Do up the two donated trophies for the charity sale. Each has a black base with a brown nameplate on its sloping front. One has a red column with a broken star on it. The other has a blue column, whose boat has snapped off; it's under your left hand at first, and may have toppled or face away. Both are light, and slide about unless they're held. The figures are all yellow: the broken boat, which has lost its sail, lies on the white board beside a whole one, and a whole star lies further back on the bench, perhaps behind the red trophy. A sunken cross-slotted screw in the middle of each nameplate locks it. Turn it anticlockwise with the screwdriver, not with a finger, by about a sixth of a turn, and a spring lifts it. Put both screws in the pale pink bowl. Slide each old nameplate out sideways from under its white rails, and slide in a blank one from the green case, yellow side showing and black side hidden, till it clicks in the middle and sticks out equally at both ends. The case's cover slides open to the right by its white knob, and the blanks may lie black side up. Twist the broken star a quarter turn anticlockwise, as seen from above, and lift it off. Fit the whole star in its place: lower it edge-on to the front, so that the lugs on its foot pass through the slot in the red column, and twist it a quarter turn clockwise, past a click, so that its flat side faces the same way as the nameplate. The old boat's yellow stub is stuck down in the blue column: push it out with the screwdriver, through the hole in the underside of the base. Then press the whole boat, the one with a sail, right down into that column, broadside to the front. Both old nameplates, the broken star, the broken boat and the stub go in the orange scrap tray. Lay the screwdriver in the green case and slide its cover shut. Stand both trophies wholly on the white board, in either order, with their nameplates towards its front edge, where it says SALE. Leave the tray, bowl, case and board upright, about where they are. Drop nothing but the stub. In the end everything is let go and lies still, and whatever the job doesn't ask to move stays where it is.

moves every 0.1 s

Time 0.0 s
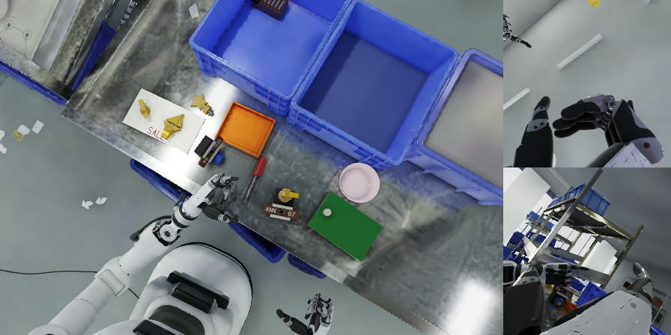C581 R526711197438457566575443534100e509758095 L490715259566433465505459591095e394767202

R500500503499500500500e502499501
R500501512496498498500e509498504
R500501523491496495500e519495508
R501501532487495493500e528492512
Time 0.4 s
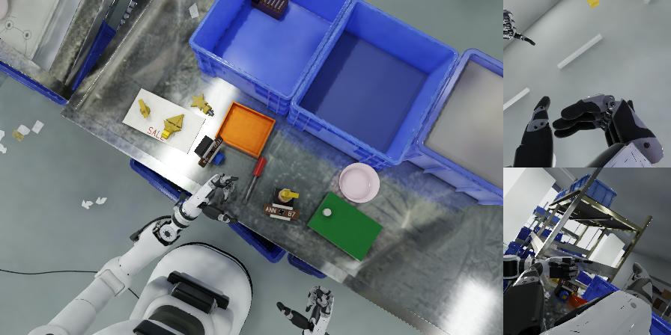C581 R526713204435465567572444541100e514757097 L490715259566433465505459591095e394767202

R502502537484495492500e534488515
R504502540481496490500e539483517
R506502540480497488500e541478519
R509501536479497487500e541474519
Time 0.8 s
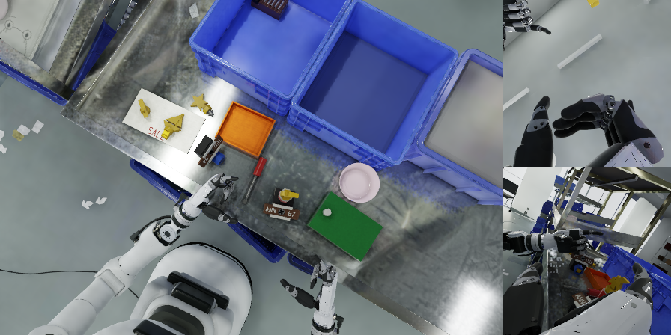C581 R527716218429489570564450558100e526752103 L490715259566433465505459591095e394767202

R515500531479499487500e539471518
R519499526480502488500e536468515
R521497520481504489500e531467513
R523495513484505490500e526469510
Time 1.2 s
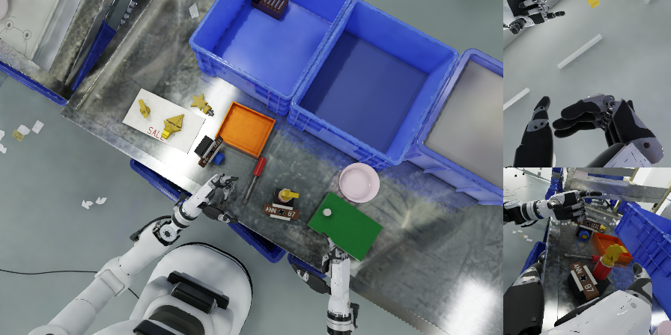C581 R535718229432524569559463571100e540740109 L490715259566433465505459591095e394767202

R521493507487504492500e520473507
R517494504490504494500e515479505
R511494502495503496500e509486503
R504496501e504493501
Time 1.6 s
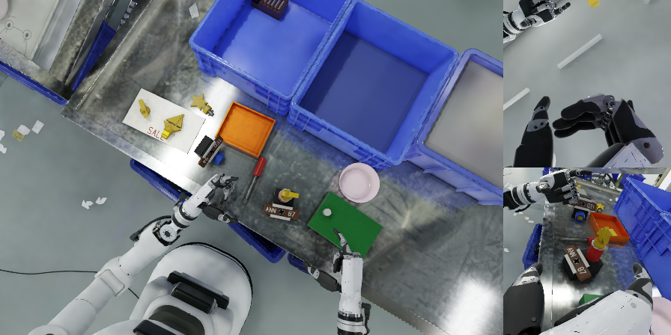C581 R541717230437537569560467573100e545732110 L490715259566433465505459591095e394767202

hold
hold
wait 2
R501502502499500500500e501499502
R502507508496499499500e503499509
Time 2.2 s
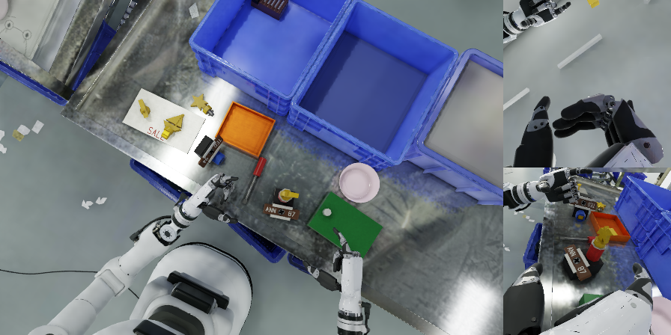C581 R541718231437539567560469574100e546732112 L490715259566433465505459591095e394767202

R504513515493498498500e506498519
R505514522491498497500e508497528
R507514528488498496500e509494536
R507512531487498494500e510489541
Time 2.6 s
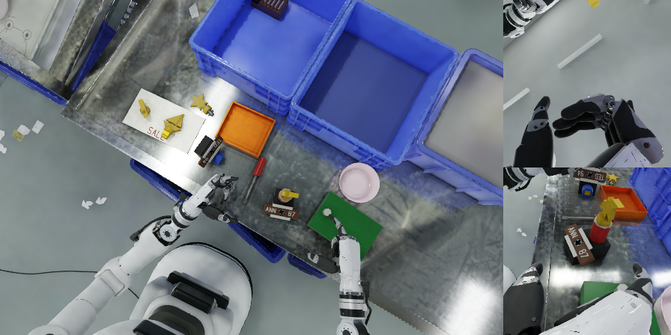C581 R543730239437554556556481581100e549730122 L490715259566433465505459591095e394767202

R509506531487499493500e510483543
R511500529487499492500e509478542
R514495526487500492500e508474540
R516489522489502492500e506472536
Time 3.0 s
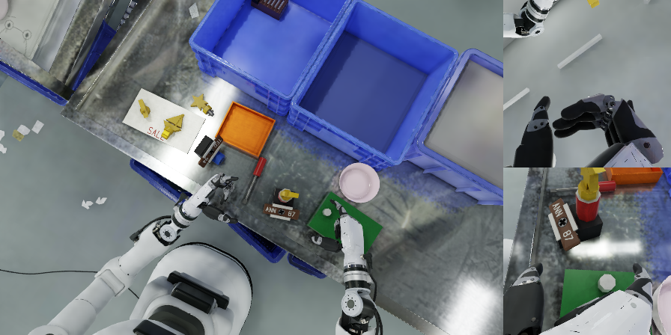C581 R547737248443571541554496584100e552722137 L490715259566433465505459591095e394767202

R516485517491503492500e504474529
R513484512493503494500e502478522
R507486508497502496500e501485514
R502490505e500493506
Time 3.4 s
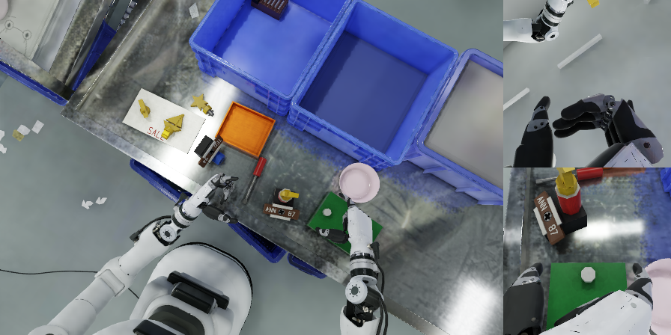C581 R552733252450579536557499582100e553715145 L490715259566433465505459591095e394767202

R500496502
hold
hold
hold
R500503500500499500460
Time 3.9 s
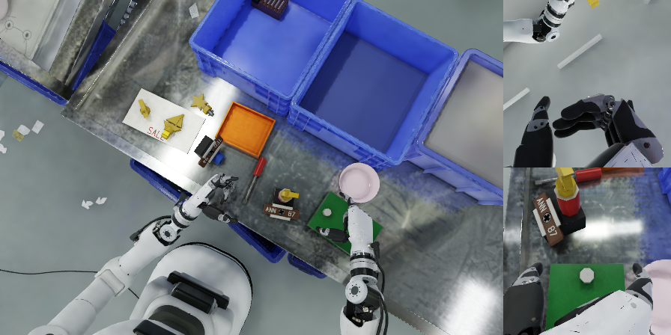C581 R552733252450579536557499582089e553715145 L490715259566433465505459591095e394767202

R500504500500500500460
R500506500500500500470
R499506500500500500490
R499506500
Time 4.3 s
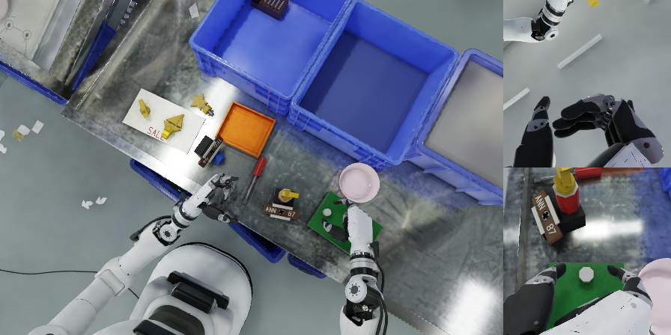C581 R552734252450579536557499582048e553715145 L490715259566433465505459591095e394767202

R499506500
R499506500
R499506500
R499506500
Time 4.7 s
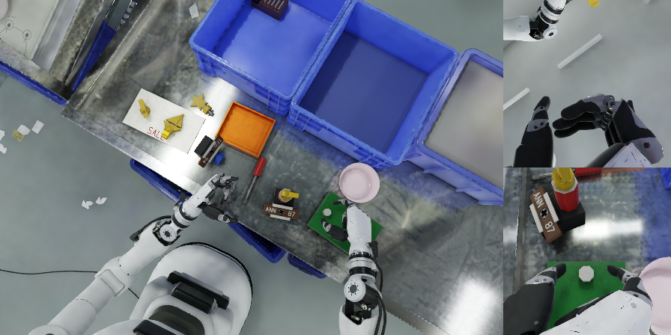C581 R552736252450579536557499582047e553716145 L490715259566433465505459591095e394767202

R499506500
R499506500
R499505500
R499505499
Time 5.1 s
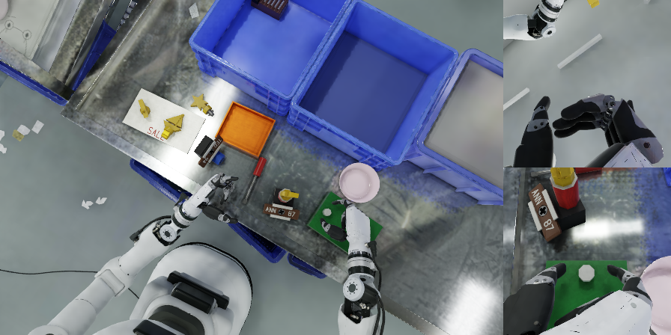C581 R552738252450579536557499582047e552717144 L490715259566433465505459591095e394767202

R500506500
R499506500
R499506500
R500506499
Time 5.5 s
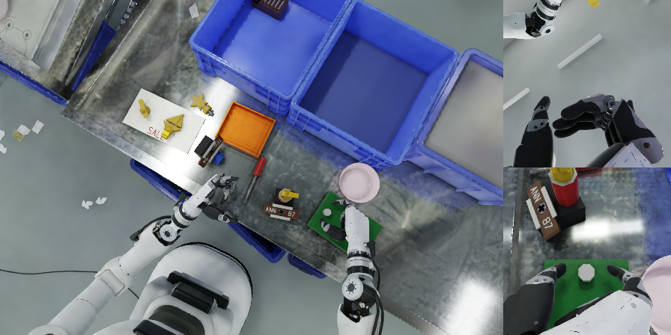C581 R552740252450579536557499582047e552718144 L490715259566433465505459591095e394767202

R500506500
R500506500
R500506500
R500506500
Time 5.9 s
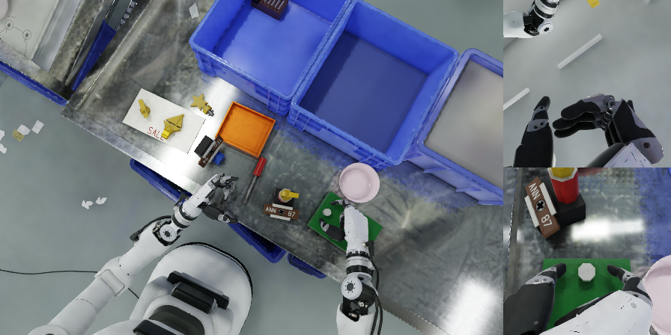C581 R552742252450579536557499582047e552719144 L490715259566433465505459591095e394767202

R500506500
R500506500
R500506499
R500506499
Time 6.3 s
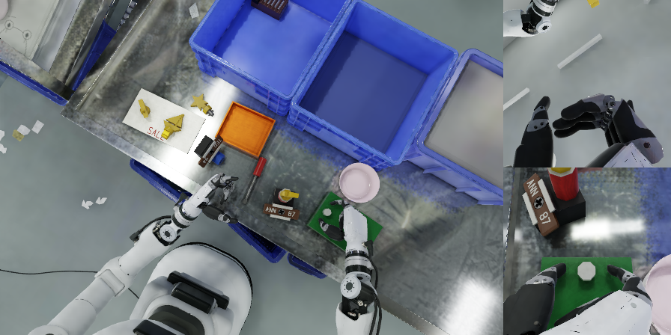C581 R552744252450579536557499582047e552720143 L490715259566433465505459591095e394767202

R500506500
R500506500
R500506500
R500506500
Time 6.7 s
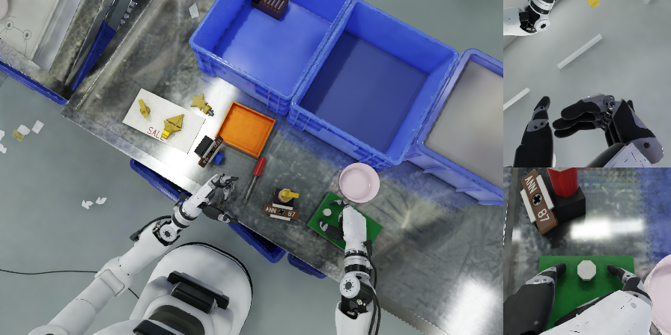C581 R552746252450579536557499582047e552720143 L490715259566433465505459591095e394767202

R500507500
R499507499
R499506499
R500500500
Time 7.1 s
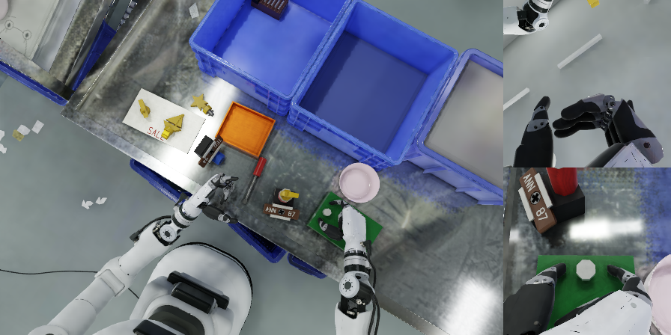C581 R552746252450579536557498582047e551721143 L490715259566433465505459591095e394767202

hold
hold
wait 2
R500499499
R501496499
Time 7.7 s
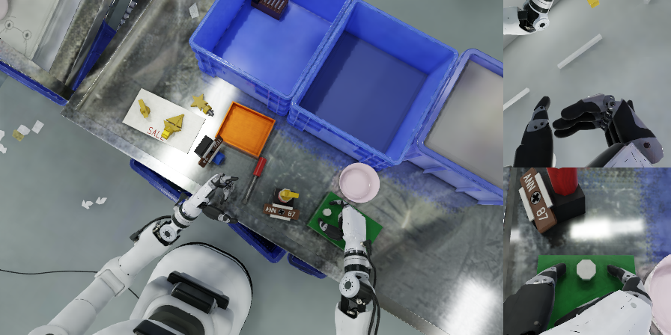C581 R552746252450579536557499582047e551721143 L490715259566433465505459591095e394767202

R501496499
R501497500
R500499500500500500460
R500499500500500500460
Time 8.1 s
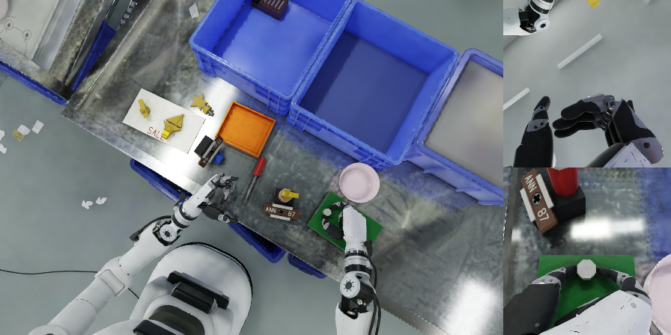C581 R552746252450579536557499582020e552720143 L490715259566433465505459591095e394767202

R500499500500500500483
R500499500500500500486
R500499500500500500486
R500499500500500500486
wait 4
R512500492
R523500484
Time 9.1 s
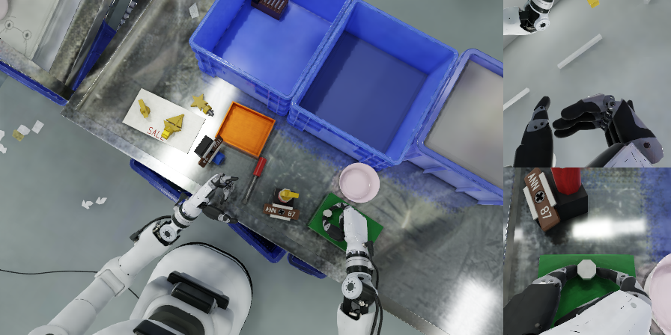C581 R554746250449579535556499583019e552720142 L490715259566433465505459591095e394767202

R533500479
R533501478
R532501478
R532501479
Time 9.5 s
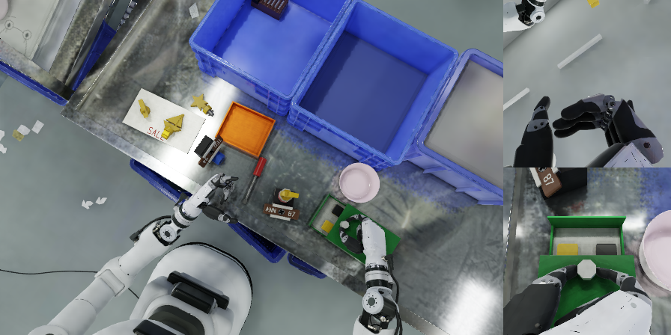C581 R566746242450579535556499583019e554717136 L490715259566433465505459591095e394767202

R532501479
R532501479
R530500480
R525500483
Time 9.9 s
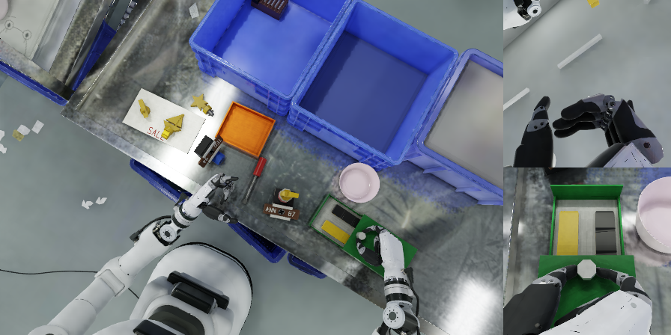C581 R577746235450579535556499583019e554715132 L490715259566433465505459591095e394767202

R520501486
R512501492
R510501493
R510501493
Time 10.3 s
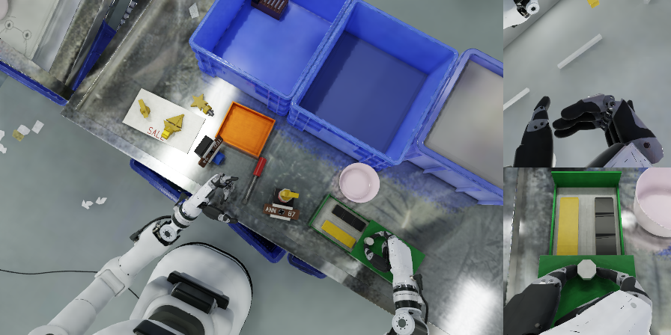C581 R581746231450579535556499583019e555715131 L490715259566433465505459591095e394767202

R511501493
R509501495
R507501496
R506501496
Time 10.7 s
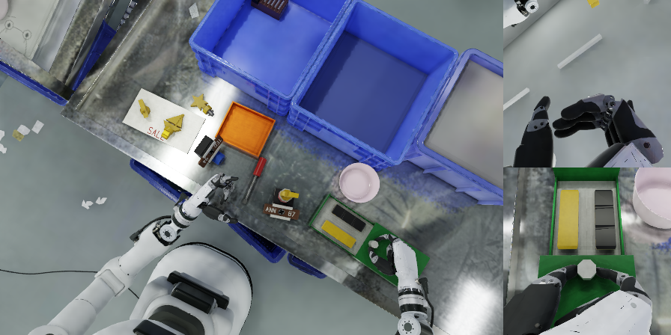C581 R584746230450579535556499583019e555714131 L490715259566433465505459591095e394767202

R506501496
R506501496
R505501496
R505501497
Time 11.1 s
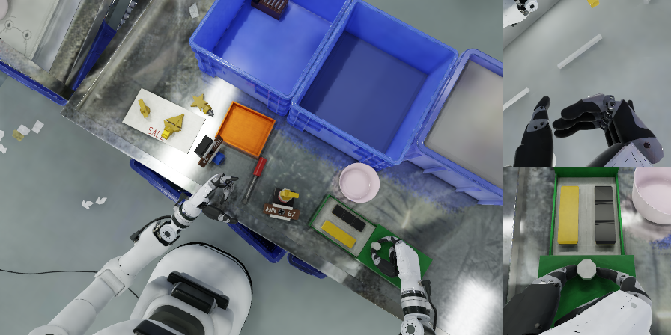C581 R586746228450579535557499582019e555714131 L490715259566433465505459591095e394767202

R503501498
R502501499
hold
hold
R501501499500500500528
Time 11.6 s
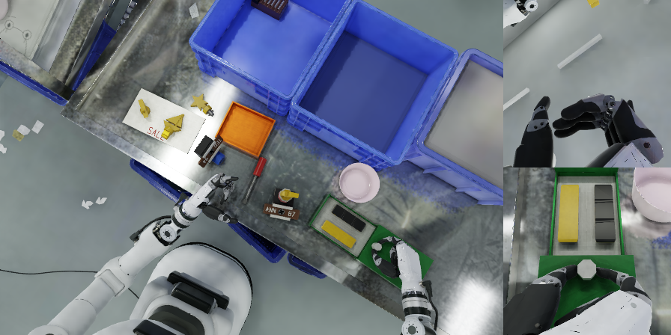C581 R586746228450579535557499582019e555714131 L490715259566433465505459591095e394767202

R501501500500500500528
R501501500500500500517
R499500500500500500505
hold
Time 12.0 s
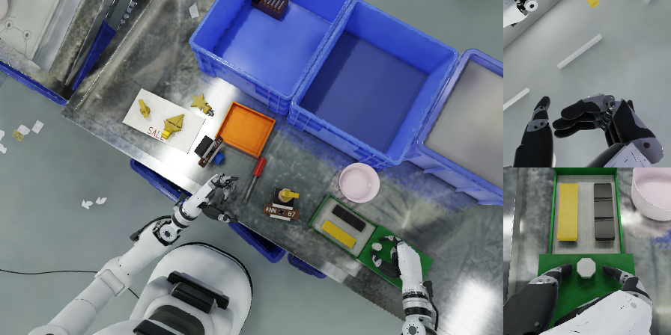C581 R587746228450579536557499582035e555714131 L490715259566433465505459591095e394767202

hold
hold
R500483500
R500466500
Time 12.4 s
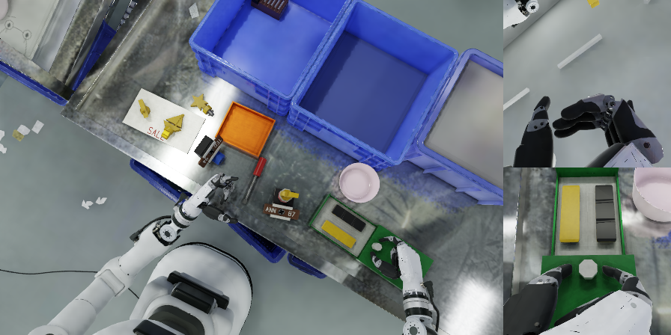C581 R586743228449579535557500582035e555713131 L490715259566433465505459591095e394767202

R501470501
R501485501
R500498500
hold
hold
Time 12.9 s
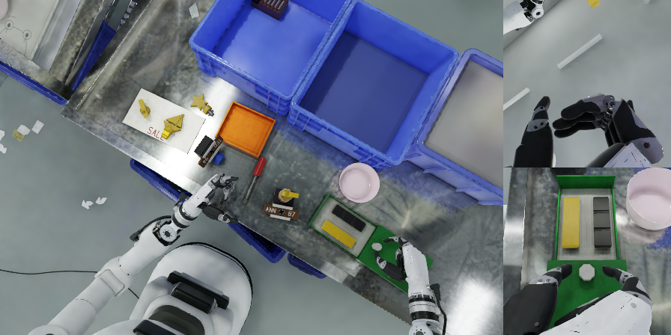C581 R587737228450579536557499582035e555711132 L490715259566433465505459591095e393767203

L493489507500500504460
L486479514500500509460
L477486520502499512475
L474501523503499514495
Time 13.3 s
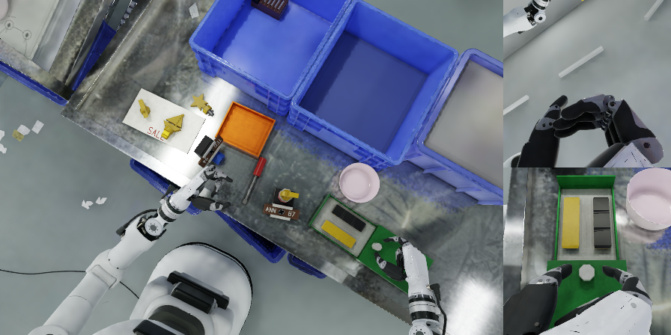C581 R586737228450579536557499582035e555711132 L484712265574443466511460591051e387765208

L479508520501499512500e470490519
L479507520501499512500
L478510521502499514500
L479507520502499512500
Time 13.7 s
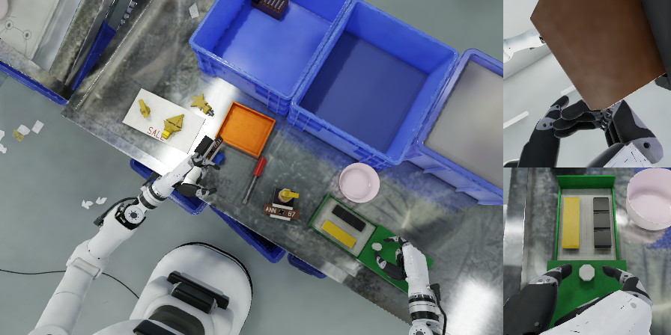C581 R586737228450579536557499582035e555711132 L475716273584457466517461591049e375760216

L479508520501499512500
L477510523501499514500
L478508521501499512500
L478508521501499512500
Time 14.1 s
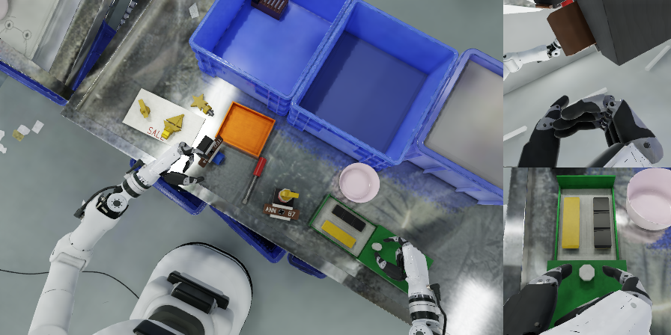C581 R586737228450579536557499582035e555711132 L467720280590471466523464590049e367754220

L477510523501499514500
L479508522501498513500
L479507521501499512500
L477510523501499514500
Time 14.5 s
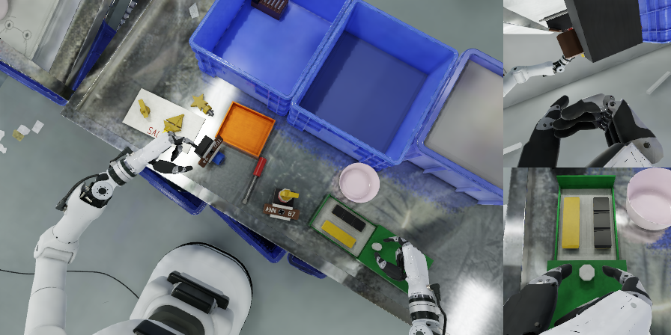C581 R586737228450579536557499582035e555711132 L458725289594491467529469590049e360746226

L479508521501499512500
L479508521501499512500
L477511523501499514500
L480508521502499513500
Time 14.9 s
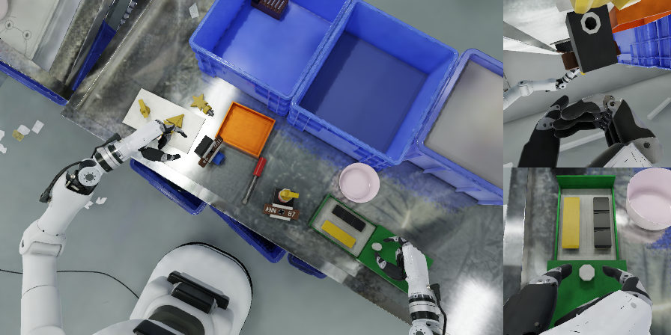C581 R586737228450579536557499582035e555711132 L449730298594508468533474591049e355738230

L480507520502499513500
L477509522501499514500
L479507521501499512500
L480507521501499512500
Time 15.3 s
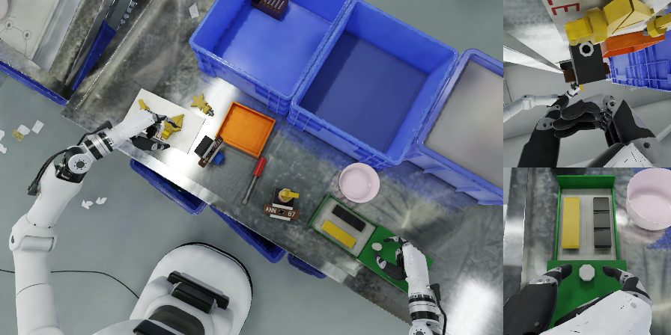C581 R586737228450579536557499582035e555711132 L441734306591526469537479591049e354730234

L478509523501499514500
L480507520501499512500
L480506520501499512500
L478509523501499514500
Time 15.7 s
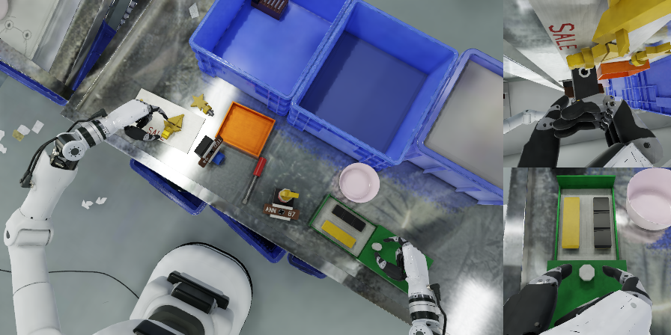C581 R586737228450579536557499582035e555711132 L432739314585543470539486591049e355724238

L480506521502499512500
L481506520501500512500
L481509520501500512500
L483506519501499511500
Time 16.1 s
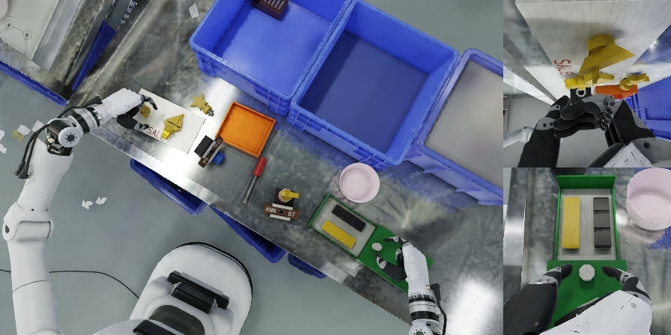C581 R586737228450579536557499582035e555711132 L423743322576558471540492591049e359718242

L492502511500499506500
L494501509500500505500
L492504509501500506500
L492504509501500506500
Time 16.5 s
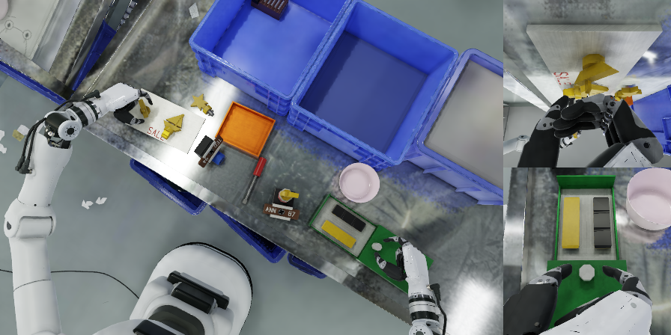C581 R586737228450579536557499582035e555711132 L419744326571564472540495591049e362714244

L494503507500500504500
L495502506500500503500
L496501505500500503500
L496502505500500504500
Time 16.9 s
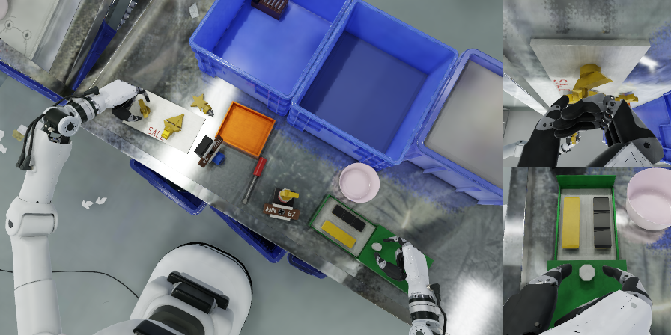C581 R586737228450579536557499582035e555711132 L416745329568568472540497592049e364712245

L497502505500500503500
L497502505500500503500
L498501503
hold
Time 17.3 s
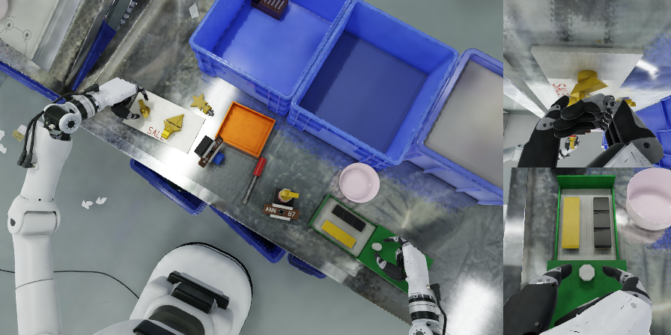C581 R586737228450579536557499582035e555711132 L415746330566570473540498592049e366711246

hold
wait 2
L500503500
L500506500
L500506500
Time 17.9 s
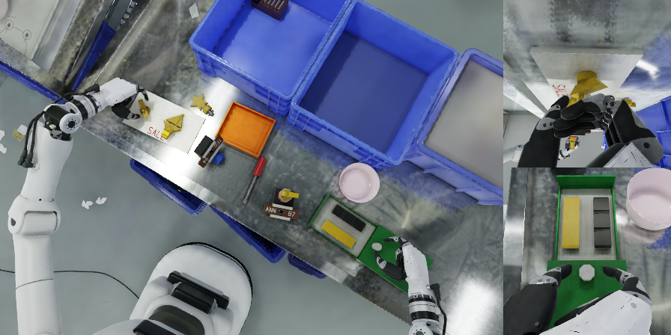C581 R586737228450579536557499582035e555711132 L415747330566570473540498592049e366711246

L500508499
L500508500
L500508500
L500508500
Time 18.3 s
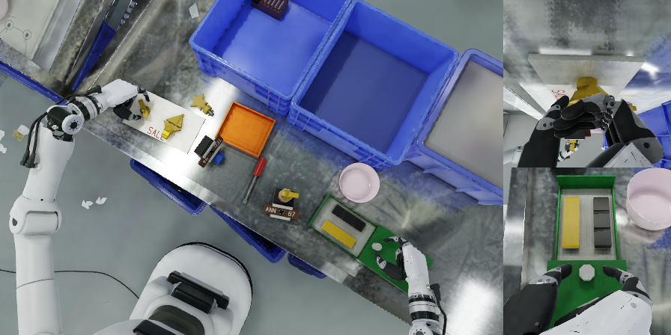C581 R586737228450579536557499582035e555711132 L415749331566570473540498592049e366712246

L500509499
L500508499
L500507499
L500508500
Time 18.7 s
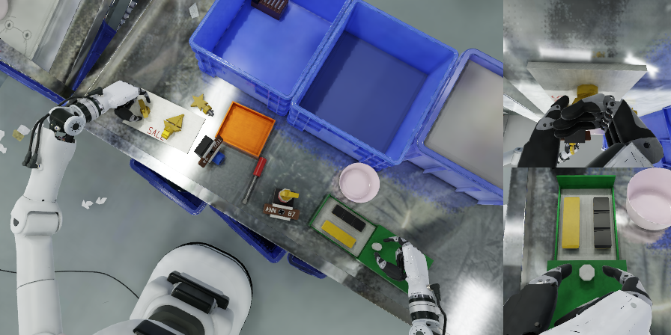C581 R586737228450579536557499582035e555711132 L415752330566570473540498592049e366713246

L500507500
L500508500
L500508500
L500508499
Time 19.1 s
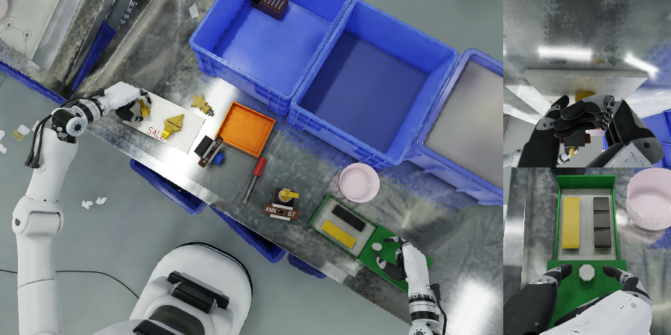C581 R586737228450579536557499582035e555711132 L415753331566570473540498592049e367714246

L500509499
L500500500
L500500500500500500500
hold
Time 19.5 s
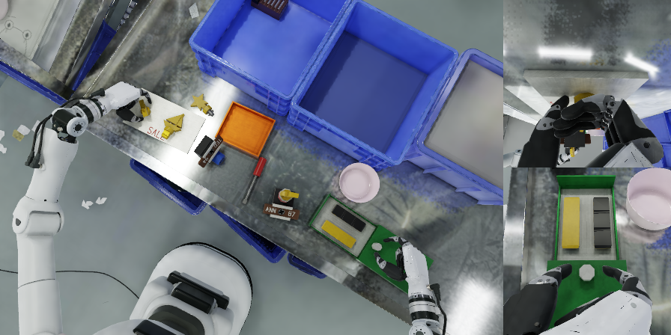C581 R586737228450579536557499582035e555711132 L415754331566570473540498591049e367714246

hold
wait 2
L500502499
L499502498
L499502498
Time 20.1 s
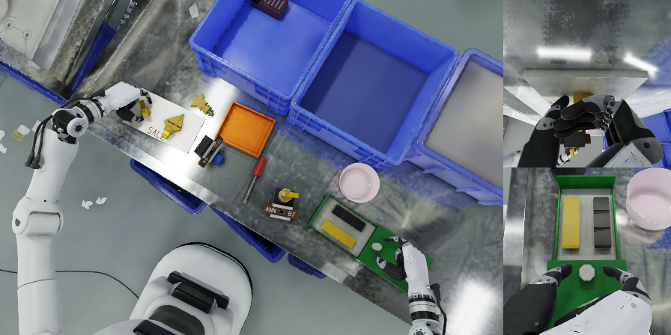C581 R586737228450579536557499582035e555711132 L416754331566570473540497591049e366715245

L499502499
L499502499499500501460
L499502499499500501460
L500501500500500500479
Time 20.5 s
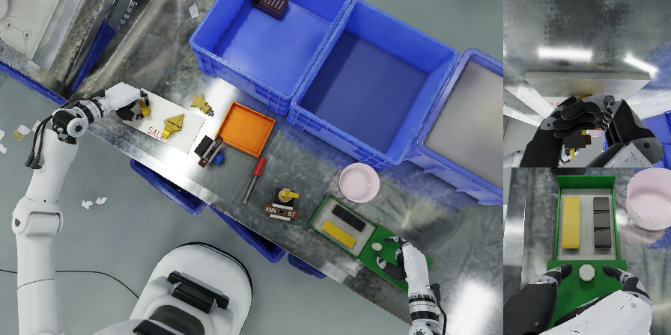C581 R586737228450579536557499582035e555710132 L415754330566570473540498591027e366715245

L501501500500500500479
L501501500500500500479
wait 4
R502488507500500500518
R503477514500500500518
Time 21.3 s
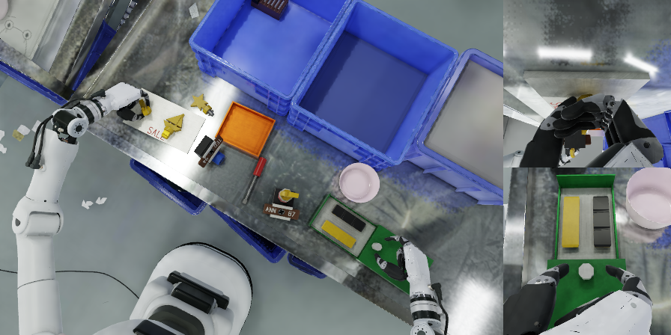C581 R587735229450580534557500582046e555709134 L416754330566570473540497591027e366715245

R504470526502500500510
R504471533
R500480525
R497488513
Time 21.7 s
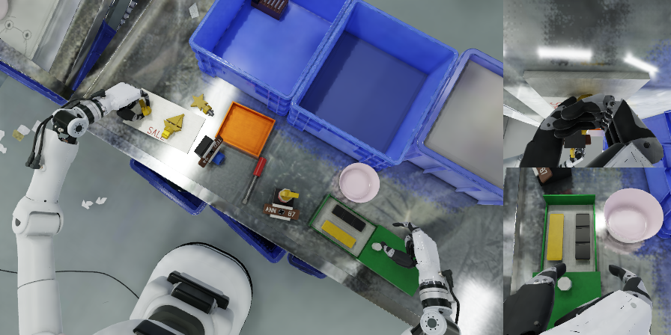C581 R589727237450579536557499582050e554705145 L416754330566570473540497591027e366715245

R499498503
hold
R497499505e500500502
R489496516503499501500e499500506
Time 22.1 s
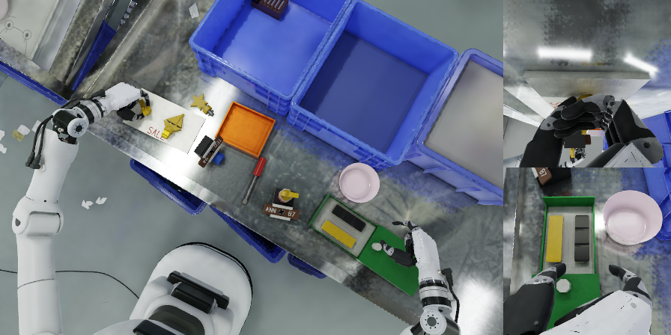C581 R588727239450579536557498582050e554705146 L416754330566570473540497591027e366715245

R477490533507498503500e497501512
R463485547509497504500e495500519
R450481559510497505500e493499525
R438479565511496506500e490498530
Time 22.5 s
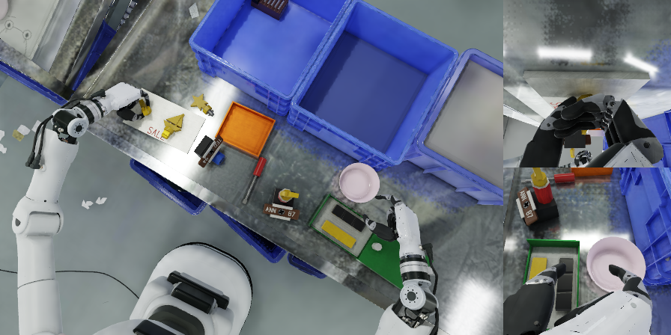C581 R573722258444570544556492583050e552705154 L416754330566570473540497591027e366715245

R427478567510496507500e487496534
R418480565508496508500e484494536
R409484562506496507500e481491538
R404490555503497506500e478489539
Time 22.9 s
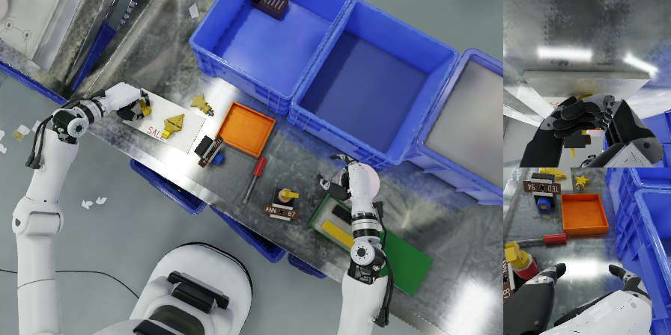C581 R542717283436560549555491583050e546702167 L416754330566570473540497591027e366715245

R402497545500497505500e476488538
R403506535497498502500e474487536
R407514525495499499500e472485534
R413520514493499495500e471484531
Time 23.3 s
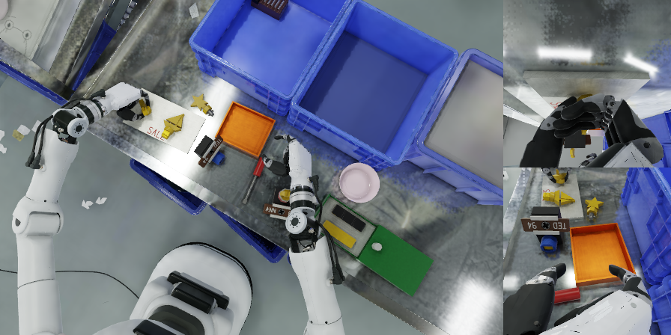C581 R511722295434560546556498583050e537698179 L416754330566570473540497591027e366715245

R423524504492499492500e471485528
R434527497492499490500e472485524
R446528492493499489500e474486520
R458524490494499489500e477488516
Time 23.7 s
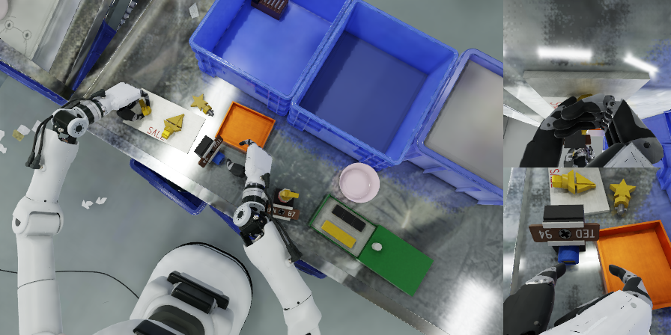C581 R485737293445575537557501582050e526692189 L416754330566570473540497591027e366715245

R469519489495498489500e480490513
R478514491496498491500e485492509
R487507495498499495500e491495506
R493502498e496498502
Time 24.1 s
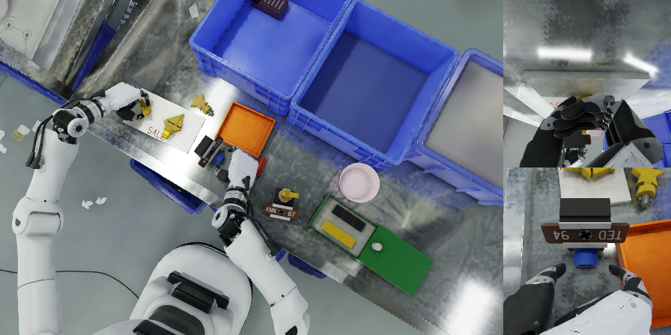C581 R479742290453582532556499583050e521690192 L416754330566570473540497591027e366715245

R498500499
hold
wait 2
R497507502
R494515504
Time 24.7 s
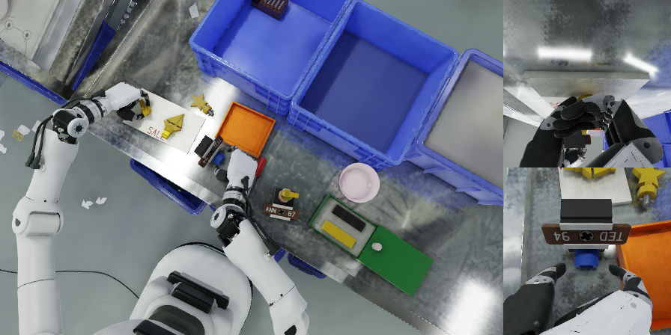C581 R478743290453582533556499583050e520690193 L416754330566570473540497591027e366715245

R492518504
R493517503e491501505
R496511502e493496504
R495503504
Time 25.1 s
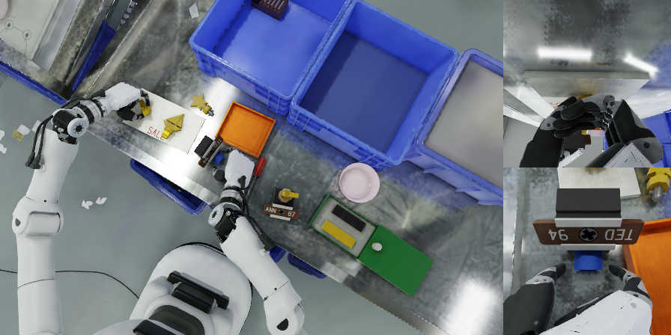C581 R476749291453582532556500583050e518691195 L416754330566570473540497591027e366715245

R496503504
R497507502
R498505501
R498505501
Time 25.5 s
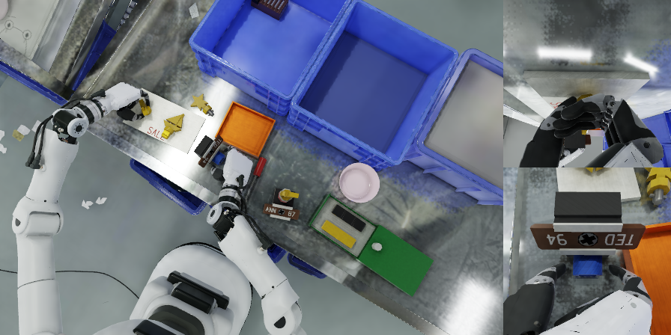C581 R475751292453582532556499583050e516692195 L416754330566570473540497591027e366715245

R498505502e495496502
R498506502e495496502
R497500504
R497501503
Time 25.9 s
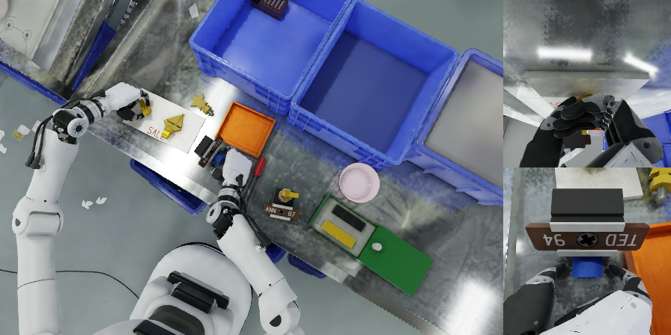C581 R474752292453582532556499583050e515691196 L416754330566570473540497591027e366715245

R499503501
R499502500
R500501500500500500460
R500501500500500500460
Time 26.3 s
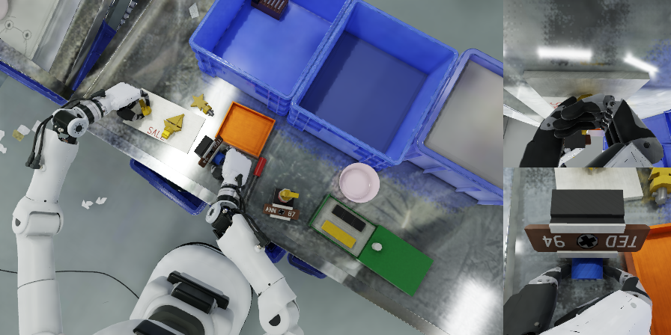C581 R474753292453582532556499583035e515692196 L416754330566570473540497591027e366715245

R500501500500500500468
R500501500500500500471
R500501500500500500471
R500501500500500500471
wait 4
R500493500
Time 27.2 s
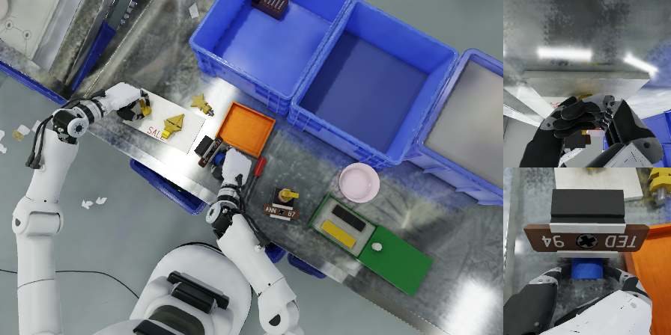C581 R474753292453582533556499583035e515692196 L416754330566570473540497591027e366715245

R500486500
R500487500
R500490502
R500495501
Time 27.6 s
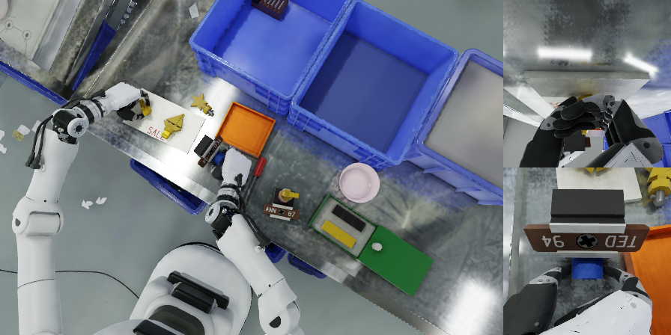C581 R474751292453582532556500583035e515690196 L416754330566570473540497591027e366715245

R500495501
R500495501
R500495502
R500497501
R500498501
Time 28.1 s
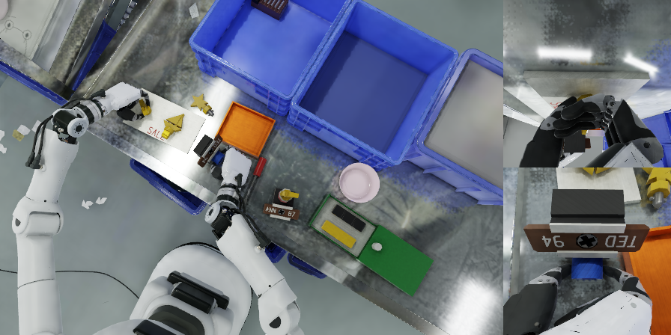C581 R474750292453582532556499583035e515690196 L416754330566570473540497591027e366715245

hold
R500498501e500500500
R500496503502499500490e500500500
R501494506504499499490e501501500
R501491508505498498490e501501500
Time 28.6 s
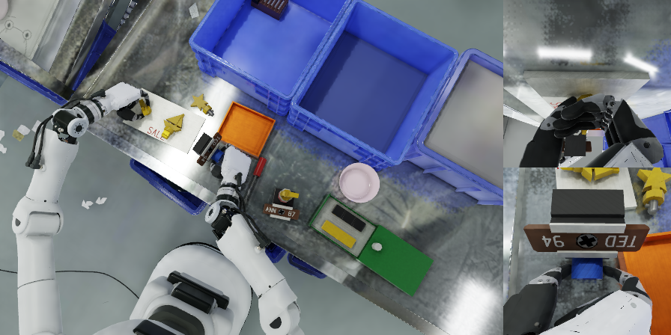C581 R474748293453582534555497584035e515690196 L416754330566570473540497591027e366715245

R500488510507497497490e501502500
R500486511509496497490e501503500
R499483513510496497490e502503499
R499480514511495496490e502504500
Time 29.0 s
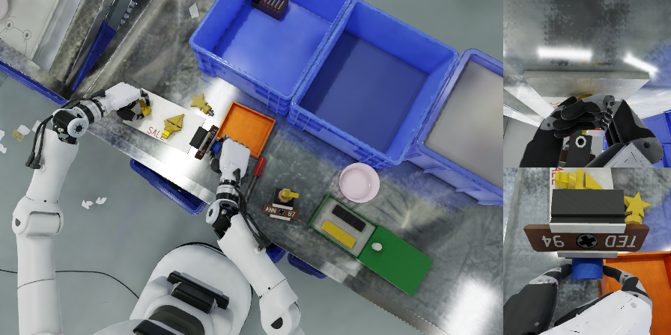C581 R473740299455578543548480585035e515690196 L416754330566570473540497591027e366715245

R498478514513494495490e502504500
R497477513514494495490e502505499
R496474512515493494490e502505499
R494473511515492493490e502505499
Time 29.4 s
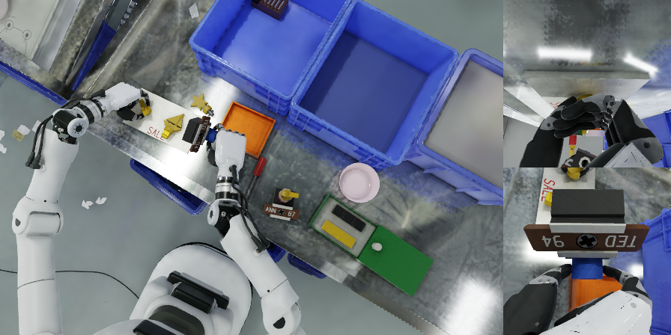C581 R471728305457572555536458583035e516692195 L416754330566570473540497591027e366715245

R493472510515492492490e502505499
R491471507516491492490e502506499
R490472504516490491490e503506499
R490473502516490490490e503506499
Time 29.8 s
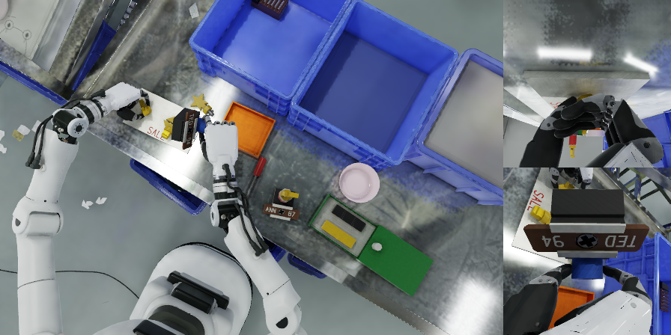C581 R467716308457564564520438576035e517693195 L416754330566570473540497591027e366715245

R488475499516490489490e503506499
R486478496516490488490e503506499
R486481494515489488490e503506499
R486484492515489487490e503506498
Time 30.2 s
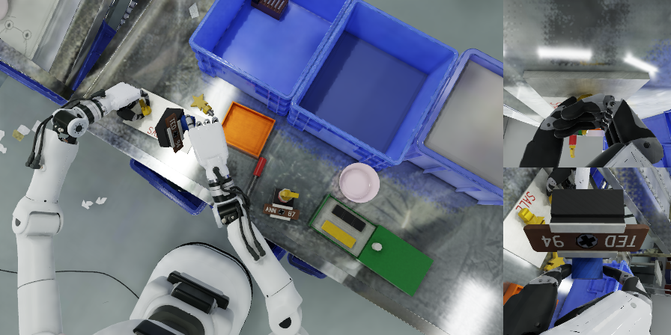C581 R460704306457554572492418557035e518695195 L416754330566570473540497591027e366715245

R486488490514489486490e503507498
R486492488514489485490e503507498
R488498488513490483490e503506498
R489503488512490483490e503507498
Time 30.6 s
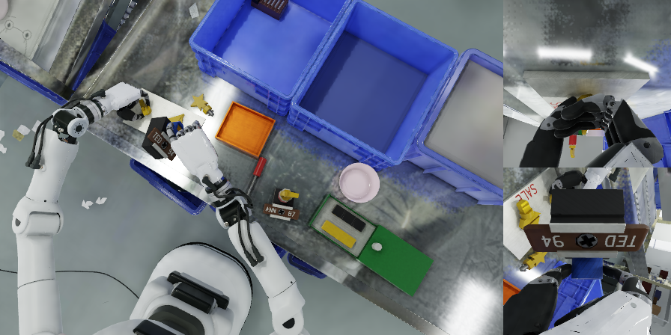C581 R453701301457549576463414535035e519697194 L416754330566570473540497591027e366715245

R490506488510491483490e503507498
R492512488510492482490e503507498
R495516488509492482490e503506498
R497519489508492481490e503506498
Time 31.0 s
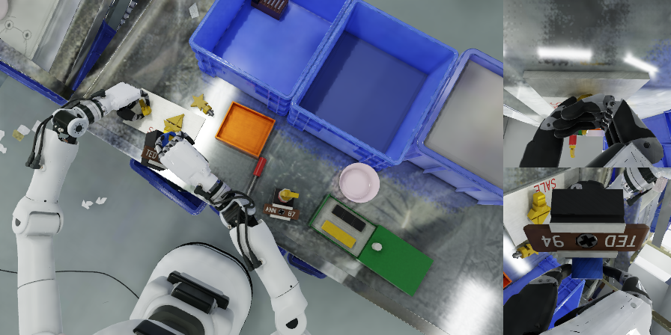C581 R449705295461550577436425516035e520699193 L416754330566570473540497591027e366715245

R501521492507493481490e503506498
R504524493506494481490e502506498
R507526495505496482490e503506498
R509527496504497482490e503506498
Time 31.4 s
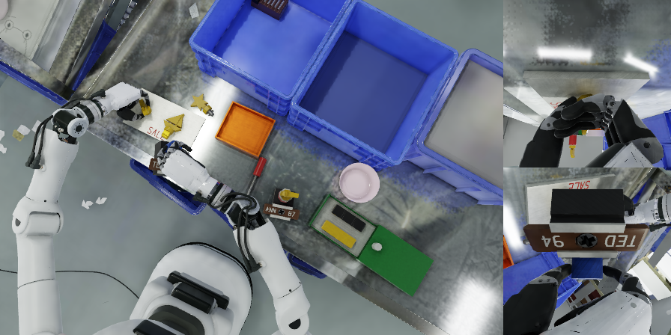C581 R450714292469553579416446503035e521701193 L416754330566570473540497591027e366715245

R511527497503497482490e502506498
R514527498503498483490e502506498
R517527500502498484490e502505498
R518525500501499484490e502505498
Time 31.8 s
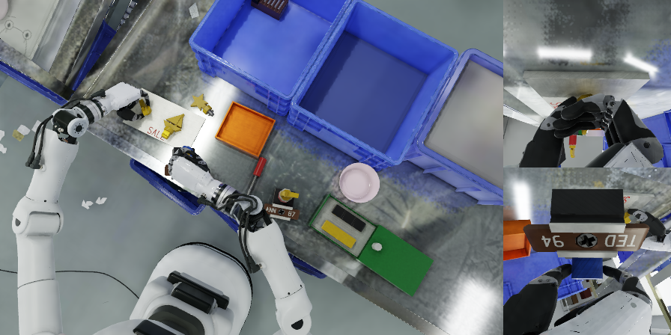C581 R456725292480556580405470498035e522703192 L416754330566570473540497591027e366715245

R518522501502500485490e502504498
R517522501501500487490e502504498
R517520500500500488490e502504499
R516516501501500490490e502504499
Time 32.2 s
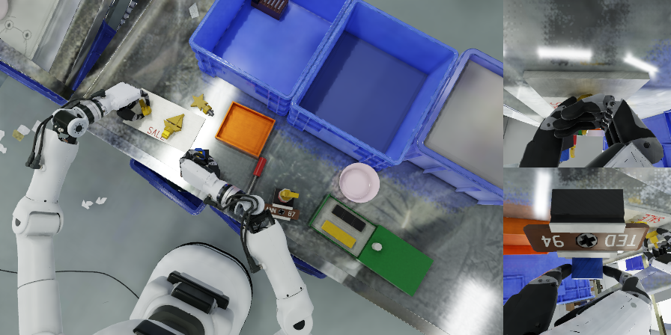C581 R463733292491558581401489497035e523704192 L416754330566570473540497591027e366715245

R515514501501501491490e502504499
R514513501500501492490e501503499
R511510501500501494490e500502499
R507507501500500497490e500502500
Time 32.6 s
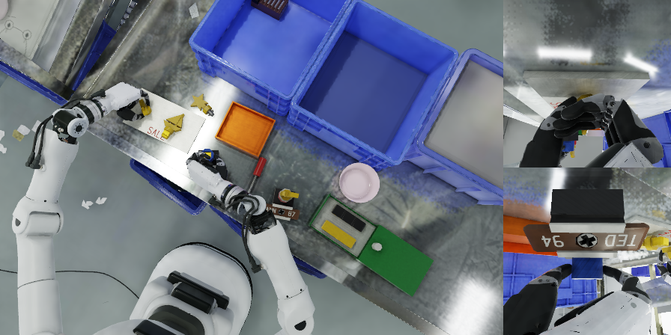C581 R468737292498558582400500498035e523704191 L416754330566570473540497591027e366715245

R504504501500500498490e500502500
R502502500e500502500
hold
hold
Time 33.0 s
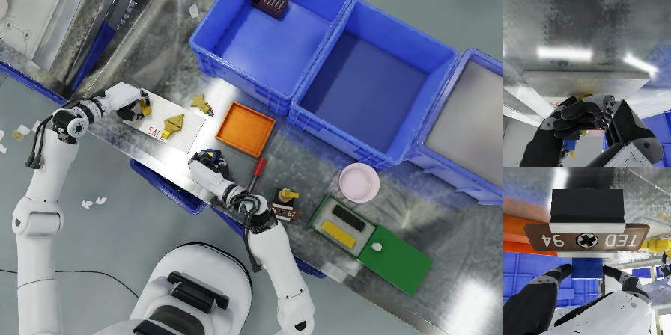C581 R470738292499558582400502498035e523705191 L416754330566570473540497591027e366715245

hold
hold
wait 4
R499502500
R499504500
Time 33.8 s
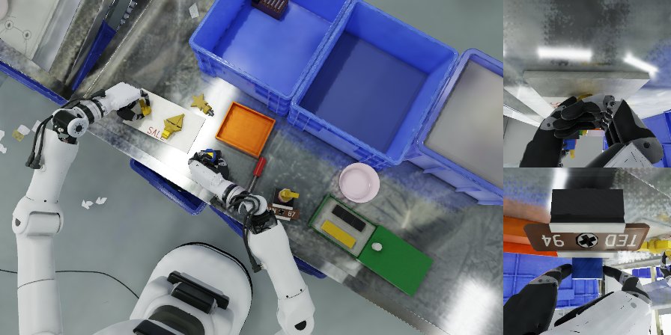C581 R469738292499558582400501498035e523705191 L416754330566570473540497591027e366715245

R499506500499501500490
R499506500
R499506499e500495501
R499505499e501493500
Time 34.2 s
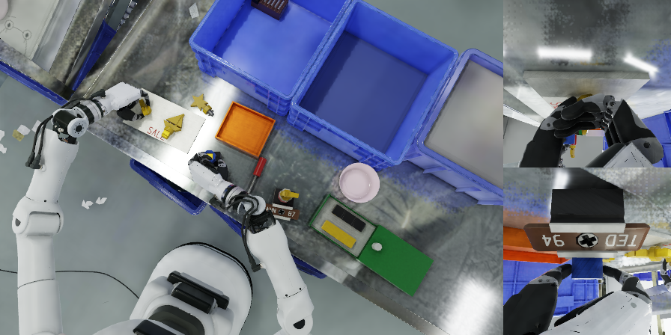C581 R469741292500559581400501499035e523705191 L416754330566570473540497591027e366715245

R501500501
R501499501
R501504500
R500504500
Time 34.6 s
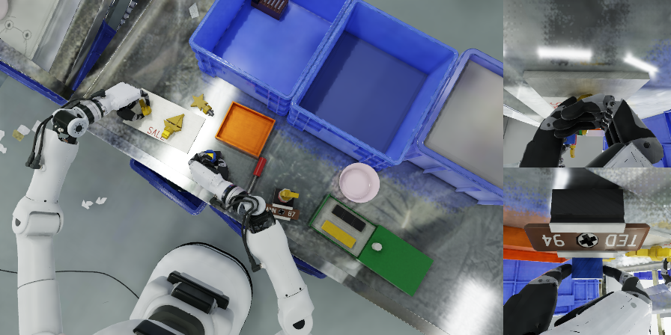C581 R469742292500558581400501499035e523705191 L416754330566570473540497591027e366715245

R500505500
R500505500
R500506500
R500505500e500496501
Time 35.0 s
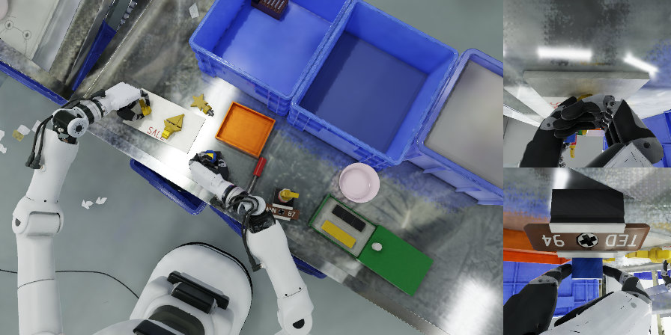C581 R469742293500558582400501499035e523705191 L416754330566570473540497591027e366715245

R500504499e500495501
R500500500500500500490
R500500500
hold
hold
R500500500
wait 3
R500500500500500500526
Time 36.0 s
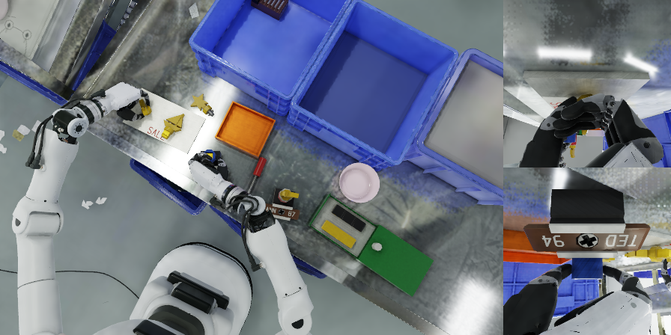C581 R469742293500557582400500499035e523704191 L416754330566570473540497591027e366715245

R500500500500500500526
R500500500500500500520
R500500500500500500505
hold
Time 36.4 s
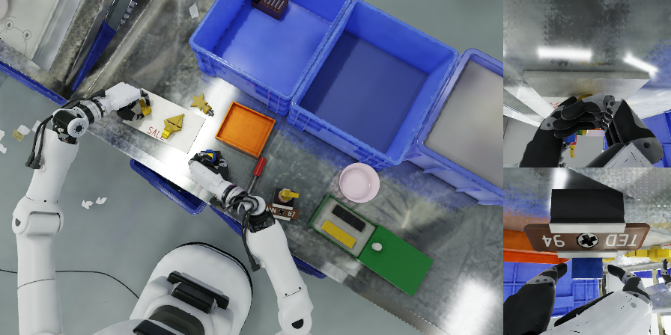C581 R469742293499557582400500499047e524704191 L416754330566570473540497591027e366715245

R501499500
R501499500
R500489494
R500478488
R502471483
R504471481
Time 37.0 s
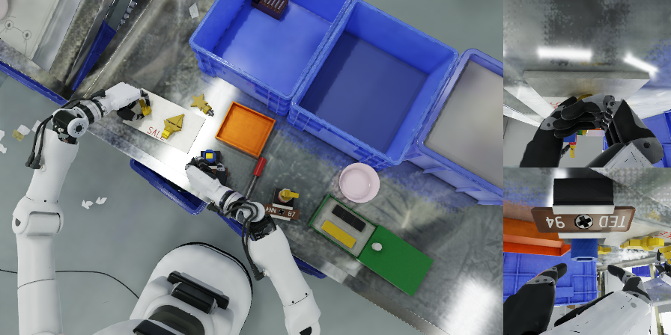C581 R468735288499558581400500499047e528701188 L416754330566570473540497591027e366715245

R507479484498505505500
R510485489496510512500e517498485
R512493490495511515495e517504485
R512492490495511514495
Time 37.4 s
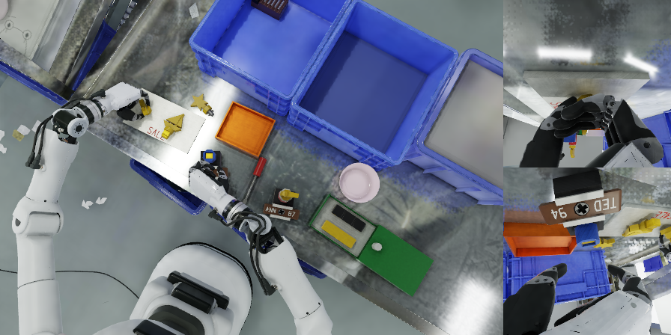C581 R470728283499562578402483512047e534700183 L416754330566570473540497591027e366715245

R511493490494512515500
R511495489494511515500
R511496489494511515500
R511495490494512515500
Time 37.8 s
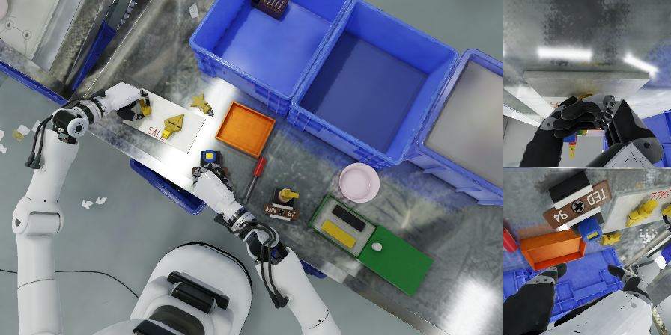C581 R474724279497568573411464529047e539704177 L416754330566570473540497591027e366715245

R510495489494511515500
R509495489494511515500
R510496489493511515500
R509496489493510515500
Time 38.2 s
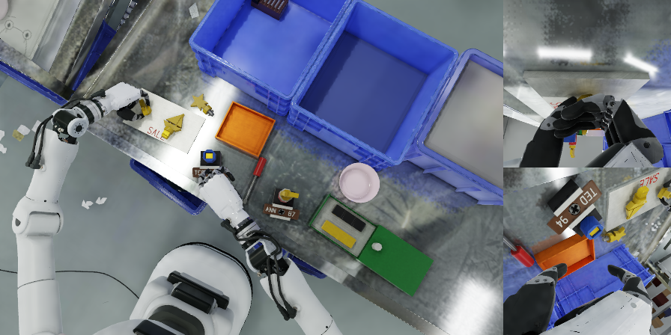C581 R477720275492573568427449546047e542708173 L416754330566570473540497591027e366715245

R510496489493510515500
R510496489492510515500
R509496489491510515500
R509496489491510515500
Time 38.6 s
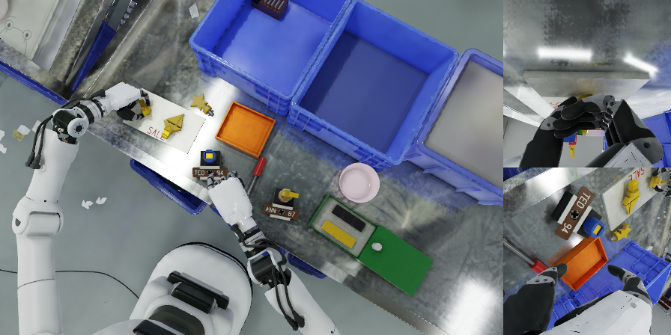C581 R480717271484577561448441561047e544711169 L416754330566570473540497591027e366715245

R509497489491509515500
R509497490491508515500
R509497490490508515500
R508497489490508515500
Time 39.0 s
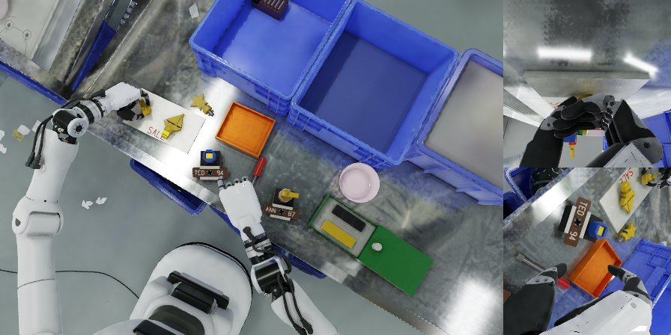C581 R484715267473580553470440574047e545712166 L416754330566570473540497591027e366715245

R508497489490507515500
R508498490489506515500
R509499490489506515500
R509499490489506515500
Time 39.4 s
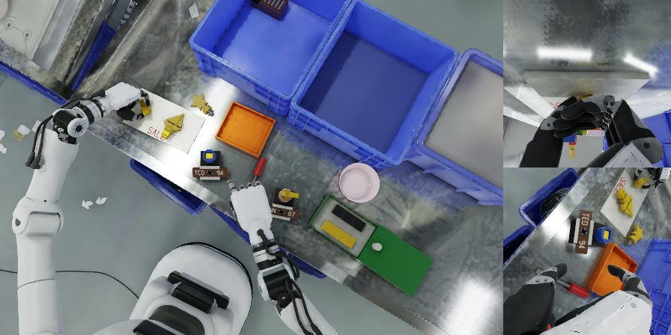C581 R486713263459580544490448585047e546714163 L416754330566570473540497591027e366715245

R509500490489505515500
R508499490488505515500
R509499490488504515500
R509499490489504515500
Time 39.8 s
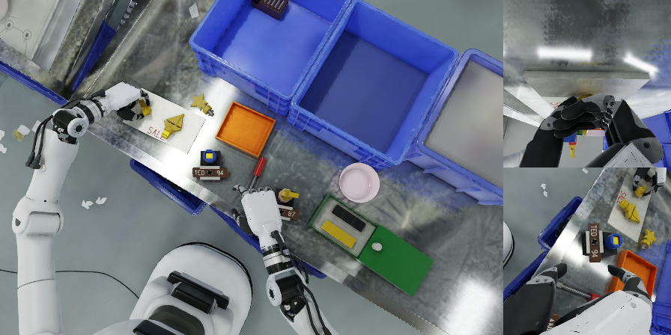C581 R489711259444575534505462592047e547715162 L416754330566570473540497591027e366715245

R511500491488504515500
R510501491488503516500
R510500491488502516500
R510502490488501516500
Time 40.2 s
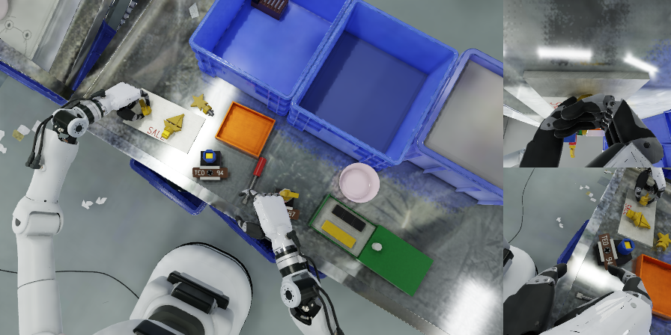C581 R492709255428565524514480597047e547717159 L416754330566570473540497591027e366715245

R511500491489501516500
R511501491489501516500
R510501491489500517500
R510501491489499517500
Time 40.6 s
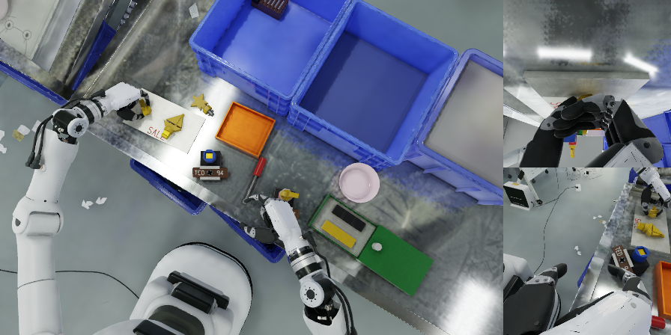C581 R495708251414549515516498599047e548719157 L416754330566570473540497591027e366715245

R510502491489498517500
R510501491490498517500
R510502491491497517500
R510502490491497518500
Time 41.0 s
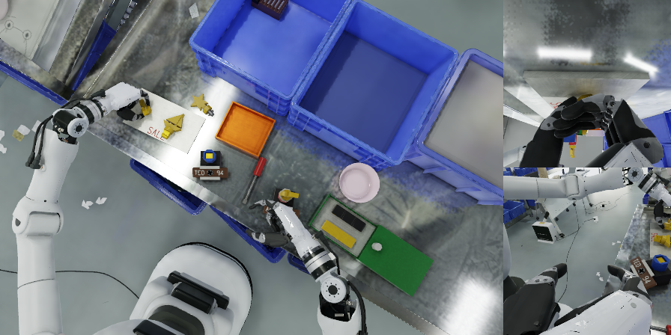C581 R498706246404527506510515598047e547722156 L416754330566570473540497591027e366715245

R510502491491496518500
R509503491491496518500
R509501492491496518500
R508502491492495517500e500504495
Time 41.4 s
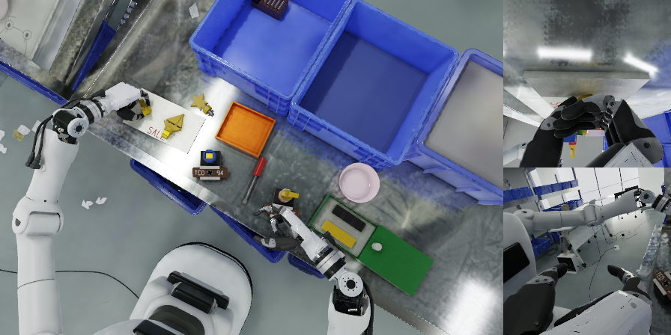C581 R501705242400502497498527596047e547725154 L416754330566570473540497591027e366715245

R508501491492495518500e500504495
R511500491492496517500
R507502495495498510500
R505503496496498509500
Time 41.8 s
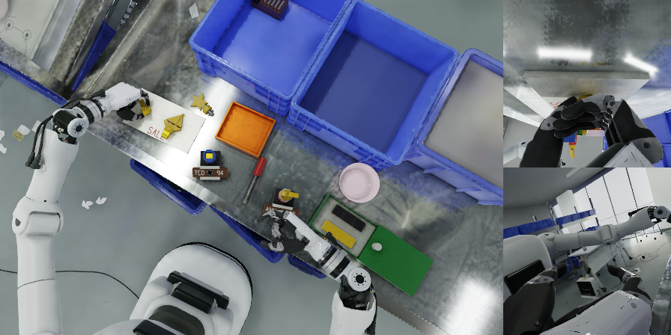C581 R504704239402482493487534593047e546727153 L416754330566570473540497591027e366715245

R505500494495496511500
R505501495495497511500
R503501497497498506500
R502502497497498505500e502498496
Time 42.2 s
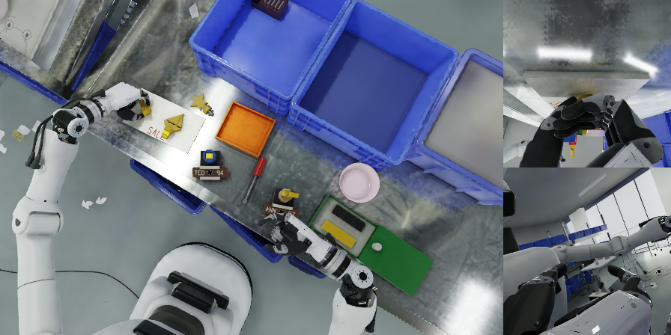C581 R506704238405471490480536591047e546729153 L416754330566570473540497591027e366715245

R503501497497498506500e503498495
R506499497498499506500
R505499496497499507500
R503500496497498508500
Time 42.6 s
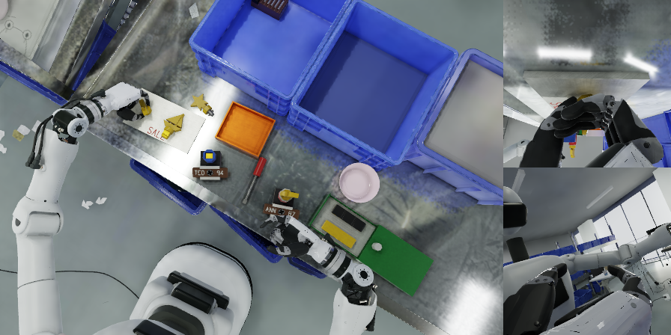C581 R507703236409460489473537589047e546728152 L416754330566570473540497591027e366715245

R502502497498499504500
R501502499e502498497
hold
hold
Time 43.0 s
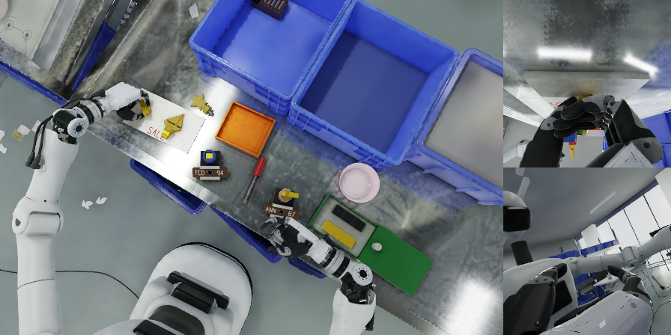C581 R507704236410458489471538588047e546729151 L416754330566570473540497591027e366715245

hold
hold
hold
hold
L499490499
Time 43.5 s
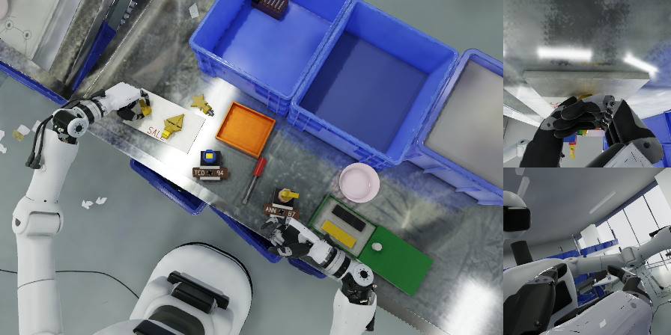C581 R507704236410458489471538588047e546729151 L416754330566570473540498591027e366714245

L499480499
L499482501
L500487503
L500494501
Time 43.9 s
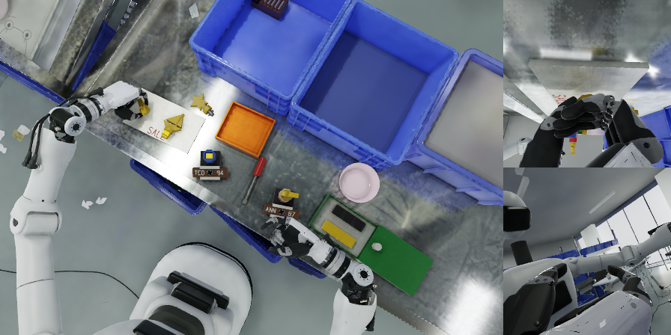C581 R507704236410458489471538588047e546729151 L415751330565571472540498591027e366713246

L500495501
L500495501
L500496501
L500497501
hold
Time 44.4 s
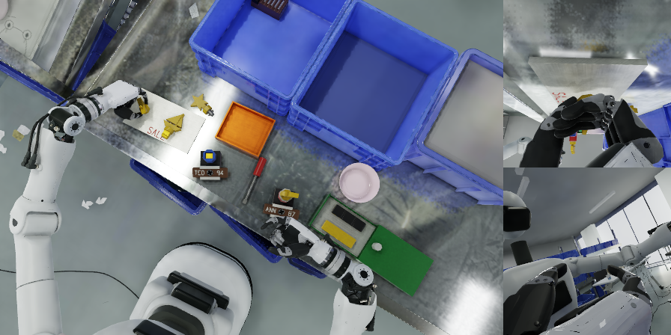C581 R507704236410458489471538588047e546729151 L415750330566570473540498591027e366713246

hold
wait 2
L510486499500499500490
L521472498501498500490
L533478497503498499490
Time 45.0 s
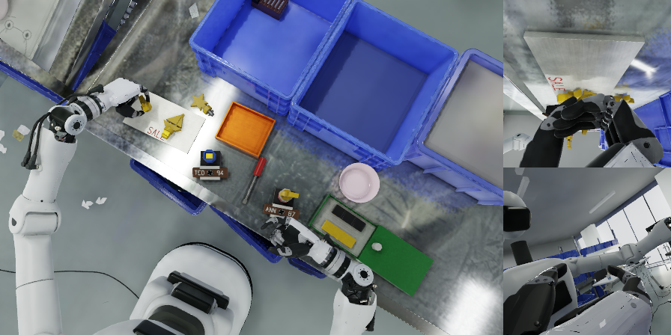C581 R507704236410458489471538588047e546728151 L420743330567570475538497593027e367711246

L538494497503498499490
L539504495501497500490
L539505495501497500490
L540504495502498500490
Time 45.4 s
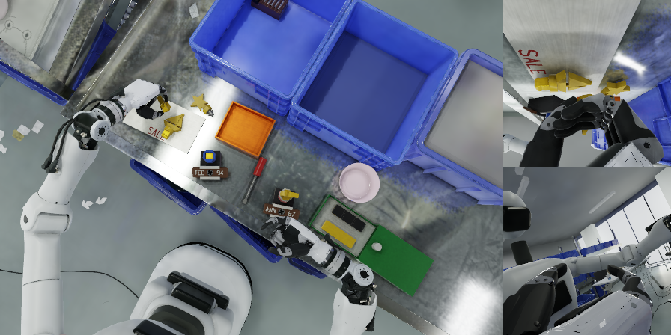C581 R507704236410458489471538588047e546728151 L435742329569570481532494594027e373713247

L539505495502498500490
L539505495502498500490
L539504495502497500490
L540503495502497499490
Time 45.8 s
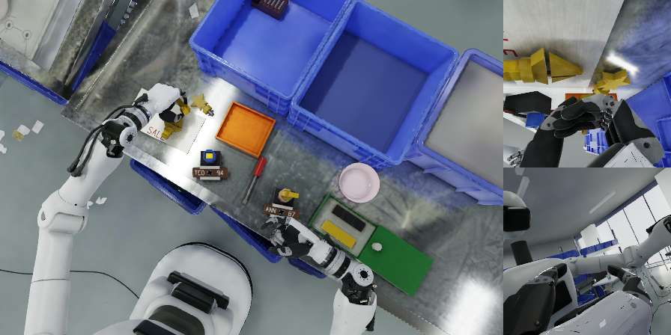C581 R507704236410458489471538588047e546728151 L450744328570570486528492596027e382715248

L541501495503498499490
L540502495502498500490
L539503495502498500490
L540502495502497499490
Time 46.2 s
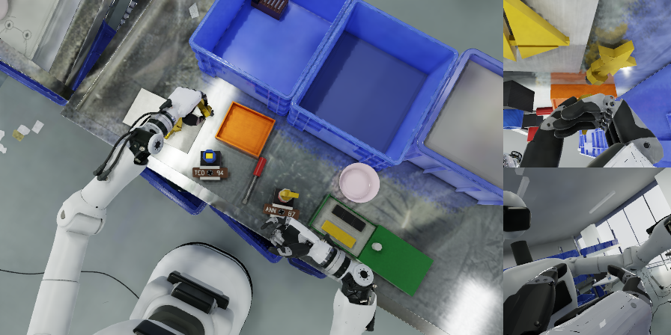C581 R507704236410458489471538588047e546728151 L465745326571570491523489597027e394716247

L540503495502497499490
L540502495502497500490
L539502495502497500490
L536501495502498500490
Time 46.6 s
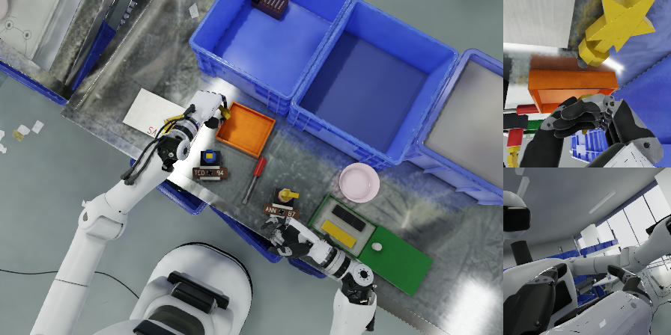C581 R507704236410458489471538588047e546728151 L479746325572569497518486597027e407714245

L531501495502498500490
L525500496
L516500497
L507505498
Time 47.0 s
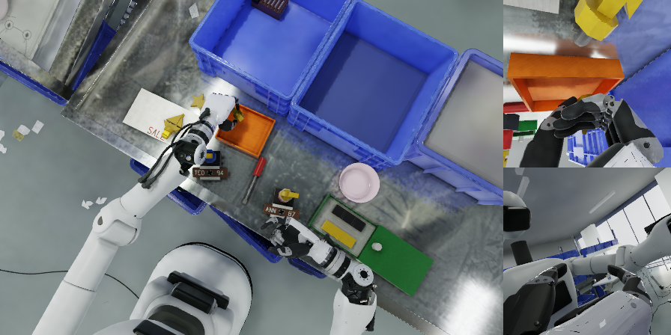C581 R507704236410458489471538588047e546728151 L487747324572569499516485597027e416712242

L502510500
L501513499
L501512498
L502510498
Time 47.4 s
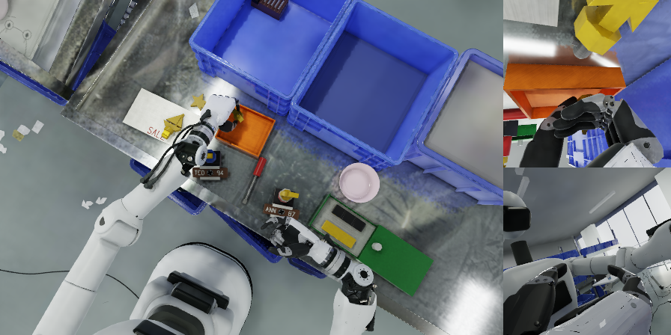C581 R507704236410458489471538588047e546728151 L487750324572570499516484597027e416714242

L502509499
L502510499
L501510499
L501507498
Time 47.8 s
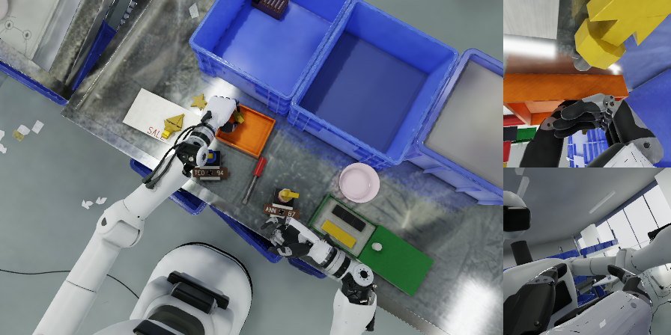C581 R507704236410458489471538588047e546728151 L487753324572570499516484597027e417715241

L501504498
L501502499
hold
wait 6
L501500500500500500516
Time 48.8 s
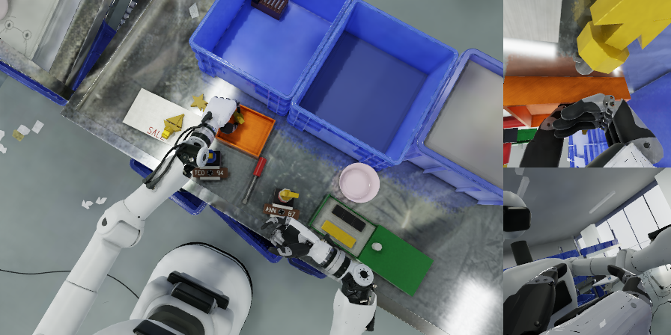C581 R507704236410458489471538588047e546728151 L487754324572570499517484597027e417715241

L501500500500500500516
L500499500500500500514
L500499500501500500505
hold
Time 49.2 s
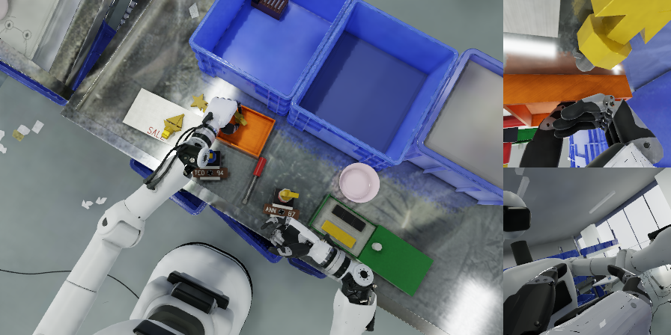C581 R507704236410458489471538588047e546728151 L488753323572569499517484597031e417715241

L498501501
L498500501
L499483501
L500465500
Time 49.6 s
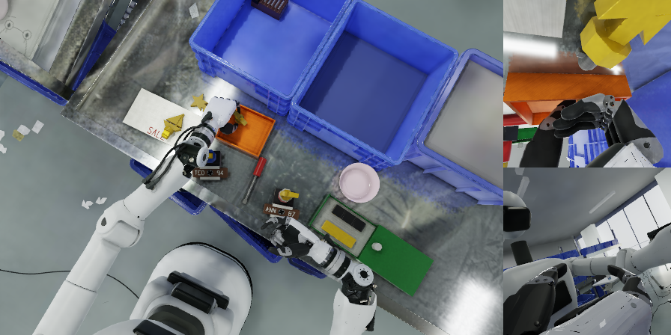C581 R507704236410458489471538588047e546728151 L487751323572570499517485597031e416714241

L501469501
L501486501
hold
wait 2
L501488496502503502507
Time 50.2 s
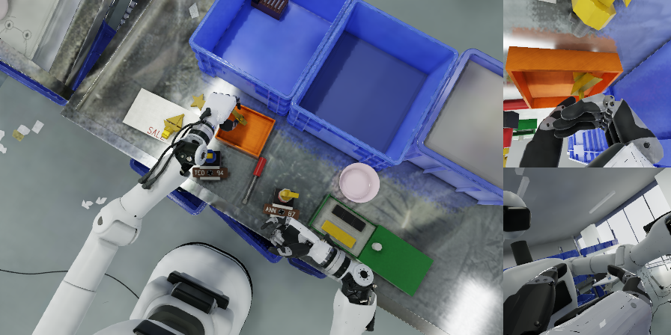C581 R507704236410458489471538588047e546728151 L488744323571570499518484597032e415712242

L502477493505507504507
L504480490509511505505
L505491488511513506500
L504502486511513507500
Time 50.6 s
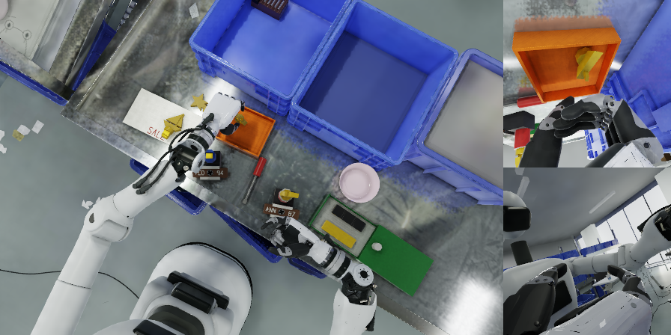C581 R507704236410458489471538588047e546728151 L490738319566575498534473590035e410712244

L503504486511513508500
L504504486510514508500
L504504487510514508500
L504504487511514507500
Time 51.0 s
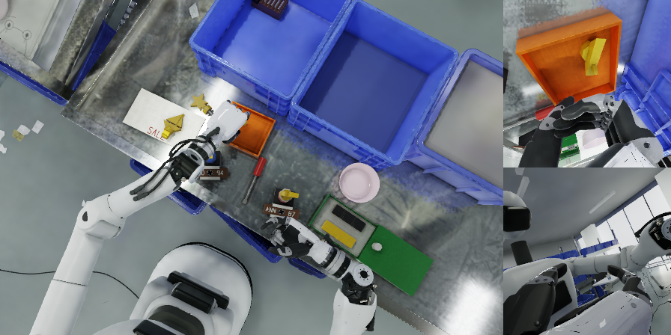C581 R507704236410458489471538588047e546728151 L491739314556583498554466577035e404715246

L504505486511514507500
L504505486511513507500
L505504486511513507500
L505504486511514508500
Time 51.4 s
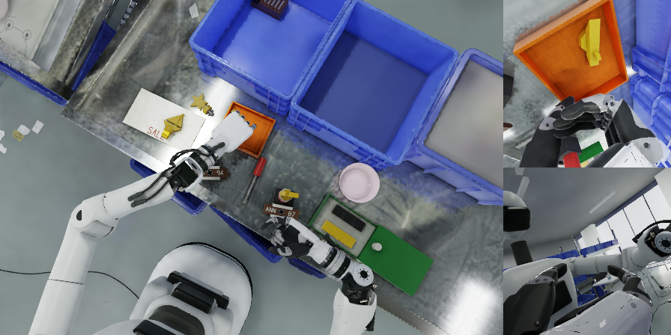C581 R507704236410458489471538588047e546728151 L493741309547588501571461559035e399716247

L504504486510514508500
L504503486510514507500
L505502487511514507500
L505502487511513507500
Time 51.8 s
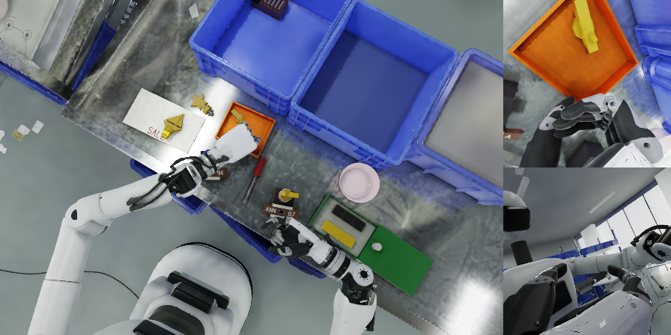C581 R507704236410458489471538588047e546728151 L495742303538592506585463537035e396715247

L505502486511513507500
L505501485511514507500
L505502486511514507500
L505501487511514507500
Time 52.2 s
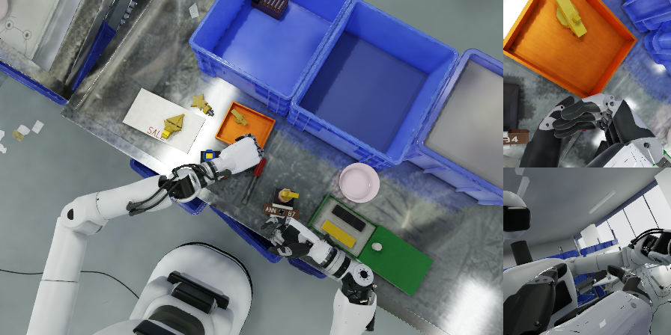C581 R507704236410458489471538588047e546728151 L497743298530594514594468514035e394713248

L505502486511514507500
L505501486511514507500
L506502486511514507500
L506501486511514507500
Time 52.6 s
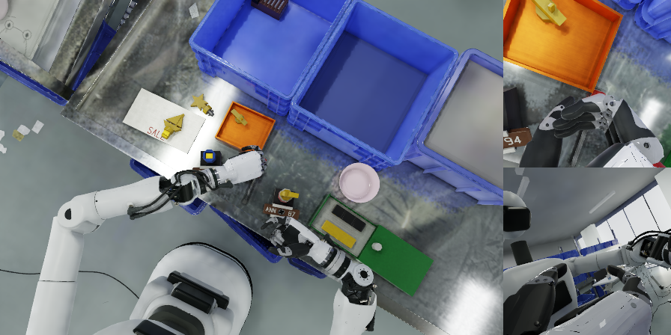C581 R507704236410458489471538588047e546728151 L499745293524594524597477490035e393710248

L505501485511514507500
L505501487510512507500
L504501489509510506500
L504500490507509504500
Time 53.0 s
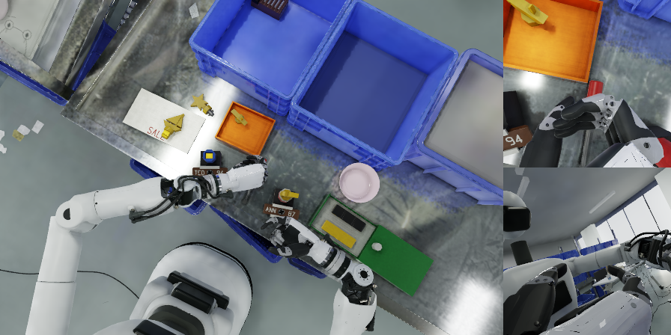C581 R507704236410458489471538588047e546728151 L501745288520592533596489473035e393708249

L503500493503506502500
L503500495503505502500
L503500493505506503500
L504501492506507504500
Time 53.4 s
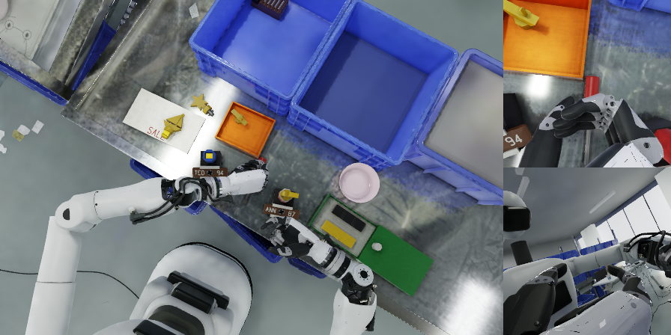C581 R507704236410458489471538588047e546728151 L502746286519591537593494465035e394706249

L504500491505507504500
L503500493503505502500
L502499497
L501500498
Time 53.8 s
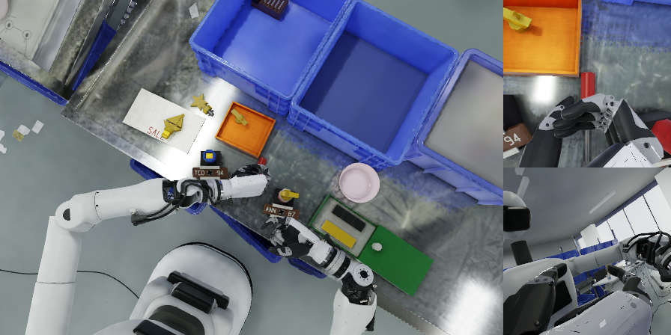C581 R507704236410458489471538588047e546728151 L503746285519590539591498460035e394705249

hold
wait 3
L500507499
L500513500
L499513500
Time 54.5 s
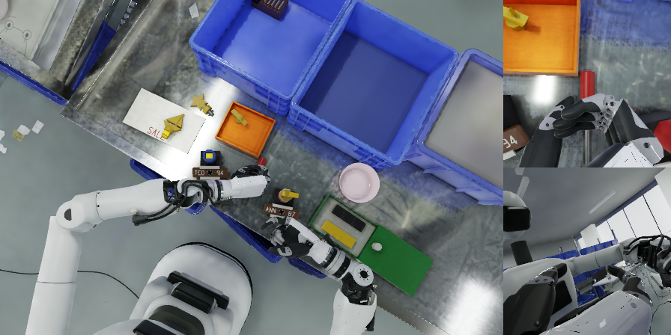C581 R507704236410458489471538588047e546728151 L503748284519590539591498459035e394706249

L499511500
L500509500
L500510500
L500507499
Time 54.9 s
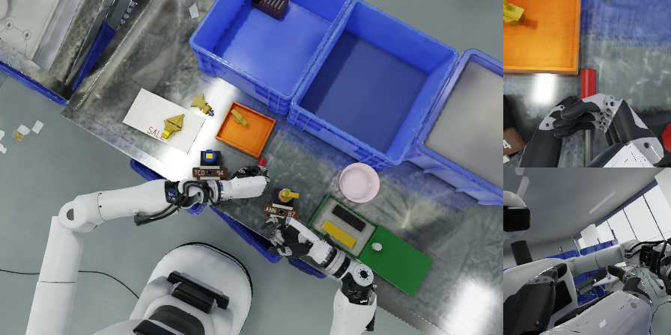C581 R507704236410458489471538588047e546728151 L502751284519590539591498459035e394708249

L500507500
L500507500
L500509500
L501507500
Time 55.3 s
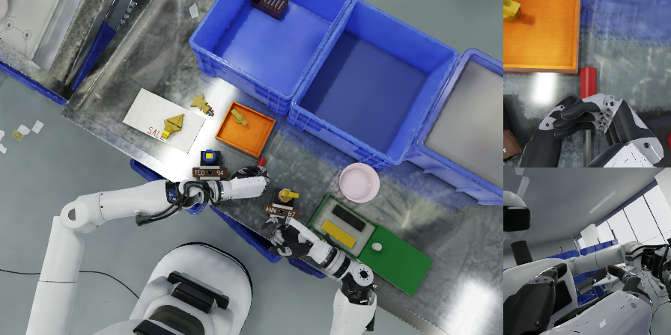C581 R507704236410458489471538588047e546728151 L502754285519590539591498459035e394709249

L500504500
hold
L500501500500500500461
L500501500500500500461
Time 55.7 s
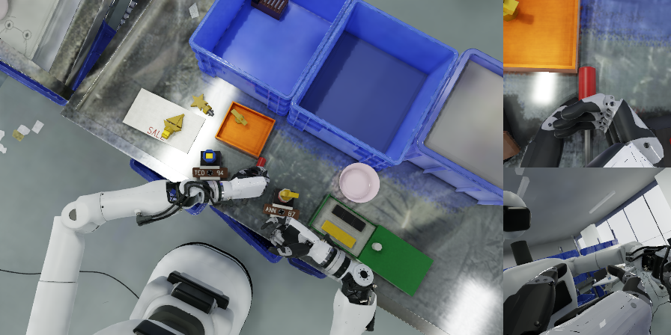C581 R507704236410458489471538588047e546728151 L502754285519590539591498459021e395709249

L500501500500500500484
L500501499500500500484
L500500500500500500484
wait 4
L500480496
L500460493
L501445490501502497490
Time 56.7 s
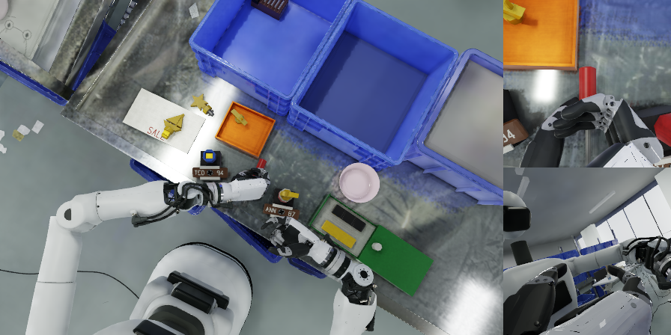C581 R507704236410458489471538588047e546728151 L502746282519590538591499458022e393706249

L499444488501504495490
L498449482501508492490
L498451478501511489490
L496457474501513488490
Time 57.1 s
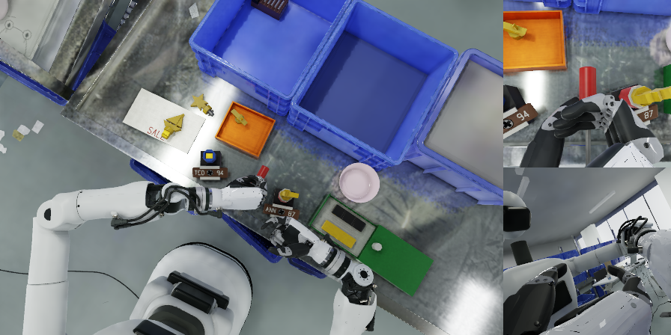C581 R507704236410458489471538588047e546728151 L502727273534587535584488447022e387700250

L496459474501513487490
L496460475501513487490
L496460475501514487490
L497461474501514487490
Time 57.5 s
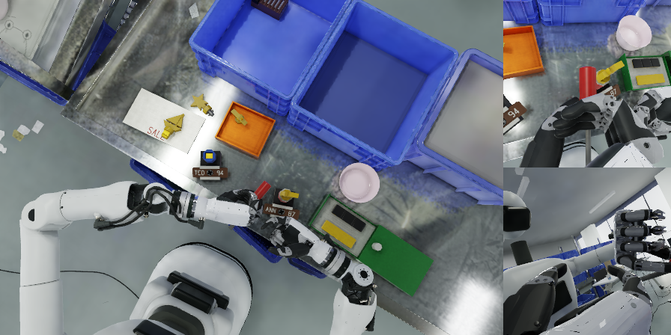C581 R507704236410458489471538588047e546728151 L501711262556579527568475431022e380699250

L497461474501513487490
L497461474501513487490
L497461474501513487490
L497463473501513487490
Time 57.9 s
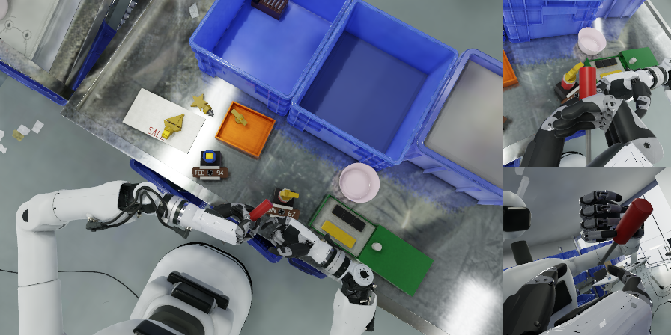C581 R507704236410458489471538588047e546728151 L501696250573566515547466419022e378699250

L497464472501514487490
L497483473501512489490
L498500476501509491490
L499508482500506495490
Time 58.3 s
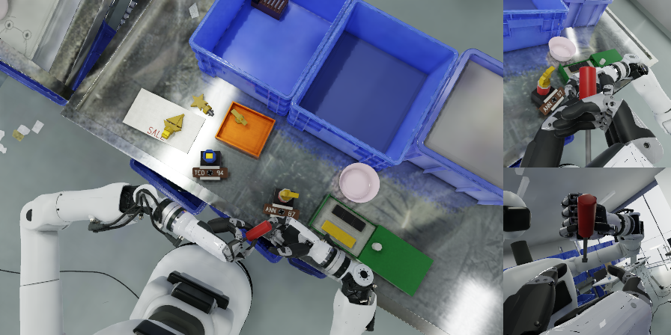C581 R507704236410458489471538588047e546728151 L500690240583555504529462412022e378703249

L500511491499503498490
L500513495
L500514496
L499510496
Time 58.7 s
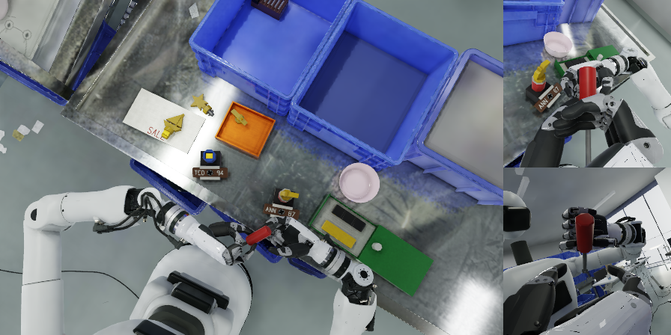C581 R507704236410458489471538588047e546728151 L500695238584555502527461412022e378706249

L499508497
L500507498
L500506499
L500506499
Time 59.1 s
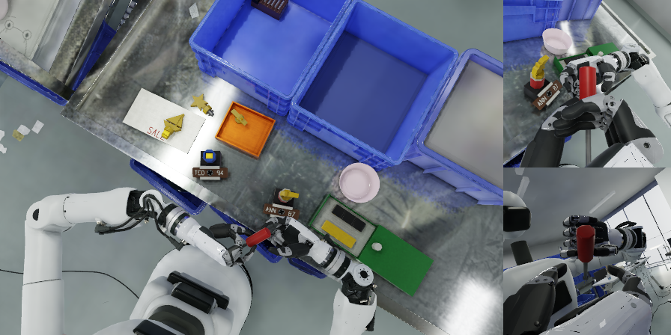C581 R507704236410458489471538588047e546728151 L500698237584555502527461412022e378708249

L500506499
L500504499
hold
hold
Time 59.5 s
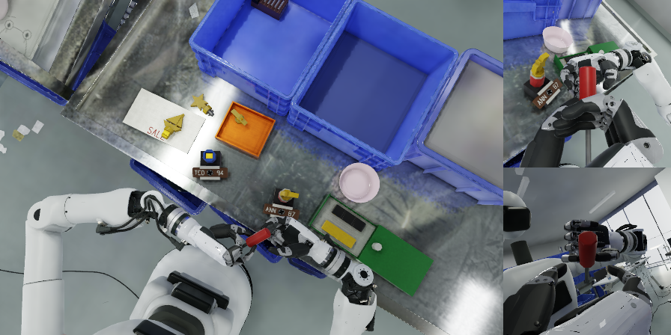C581 R507704236410458489471538588047e546728151 L500700237584555502527461412022e378709249

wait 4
L503504499
L507509498500500501490
L507509498
L505507499
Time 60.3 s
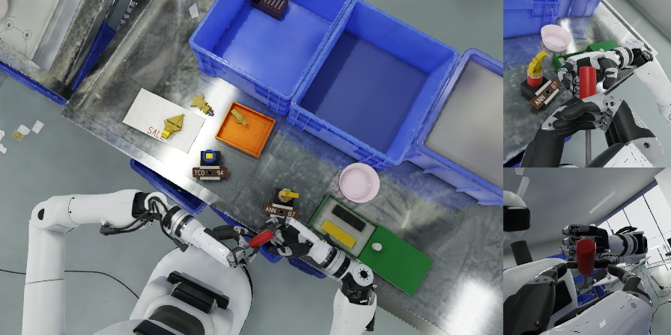C581 R507704236410458489471538588047e546728151 L501702236584555502527461412022e379710249

L505506499
L505507499500500501490
L503504500
L503505500
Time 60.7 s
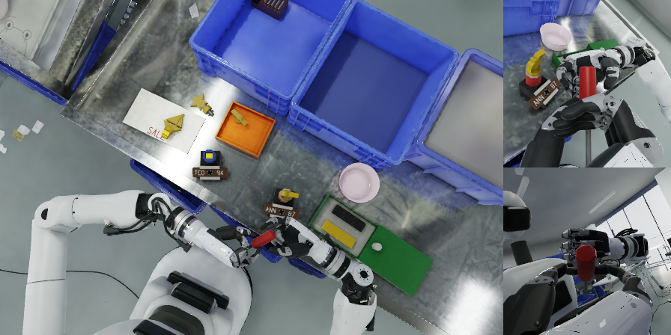C581 R507704236410458489471538588047e546728151 L503704236583555502528461412022e381710249

L504506499
L505507499
L503504500
hold
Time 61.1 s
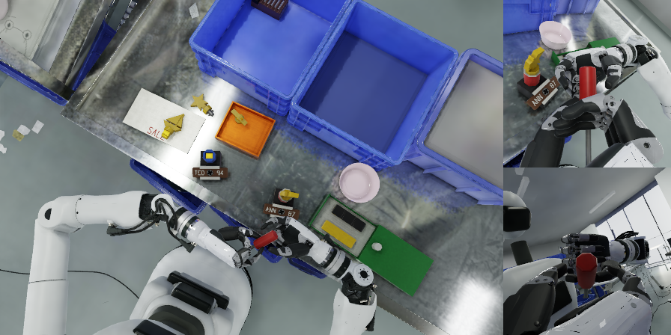C581 R507704236410458489471538588047e546728151 L504706235583556502528461412022e382712249

hold
hold
R500500500500500500460
R500500500500500500460
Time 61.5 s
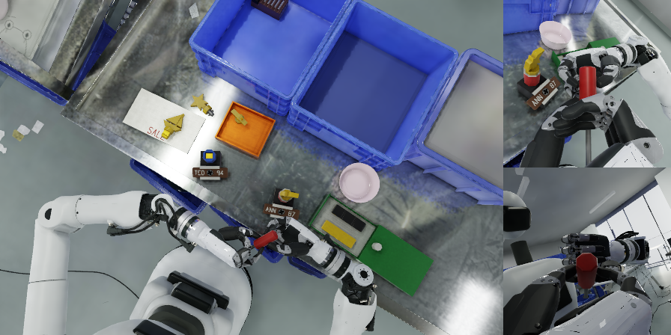C581 R507704236410458489471538588021e546728151 L504706235583556502528461412022e382712249

R500500500500500500480
R500500500500500500484
R500500500500500500484
R500500500500500500484
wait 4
L500500500500500500528
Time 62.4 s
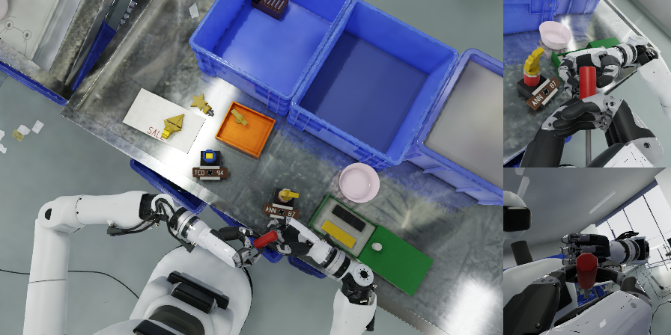C581 R507704236410458489471538588021e546728151 L504706235583556502528461412022e382712249

L500500500500500500528
L500500500500500500518
L500500500500501500505
hold
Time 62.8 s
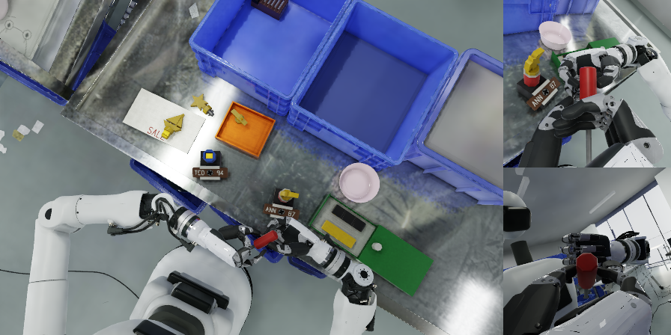C581 R507704236410458489471538588021e546728151 L504706236583555501527461412038e382712249

hold
hold
L492490502
L484479504
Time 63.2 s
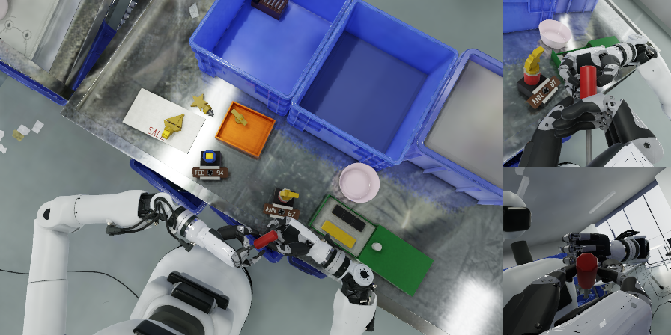C581 R507704236410458489471538588021e546728151 L502704236583556501527461412038e380711249

L476478514500499499506
L472486520500499499506
L477493518
L477496519500500500512
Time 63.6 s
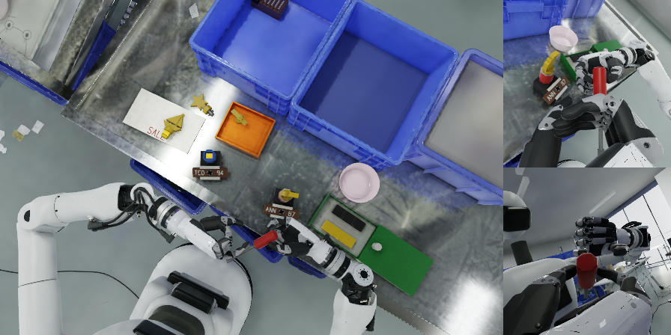C581 R507704236410458489471538588021e546728151 L493699241583555501527461412043e372708248

L475499522500500500511
L476499524500499500507
L486500514
L488500512500499500506
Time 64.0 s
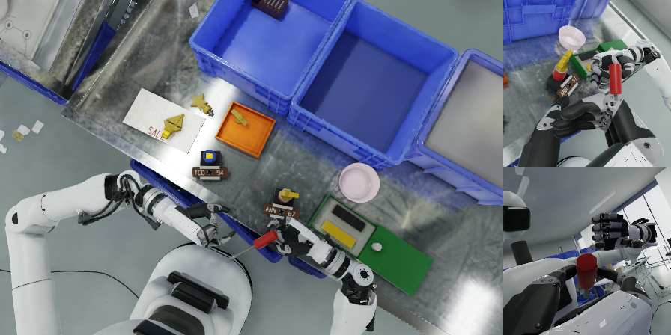C581 R507704236410458489471538588021e546728151 L486699248583555501527461412049e367706247

L487500511500500500505
L487500513
L490500510
L492500508
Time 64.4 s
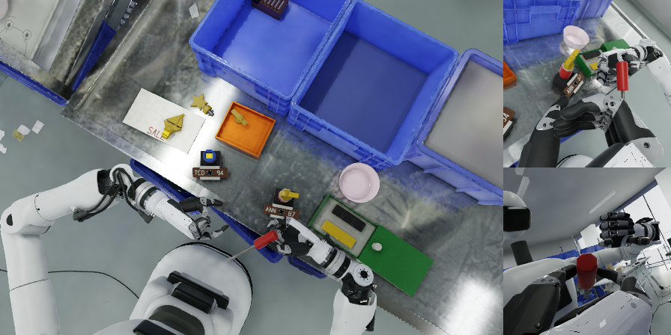C581 R507704236410458489471538588021e546728151 L481699252583556500527461412050e364706246

L493500507
L493500506
L493500506
L493500507
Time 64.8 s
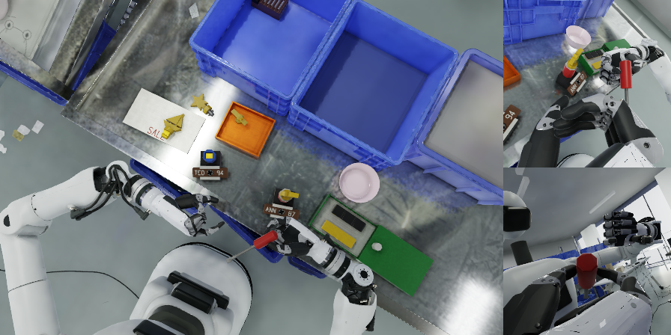C581 R507704236410458489471538588021e546728151 L479699254583556500527461412051e363706246

L495500506
L497500503
L498500501
hold
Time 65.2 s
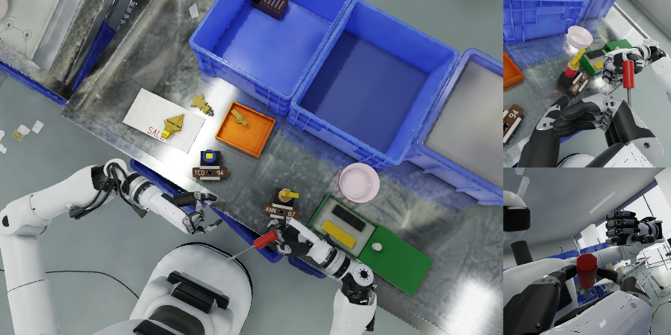C581 R507704236410458489471538588021e546729151 L478699255583556501527461412051e362706246

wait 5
R500501501e500501499
R500502502500502498490e500501498
R500504504500505496490e501502495
R500507506499508494490e501503491
R502511507498510492490e502503489
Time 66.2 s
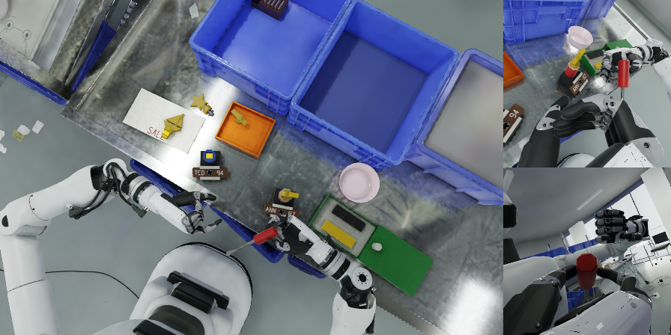C581 R508705238407464497482540590021e547729149 L478699255583556501527461412051e362706246

R504512507499512490490e502503487
R507513508500514488490e502503485
R510513508500516487490e503503483
R513513507500517486490e503503482
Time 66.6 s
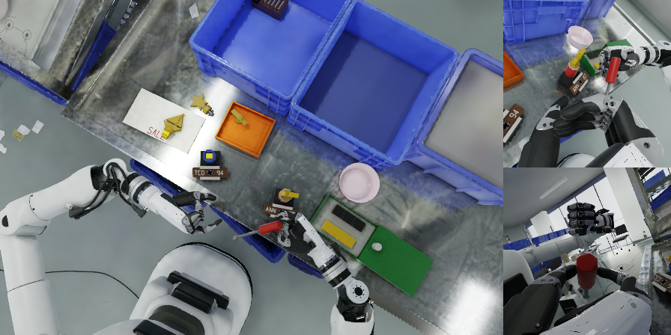C581 R511710243403481518509540591021e548730143 L478699255583556501527461412051e362706246

R516511505500518484490e502502481
R520509504501520483490e502502480
R522505501503520483490e502501480
R524503498503520483490e502501479
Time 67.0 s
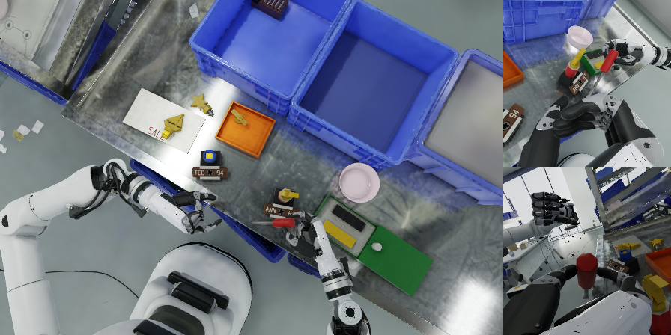C581 R520711245411502546544530585021e548731136 L478699255583556501527461412051e362706246

R525499495504521483490e502500480
R526494492505520483490e502499480
R524491489505519484490e501498481
R523488487505519485490e501498483
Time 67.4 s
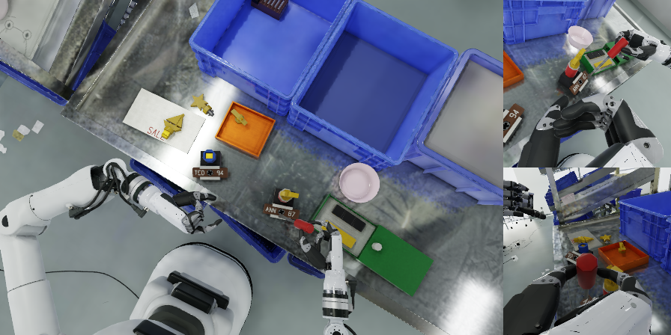C581 R531707243431517571572510568021e549730129 L478699255583556501527461412051e362706246

R520485485506517485490e501497484
R518484484506515486490e501497485
R515484484506513488490e501497487
R511486485505511490490e500497489
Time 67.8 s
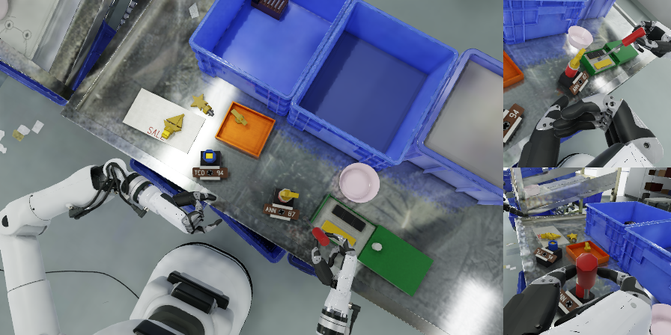C581 R539699237451520585585489551021e549729124 L478699255583556501527461412051e362706246

R508488487504509492490e500498491
R506491490503507494490e500498494
R503495494502504496490e500499496
R501499498e500499498
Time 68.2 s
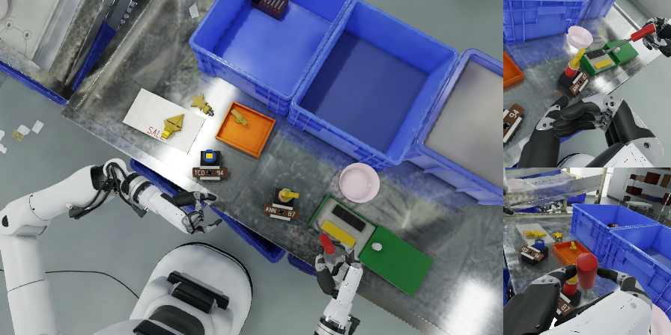C581 R541696234460520589588481544021e549728122 L478699255583556501527461412051e362706246

hold
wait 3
L502499502499499500500e501500500
L505495509498496499500e504500501
L511490519495493498500e508501502
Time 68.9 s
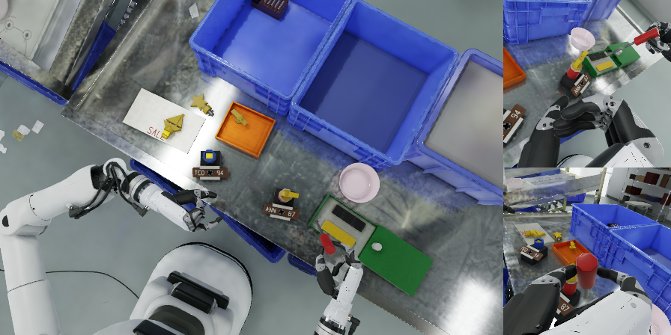C581 R541696234460520590588481543021e549728122 L479698258583555503530459414051e363706246

L516486527491490497500e513502504
L519483535488488496500e516503504
L521482542486485496500e519503505
L522483549483483496500e522503505
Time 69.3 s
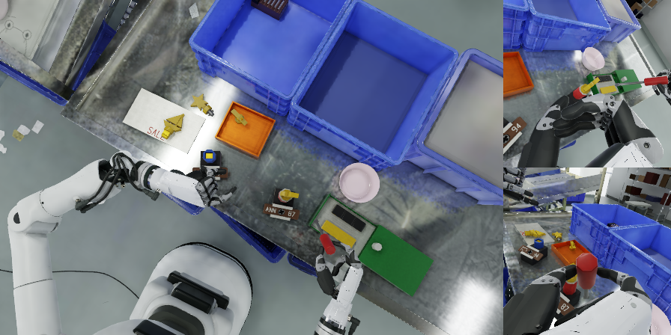C581 R541696234460520590588481543021e549728122 L486692274584553510544442431051e369707248

L521486552480483497500e525504504
L520491554476482498500e528504504
L519499553473483499500e530504503
L519508551471484500500e532504502
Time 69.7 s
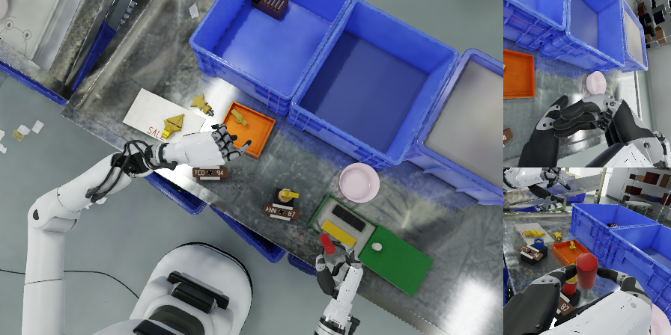C581 R541696234460520590588481543021e549728122 L493692297582556512556423469051e380709249

L518517546468485501500e533504501
L519526536466487502500e533503499
L519535525464489504500e533503498
L520541512463493505500e534503496
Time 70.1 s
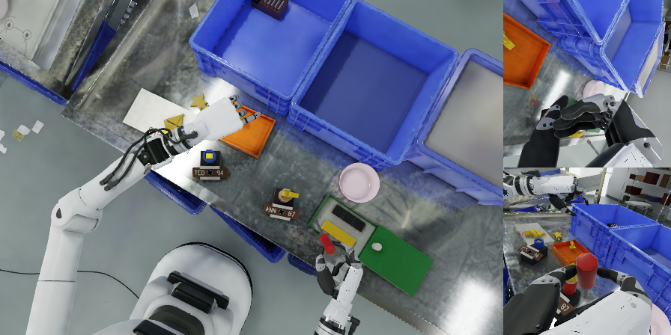C581 R541696234460520590588481543021e549728122 L499705311578562497562424520051e393710248

L522544499462496505500e534503495
L523545486462499506500e533502493
L524543474463502506500e532501492
L523538465465504506500e530501492
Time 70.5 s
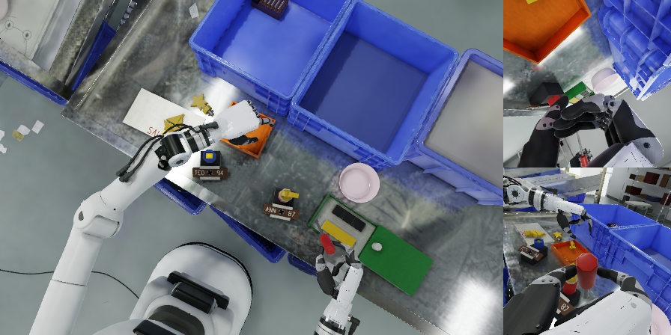C581 R541696234460520590588481543021e549728122 L506725304572559463567452556051e406711246

L522533457467506505500e528501491
L521526452469508504500e525501491
L518521452471508504500e524500491
L515514454475508503500e521500491
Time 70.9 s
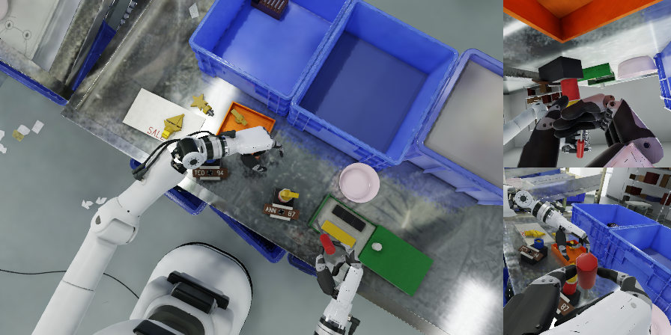C581 R541696234460520590588481543021e549728122 L513736285563541434576483563051e415712242

L512507459480508502500e517500492
L509505466484507501500e514499493
L507503474488505501500e511499495
L504502485493503501500e508499496
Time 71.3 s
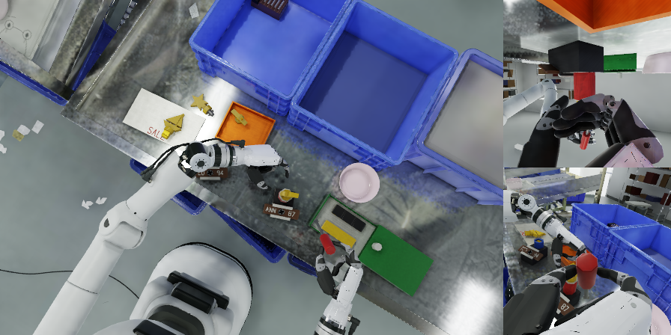C581 R541696234460520590588481543021e549728122 L516737273557527422581497558051e419712240

L502501493497502500500e505498498
L501500497
hold
L501498499
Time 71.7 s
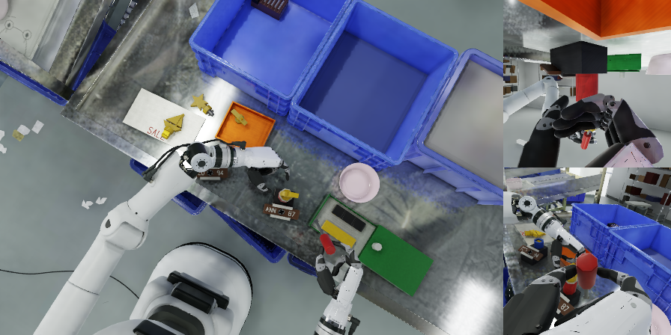C581 R541696234460520590588481543021e549728122 L516738271556525421582498557051e420712240

hold
hold
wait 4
L504505494
L507508489
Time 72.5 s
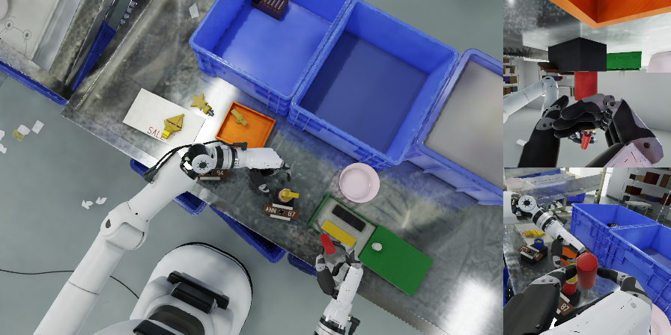C581 R541696234460520590588481543021e549728122 L518737270556525421582498557051e420713240

L505510490
L504509492
L504508494
L503508494
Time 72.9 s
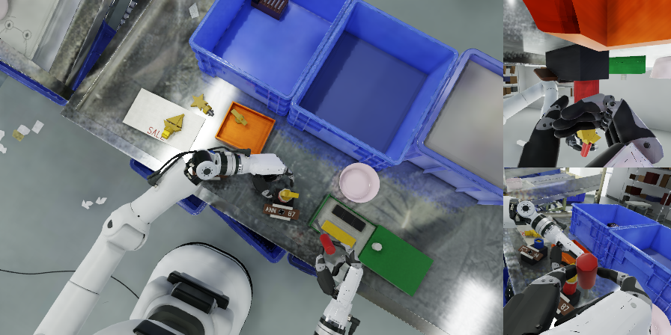C581 R541696234460520590588481543021e549728122 L519740267556525421582498557051e420716239

L502506496
L502506496
L503506496
L503507494
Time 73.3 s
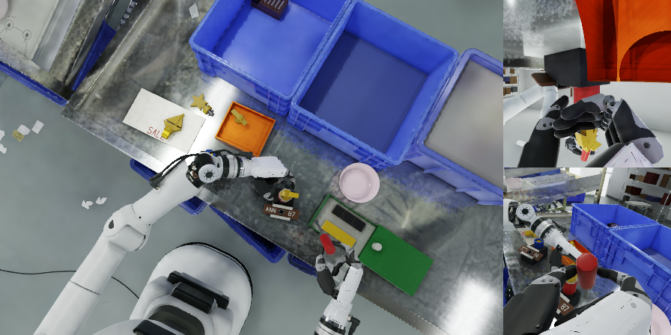C581 R541696234460520590588481543021e549728122 L521742265556525421582498557051e420717239

L503506495
L501505497e499498501
L500503499e499497502
L498501502500500501460
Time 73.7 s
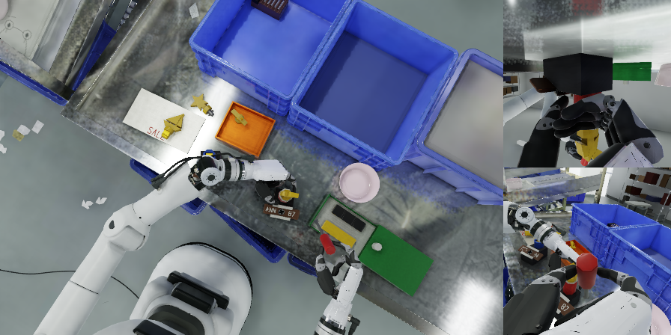C581 R541696234460520590588481543021e549728122 L521743264555525421582498557043e419718239

L499500502500499501460
L500500502500500500468
L500500501500500500471
L500500501500499500471
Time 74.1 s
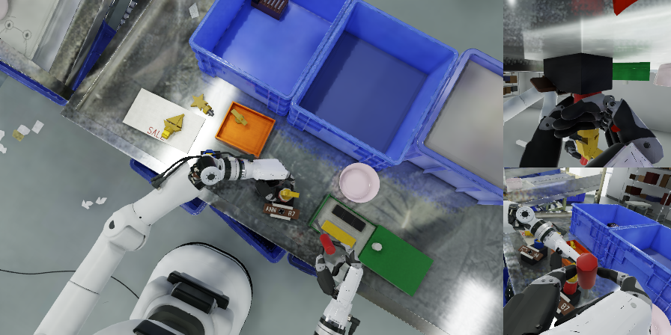C581 R541696234460520590588481543021e549728122 L521743264556525421582499557035e419717239

L500500500500500500471
hold
hold
hold
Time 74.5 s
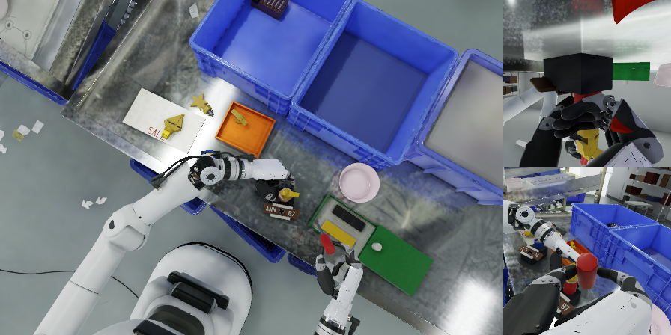C581 R541696234460520590588481543021e549728122 L521743264555525421582498557035e419718239

hold
L505497502500494500490
L510493504500488500490
L511495503500488499490
L510498503500490499490
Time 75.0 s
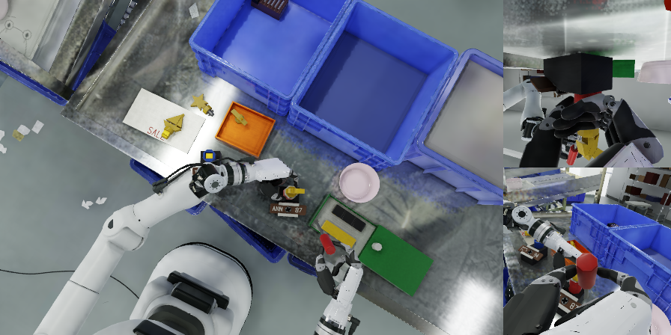C581 R541696234460520590588481543021e549728122 L525742266567525430572499569035e418720239

L508500502500492500490
L508499500500493500490
L506501499500495499490
L504504499
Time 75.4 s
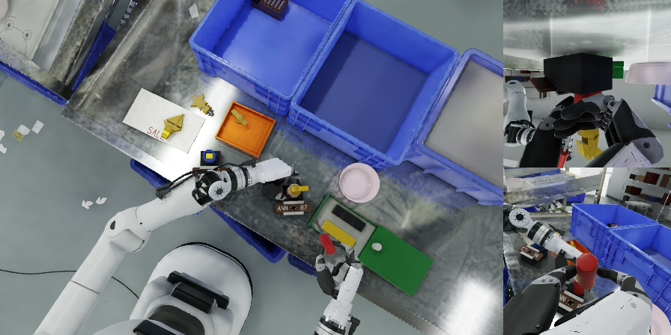C581 R541696234460520590588481543021e549728122 L527742267573526436566499575035e418722238

L503507499500498499490e499500501
L503504500e498498502
L500503500
L499502500
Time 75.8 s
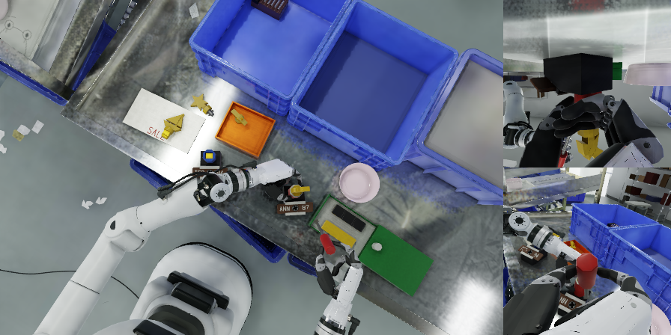C581 R541696234460520590588481543021e549729122 L528743266574525438565498576035e418722238

L499502500
L499502501
L499502501
L499502500
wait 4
R496514505e496509504
R484542516499502500490e486528511
R467563522e477543517
R464549517500499503490e477538515
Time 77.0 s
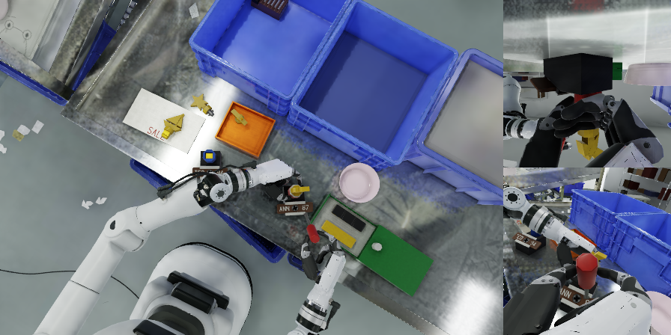C581 R534713239463522590589480542021e545738125 L528743266574525438565498576035e418722238

R480521507501499503490e487520507
R495503502
hold
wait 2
R500502501
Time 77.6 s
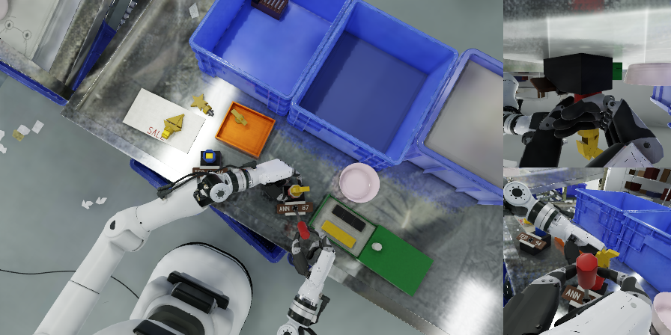C581 R531716241462521590589481542021e542742126 L528743266574525438565498576035e418722238

R500504501
R500506502
R500505502e508489497
R500505502e509487496
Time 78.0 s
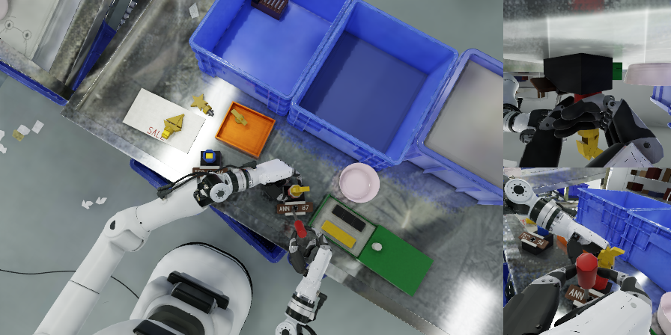C581 R529718241461520590589482543021e543741126 L528743266574525438565498576035e418722238

R505501501
R503502501
R502504502
R501505502e504493499
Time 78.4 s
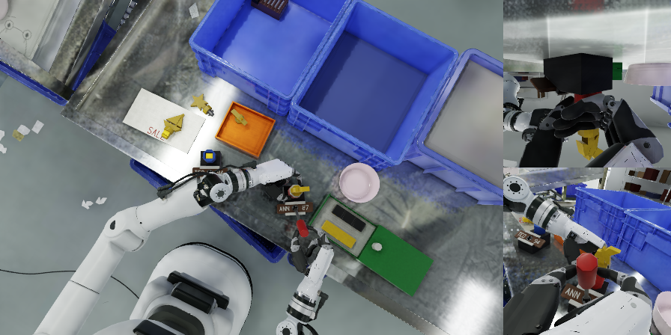C581 R530719242461520590589481542021e544739125 L528743266574525438565498576035e418722238

R501504502e505492499
R503501502
R502503502
R501503502
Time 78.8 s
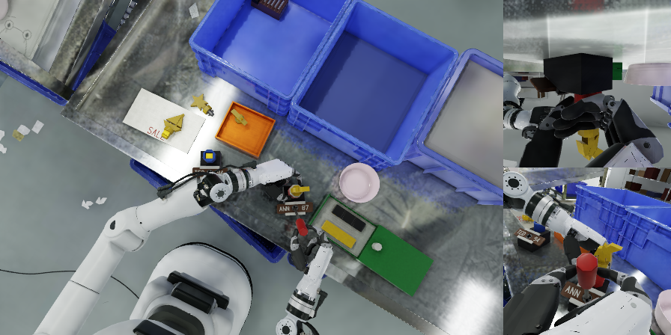C581 R530720242462520590589481542021e545738125 L528743266574525438565498576035e418722238

R501503502
R501504502e503496500
R500504502e503495500
R502503502
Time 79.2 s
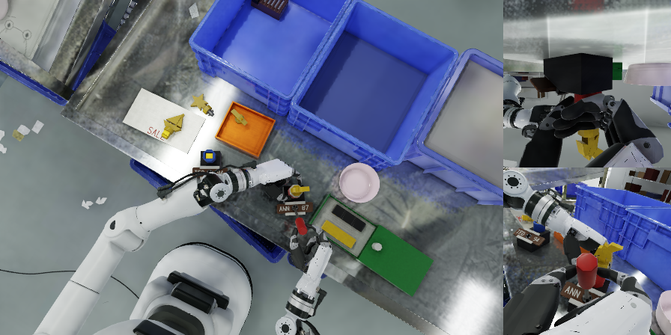C581 R530721243462519590589481542021e545737125 L528743266574525438565498576035e418722238

R500500500
R500500500500500500490
hold
hold
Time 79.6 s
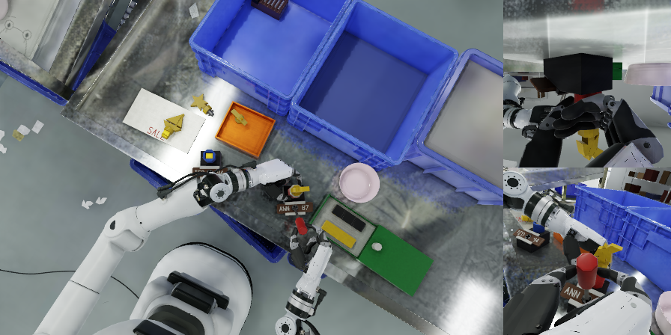C581 R530721243462519590589481542021e545737125 L528743266574525438565498576035e418722238

hold
hold
R500501500500493497490
R500500500500486494490
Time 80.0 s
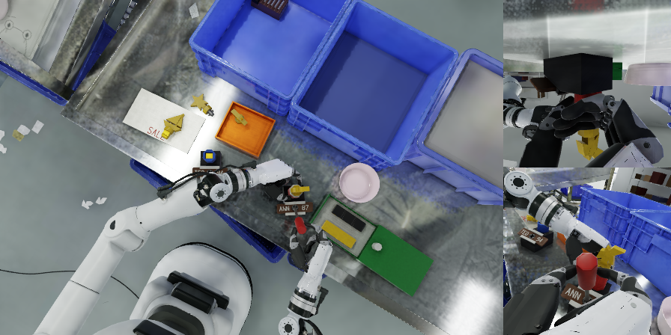C581 R529721243456520587585478548021e546734123 L528743266574525438565498576035e418722238

R503501498500484492490
R504501498500485491490
R504501499500485491490
R504500500500484492490
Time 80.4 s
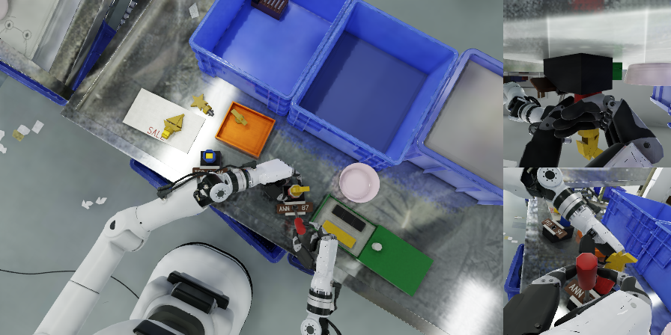C581 R529721243439525575568469566021e550726119 L528743266574525438565498576035e418722238

R505500500500484492490
R504500500500485492490
R504499501500485492490
R504499501500485492490
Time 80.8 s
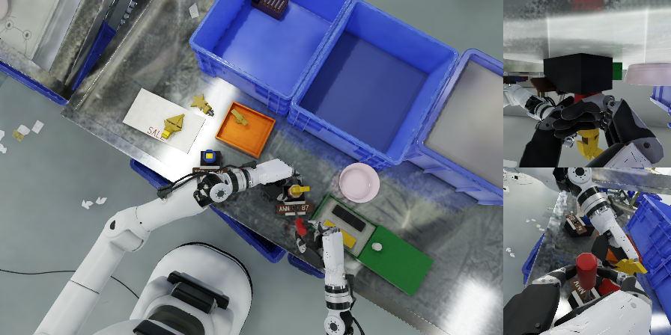C581 R530721242426533558546462580021e551723122 L528743266574525438565498576035e418722238

R504498502500485492490
R503498503501485492490
R502497503501484493490
R502497504501484493490
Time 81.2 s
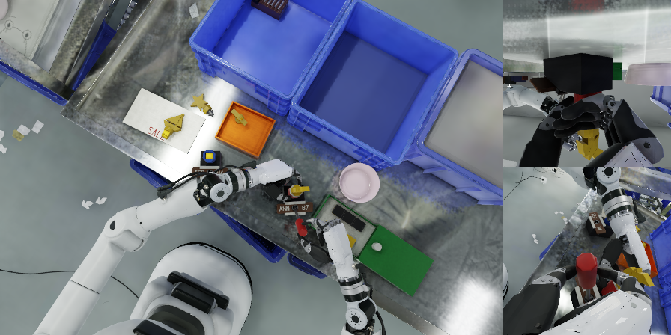C581 R530722242418541540522458588021e552723130 L528743266574525438565498576035e418722238

R502497504501485492490
R501497504501485492490
R501497505501484493490
R500496505501484493490
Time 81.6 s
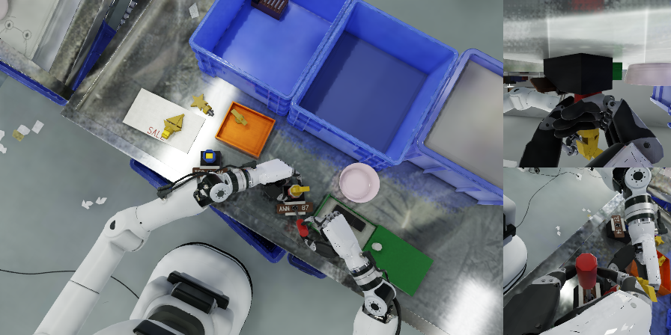C581 R531722241416550521496456590021e551721142 L528743266574525438565498576035e418722238

R499487501501491496490
R499478497
R501470490
R502466486e504493490
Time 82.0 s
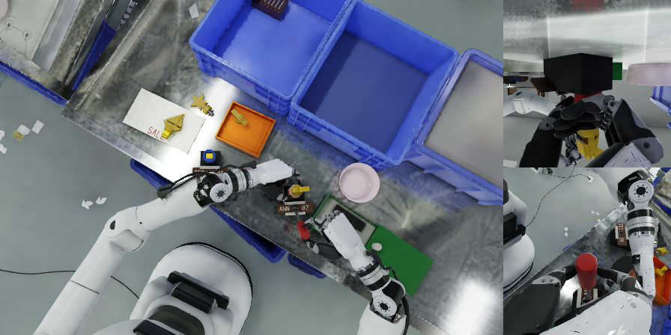C581 R531713239416552517491456589021e552718146 L528743266574525438565498576035e418722238

R502478490e502497495
R499496497
R499503500
hold
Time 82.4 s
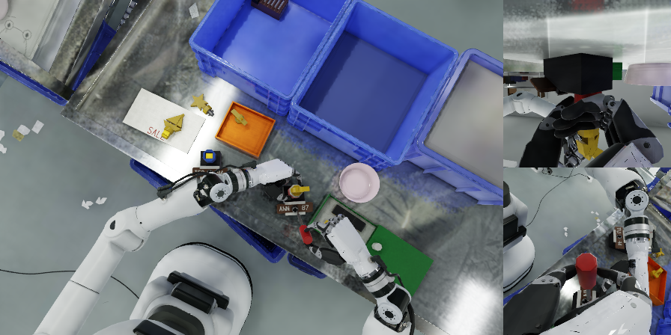C581 R531710238416552517491456589021e552718145 L528743266574525438565498576035e418722238

hold
L500500500
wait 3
L500500500500500501529
L500500500500500501529
L500500500500500500521
L501496500500500499505
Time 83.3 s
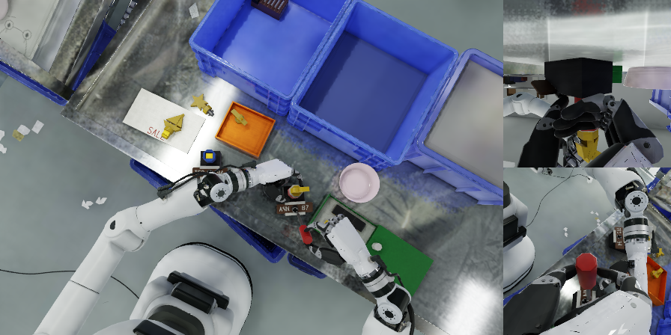C581 R531710238416552517491456589021e552718145 L528744266574526438564499576051e418721238

L501497500
L501497500
L501497499
L496491504
L491486508
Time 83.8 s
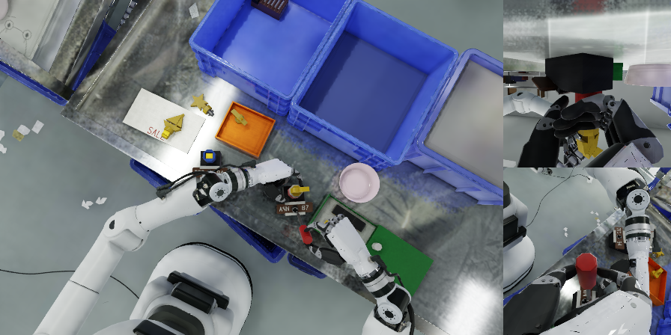C581 R531710238416552517491456589021e552718145 L527742267574525438565499576051e417721239

L489487511
L491492509
L494496506
L495496505
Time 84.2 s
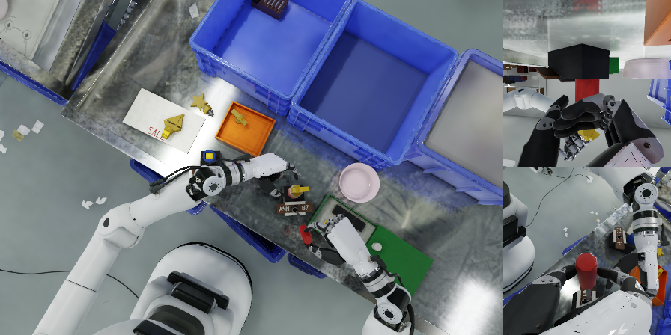C581 R531710238416552517491456589021e552718145 L524739270574525438564499577051e415719241

L495496504
L494496505
L495496504
L497497503
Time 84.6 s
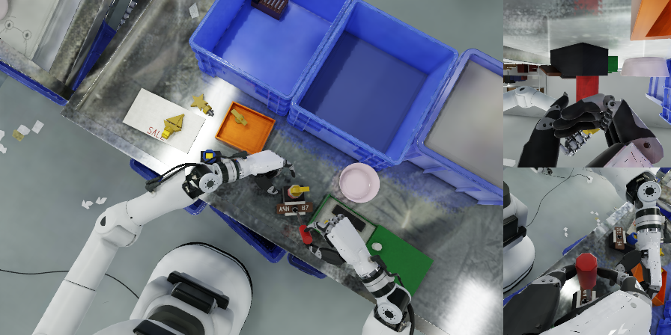C581 R531710238416552517491456589021e552718145 L522738272574525438564499577051e413719241

L499498501e497495503
Le498495502
hold
hold
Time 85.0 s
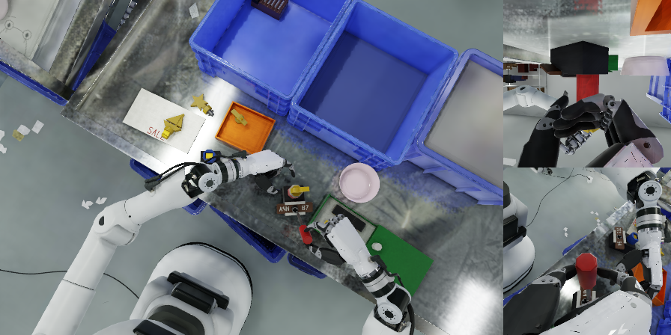C581 R531710238416552517491456589021e552718145 L522738272574525438564499576051e412717242

L490485505
L481471509500501500500
L472476515
L467490516501501499500
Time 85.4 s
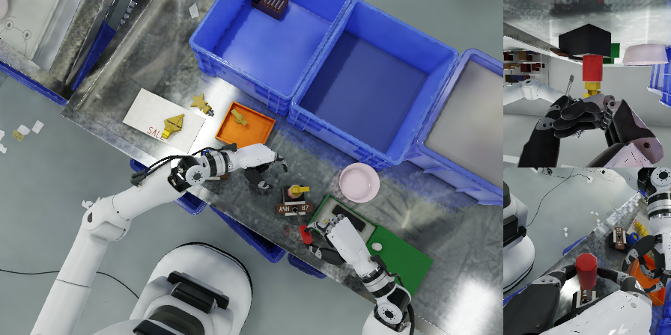C581 R531710238416552517491456589021e552718145 L514730275573525437566498575051e407714245

L464500516
L478502510
L479501510
L473500511499502500500
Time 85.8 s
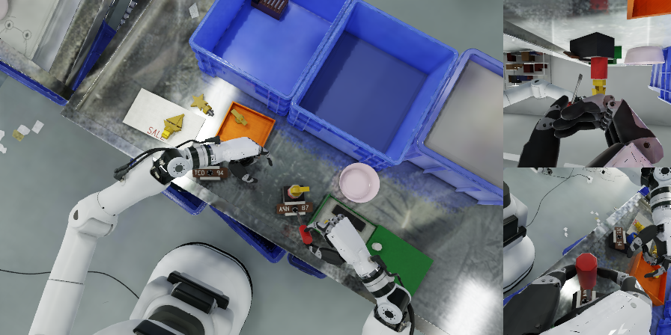C581 R531710238416552517491456589021e552718145 L503730280572525436567498574051e398715247

L465501517
L478502511
L478502510
L472501510500502500500
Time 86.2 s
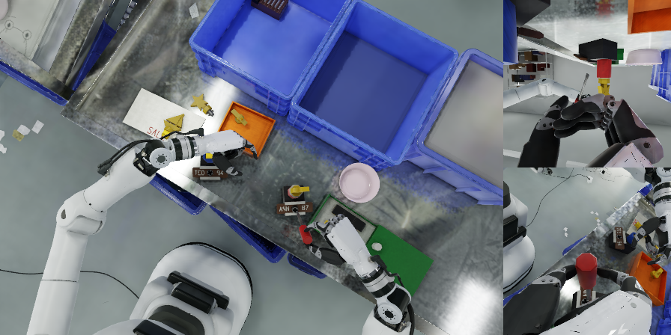C581 R531710238416552517491456589021e552718145 L493730284571525435568498573052e391715248

L465501517
L478501511
L479501510
L472501511499501500500
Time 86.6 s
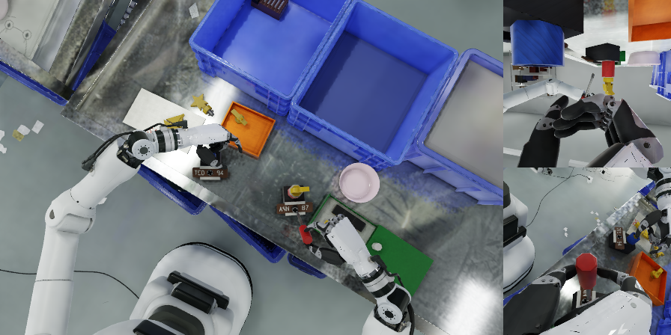C581 R531710238416552517491456589021e552718145 L483730289571525434569498573052e385714248

L465501517499501500500
L478501511
L479501510
L475501510
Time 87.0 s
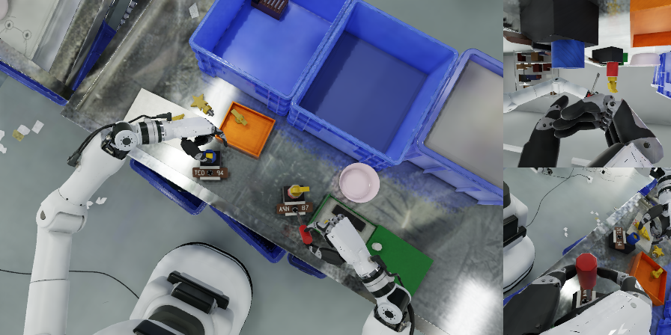C581 R531710238416552517491456589021e552718145 L472730293570525433570498572052e381713248

L472502514500500500500
L479503510
L486507507
L491509505
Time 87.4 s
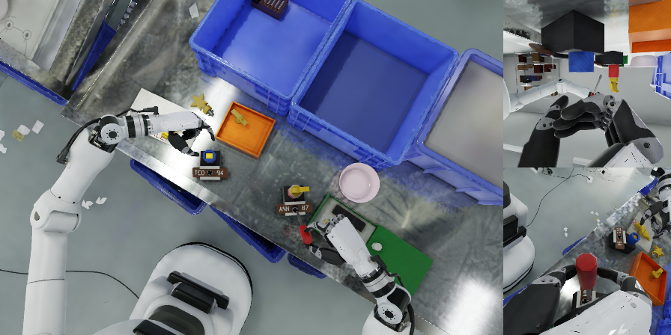C581 R531710238416552517491456589021e552718145 L465731297570525433570498571052e378713248

L493511503
L494510502
L495509502
L495508502
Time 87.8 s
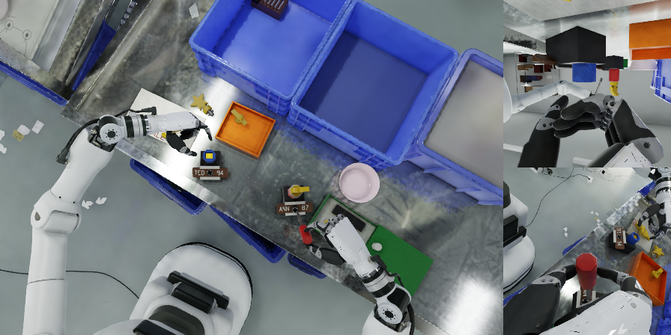C581 R531710238416552517491456589021e552718145 L463735298570525433570498571052e377714248

L495507502
L495507502
L496506501
L498504501
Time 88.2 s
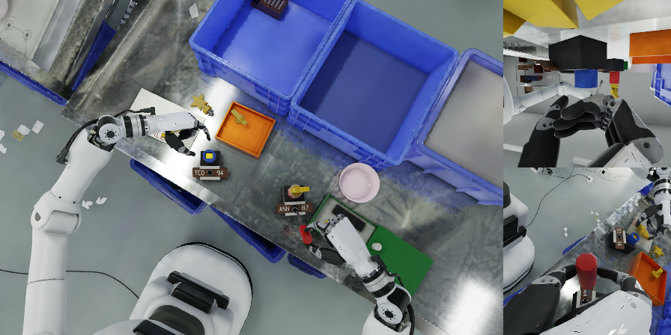C581 R531710238416552517491456589021e552718145 L461737299570525433570498572052e377715248

L499502501
hold
hold
hold
L505506494
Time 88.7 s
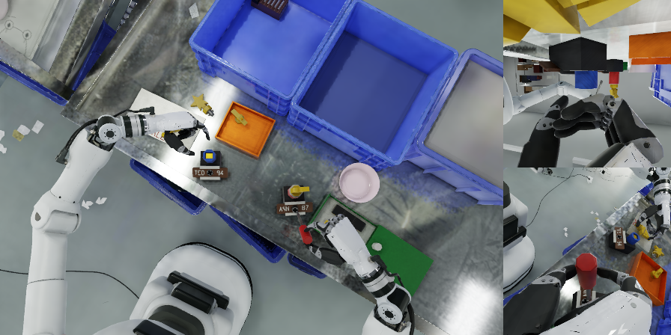C581 R531710238416552517491456589021e552718145 L462737299570525433570498572052e377715247

L510511489
L510514488
L508512490
L507510492
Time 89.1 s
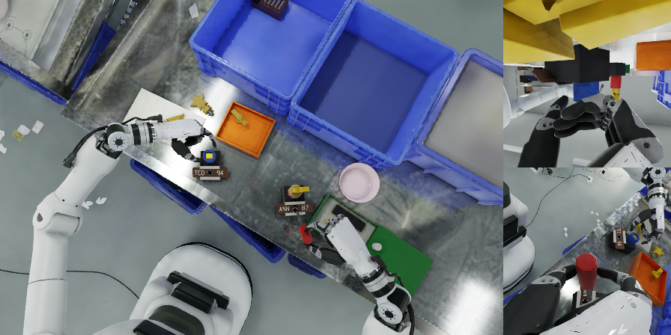C581 R531710238416552517491456589021e552718145 L466741294570525433570498572052e376718246

L506509493
L504507495
L502504498
L500502500
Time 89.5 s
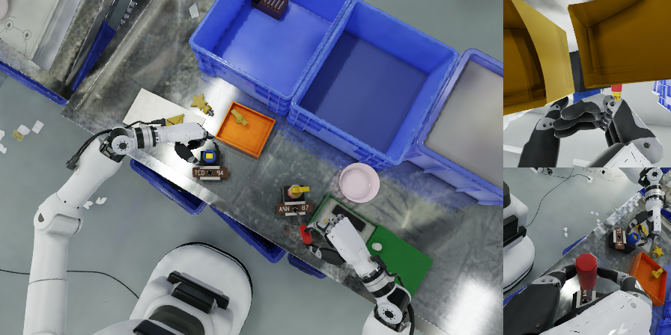C581 R531710238416552517491456589021e552718145 L467743293570525433570498572052e376720246

L500501500500500501460
L500501500500500501460
L500501500500500500467
L500501500500500500471
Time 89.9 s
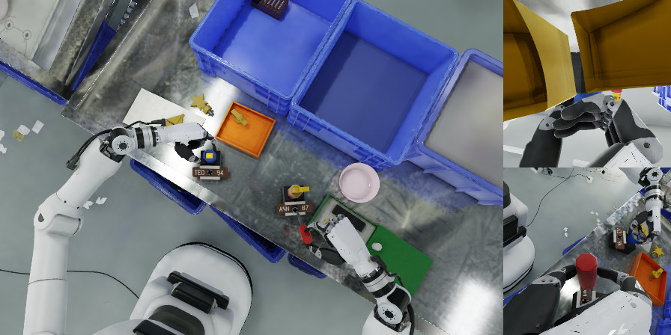C581 R531710238416552517491456589021e552718145 L467743293570525433570498572035e376720246

L500500500500500500471
L500500500500500500471
L500493500
L500485500
L501487500
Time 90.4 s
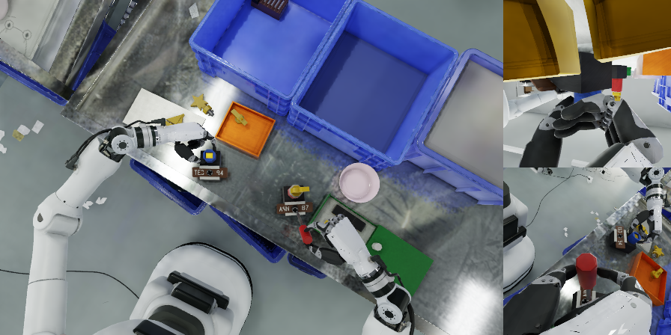C581 R531710238416552517491456589021e552718145 L467741293569526433570499572035e376719246

L500492501
L500496500
L500496500
L500497500
L499497501
L500497500
L500498500
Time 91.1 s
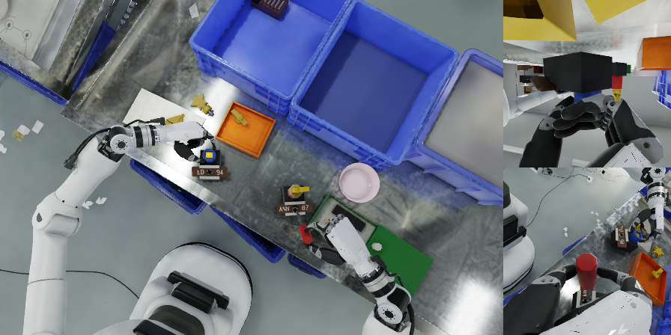C581 R531710238416552517491456589021e552718145 L467740293569525433570499572035e375718246

hold
hold
L501498500e501500500
L504495499498500497490e502500500
L508492498497500494490e502501500
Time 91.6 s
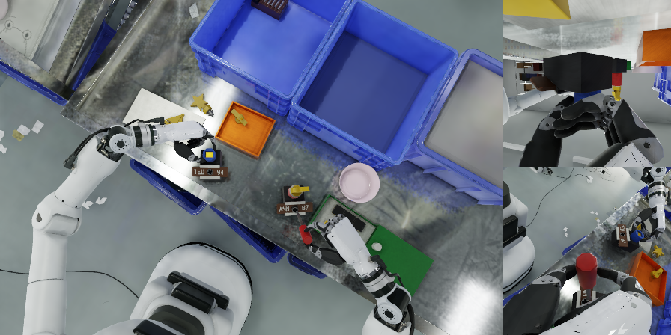C581 R531710238416552517491456589021e552718145 L468738292570522432570498572035e376718246

L512488497496499492490e503503500
L515484495494498490490e504504499
L517479495492498487490e504505499
L518477495490498485490e505506499
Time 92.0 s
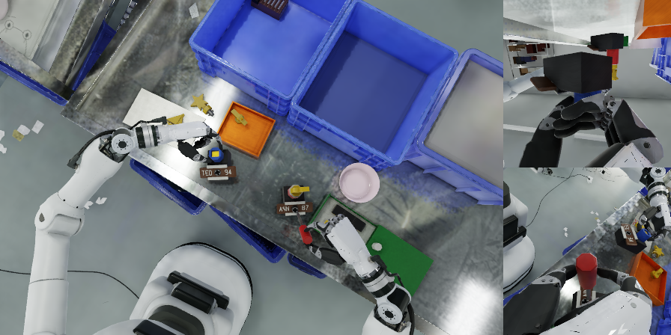C581 R531710238416552517491456589021e552718145 L474730291574504433567493574035e377720246

L518473497488497484490e506507499
L517471499486496483490e506508498
L516470501485495482490e506508498
L514469503483495481490e507509497
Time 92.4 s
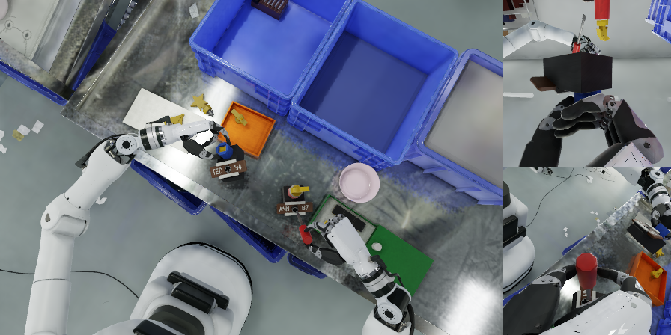C581 R531710238416552517491456589021e552718145 L481716292575471441559492580035e379722246

L511470506481495481490e507510497
L508471509479495481490e508510497
L506474512478494481490e507510497
L503478516476494482490e508510496
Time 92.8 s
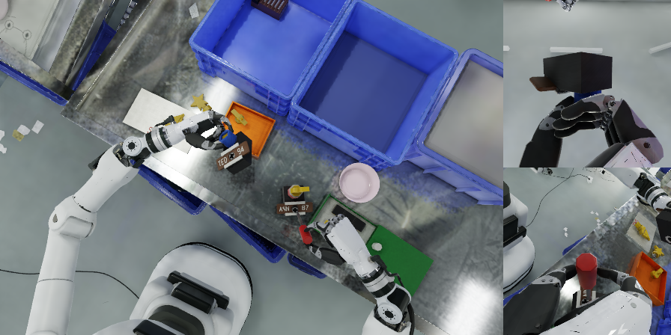C581 R531710238416552517491456589021e552718145 L483703297567436462551502586035e382726244

L501485518474495483490e508510496
L500490520473495483490e509511496
L500497521472496485490e509511495
L500503521471497486490e509511495
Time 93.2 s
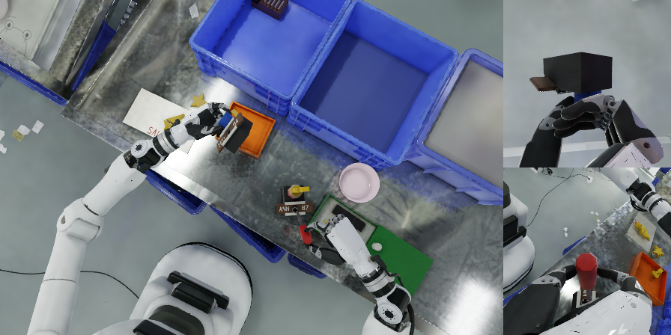C581 R531710238416552517491456589021e552718145 L483698306550413498548525584035e385729243

L500509520470498487490e508510495
L502515517470500488490e508510495
L504520514470501489490e508510495
L507523511470501490490e508510494
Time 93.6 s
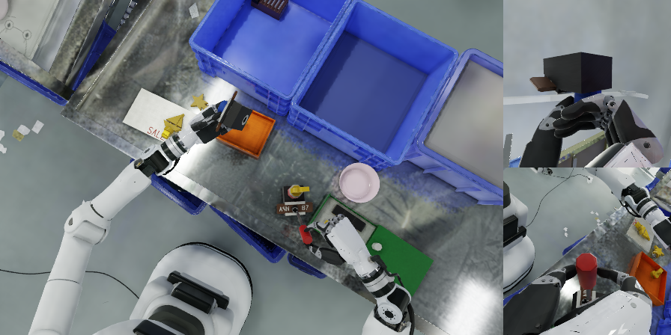C581 R531710238416552517491456589021e552718145 L483703314534414538553551568035e388733241

L509526507471503492490e508510494
L510527502473505492490e508510494
L511527499474505492490e507509494
L513527495475505494490e506508494
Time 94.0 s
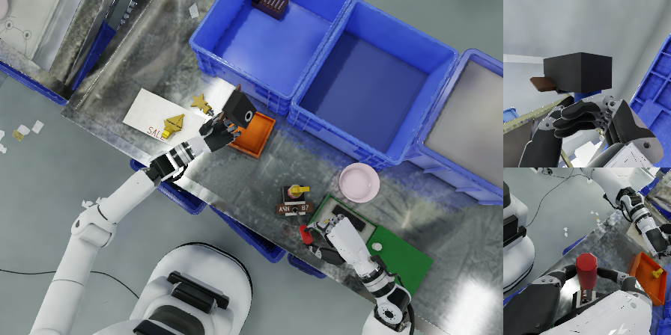C581 R531710238416552517491456589021e552718145 L486713316529432567563566541035e391736239

L515525491477506494490e506508495
L514522489479507494490e506507495
L514521488481507495490e505507495
L513517487483507496490e505506495
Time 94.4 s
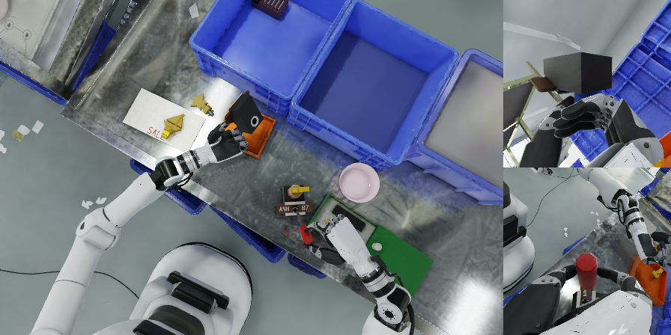C581 R531710238416552517491456589021e552718145 L491722313531452582570570514035e393739237

L512514486486507496490e504505496
L510511488488506496490e503505496
L509510490491504497490e503504497
L507507492494503498490e502503498
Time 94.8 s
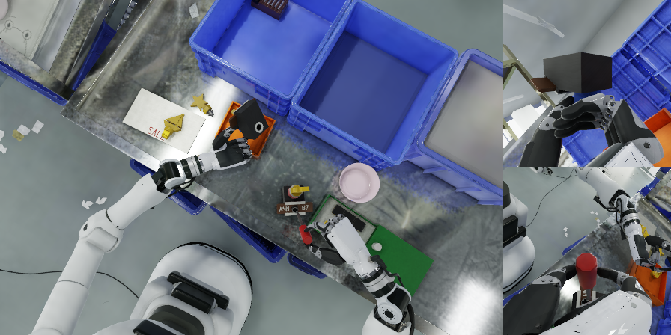C581 R531710238416552517491456589021e552718145 L494726310535464586574567499035e394740236

L505505494496502499490e501502498
L503503496e501502499
L502501497
L501501498
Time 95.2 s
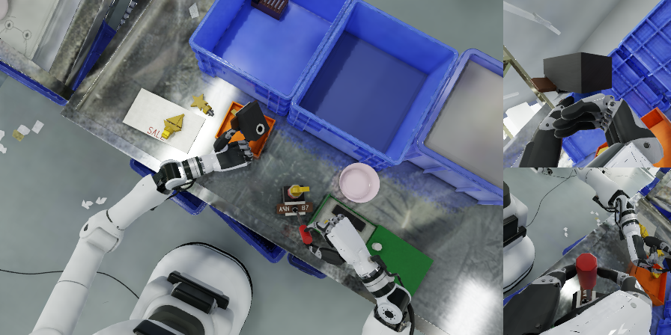C581 R531710238416552517491456589021e552717145 L495726309536466587574567496035e394741236

L501501498
L501501499
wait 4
R499484503
R499467506
R499459520
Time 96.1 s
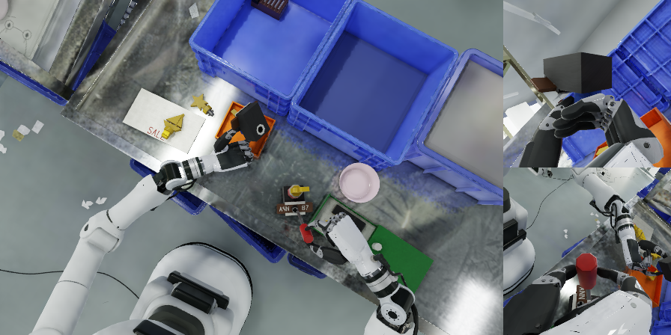C581 R531703240416552516491457590021e552714148 L495727309536466587574567496035e394741236

R498461532
R495474523
R495486509
R500498501
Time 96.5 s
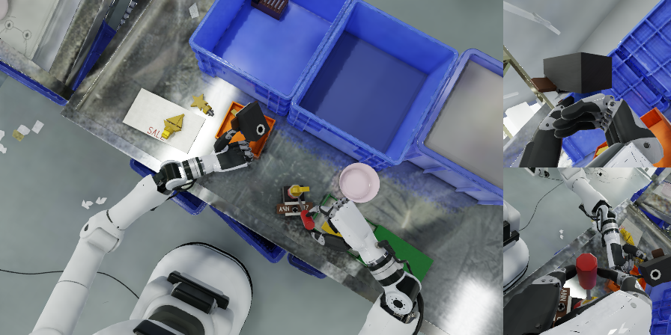C581 R530695247416552517490456589021e550709157 L495727309536466587574567496035e394741236

hold
R500497504500501502490e499499503
R498489515499503508490e497500508
R496479529499507517490e493502515
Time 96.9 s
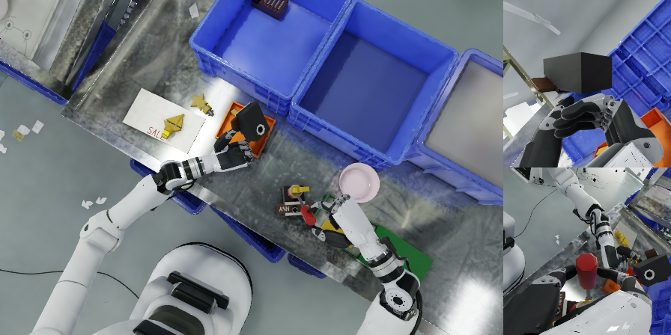C581 R530692251413545520498456590021e549710159 L495727309536466587574567496035e394741236

R494473541498510523490e490504521
R496474550495512528490e486505526
R497479557492513530490e483505530
R498488559489514530490e480504531
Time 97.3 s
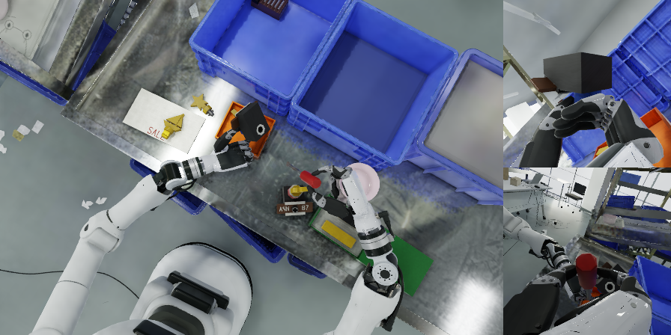C581 R530682271407511536531470590021e544711168 L495727309536466587574567496035e394741236

R496499558486513528490e478503531
R494511554483512525490e478503529
R490518547483510521490e478502526
R487521537485508515490e481502521
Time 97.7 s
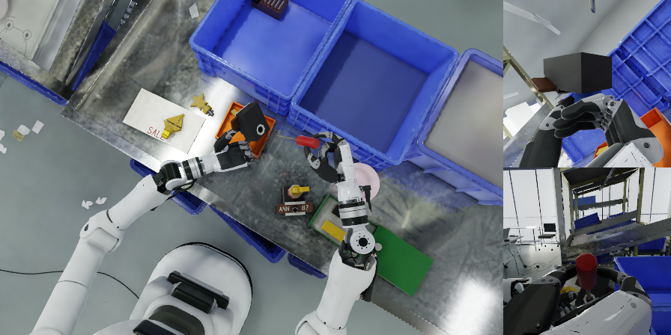C581 R530686290414492551551502586021e537712177 L495727309536466587574567496035e394741236

R487520527487506510490e485501516
R490513516492503506490e490501510
R495504506497501503490e496500504
hold
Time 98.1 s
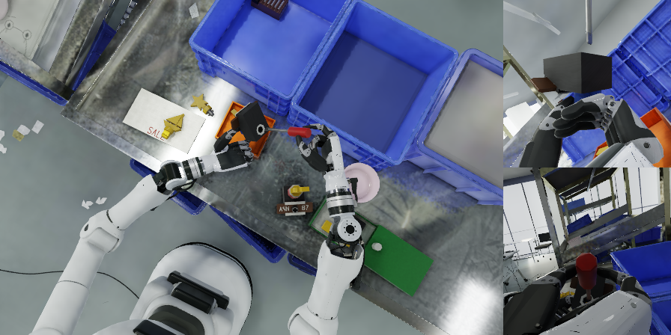C581 R526691297418490557554518582021e533713182 L495727309536466587574567496035e394741236

hold
hold
hold
R499501501
R498503501500499501490
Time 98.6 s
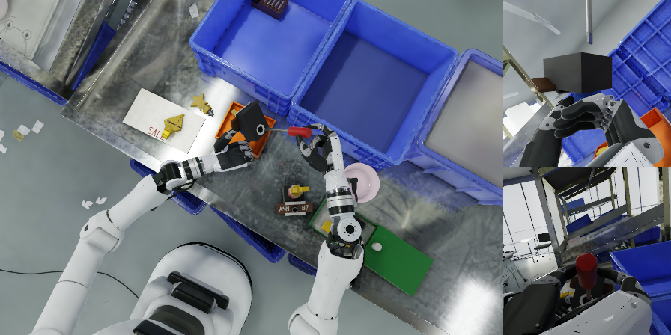C581 R526691297418490557555518582021e533713182 L495727309536466587574567496035e394741236

R497504502
R497505502499498501490
R496505502
R496504502
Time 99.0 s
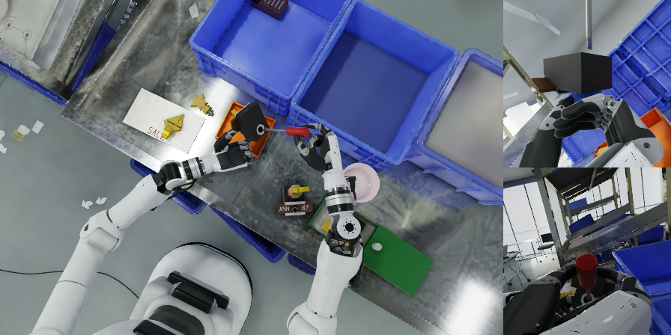C581 R525693298417489555553519583021e532712183 L495727309536466587574567496035e394741236

R496504502
R496505501499499501490
R496506501
R496506502
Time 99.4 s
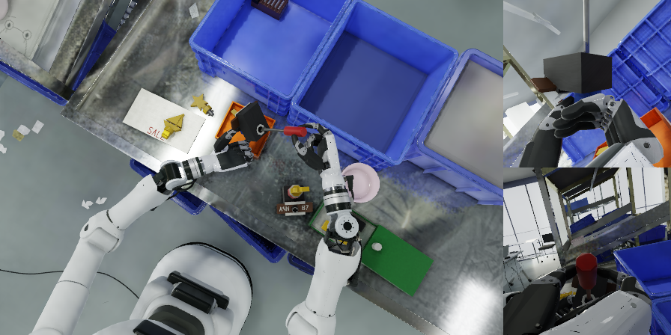C581 R524693298417489555552519583021e532713183 L495727309536466587574567496035e394741236

R496507502
R497507501
R497507501
R496506502
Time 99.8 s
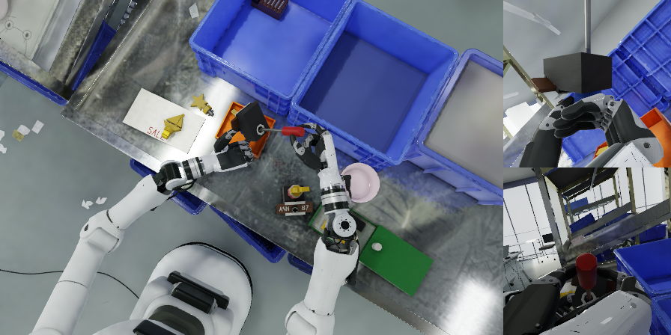C581 R523695299417489555552520583021e531714183 L495727309536466587574567496035e394741236

R495506502
R496506502
R496506501
R496506501
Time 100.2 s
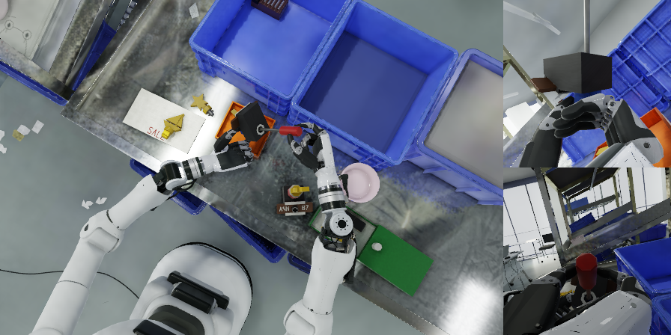C581 R522696299417489555552520583021e531715183 L495727309536466587574567496035e394741236

R496507501
R496506502
R496506502
R496506502
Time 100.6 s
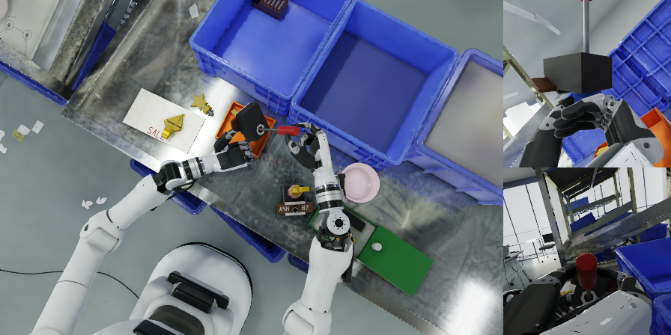C581 R521698300417489554552520583021e530716183 L495727309536466587574567496035e394741236

R496507501
R496507501
R496507501
R496506502
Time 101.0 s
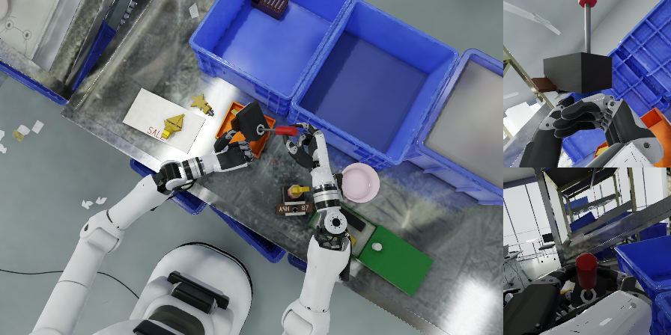C581 R519699300417489555552520583021e530717184 L495727309536466587574567496035e394741236

R495506502
R495506501
R496506501
R496506501
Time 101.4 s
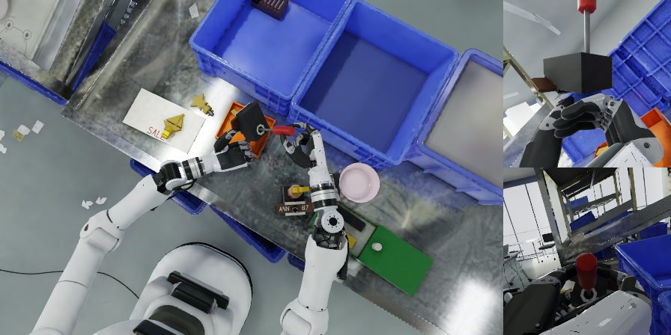C581 R518701301417489555552520583021e529718184 L495727309536466587574567496035e394741236

R496506502
R496507502
R496506502
R497507501
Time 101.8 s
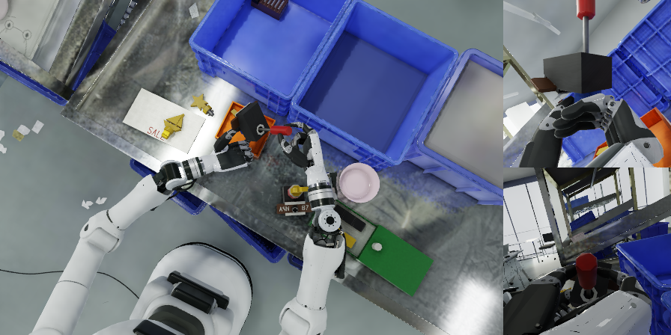C581 R517702301417489554552520583021e528719184 L495727309536466587574567496035e394741236

R497507501
R496507501
R495506502
R495506502
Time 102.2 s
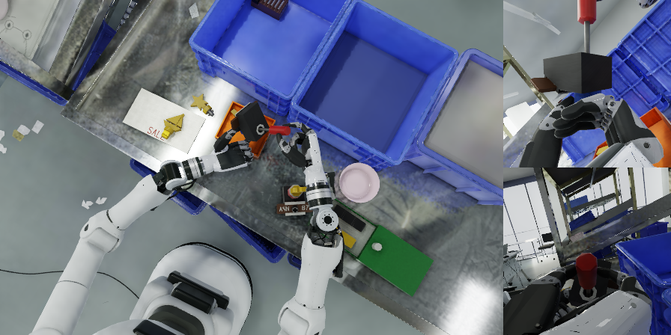C581 R516703302417489555552519583021e528719184 L495727309536466587574567496035e394741236

R495507502
R496508501
R497507501
R498505501
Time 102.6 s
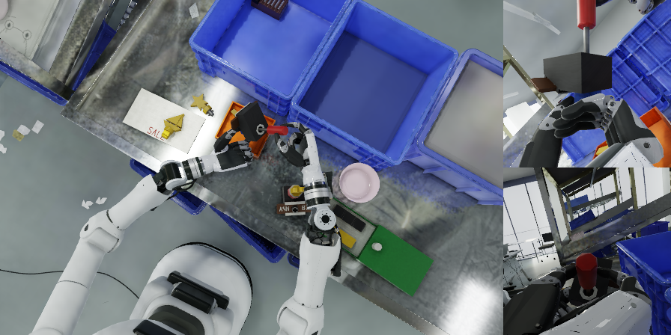C581 R515705302417489554552520583021e527720184 L495727309536466587574567496035e394741236

R499503500
R499503500
R500503500
hold
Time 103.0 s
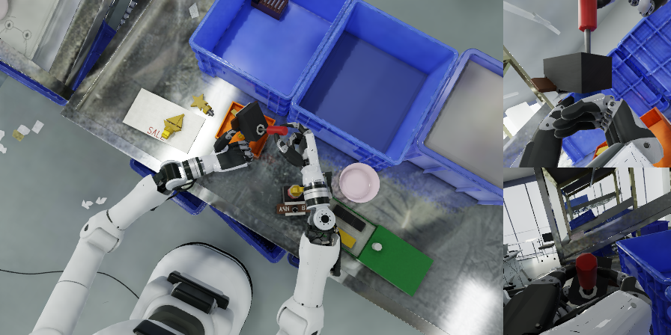C581 R515705302417489555552520583021e527720184 L495727309536466587574567496035e394741236

hold
R501499500
R502498499
R503496499
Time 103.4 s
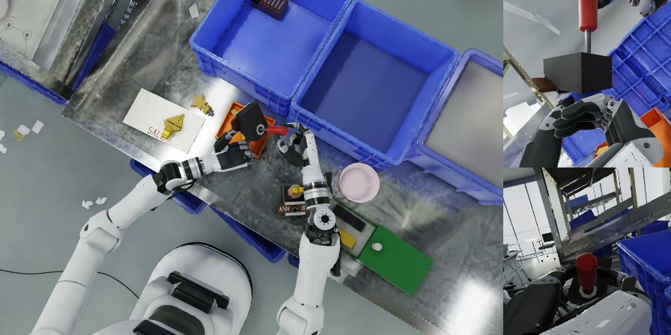C581 R515705302417489555552520583021e527720184 L495727309536466587574567496035e394741236

R503496499
R503496499
R502497499
R502498499
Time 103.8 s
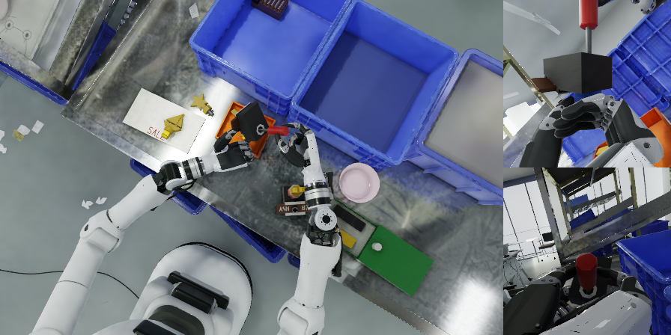C581 R515705302417489554552520583021e527720184 L495727309536466587574567496035e394741236

R501498500
R501497500
R501498500
hold
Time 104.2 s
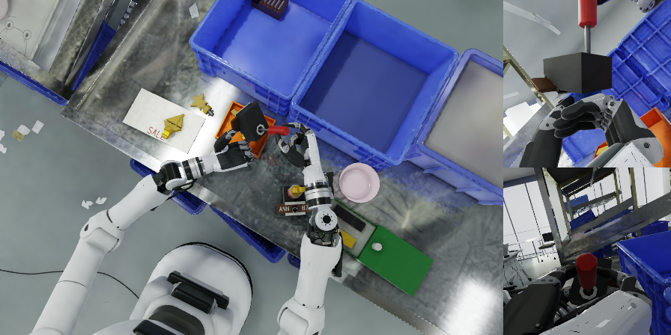C581 R515704302417489554552520583021e528720184 L495727309536466587574567496035e394741236

hold
R506493498
R511486496
R515482494
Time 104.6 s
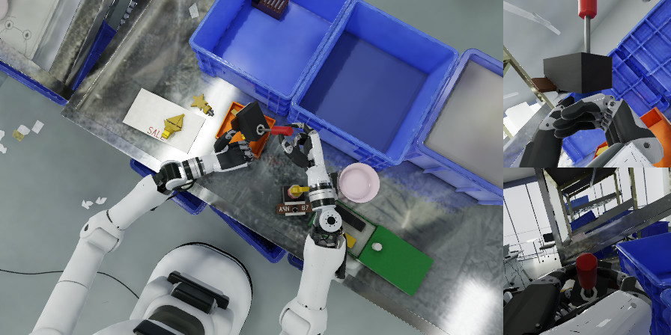C581 R518701301417489554551520583021e529718184 L495727309536466587574567496035e394741236

R516482494
R516483495
R516482495
R515479493
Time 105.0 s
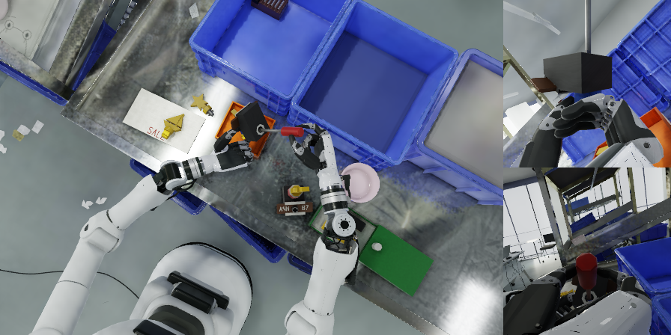C581 R524695298417489554551520583021e532713183 L495727309536466587574567496035e394741236

R516477491
R514468481
R511460472
R507473481
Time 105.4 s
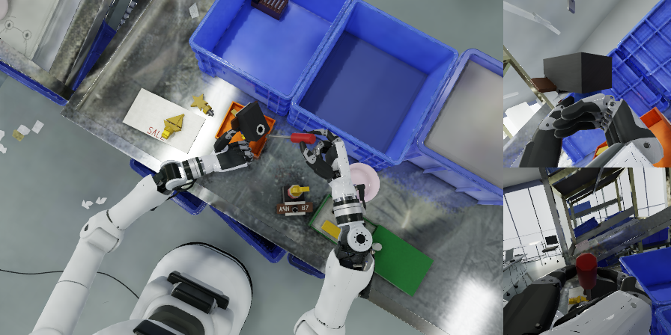C581 R527684292417488554551521583021e536710179 L495727309536466587574567496035e394741236

R505492493
R501502500
R500502500
hold
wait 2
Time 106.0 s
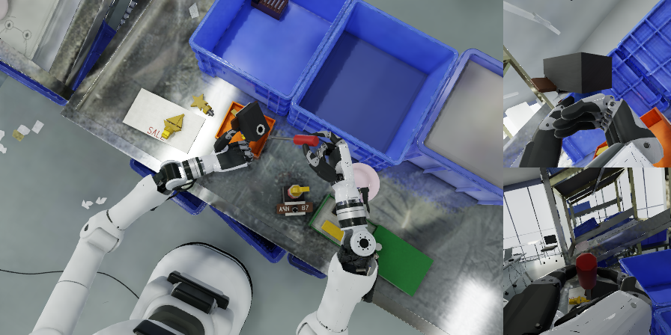C581 R528681290417489554552520583021e537709178 L495727309536466587574567496035e394741236

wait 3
L500499500e500500500
L499497500503500501490e499499501
L497495502506499502490e498499501
L495492503509498502490e497498502
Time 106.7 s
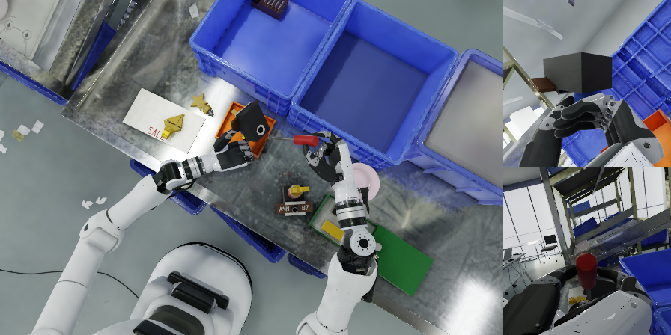C581 R528681290417489554552520583021e537709178 L495725309535461585573568500035e394740236

L493490504511497503490e495498502
L493487503514497504490e495497503
L492485503516497504490e494497503
L491483502518498505490e493496503
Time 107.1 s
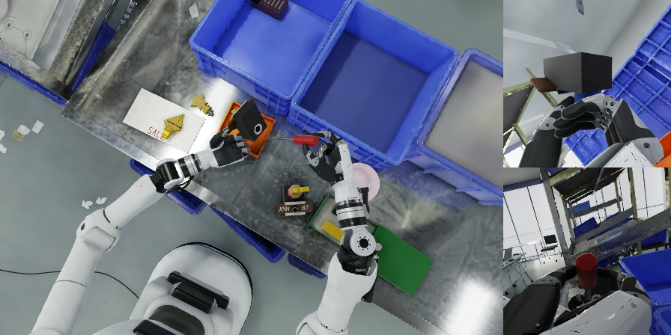C581 R528681290417489554552520583021e537709178 L492719309535446576569570517035e392739237

L491482501520498506490e493496503
L491480499521497506490e492495504
L491480497523498506490e491495504
L492481494525499507490e491494504
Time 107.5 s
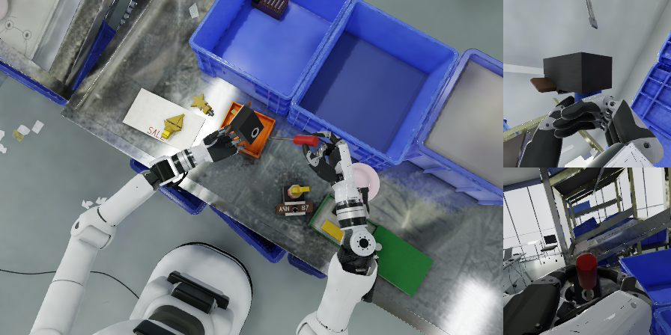C581 R528681290417489554552520583021e537709178 L489712307539427556563566541035e389738238

L493483492525499508490e490494504
L494484489526500509490e490494504
L496487486527501510490e490494504
L496491485527501511490e489493504
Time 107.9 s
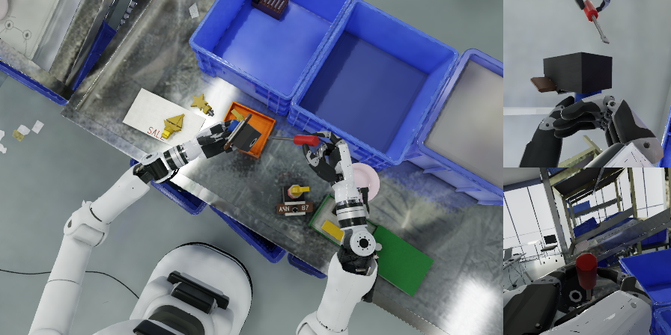C581 R528681290417489554552520583021e537709178 L488706301550417525555553564035e385735240

L496495484527502512490e489493504
L496499484527502513490e489493503
L496503484527502513490e489493503
L496508485526503514490e489493503
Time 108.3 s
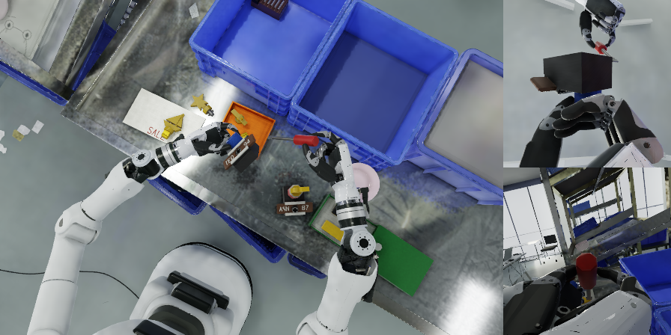C581 R528681290417489554552520583021e537709178 L487707294566425491550534579035e381733241

L495513487525503516490e489493503
L494516490524503516490e489492503
L492519492522503516490e489492503
L490522495521503517490e489493502
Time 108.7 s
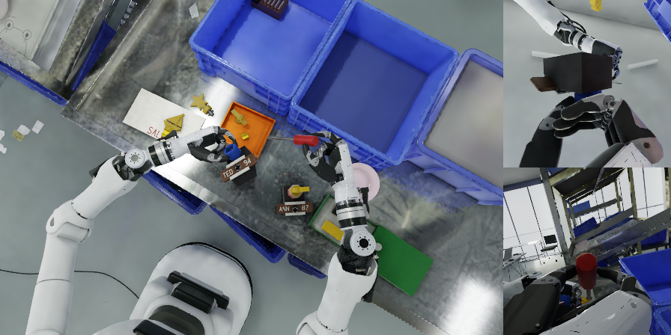C581 R528681290417489554552520583021e537709178 L485715289580450465549518586035e377730242

L488523498520502518490e490493502
L487523501519501518490e490493501
L485523504518501517490e491494501
L484523506516501516490e491494501
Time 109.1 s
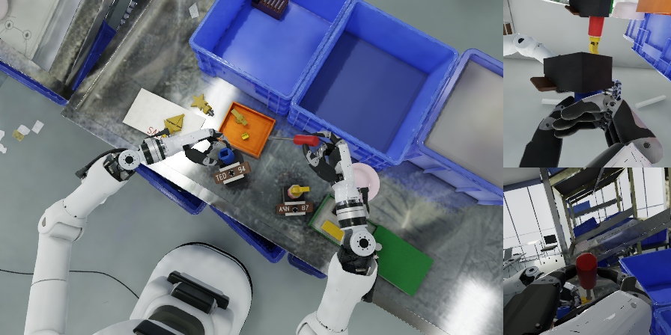C581 R528681290417489554552520583021e537709178 L481724289587479455548508587035e374728243

L482522508514500516490e491494501
L482520509513500515490e492494501
L482517510512500513490e493495501
L483515510510499512490e494496500
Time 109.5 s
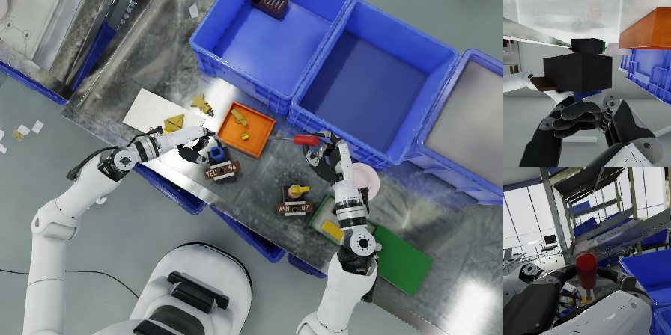C581 R528681290417489554552520583021e537709178 L473734293588510453547501588035e370725243

L484512510508499511490e494496500
L486510509507499509490e495496500
L488508508506499507490e496497500
L490506506504499505490e497498500
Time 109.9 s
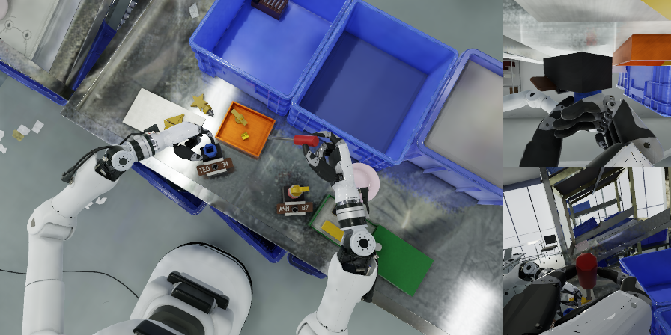C581 R528681290417489554552520583021e537709178 L468738296586525455546499589035e369724243

L494503504502499503490e498499500
L497501502e499499500
hold
hold
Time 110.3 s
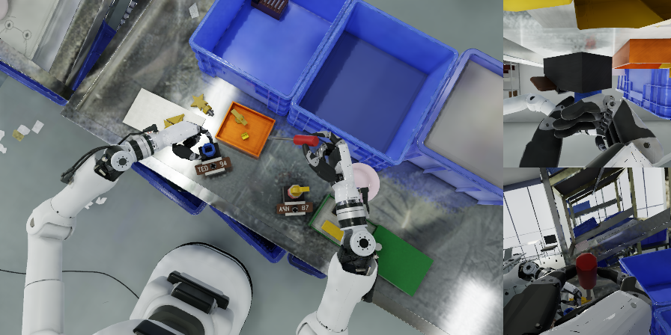C581 R528681290417489554552520583021e537709178 L467739296586527456546499589035e369724243

L499500502
L499500502
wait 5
L499503500
L499506501
L499509501501499500490
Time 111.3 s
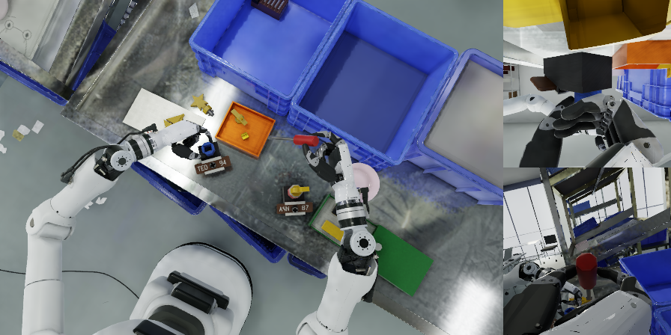C581 R528681290417489554552520583021e537709178 L466739297586527457546498589035e368724243

L499508500
L500508498
L500508499
L500507500
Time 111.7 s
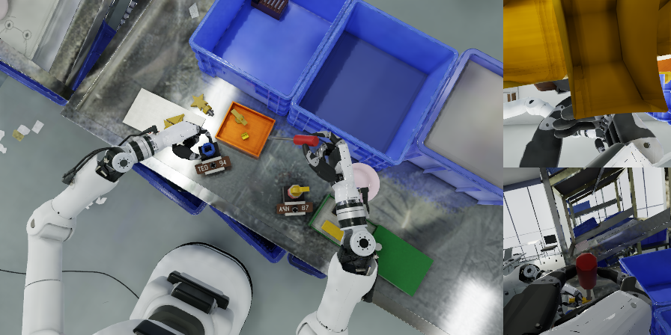C581 R528681290417489554552520583021e537709178 L466742297586527457545497589035e368726242

L500507500
L500508499
L501506498
L501505498
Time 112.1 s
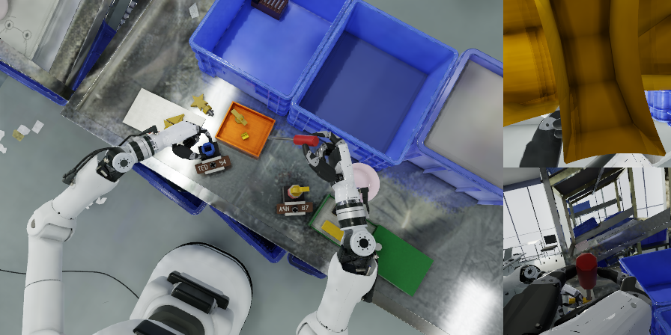C581 R528681290417489554552520583021e537709178 L466743297586527458545496589035e368726242

L500500500500500500490
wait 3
R497483499
R494466498
R480456494
R468457490
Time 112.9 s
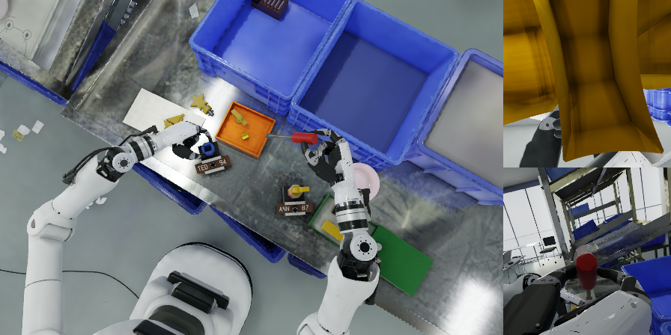C581 R525671288418489556553521582021e537705179 L466743297586527458545496589035e368726242

R475477493
R489491498
hold
hold
R498501501500501499490e499501501
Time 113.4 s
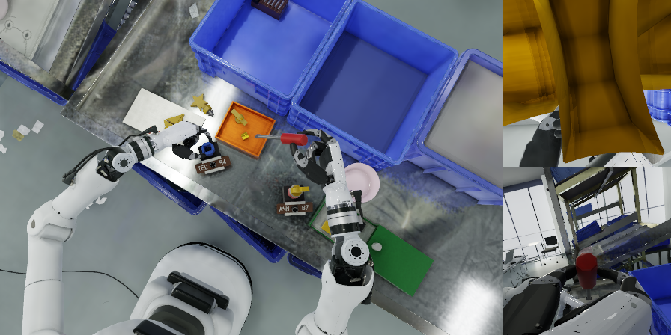C581 R520667287417489555552520583021e536705180 L466743297586527458545496589035e368726242

R496507504499502498490e499504501
R491515506498503496490e498507501
R487525509497504494490e497512501
R482531509497505492490e496515501
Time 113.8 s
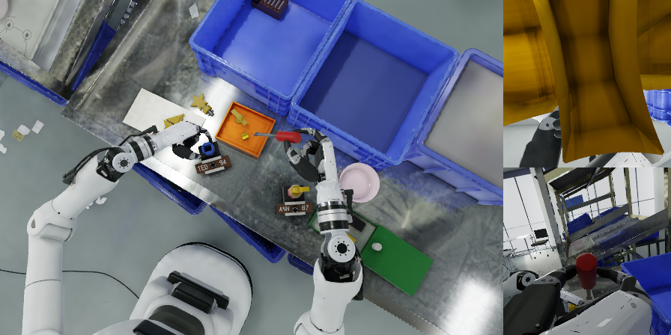C581 R517674290420497560559518579021e535708180 L466743297586527458545496589035e368726242

R478537509497506491490e495519501
R474540507497506490490e494521500
R471543505497506490490e493523500
R468542501498506490490e492524499
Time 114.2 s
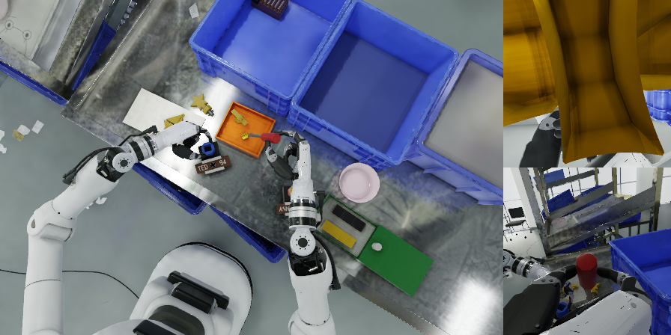C581 R508689293428511568569511571021e533716180 L466743297586527458545496589035e368726242

R465542496499506489490e492526498
R463540491500505490490e491526497
R461536487501504491490e491526496
R462532483502504492490e490526496
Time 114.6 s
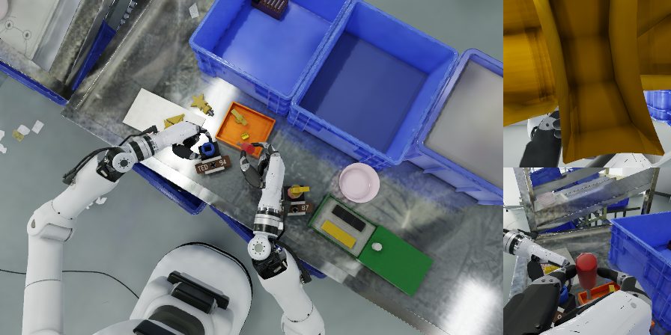C581 R494704289437521575576499565021e530725180 L466743297586527458545496589035e368726242

R462528479503503494490e490525495
R465524476503502495490e491523494
R468519475503502496490e491521494
R472514476504502497490e491519494
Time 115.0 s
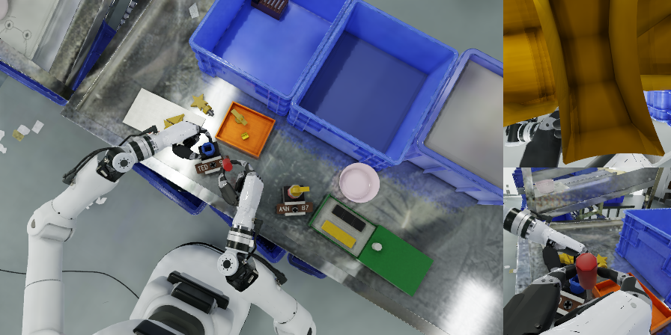C581 R481713280442522579579489561021e526733178 L466743297586527458545496589035e368726242

R475511477503501499490e492517495
R482508480502501500490e494513495
R487505485502500500490e495510496
R491503491e497506498
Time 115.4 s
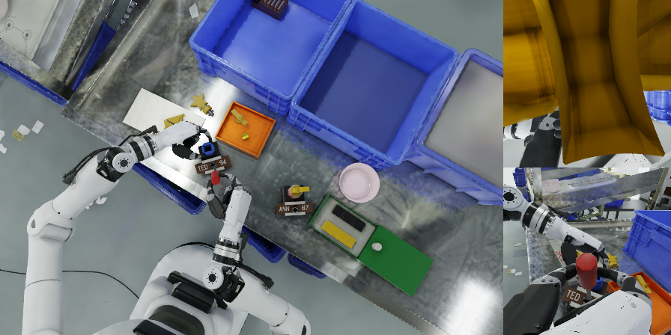C581 R475715273443520580579486560021e524738176 L466743297586527458545496589035e368726242

R496502496e498503499
hold
hold
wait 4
R499502501
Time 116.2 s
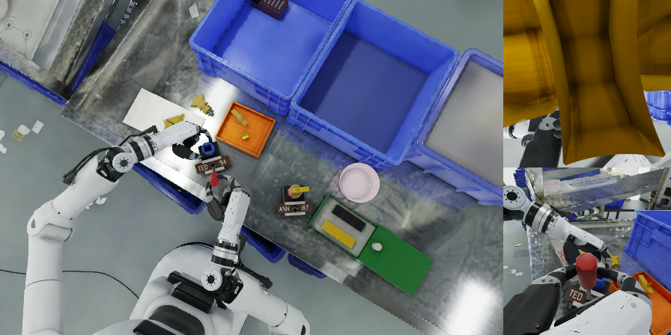C581 R474716273443520580579486560021e524739176 L466743297586527458545496589035e368726242

R499504502
R499505502
R500505502
R500505502
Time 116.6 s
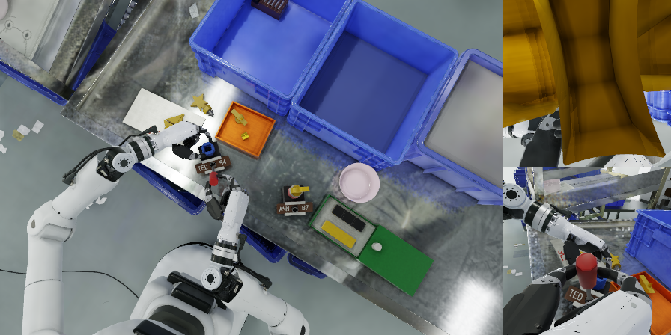C581 R474717273443520580579486560021e524739175 L466743297586527458545496589035e368726242

R499506502
R499506502
R500506503
R500506503
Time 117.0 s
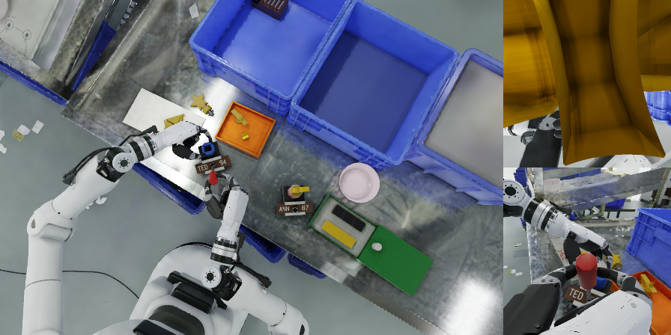C581 R473719274443520580579486560021e523739175 L466743297586527458545496589035e368726242

R501505502
R500505502
R500505502
R500504502
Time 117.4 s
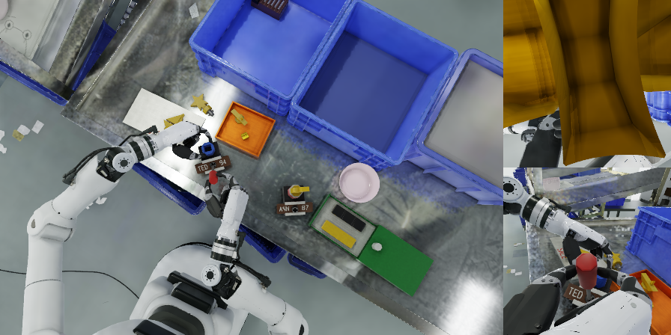C581 R473720274443520580579486560021e523740175 L466743297586527458545496589035e368726242

R500505502
R500506503
R501505502
R500505502
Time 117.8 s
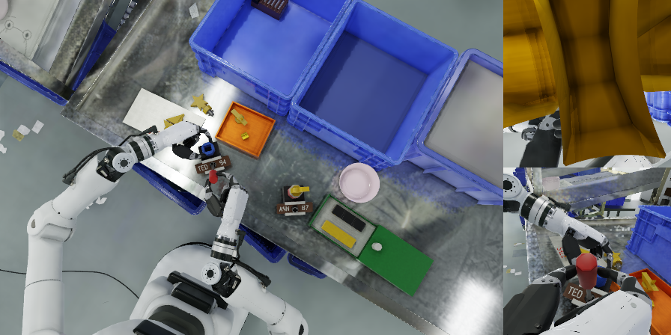C581 R473721275443519580579486560021e523740175 L466743297586527458545496589035e368726242

R500506502
R500506502
R500500500500500500490
hold
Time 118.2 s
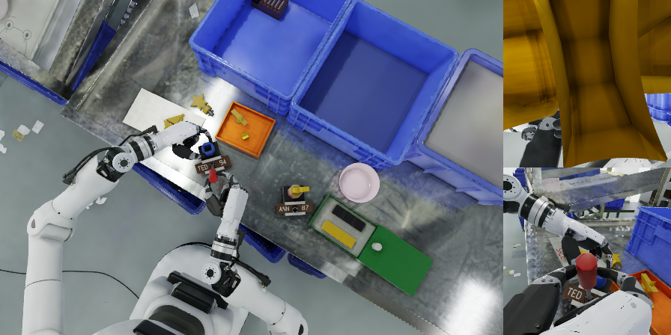C581 R473721275443518580579486560021e524739175 L466743297586527458545496589035e368726242

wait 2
R500501500501493497490
R501500500502486494490
R505500501502484492490
R506500501502484491490
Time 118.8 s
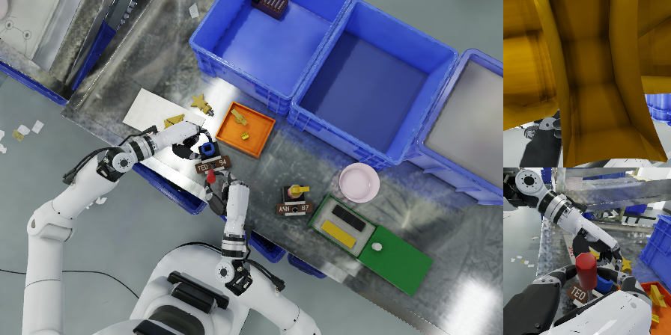C581 R472721275430521568565478573021e532733172 L466743297586527458545496589035e368726242

R506500501502484491490
R507500501502484491490
R507500501502484491490
R507500502502485492490
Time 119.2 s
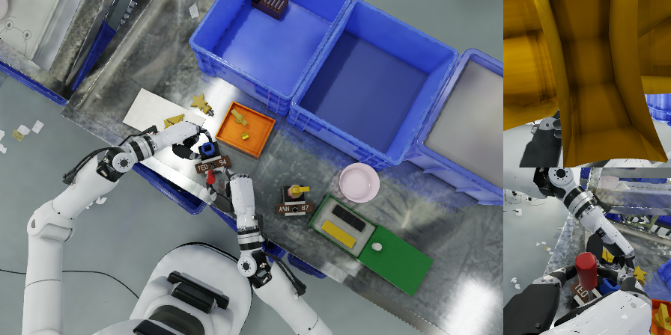C581 R472721274418528550541470586021e539724169 L466743297586527458545496589035e368726242

R507499503502485492490
R506499503502484491490
R506499503502484491490
R506499503502485492490
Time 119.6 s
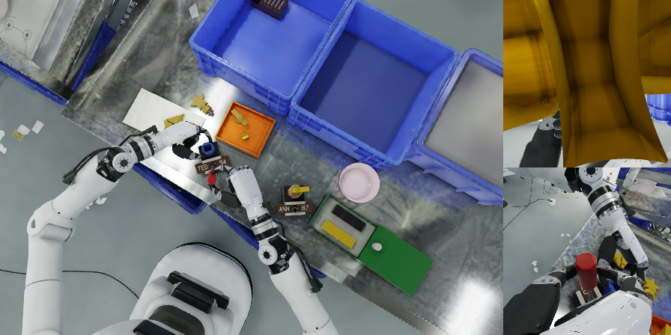C581 R472722274411536529515464592021e541718170 L466743297586527458545496589035e368726242

R505499504502485492490
R504498504503485492490
R503498504503485492490
R503498504503485492490
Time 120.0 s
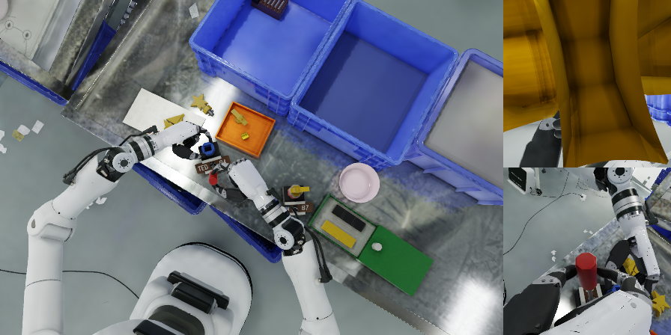C581 R473722274411545509489461591021e537714177 L466743297586527458545496589035e368726242

R502498505503484492490
R501498505502484492490
R500489501501491495490
R500479496501498498490
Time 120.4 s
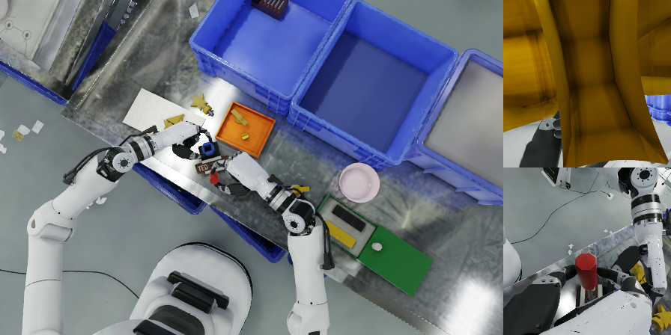C581 R474720274415552495471461587021e531709184 L466743297586527458545496589035e368726242

R504470490
R507466487
R506478492
R505491497
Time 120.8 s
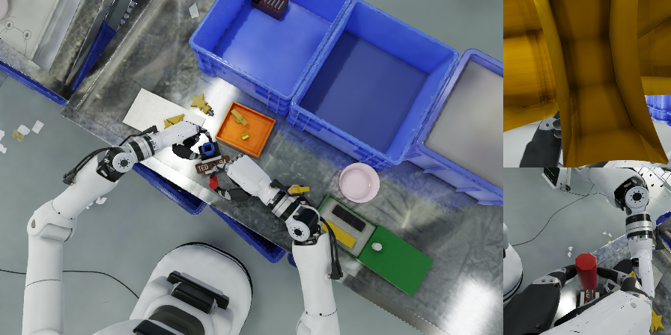C581 R475711270415552495471460587021e535705181 L466743297586527458545496589035e368726242

R502499500
hold
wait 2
R501484500
R501469500
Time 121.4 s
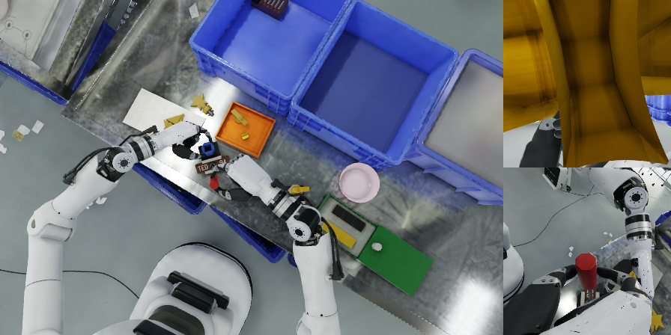C581 R475708270415552495471461587021e535704181 L466743297586527458545496589035e368726242

R500474500
R500490500
hold
hold
R508497499500501496490e502495498
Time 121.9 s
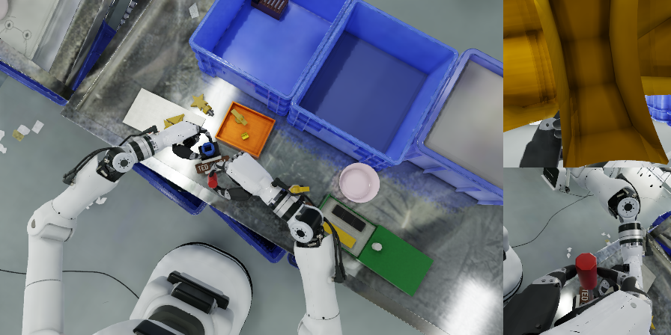C581 R476703270416553495470461587021e536700181 L466743297586527458545496589035e368726242

R528488495500503487490e507483493
R553474489501506478490e513469485
R573460482501510473490e516460478
R581452476499513474490e516459474
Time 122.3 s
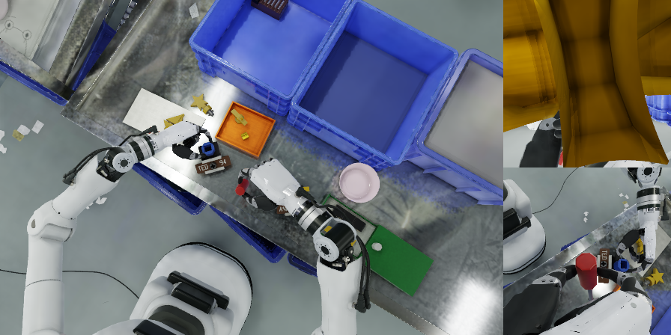C581 R497695264437577500467473590021e540691176 L466743297586527458545496589035e368726242

R572453473499514480490e512464475
R548466480500510488490e508477481
R521484490500505495490e504489491
R505495498
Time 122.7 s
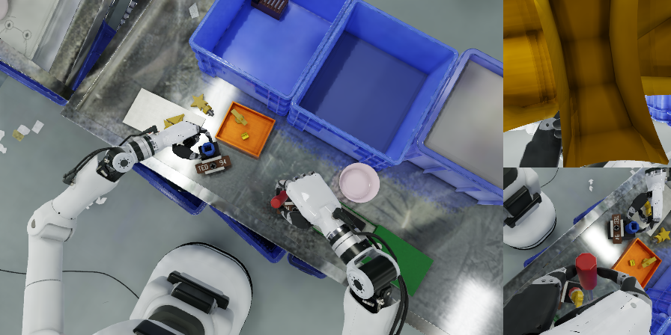C581 R513684257449586506474478594021e543682169 L466743297586527458545496589035e368726242

hold
hold
hold
R503503500e501502499
R510509502500502498490e503505498
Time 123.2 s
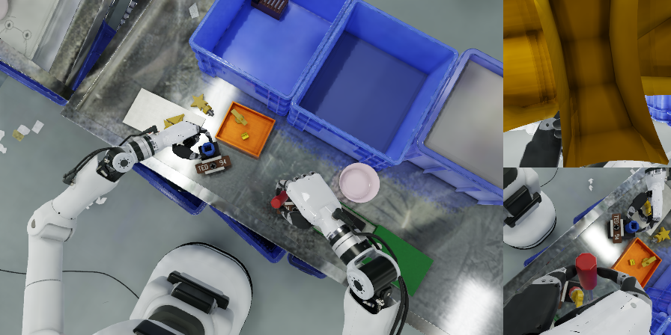C581 R514684257450586506474478594021e543682169 L466743297586527458545496589035e368726242

R520519503500505495490e505509495
R529528503500507493490e508514492
R538536502500509491490e510517489
R547543500499510489490e511520487
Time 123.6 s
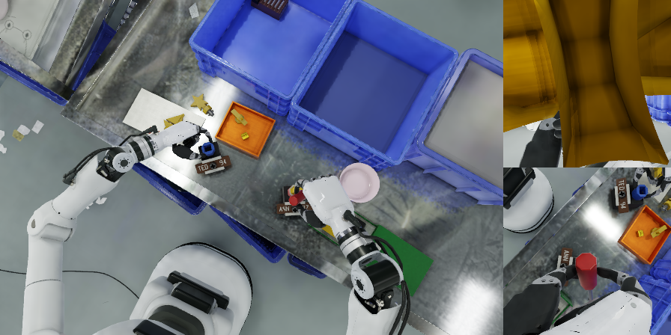C581 R527695259463592512482481596021e546687166 L466743297586527458545496589035e368726242

R553547496498511487490e511521484
R558550493498512485490e512523482
R562551488498512483490e512524479
R564552482497511481490e511524477
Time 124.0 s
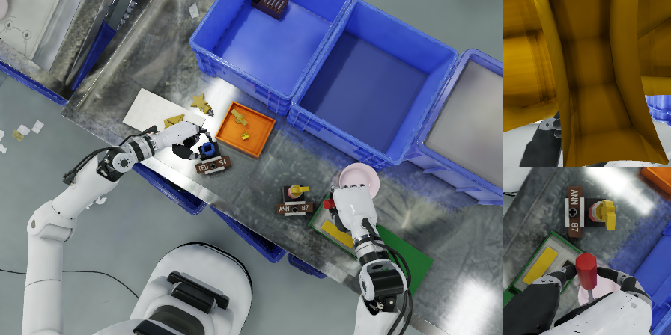C581 R551713256489598514494485599021e550695159 L466743297586527458545496589035e368726242

R565549476496511480490e510522475
R563545472495510480490e509521474
R561541469495509480490e507519474
R557536467494508480490e506517474
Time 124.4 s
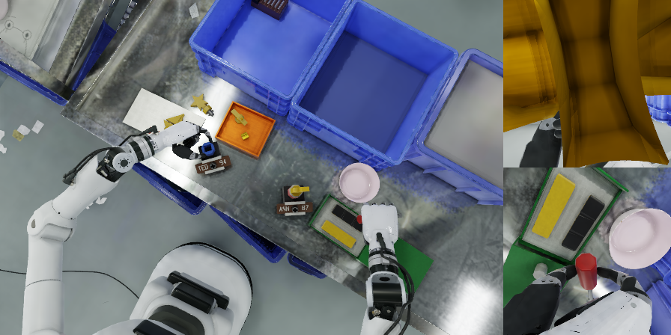C581 R577729246521597508504491599021e554703149 L466743297586527458545496589035e368726242

R553530465494507480490e505515474
R547524466494505481490e504512475
R540520468494504483490e503510477
R533515471494503485490e502508480
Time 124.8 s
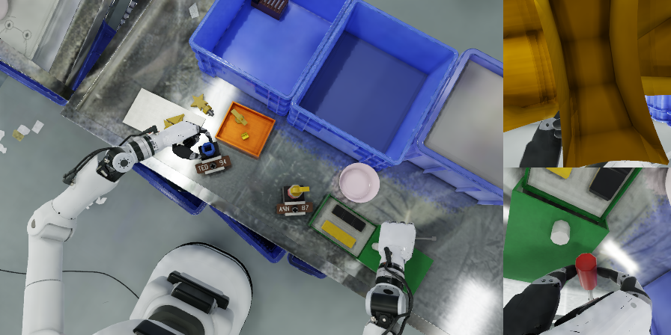C581 R596735233547588499509496599021e555707141 L466743297586527458545496589035e368726242

R526511476495502488490e501506484
R518508482496501492490e501504488
R510505489498500495490e500502493
R504503495e500501496
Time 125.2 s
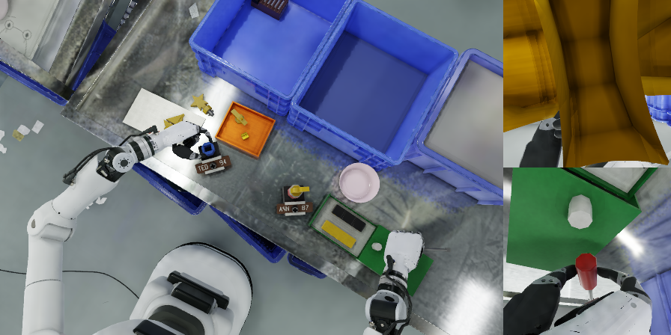C581 R602737227557582495510499599021e555708136 L466743297586527458545496589035e368726242

R501502498
hold
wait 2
R500507500
R500511500
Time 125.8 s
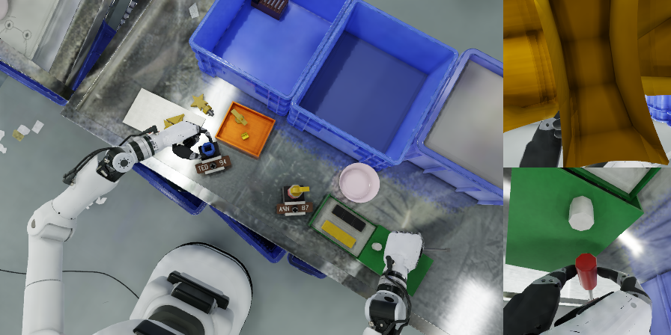C581 R602739227557582495510499599021e555709136 L466743297586527458545496589035e368726242

R500513499
R500511500
R500508500
R499507500
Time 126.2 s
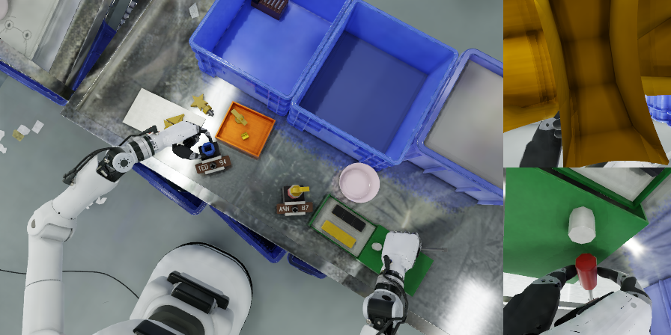C581 R603742227557582495510499599021e555710135 L466743297586527458545496589035e368726242

R499507500
R499507500
R500506500
R500506500
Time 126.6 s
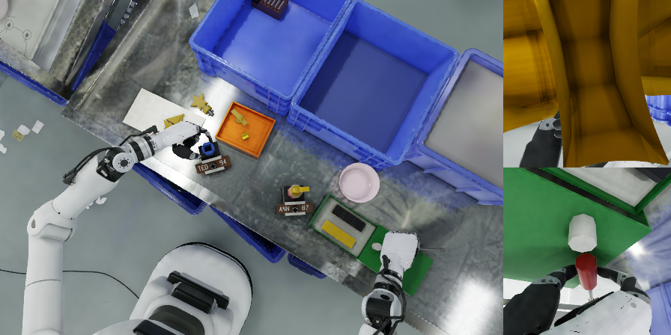C581 R602744227557582495510499600021e555711135 L466743297586527458545496589035e368726242

R500504500
R500502500
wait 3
R499501500499501500526
R499501500499501500526
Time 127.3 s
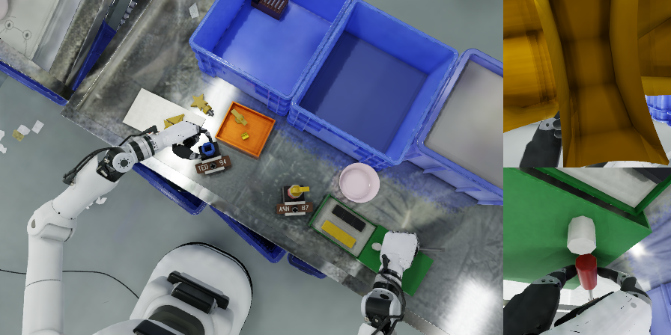C581 R602745227557582494511499599027e555711135 L466743297586527458545496589035e368726242

R499501501500500500519
R500499501500500500505
hold
hold
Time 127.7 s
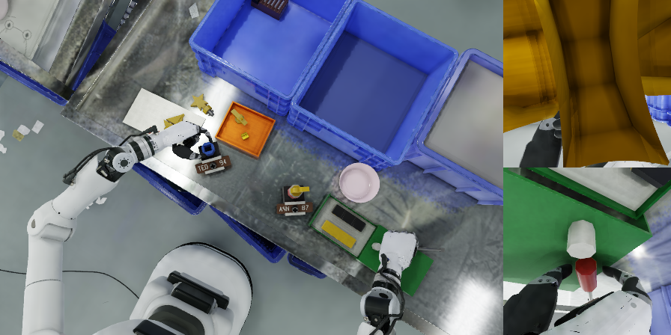C581 R602745227557582494510500599035e555711136 L466743297586527458545496589035e368726242

hold
R501482500
R501464500
R496450504502500500487
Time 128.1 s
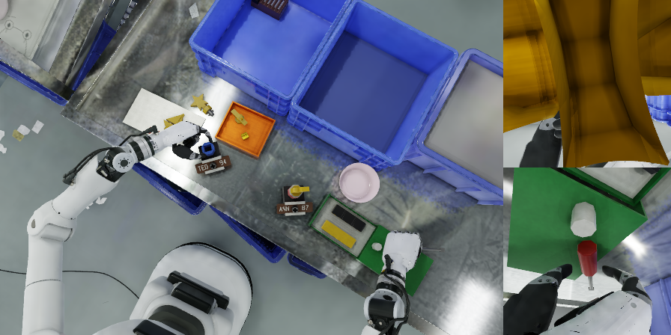C581 R602737227556582493511501599035e555708137 L466743297586527458545496589035e368726242

R491447506502500500487
R476451513501499499495
R462455519
R455457523
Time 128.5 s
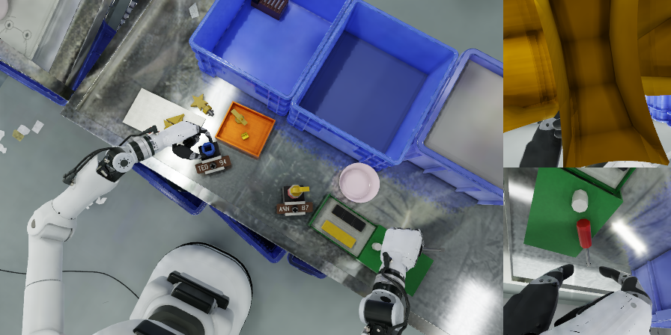C581 R592720230556582492512502599029e555703143 L466743297586527458545496589035e368726242

R455457523
R471472516
R487487509
R498498501
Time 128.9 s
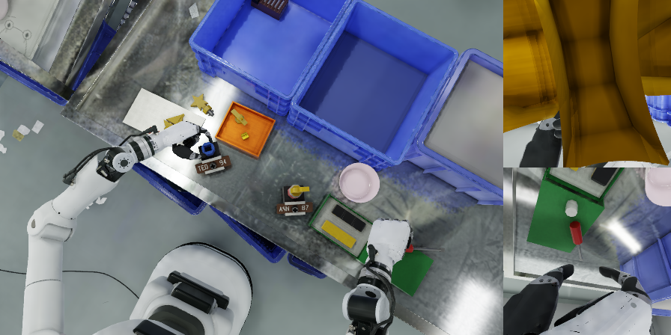C581 R583711235557582494510500599029e554700149 L466743297586527458545496589035e368726242

hold
R499500503e500500501
R497500509502498499500e499501503
R494500517503495498500e498502505
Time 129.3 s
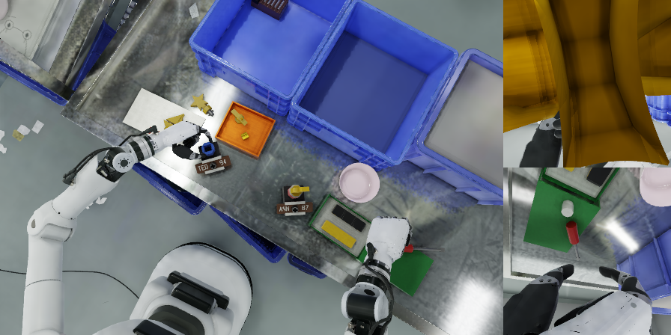C581 R583711238558582497508498600029e553700150 L466743297586527458545496589035e368726242

R490502525504492497500e497503508
R486504532504490496500e496503512
R481505538505487496500e495504514
R475505544505485495500e494504517
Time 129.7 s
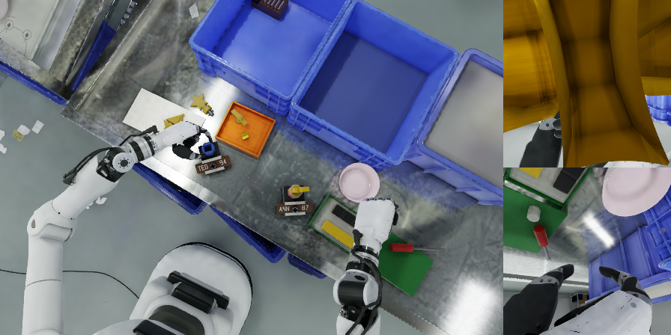C581 R577712251562577512492491599029e552701155 L466743297586527458545496589035e368726242

R469506547505483495500e492504519
R461506549506480495500e491505520
R455505549507478494500e490505520
R448509547506477494500e489505522
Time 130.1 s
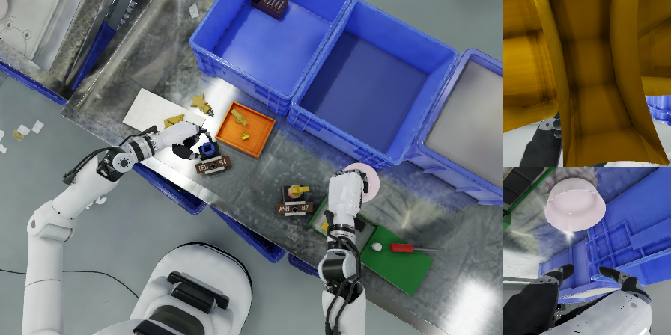C581 R561714271562569537463484592029e549703162 L466743297586527458545496589035e368726242

R441512545505476495500e488505523
R435514541504475496500e486505523
R430515535503473496500e485505523
R426517529503472496500e485505522
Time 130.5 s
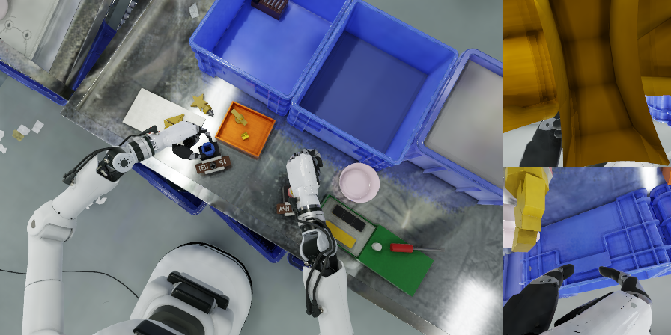C581 R535720287548563561432483571028e543705171 L466743297586527458545496589035e368726242

R425520521502473496500e485504521
R425521514501473497500e484504520
R427521507500473498500e484504519
R430522501499474498500e484504518
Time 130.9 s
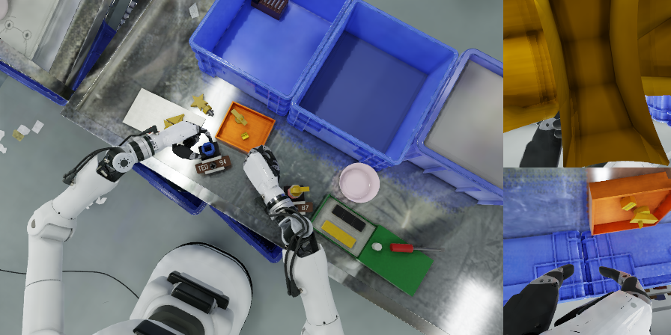C581 R506729292524560576409486539028e538707178 L466743297586527458545496589035e368726242

R434522496498476498500e484504517
R440521491498478499500e485503515
R447520488497480499500e486503513
R456518487497482499500e487502511
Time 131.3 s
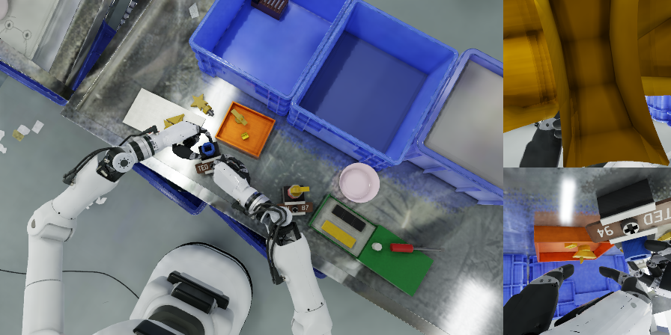C581 R483737288501562578401489510028e532708184 L466743297586527458545496589035e368726242

R463516487497485500500e489502510
R471513489498488500500e491501507
R480508491498491500500e493501505
R489504495499495500500e496501503
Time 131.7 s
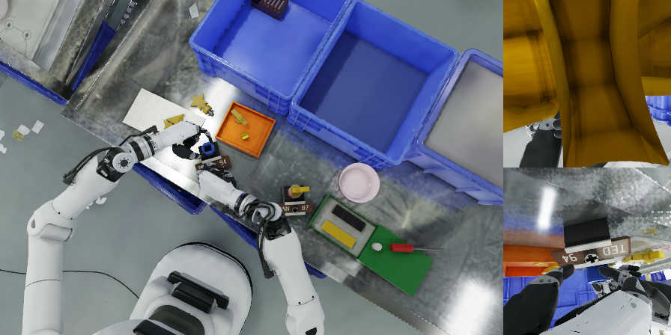C581 R472742284490565576401490495028e529709186 L466743297586527458545496589035e368726242

R495502498e498500501
hold
hold
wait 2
R500500502
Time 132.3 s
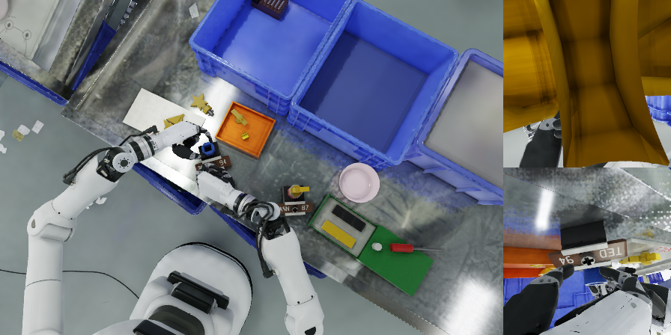C581 R472743284489565575401490494028e529709187 L466743297586527458545496589035e368726242

R499501504
R499501504
R499502504
R500502505e497490504
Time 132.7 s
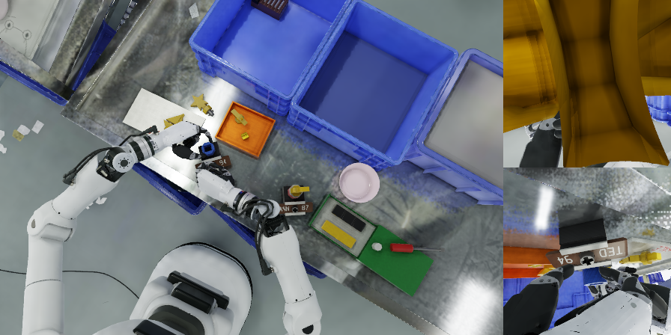C581 R471743285489565575401489494028e527709188 L466743297586527458545496589035e368726242

R499502504e497489504
R500496506
R499498505
R500502504
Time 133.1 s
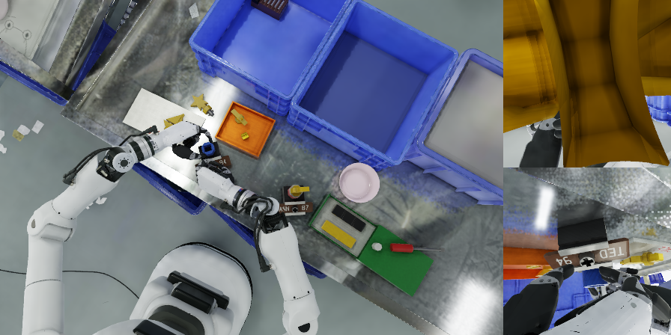C581 R471744287489565575401489494028e526706189 L466743297586527458545496589035e368726242

R499503503
R500505502
R500505500e500495501
R500506500e500495500
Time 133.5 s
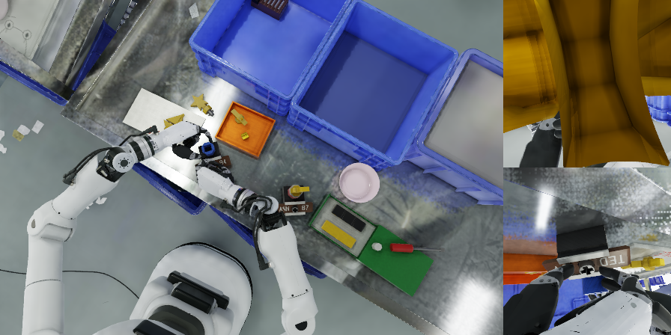C581 R471746287489565575401489494028e525706190 L466743297586527458545496589035e368726242

R501501502
R501503501
R500505500
R500507499
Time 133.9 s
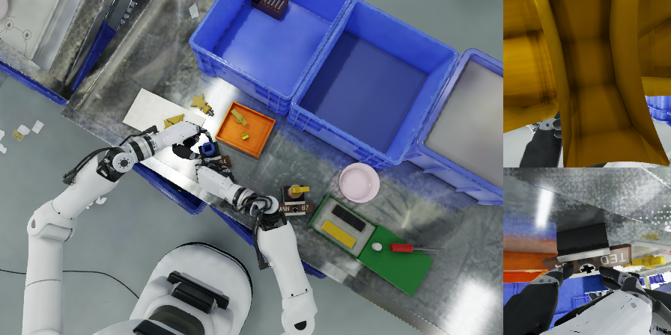C581 R471746288489564576401490494028e525705190 L466743297586527458545496589035e368726242

R500507499
R500500500
hold
hold
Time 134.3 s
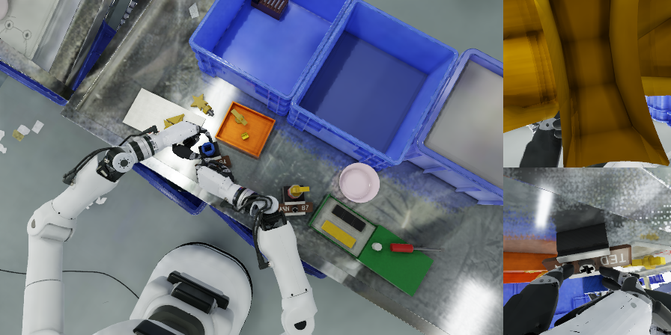C581 R471746288489564576401489494028e525705190 L466743297586527458545496589035e368726242

hold
hold
R500502500501500500494
R500503500501500500494
R500503499
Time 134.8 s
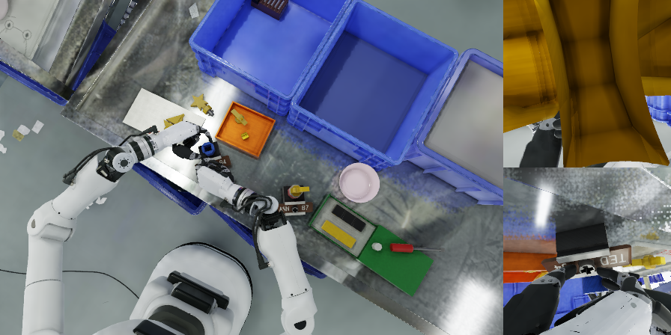C581 R471746288489564576401489494022e525705190 L466743297586527458545496589035e368726242

hold
R500502499500500500480
R500502500500500500480
R501501500500500500489
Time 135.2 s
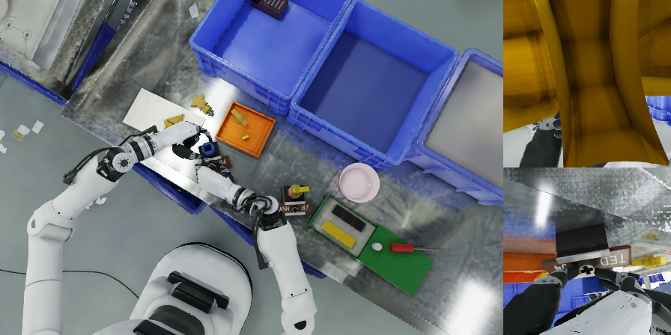C581 R471746288489564576401489494016e525705190 L466743297586527458545496589035e368726242

R501501500500500500489
R500501500500500500489
R501496498
R502492496
R502488494
R502486495
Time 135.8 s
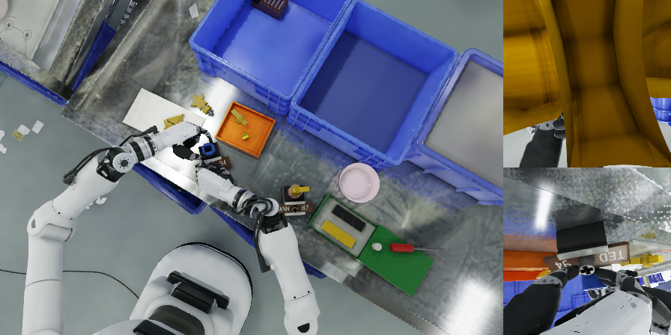C581 R471744286489564576401489494016e527704189 L466743297586527457545496589035e368726242

R503485496
R503484496
R505472498e506478497
R508460500e504469497
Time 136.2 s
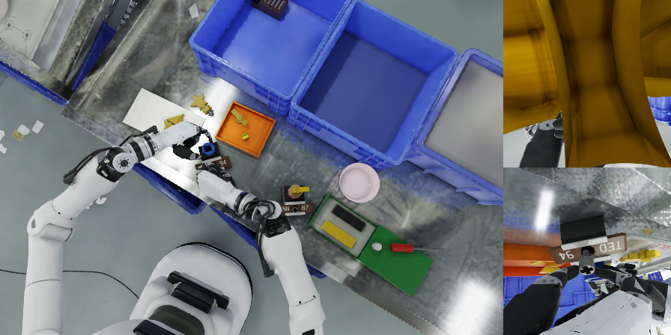C581 R472738284488566575401489494016e529700187 L466743297586527457545496589035e368726242

R521451502
R532455500
R526474501
R511487502
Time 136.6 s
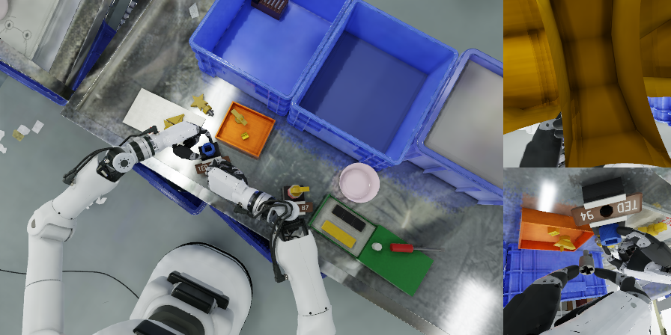C581 R481726284489564576401489494016e531692185 L466743297586527457545496589035e368726242

R501496501
R500497501
R500496501
R500497500
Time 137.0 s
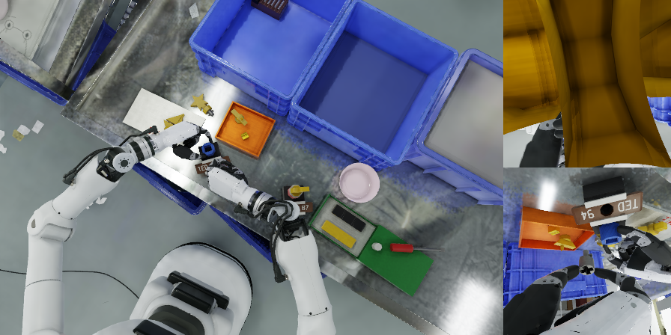C581 R481725284489564576401490494016e532692185 L466743297586527457545496589035e368726242

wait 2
R502499502500501500490e500500500
R509499506501505500490e502502498
R521498511502510500490e505505496
R532498514502514500490e508508493
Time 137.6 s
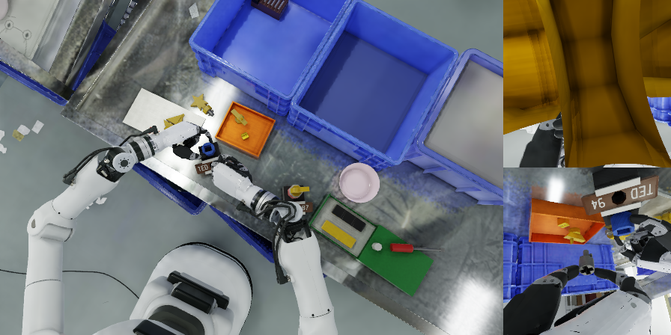C581 R486723288496562578401490503016e533692184 L466743297586527457545496589035e368726242

R544500516502518501490e510511491
R554502516502521501490e512513489
R565503513502525501490e514514486
R573504508501527501490e515515484
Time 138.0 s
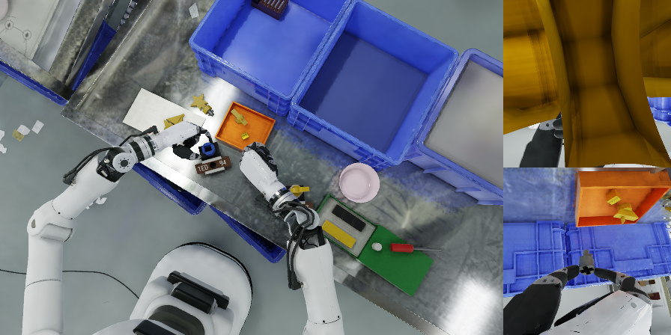C581 R509721294521559578407488534016e537697180 L466743297586527457545496589035e368726242

R579505502500528501490e515516483
R583508495499529501490e514516483
R584510487498530501490e514515482
R582511480498529502490e513514481
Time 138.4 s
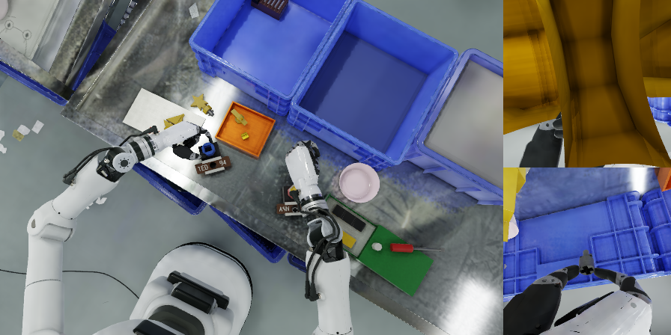C581 R543722292550559563429487569016e542702173 L466743297586527457545496589035e368726242

R577512475497527502490e512513482
R570513471496525502490e510511483
R559512470496522502490e509509485
R547511472497518502490e507508487
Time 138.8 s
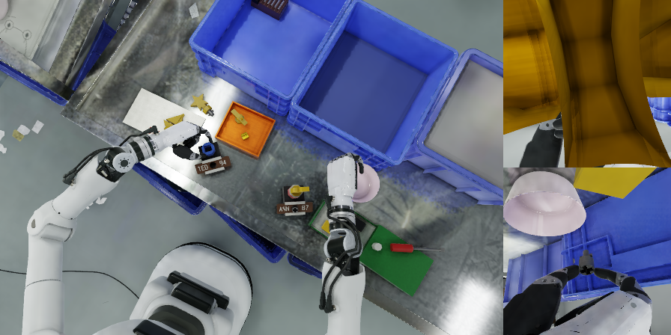C581 R569724281566563540456489589016e545705168 L466743297586527457545496589035e368726242

R534509478498513501490e505506490
R520508486498508501490e503504494
R508505494499503501490e501502497
R502502498
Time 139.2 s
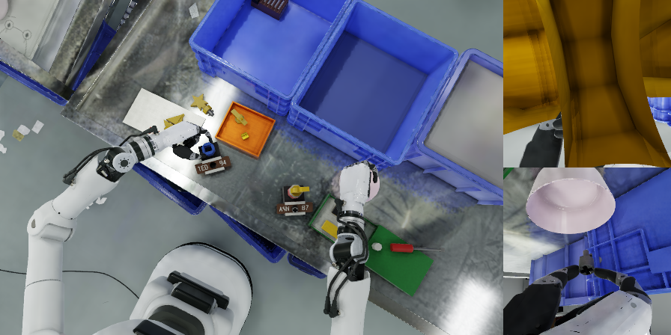C581 R576726276569564533465490593016e547707165 L466743297586527457545496589035e368726242

R501502499
R501502499
R500502499
R500502499
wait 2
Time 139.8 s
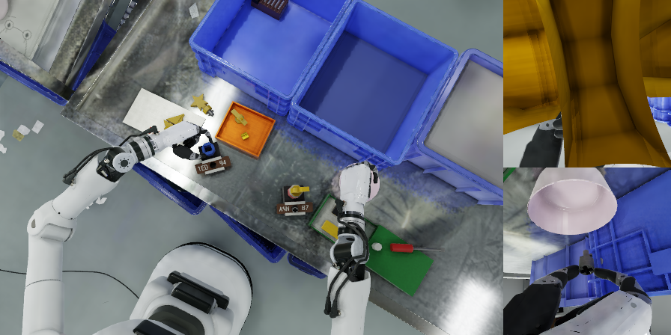C581 R576726276569564533465490593016e547707165 L466743297586527457545496589035e368726242

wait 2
R500509500
R500519500
R500526499
R499527499
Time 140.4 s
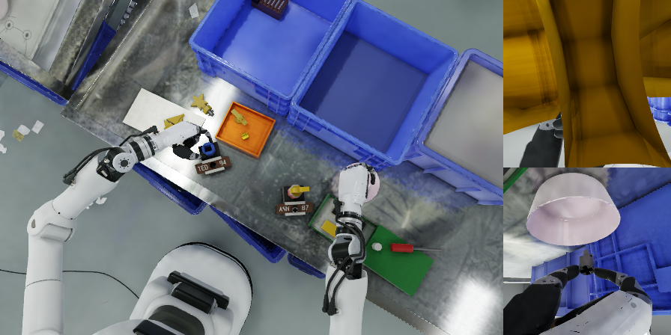C581 R577733275569564533466489593016e547710164 L466743297586527457545496589035e368726242

R499525500
R499522500
R499516500
R500513500
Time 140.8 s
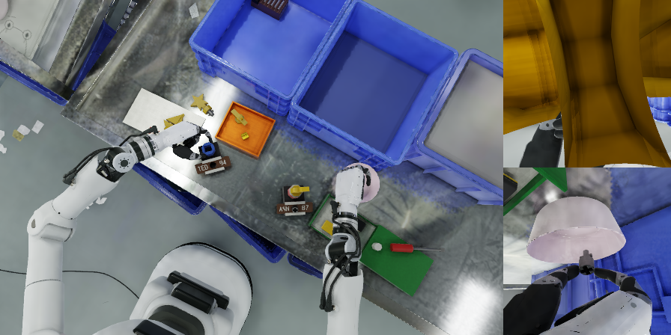C581 R576740275569564533465489593016e546713164 L466743297586527457545496589035e368726242

R500512500
R500512500
R500508500
R499506501
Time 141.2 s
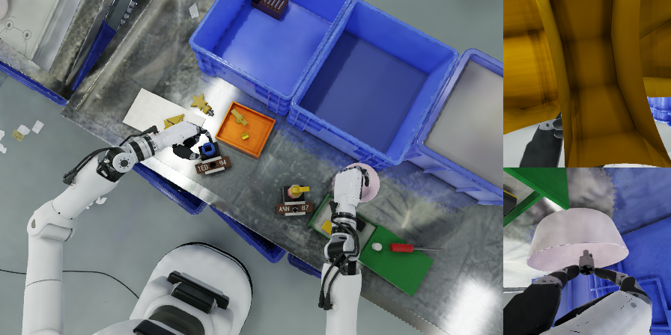C581 R577743275569564533465489593016e546715164 L466743297586527457545496589035e368726242

R499506501
R499507500
R500507500
R500507500
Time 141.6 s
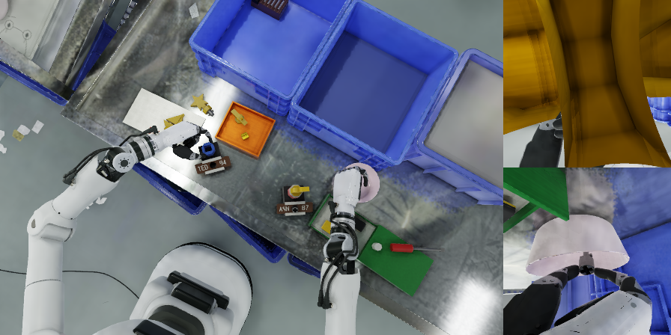C581 R576745275569564533465489593016e546715164 L466743297586527457545496589035e368726242

R500505500
R500503500
hold
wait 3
R500501500500500500519
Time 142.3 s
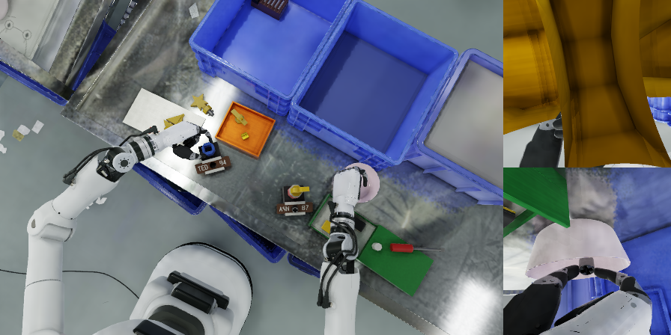C581 R576746275569564533465490593016e546716164 L466743297586527457545496589035e368726242

R500501500500500500519
R500500500500500500514
hold
hold
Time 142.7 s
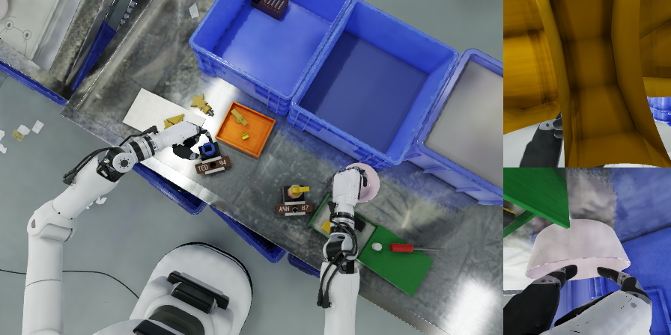C581 R576746275569564533465489593023e546716164 L466743297586527457545496589035e368726242

hold
hold
R500490500
R500480500
R500472501
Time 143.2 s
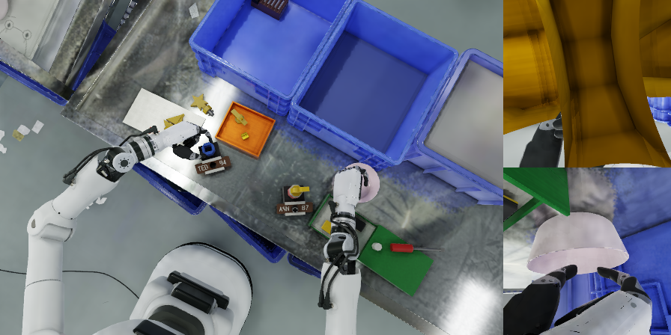C581 R576743275569565532465490593023e546714164 L466743297586527457545496589035e368726242

R501470501
R498466504501500499513
R495461506501500499513
R486462516501500500508
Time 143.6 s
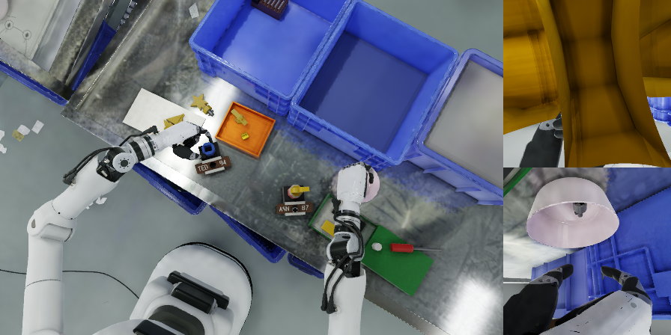C581 R576733276569565532466490594032e546710165 L466743297586527457545496589035e368726242

R478466523
R473469528
R472469528
R481479518
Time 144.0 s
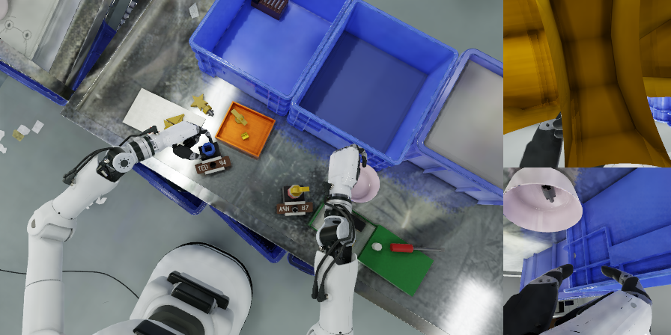C581 R567720286569565532466490594033e540703175 L466743297586527457545496589035e368726242

R490489508
R499498501
hold
R490501504501499502500e499502501
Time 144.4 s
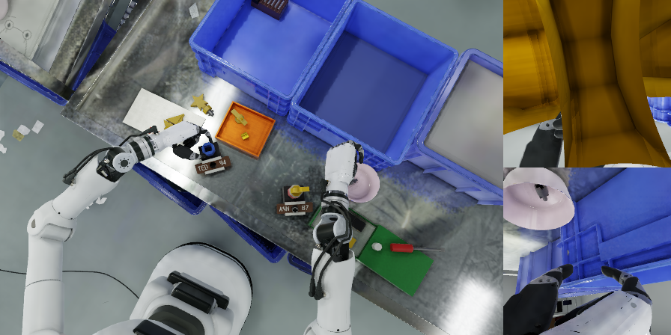C581 R565719287569565533466489593033e539703177 L466743297586527457545496589035e368726242

R464509512504496507500e496509504
R429520520507492515500e491519507
R399533521507490523500e486530510
R381539513505490530500e481536511
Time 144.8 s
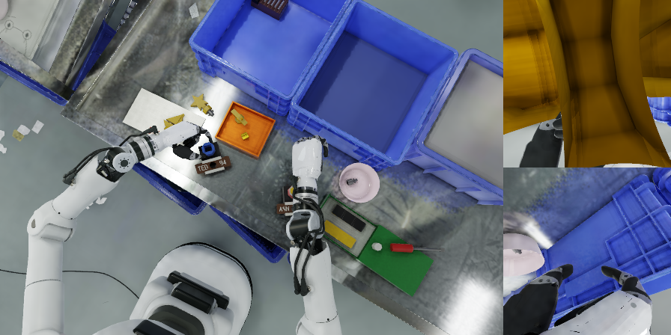C581 R536726294547576545463470588033e535710180 L466743297586527457545496589035e368726242

R373541501501491534500e479539510
R378539489498492534500e478538507
R392532480495493531500e479535504
R416524478494495525500e483528502
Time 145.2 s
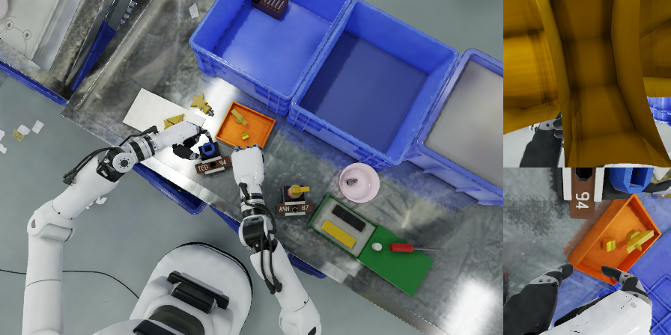C581 R491739290505589545472458586033e528723182 L466743297586527457545496589035e368726242

R448515484495497516500e488518501
R477508492498498507500e495509500
R494502498
hold
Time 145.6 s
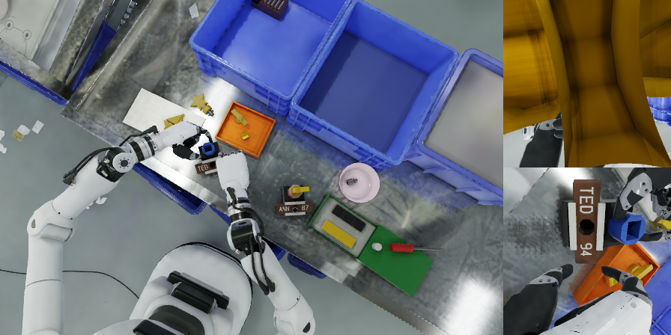C581 R482742287495590543474458587033e525727183 L466743297586527457545496589035e368726242

hold
hold
R500507502
R499512504
R499513504
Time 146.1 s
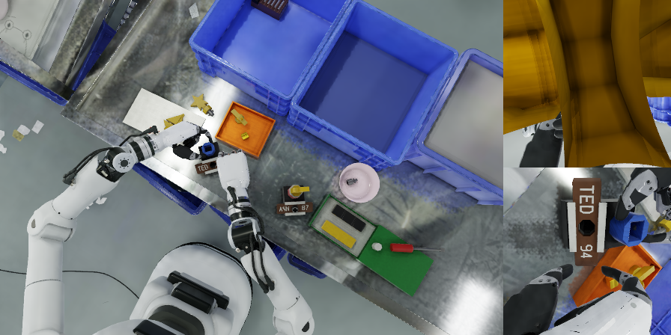C581 R482744288495590543474457587033e525728183 L466743297586527457545496589035e368726242

R499510503
R499508503
R499508503
R499506502
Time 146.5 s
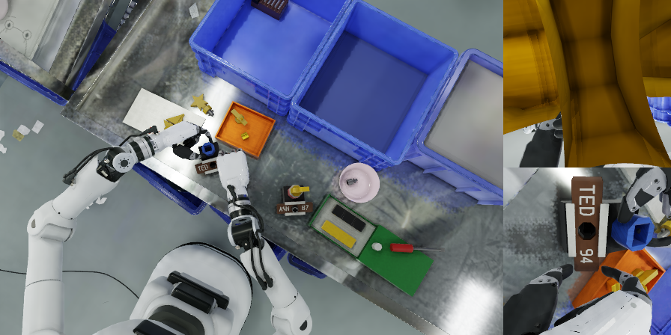C581 R482747289495590543474457587033e524729183 L466743297586527457545496589035e368726242

R499505502
R500505502
R500506502
R500506502
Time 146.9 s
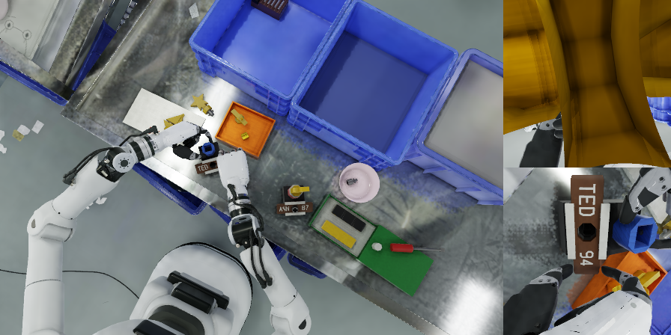C581 R482748290495590543474457587033e523729183 L466743297586527457545496589035e368726242

R499506502
R499503501
hold
R500501500500501499463
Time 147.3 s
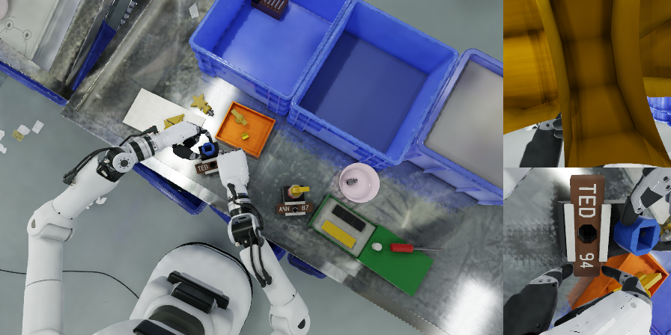C581 R482749290495590543475457587031e523729183 L466743297586527457545496589035e368726242

R500501500500501499463
R499501500500500500476
R499501500500500500476
R499500500500500500476
R500500500
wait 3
R508500502
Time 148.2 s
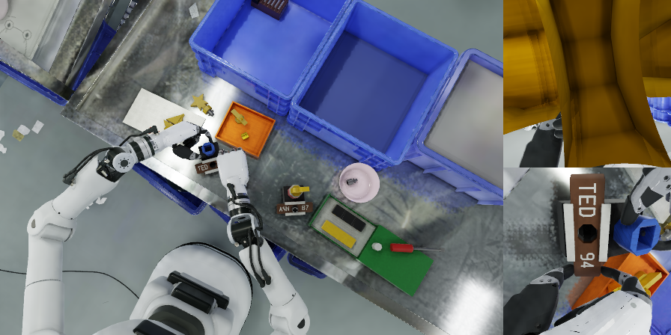C581 R482749290495590543474457587029e523729183 L466743297586527457545496589035e368726242

R516500504
R524501506
R529501507
R529500507
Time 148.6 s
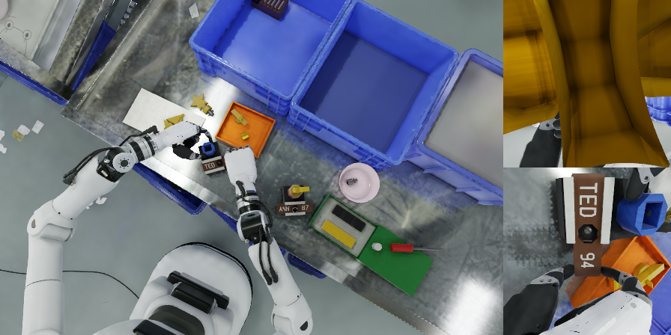C581 R487750292494590543473457586029e524728183 L466743297586527458545496589036e368726242

R528499507
R530499507
R529499507
R528498507
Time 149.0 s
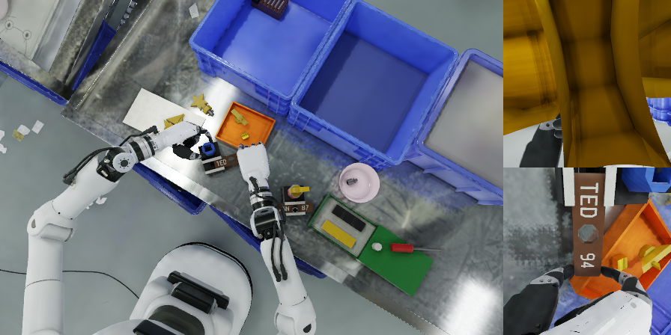C581 R496750295495590543474457587029e526726182 L466743297586527458545496589036e368726242

R526497506
R519496504
R510482503
R505468502
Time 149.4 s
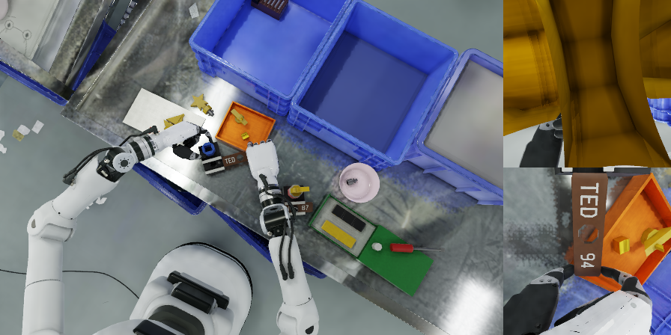C581 R502747296495591542475458587029e527724183 L466743297586527457545496589036e368726242

R504473502
R502486501
R502497500
R501498500
R502498500
R502498500
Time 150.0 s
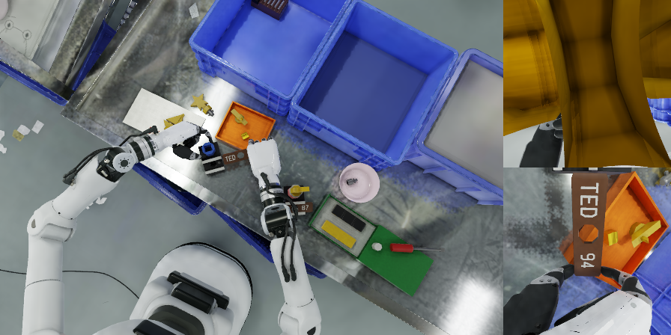C581 R502743296495590543475457587029e528721183 L466743297586527457545496589036e368726242

R501498500
hold
R501498506500502500490e496498505
R505498518499509500490e485496514
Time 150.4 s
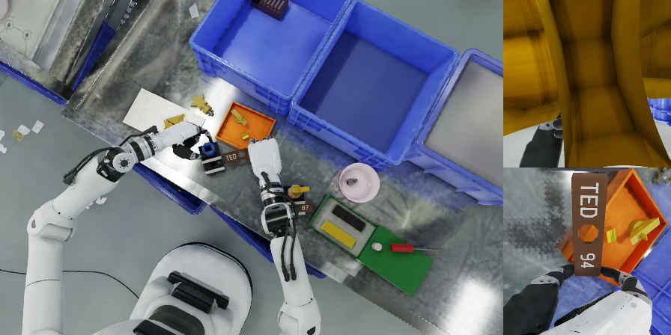C581 R504742298497590543478458588029e526721185 L466743297586527457545496589036e368726242

R507499531499517501490e471493524
R502498535500521501490e460491529
R496498531499521500490e456489529
R491499522499516500490e459489524
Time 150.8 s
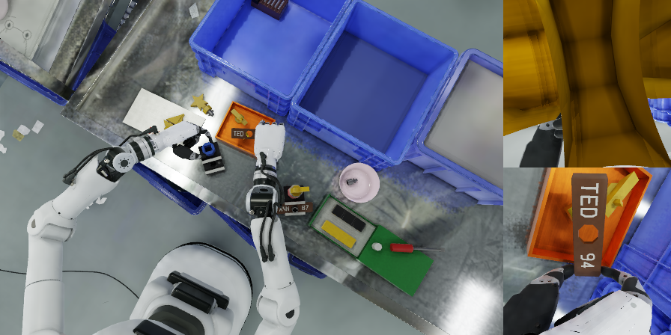C581 R508743309510591541505459591029e514717194 L466743297586527457545496589036e368726242

R489498513499510500490e471492515
R492499506500504500490e486496507
R495499502
hold
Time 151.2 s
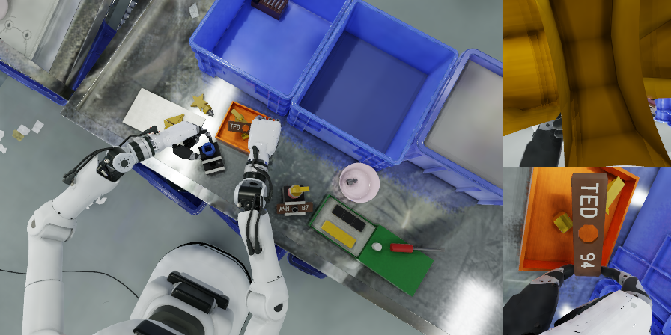C581 R506742312512591540510459591029e507716197 L466743297586527457545496589036e368726242

hold
hold
R500507500
R500511500
R500514499
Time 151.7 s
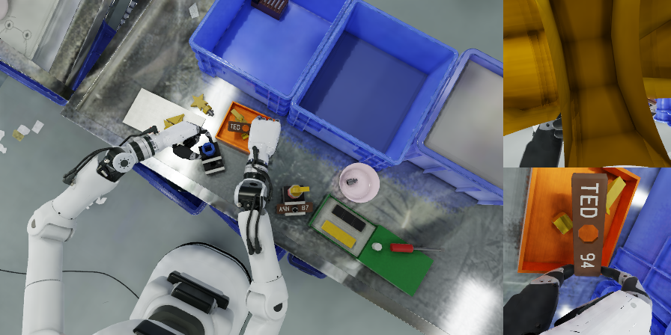C581 R506744312512591540510458590029e507717197 L466743297586527457545496589036e368726242

R500513499
R500511500
R500509500
R500508499
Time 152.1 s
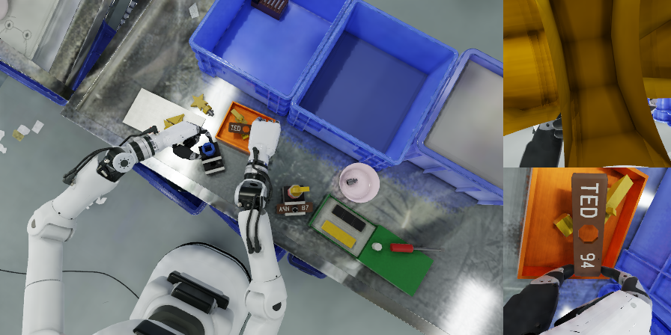C581 R506747312512591540510459590029e507718197 L466743297586527457545496589036e368726242

R500508499
R500508500
R500507500e501497500
R499505499e502497500
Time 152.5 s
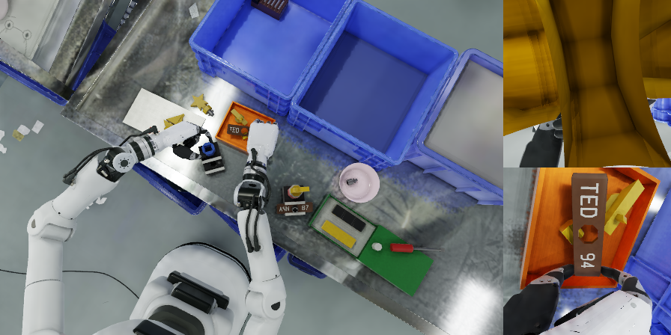C581 R505750312512591539510460591029e506718197 L466743297586527457545496589036e368726242

R504498500
R503497501
hold
hold
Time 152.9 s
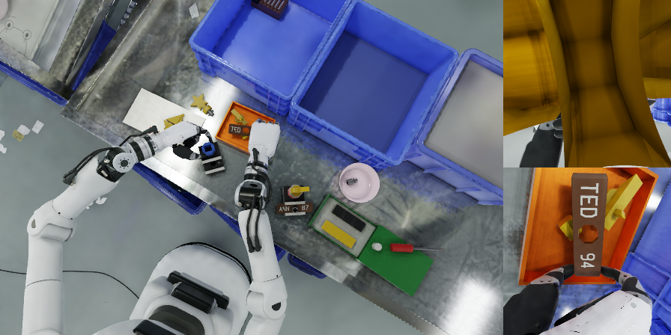C581 R506750312512591540510459591029e507718197 L466743297586527457545496589036e368726242

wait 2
R500500500500500500518
R500500500500500500518
R500500500500500500515
hold
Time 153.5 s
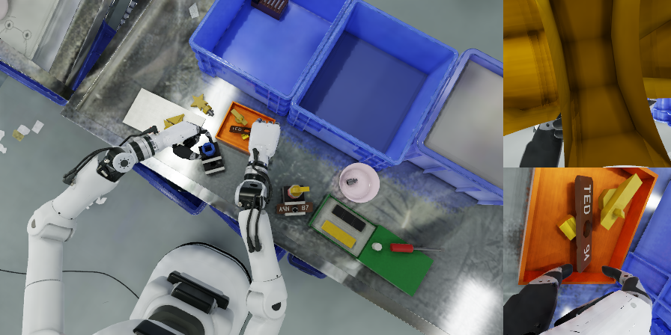C581 R506750312512591540510459591034e507718197 L466743297586527457545496589036e368726242

hold
hold
hold
R500483500
R500465500
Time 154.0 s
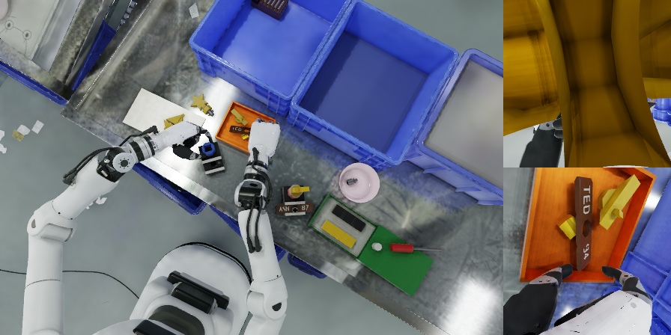C581 R506746311512591539510460591034e508716197 L466743297586527457545496589036e368726242

R503452498
R507450494
R518454482
R527458473
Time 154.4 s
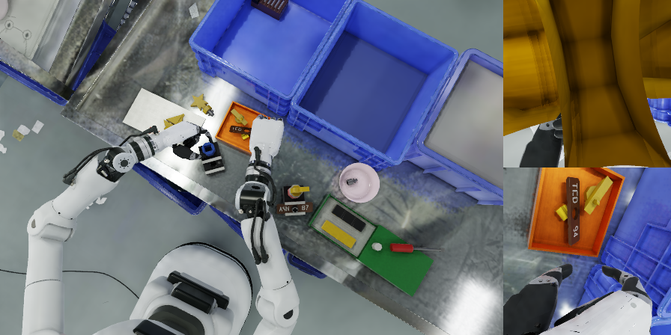C581 R508728307512591539509459591034e515709195 L466743297586527457545496589036e368726242

R535463468
R536464466
R534464466
R534464466
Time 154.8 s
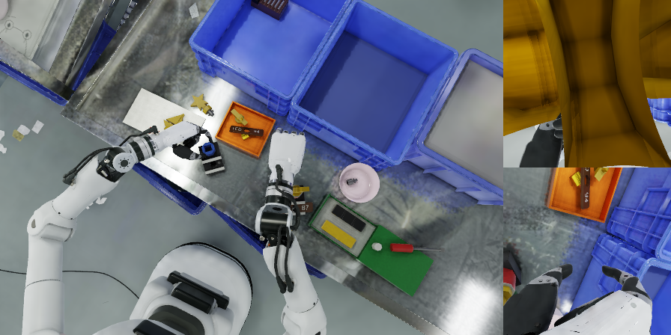C581 R519714294512591540510459591034e529706186 L466743297586527457545496589036e368726242

R533464466
R533464466
R522478479
R511492492
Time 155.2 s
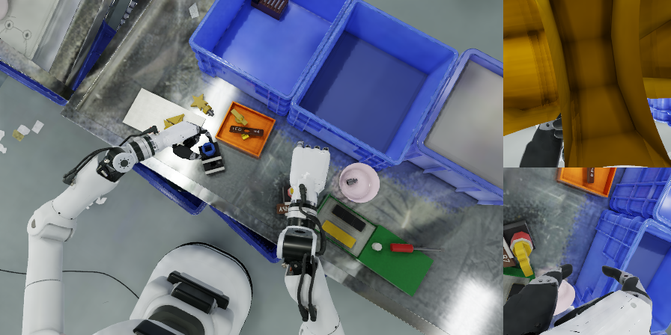C581 R529703284512591540510458590034e537701179 L466743297586527457545496589036e368726242

hold
hold
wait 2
R513513491496503501500e504505495
R543542468489511501500e514520480
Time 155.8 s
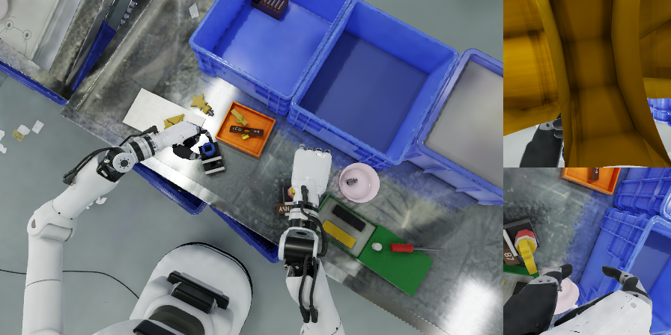C581 R530704283512592538511460591034e538702178 L466743297586527457545496589036e368726242

R577575435480521500500e524536460
R593597403474528500500e529544443
R559566433483518501500e518529459
R551558427483518500500e514523458
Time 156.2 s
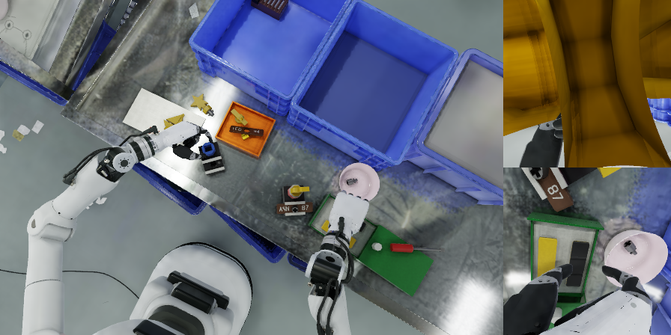C581 R560733252520598506540486590034e547715161 L466743297586527457545496589036e368726242

R549550415482520499500e513521454
R541545424484517499500e511516458
R517522464492507499500e504507480
R504507490497502500500
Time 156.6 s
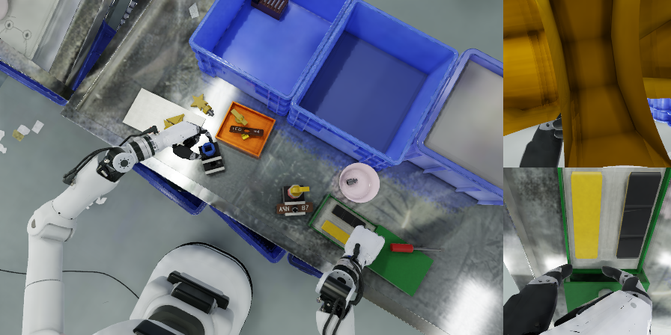C581 R572745230520597486556500583034e550720149 L466743297586527457545496589036e368726242

hold
hold
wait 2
R500508500
R500513500
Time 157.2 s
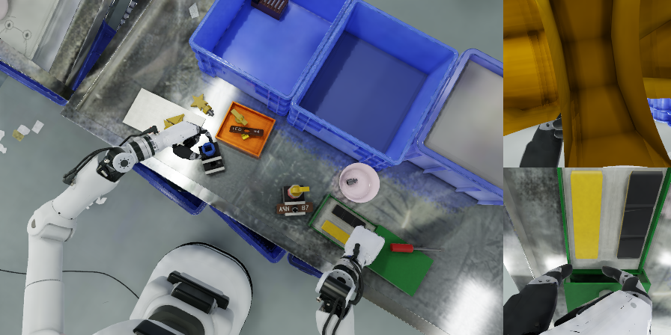C581 R572746230520597486556500583034e550721149 L466743297586527457545496589036e368726242

R500513500
R500511500
R500510500
R499510499e502498495
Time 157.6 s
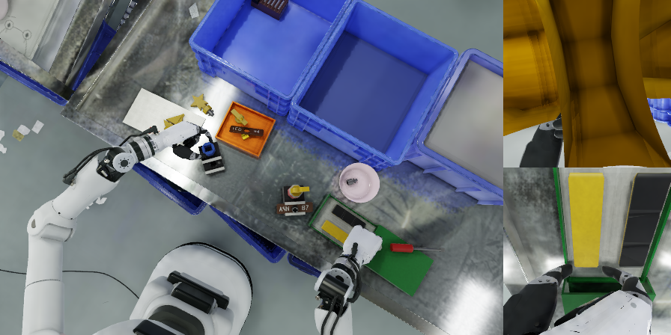C581 R571751230520597486556501583034e550722148 L466743297586527457545496589036e368726242

R499507499e503496496
R503500499
R502501501
R500505501
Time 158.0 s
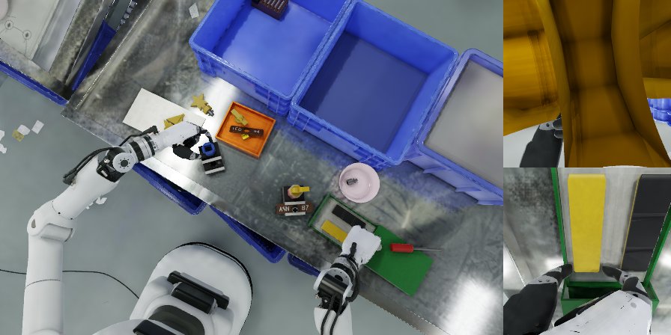C581 R572752230520597486556500583034e550722147 L466743297586527457545496589036e368726242

R500506500
R500506499
R500504500
R500502499
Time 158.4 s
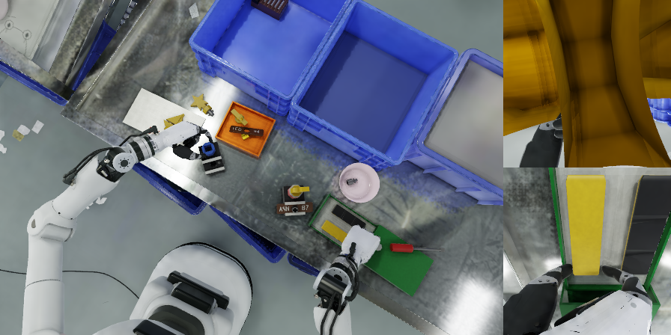C581 R572753230521597486556500583034e550722147 L466743297586527457545496589036e368726242

R500502499500500500461
R500502499500500500461
R500502499500500500477
R500502499500500500477
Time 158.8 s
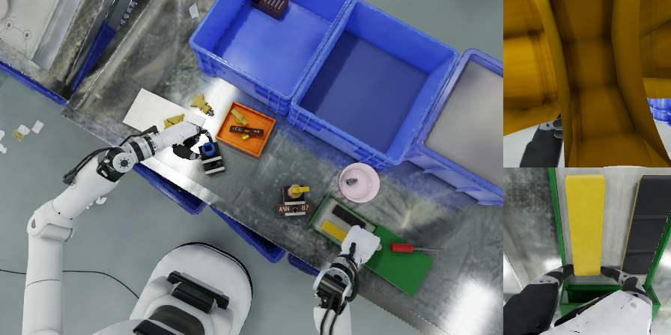C581 R572753230521597487556500583029e550722147 L466743297586527457545496589036e368726242

R499501500500500500477
R499501500
R500502499
R500501499
R500501500
R499494500
R500486500
R500487501
R501491502
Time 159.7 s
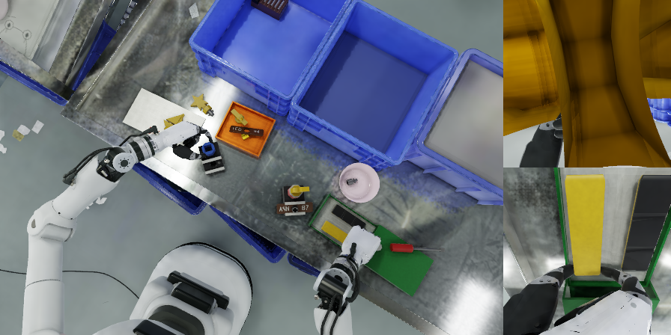C581 R571751230520597486556501583029e550721147 L466743297586527457545496589036e368726242

R501496501
R501496501
R501496501
R501496501
R501497501
R500498500
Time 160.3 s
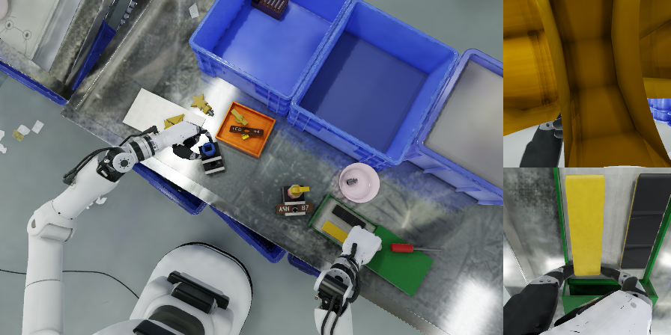C581 R572751230520597486556500583029e550721148 L466743297586527457545496589036e368726242

hold
R501498504e499499503
R502494515501498500490e498498511
R502489531503495499490e495495522
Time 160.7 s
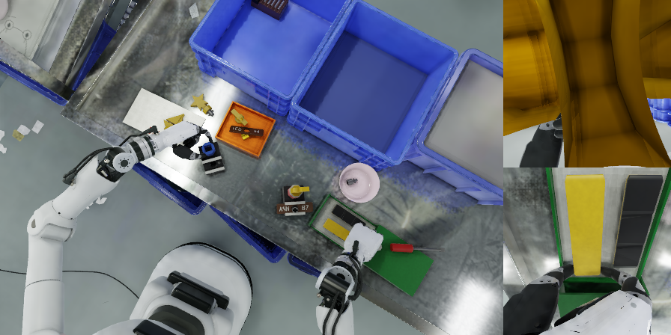C581 R573749233521597487554499584029e550720150 L466743297586527457545496589036e368726242

R500483546505492498490e492492531
R497476556505490498490e488488539
R492470563506488499490e484483545
R485465567507487499490e481478546
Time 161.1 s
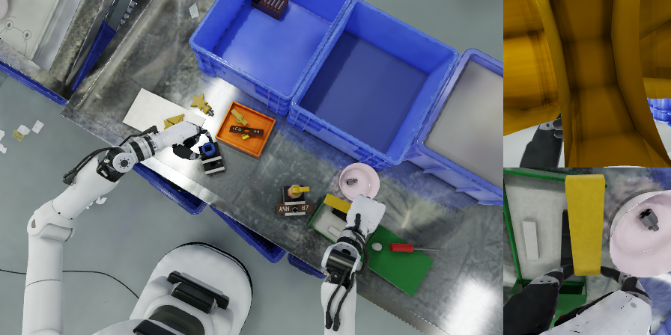C581 R573741254525597497542492591029e545715164 L466743297586527457545496589036e368726242

R478463566507486498490e479474545
R473460563507485498490e477471541
R471460555507486498490e476472536
R472464545506489499490e478474529
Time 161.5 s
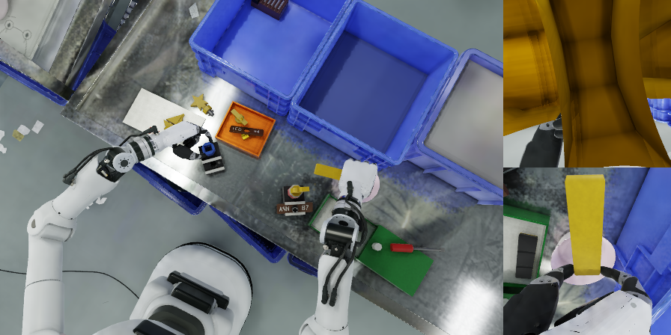C581 R564727277527596510524483596029e537705179 L466743297586527457545496589036e368726242

R476473533505491499490e482479521
R484481520503494499490e488487513
R493491509e494494506
R497498503
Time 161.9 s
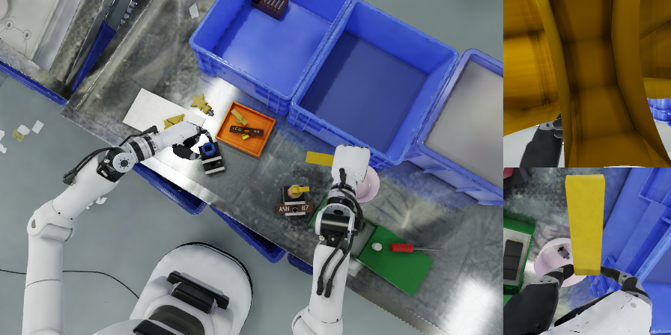C581 R559721284527595515517480597029e533701184 L466743297586527457545496589036e368726242

hold
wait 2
R490507506501497499490e499506501
R465523519505490497490e497520501
R430544530508482497490e493538501
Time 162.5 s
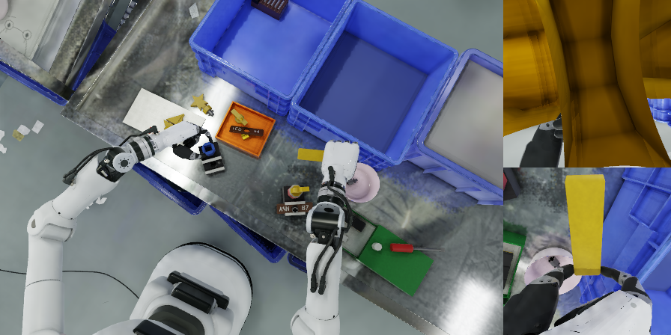C581 R550725290528593524507474596029e532705184 L466743297586527457545496589036e368726242

R399560528510475499490e489550499
R383563517511473502490e487554496
R392553503509476505490e487548493
R426536495506484505490e491532494
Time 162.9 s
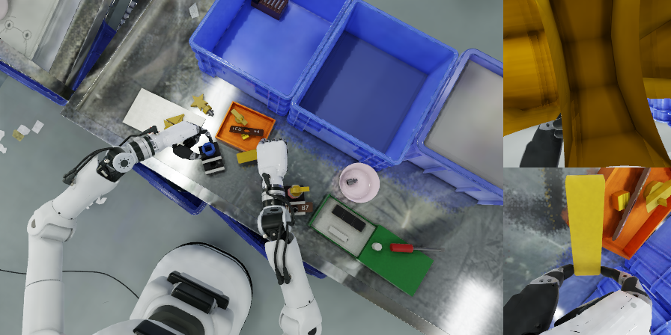C581 R509744296515588545476459588029e528722183 L466743297586527457545496589036e368726242

R468518495502494503490e496515496
R493506498
hold
hold
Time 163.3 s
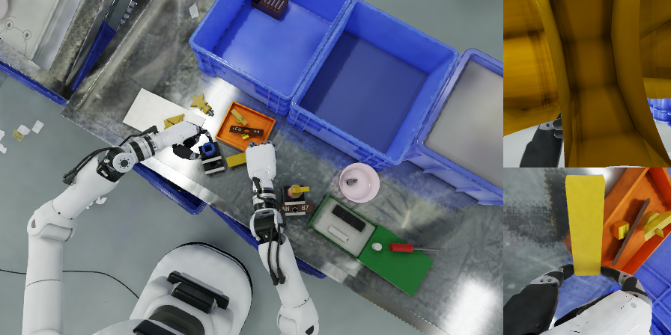C581 R504747295512588546474458587029e527725182 L466743297586527457545496589036e368726242

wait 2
R499503500
R498504501
R498505501
R498505502500501500490
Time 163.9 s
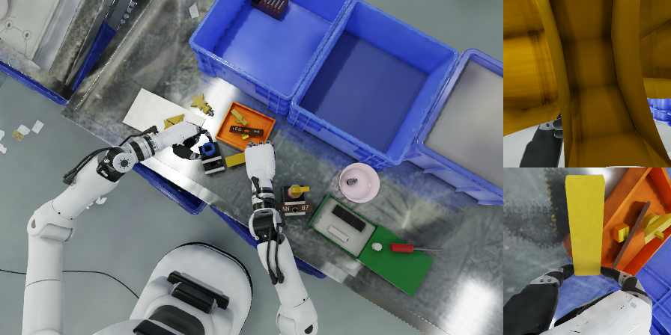C581 R504747296512588546475458587029e527725182 L466743297586527457545496589036e368726242

R498505501
R497505501500501501490
R497505501
R497504501
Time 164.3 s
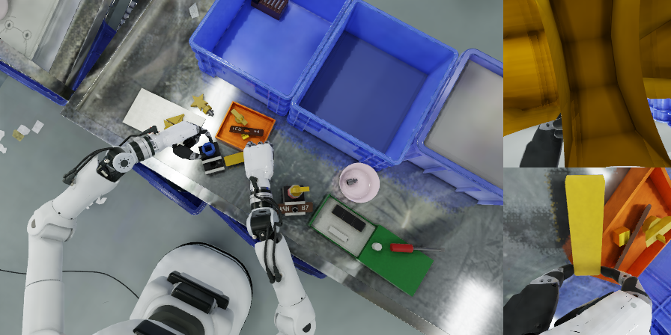C581 R503749296512588546476457587029e526726183 L466743297586527457545496589036e368726242

R497502500
R496502499
R495502498
R494501498
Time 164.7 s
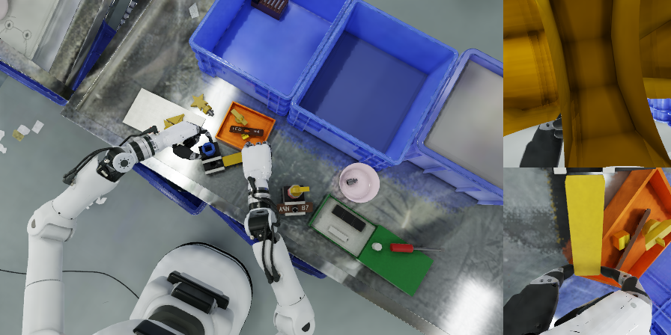C581 R501749296512588546477457587029e525727183 L466743297586527457545496589036e368726242

R495501498
R495501499
R494501499
R494501498
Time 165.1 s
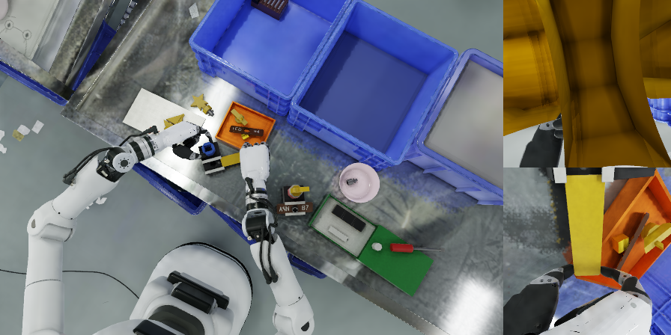C581 R500749295512588546477457587029e525727183 L466743297586527457545496589036e368726242

R493501498
R494501498
R495501499
R494501499
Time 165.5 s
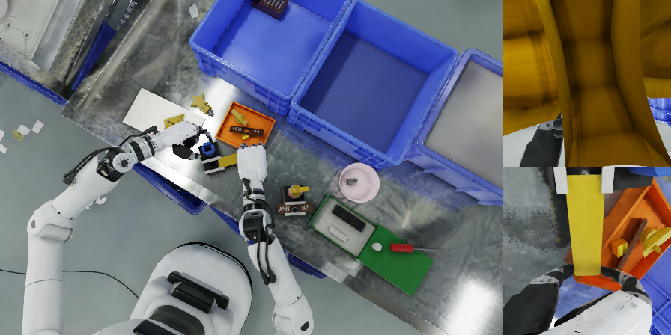C581 R498749295512588546477457587029e524727183 L466743297586527458545496589036e368726242

R493501498
R492501498
R492501498
R493501498
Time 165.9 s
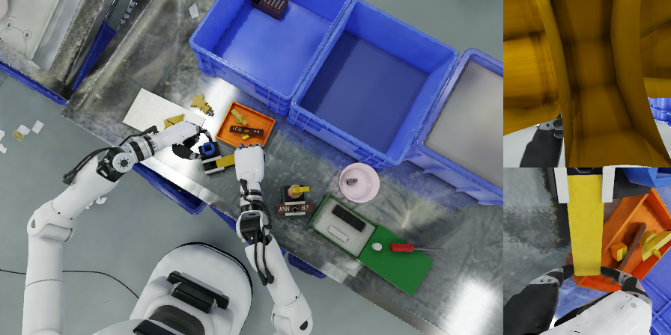C581 R496749294512588546477457587029e524728183 L466743297586527458545496589036e368726242

R493501498
R493501499
R492501499
R492501498
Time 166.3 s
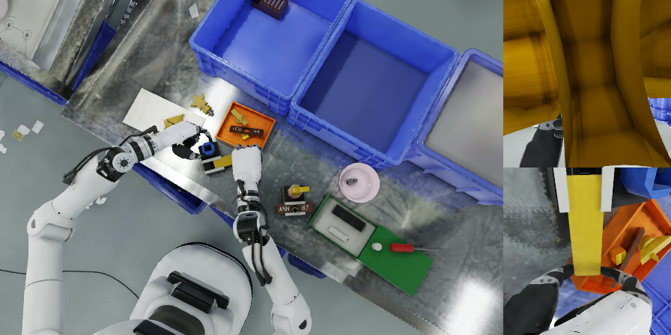C581 R494749294512588546477457587029e524728183 L466743297586527458545496589036e368726242

R492501498
R493501498
R493501498
R493501498
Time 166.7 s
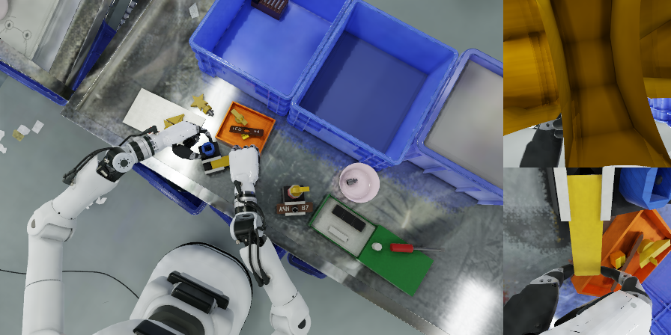C581 R493749293512588546477457587029e523729183 L466743297586527458545496589036e368726242

R493501498
R493501498
R493501498
R493501498
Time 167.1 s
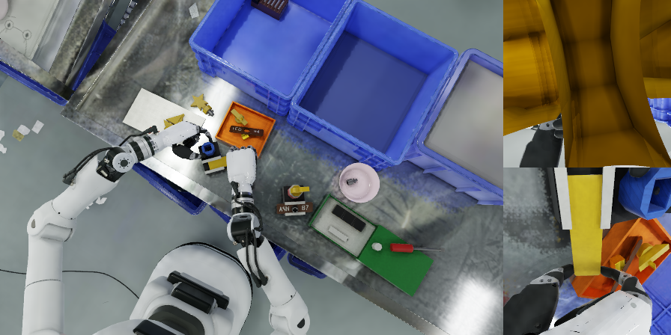C581 R491749293512588546477457587029e523729184 L466743297586527458545496589036e368726242

R493501498
R494501499
R493501499
R492501498
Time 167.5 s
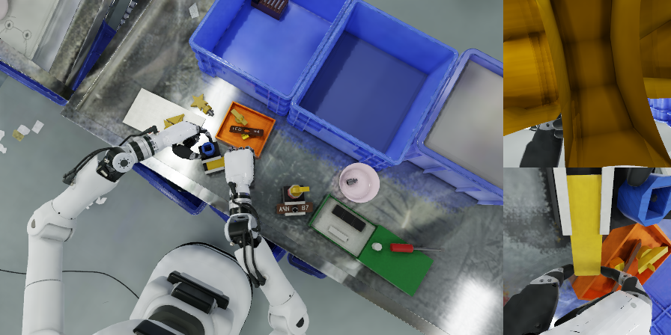C581 R489749293513588546477457587029e522729184 L466743297586527458545496589036e368726242

R491501498
R493501498
R493501498
R493501498
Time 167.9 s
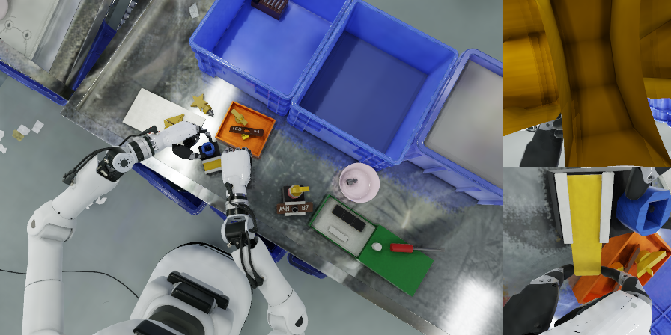C581 R487749292512588546477457587029e521729184 L466743297586527458545496589036e368726242

R492501498
R493501498
R493501498
R493501498
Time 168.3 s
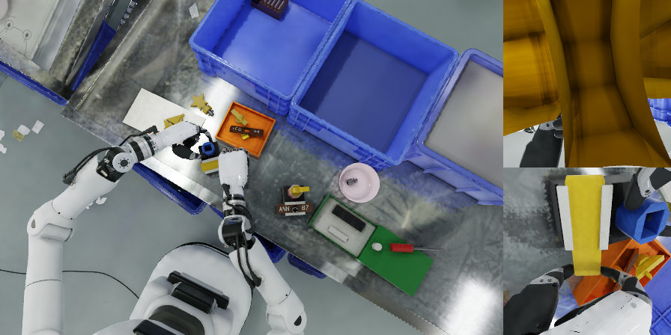C581 R485749291512588546477457587029e521730184 L466743297586527458545496589036e368726242

R493501498
R493501498
R493501498
R492501498
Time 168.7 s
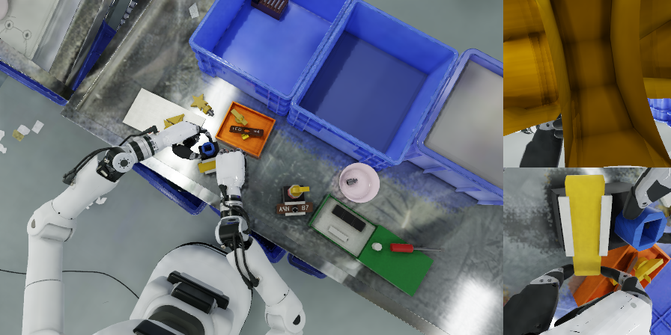C581 R483749291512588546477457587029e520730185 L466743297586527458545496589036e368726242

R492501498
R493501498
R495501499
R497501499
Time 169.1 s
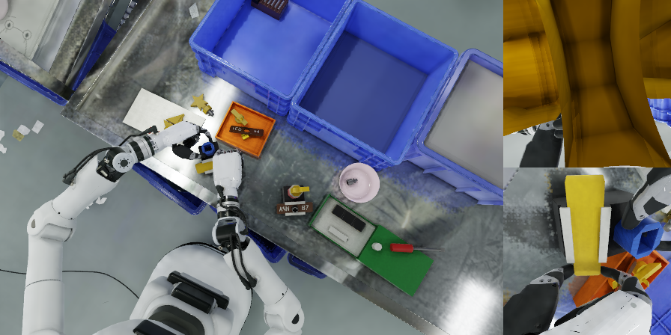C581 R482749291512588546477457587029e519730185 L466743297586527458545496589036e368726242

hold
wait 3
R500501500500500500519
R500501500500500500519
R500501500500500500515
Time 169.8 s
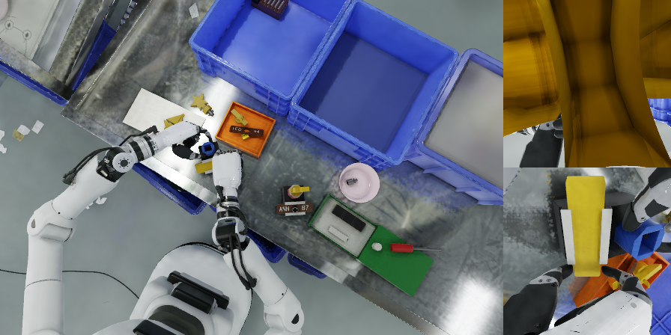C581 R481749290512588546476457587034e520730185 L466743297586527458545496589036e368726242

hold
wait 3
R499491496
R498482491
R498473491500500499487
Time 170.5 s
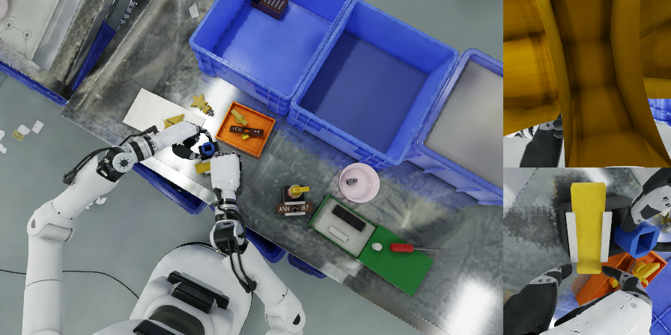C581 R480746288512588545476458588034e520729185 L466743297586527458545496589036e368726242

R500469492500501499487
R500478496501500500495
R501490499
R502498500
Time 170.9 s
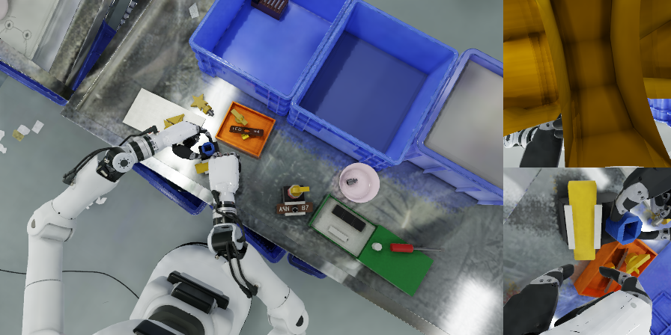C581 R480740286512588546477458588029e522726185 L466743297586527458545496589036e368726242

hold
R504497500502500498500e503500498
R516493501506499495500e511501491
R531489499511496491500e522502481
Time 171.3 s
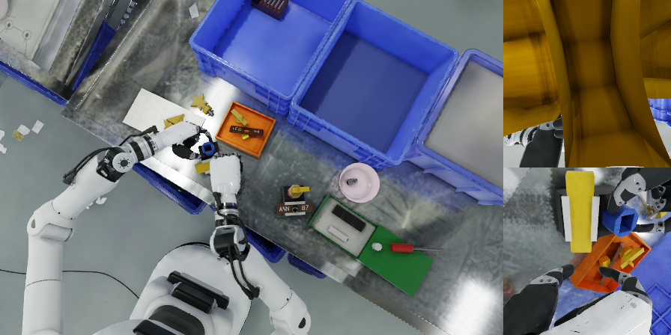C581 R483737287515584552472453584029e525726183 L466743297586527458545496589036e368726242

R544488494515494486500e532503470
R551488486517493482500e538502460
R550491477515490479500e540500453
R544496467513488477500e539496447
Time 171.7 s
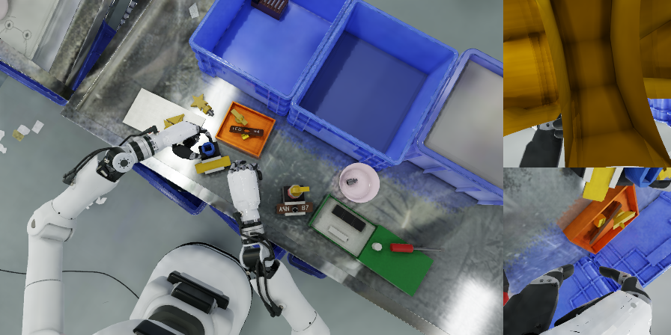C581 R498730281525563574447445565029e538727168 L466743297586527458545496589036e368726242

R536502459510486477500e537493443
R527510453506484478500e532490443
R521516451503485480500e525488446
R516518455500487483500e519487453
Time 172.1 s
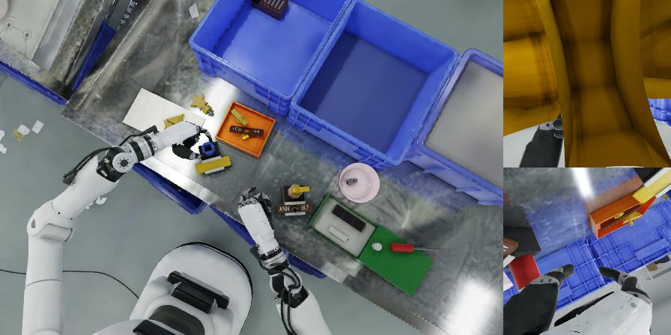C581 R505732264522548585419460543028e549723149 L466743297586527458545496589036e368726242

R511517463498490487500e513488464
R508511476498495492500e507492477
R505506489499498497500e503496490
R502502497
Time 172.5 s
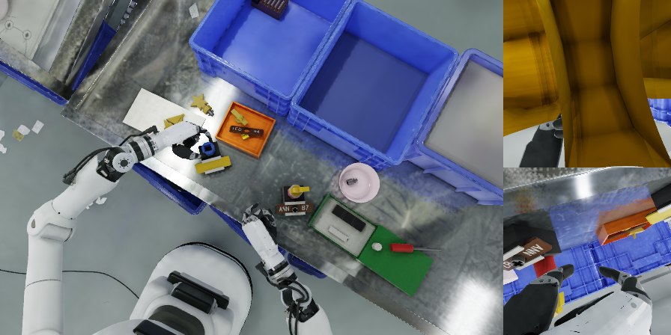C581 R507736256519547586413468537028e552721140 L466743297586527458545496589036e368726242

hold
R502500500
R502500500
hold
R503501502500499499500e500499501
R508503504499496495500e501496503
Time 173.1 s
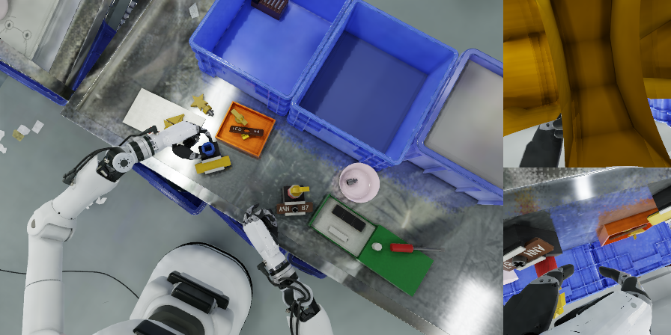C581 R508736256519547586412470536028e552720140 L466743297586527458545496589036e368726242

R515506505497493492500e502491505
R524507505495490490500e503488506
R532507502493489490500e503485506
R538506498491490492500e503484506
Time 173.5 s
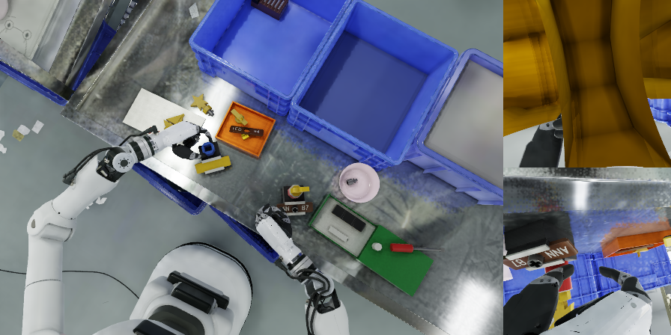C581 R517741256512554584404484523028e553716142 L466743297586527458545496589036e368726242

R539503493490492495500e503484506
R536499490490494498500e502485505
R529497489492496500500e502487503
R518496493495498500500e501492502
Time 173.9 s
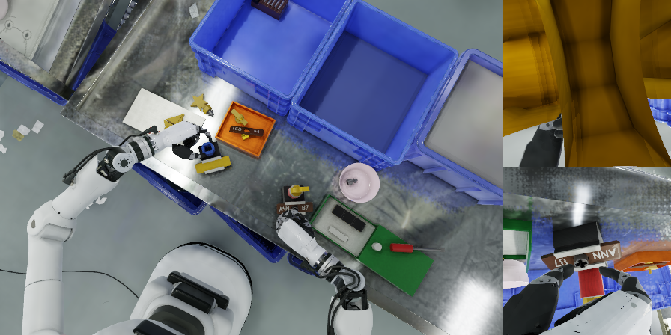C581 R529743252506564576402489517028e554711144 L466743297586527458545496589036e368726242

R508496498e500496501
R501497501
R499498501
hold
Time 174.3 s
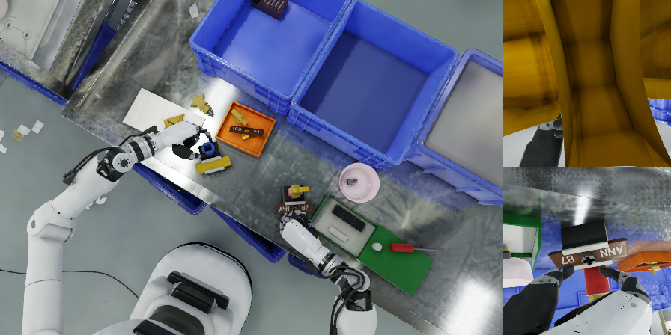C581 R531742252506565576402490517028e554710144 L466743297586527458545496589036e368726242

hold
R499500502
R499501504
R500502504
R499501504e501491504
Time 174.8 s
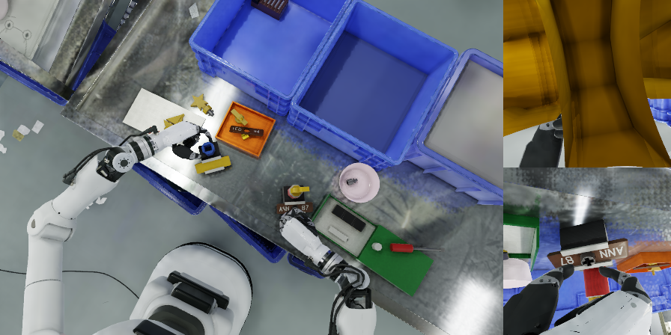C581 R530744253506566575402490516028e554710146 L466743297586527458545496589036e368726242

R500501505e501489504
R503492507
R502495506
R499501505
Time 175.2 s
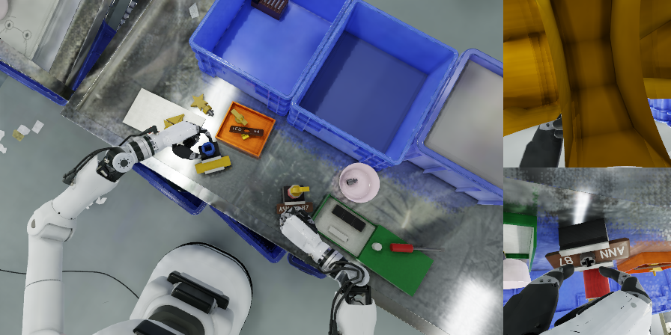C581 R531743254506565576402490517028e554707147 L466743297586527458545496589036e368726242

R499502504
R499502503e500493503
R500504501e501491502
R502497503
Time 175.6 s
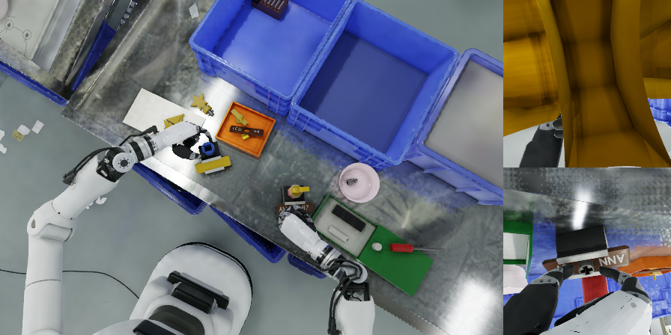C581 R530746255506565575402490516028e554706148 L466743297586527458545496589036e368726242

R502499502
R501503501
R500504500
R499505499
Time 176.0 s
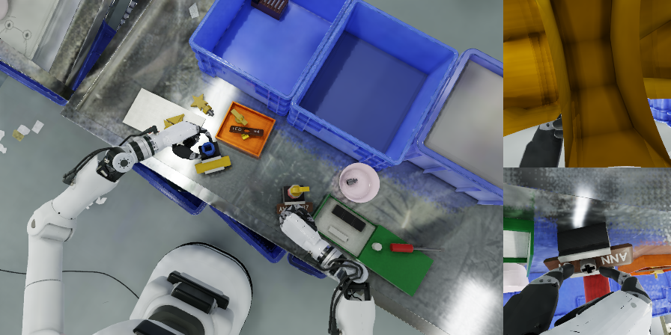C581 R531746256506565576402490517028e554706148 L466743297586527458545496589036e368726242

R499506499
R499506499e500496501
R500500500
R500500500500500500500
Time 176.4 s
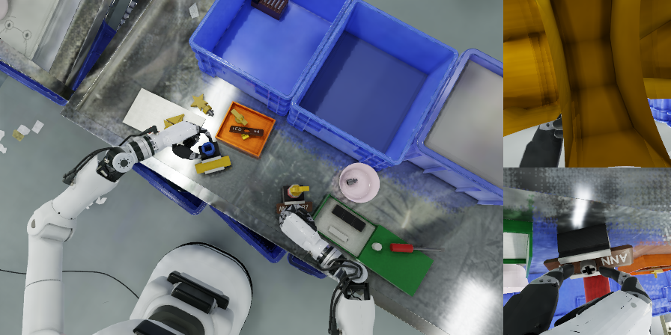C581 R531746256506564576402489517028e554705149 L466743297586527458545496589036e368726242

hold
R499502500
R499502499
R500502499
R500503499500500500494
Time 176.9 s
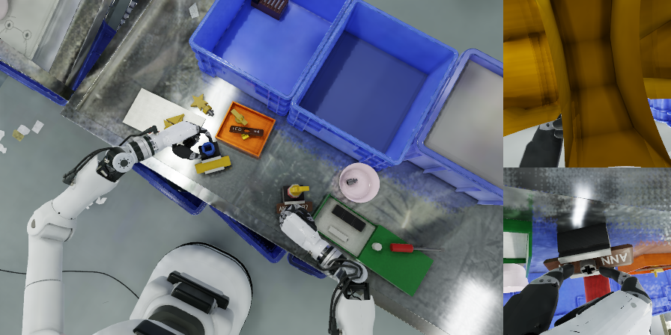C581 R531746256506564577402489517027e554705149 L466743297586527458545496589036e368726242

R500504499500500500494
R499503499
R499502499
R499502499499500500480
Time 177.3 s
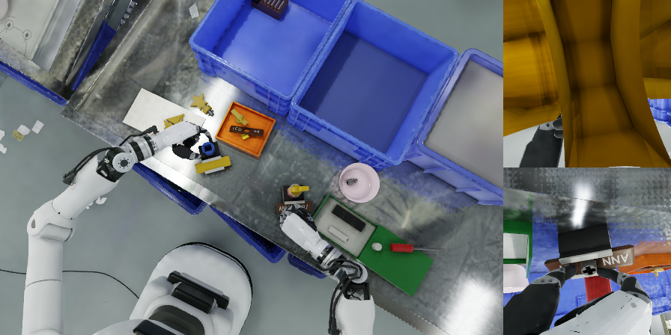C581 R531746256506564577402489517019e554705148 L466743297586527458545496589036e368726242

R499502499499500500480
R500502499499500500489
R500502499500500500489
R500501500500500500489
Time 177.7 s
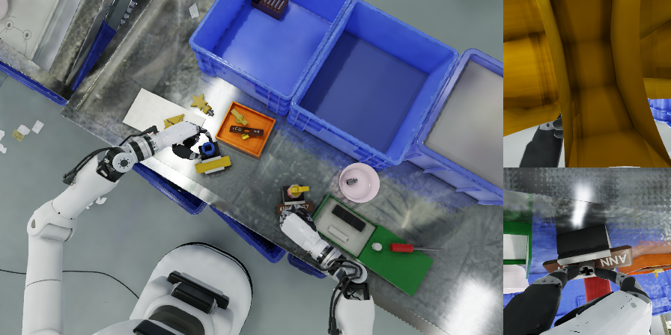C581 R531746256506564577402489517016e554705148 L466743297586527458545496589036e368726242

R500497498
R500492495
R501488494
R502485496
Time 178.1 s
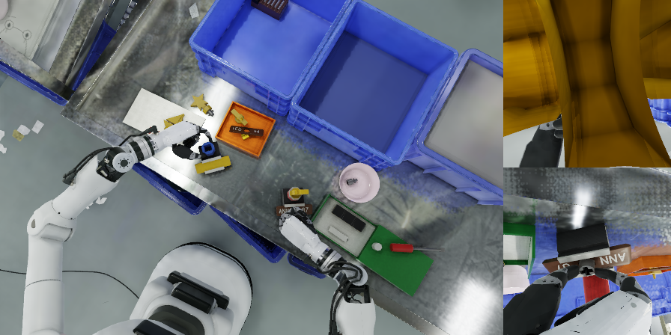C581 R531745254506565576402489517016e554704147 L466743297586527458545496589036e368726242

R502483497
R502483497
R502487499e501489497
R502491501e501491499
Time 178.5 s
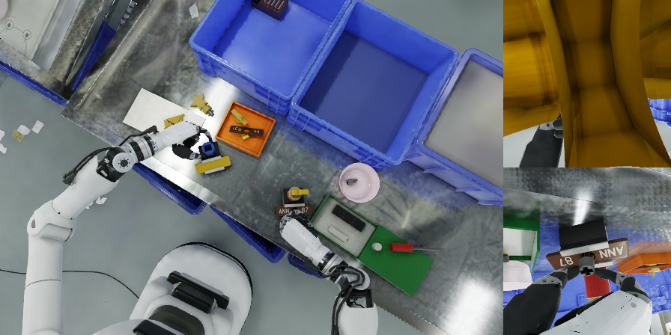C581 R531743252506566575402489517016e555702145 L466743297586527458545496589036e368726242

R502489503
R501491503
R501494502
R501495502
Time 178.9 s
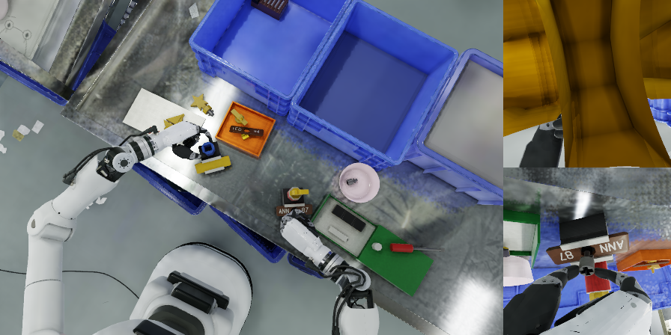C581 R531741252506565576402489517016e555701145 L466743297586527458545496589036e368726242

R501496501
R501498501
R500498501
hold
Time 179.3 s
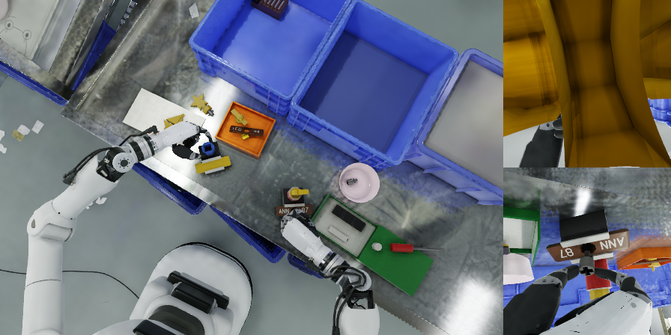C581 R531740253506564576402489517016e555700145 L466743297586527458545496589036e368726242

hold
R504480502
R508460503
R517458508499508499490
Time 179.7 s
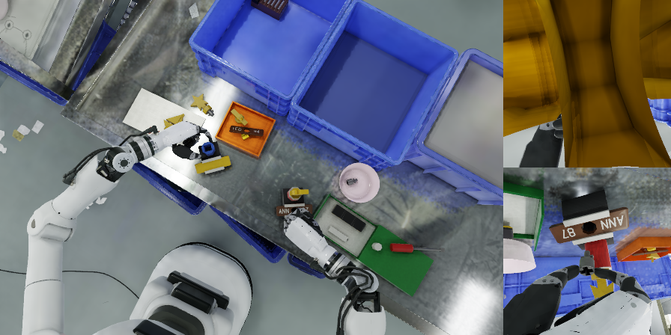C581 R533732253507565576402489519016e555697145 L466743297586527458545496589036e368726242

R522470510497516498490
R522486508496518498490
R519494506496518498490e500484497
R519501505495518498490e499484499
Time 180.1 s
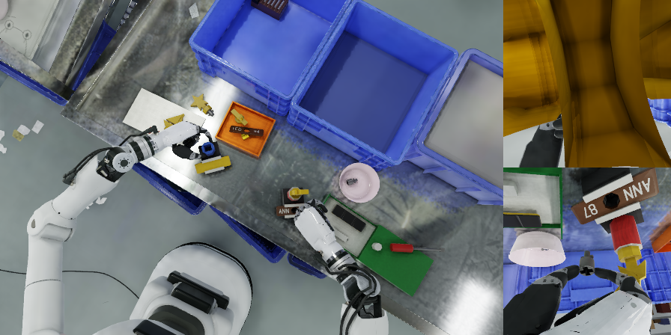C581 R543728256527570566411493545016e555693145 L466743297586527458545496589036e368726242

R519491508497517497490
R518494508497517498490
R516502507496517498490
R515503507496517498490
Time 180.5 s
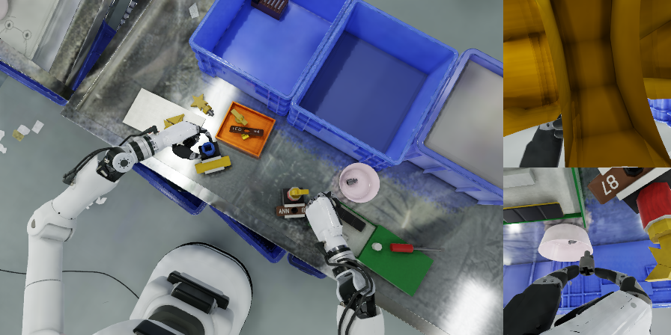C581 R551727259545572552426498567016e554690147 L466743297586527458545496589036e368726242

R515503507496517498490
R515503508495517498490e495491515
R515503508495517499490e493491518
R516496511497517498490
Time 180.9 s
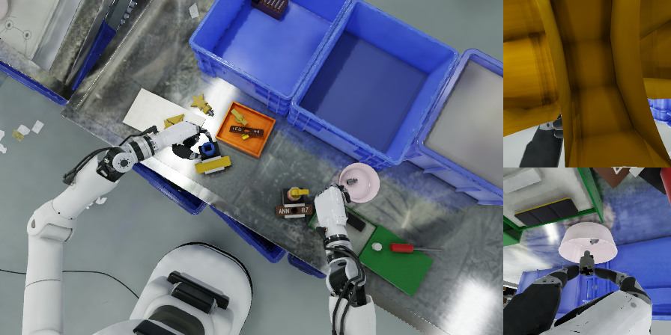C581 R559729261558574534446504584016e552688153 L466743297586527458545496589036e368726242

R516498510496518498490
R515502509495518498490
R514502510496517498490
R515503510496517498490
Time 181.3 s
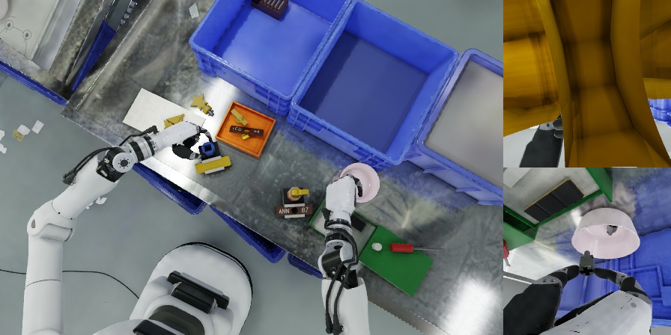C581 R567729263566574512470511595016e548687162 L466743297586527458545496589036e368726242

R515503509495517499490
R514504510495517499490
R514503511496517498490
R513506510495518498490
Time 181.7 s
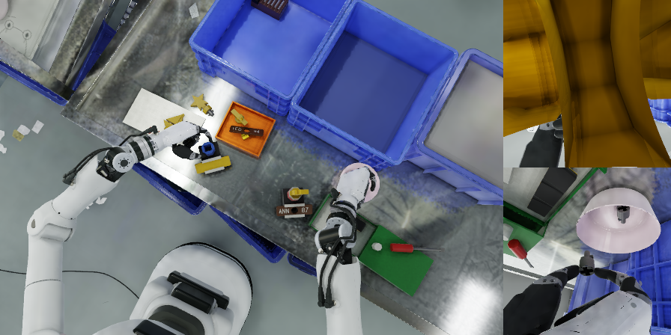C581 R575730265568573490496517598016e541687174 L466743297586527458545496589036e368726242

R513508510495518499490
R508519510496514499490
R503528508497509499490
R500525505497505500490
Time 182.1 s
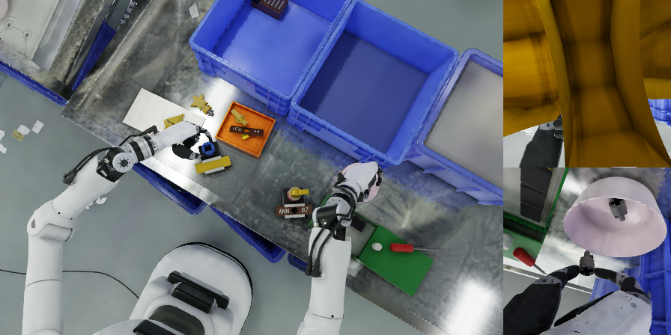C581 R580736268565572474515521597016e531690185 L466743297586527458545496589036e368726242

R499521502
R497519501
R499516499
R500514499
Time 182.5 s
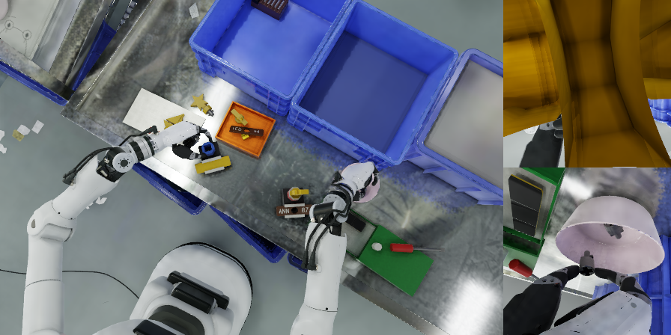C581 R580742268564572473516522596016e529694187 L466743297586527458545496589036e368726242

R500512499
R500512499
R500509499
R500507499
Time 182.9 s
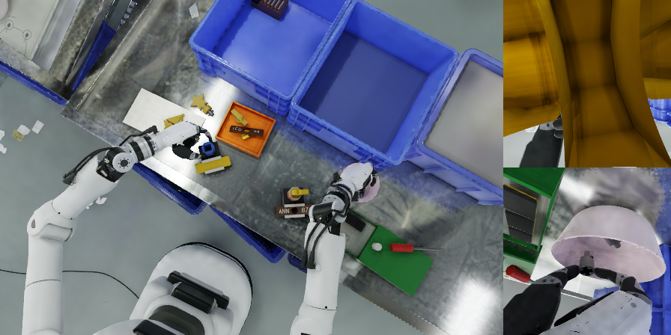C581 R580745268564572473516522596016e529695187 L466743297586527458545496589036e368726242

R500507500
R500508500
R500508499
R500507499
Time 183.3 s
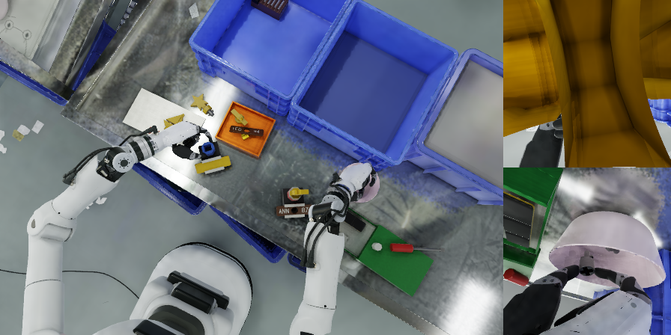C581 R580747268564572473516522596016e529696188 L466743297586527458545496589036e368726242

R500506499
R500504499
R500503499
R500502500
R500502499
hold
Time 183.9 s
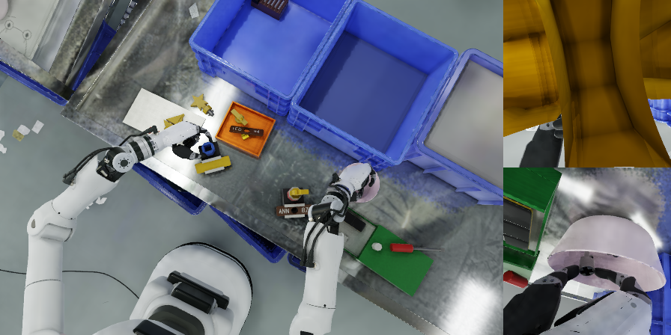C581 R580748268565572473515522596016e529697188 L466743297586527458545496589036e368726242

hold
R501501499500500499519
R501500500500500500519
R500500500500500500514
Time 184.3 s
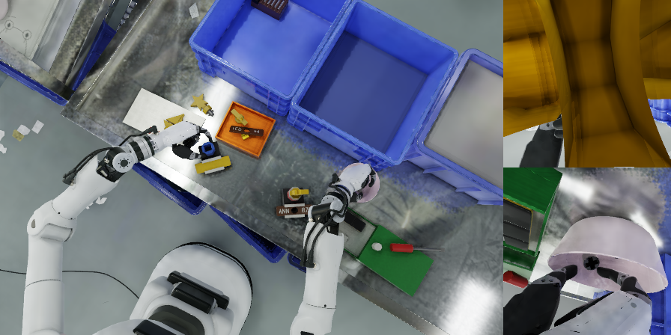C581 R580748268565571473516522596022e529697187 L466743297586527458545496589036e368726242

hold
hold
hold
hold
R500490500
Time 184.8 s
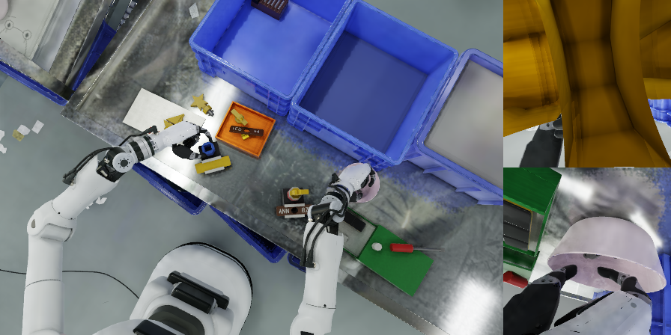C581 R580748268565571473516522596023e529697187 L466743297586527458545496589036e368726242

R500480500
R500473501
R500471501
R500481501
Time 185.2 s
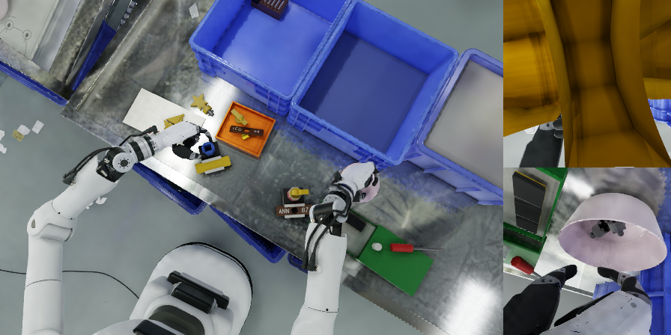C581 R579739268565571473515522596023e529693187 L466743297586527458545496589036e368726242

R501491501
hold
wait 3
L500500500500500500526
L500500500500500500526
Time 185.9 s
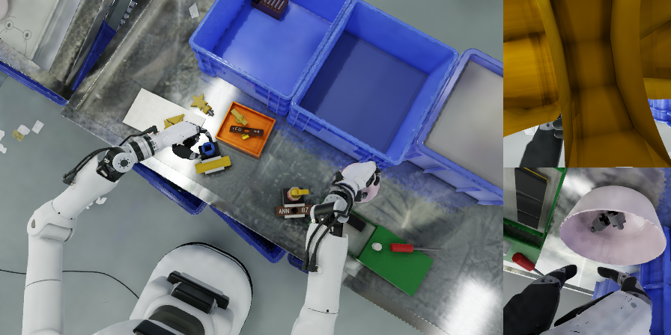C581 R580738268565571473516522596023e529692187 L466743297586527458545496589041e368726242

L500500500500500500519
L500500500500500500506
hold
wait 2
L500500500504500507500
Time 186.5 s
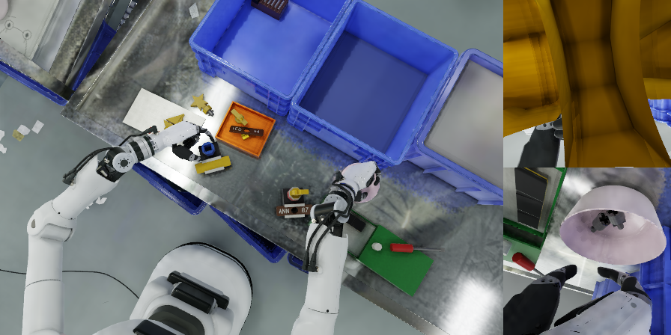C581 R580738268565571473516522596023e529692187 L466743297586529458545497589050e368725242

L501500500507500514500
L502496500509501516500
L501496500510501516500
L501497500510501516500
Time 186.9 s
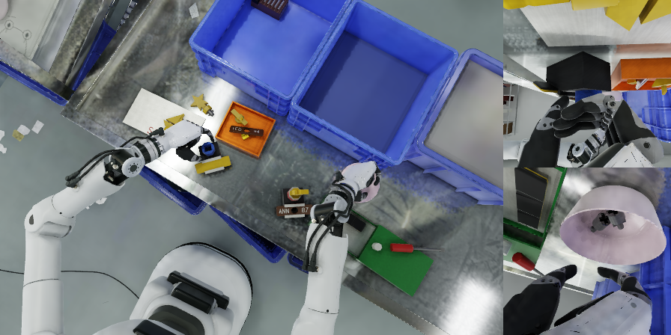C581 R580738268565571473516522596023e529692187 L465744298576552463546496589050e371719245

L502497499509501516500
L503497499509500516500
L503496499510500516500
L503496499510501517500
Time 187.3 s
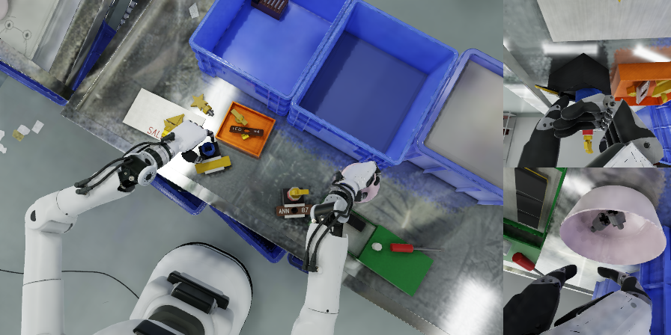C581 R580738268565571473516522596023e529692187 L465744298561573471547496588050e376711248

L503496500510501517500
L503497500509501516500
L502497500509501516500
L502497500509500516500
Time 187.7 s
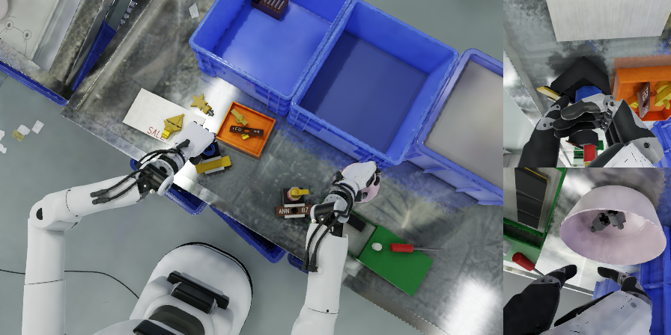C581 R580738268565571473516522596023e529692187 L465743298541589481549496587050e384702250

L502497500510500516500
L502498500510501517500
L502498500509501517500
L503497500509500516500
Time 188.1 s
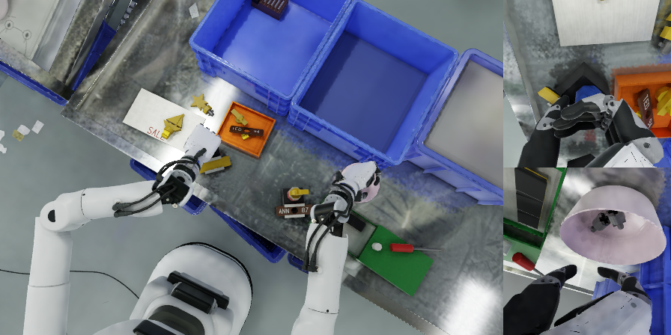C581 R580738268565571473516522596023e529692187 L465743298519598493550497587050e394695249

L503497500510500516500
L503498500510500517500
L502498500509500517500e528495494
L502497500509501516500e527499493
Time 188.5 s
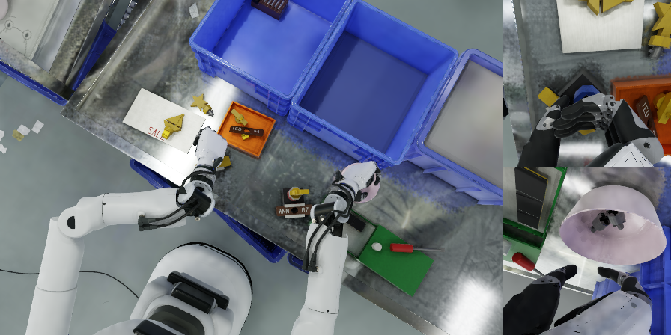C581 R580738268565571473516522596023e529692187 L466742298495600506551497586050e405691247

L502500499509501516500
L502501499509500517500
L503499500509501517500
L502498500506501510500
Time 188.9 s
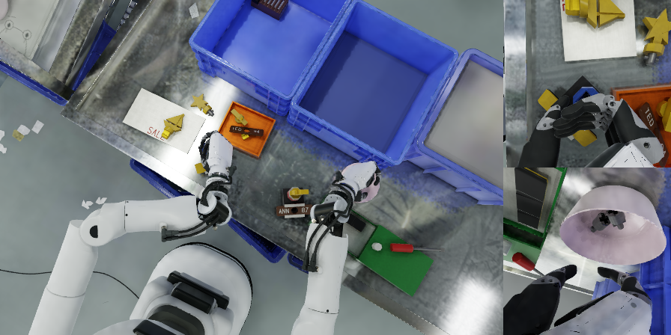C581 R580738268565571473516522596023e529692187 L466742298473595517552499585050e414690244

L501498500502500503500
L500498501501499500460
L500499500500500500460
L500500500500500500469
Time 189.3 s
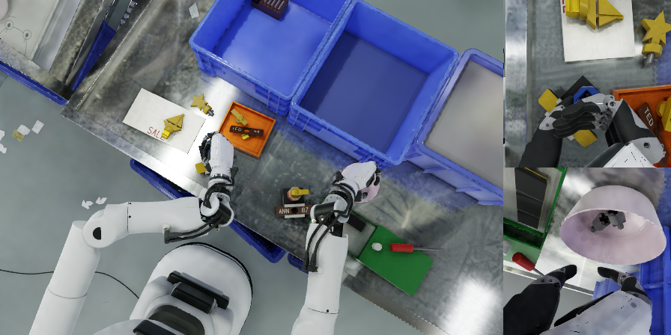C581 R580738268565571473516522596023e529692187 L466742298472594518552499586035e416690243

L500499500500500500471
L500500500500500500471
L500500500500500500471
L494482500
L488464499
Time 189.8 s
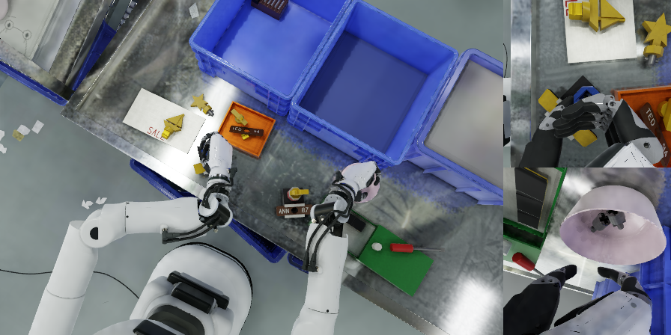C581 R580738268565571473516522596024e529692187 L465738297471594518552500585035e413687244

L474457498
L461463495
L454467496
L454466496
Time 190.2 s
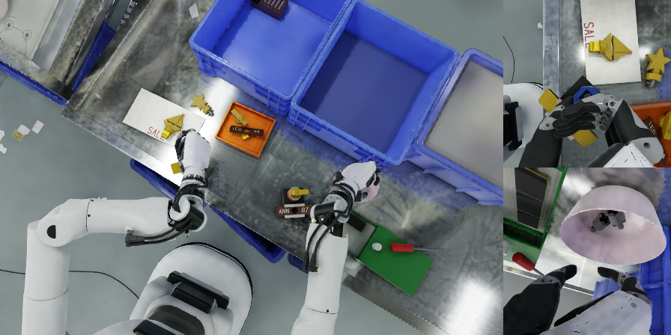C581 R580738268565571473516522596024e529692187 L450724295471594518552500585035e400676245

L472479498
L491491500e491490498
L500499500e500495498
hold
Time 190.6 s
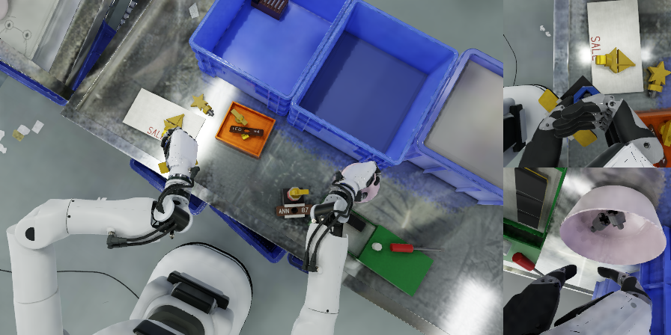C581 R580738268565571473516522596024e529692187 L445721295472594518552499586035e393672245

hold
L502500502e499501500
L504499506501503499490e497504502
L507497513502507499490e493509504
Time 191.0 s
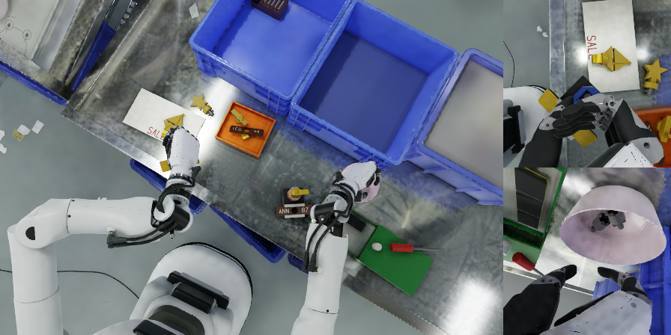C581 R580738268565571473516522596024e529692187 L447720296473594521555498584035e393674246

L507497520503509499490e489514506
L508496526503510498490e487519507
L507496530503512498490e484522507
L504497533503513498490e481525506
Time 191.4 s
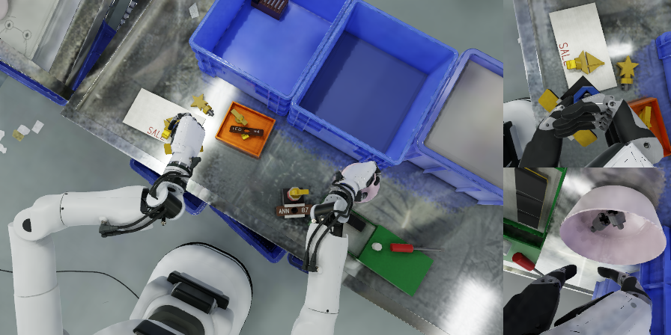C581 R580738268565571473516522596024e529692187 L451717307479593530569492572035e388681248

L499499535503513498490e479527506
L494502536503512498490e478528504
L487505536502512499490e476529502
L480509535501512500490e474529500
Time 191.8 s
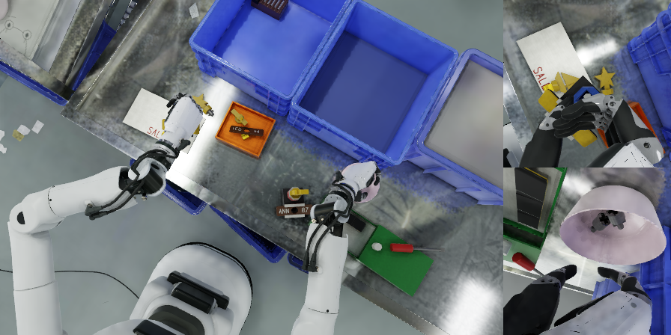C581 R580738268565571473516522596024e529692187 L450717321487591538582488556035e379691249

L473513533501511501490e473527498
L468518528500510502490e473526496
L464522523498509502490e474524495
L461524519496509502490e475521493
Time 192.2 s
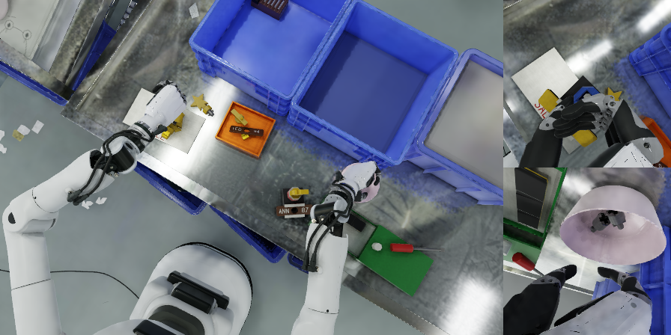C581 R580738268565571473516522596024e529692187 L438723332491591540591491542035e369701248

L460525514496508502490e476518493
L461524509495506502490e479516492
L464523505495505502490e482513493
L470519502496504501490e485510494
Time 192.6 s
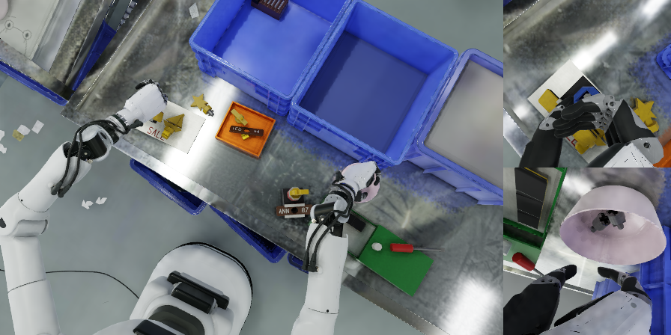C581 R580738268565571473516522596024e529692187 L424731335491593535594496533035e361707245

L477515500496502501490e489507495
L486509500e494504497
L494503500e497501499
L498501500
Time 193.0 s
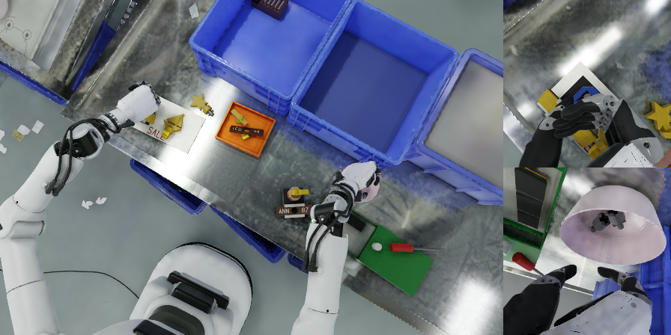C581 R580738268565571473516522596024e529692187 L419734335491594533595498532035e358709244

hold
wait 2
L499505499
L499507499
L499509499
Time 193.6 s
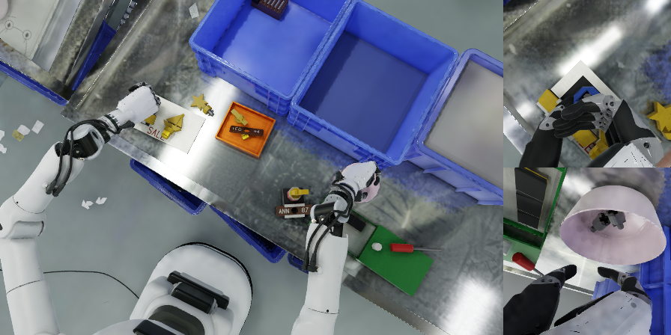C581 R580738268565571473516522596024e529692187 L419736335491594533595498532035e358709244

L499506500
L499506500e496494499
L499507500e496493499
L499505500
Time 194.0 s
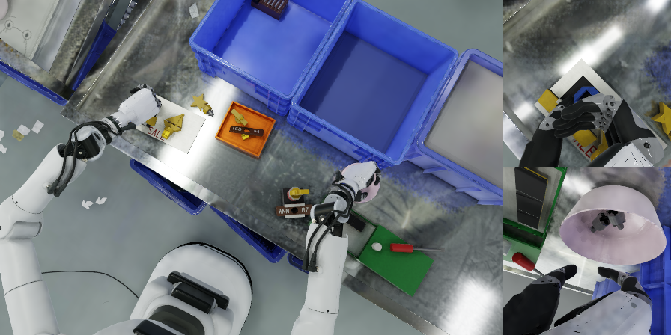C581 R580738268565571473516522596024e529692187 L419740335491594532595498532035e357708244

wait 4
L500499500
L500498500
hold
hold
L500499500500500500525
L500499500500500500525
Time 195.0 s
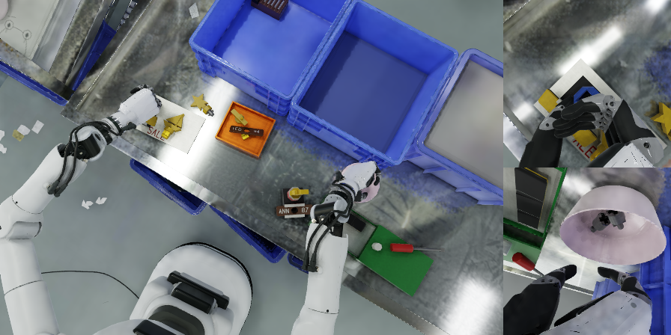C581 R580738268565571473516522596024e529692187 L419739335491594533595498532041e357708244

L500499500500500500519
L499500500500500500505
hold
hold
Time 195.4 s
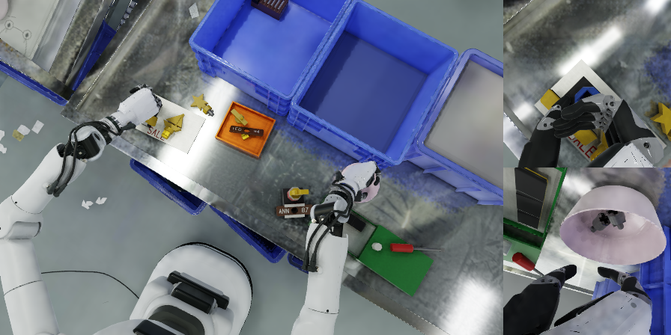C581 R580738268565571473516522596024e529692187 L419739335491594533595498532047e357708244

hold
L501492498
L501483496
L502475495
L502474494e496483500
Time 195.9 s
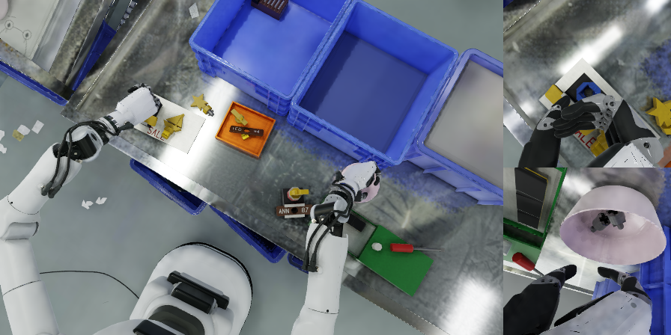C581 R580738268565571473516522596024e529692187 L420733333491594532595498532047e356706244

L502484496e497487500
L499493500
hold
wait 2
L502502499498493498500
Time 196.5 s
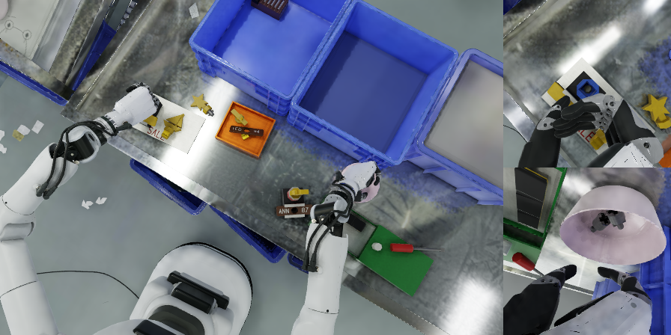C581 R580738268565571473516522596024e529692187 L419730333491594532594497534047e356703244

L504504497496486495500
L509506493495484493506
L509507493495484493506
L509506493494485494505
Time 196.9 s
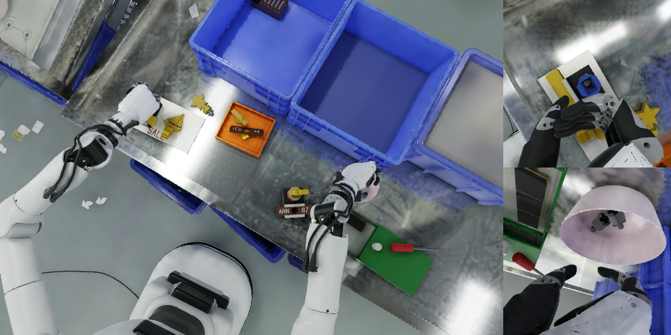C581 R580738268565571473516522596024e529692187 L421732331493597524583492556050e360705245

L509506494494485494500
L509505494495484493505
L509506494495484493505
L509507494495484494505
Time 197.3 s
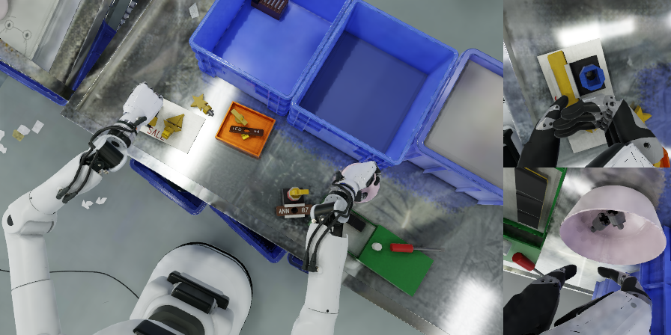C581 R580738268565571473516522596024e529692187 L423734328497599516566490575052e366708247

L509506494495484494500
L508505494495484493505
L508504495495484493500
L508504495495484494505
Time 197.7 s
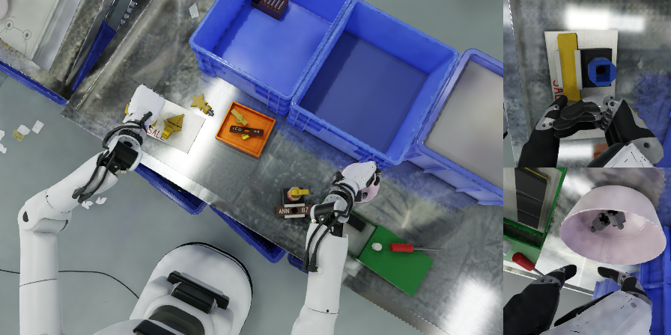C581 R580738268565571473516522596024e529692187 L425736326504600508544491589055e374709248

L509503495496484494500
L509503495496484493505
L508504495495484493500
L508504496495484494500
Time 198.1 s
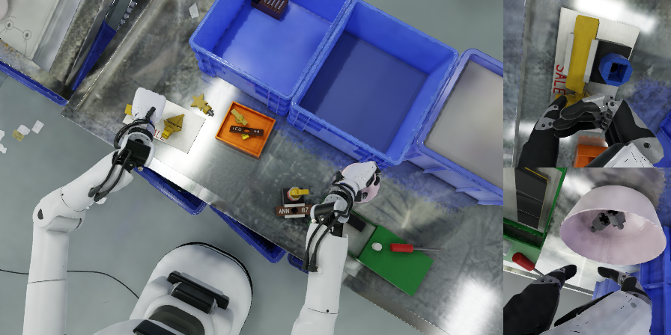C581 R580738268565571473516522596024e529692187 L427739323512599503521495598057e383708249

L509503496495484494500
L509503495495484494500
L508503495496484494500
L507503495496484494500
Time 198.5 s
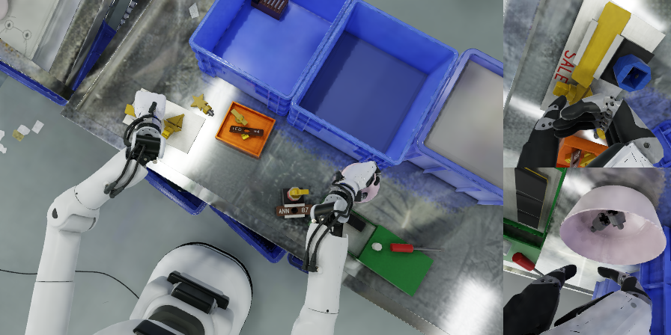C581 R580738268565571473516522596024e529692187 L430740321520598500496501600057e392707249

L507503495496485494500
L506501497497490496500
L506502497497490496500
L505503496497487495500
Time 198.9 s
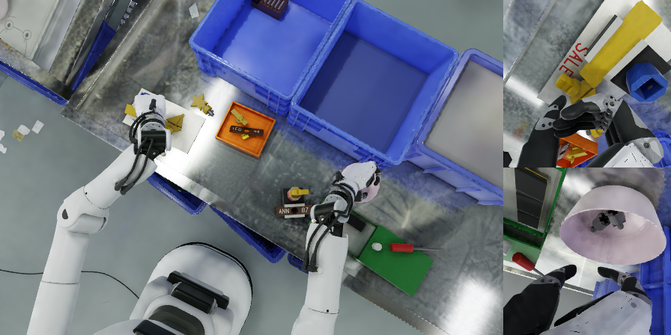C581 R580738268565571473516522596024e529692187 L432742319527596500478506597057e399704249

L505502497497490496500
L504499499499497499500
L503499500
hold
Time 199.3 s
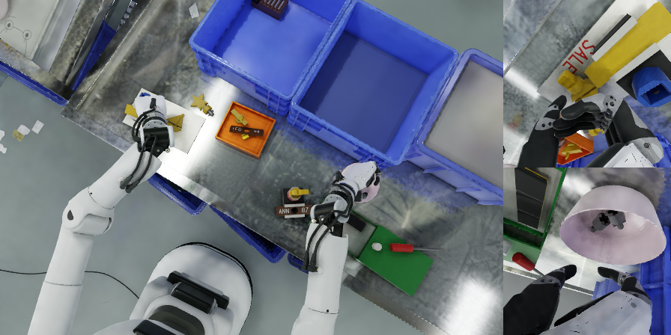C581 R580738268565571473516522596024e529692187 L433742319529596499473509596057e403703248

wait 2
L512504500
L521507500
L521505498
L513508499
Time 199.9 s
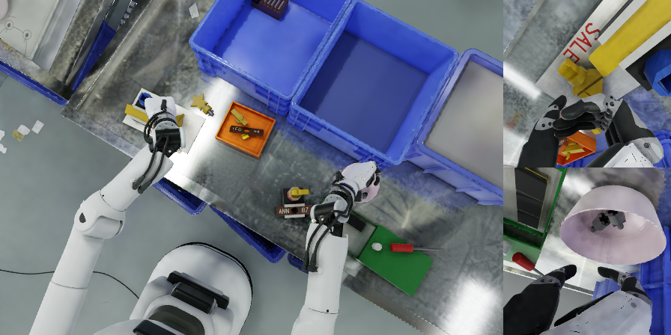C581 R580738268565571473516522596024e529692187 L439744319529596500473508596057e409703246

L507512500
L505512499
L502512498
L501511499
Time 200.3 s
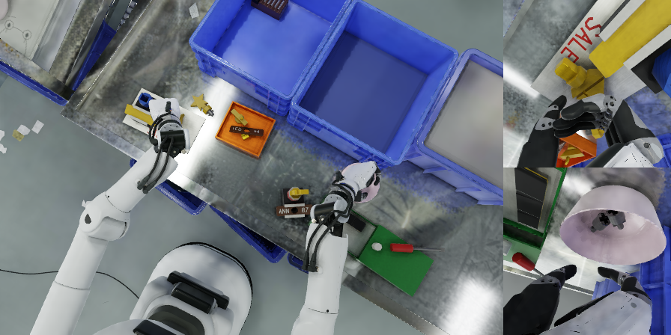C581 R580738268565571473516522596024e529692187 L440748319529596500473508596057e412704245

L500511499
L500507499
L500507499
L500507500
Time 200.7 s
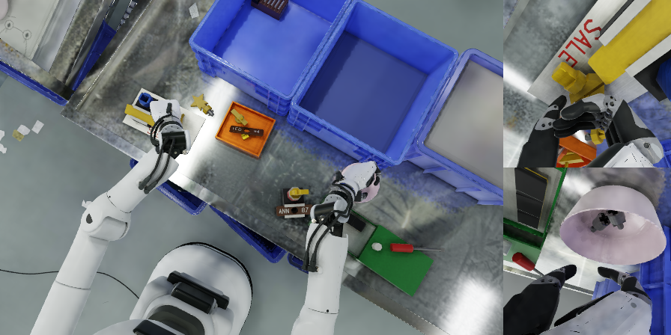C581 R580738268565571473516522596024e529692187 L440750319529596500473508596057e411706245

L500509500
L501507499
L500505499
L500502499
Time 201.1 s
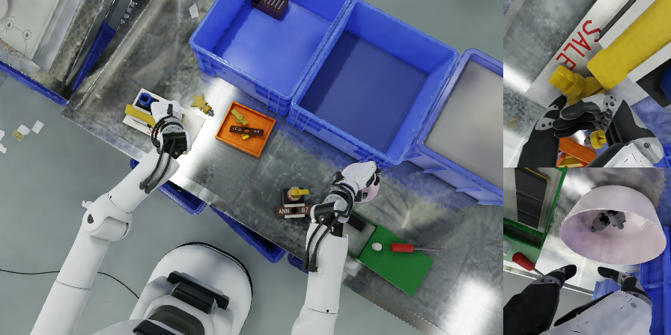C581 R580738268565571473516522596024e529692187 L440752319529596500473508596057e412707245

L500502499499499499460
L500502500499499500460e504504498
L500501500500500500461
L502502498499500499460
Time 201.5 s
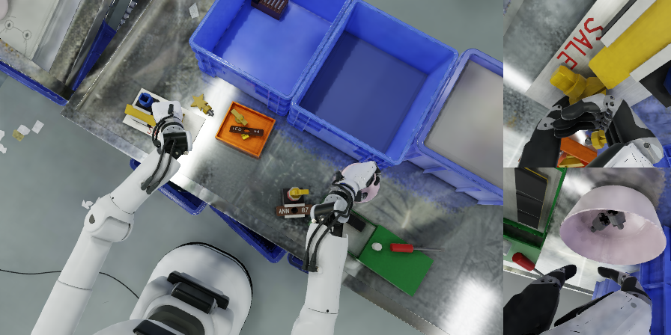C581 R580738268565571473516522596024e529692187 L441753319529596499473509596046e413708244

L498501500500499500460
L498500501
hold
hold
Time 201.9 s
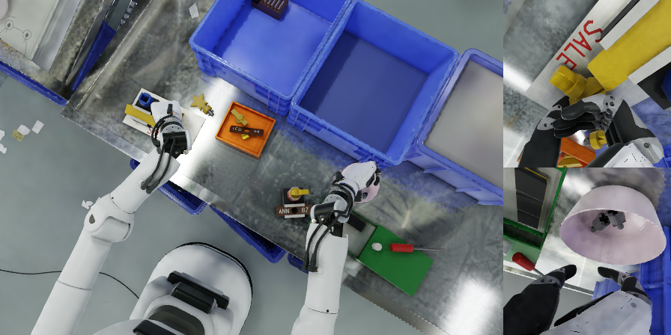C581 R580738268565571473516522596024e529692187 L440753319529596500472509596046e412708244

hold
hold
L501498497500507500490
L501495495500514500490
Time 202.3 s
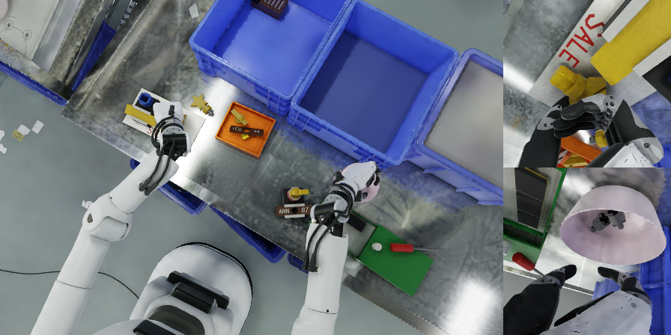C581 R580738268565571473516522596024e529692187 L442752318529596497480509597046e409709245

L497497496500516500490
L497499496500517500490
L498500495500518500490
L498500495501518500490
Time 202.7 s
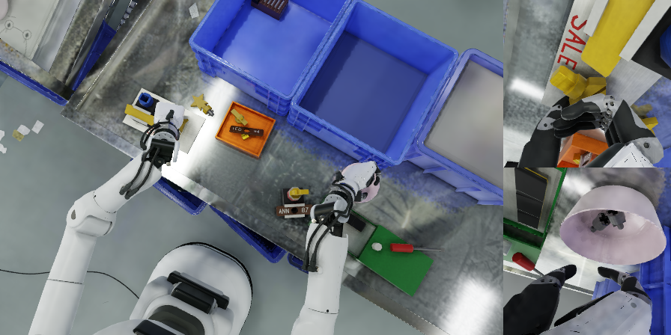C581 R580738268565571473516522596024e529692187 L442751316527596490506509599046e398714247

L499500495501517500490
L499500495500517500490
L499502496500515500490
L498504497500512499490
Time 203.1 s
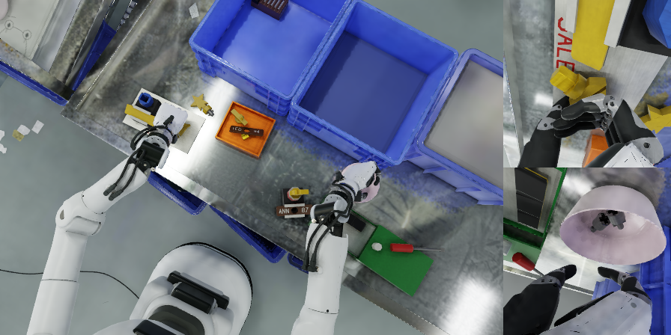C581 R580738268565571473516522596024e529692187 L442752314524596484529509595046e390717247

L499504499500507499490
L498501501
hold
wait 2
L499500500500499500519
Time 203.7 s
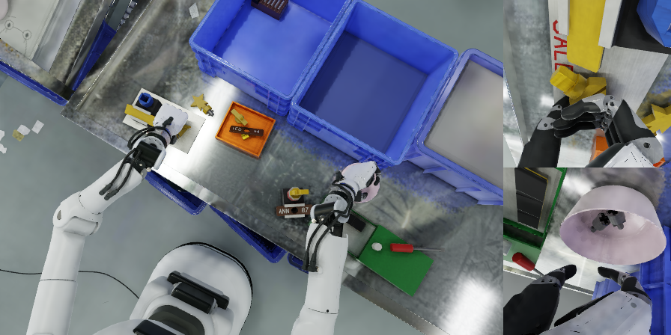C581 R580738268565571473516522596024e529692187 L442753314524596483533509594046e388718247

L499500500500499500519
L500500500500500500516
L500500500500500500506
hold
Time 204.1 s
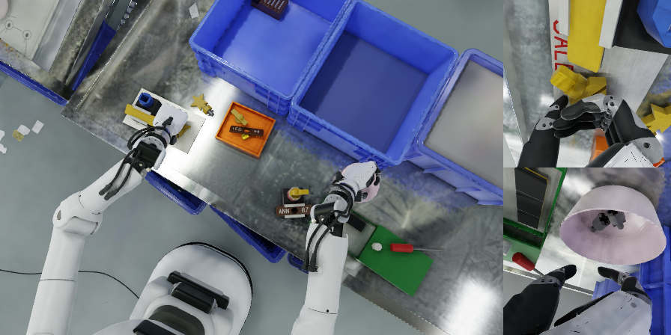C581 R580738268565571473516522596024e529692187 L442752314524596483532509594052e389718247

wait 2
L500500500503501508500
L500500500505502515500
L502500499506502518500
L502500499506502518500
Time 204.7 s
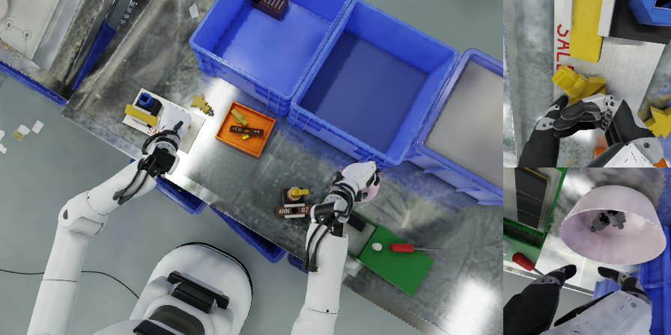C581 R580738268565571473516522596025e529692187 L441752314504599490532508594053e393716247

L502500499506502518500
L502500499505502517500
L502500499505502518500
L502500499506502518500
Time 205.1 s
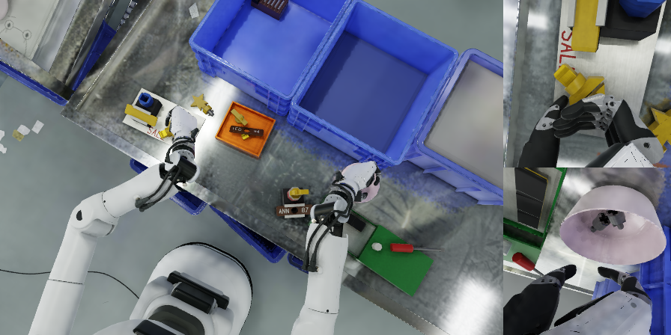C581 R580738268565571473516522596025e529692187 L441752314479598499533508594053e401714247

L502500499503502510500
L501500499501501503500
hold
hold
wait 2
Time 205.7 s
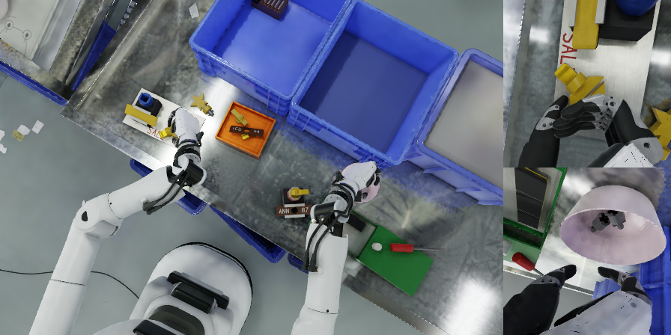C581 R580738268565571473516522596025e529692187 L441752314473596501533508594053e403714246

L501500499500500500460
L501500500500500500460
L501499500500500500460
L501499500500500500460
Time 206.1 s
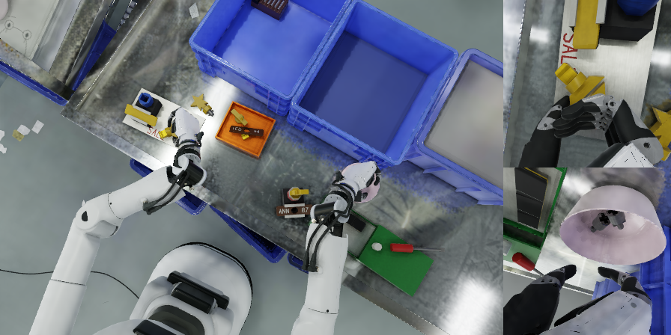C581 R580738268565571473516522596025e529692187 L441752314473596501533509594046e403714246

L501500500500500500460
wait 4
L499481501502499498490
L497461502504499496490
L494460507509497491490
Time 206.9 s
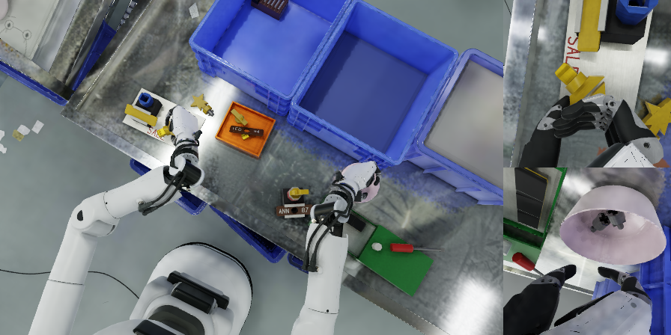C581 R580738268565571473516522596025e529692187 L441744314477597504532503595046e401711247

L491471509513495488490
L489483508513494487490
L489487508513494487490
L488489508513494487490
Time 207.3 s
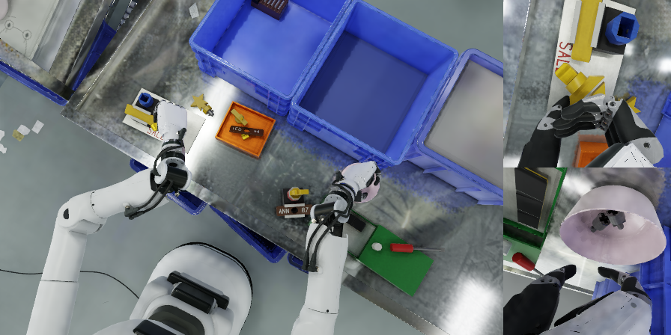C581 R580738268565571473516522596025e529692187 L439736317495597522523480595046e393712248

L489489508513495488490e480505501
L489490508513495488490e483507499
L489490508513495488490
L489491507512495487490
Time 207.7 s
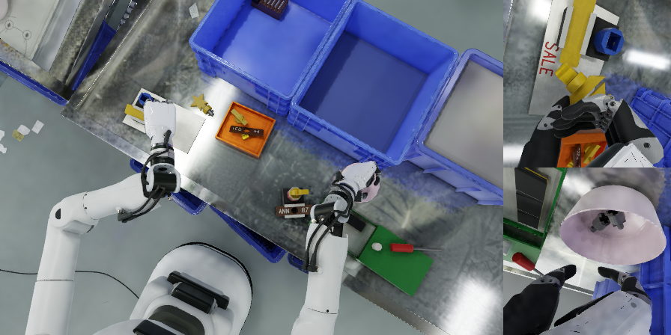C581 R580738268565571473516522596025e529692187 L435732320511591540510459591046e387716248

L490491507513495487490
L490490508513494488490e496527492
L490491507513494488490e500531490
L491496505512495486490
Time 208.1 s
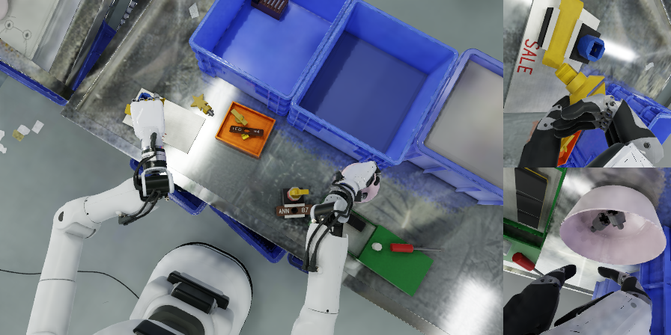C581 R580738268565571473516522596025e529692187 L432727324523578558494441581046e386724245

L492495506512495487490
L491492507512495487490
L492495506512495487490
L491496506512495487490e525537476
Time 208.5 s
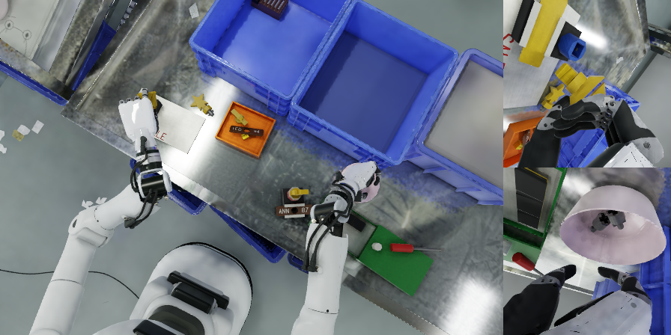C581 R580738268565571473516522596025e529692187 L429722327531560574477429567046e390737239

L492498505511495486490
L492498505511494486490
L492496506511494487490
L493496506511495486490
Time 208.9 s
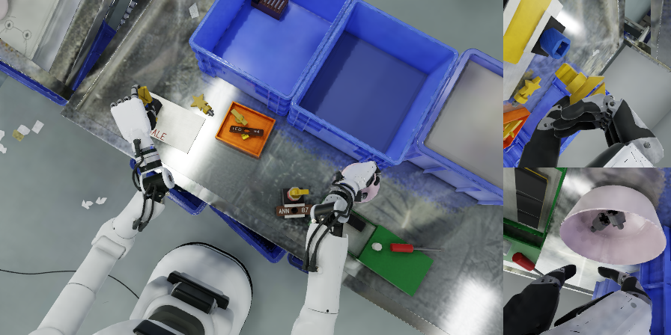C581 R580738268565571473516522596025e529692187 L426719330534539586459424551046e402746230

L492496507512495486490
L492497507512495486490
L492498507512495487490
L495500504506496492490e523500489
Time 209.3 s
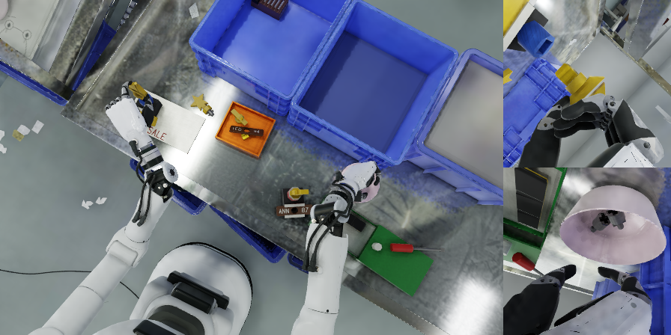C581 R580738268565571473516522596025e529692187 L423718333533518593443426535046e411747225

L498505502502498496490e519500489
L499506501503499497490
L497508501502499497490
L497509501502499497490
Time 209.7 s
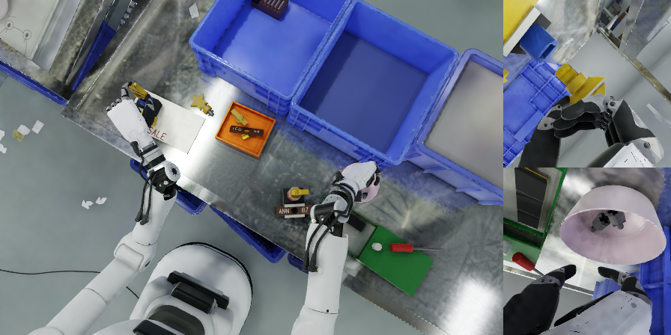C581 R580738268565571473516522596025e529692187 L423719333533513594439427532046e415748222

L498508501502499498490
L498509502502499498490
L498506501
L499503500
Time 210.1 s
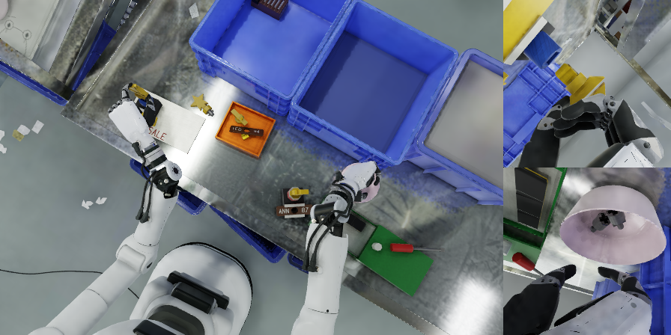C581 R580738268565571473516522596025e529692187 L422722334532510594437428529046e417748221

hold
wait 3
L499503500500498501490
L499506500499497501490
L500505500498498501490
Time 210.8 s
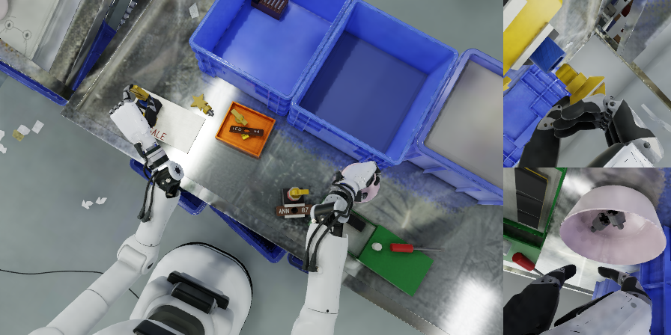C581 R580738268565571473516522596025e529692187 L422724334530511595437428528046e418748221

L500503500
L500504500
L500505500
L500507500
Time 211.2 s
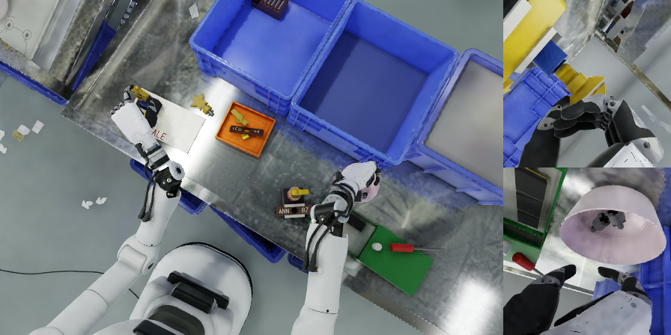C581 R580738268565571473516522596025e529692187 L422725334529511595437427528046e418748220

L500507500
L500507500
L500507500
L499508500
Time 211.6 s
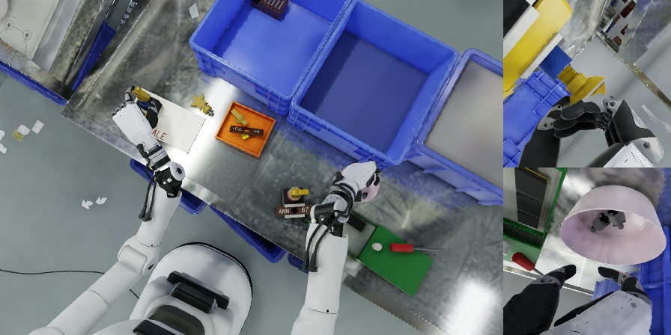C581 R580738268565571473516522596025e529692187 L422727334529511595437427528046e418748220

L499508500
L500507500
L500507500
L500507500
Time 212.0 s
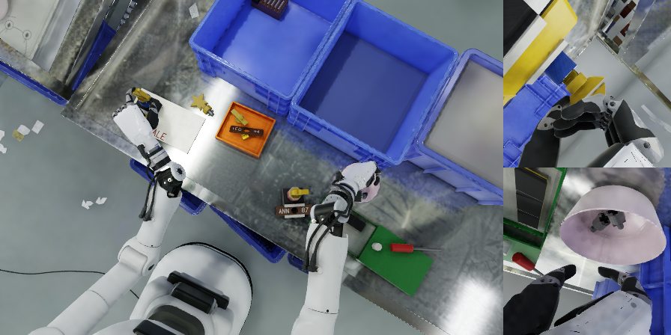C581 R580738268565571473516522596025e529692187 L422729334529510595437427527046e418749219

L500509500
L500510500
L500508500
L500504500
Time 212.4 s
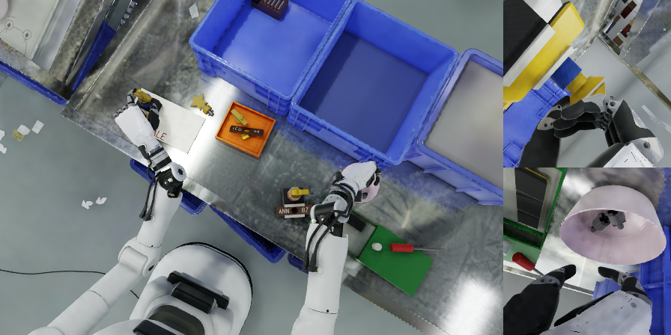C581 R580738268565571473516522596025e529692187 L422731334529511595437427527046e418749219

L500503500
L500503500
L500503500
L500503500
L500502500
L500502500
L500502500
L500502500499499500523
L500502500500499500523
L500502500500499500518
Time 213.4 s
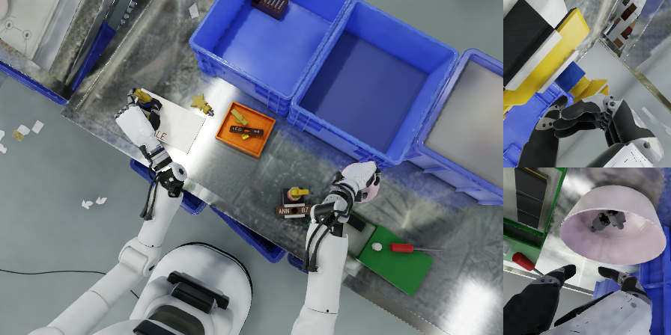C581 R580738268565571473516522596025e529692187 L422733334528512595437428528056e418749219

L500497500501500500506
L500496500
L500496500
L500497500
L497496493
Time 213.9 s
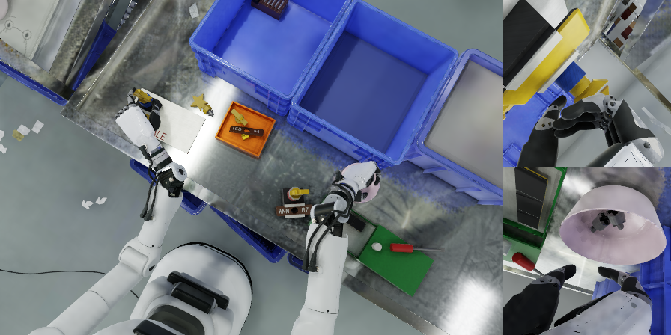C581 R580738268565571473516522596025e529692187 L422732333528511595437428527057e418749218

L495495486
L489487485
L485478487
L480468490
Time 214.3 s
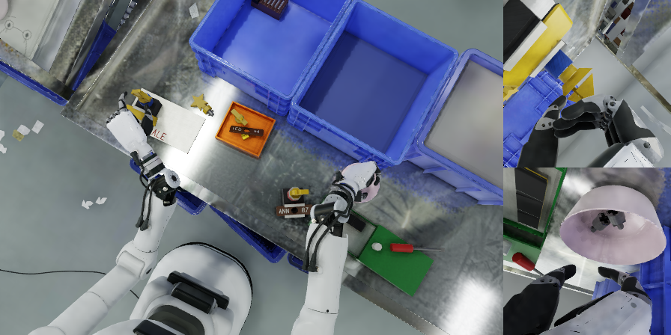C581 R580738268565571473516522596025e529692187 L418725328529512595437428528057e414753217

L480466492
L480464493500499501483
L480463493501499501483
L488475496502500500492e500497503
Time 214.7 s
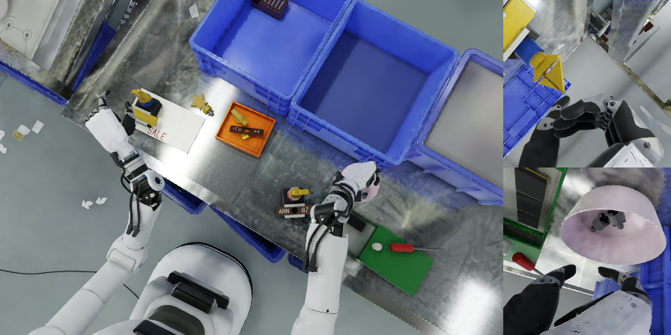C581 R580738268565571473516522596025e529692187 L411712325528512595437427528046e409753220

L495490499e506499498
hold
hold
L503497501500501501500e500499501
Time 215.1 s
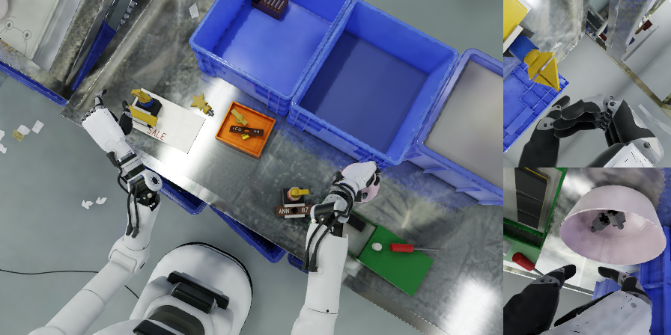C581 R580738268565571473516522596025e529692187 L410712325529511595437427528046e410752220

L512491504501504504500e499497504
L526482508503508508500e497495508
L539476511505512512500e495492512
L551472512505516516500e493489515
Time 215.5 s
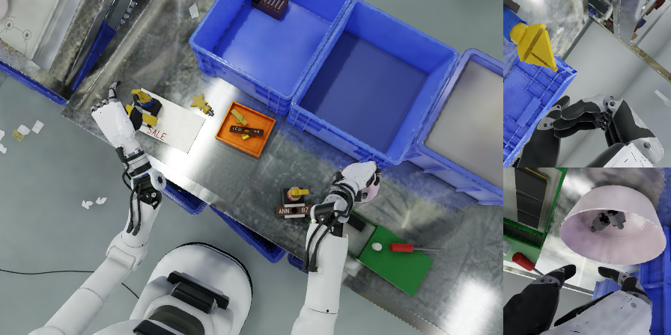C581 R580738268565571473516522596025e529692187 L423704329540512591452418532046e408750224

L560470510506518520500e491487518
L567472507506520523500e490484520
L571479504506521526500e489482521
L571488501506521529500e487479522
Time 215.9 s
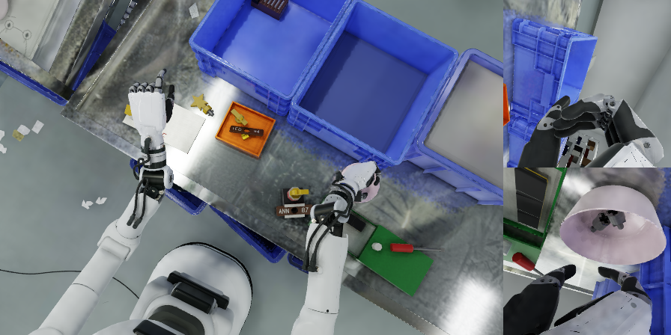C581 R580738268565571473516522596025e529692187 L451696331560523577494406534046e404743231

L567499499505520532500e485477522
L559511498504519534500e484475522
L549523499502518535500e483474520
L535533501500516535500e483473519
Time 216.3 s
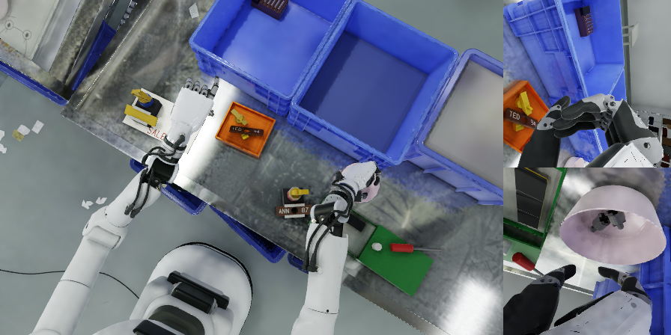C581 R580738268565571473516522596025e529692187 L475703330561552560548415524046e398734239

L519540503499513535500e482472517
L503545506498510534500e481472515
L488547509496508533500e481473513
L475546511495506532500e482474511
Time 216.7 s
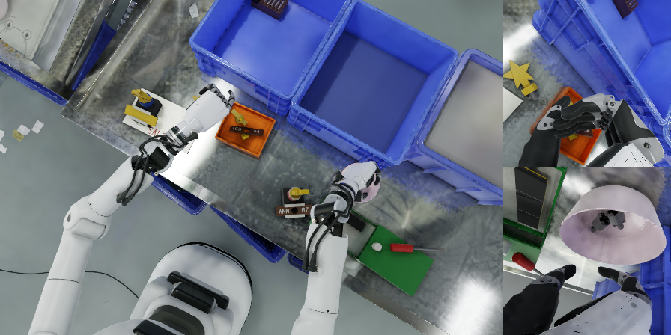C581 R580738268565571473516522596025e529692187 L476723332537579548585450517046e390723245

L465541511495504529500e482476509
L459536511494503525500e483478507
L456531510494501522500e485480505
L458524508494500518500e487483504
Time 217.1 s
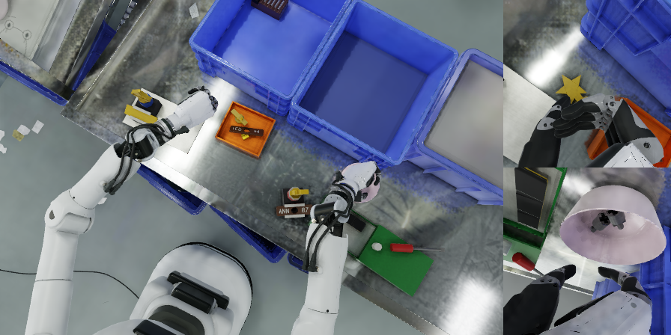C581 R580738268565571473516522596025e529692187 L460738335508592539597484516046e384715248

L464518506495500515500e490486503
L472511505497499510500e492490502
L483505502498500506500e495494501
L493501501e498497500
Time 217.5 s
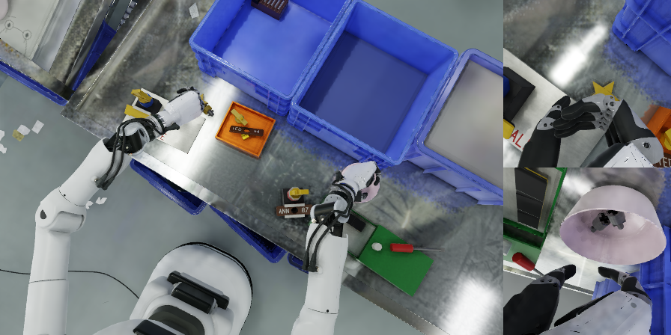C581 R580738268565571473516522596025e529692187 L450743337496594535599498517046e381712249

hold
hold
hold
hold
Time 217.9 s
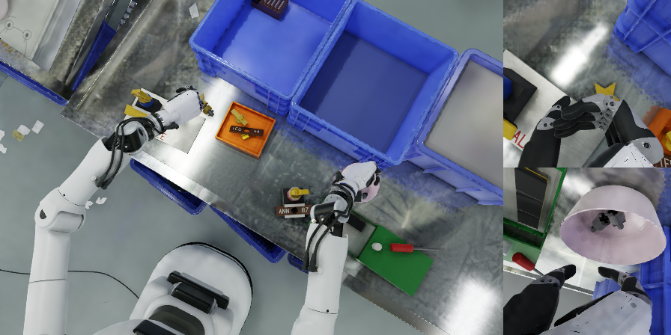C581 R580738268565571473516522596025e529692187 L450743337495594535599498517046e382711249

hold
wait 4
L510504505
L518508510500499500500
L517506507
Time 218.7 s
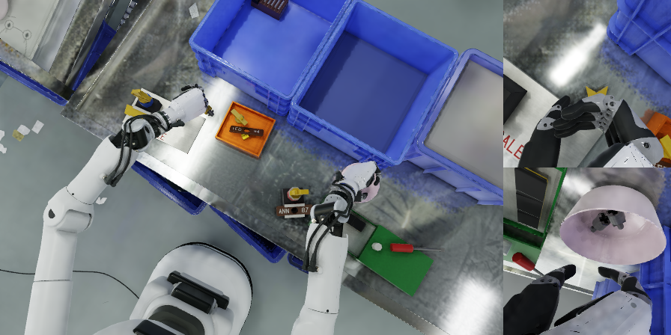C581 R580738268565571473516522596025e529692187 L454745339495594535598499517046e387711249

L511508504
L505512504
L503512502
L502511500
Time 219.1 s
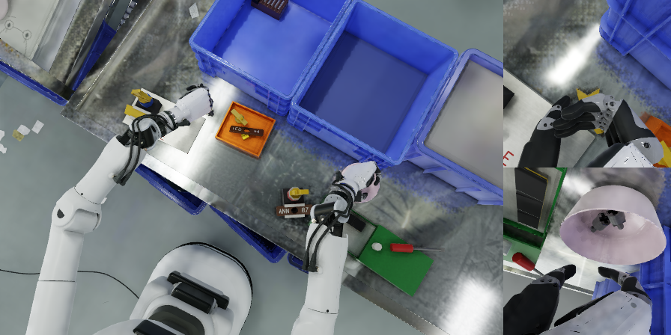C581 R580738268565571473516522596025e529692187 L456748340496593535598498517046e392711249

L500511500
L499512499e498499500
L499508500e497497501
L497505501
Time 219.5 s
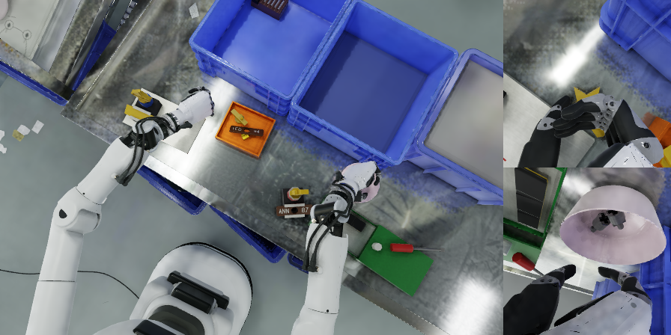C581 R580738268565571473516522596025e529692187 L456752340495594535599499517046e392711249

L498505502
L499508501
L498508500
L500505499
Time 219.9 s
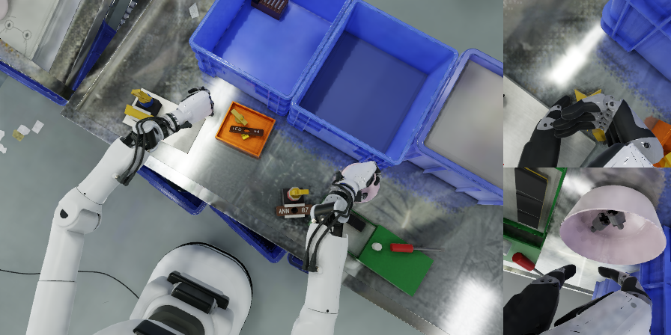C581 R580738268565571473516522596025e529692187 L456753340495594535598498517046e392712248

L500503500
L499501500500500500460
L499501500500500500460
L499501500500500500476
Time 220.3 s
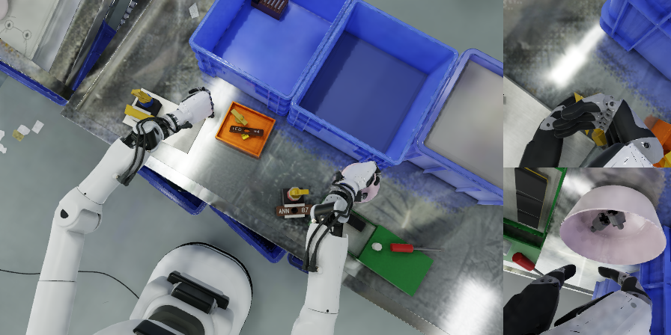C581 R580738268565571473516522596025e529692187 L456753340496594535598498517030e392712248

L499501500500499500476
L499501500500499500476
hold
hold
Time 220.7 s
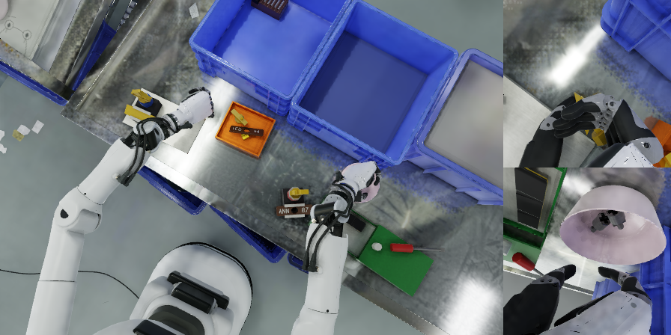C581 R580738268565571473516522596025e529692187 L456753340495593535598498518030e392712248

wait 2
L500490500
L500479500
L501480501
L502488501
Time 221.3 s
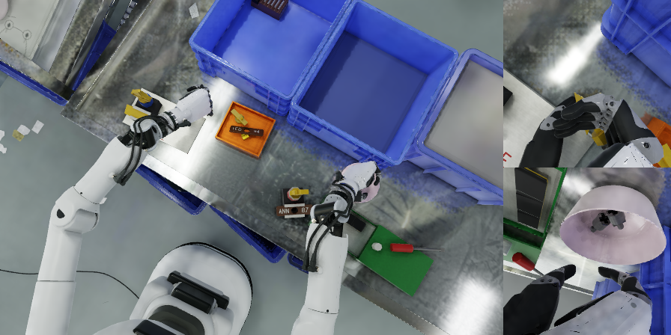C581 R580738268565571473516522596025e529692187 L456749340495594535598499518030e391710249

L501496500
L501497500
L501498500
L501498500
L501498500
hold
L504479498
L507460495
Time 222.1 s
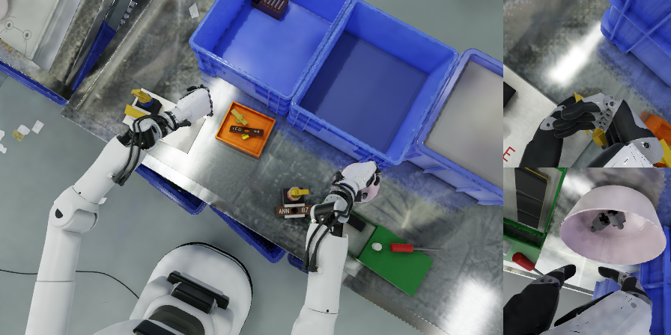C581 R580738268565571473516522596025e529692187 L457745339494594534598499518030e391708249

L518460490
L524474485501501499490
L525486483
L527493482
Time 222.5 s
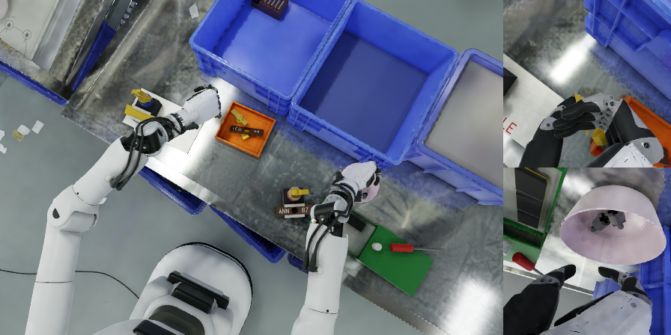C581 R580738268565571473516522596025e529692187 L465735334495594535598498518030e393705249

L530499480500501500490e509497499
L531504478e510497499
L529503480501502501490
L531503479
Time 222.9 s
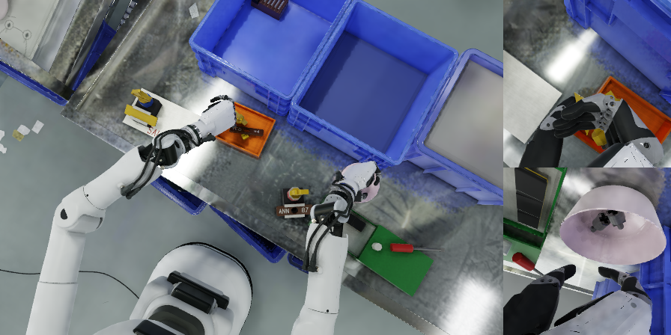C581 R580738268565571473516522596026e529692187 L476735326495593535599498517030e397705249

L531504478
L531506478500502500490
L531506478
L531506478
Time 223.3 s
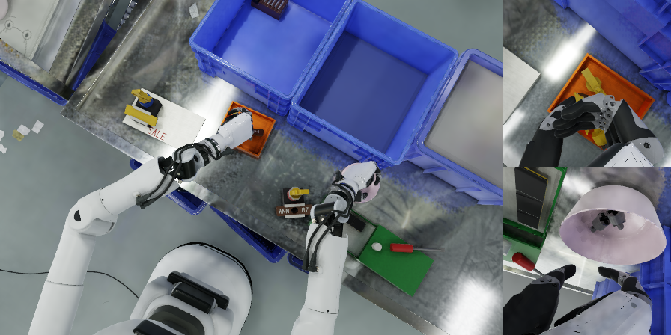C581 R580738268565571473516522596026e529692187 L488737318496593536599498516030e404706247

L531506477500502500490
L531505477
L529506479
L530505479500501500490
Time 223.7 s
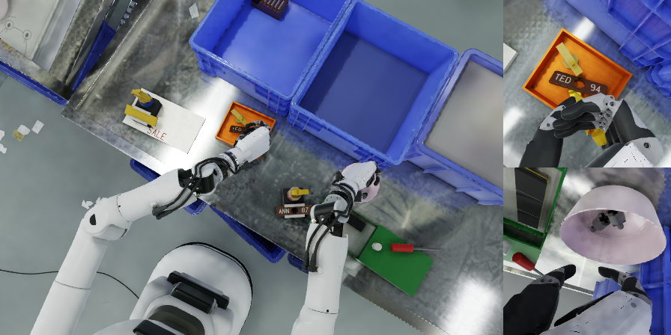C581 R580738268565571473516522596026e529692187 L499738309497593535599498514030e412707244

L531505478
L530505478500502500490
L530505479
L530505479
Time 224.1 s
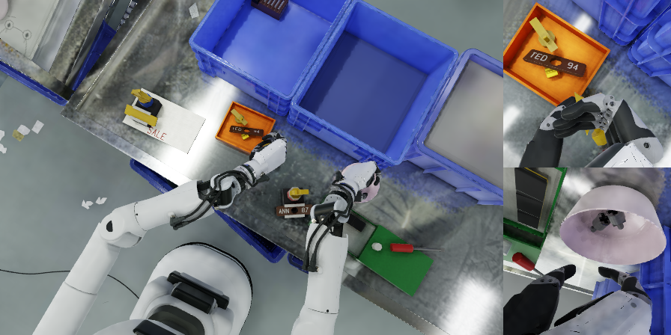C581 R580738268565571473516522596026e529692187 L511741301497594535599498513030e421708240

L529505479
L521512485
L513517492
L508519494500501501490
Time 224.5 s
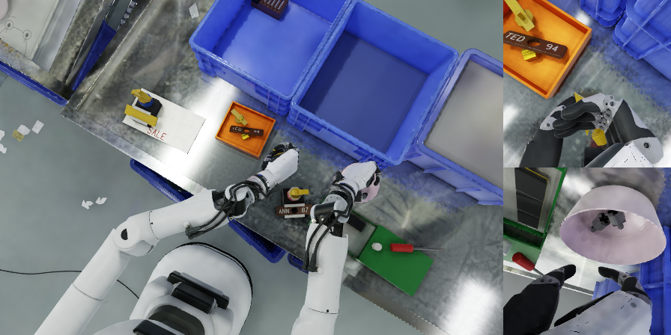C581 R580738268565571473516522596026e529692187 L518745296498593535599498512030e428709235

L506516494
L505510496
L503510498
L501509499
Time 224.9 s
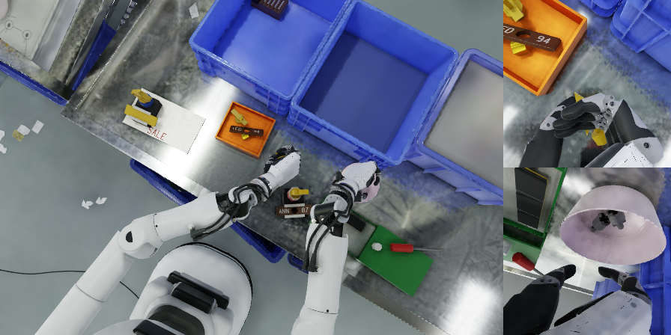C581 R580738268565571473516522596026e529692187 L520749295497593535599498512030e430711234

L500510499
L501507499
L501507499
L501508499e500499500
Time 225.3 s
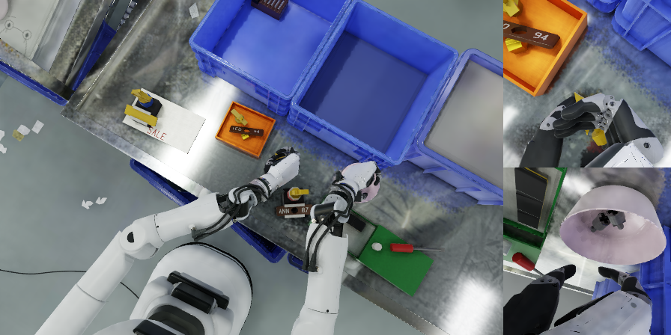C581 R580738268565571473516522596026e529692187 L520752295497594535599498512030e430712234

L500508500e500498500
L500503501
hold
hold
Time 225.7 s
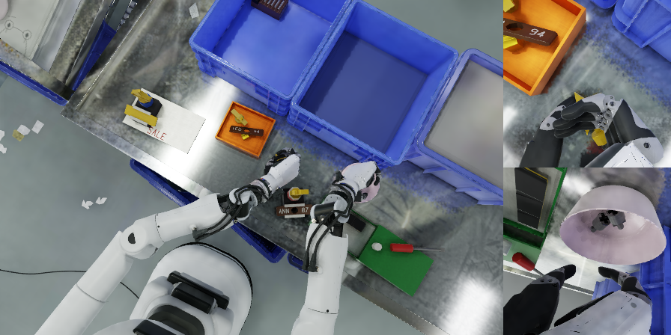C581 R580738268565571473516522596026e529692187 L520753295498593536599498511030e430711234

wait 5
L499501500500500500518
L499501500500500500518
L500501500500500500514
hold
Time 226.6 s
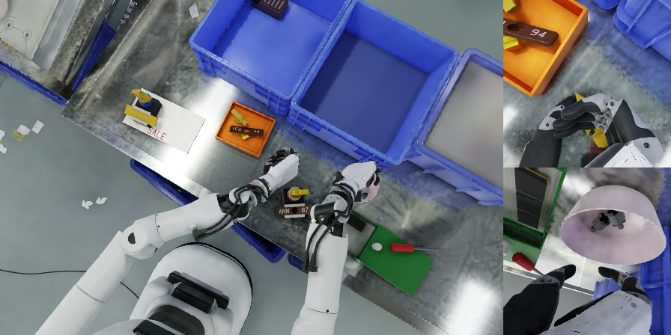C581 R580738268565571473516522596026e529692187 L519754295497593536599499512035e430711234

hold
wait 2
L501481499
L500464499
L500470502
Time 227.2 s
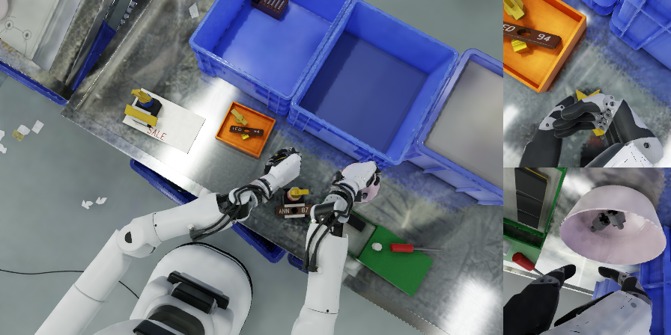C581 R580738268565571473516522596026e529692187 L520746294498593535599498511035e430709235

L499488503
hold
hold
hold
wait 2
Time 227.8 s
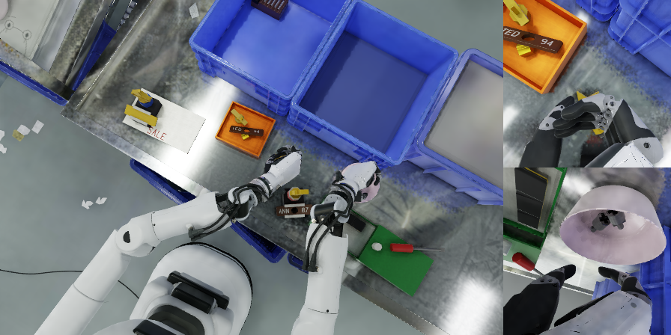C581 R580738268565571473516522596026e529692187 L520745295498593536599498511035e429707235

L496497497493498496512
L492494494485497492512
L490493494483496490514
L489494494483496490510
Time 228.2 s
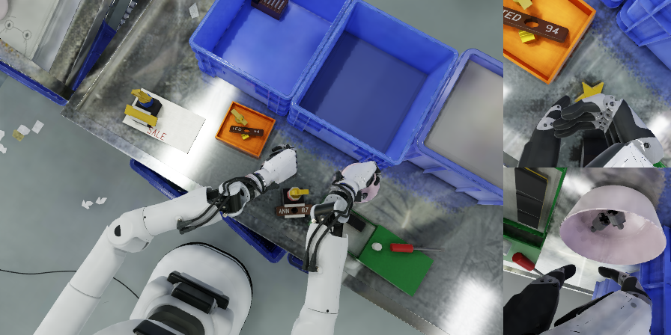C581 R580738268565571473516522596026e529692187 L517743292507598517598490516049e424708238

L490494493483496490506
L490494495483495490500
L492495494483495490500
L493496494483496491500
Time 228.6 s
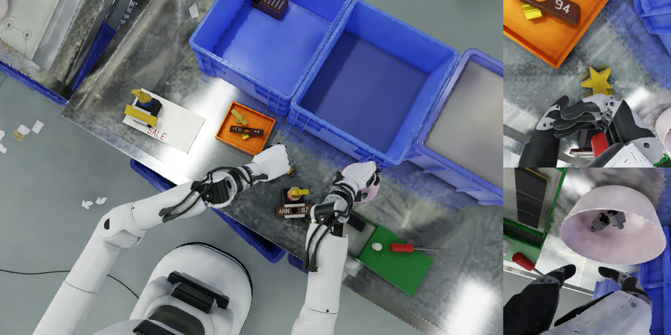C581 R580738268565571473516522596026e529692187 L514740288520598493595482525050e419710241

L495497494483496491500
L497497494483495491500
L498498493483495491500
L499498493483495491500e492504503
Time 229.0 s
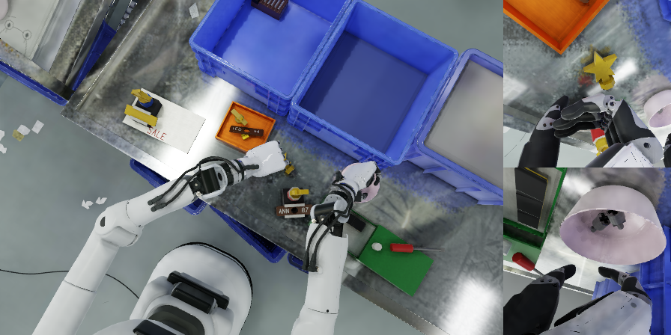C581 R580738268565571473516522596026e529692187 L513739285534590471590477536050e416713242

L500500493483495491500e493504502
L501500494483495491500
L502500493482495491500
L502501494482495491500
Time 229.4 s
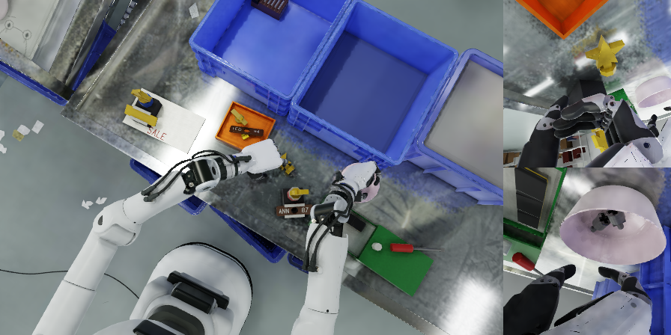C581 R580738268565571473516522596026e529692187 L514738282547575454584476548050e414715242

L504502493483495491500
L505503492483495492500
L506502492482496492500
L506502492482496491500
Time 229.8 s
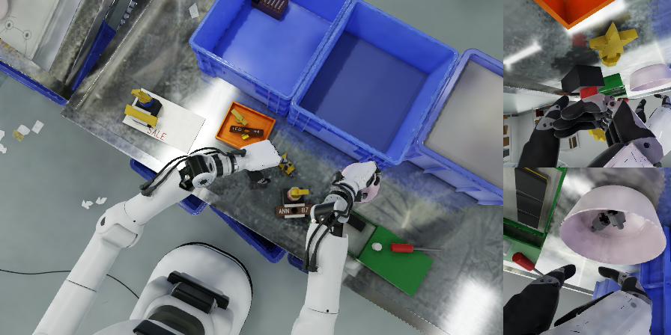C581 R580738268565571473516522596026e529692187 L516738279559555441578480559050e415720241

L506503492482495491500
L506504491482495492500
L506503491482495492500
L507502492482495491500
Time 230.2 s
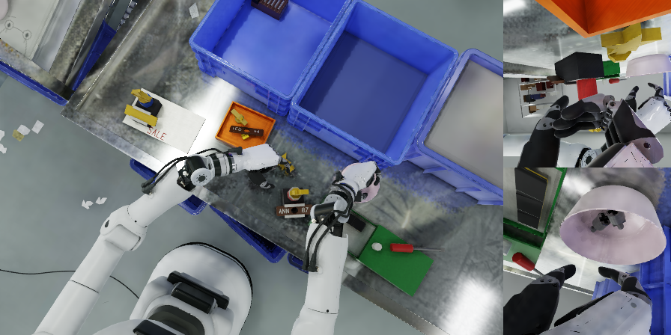C581 R580738268565571473516522596026e529692187 L518739275569531434572487568051e415725239

L504502495489498495500e498505499
L504503495491498496500e497503500
L503501497489496495500
L503502496489497495500
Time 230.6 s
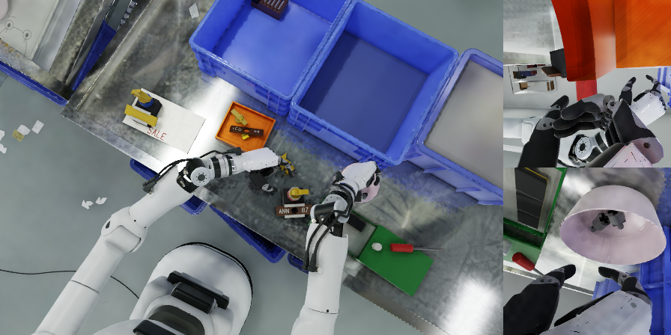C581 R580738268565571473516522596026e529692187 L520739273573516433568492573051e414728237

L504503495489497495500
L505502494487497494500
L504503494488497495500
L503502496494498497500
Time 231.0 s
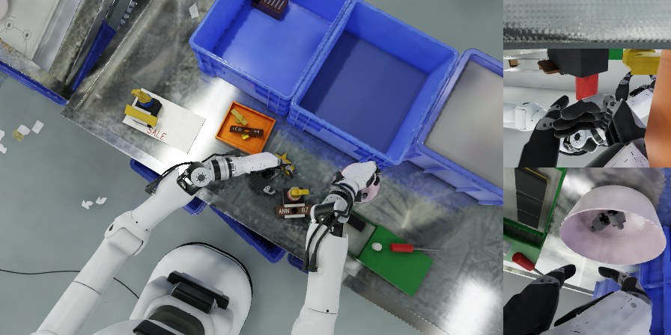C581 R580738268565571473516522596026e529692187 L521739271576500435565499576051e415731235

L501501498
hold
hold
hold
L506503495
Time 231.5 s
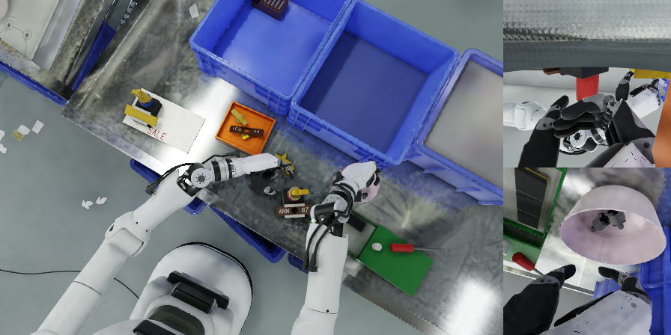C581 R580738268565571473516522596026e529692187 L521739270576499435565499576051e415732235

L510506491
L509506491
L507506493
L507505494
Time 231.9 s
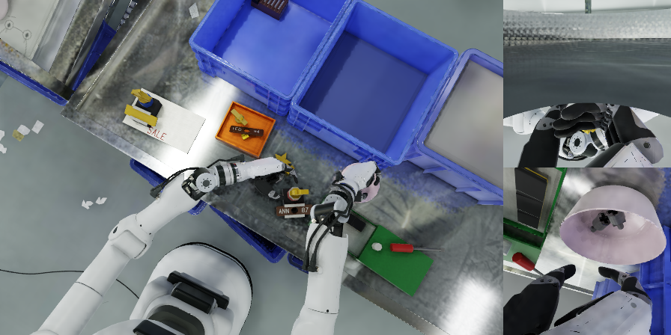C581 R580738268565571473516522596026e529692187 L525741267576499435565498576051e417733233

L507506494e501497501
L504505496e498496503
L502503499
L504502498
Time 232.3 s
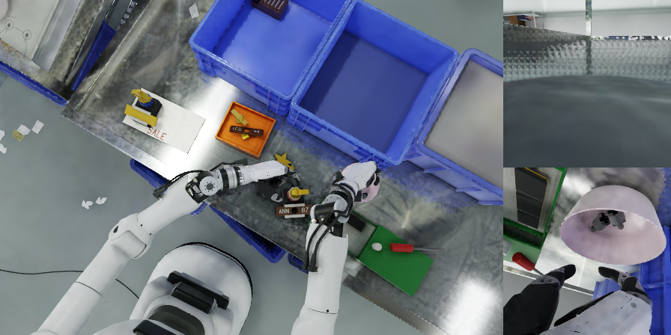C581 R580738268565571473516522596026e529692187 L527743266576499435565499576051e417733234

L505503496
L505503496
L502502498
hold
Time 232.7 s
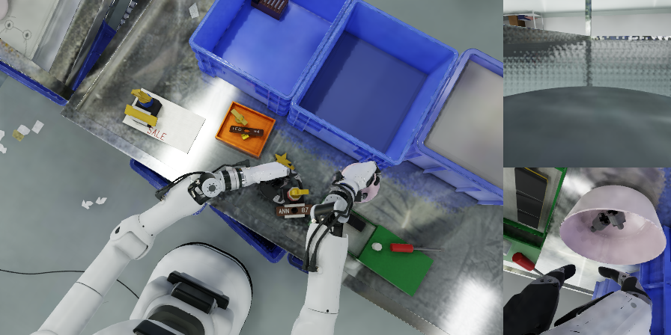C581 R580738268565571473516522596026e529692187 L528743265576499435565499576051e418733233

L501501500500500501460
L500502500500500501460
L500501500500500501468
L500501500500500500471
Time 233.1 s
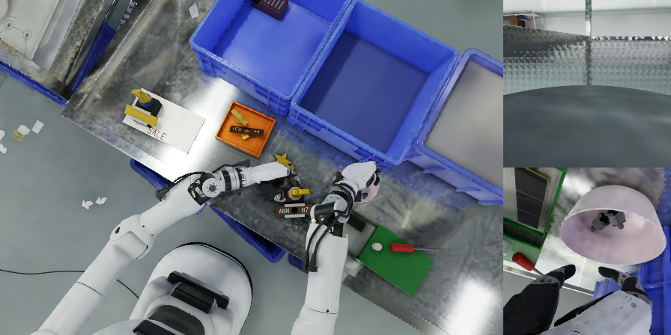C581 R580738268565571473516522596026e529692187 L528743265576499435565499576035e417733233

L500501500500500500471
L500501500500500500471
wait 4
L489497504500498500490
L478494509500497500490
L468495514500495500490
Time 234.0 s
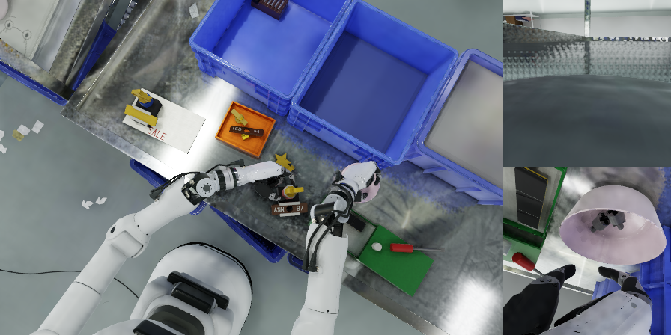C581 R580738268565571473516522596026e529692187 L523743266578500437563500578035e413735234

L465496515500494500490
L474498511500496499490
L474498512500496499490
L470496513500496499490
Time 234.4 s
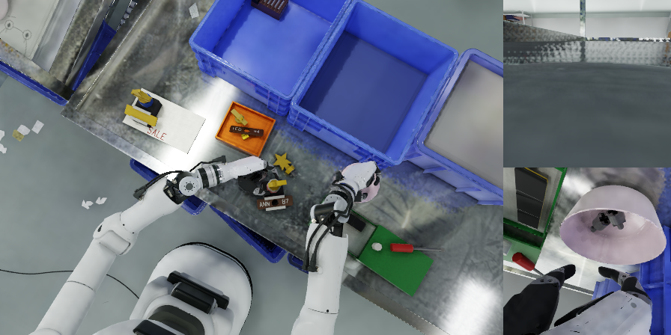C581 R580738268565571473516522596026e529692187 L511742271582500442558500582035e403739235

L474497512500496499490
L474498511500496499490
L470497511500495499490
L473497512500495500490
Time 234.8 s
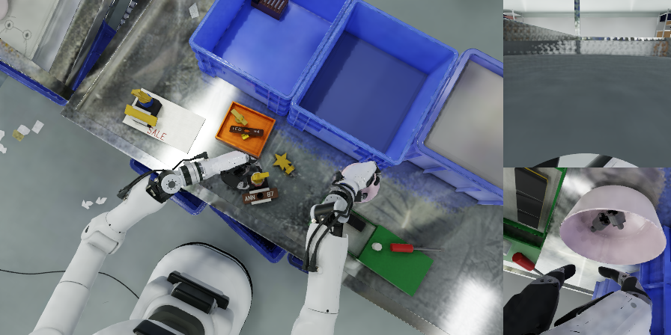C581 R580738268565571473516522596026e529692187 L500742275585500447553500585035e393742235

L473498512500496500490
L472496512501496499490
L474498512501496499490
L478498508500497499490
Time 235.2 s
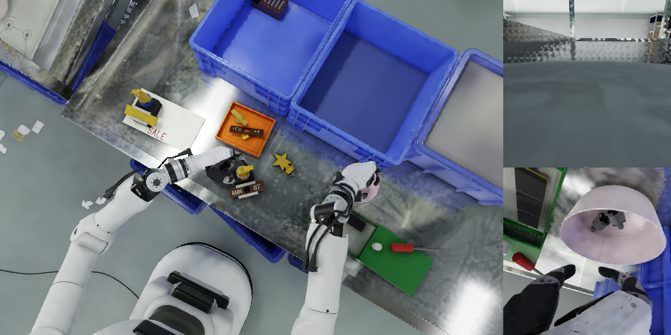C581 R580738268565571473516522596026e529692187 L491743279588500452548500588035e386744234

L481497507500497499490
L483497508
L487497506500498499490
L489496504
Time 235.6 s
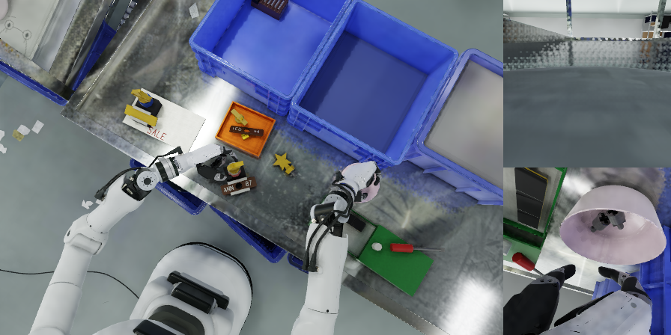C581 R580738268565571473516522596026e529692187 L485743282589500454546500589035e382744234

L491496503500498499490
L493497503
L495499502
L496501502
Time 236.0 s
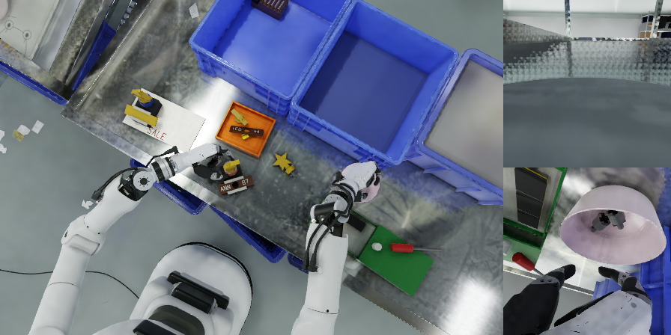C581 R580738268565571473516522596026e529692187 L483743282590499456544500590035e380745233

L497503502
L498503502
L498502502
L498501502
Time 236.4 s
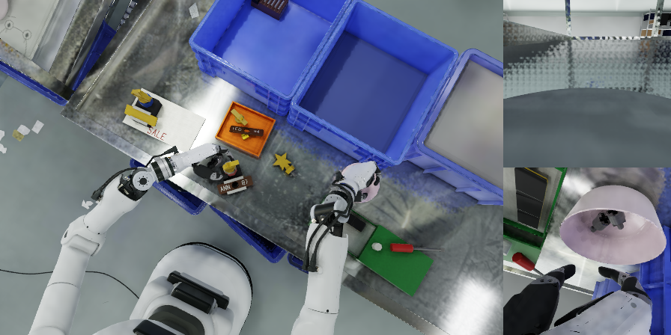C581 R580738268565571473516522596026e529692187 L482743282589498455545499589035e379745233

L498501502
L498502502
L498502502
L499501501
L499501501
L498501501
R497501501500499501500e501500499 L498501501
R488503503502498505500e506500495 L499501501
R476503504504496509500e513500489
R470500503506495511500e519501483
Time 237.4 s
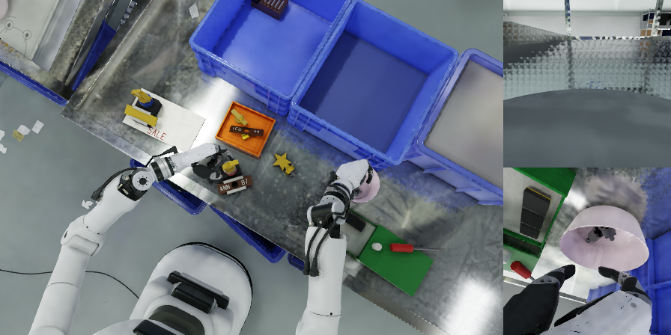C581 R572738271560578480509518598026e532692185 L482743283589498455545499589035e379745233

R467496500507494512500e521501480
R467491497507494511500e521501478
R471486494507494509500e519501479
R477486493505495507500e515502482
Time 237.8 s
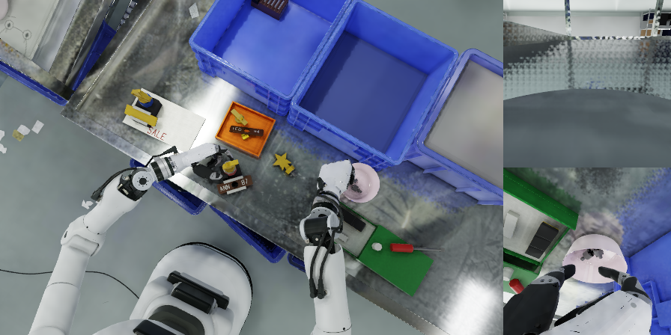C581 R558733271548587494498508600026e539692178 L482743283589498455545499589035e379745233

R488492493503498504500e510501488
R497499496e505501494
R501502498
R501502499
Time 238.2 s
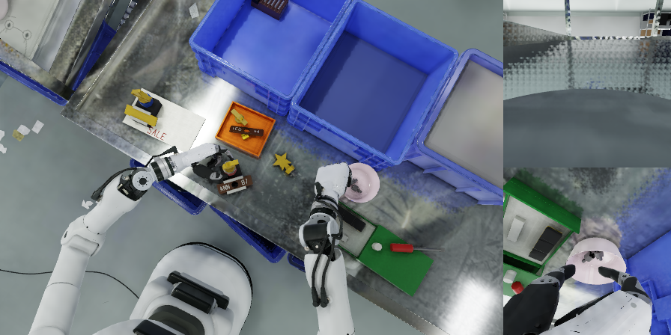C581 R556732270546589496497506600026e541693175 L482743283589498455545499589035e379745233

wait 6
R491506502501497503500e501505499
R466519509504491509500e502518499
R434535514508485517500e503535497
R411542512511482523500e502549494
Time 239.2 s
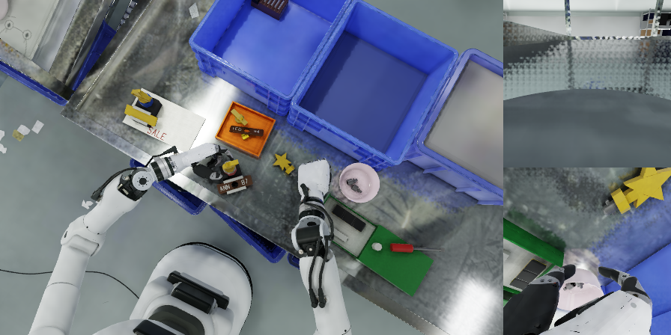C581 R538737275530595512482494598026e541701174 L482743283589498455545499589035e379745233

R404537503513482527500e501557489
R409525494514484529500e499558484
R425513488513488527500e497554481
R447504486511492522500e496543482
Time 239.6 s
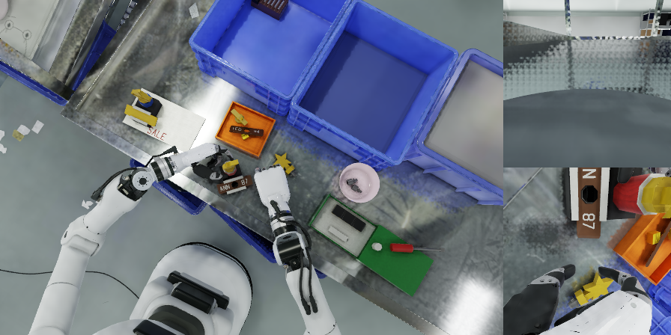C581 R505741275490593536471463588026e541720169 L482743283589498455545499589035e379745233

R468503488506496514500e497528486
R487505493502498506500e498513494
R496503498
hold
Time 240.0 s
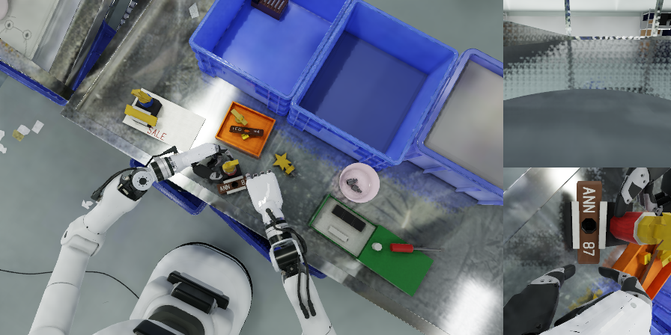C581 R499742272481590538472457586026e540726166 L482743283589498455545499589035e379745233

hold
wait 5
R498506503500500500511
R497511505500500500511
R496511504499500500507
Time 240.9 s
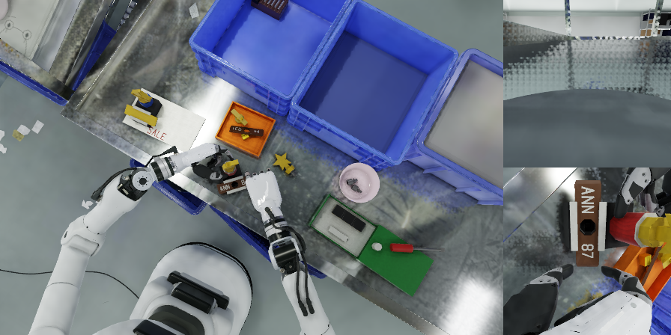C581 R499744273481590539472457586032e540727166 L482743283589498455545499589035e379745233

R497509504
R498508504
R498509503
R498506502
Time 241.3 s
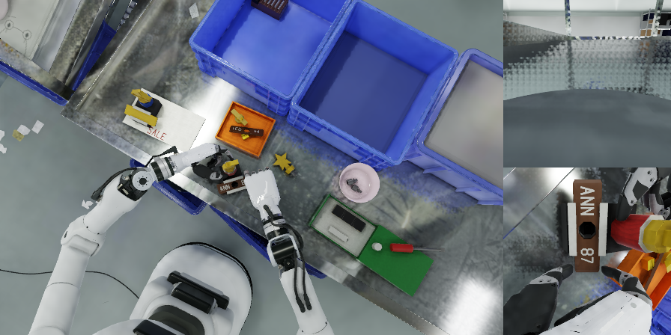C581 R498747275481590539472457586033e539728167 L482743283589498455545499589035e379745233

R499505502
R499505502
R499506502
R498506502
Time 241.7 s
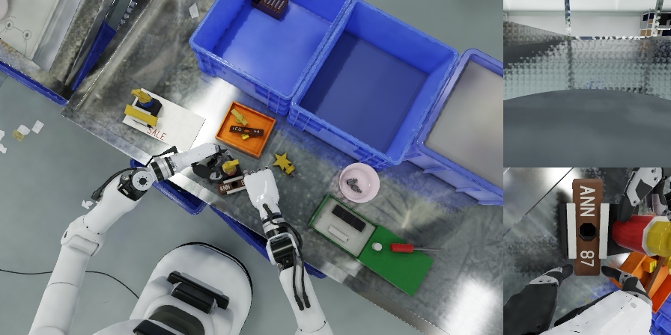C581 R497749276481590539472457586033e538729167 L482743283589498455545499590035e379745233

R499505502
R499503501
hold
R500501500500500500463
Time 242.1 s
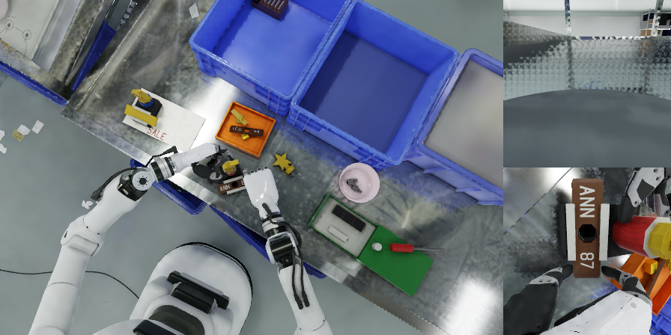C581 R497749276481590539472457586031e538729168 L482743283589498455545499590035e379745233

R500501500500500500463
R500501500500500500476
R500501500500500500477
R500501500500500500477
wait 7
R508500503
R517500505
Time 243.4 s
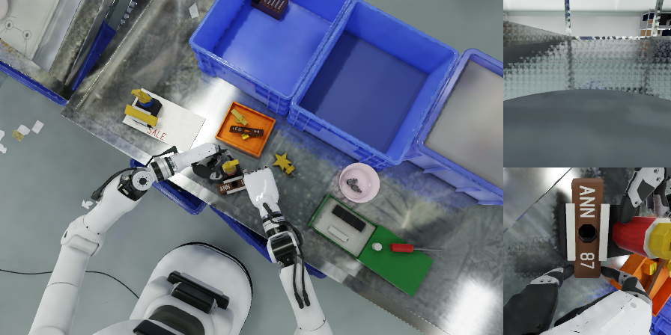C581 R497750276479590539471457585029e538729168 L482743283590498456544499590035e379745233

R524500507
R528500508
R528500507
R528499507
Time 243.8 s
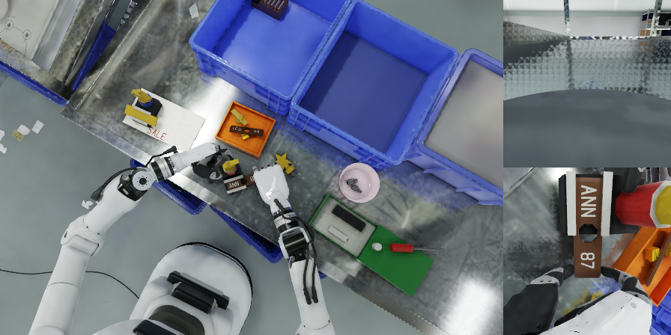C581 R505750279479590538471457585029e538727169 L482743283590498456544499590035e379745233

R530499508
R528499507
R527497507
R525496507
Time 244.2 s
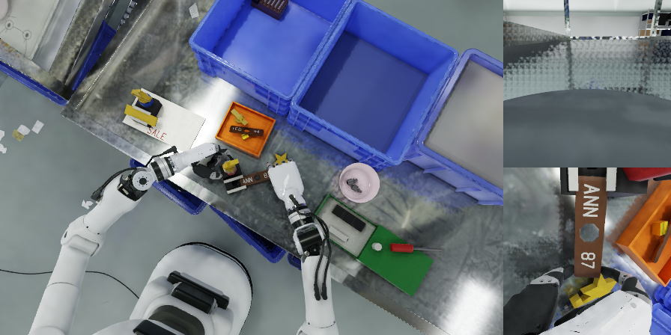C581 R515751281480590538472458586029e539724170 L482743283590498456544499590035e379745233

R516495505
R506480503
R501466503
R500471503
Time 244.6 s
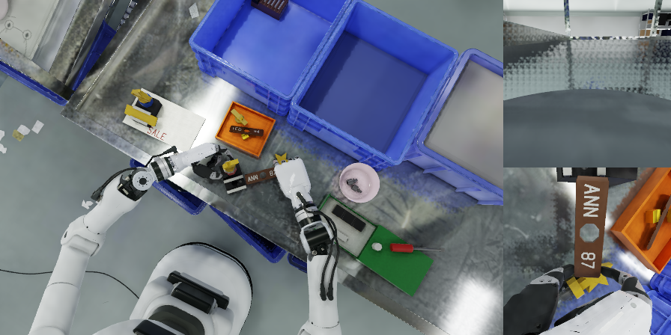C581 R518745282480591538473458587029e539721171 L482743283590498456544499590035e379745233

R501485502
R500495500
R500496500
R500496500
R500496500
R500497500
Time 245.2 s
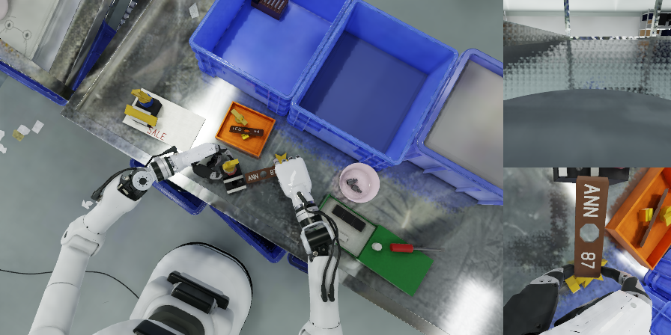C581 R518743282481590538472458586029e539720171 L482743283590498456544499590035e379745233

R500498500
hold
R500499506499502500490e497499505
R498500521497508500490e487497518
R493501537495514500490e473493534
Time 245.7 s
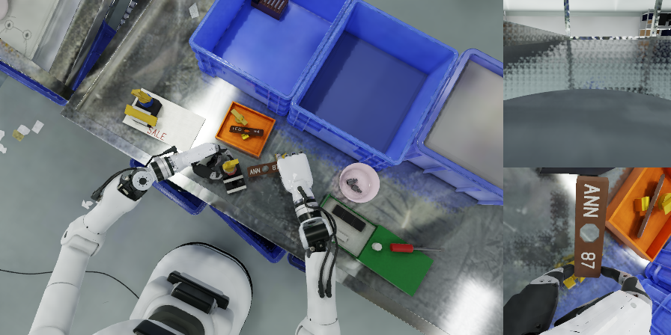C581 R520743287484592537481461590029e536719176 L482743283590498456544499590035e379745233

R481500546492517500490e460489545
R470499546490519500490e449484550
R459496539491518500490e443480547
R455495529492516500490e444480538
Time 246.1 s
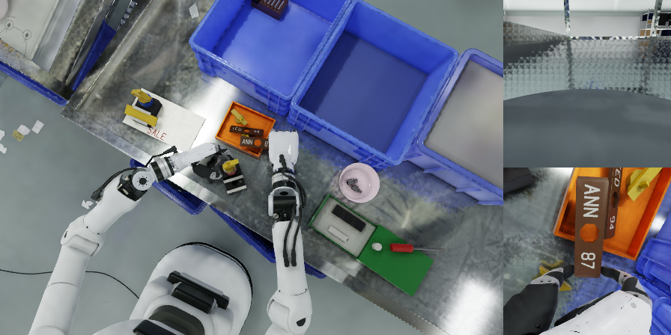C581 R513744302495596527508474596029e519714192 L482743283590499456544499590035e379745233

R460495518493512500490e451482528
R470496510495507500490e466487517
R483497505e484494508
R494499502
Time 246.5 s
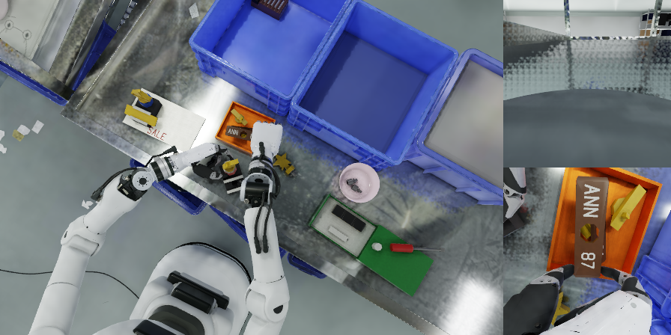C581 R504743306497598522517479596029e507709199 L482743283590499456544499590035e379745233

hold
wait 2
R500506500
R500511500
R500513499
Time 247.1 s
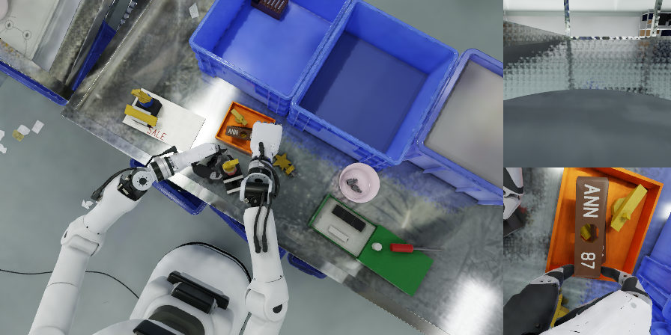C581 R504745306497598522517479596029e507710199 L482743283590499456544499590035e379745233

R500512499
R500510499
R499508500
R499508500
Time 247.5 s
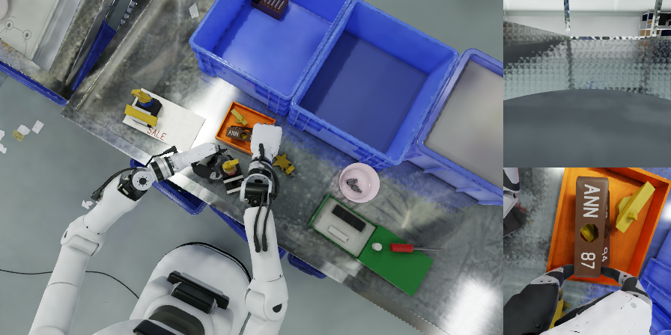C581 R504748306497598522517479596029e506712199 L482743283590499456544499590035e379745233

R499507500
R500508499
R500508499
R500505499
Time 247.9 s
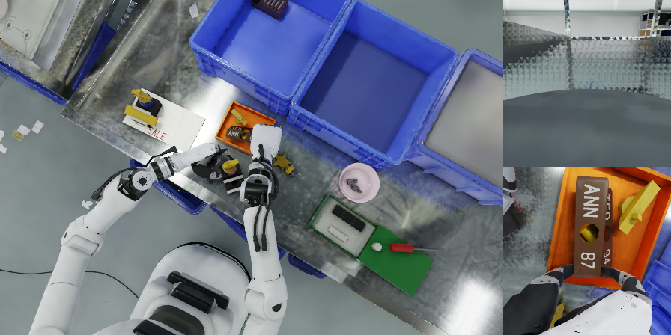C581 R504750306497598522518479596029e506712198 L482743283590499456544499590035e379745233

R500503500
hold
hold
hold
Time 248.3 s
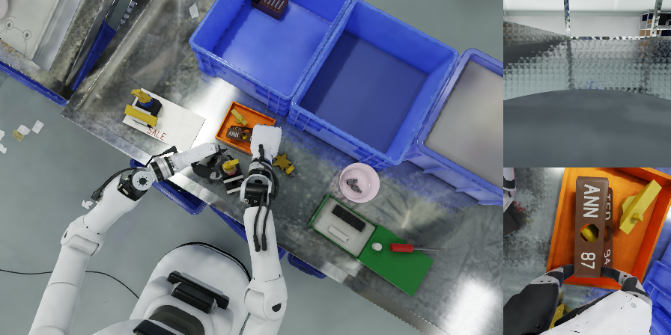C581 R504750306497598521518479596029e506713198 L482743283590499456544499590035e379745233

hold
R500501500500500500518
R500501500500500500518
R500501500500500500515
hold
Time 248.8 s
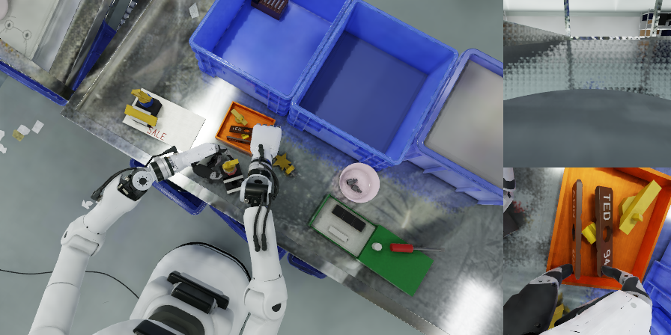C581 R504750306497598522517479596034e506713198 L482743283590499456544499590035e379745233

hold
hold
hold
R500482500
R500465500
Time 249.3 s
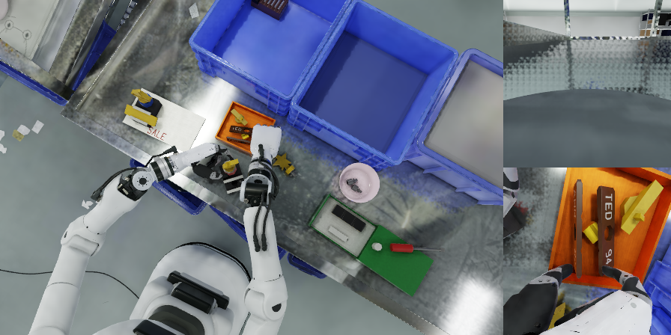C581 R503748305497598520517481597034e507711198 L482743283590499456544499590035e379745233

R503452499502500499496
R506450497
R517455488
R526459481
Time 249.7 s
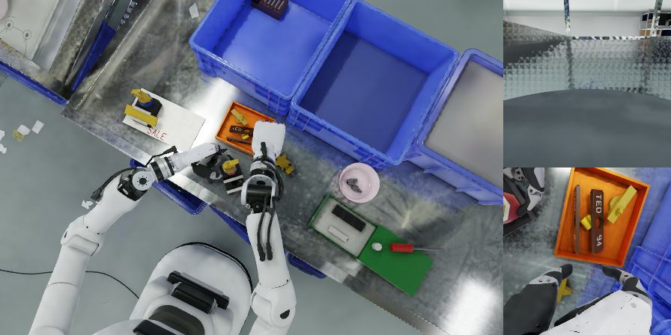C581 R506731302497598521516479597034e511705198 L482743283590499456544499590035e379745233

R523476486
R513490495
R502497499
R499498500
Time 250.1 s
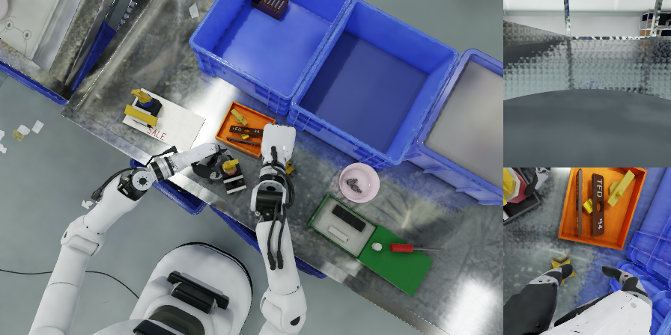C581 R510727300498598522517479596034e516704195 L482743283590499456544499590035e379745233

R500498500
R500498500
hold
R506503496498501499500e502500499
R524513486494504495500e509506495
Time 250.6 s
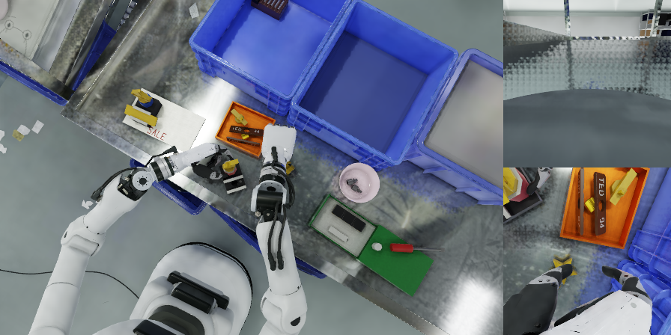C581 R512728299500598520518480596034e517705195 L482743283590499456544499590035e379745233

R547525471490508489500e517513489
R565535455486512486500e525521482
R577538442483516484500e529525476
R580535433483519483500e529525473
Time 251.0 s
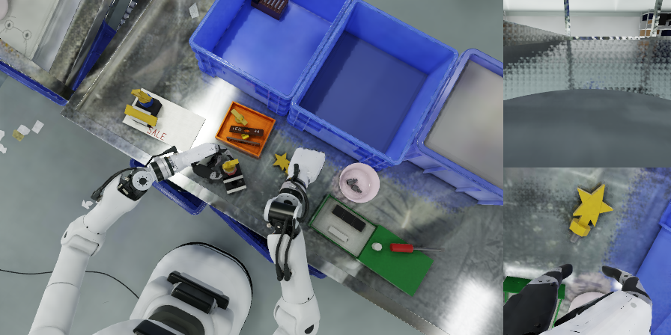C581 R538738280523597498533494594034e526711188 L482743283590499456544499590035e379745233

R574528430485520484500e528524471
R562521433488519487500e524521472
R547515444491516490500e518516476
R528510464494510494500e511510485
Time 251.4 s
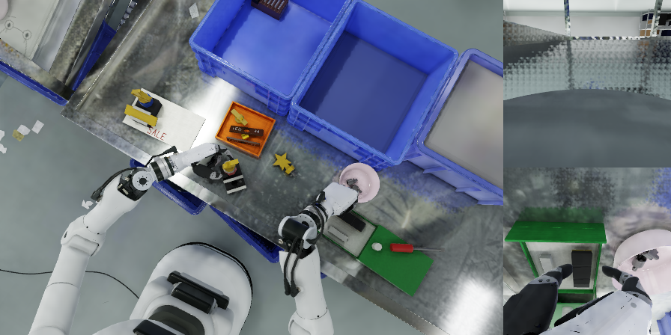C581 R560744256537590476554500584034e534718179 L482743283590499456544499590035e379745233

R512505484497504498500e504505493
R503502496
R500502499
R500502499
R500502500
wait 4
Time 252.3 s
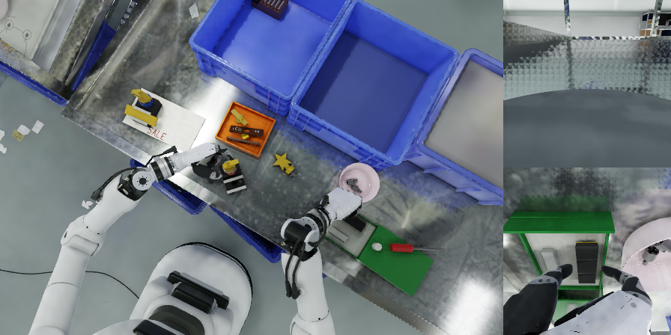C581 R562745253537589474556501583034e535719177 L482743283590499456544499590035e379745233

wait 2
R500507500
R500515500
R500518499
R500517499
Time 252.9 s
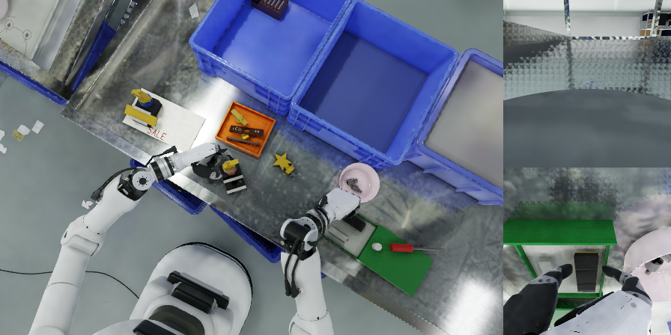C581 R562750253538589474556500583034e534722177 L482743283590499456544499590035e379745233

R500514500
R499514500
R499508500
R499504499
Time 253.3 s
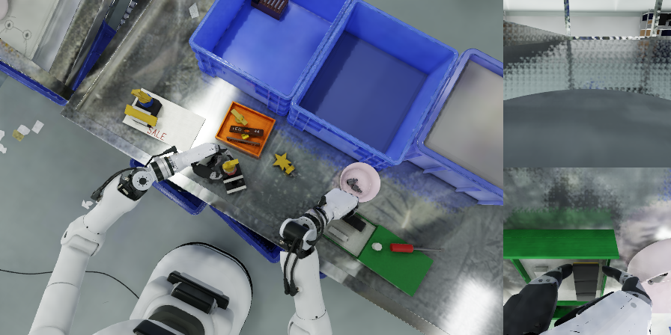C581 R562753254538589475556500583034e534723176 L482743283590499456544499590035e379745233

R499503499500501500466
R499503499500501500466
R499502499499500500477
R499502499499500501477
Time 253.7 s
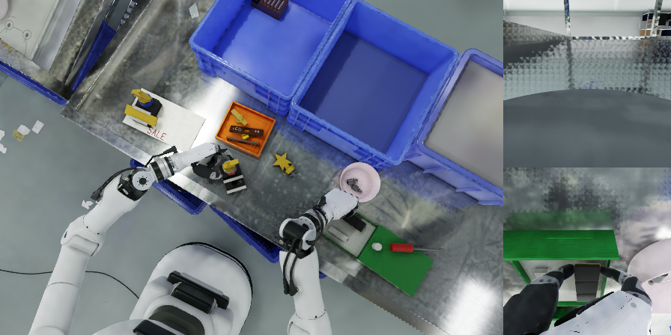C581 R562753254538589475556500583029e534723176 L482743283590499456544499590035e379745233

R499502499499500501477
R501485497
R504468495
R515457487
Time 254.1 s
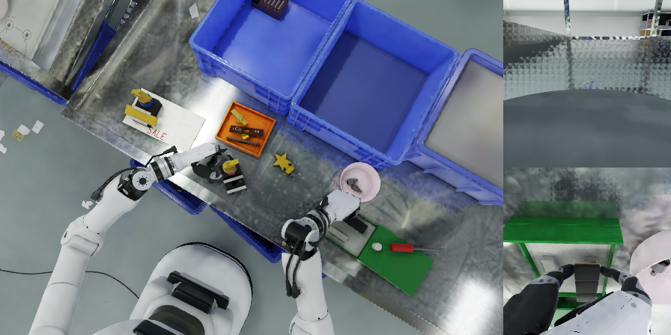C581 R563747251536589473556503583029e536720176 L482743283590499456544499590035e379745233

R523457478e524475481
R529460471e527475475
R532458469502502498490
R531459470502501498490
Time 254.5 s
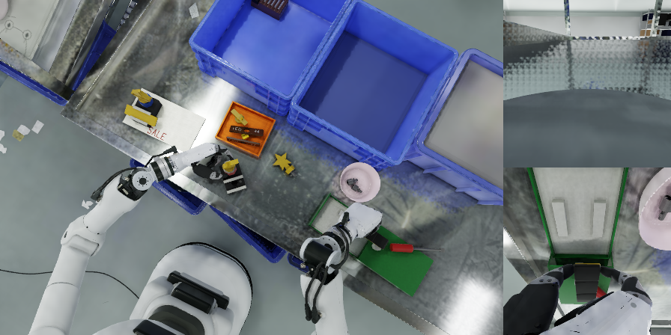C581 R572733241537589474555502583029e544712168 L482743283590499456544499590035e379745233

R530462470
R519476481
R509489492e506490492
R501497499e502494497
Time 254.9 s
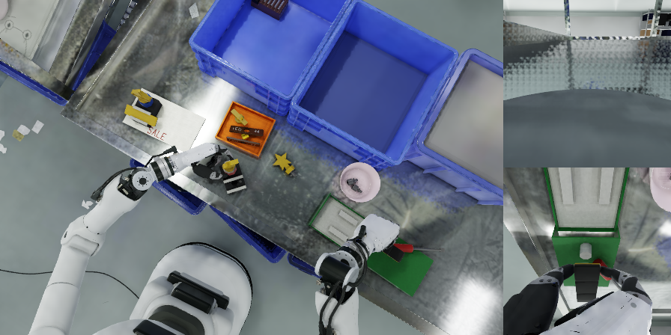C581 R578727235537589473556502583029e548708163 L482743283590499456544499590035e379745233

R502494500
R501495500
R500497500
hold
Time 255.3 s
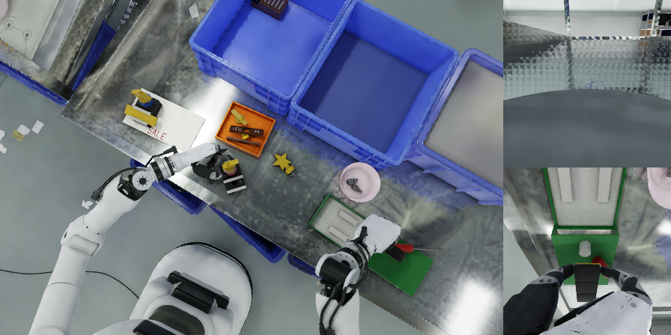C581 R578726235537589474556501583029e548707162 L482743283590499456544499590035e379745233

R501499499500501501490e500499500
R503501498501501504490e502498497
R505503496503501509490e504497492
R509502492506502513490e507496487
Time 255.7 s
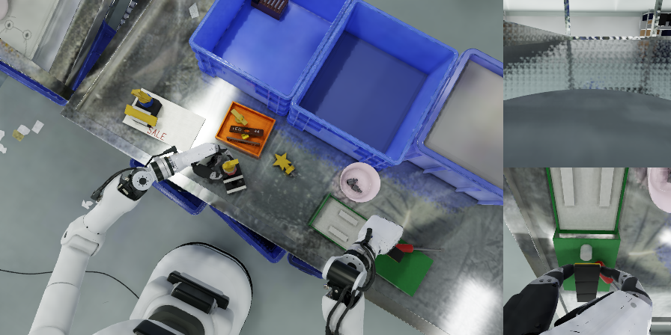C581 R578726235529593477556503583029e549707160 L482743283590499456544499590035e379745233

R512500489508503515490e508495483
R513498488509504518490e509494480
R513495487511505520490e509494478
R514487487514505521490e509493476
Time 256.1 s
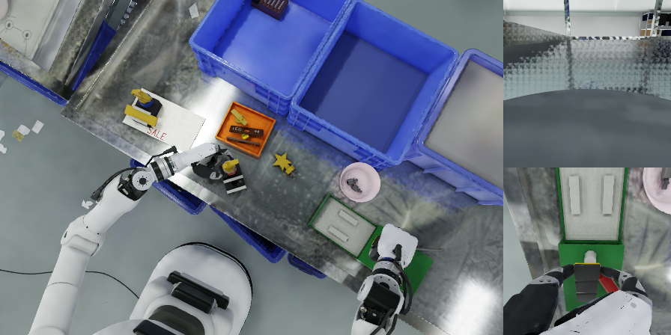C581 R581724232501600492557506582029e552704153 L482743283590499456544499590035e379745233

R515481486517505521490e509493473
R516475485518506521490e508492472
R517470484519507520490e507492472
R517464484520507519490e505492473
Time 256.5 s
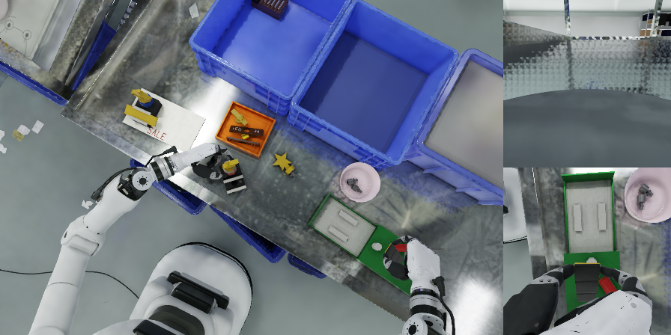C581 R584713228471594520561502580029e555701143 L482743283590499456544499590035e379745233

R517461483520507517490e504493474
R517461482519507515490e503494477
R516463482517506513490e502494479
R514470483514505510490e501495483
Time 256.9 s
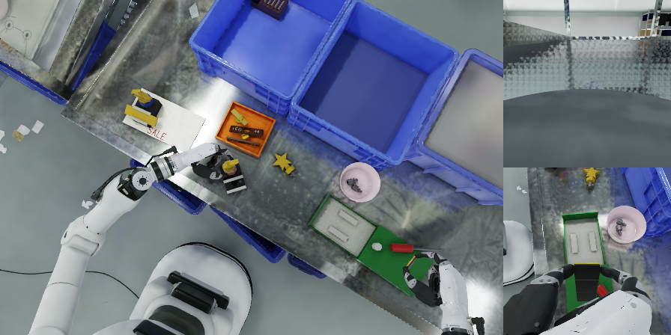C581 R589696222455577546566494574029e556699135 L482743283590499456544499590035e379745233

R512476486510504507490e501496487
R508488491506502505490e500497493
R504495496502501502490e500499497
R502499499
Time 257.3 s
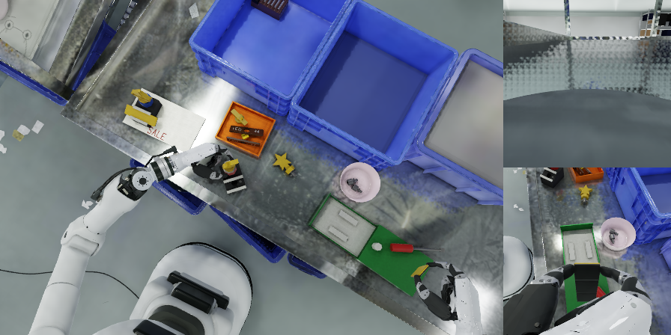C581 R591691220453571553569492572029e556698132 L482743283590499456544499590035e379745233

hold
hold
hold
R499503501500499501490e500502499
R497508502501498503490e500505498
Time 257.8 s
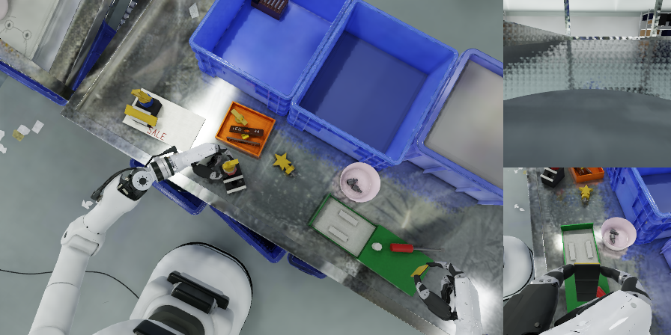C581 R591692220452570552568493573029e556698132 L482743283590499456544499590035e379745233

R495515503502496505490e500509497
R494524503503495508490e500512495
R493529503504495511490e499515494
R495533501505495513490e499517492
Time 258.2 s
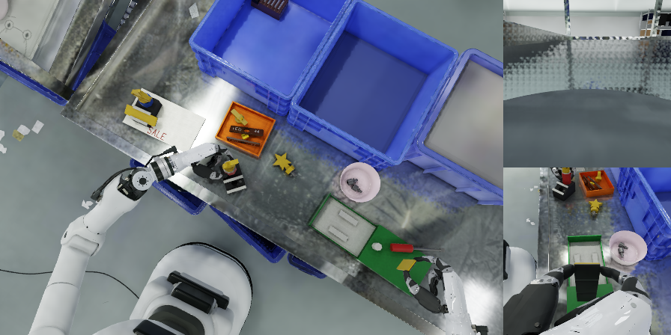C581 R587698222439559553563495578029e556702130 L482743283590499456544499590035e379745233

R496535499506496514490e498519491
R499534497508498515490e498520489
R502533494509500516490e497520487
R508532490509502517490e496519486
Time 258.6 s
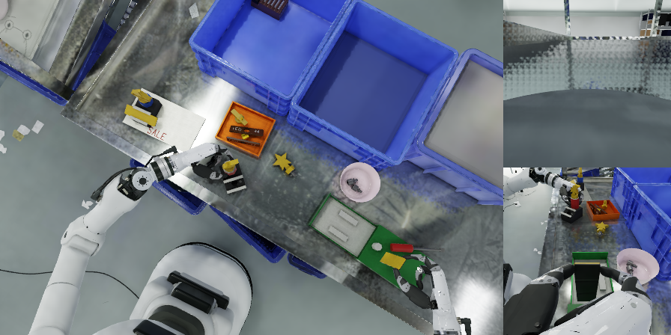C581 R586707221427536558560496580029e555710126 L482743283590499456544499590035e379745233

R513529487509504517490e496517486
R518525484510507516490e496516485
R521523482509509514490e495515484
R523522480508510512490e495512485
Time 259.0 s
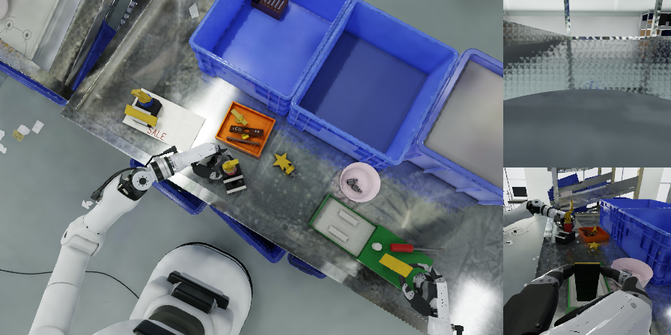C581 R592713216427509568568496573029e554715121 L482743283590499456544499590035e379745233

R523520481507509511490e496510487
R521517482505508509490e496508490
R517511485504507506490e497506492
R510508490502505504490e498504493
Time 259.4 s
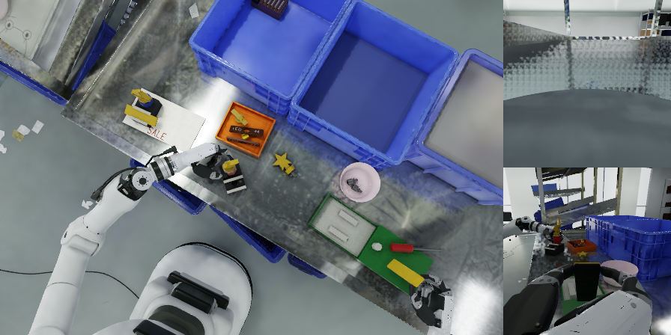C581 R600717210435495575576498565029e553718117 L482743283590499456544499590035e379745233

R504507496e499502496
R501503499
hold
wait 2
R500506499
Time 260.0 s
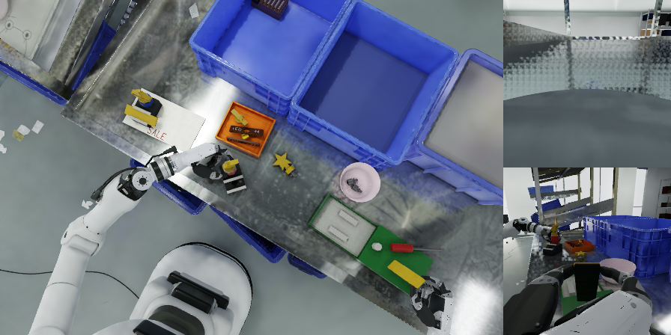C581 R600718209436495576577499564029e552719116 L482743283590499456544499590035e379745233

R500512499
R500516500
R499517501
R501516499497500497490
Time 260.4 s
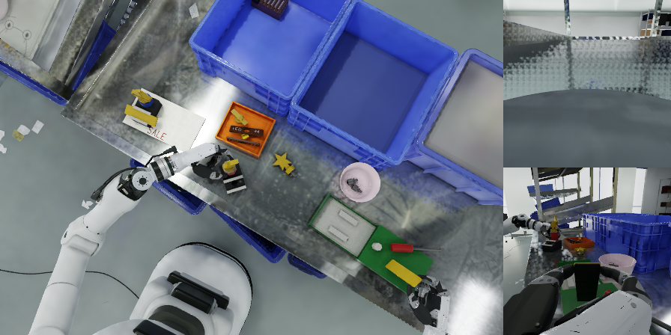C581 R601724209436496576577499564029e552720117 L482743283590499456544499590035e379745233

R502516496494499494490
R506509494490500491490
R508506493487500489490
R509508490484501487490
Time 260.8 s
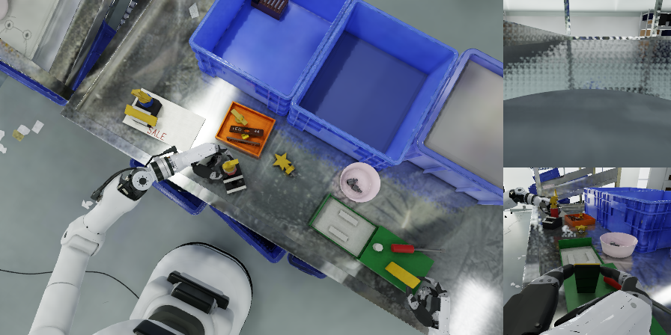C581 R602728207436516575576498565029e553717117 L482743283590499456544499590035e379745233

R509508490484501487490
R508508491484500487490
R507507492484500487490
R505506493485500487490
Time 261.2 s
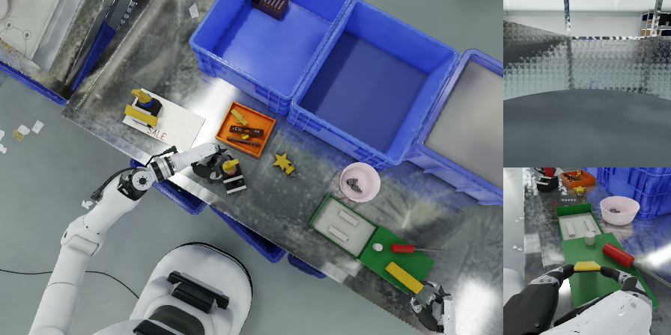C581 R606732203442543569576499565029e554710115 L482743283590499456544499590036e379745233

R505506493485500487490
R505507493485500487490
R504505494485500487490
R504505495485500487490
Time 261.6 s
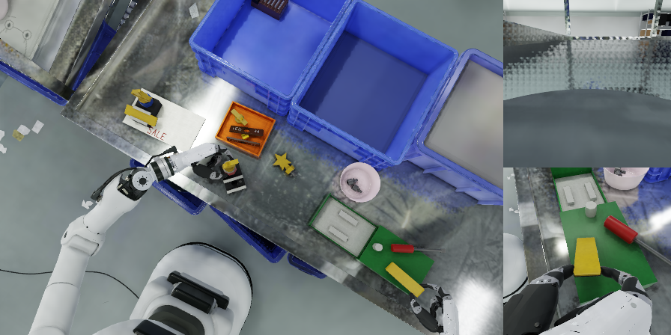C581 R608736200452567556576499565029e554705113 L482743283590499456544499590036e379745233

R504505495486500487490
R504505496486500487490
R503506496485500487490
R502505498486499488490
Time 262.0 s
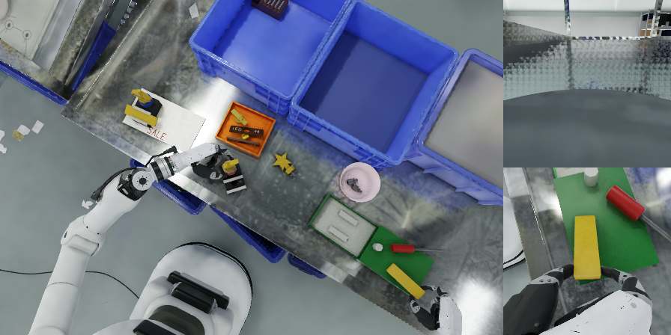C581 R610739198467585540576499565029e554702112 L482743283590499456544499590036e379745233

R502505498486499488490
R501506499486499488490
R499507500486499488490
R499508500486499488490
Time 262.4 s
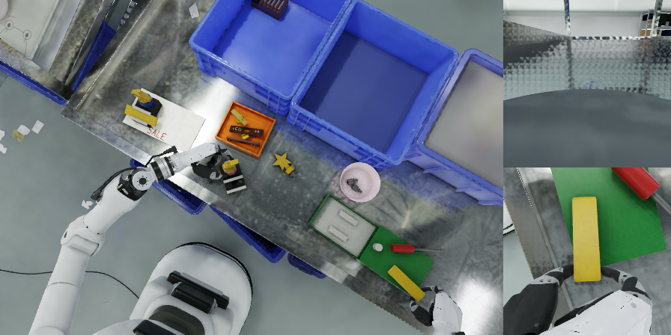C581 R611742196483597520576500565029e555702114 L482743283590499456544499590036e379745233

R499508501486499488490
R499508502486499488490
R498507503487499488490
R497488504493499493490
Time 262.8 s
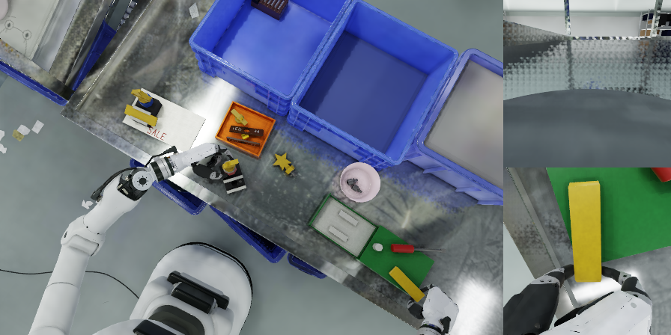C581 R612745195499600500576500565028e555702117 L482743283590499456544499590036e379745233

R496470505
R499460508
R499461511
R497465524
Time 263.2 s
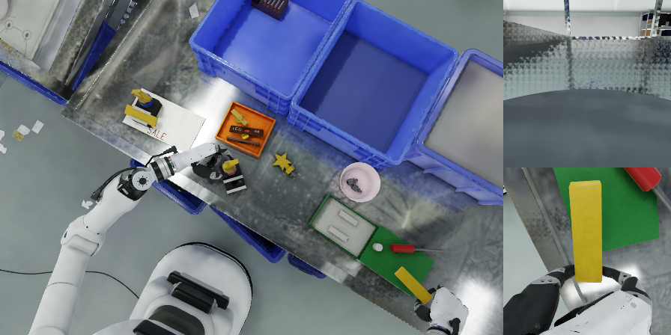C581 R612732197501600498576501565027e556700122 L482743283590499456544499590036e379745233

R495468534
R492470541
R492470542
R493480528
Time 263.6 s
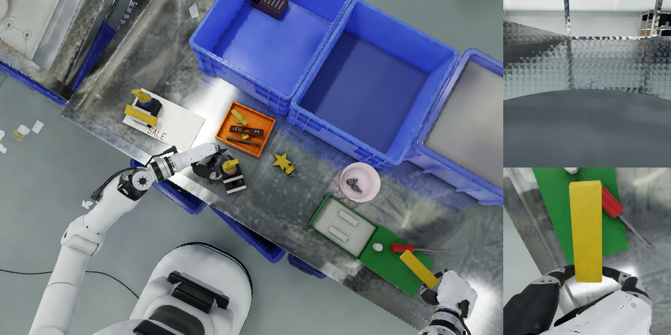C581 R610722209501600499576500565027e556698135 L482743283590499456544499590036e379745233

R494490515
R499498503
hold
R497502508500497499490e500501504
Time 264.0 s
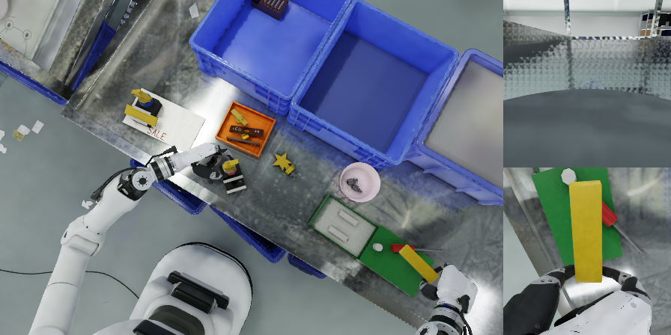C581 R609721212501600500575499566027e556698138 L482743283590499456544499590036e379745233

R488509528501490497490e498506512
R474519556502481494490e496513523
R453532581503473493490e493521533
R428540597506466493490e489527539
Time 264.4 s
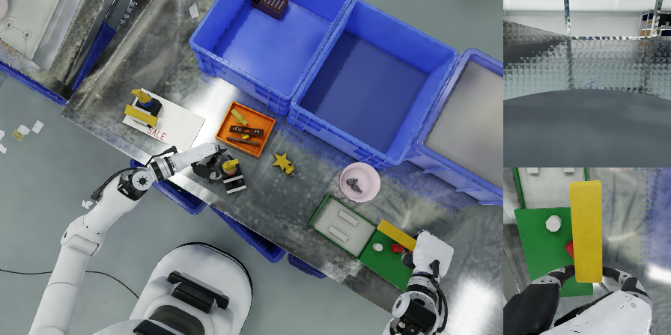C581 R598728236510599507553489584018e554702147 L482743283590499456544499590036e379745233

R403544602510461496490e485533541
R381545595512460500493e480536541
R420531554507476502500e486524525
R415526544507477504500e484523523
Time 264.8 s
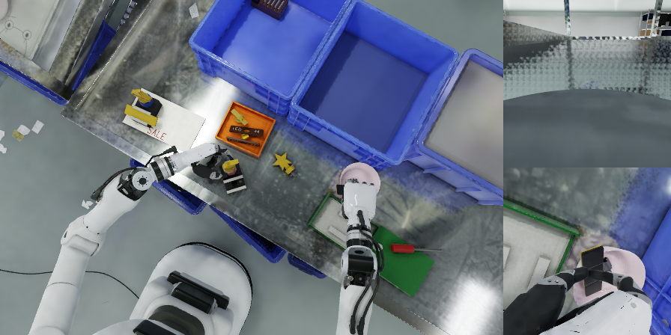C581 R562740267505597525512475596000e549713159 L482743283590499456544499590036e379745233

R500500500500500500500
R500500500500500500500
R508492502504501499500
R489501506502497500500
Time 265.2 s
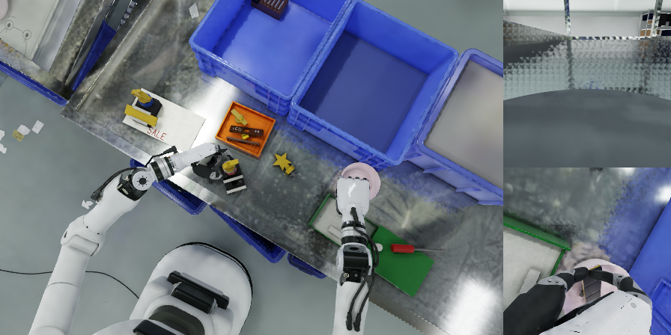C581 R560740269504596527509472596000e548714160 L482743283590499456544499590036e379745233

R498503500
hold
hold
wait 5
R499487499
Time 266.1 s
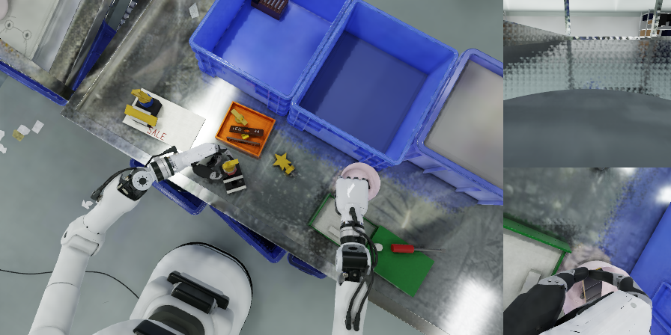C581 R560741268504596527509473596000e548714160 L482743283590499456544499590036e379745233

R498474497
R492470487500500500527
R489476480501500500527
R490484478500500499518
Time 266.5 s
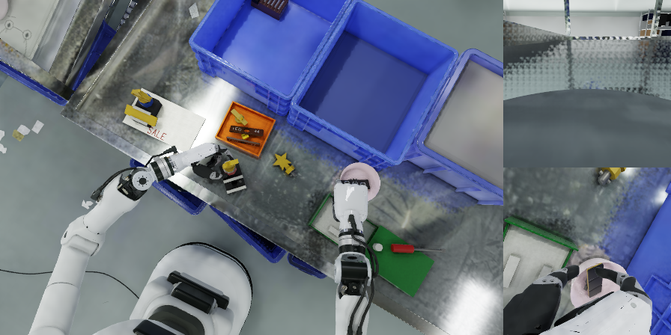C581 R556731263504596528509472596019e550711156 L482743283590499456544499590036e379745233

R497494486499500499505
R497495489500500500518
R495494488500500501518
R495494487499500500510
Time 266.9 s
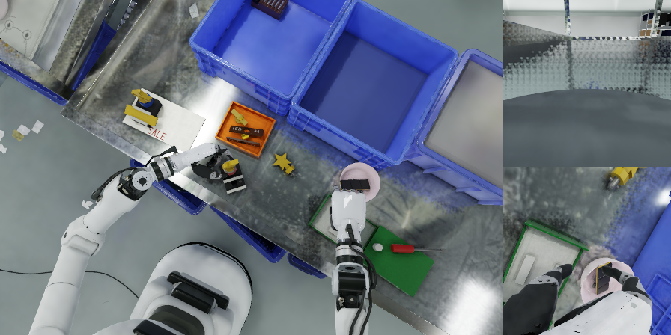C581 R553728259504596527508472596034e552710152 L482743283590499456544499590036e379745233

R497496490
R497496492
R497497493
R498498494
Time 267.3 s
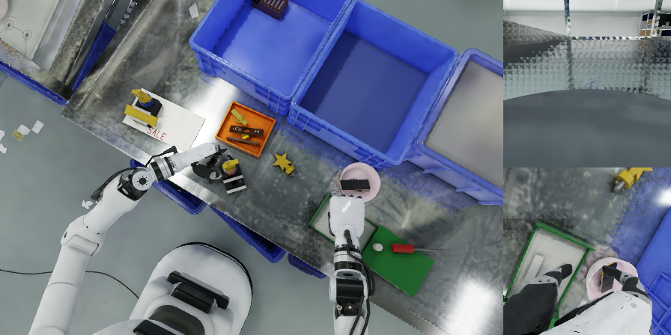C581 R552726256504596527508473596035e553710150 L482743283590499456544499590036e379745233

R499498495
R499498496
R498498496
R498499496
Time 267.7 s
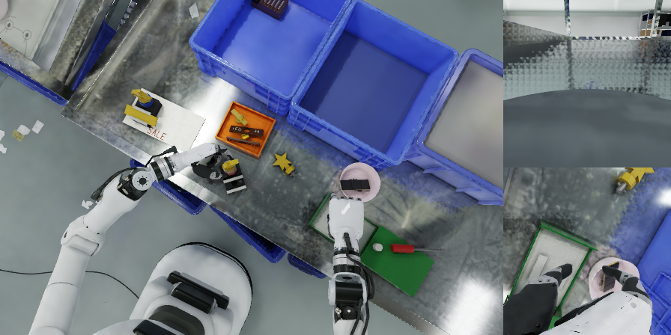C581 R551725254504596527508473596035e553710149 L482743283590499456544499590036e379745233

R499499497
hold
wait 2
R501501501e500500500
R505501505500500499500e499500504
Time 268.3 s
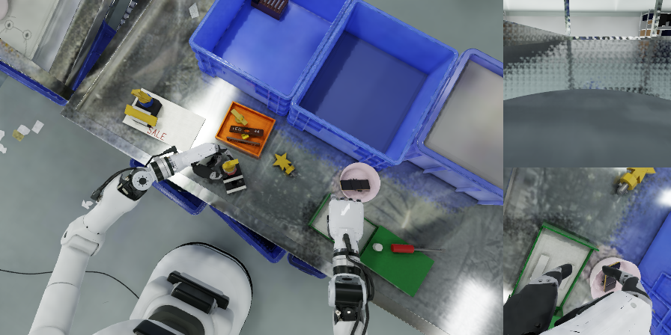C581 R552726254504596527509473596035e553709149 L482743283590499456544499590036e379745233

R511502512500500497500e497500510
R514502519500500496500e495499516
R516503523499499496500e493498521
R518504525499498495500e491496525
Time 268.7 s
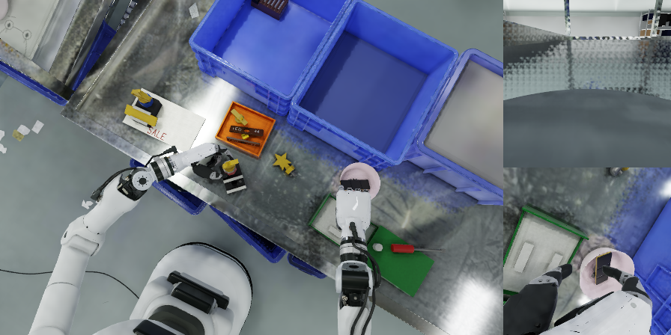C581 R559728261510596525506474596035e551709155 L482743283590499456544499590036e379745233

R518506527498498493500e489495528
R517509526496498493500e487493531
R514510525495497493500e485491532
R513511522493496493500e483489532
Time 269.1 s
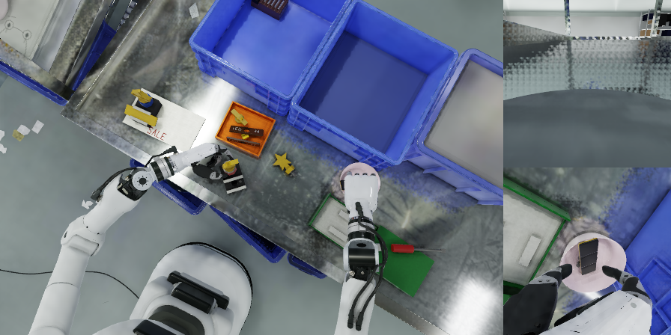C581 R567734269520596518501481598035e546707166 L482743283590499456544499590036e379745233

R510512519492496493500e481488532
R507512515492496493500e480488531
R504511511491495494500e480487528
R503511506490495494500e480486526
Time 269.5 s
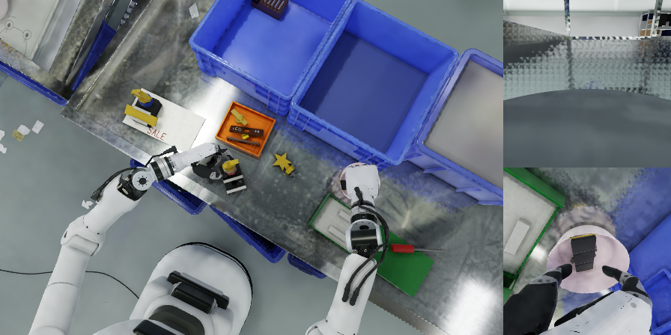C581 R572740272529595506494496600035e539702177 L482743283590499456544499590036e379745233

R501508504491496495500e481487522
R499506502493496496500e483489518
R498504500494497497500e486491514
R498503498495498498500e489493511
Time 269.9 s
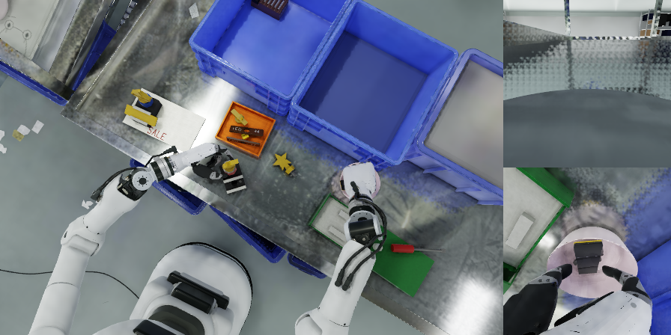C581 R573744272534594497490507599035e534699183 L482743283590499456544499590036e379745233

R498501499497499499500e492494507
Re495496504
R500498501
R500498501
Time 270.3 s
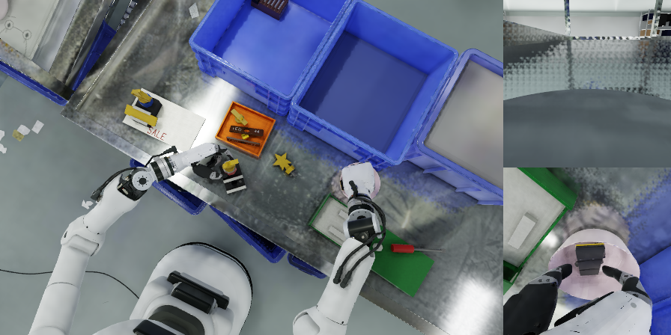C581 R573744271535594495489509599035e532698184 L482743283590499456544499590036e379745233

R500498501
R499498501
hold
hold
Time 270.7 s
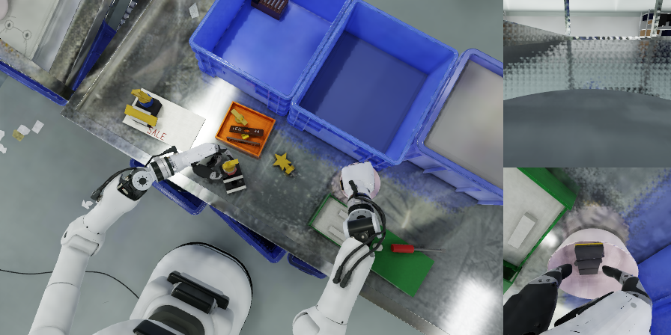C581 R573744272535594496489509599035e532698185 L482743283590499456544499590036e379745233

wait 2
R501502500500500500496
R501504500
R500505500
R499504500
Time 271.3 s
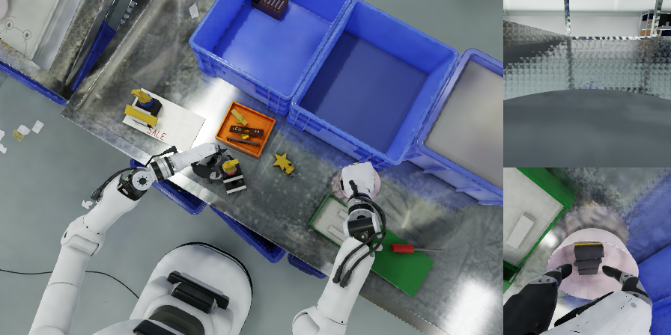C581 R573744272535594496489508599035e532698185 L482743283590499456544499590036e379745233

R499506500
R500507499
R501508499
R501506499
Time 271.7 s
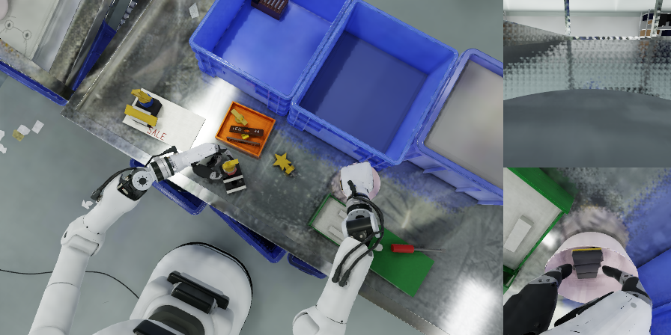C581 R573746272535594496489508599035e532699184 L482743283590499456544499590036e379745233

R501506499
R500507499
R500508499
R500506499
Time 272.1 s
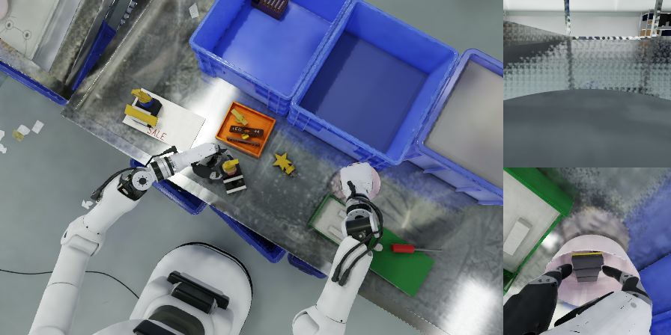C581 R573748272535594496489508599035e532700184 L482743283590499456544499590036e379745233

R500505500
R500506500
R500508499
R500507499
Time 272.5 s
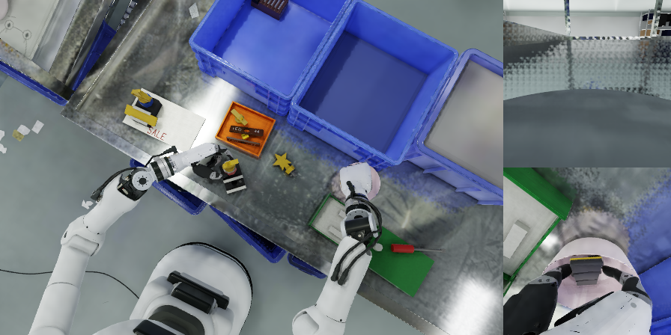C581 R573749272535594496489508599035e532701184 L482743283590499456544499590036e379745233

R500504499e501497499
R500502499e501496499
R500500500
R500500500
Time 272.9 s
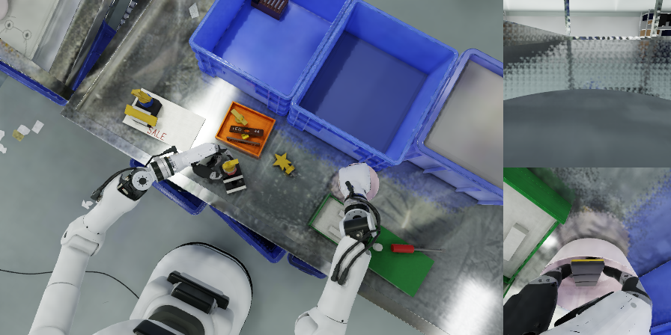C581 R572750272535594496489508599035e533700184 L482743283590499456544499590036e379745233

hold
R501502498
R501502499499500500465
R501502499499500500465
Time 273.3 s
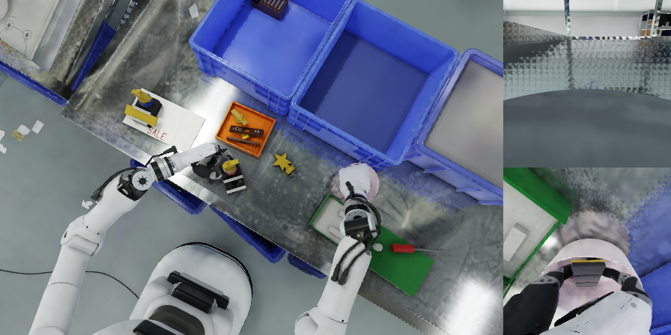C581 R573750272535594496489509599027e533700184 L482743283590499456544499590036e379745233

R500501500500500500478
R500500500500500500479
R500501499500500500479
hold
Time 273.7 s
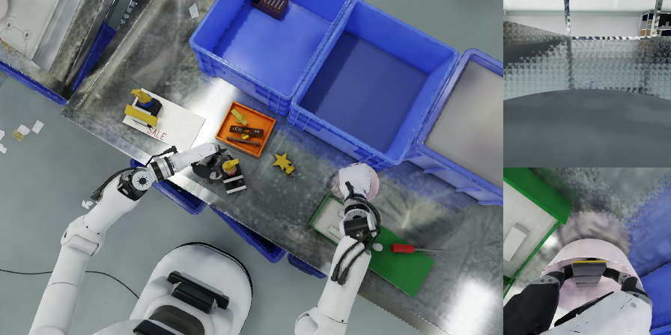C581 R573750272535593496489509599027e533700183 L482743283590499456544499590036e379745233

hold
hold
hold
R501493500500503498490
R501486500500506497490
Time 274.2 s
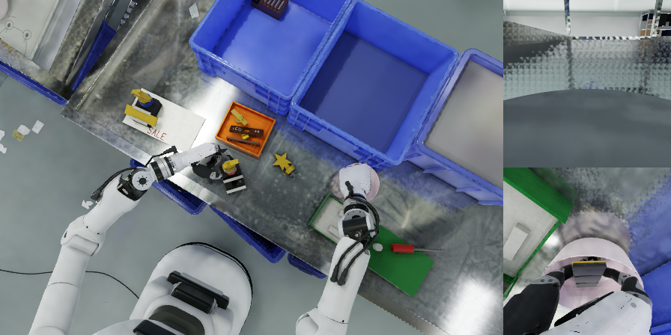C581 R573749271536593494492510599027e534700183 L482743283590499456544499590036e379745233

R500482499501508495490
R500480497502510493490
R499486490502512491490
R499493484501515490490
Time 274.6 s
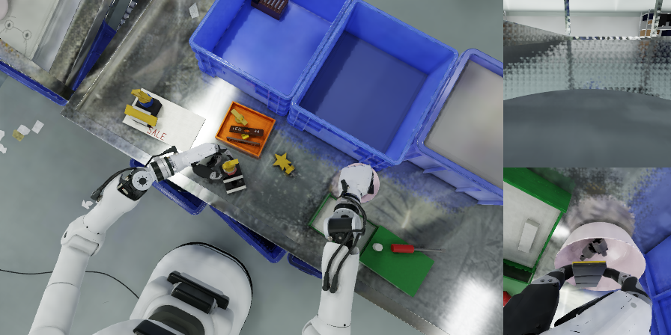C581 R573742269545589489510507599027e538701179 L482743283590499456544499590036e379745233

R498498482501516490490
R496498483501516490490
R495498483501515490490
R494498483502515490490
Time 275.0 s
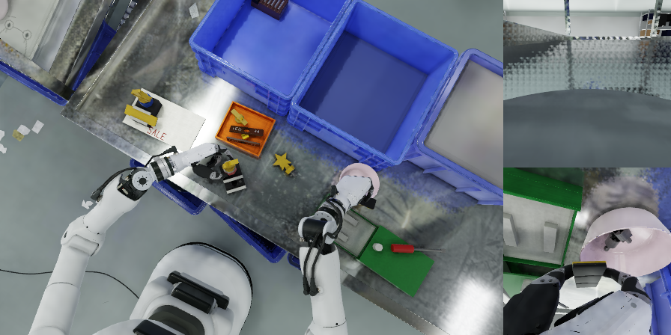C581 R572741261554581478535502594026e539704177 L482743283590499456544499590036e379745233

R494500481502515490490
R493502480501514490490
R492504480501511493490
R493506482501507495490
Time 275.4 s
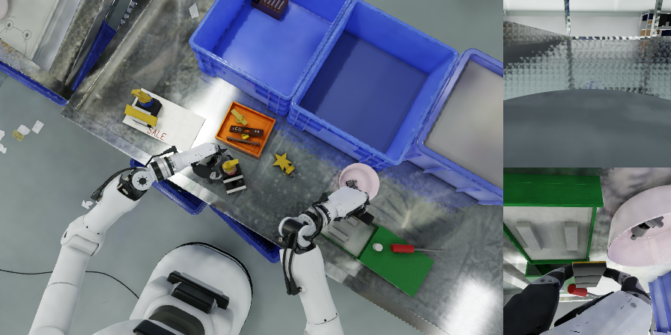C581 R570742253558575469551496586026e539706177 L482743283590499456544499590036e379745233

R497504488501504497490
R499507491500503499490
R499509492500502499490
R498511492500502499490
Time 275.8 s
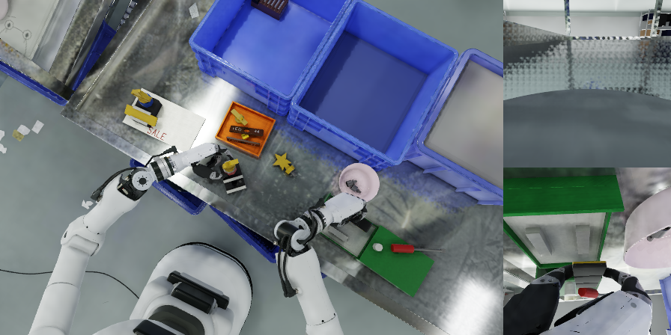C581 R570745248559573466555494583026e540707176 L482743283590499456544499590036e379745233

R499507495e502495499
R499506498e501494500
R500499503
R500500502
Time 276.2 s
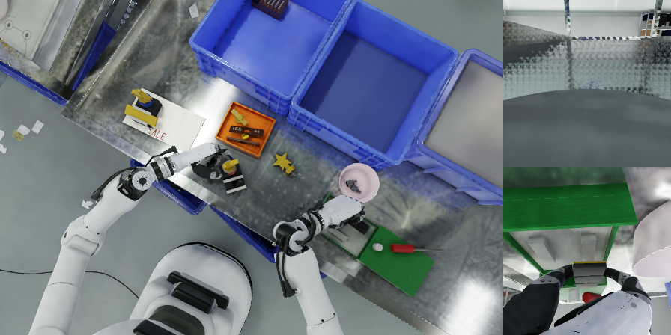C581 R569748247559573465556494583026e540707175 L482743283590499456544499590036e379745233

R500503501
R500505501
R500505500
R499505500
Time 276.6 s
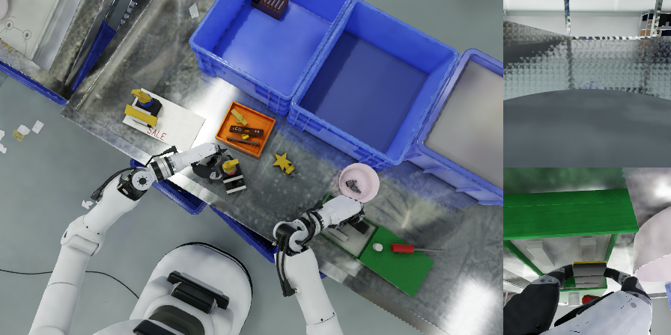C581 R569750247559573465556494582026e540708175 L482743283590499456544499590036e379745233

R499503501
Re500496501
Re500495501
R500496502
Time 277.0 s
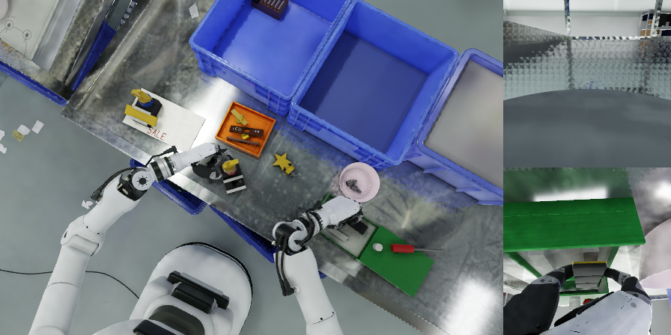C581 R569751247559573465556494583026e540708176 L482743283590499456544499590036e379745233

R500496502
R500497501
hold
hold
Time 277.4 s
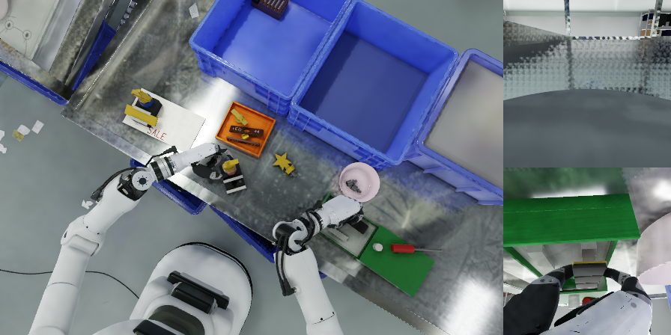C581 R569750247559573466556494583026e540707176 L482743283590499456544499590036e379745233

hold
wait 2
R500504500
R500508500
R500510500
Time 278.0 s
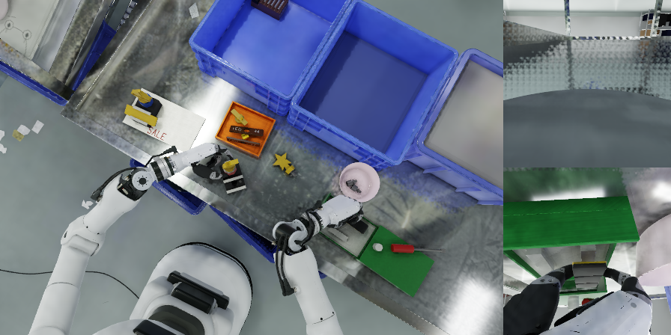C581 R569751248559573466556493583026e540708176 L482743283590499456544499590036e379745233

R500512499
R500508500
R500505499
R500502500500500500519
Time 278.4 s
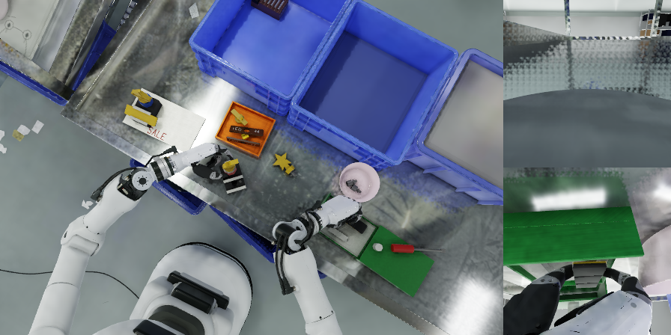C581 R569753248559573466556493583026e539709176 L482743283590499456544499590036e379745233

R500502500500500500519
R500502500500500500516
R499502499500500500505
R499501500
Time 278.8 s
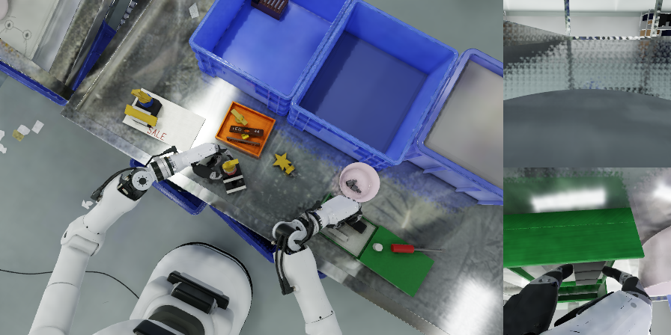C581 R569754248559573466556493583033e539709176 L482743283590499456544499590036e379745233

hold
hold
R495500503502500506500
R491499506503500511500
R492498506503499511500
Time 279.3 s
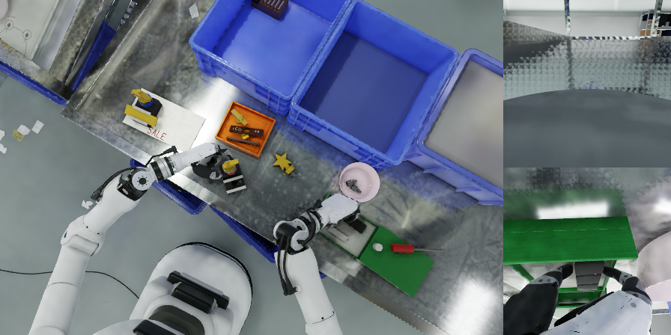C581 R566754249552580469556496583033e539709175 L482743283590499456544499590036e379745233

R497498503502500506500
R498499502502500504500
R496499503502500505500
R497499503502500506500
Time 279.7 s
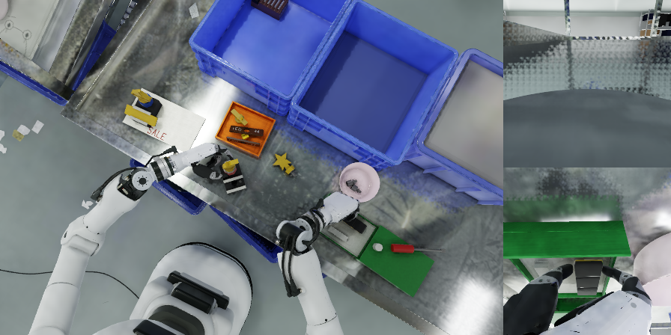C581 R564753251545585471556498583033e540709175 L482743283590499456544499590036e379745233

R497499502502500505500
R498499502502500504500
R497500502502500505500
R497500502502500505500
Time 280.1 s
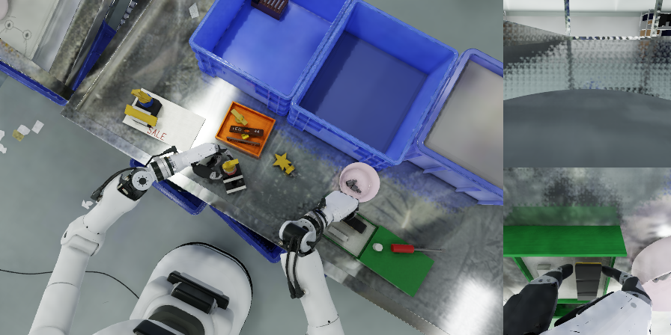C581 R563753252539588474556500583033e540709174 L482743283590499456544499590036e379745233

hold
hold
hold
hold
R501500501500501500500
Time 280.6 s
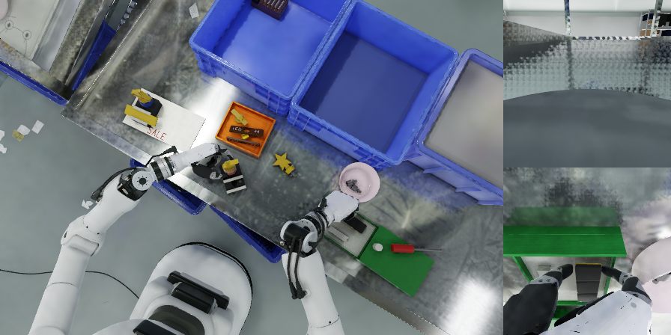C581 R563753252537589474556501583033e540709174 L482743283590499456544499590036e379745233

R501500502500503500500
R500500503
R499499502
R499498501500500500463
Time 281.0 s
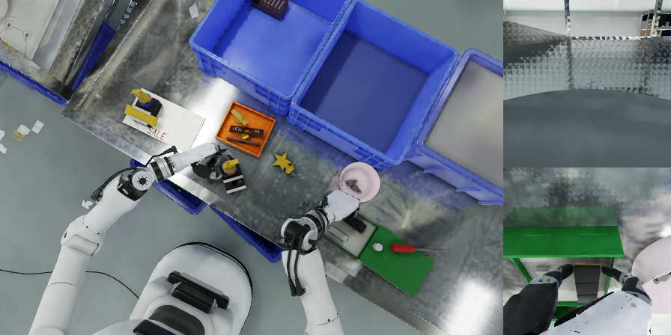C581 R563754252537589473558501581031e540709175 L482743283590499456544499590036e379745233

R499499501500500500463
R499499501500500500476
R499499501500500500476
R500499500500500500476
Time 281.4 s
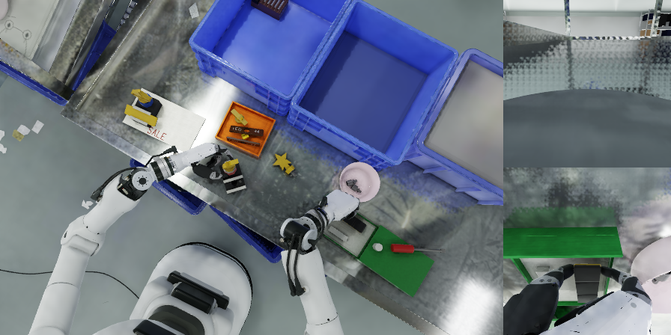C581 R563754253537589473558501581029e540708175 L482743283590499456544499590036e379745233

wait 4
R501483500
R501467499
R508452495506501504490
R514447489510501508490
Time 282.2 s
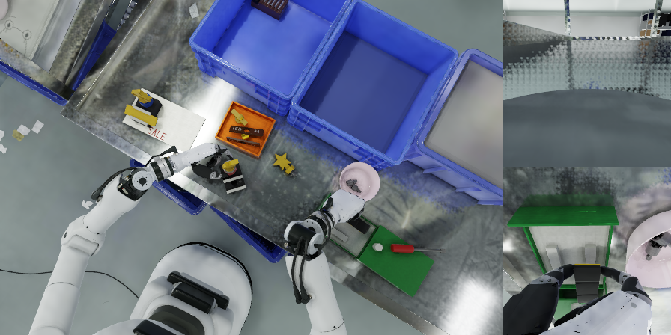C581 R563741251532592476558501581029e542703173 L482743283590499456544499590036e379745233

R525446480512502509490
R527448476512503510490
R529451475513504511490
R529454475514503512490
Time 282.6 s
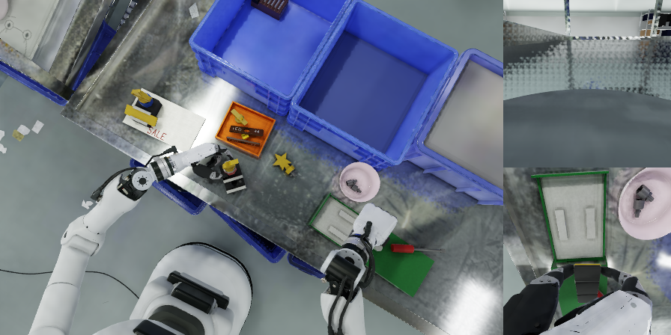C581 R571721244515599493560497580029e550696160 L482743283590499456544499590036e379745233

R529466475514503513490e515490462
R529477474514503513490e513496462
R529485473514504512490
R529495473513504513490
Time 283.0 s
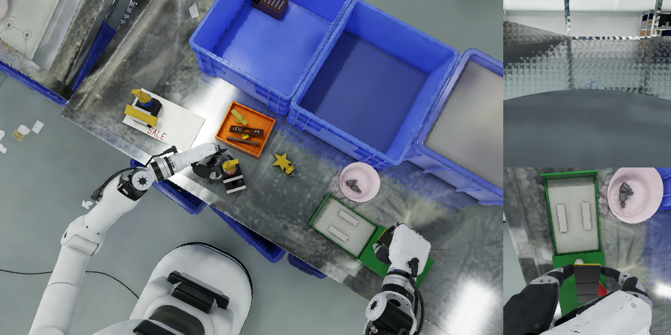C581 R580710235495599515563492577029e554695146 L482743283590499456544499590036e379745233

R527505474512504514490
R528508474512504513490
R526511474511504513490
R526512474511504514490
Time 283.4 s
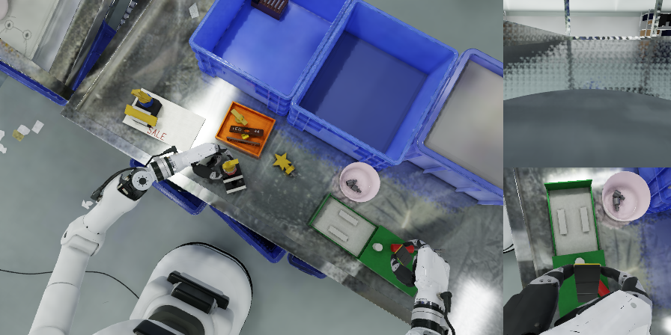C581 R588710227476591535567489574029e556700133 L482743283590499456544499590036e379745233

R524513476512504514490
R523515477511504514490
R520516479511503514490
R519515481511503514490
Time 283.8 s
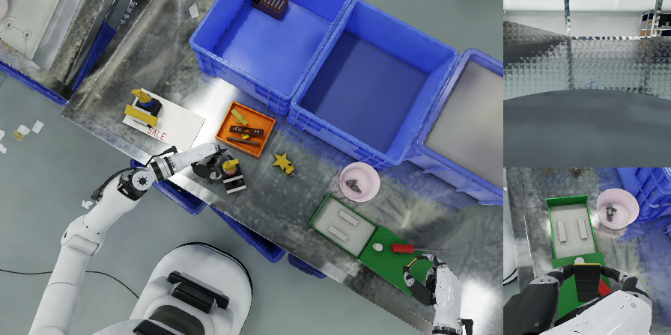C581 R595711221460575553571489570029e556704124 L482743283590499456544499590036e379745233

R518517482511504514490
R516517484511504514490
R515518484511503514490
R514518486511503514490
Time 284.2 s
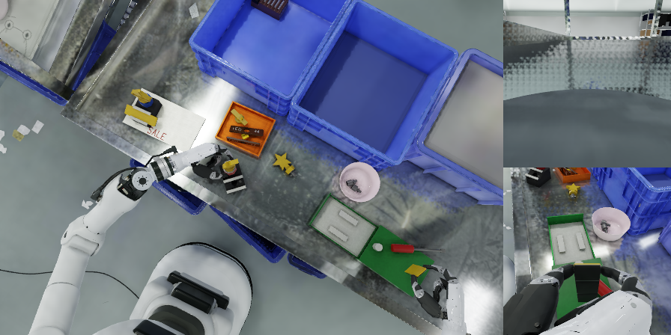C581 R600713215449554567575490565029e555709118 L482743283590499456544499590036e379745233

R513517487511503514490
R510518489512502515490
R510517490512502515490
R510518491512502515490
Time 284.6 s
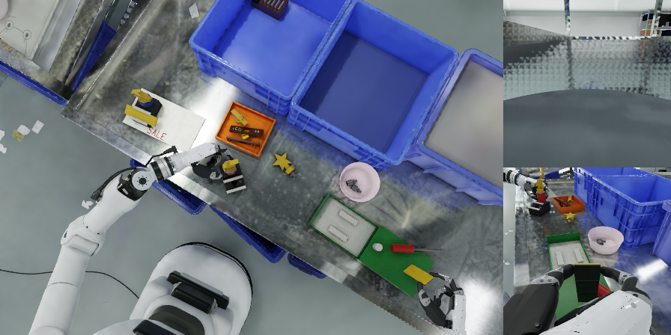C581 R604716211443529577579493561029e554714117 L482743283590499456544499590036e379745233

R505513495506501509490
R504513496505501508490
R505507495508501509490
R505510495508502509490
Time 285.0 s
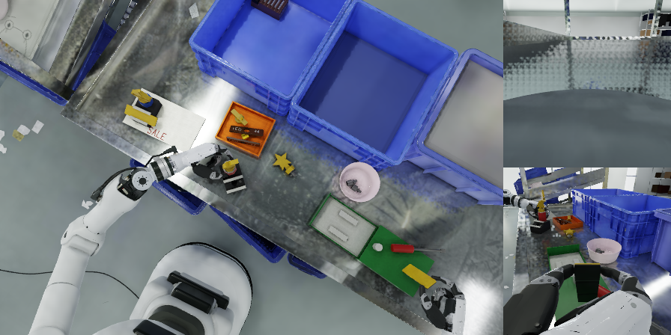C581 R606718209442513580580496559029e553719119 L482743283590499456544499590036e379745233

R502508497504501506490
R502508497503501505490
R503505497504501505490
R503507497505501505490
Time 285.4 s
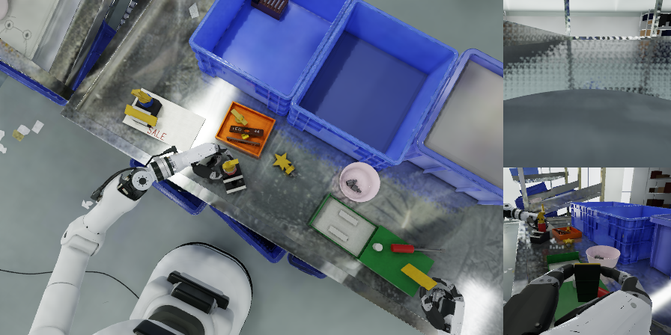C581 R607719208442504581581498558029e552722119 L482743283590499456544499590036e379745233

R503506497505501505490
R503506497505501506490
R502505498504500505490
R501505499
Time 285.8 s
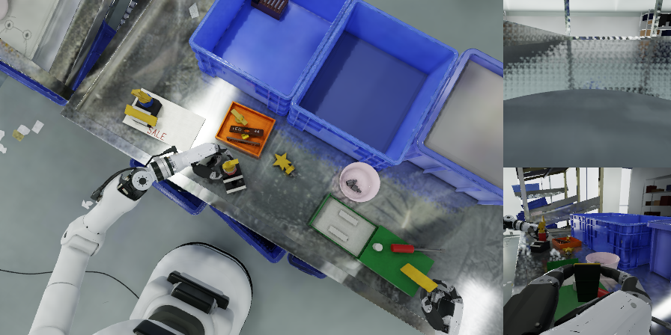C581 R608721207443495582582500558029e551724121 L482743283590499456544499590036e379745233

hold
hold
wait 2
R500506500
R500511500
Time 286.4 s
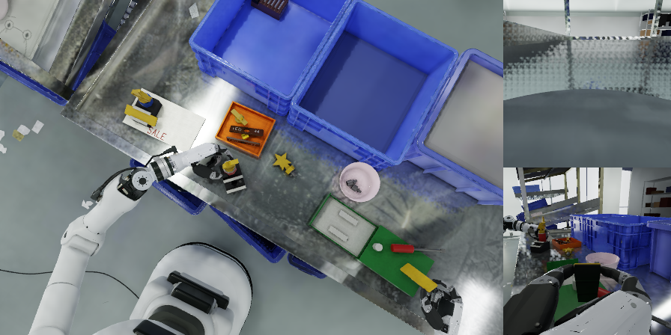C581 R609722207443495582582499558029e551724121 L482743283590499456544499590036e379745233

R501515499496500498490
R502515497494500496490
R505509493490500492490
R507506491486500489490
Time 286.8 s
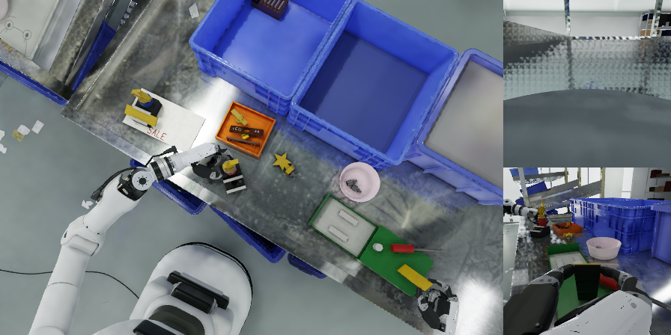C581 R609728206442508581581499558029e552723122 L482743283590499456544499590036e379745233

R509506489483501488490
R509507489483501488490
R508507489483501488490
R507507490483501488490
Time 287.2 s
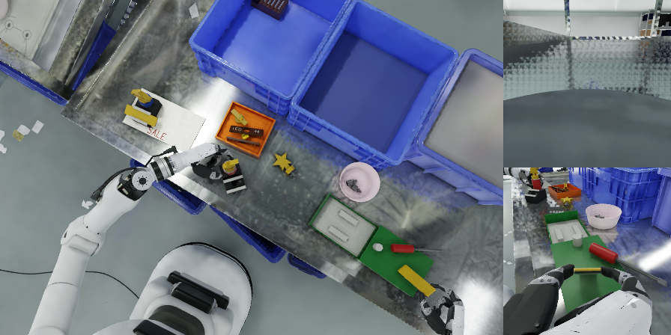C581 R612730202445532577581499558029e553717119 L482743283590499456544499590036e379745233

R506507491483500488490
R506507491483500488490
R506506492484500488490
R505506493484500488490
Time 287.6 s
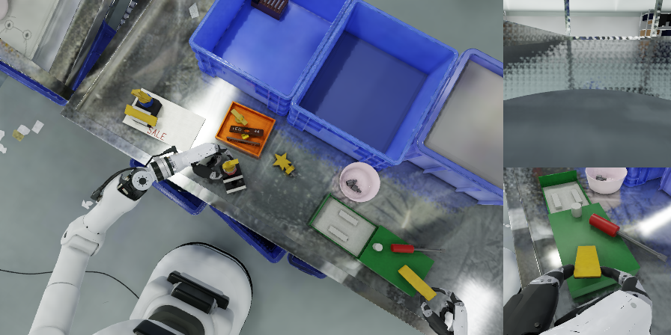C581 R614734199454561565581499558029e554711116 L482743283590499456544499590036e379745233

R505505494484500489490
R504505494484500488490
R504504495484500488490
R503506494484500488490
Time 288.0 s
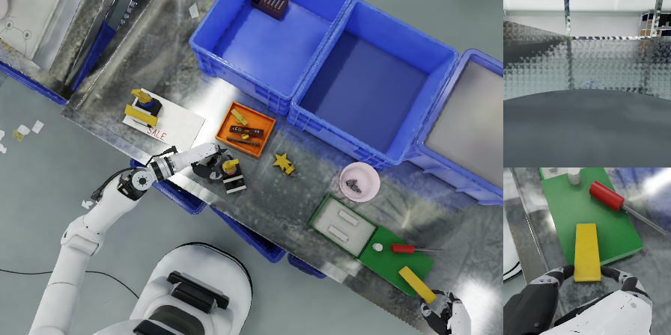C581 R616738196466581548581500558029e555707115 L482743283590499456544499590036e379745233

R503505496484500488490
R503506496484500488490
R502505498485500489490
R501506498485500489490
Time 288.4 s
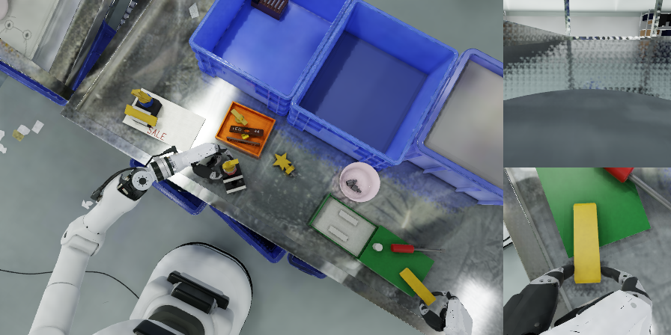C581 R617741194479593530581500558029e555705116 L482743283590499456544499590036e379745233

R500503500491499493490
R499503501492499494490
R500505499490500493490
R499505501491499494490
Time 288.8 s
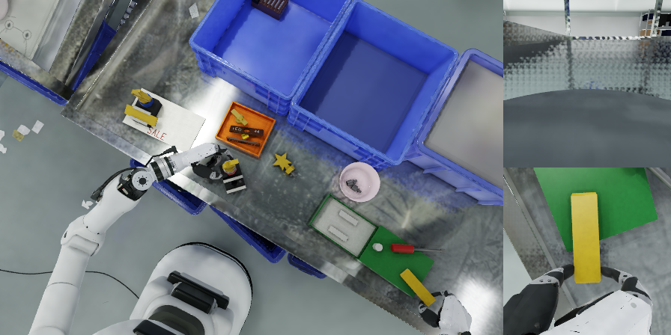C581 R618743193490599514581500558029e555705117 L482743283590499456544499590036e379745233

R499503501495499497490
R499503501495500497490
R499504500493500495490
R499505501492499494490
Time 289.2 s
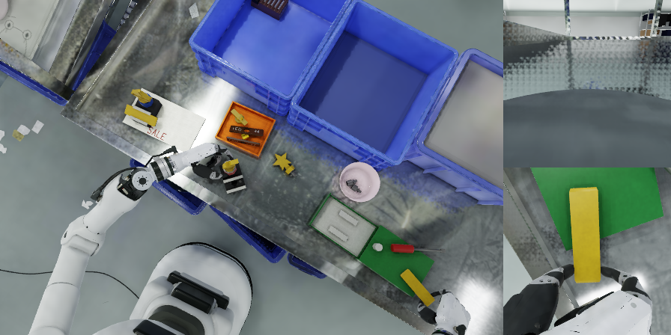C581 R619744193497600505581500558029e555705119 L482743283590499456544499590036e379745233

R499505501492499494490
R498503501496500497490
R498501501
hold
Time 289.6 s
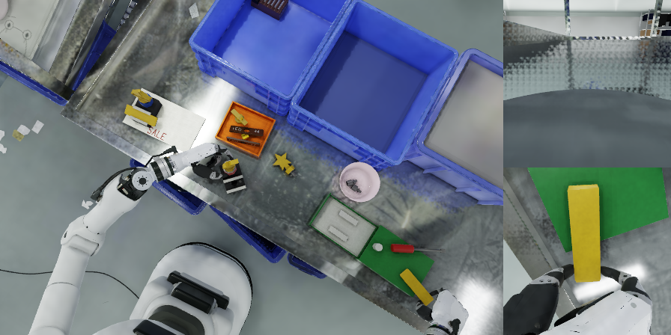C581 R618745193500600500581500558029e556705120 L482743283590499456544499590036e379745233

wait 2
R497483503
R494465506
R484455519
R474457528
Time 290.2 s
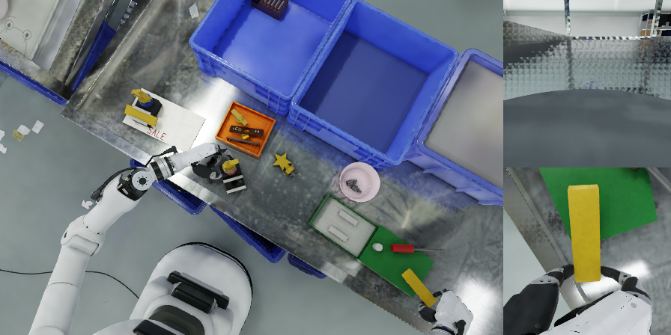C581 R614734195500600498582501557029e556702123 L482743283590499456544499590036e379745233

R468459533
R468459534
R467459534
R466459534
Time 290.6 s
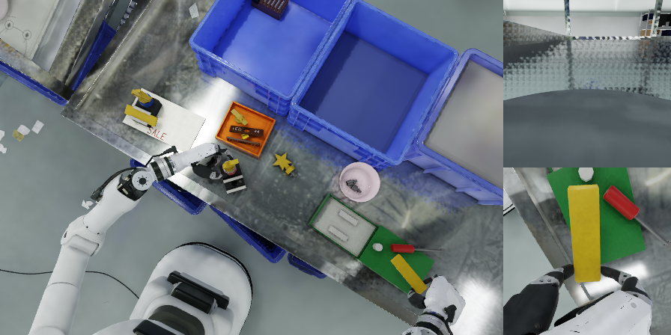C581 R602721206500600498582502557029e556699132 L482743283590499456544499590036e379745233

R479473523
R492486512
R499497502
hold
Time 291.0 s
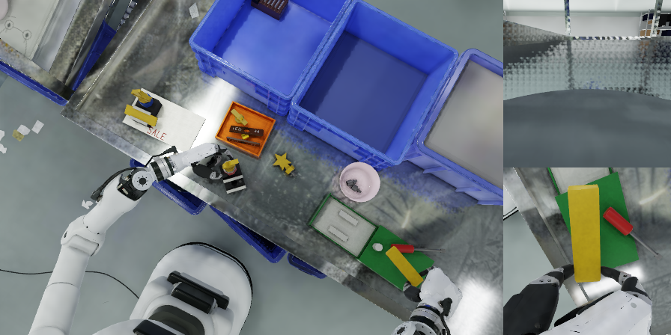C581 R598716211500600500581500559029e556697137 L482743283590499456544499590036e379745233

R500501505500498499490e500501503
R497506517499493497490e499504508
R492514534499487495490e498508516
R484522551500481493490e496513523
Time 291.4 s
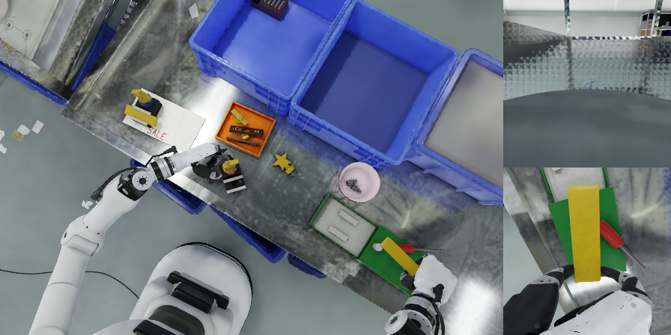C581 R597718220507600500573495569029e555699141 L482743283590499456544499590036e379745233

R472529566501475492490e494518528
R457536576503470493490e491522532
R440541582506466496490e488526534
R424543581508465498490e485528535
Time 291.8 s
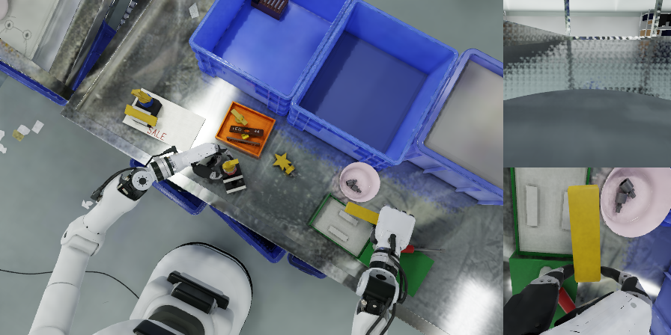C581 R579730250515598513536483592029e552707153 L482743283590499456544499590036e379745233

R410543575509464501490e482529534
R400538565511465505490e480529532
R397532552511468508490e479528528
R402526538511472509490e479525524
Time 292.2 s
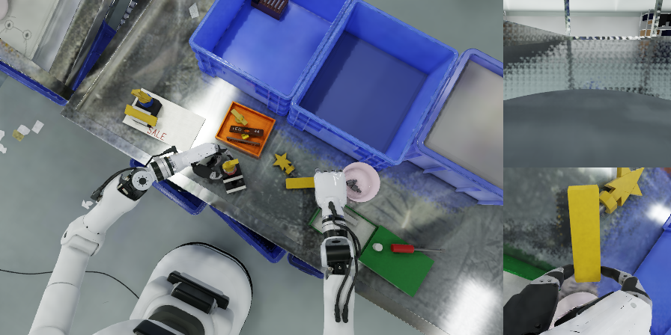C581 R541743275498594533493467594029e545717164 L482743283590499456544499590036e379745233

R414519526509477509490e482521519
R435513515507483508490e485516514
R460507508504490506490e490510508
R484504503501496503490e496505503
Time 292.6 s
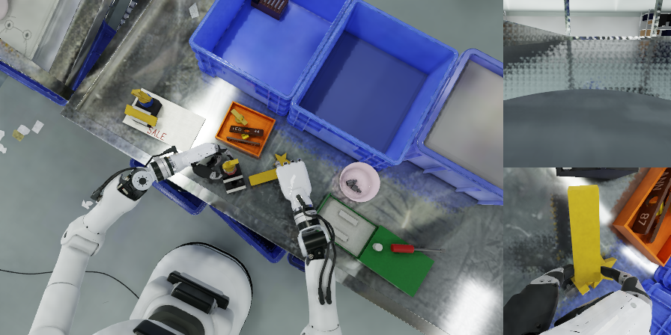C581 R519747281482591539477458588029e540723169 L482743283590499456544499590036e379745233

R496502501
hold
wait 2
R499502501
R498503501
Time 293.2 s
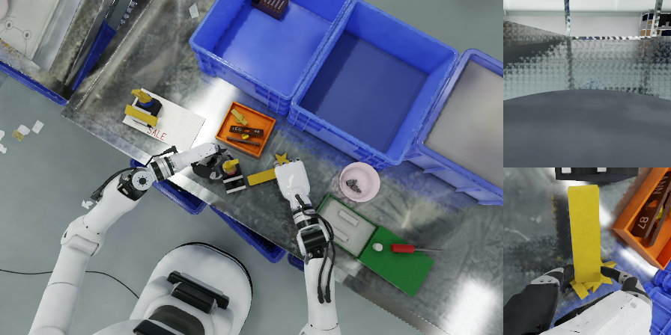C581 R518747281482590539477458588029e539723169 L482743283590499456544499590036e379745233

R497505501
R498505501
R497505501
R497504501
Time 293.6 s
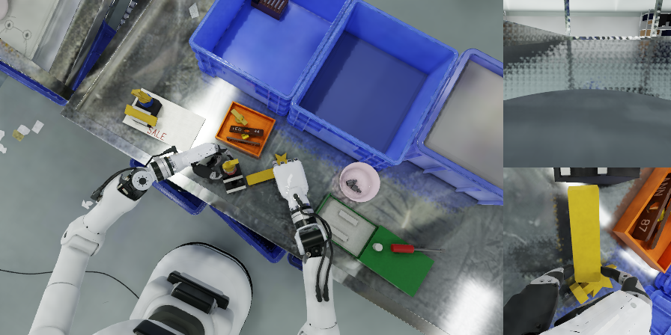C581 R517749282482590539477458588029e539724169 L482743283590499456544499590036e379745233

R496504501501501500490
R497503501
R495502499
R495501498
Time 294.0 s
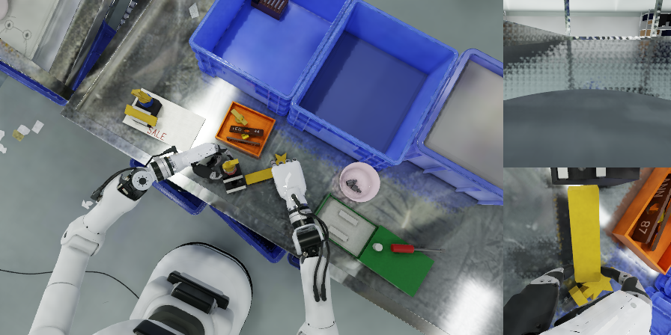C581 R516750282482590540478457587029e539725169 L482743283590499456544499590036e379745233

R494501498
R495501498
R496501498
R494501498
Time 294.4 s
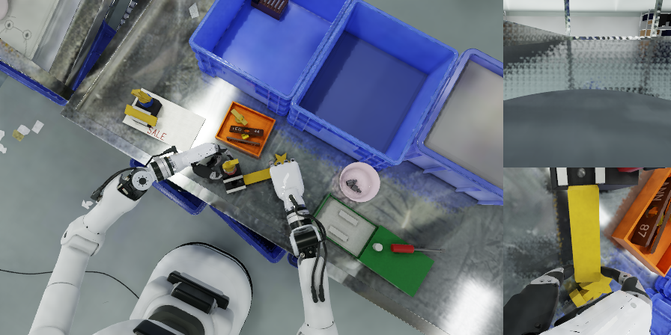C581 R515750282483590540478457588029e539726169 L482743283590499456544499590036e379745233

R493501497
R491501497
R489501497
R500500500500500500490
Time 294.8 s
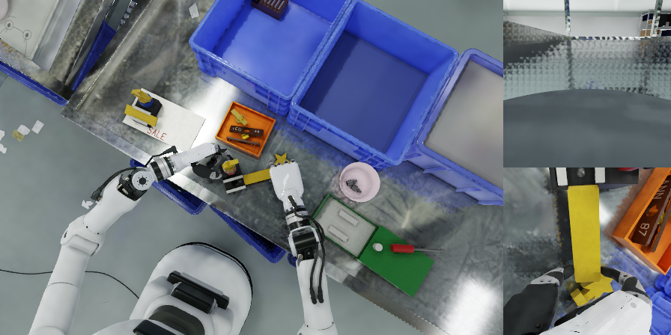C581 R515749282484590540480457588029e539726168 L482743283590499456544499590036e379745233

hold
hold
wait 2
R500499500
R502499501500499500490
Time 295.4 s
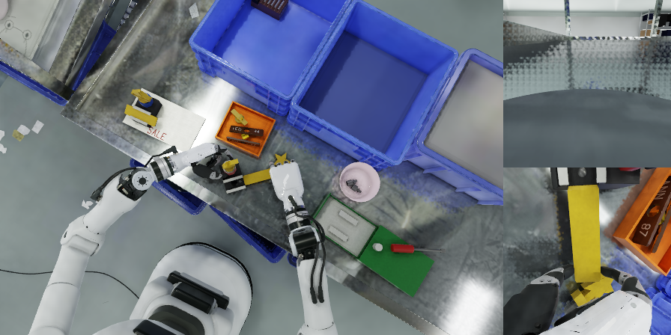C581 R515750281483590540479457588029e539726169 L482743283590499456544499590036e379745233

R504498502499498500490
R504498502
R501497501
R498499499
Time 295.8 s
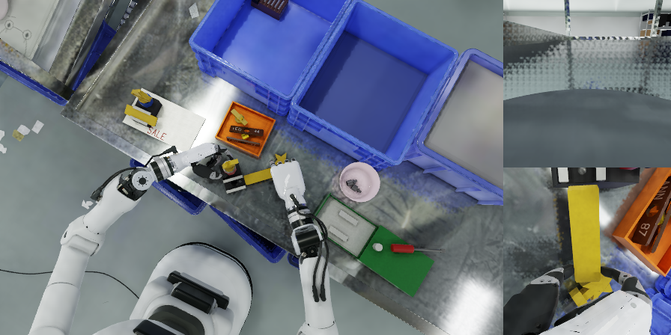C581 R515749282482590539478457588029e539725169 L482743283590499456544499590036e379745233

R496499498
R496500498
R496501498
R496501498
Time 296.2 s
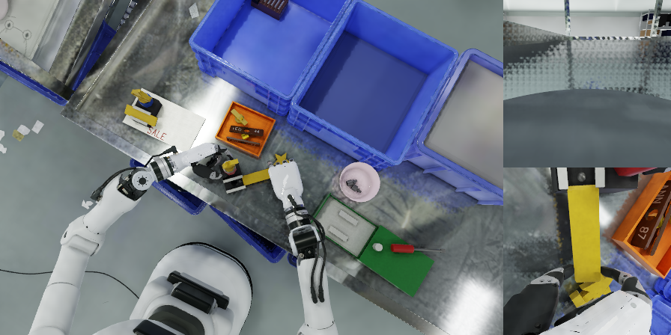C581 R514749281483590539478458588029e539725169 L482743283590499456544499590036e379745233

R495501498
R493501498
R491501498
R491501498
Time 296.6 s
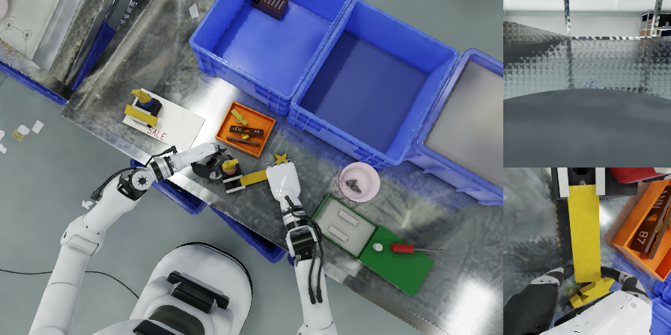C581 R512749281483590539478457588029e539726169 L482743283590499456544499590036e379745233

R494501498
R495501498
R494501498
R494501498
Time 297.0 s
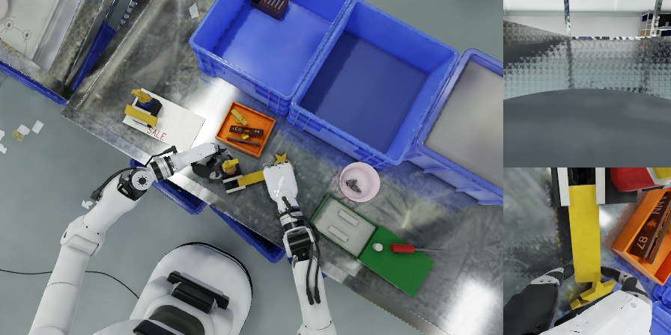C581 R510749280483590539478457588029e539726168 L482743283590499456544499590036e379745233

R494502498
R494502498
R494502498
R495502498
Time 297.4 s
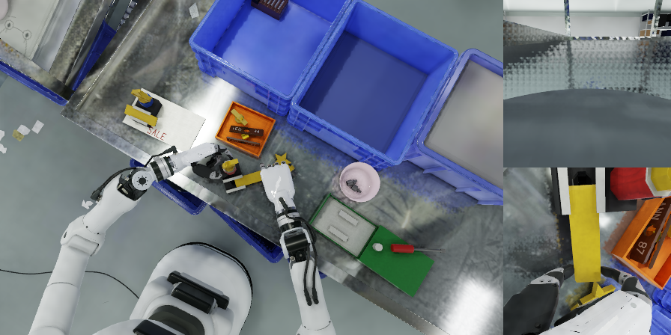C581 R508749280482590540478457588029e538727168 L482743283590499456544499590036e379745233

R494502498
R494502498
R494502498
R494502498
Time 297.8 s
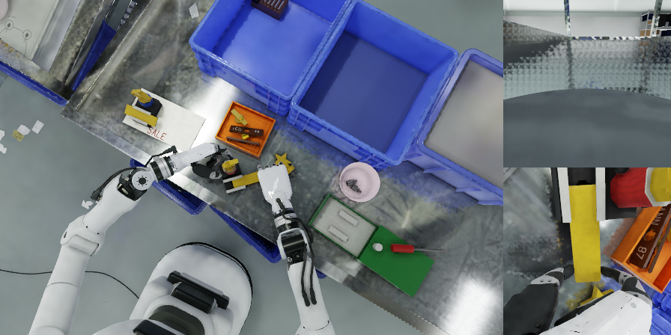C581 R506749279482590540478457588029e538728168 L482743283590499456544499590036e379745233

R494502498
R494502498
R494502498
R494502498
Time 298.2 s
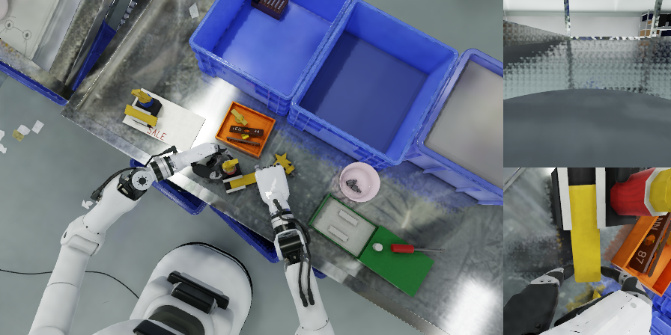C581 R505749279482590540478457588029e538728168 L482743283590499456544499590036e379745233

R494501497
R494501497
R494502498
R494502498
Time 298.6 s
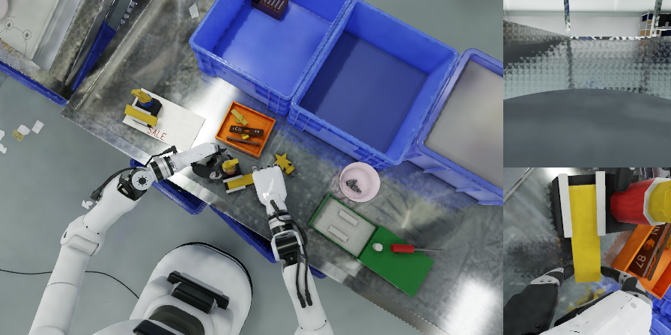C581 R503749278483590540478457588029e538729168 L482743283590499456544499590036e379745233

R494502498
R494501498
R494501498
R494502498
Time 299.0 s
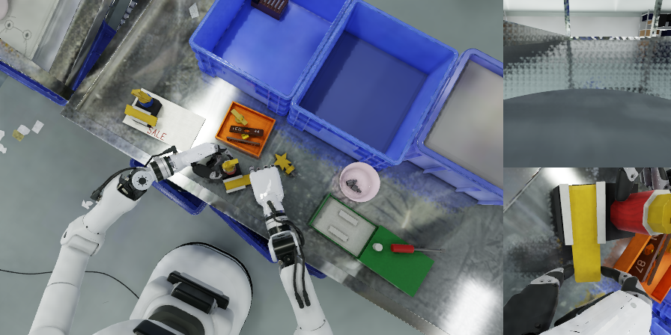C581 R501749278483590539478457588029e538729168 L482743283590499456544499590036e379745233

R494502498
R494501497
R493501497
R494502498
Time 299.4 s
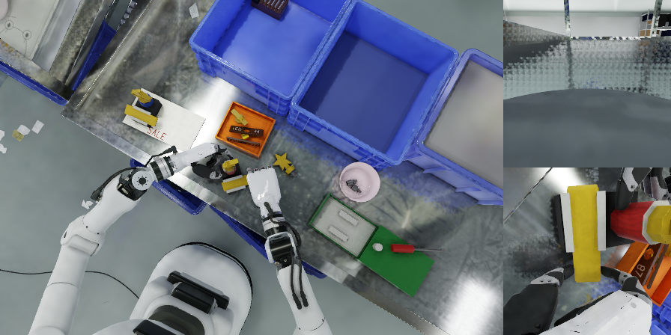C581 R499749277483590540478457588029e537729168 L482743283590499456544499590036e379745233

R494501498
R494501498
R493501498
R494502498
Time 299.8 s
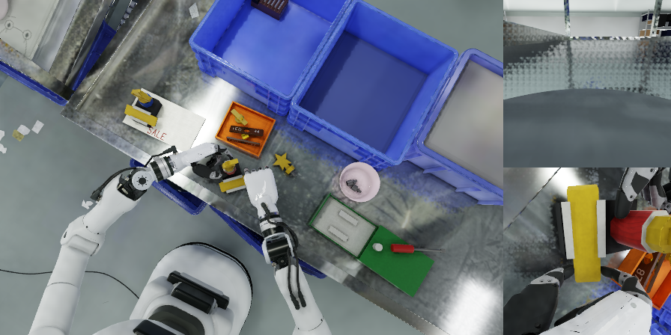C581 R497749277483590539478457588029e537730168 L482743283590499456544499590036e379745233

R494501498
R494501497
R493501497
R494501498
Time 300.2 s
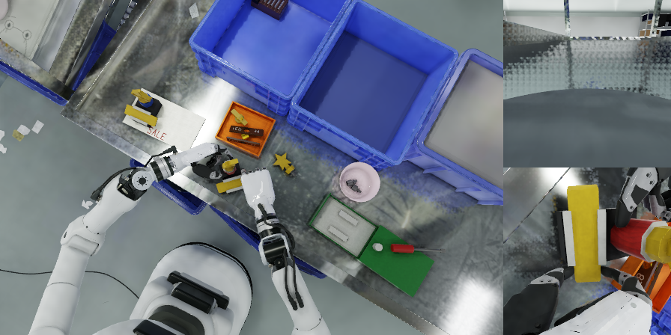C581 R495749276483590540478457588029e537730168 L482743283590499456544499590036e379745233

R496501499
R497501499
R497501499
R497501499
R497501499
R497501499
R497501499
R497501499
R497501499500499500519
R497501499500499500519
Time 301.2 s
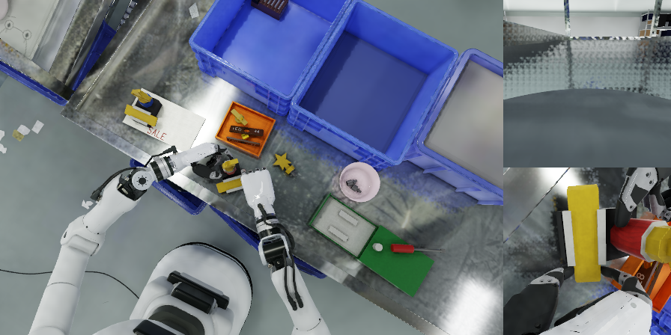C581 R495749276483590540478457588031e537730168 L482743283590499456544499590036e379745233

R497501499500499500515
R497502498
R497502498
R497502498
R497502498
R499493495
R501484491
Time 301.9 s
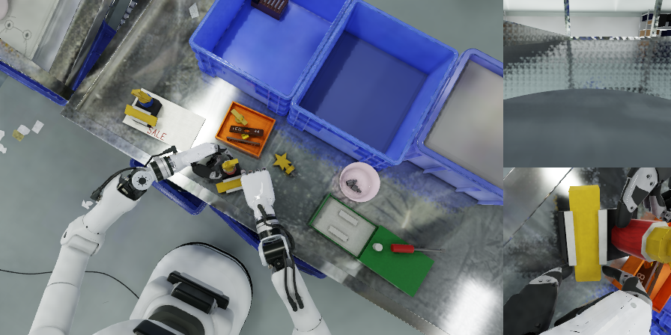C581 R495748275483591539478458588035e537730168 L482743283590499456544499590036e379745233

R502474490
R504468492
R507480497
R505492500
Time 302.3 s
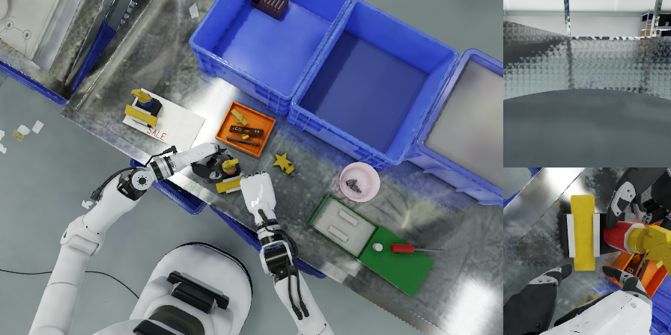C581 R495740272482590539477457587035e539727167 L482743283590499456544499590036e379745233

R504498500
R503499500
R503499500
R502499500
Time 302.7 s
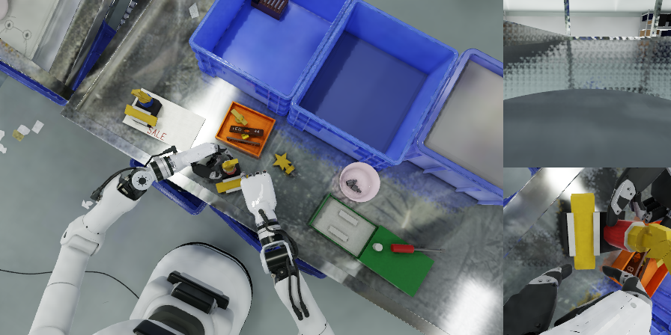C581 R496739272482590539477457588035e539726167 L482743283590499456544499590036e379746232

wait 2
L500497500500495500490
L500494500500491500490
L500495499500488500490
L501496499501486499490
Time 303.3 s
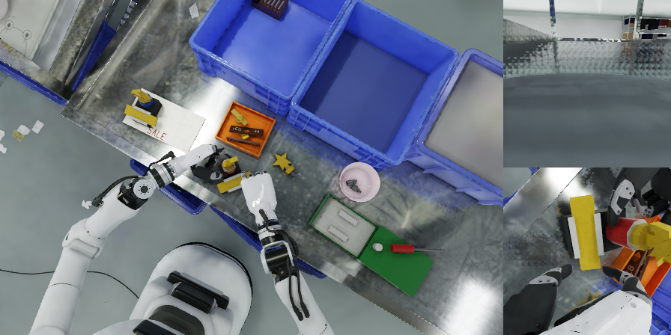C581 R496739272482590539477458588035e539726167 L481743284595500470530500595036e379748230

L502500497501492498490
L502503497
L501503499
L501502499
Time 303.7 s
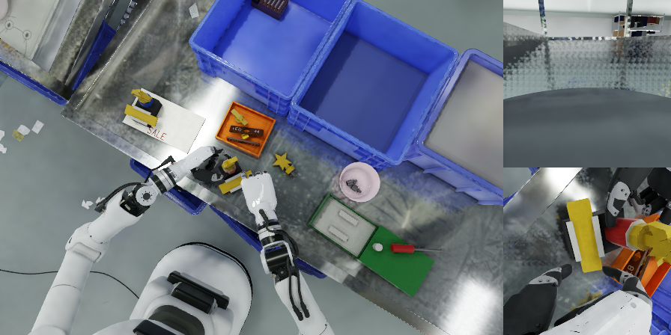C581 R496739272482590539477458588035e540726167 L482743283597499474526498597036e380751228

L501502499
L501502499
L501502499
L501502499
L501502499
L501502499
L501502499
R499485501500500500511 L500502499
R498471501500500500511 L500502499
R492460505501500500507 L501502499
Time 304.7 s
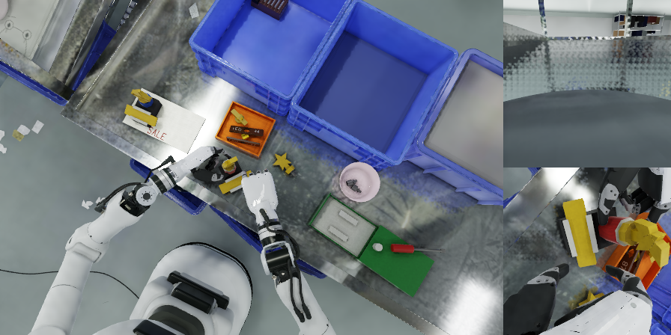C581 R496733272483591538478458588043e540723169 L482743283596499474526498596036e380751228

R486459507 L501502499
R488473506 L501502499
R494489503 L501502499
R499500501 L500502499
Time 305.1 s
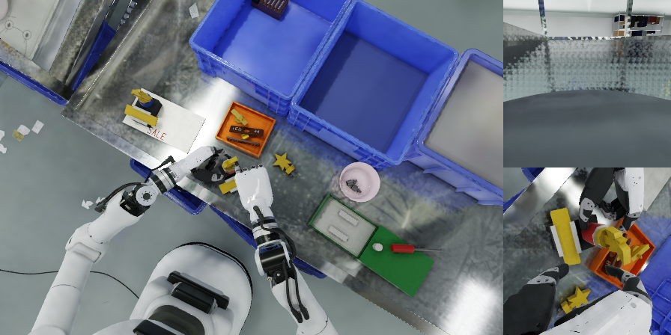C581 R493724274483590539478457588043e538719173 L482743283596499474526498596036e380751228

L500502499
L501502499
L501502499
L500502499
L500502499
R497500501501500501500e499502500 L501502499
R490498502502499505500e498505501 L501502499
R479495503504498511500e495510501 L500502499
R471492504506498516500e492515502 L500502499
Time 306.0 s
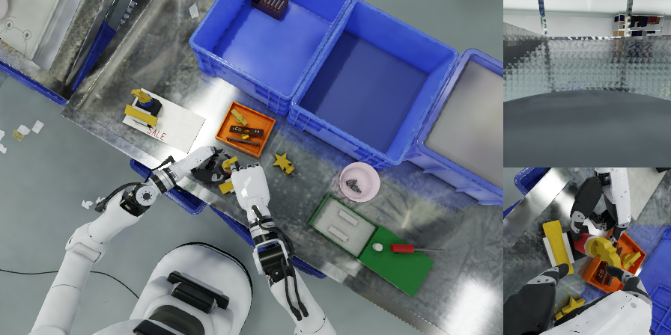C581 R487722275473586543481451585043e537721174 L482743283596499474526498596036e380751228

R465490504507498520500e489520503 L501502499
R464487504507499524500e486524503 L501502499
R465485504507500527500e483527502 L500502499
R470485504506503530500e480529501 L500502499
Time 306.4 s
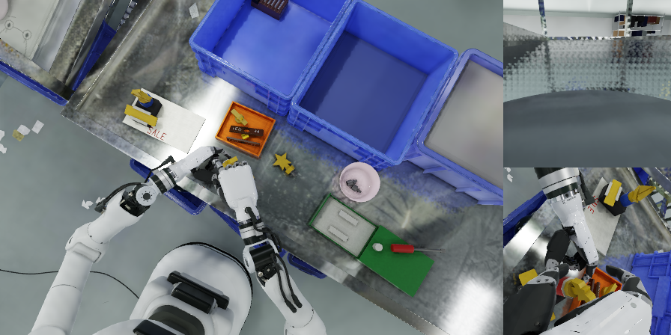C581 R474714278446566552502439579043e532730175 L482743283596499474526498596036e380751228

R477486503505505532500e478532499 L501502499
R486488503504507532500e476533497 L501502499
R496493503503510532500e474533496 L500502499
R504499503500513532500e472532494 L500502499
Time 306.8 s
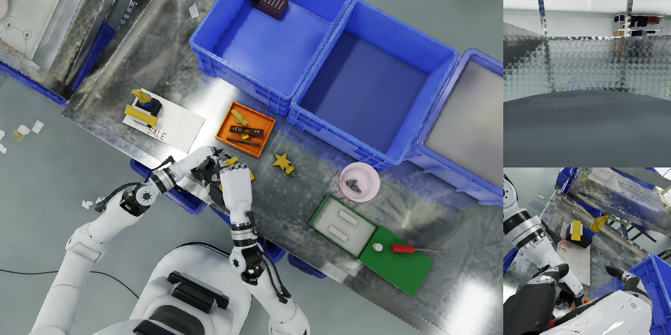C581 R471708280431533564540443572043e522742174 L482743283596499474526498596036e380751228

R510508502498514530500e471531493 L501502499
R513515500496514528500e471529491 L501502499
R517522499494515526500e471527490 L500502499
R518527497493515523500e472524489 L500502499
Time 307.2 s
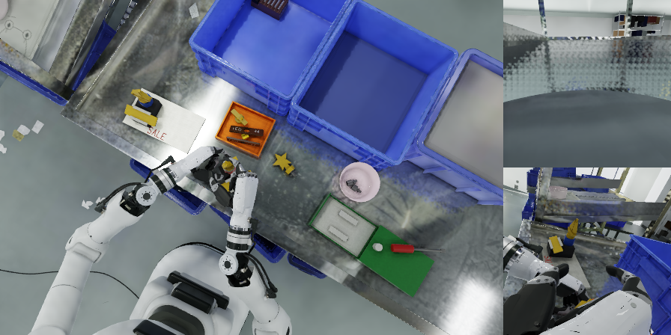C581 R479713281438511578572469562043e512752171 L482743283596499474526498596036e380751228

R516530494492514520500e473521489 L501502499
R514530492492513517500e475518489 L501502499
R511528492492511513500e478515490 L500502499
R508525493493508510500e482512492 L500502499
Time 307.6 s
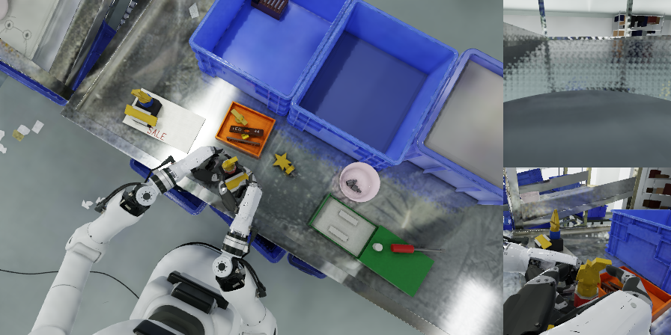C581 R485724278451508587586492550043e503758167 L482743283596499474526498596036e380751228

R506519493495506508500e487509493 L501502499
R504512495497504505500e492505495 L501502499
R502505498e496503498 L500502499
R501501499 L500502499
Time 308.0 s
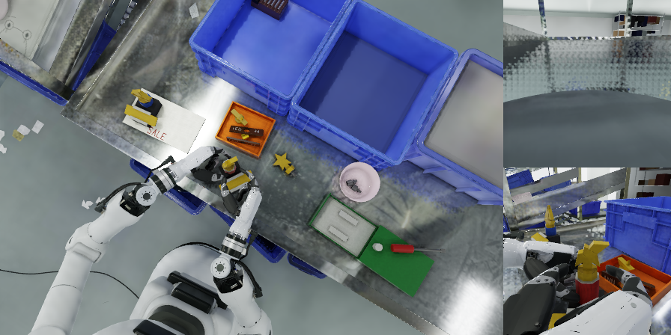C581 R486728277454509589589499546043e500760166 L482743283596499474526498596036e380751228

L501502499
L501502499
L500502499
L500502499
L501502499
L501502499
L500502499
R497500506 L500502499
R494501511 L501502499
R494500511 L501502499
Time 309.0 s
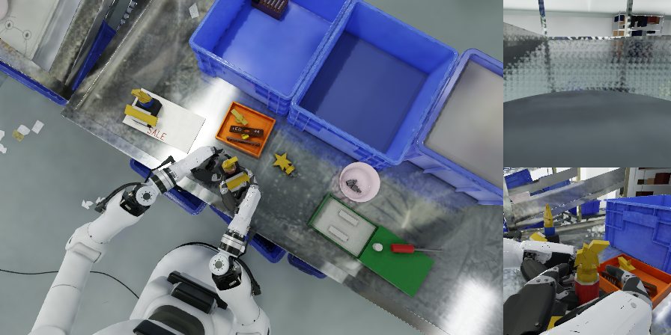C581 R485729279455509589589499546043e499759167 L482743283596499474526498596036e380751228

R495499509e507491510 L500502499
R496499509500501500500e511490510 L500502499
R501498508 L501502499
R501497506 L501502499
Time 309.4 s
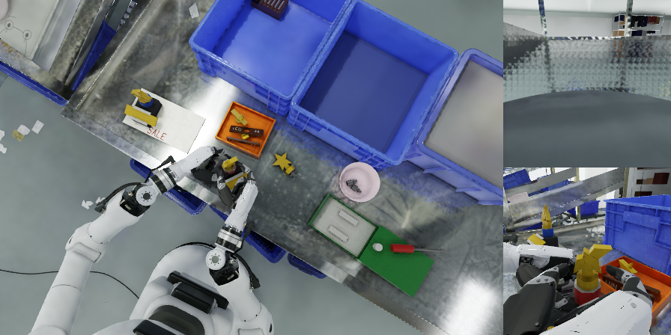C581 R483729282456509589589500545043e501757170 L482743283596499474526498596036e380751228

R498499505 L500502499
R497499505e510492506 L500502499
R497499505e513490507 L501502499
R504497506 L501502499
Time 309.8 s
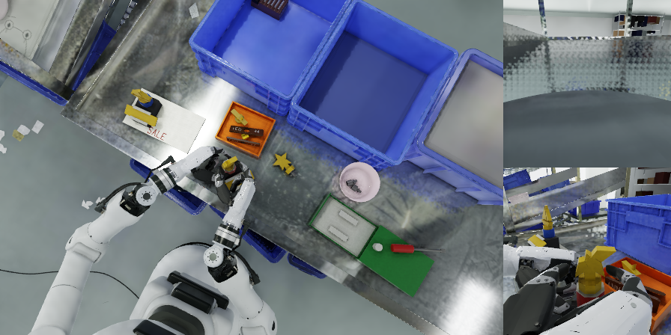C581 R482729284455509589589500545043e503755172 L482743283596499474526498596036e380751228

R502498505 L500502499
R500500503 L500502499
L501502499
R499499501500500500460 L501502499
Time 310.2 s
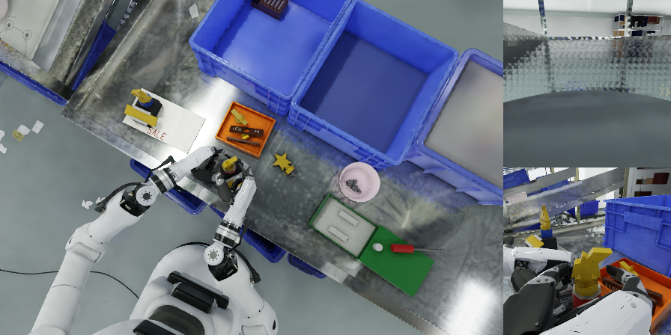C581 R482729285456509589590500545036e504754173 L482743283596499474526498596036e380751228

R499499501500500500460 L500502499
R500499501500500499477e505497502 L500502499
R500500500500500499476e505497501 L501502499
R501500500500500500476 L501502499
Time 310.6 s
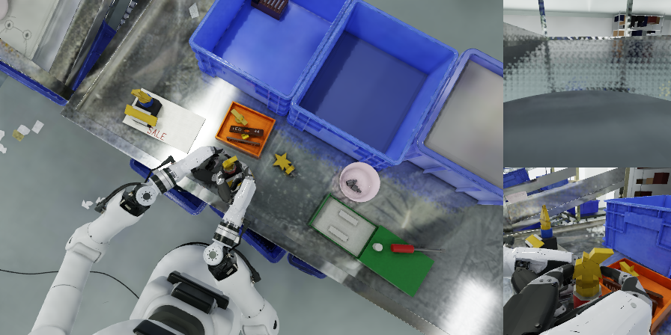C581 R482729285456509589589499545030e505754173 L482743283596499474526498596036e380751228

L500502499
L500502499
L501502499
L501502499
L500502499
L500502499
L501502499
L501502499
R500500500500494500490 L500502499499502500490
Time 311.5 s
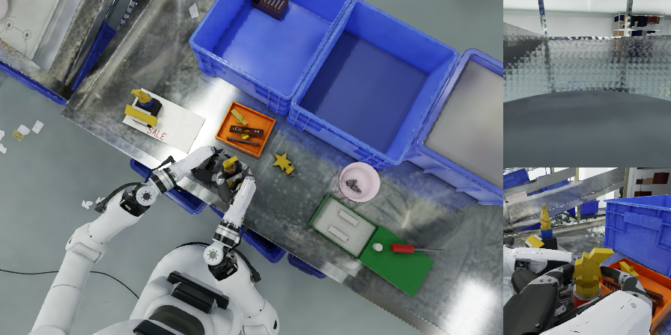C581 R482729285455509589589500546030e506753173 L482743283596498474526498596036e380751228

R500499500500488500490 L500502499499505500490
R501499500500486499490 L500502499499506501490
R502500500500486499490 L500502499500506501490
R502500500500486499490 L501502498500507500490
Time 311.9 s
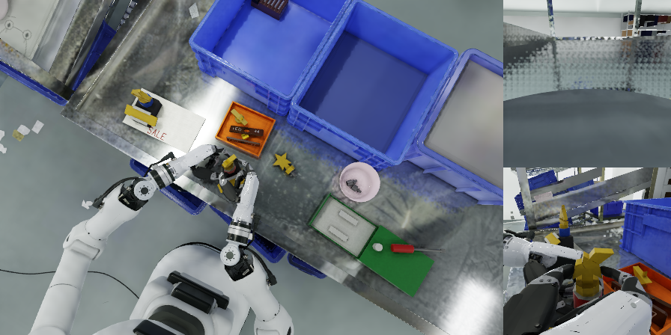C581 R482729285438509578578500562030e515750171 L482743284594499466534498594036e379749230

R502499500500486499490 L501502498499507500490
R502499500500487499490 L501502499499507501490
R502500500500487499490 L501501499500507501490
R501500500500486500490 L501501498500507500490
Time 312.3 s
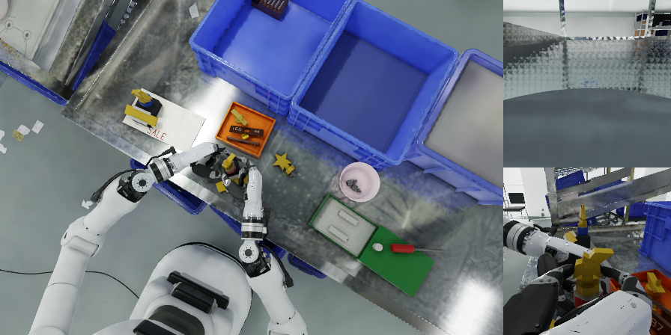C581 R482729285424509565565499576030e524745169 L481743284591499458542498591036e379746232

R501500500500486500490 L501502498499507500490
R502500500500486499490 L501502498499506501490
R501500500500486499490 L501501498500506501490
R501499500500487499490 L501501498500507500490
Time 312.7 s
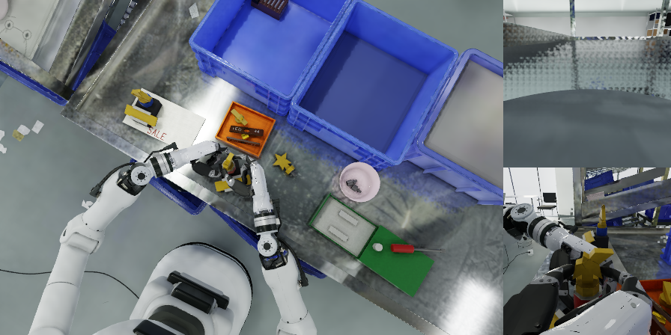C581 R482729284413509548548499588030e529740170 L481743284587499450550498587036e380743234

R501499501500487500490 L501501499500507500490
R501500501500486500490 L501501499500507501490
R501500501500486499490 L500501499500507501490
R500499501499486499490 L500501499500506500490
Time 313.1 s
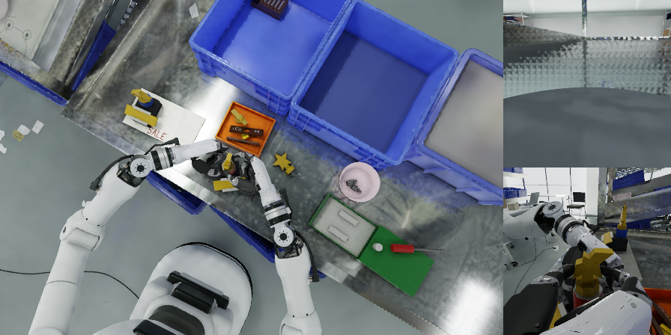C581 R482729284405509529529499596030e530734173 L481743283582499442558498582036e381740237

R500499502499487500490 L501501500499506500490
R500499502500487500490 L501501500499506500490
R500499502500487500490 L501501501500506501490
R499499502500486500490 L500501500500506501490
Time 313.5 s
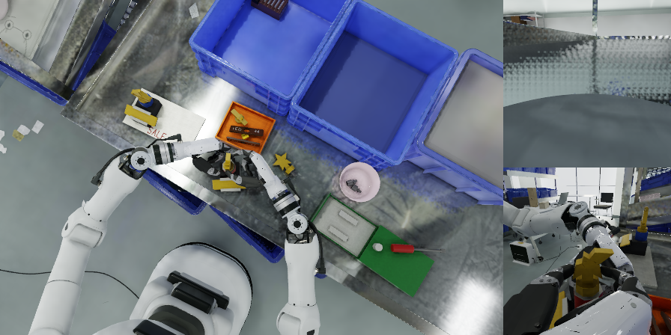C581 R483729283401508510510499599030e527728180 L481743283576498435565498576036e384737239

R499499502500486500490 L500501500500506501490
R498499503499492499490 L500501501500504500490
R497499503
R498499501
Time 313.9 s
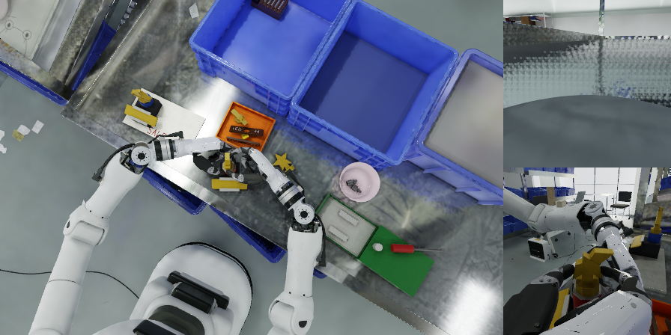C581 R482729284400509501501499600030e522723187 L481743283573498432568498573036e386735240

hold
R499498500
R499496500
R499494500
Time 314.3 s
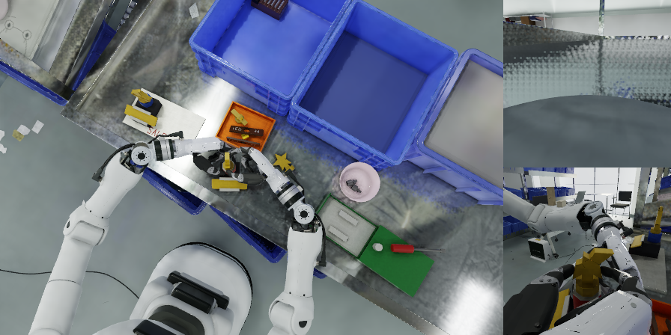C581 R482728284400509501501500600030e522723187 L481743283573498432568498573036e386735240

R499493500
R499493500
R499492500
R499492500
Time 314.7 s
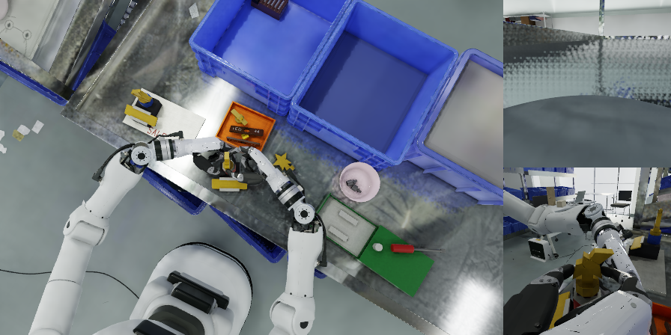C581 R482727284400509501501500600030e523722187 L481743284573498432568499573036e386735240

R500492500
R500492500
R499492500
R499493500
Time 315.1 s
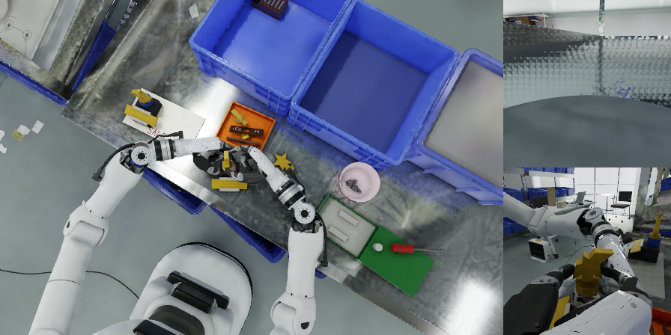C581 R482724284400509500500500600030e523721187 L481743284573498432568499573036e386735240

R500493500
R500495500
R500497500
hold
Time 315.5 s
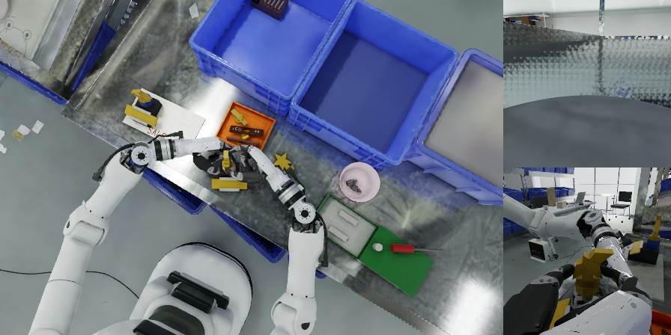C581 R482723284400509500500500600030e524720187 L481743284573498432568499573036e386735240

hold
R503488505501503496490
R506478510502506492490
R509484514504508488490
R511498518504510485490
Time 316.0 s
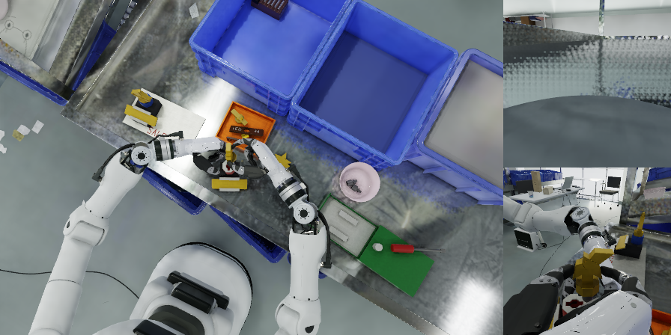C581 R485719289403522511510496599030e526717187 L481743284573498432568499573036e386735240

R511507519503511484490
R510507519504511484490
R509507519504511484490
R509508519504510484490
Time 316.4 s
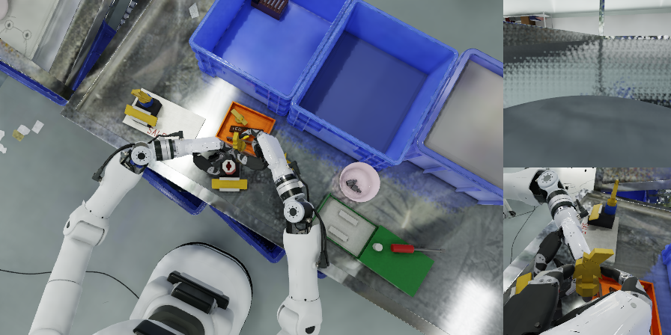C581 R490724298414543528525487596030e526714187 L481743284573498432568499573036e386735240

R509508519504510484490
R508508520503511484490
R506508520503510484490
R505508520504510484490
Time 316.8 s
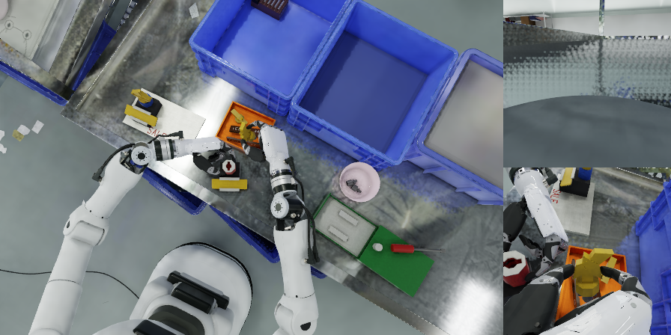C581 R495728306432560542535476590030e523712190 L481743284573498432568499573036e386735240

R506509520504510485490
R506510520503510485490
R507512520503511484490
R504511519503509486490
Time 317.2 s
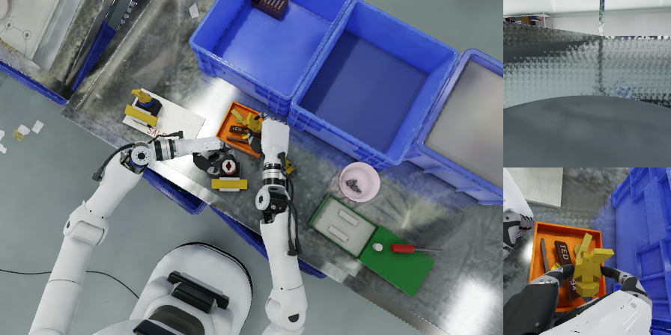C581 R500734314455571555542463583030e518711193 L481743284573498432568499573036e386735240

R499508512501505491490
R498509507501503495490
R499511505501502497490
R500514504500502498490
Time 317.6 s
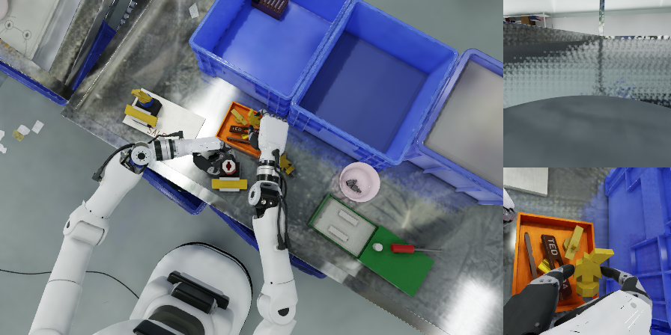C581 R501737317464573558543458580030e513712196 L481743284573498432568499573036e386735240

R499513503500501498490
R499510502500501498490
R499509501
R499508501500501499490
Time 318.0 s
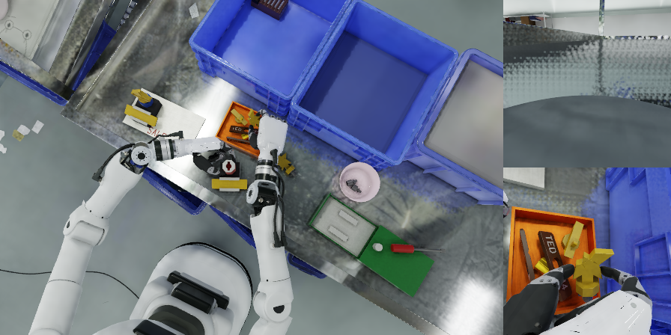C581 R501740318466573559543457579030e510713197 L481743284573498432568499573036e386735240

R500508501
R499508501500501499490
R500508501
R499506501
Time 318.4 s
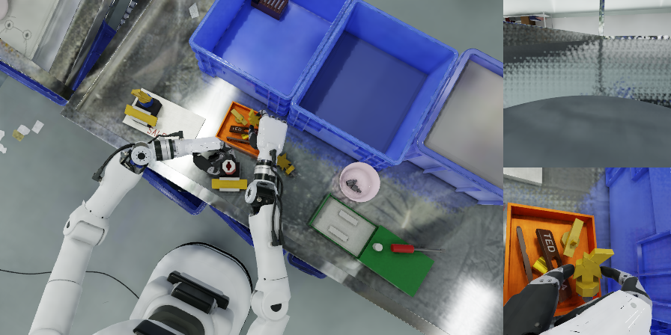C581 R501742319468574560544456578030e509714197 L481743284573498432568499573036e386735240

R499504500
R499503500
R499502500
R499502499
R499502499
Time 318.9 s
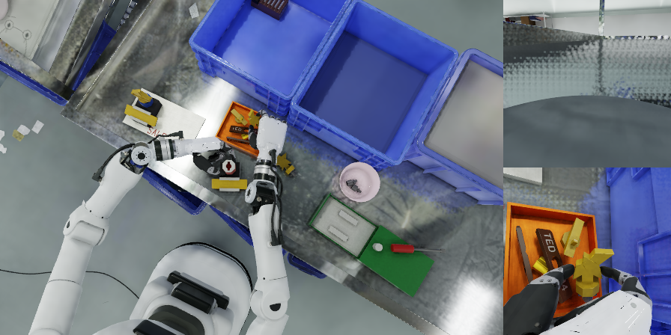C581 R501742319468574559544456578030e508714197 L481743284573498432568499573036e386735240

hold
hold
R501503500
R501504500
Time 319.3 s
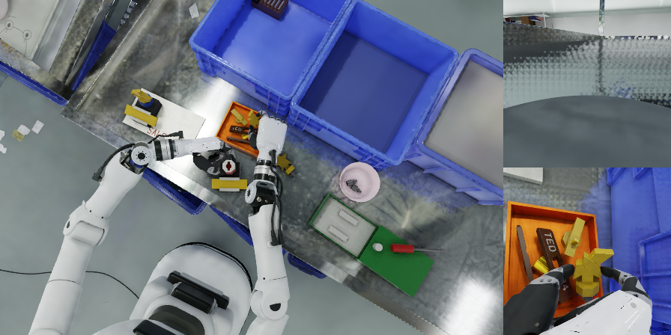C581 R501743319468574559544456578030e508714197 L481743284573498432568499573036e386735240

R500506500
R498504500
R498504500
R499504500
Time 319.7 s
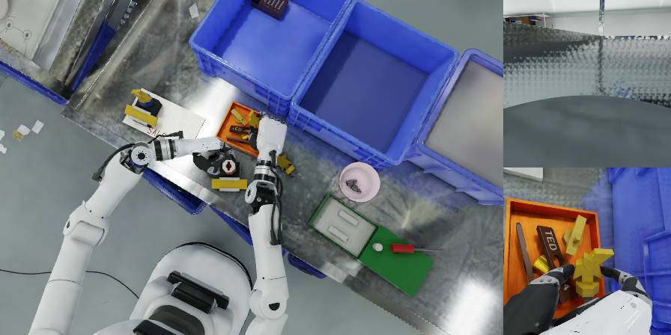C581 R501744319468574559544456578030e508715197 L481743284573498432568499573036e386735240

R499506500
R499505500
R499504500
R499504500
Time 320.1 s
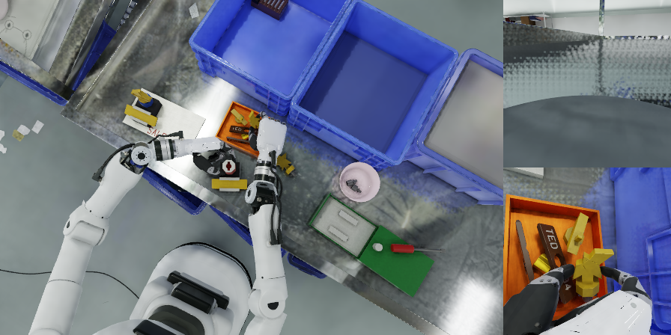C581 R501746319468574559544456578030e507715197 L481743284573498432568499573036e386735240

R499506500
R499504500
R499504500
R499504500
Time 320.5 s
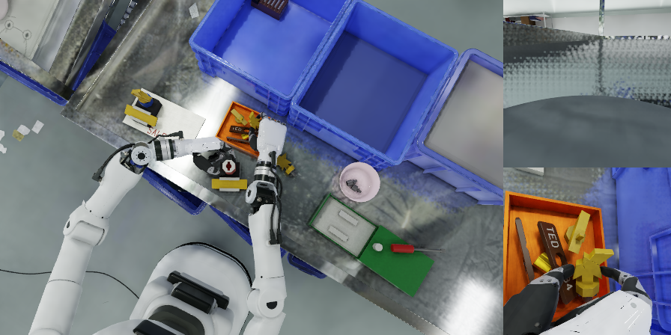C581 R501748319468574559544456578030e506716197 L481743284573498432568499573036e386735240

R499506500
R499504500
R499502500
hold
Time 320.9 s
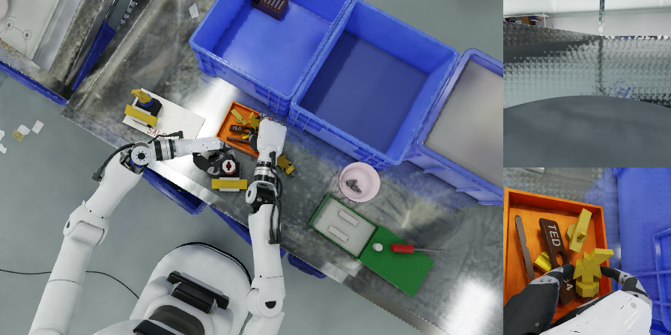C581 R501749319468574559544456578030e506716198 L481743284573498432568499573036e386735240

hold
hold
hold
hold
hold
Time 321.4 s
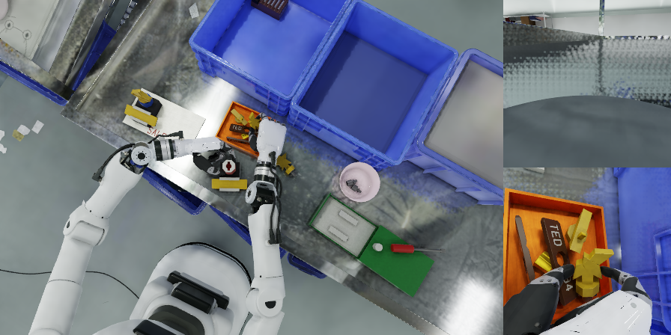C581 R501749319468574559544456578030e506717198 L481743284573498432568499573036e386735240

hold
hold
R499501500500500499520
R499501500500500499520
R499500500500500500516
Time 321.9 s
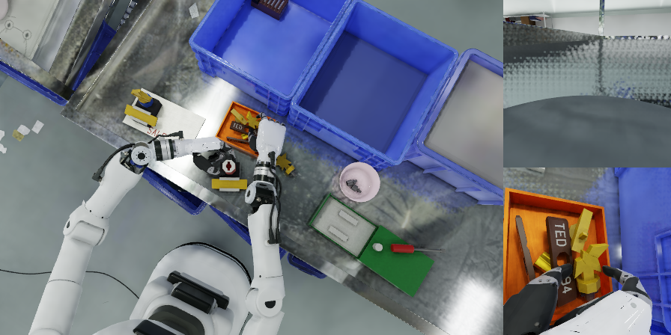C581 R501749319468574559543456578036e506717198 L481743284573498432568499573036e386735240

R500500500500500500505
hold
hold
hold
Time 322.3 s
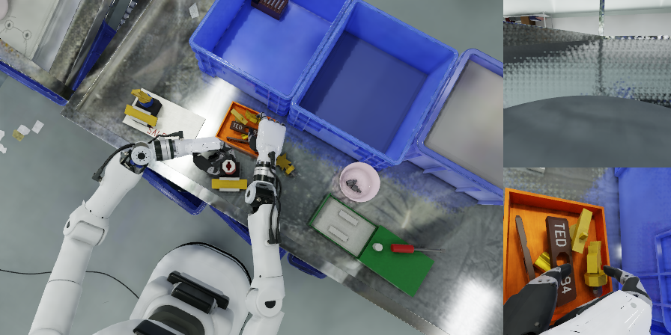C581 R501749319468574559543456578037e506716198 L481743284573498432568499573036e386735240

R500482500
R500465500
R504452498
R508451496
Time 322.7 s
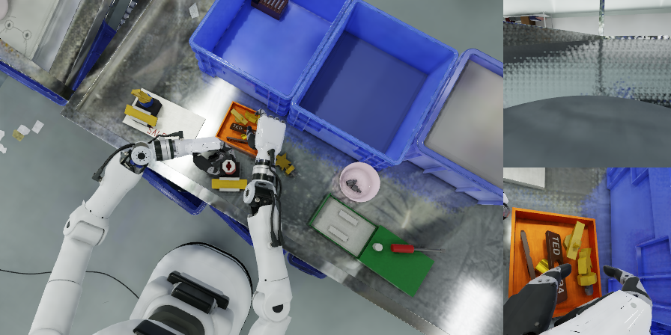C581 R500738318468575558543457579037e511712196 L481743284573498432568499573036e386735240

R516455485
R522459475
R521476482
R515490494
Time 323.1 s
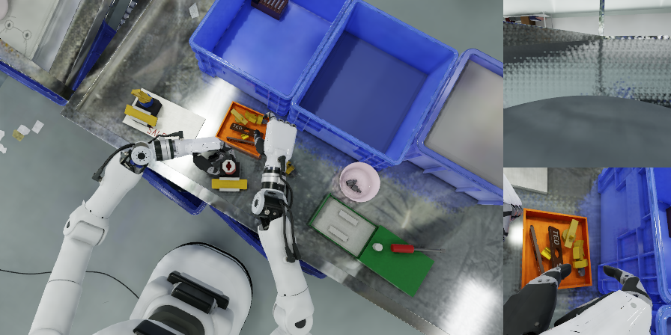C581 R506726311468574559543456578037e522708191 L481743284573498432568499573036e386735240

R503497500
R500498500
R500498500
R500498500
hold
R499499500499499499500e499499501
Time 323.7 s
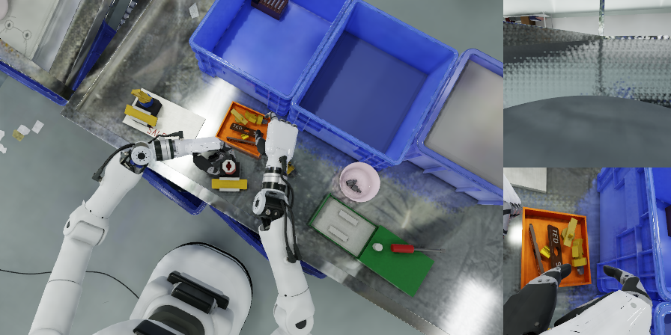C581 R506726311468574559543456579037e522708191 L481743284573498432568499573036e386735240

R496502499498498497500e498499502
R494505499496496494500e496500503
R491510498493494490500e493500504
R491515496491493488500e491500506
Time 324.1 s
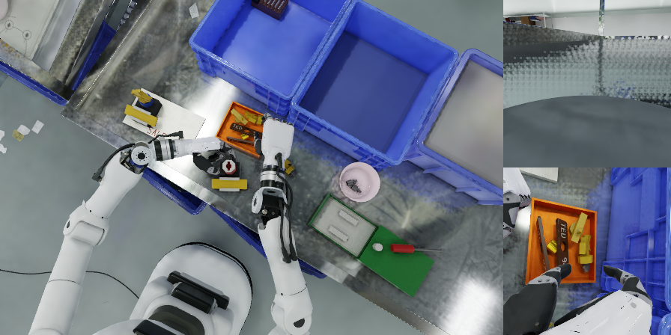C581 R504728310474582551533458584037e521707192 L481743284573498432568499573036e386735240

R493519494489493486500e490500506
R499521491486494483500e489500507
R503523488484495482500e487500507
R508525485483497482500e487500507
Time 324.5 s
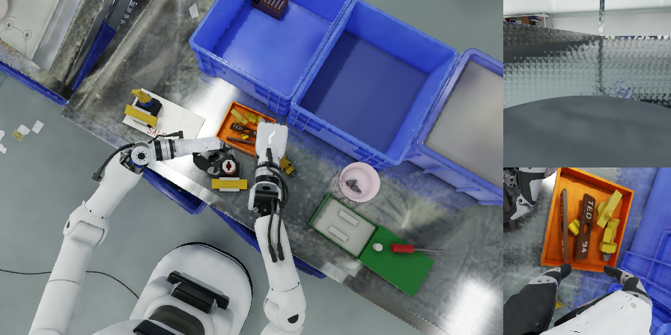C581 R506737306493595532517470594037e517707195 L481743284573498432568499573036e386735240

R514525481482500481500e487501506
R519521479482502482500e488500506
R520517478483503484500e488500506
R521513478484504485500e489500505
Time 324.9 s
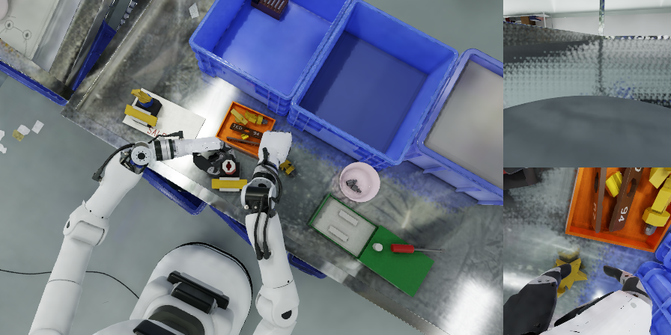C581 R515745296519598507515490598037e513707197 L481743284573498432568499573036e386735240

R518509480487504487500e491500504
R514506485490504491500e493500503
R508503491494503495500e495500502
R502501496498501498500e498500501
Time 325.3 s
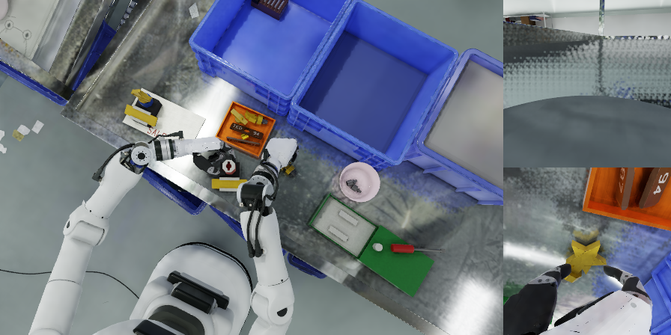C581 R520747291530595494519500598037e510707198 L481743284573498432568499573036e386735240

hold
hold
R502502499
R501502499
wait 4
R501507500
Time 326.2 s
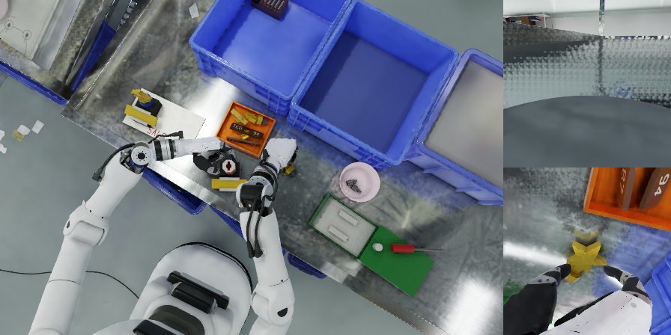C581 R520747291530595495518500598037e510708198 L481743284573498432568499573036e386735240

R501512500500501500500
R500512499
R499511500
R499509501
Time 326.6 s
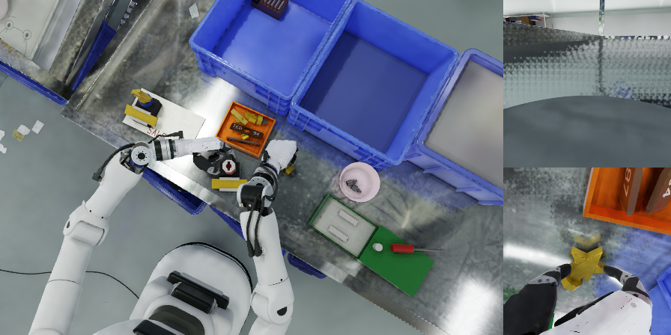C581 R521751291530595494519500598037e510710197 L481743284573498432568499573036e386735240

R499508500
R499506500
R499505501
R499504501
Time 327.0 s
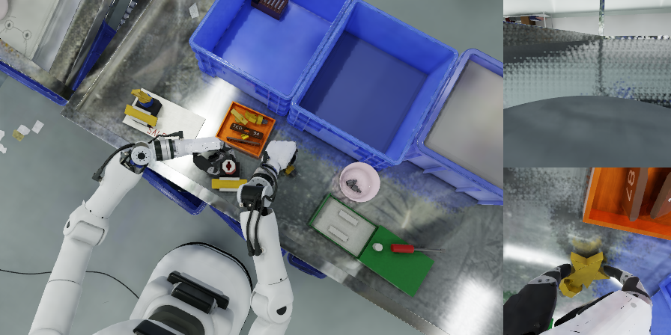C581 R521753291530595494519500598037e510711197 L481743284573498432568499573036e386735240

R499505500
R499506500
R499505501e499497501
R499503501e499496501
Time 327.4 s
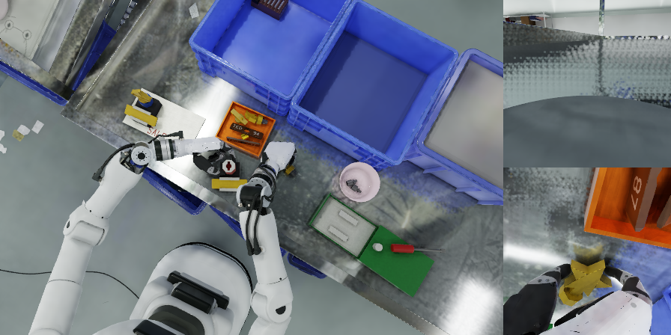C581 R520756291530595494519500598037e510712197 L481743284573498432568499573036e386735240

R501497501
R501498501500501500460
R500499501500501500460
R499498501500500500481
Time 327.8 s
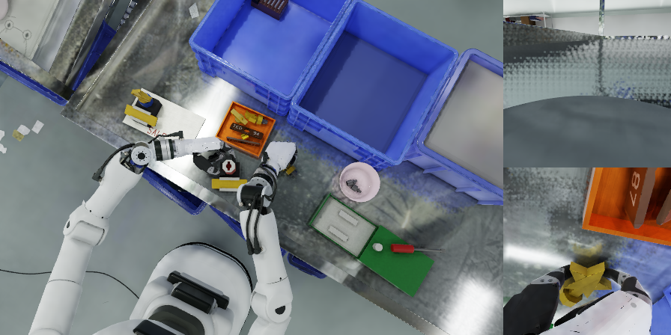C581 R521756291530595493520501598025e510711197 L481743284573498432568499573036e386735240

R499498501500500500481
R500499501500500500481
hold
hold
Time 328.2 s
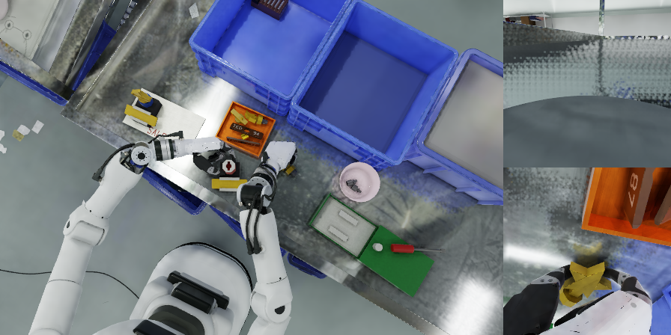C581 R521756291530595493520501598025e509711198 L481743284573498432568499573036e386735240

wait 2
R500500500500500500514
R500500500500500500511
R500500500500500500509
hold
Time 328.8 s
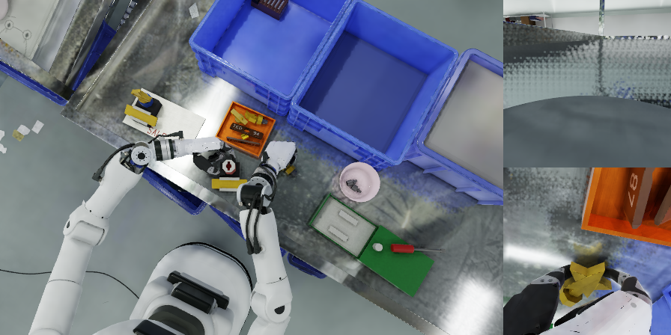C581 R521756291530595493520500598026e509711198 L481743284573498432568499573036e386735240

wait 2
R500502500
R500503500
R500503499
R500503499
R500503499500500500472
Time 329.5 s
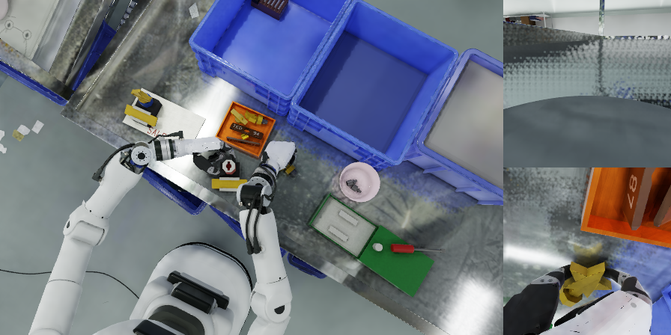C581 R520756291530595494520500598026e509711198 L481743284573498432568499573036e386735240

R500502499500500500472
R500502499500500500480
R501502499500500500480
R501501499500500500480
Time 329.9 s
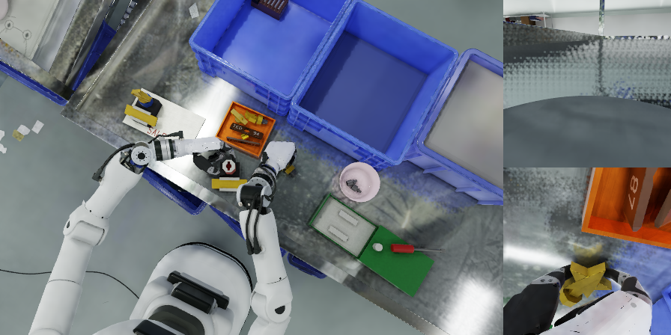C581 R520756291530595494520500598025e510711197 L481743284573498432568499573036e386735240

hold
hold
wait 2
R500488500
R500476500
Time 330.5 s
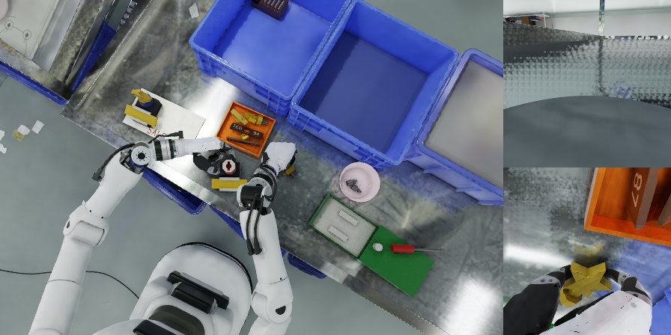C581 R521755290530595493520501598025e510710197 L481743284573498432568499573036e386735240

R500465502
R500463503
R500475502
R500489501
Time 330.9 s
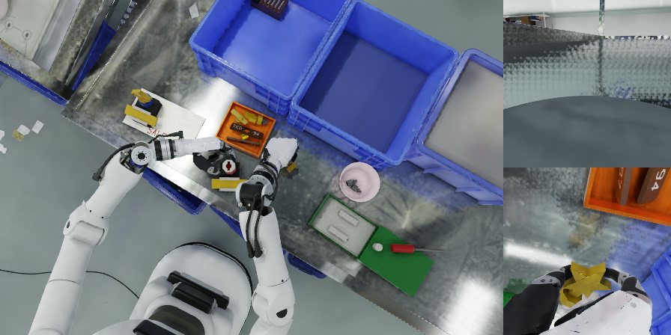C581 R521744291530595494520500598025e510705198 L481743284573498432568499573036e386735240

R500497501
R500498501
R500498501
R499497501
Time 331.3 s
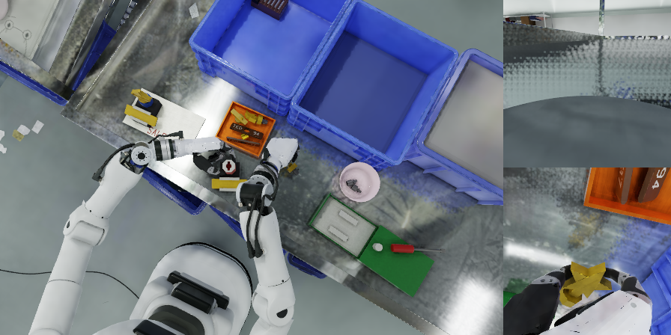C581 R521744291530595493520500598025e510705198 L481743284573498432568499573036e386735240

R499498501
hold
hold
L509498495500502500490
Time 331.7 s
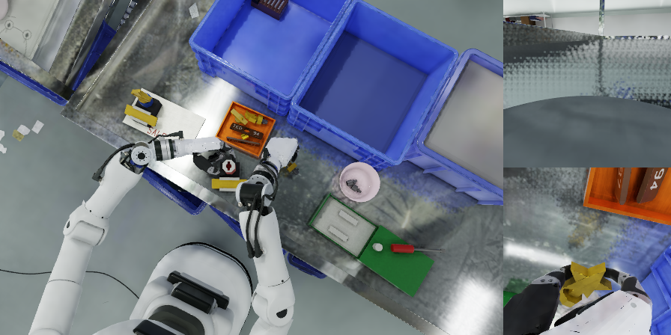C581 R521744291530595494520500598025e510705198 L481743284573498432568499573036e387735240

L517494490501503500490
L526494484501506500490
L528495482501507500490
L523495485501505499490
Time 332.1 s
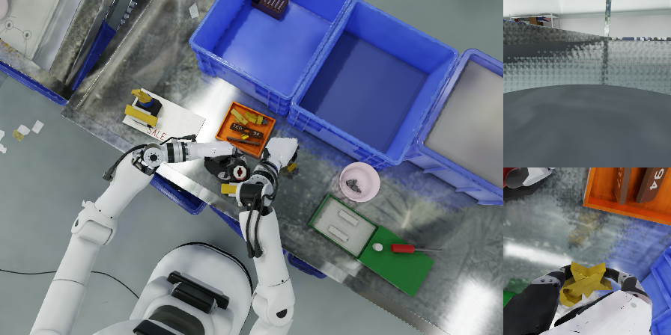C581 R521744291530595494520500598025e510705198 L490743279569499428572500569036e393734240

L518495488501504499490
L516495491501504499490
L515495491501504499490
L512496492501503498490
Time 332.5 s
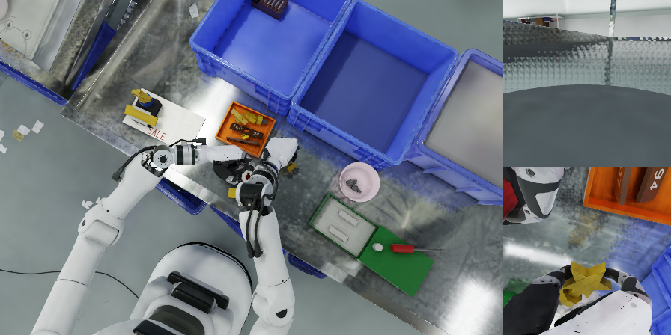C581 R521744291530595494520500598025e510705198 L495743275566499425575499566036e397732240

L510496494
L509496495500502499490
L507495496
L505498497
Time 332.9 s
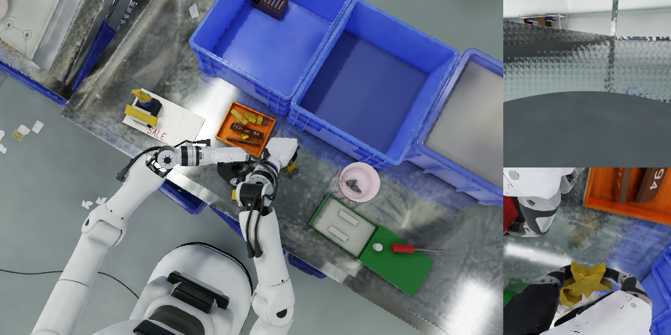C581 R521744291530595494520500598025e510705198 L497743274565499424576499565036e399732240

L503502497
L502503498
L502502498
L502502498
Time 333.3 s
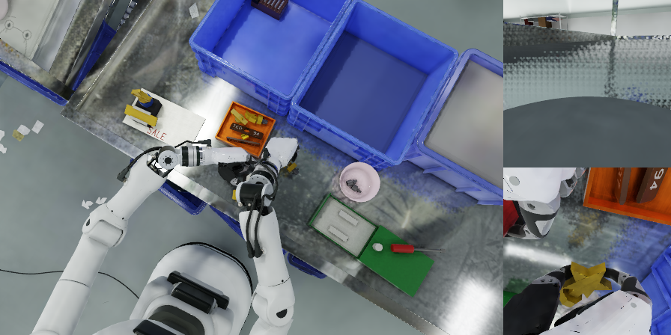C581 R521744291530595494520500598025e510705198 L498743274565498424576498565036e400732240

L502502498
L501502498
L501501498
L501501498
L501502498
L501502498
R500501499499500501490e501500500 L501502498
R499503497499499505490e505500498 L501501498
R497505494498497511490e512501495 L501501498
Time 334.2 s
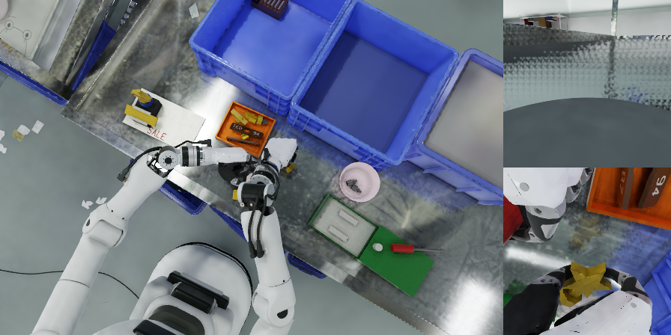C581 R519745290524597493518502598025e512705197 L498743274565498424576498565036e400732240

R497504491498496517490e518501491 L501502498
R497502488499495521490e523502488 L501502498
R496496487501493523490e527503485 L501501498
R497489486502492525490e528503483 L501501498
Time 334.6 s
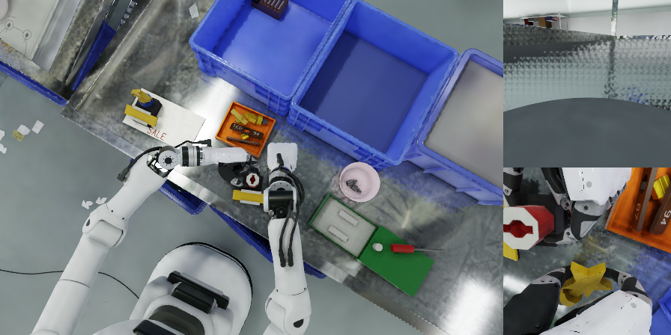C581 R514743286493600494506506600025e520705193 L498743274565498424576498565036e400732240

R497479485505492526490e528502481 L501502498
R499469484508492526490e529502479 L501502498
R502461483510492525490e528502478 L501501498
R506455482511492523490e526501478 L501501498
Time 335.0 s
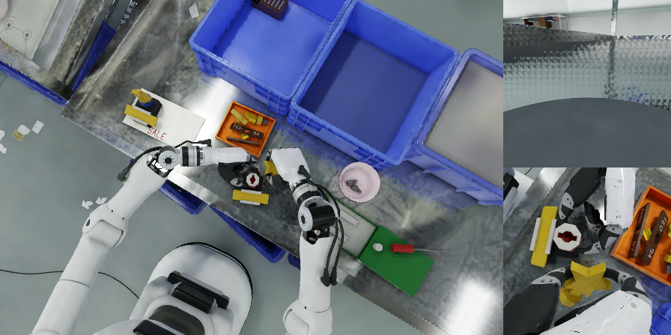C581 R510728281456590502492493599025e530705186 L498743274565498424576498565036e400732240

R508453481512493520490e523501479 L501502498
R510454481513494517490e521501479 L501502498
R511461482511495514490e517502482 L501501498
R511471485508497510490e513501486 L501501498
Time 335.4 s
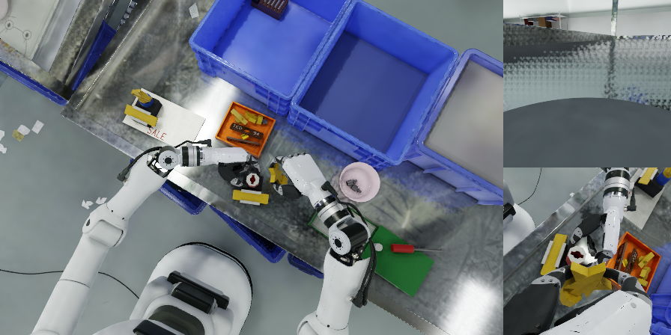C581 R511709274435575512486474595025e537705179 L498743274565498424576498565036e400732240

R507484490505499506490e508501491 L501502498
R504495495e504502495 L501502498
R502501498 L501502498
R501502499 L501501498
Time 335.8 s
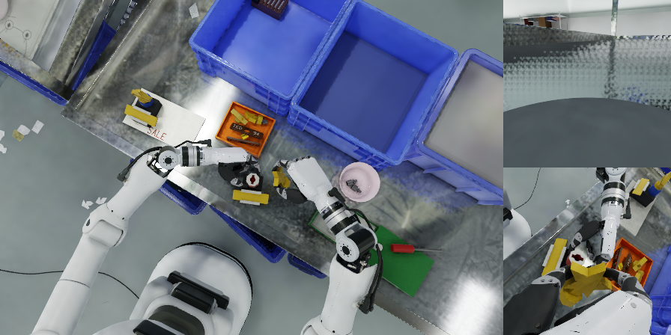C581 R513706272432572514487470594025e539706177 L498743274565498424576498565036e400732240

L501501498
L501502498
L501502498
L501501498
L501501498
L501502498
R497503502501499501490e499503501 L501502498
R490508505504498505490e498512500 L501501498
R482515508508498511490e497525498 L501501498
R475522508510498517490e495537495 L501502498
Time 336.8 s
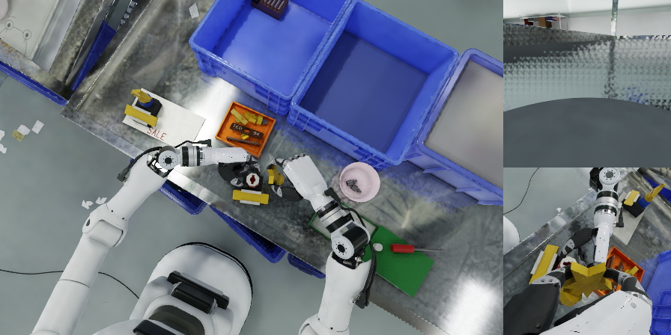C581 R508708275425563519489460591025e538712176 L498743274565498424576498565036e400732240

R473525505512499522490e493544492 L501502498
R476524501512500524490e491546489 L501502498
R481523497510501525490e490544487 L501501498
R488519495508502524490e489539486 L501501498
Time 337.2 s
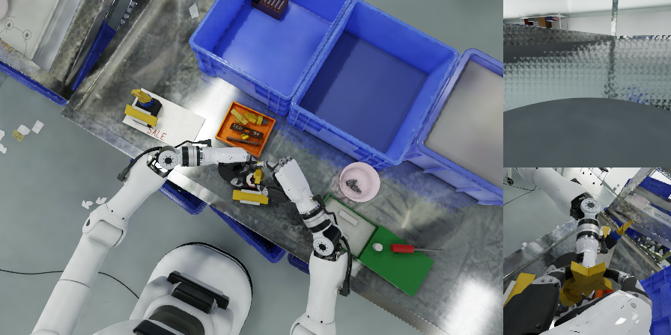C581 R500714275409531529507443582025e535727172 L498743274565498424576498565036e400732240

R493515494506503520490e490532487 L501502498
R497510495503502513490e494521490 L501502498
R498506497501501506490e497509495 L501502498
L501501498
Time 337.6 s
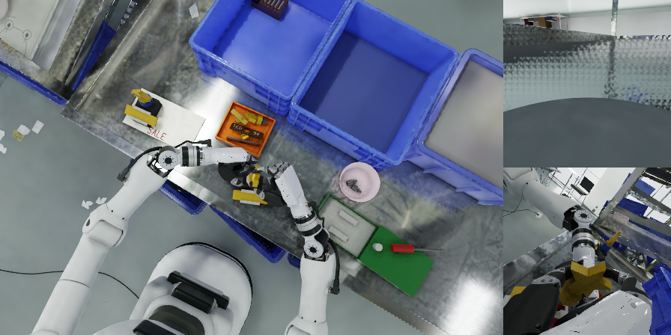C581 R499717274407515532518441579025e533735169 L498743274565498424576498565036e400732240

L501501498
L501502498
L501502498
L501501498
L501501498
L501502498
L501502498
R498501500500500497490 L501501498
R497503500500500495490 L501501498
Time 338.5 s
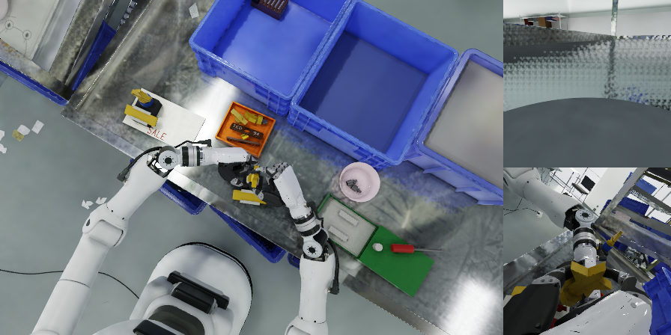C581 R498718274407517532516441579025e533735169 L498743274565498424576498565036e400732240

R498503501500500494490 L501502498
R498501501500501495490 L501502498
R498501501500501496490 L501501498
R499502500500500496490 L501501498
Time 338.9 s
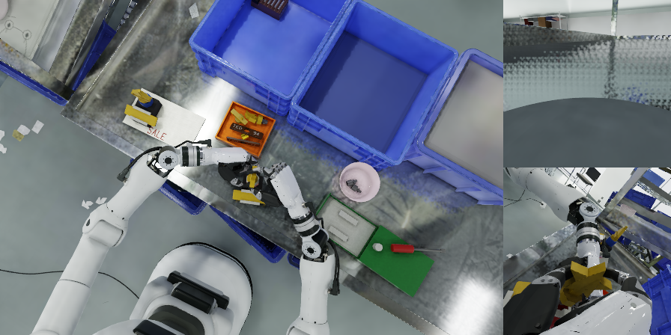C581 R497719274408523533513440579025e534734169 L498743274565498424576498565036e400732240

R499503501500500496490 L501502498
R500503501e497503501 L501502498
R500504500e495505501 L501501498
R498506500 L501501498
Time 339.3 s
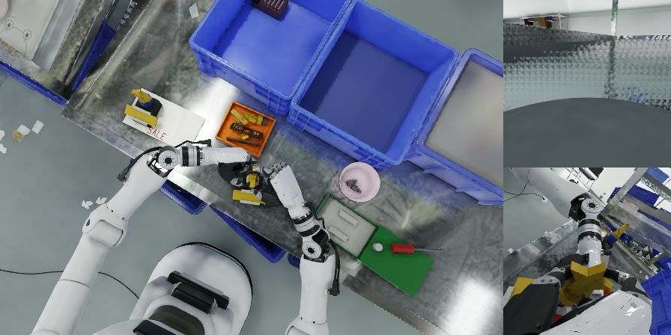C581 R497720274409525533512439578025e533735169 L498743274565498424576498565036e400732240

R499507500 L501502498
R500506501 L501502498
R500506501 L501501498
R499506500 L501501498
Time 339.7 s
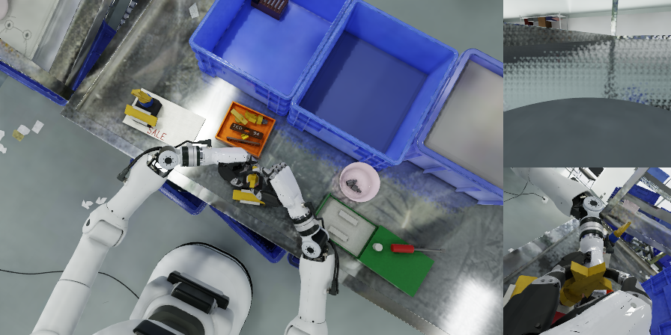C581 R497721274409525533512439578025e533735169 L498743274565498424576498565036e400732240

R499506500 L501502498
R499505500 L501502498
R499506501 L501502498
R499507501 L501501498
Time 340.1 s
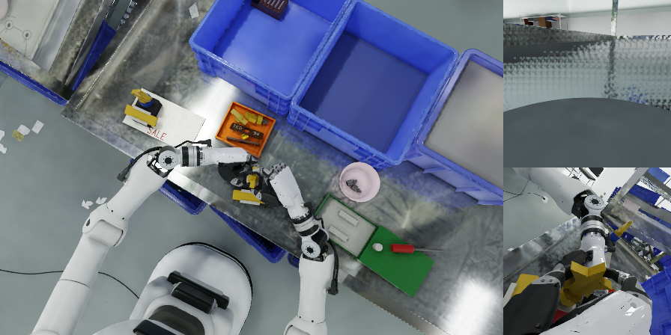C581 R497723274409525533512439578025e532736169 L498743274565498424576498565036e400732240

R499506500 L501501498
R499505500e494506501 L501502498
R499506500e493507501 L501502498
R498506501 L501501499
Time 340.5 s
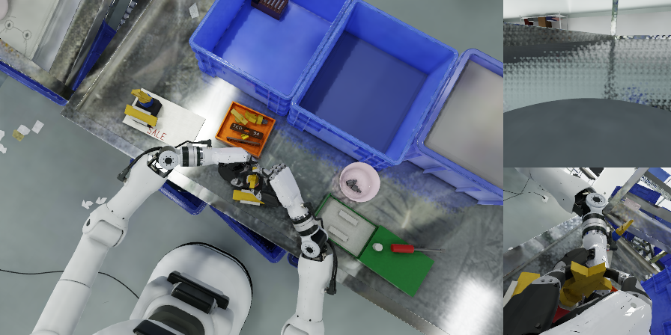C581 R497724274409525533512439578025e531738169 L498743274565498424576498565036e400732240

R499505501 L501501499
R499503500 L501502499
R499503500 L501502499
R499503500 L501501499
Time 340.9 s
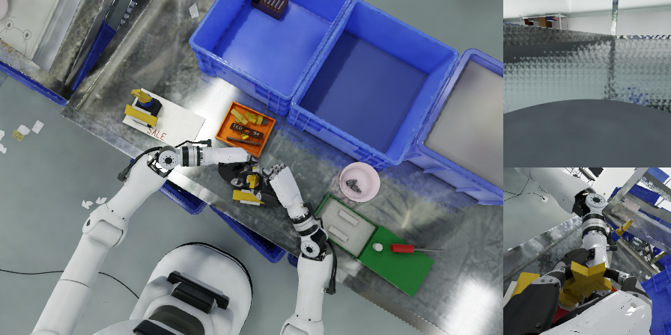C581 R497724274409525533512439578025e531738169 L498743274564498424576498564036e400733240

R499503500 L501501499
R499503500 L501502499
R499503500 L501502499
R499503500 L501501499
R500502501500506500490 L501501499501497500490
R500502501500511500490 L501502498501494500490
R500503499499513500490 L499502497500493500490
R500503499499514500490 L499502497500493500490
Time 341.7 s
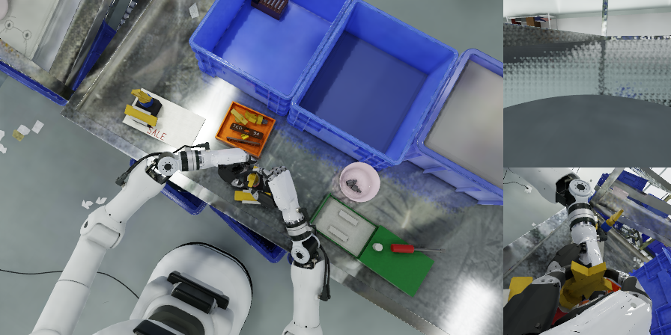C581 R497724275415526547523439576025e531742164 L499743274571499430570498571036e396736238

R501503499500514500490 L500502497500493500490
R500503499500513501490 L499502497500492500490
R500503499499513501490 L499502498500492500490
R500503499499514500490 L499502498500493500490
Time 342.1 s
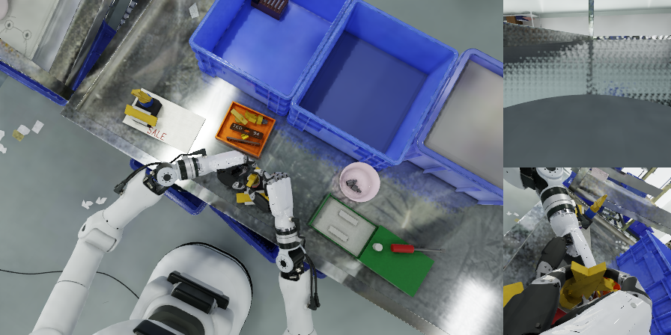C581 R497724275426526563538439569025e530747158 L499743274579499438561498579036e393741236

R500503500500514500490 L500502498500493500490
R499503500500513501490 L499502499500492500490
R499503500499513501490 L499502499500492500490
R499503500499513501490 L499502499500492500490
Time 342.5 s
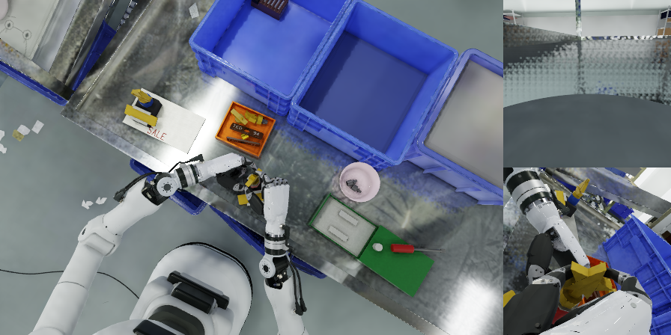C581 R497724276440525576550438561025e526752156 L499743273585499448552498585036e391745233

R499503501500513501490 L500502499500492500490
R499503501500514501490 L500502499500492500490
R499503501499514501490 L500502499500492500490
R499503501499513501490 L500502498499492500490
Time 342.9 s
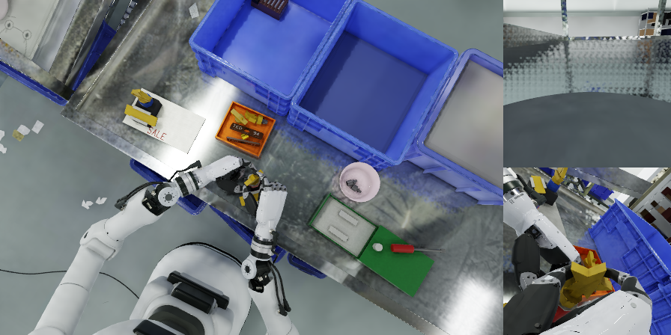C581 R498724276457525586561438549024e520755158 L499743273591499458542498591036e391748230

R499502501499513501490 L500502499499491500490
R499502501499513502490 L500502499499492500490
R499502502500513502490 L499502499499492500490
R499502502500514501490 L499502499499491500490
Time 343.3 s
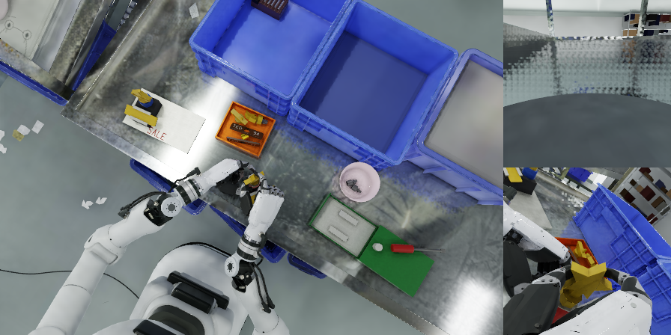C581 R498724276474525593570438536024e512758161 L499743273595499469531498595036e393752227

R498503501499508501490 L499502500500495500490
R498502501 L500502500
R500502501 L500502500
R500502501 L499502500
R500502501 L499502500
R500502501 L499502500
R500502501 L500502500
R500502501 L500502500
R500502501500500501529 L499502500
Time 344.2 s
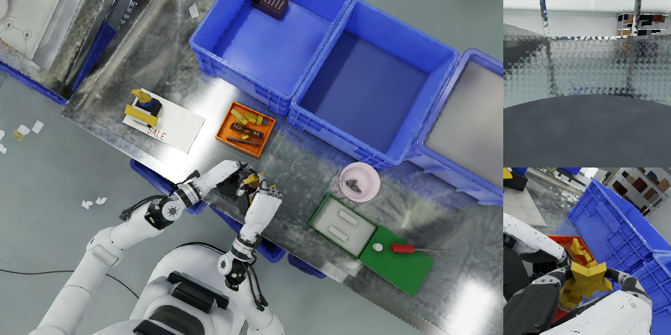C581 R498724277479525594572439533024e509759163 L499743273596498472528498596036e393753225

R500502501500500501529 L499502500
R500502500500500500521 L499502500
R500498499501500499505 L500502500
R501498500 L500502500
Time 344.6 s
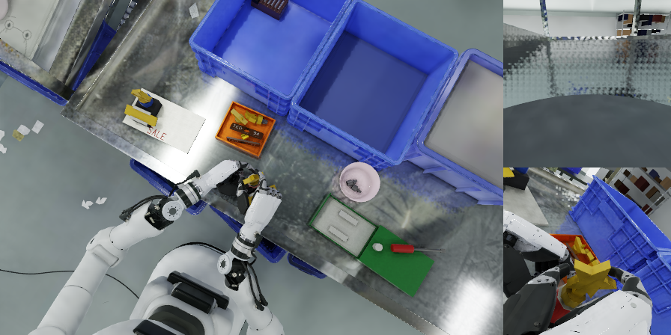C581 R497726277478526594572439534041e509759162 L499743273596498472528498596036e393753225

R501498500 L499502500
L499502500
R503496490 L499502500
R505493481 L500502500
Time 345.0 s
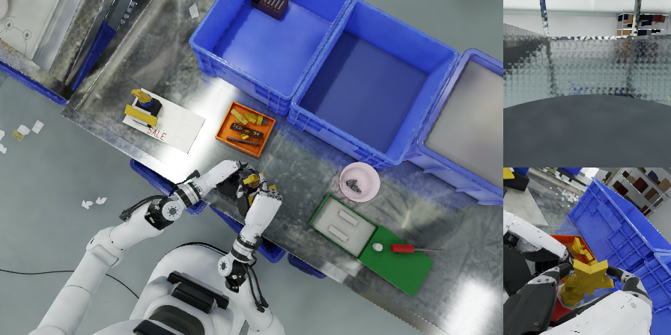C581 R498724274478525594572439533041e510759162 L499743273596498472528498596036e393753225

R505486480 L500502500
R505481483 L499502500
R504473487 L499502500
R503467490e502494509 L500502500
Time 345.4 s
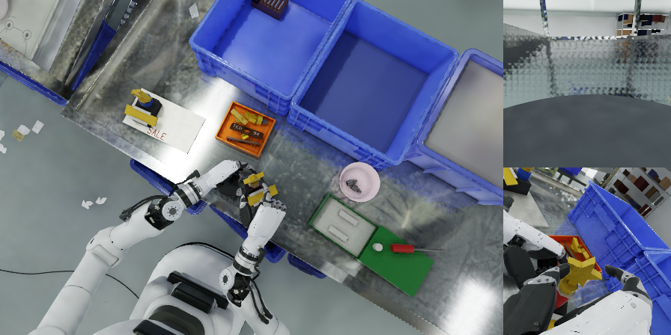C581 R500717268479526594572439533041e514758160 L499743273596498472528498596036e393753225

R504460494501500500496e497493516 L500502500
R502458497 L499502500
R513458494 L499502500
R522463490 L500502500
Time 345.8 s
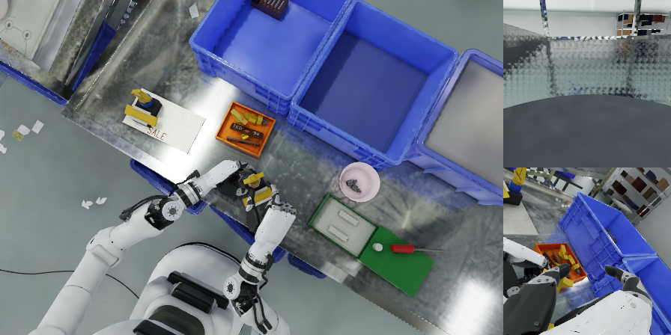C581 R506702266478526594573440534041e513755166 L499743273596498472528498596036e393753225

R517478492 L500502500
R505491497 L499502500
R498499500 L499502500
L499502500
L500502500
L500502500
L499502500
L499502500
R500500501500499499500e502498500 L499502500
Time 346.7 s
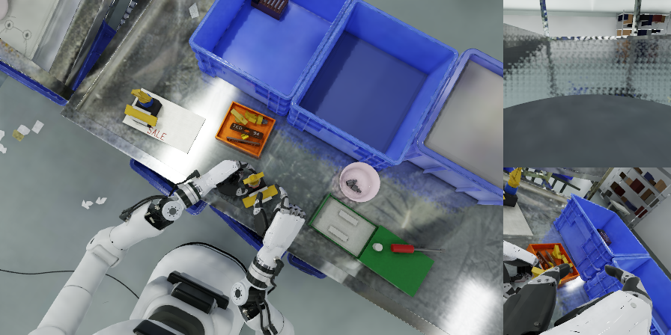C581 R508698264478526594572439533041e515753166 L499743273596498472528497596036e393753225

R499501505499498496500e506496500 L500502500
R500502510497498492500e510493501 L500502500
R501505515496497487500e514490501 L499502500
R503508518495496484500e519487499 L499502500
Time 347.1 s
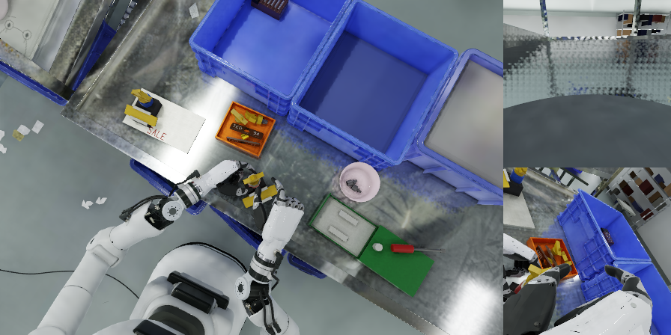C581 R507699269477532592562432539041e520750166 L499743273596498472528497596036e393753225

R507513520493495481500e523484498 L500502500
R513517521491495479500e526480497 L500502500
R521522521489496477500e528477496 L499502500
R530525518487496475500e529474495 L499502500
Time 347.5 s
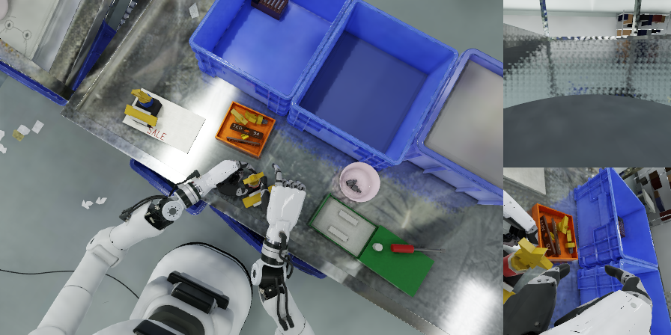C581 R511708277482551584535423554041e529743165 L499743273596498472528497596036e393753225

R541528514484497475500e530472492 L500502500
R552531509482498475500e530469490 L500502500
R563532501481499476500e529468488 L499502500
R575530492481501477500e528467485 L499502500
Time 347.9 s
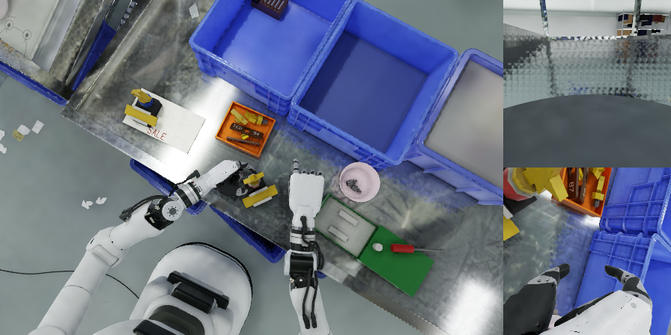C581 R530723279500574567506433574041e540731161 L499743273596498472528497596036e393753225

R584528482479502479500e526466483 L500502500
R590523472478504481500e524466482 L500502500
R592518462479505483500e521467480 L499502500
R591513453479506485500e518469479 L499502500
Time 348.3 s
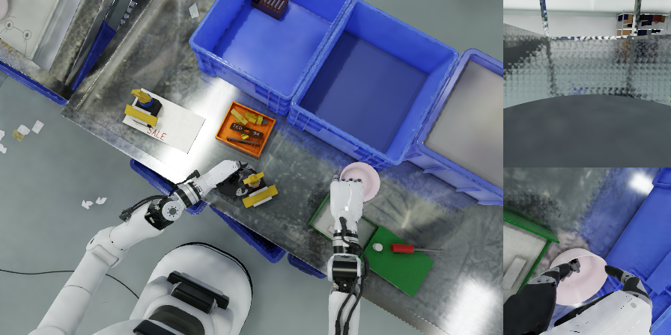C581 R563734267523589540494461592041e549719155 L499743273596498472528497596036e393753225

R589508446480507488500e516471478 L499502500
R582503442482507490500e513473479 L500502500
R573500439484508492500e511476479 L500502500
R563498440485507494500e509479480 L499502500
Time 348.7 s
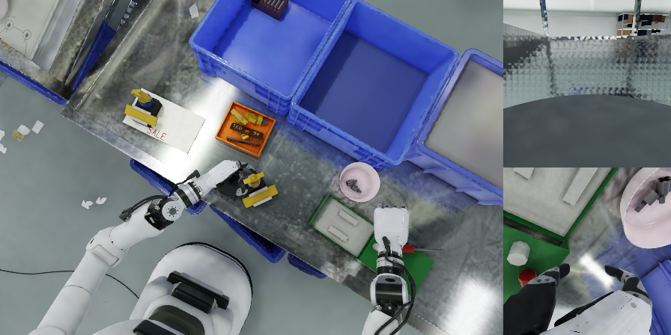C581 R593737244537592513498487599041e553710147 L499743273596498472528497596036e393753225

R551497445487506496500e506483483 L499502500
R540496454491506498500e505486486 L500502500
R528497465494504499500e503490489 L500502500
R517497478496503499500e502494494 L499502500
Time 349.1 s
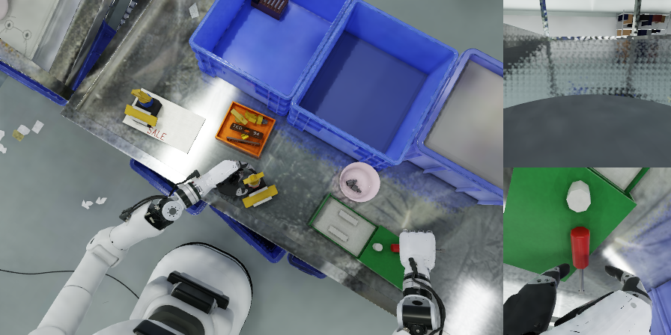C581 R607737228540591499504500600041e555705142 L499743273596498472528497596036e393753225

R508498491e501497498 L499502500
R502499498 L500502500
L500502500
L499502500
L499502500
L500502500
L500502500
L499502500
L499502500
R500507501500498500500 L500502500
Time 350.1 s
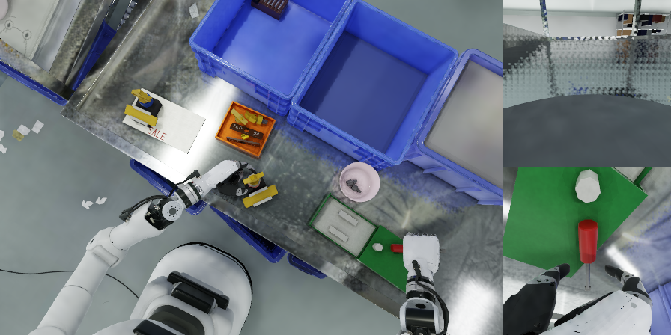C581 R608736227541591498504500600041e555704141 L499743273596498472528497596036e393753225

R501513501 L500502500
R501514499499498500500 L499502500
R500513499 L499502500
R500511500 L500502500
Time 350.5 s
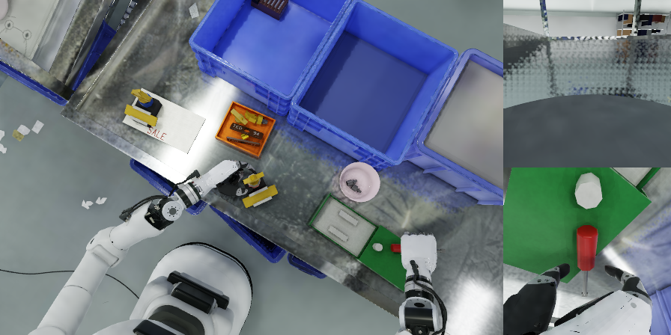C581 R608740227541591499502500600041e555705141 L499743273596498472528497596036e393753225

R500511499e501496496 L500502500
R499508500e501494496 L499502500
R502498500 L499502500
R501500501 L500502500
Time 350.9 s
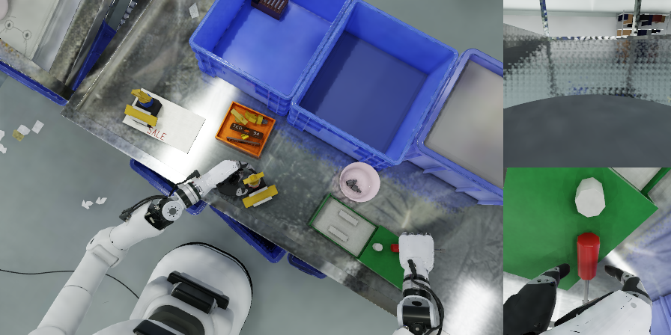C581 R608743227541591499502500600041e555704140 L499743273596498472528497596036e393753225

R500505500 L500502500
R499507500 L499502500
R499507499 L499502500
R499505499 L500502500
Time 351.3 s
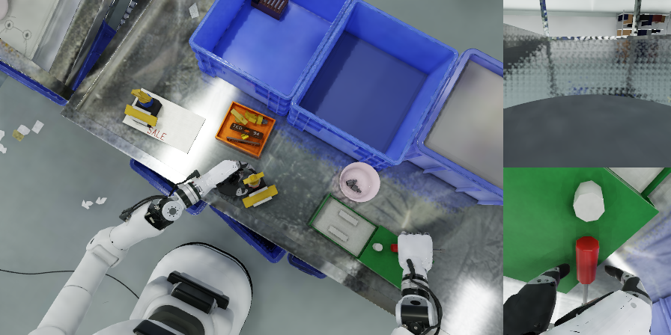C581 R608745227541591499502500600041e555705140 L499743273596498472528497596036e393753225

R500503499 L500502500
R500502500500500500460 L499502500
R500502500500500500460 L499502500
R499502500500500500485 L500502500
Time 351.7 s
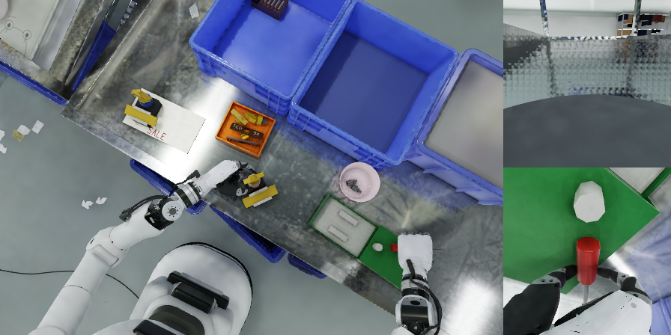C581 R608745227541591499502500600021e555705140 L499743273596498472528497596036e393753225

R500501500500500500485 L500502500
R500501499500500500485 L499502500
R500501500 L499502500
L500502500
L500502500
L499502500
L499502500
L500502500
L500502500
L499502500
R499489500 L499502500
R499477500 L500502500
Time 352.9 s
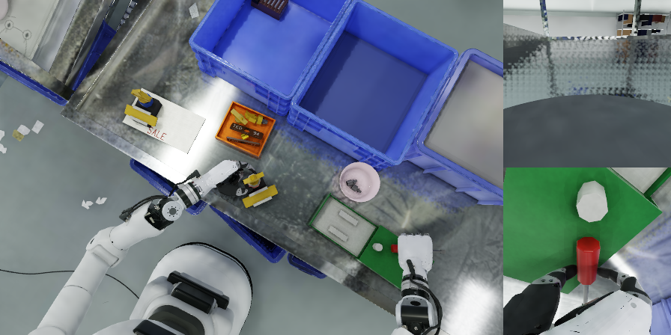C581 R608744226541591498502501600021e555704140 L499743273596498472528497596036e393753225

R491468505 L500502500
R485465510 L499502500
R488478508 L499502500
R496489504 L500502500
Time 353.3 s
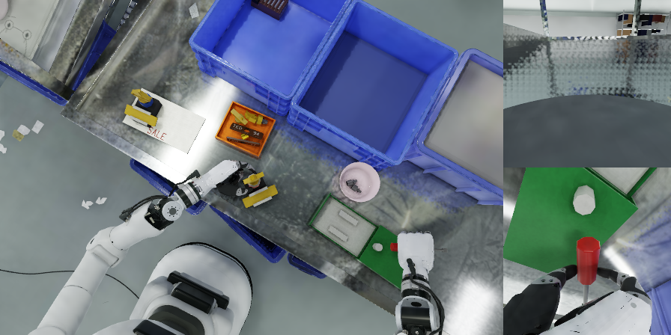C581 R604735228541591498502501600021e556702140 L499743273596498472528497596036e393753225

R499495501 L500502500
R500496501 L499502500
R500496501 L499502500
R500496501 L500502500
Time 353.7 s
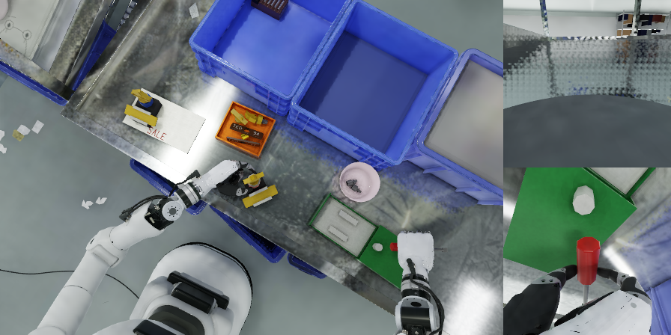C581 R604735228541591499502501600021e556702140 L499743273596498472528497596036e393753225

R500497501 L500502500
L499502500
L499502500
R499501502499500500490e499501503 L500502500
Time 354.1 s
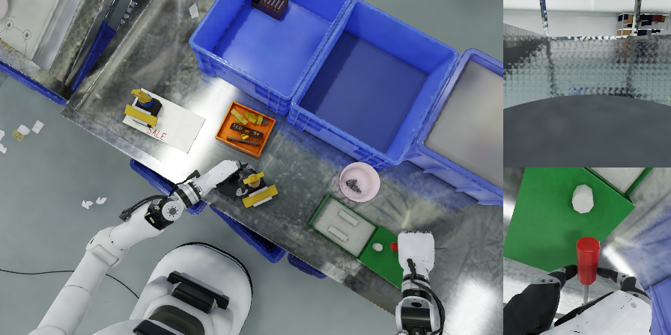C581 R604734228541591499502500600021e555702141 L499743273596498472528497596036e393753225

R494505508497502498490e498504509 L500502500
R487510516496505496490e497508515 L499502500
R476513524496506494490e495513521 L499502500
R466515528496508494490e492518526 L500502500
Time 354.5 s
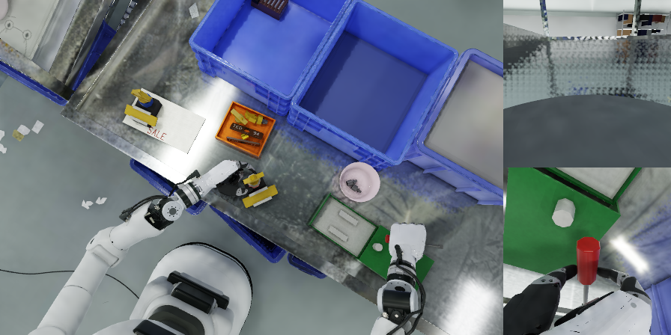C581 R600736233547588490513504599021e554705147 L499743273596498472528497596036e393753225

R455516529497509496490e489521529 L500502500
R445516528499509498490e487524530 L499502500
R438516526502509500490e485525529 L499502500
R435516521503508503490e484524527 L500502500
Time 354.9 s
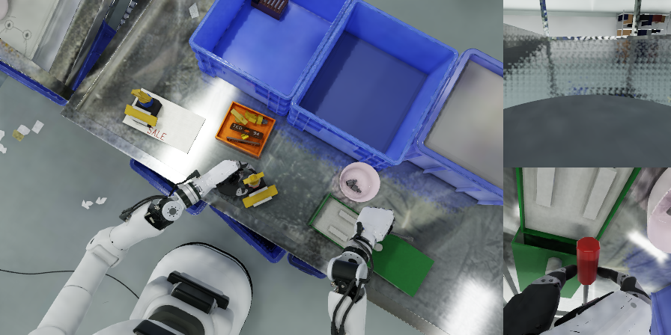C581 R580740242548586483529503596021e549713157 L499743273596498472528497596036e393753225

R436515516504507506490e483523524 L500502500
R442513511504506507490e484520520 L499502500
R452512507503504507490e487516515 L499502500
R469508505502502505490e492510509 L500502500
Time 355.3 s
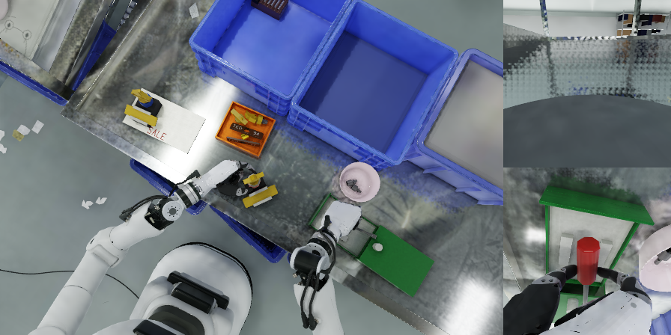C581 R562743246539590483538501593021e544719164 L499743273596498472528497596036e393753225

R486504503e496505503 L500502500
R496502501 L499502500
R499502500 L499502500
R499502500 L500502500
L500502500
L499502500
L499502500
L500502500
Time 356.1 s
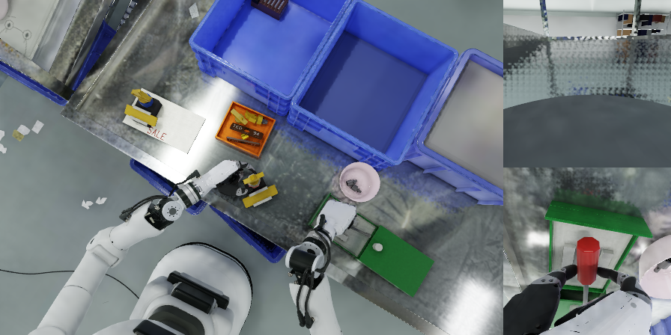C581 R558744246537591484538501592021e543721165 L499743273596498472528497596036e393753225

L500502500
R500508500500498498490 L499502500
R501514500499498497490 L499502500
R501514498498498497490 L500502500
R502511499 L500502500
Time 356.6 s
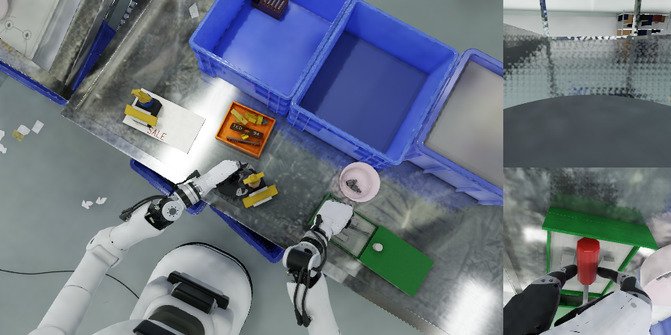C581 R558748246541590484536500593021e543722164 L499743273596498472528497596036e393753225

R501510500 L499502500
R501509499 L499502500
R501506499e503496497 L500502500
R501505500e503495498 L500502500
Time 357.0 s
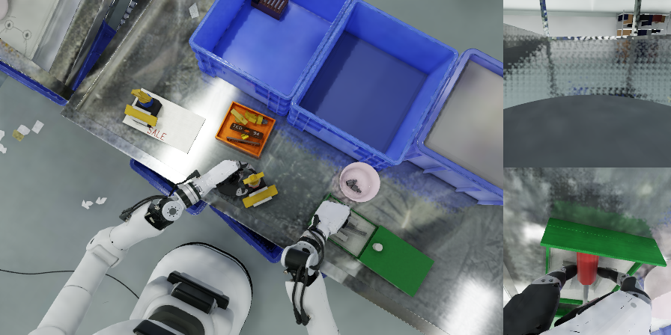C581 R557752246541590483535502594021e543723163 L499743273596498472528497596036e393753225

R504500500 L499502500
R503501500 L499502500
R502504500 L500502500
R502506500 L500502501
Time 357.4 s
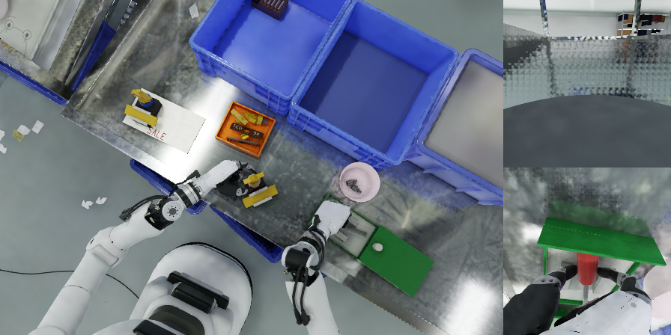C581 R558753246541590484535500594021e544723163 L499743273596498472528497596036e393753225

R502504500 L499502501
R501502499 L499502500
R501502499 L499502500
R501502499 L499502500
R501502499 L499502500
R501502499 L499502500
L499502500
L499502500
L499502500
R501501500500500500518 L500502500
R501501499500500500518 L500502500
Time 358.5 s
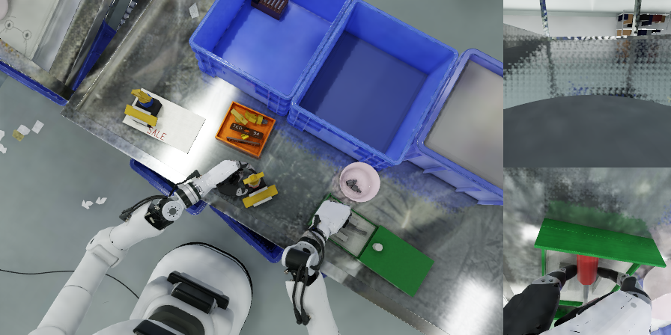C581 R558753247542590485535500594023e544723163 L499743273596498472528497596036e393753225

R501501499500500500514 L499502500
L499502500
L499502500
L499502500
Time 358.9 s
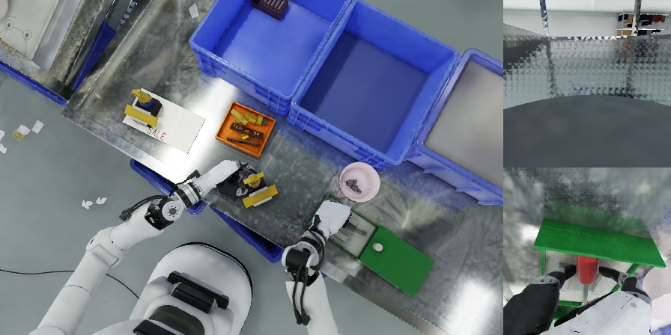C581 R558753247542590485535500594026e544723163 L499743273596498472528497596036e393753225

L499502500
R500489499 L499502500
R500478499 L500502500
R501469501 L499502500
R500465504 L499502500
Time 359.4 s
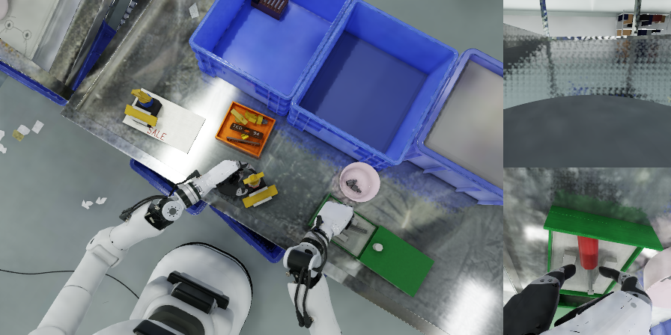C581 R559747245541590483536502593027e544720164 L499743273596498472528497596036e393753225

R500461504501500499515 L499502500
R500458503501500499515 L499502500
R500470504502500499509e504479504 L499502501
R500486504e503487500 L500502500
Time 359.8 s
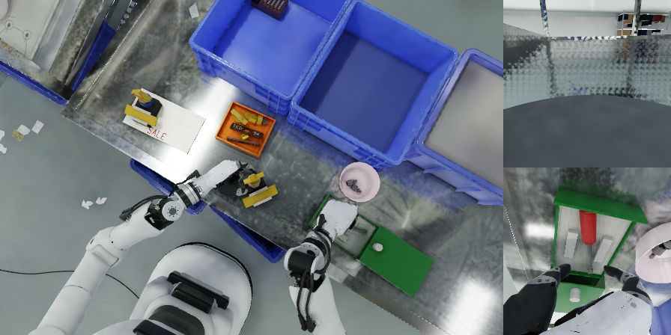C581 R558737246541589482536502593039e545713166 L499743273596498472528497596036e393753225

R502492502 L500502500
R501494502 L499502500
R500496502 L499502500
R500496502 L499502500
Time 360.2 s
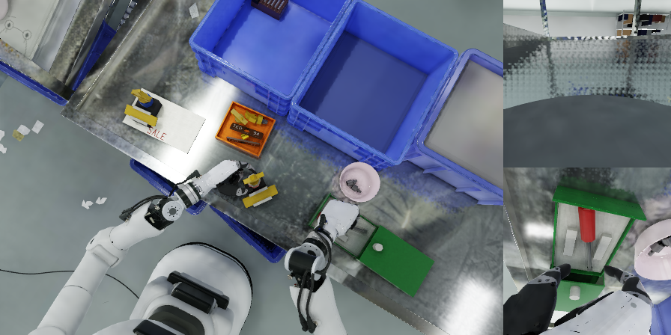C581 R559736246541589483536501593039e545712166 L499743273596498472528497596036e393753225

R500497501 L499502500
R500498501 L499502501
L500502500
R501500500500500501500e501500498 L500502500
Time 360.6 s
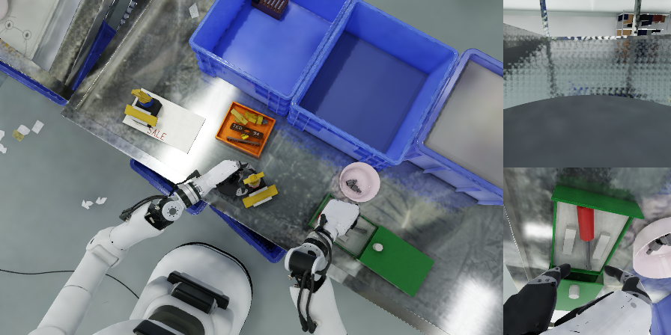C581 R559735246541590483536501593039e546712165 L499743273596498472528497596036e393753225

R505505497500500504500e503500494 L499502500
R512512492499501509500e506501488 L499502500
R519517487499502512500e509502483 L499502500
R523521483500504515500e510502478 L499502500
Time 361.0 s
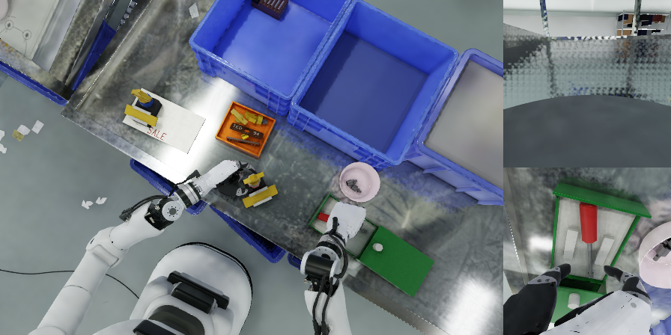C581 R562739244528595484536505593039e548712161 L499743273596498472528497596036e393753225

R525521480501505518500e511501474 L500502500
R527518478503506520500e512500471 L500502501
R529513477506507521500e511499469 L499502501
R530507477508509520500e510498467 L499502500
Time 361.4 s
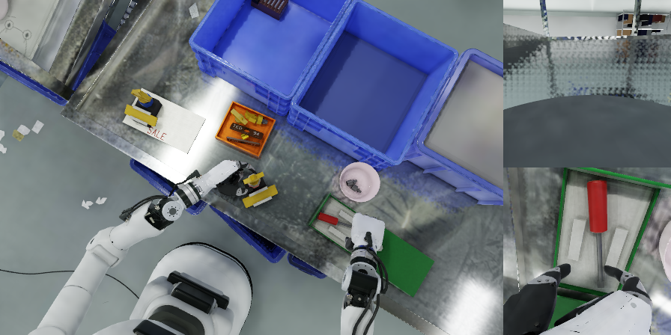C581 R570744238498600491540509591039e552712151 L499743273596498472528497596036e393753225

R531501477510510519500e509497468 L499502500
R531495479512510518500e508496469 L499502500
R532491480512511516500e506496471 L499502500
R530488482512510513500e505496474 L499502500
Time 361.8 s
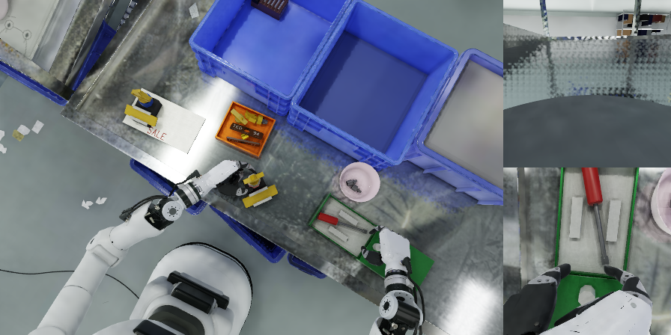C581 R580740232473596512549503587039e555710140 L499743273596498472528497596036e393753225

R526487484511509510500e503496478 L499502500
R521490486508507508500e502497483 L499502500
R514495490504504505500e501498490 L499502500
R506499495e500499495 L499502500
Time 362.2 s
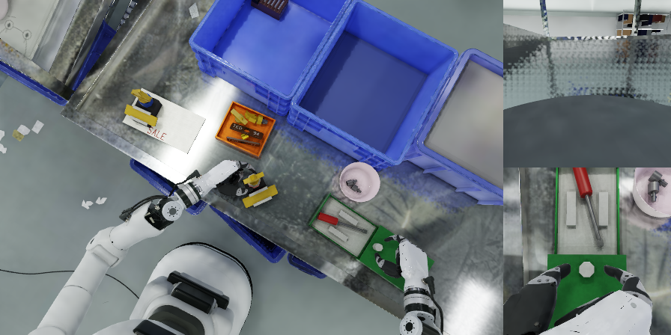C581 R587736228465591524556500583039e555709134 L499743273596498472528497596036e393753225

R501501499 L499502500
L499502500
L500502500
L500502500
L499502501
L499502501
L499502500
L499502500
R501507500 L499502500
R501513499 L499502500
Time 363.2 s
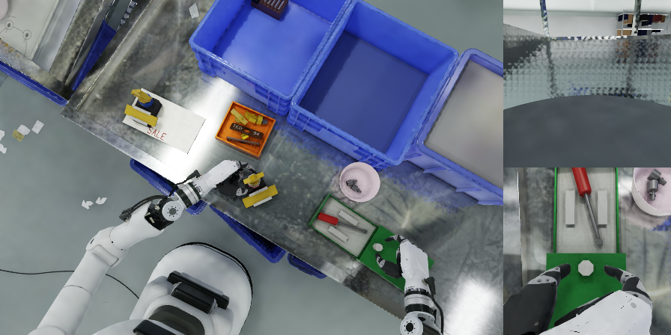C581 R588738228465591524556499583039e555709134 L499743273596498472528497596036e393753225

R499513499 L500502500
R499511499 L500502501
R499509500 L499502501
R499508500 L499502500
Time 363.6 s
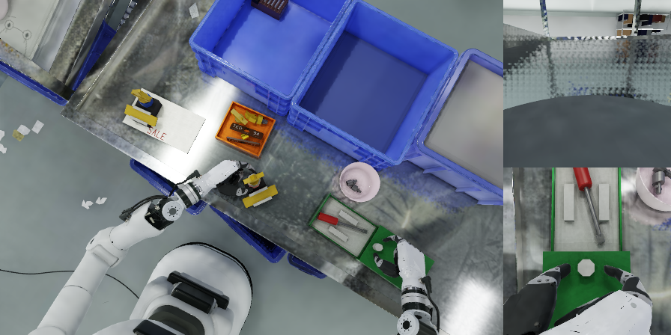C581 R588742227465591524556500583039e555711133 L499743273596498472528497596036e393753225

R499506500 L499502500
R499505500 L499502500
R499505501 L499502500
R499505501 L499502500
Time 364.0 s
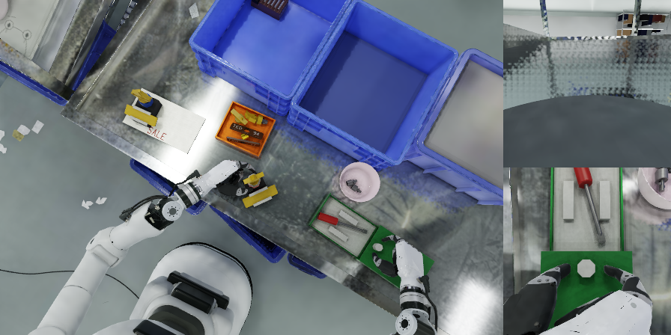C581 R588744227465591524556500583039e555712133 L499743273596498472528497596036e393753225

R499506500 L499502501
R499506500 L499502501
R499503500 L499502500
L499502500
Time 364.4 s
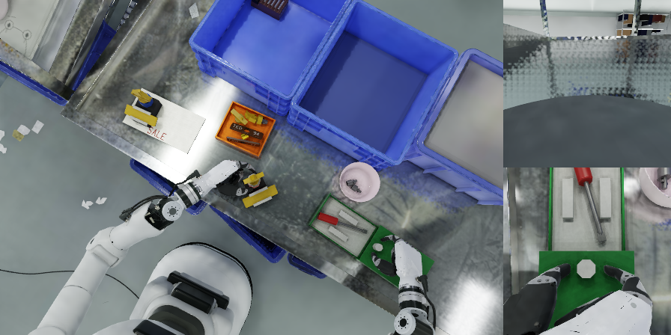C581 R588745227465591524556500583039e555712133 L499743273596498472528497596036e393753225

R499500500500500500460 L499502500
R499500500500500500460 L499502500
R499500500500500499483 L499502501
R499500500500500500486 L500502500
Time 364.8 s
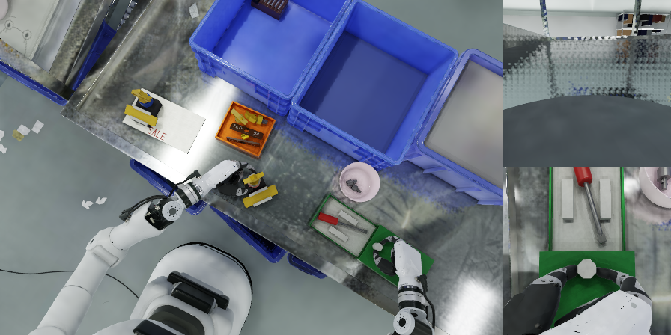C581 R587745228466591524557500582019e555712133 L499743273596498472528497596036e393753225

R500500500500500500486 L500502500
R500500500500500500486 L499502501
L499502500
L499502500
L499502500
L499502501
L499502501
L500502500
L500502500
L499502500
R488500508 L499502500
R476500516 L499502501
R468500522 L499502501
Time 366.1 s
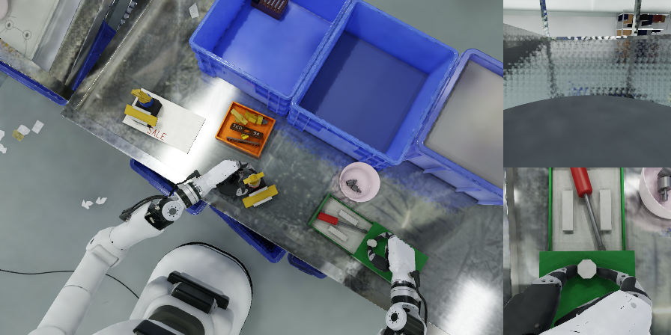C581 R583745230466591524557500582019e555713133 L499743273596498472528497596036e393753225

R468500523 L499502500
R468500523 L500502500
R467500523 L500502500
R467500523 L499502500
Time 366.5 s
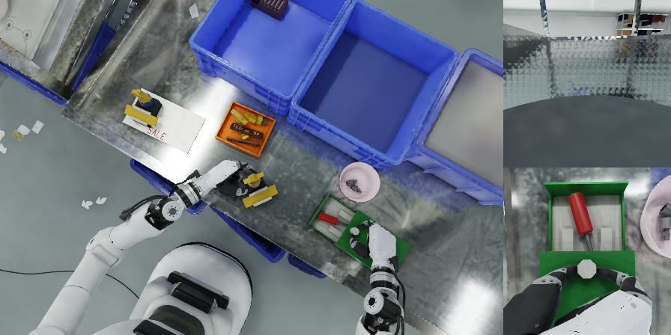C581 R570745239466591524557500582019e554715138 L499743273596498472528497596036e393753225

R467500523 L499502501
R479500515 L499502501
R481499513 L499502500
R481500514 L499502500
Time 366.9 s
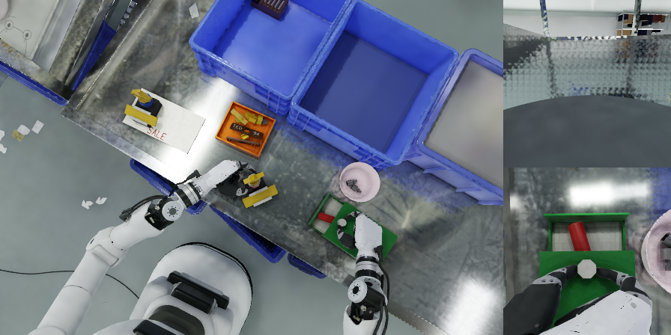C581 R562745245466591524557500582019e553717143 L499743273596498472528497596036e393753225

R479500515 L499502500
R487500509 L499502500
R489499508 L499502501
R489500508 L499502501
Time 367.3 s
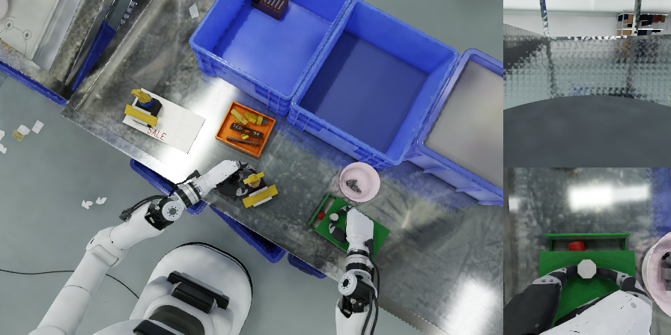C581 R557745249465591524557500582019e552718146 L499743273596498472528497596036e393753225

R489500508 L500502500
R491500506 L500502500
R492500506 L499502501
R493500505 L499502501
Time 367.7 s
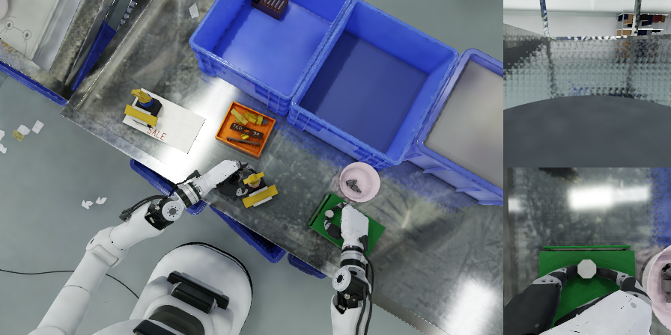C581 R554745251465591524557500582019e551718148 L499743273596498472528497596036e393753225

R494500504 L499502500
R494500504 L499502500
R494500504 L499502500
R495500504 L499502501
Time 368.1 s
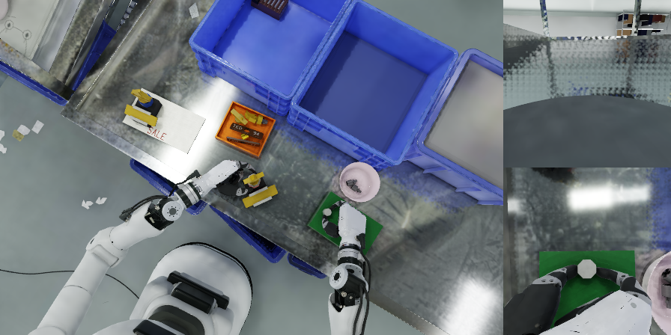C581 R553745252466591524557500582019e551718149 L499743273596498472528497596036e393753225

R496500503 L499502501
R497500502 L500502500
R497500501 L500502500
R497500501 L499502501
R498500501 L499502501
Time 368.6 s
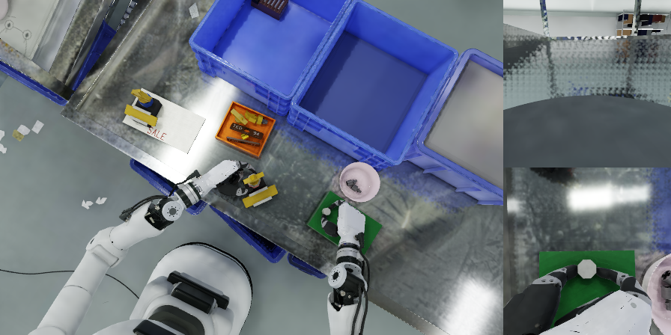C581 R552745252466591524557500582019e551718150 L499743273596498472528497596036e393753225

L499502500
L499502500
L499502501
R499500500500500500528 L499502501
R499500500500500500528 L500502500
R499500500500500500517 L500502500
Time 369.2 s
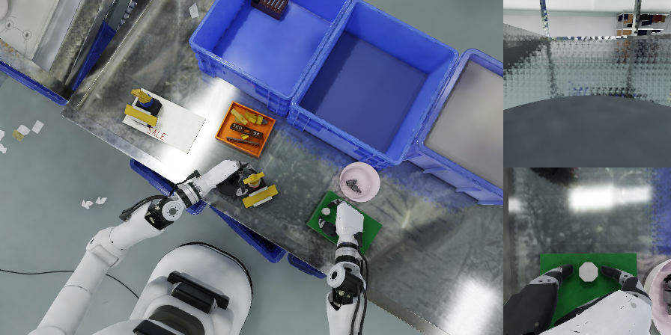C581 R551746252465591524556500583034e551718150 L499743273596498472528497596036e393753225

R502499500500500500505 L499502501
R502499500 L499502501
R502499500 L499502500
L499502500
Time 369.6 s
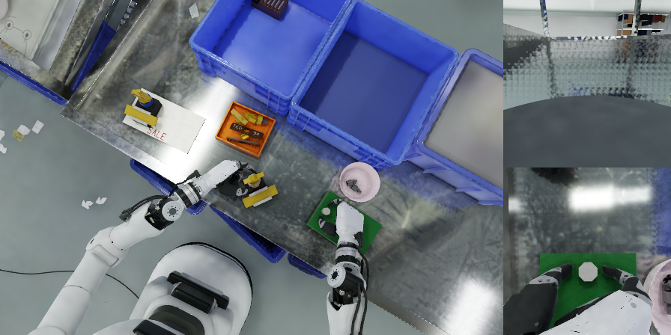C581 R551746252465591524556500583035e551717150 L499743273596498472528497596036e393753225

R501482500 L499502501
R501465500 L499502501
R502453502 L500502500
R503451502 L500502500
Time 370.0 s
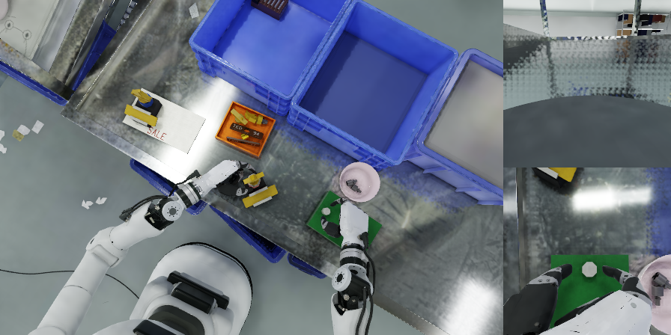C581 R551734252464591523556501583035e551712152 L499743273596498472528497596036e393753225

R502469501 L499502501
R502486501 L499502501
L499502500
L499502500
L499502500
L499502501
L499502501
L500502500
L488498507499506500490
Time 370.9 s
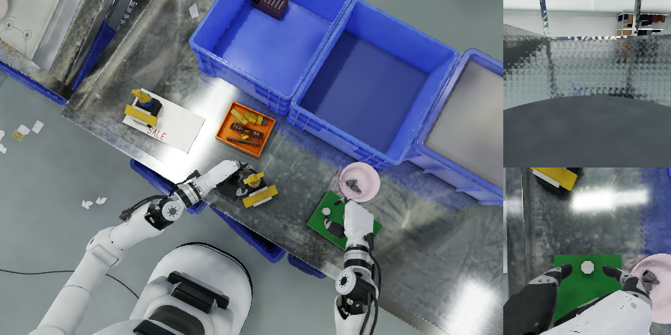C581 R551728252465591524556500583035e552709153 L499743272595498470530498595036e392752226

L476494513499512500490
L467495522500513501490
L465496524501514500490
L473496519501511500490
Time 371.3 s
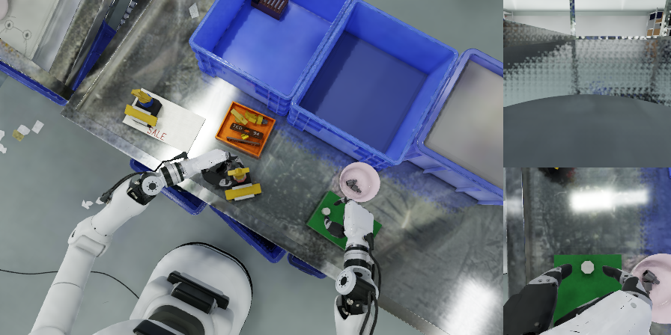C581 R551728252465591524556500583035e552709153 L487743278587498451549499587036e383745233

L473495519501510500490
L472495518501513499490
L475495518501511499490
L479495516501509500490
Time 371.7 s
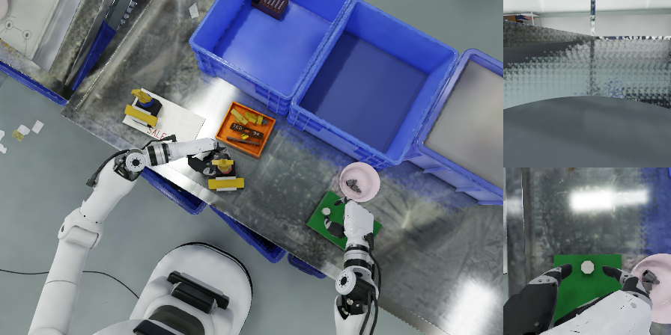C581 R552728252465591524556500583035e552709153 L477743284577498437563499577036e381738238

L483494512501509499490
L485494512501507499490
L488494509501505499490
L491494506501505499490
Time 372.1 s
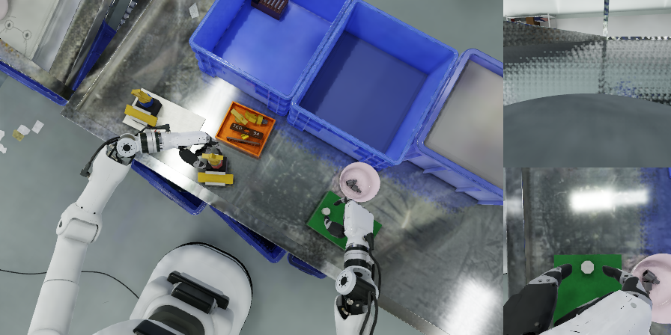C581 R552728252465591524556500583035e552709153 L471744288571499430570499571036e383732241

L494494505501504499490
L498494504501503499490
L499497502
L498499502501502499490
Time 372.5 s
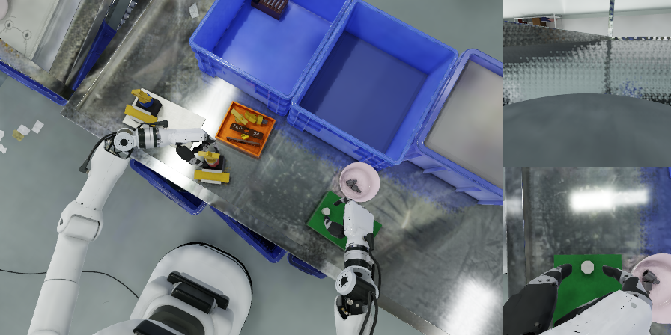C581 R552728252465591524556500583035e552709153 L469744289568499427573498568036e385730243

L497501502501503499490
L498502502
L499502501
hold
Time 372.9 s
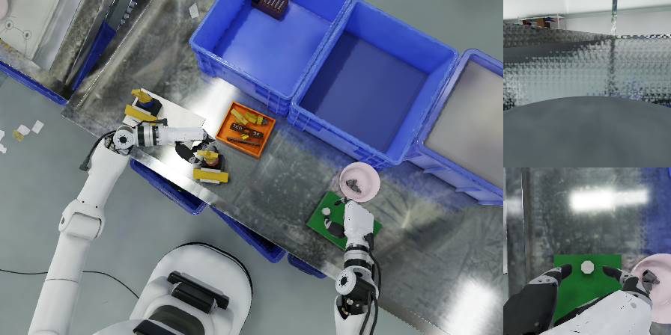C581 R552728252465591524556500583035e552709153 L468743290567498425574497567036e387728244

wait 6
L500501500
L500500500
hold
hold
L499500500501501500525
L499500500501501500525
L500500500500500500518
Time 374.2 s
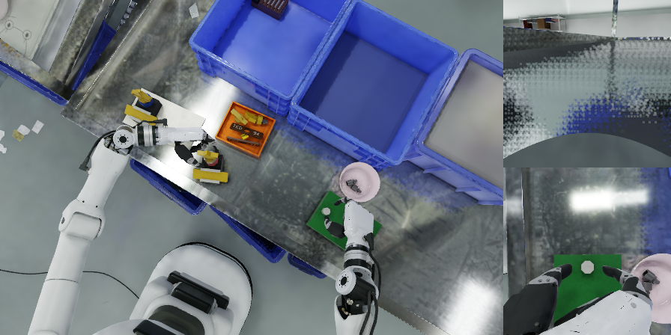C581 R552728252465591524556500583035e552709153 L467745290566499425575498567048e387728244

L502496500501500499505
L501498500
hold
hold
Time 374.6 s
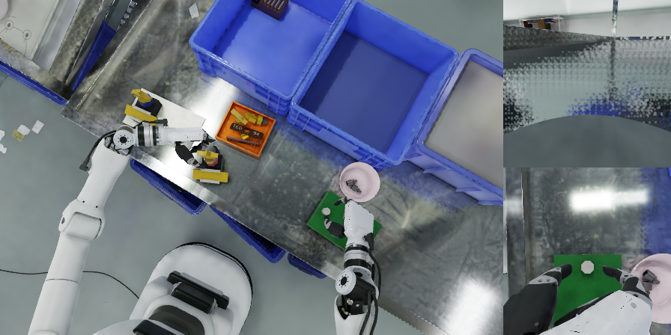C581 R552728252465591524556500583035e552709153 L468744290566499425575497566049e387727244

L496494505
L491489511
L491489512500500500482
L494493509500500500482
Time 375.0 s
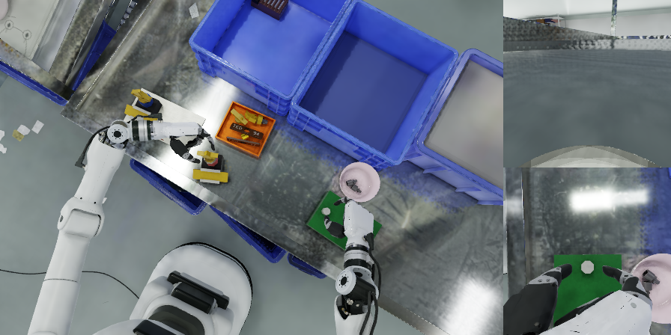C581 R552728252465591524556500583035e552709153 L464742294567499425575498567042e388723245

L497496506500500500491
L497497505
L497497505
L497497505
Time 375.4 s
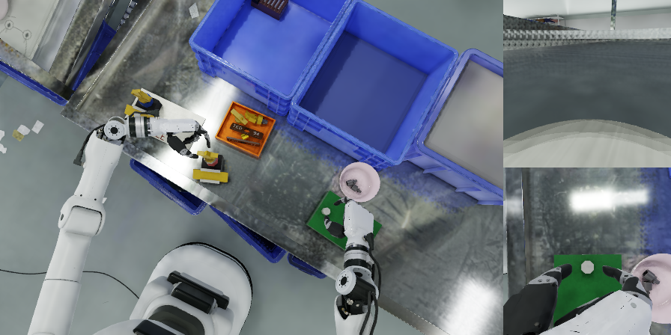C581 R552728252465591524556500583035e552709153 L462741296567499426574498567037e391719247

L498497504
L500497502
L501498500
hold
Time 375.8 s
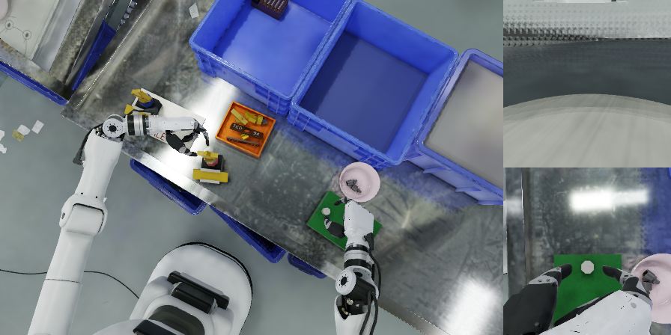C581 R552728252465591524556500583035e552709153 L462741297567499426574498567036e394715247

hold
L501496501501500499500e502497501
L504485507502498498500e501494501
L508468514504496497500e499489503
L512452519506494495500e495486503
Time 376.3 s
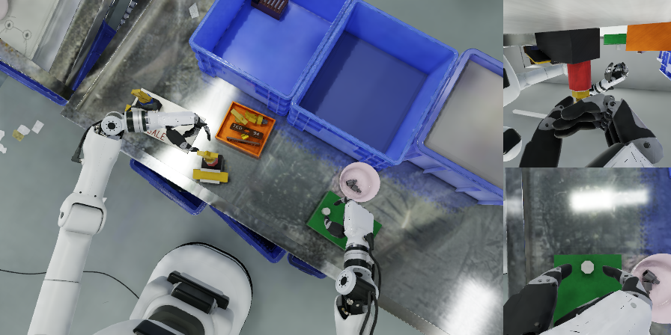C581 R552728252465591524556500583035e552709153 L465732300570499428571493570036e394712248

L515439520508492494500e490485504
L516431518508491493500e487483504
L518426513508492493500e488478504
L519425507507492494500e488474503
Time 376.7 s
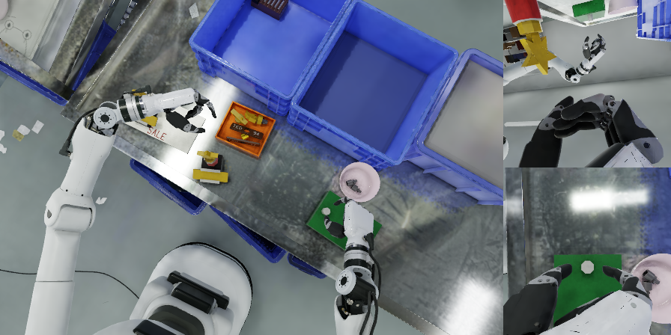C581 R552728252465591524556500583035e552709153 L472705307578498438561479577036e389705249

L521427499506491495500e485473502
L520438492504491497500e481474501
L519453487502491499500e481473500
L517468484500491502500e481472498
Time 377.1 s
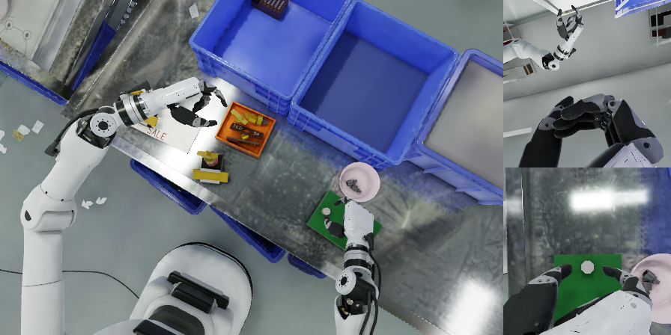C581 R552728252465591524556500583035e552709153 L481682304586496449549474584036e382695250

L513486483498489506500e480473497
L507502484497488509500e479474495
L499518485497488512500e478476494
L490532487497487514500e478478493
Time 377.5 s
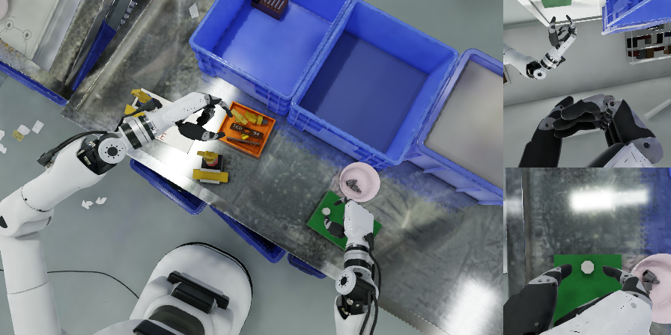C581 R552728252465591524556500583036e552709153 L484686298593506465536485592036e374685248

L481541488497486516500e478480492
L473546490498486517500e479482492
L468546490499488517500e481484492
L465544490499489517500e484487492
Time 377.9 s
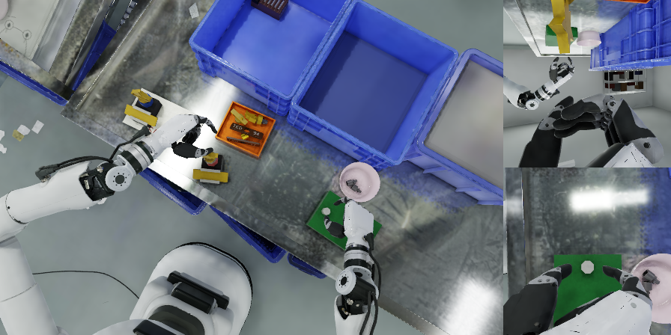C581 R552728252465591524556500583036e552709153 L473705294594528482520495598036e367678245

L466538492499491516500e486490493
L470530492500493513500e489492494
L476521494500495509500e491494495
L485512496500497505500e494497497
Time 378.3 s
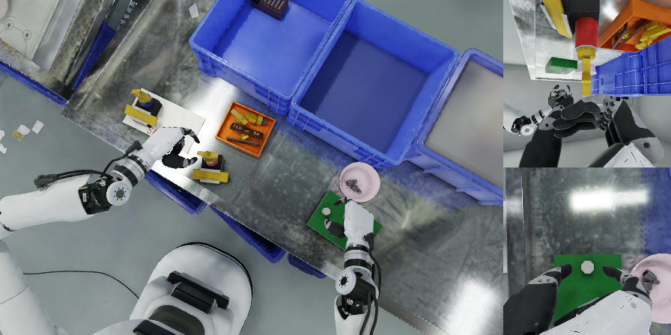C581 R552728252465591524556500583036e552709153 L462716291590543490511499599036e363676243

L494504499e498499499
hold
hold
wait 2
L506507499
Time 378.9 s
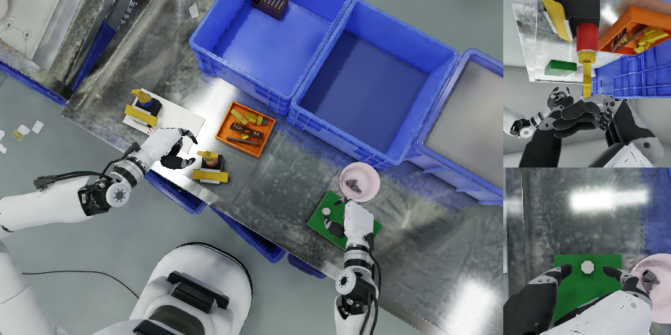C581 R552728252465591524556500583036e552709153 L461717291589544492510498599036e363675243

L511511498
L511512497
L509509498500500500500e511492501
L508508499e511490500
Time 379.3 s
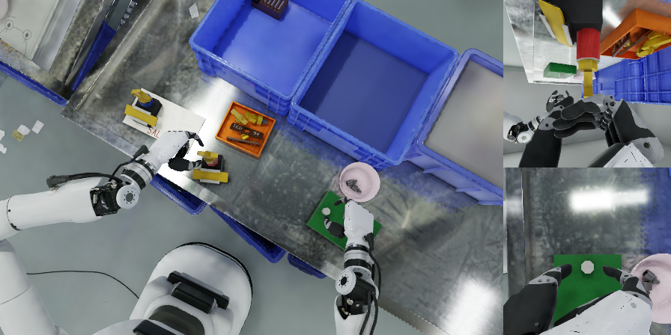C581 R552728252465591524556500583036e552709153 L465722290589544492510499600036e366675244

L507505500
L505502500
L505504499
L506506499
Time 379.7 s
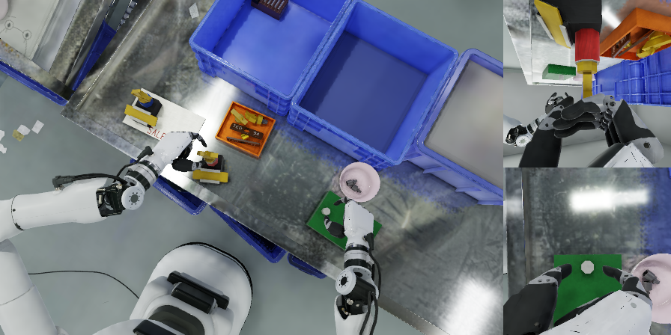C581 R552728252465591524556500583036e552709153 L467723290589545492510498599036e368674244

L507507499e509493500
L506506500e509492499
L503501501
L502499500
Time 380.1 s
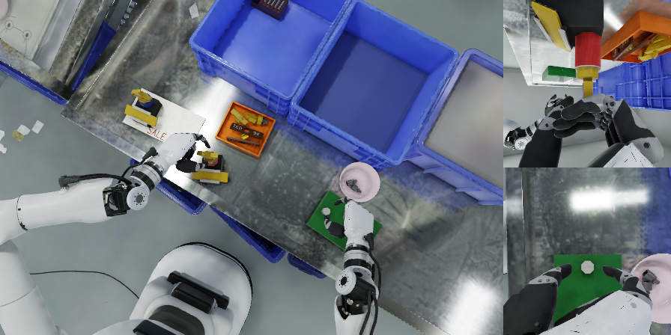C581 R552728252465591524556500583036e552709153 L468725289589545492510498599036e370672244

L501500500500500500466
L501500500500500500466
L501500500500500500493
L501499500500500500494
L501500500500500500494
L500500500500500500494
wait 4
L500492500
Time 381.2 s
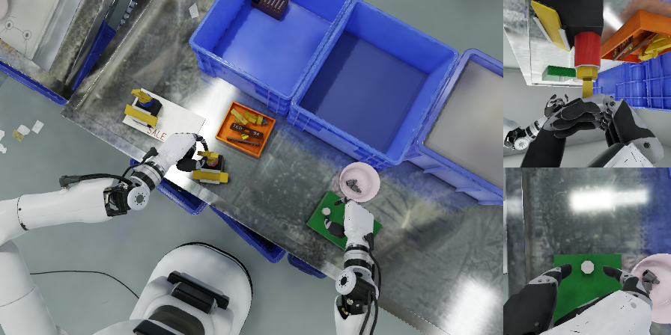C581 R552728252465591524556500583036e552709153 L468725289589545492510499600011e371672244

L500485500
L501486501
L501492501
L501498500
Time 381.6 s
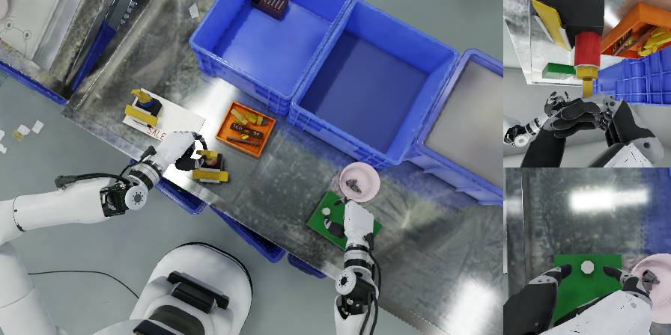C581 R552728252465591524556500583036e552709153 L468721289589545492510499600011e371671243

L501498500
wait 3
L502497501e501500500
L507492502501502498494e501502501
L514484503502504495494e502504502
L520478504503506492494e502507503
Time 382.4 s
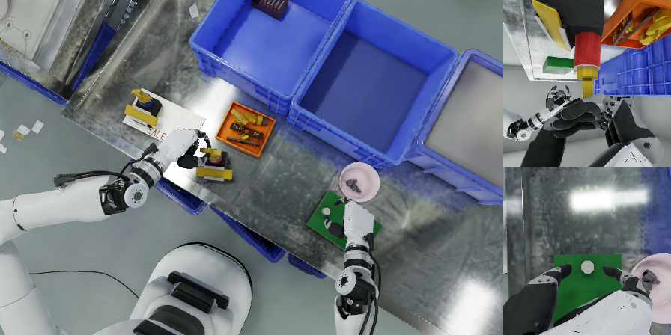C581 R552728252465591524556500583036e552709153 L472716290591541489514496599011e371672244

L523472505503508491494e503510504
L523467507504509490494e504512505
L521463509505510490494e504514505
L517463510505510490494e505515506
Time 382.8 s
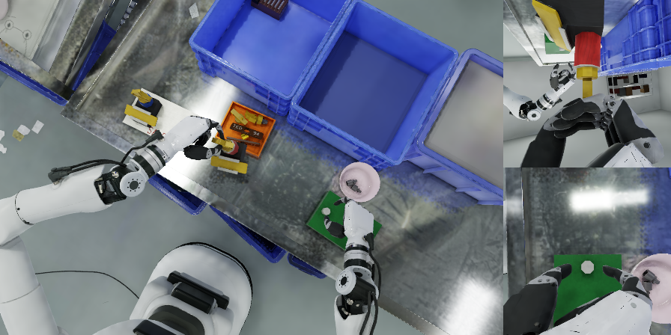C581 R552728252465591524556500583036e552709153 L481702293593529479526487596011e373676246

L512464513505510491494e505517506
L505469516506509493494e505518506
L497475519506508495494e505519505
L489483522505506498494e504520505
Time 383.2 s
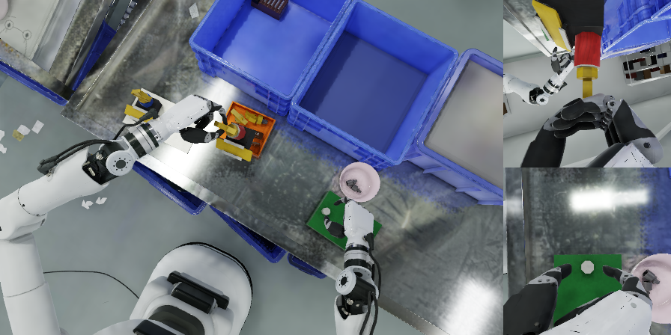C581 R552728252465591524556500583036e552709153 L482689300592524469537475590011e375683248

L482493525504504501494e504521504
L476503527503503503494e503521504
L470514529501502505494e502521503
L465524529499500506494e502521502
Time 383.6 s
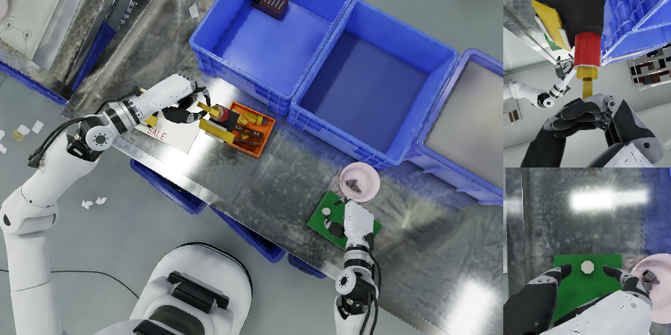C581 R552728252465591524556500583036e552709153 L471690311589531466542474587011e376691249

L463532527496499508494e501521502
L462539523494498509494e502519501
L462541518494498509494e500518501
L464542513493499509494e500516500
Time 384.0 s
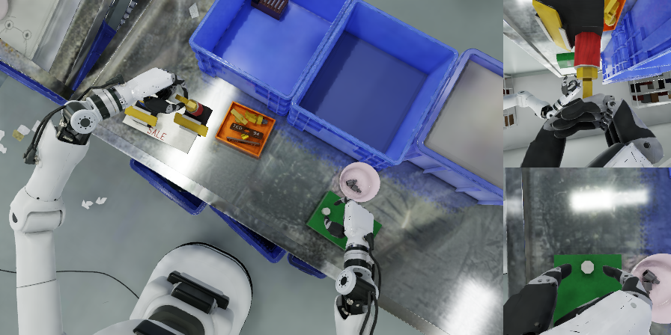C581 R552728252465591524556500583036e552709153 L455705320585540465543486589011e376698249

L468539510492499508494e501513500
L474534506493499507494e501511500
L480526503495499505494e499509500
L489516500497499503494e499506500
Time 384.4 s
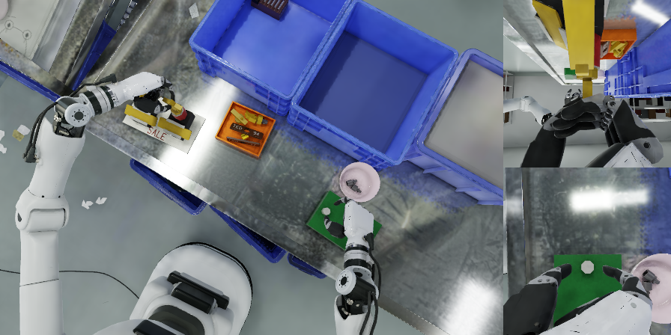C581 R552728252465591524556500583036e552709153 L445717322581545463542497590011e377701249

L496507500e500503500
L499502500
hold
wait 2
L499505500
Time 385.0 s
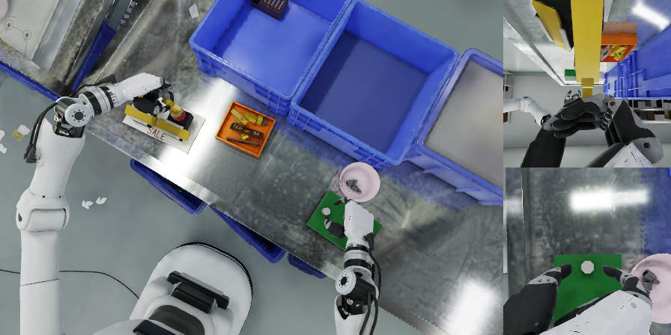C581 R552728252465591524556500583036e552709153 L445718322581545463542498591011e376702249

L499507500
L499508500
L499506501500501501494
L499506501
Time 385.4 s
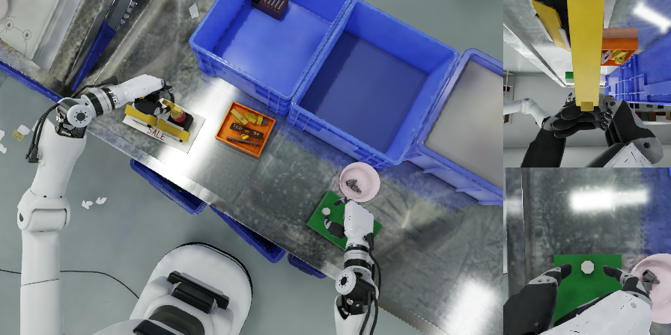C581 R552728252465591524556500583036e552709153 L444721322581546462543499590011e376703249

L500506500
L501506499
L500504500
hold
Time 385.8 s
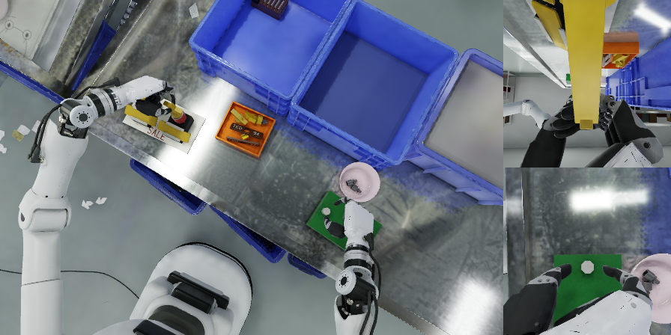C581 R552728252465591524556500583036e552709153 L444723322580546462543499590011e376704249

hold
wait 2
L500500500500500500525
L500500500500500500525
L500500500500500500515
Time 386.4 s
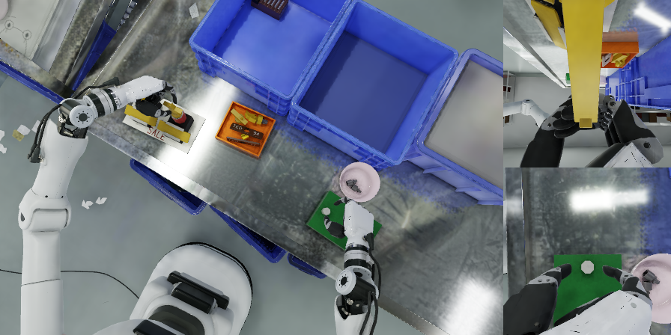C581 R552728252465591524556500583036e552709153 L444723322580546462543499590023e376704249

L500500500500500500505
hold
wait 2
L497495501
L495489502
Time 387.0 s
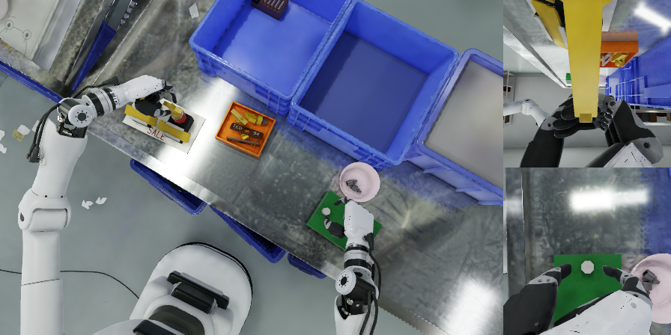C581 R552728252465591524556500583036e552709153 L444721322581546462543499590024e377703249

L501480499
L508474495
L513471492
L514471492
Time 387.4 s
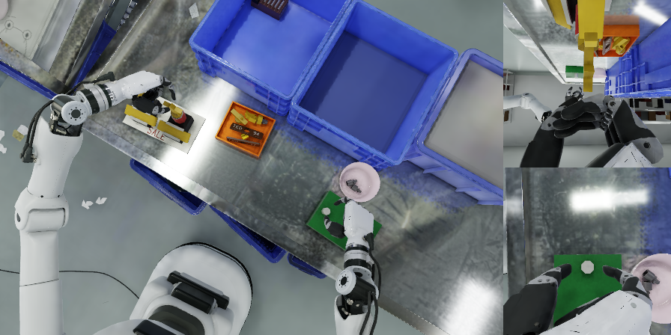C581 R552728252465591524556500583036e552709153 L446711321581545462543499590024e378699250

L508482495
L504493498
hold
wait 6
L496489492
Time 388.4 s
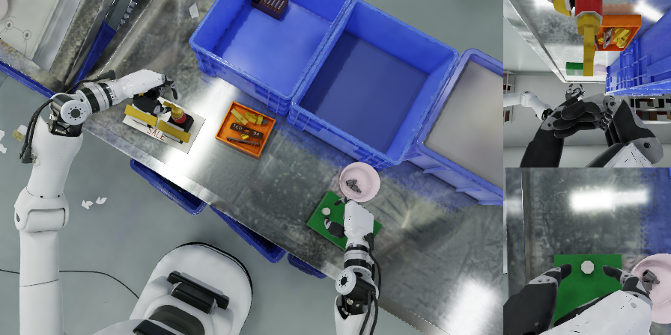C581 R552728252465591524556500583036e552709153 L448708319580546462543499590024e378697250

L492476483
L487480474
L486490469
L488501477
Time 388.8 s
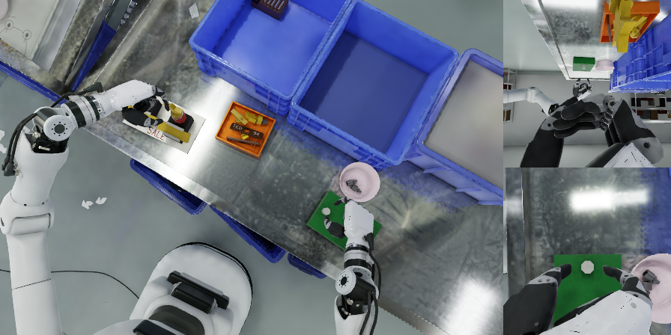C581 R552728252465591524556500583036e552709153 L444701309581546462543498590024e369698248

L488502478
L489500475
L488500476
L492501487
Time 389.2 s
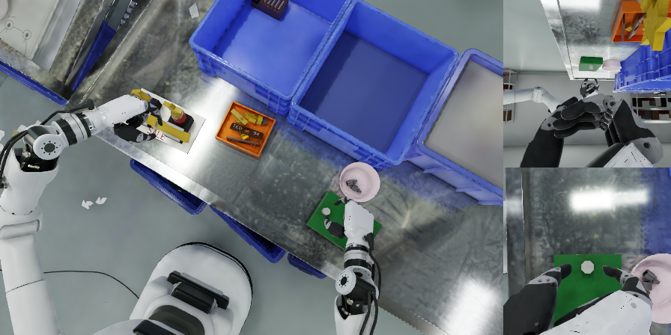C581 R552728252465591524556500583036e552709153 L440701300581546462543498590024e361701246

L494501490
L495501488
L494500487
L495501490
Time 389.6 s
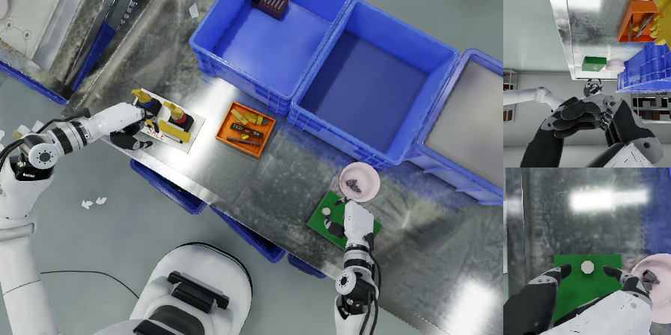C581 R552728252465591524556500583036e552709153 L439701295580546462543499590024e357702244

L496500492
L496500493
L496500493
L496500493
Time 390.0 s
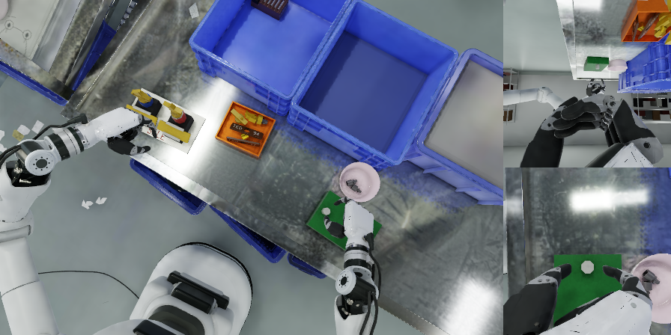C581 R552728252465591524556500583036e552709153 L438701292580546462543499590024e355703243

L497500494
L498500497
hold
hold
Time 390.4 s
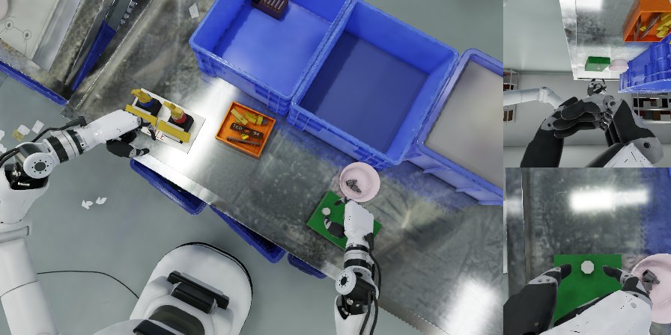C581 R552728252465591524556500583036e552709153 L437701291580546462543499590025e354703243

hold
hold
hold
hold
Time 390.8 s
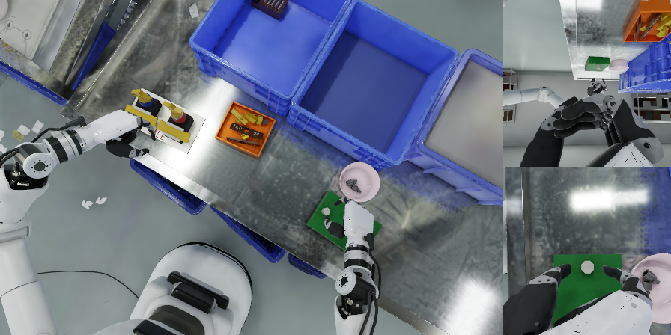C581 R552728252465591524556500583036e552709153 L437701291580546462543499590025e354703243

hold
hold
hold
hold
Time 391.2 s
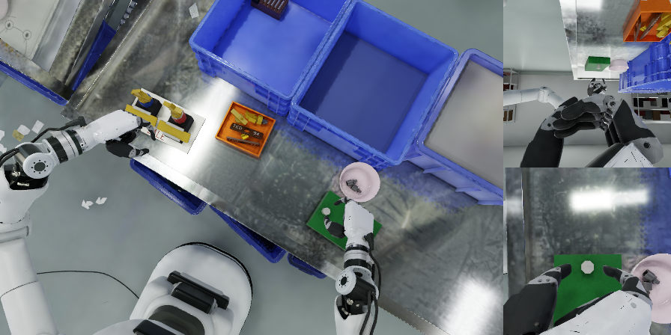C581 R552728252465591524556500583036e552709153 L437701291580546462543499590025e354703243

hold
hold
hold
hold
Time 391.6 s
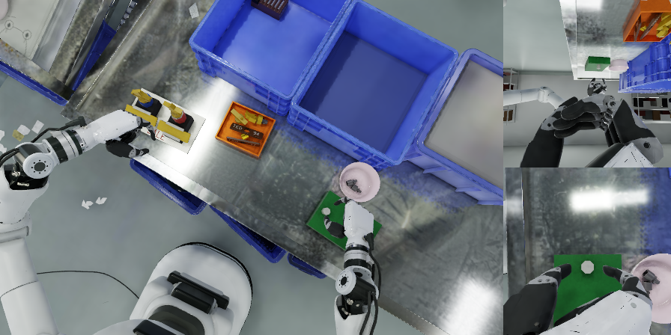C581 R552728252465591524556500583036e552709153 L437701291580546462543499590025e354703243

done
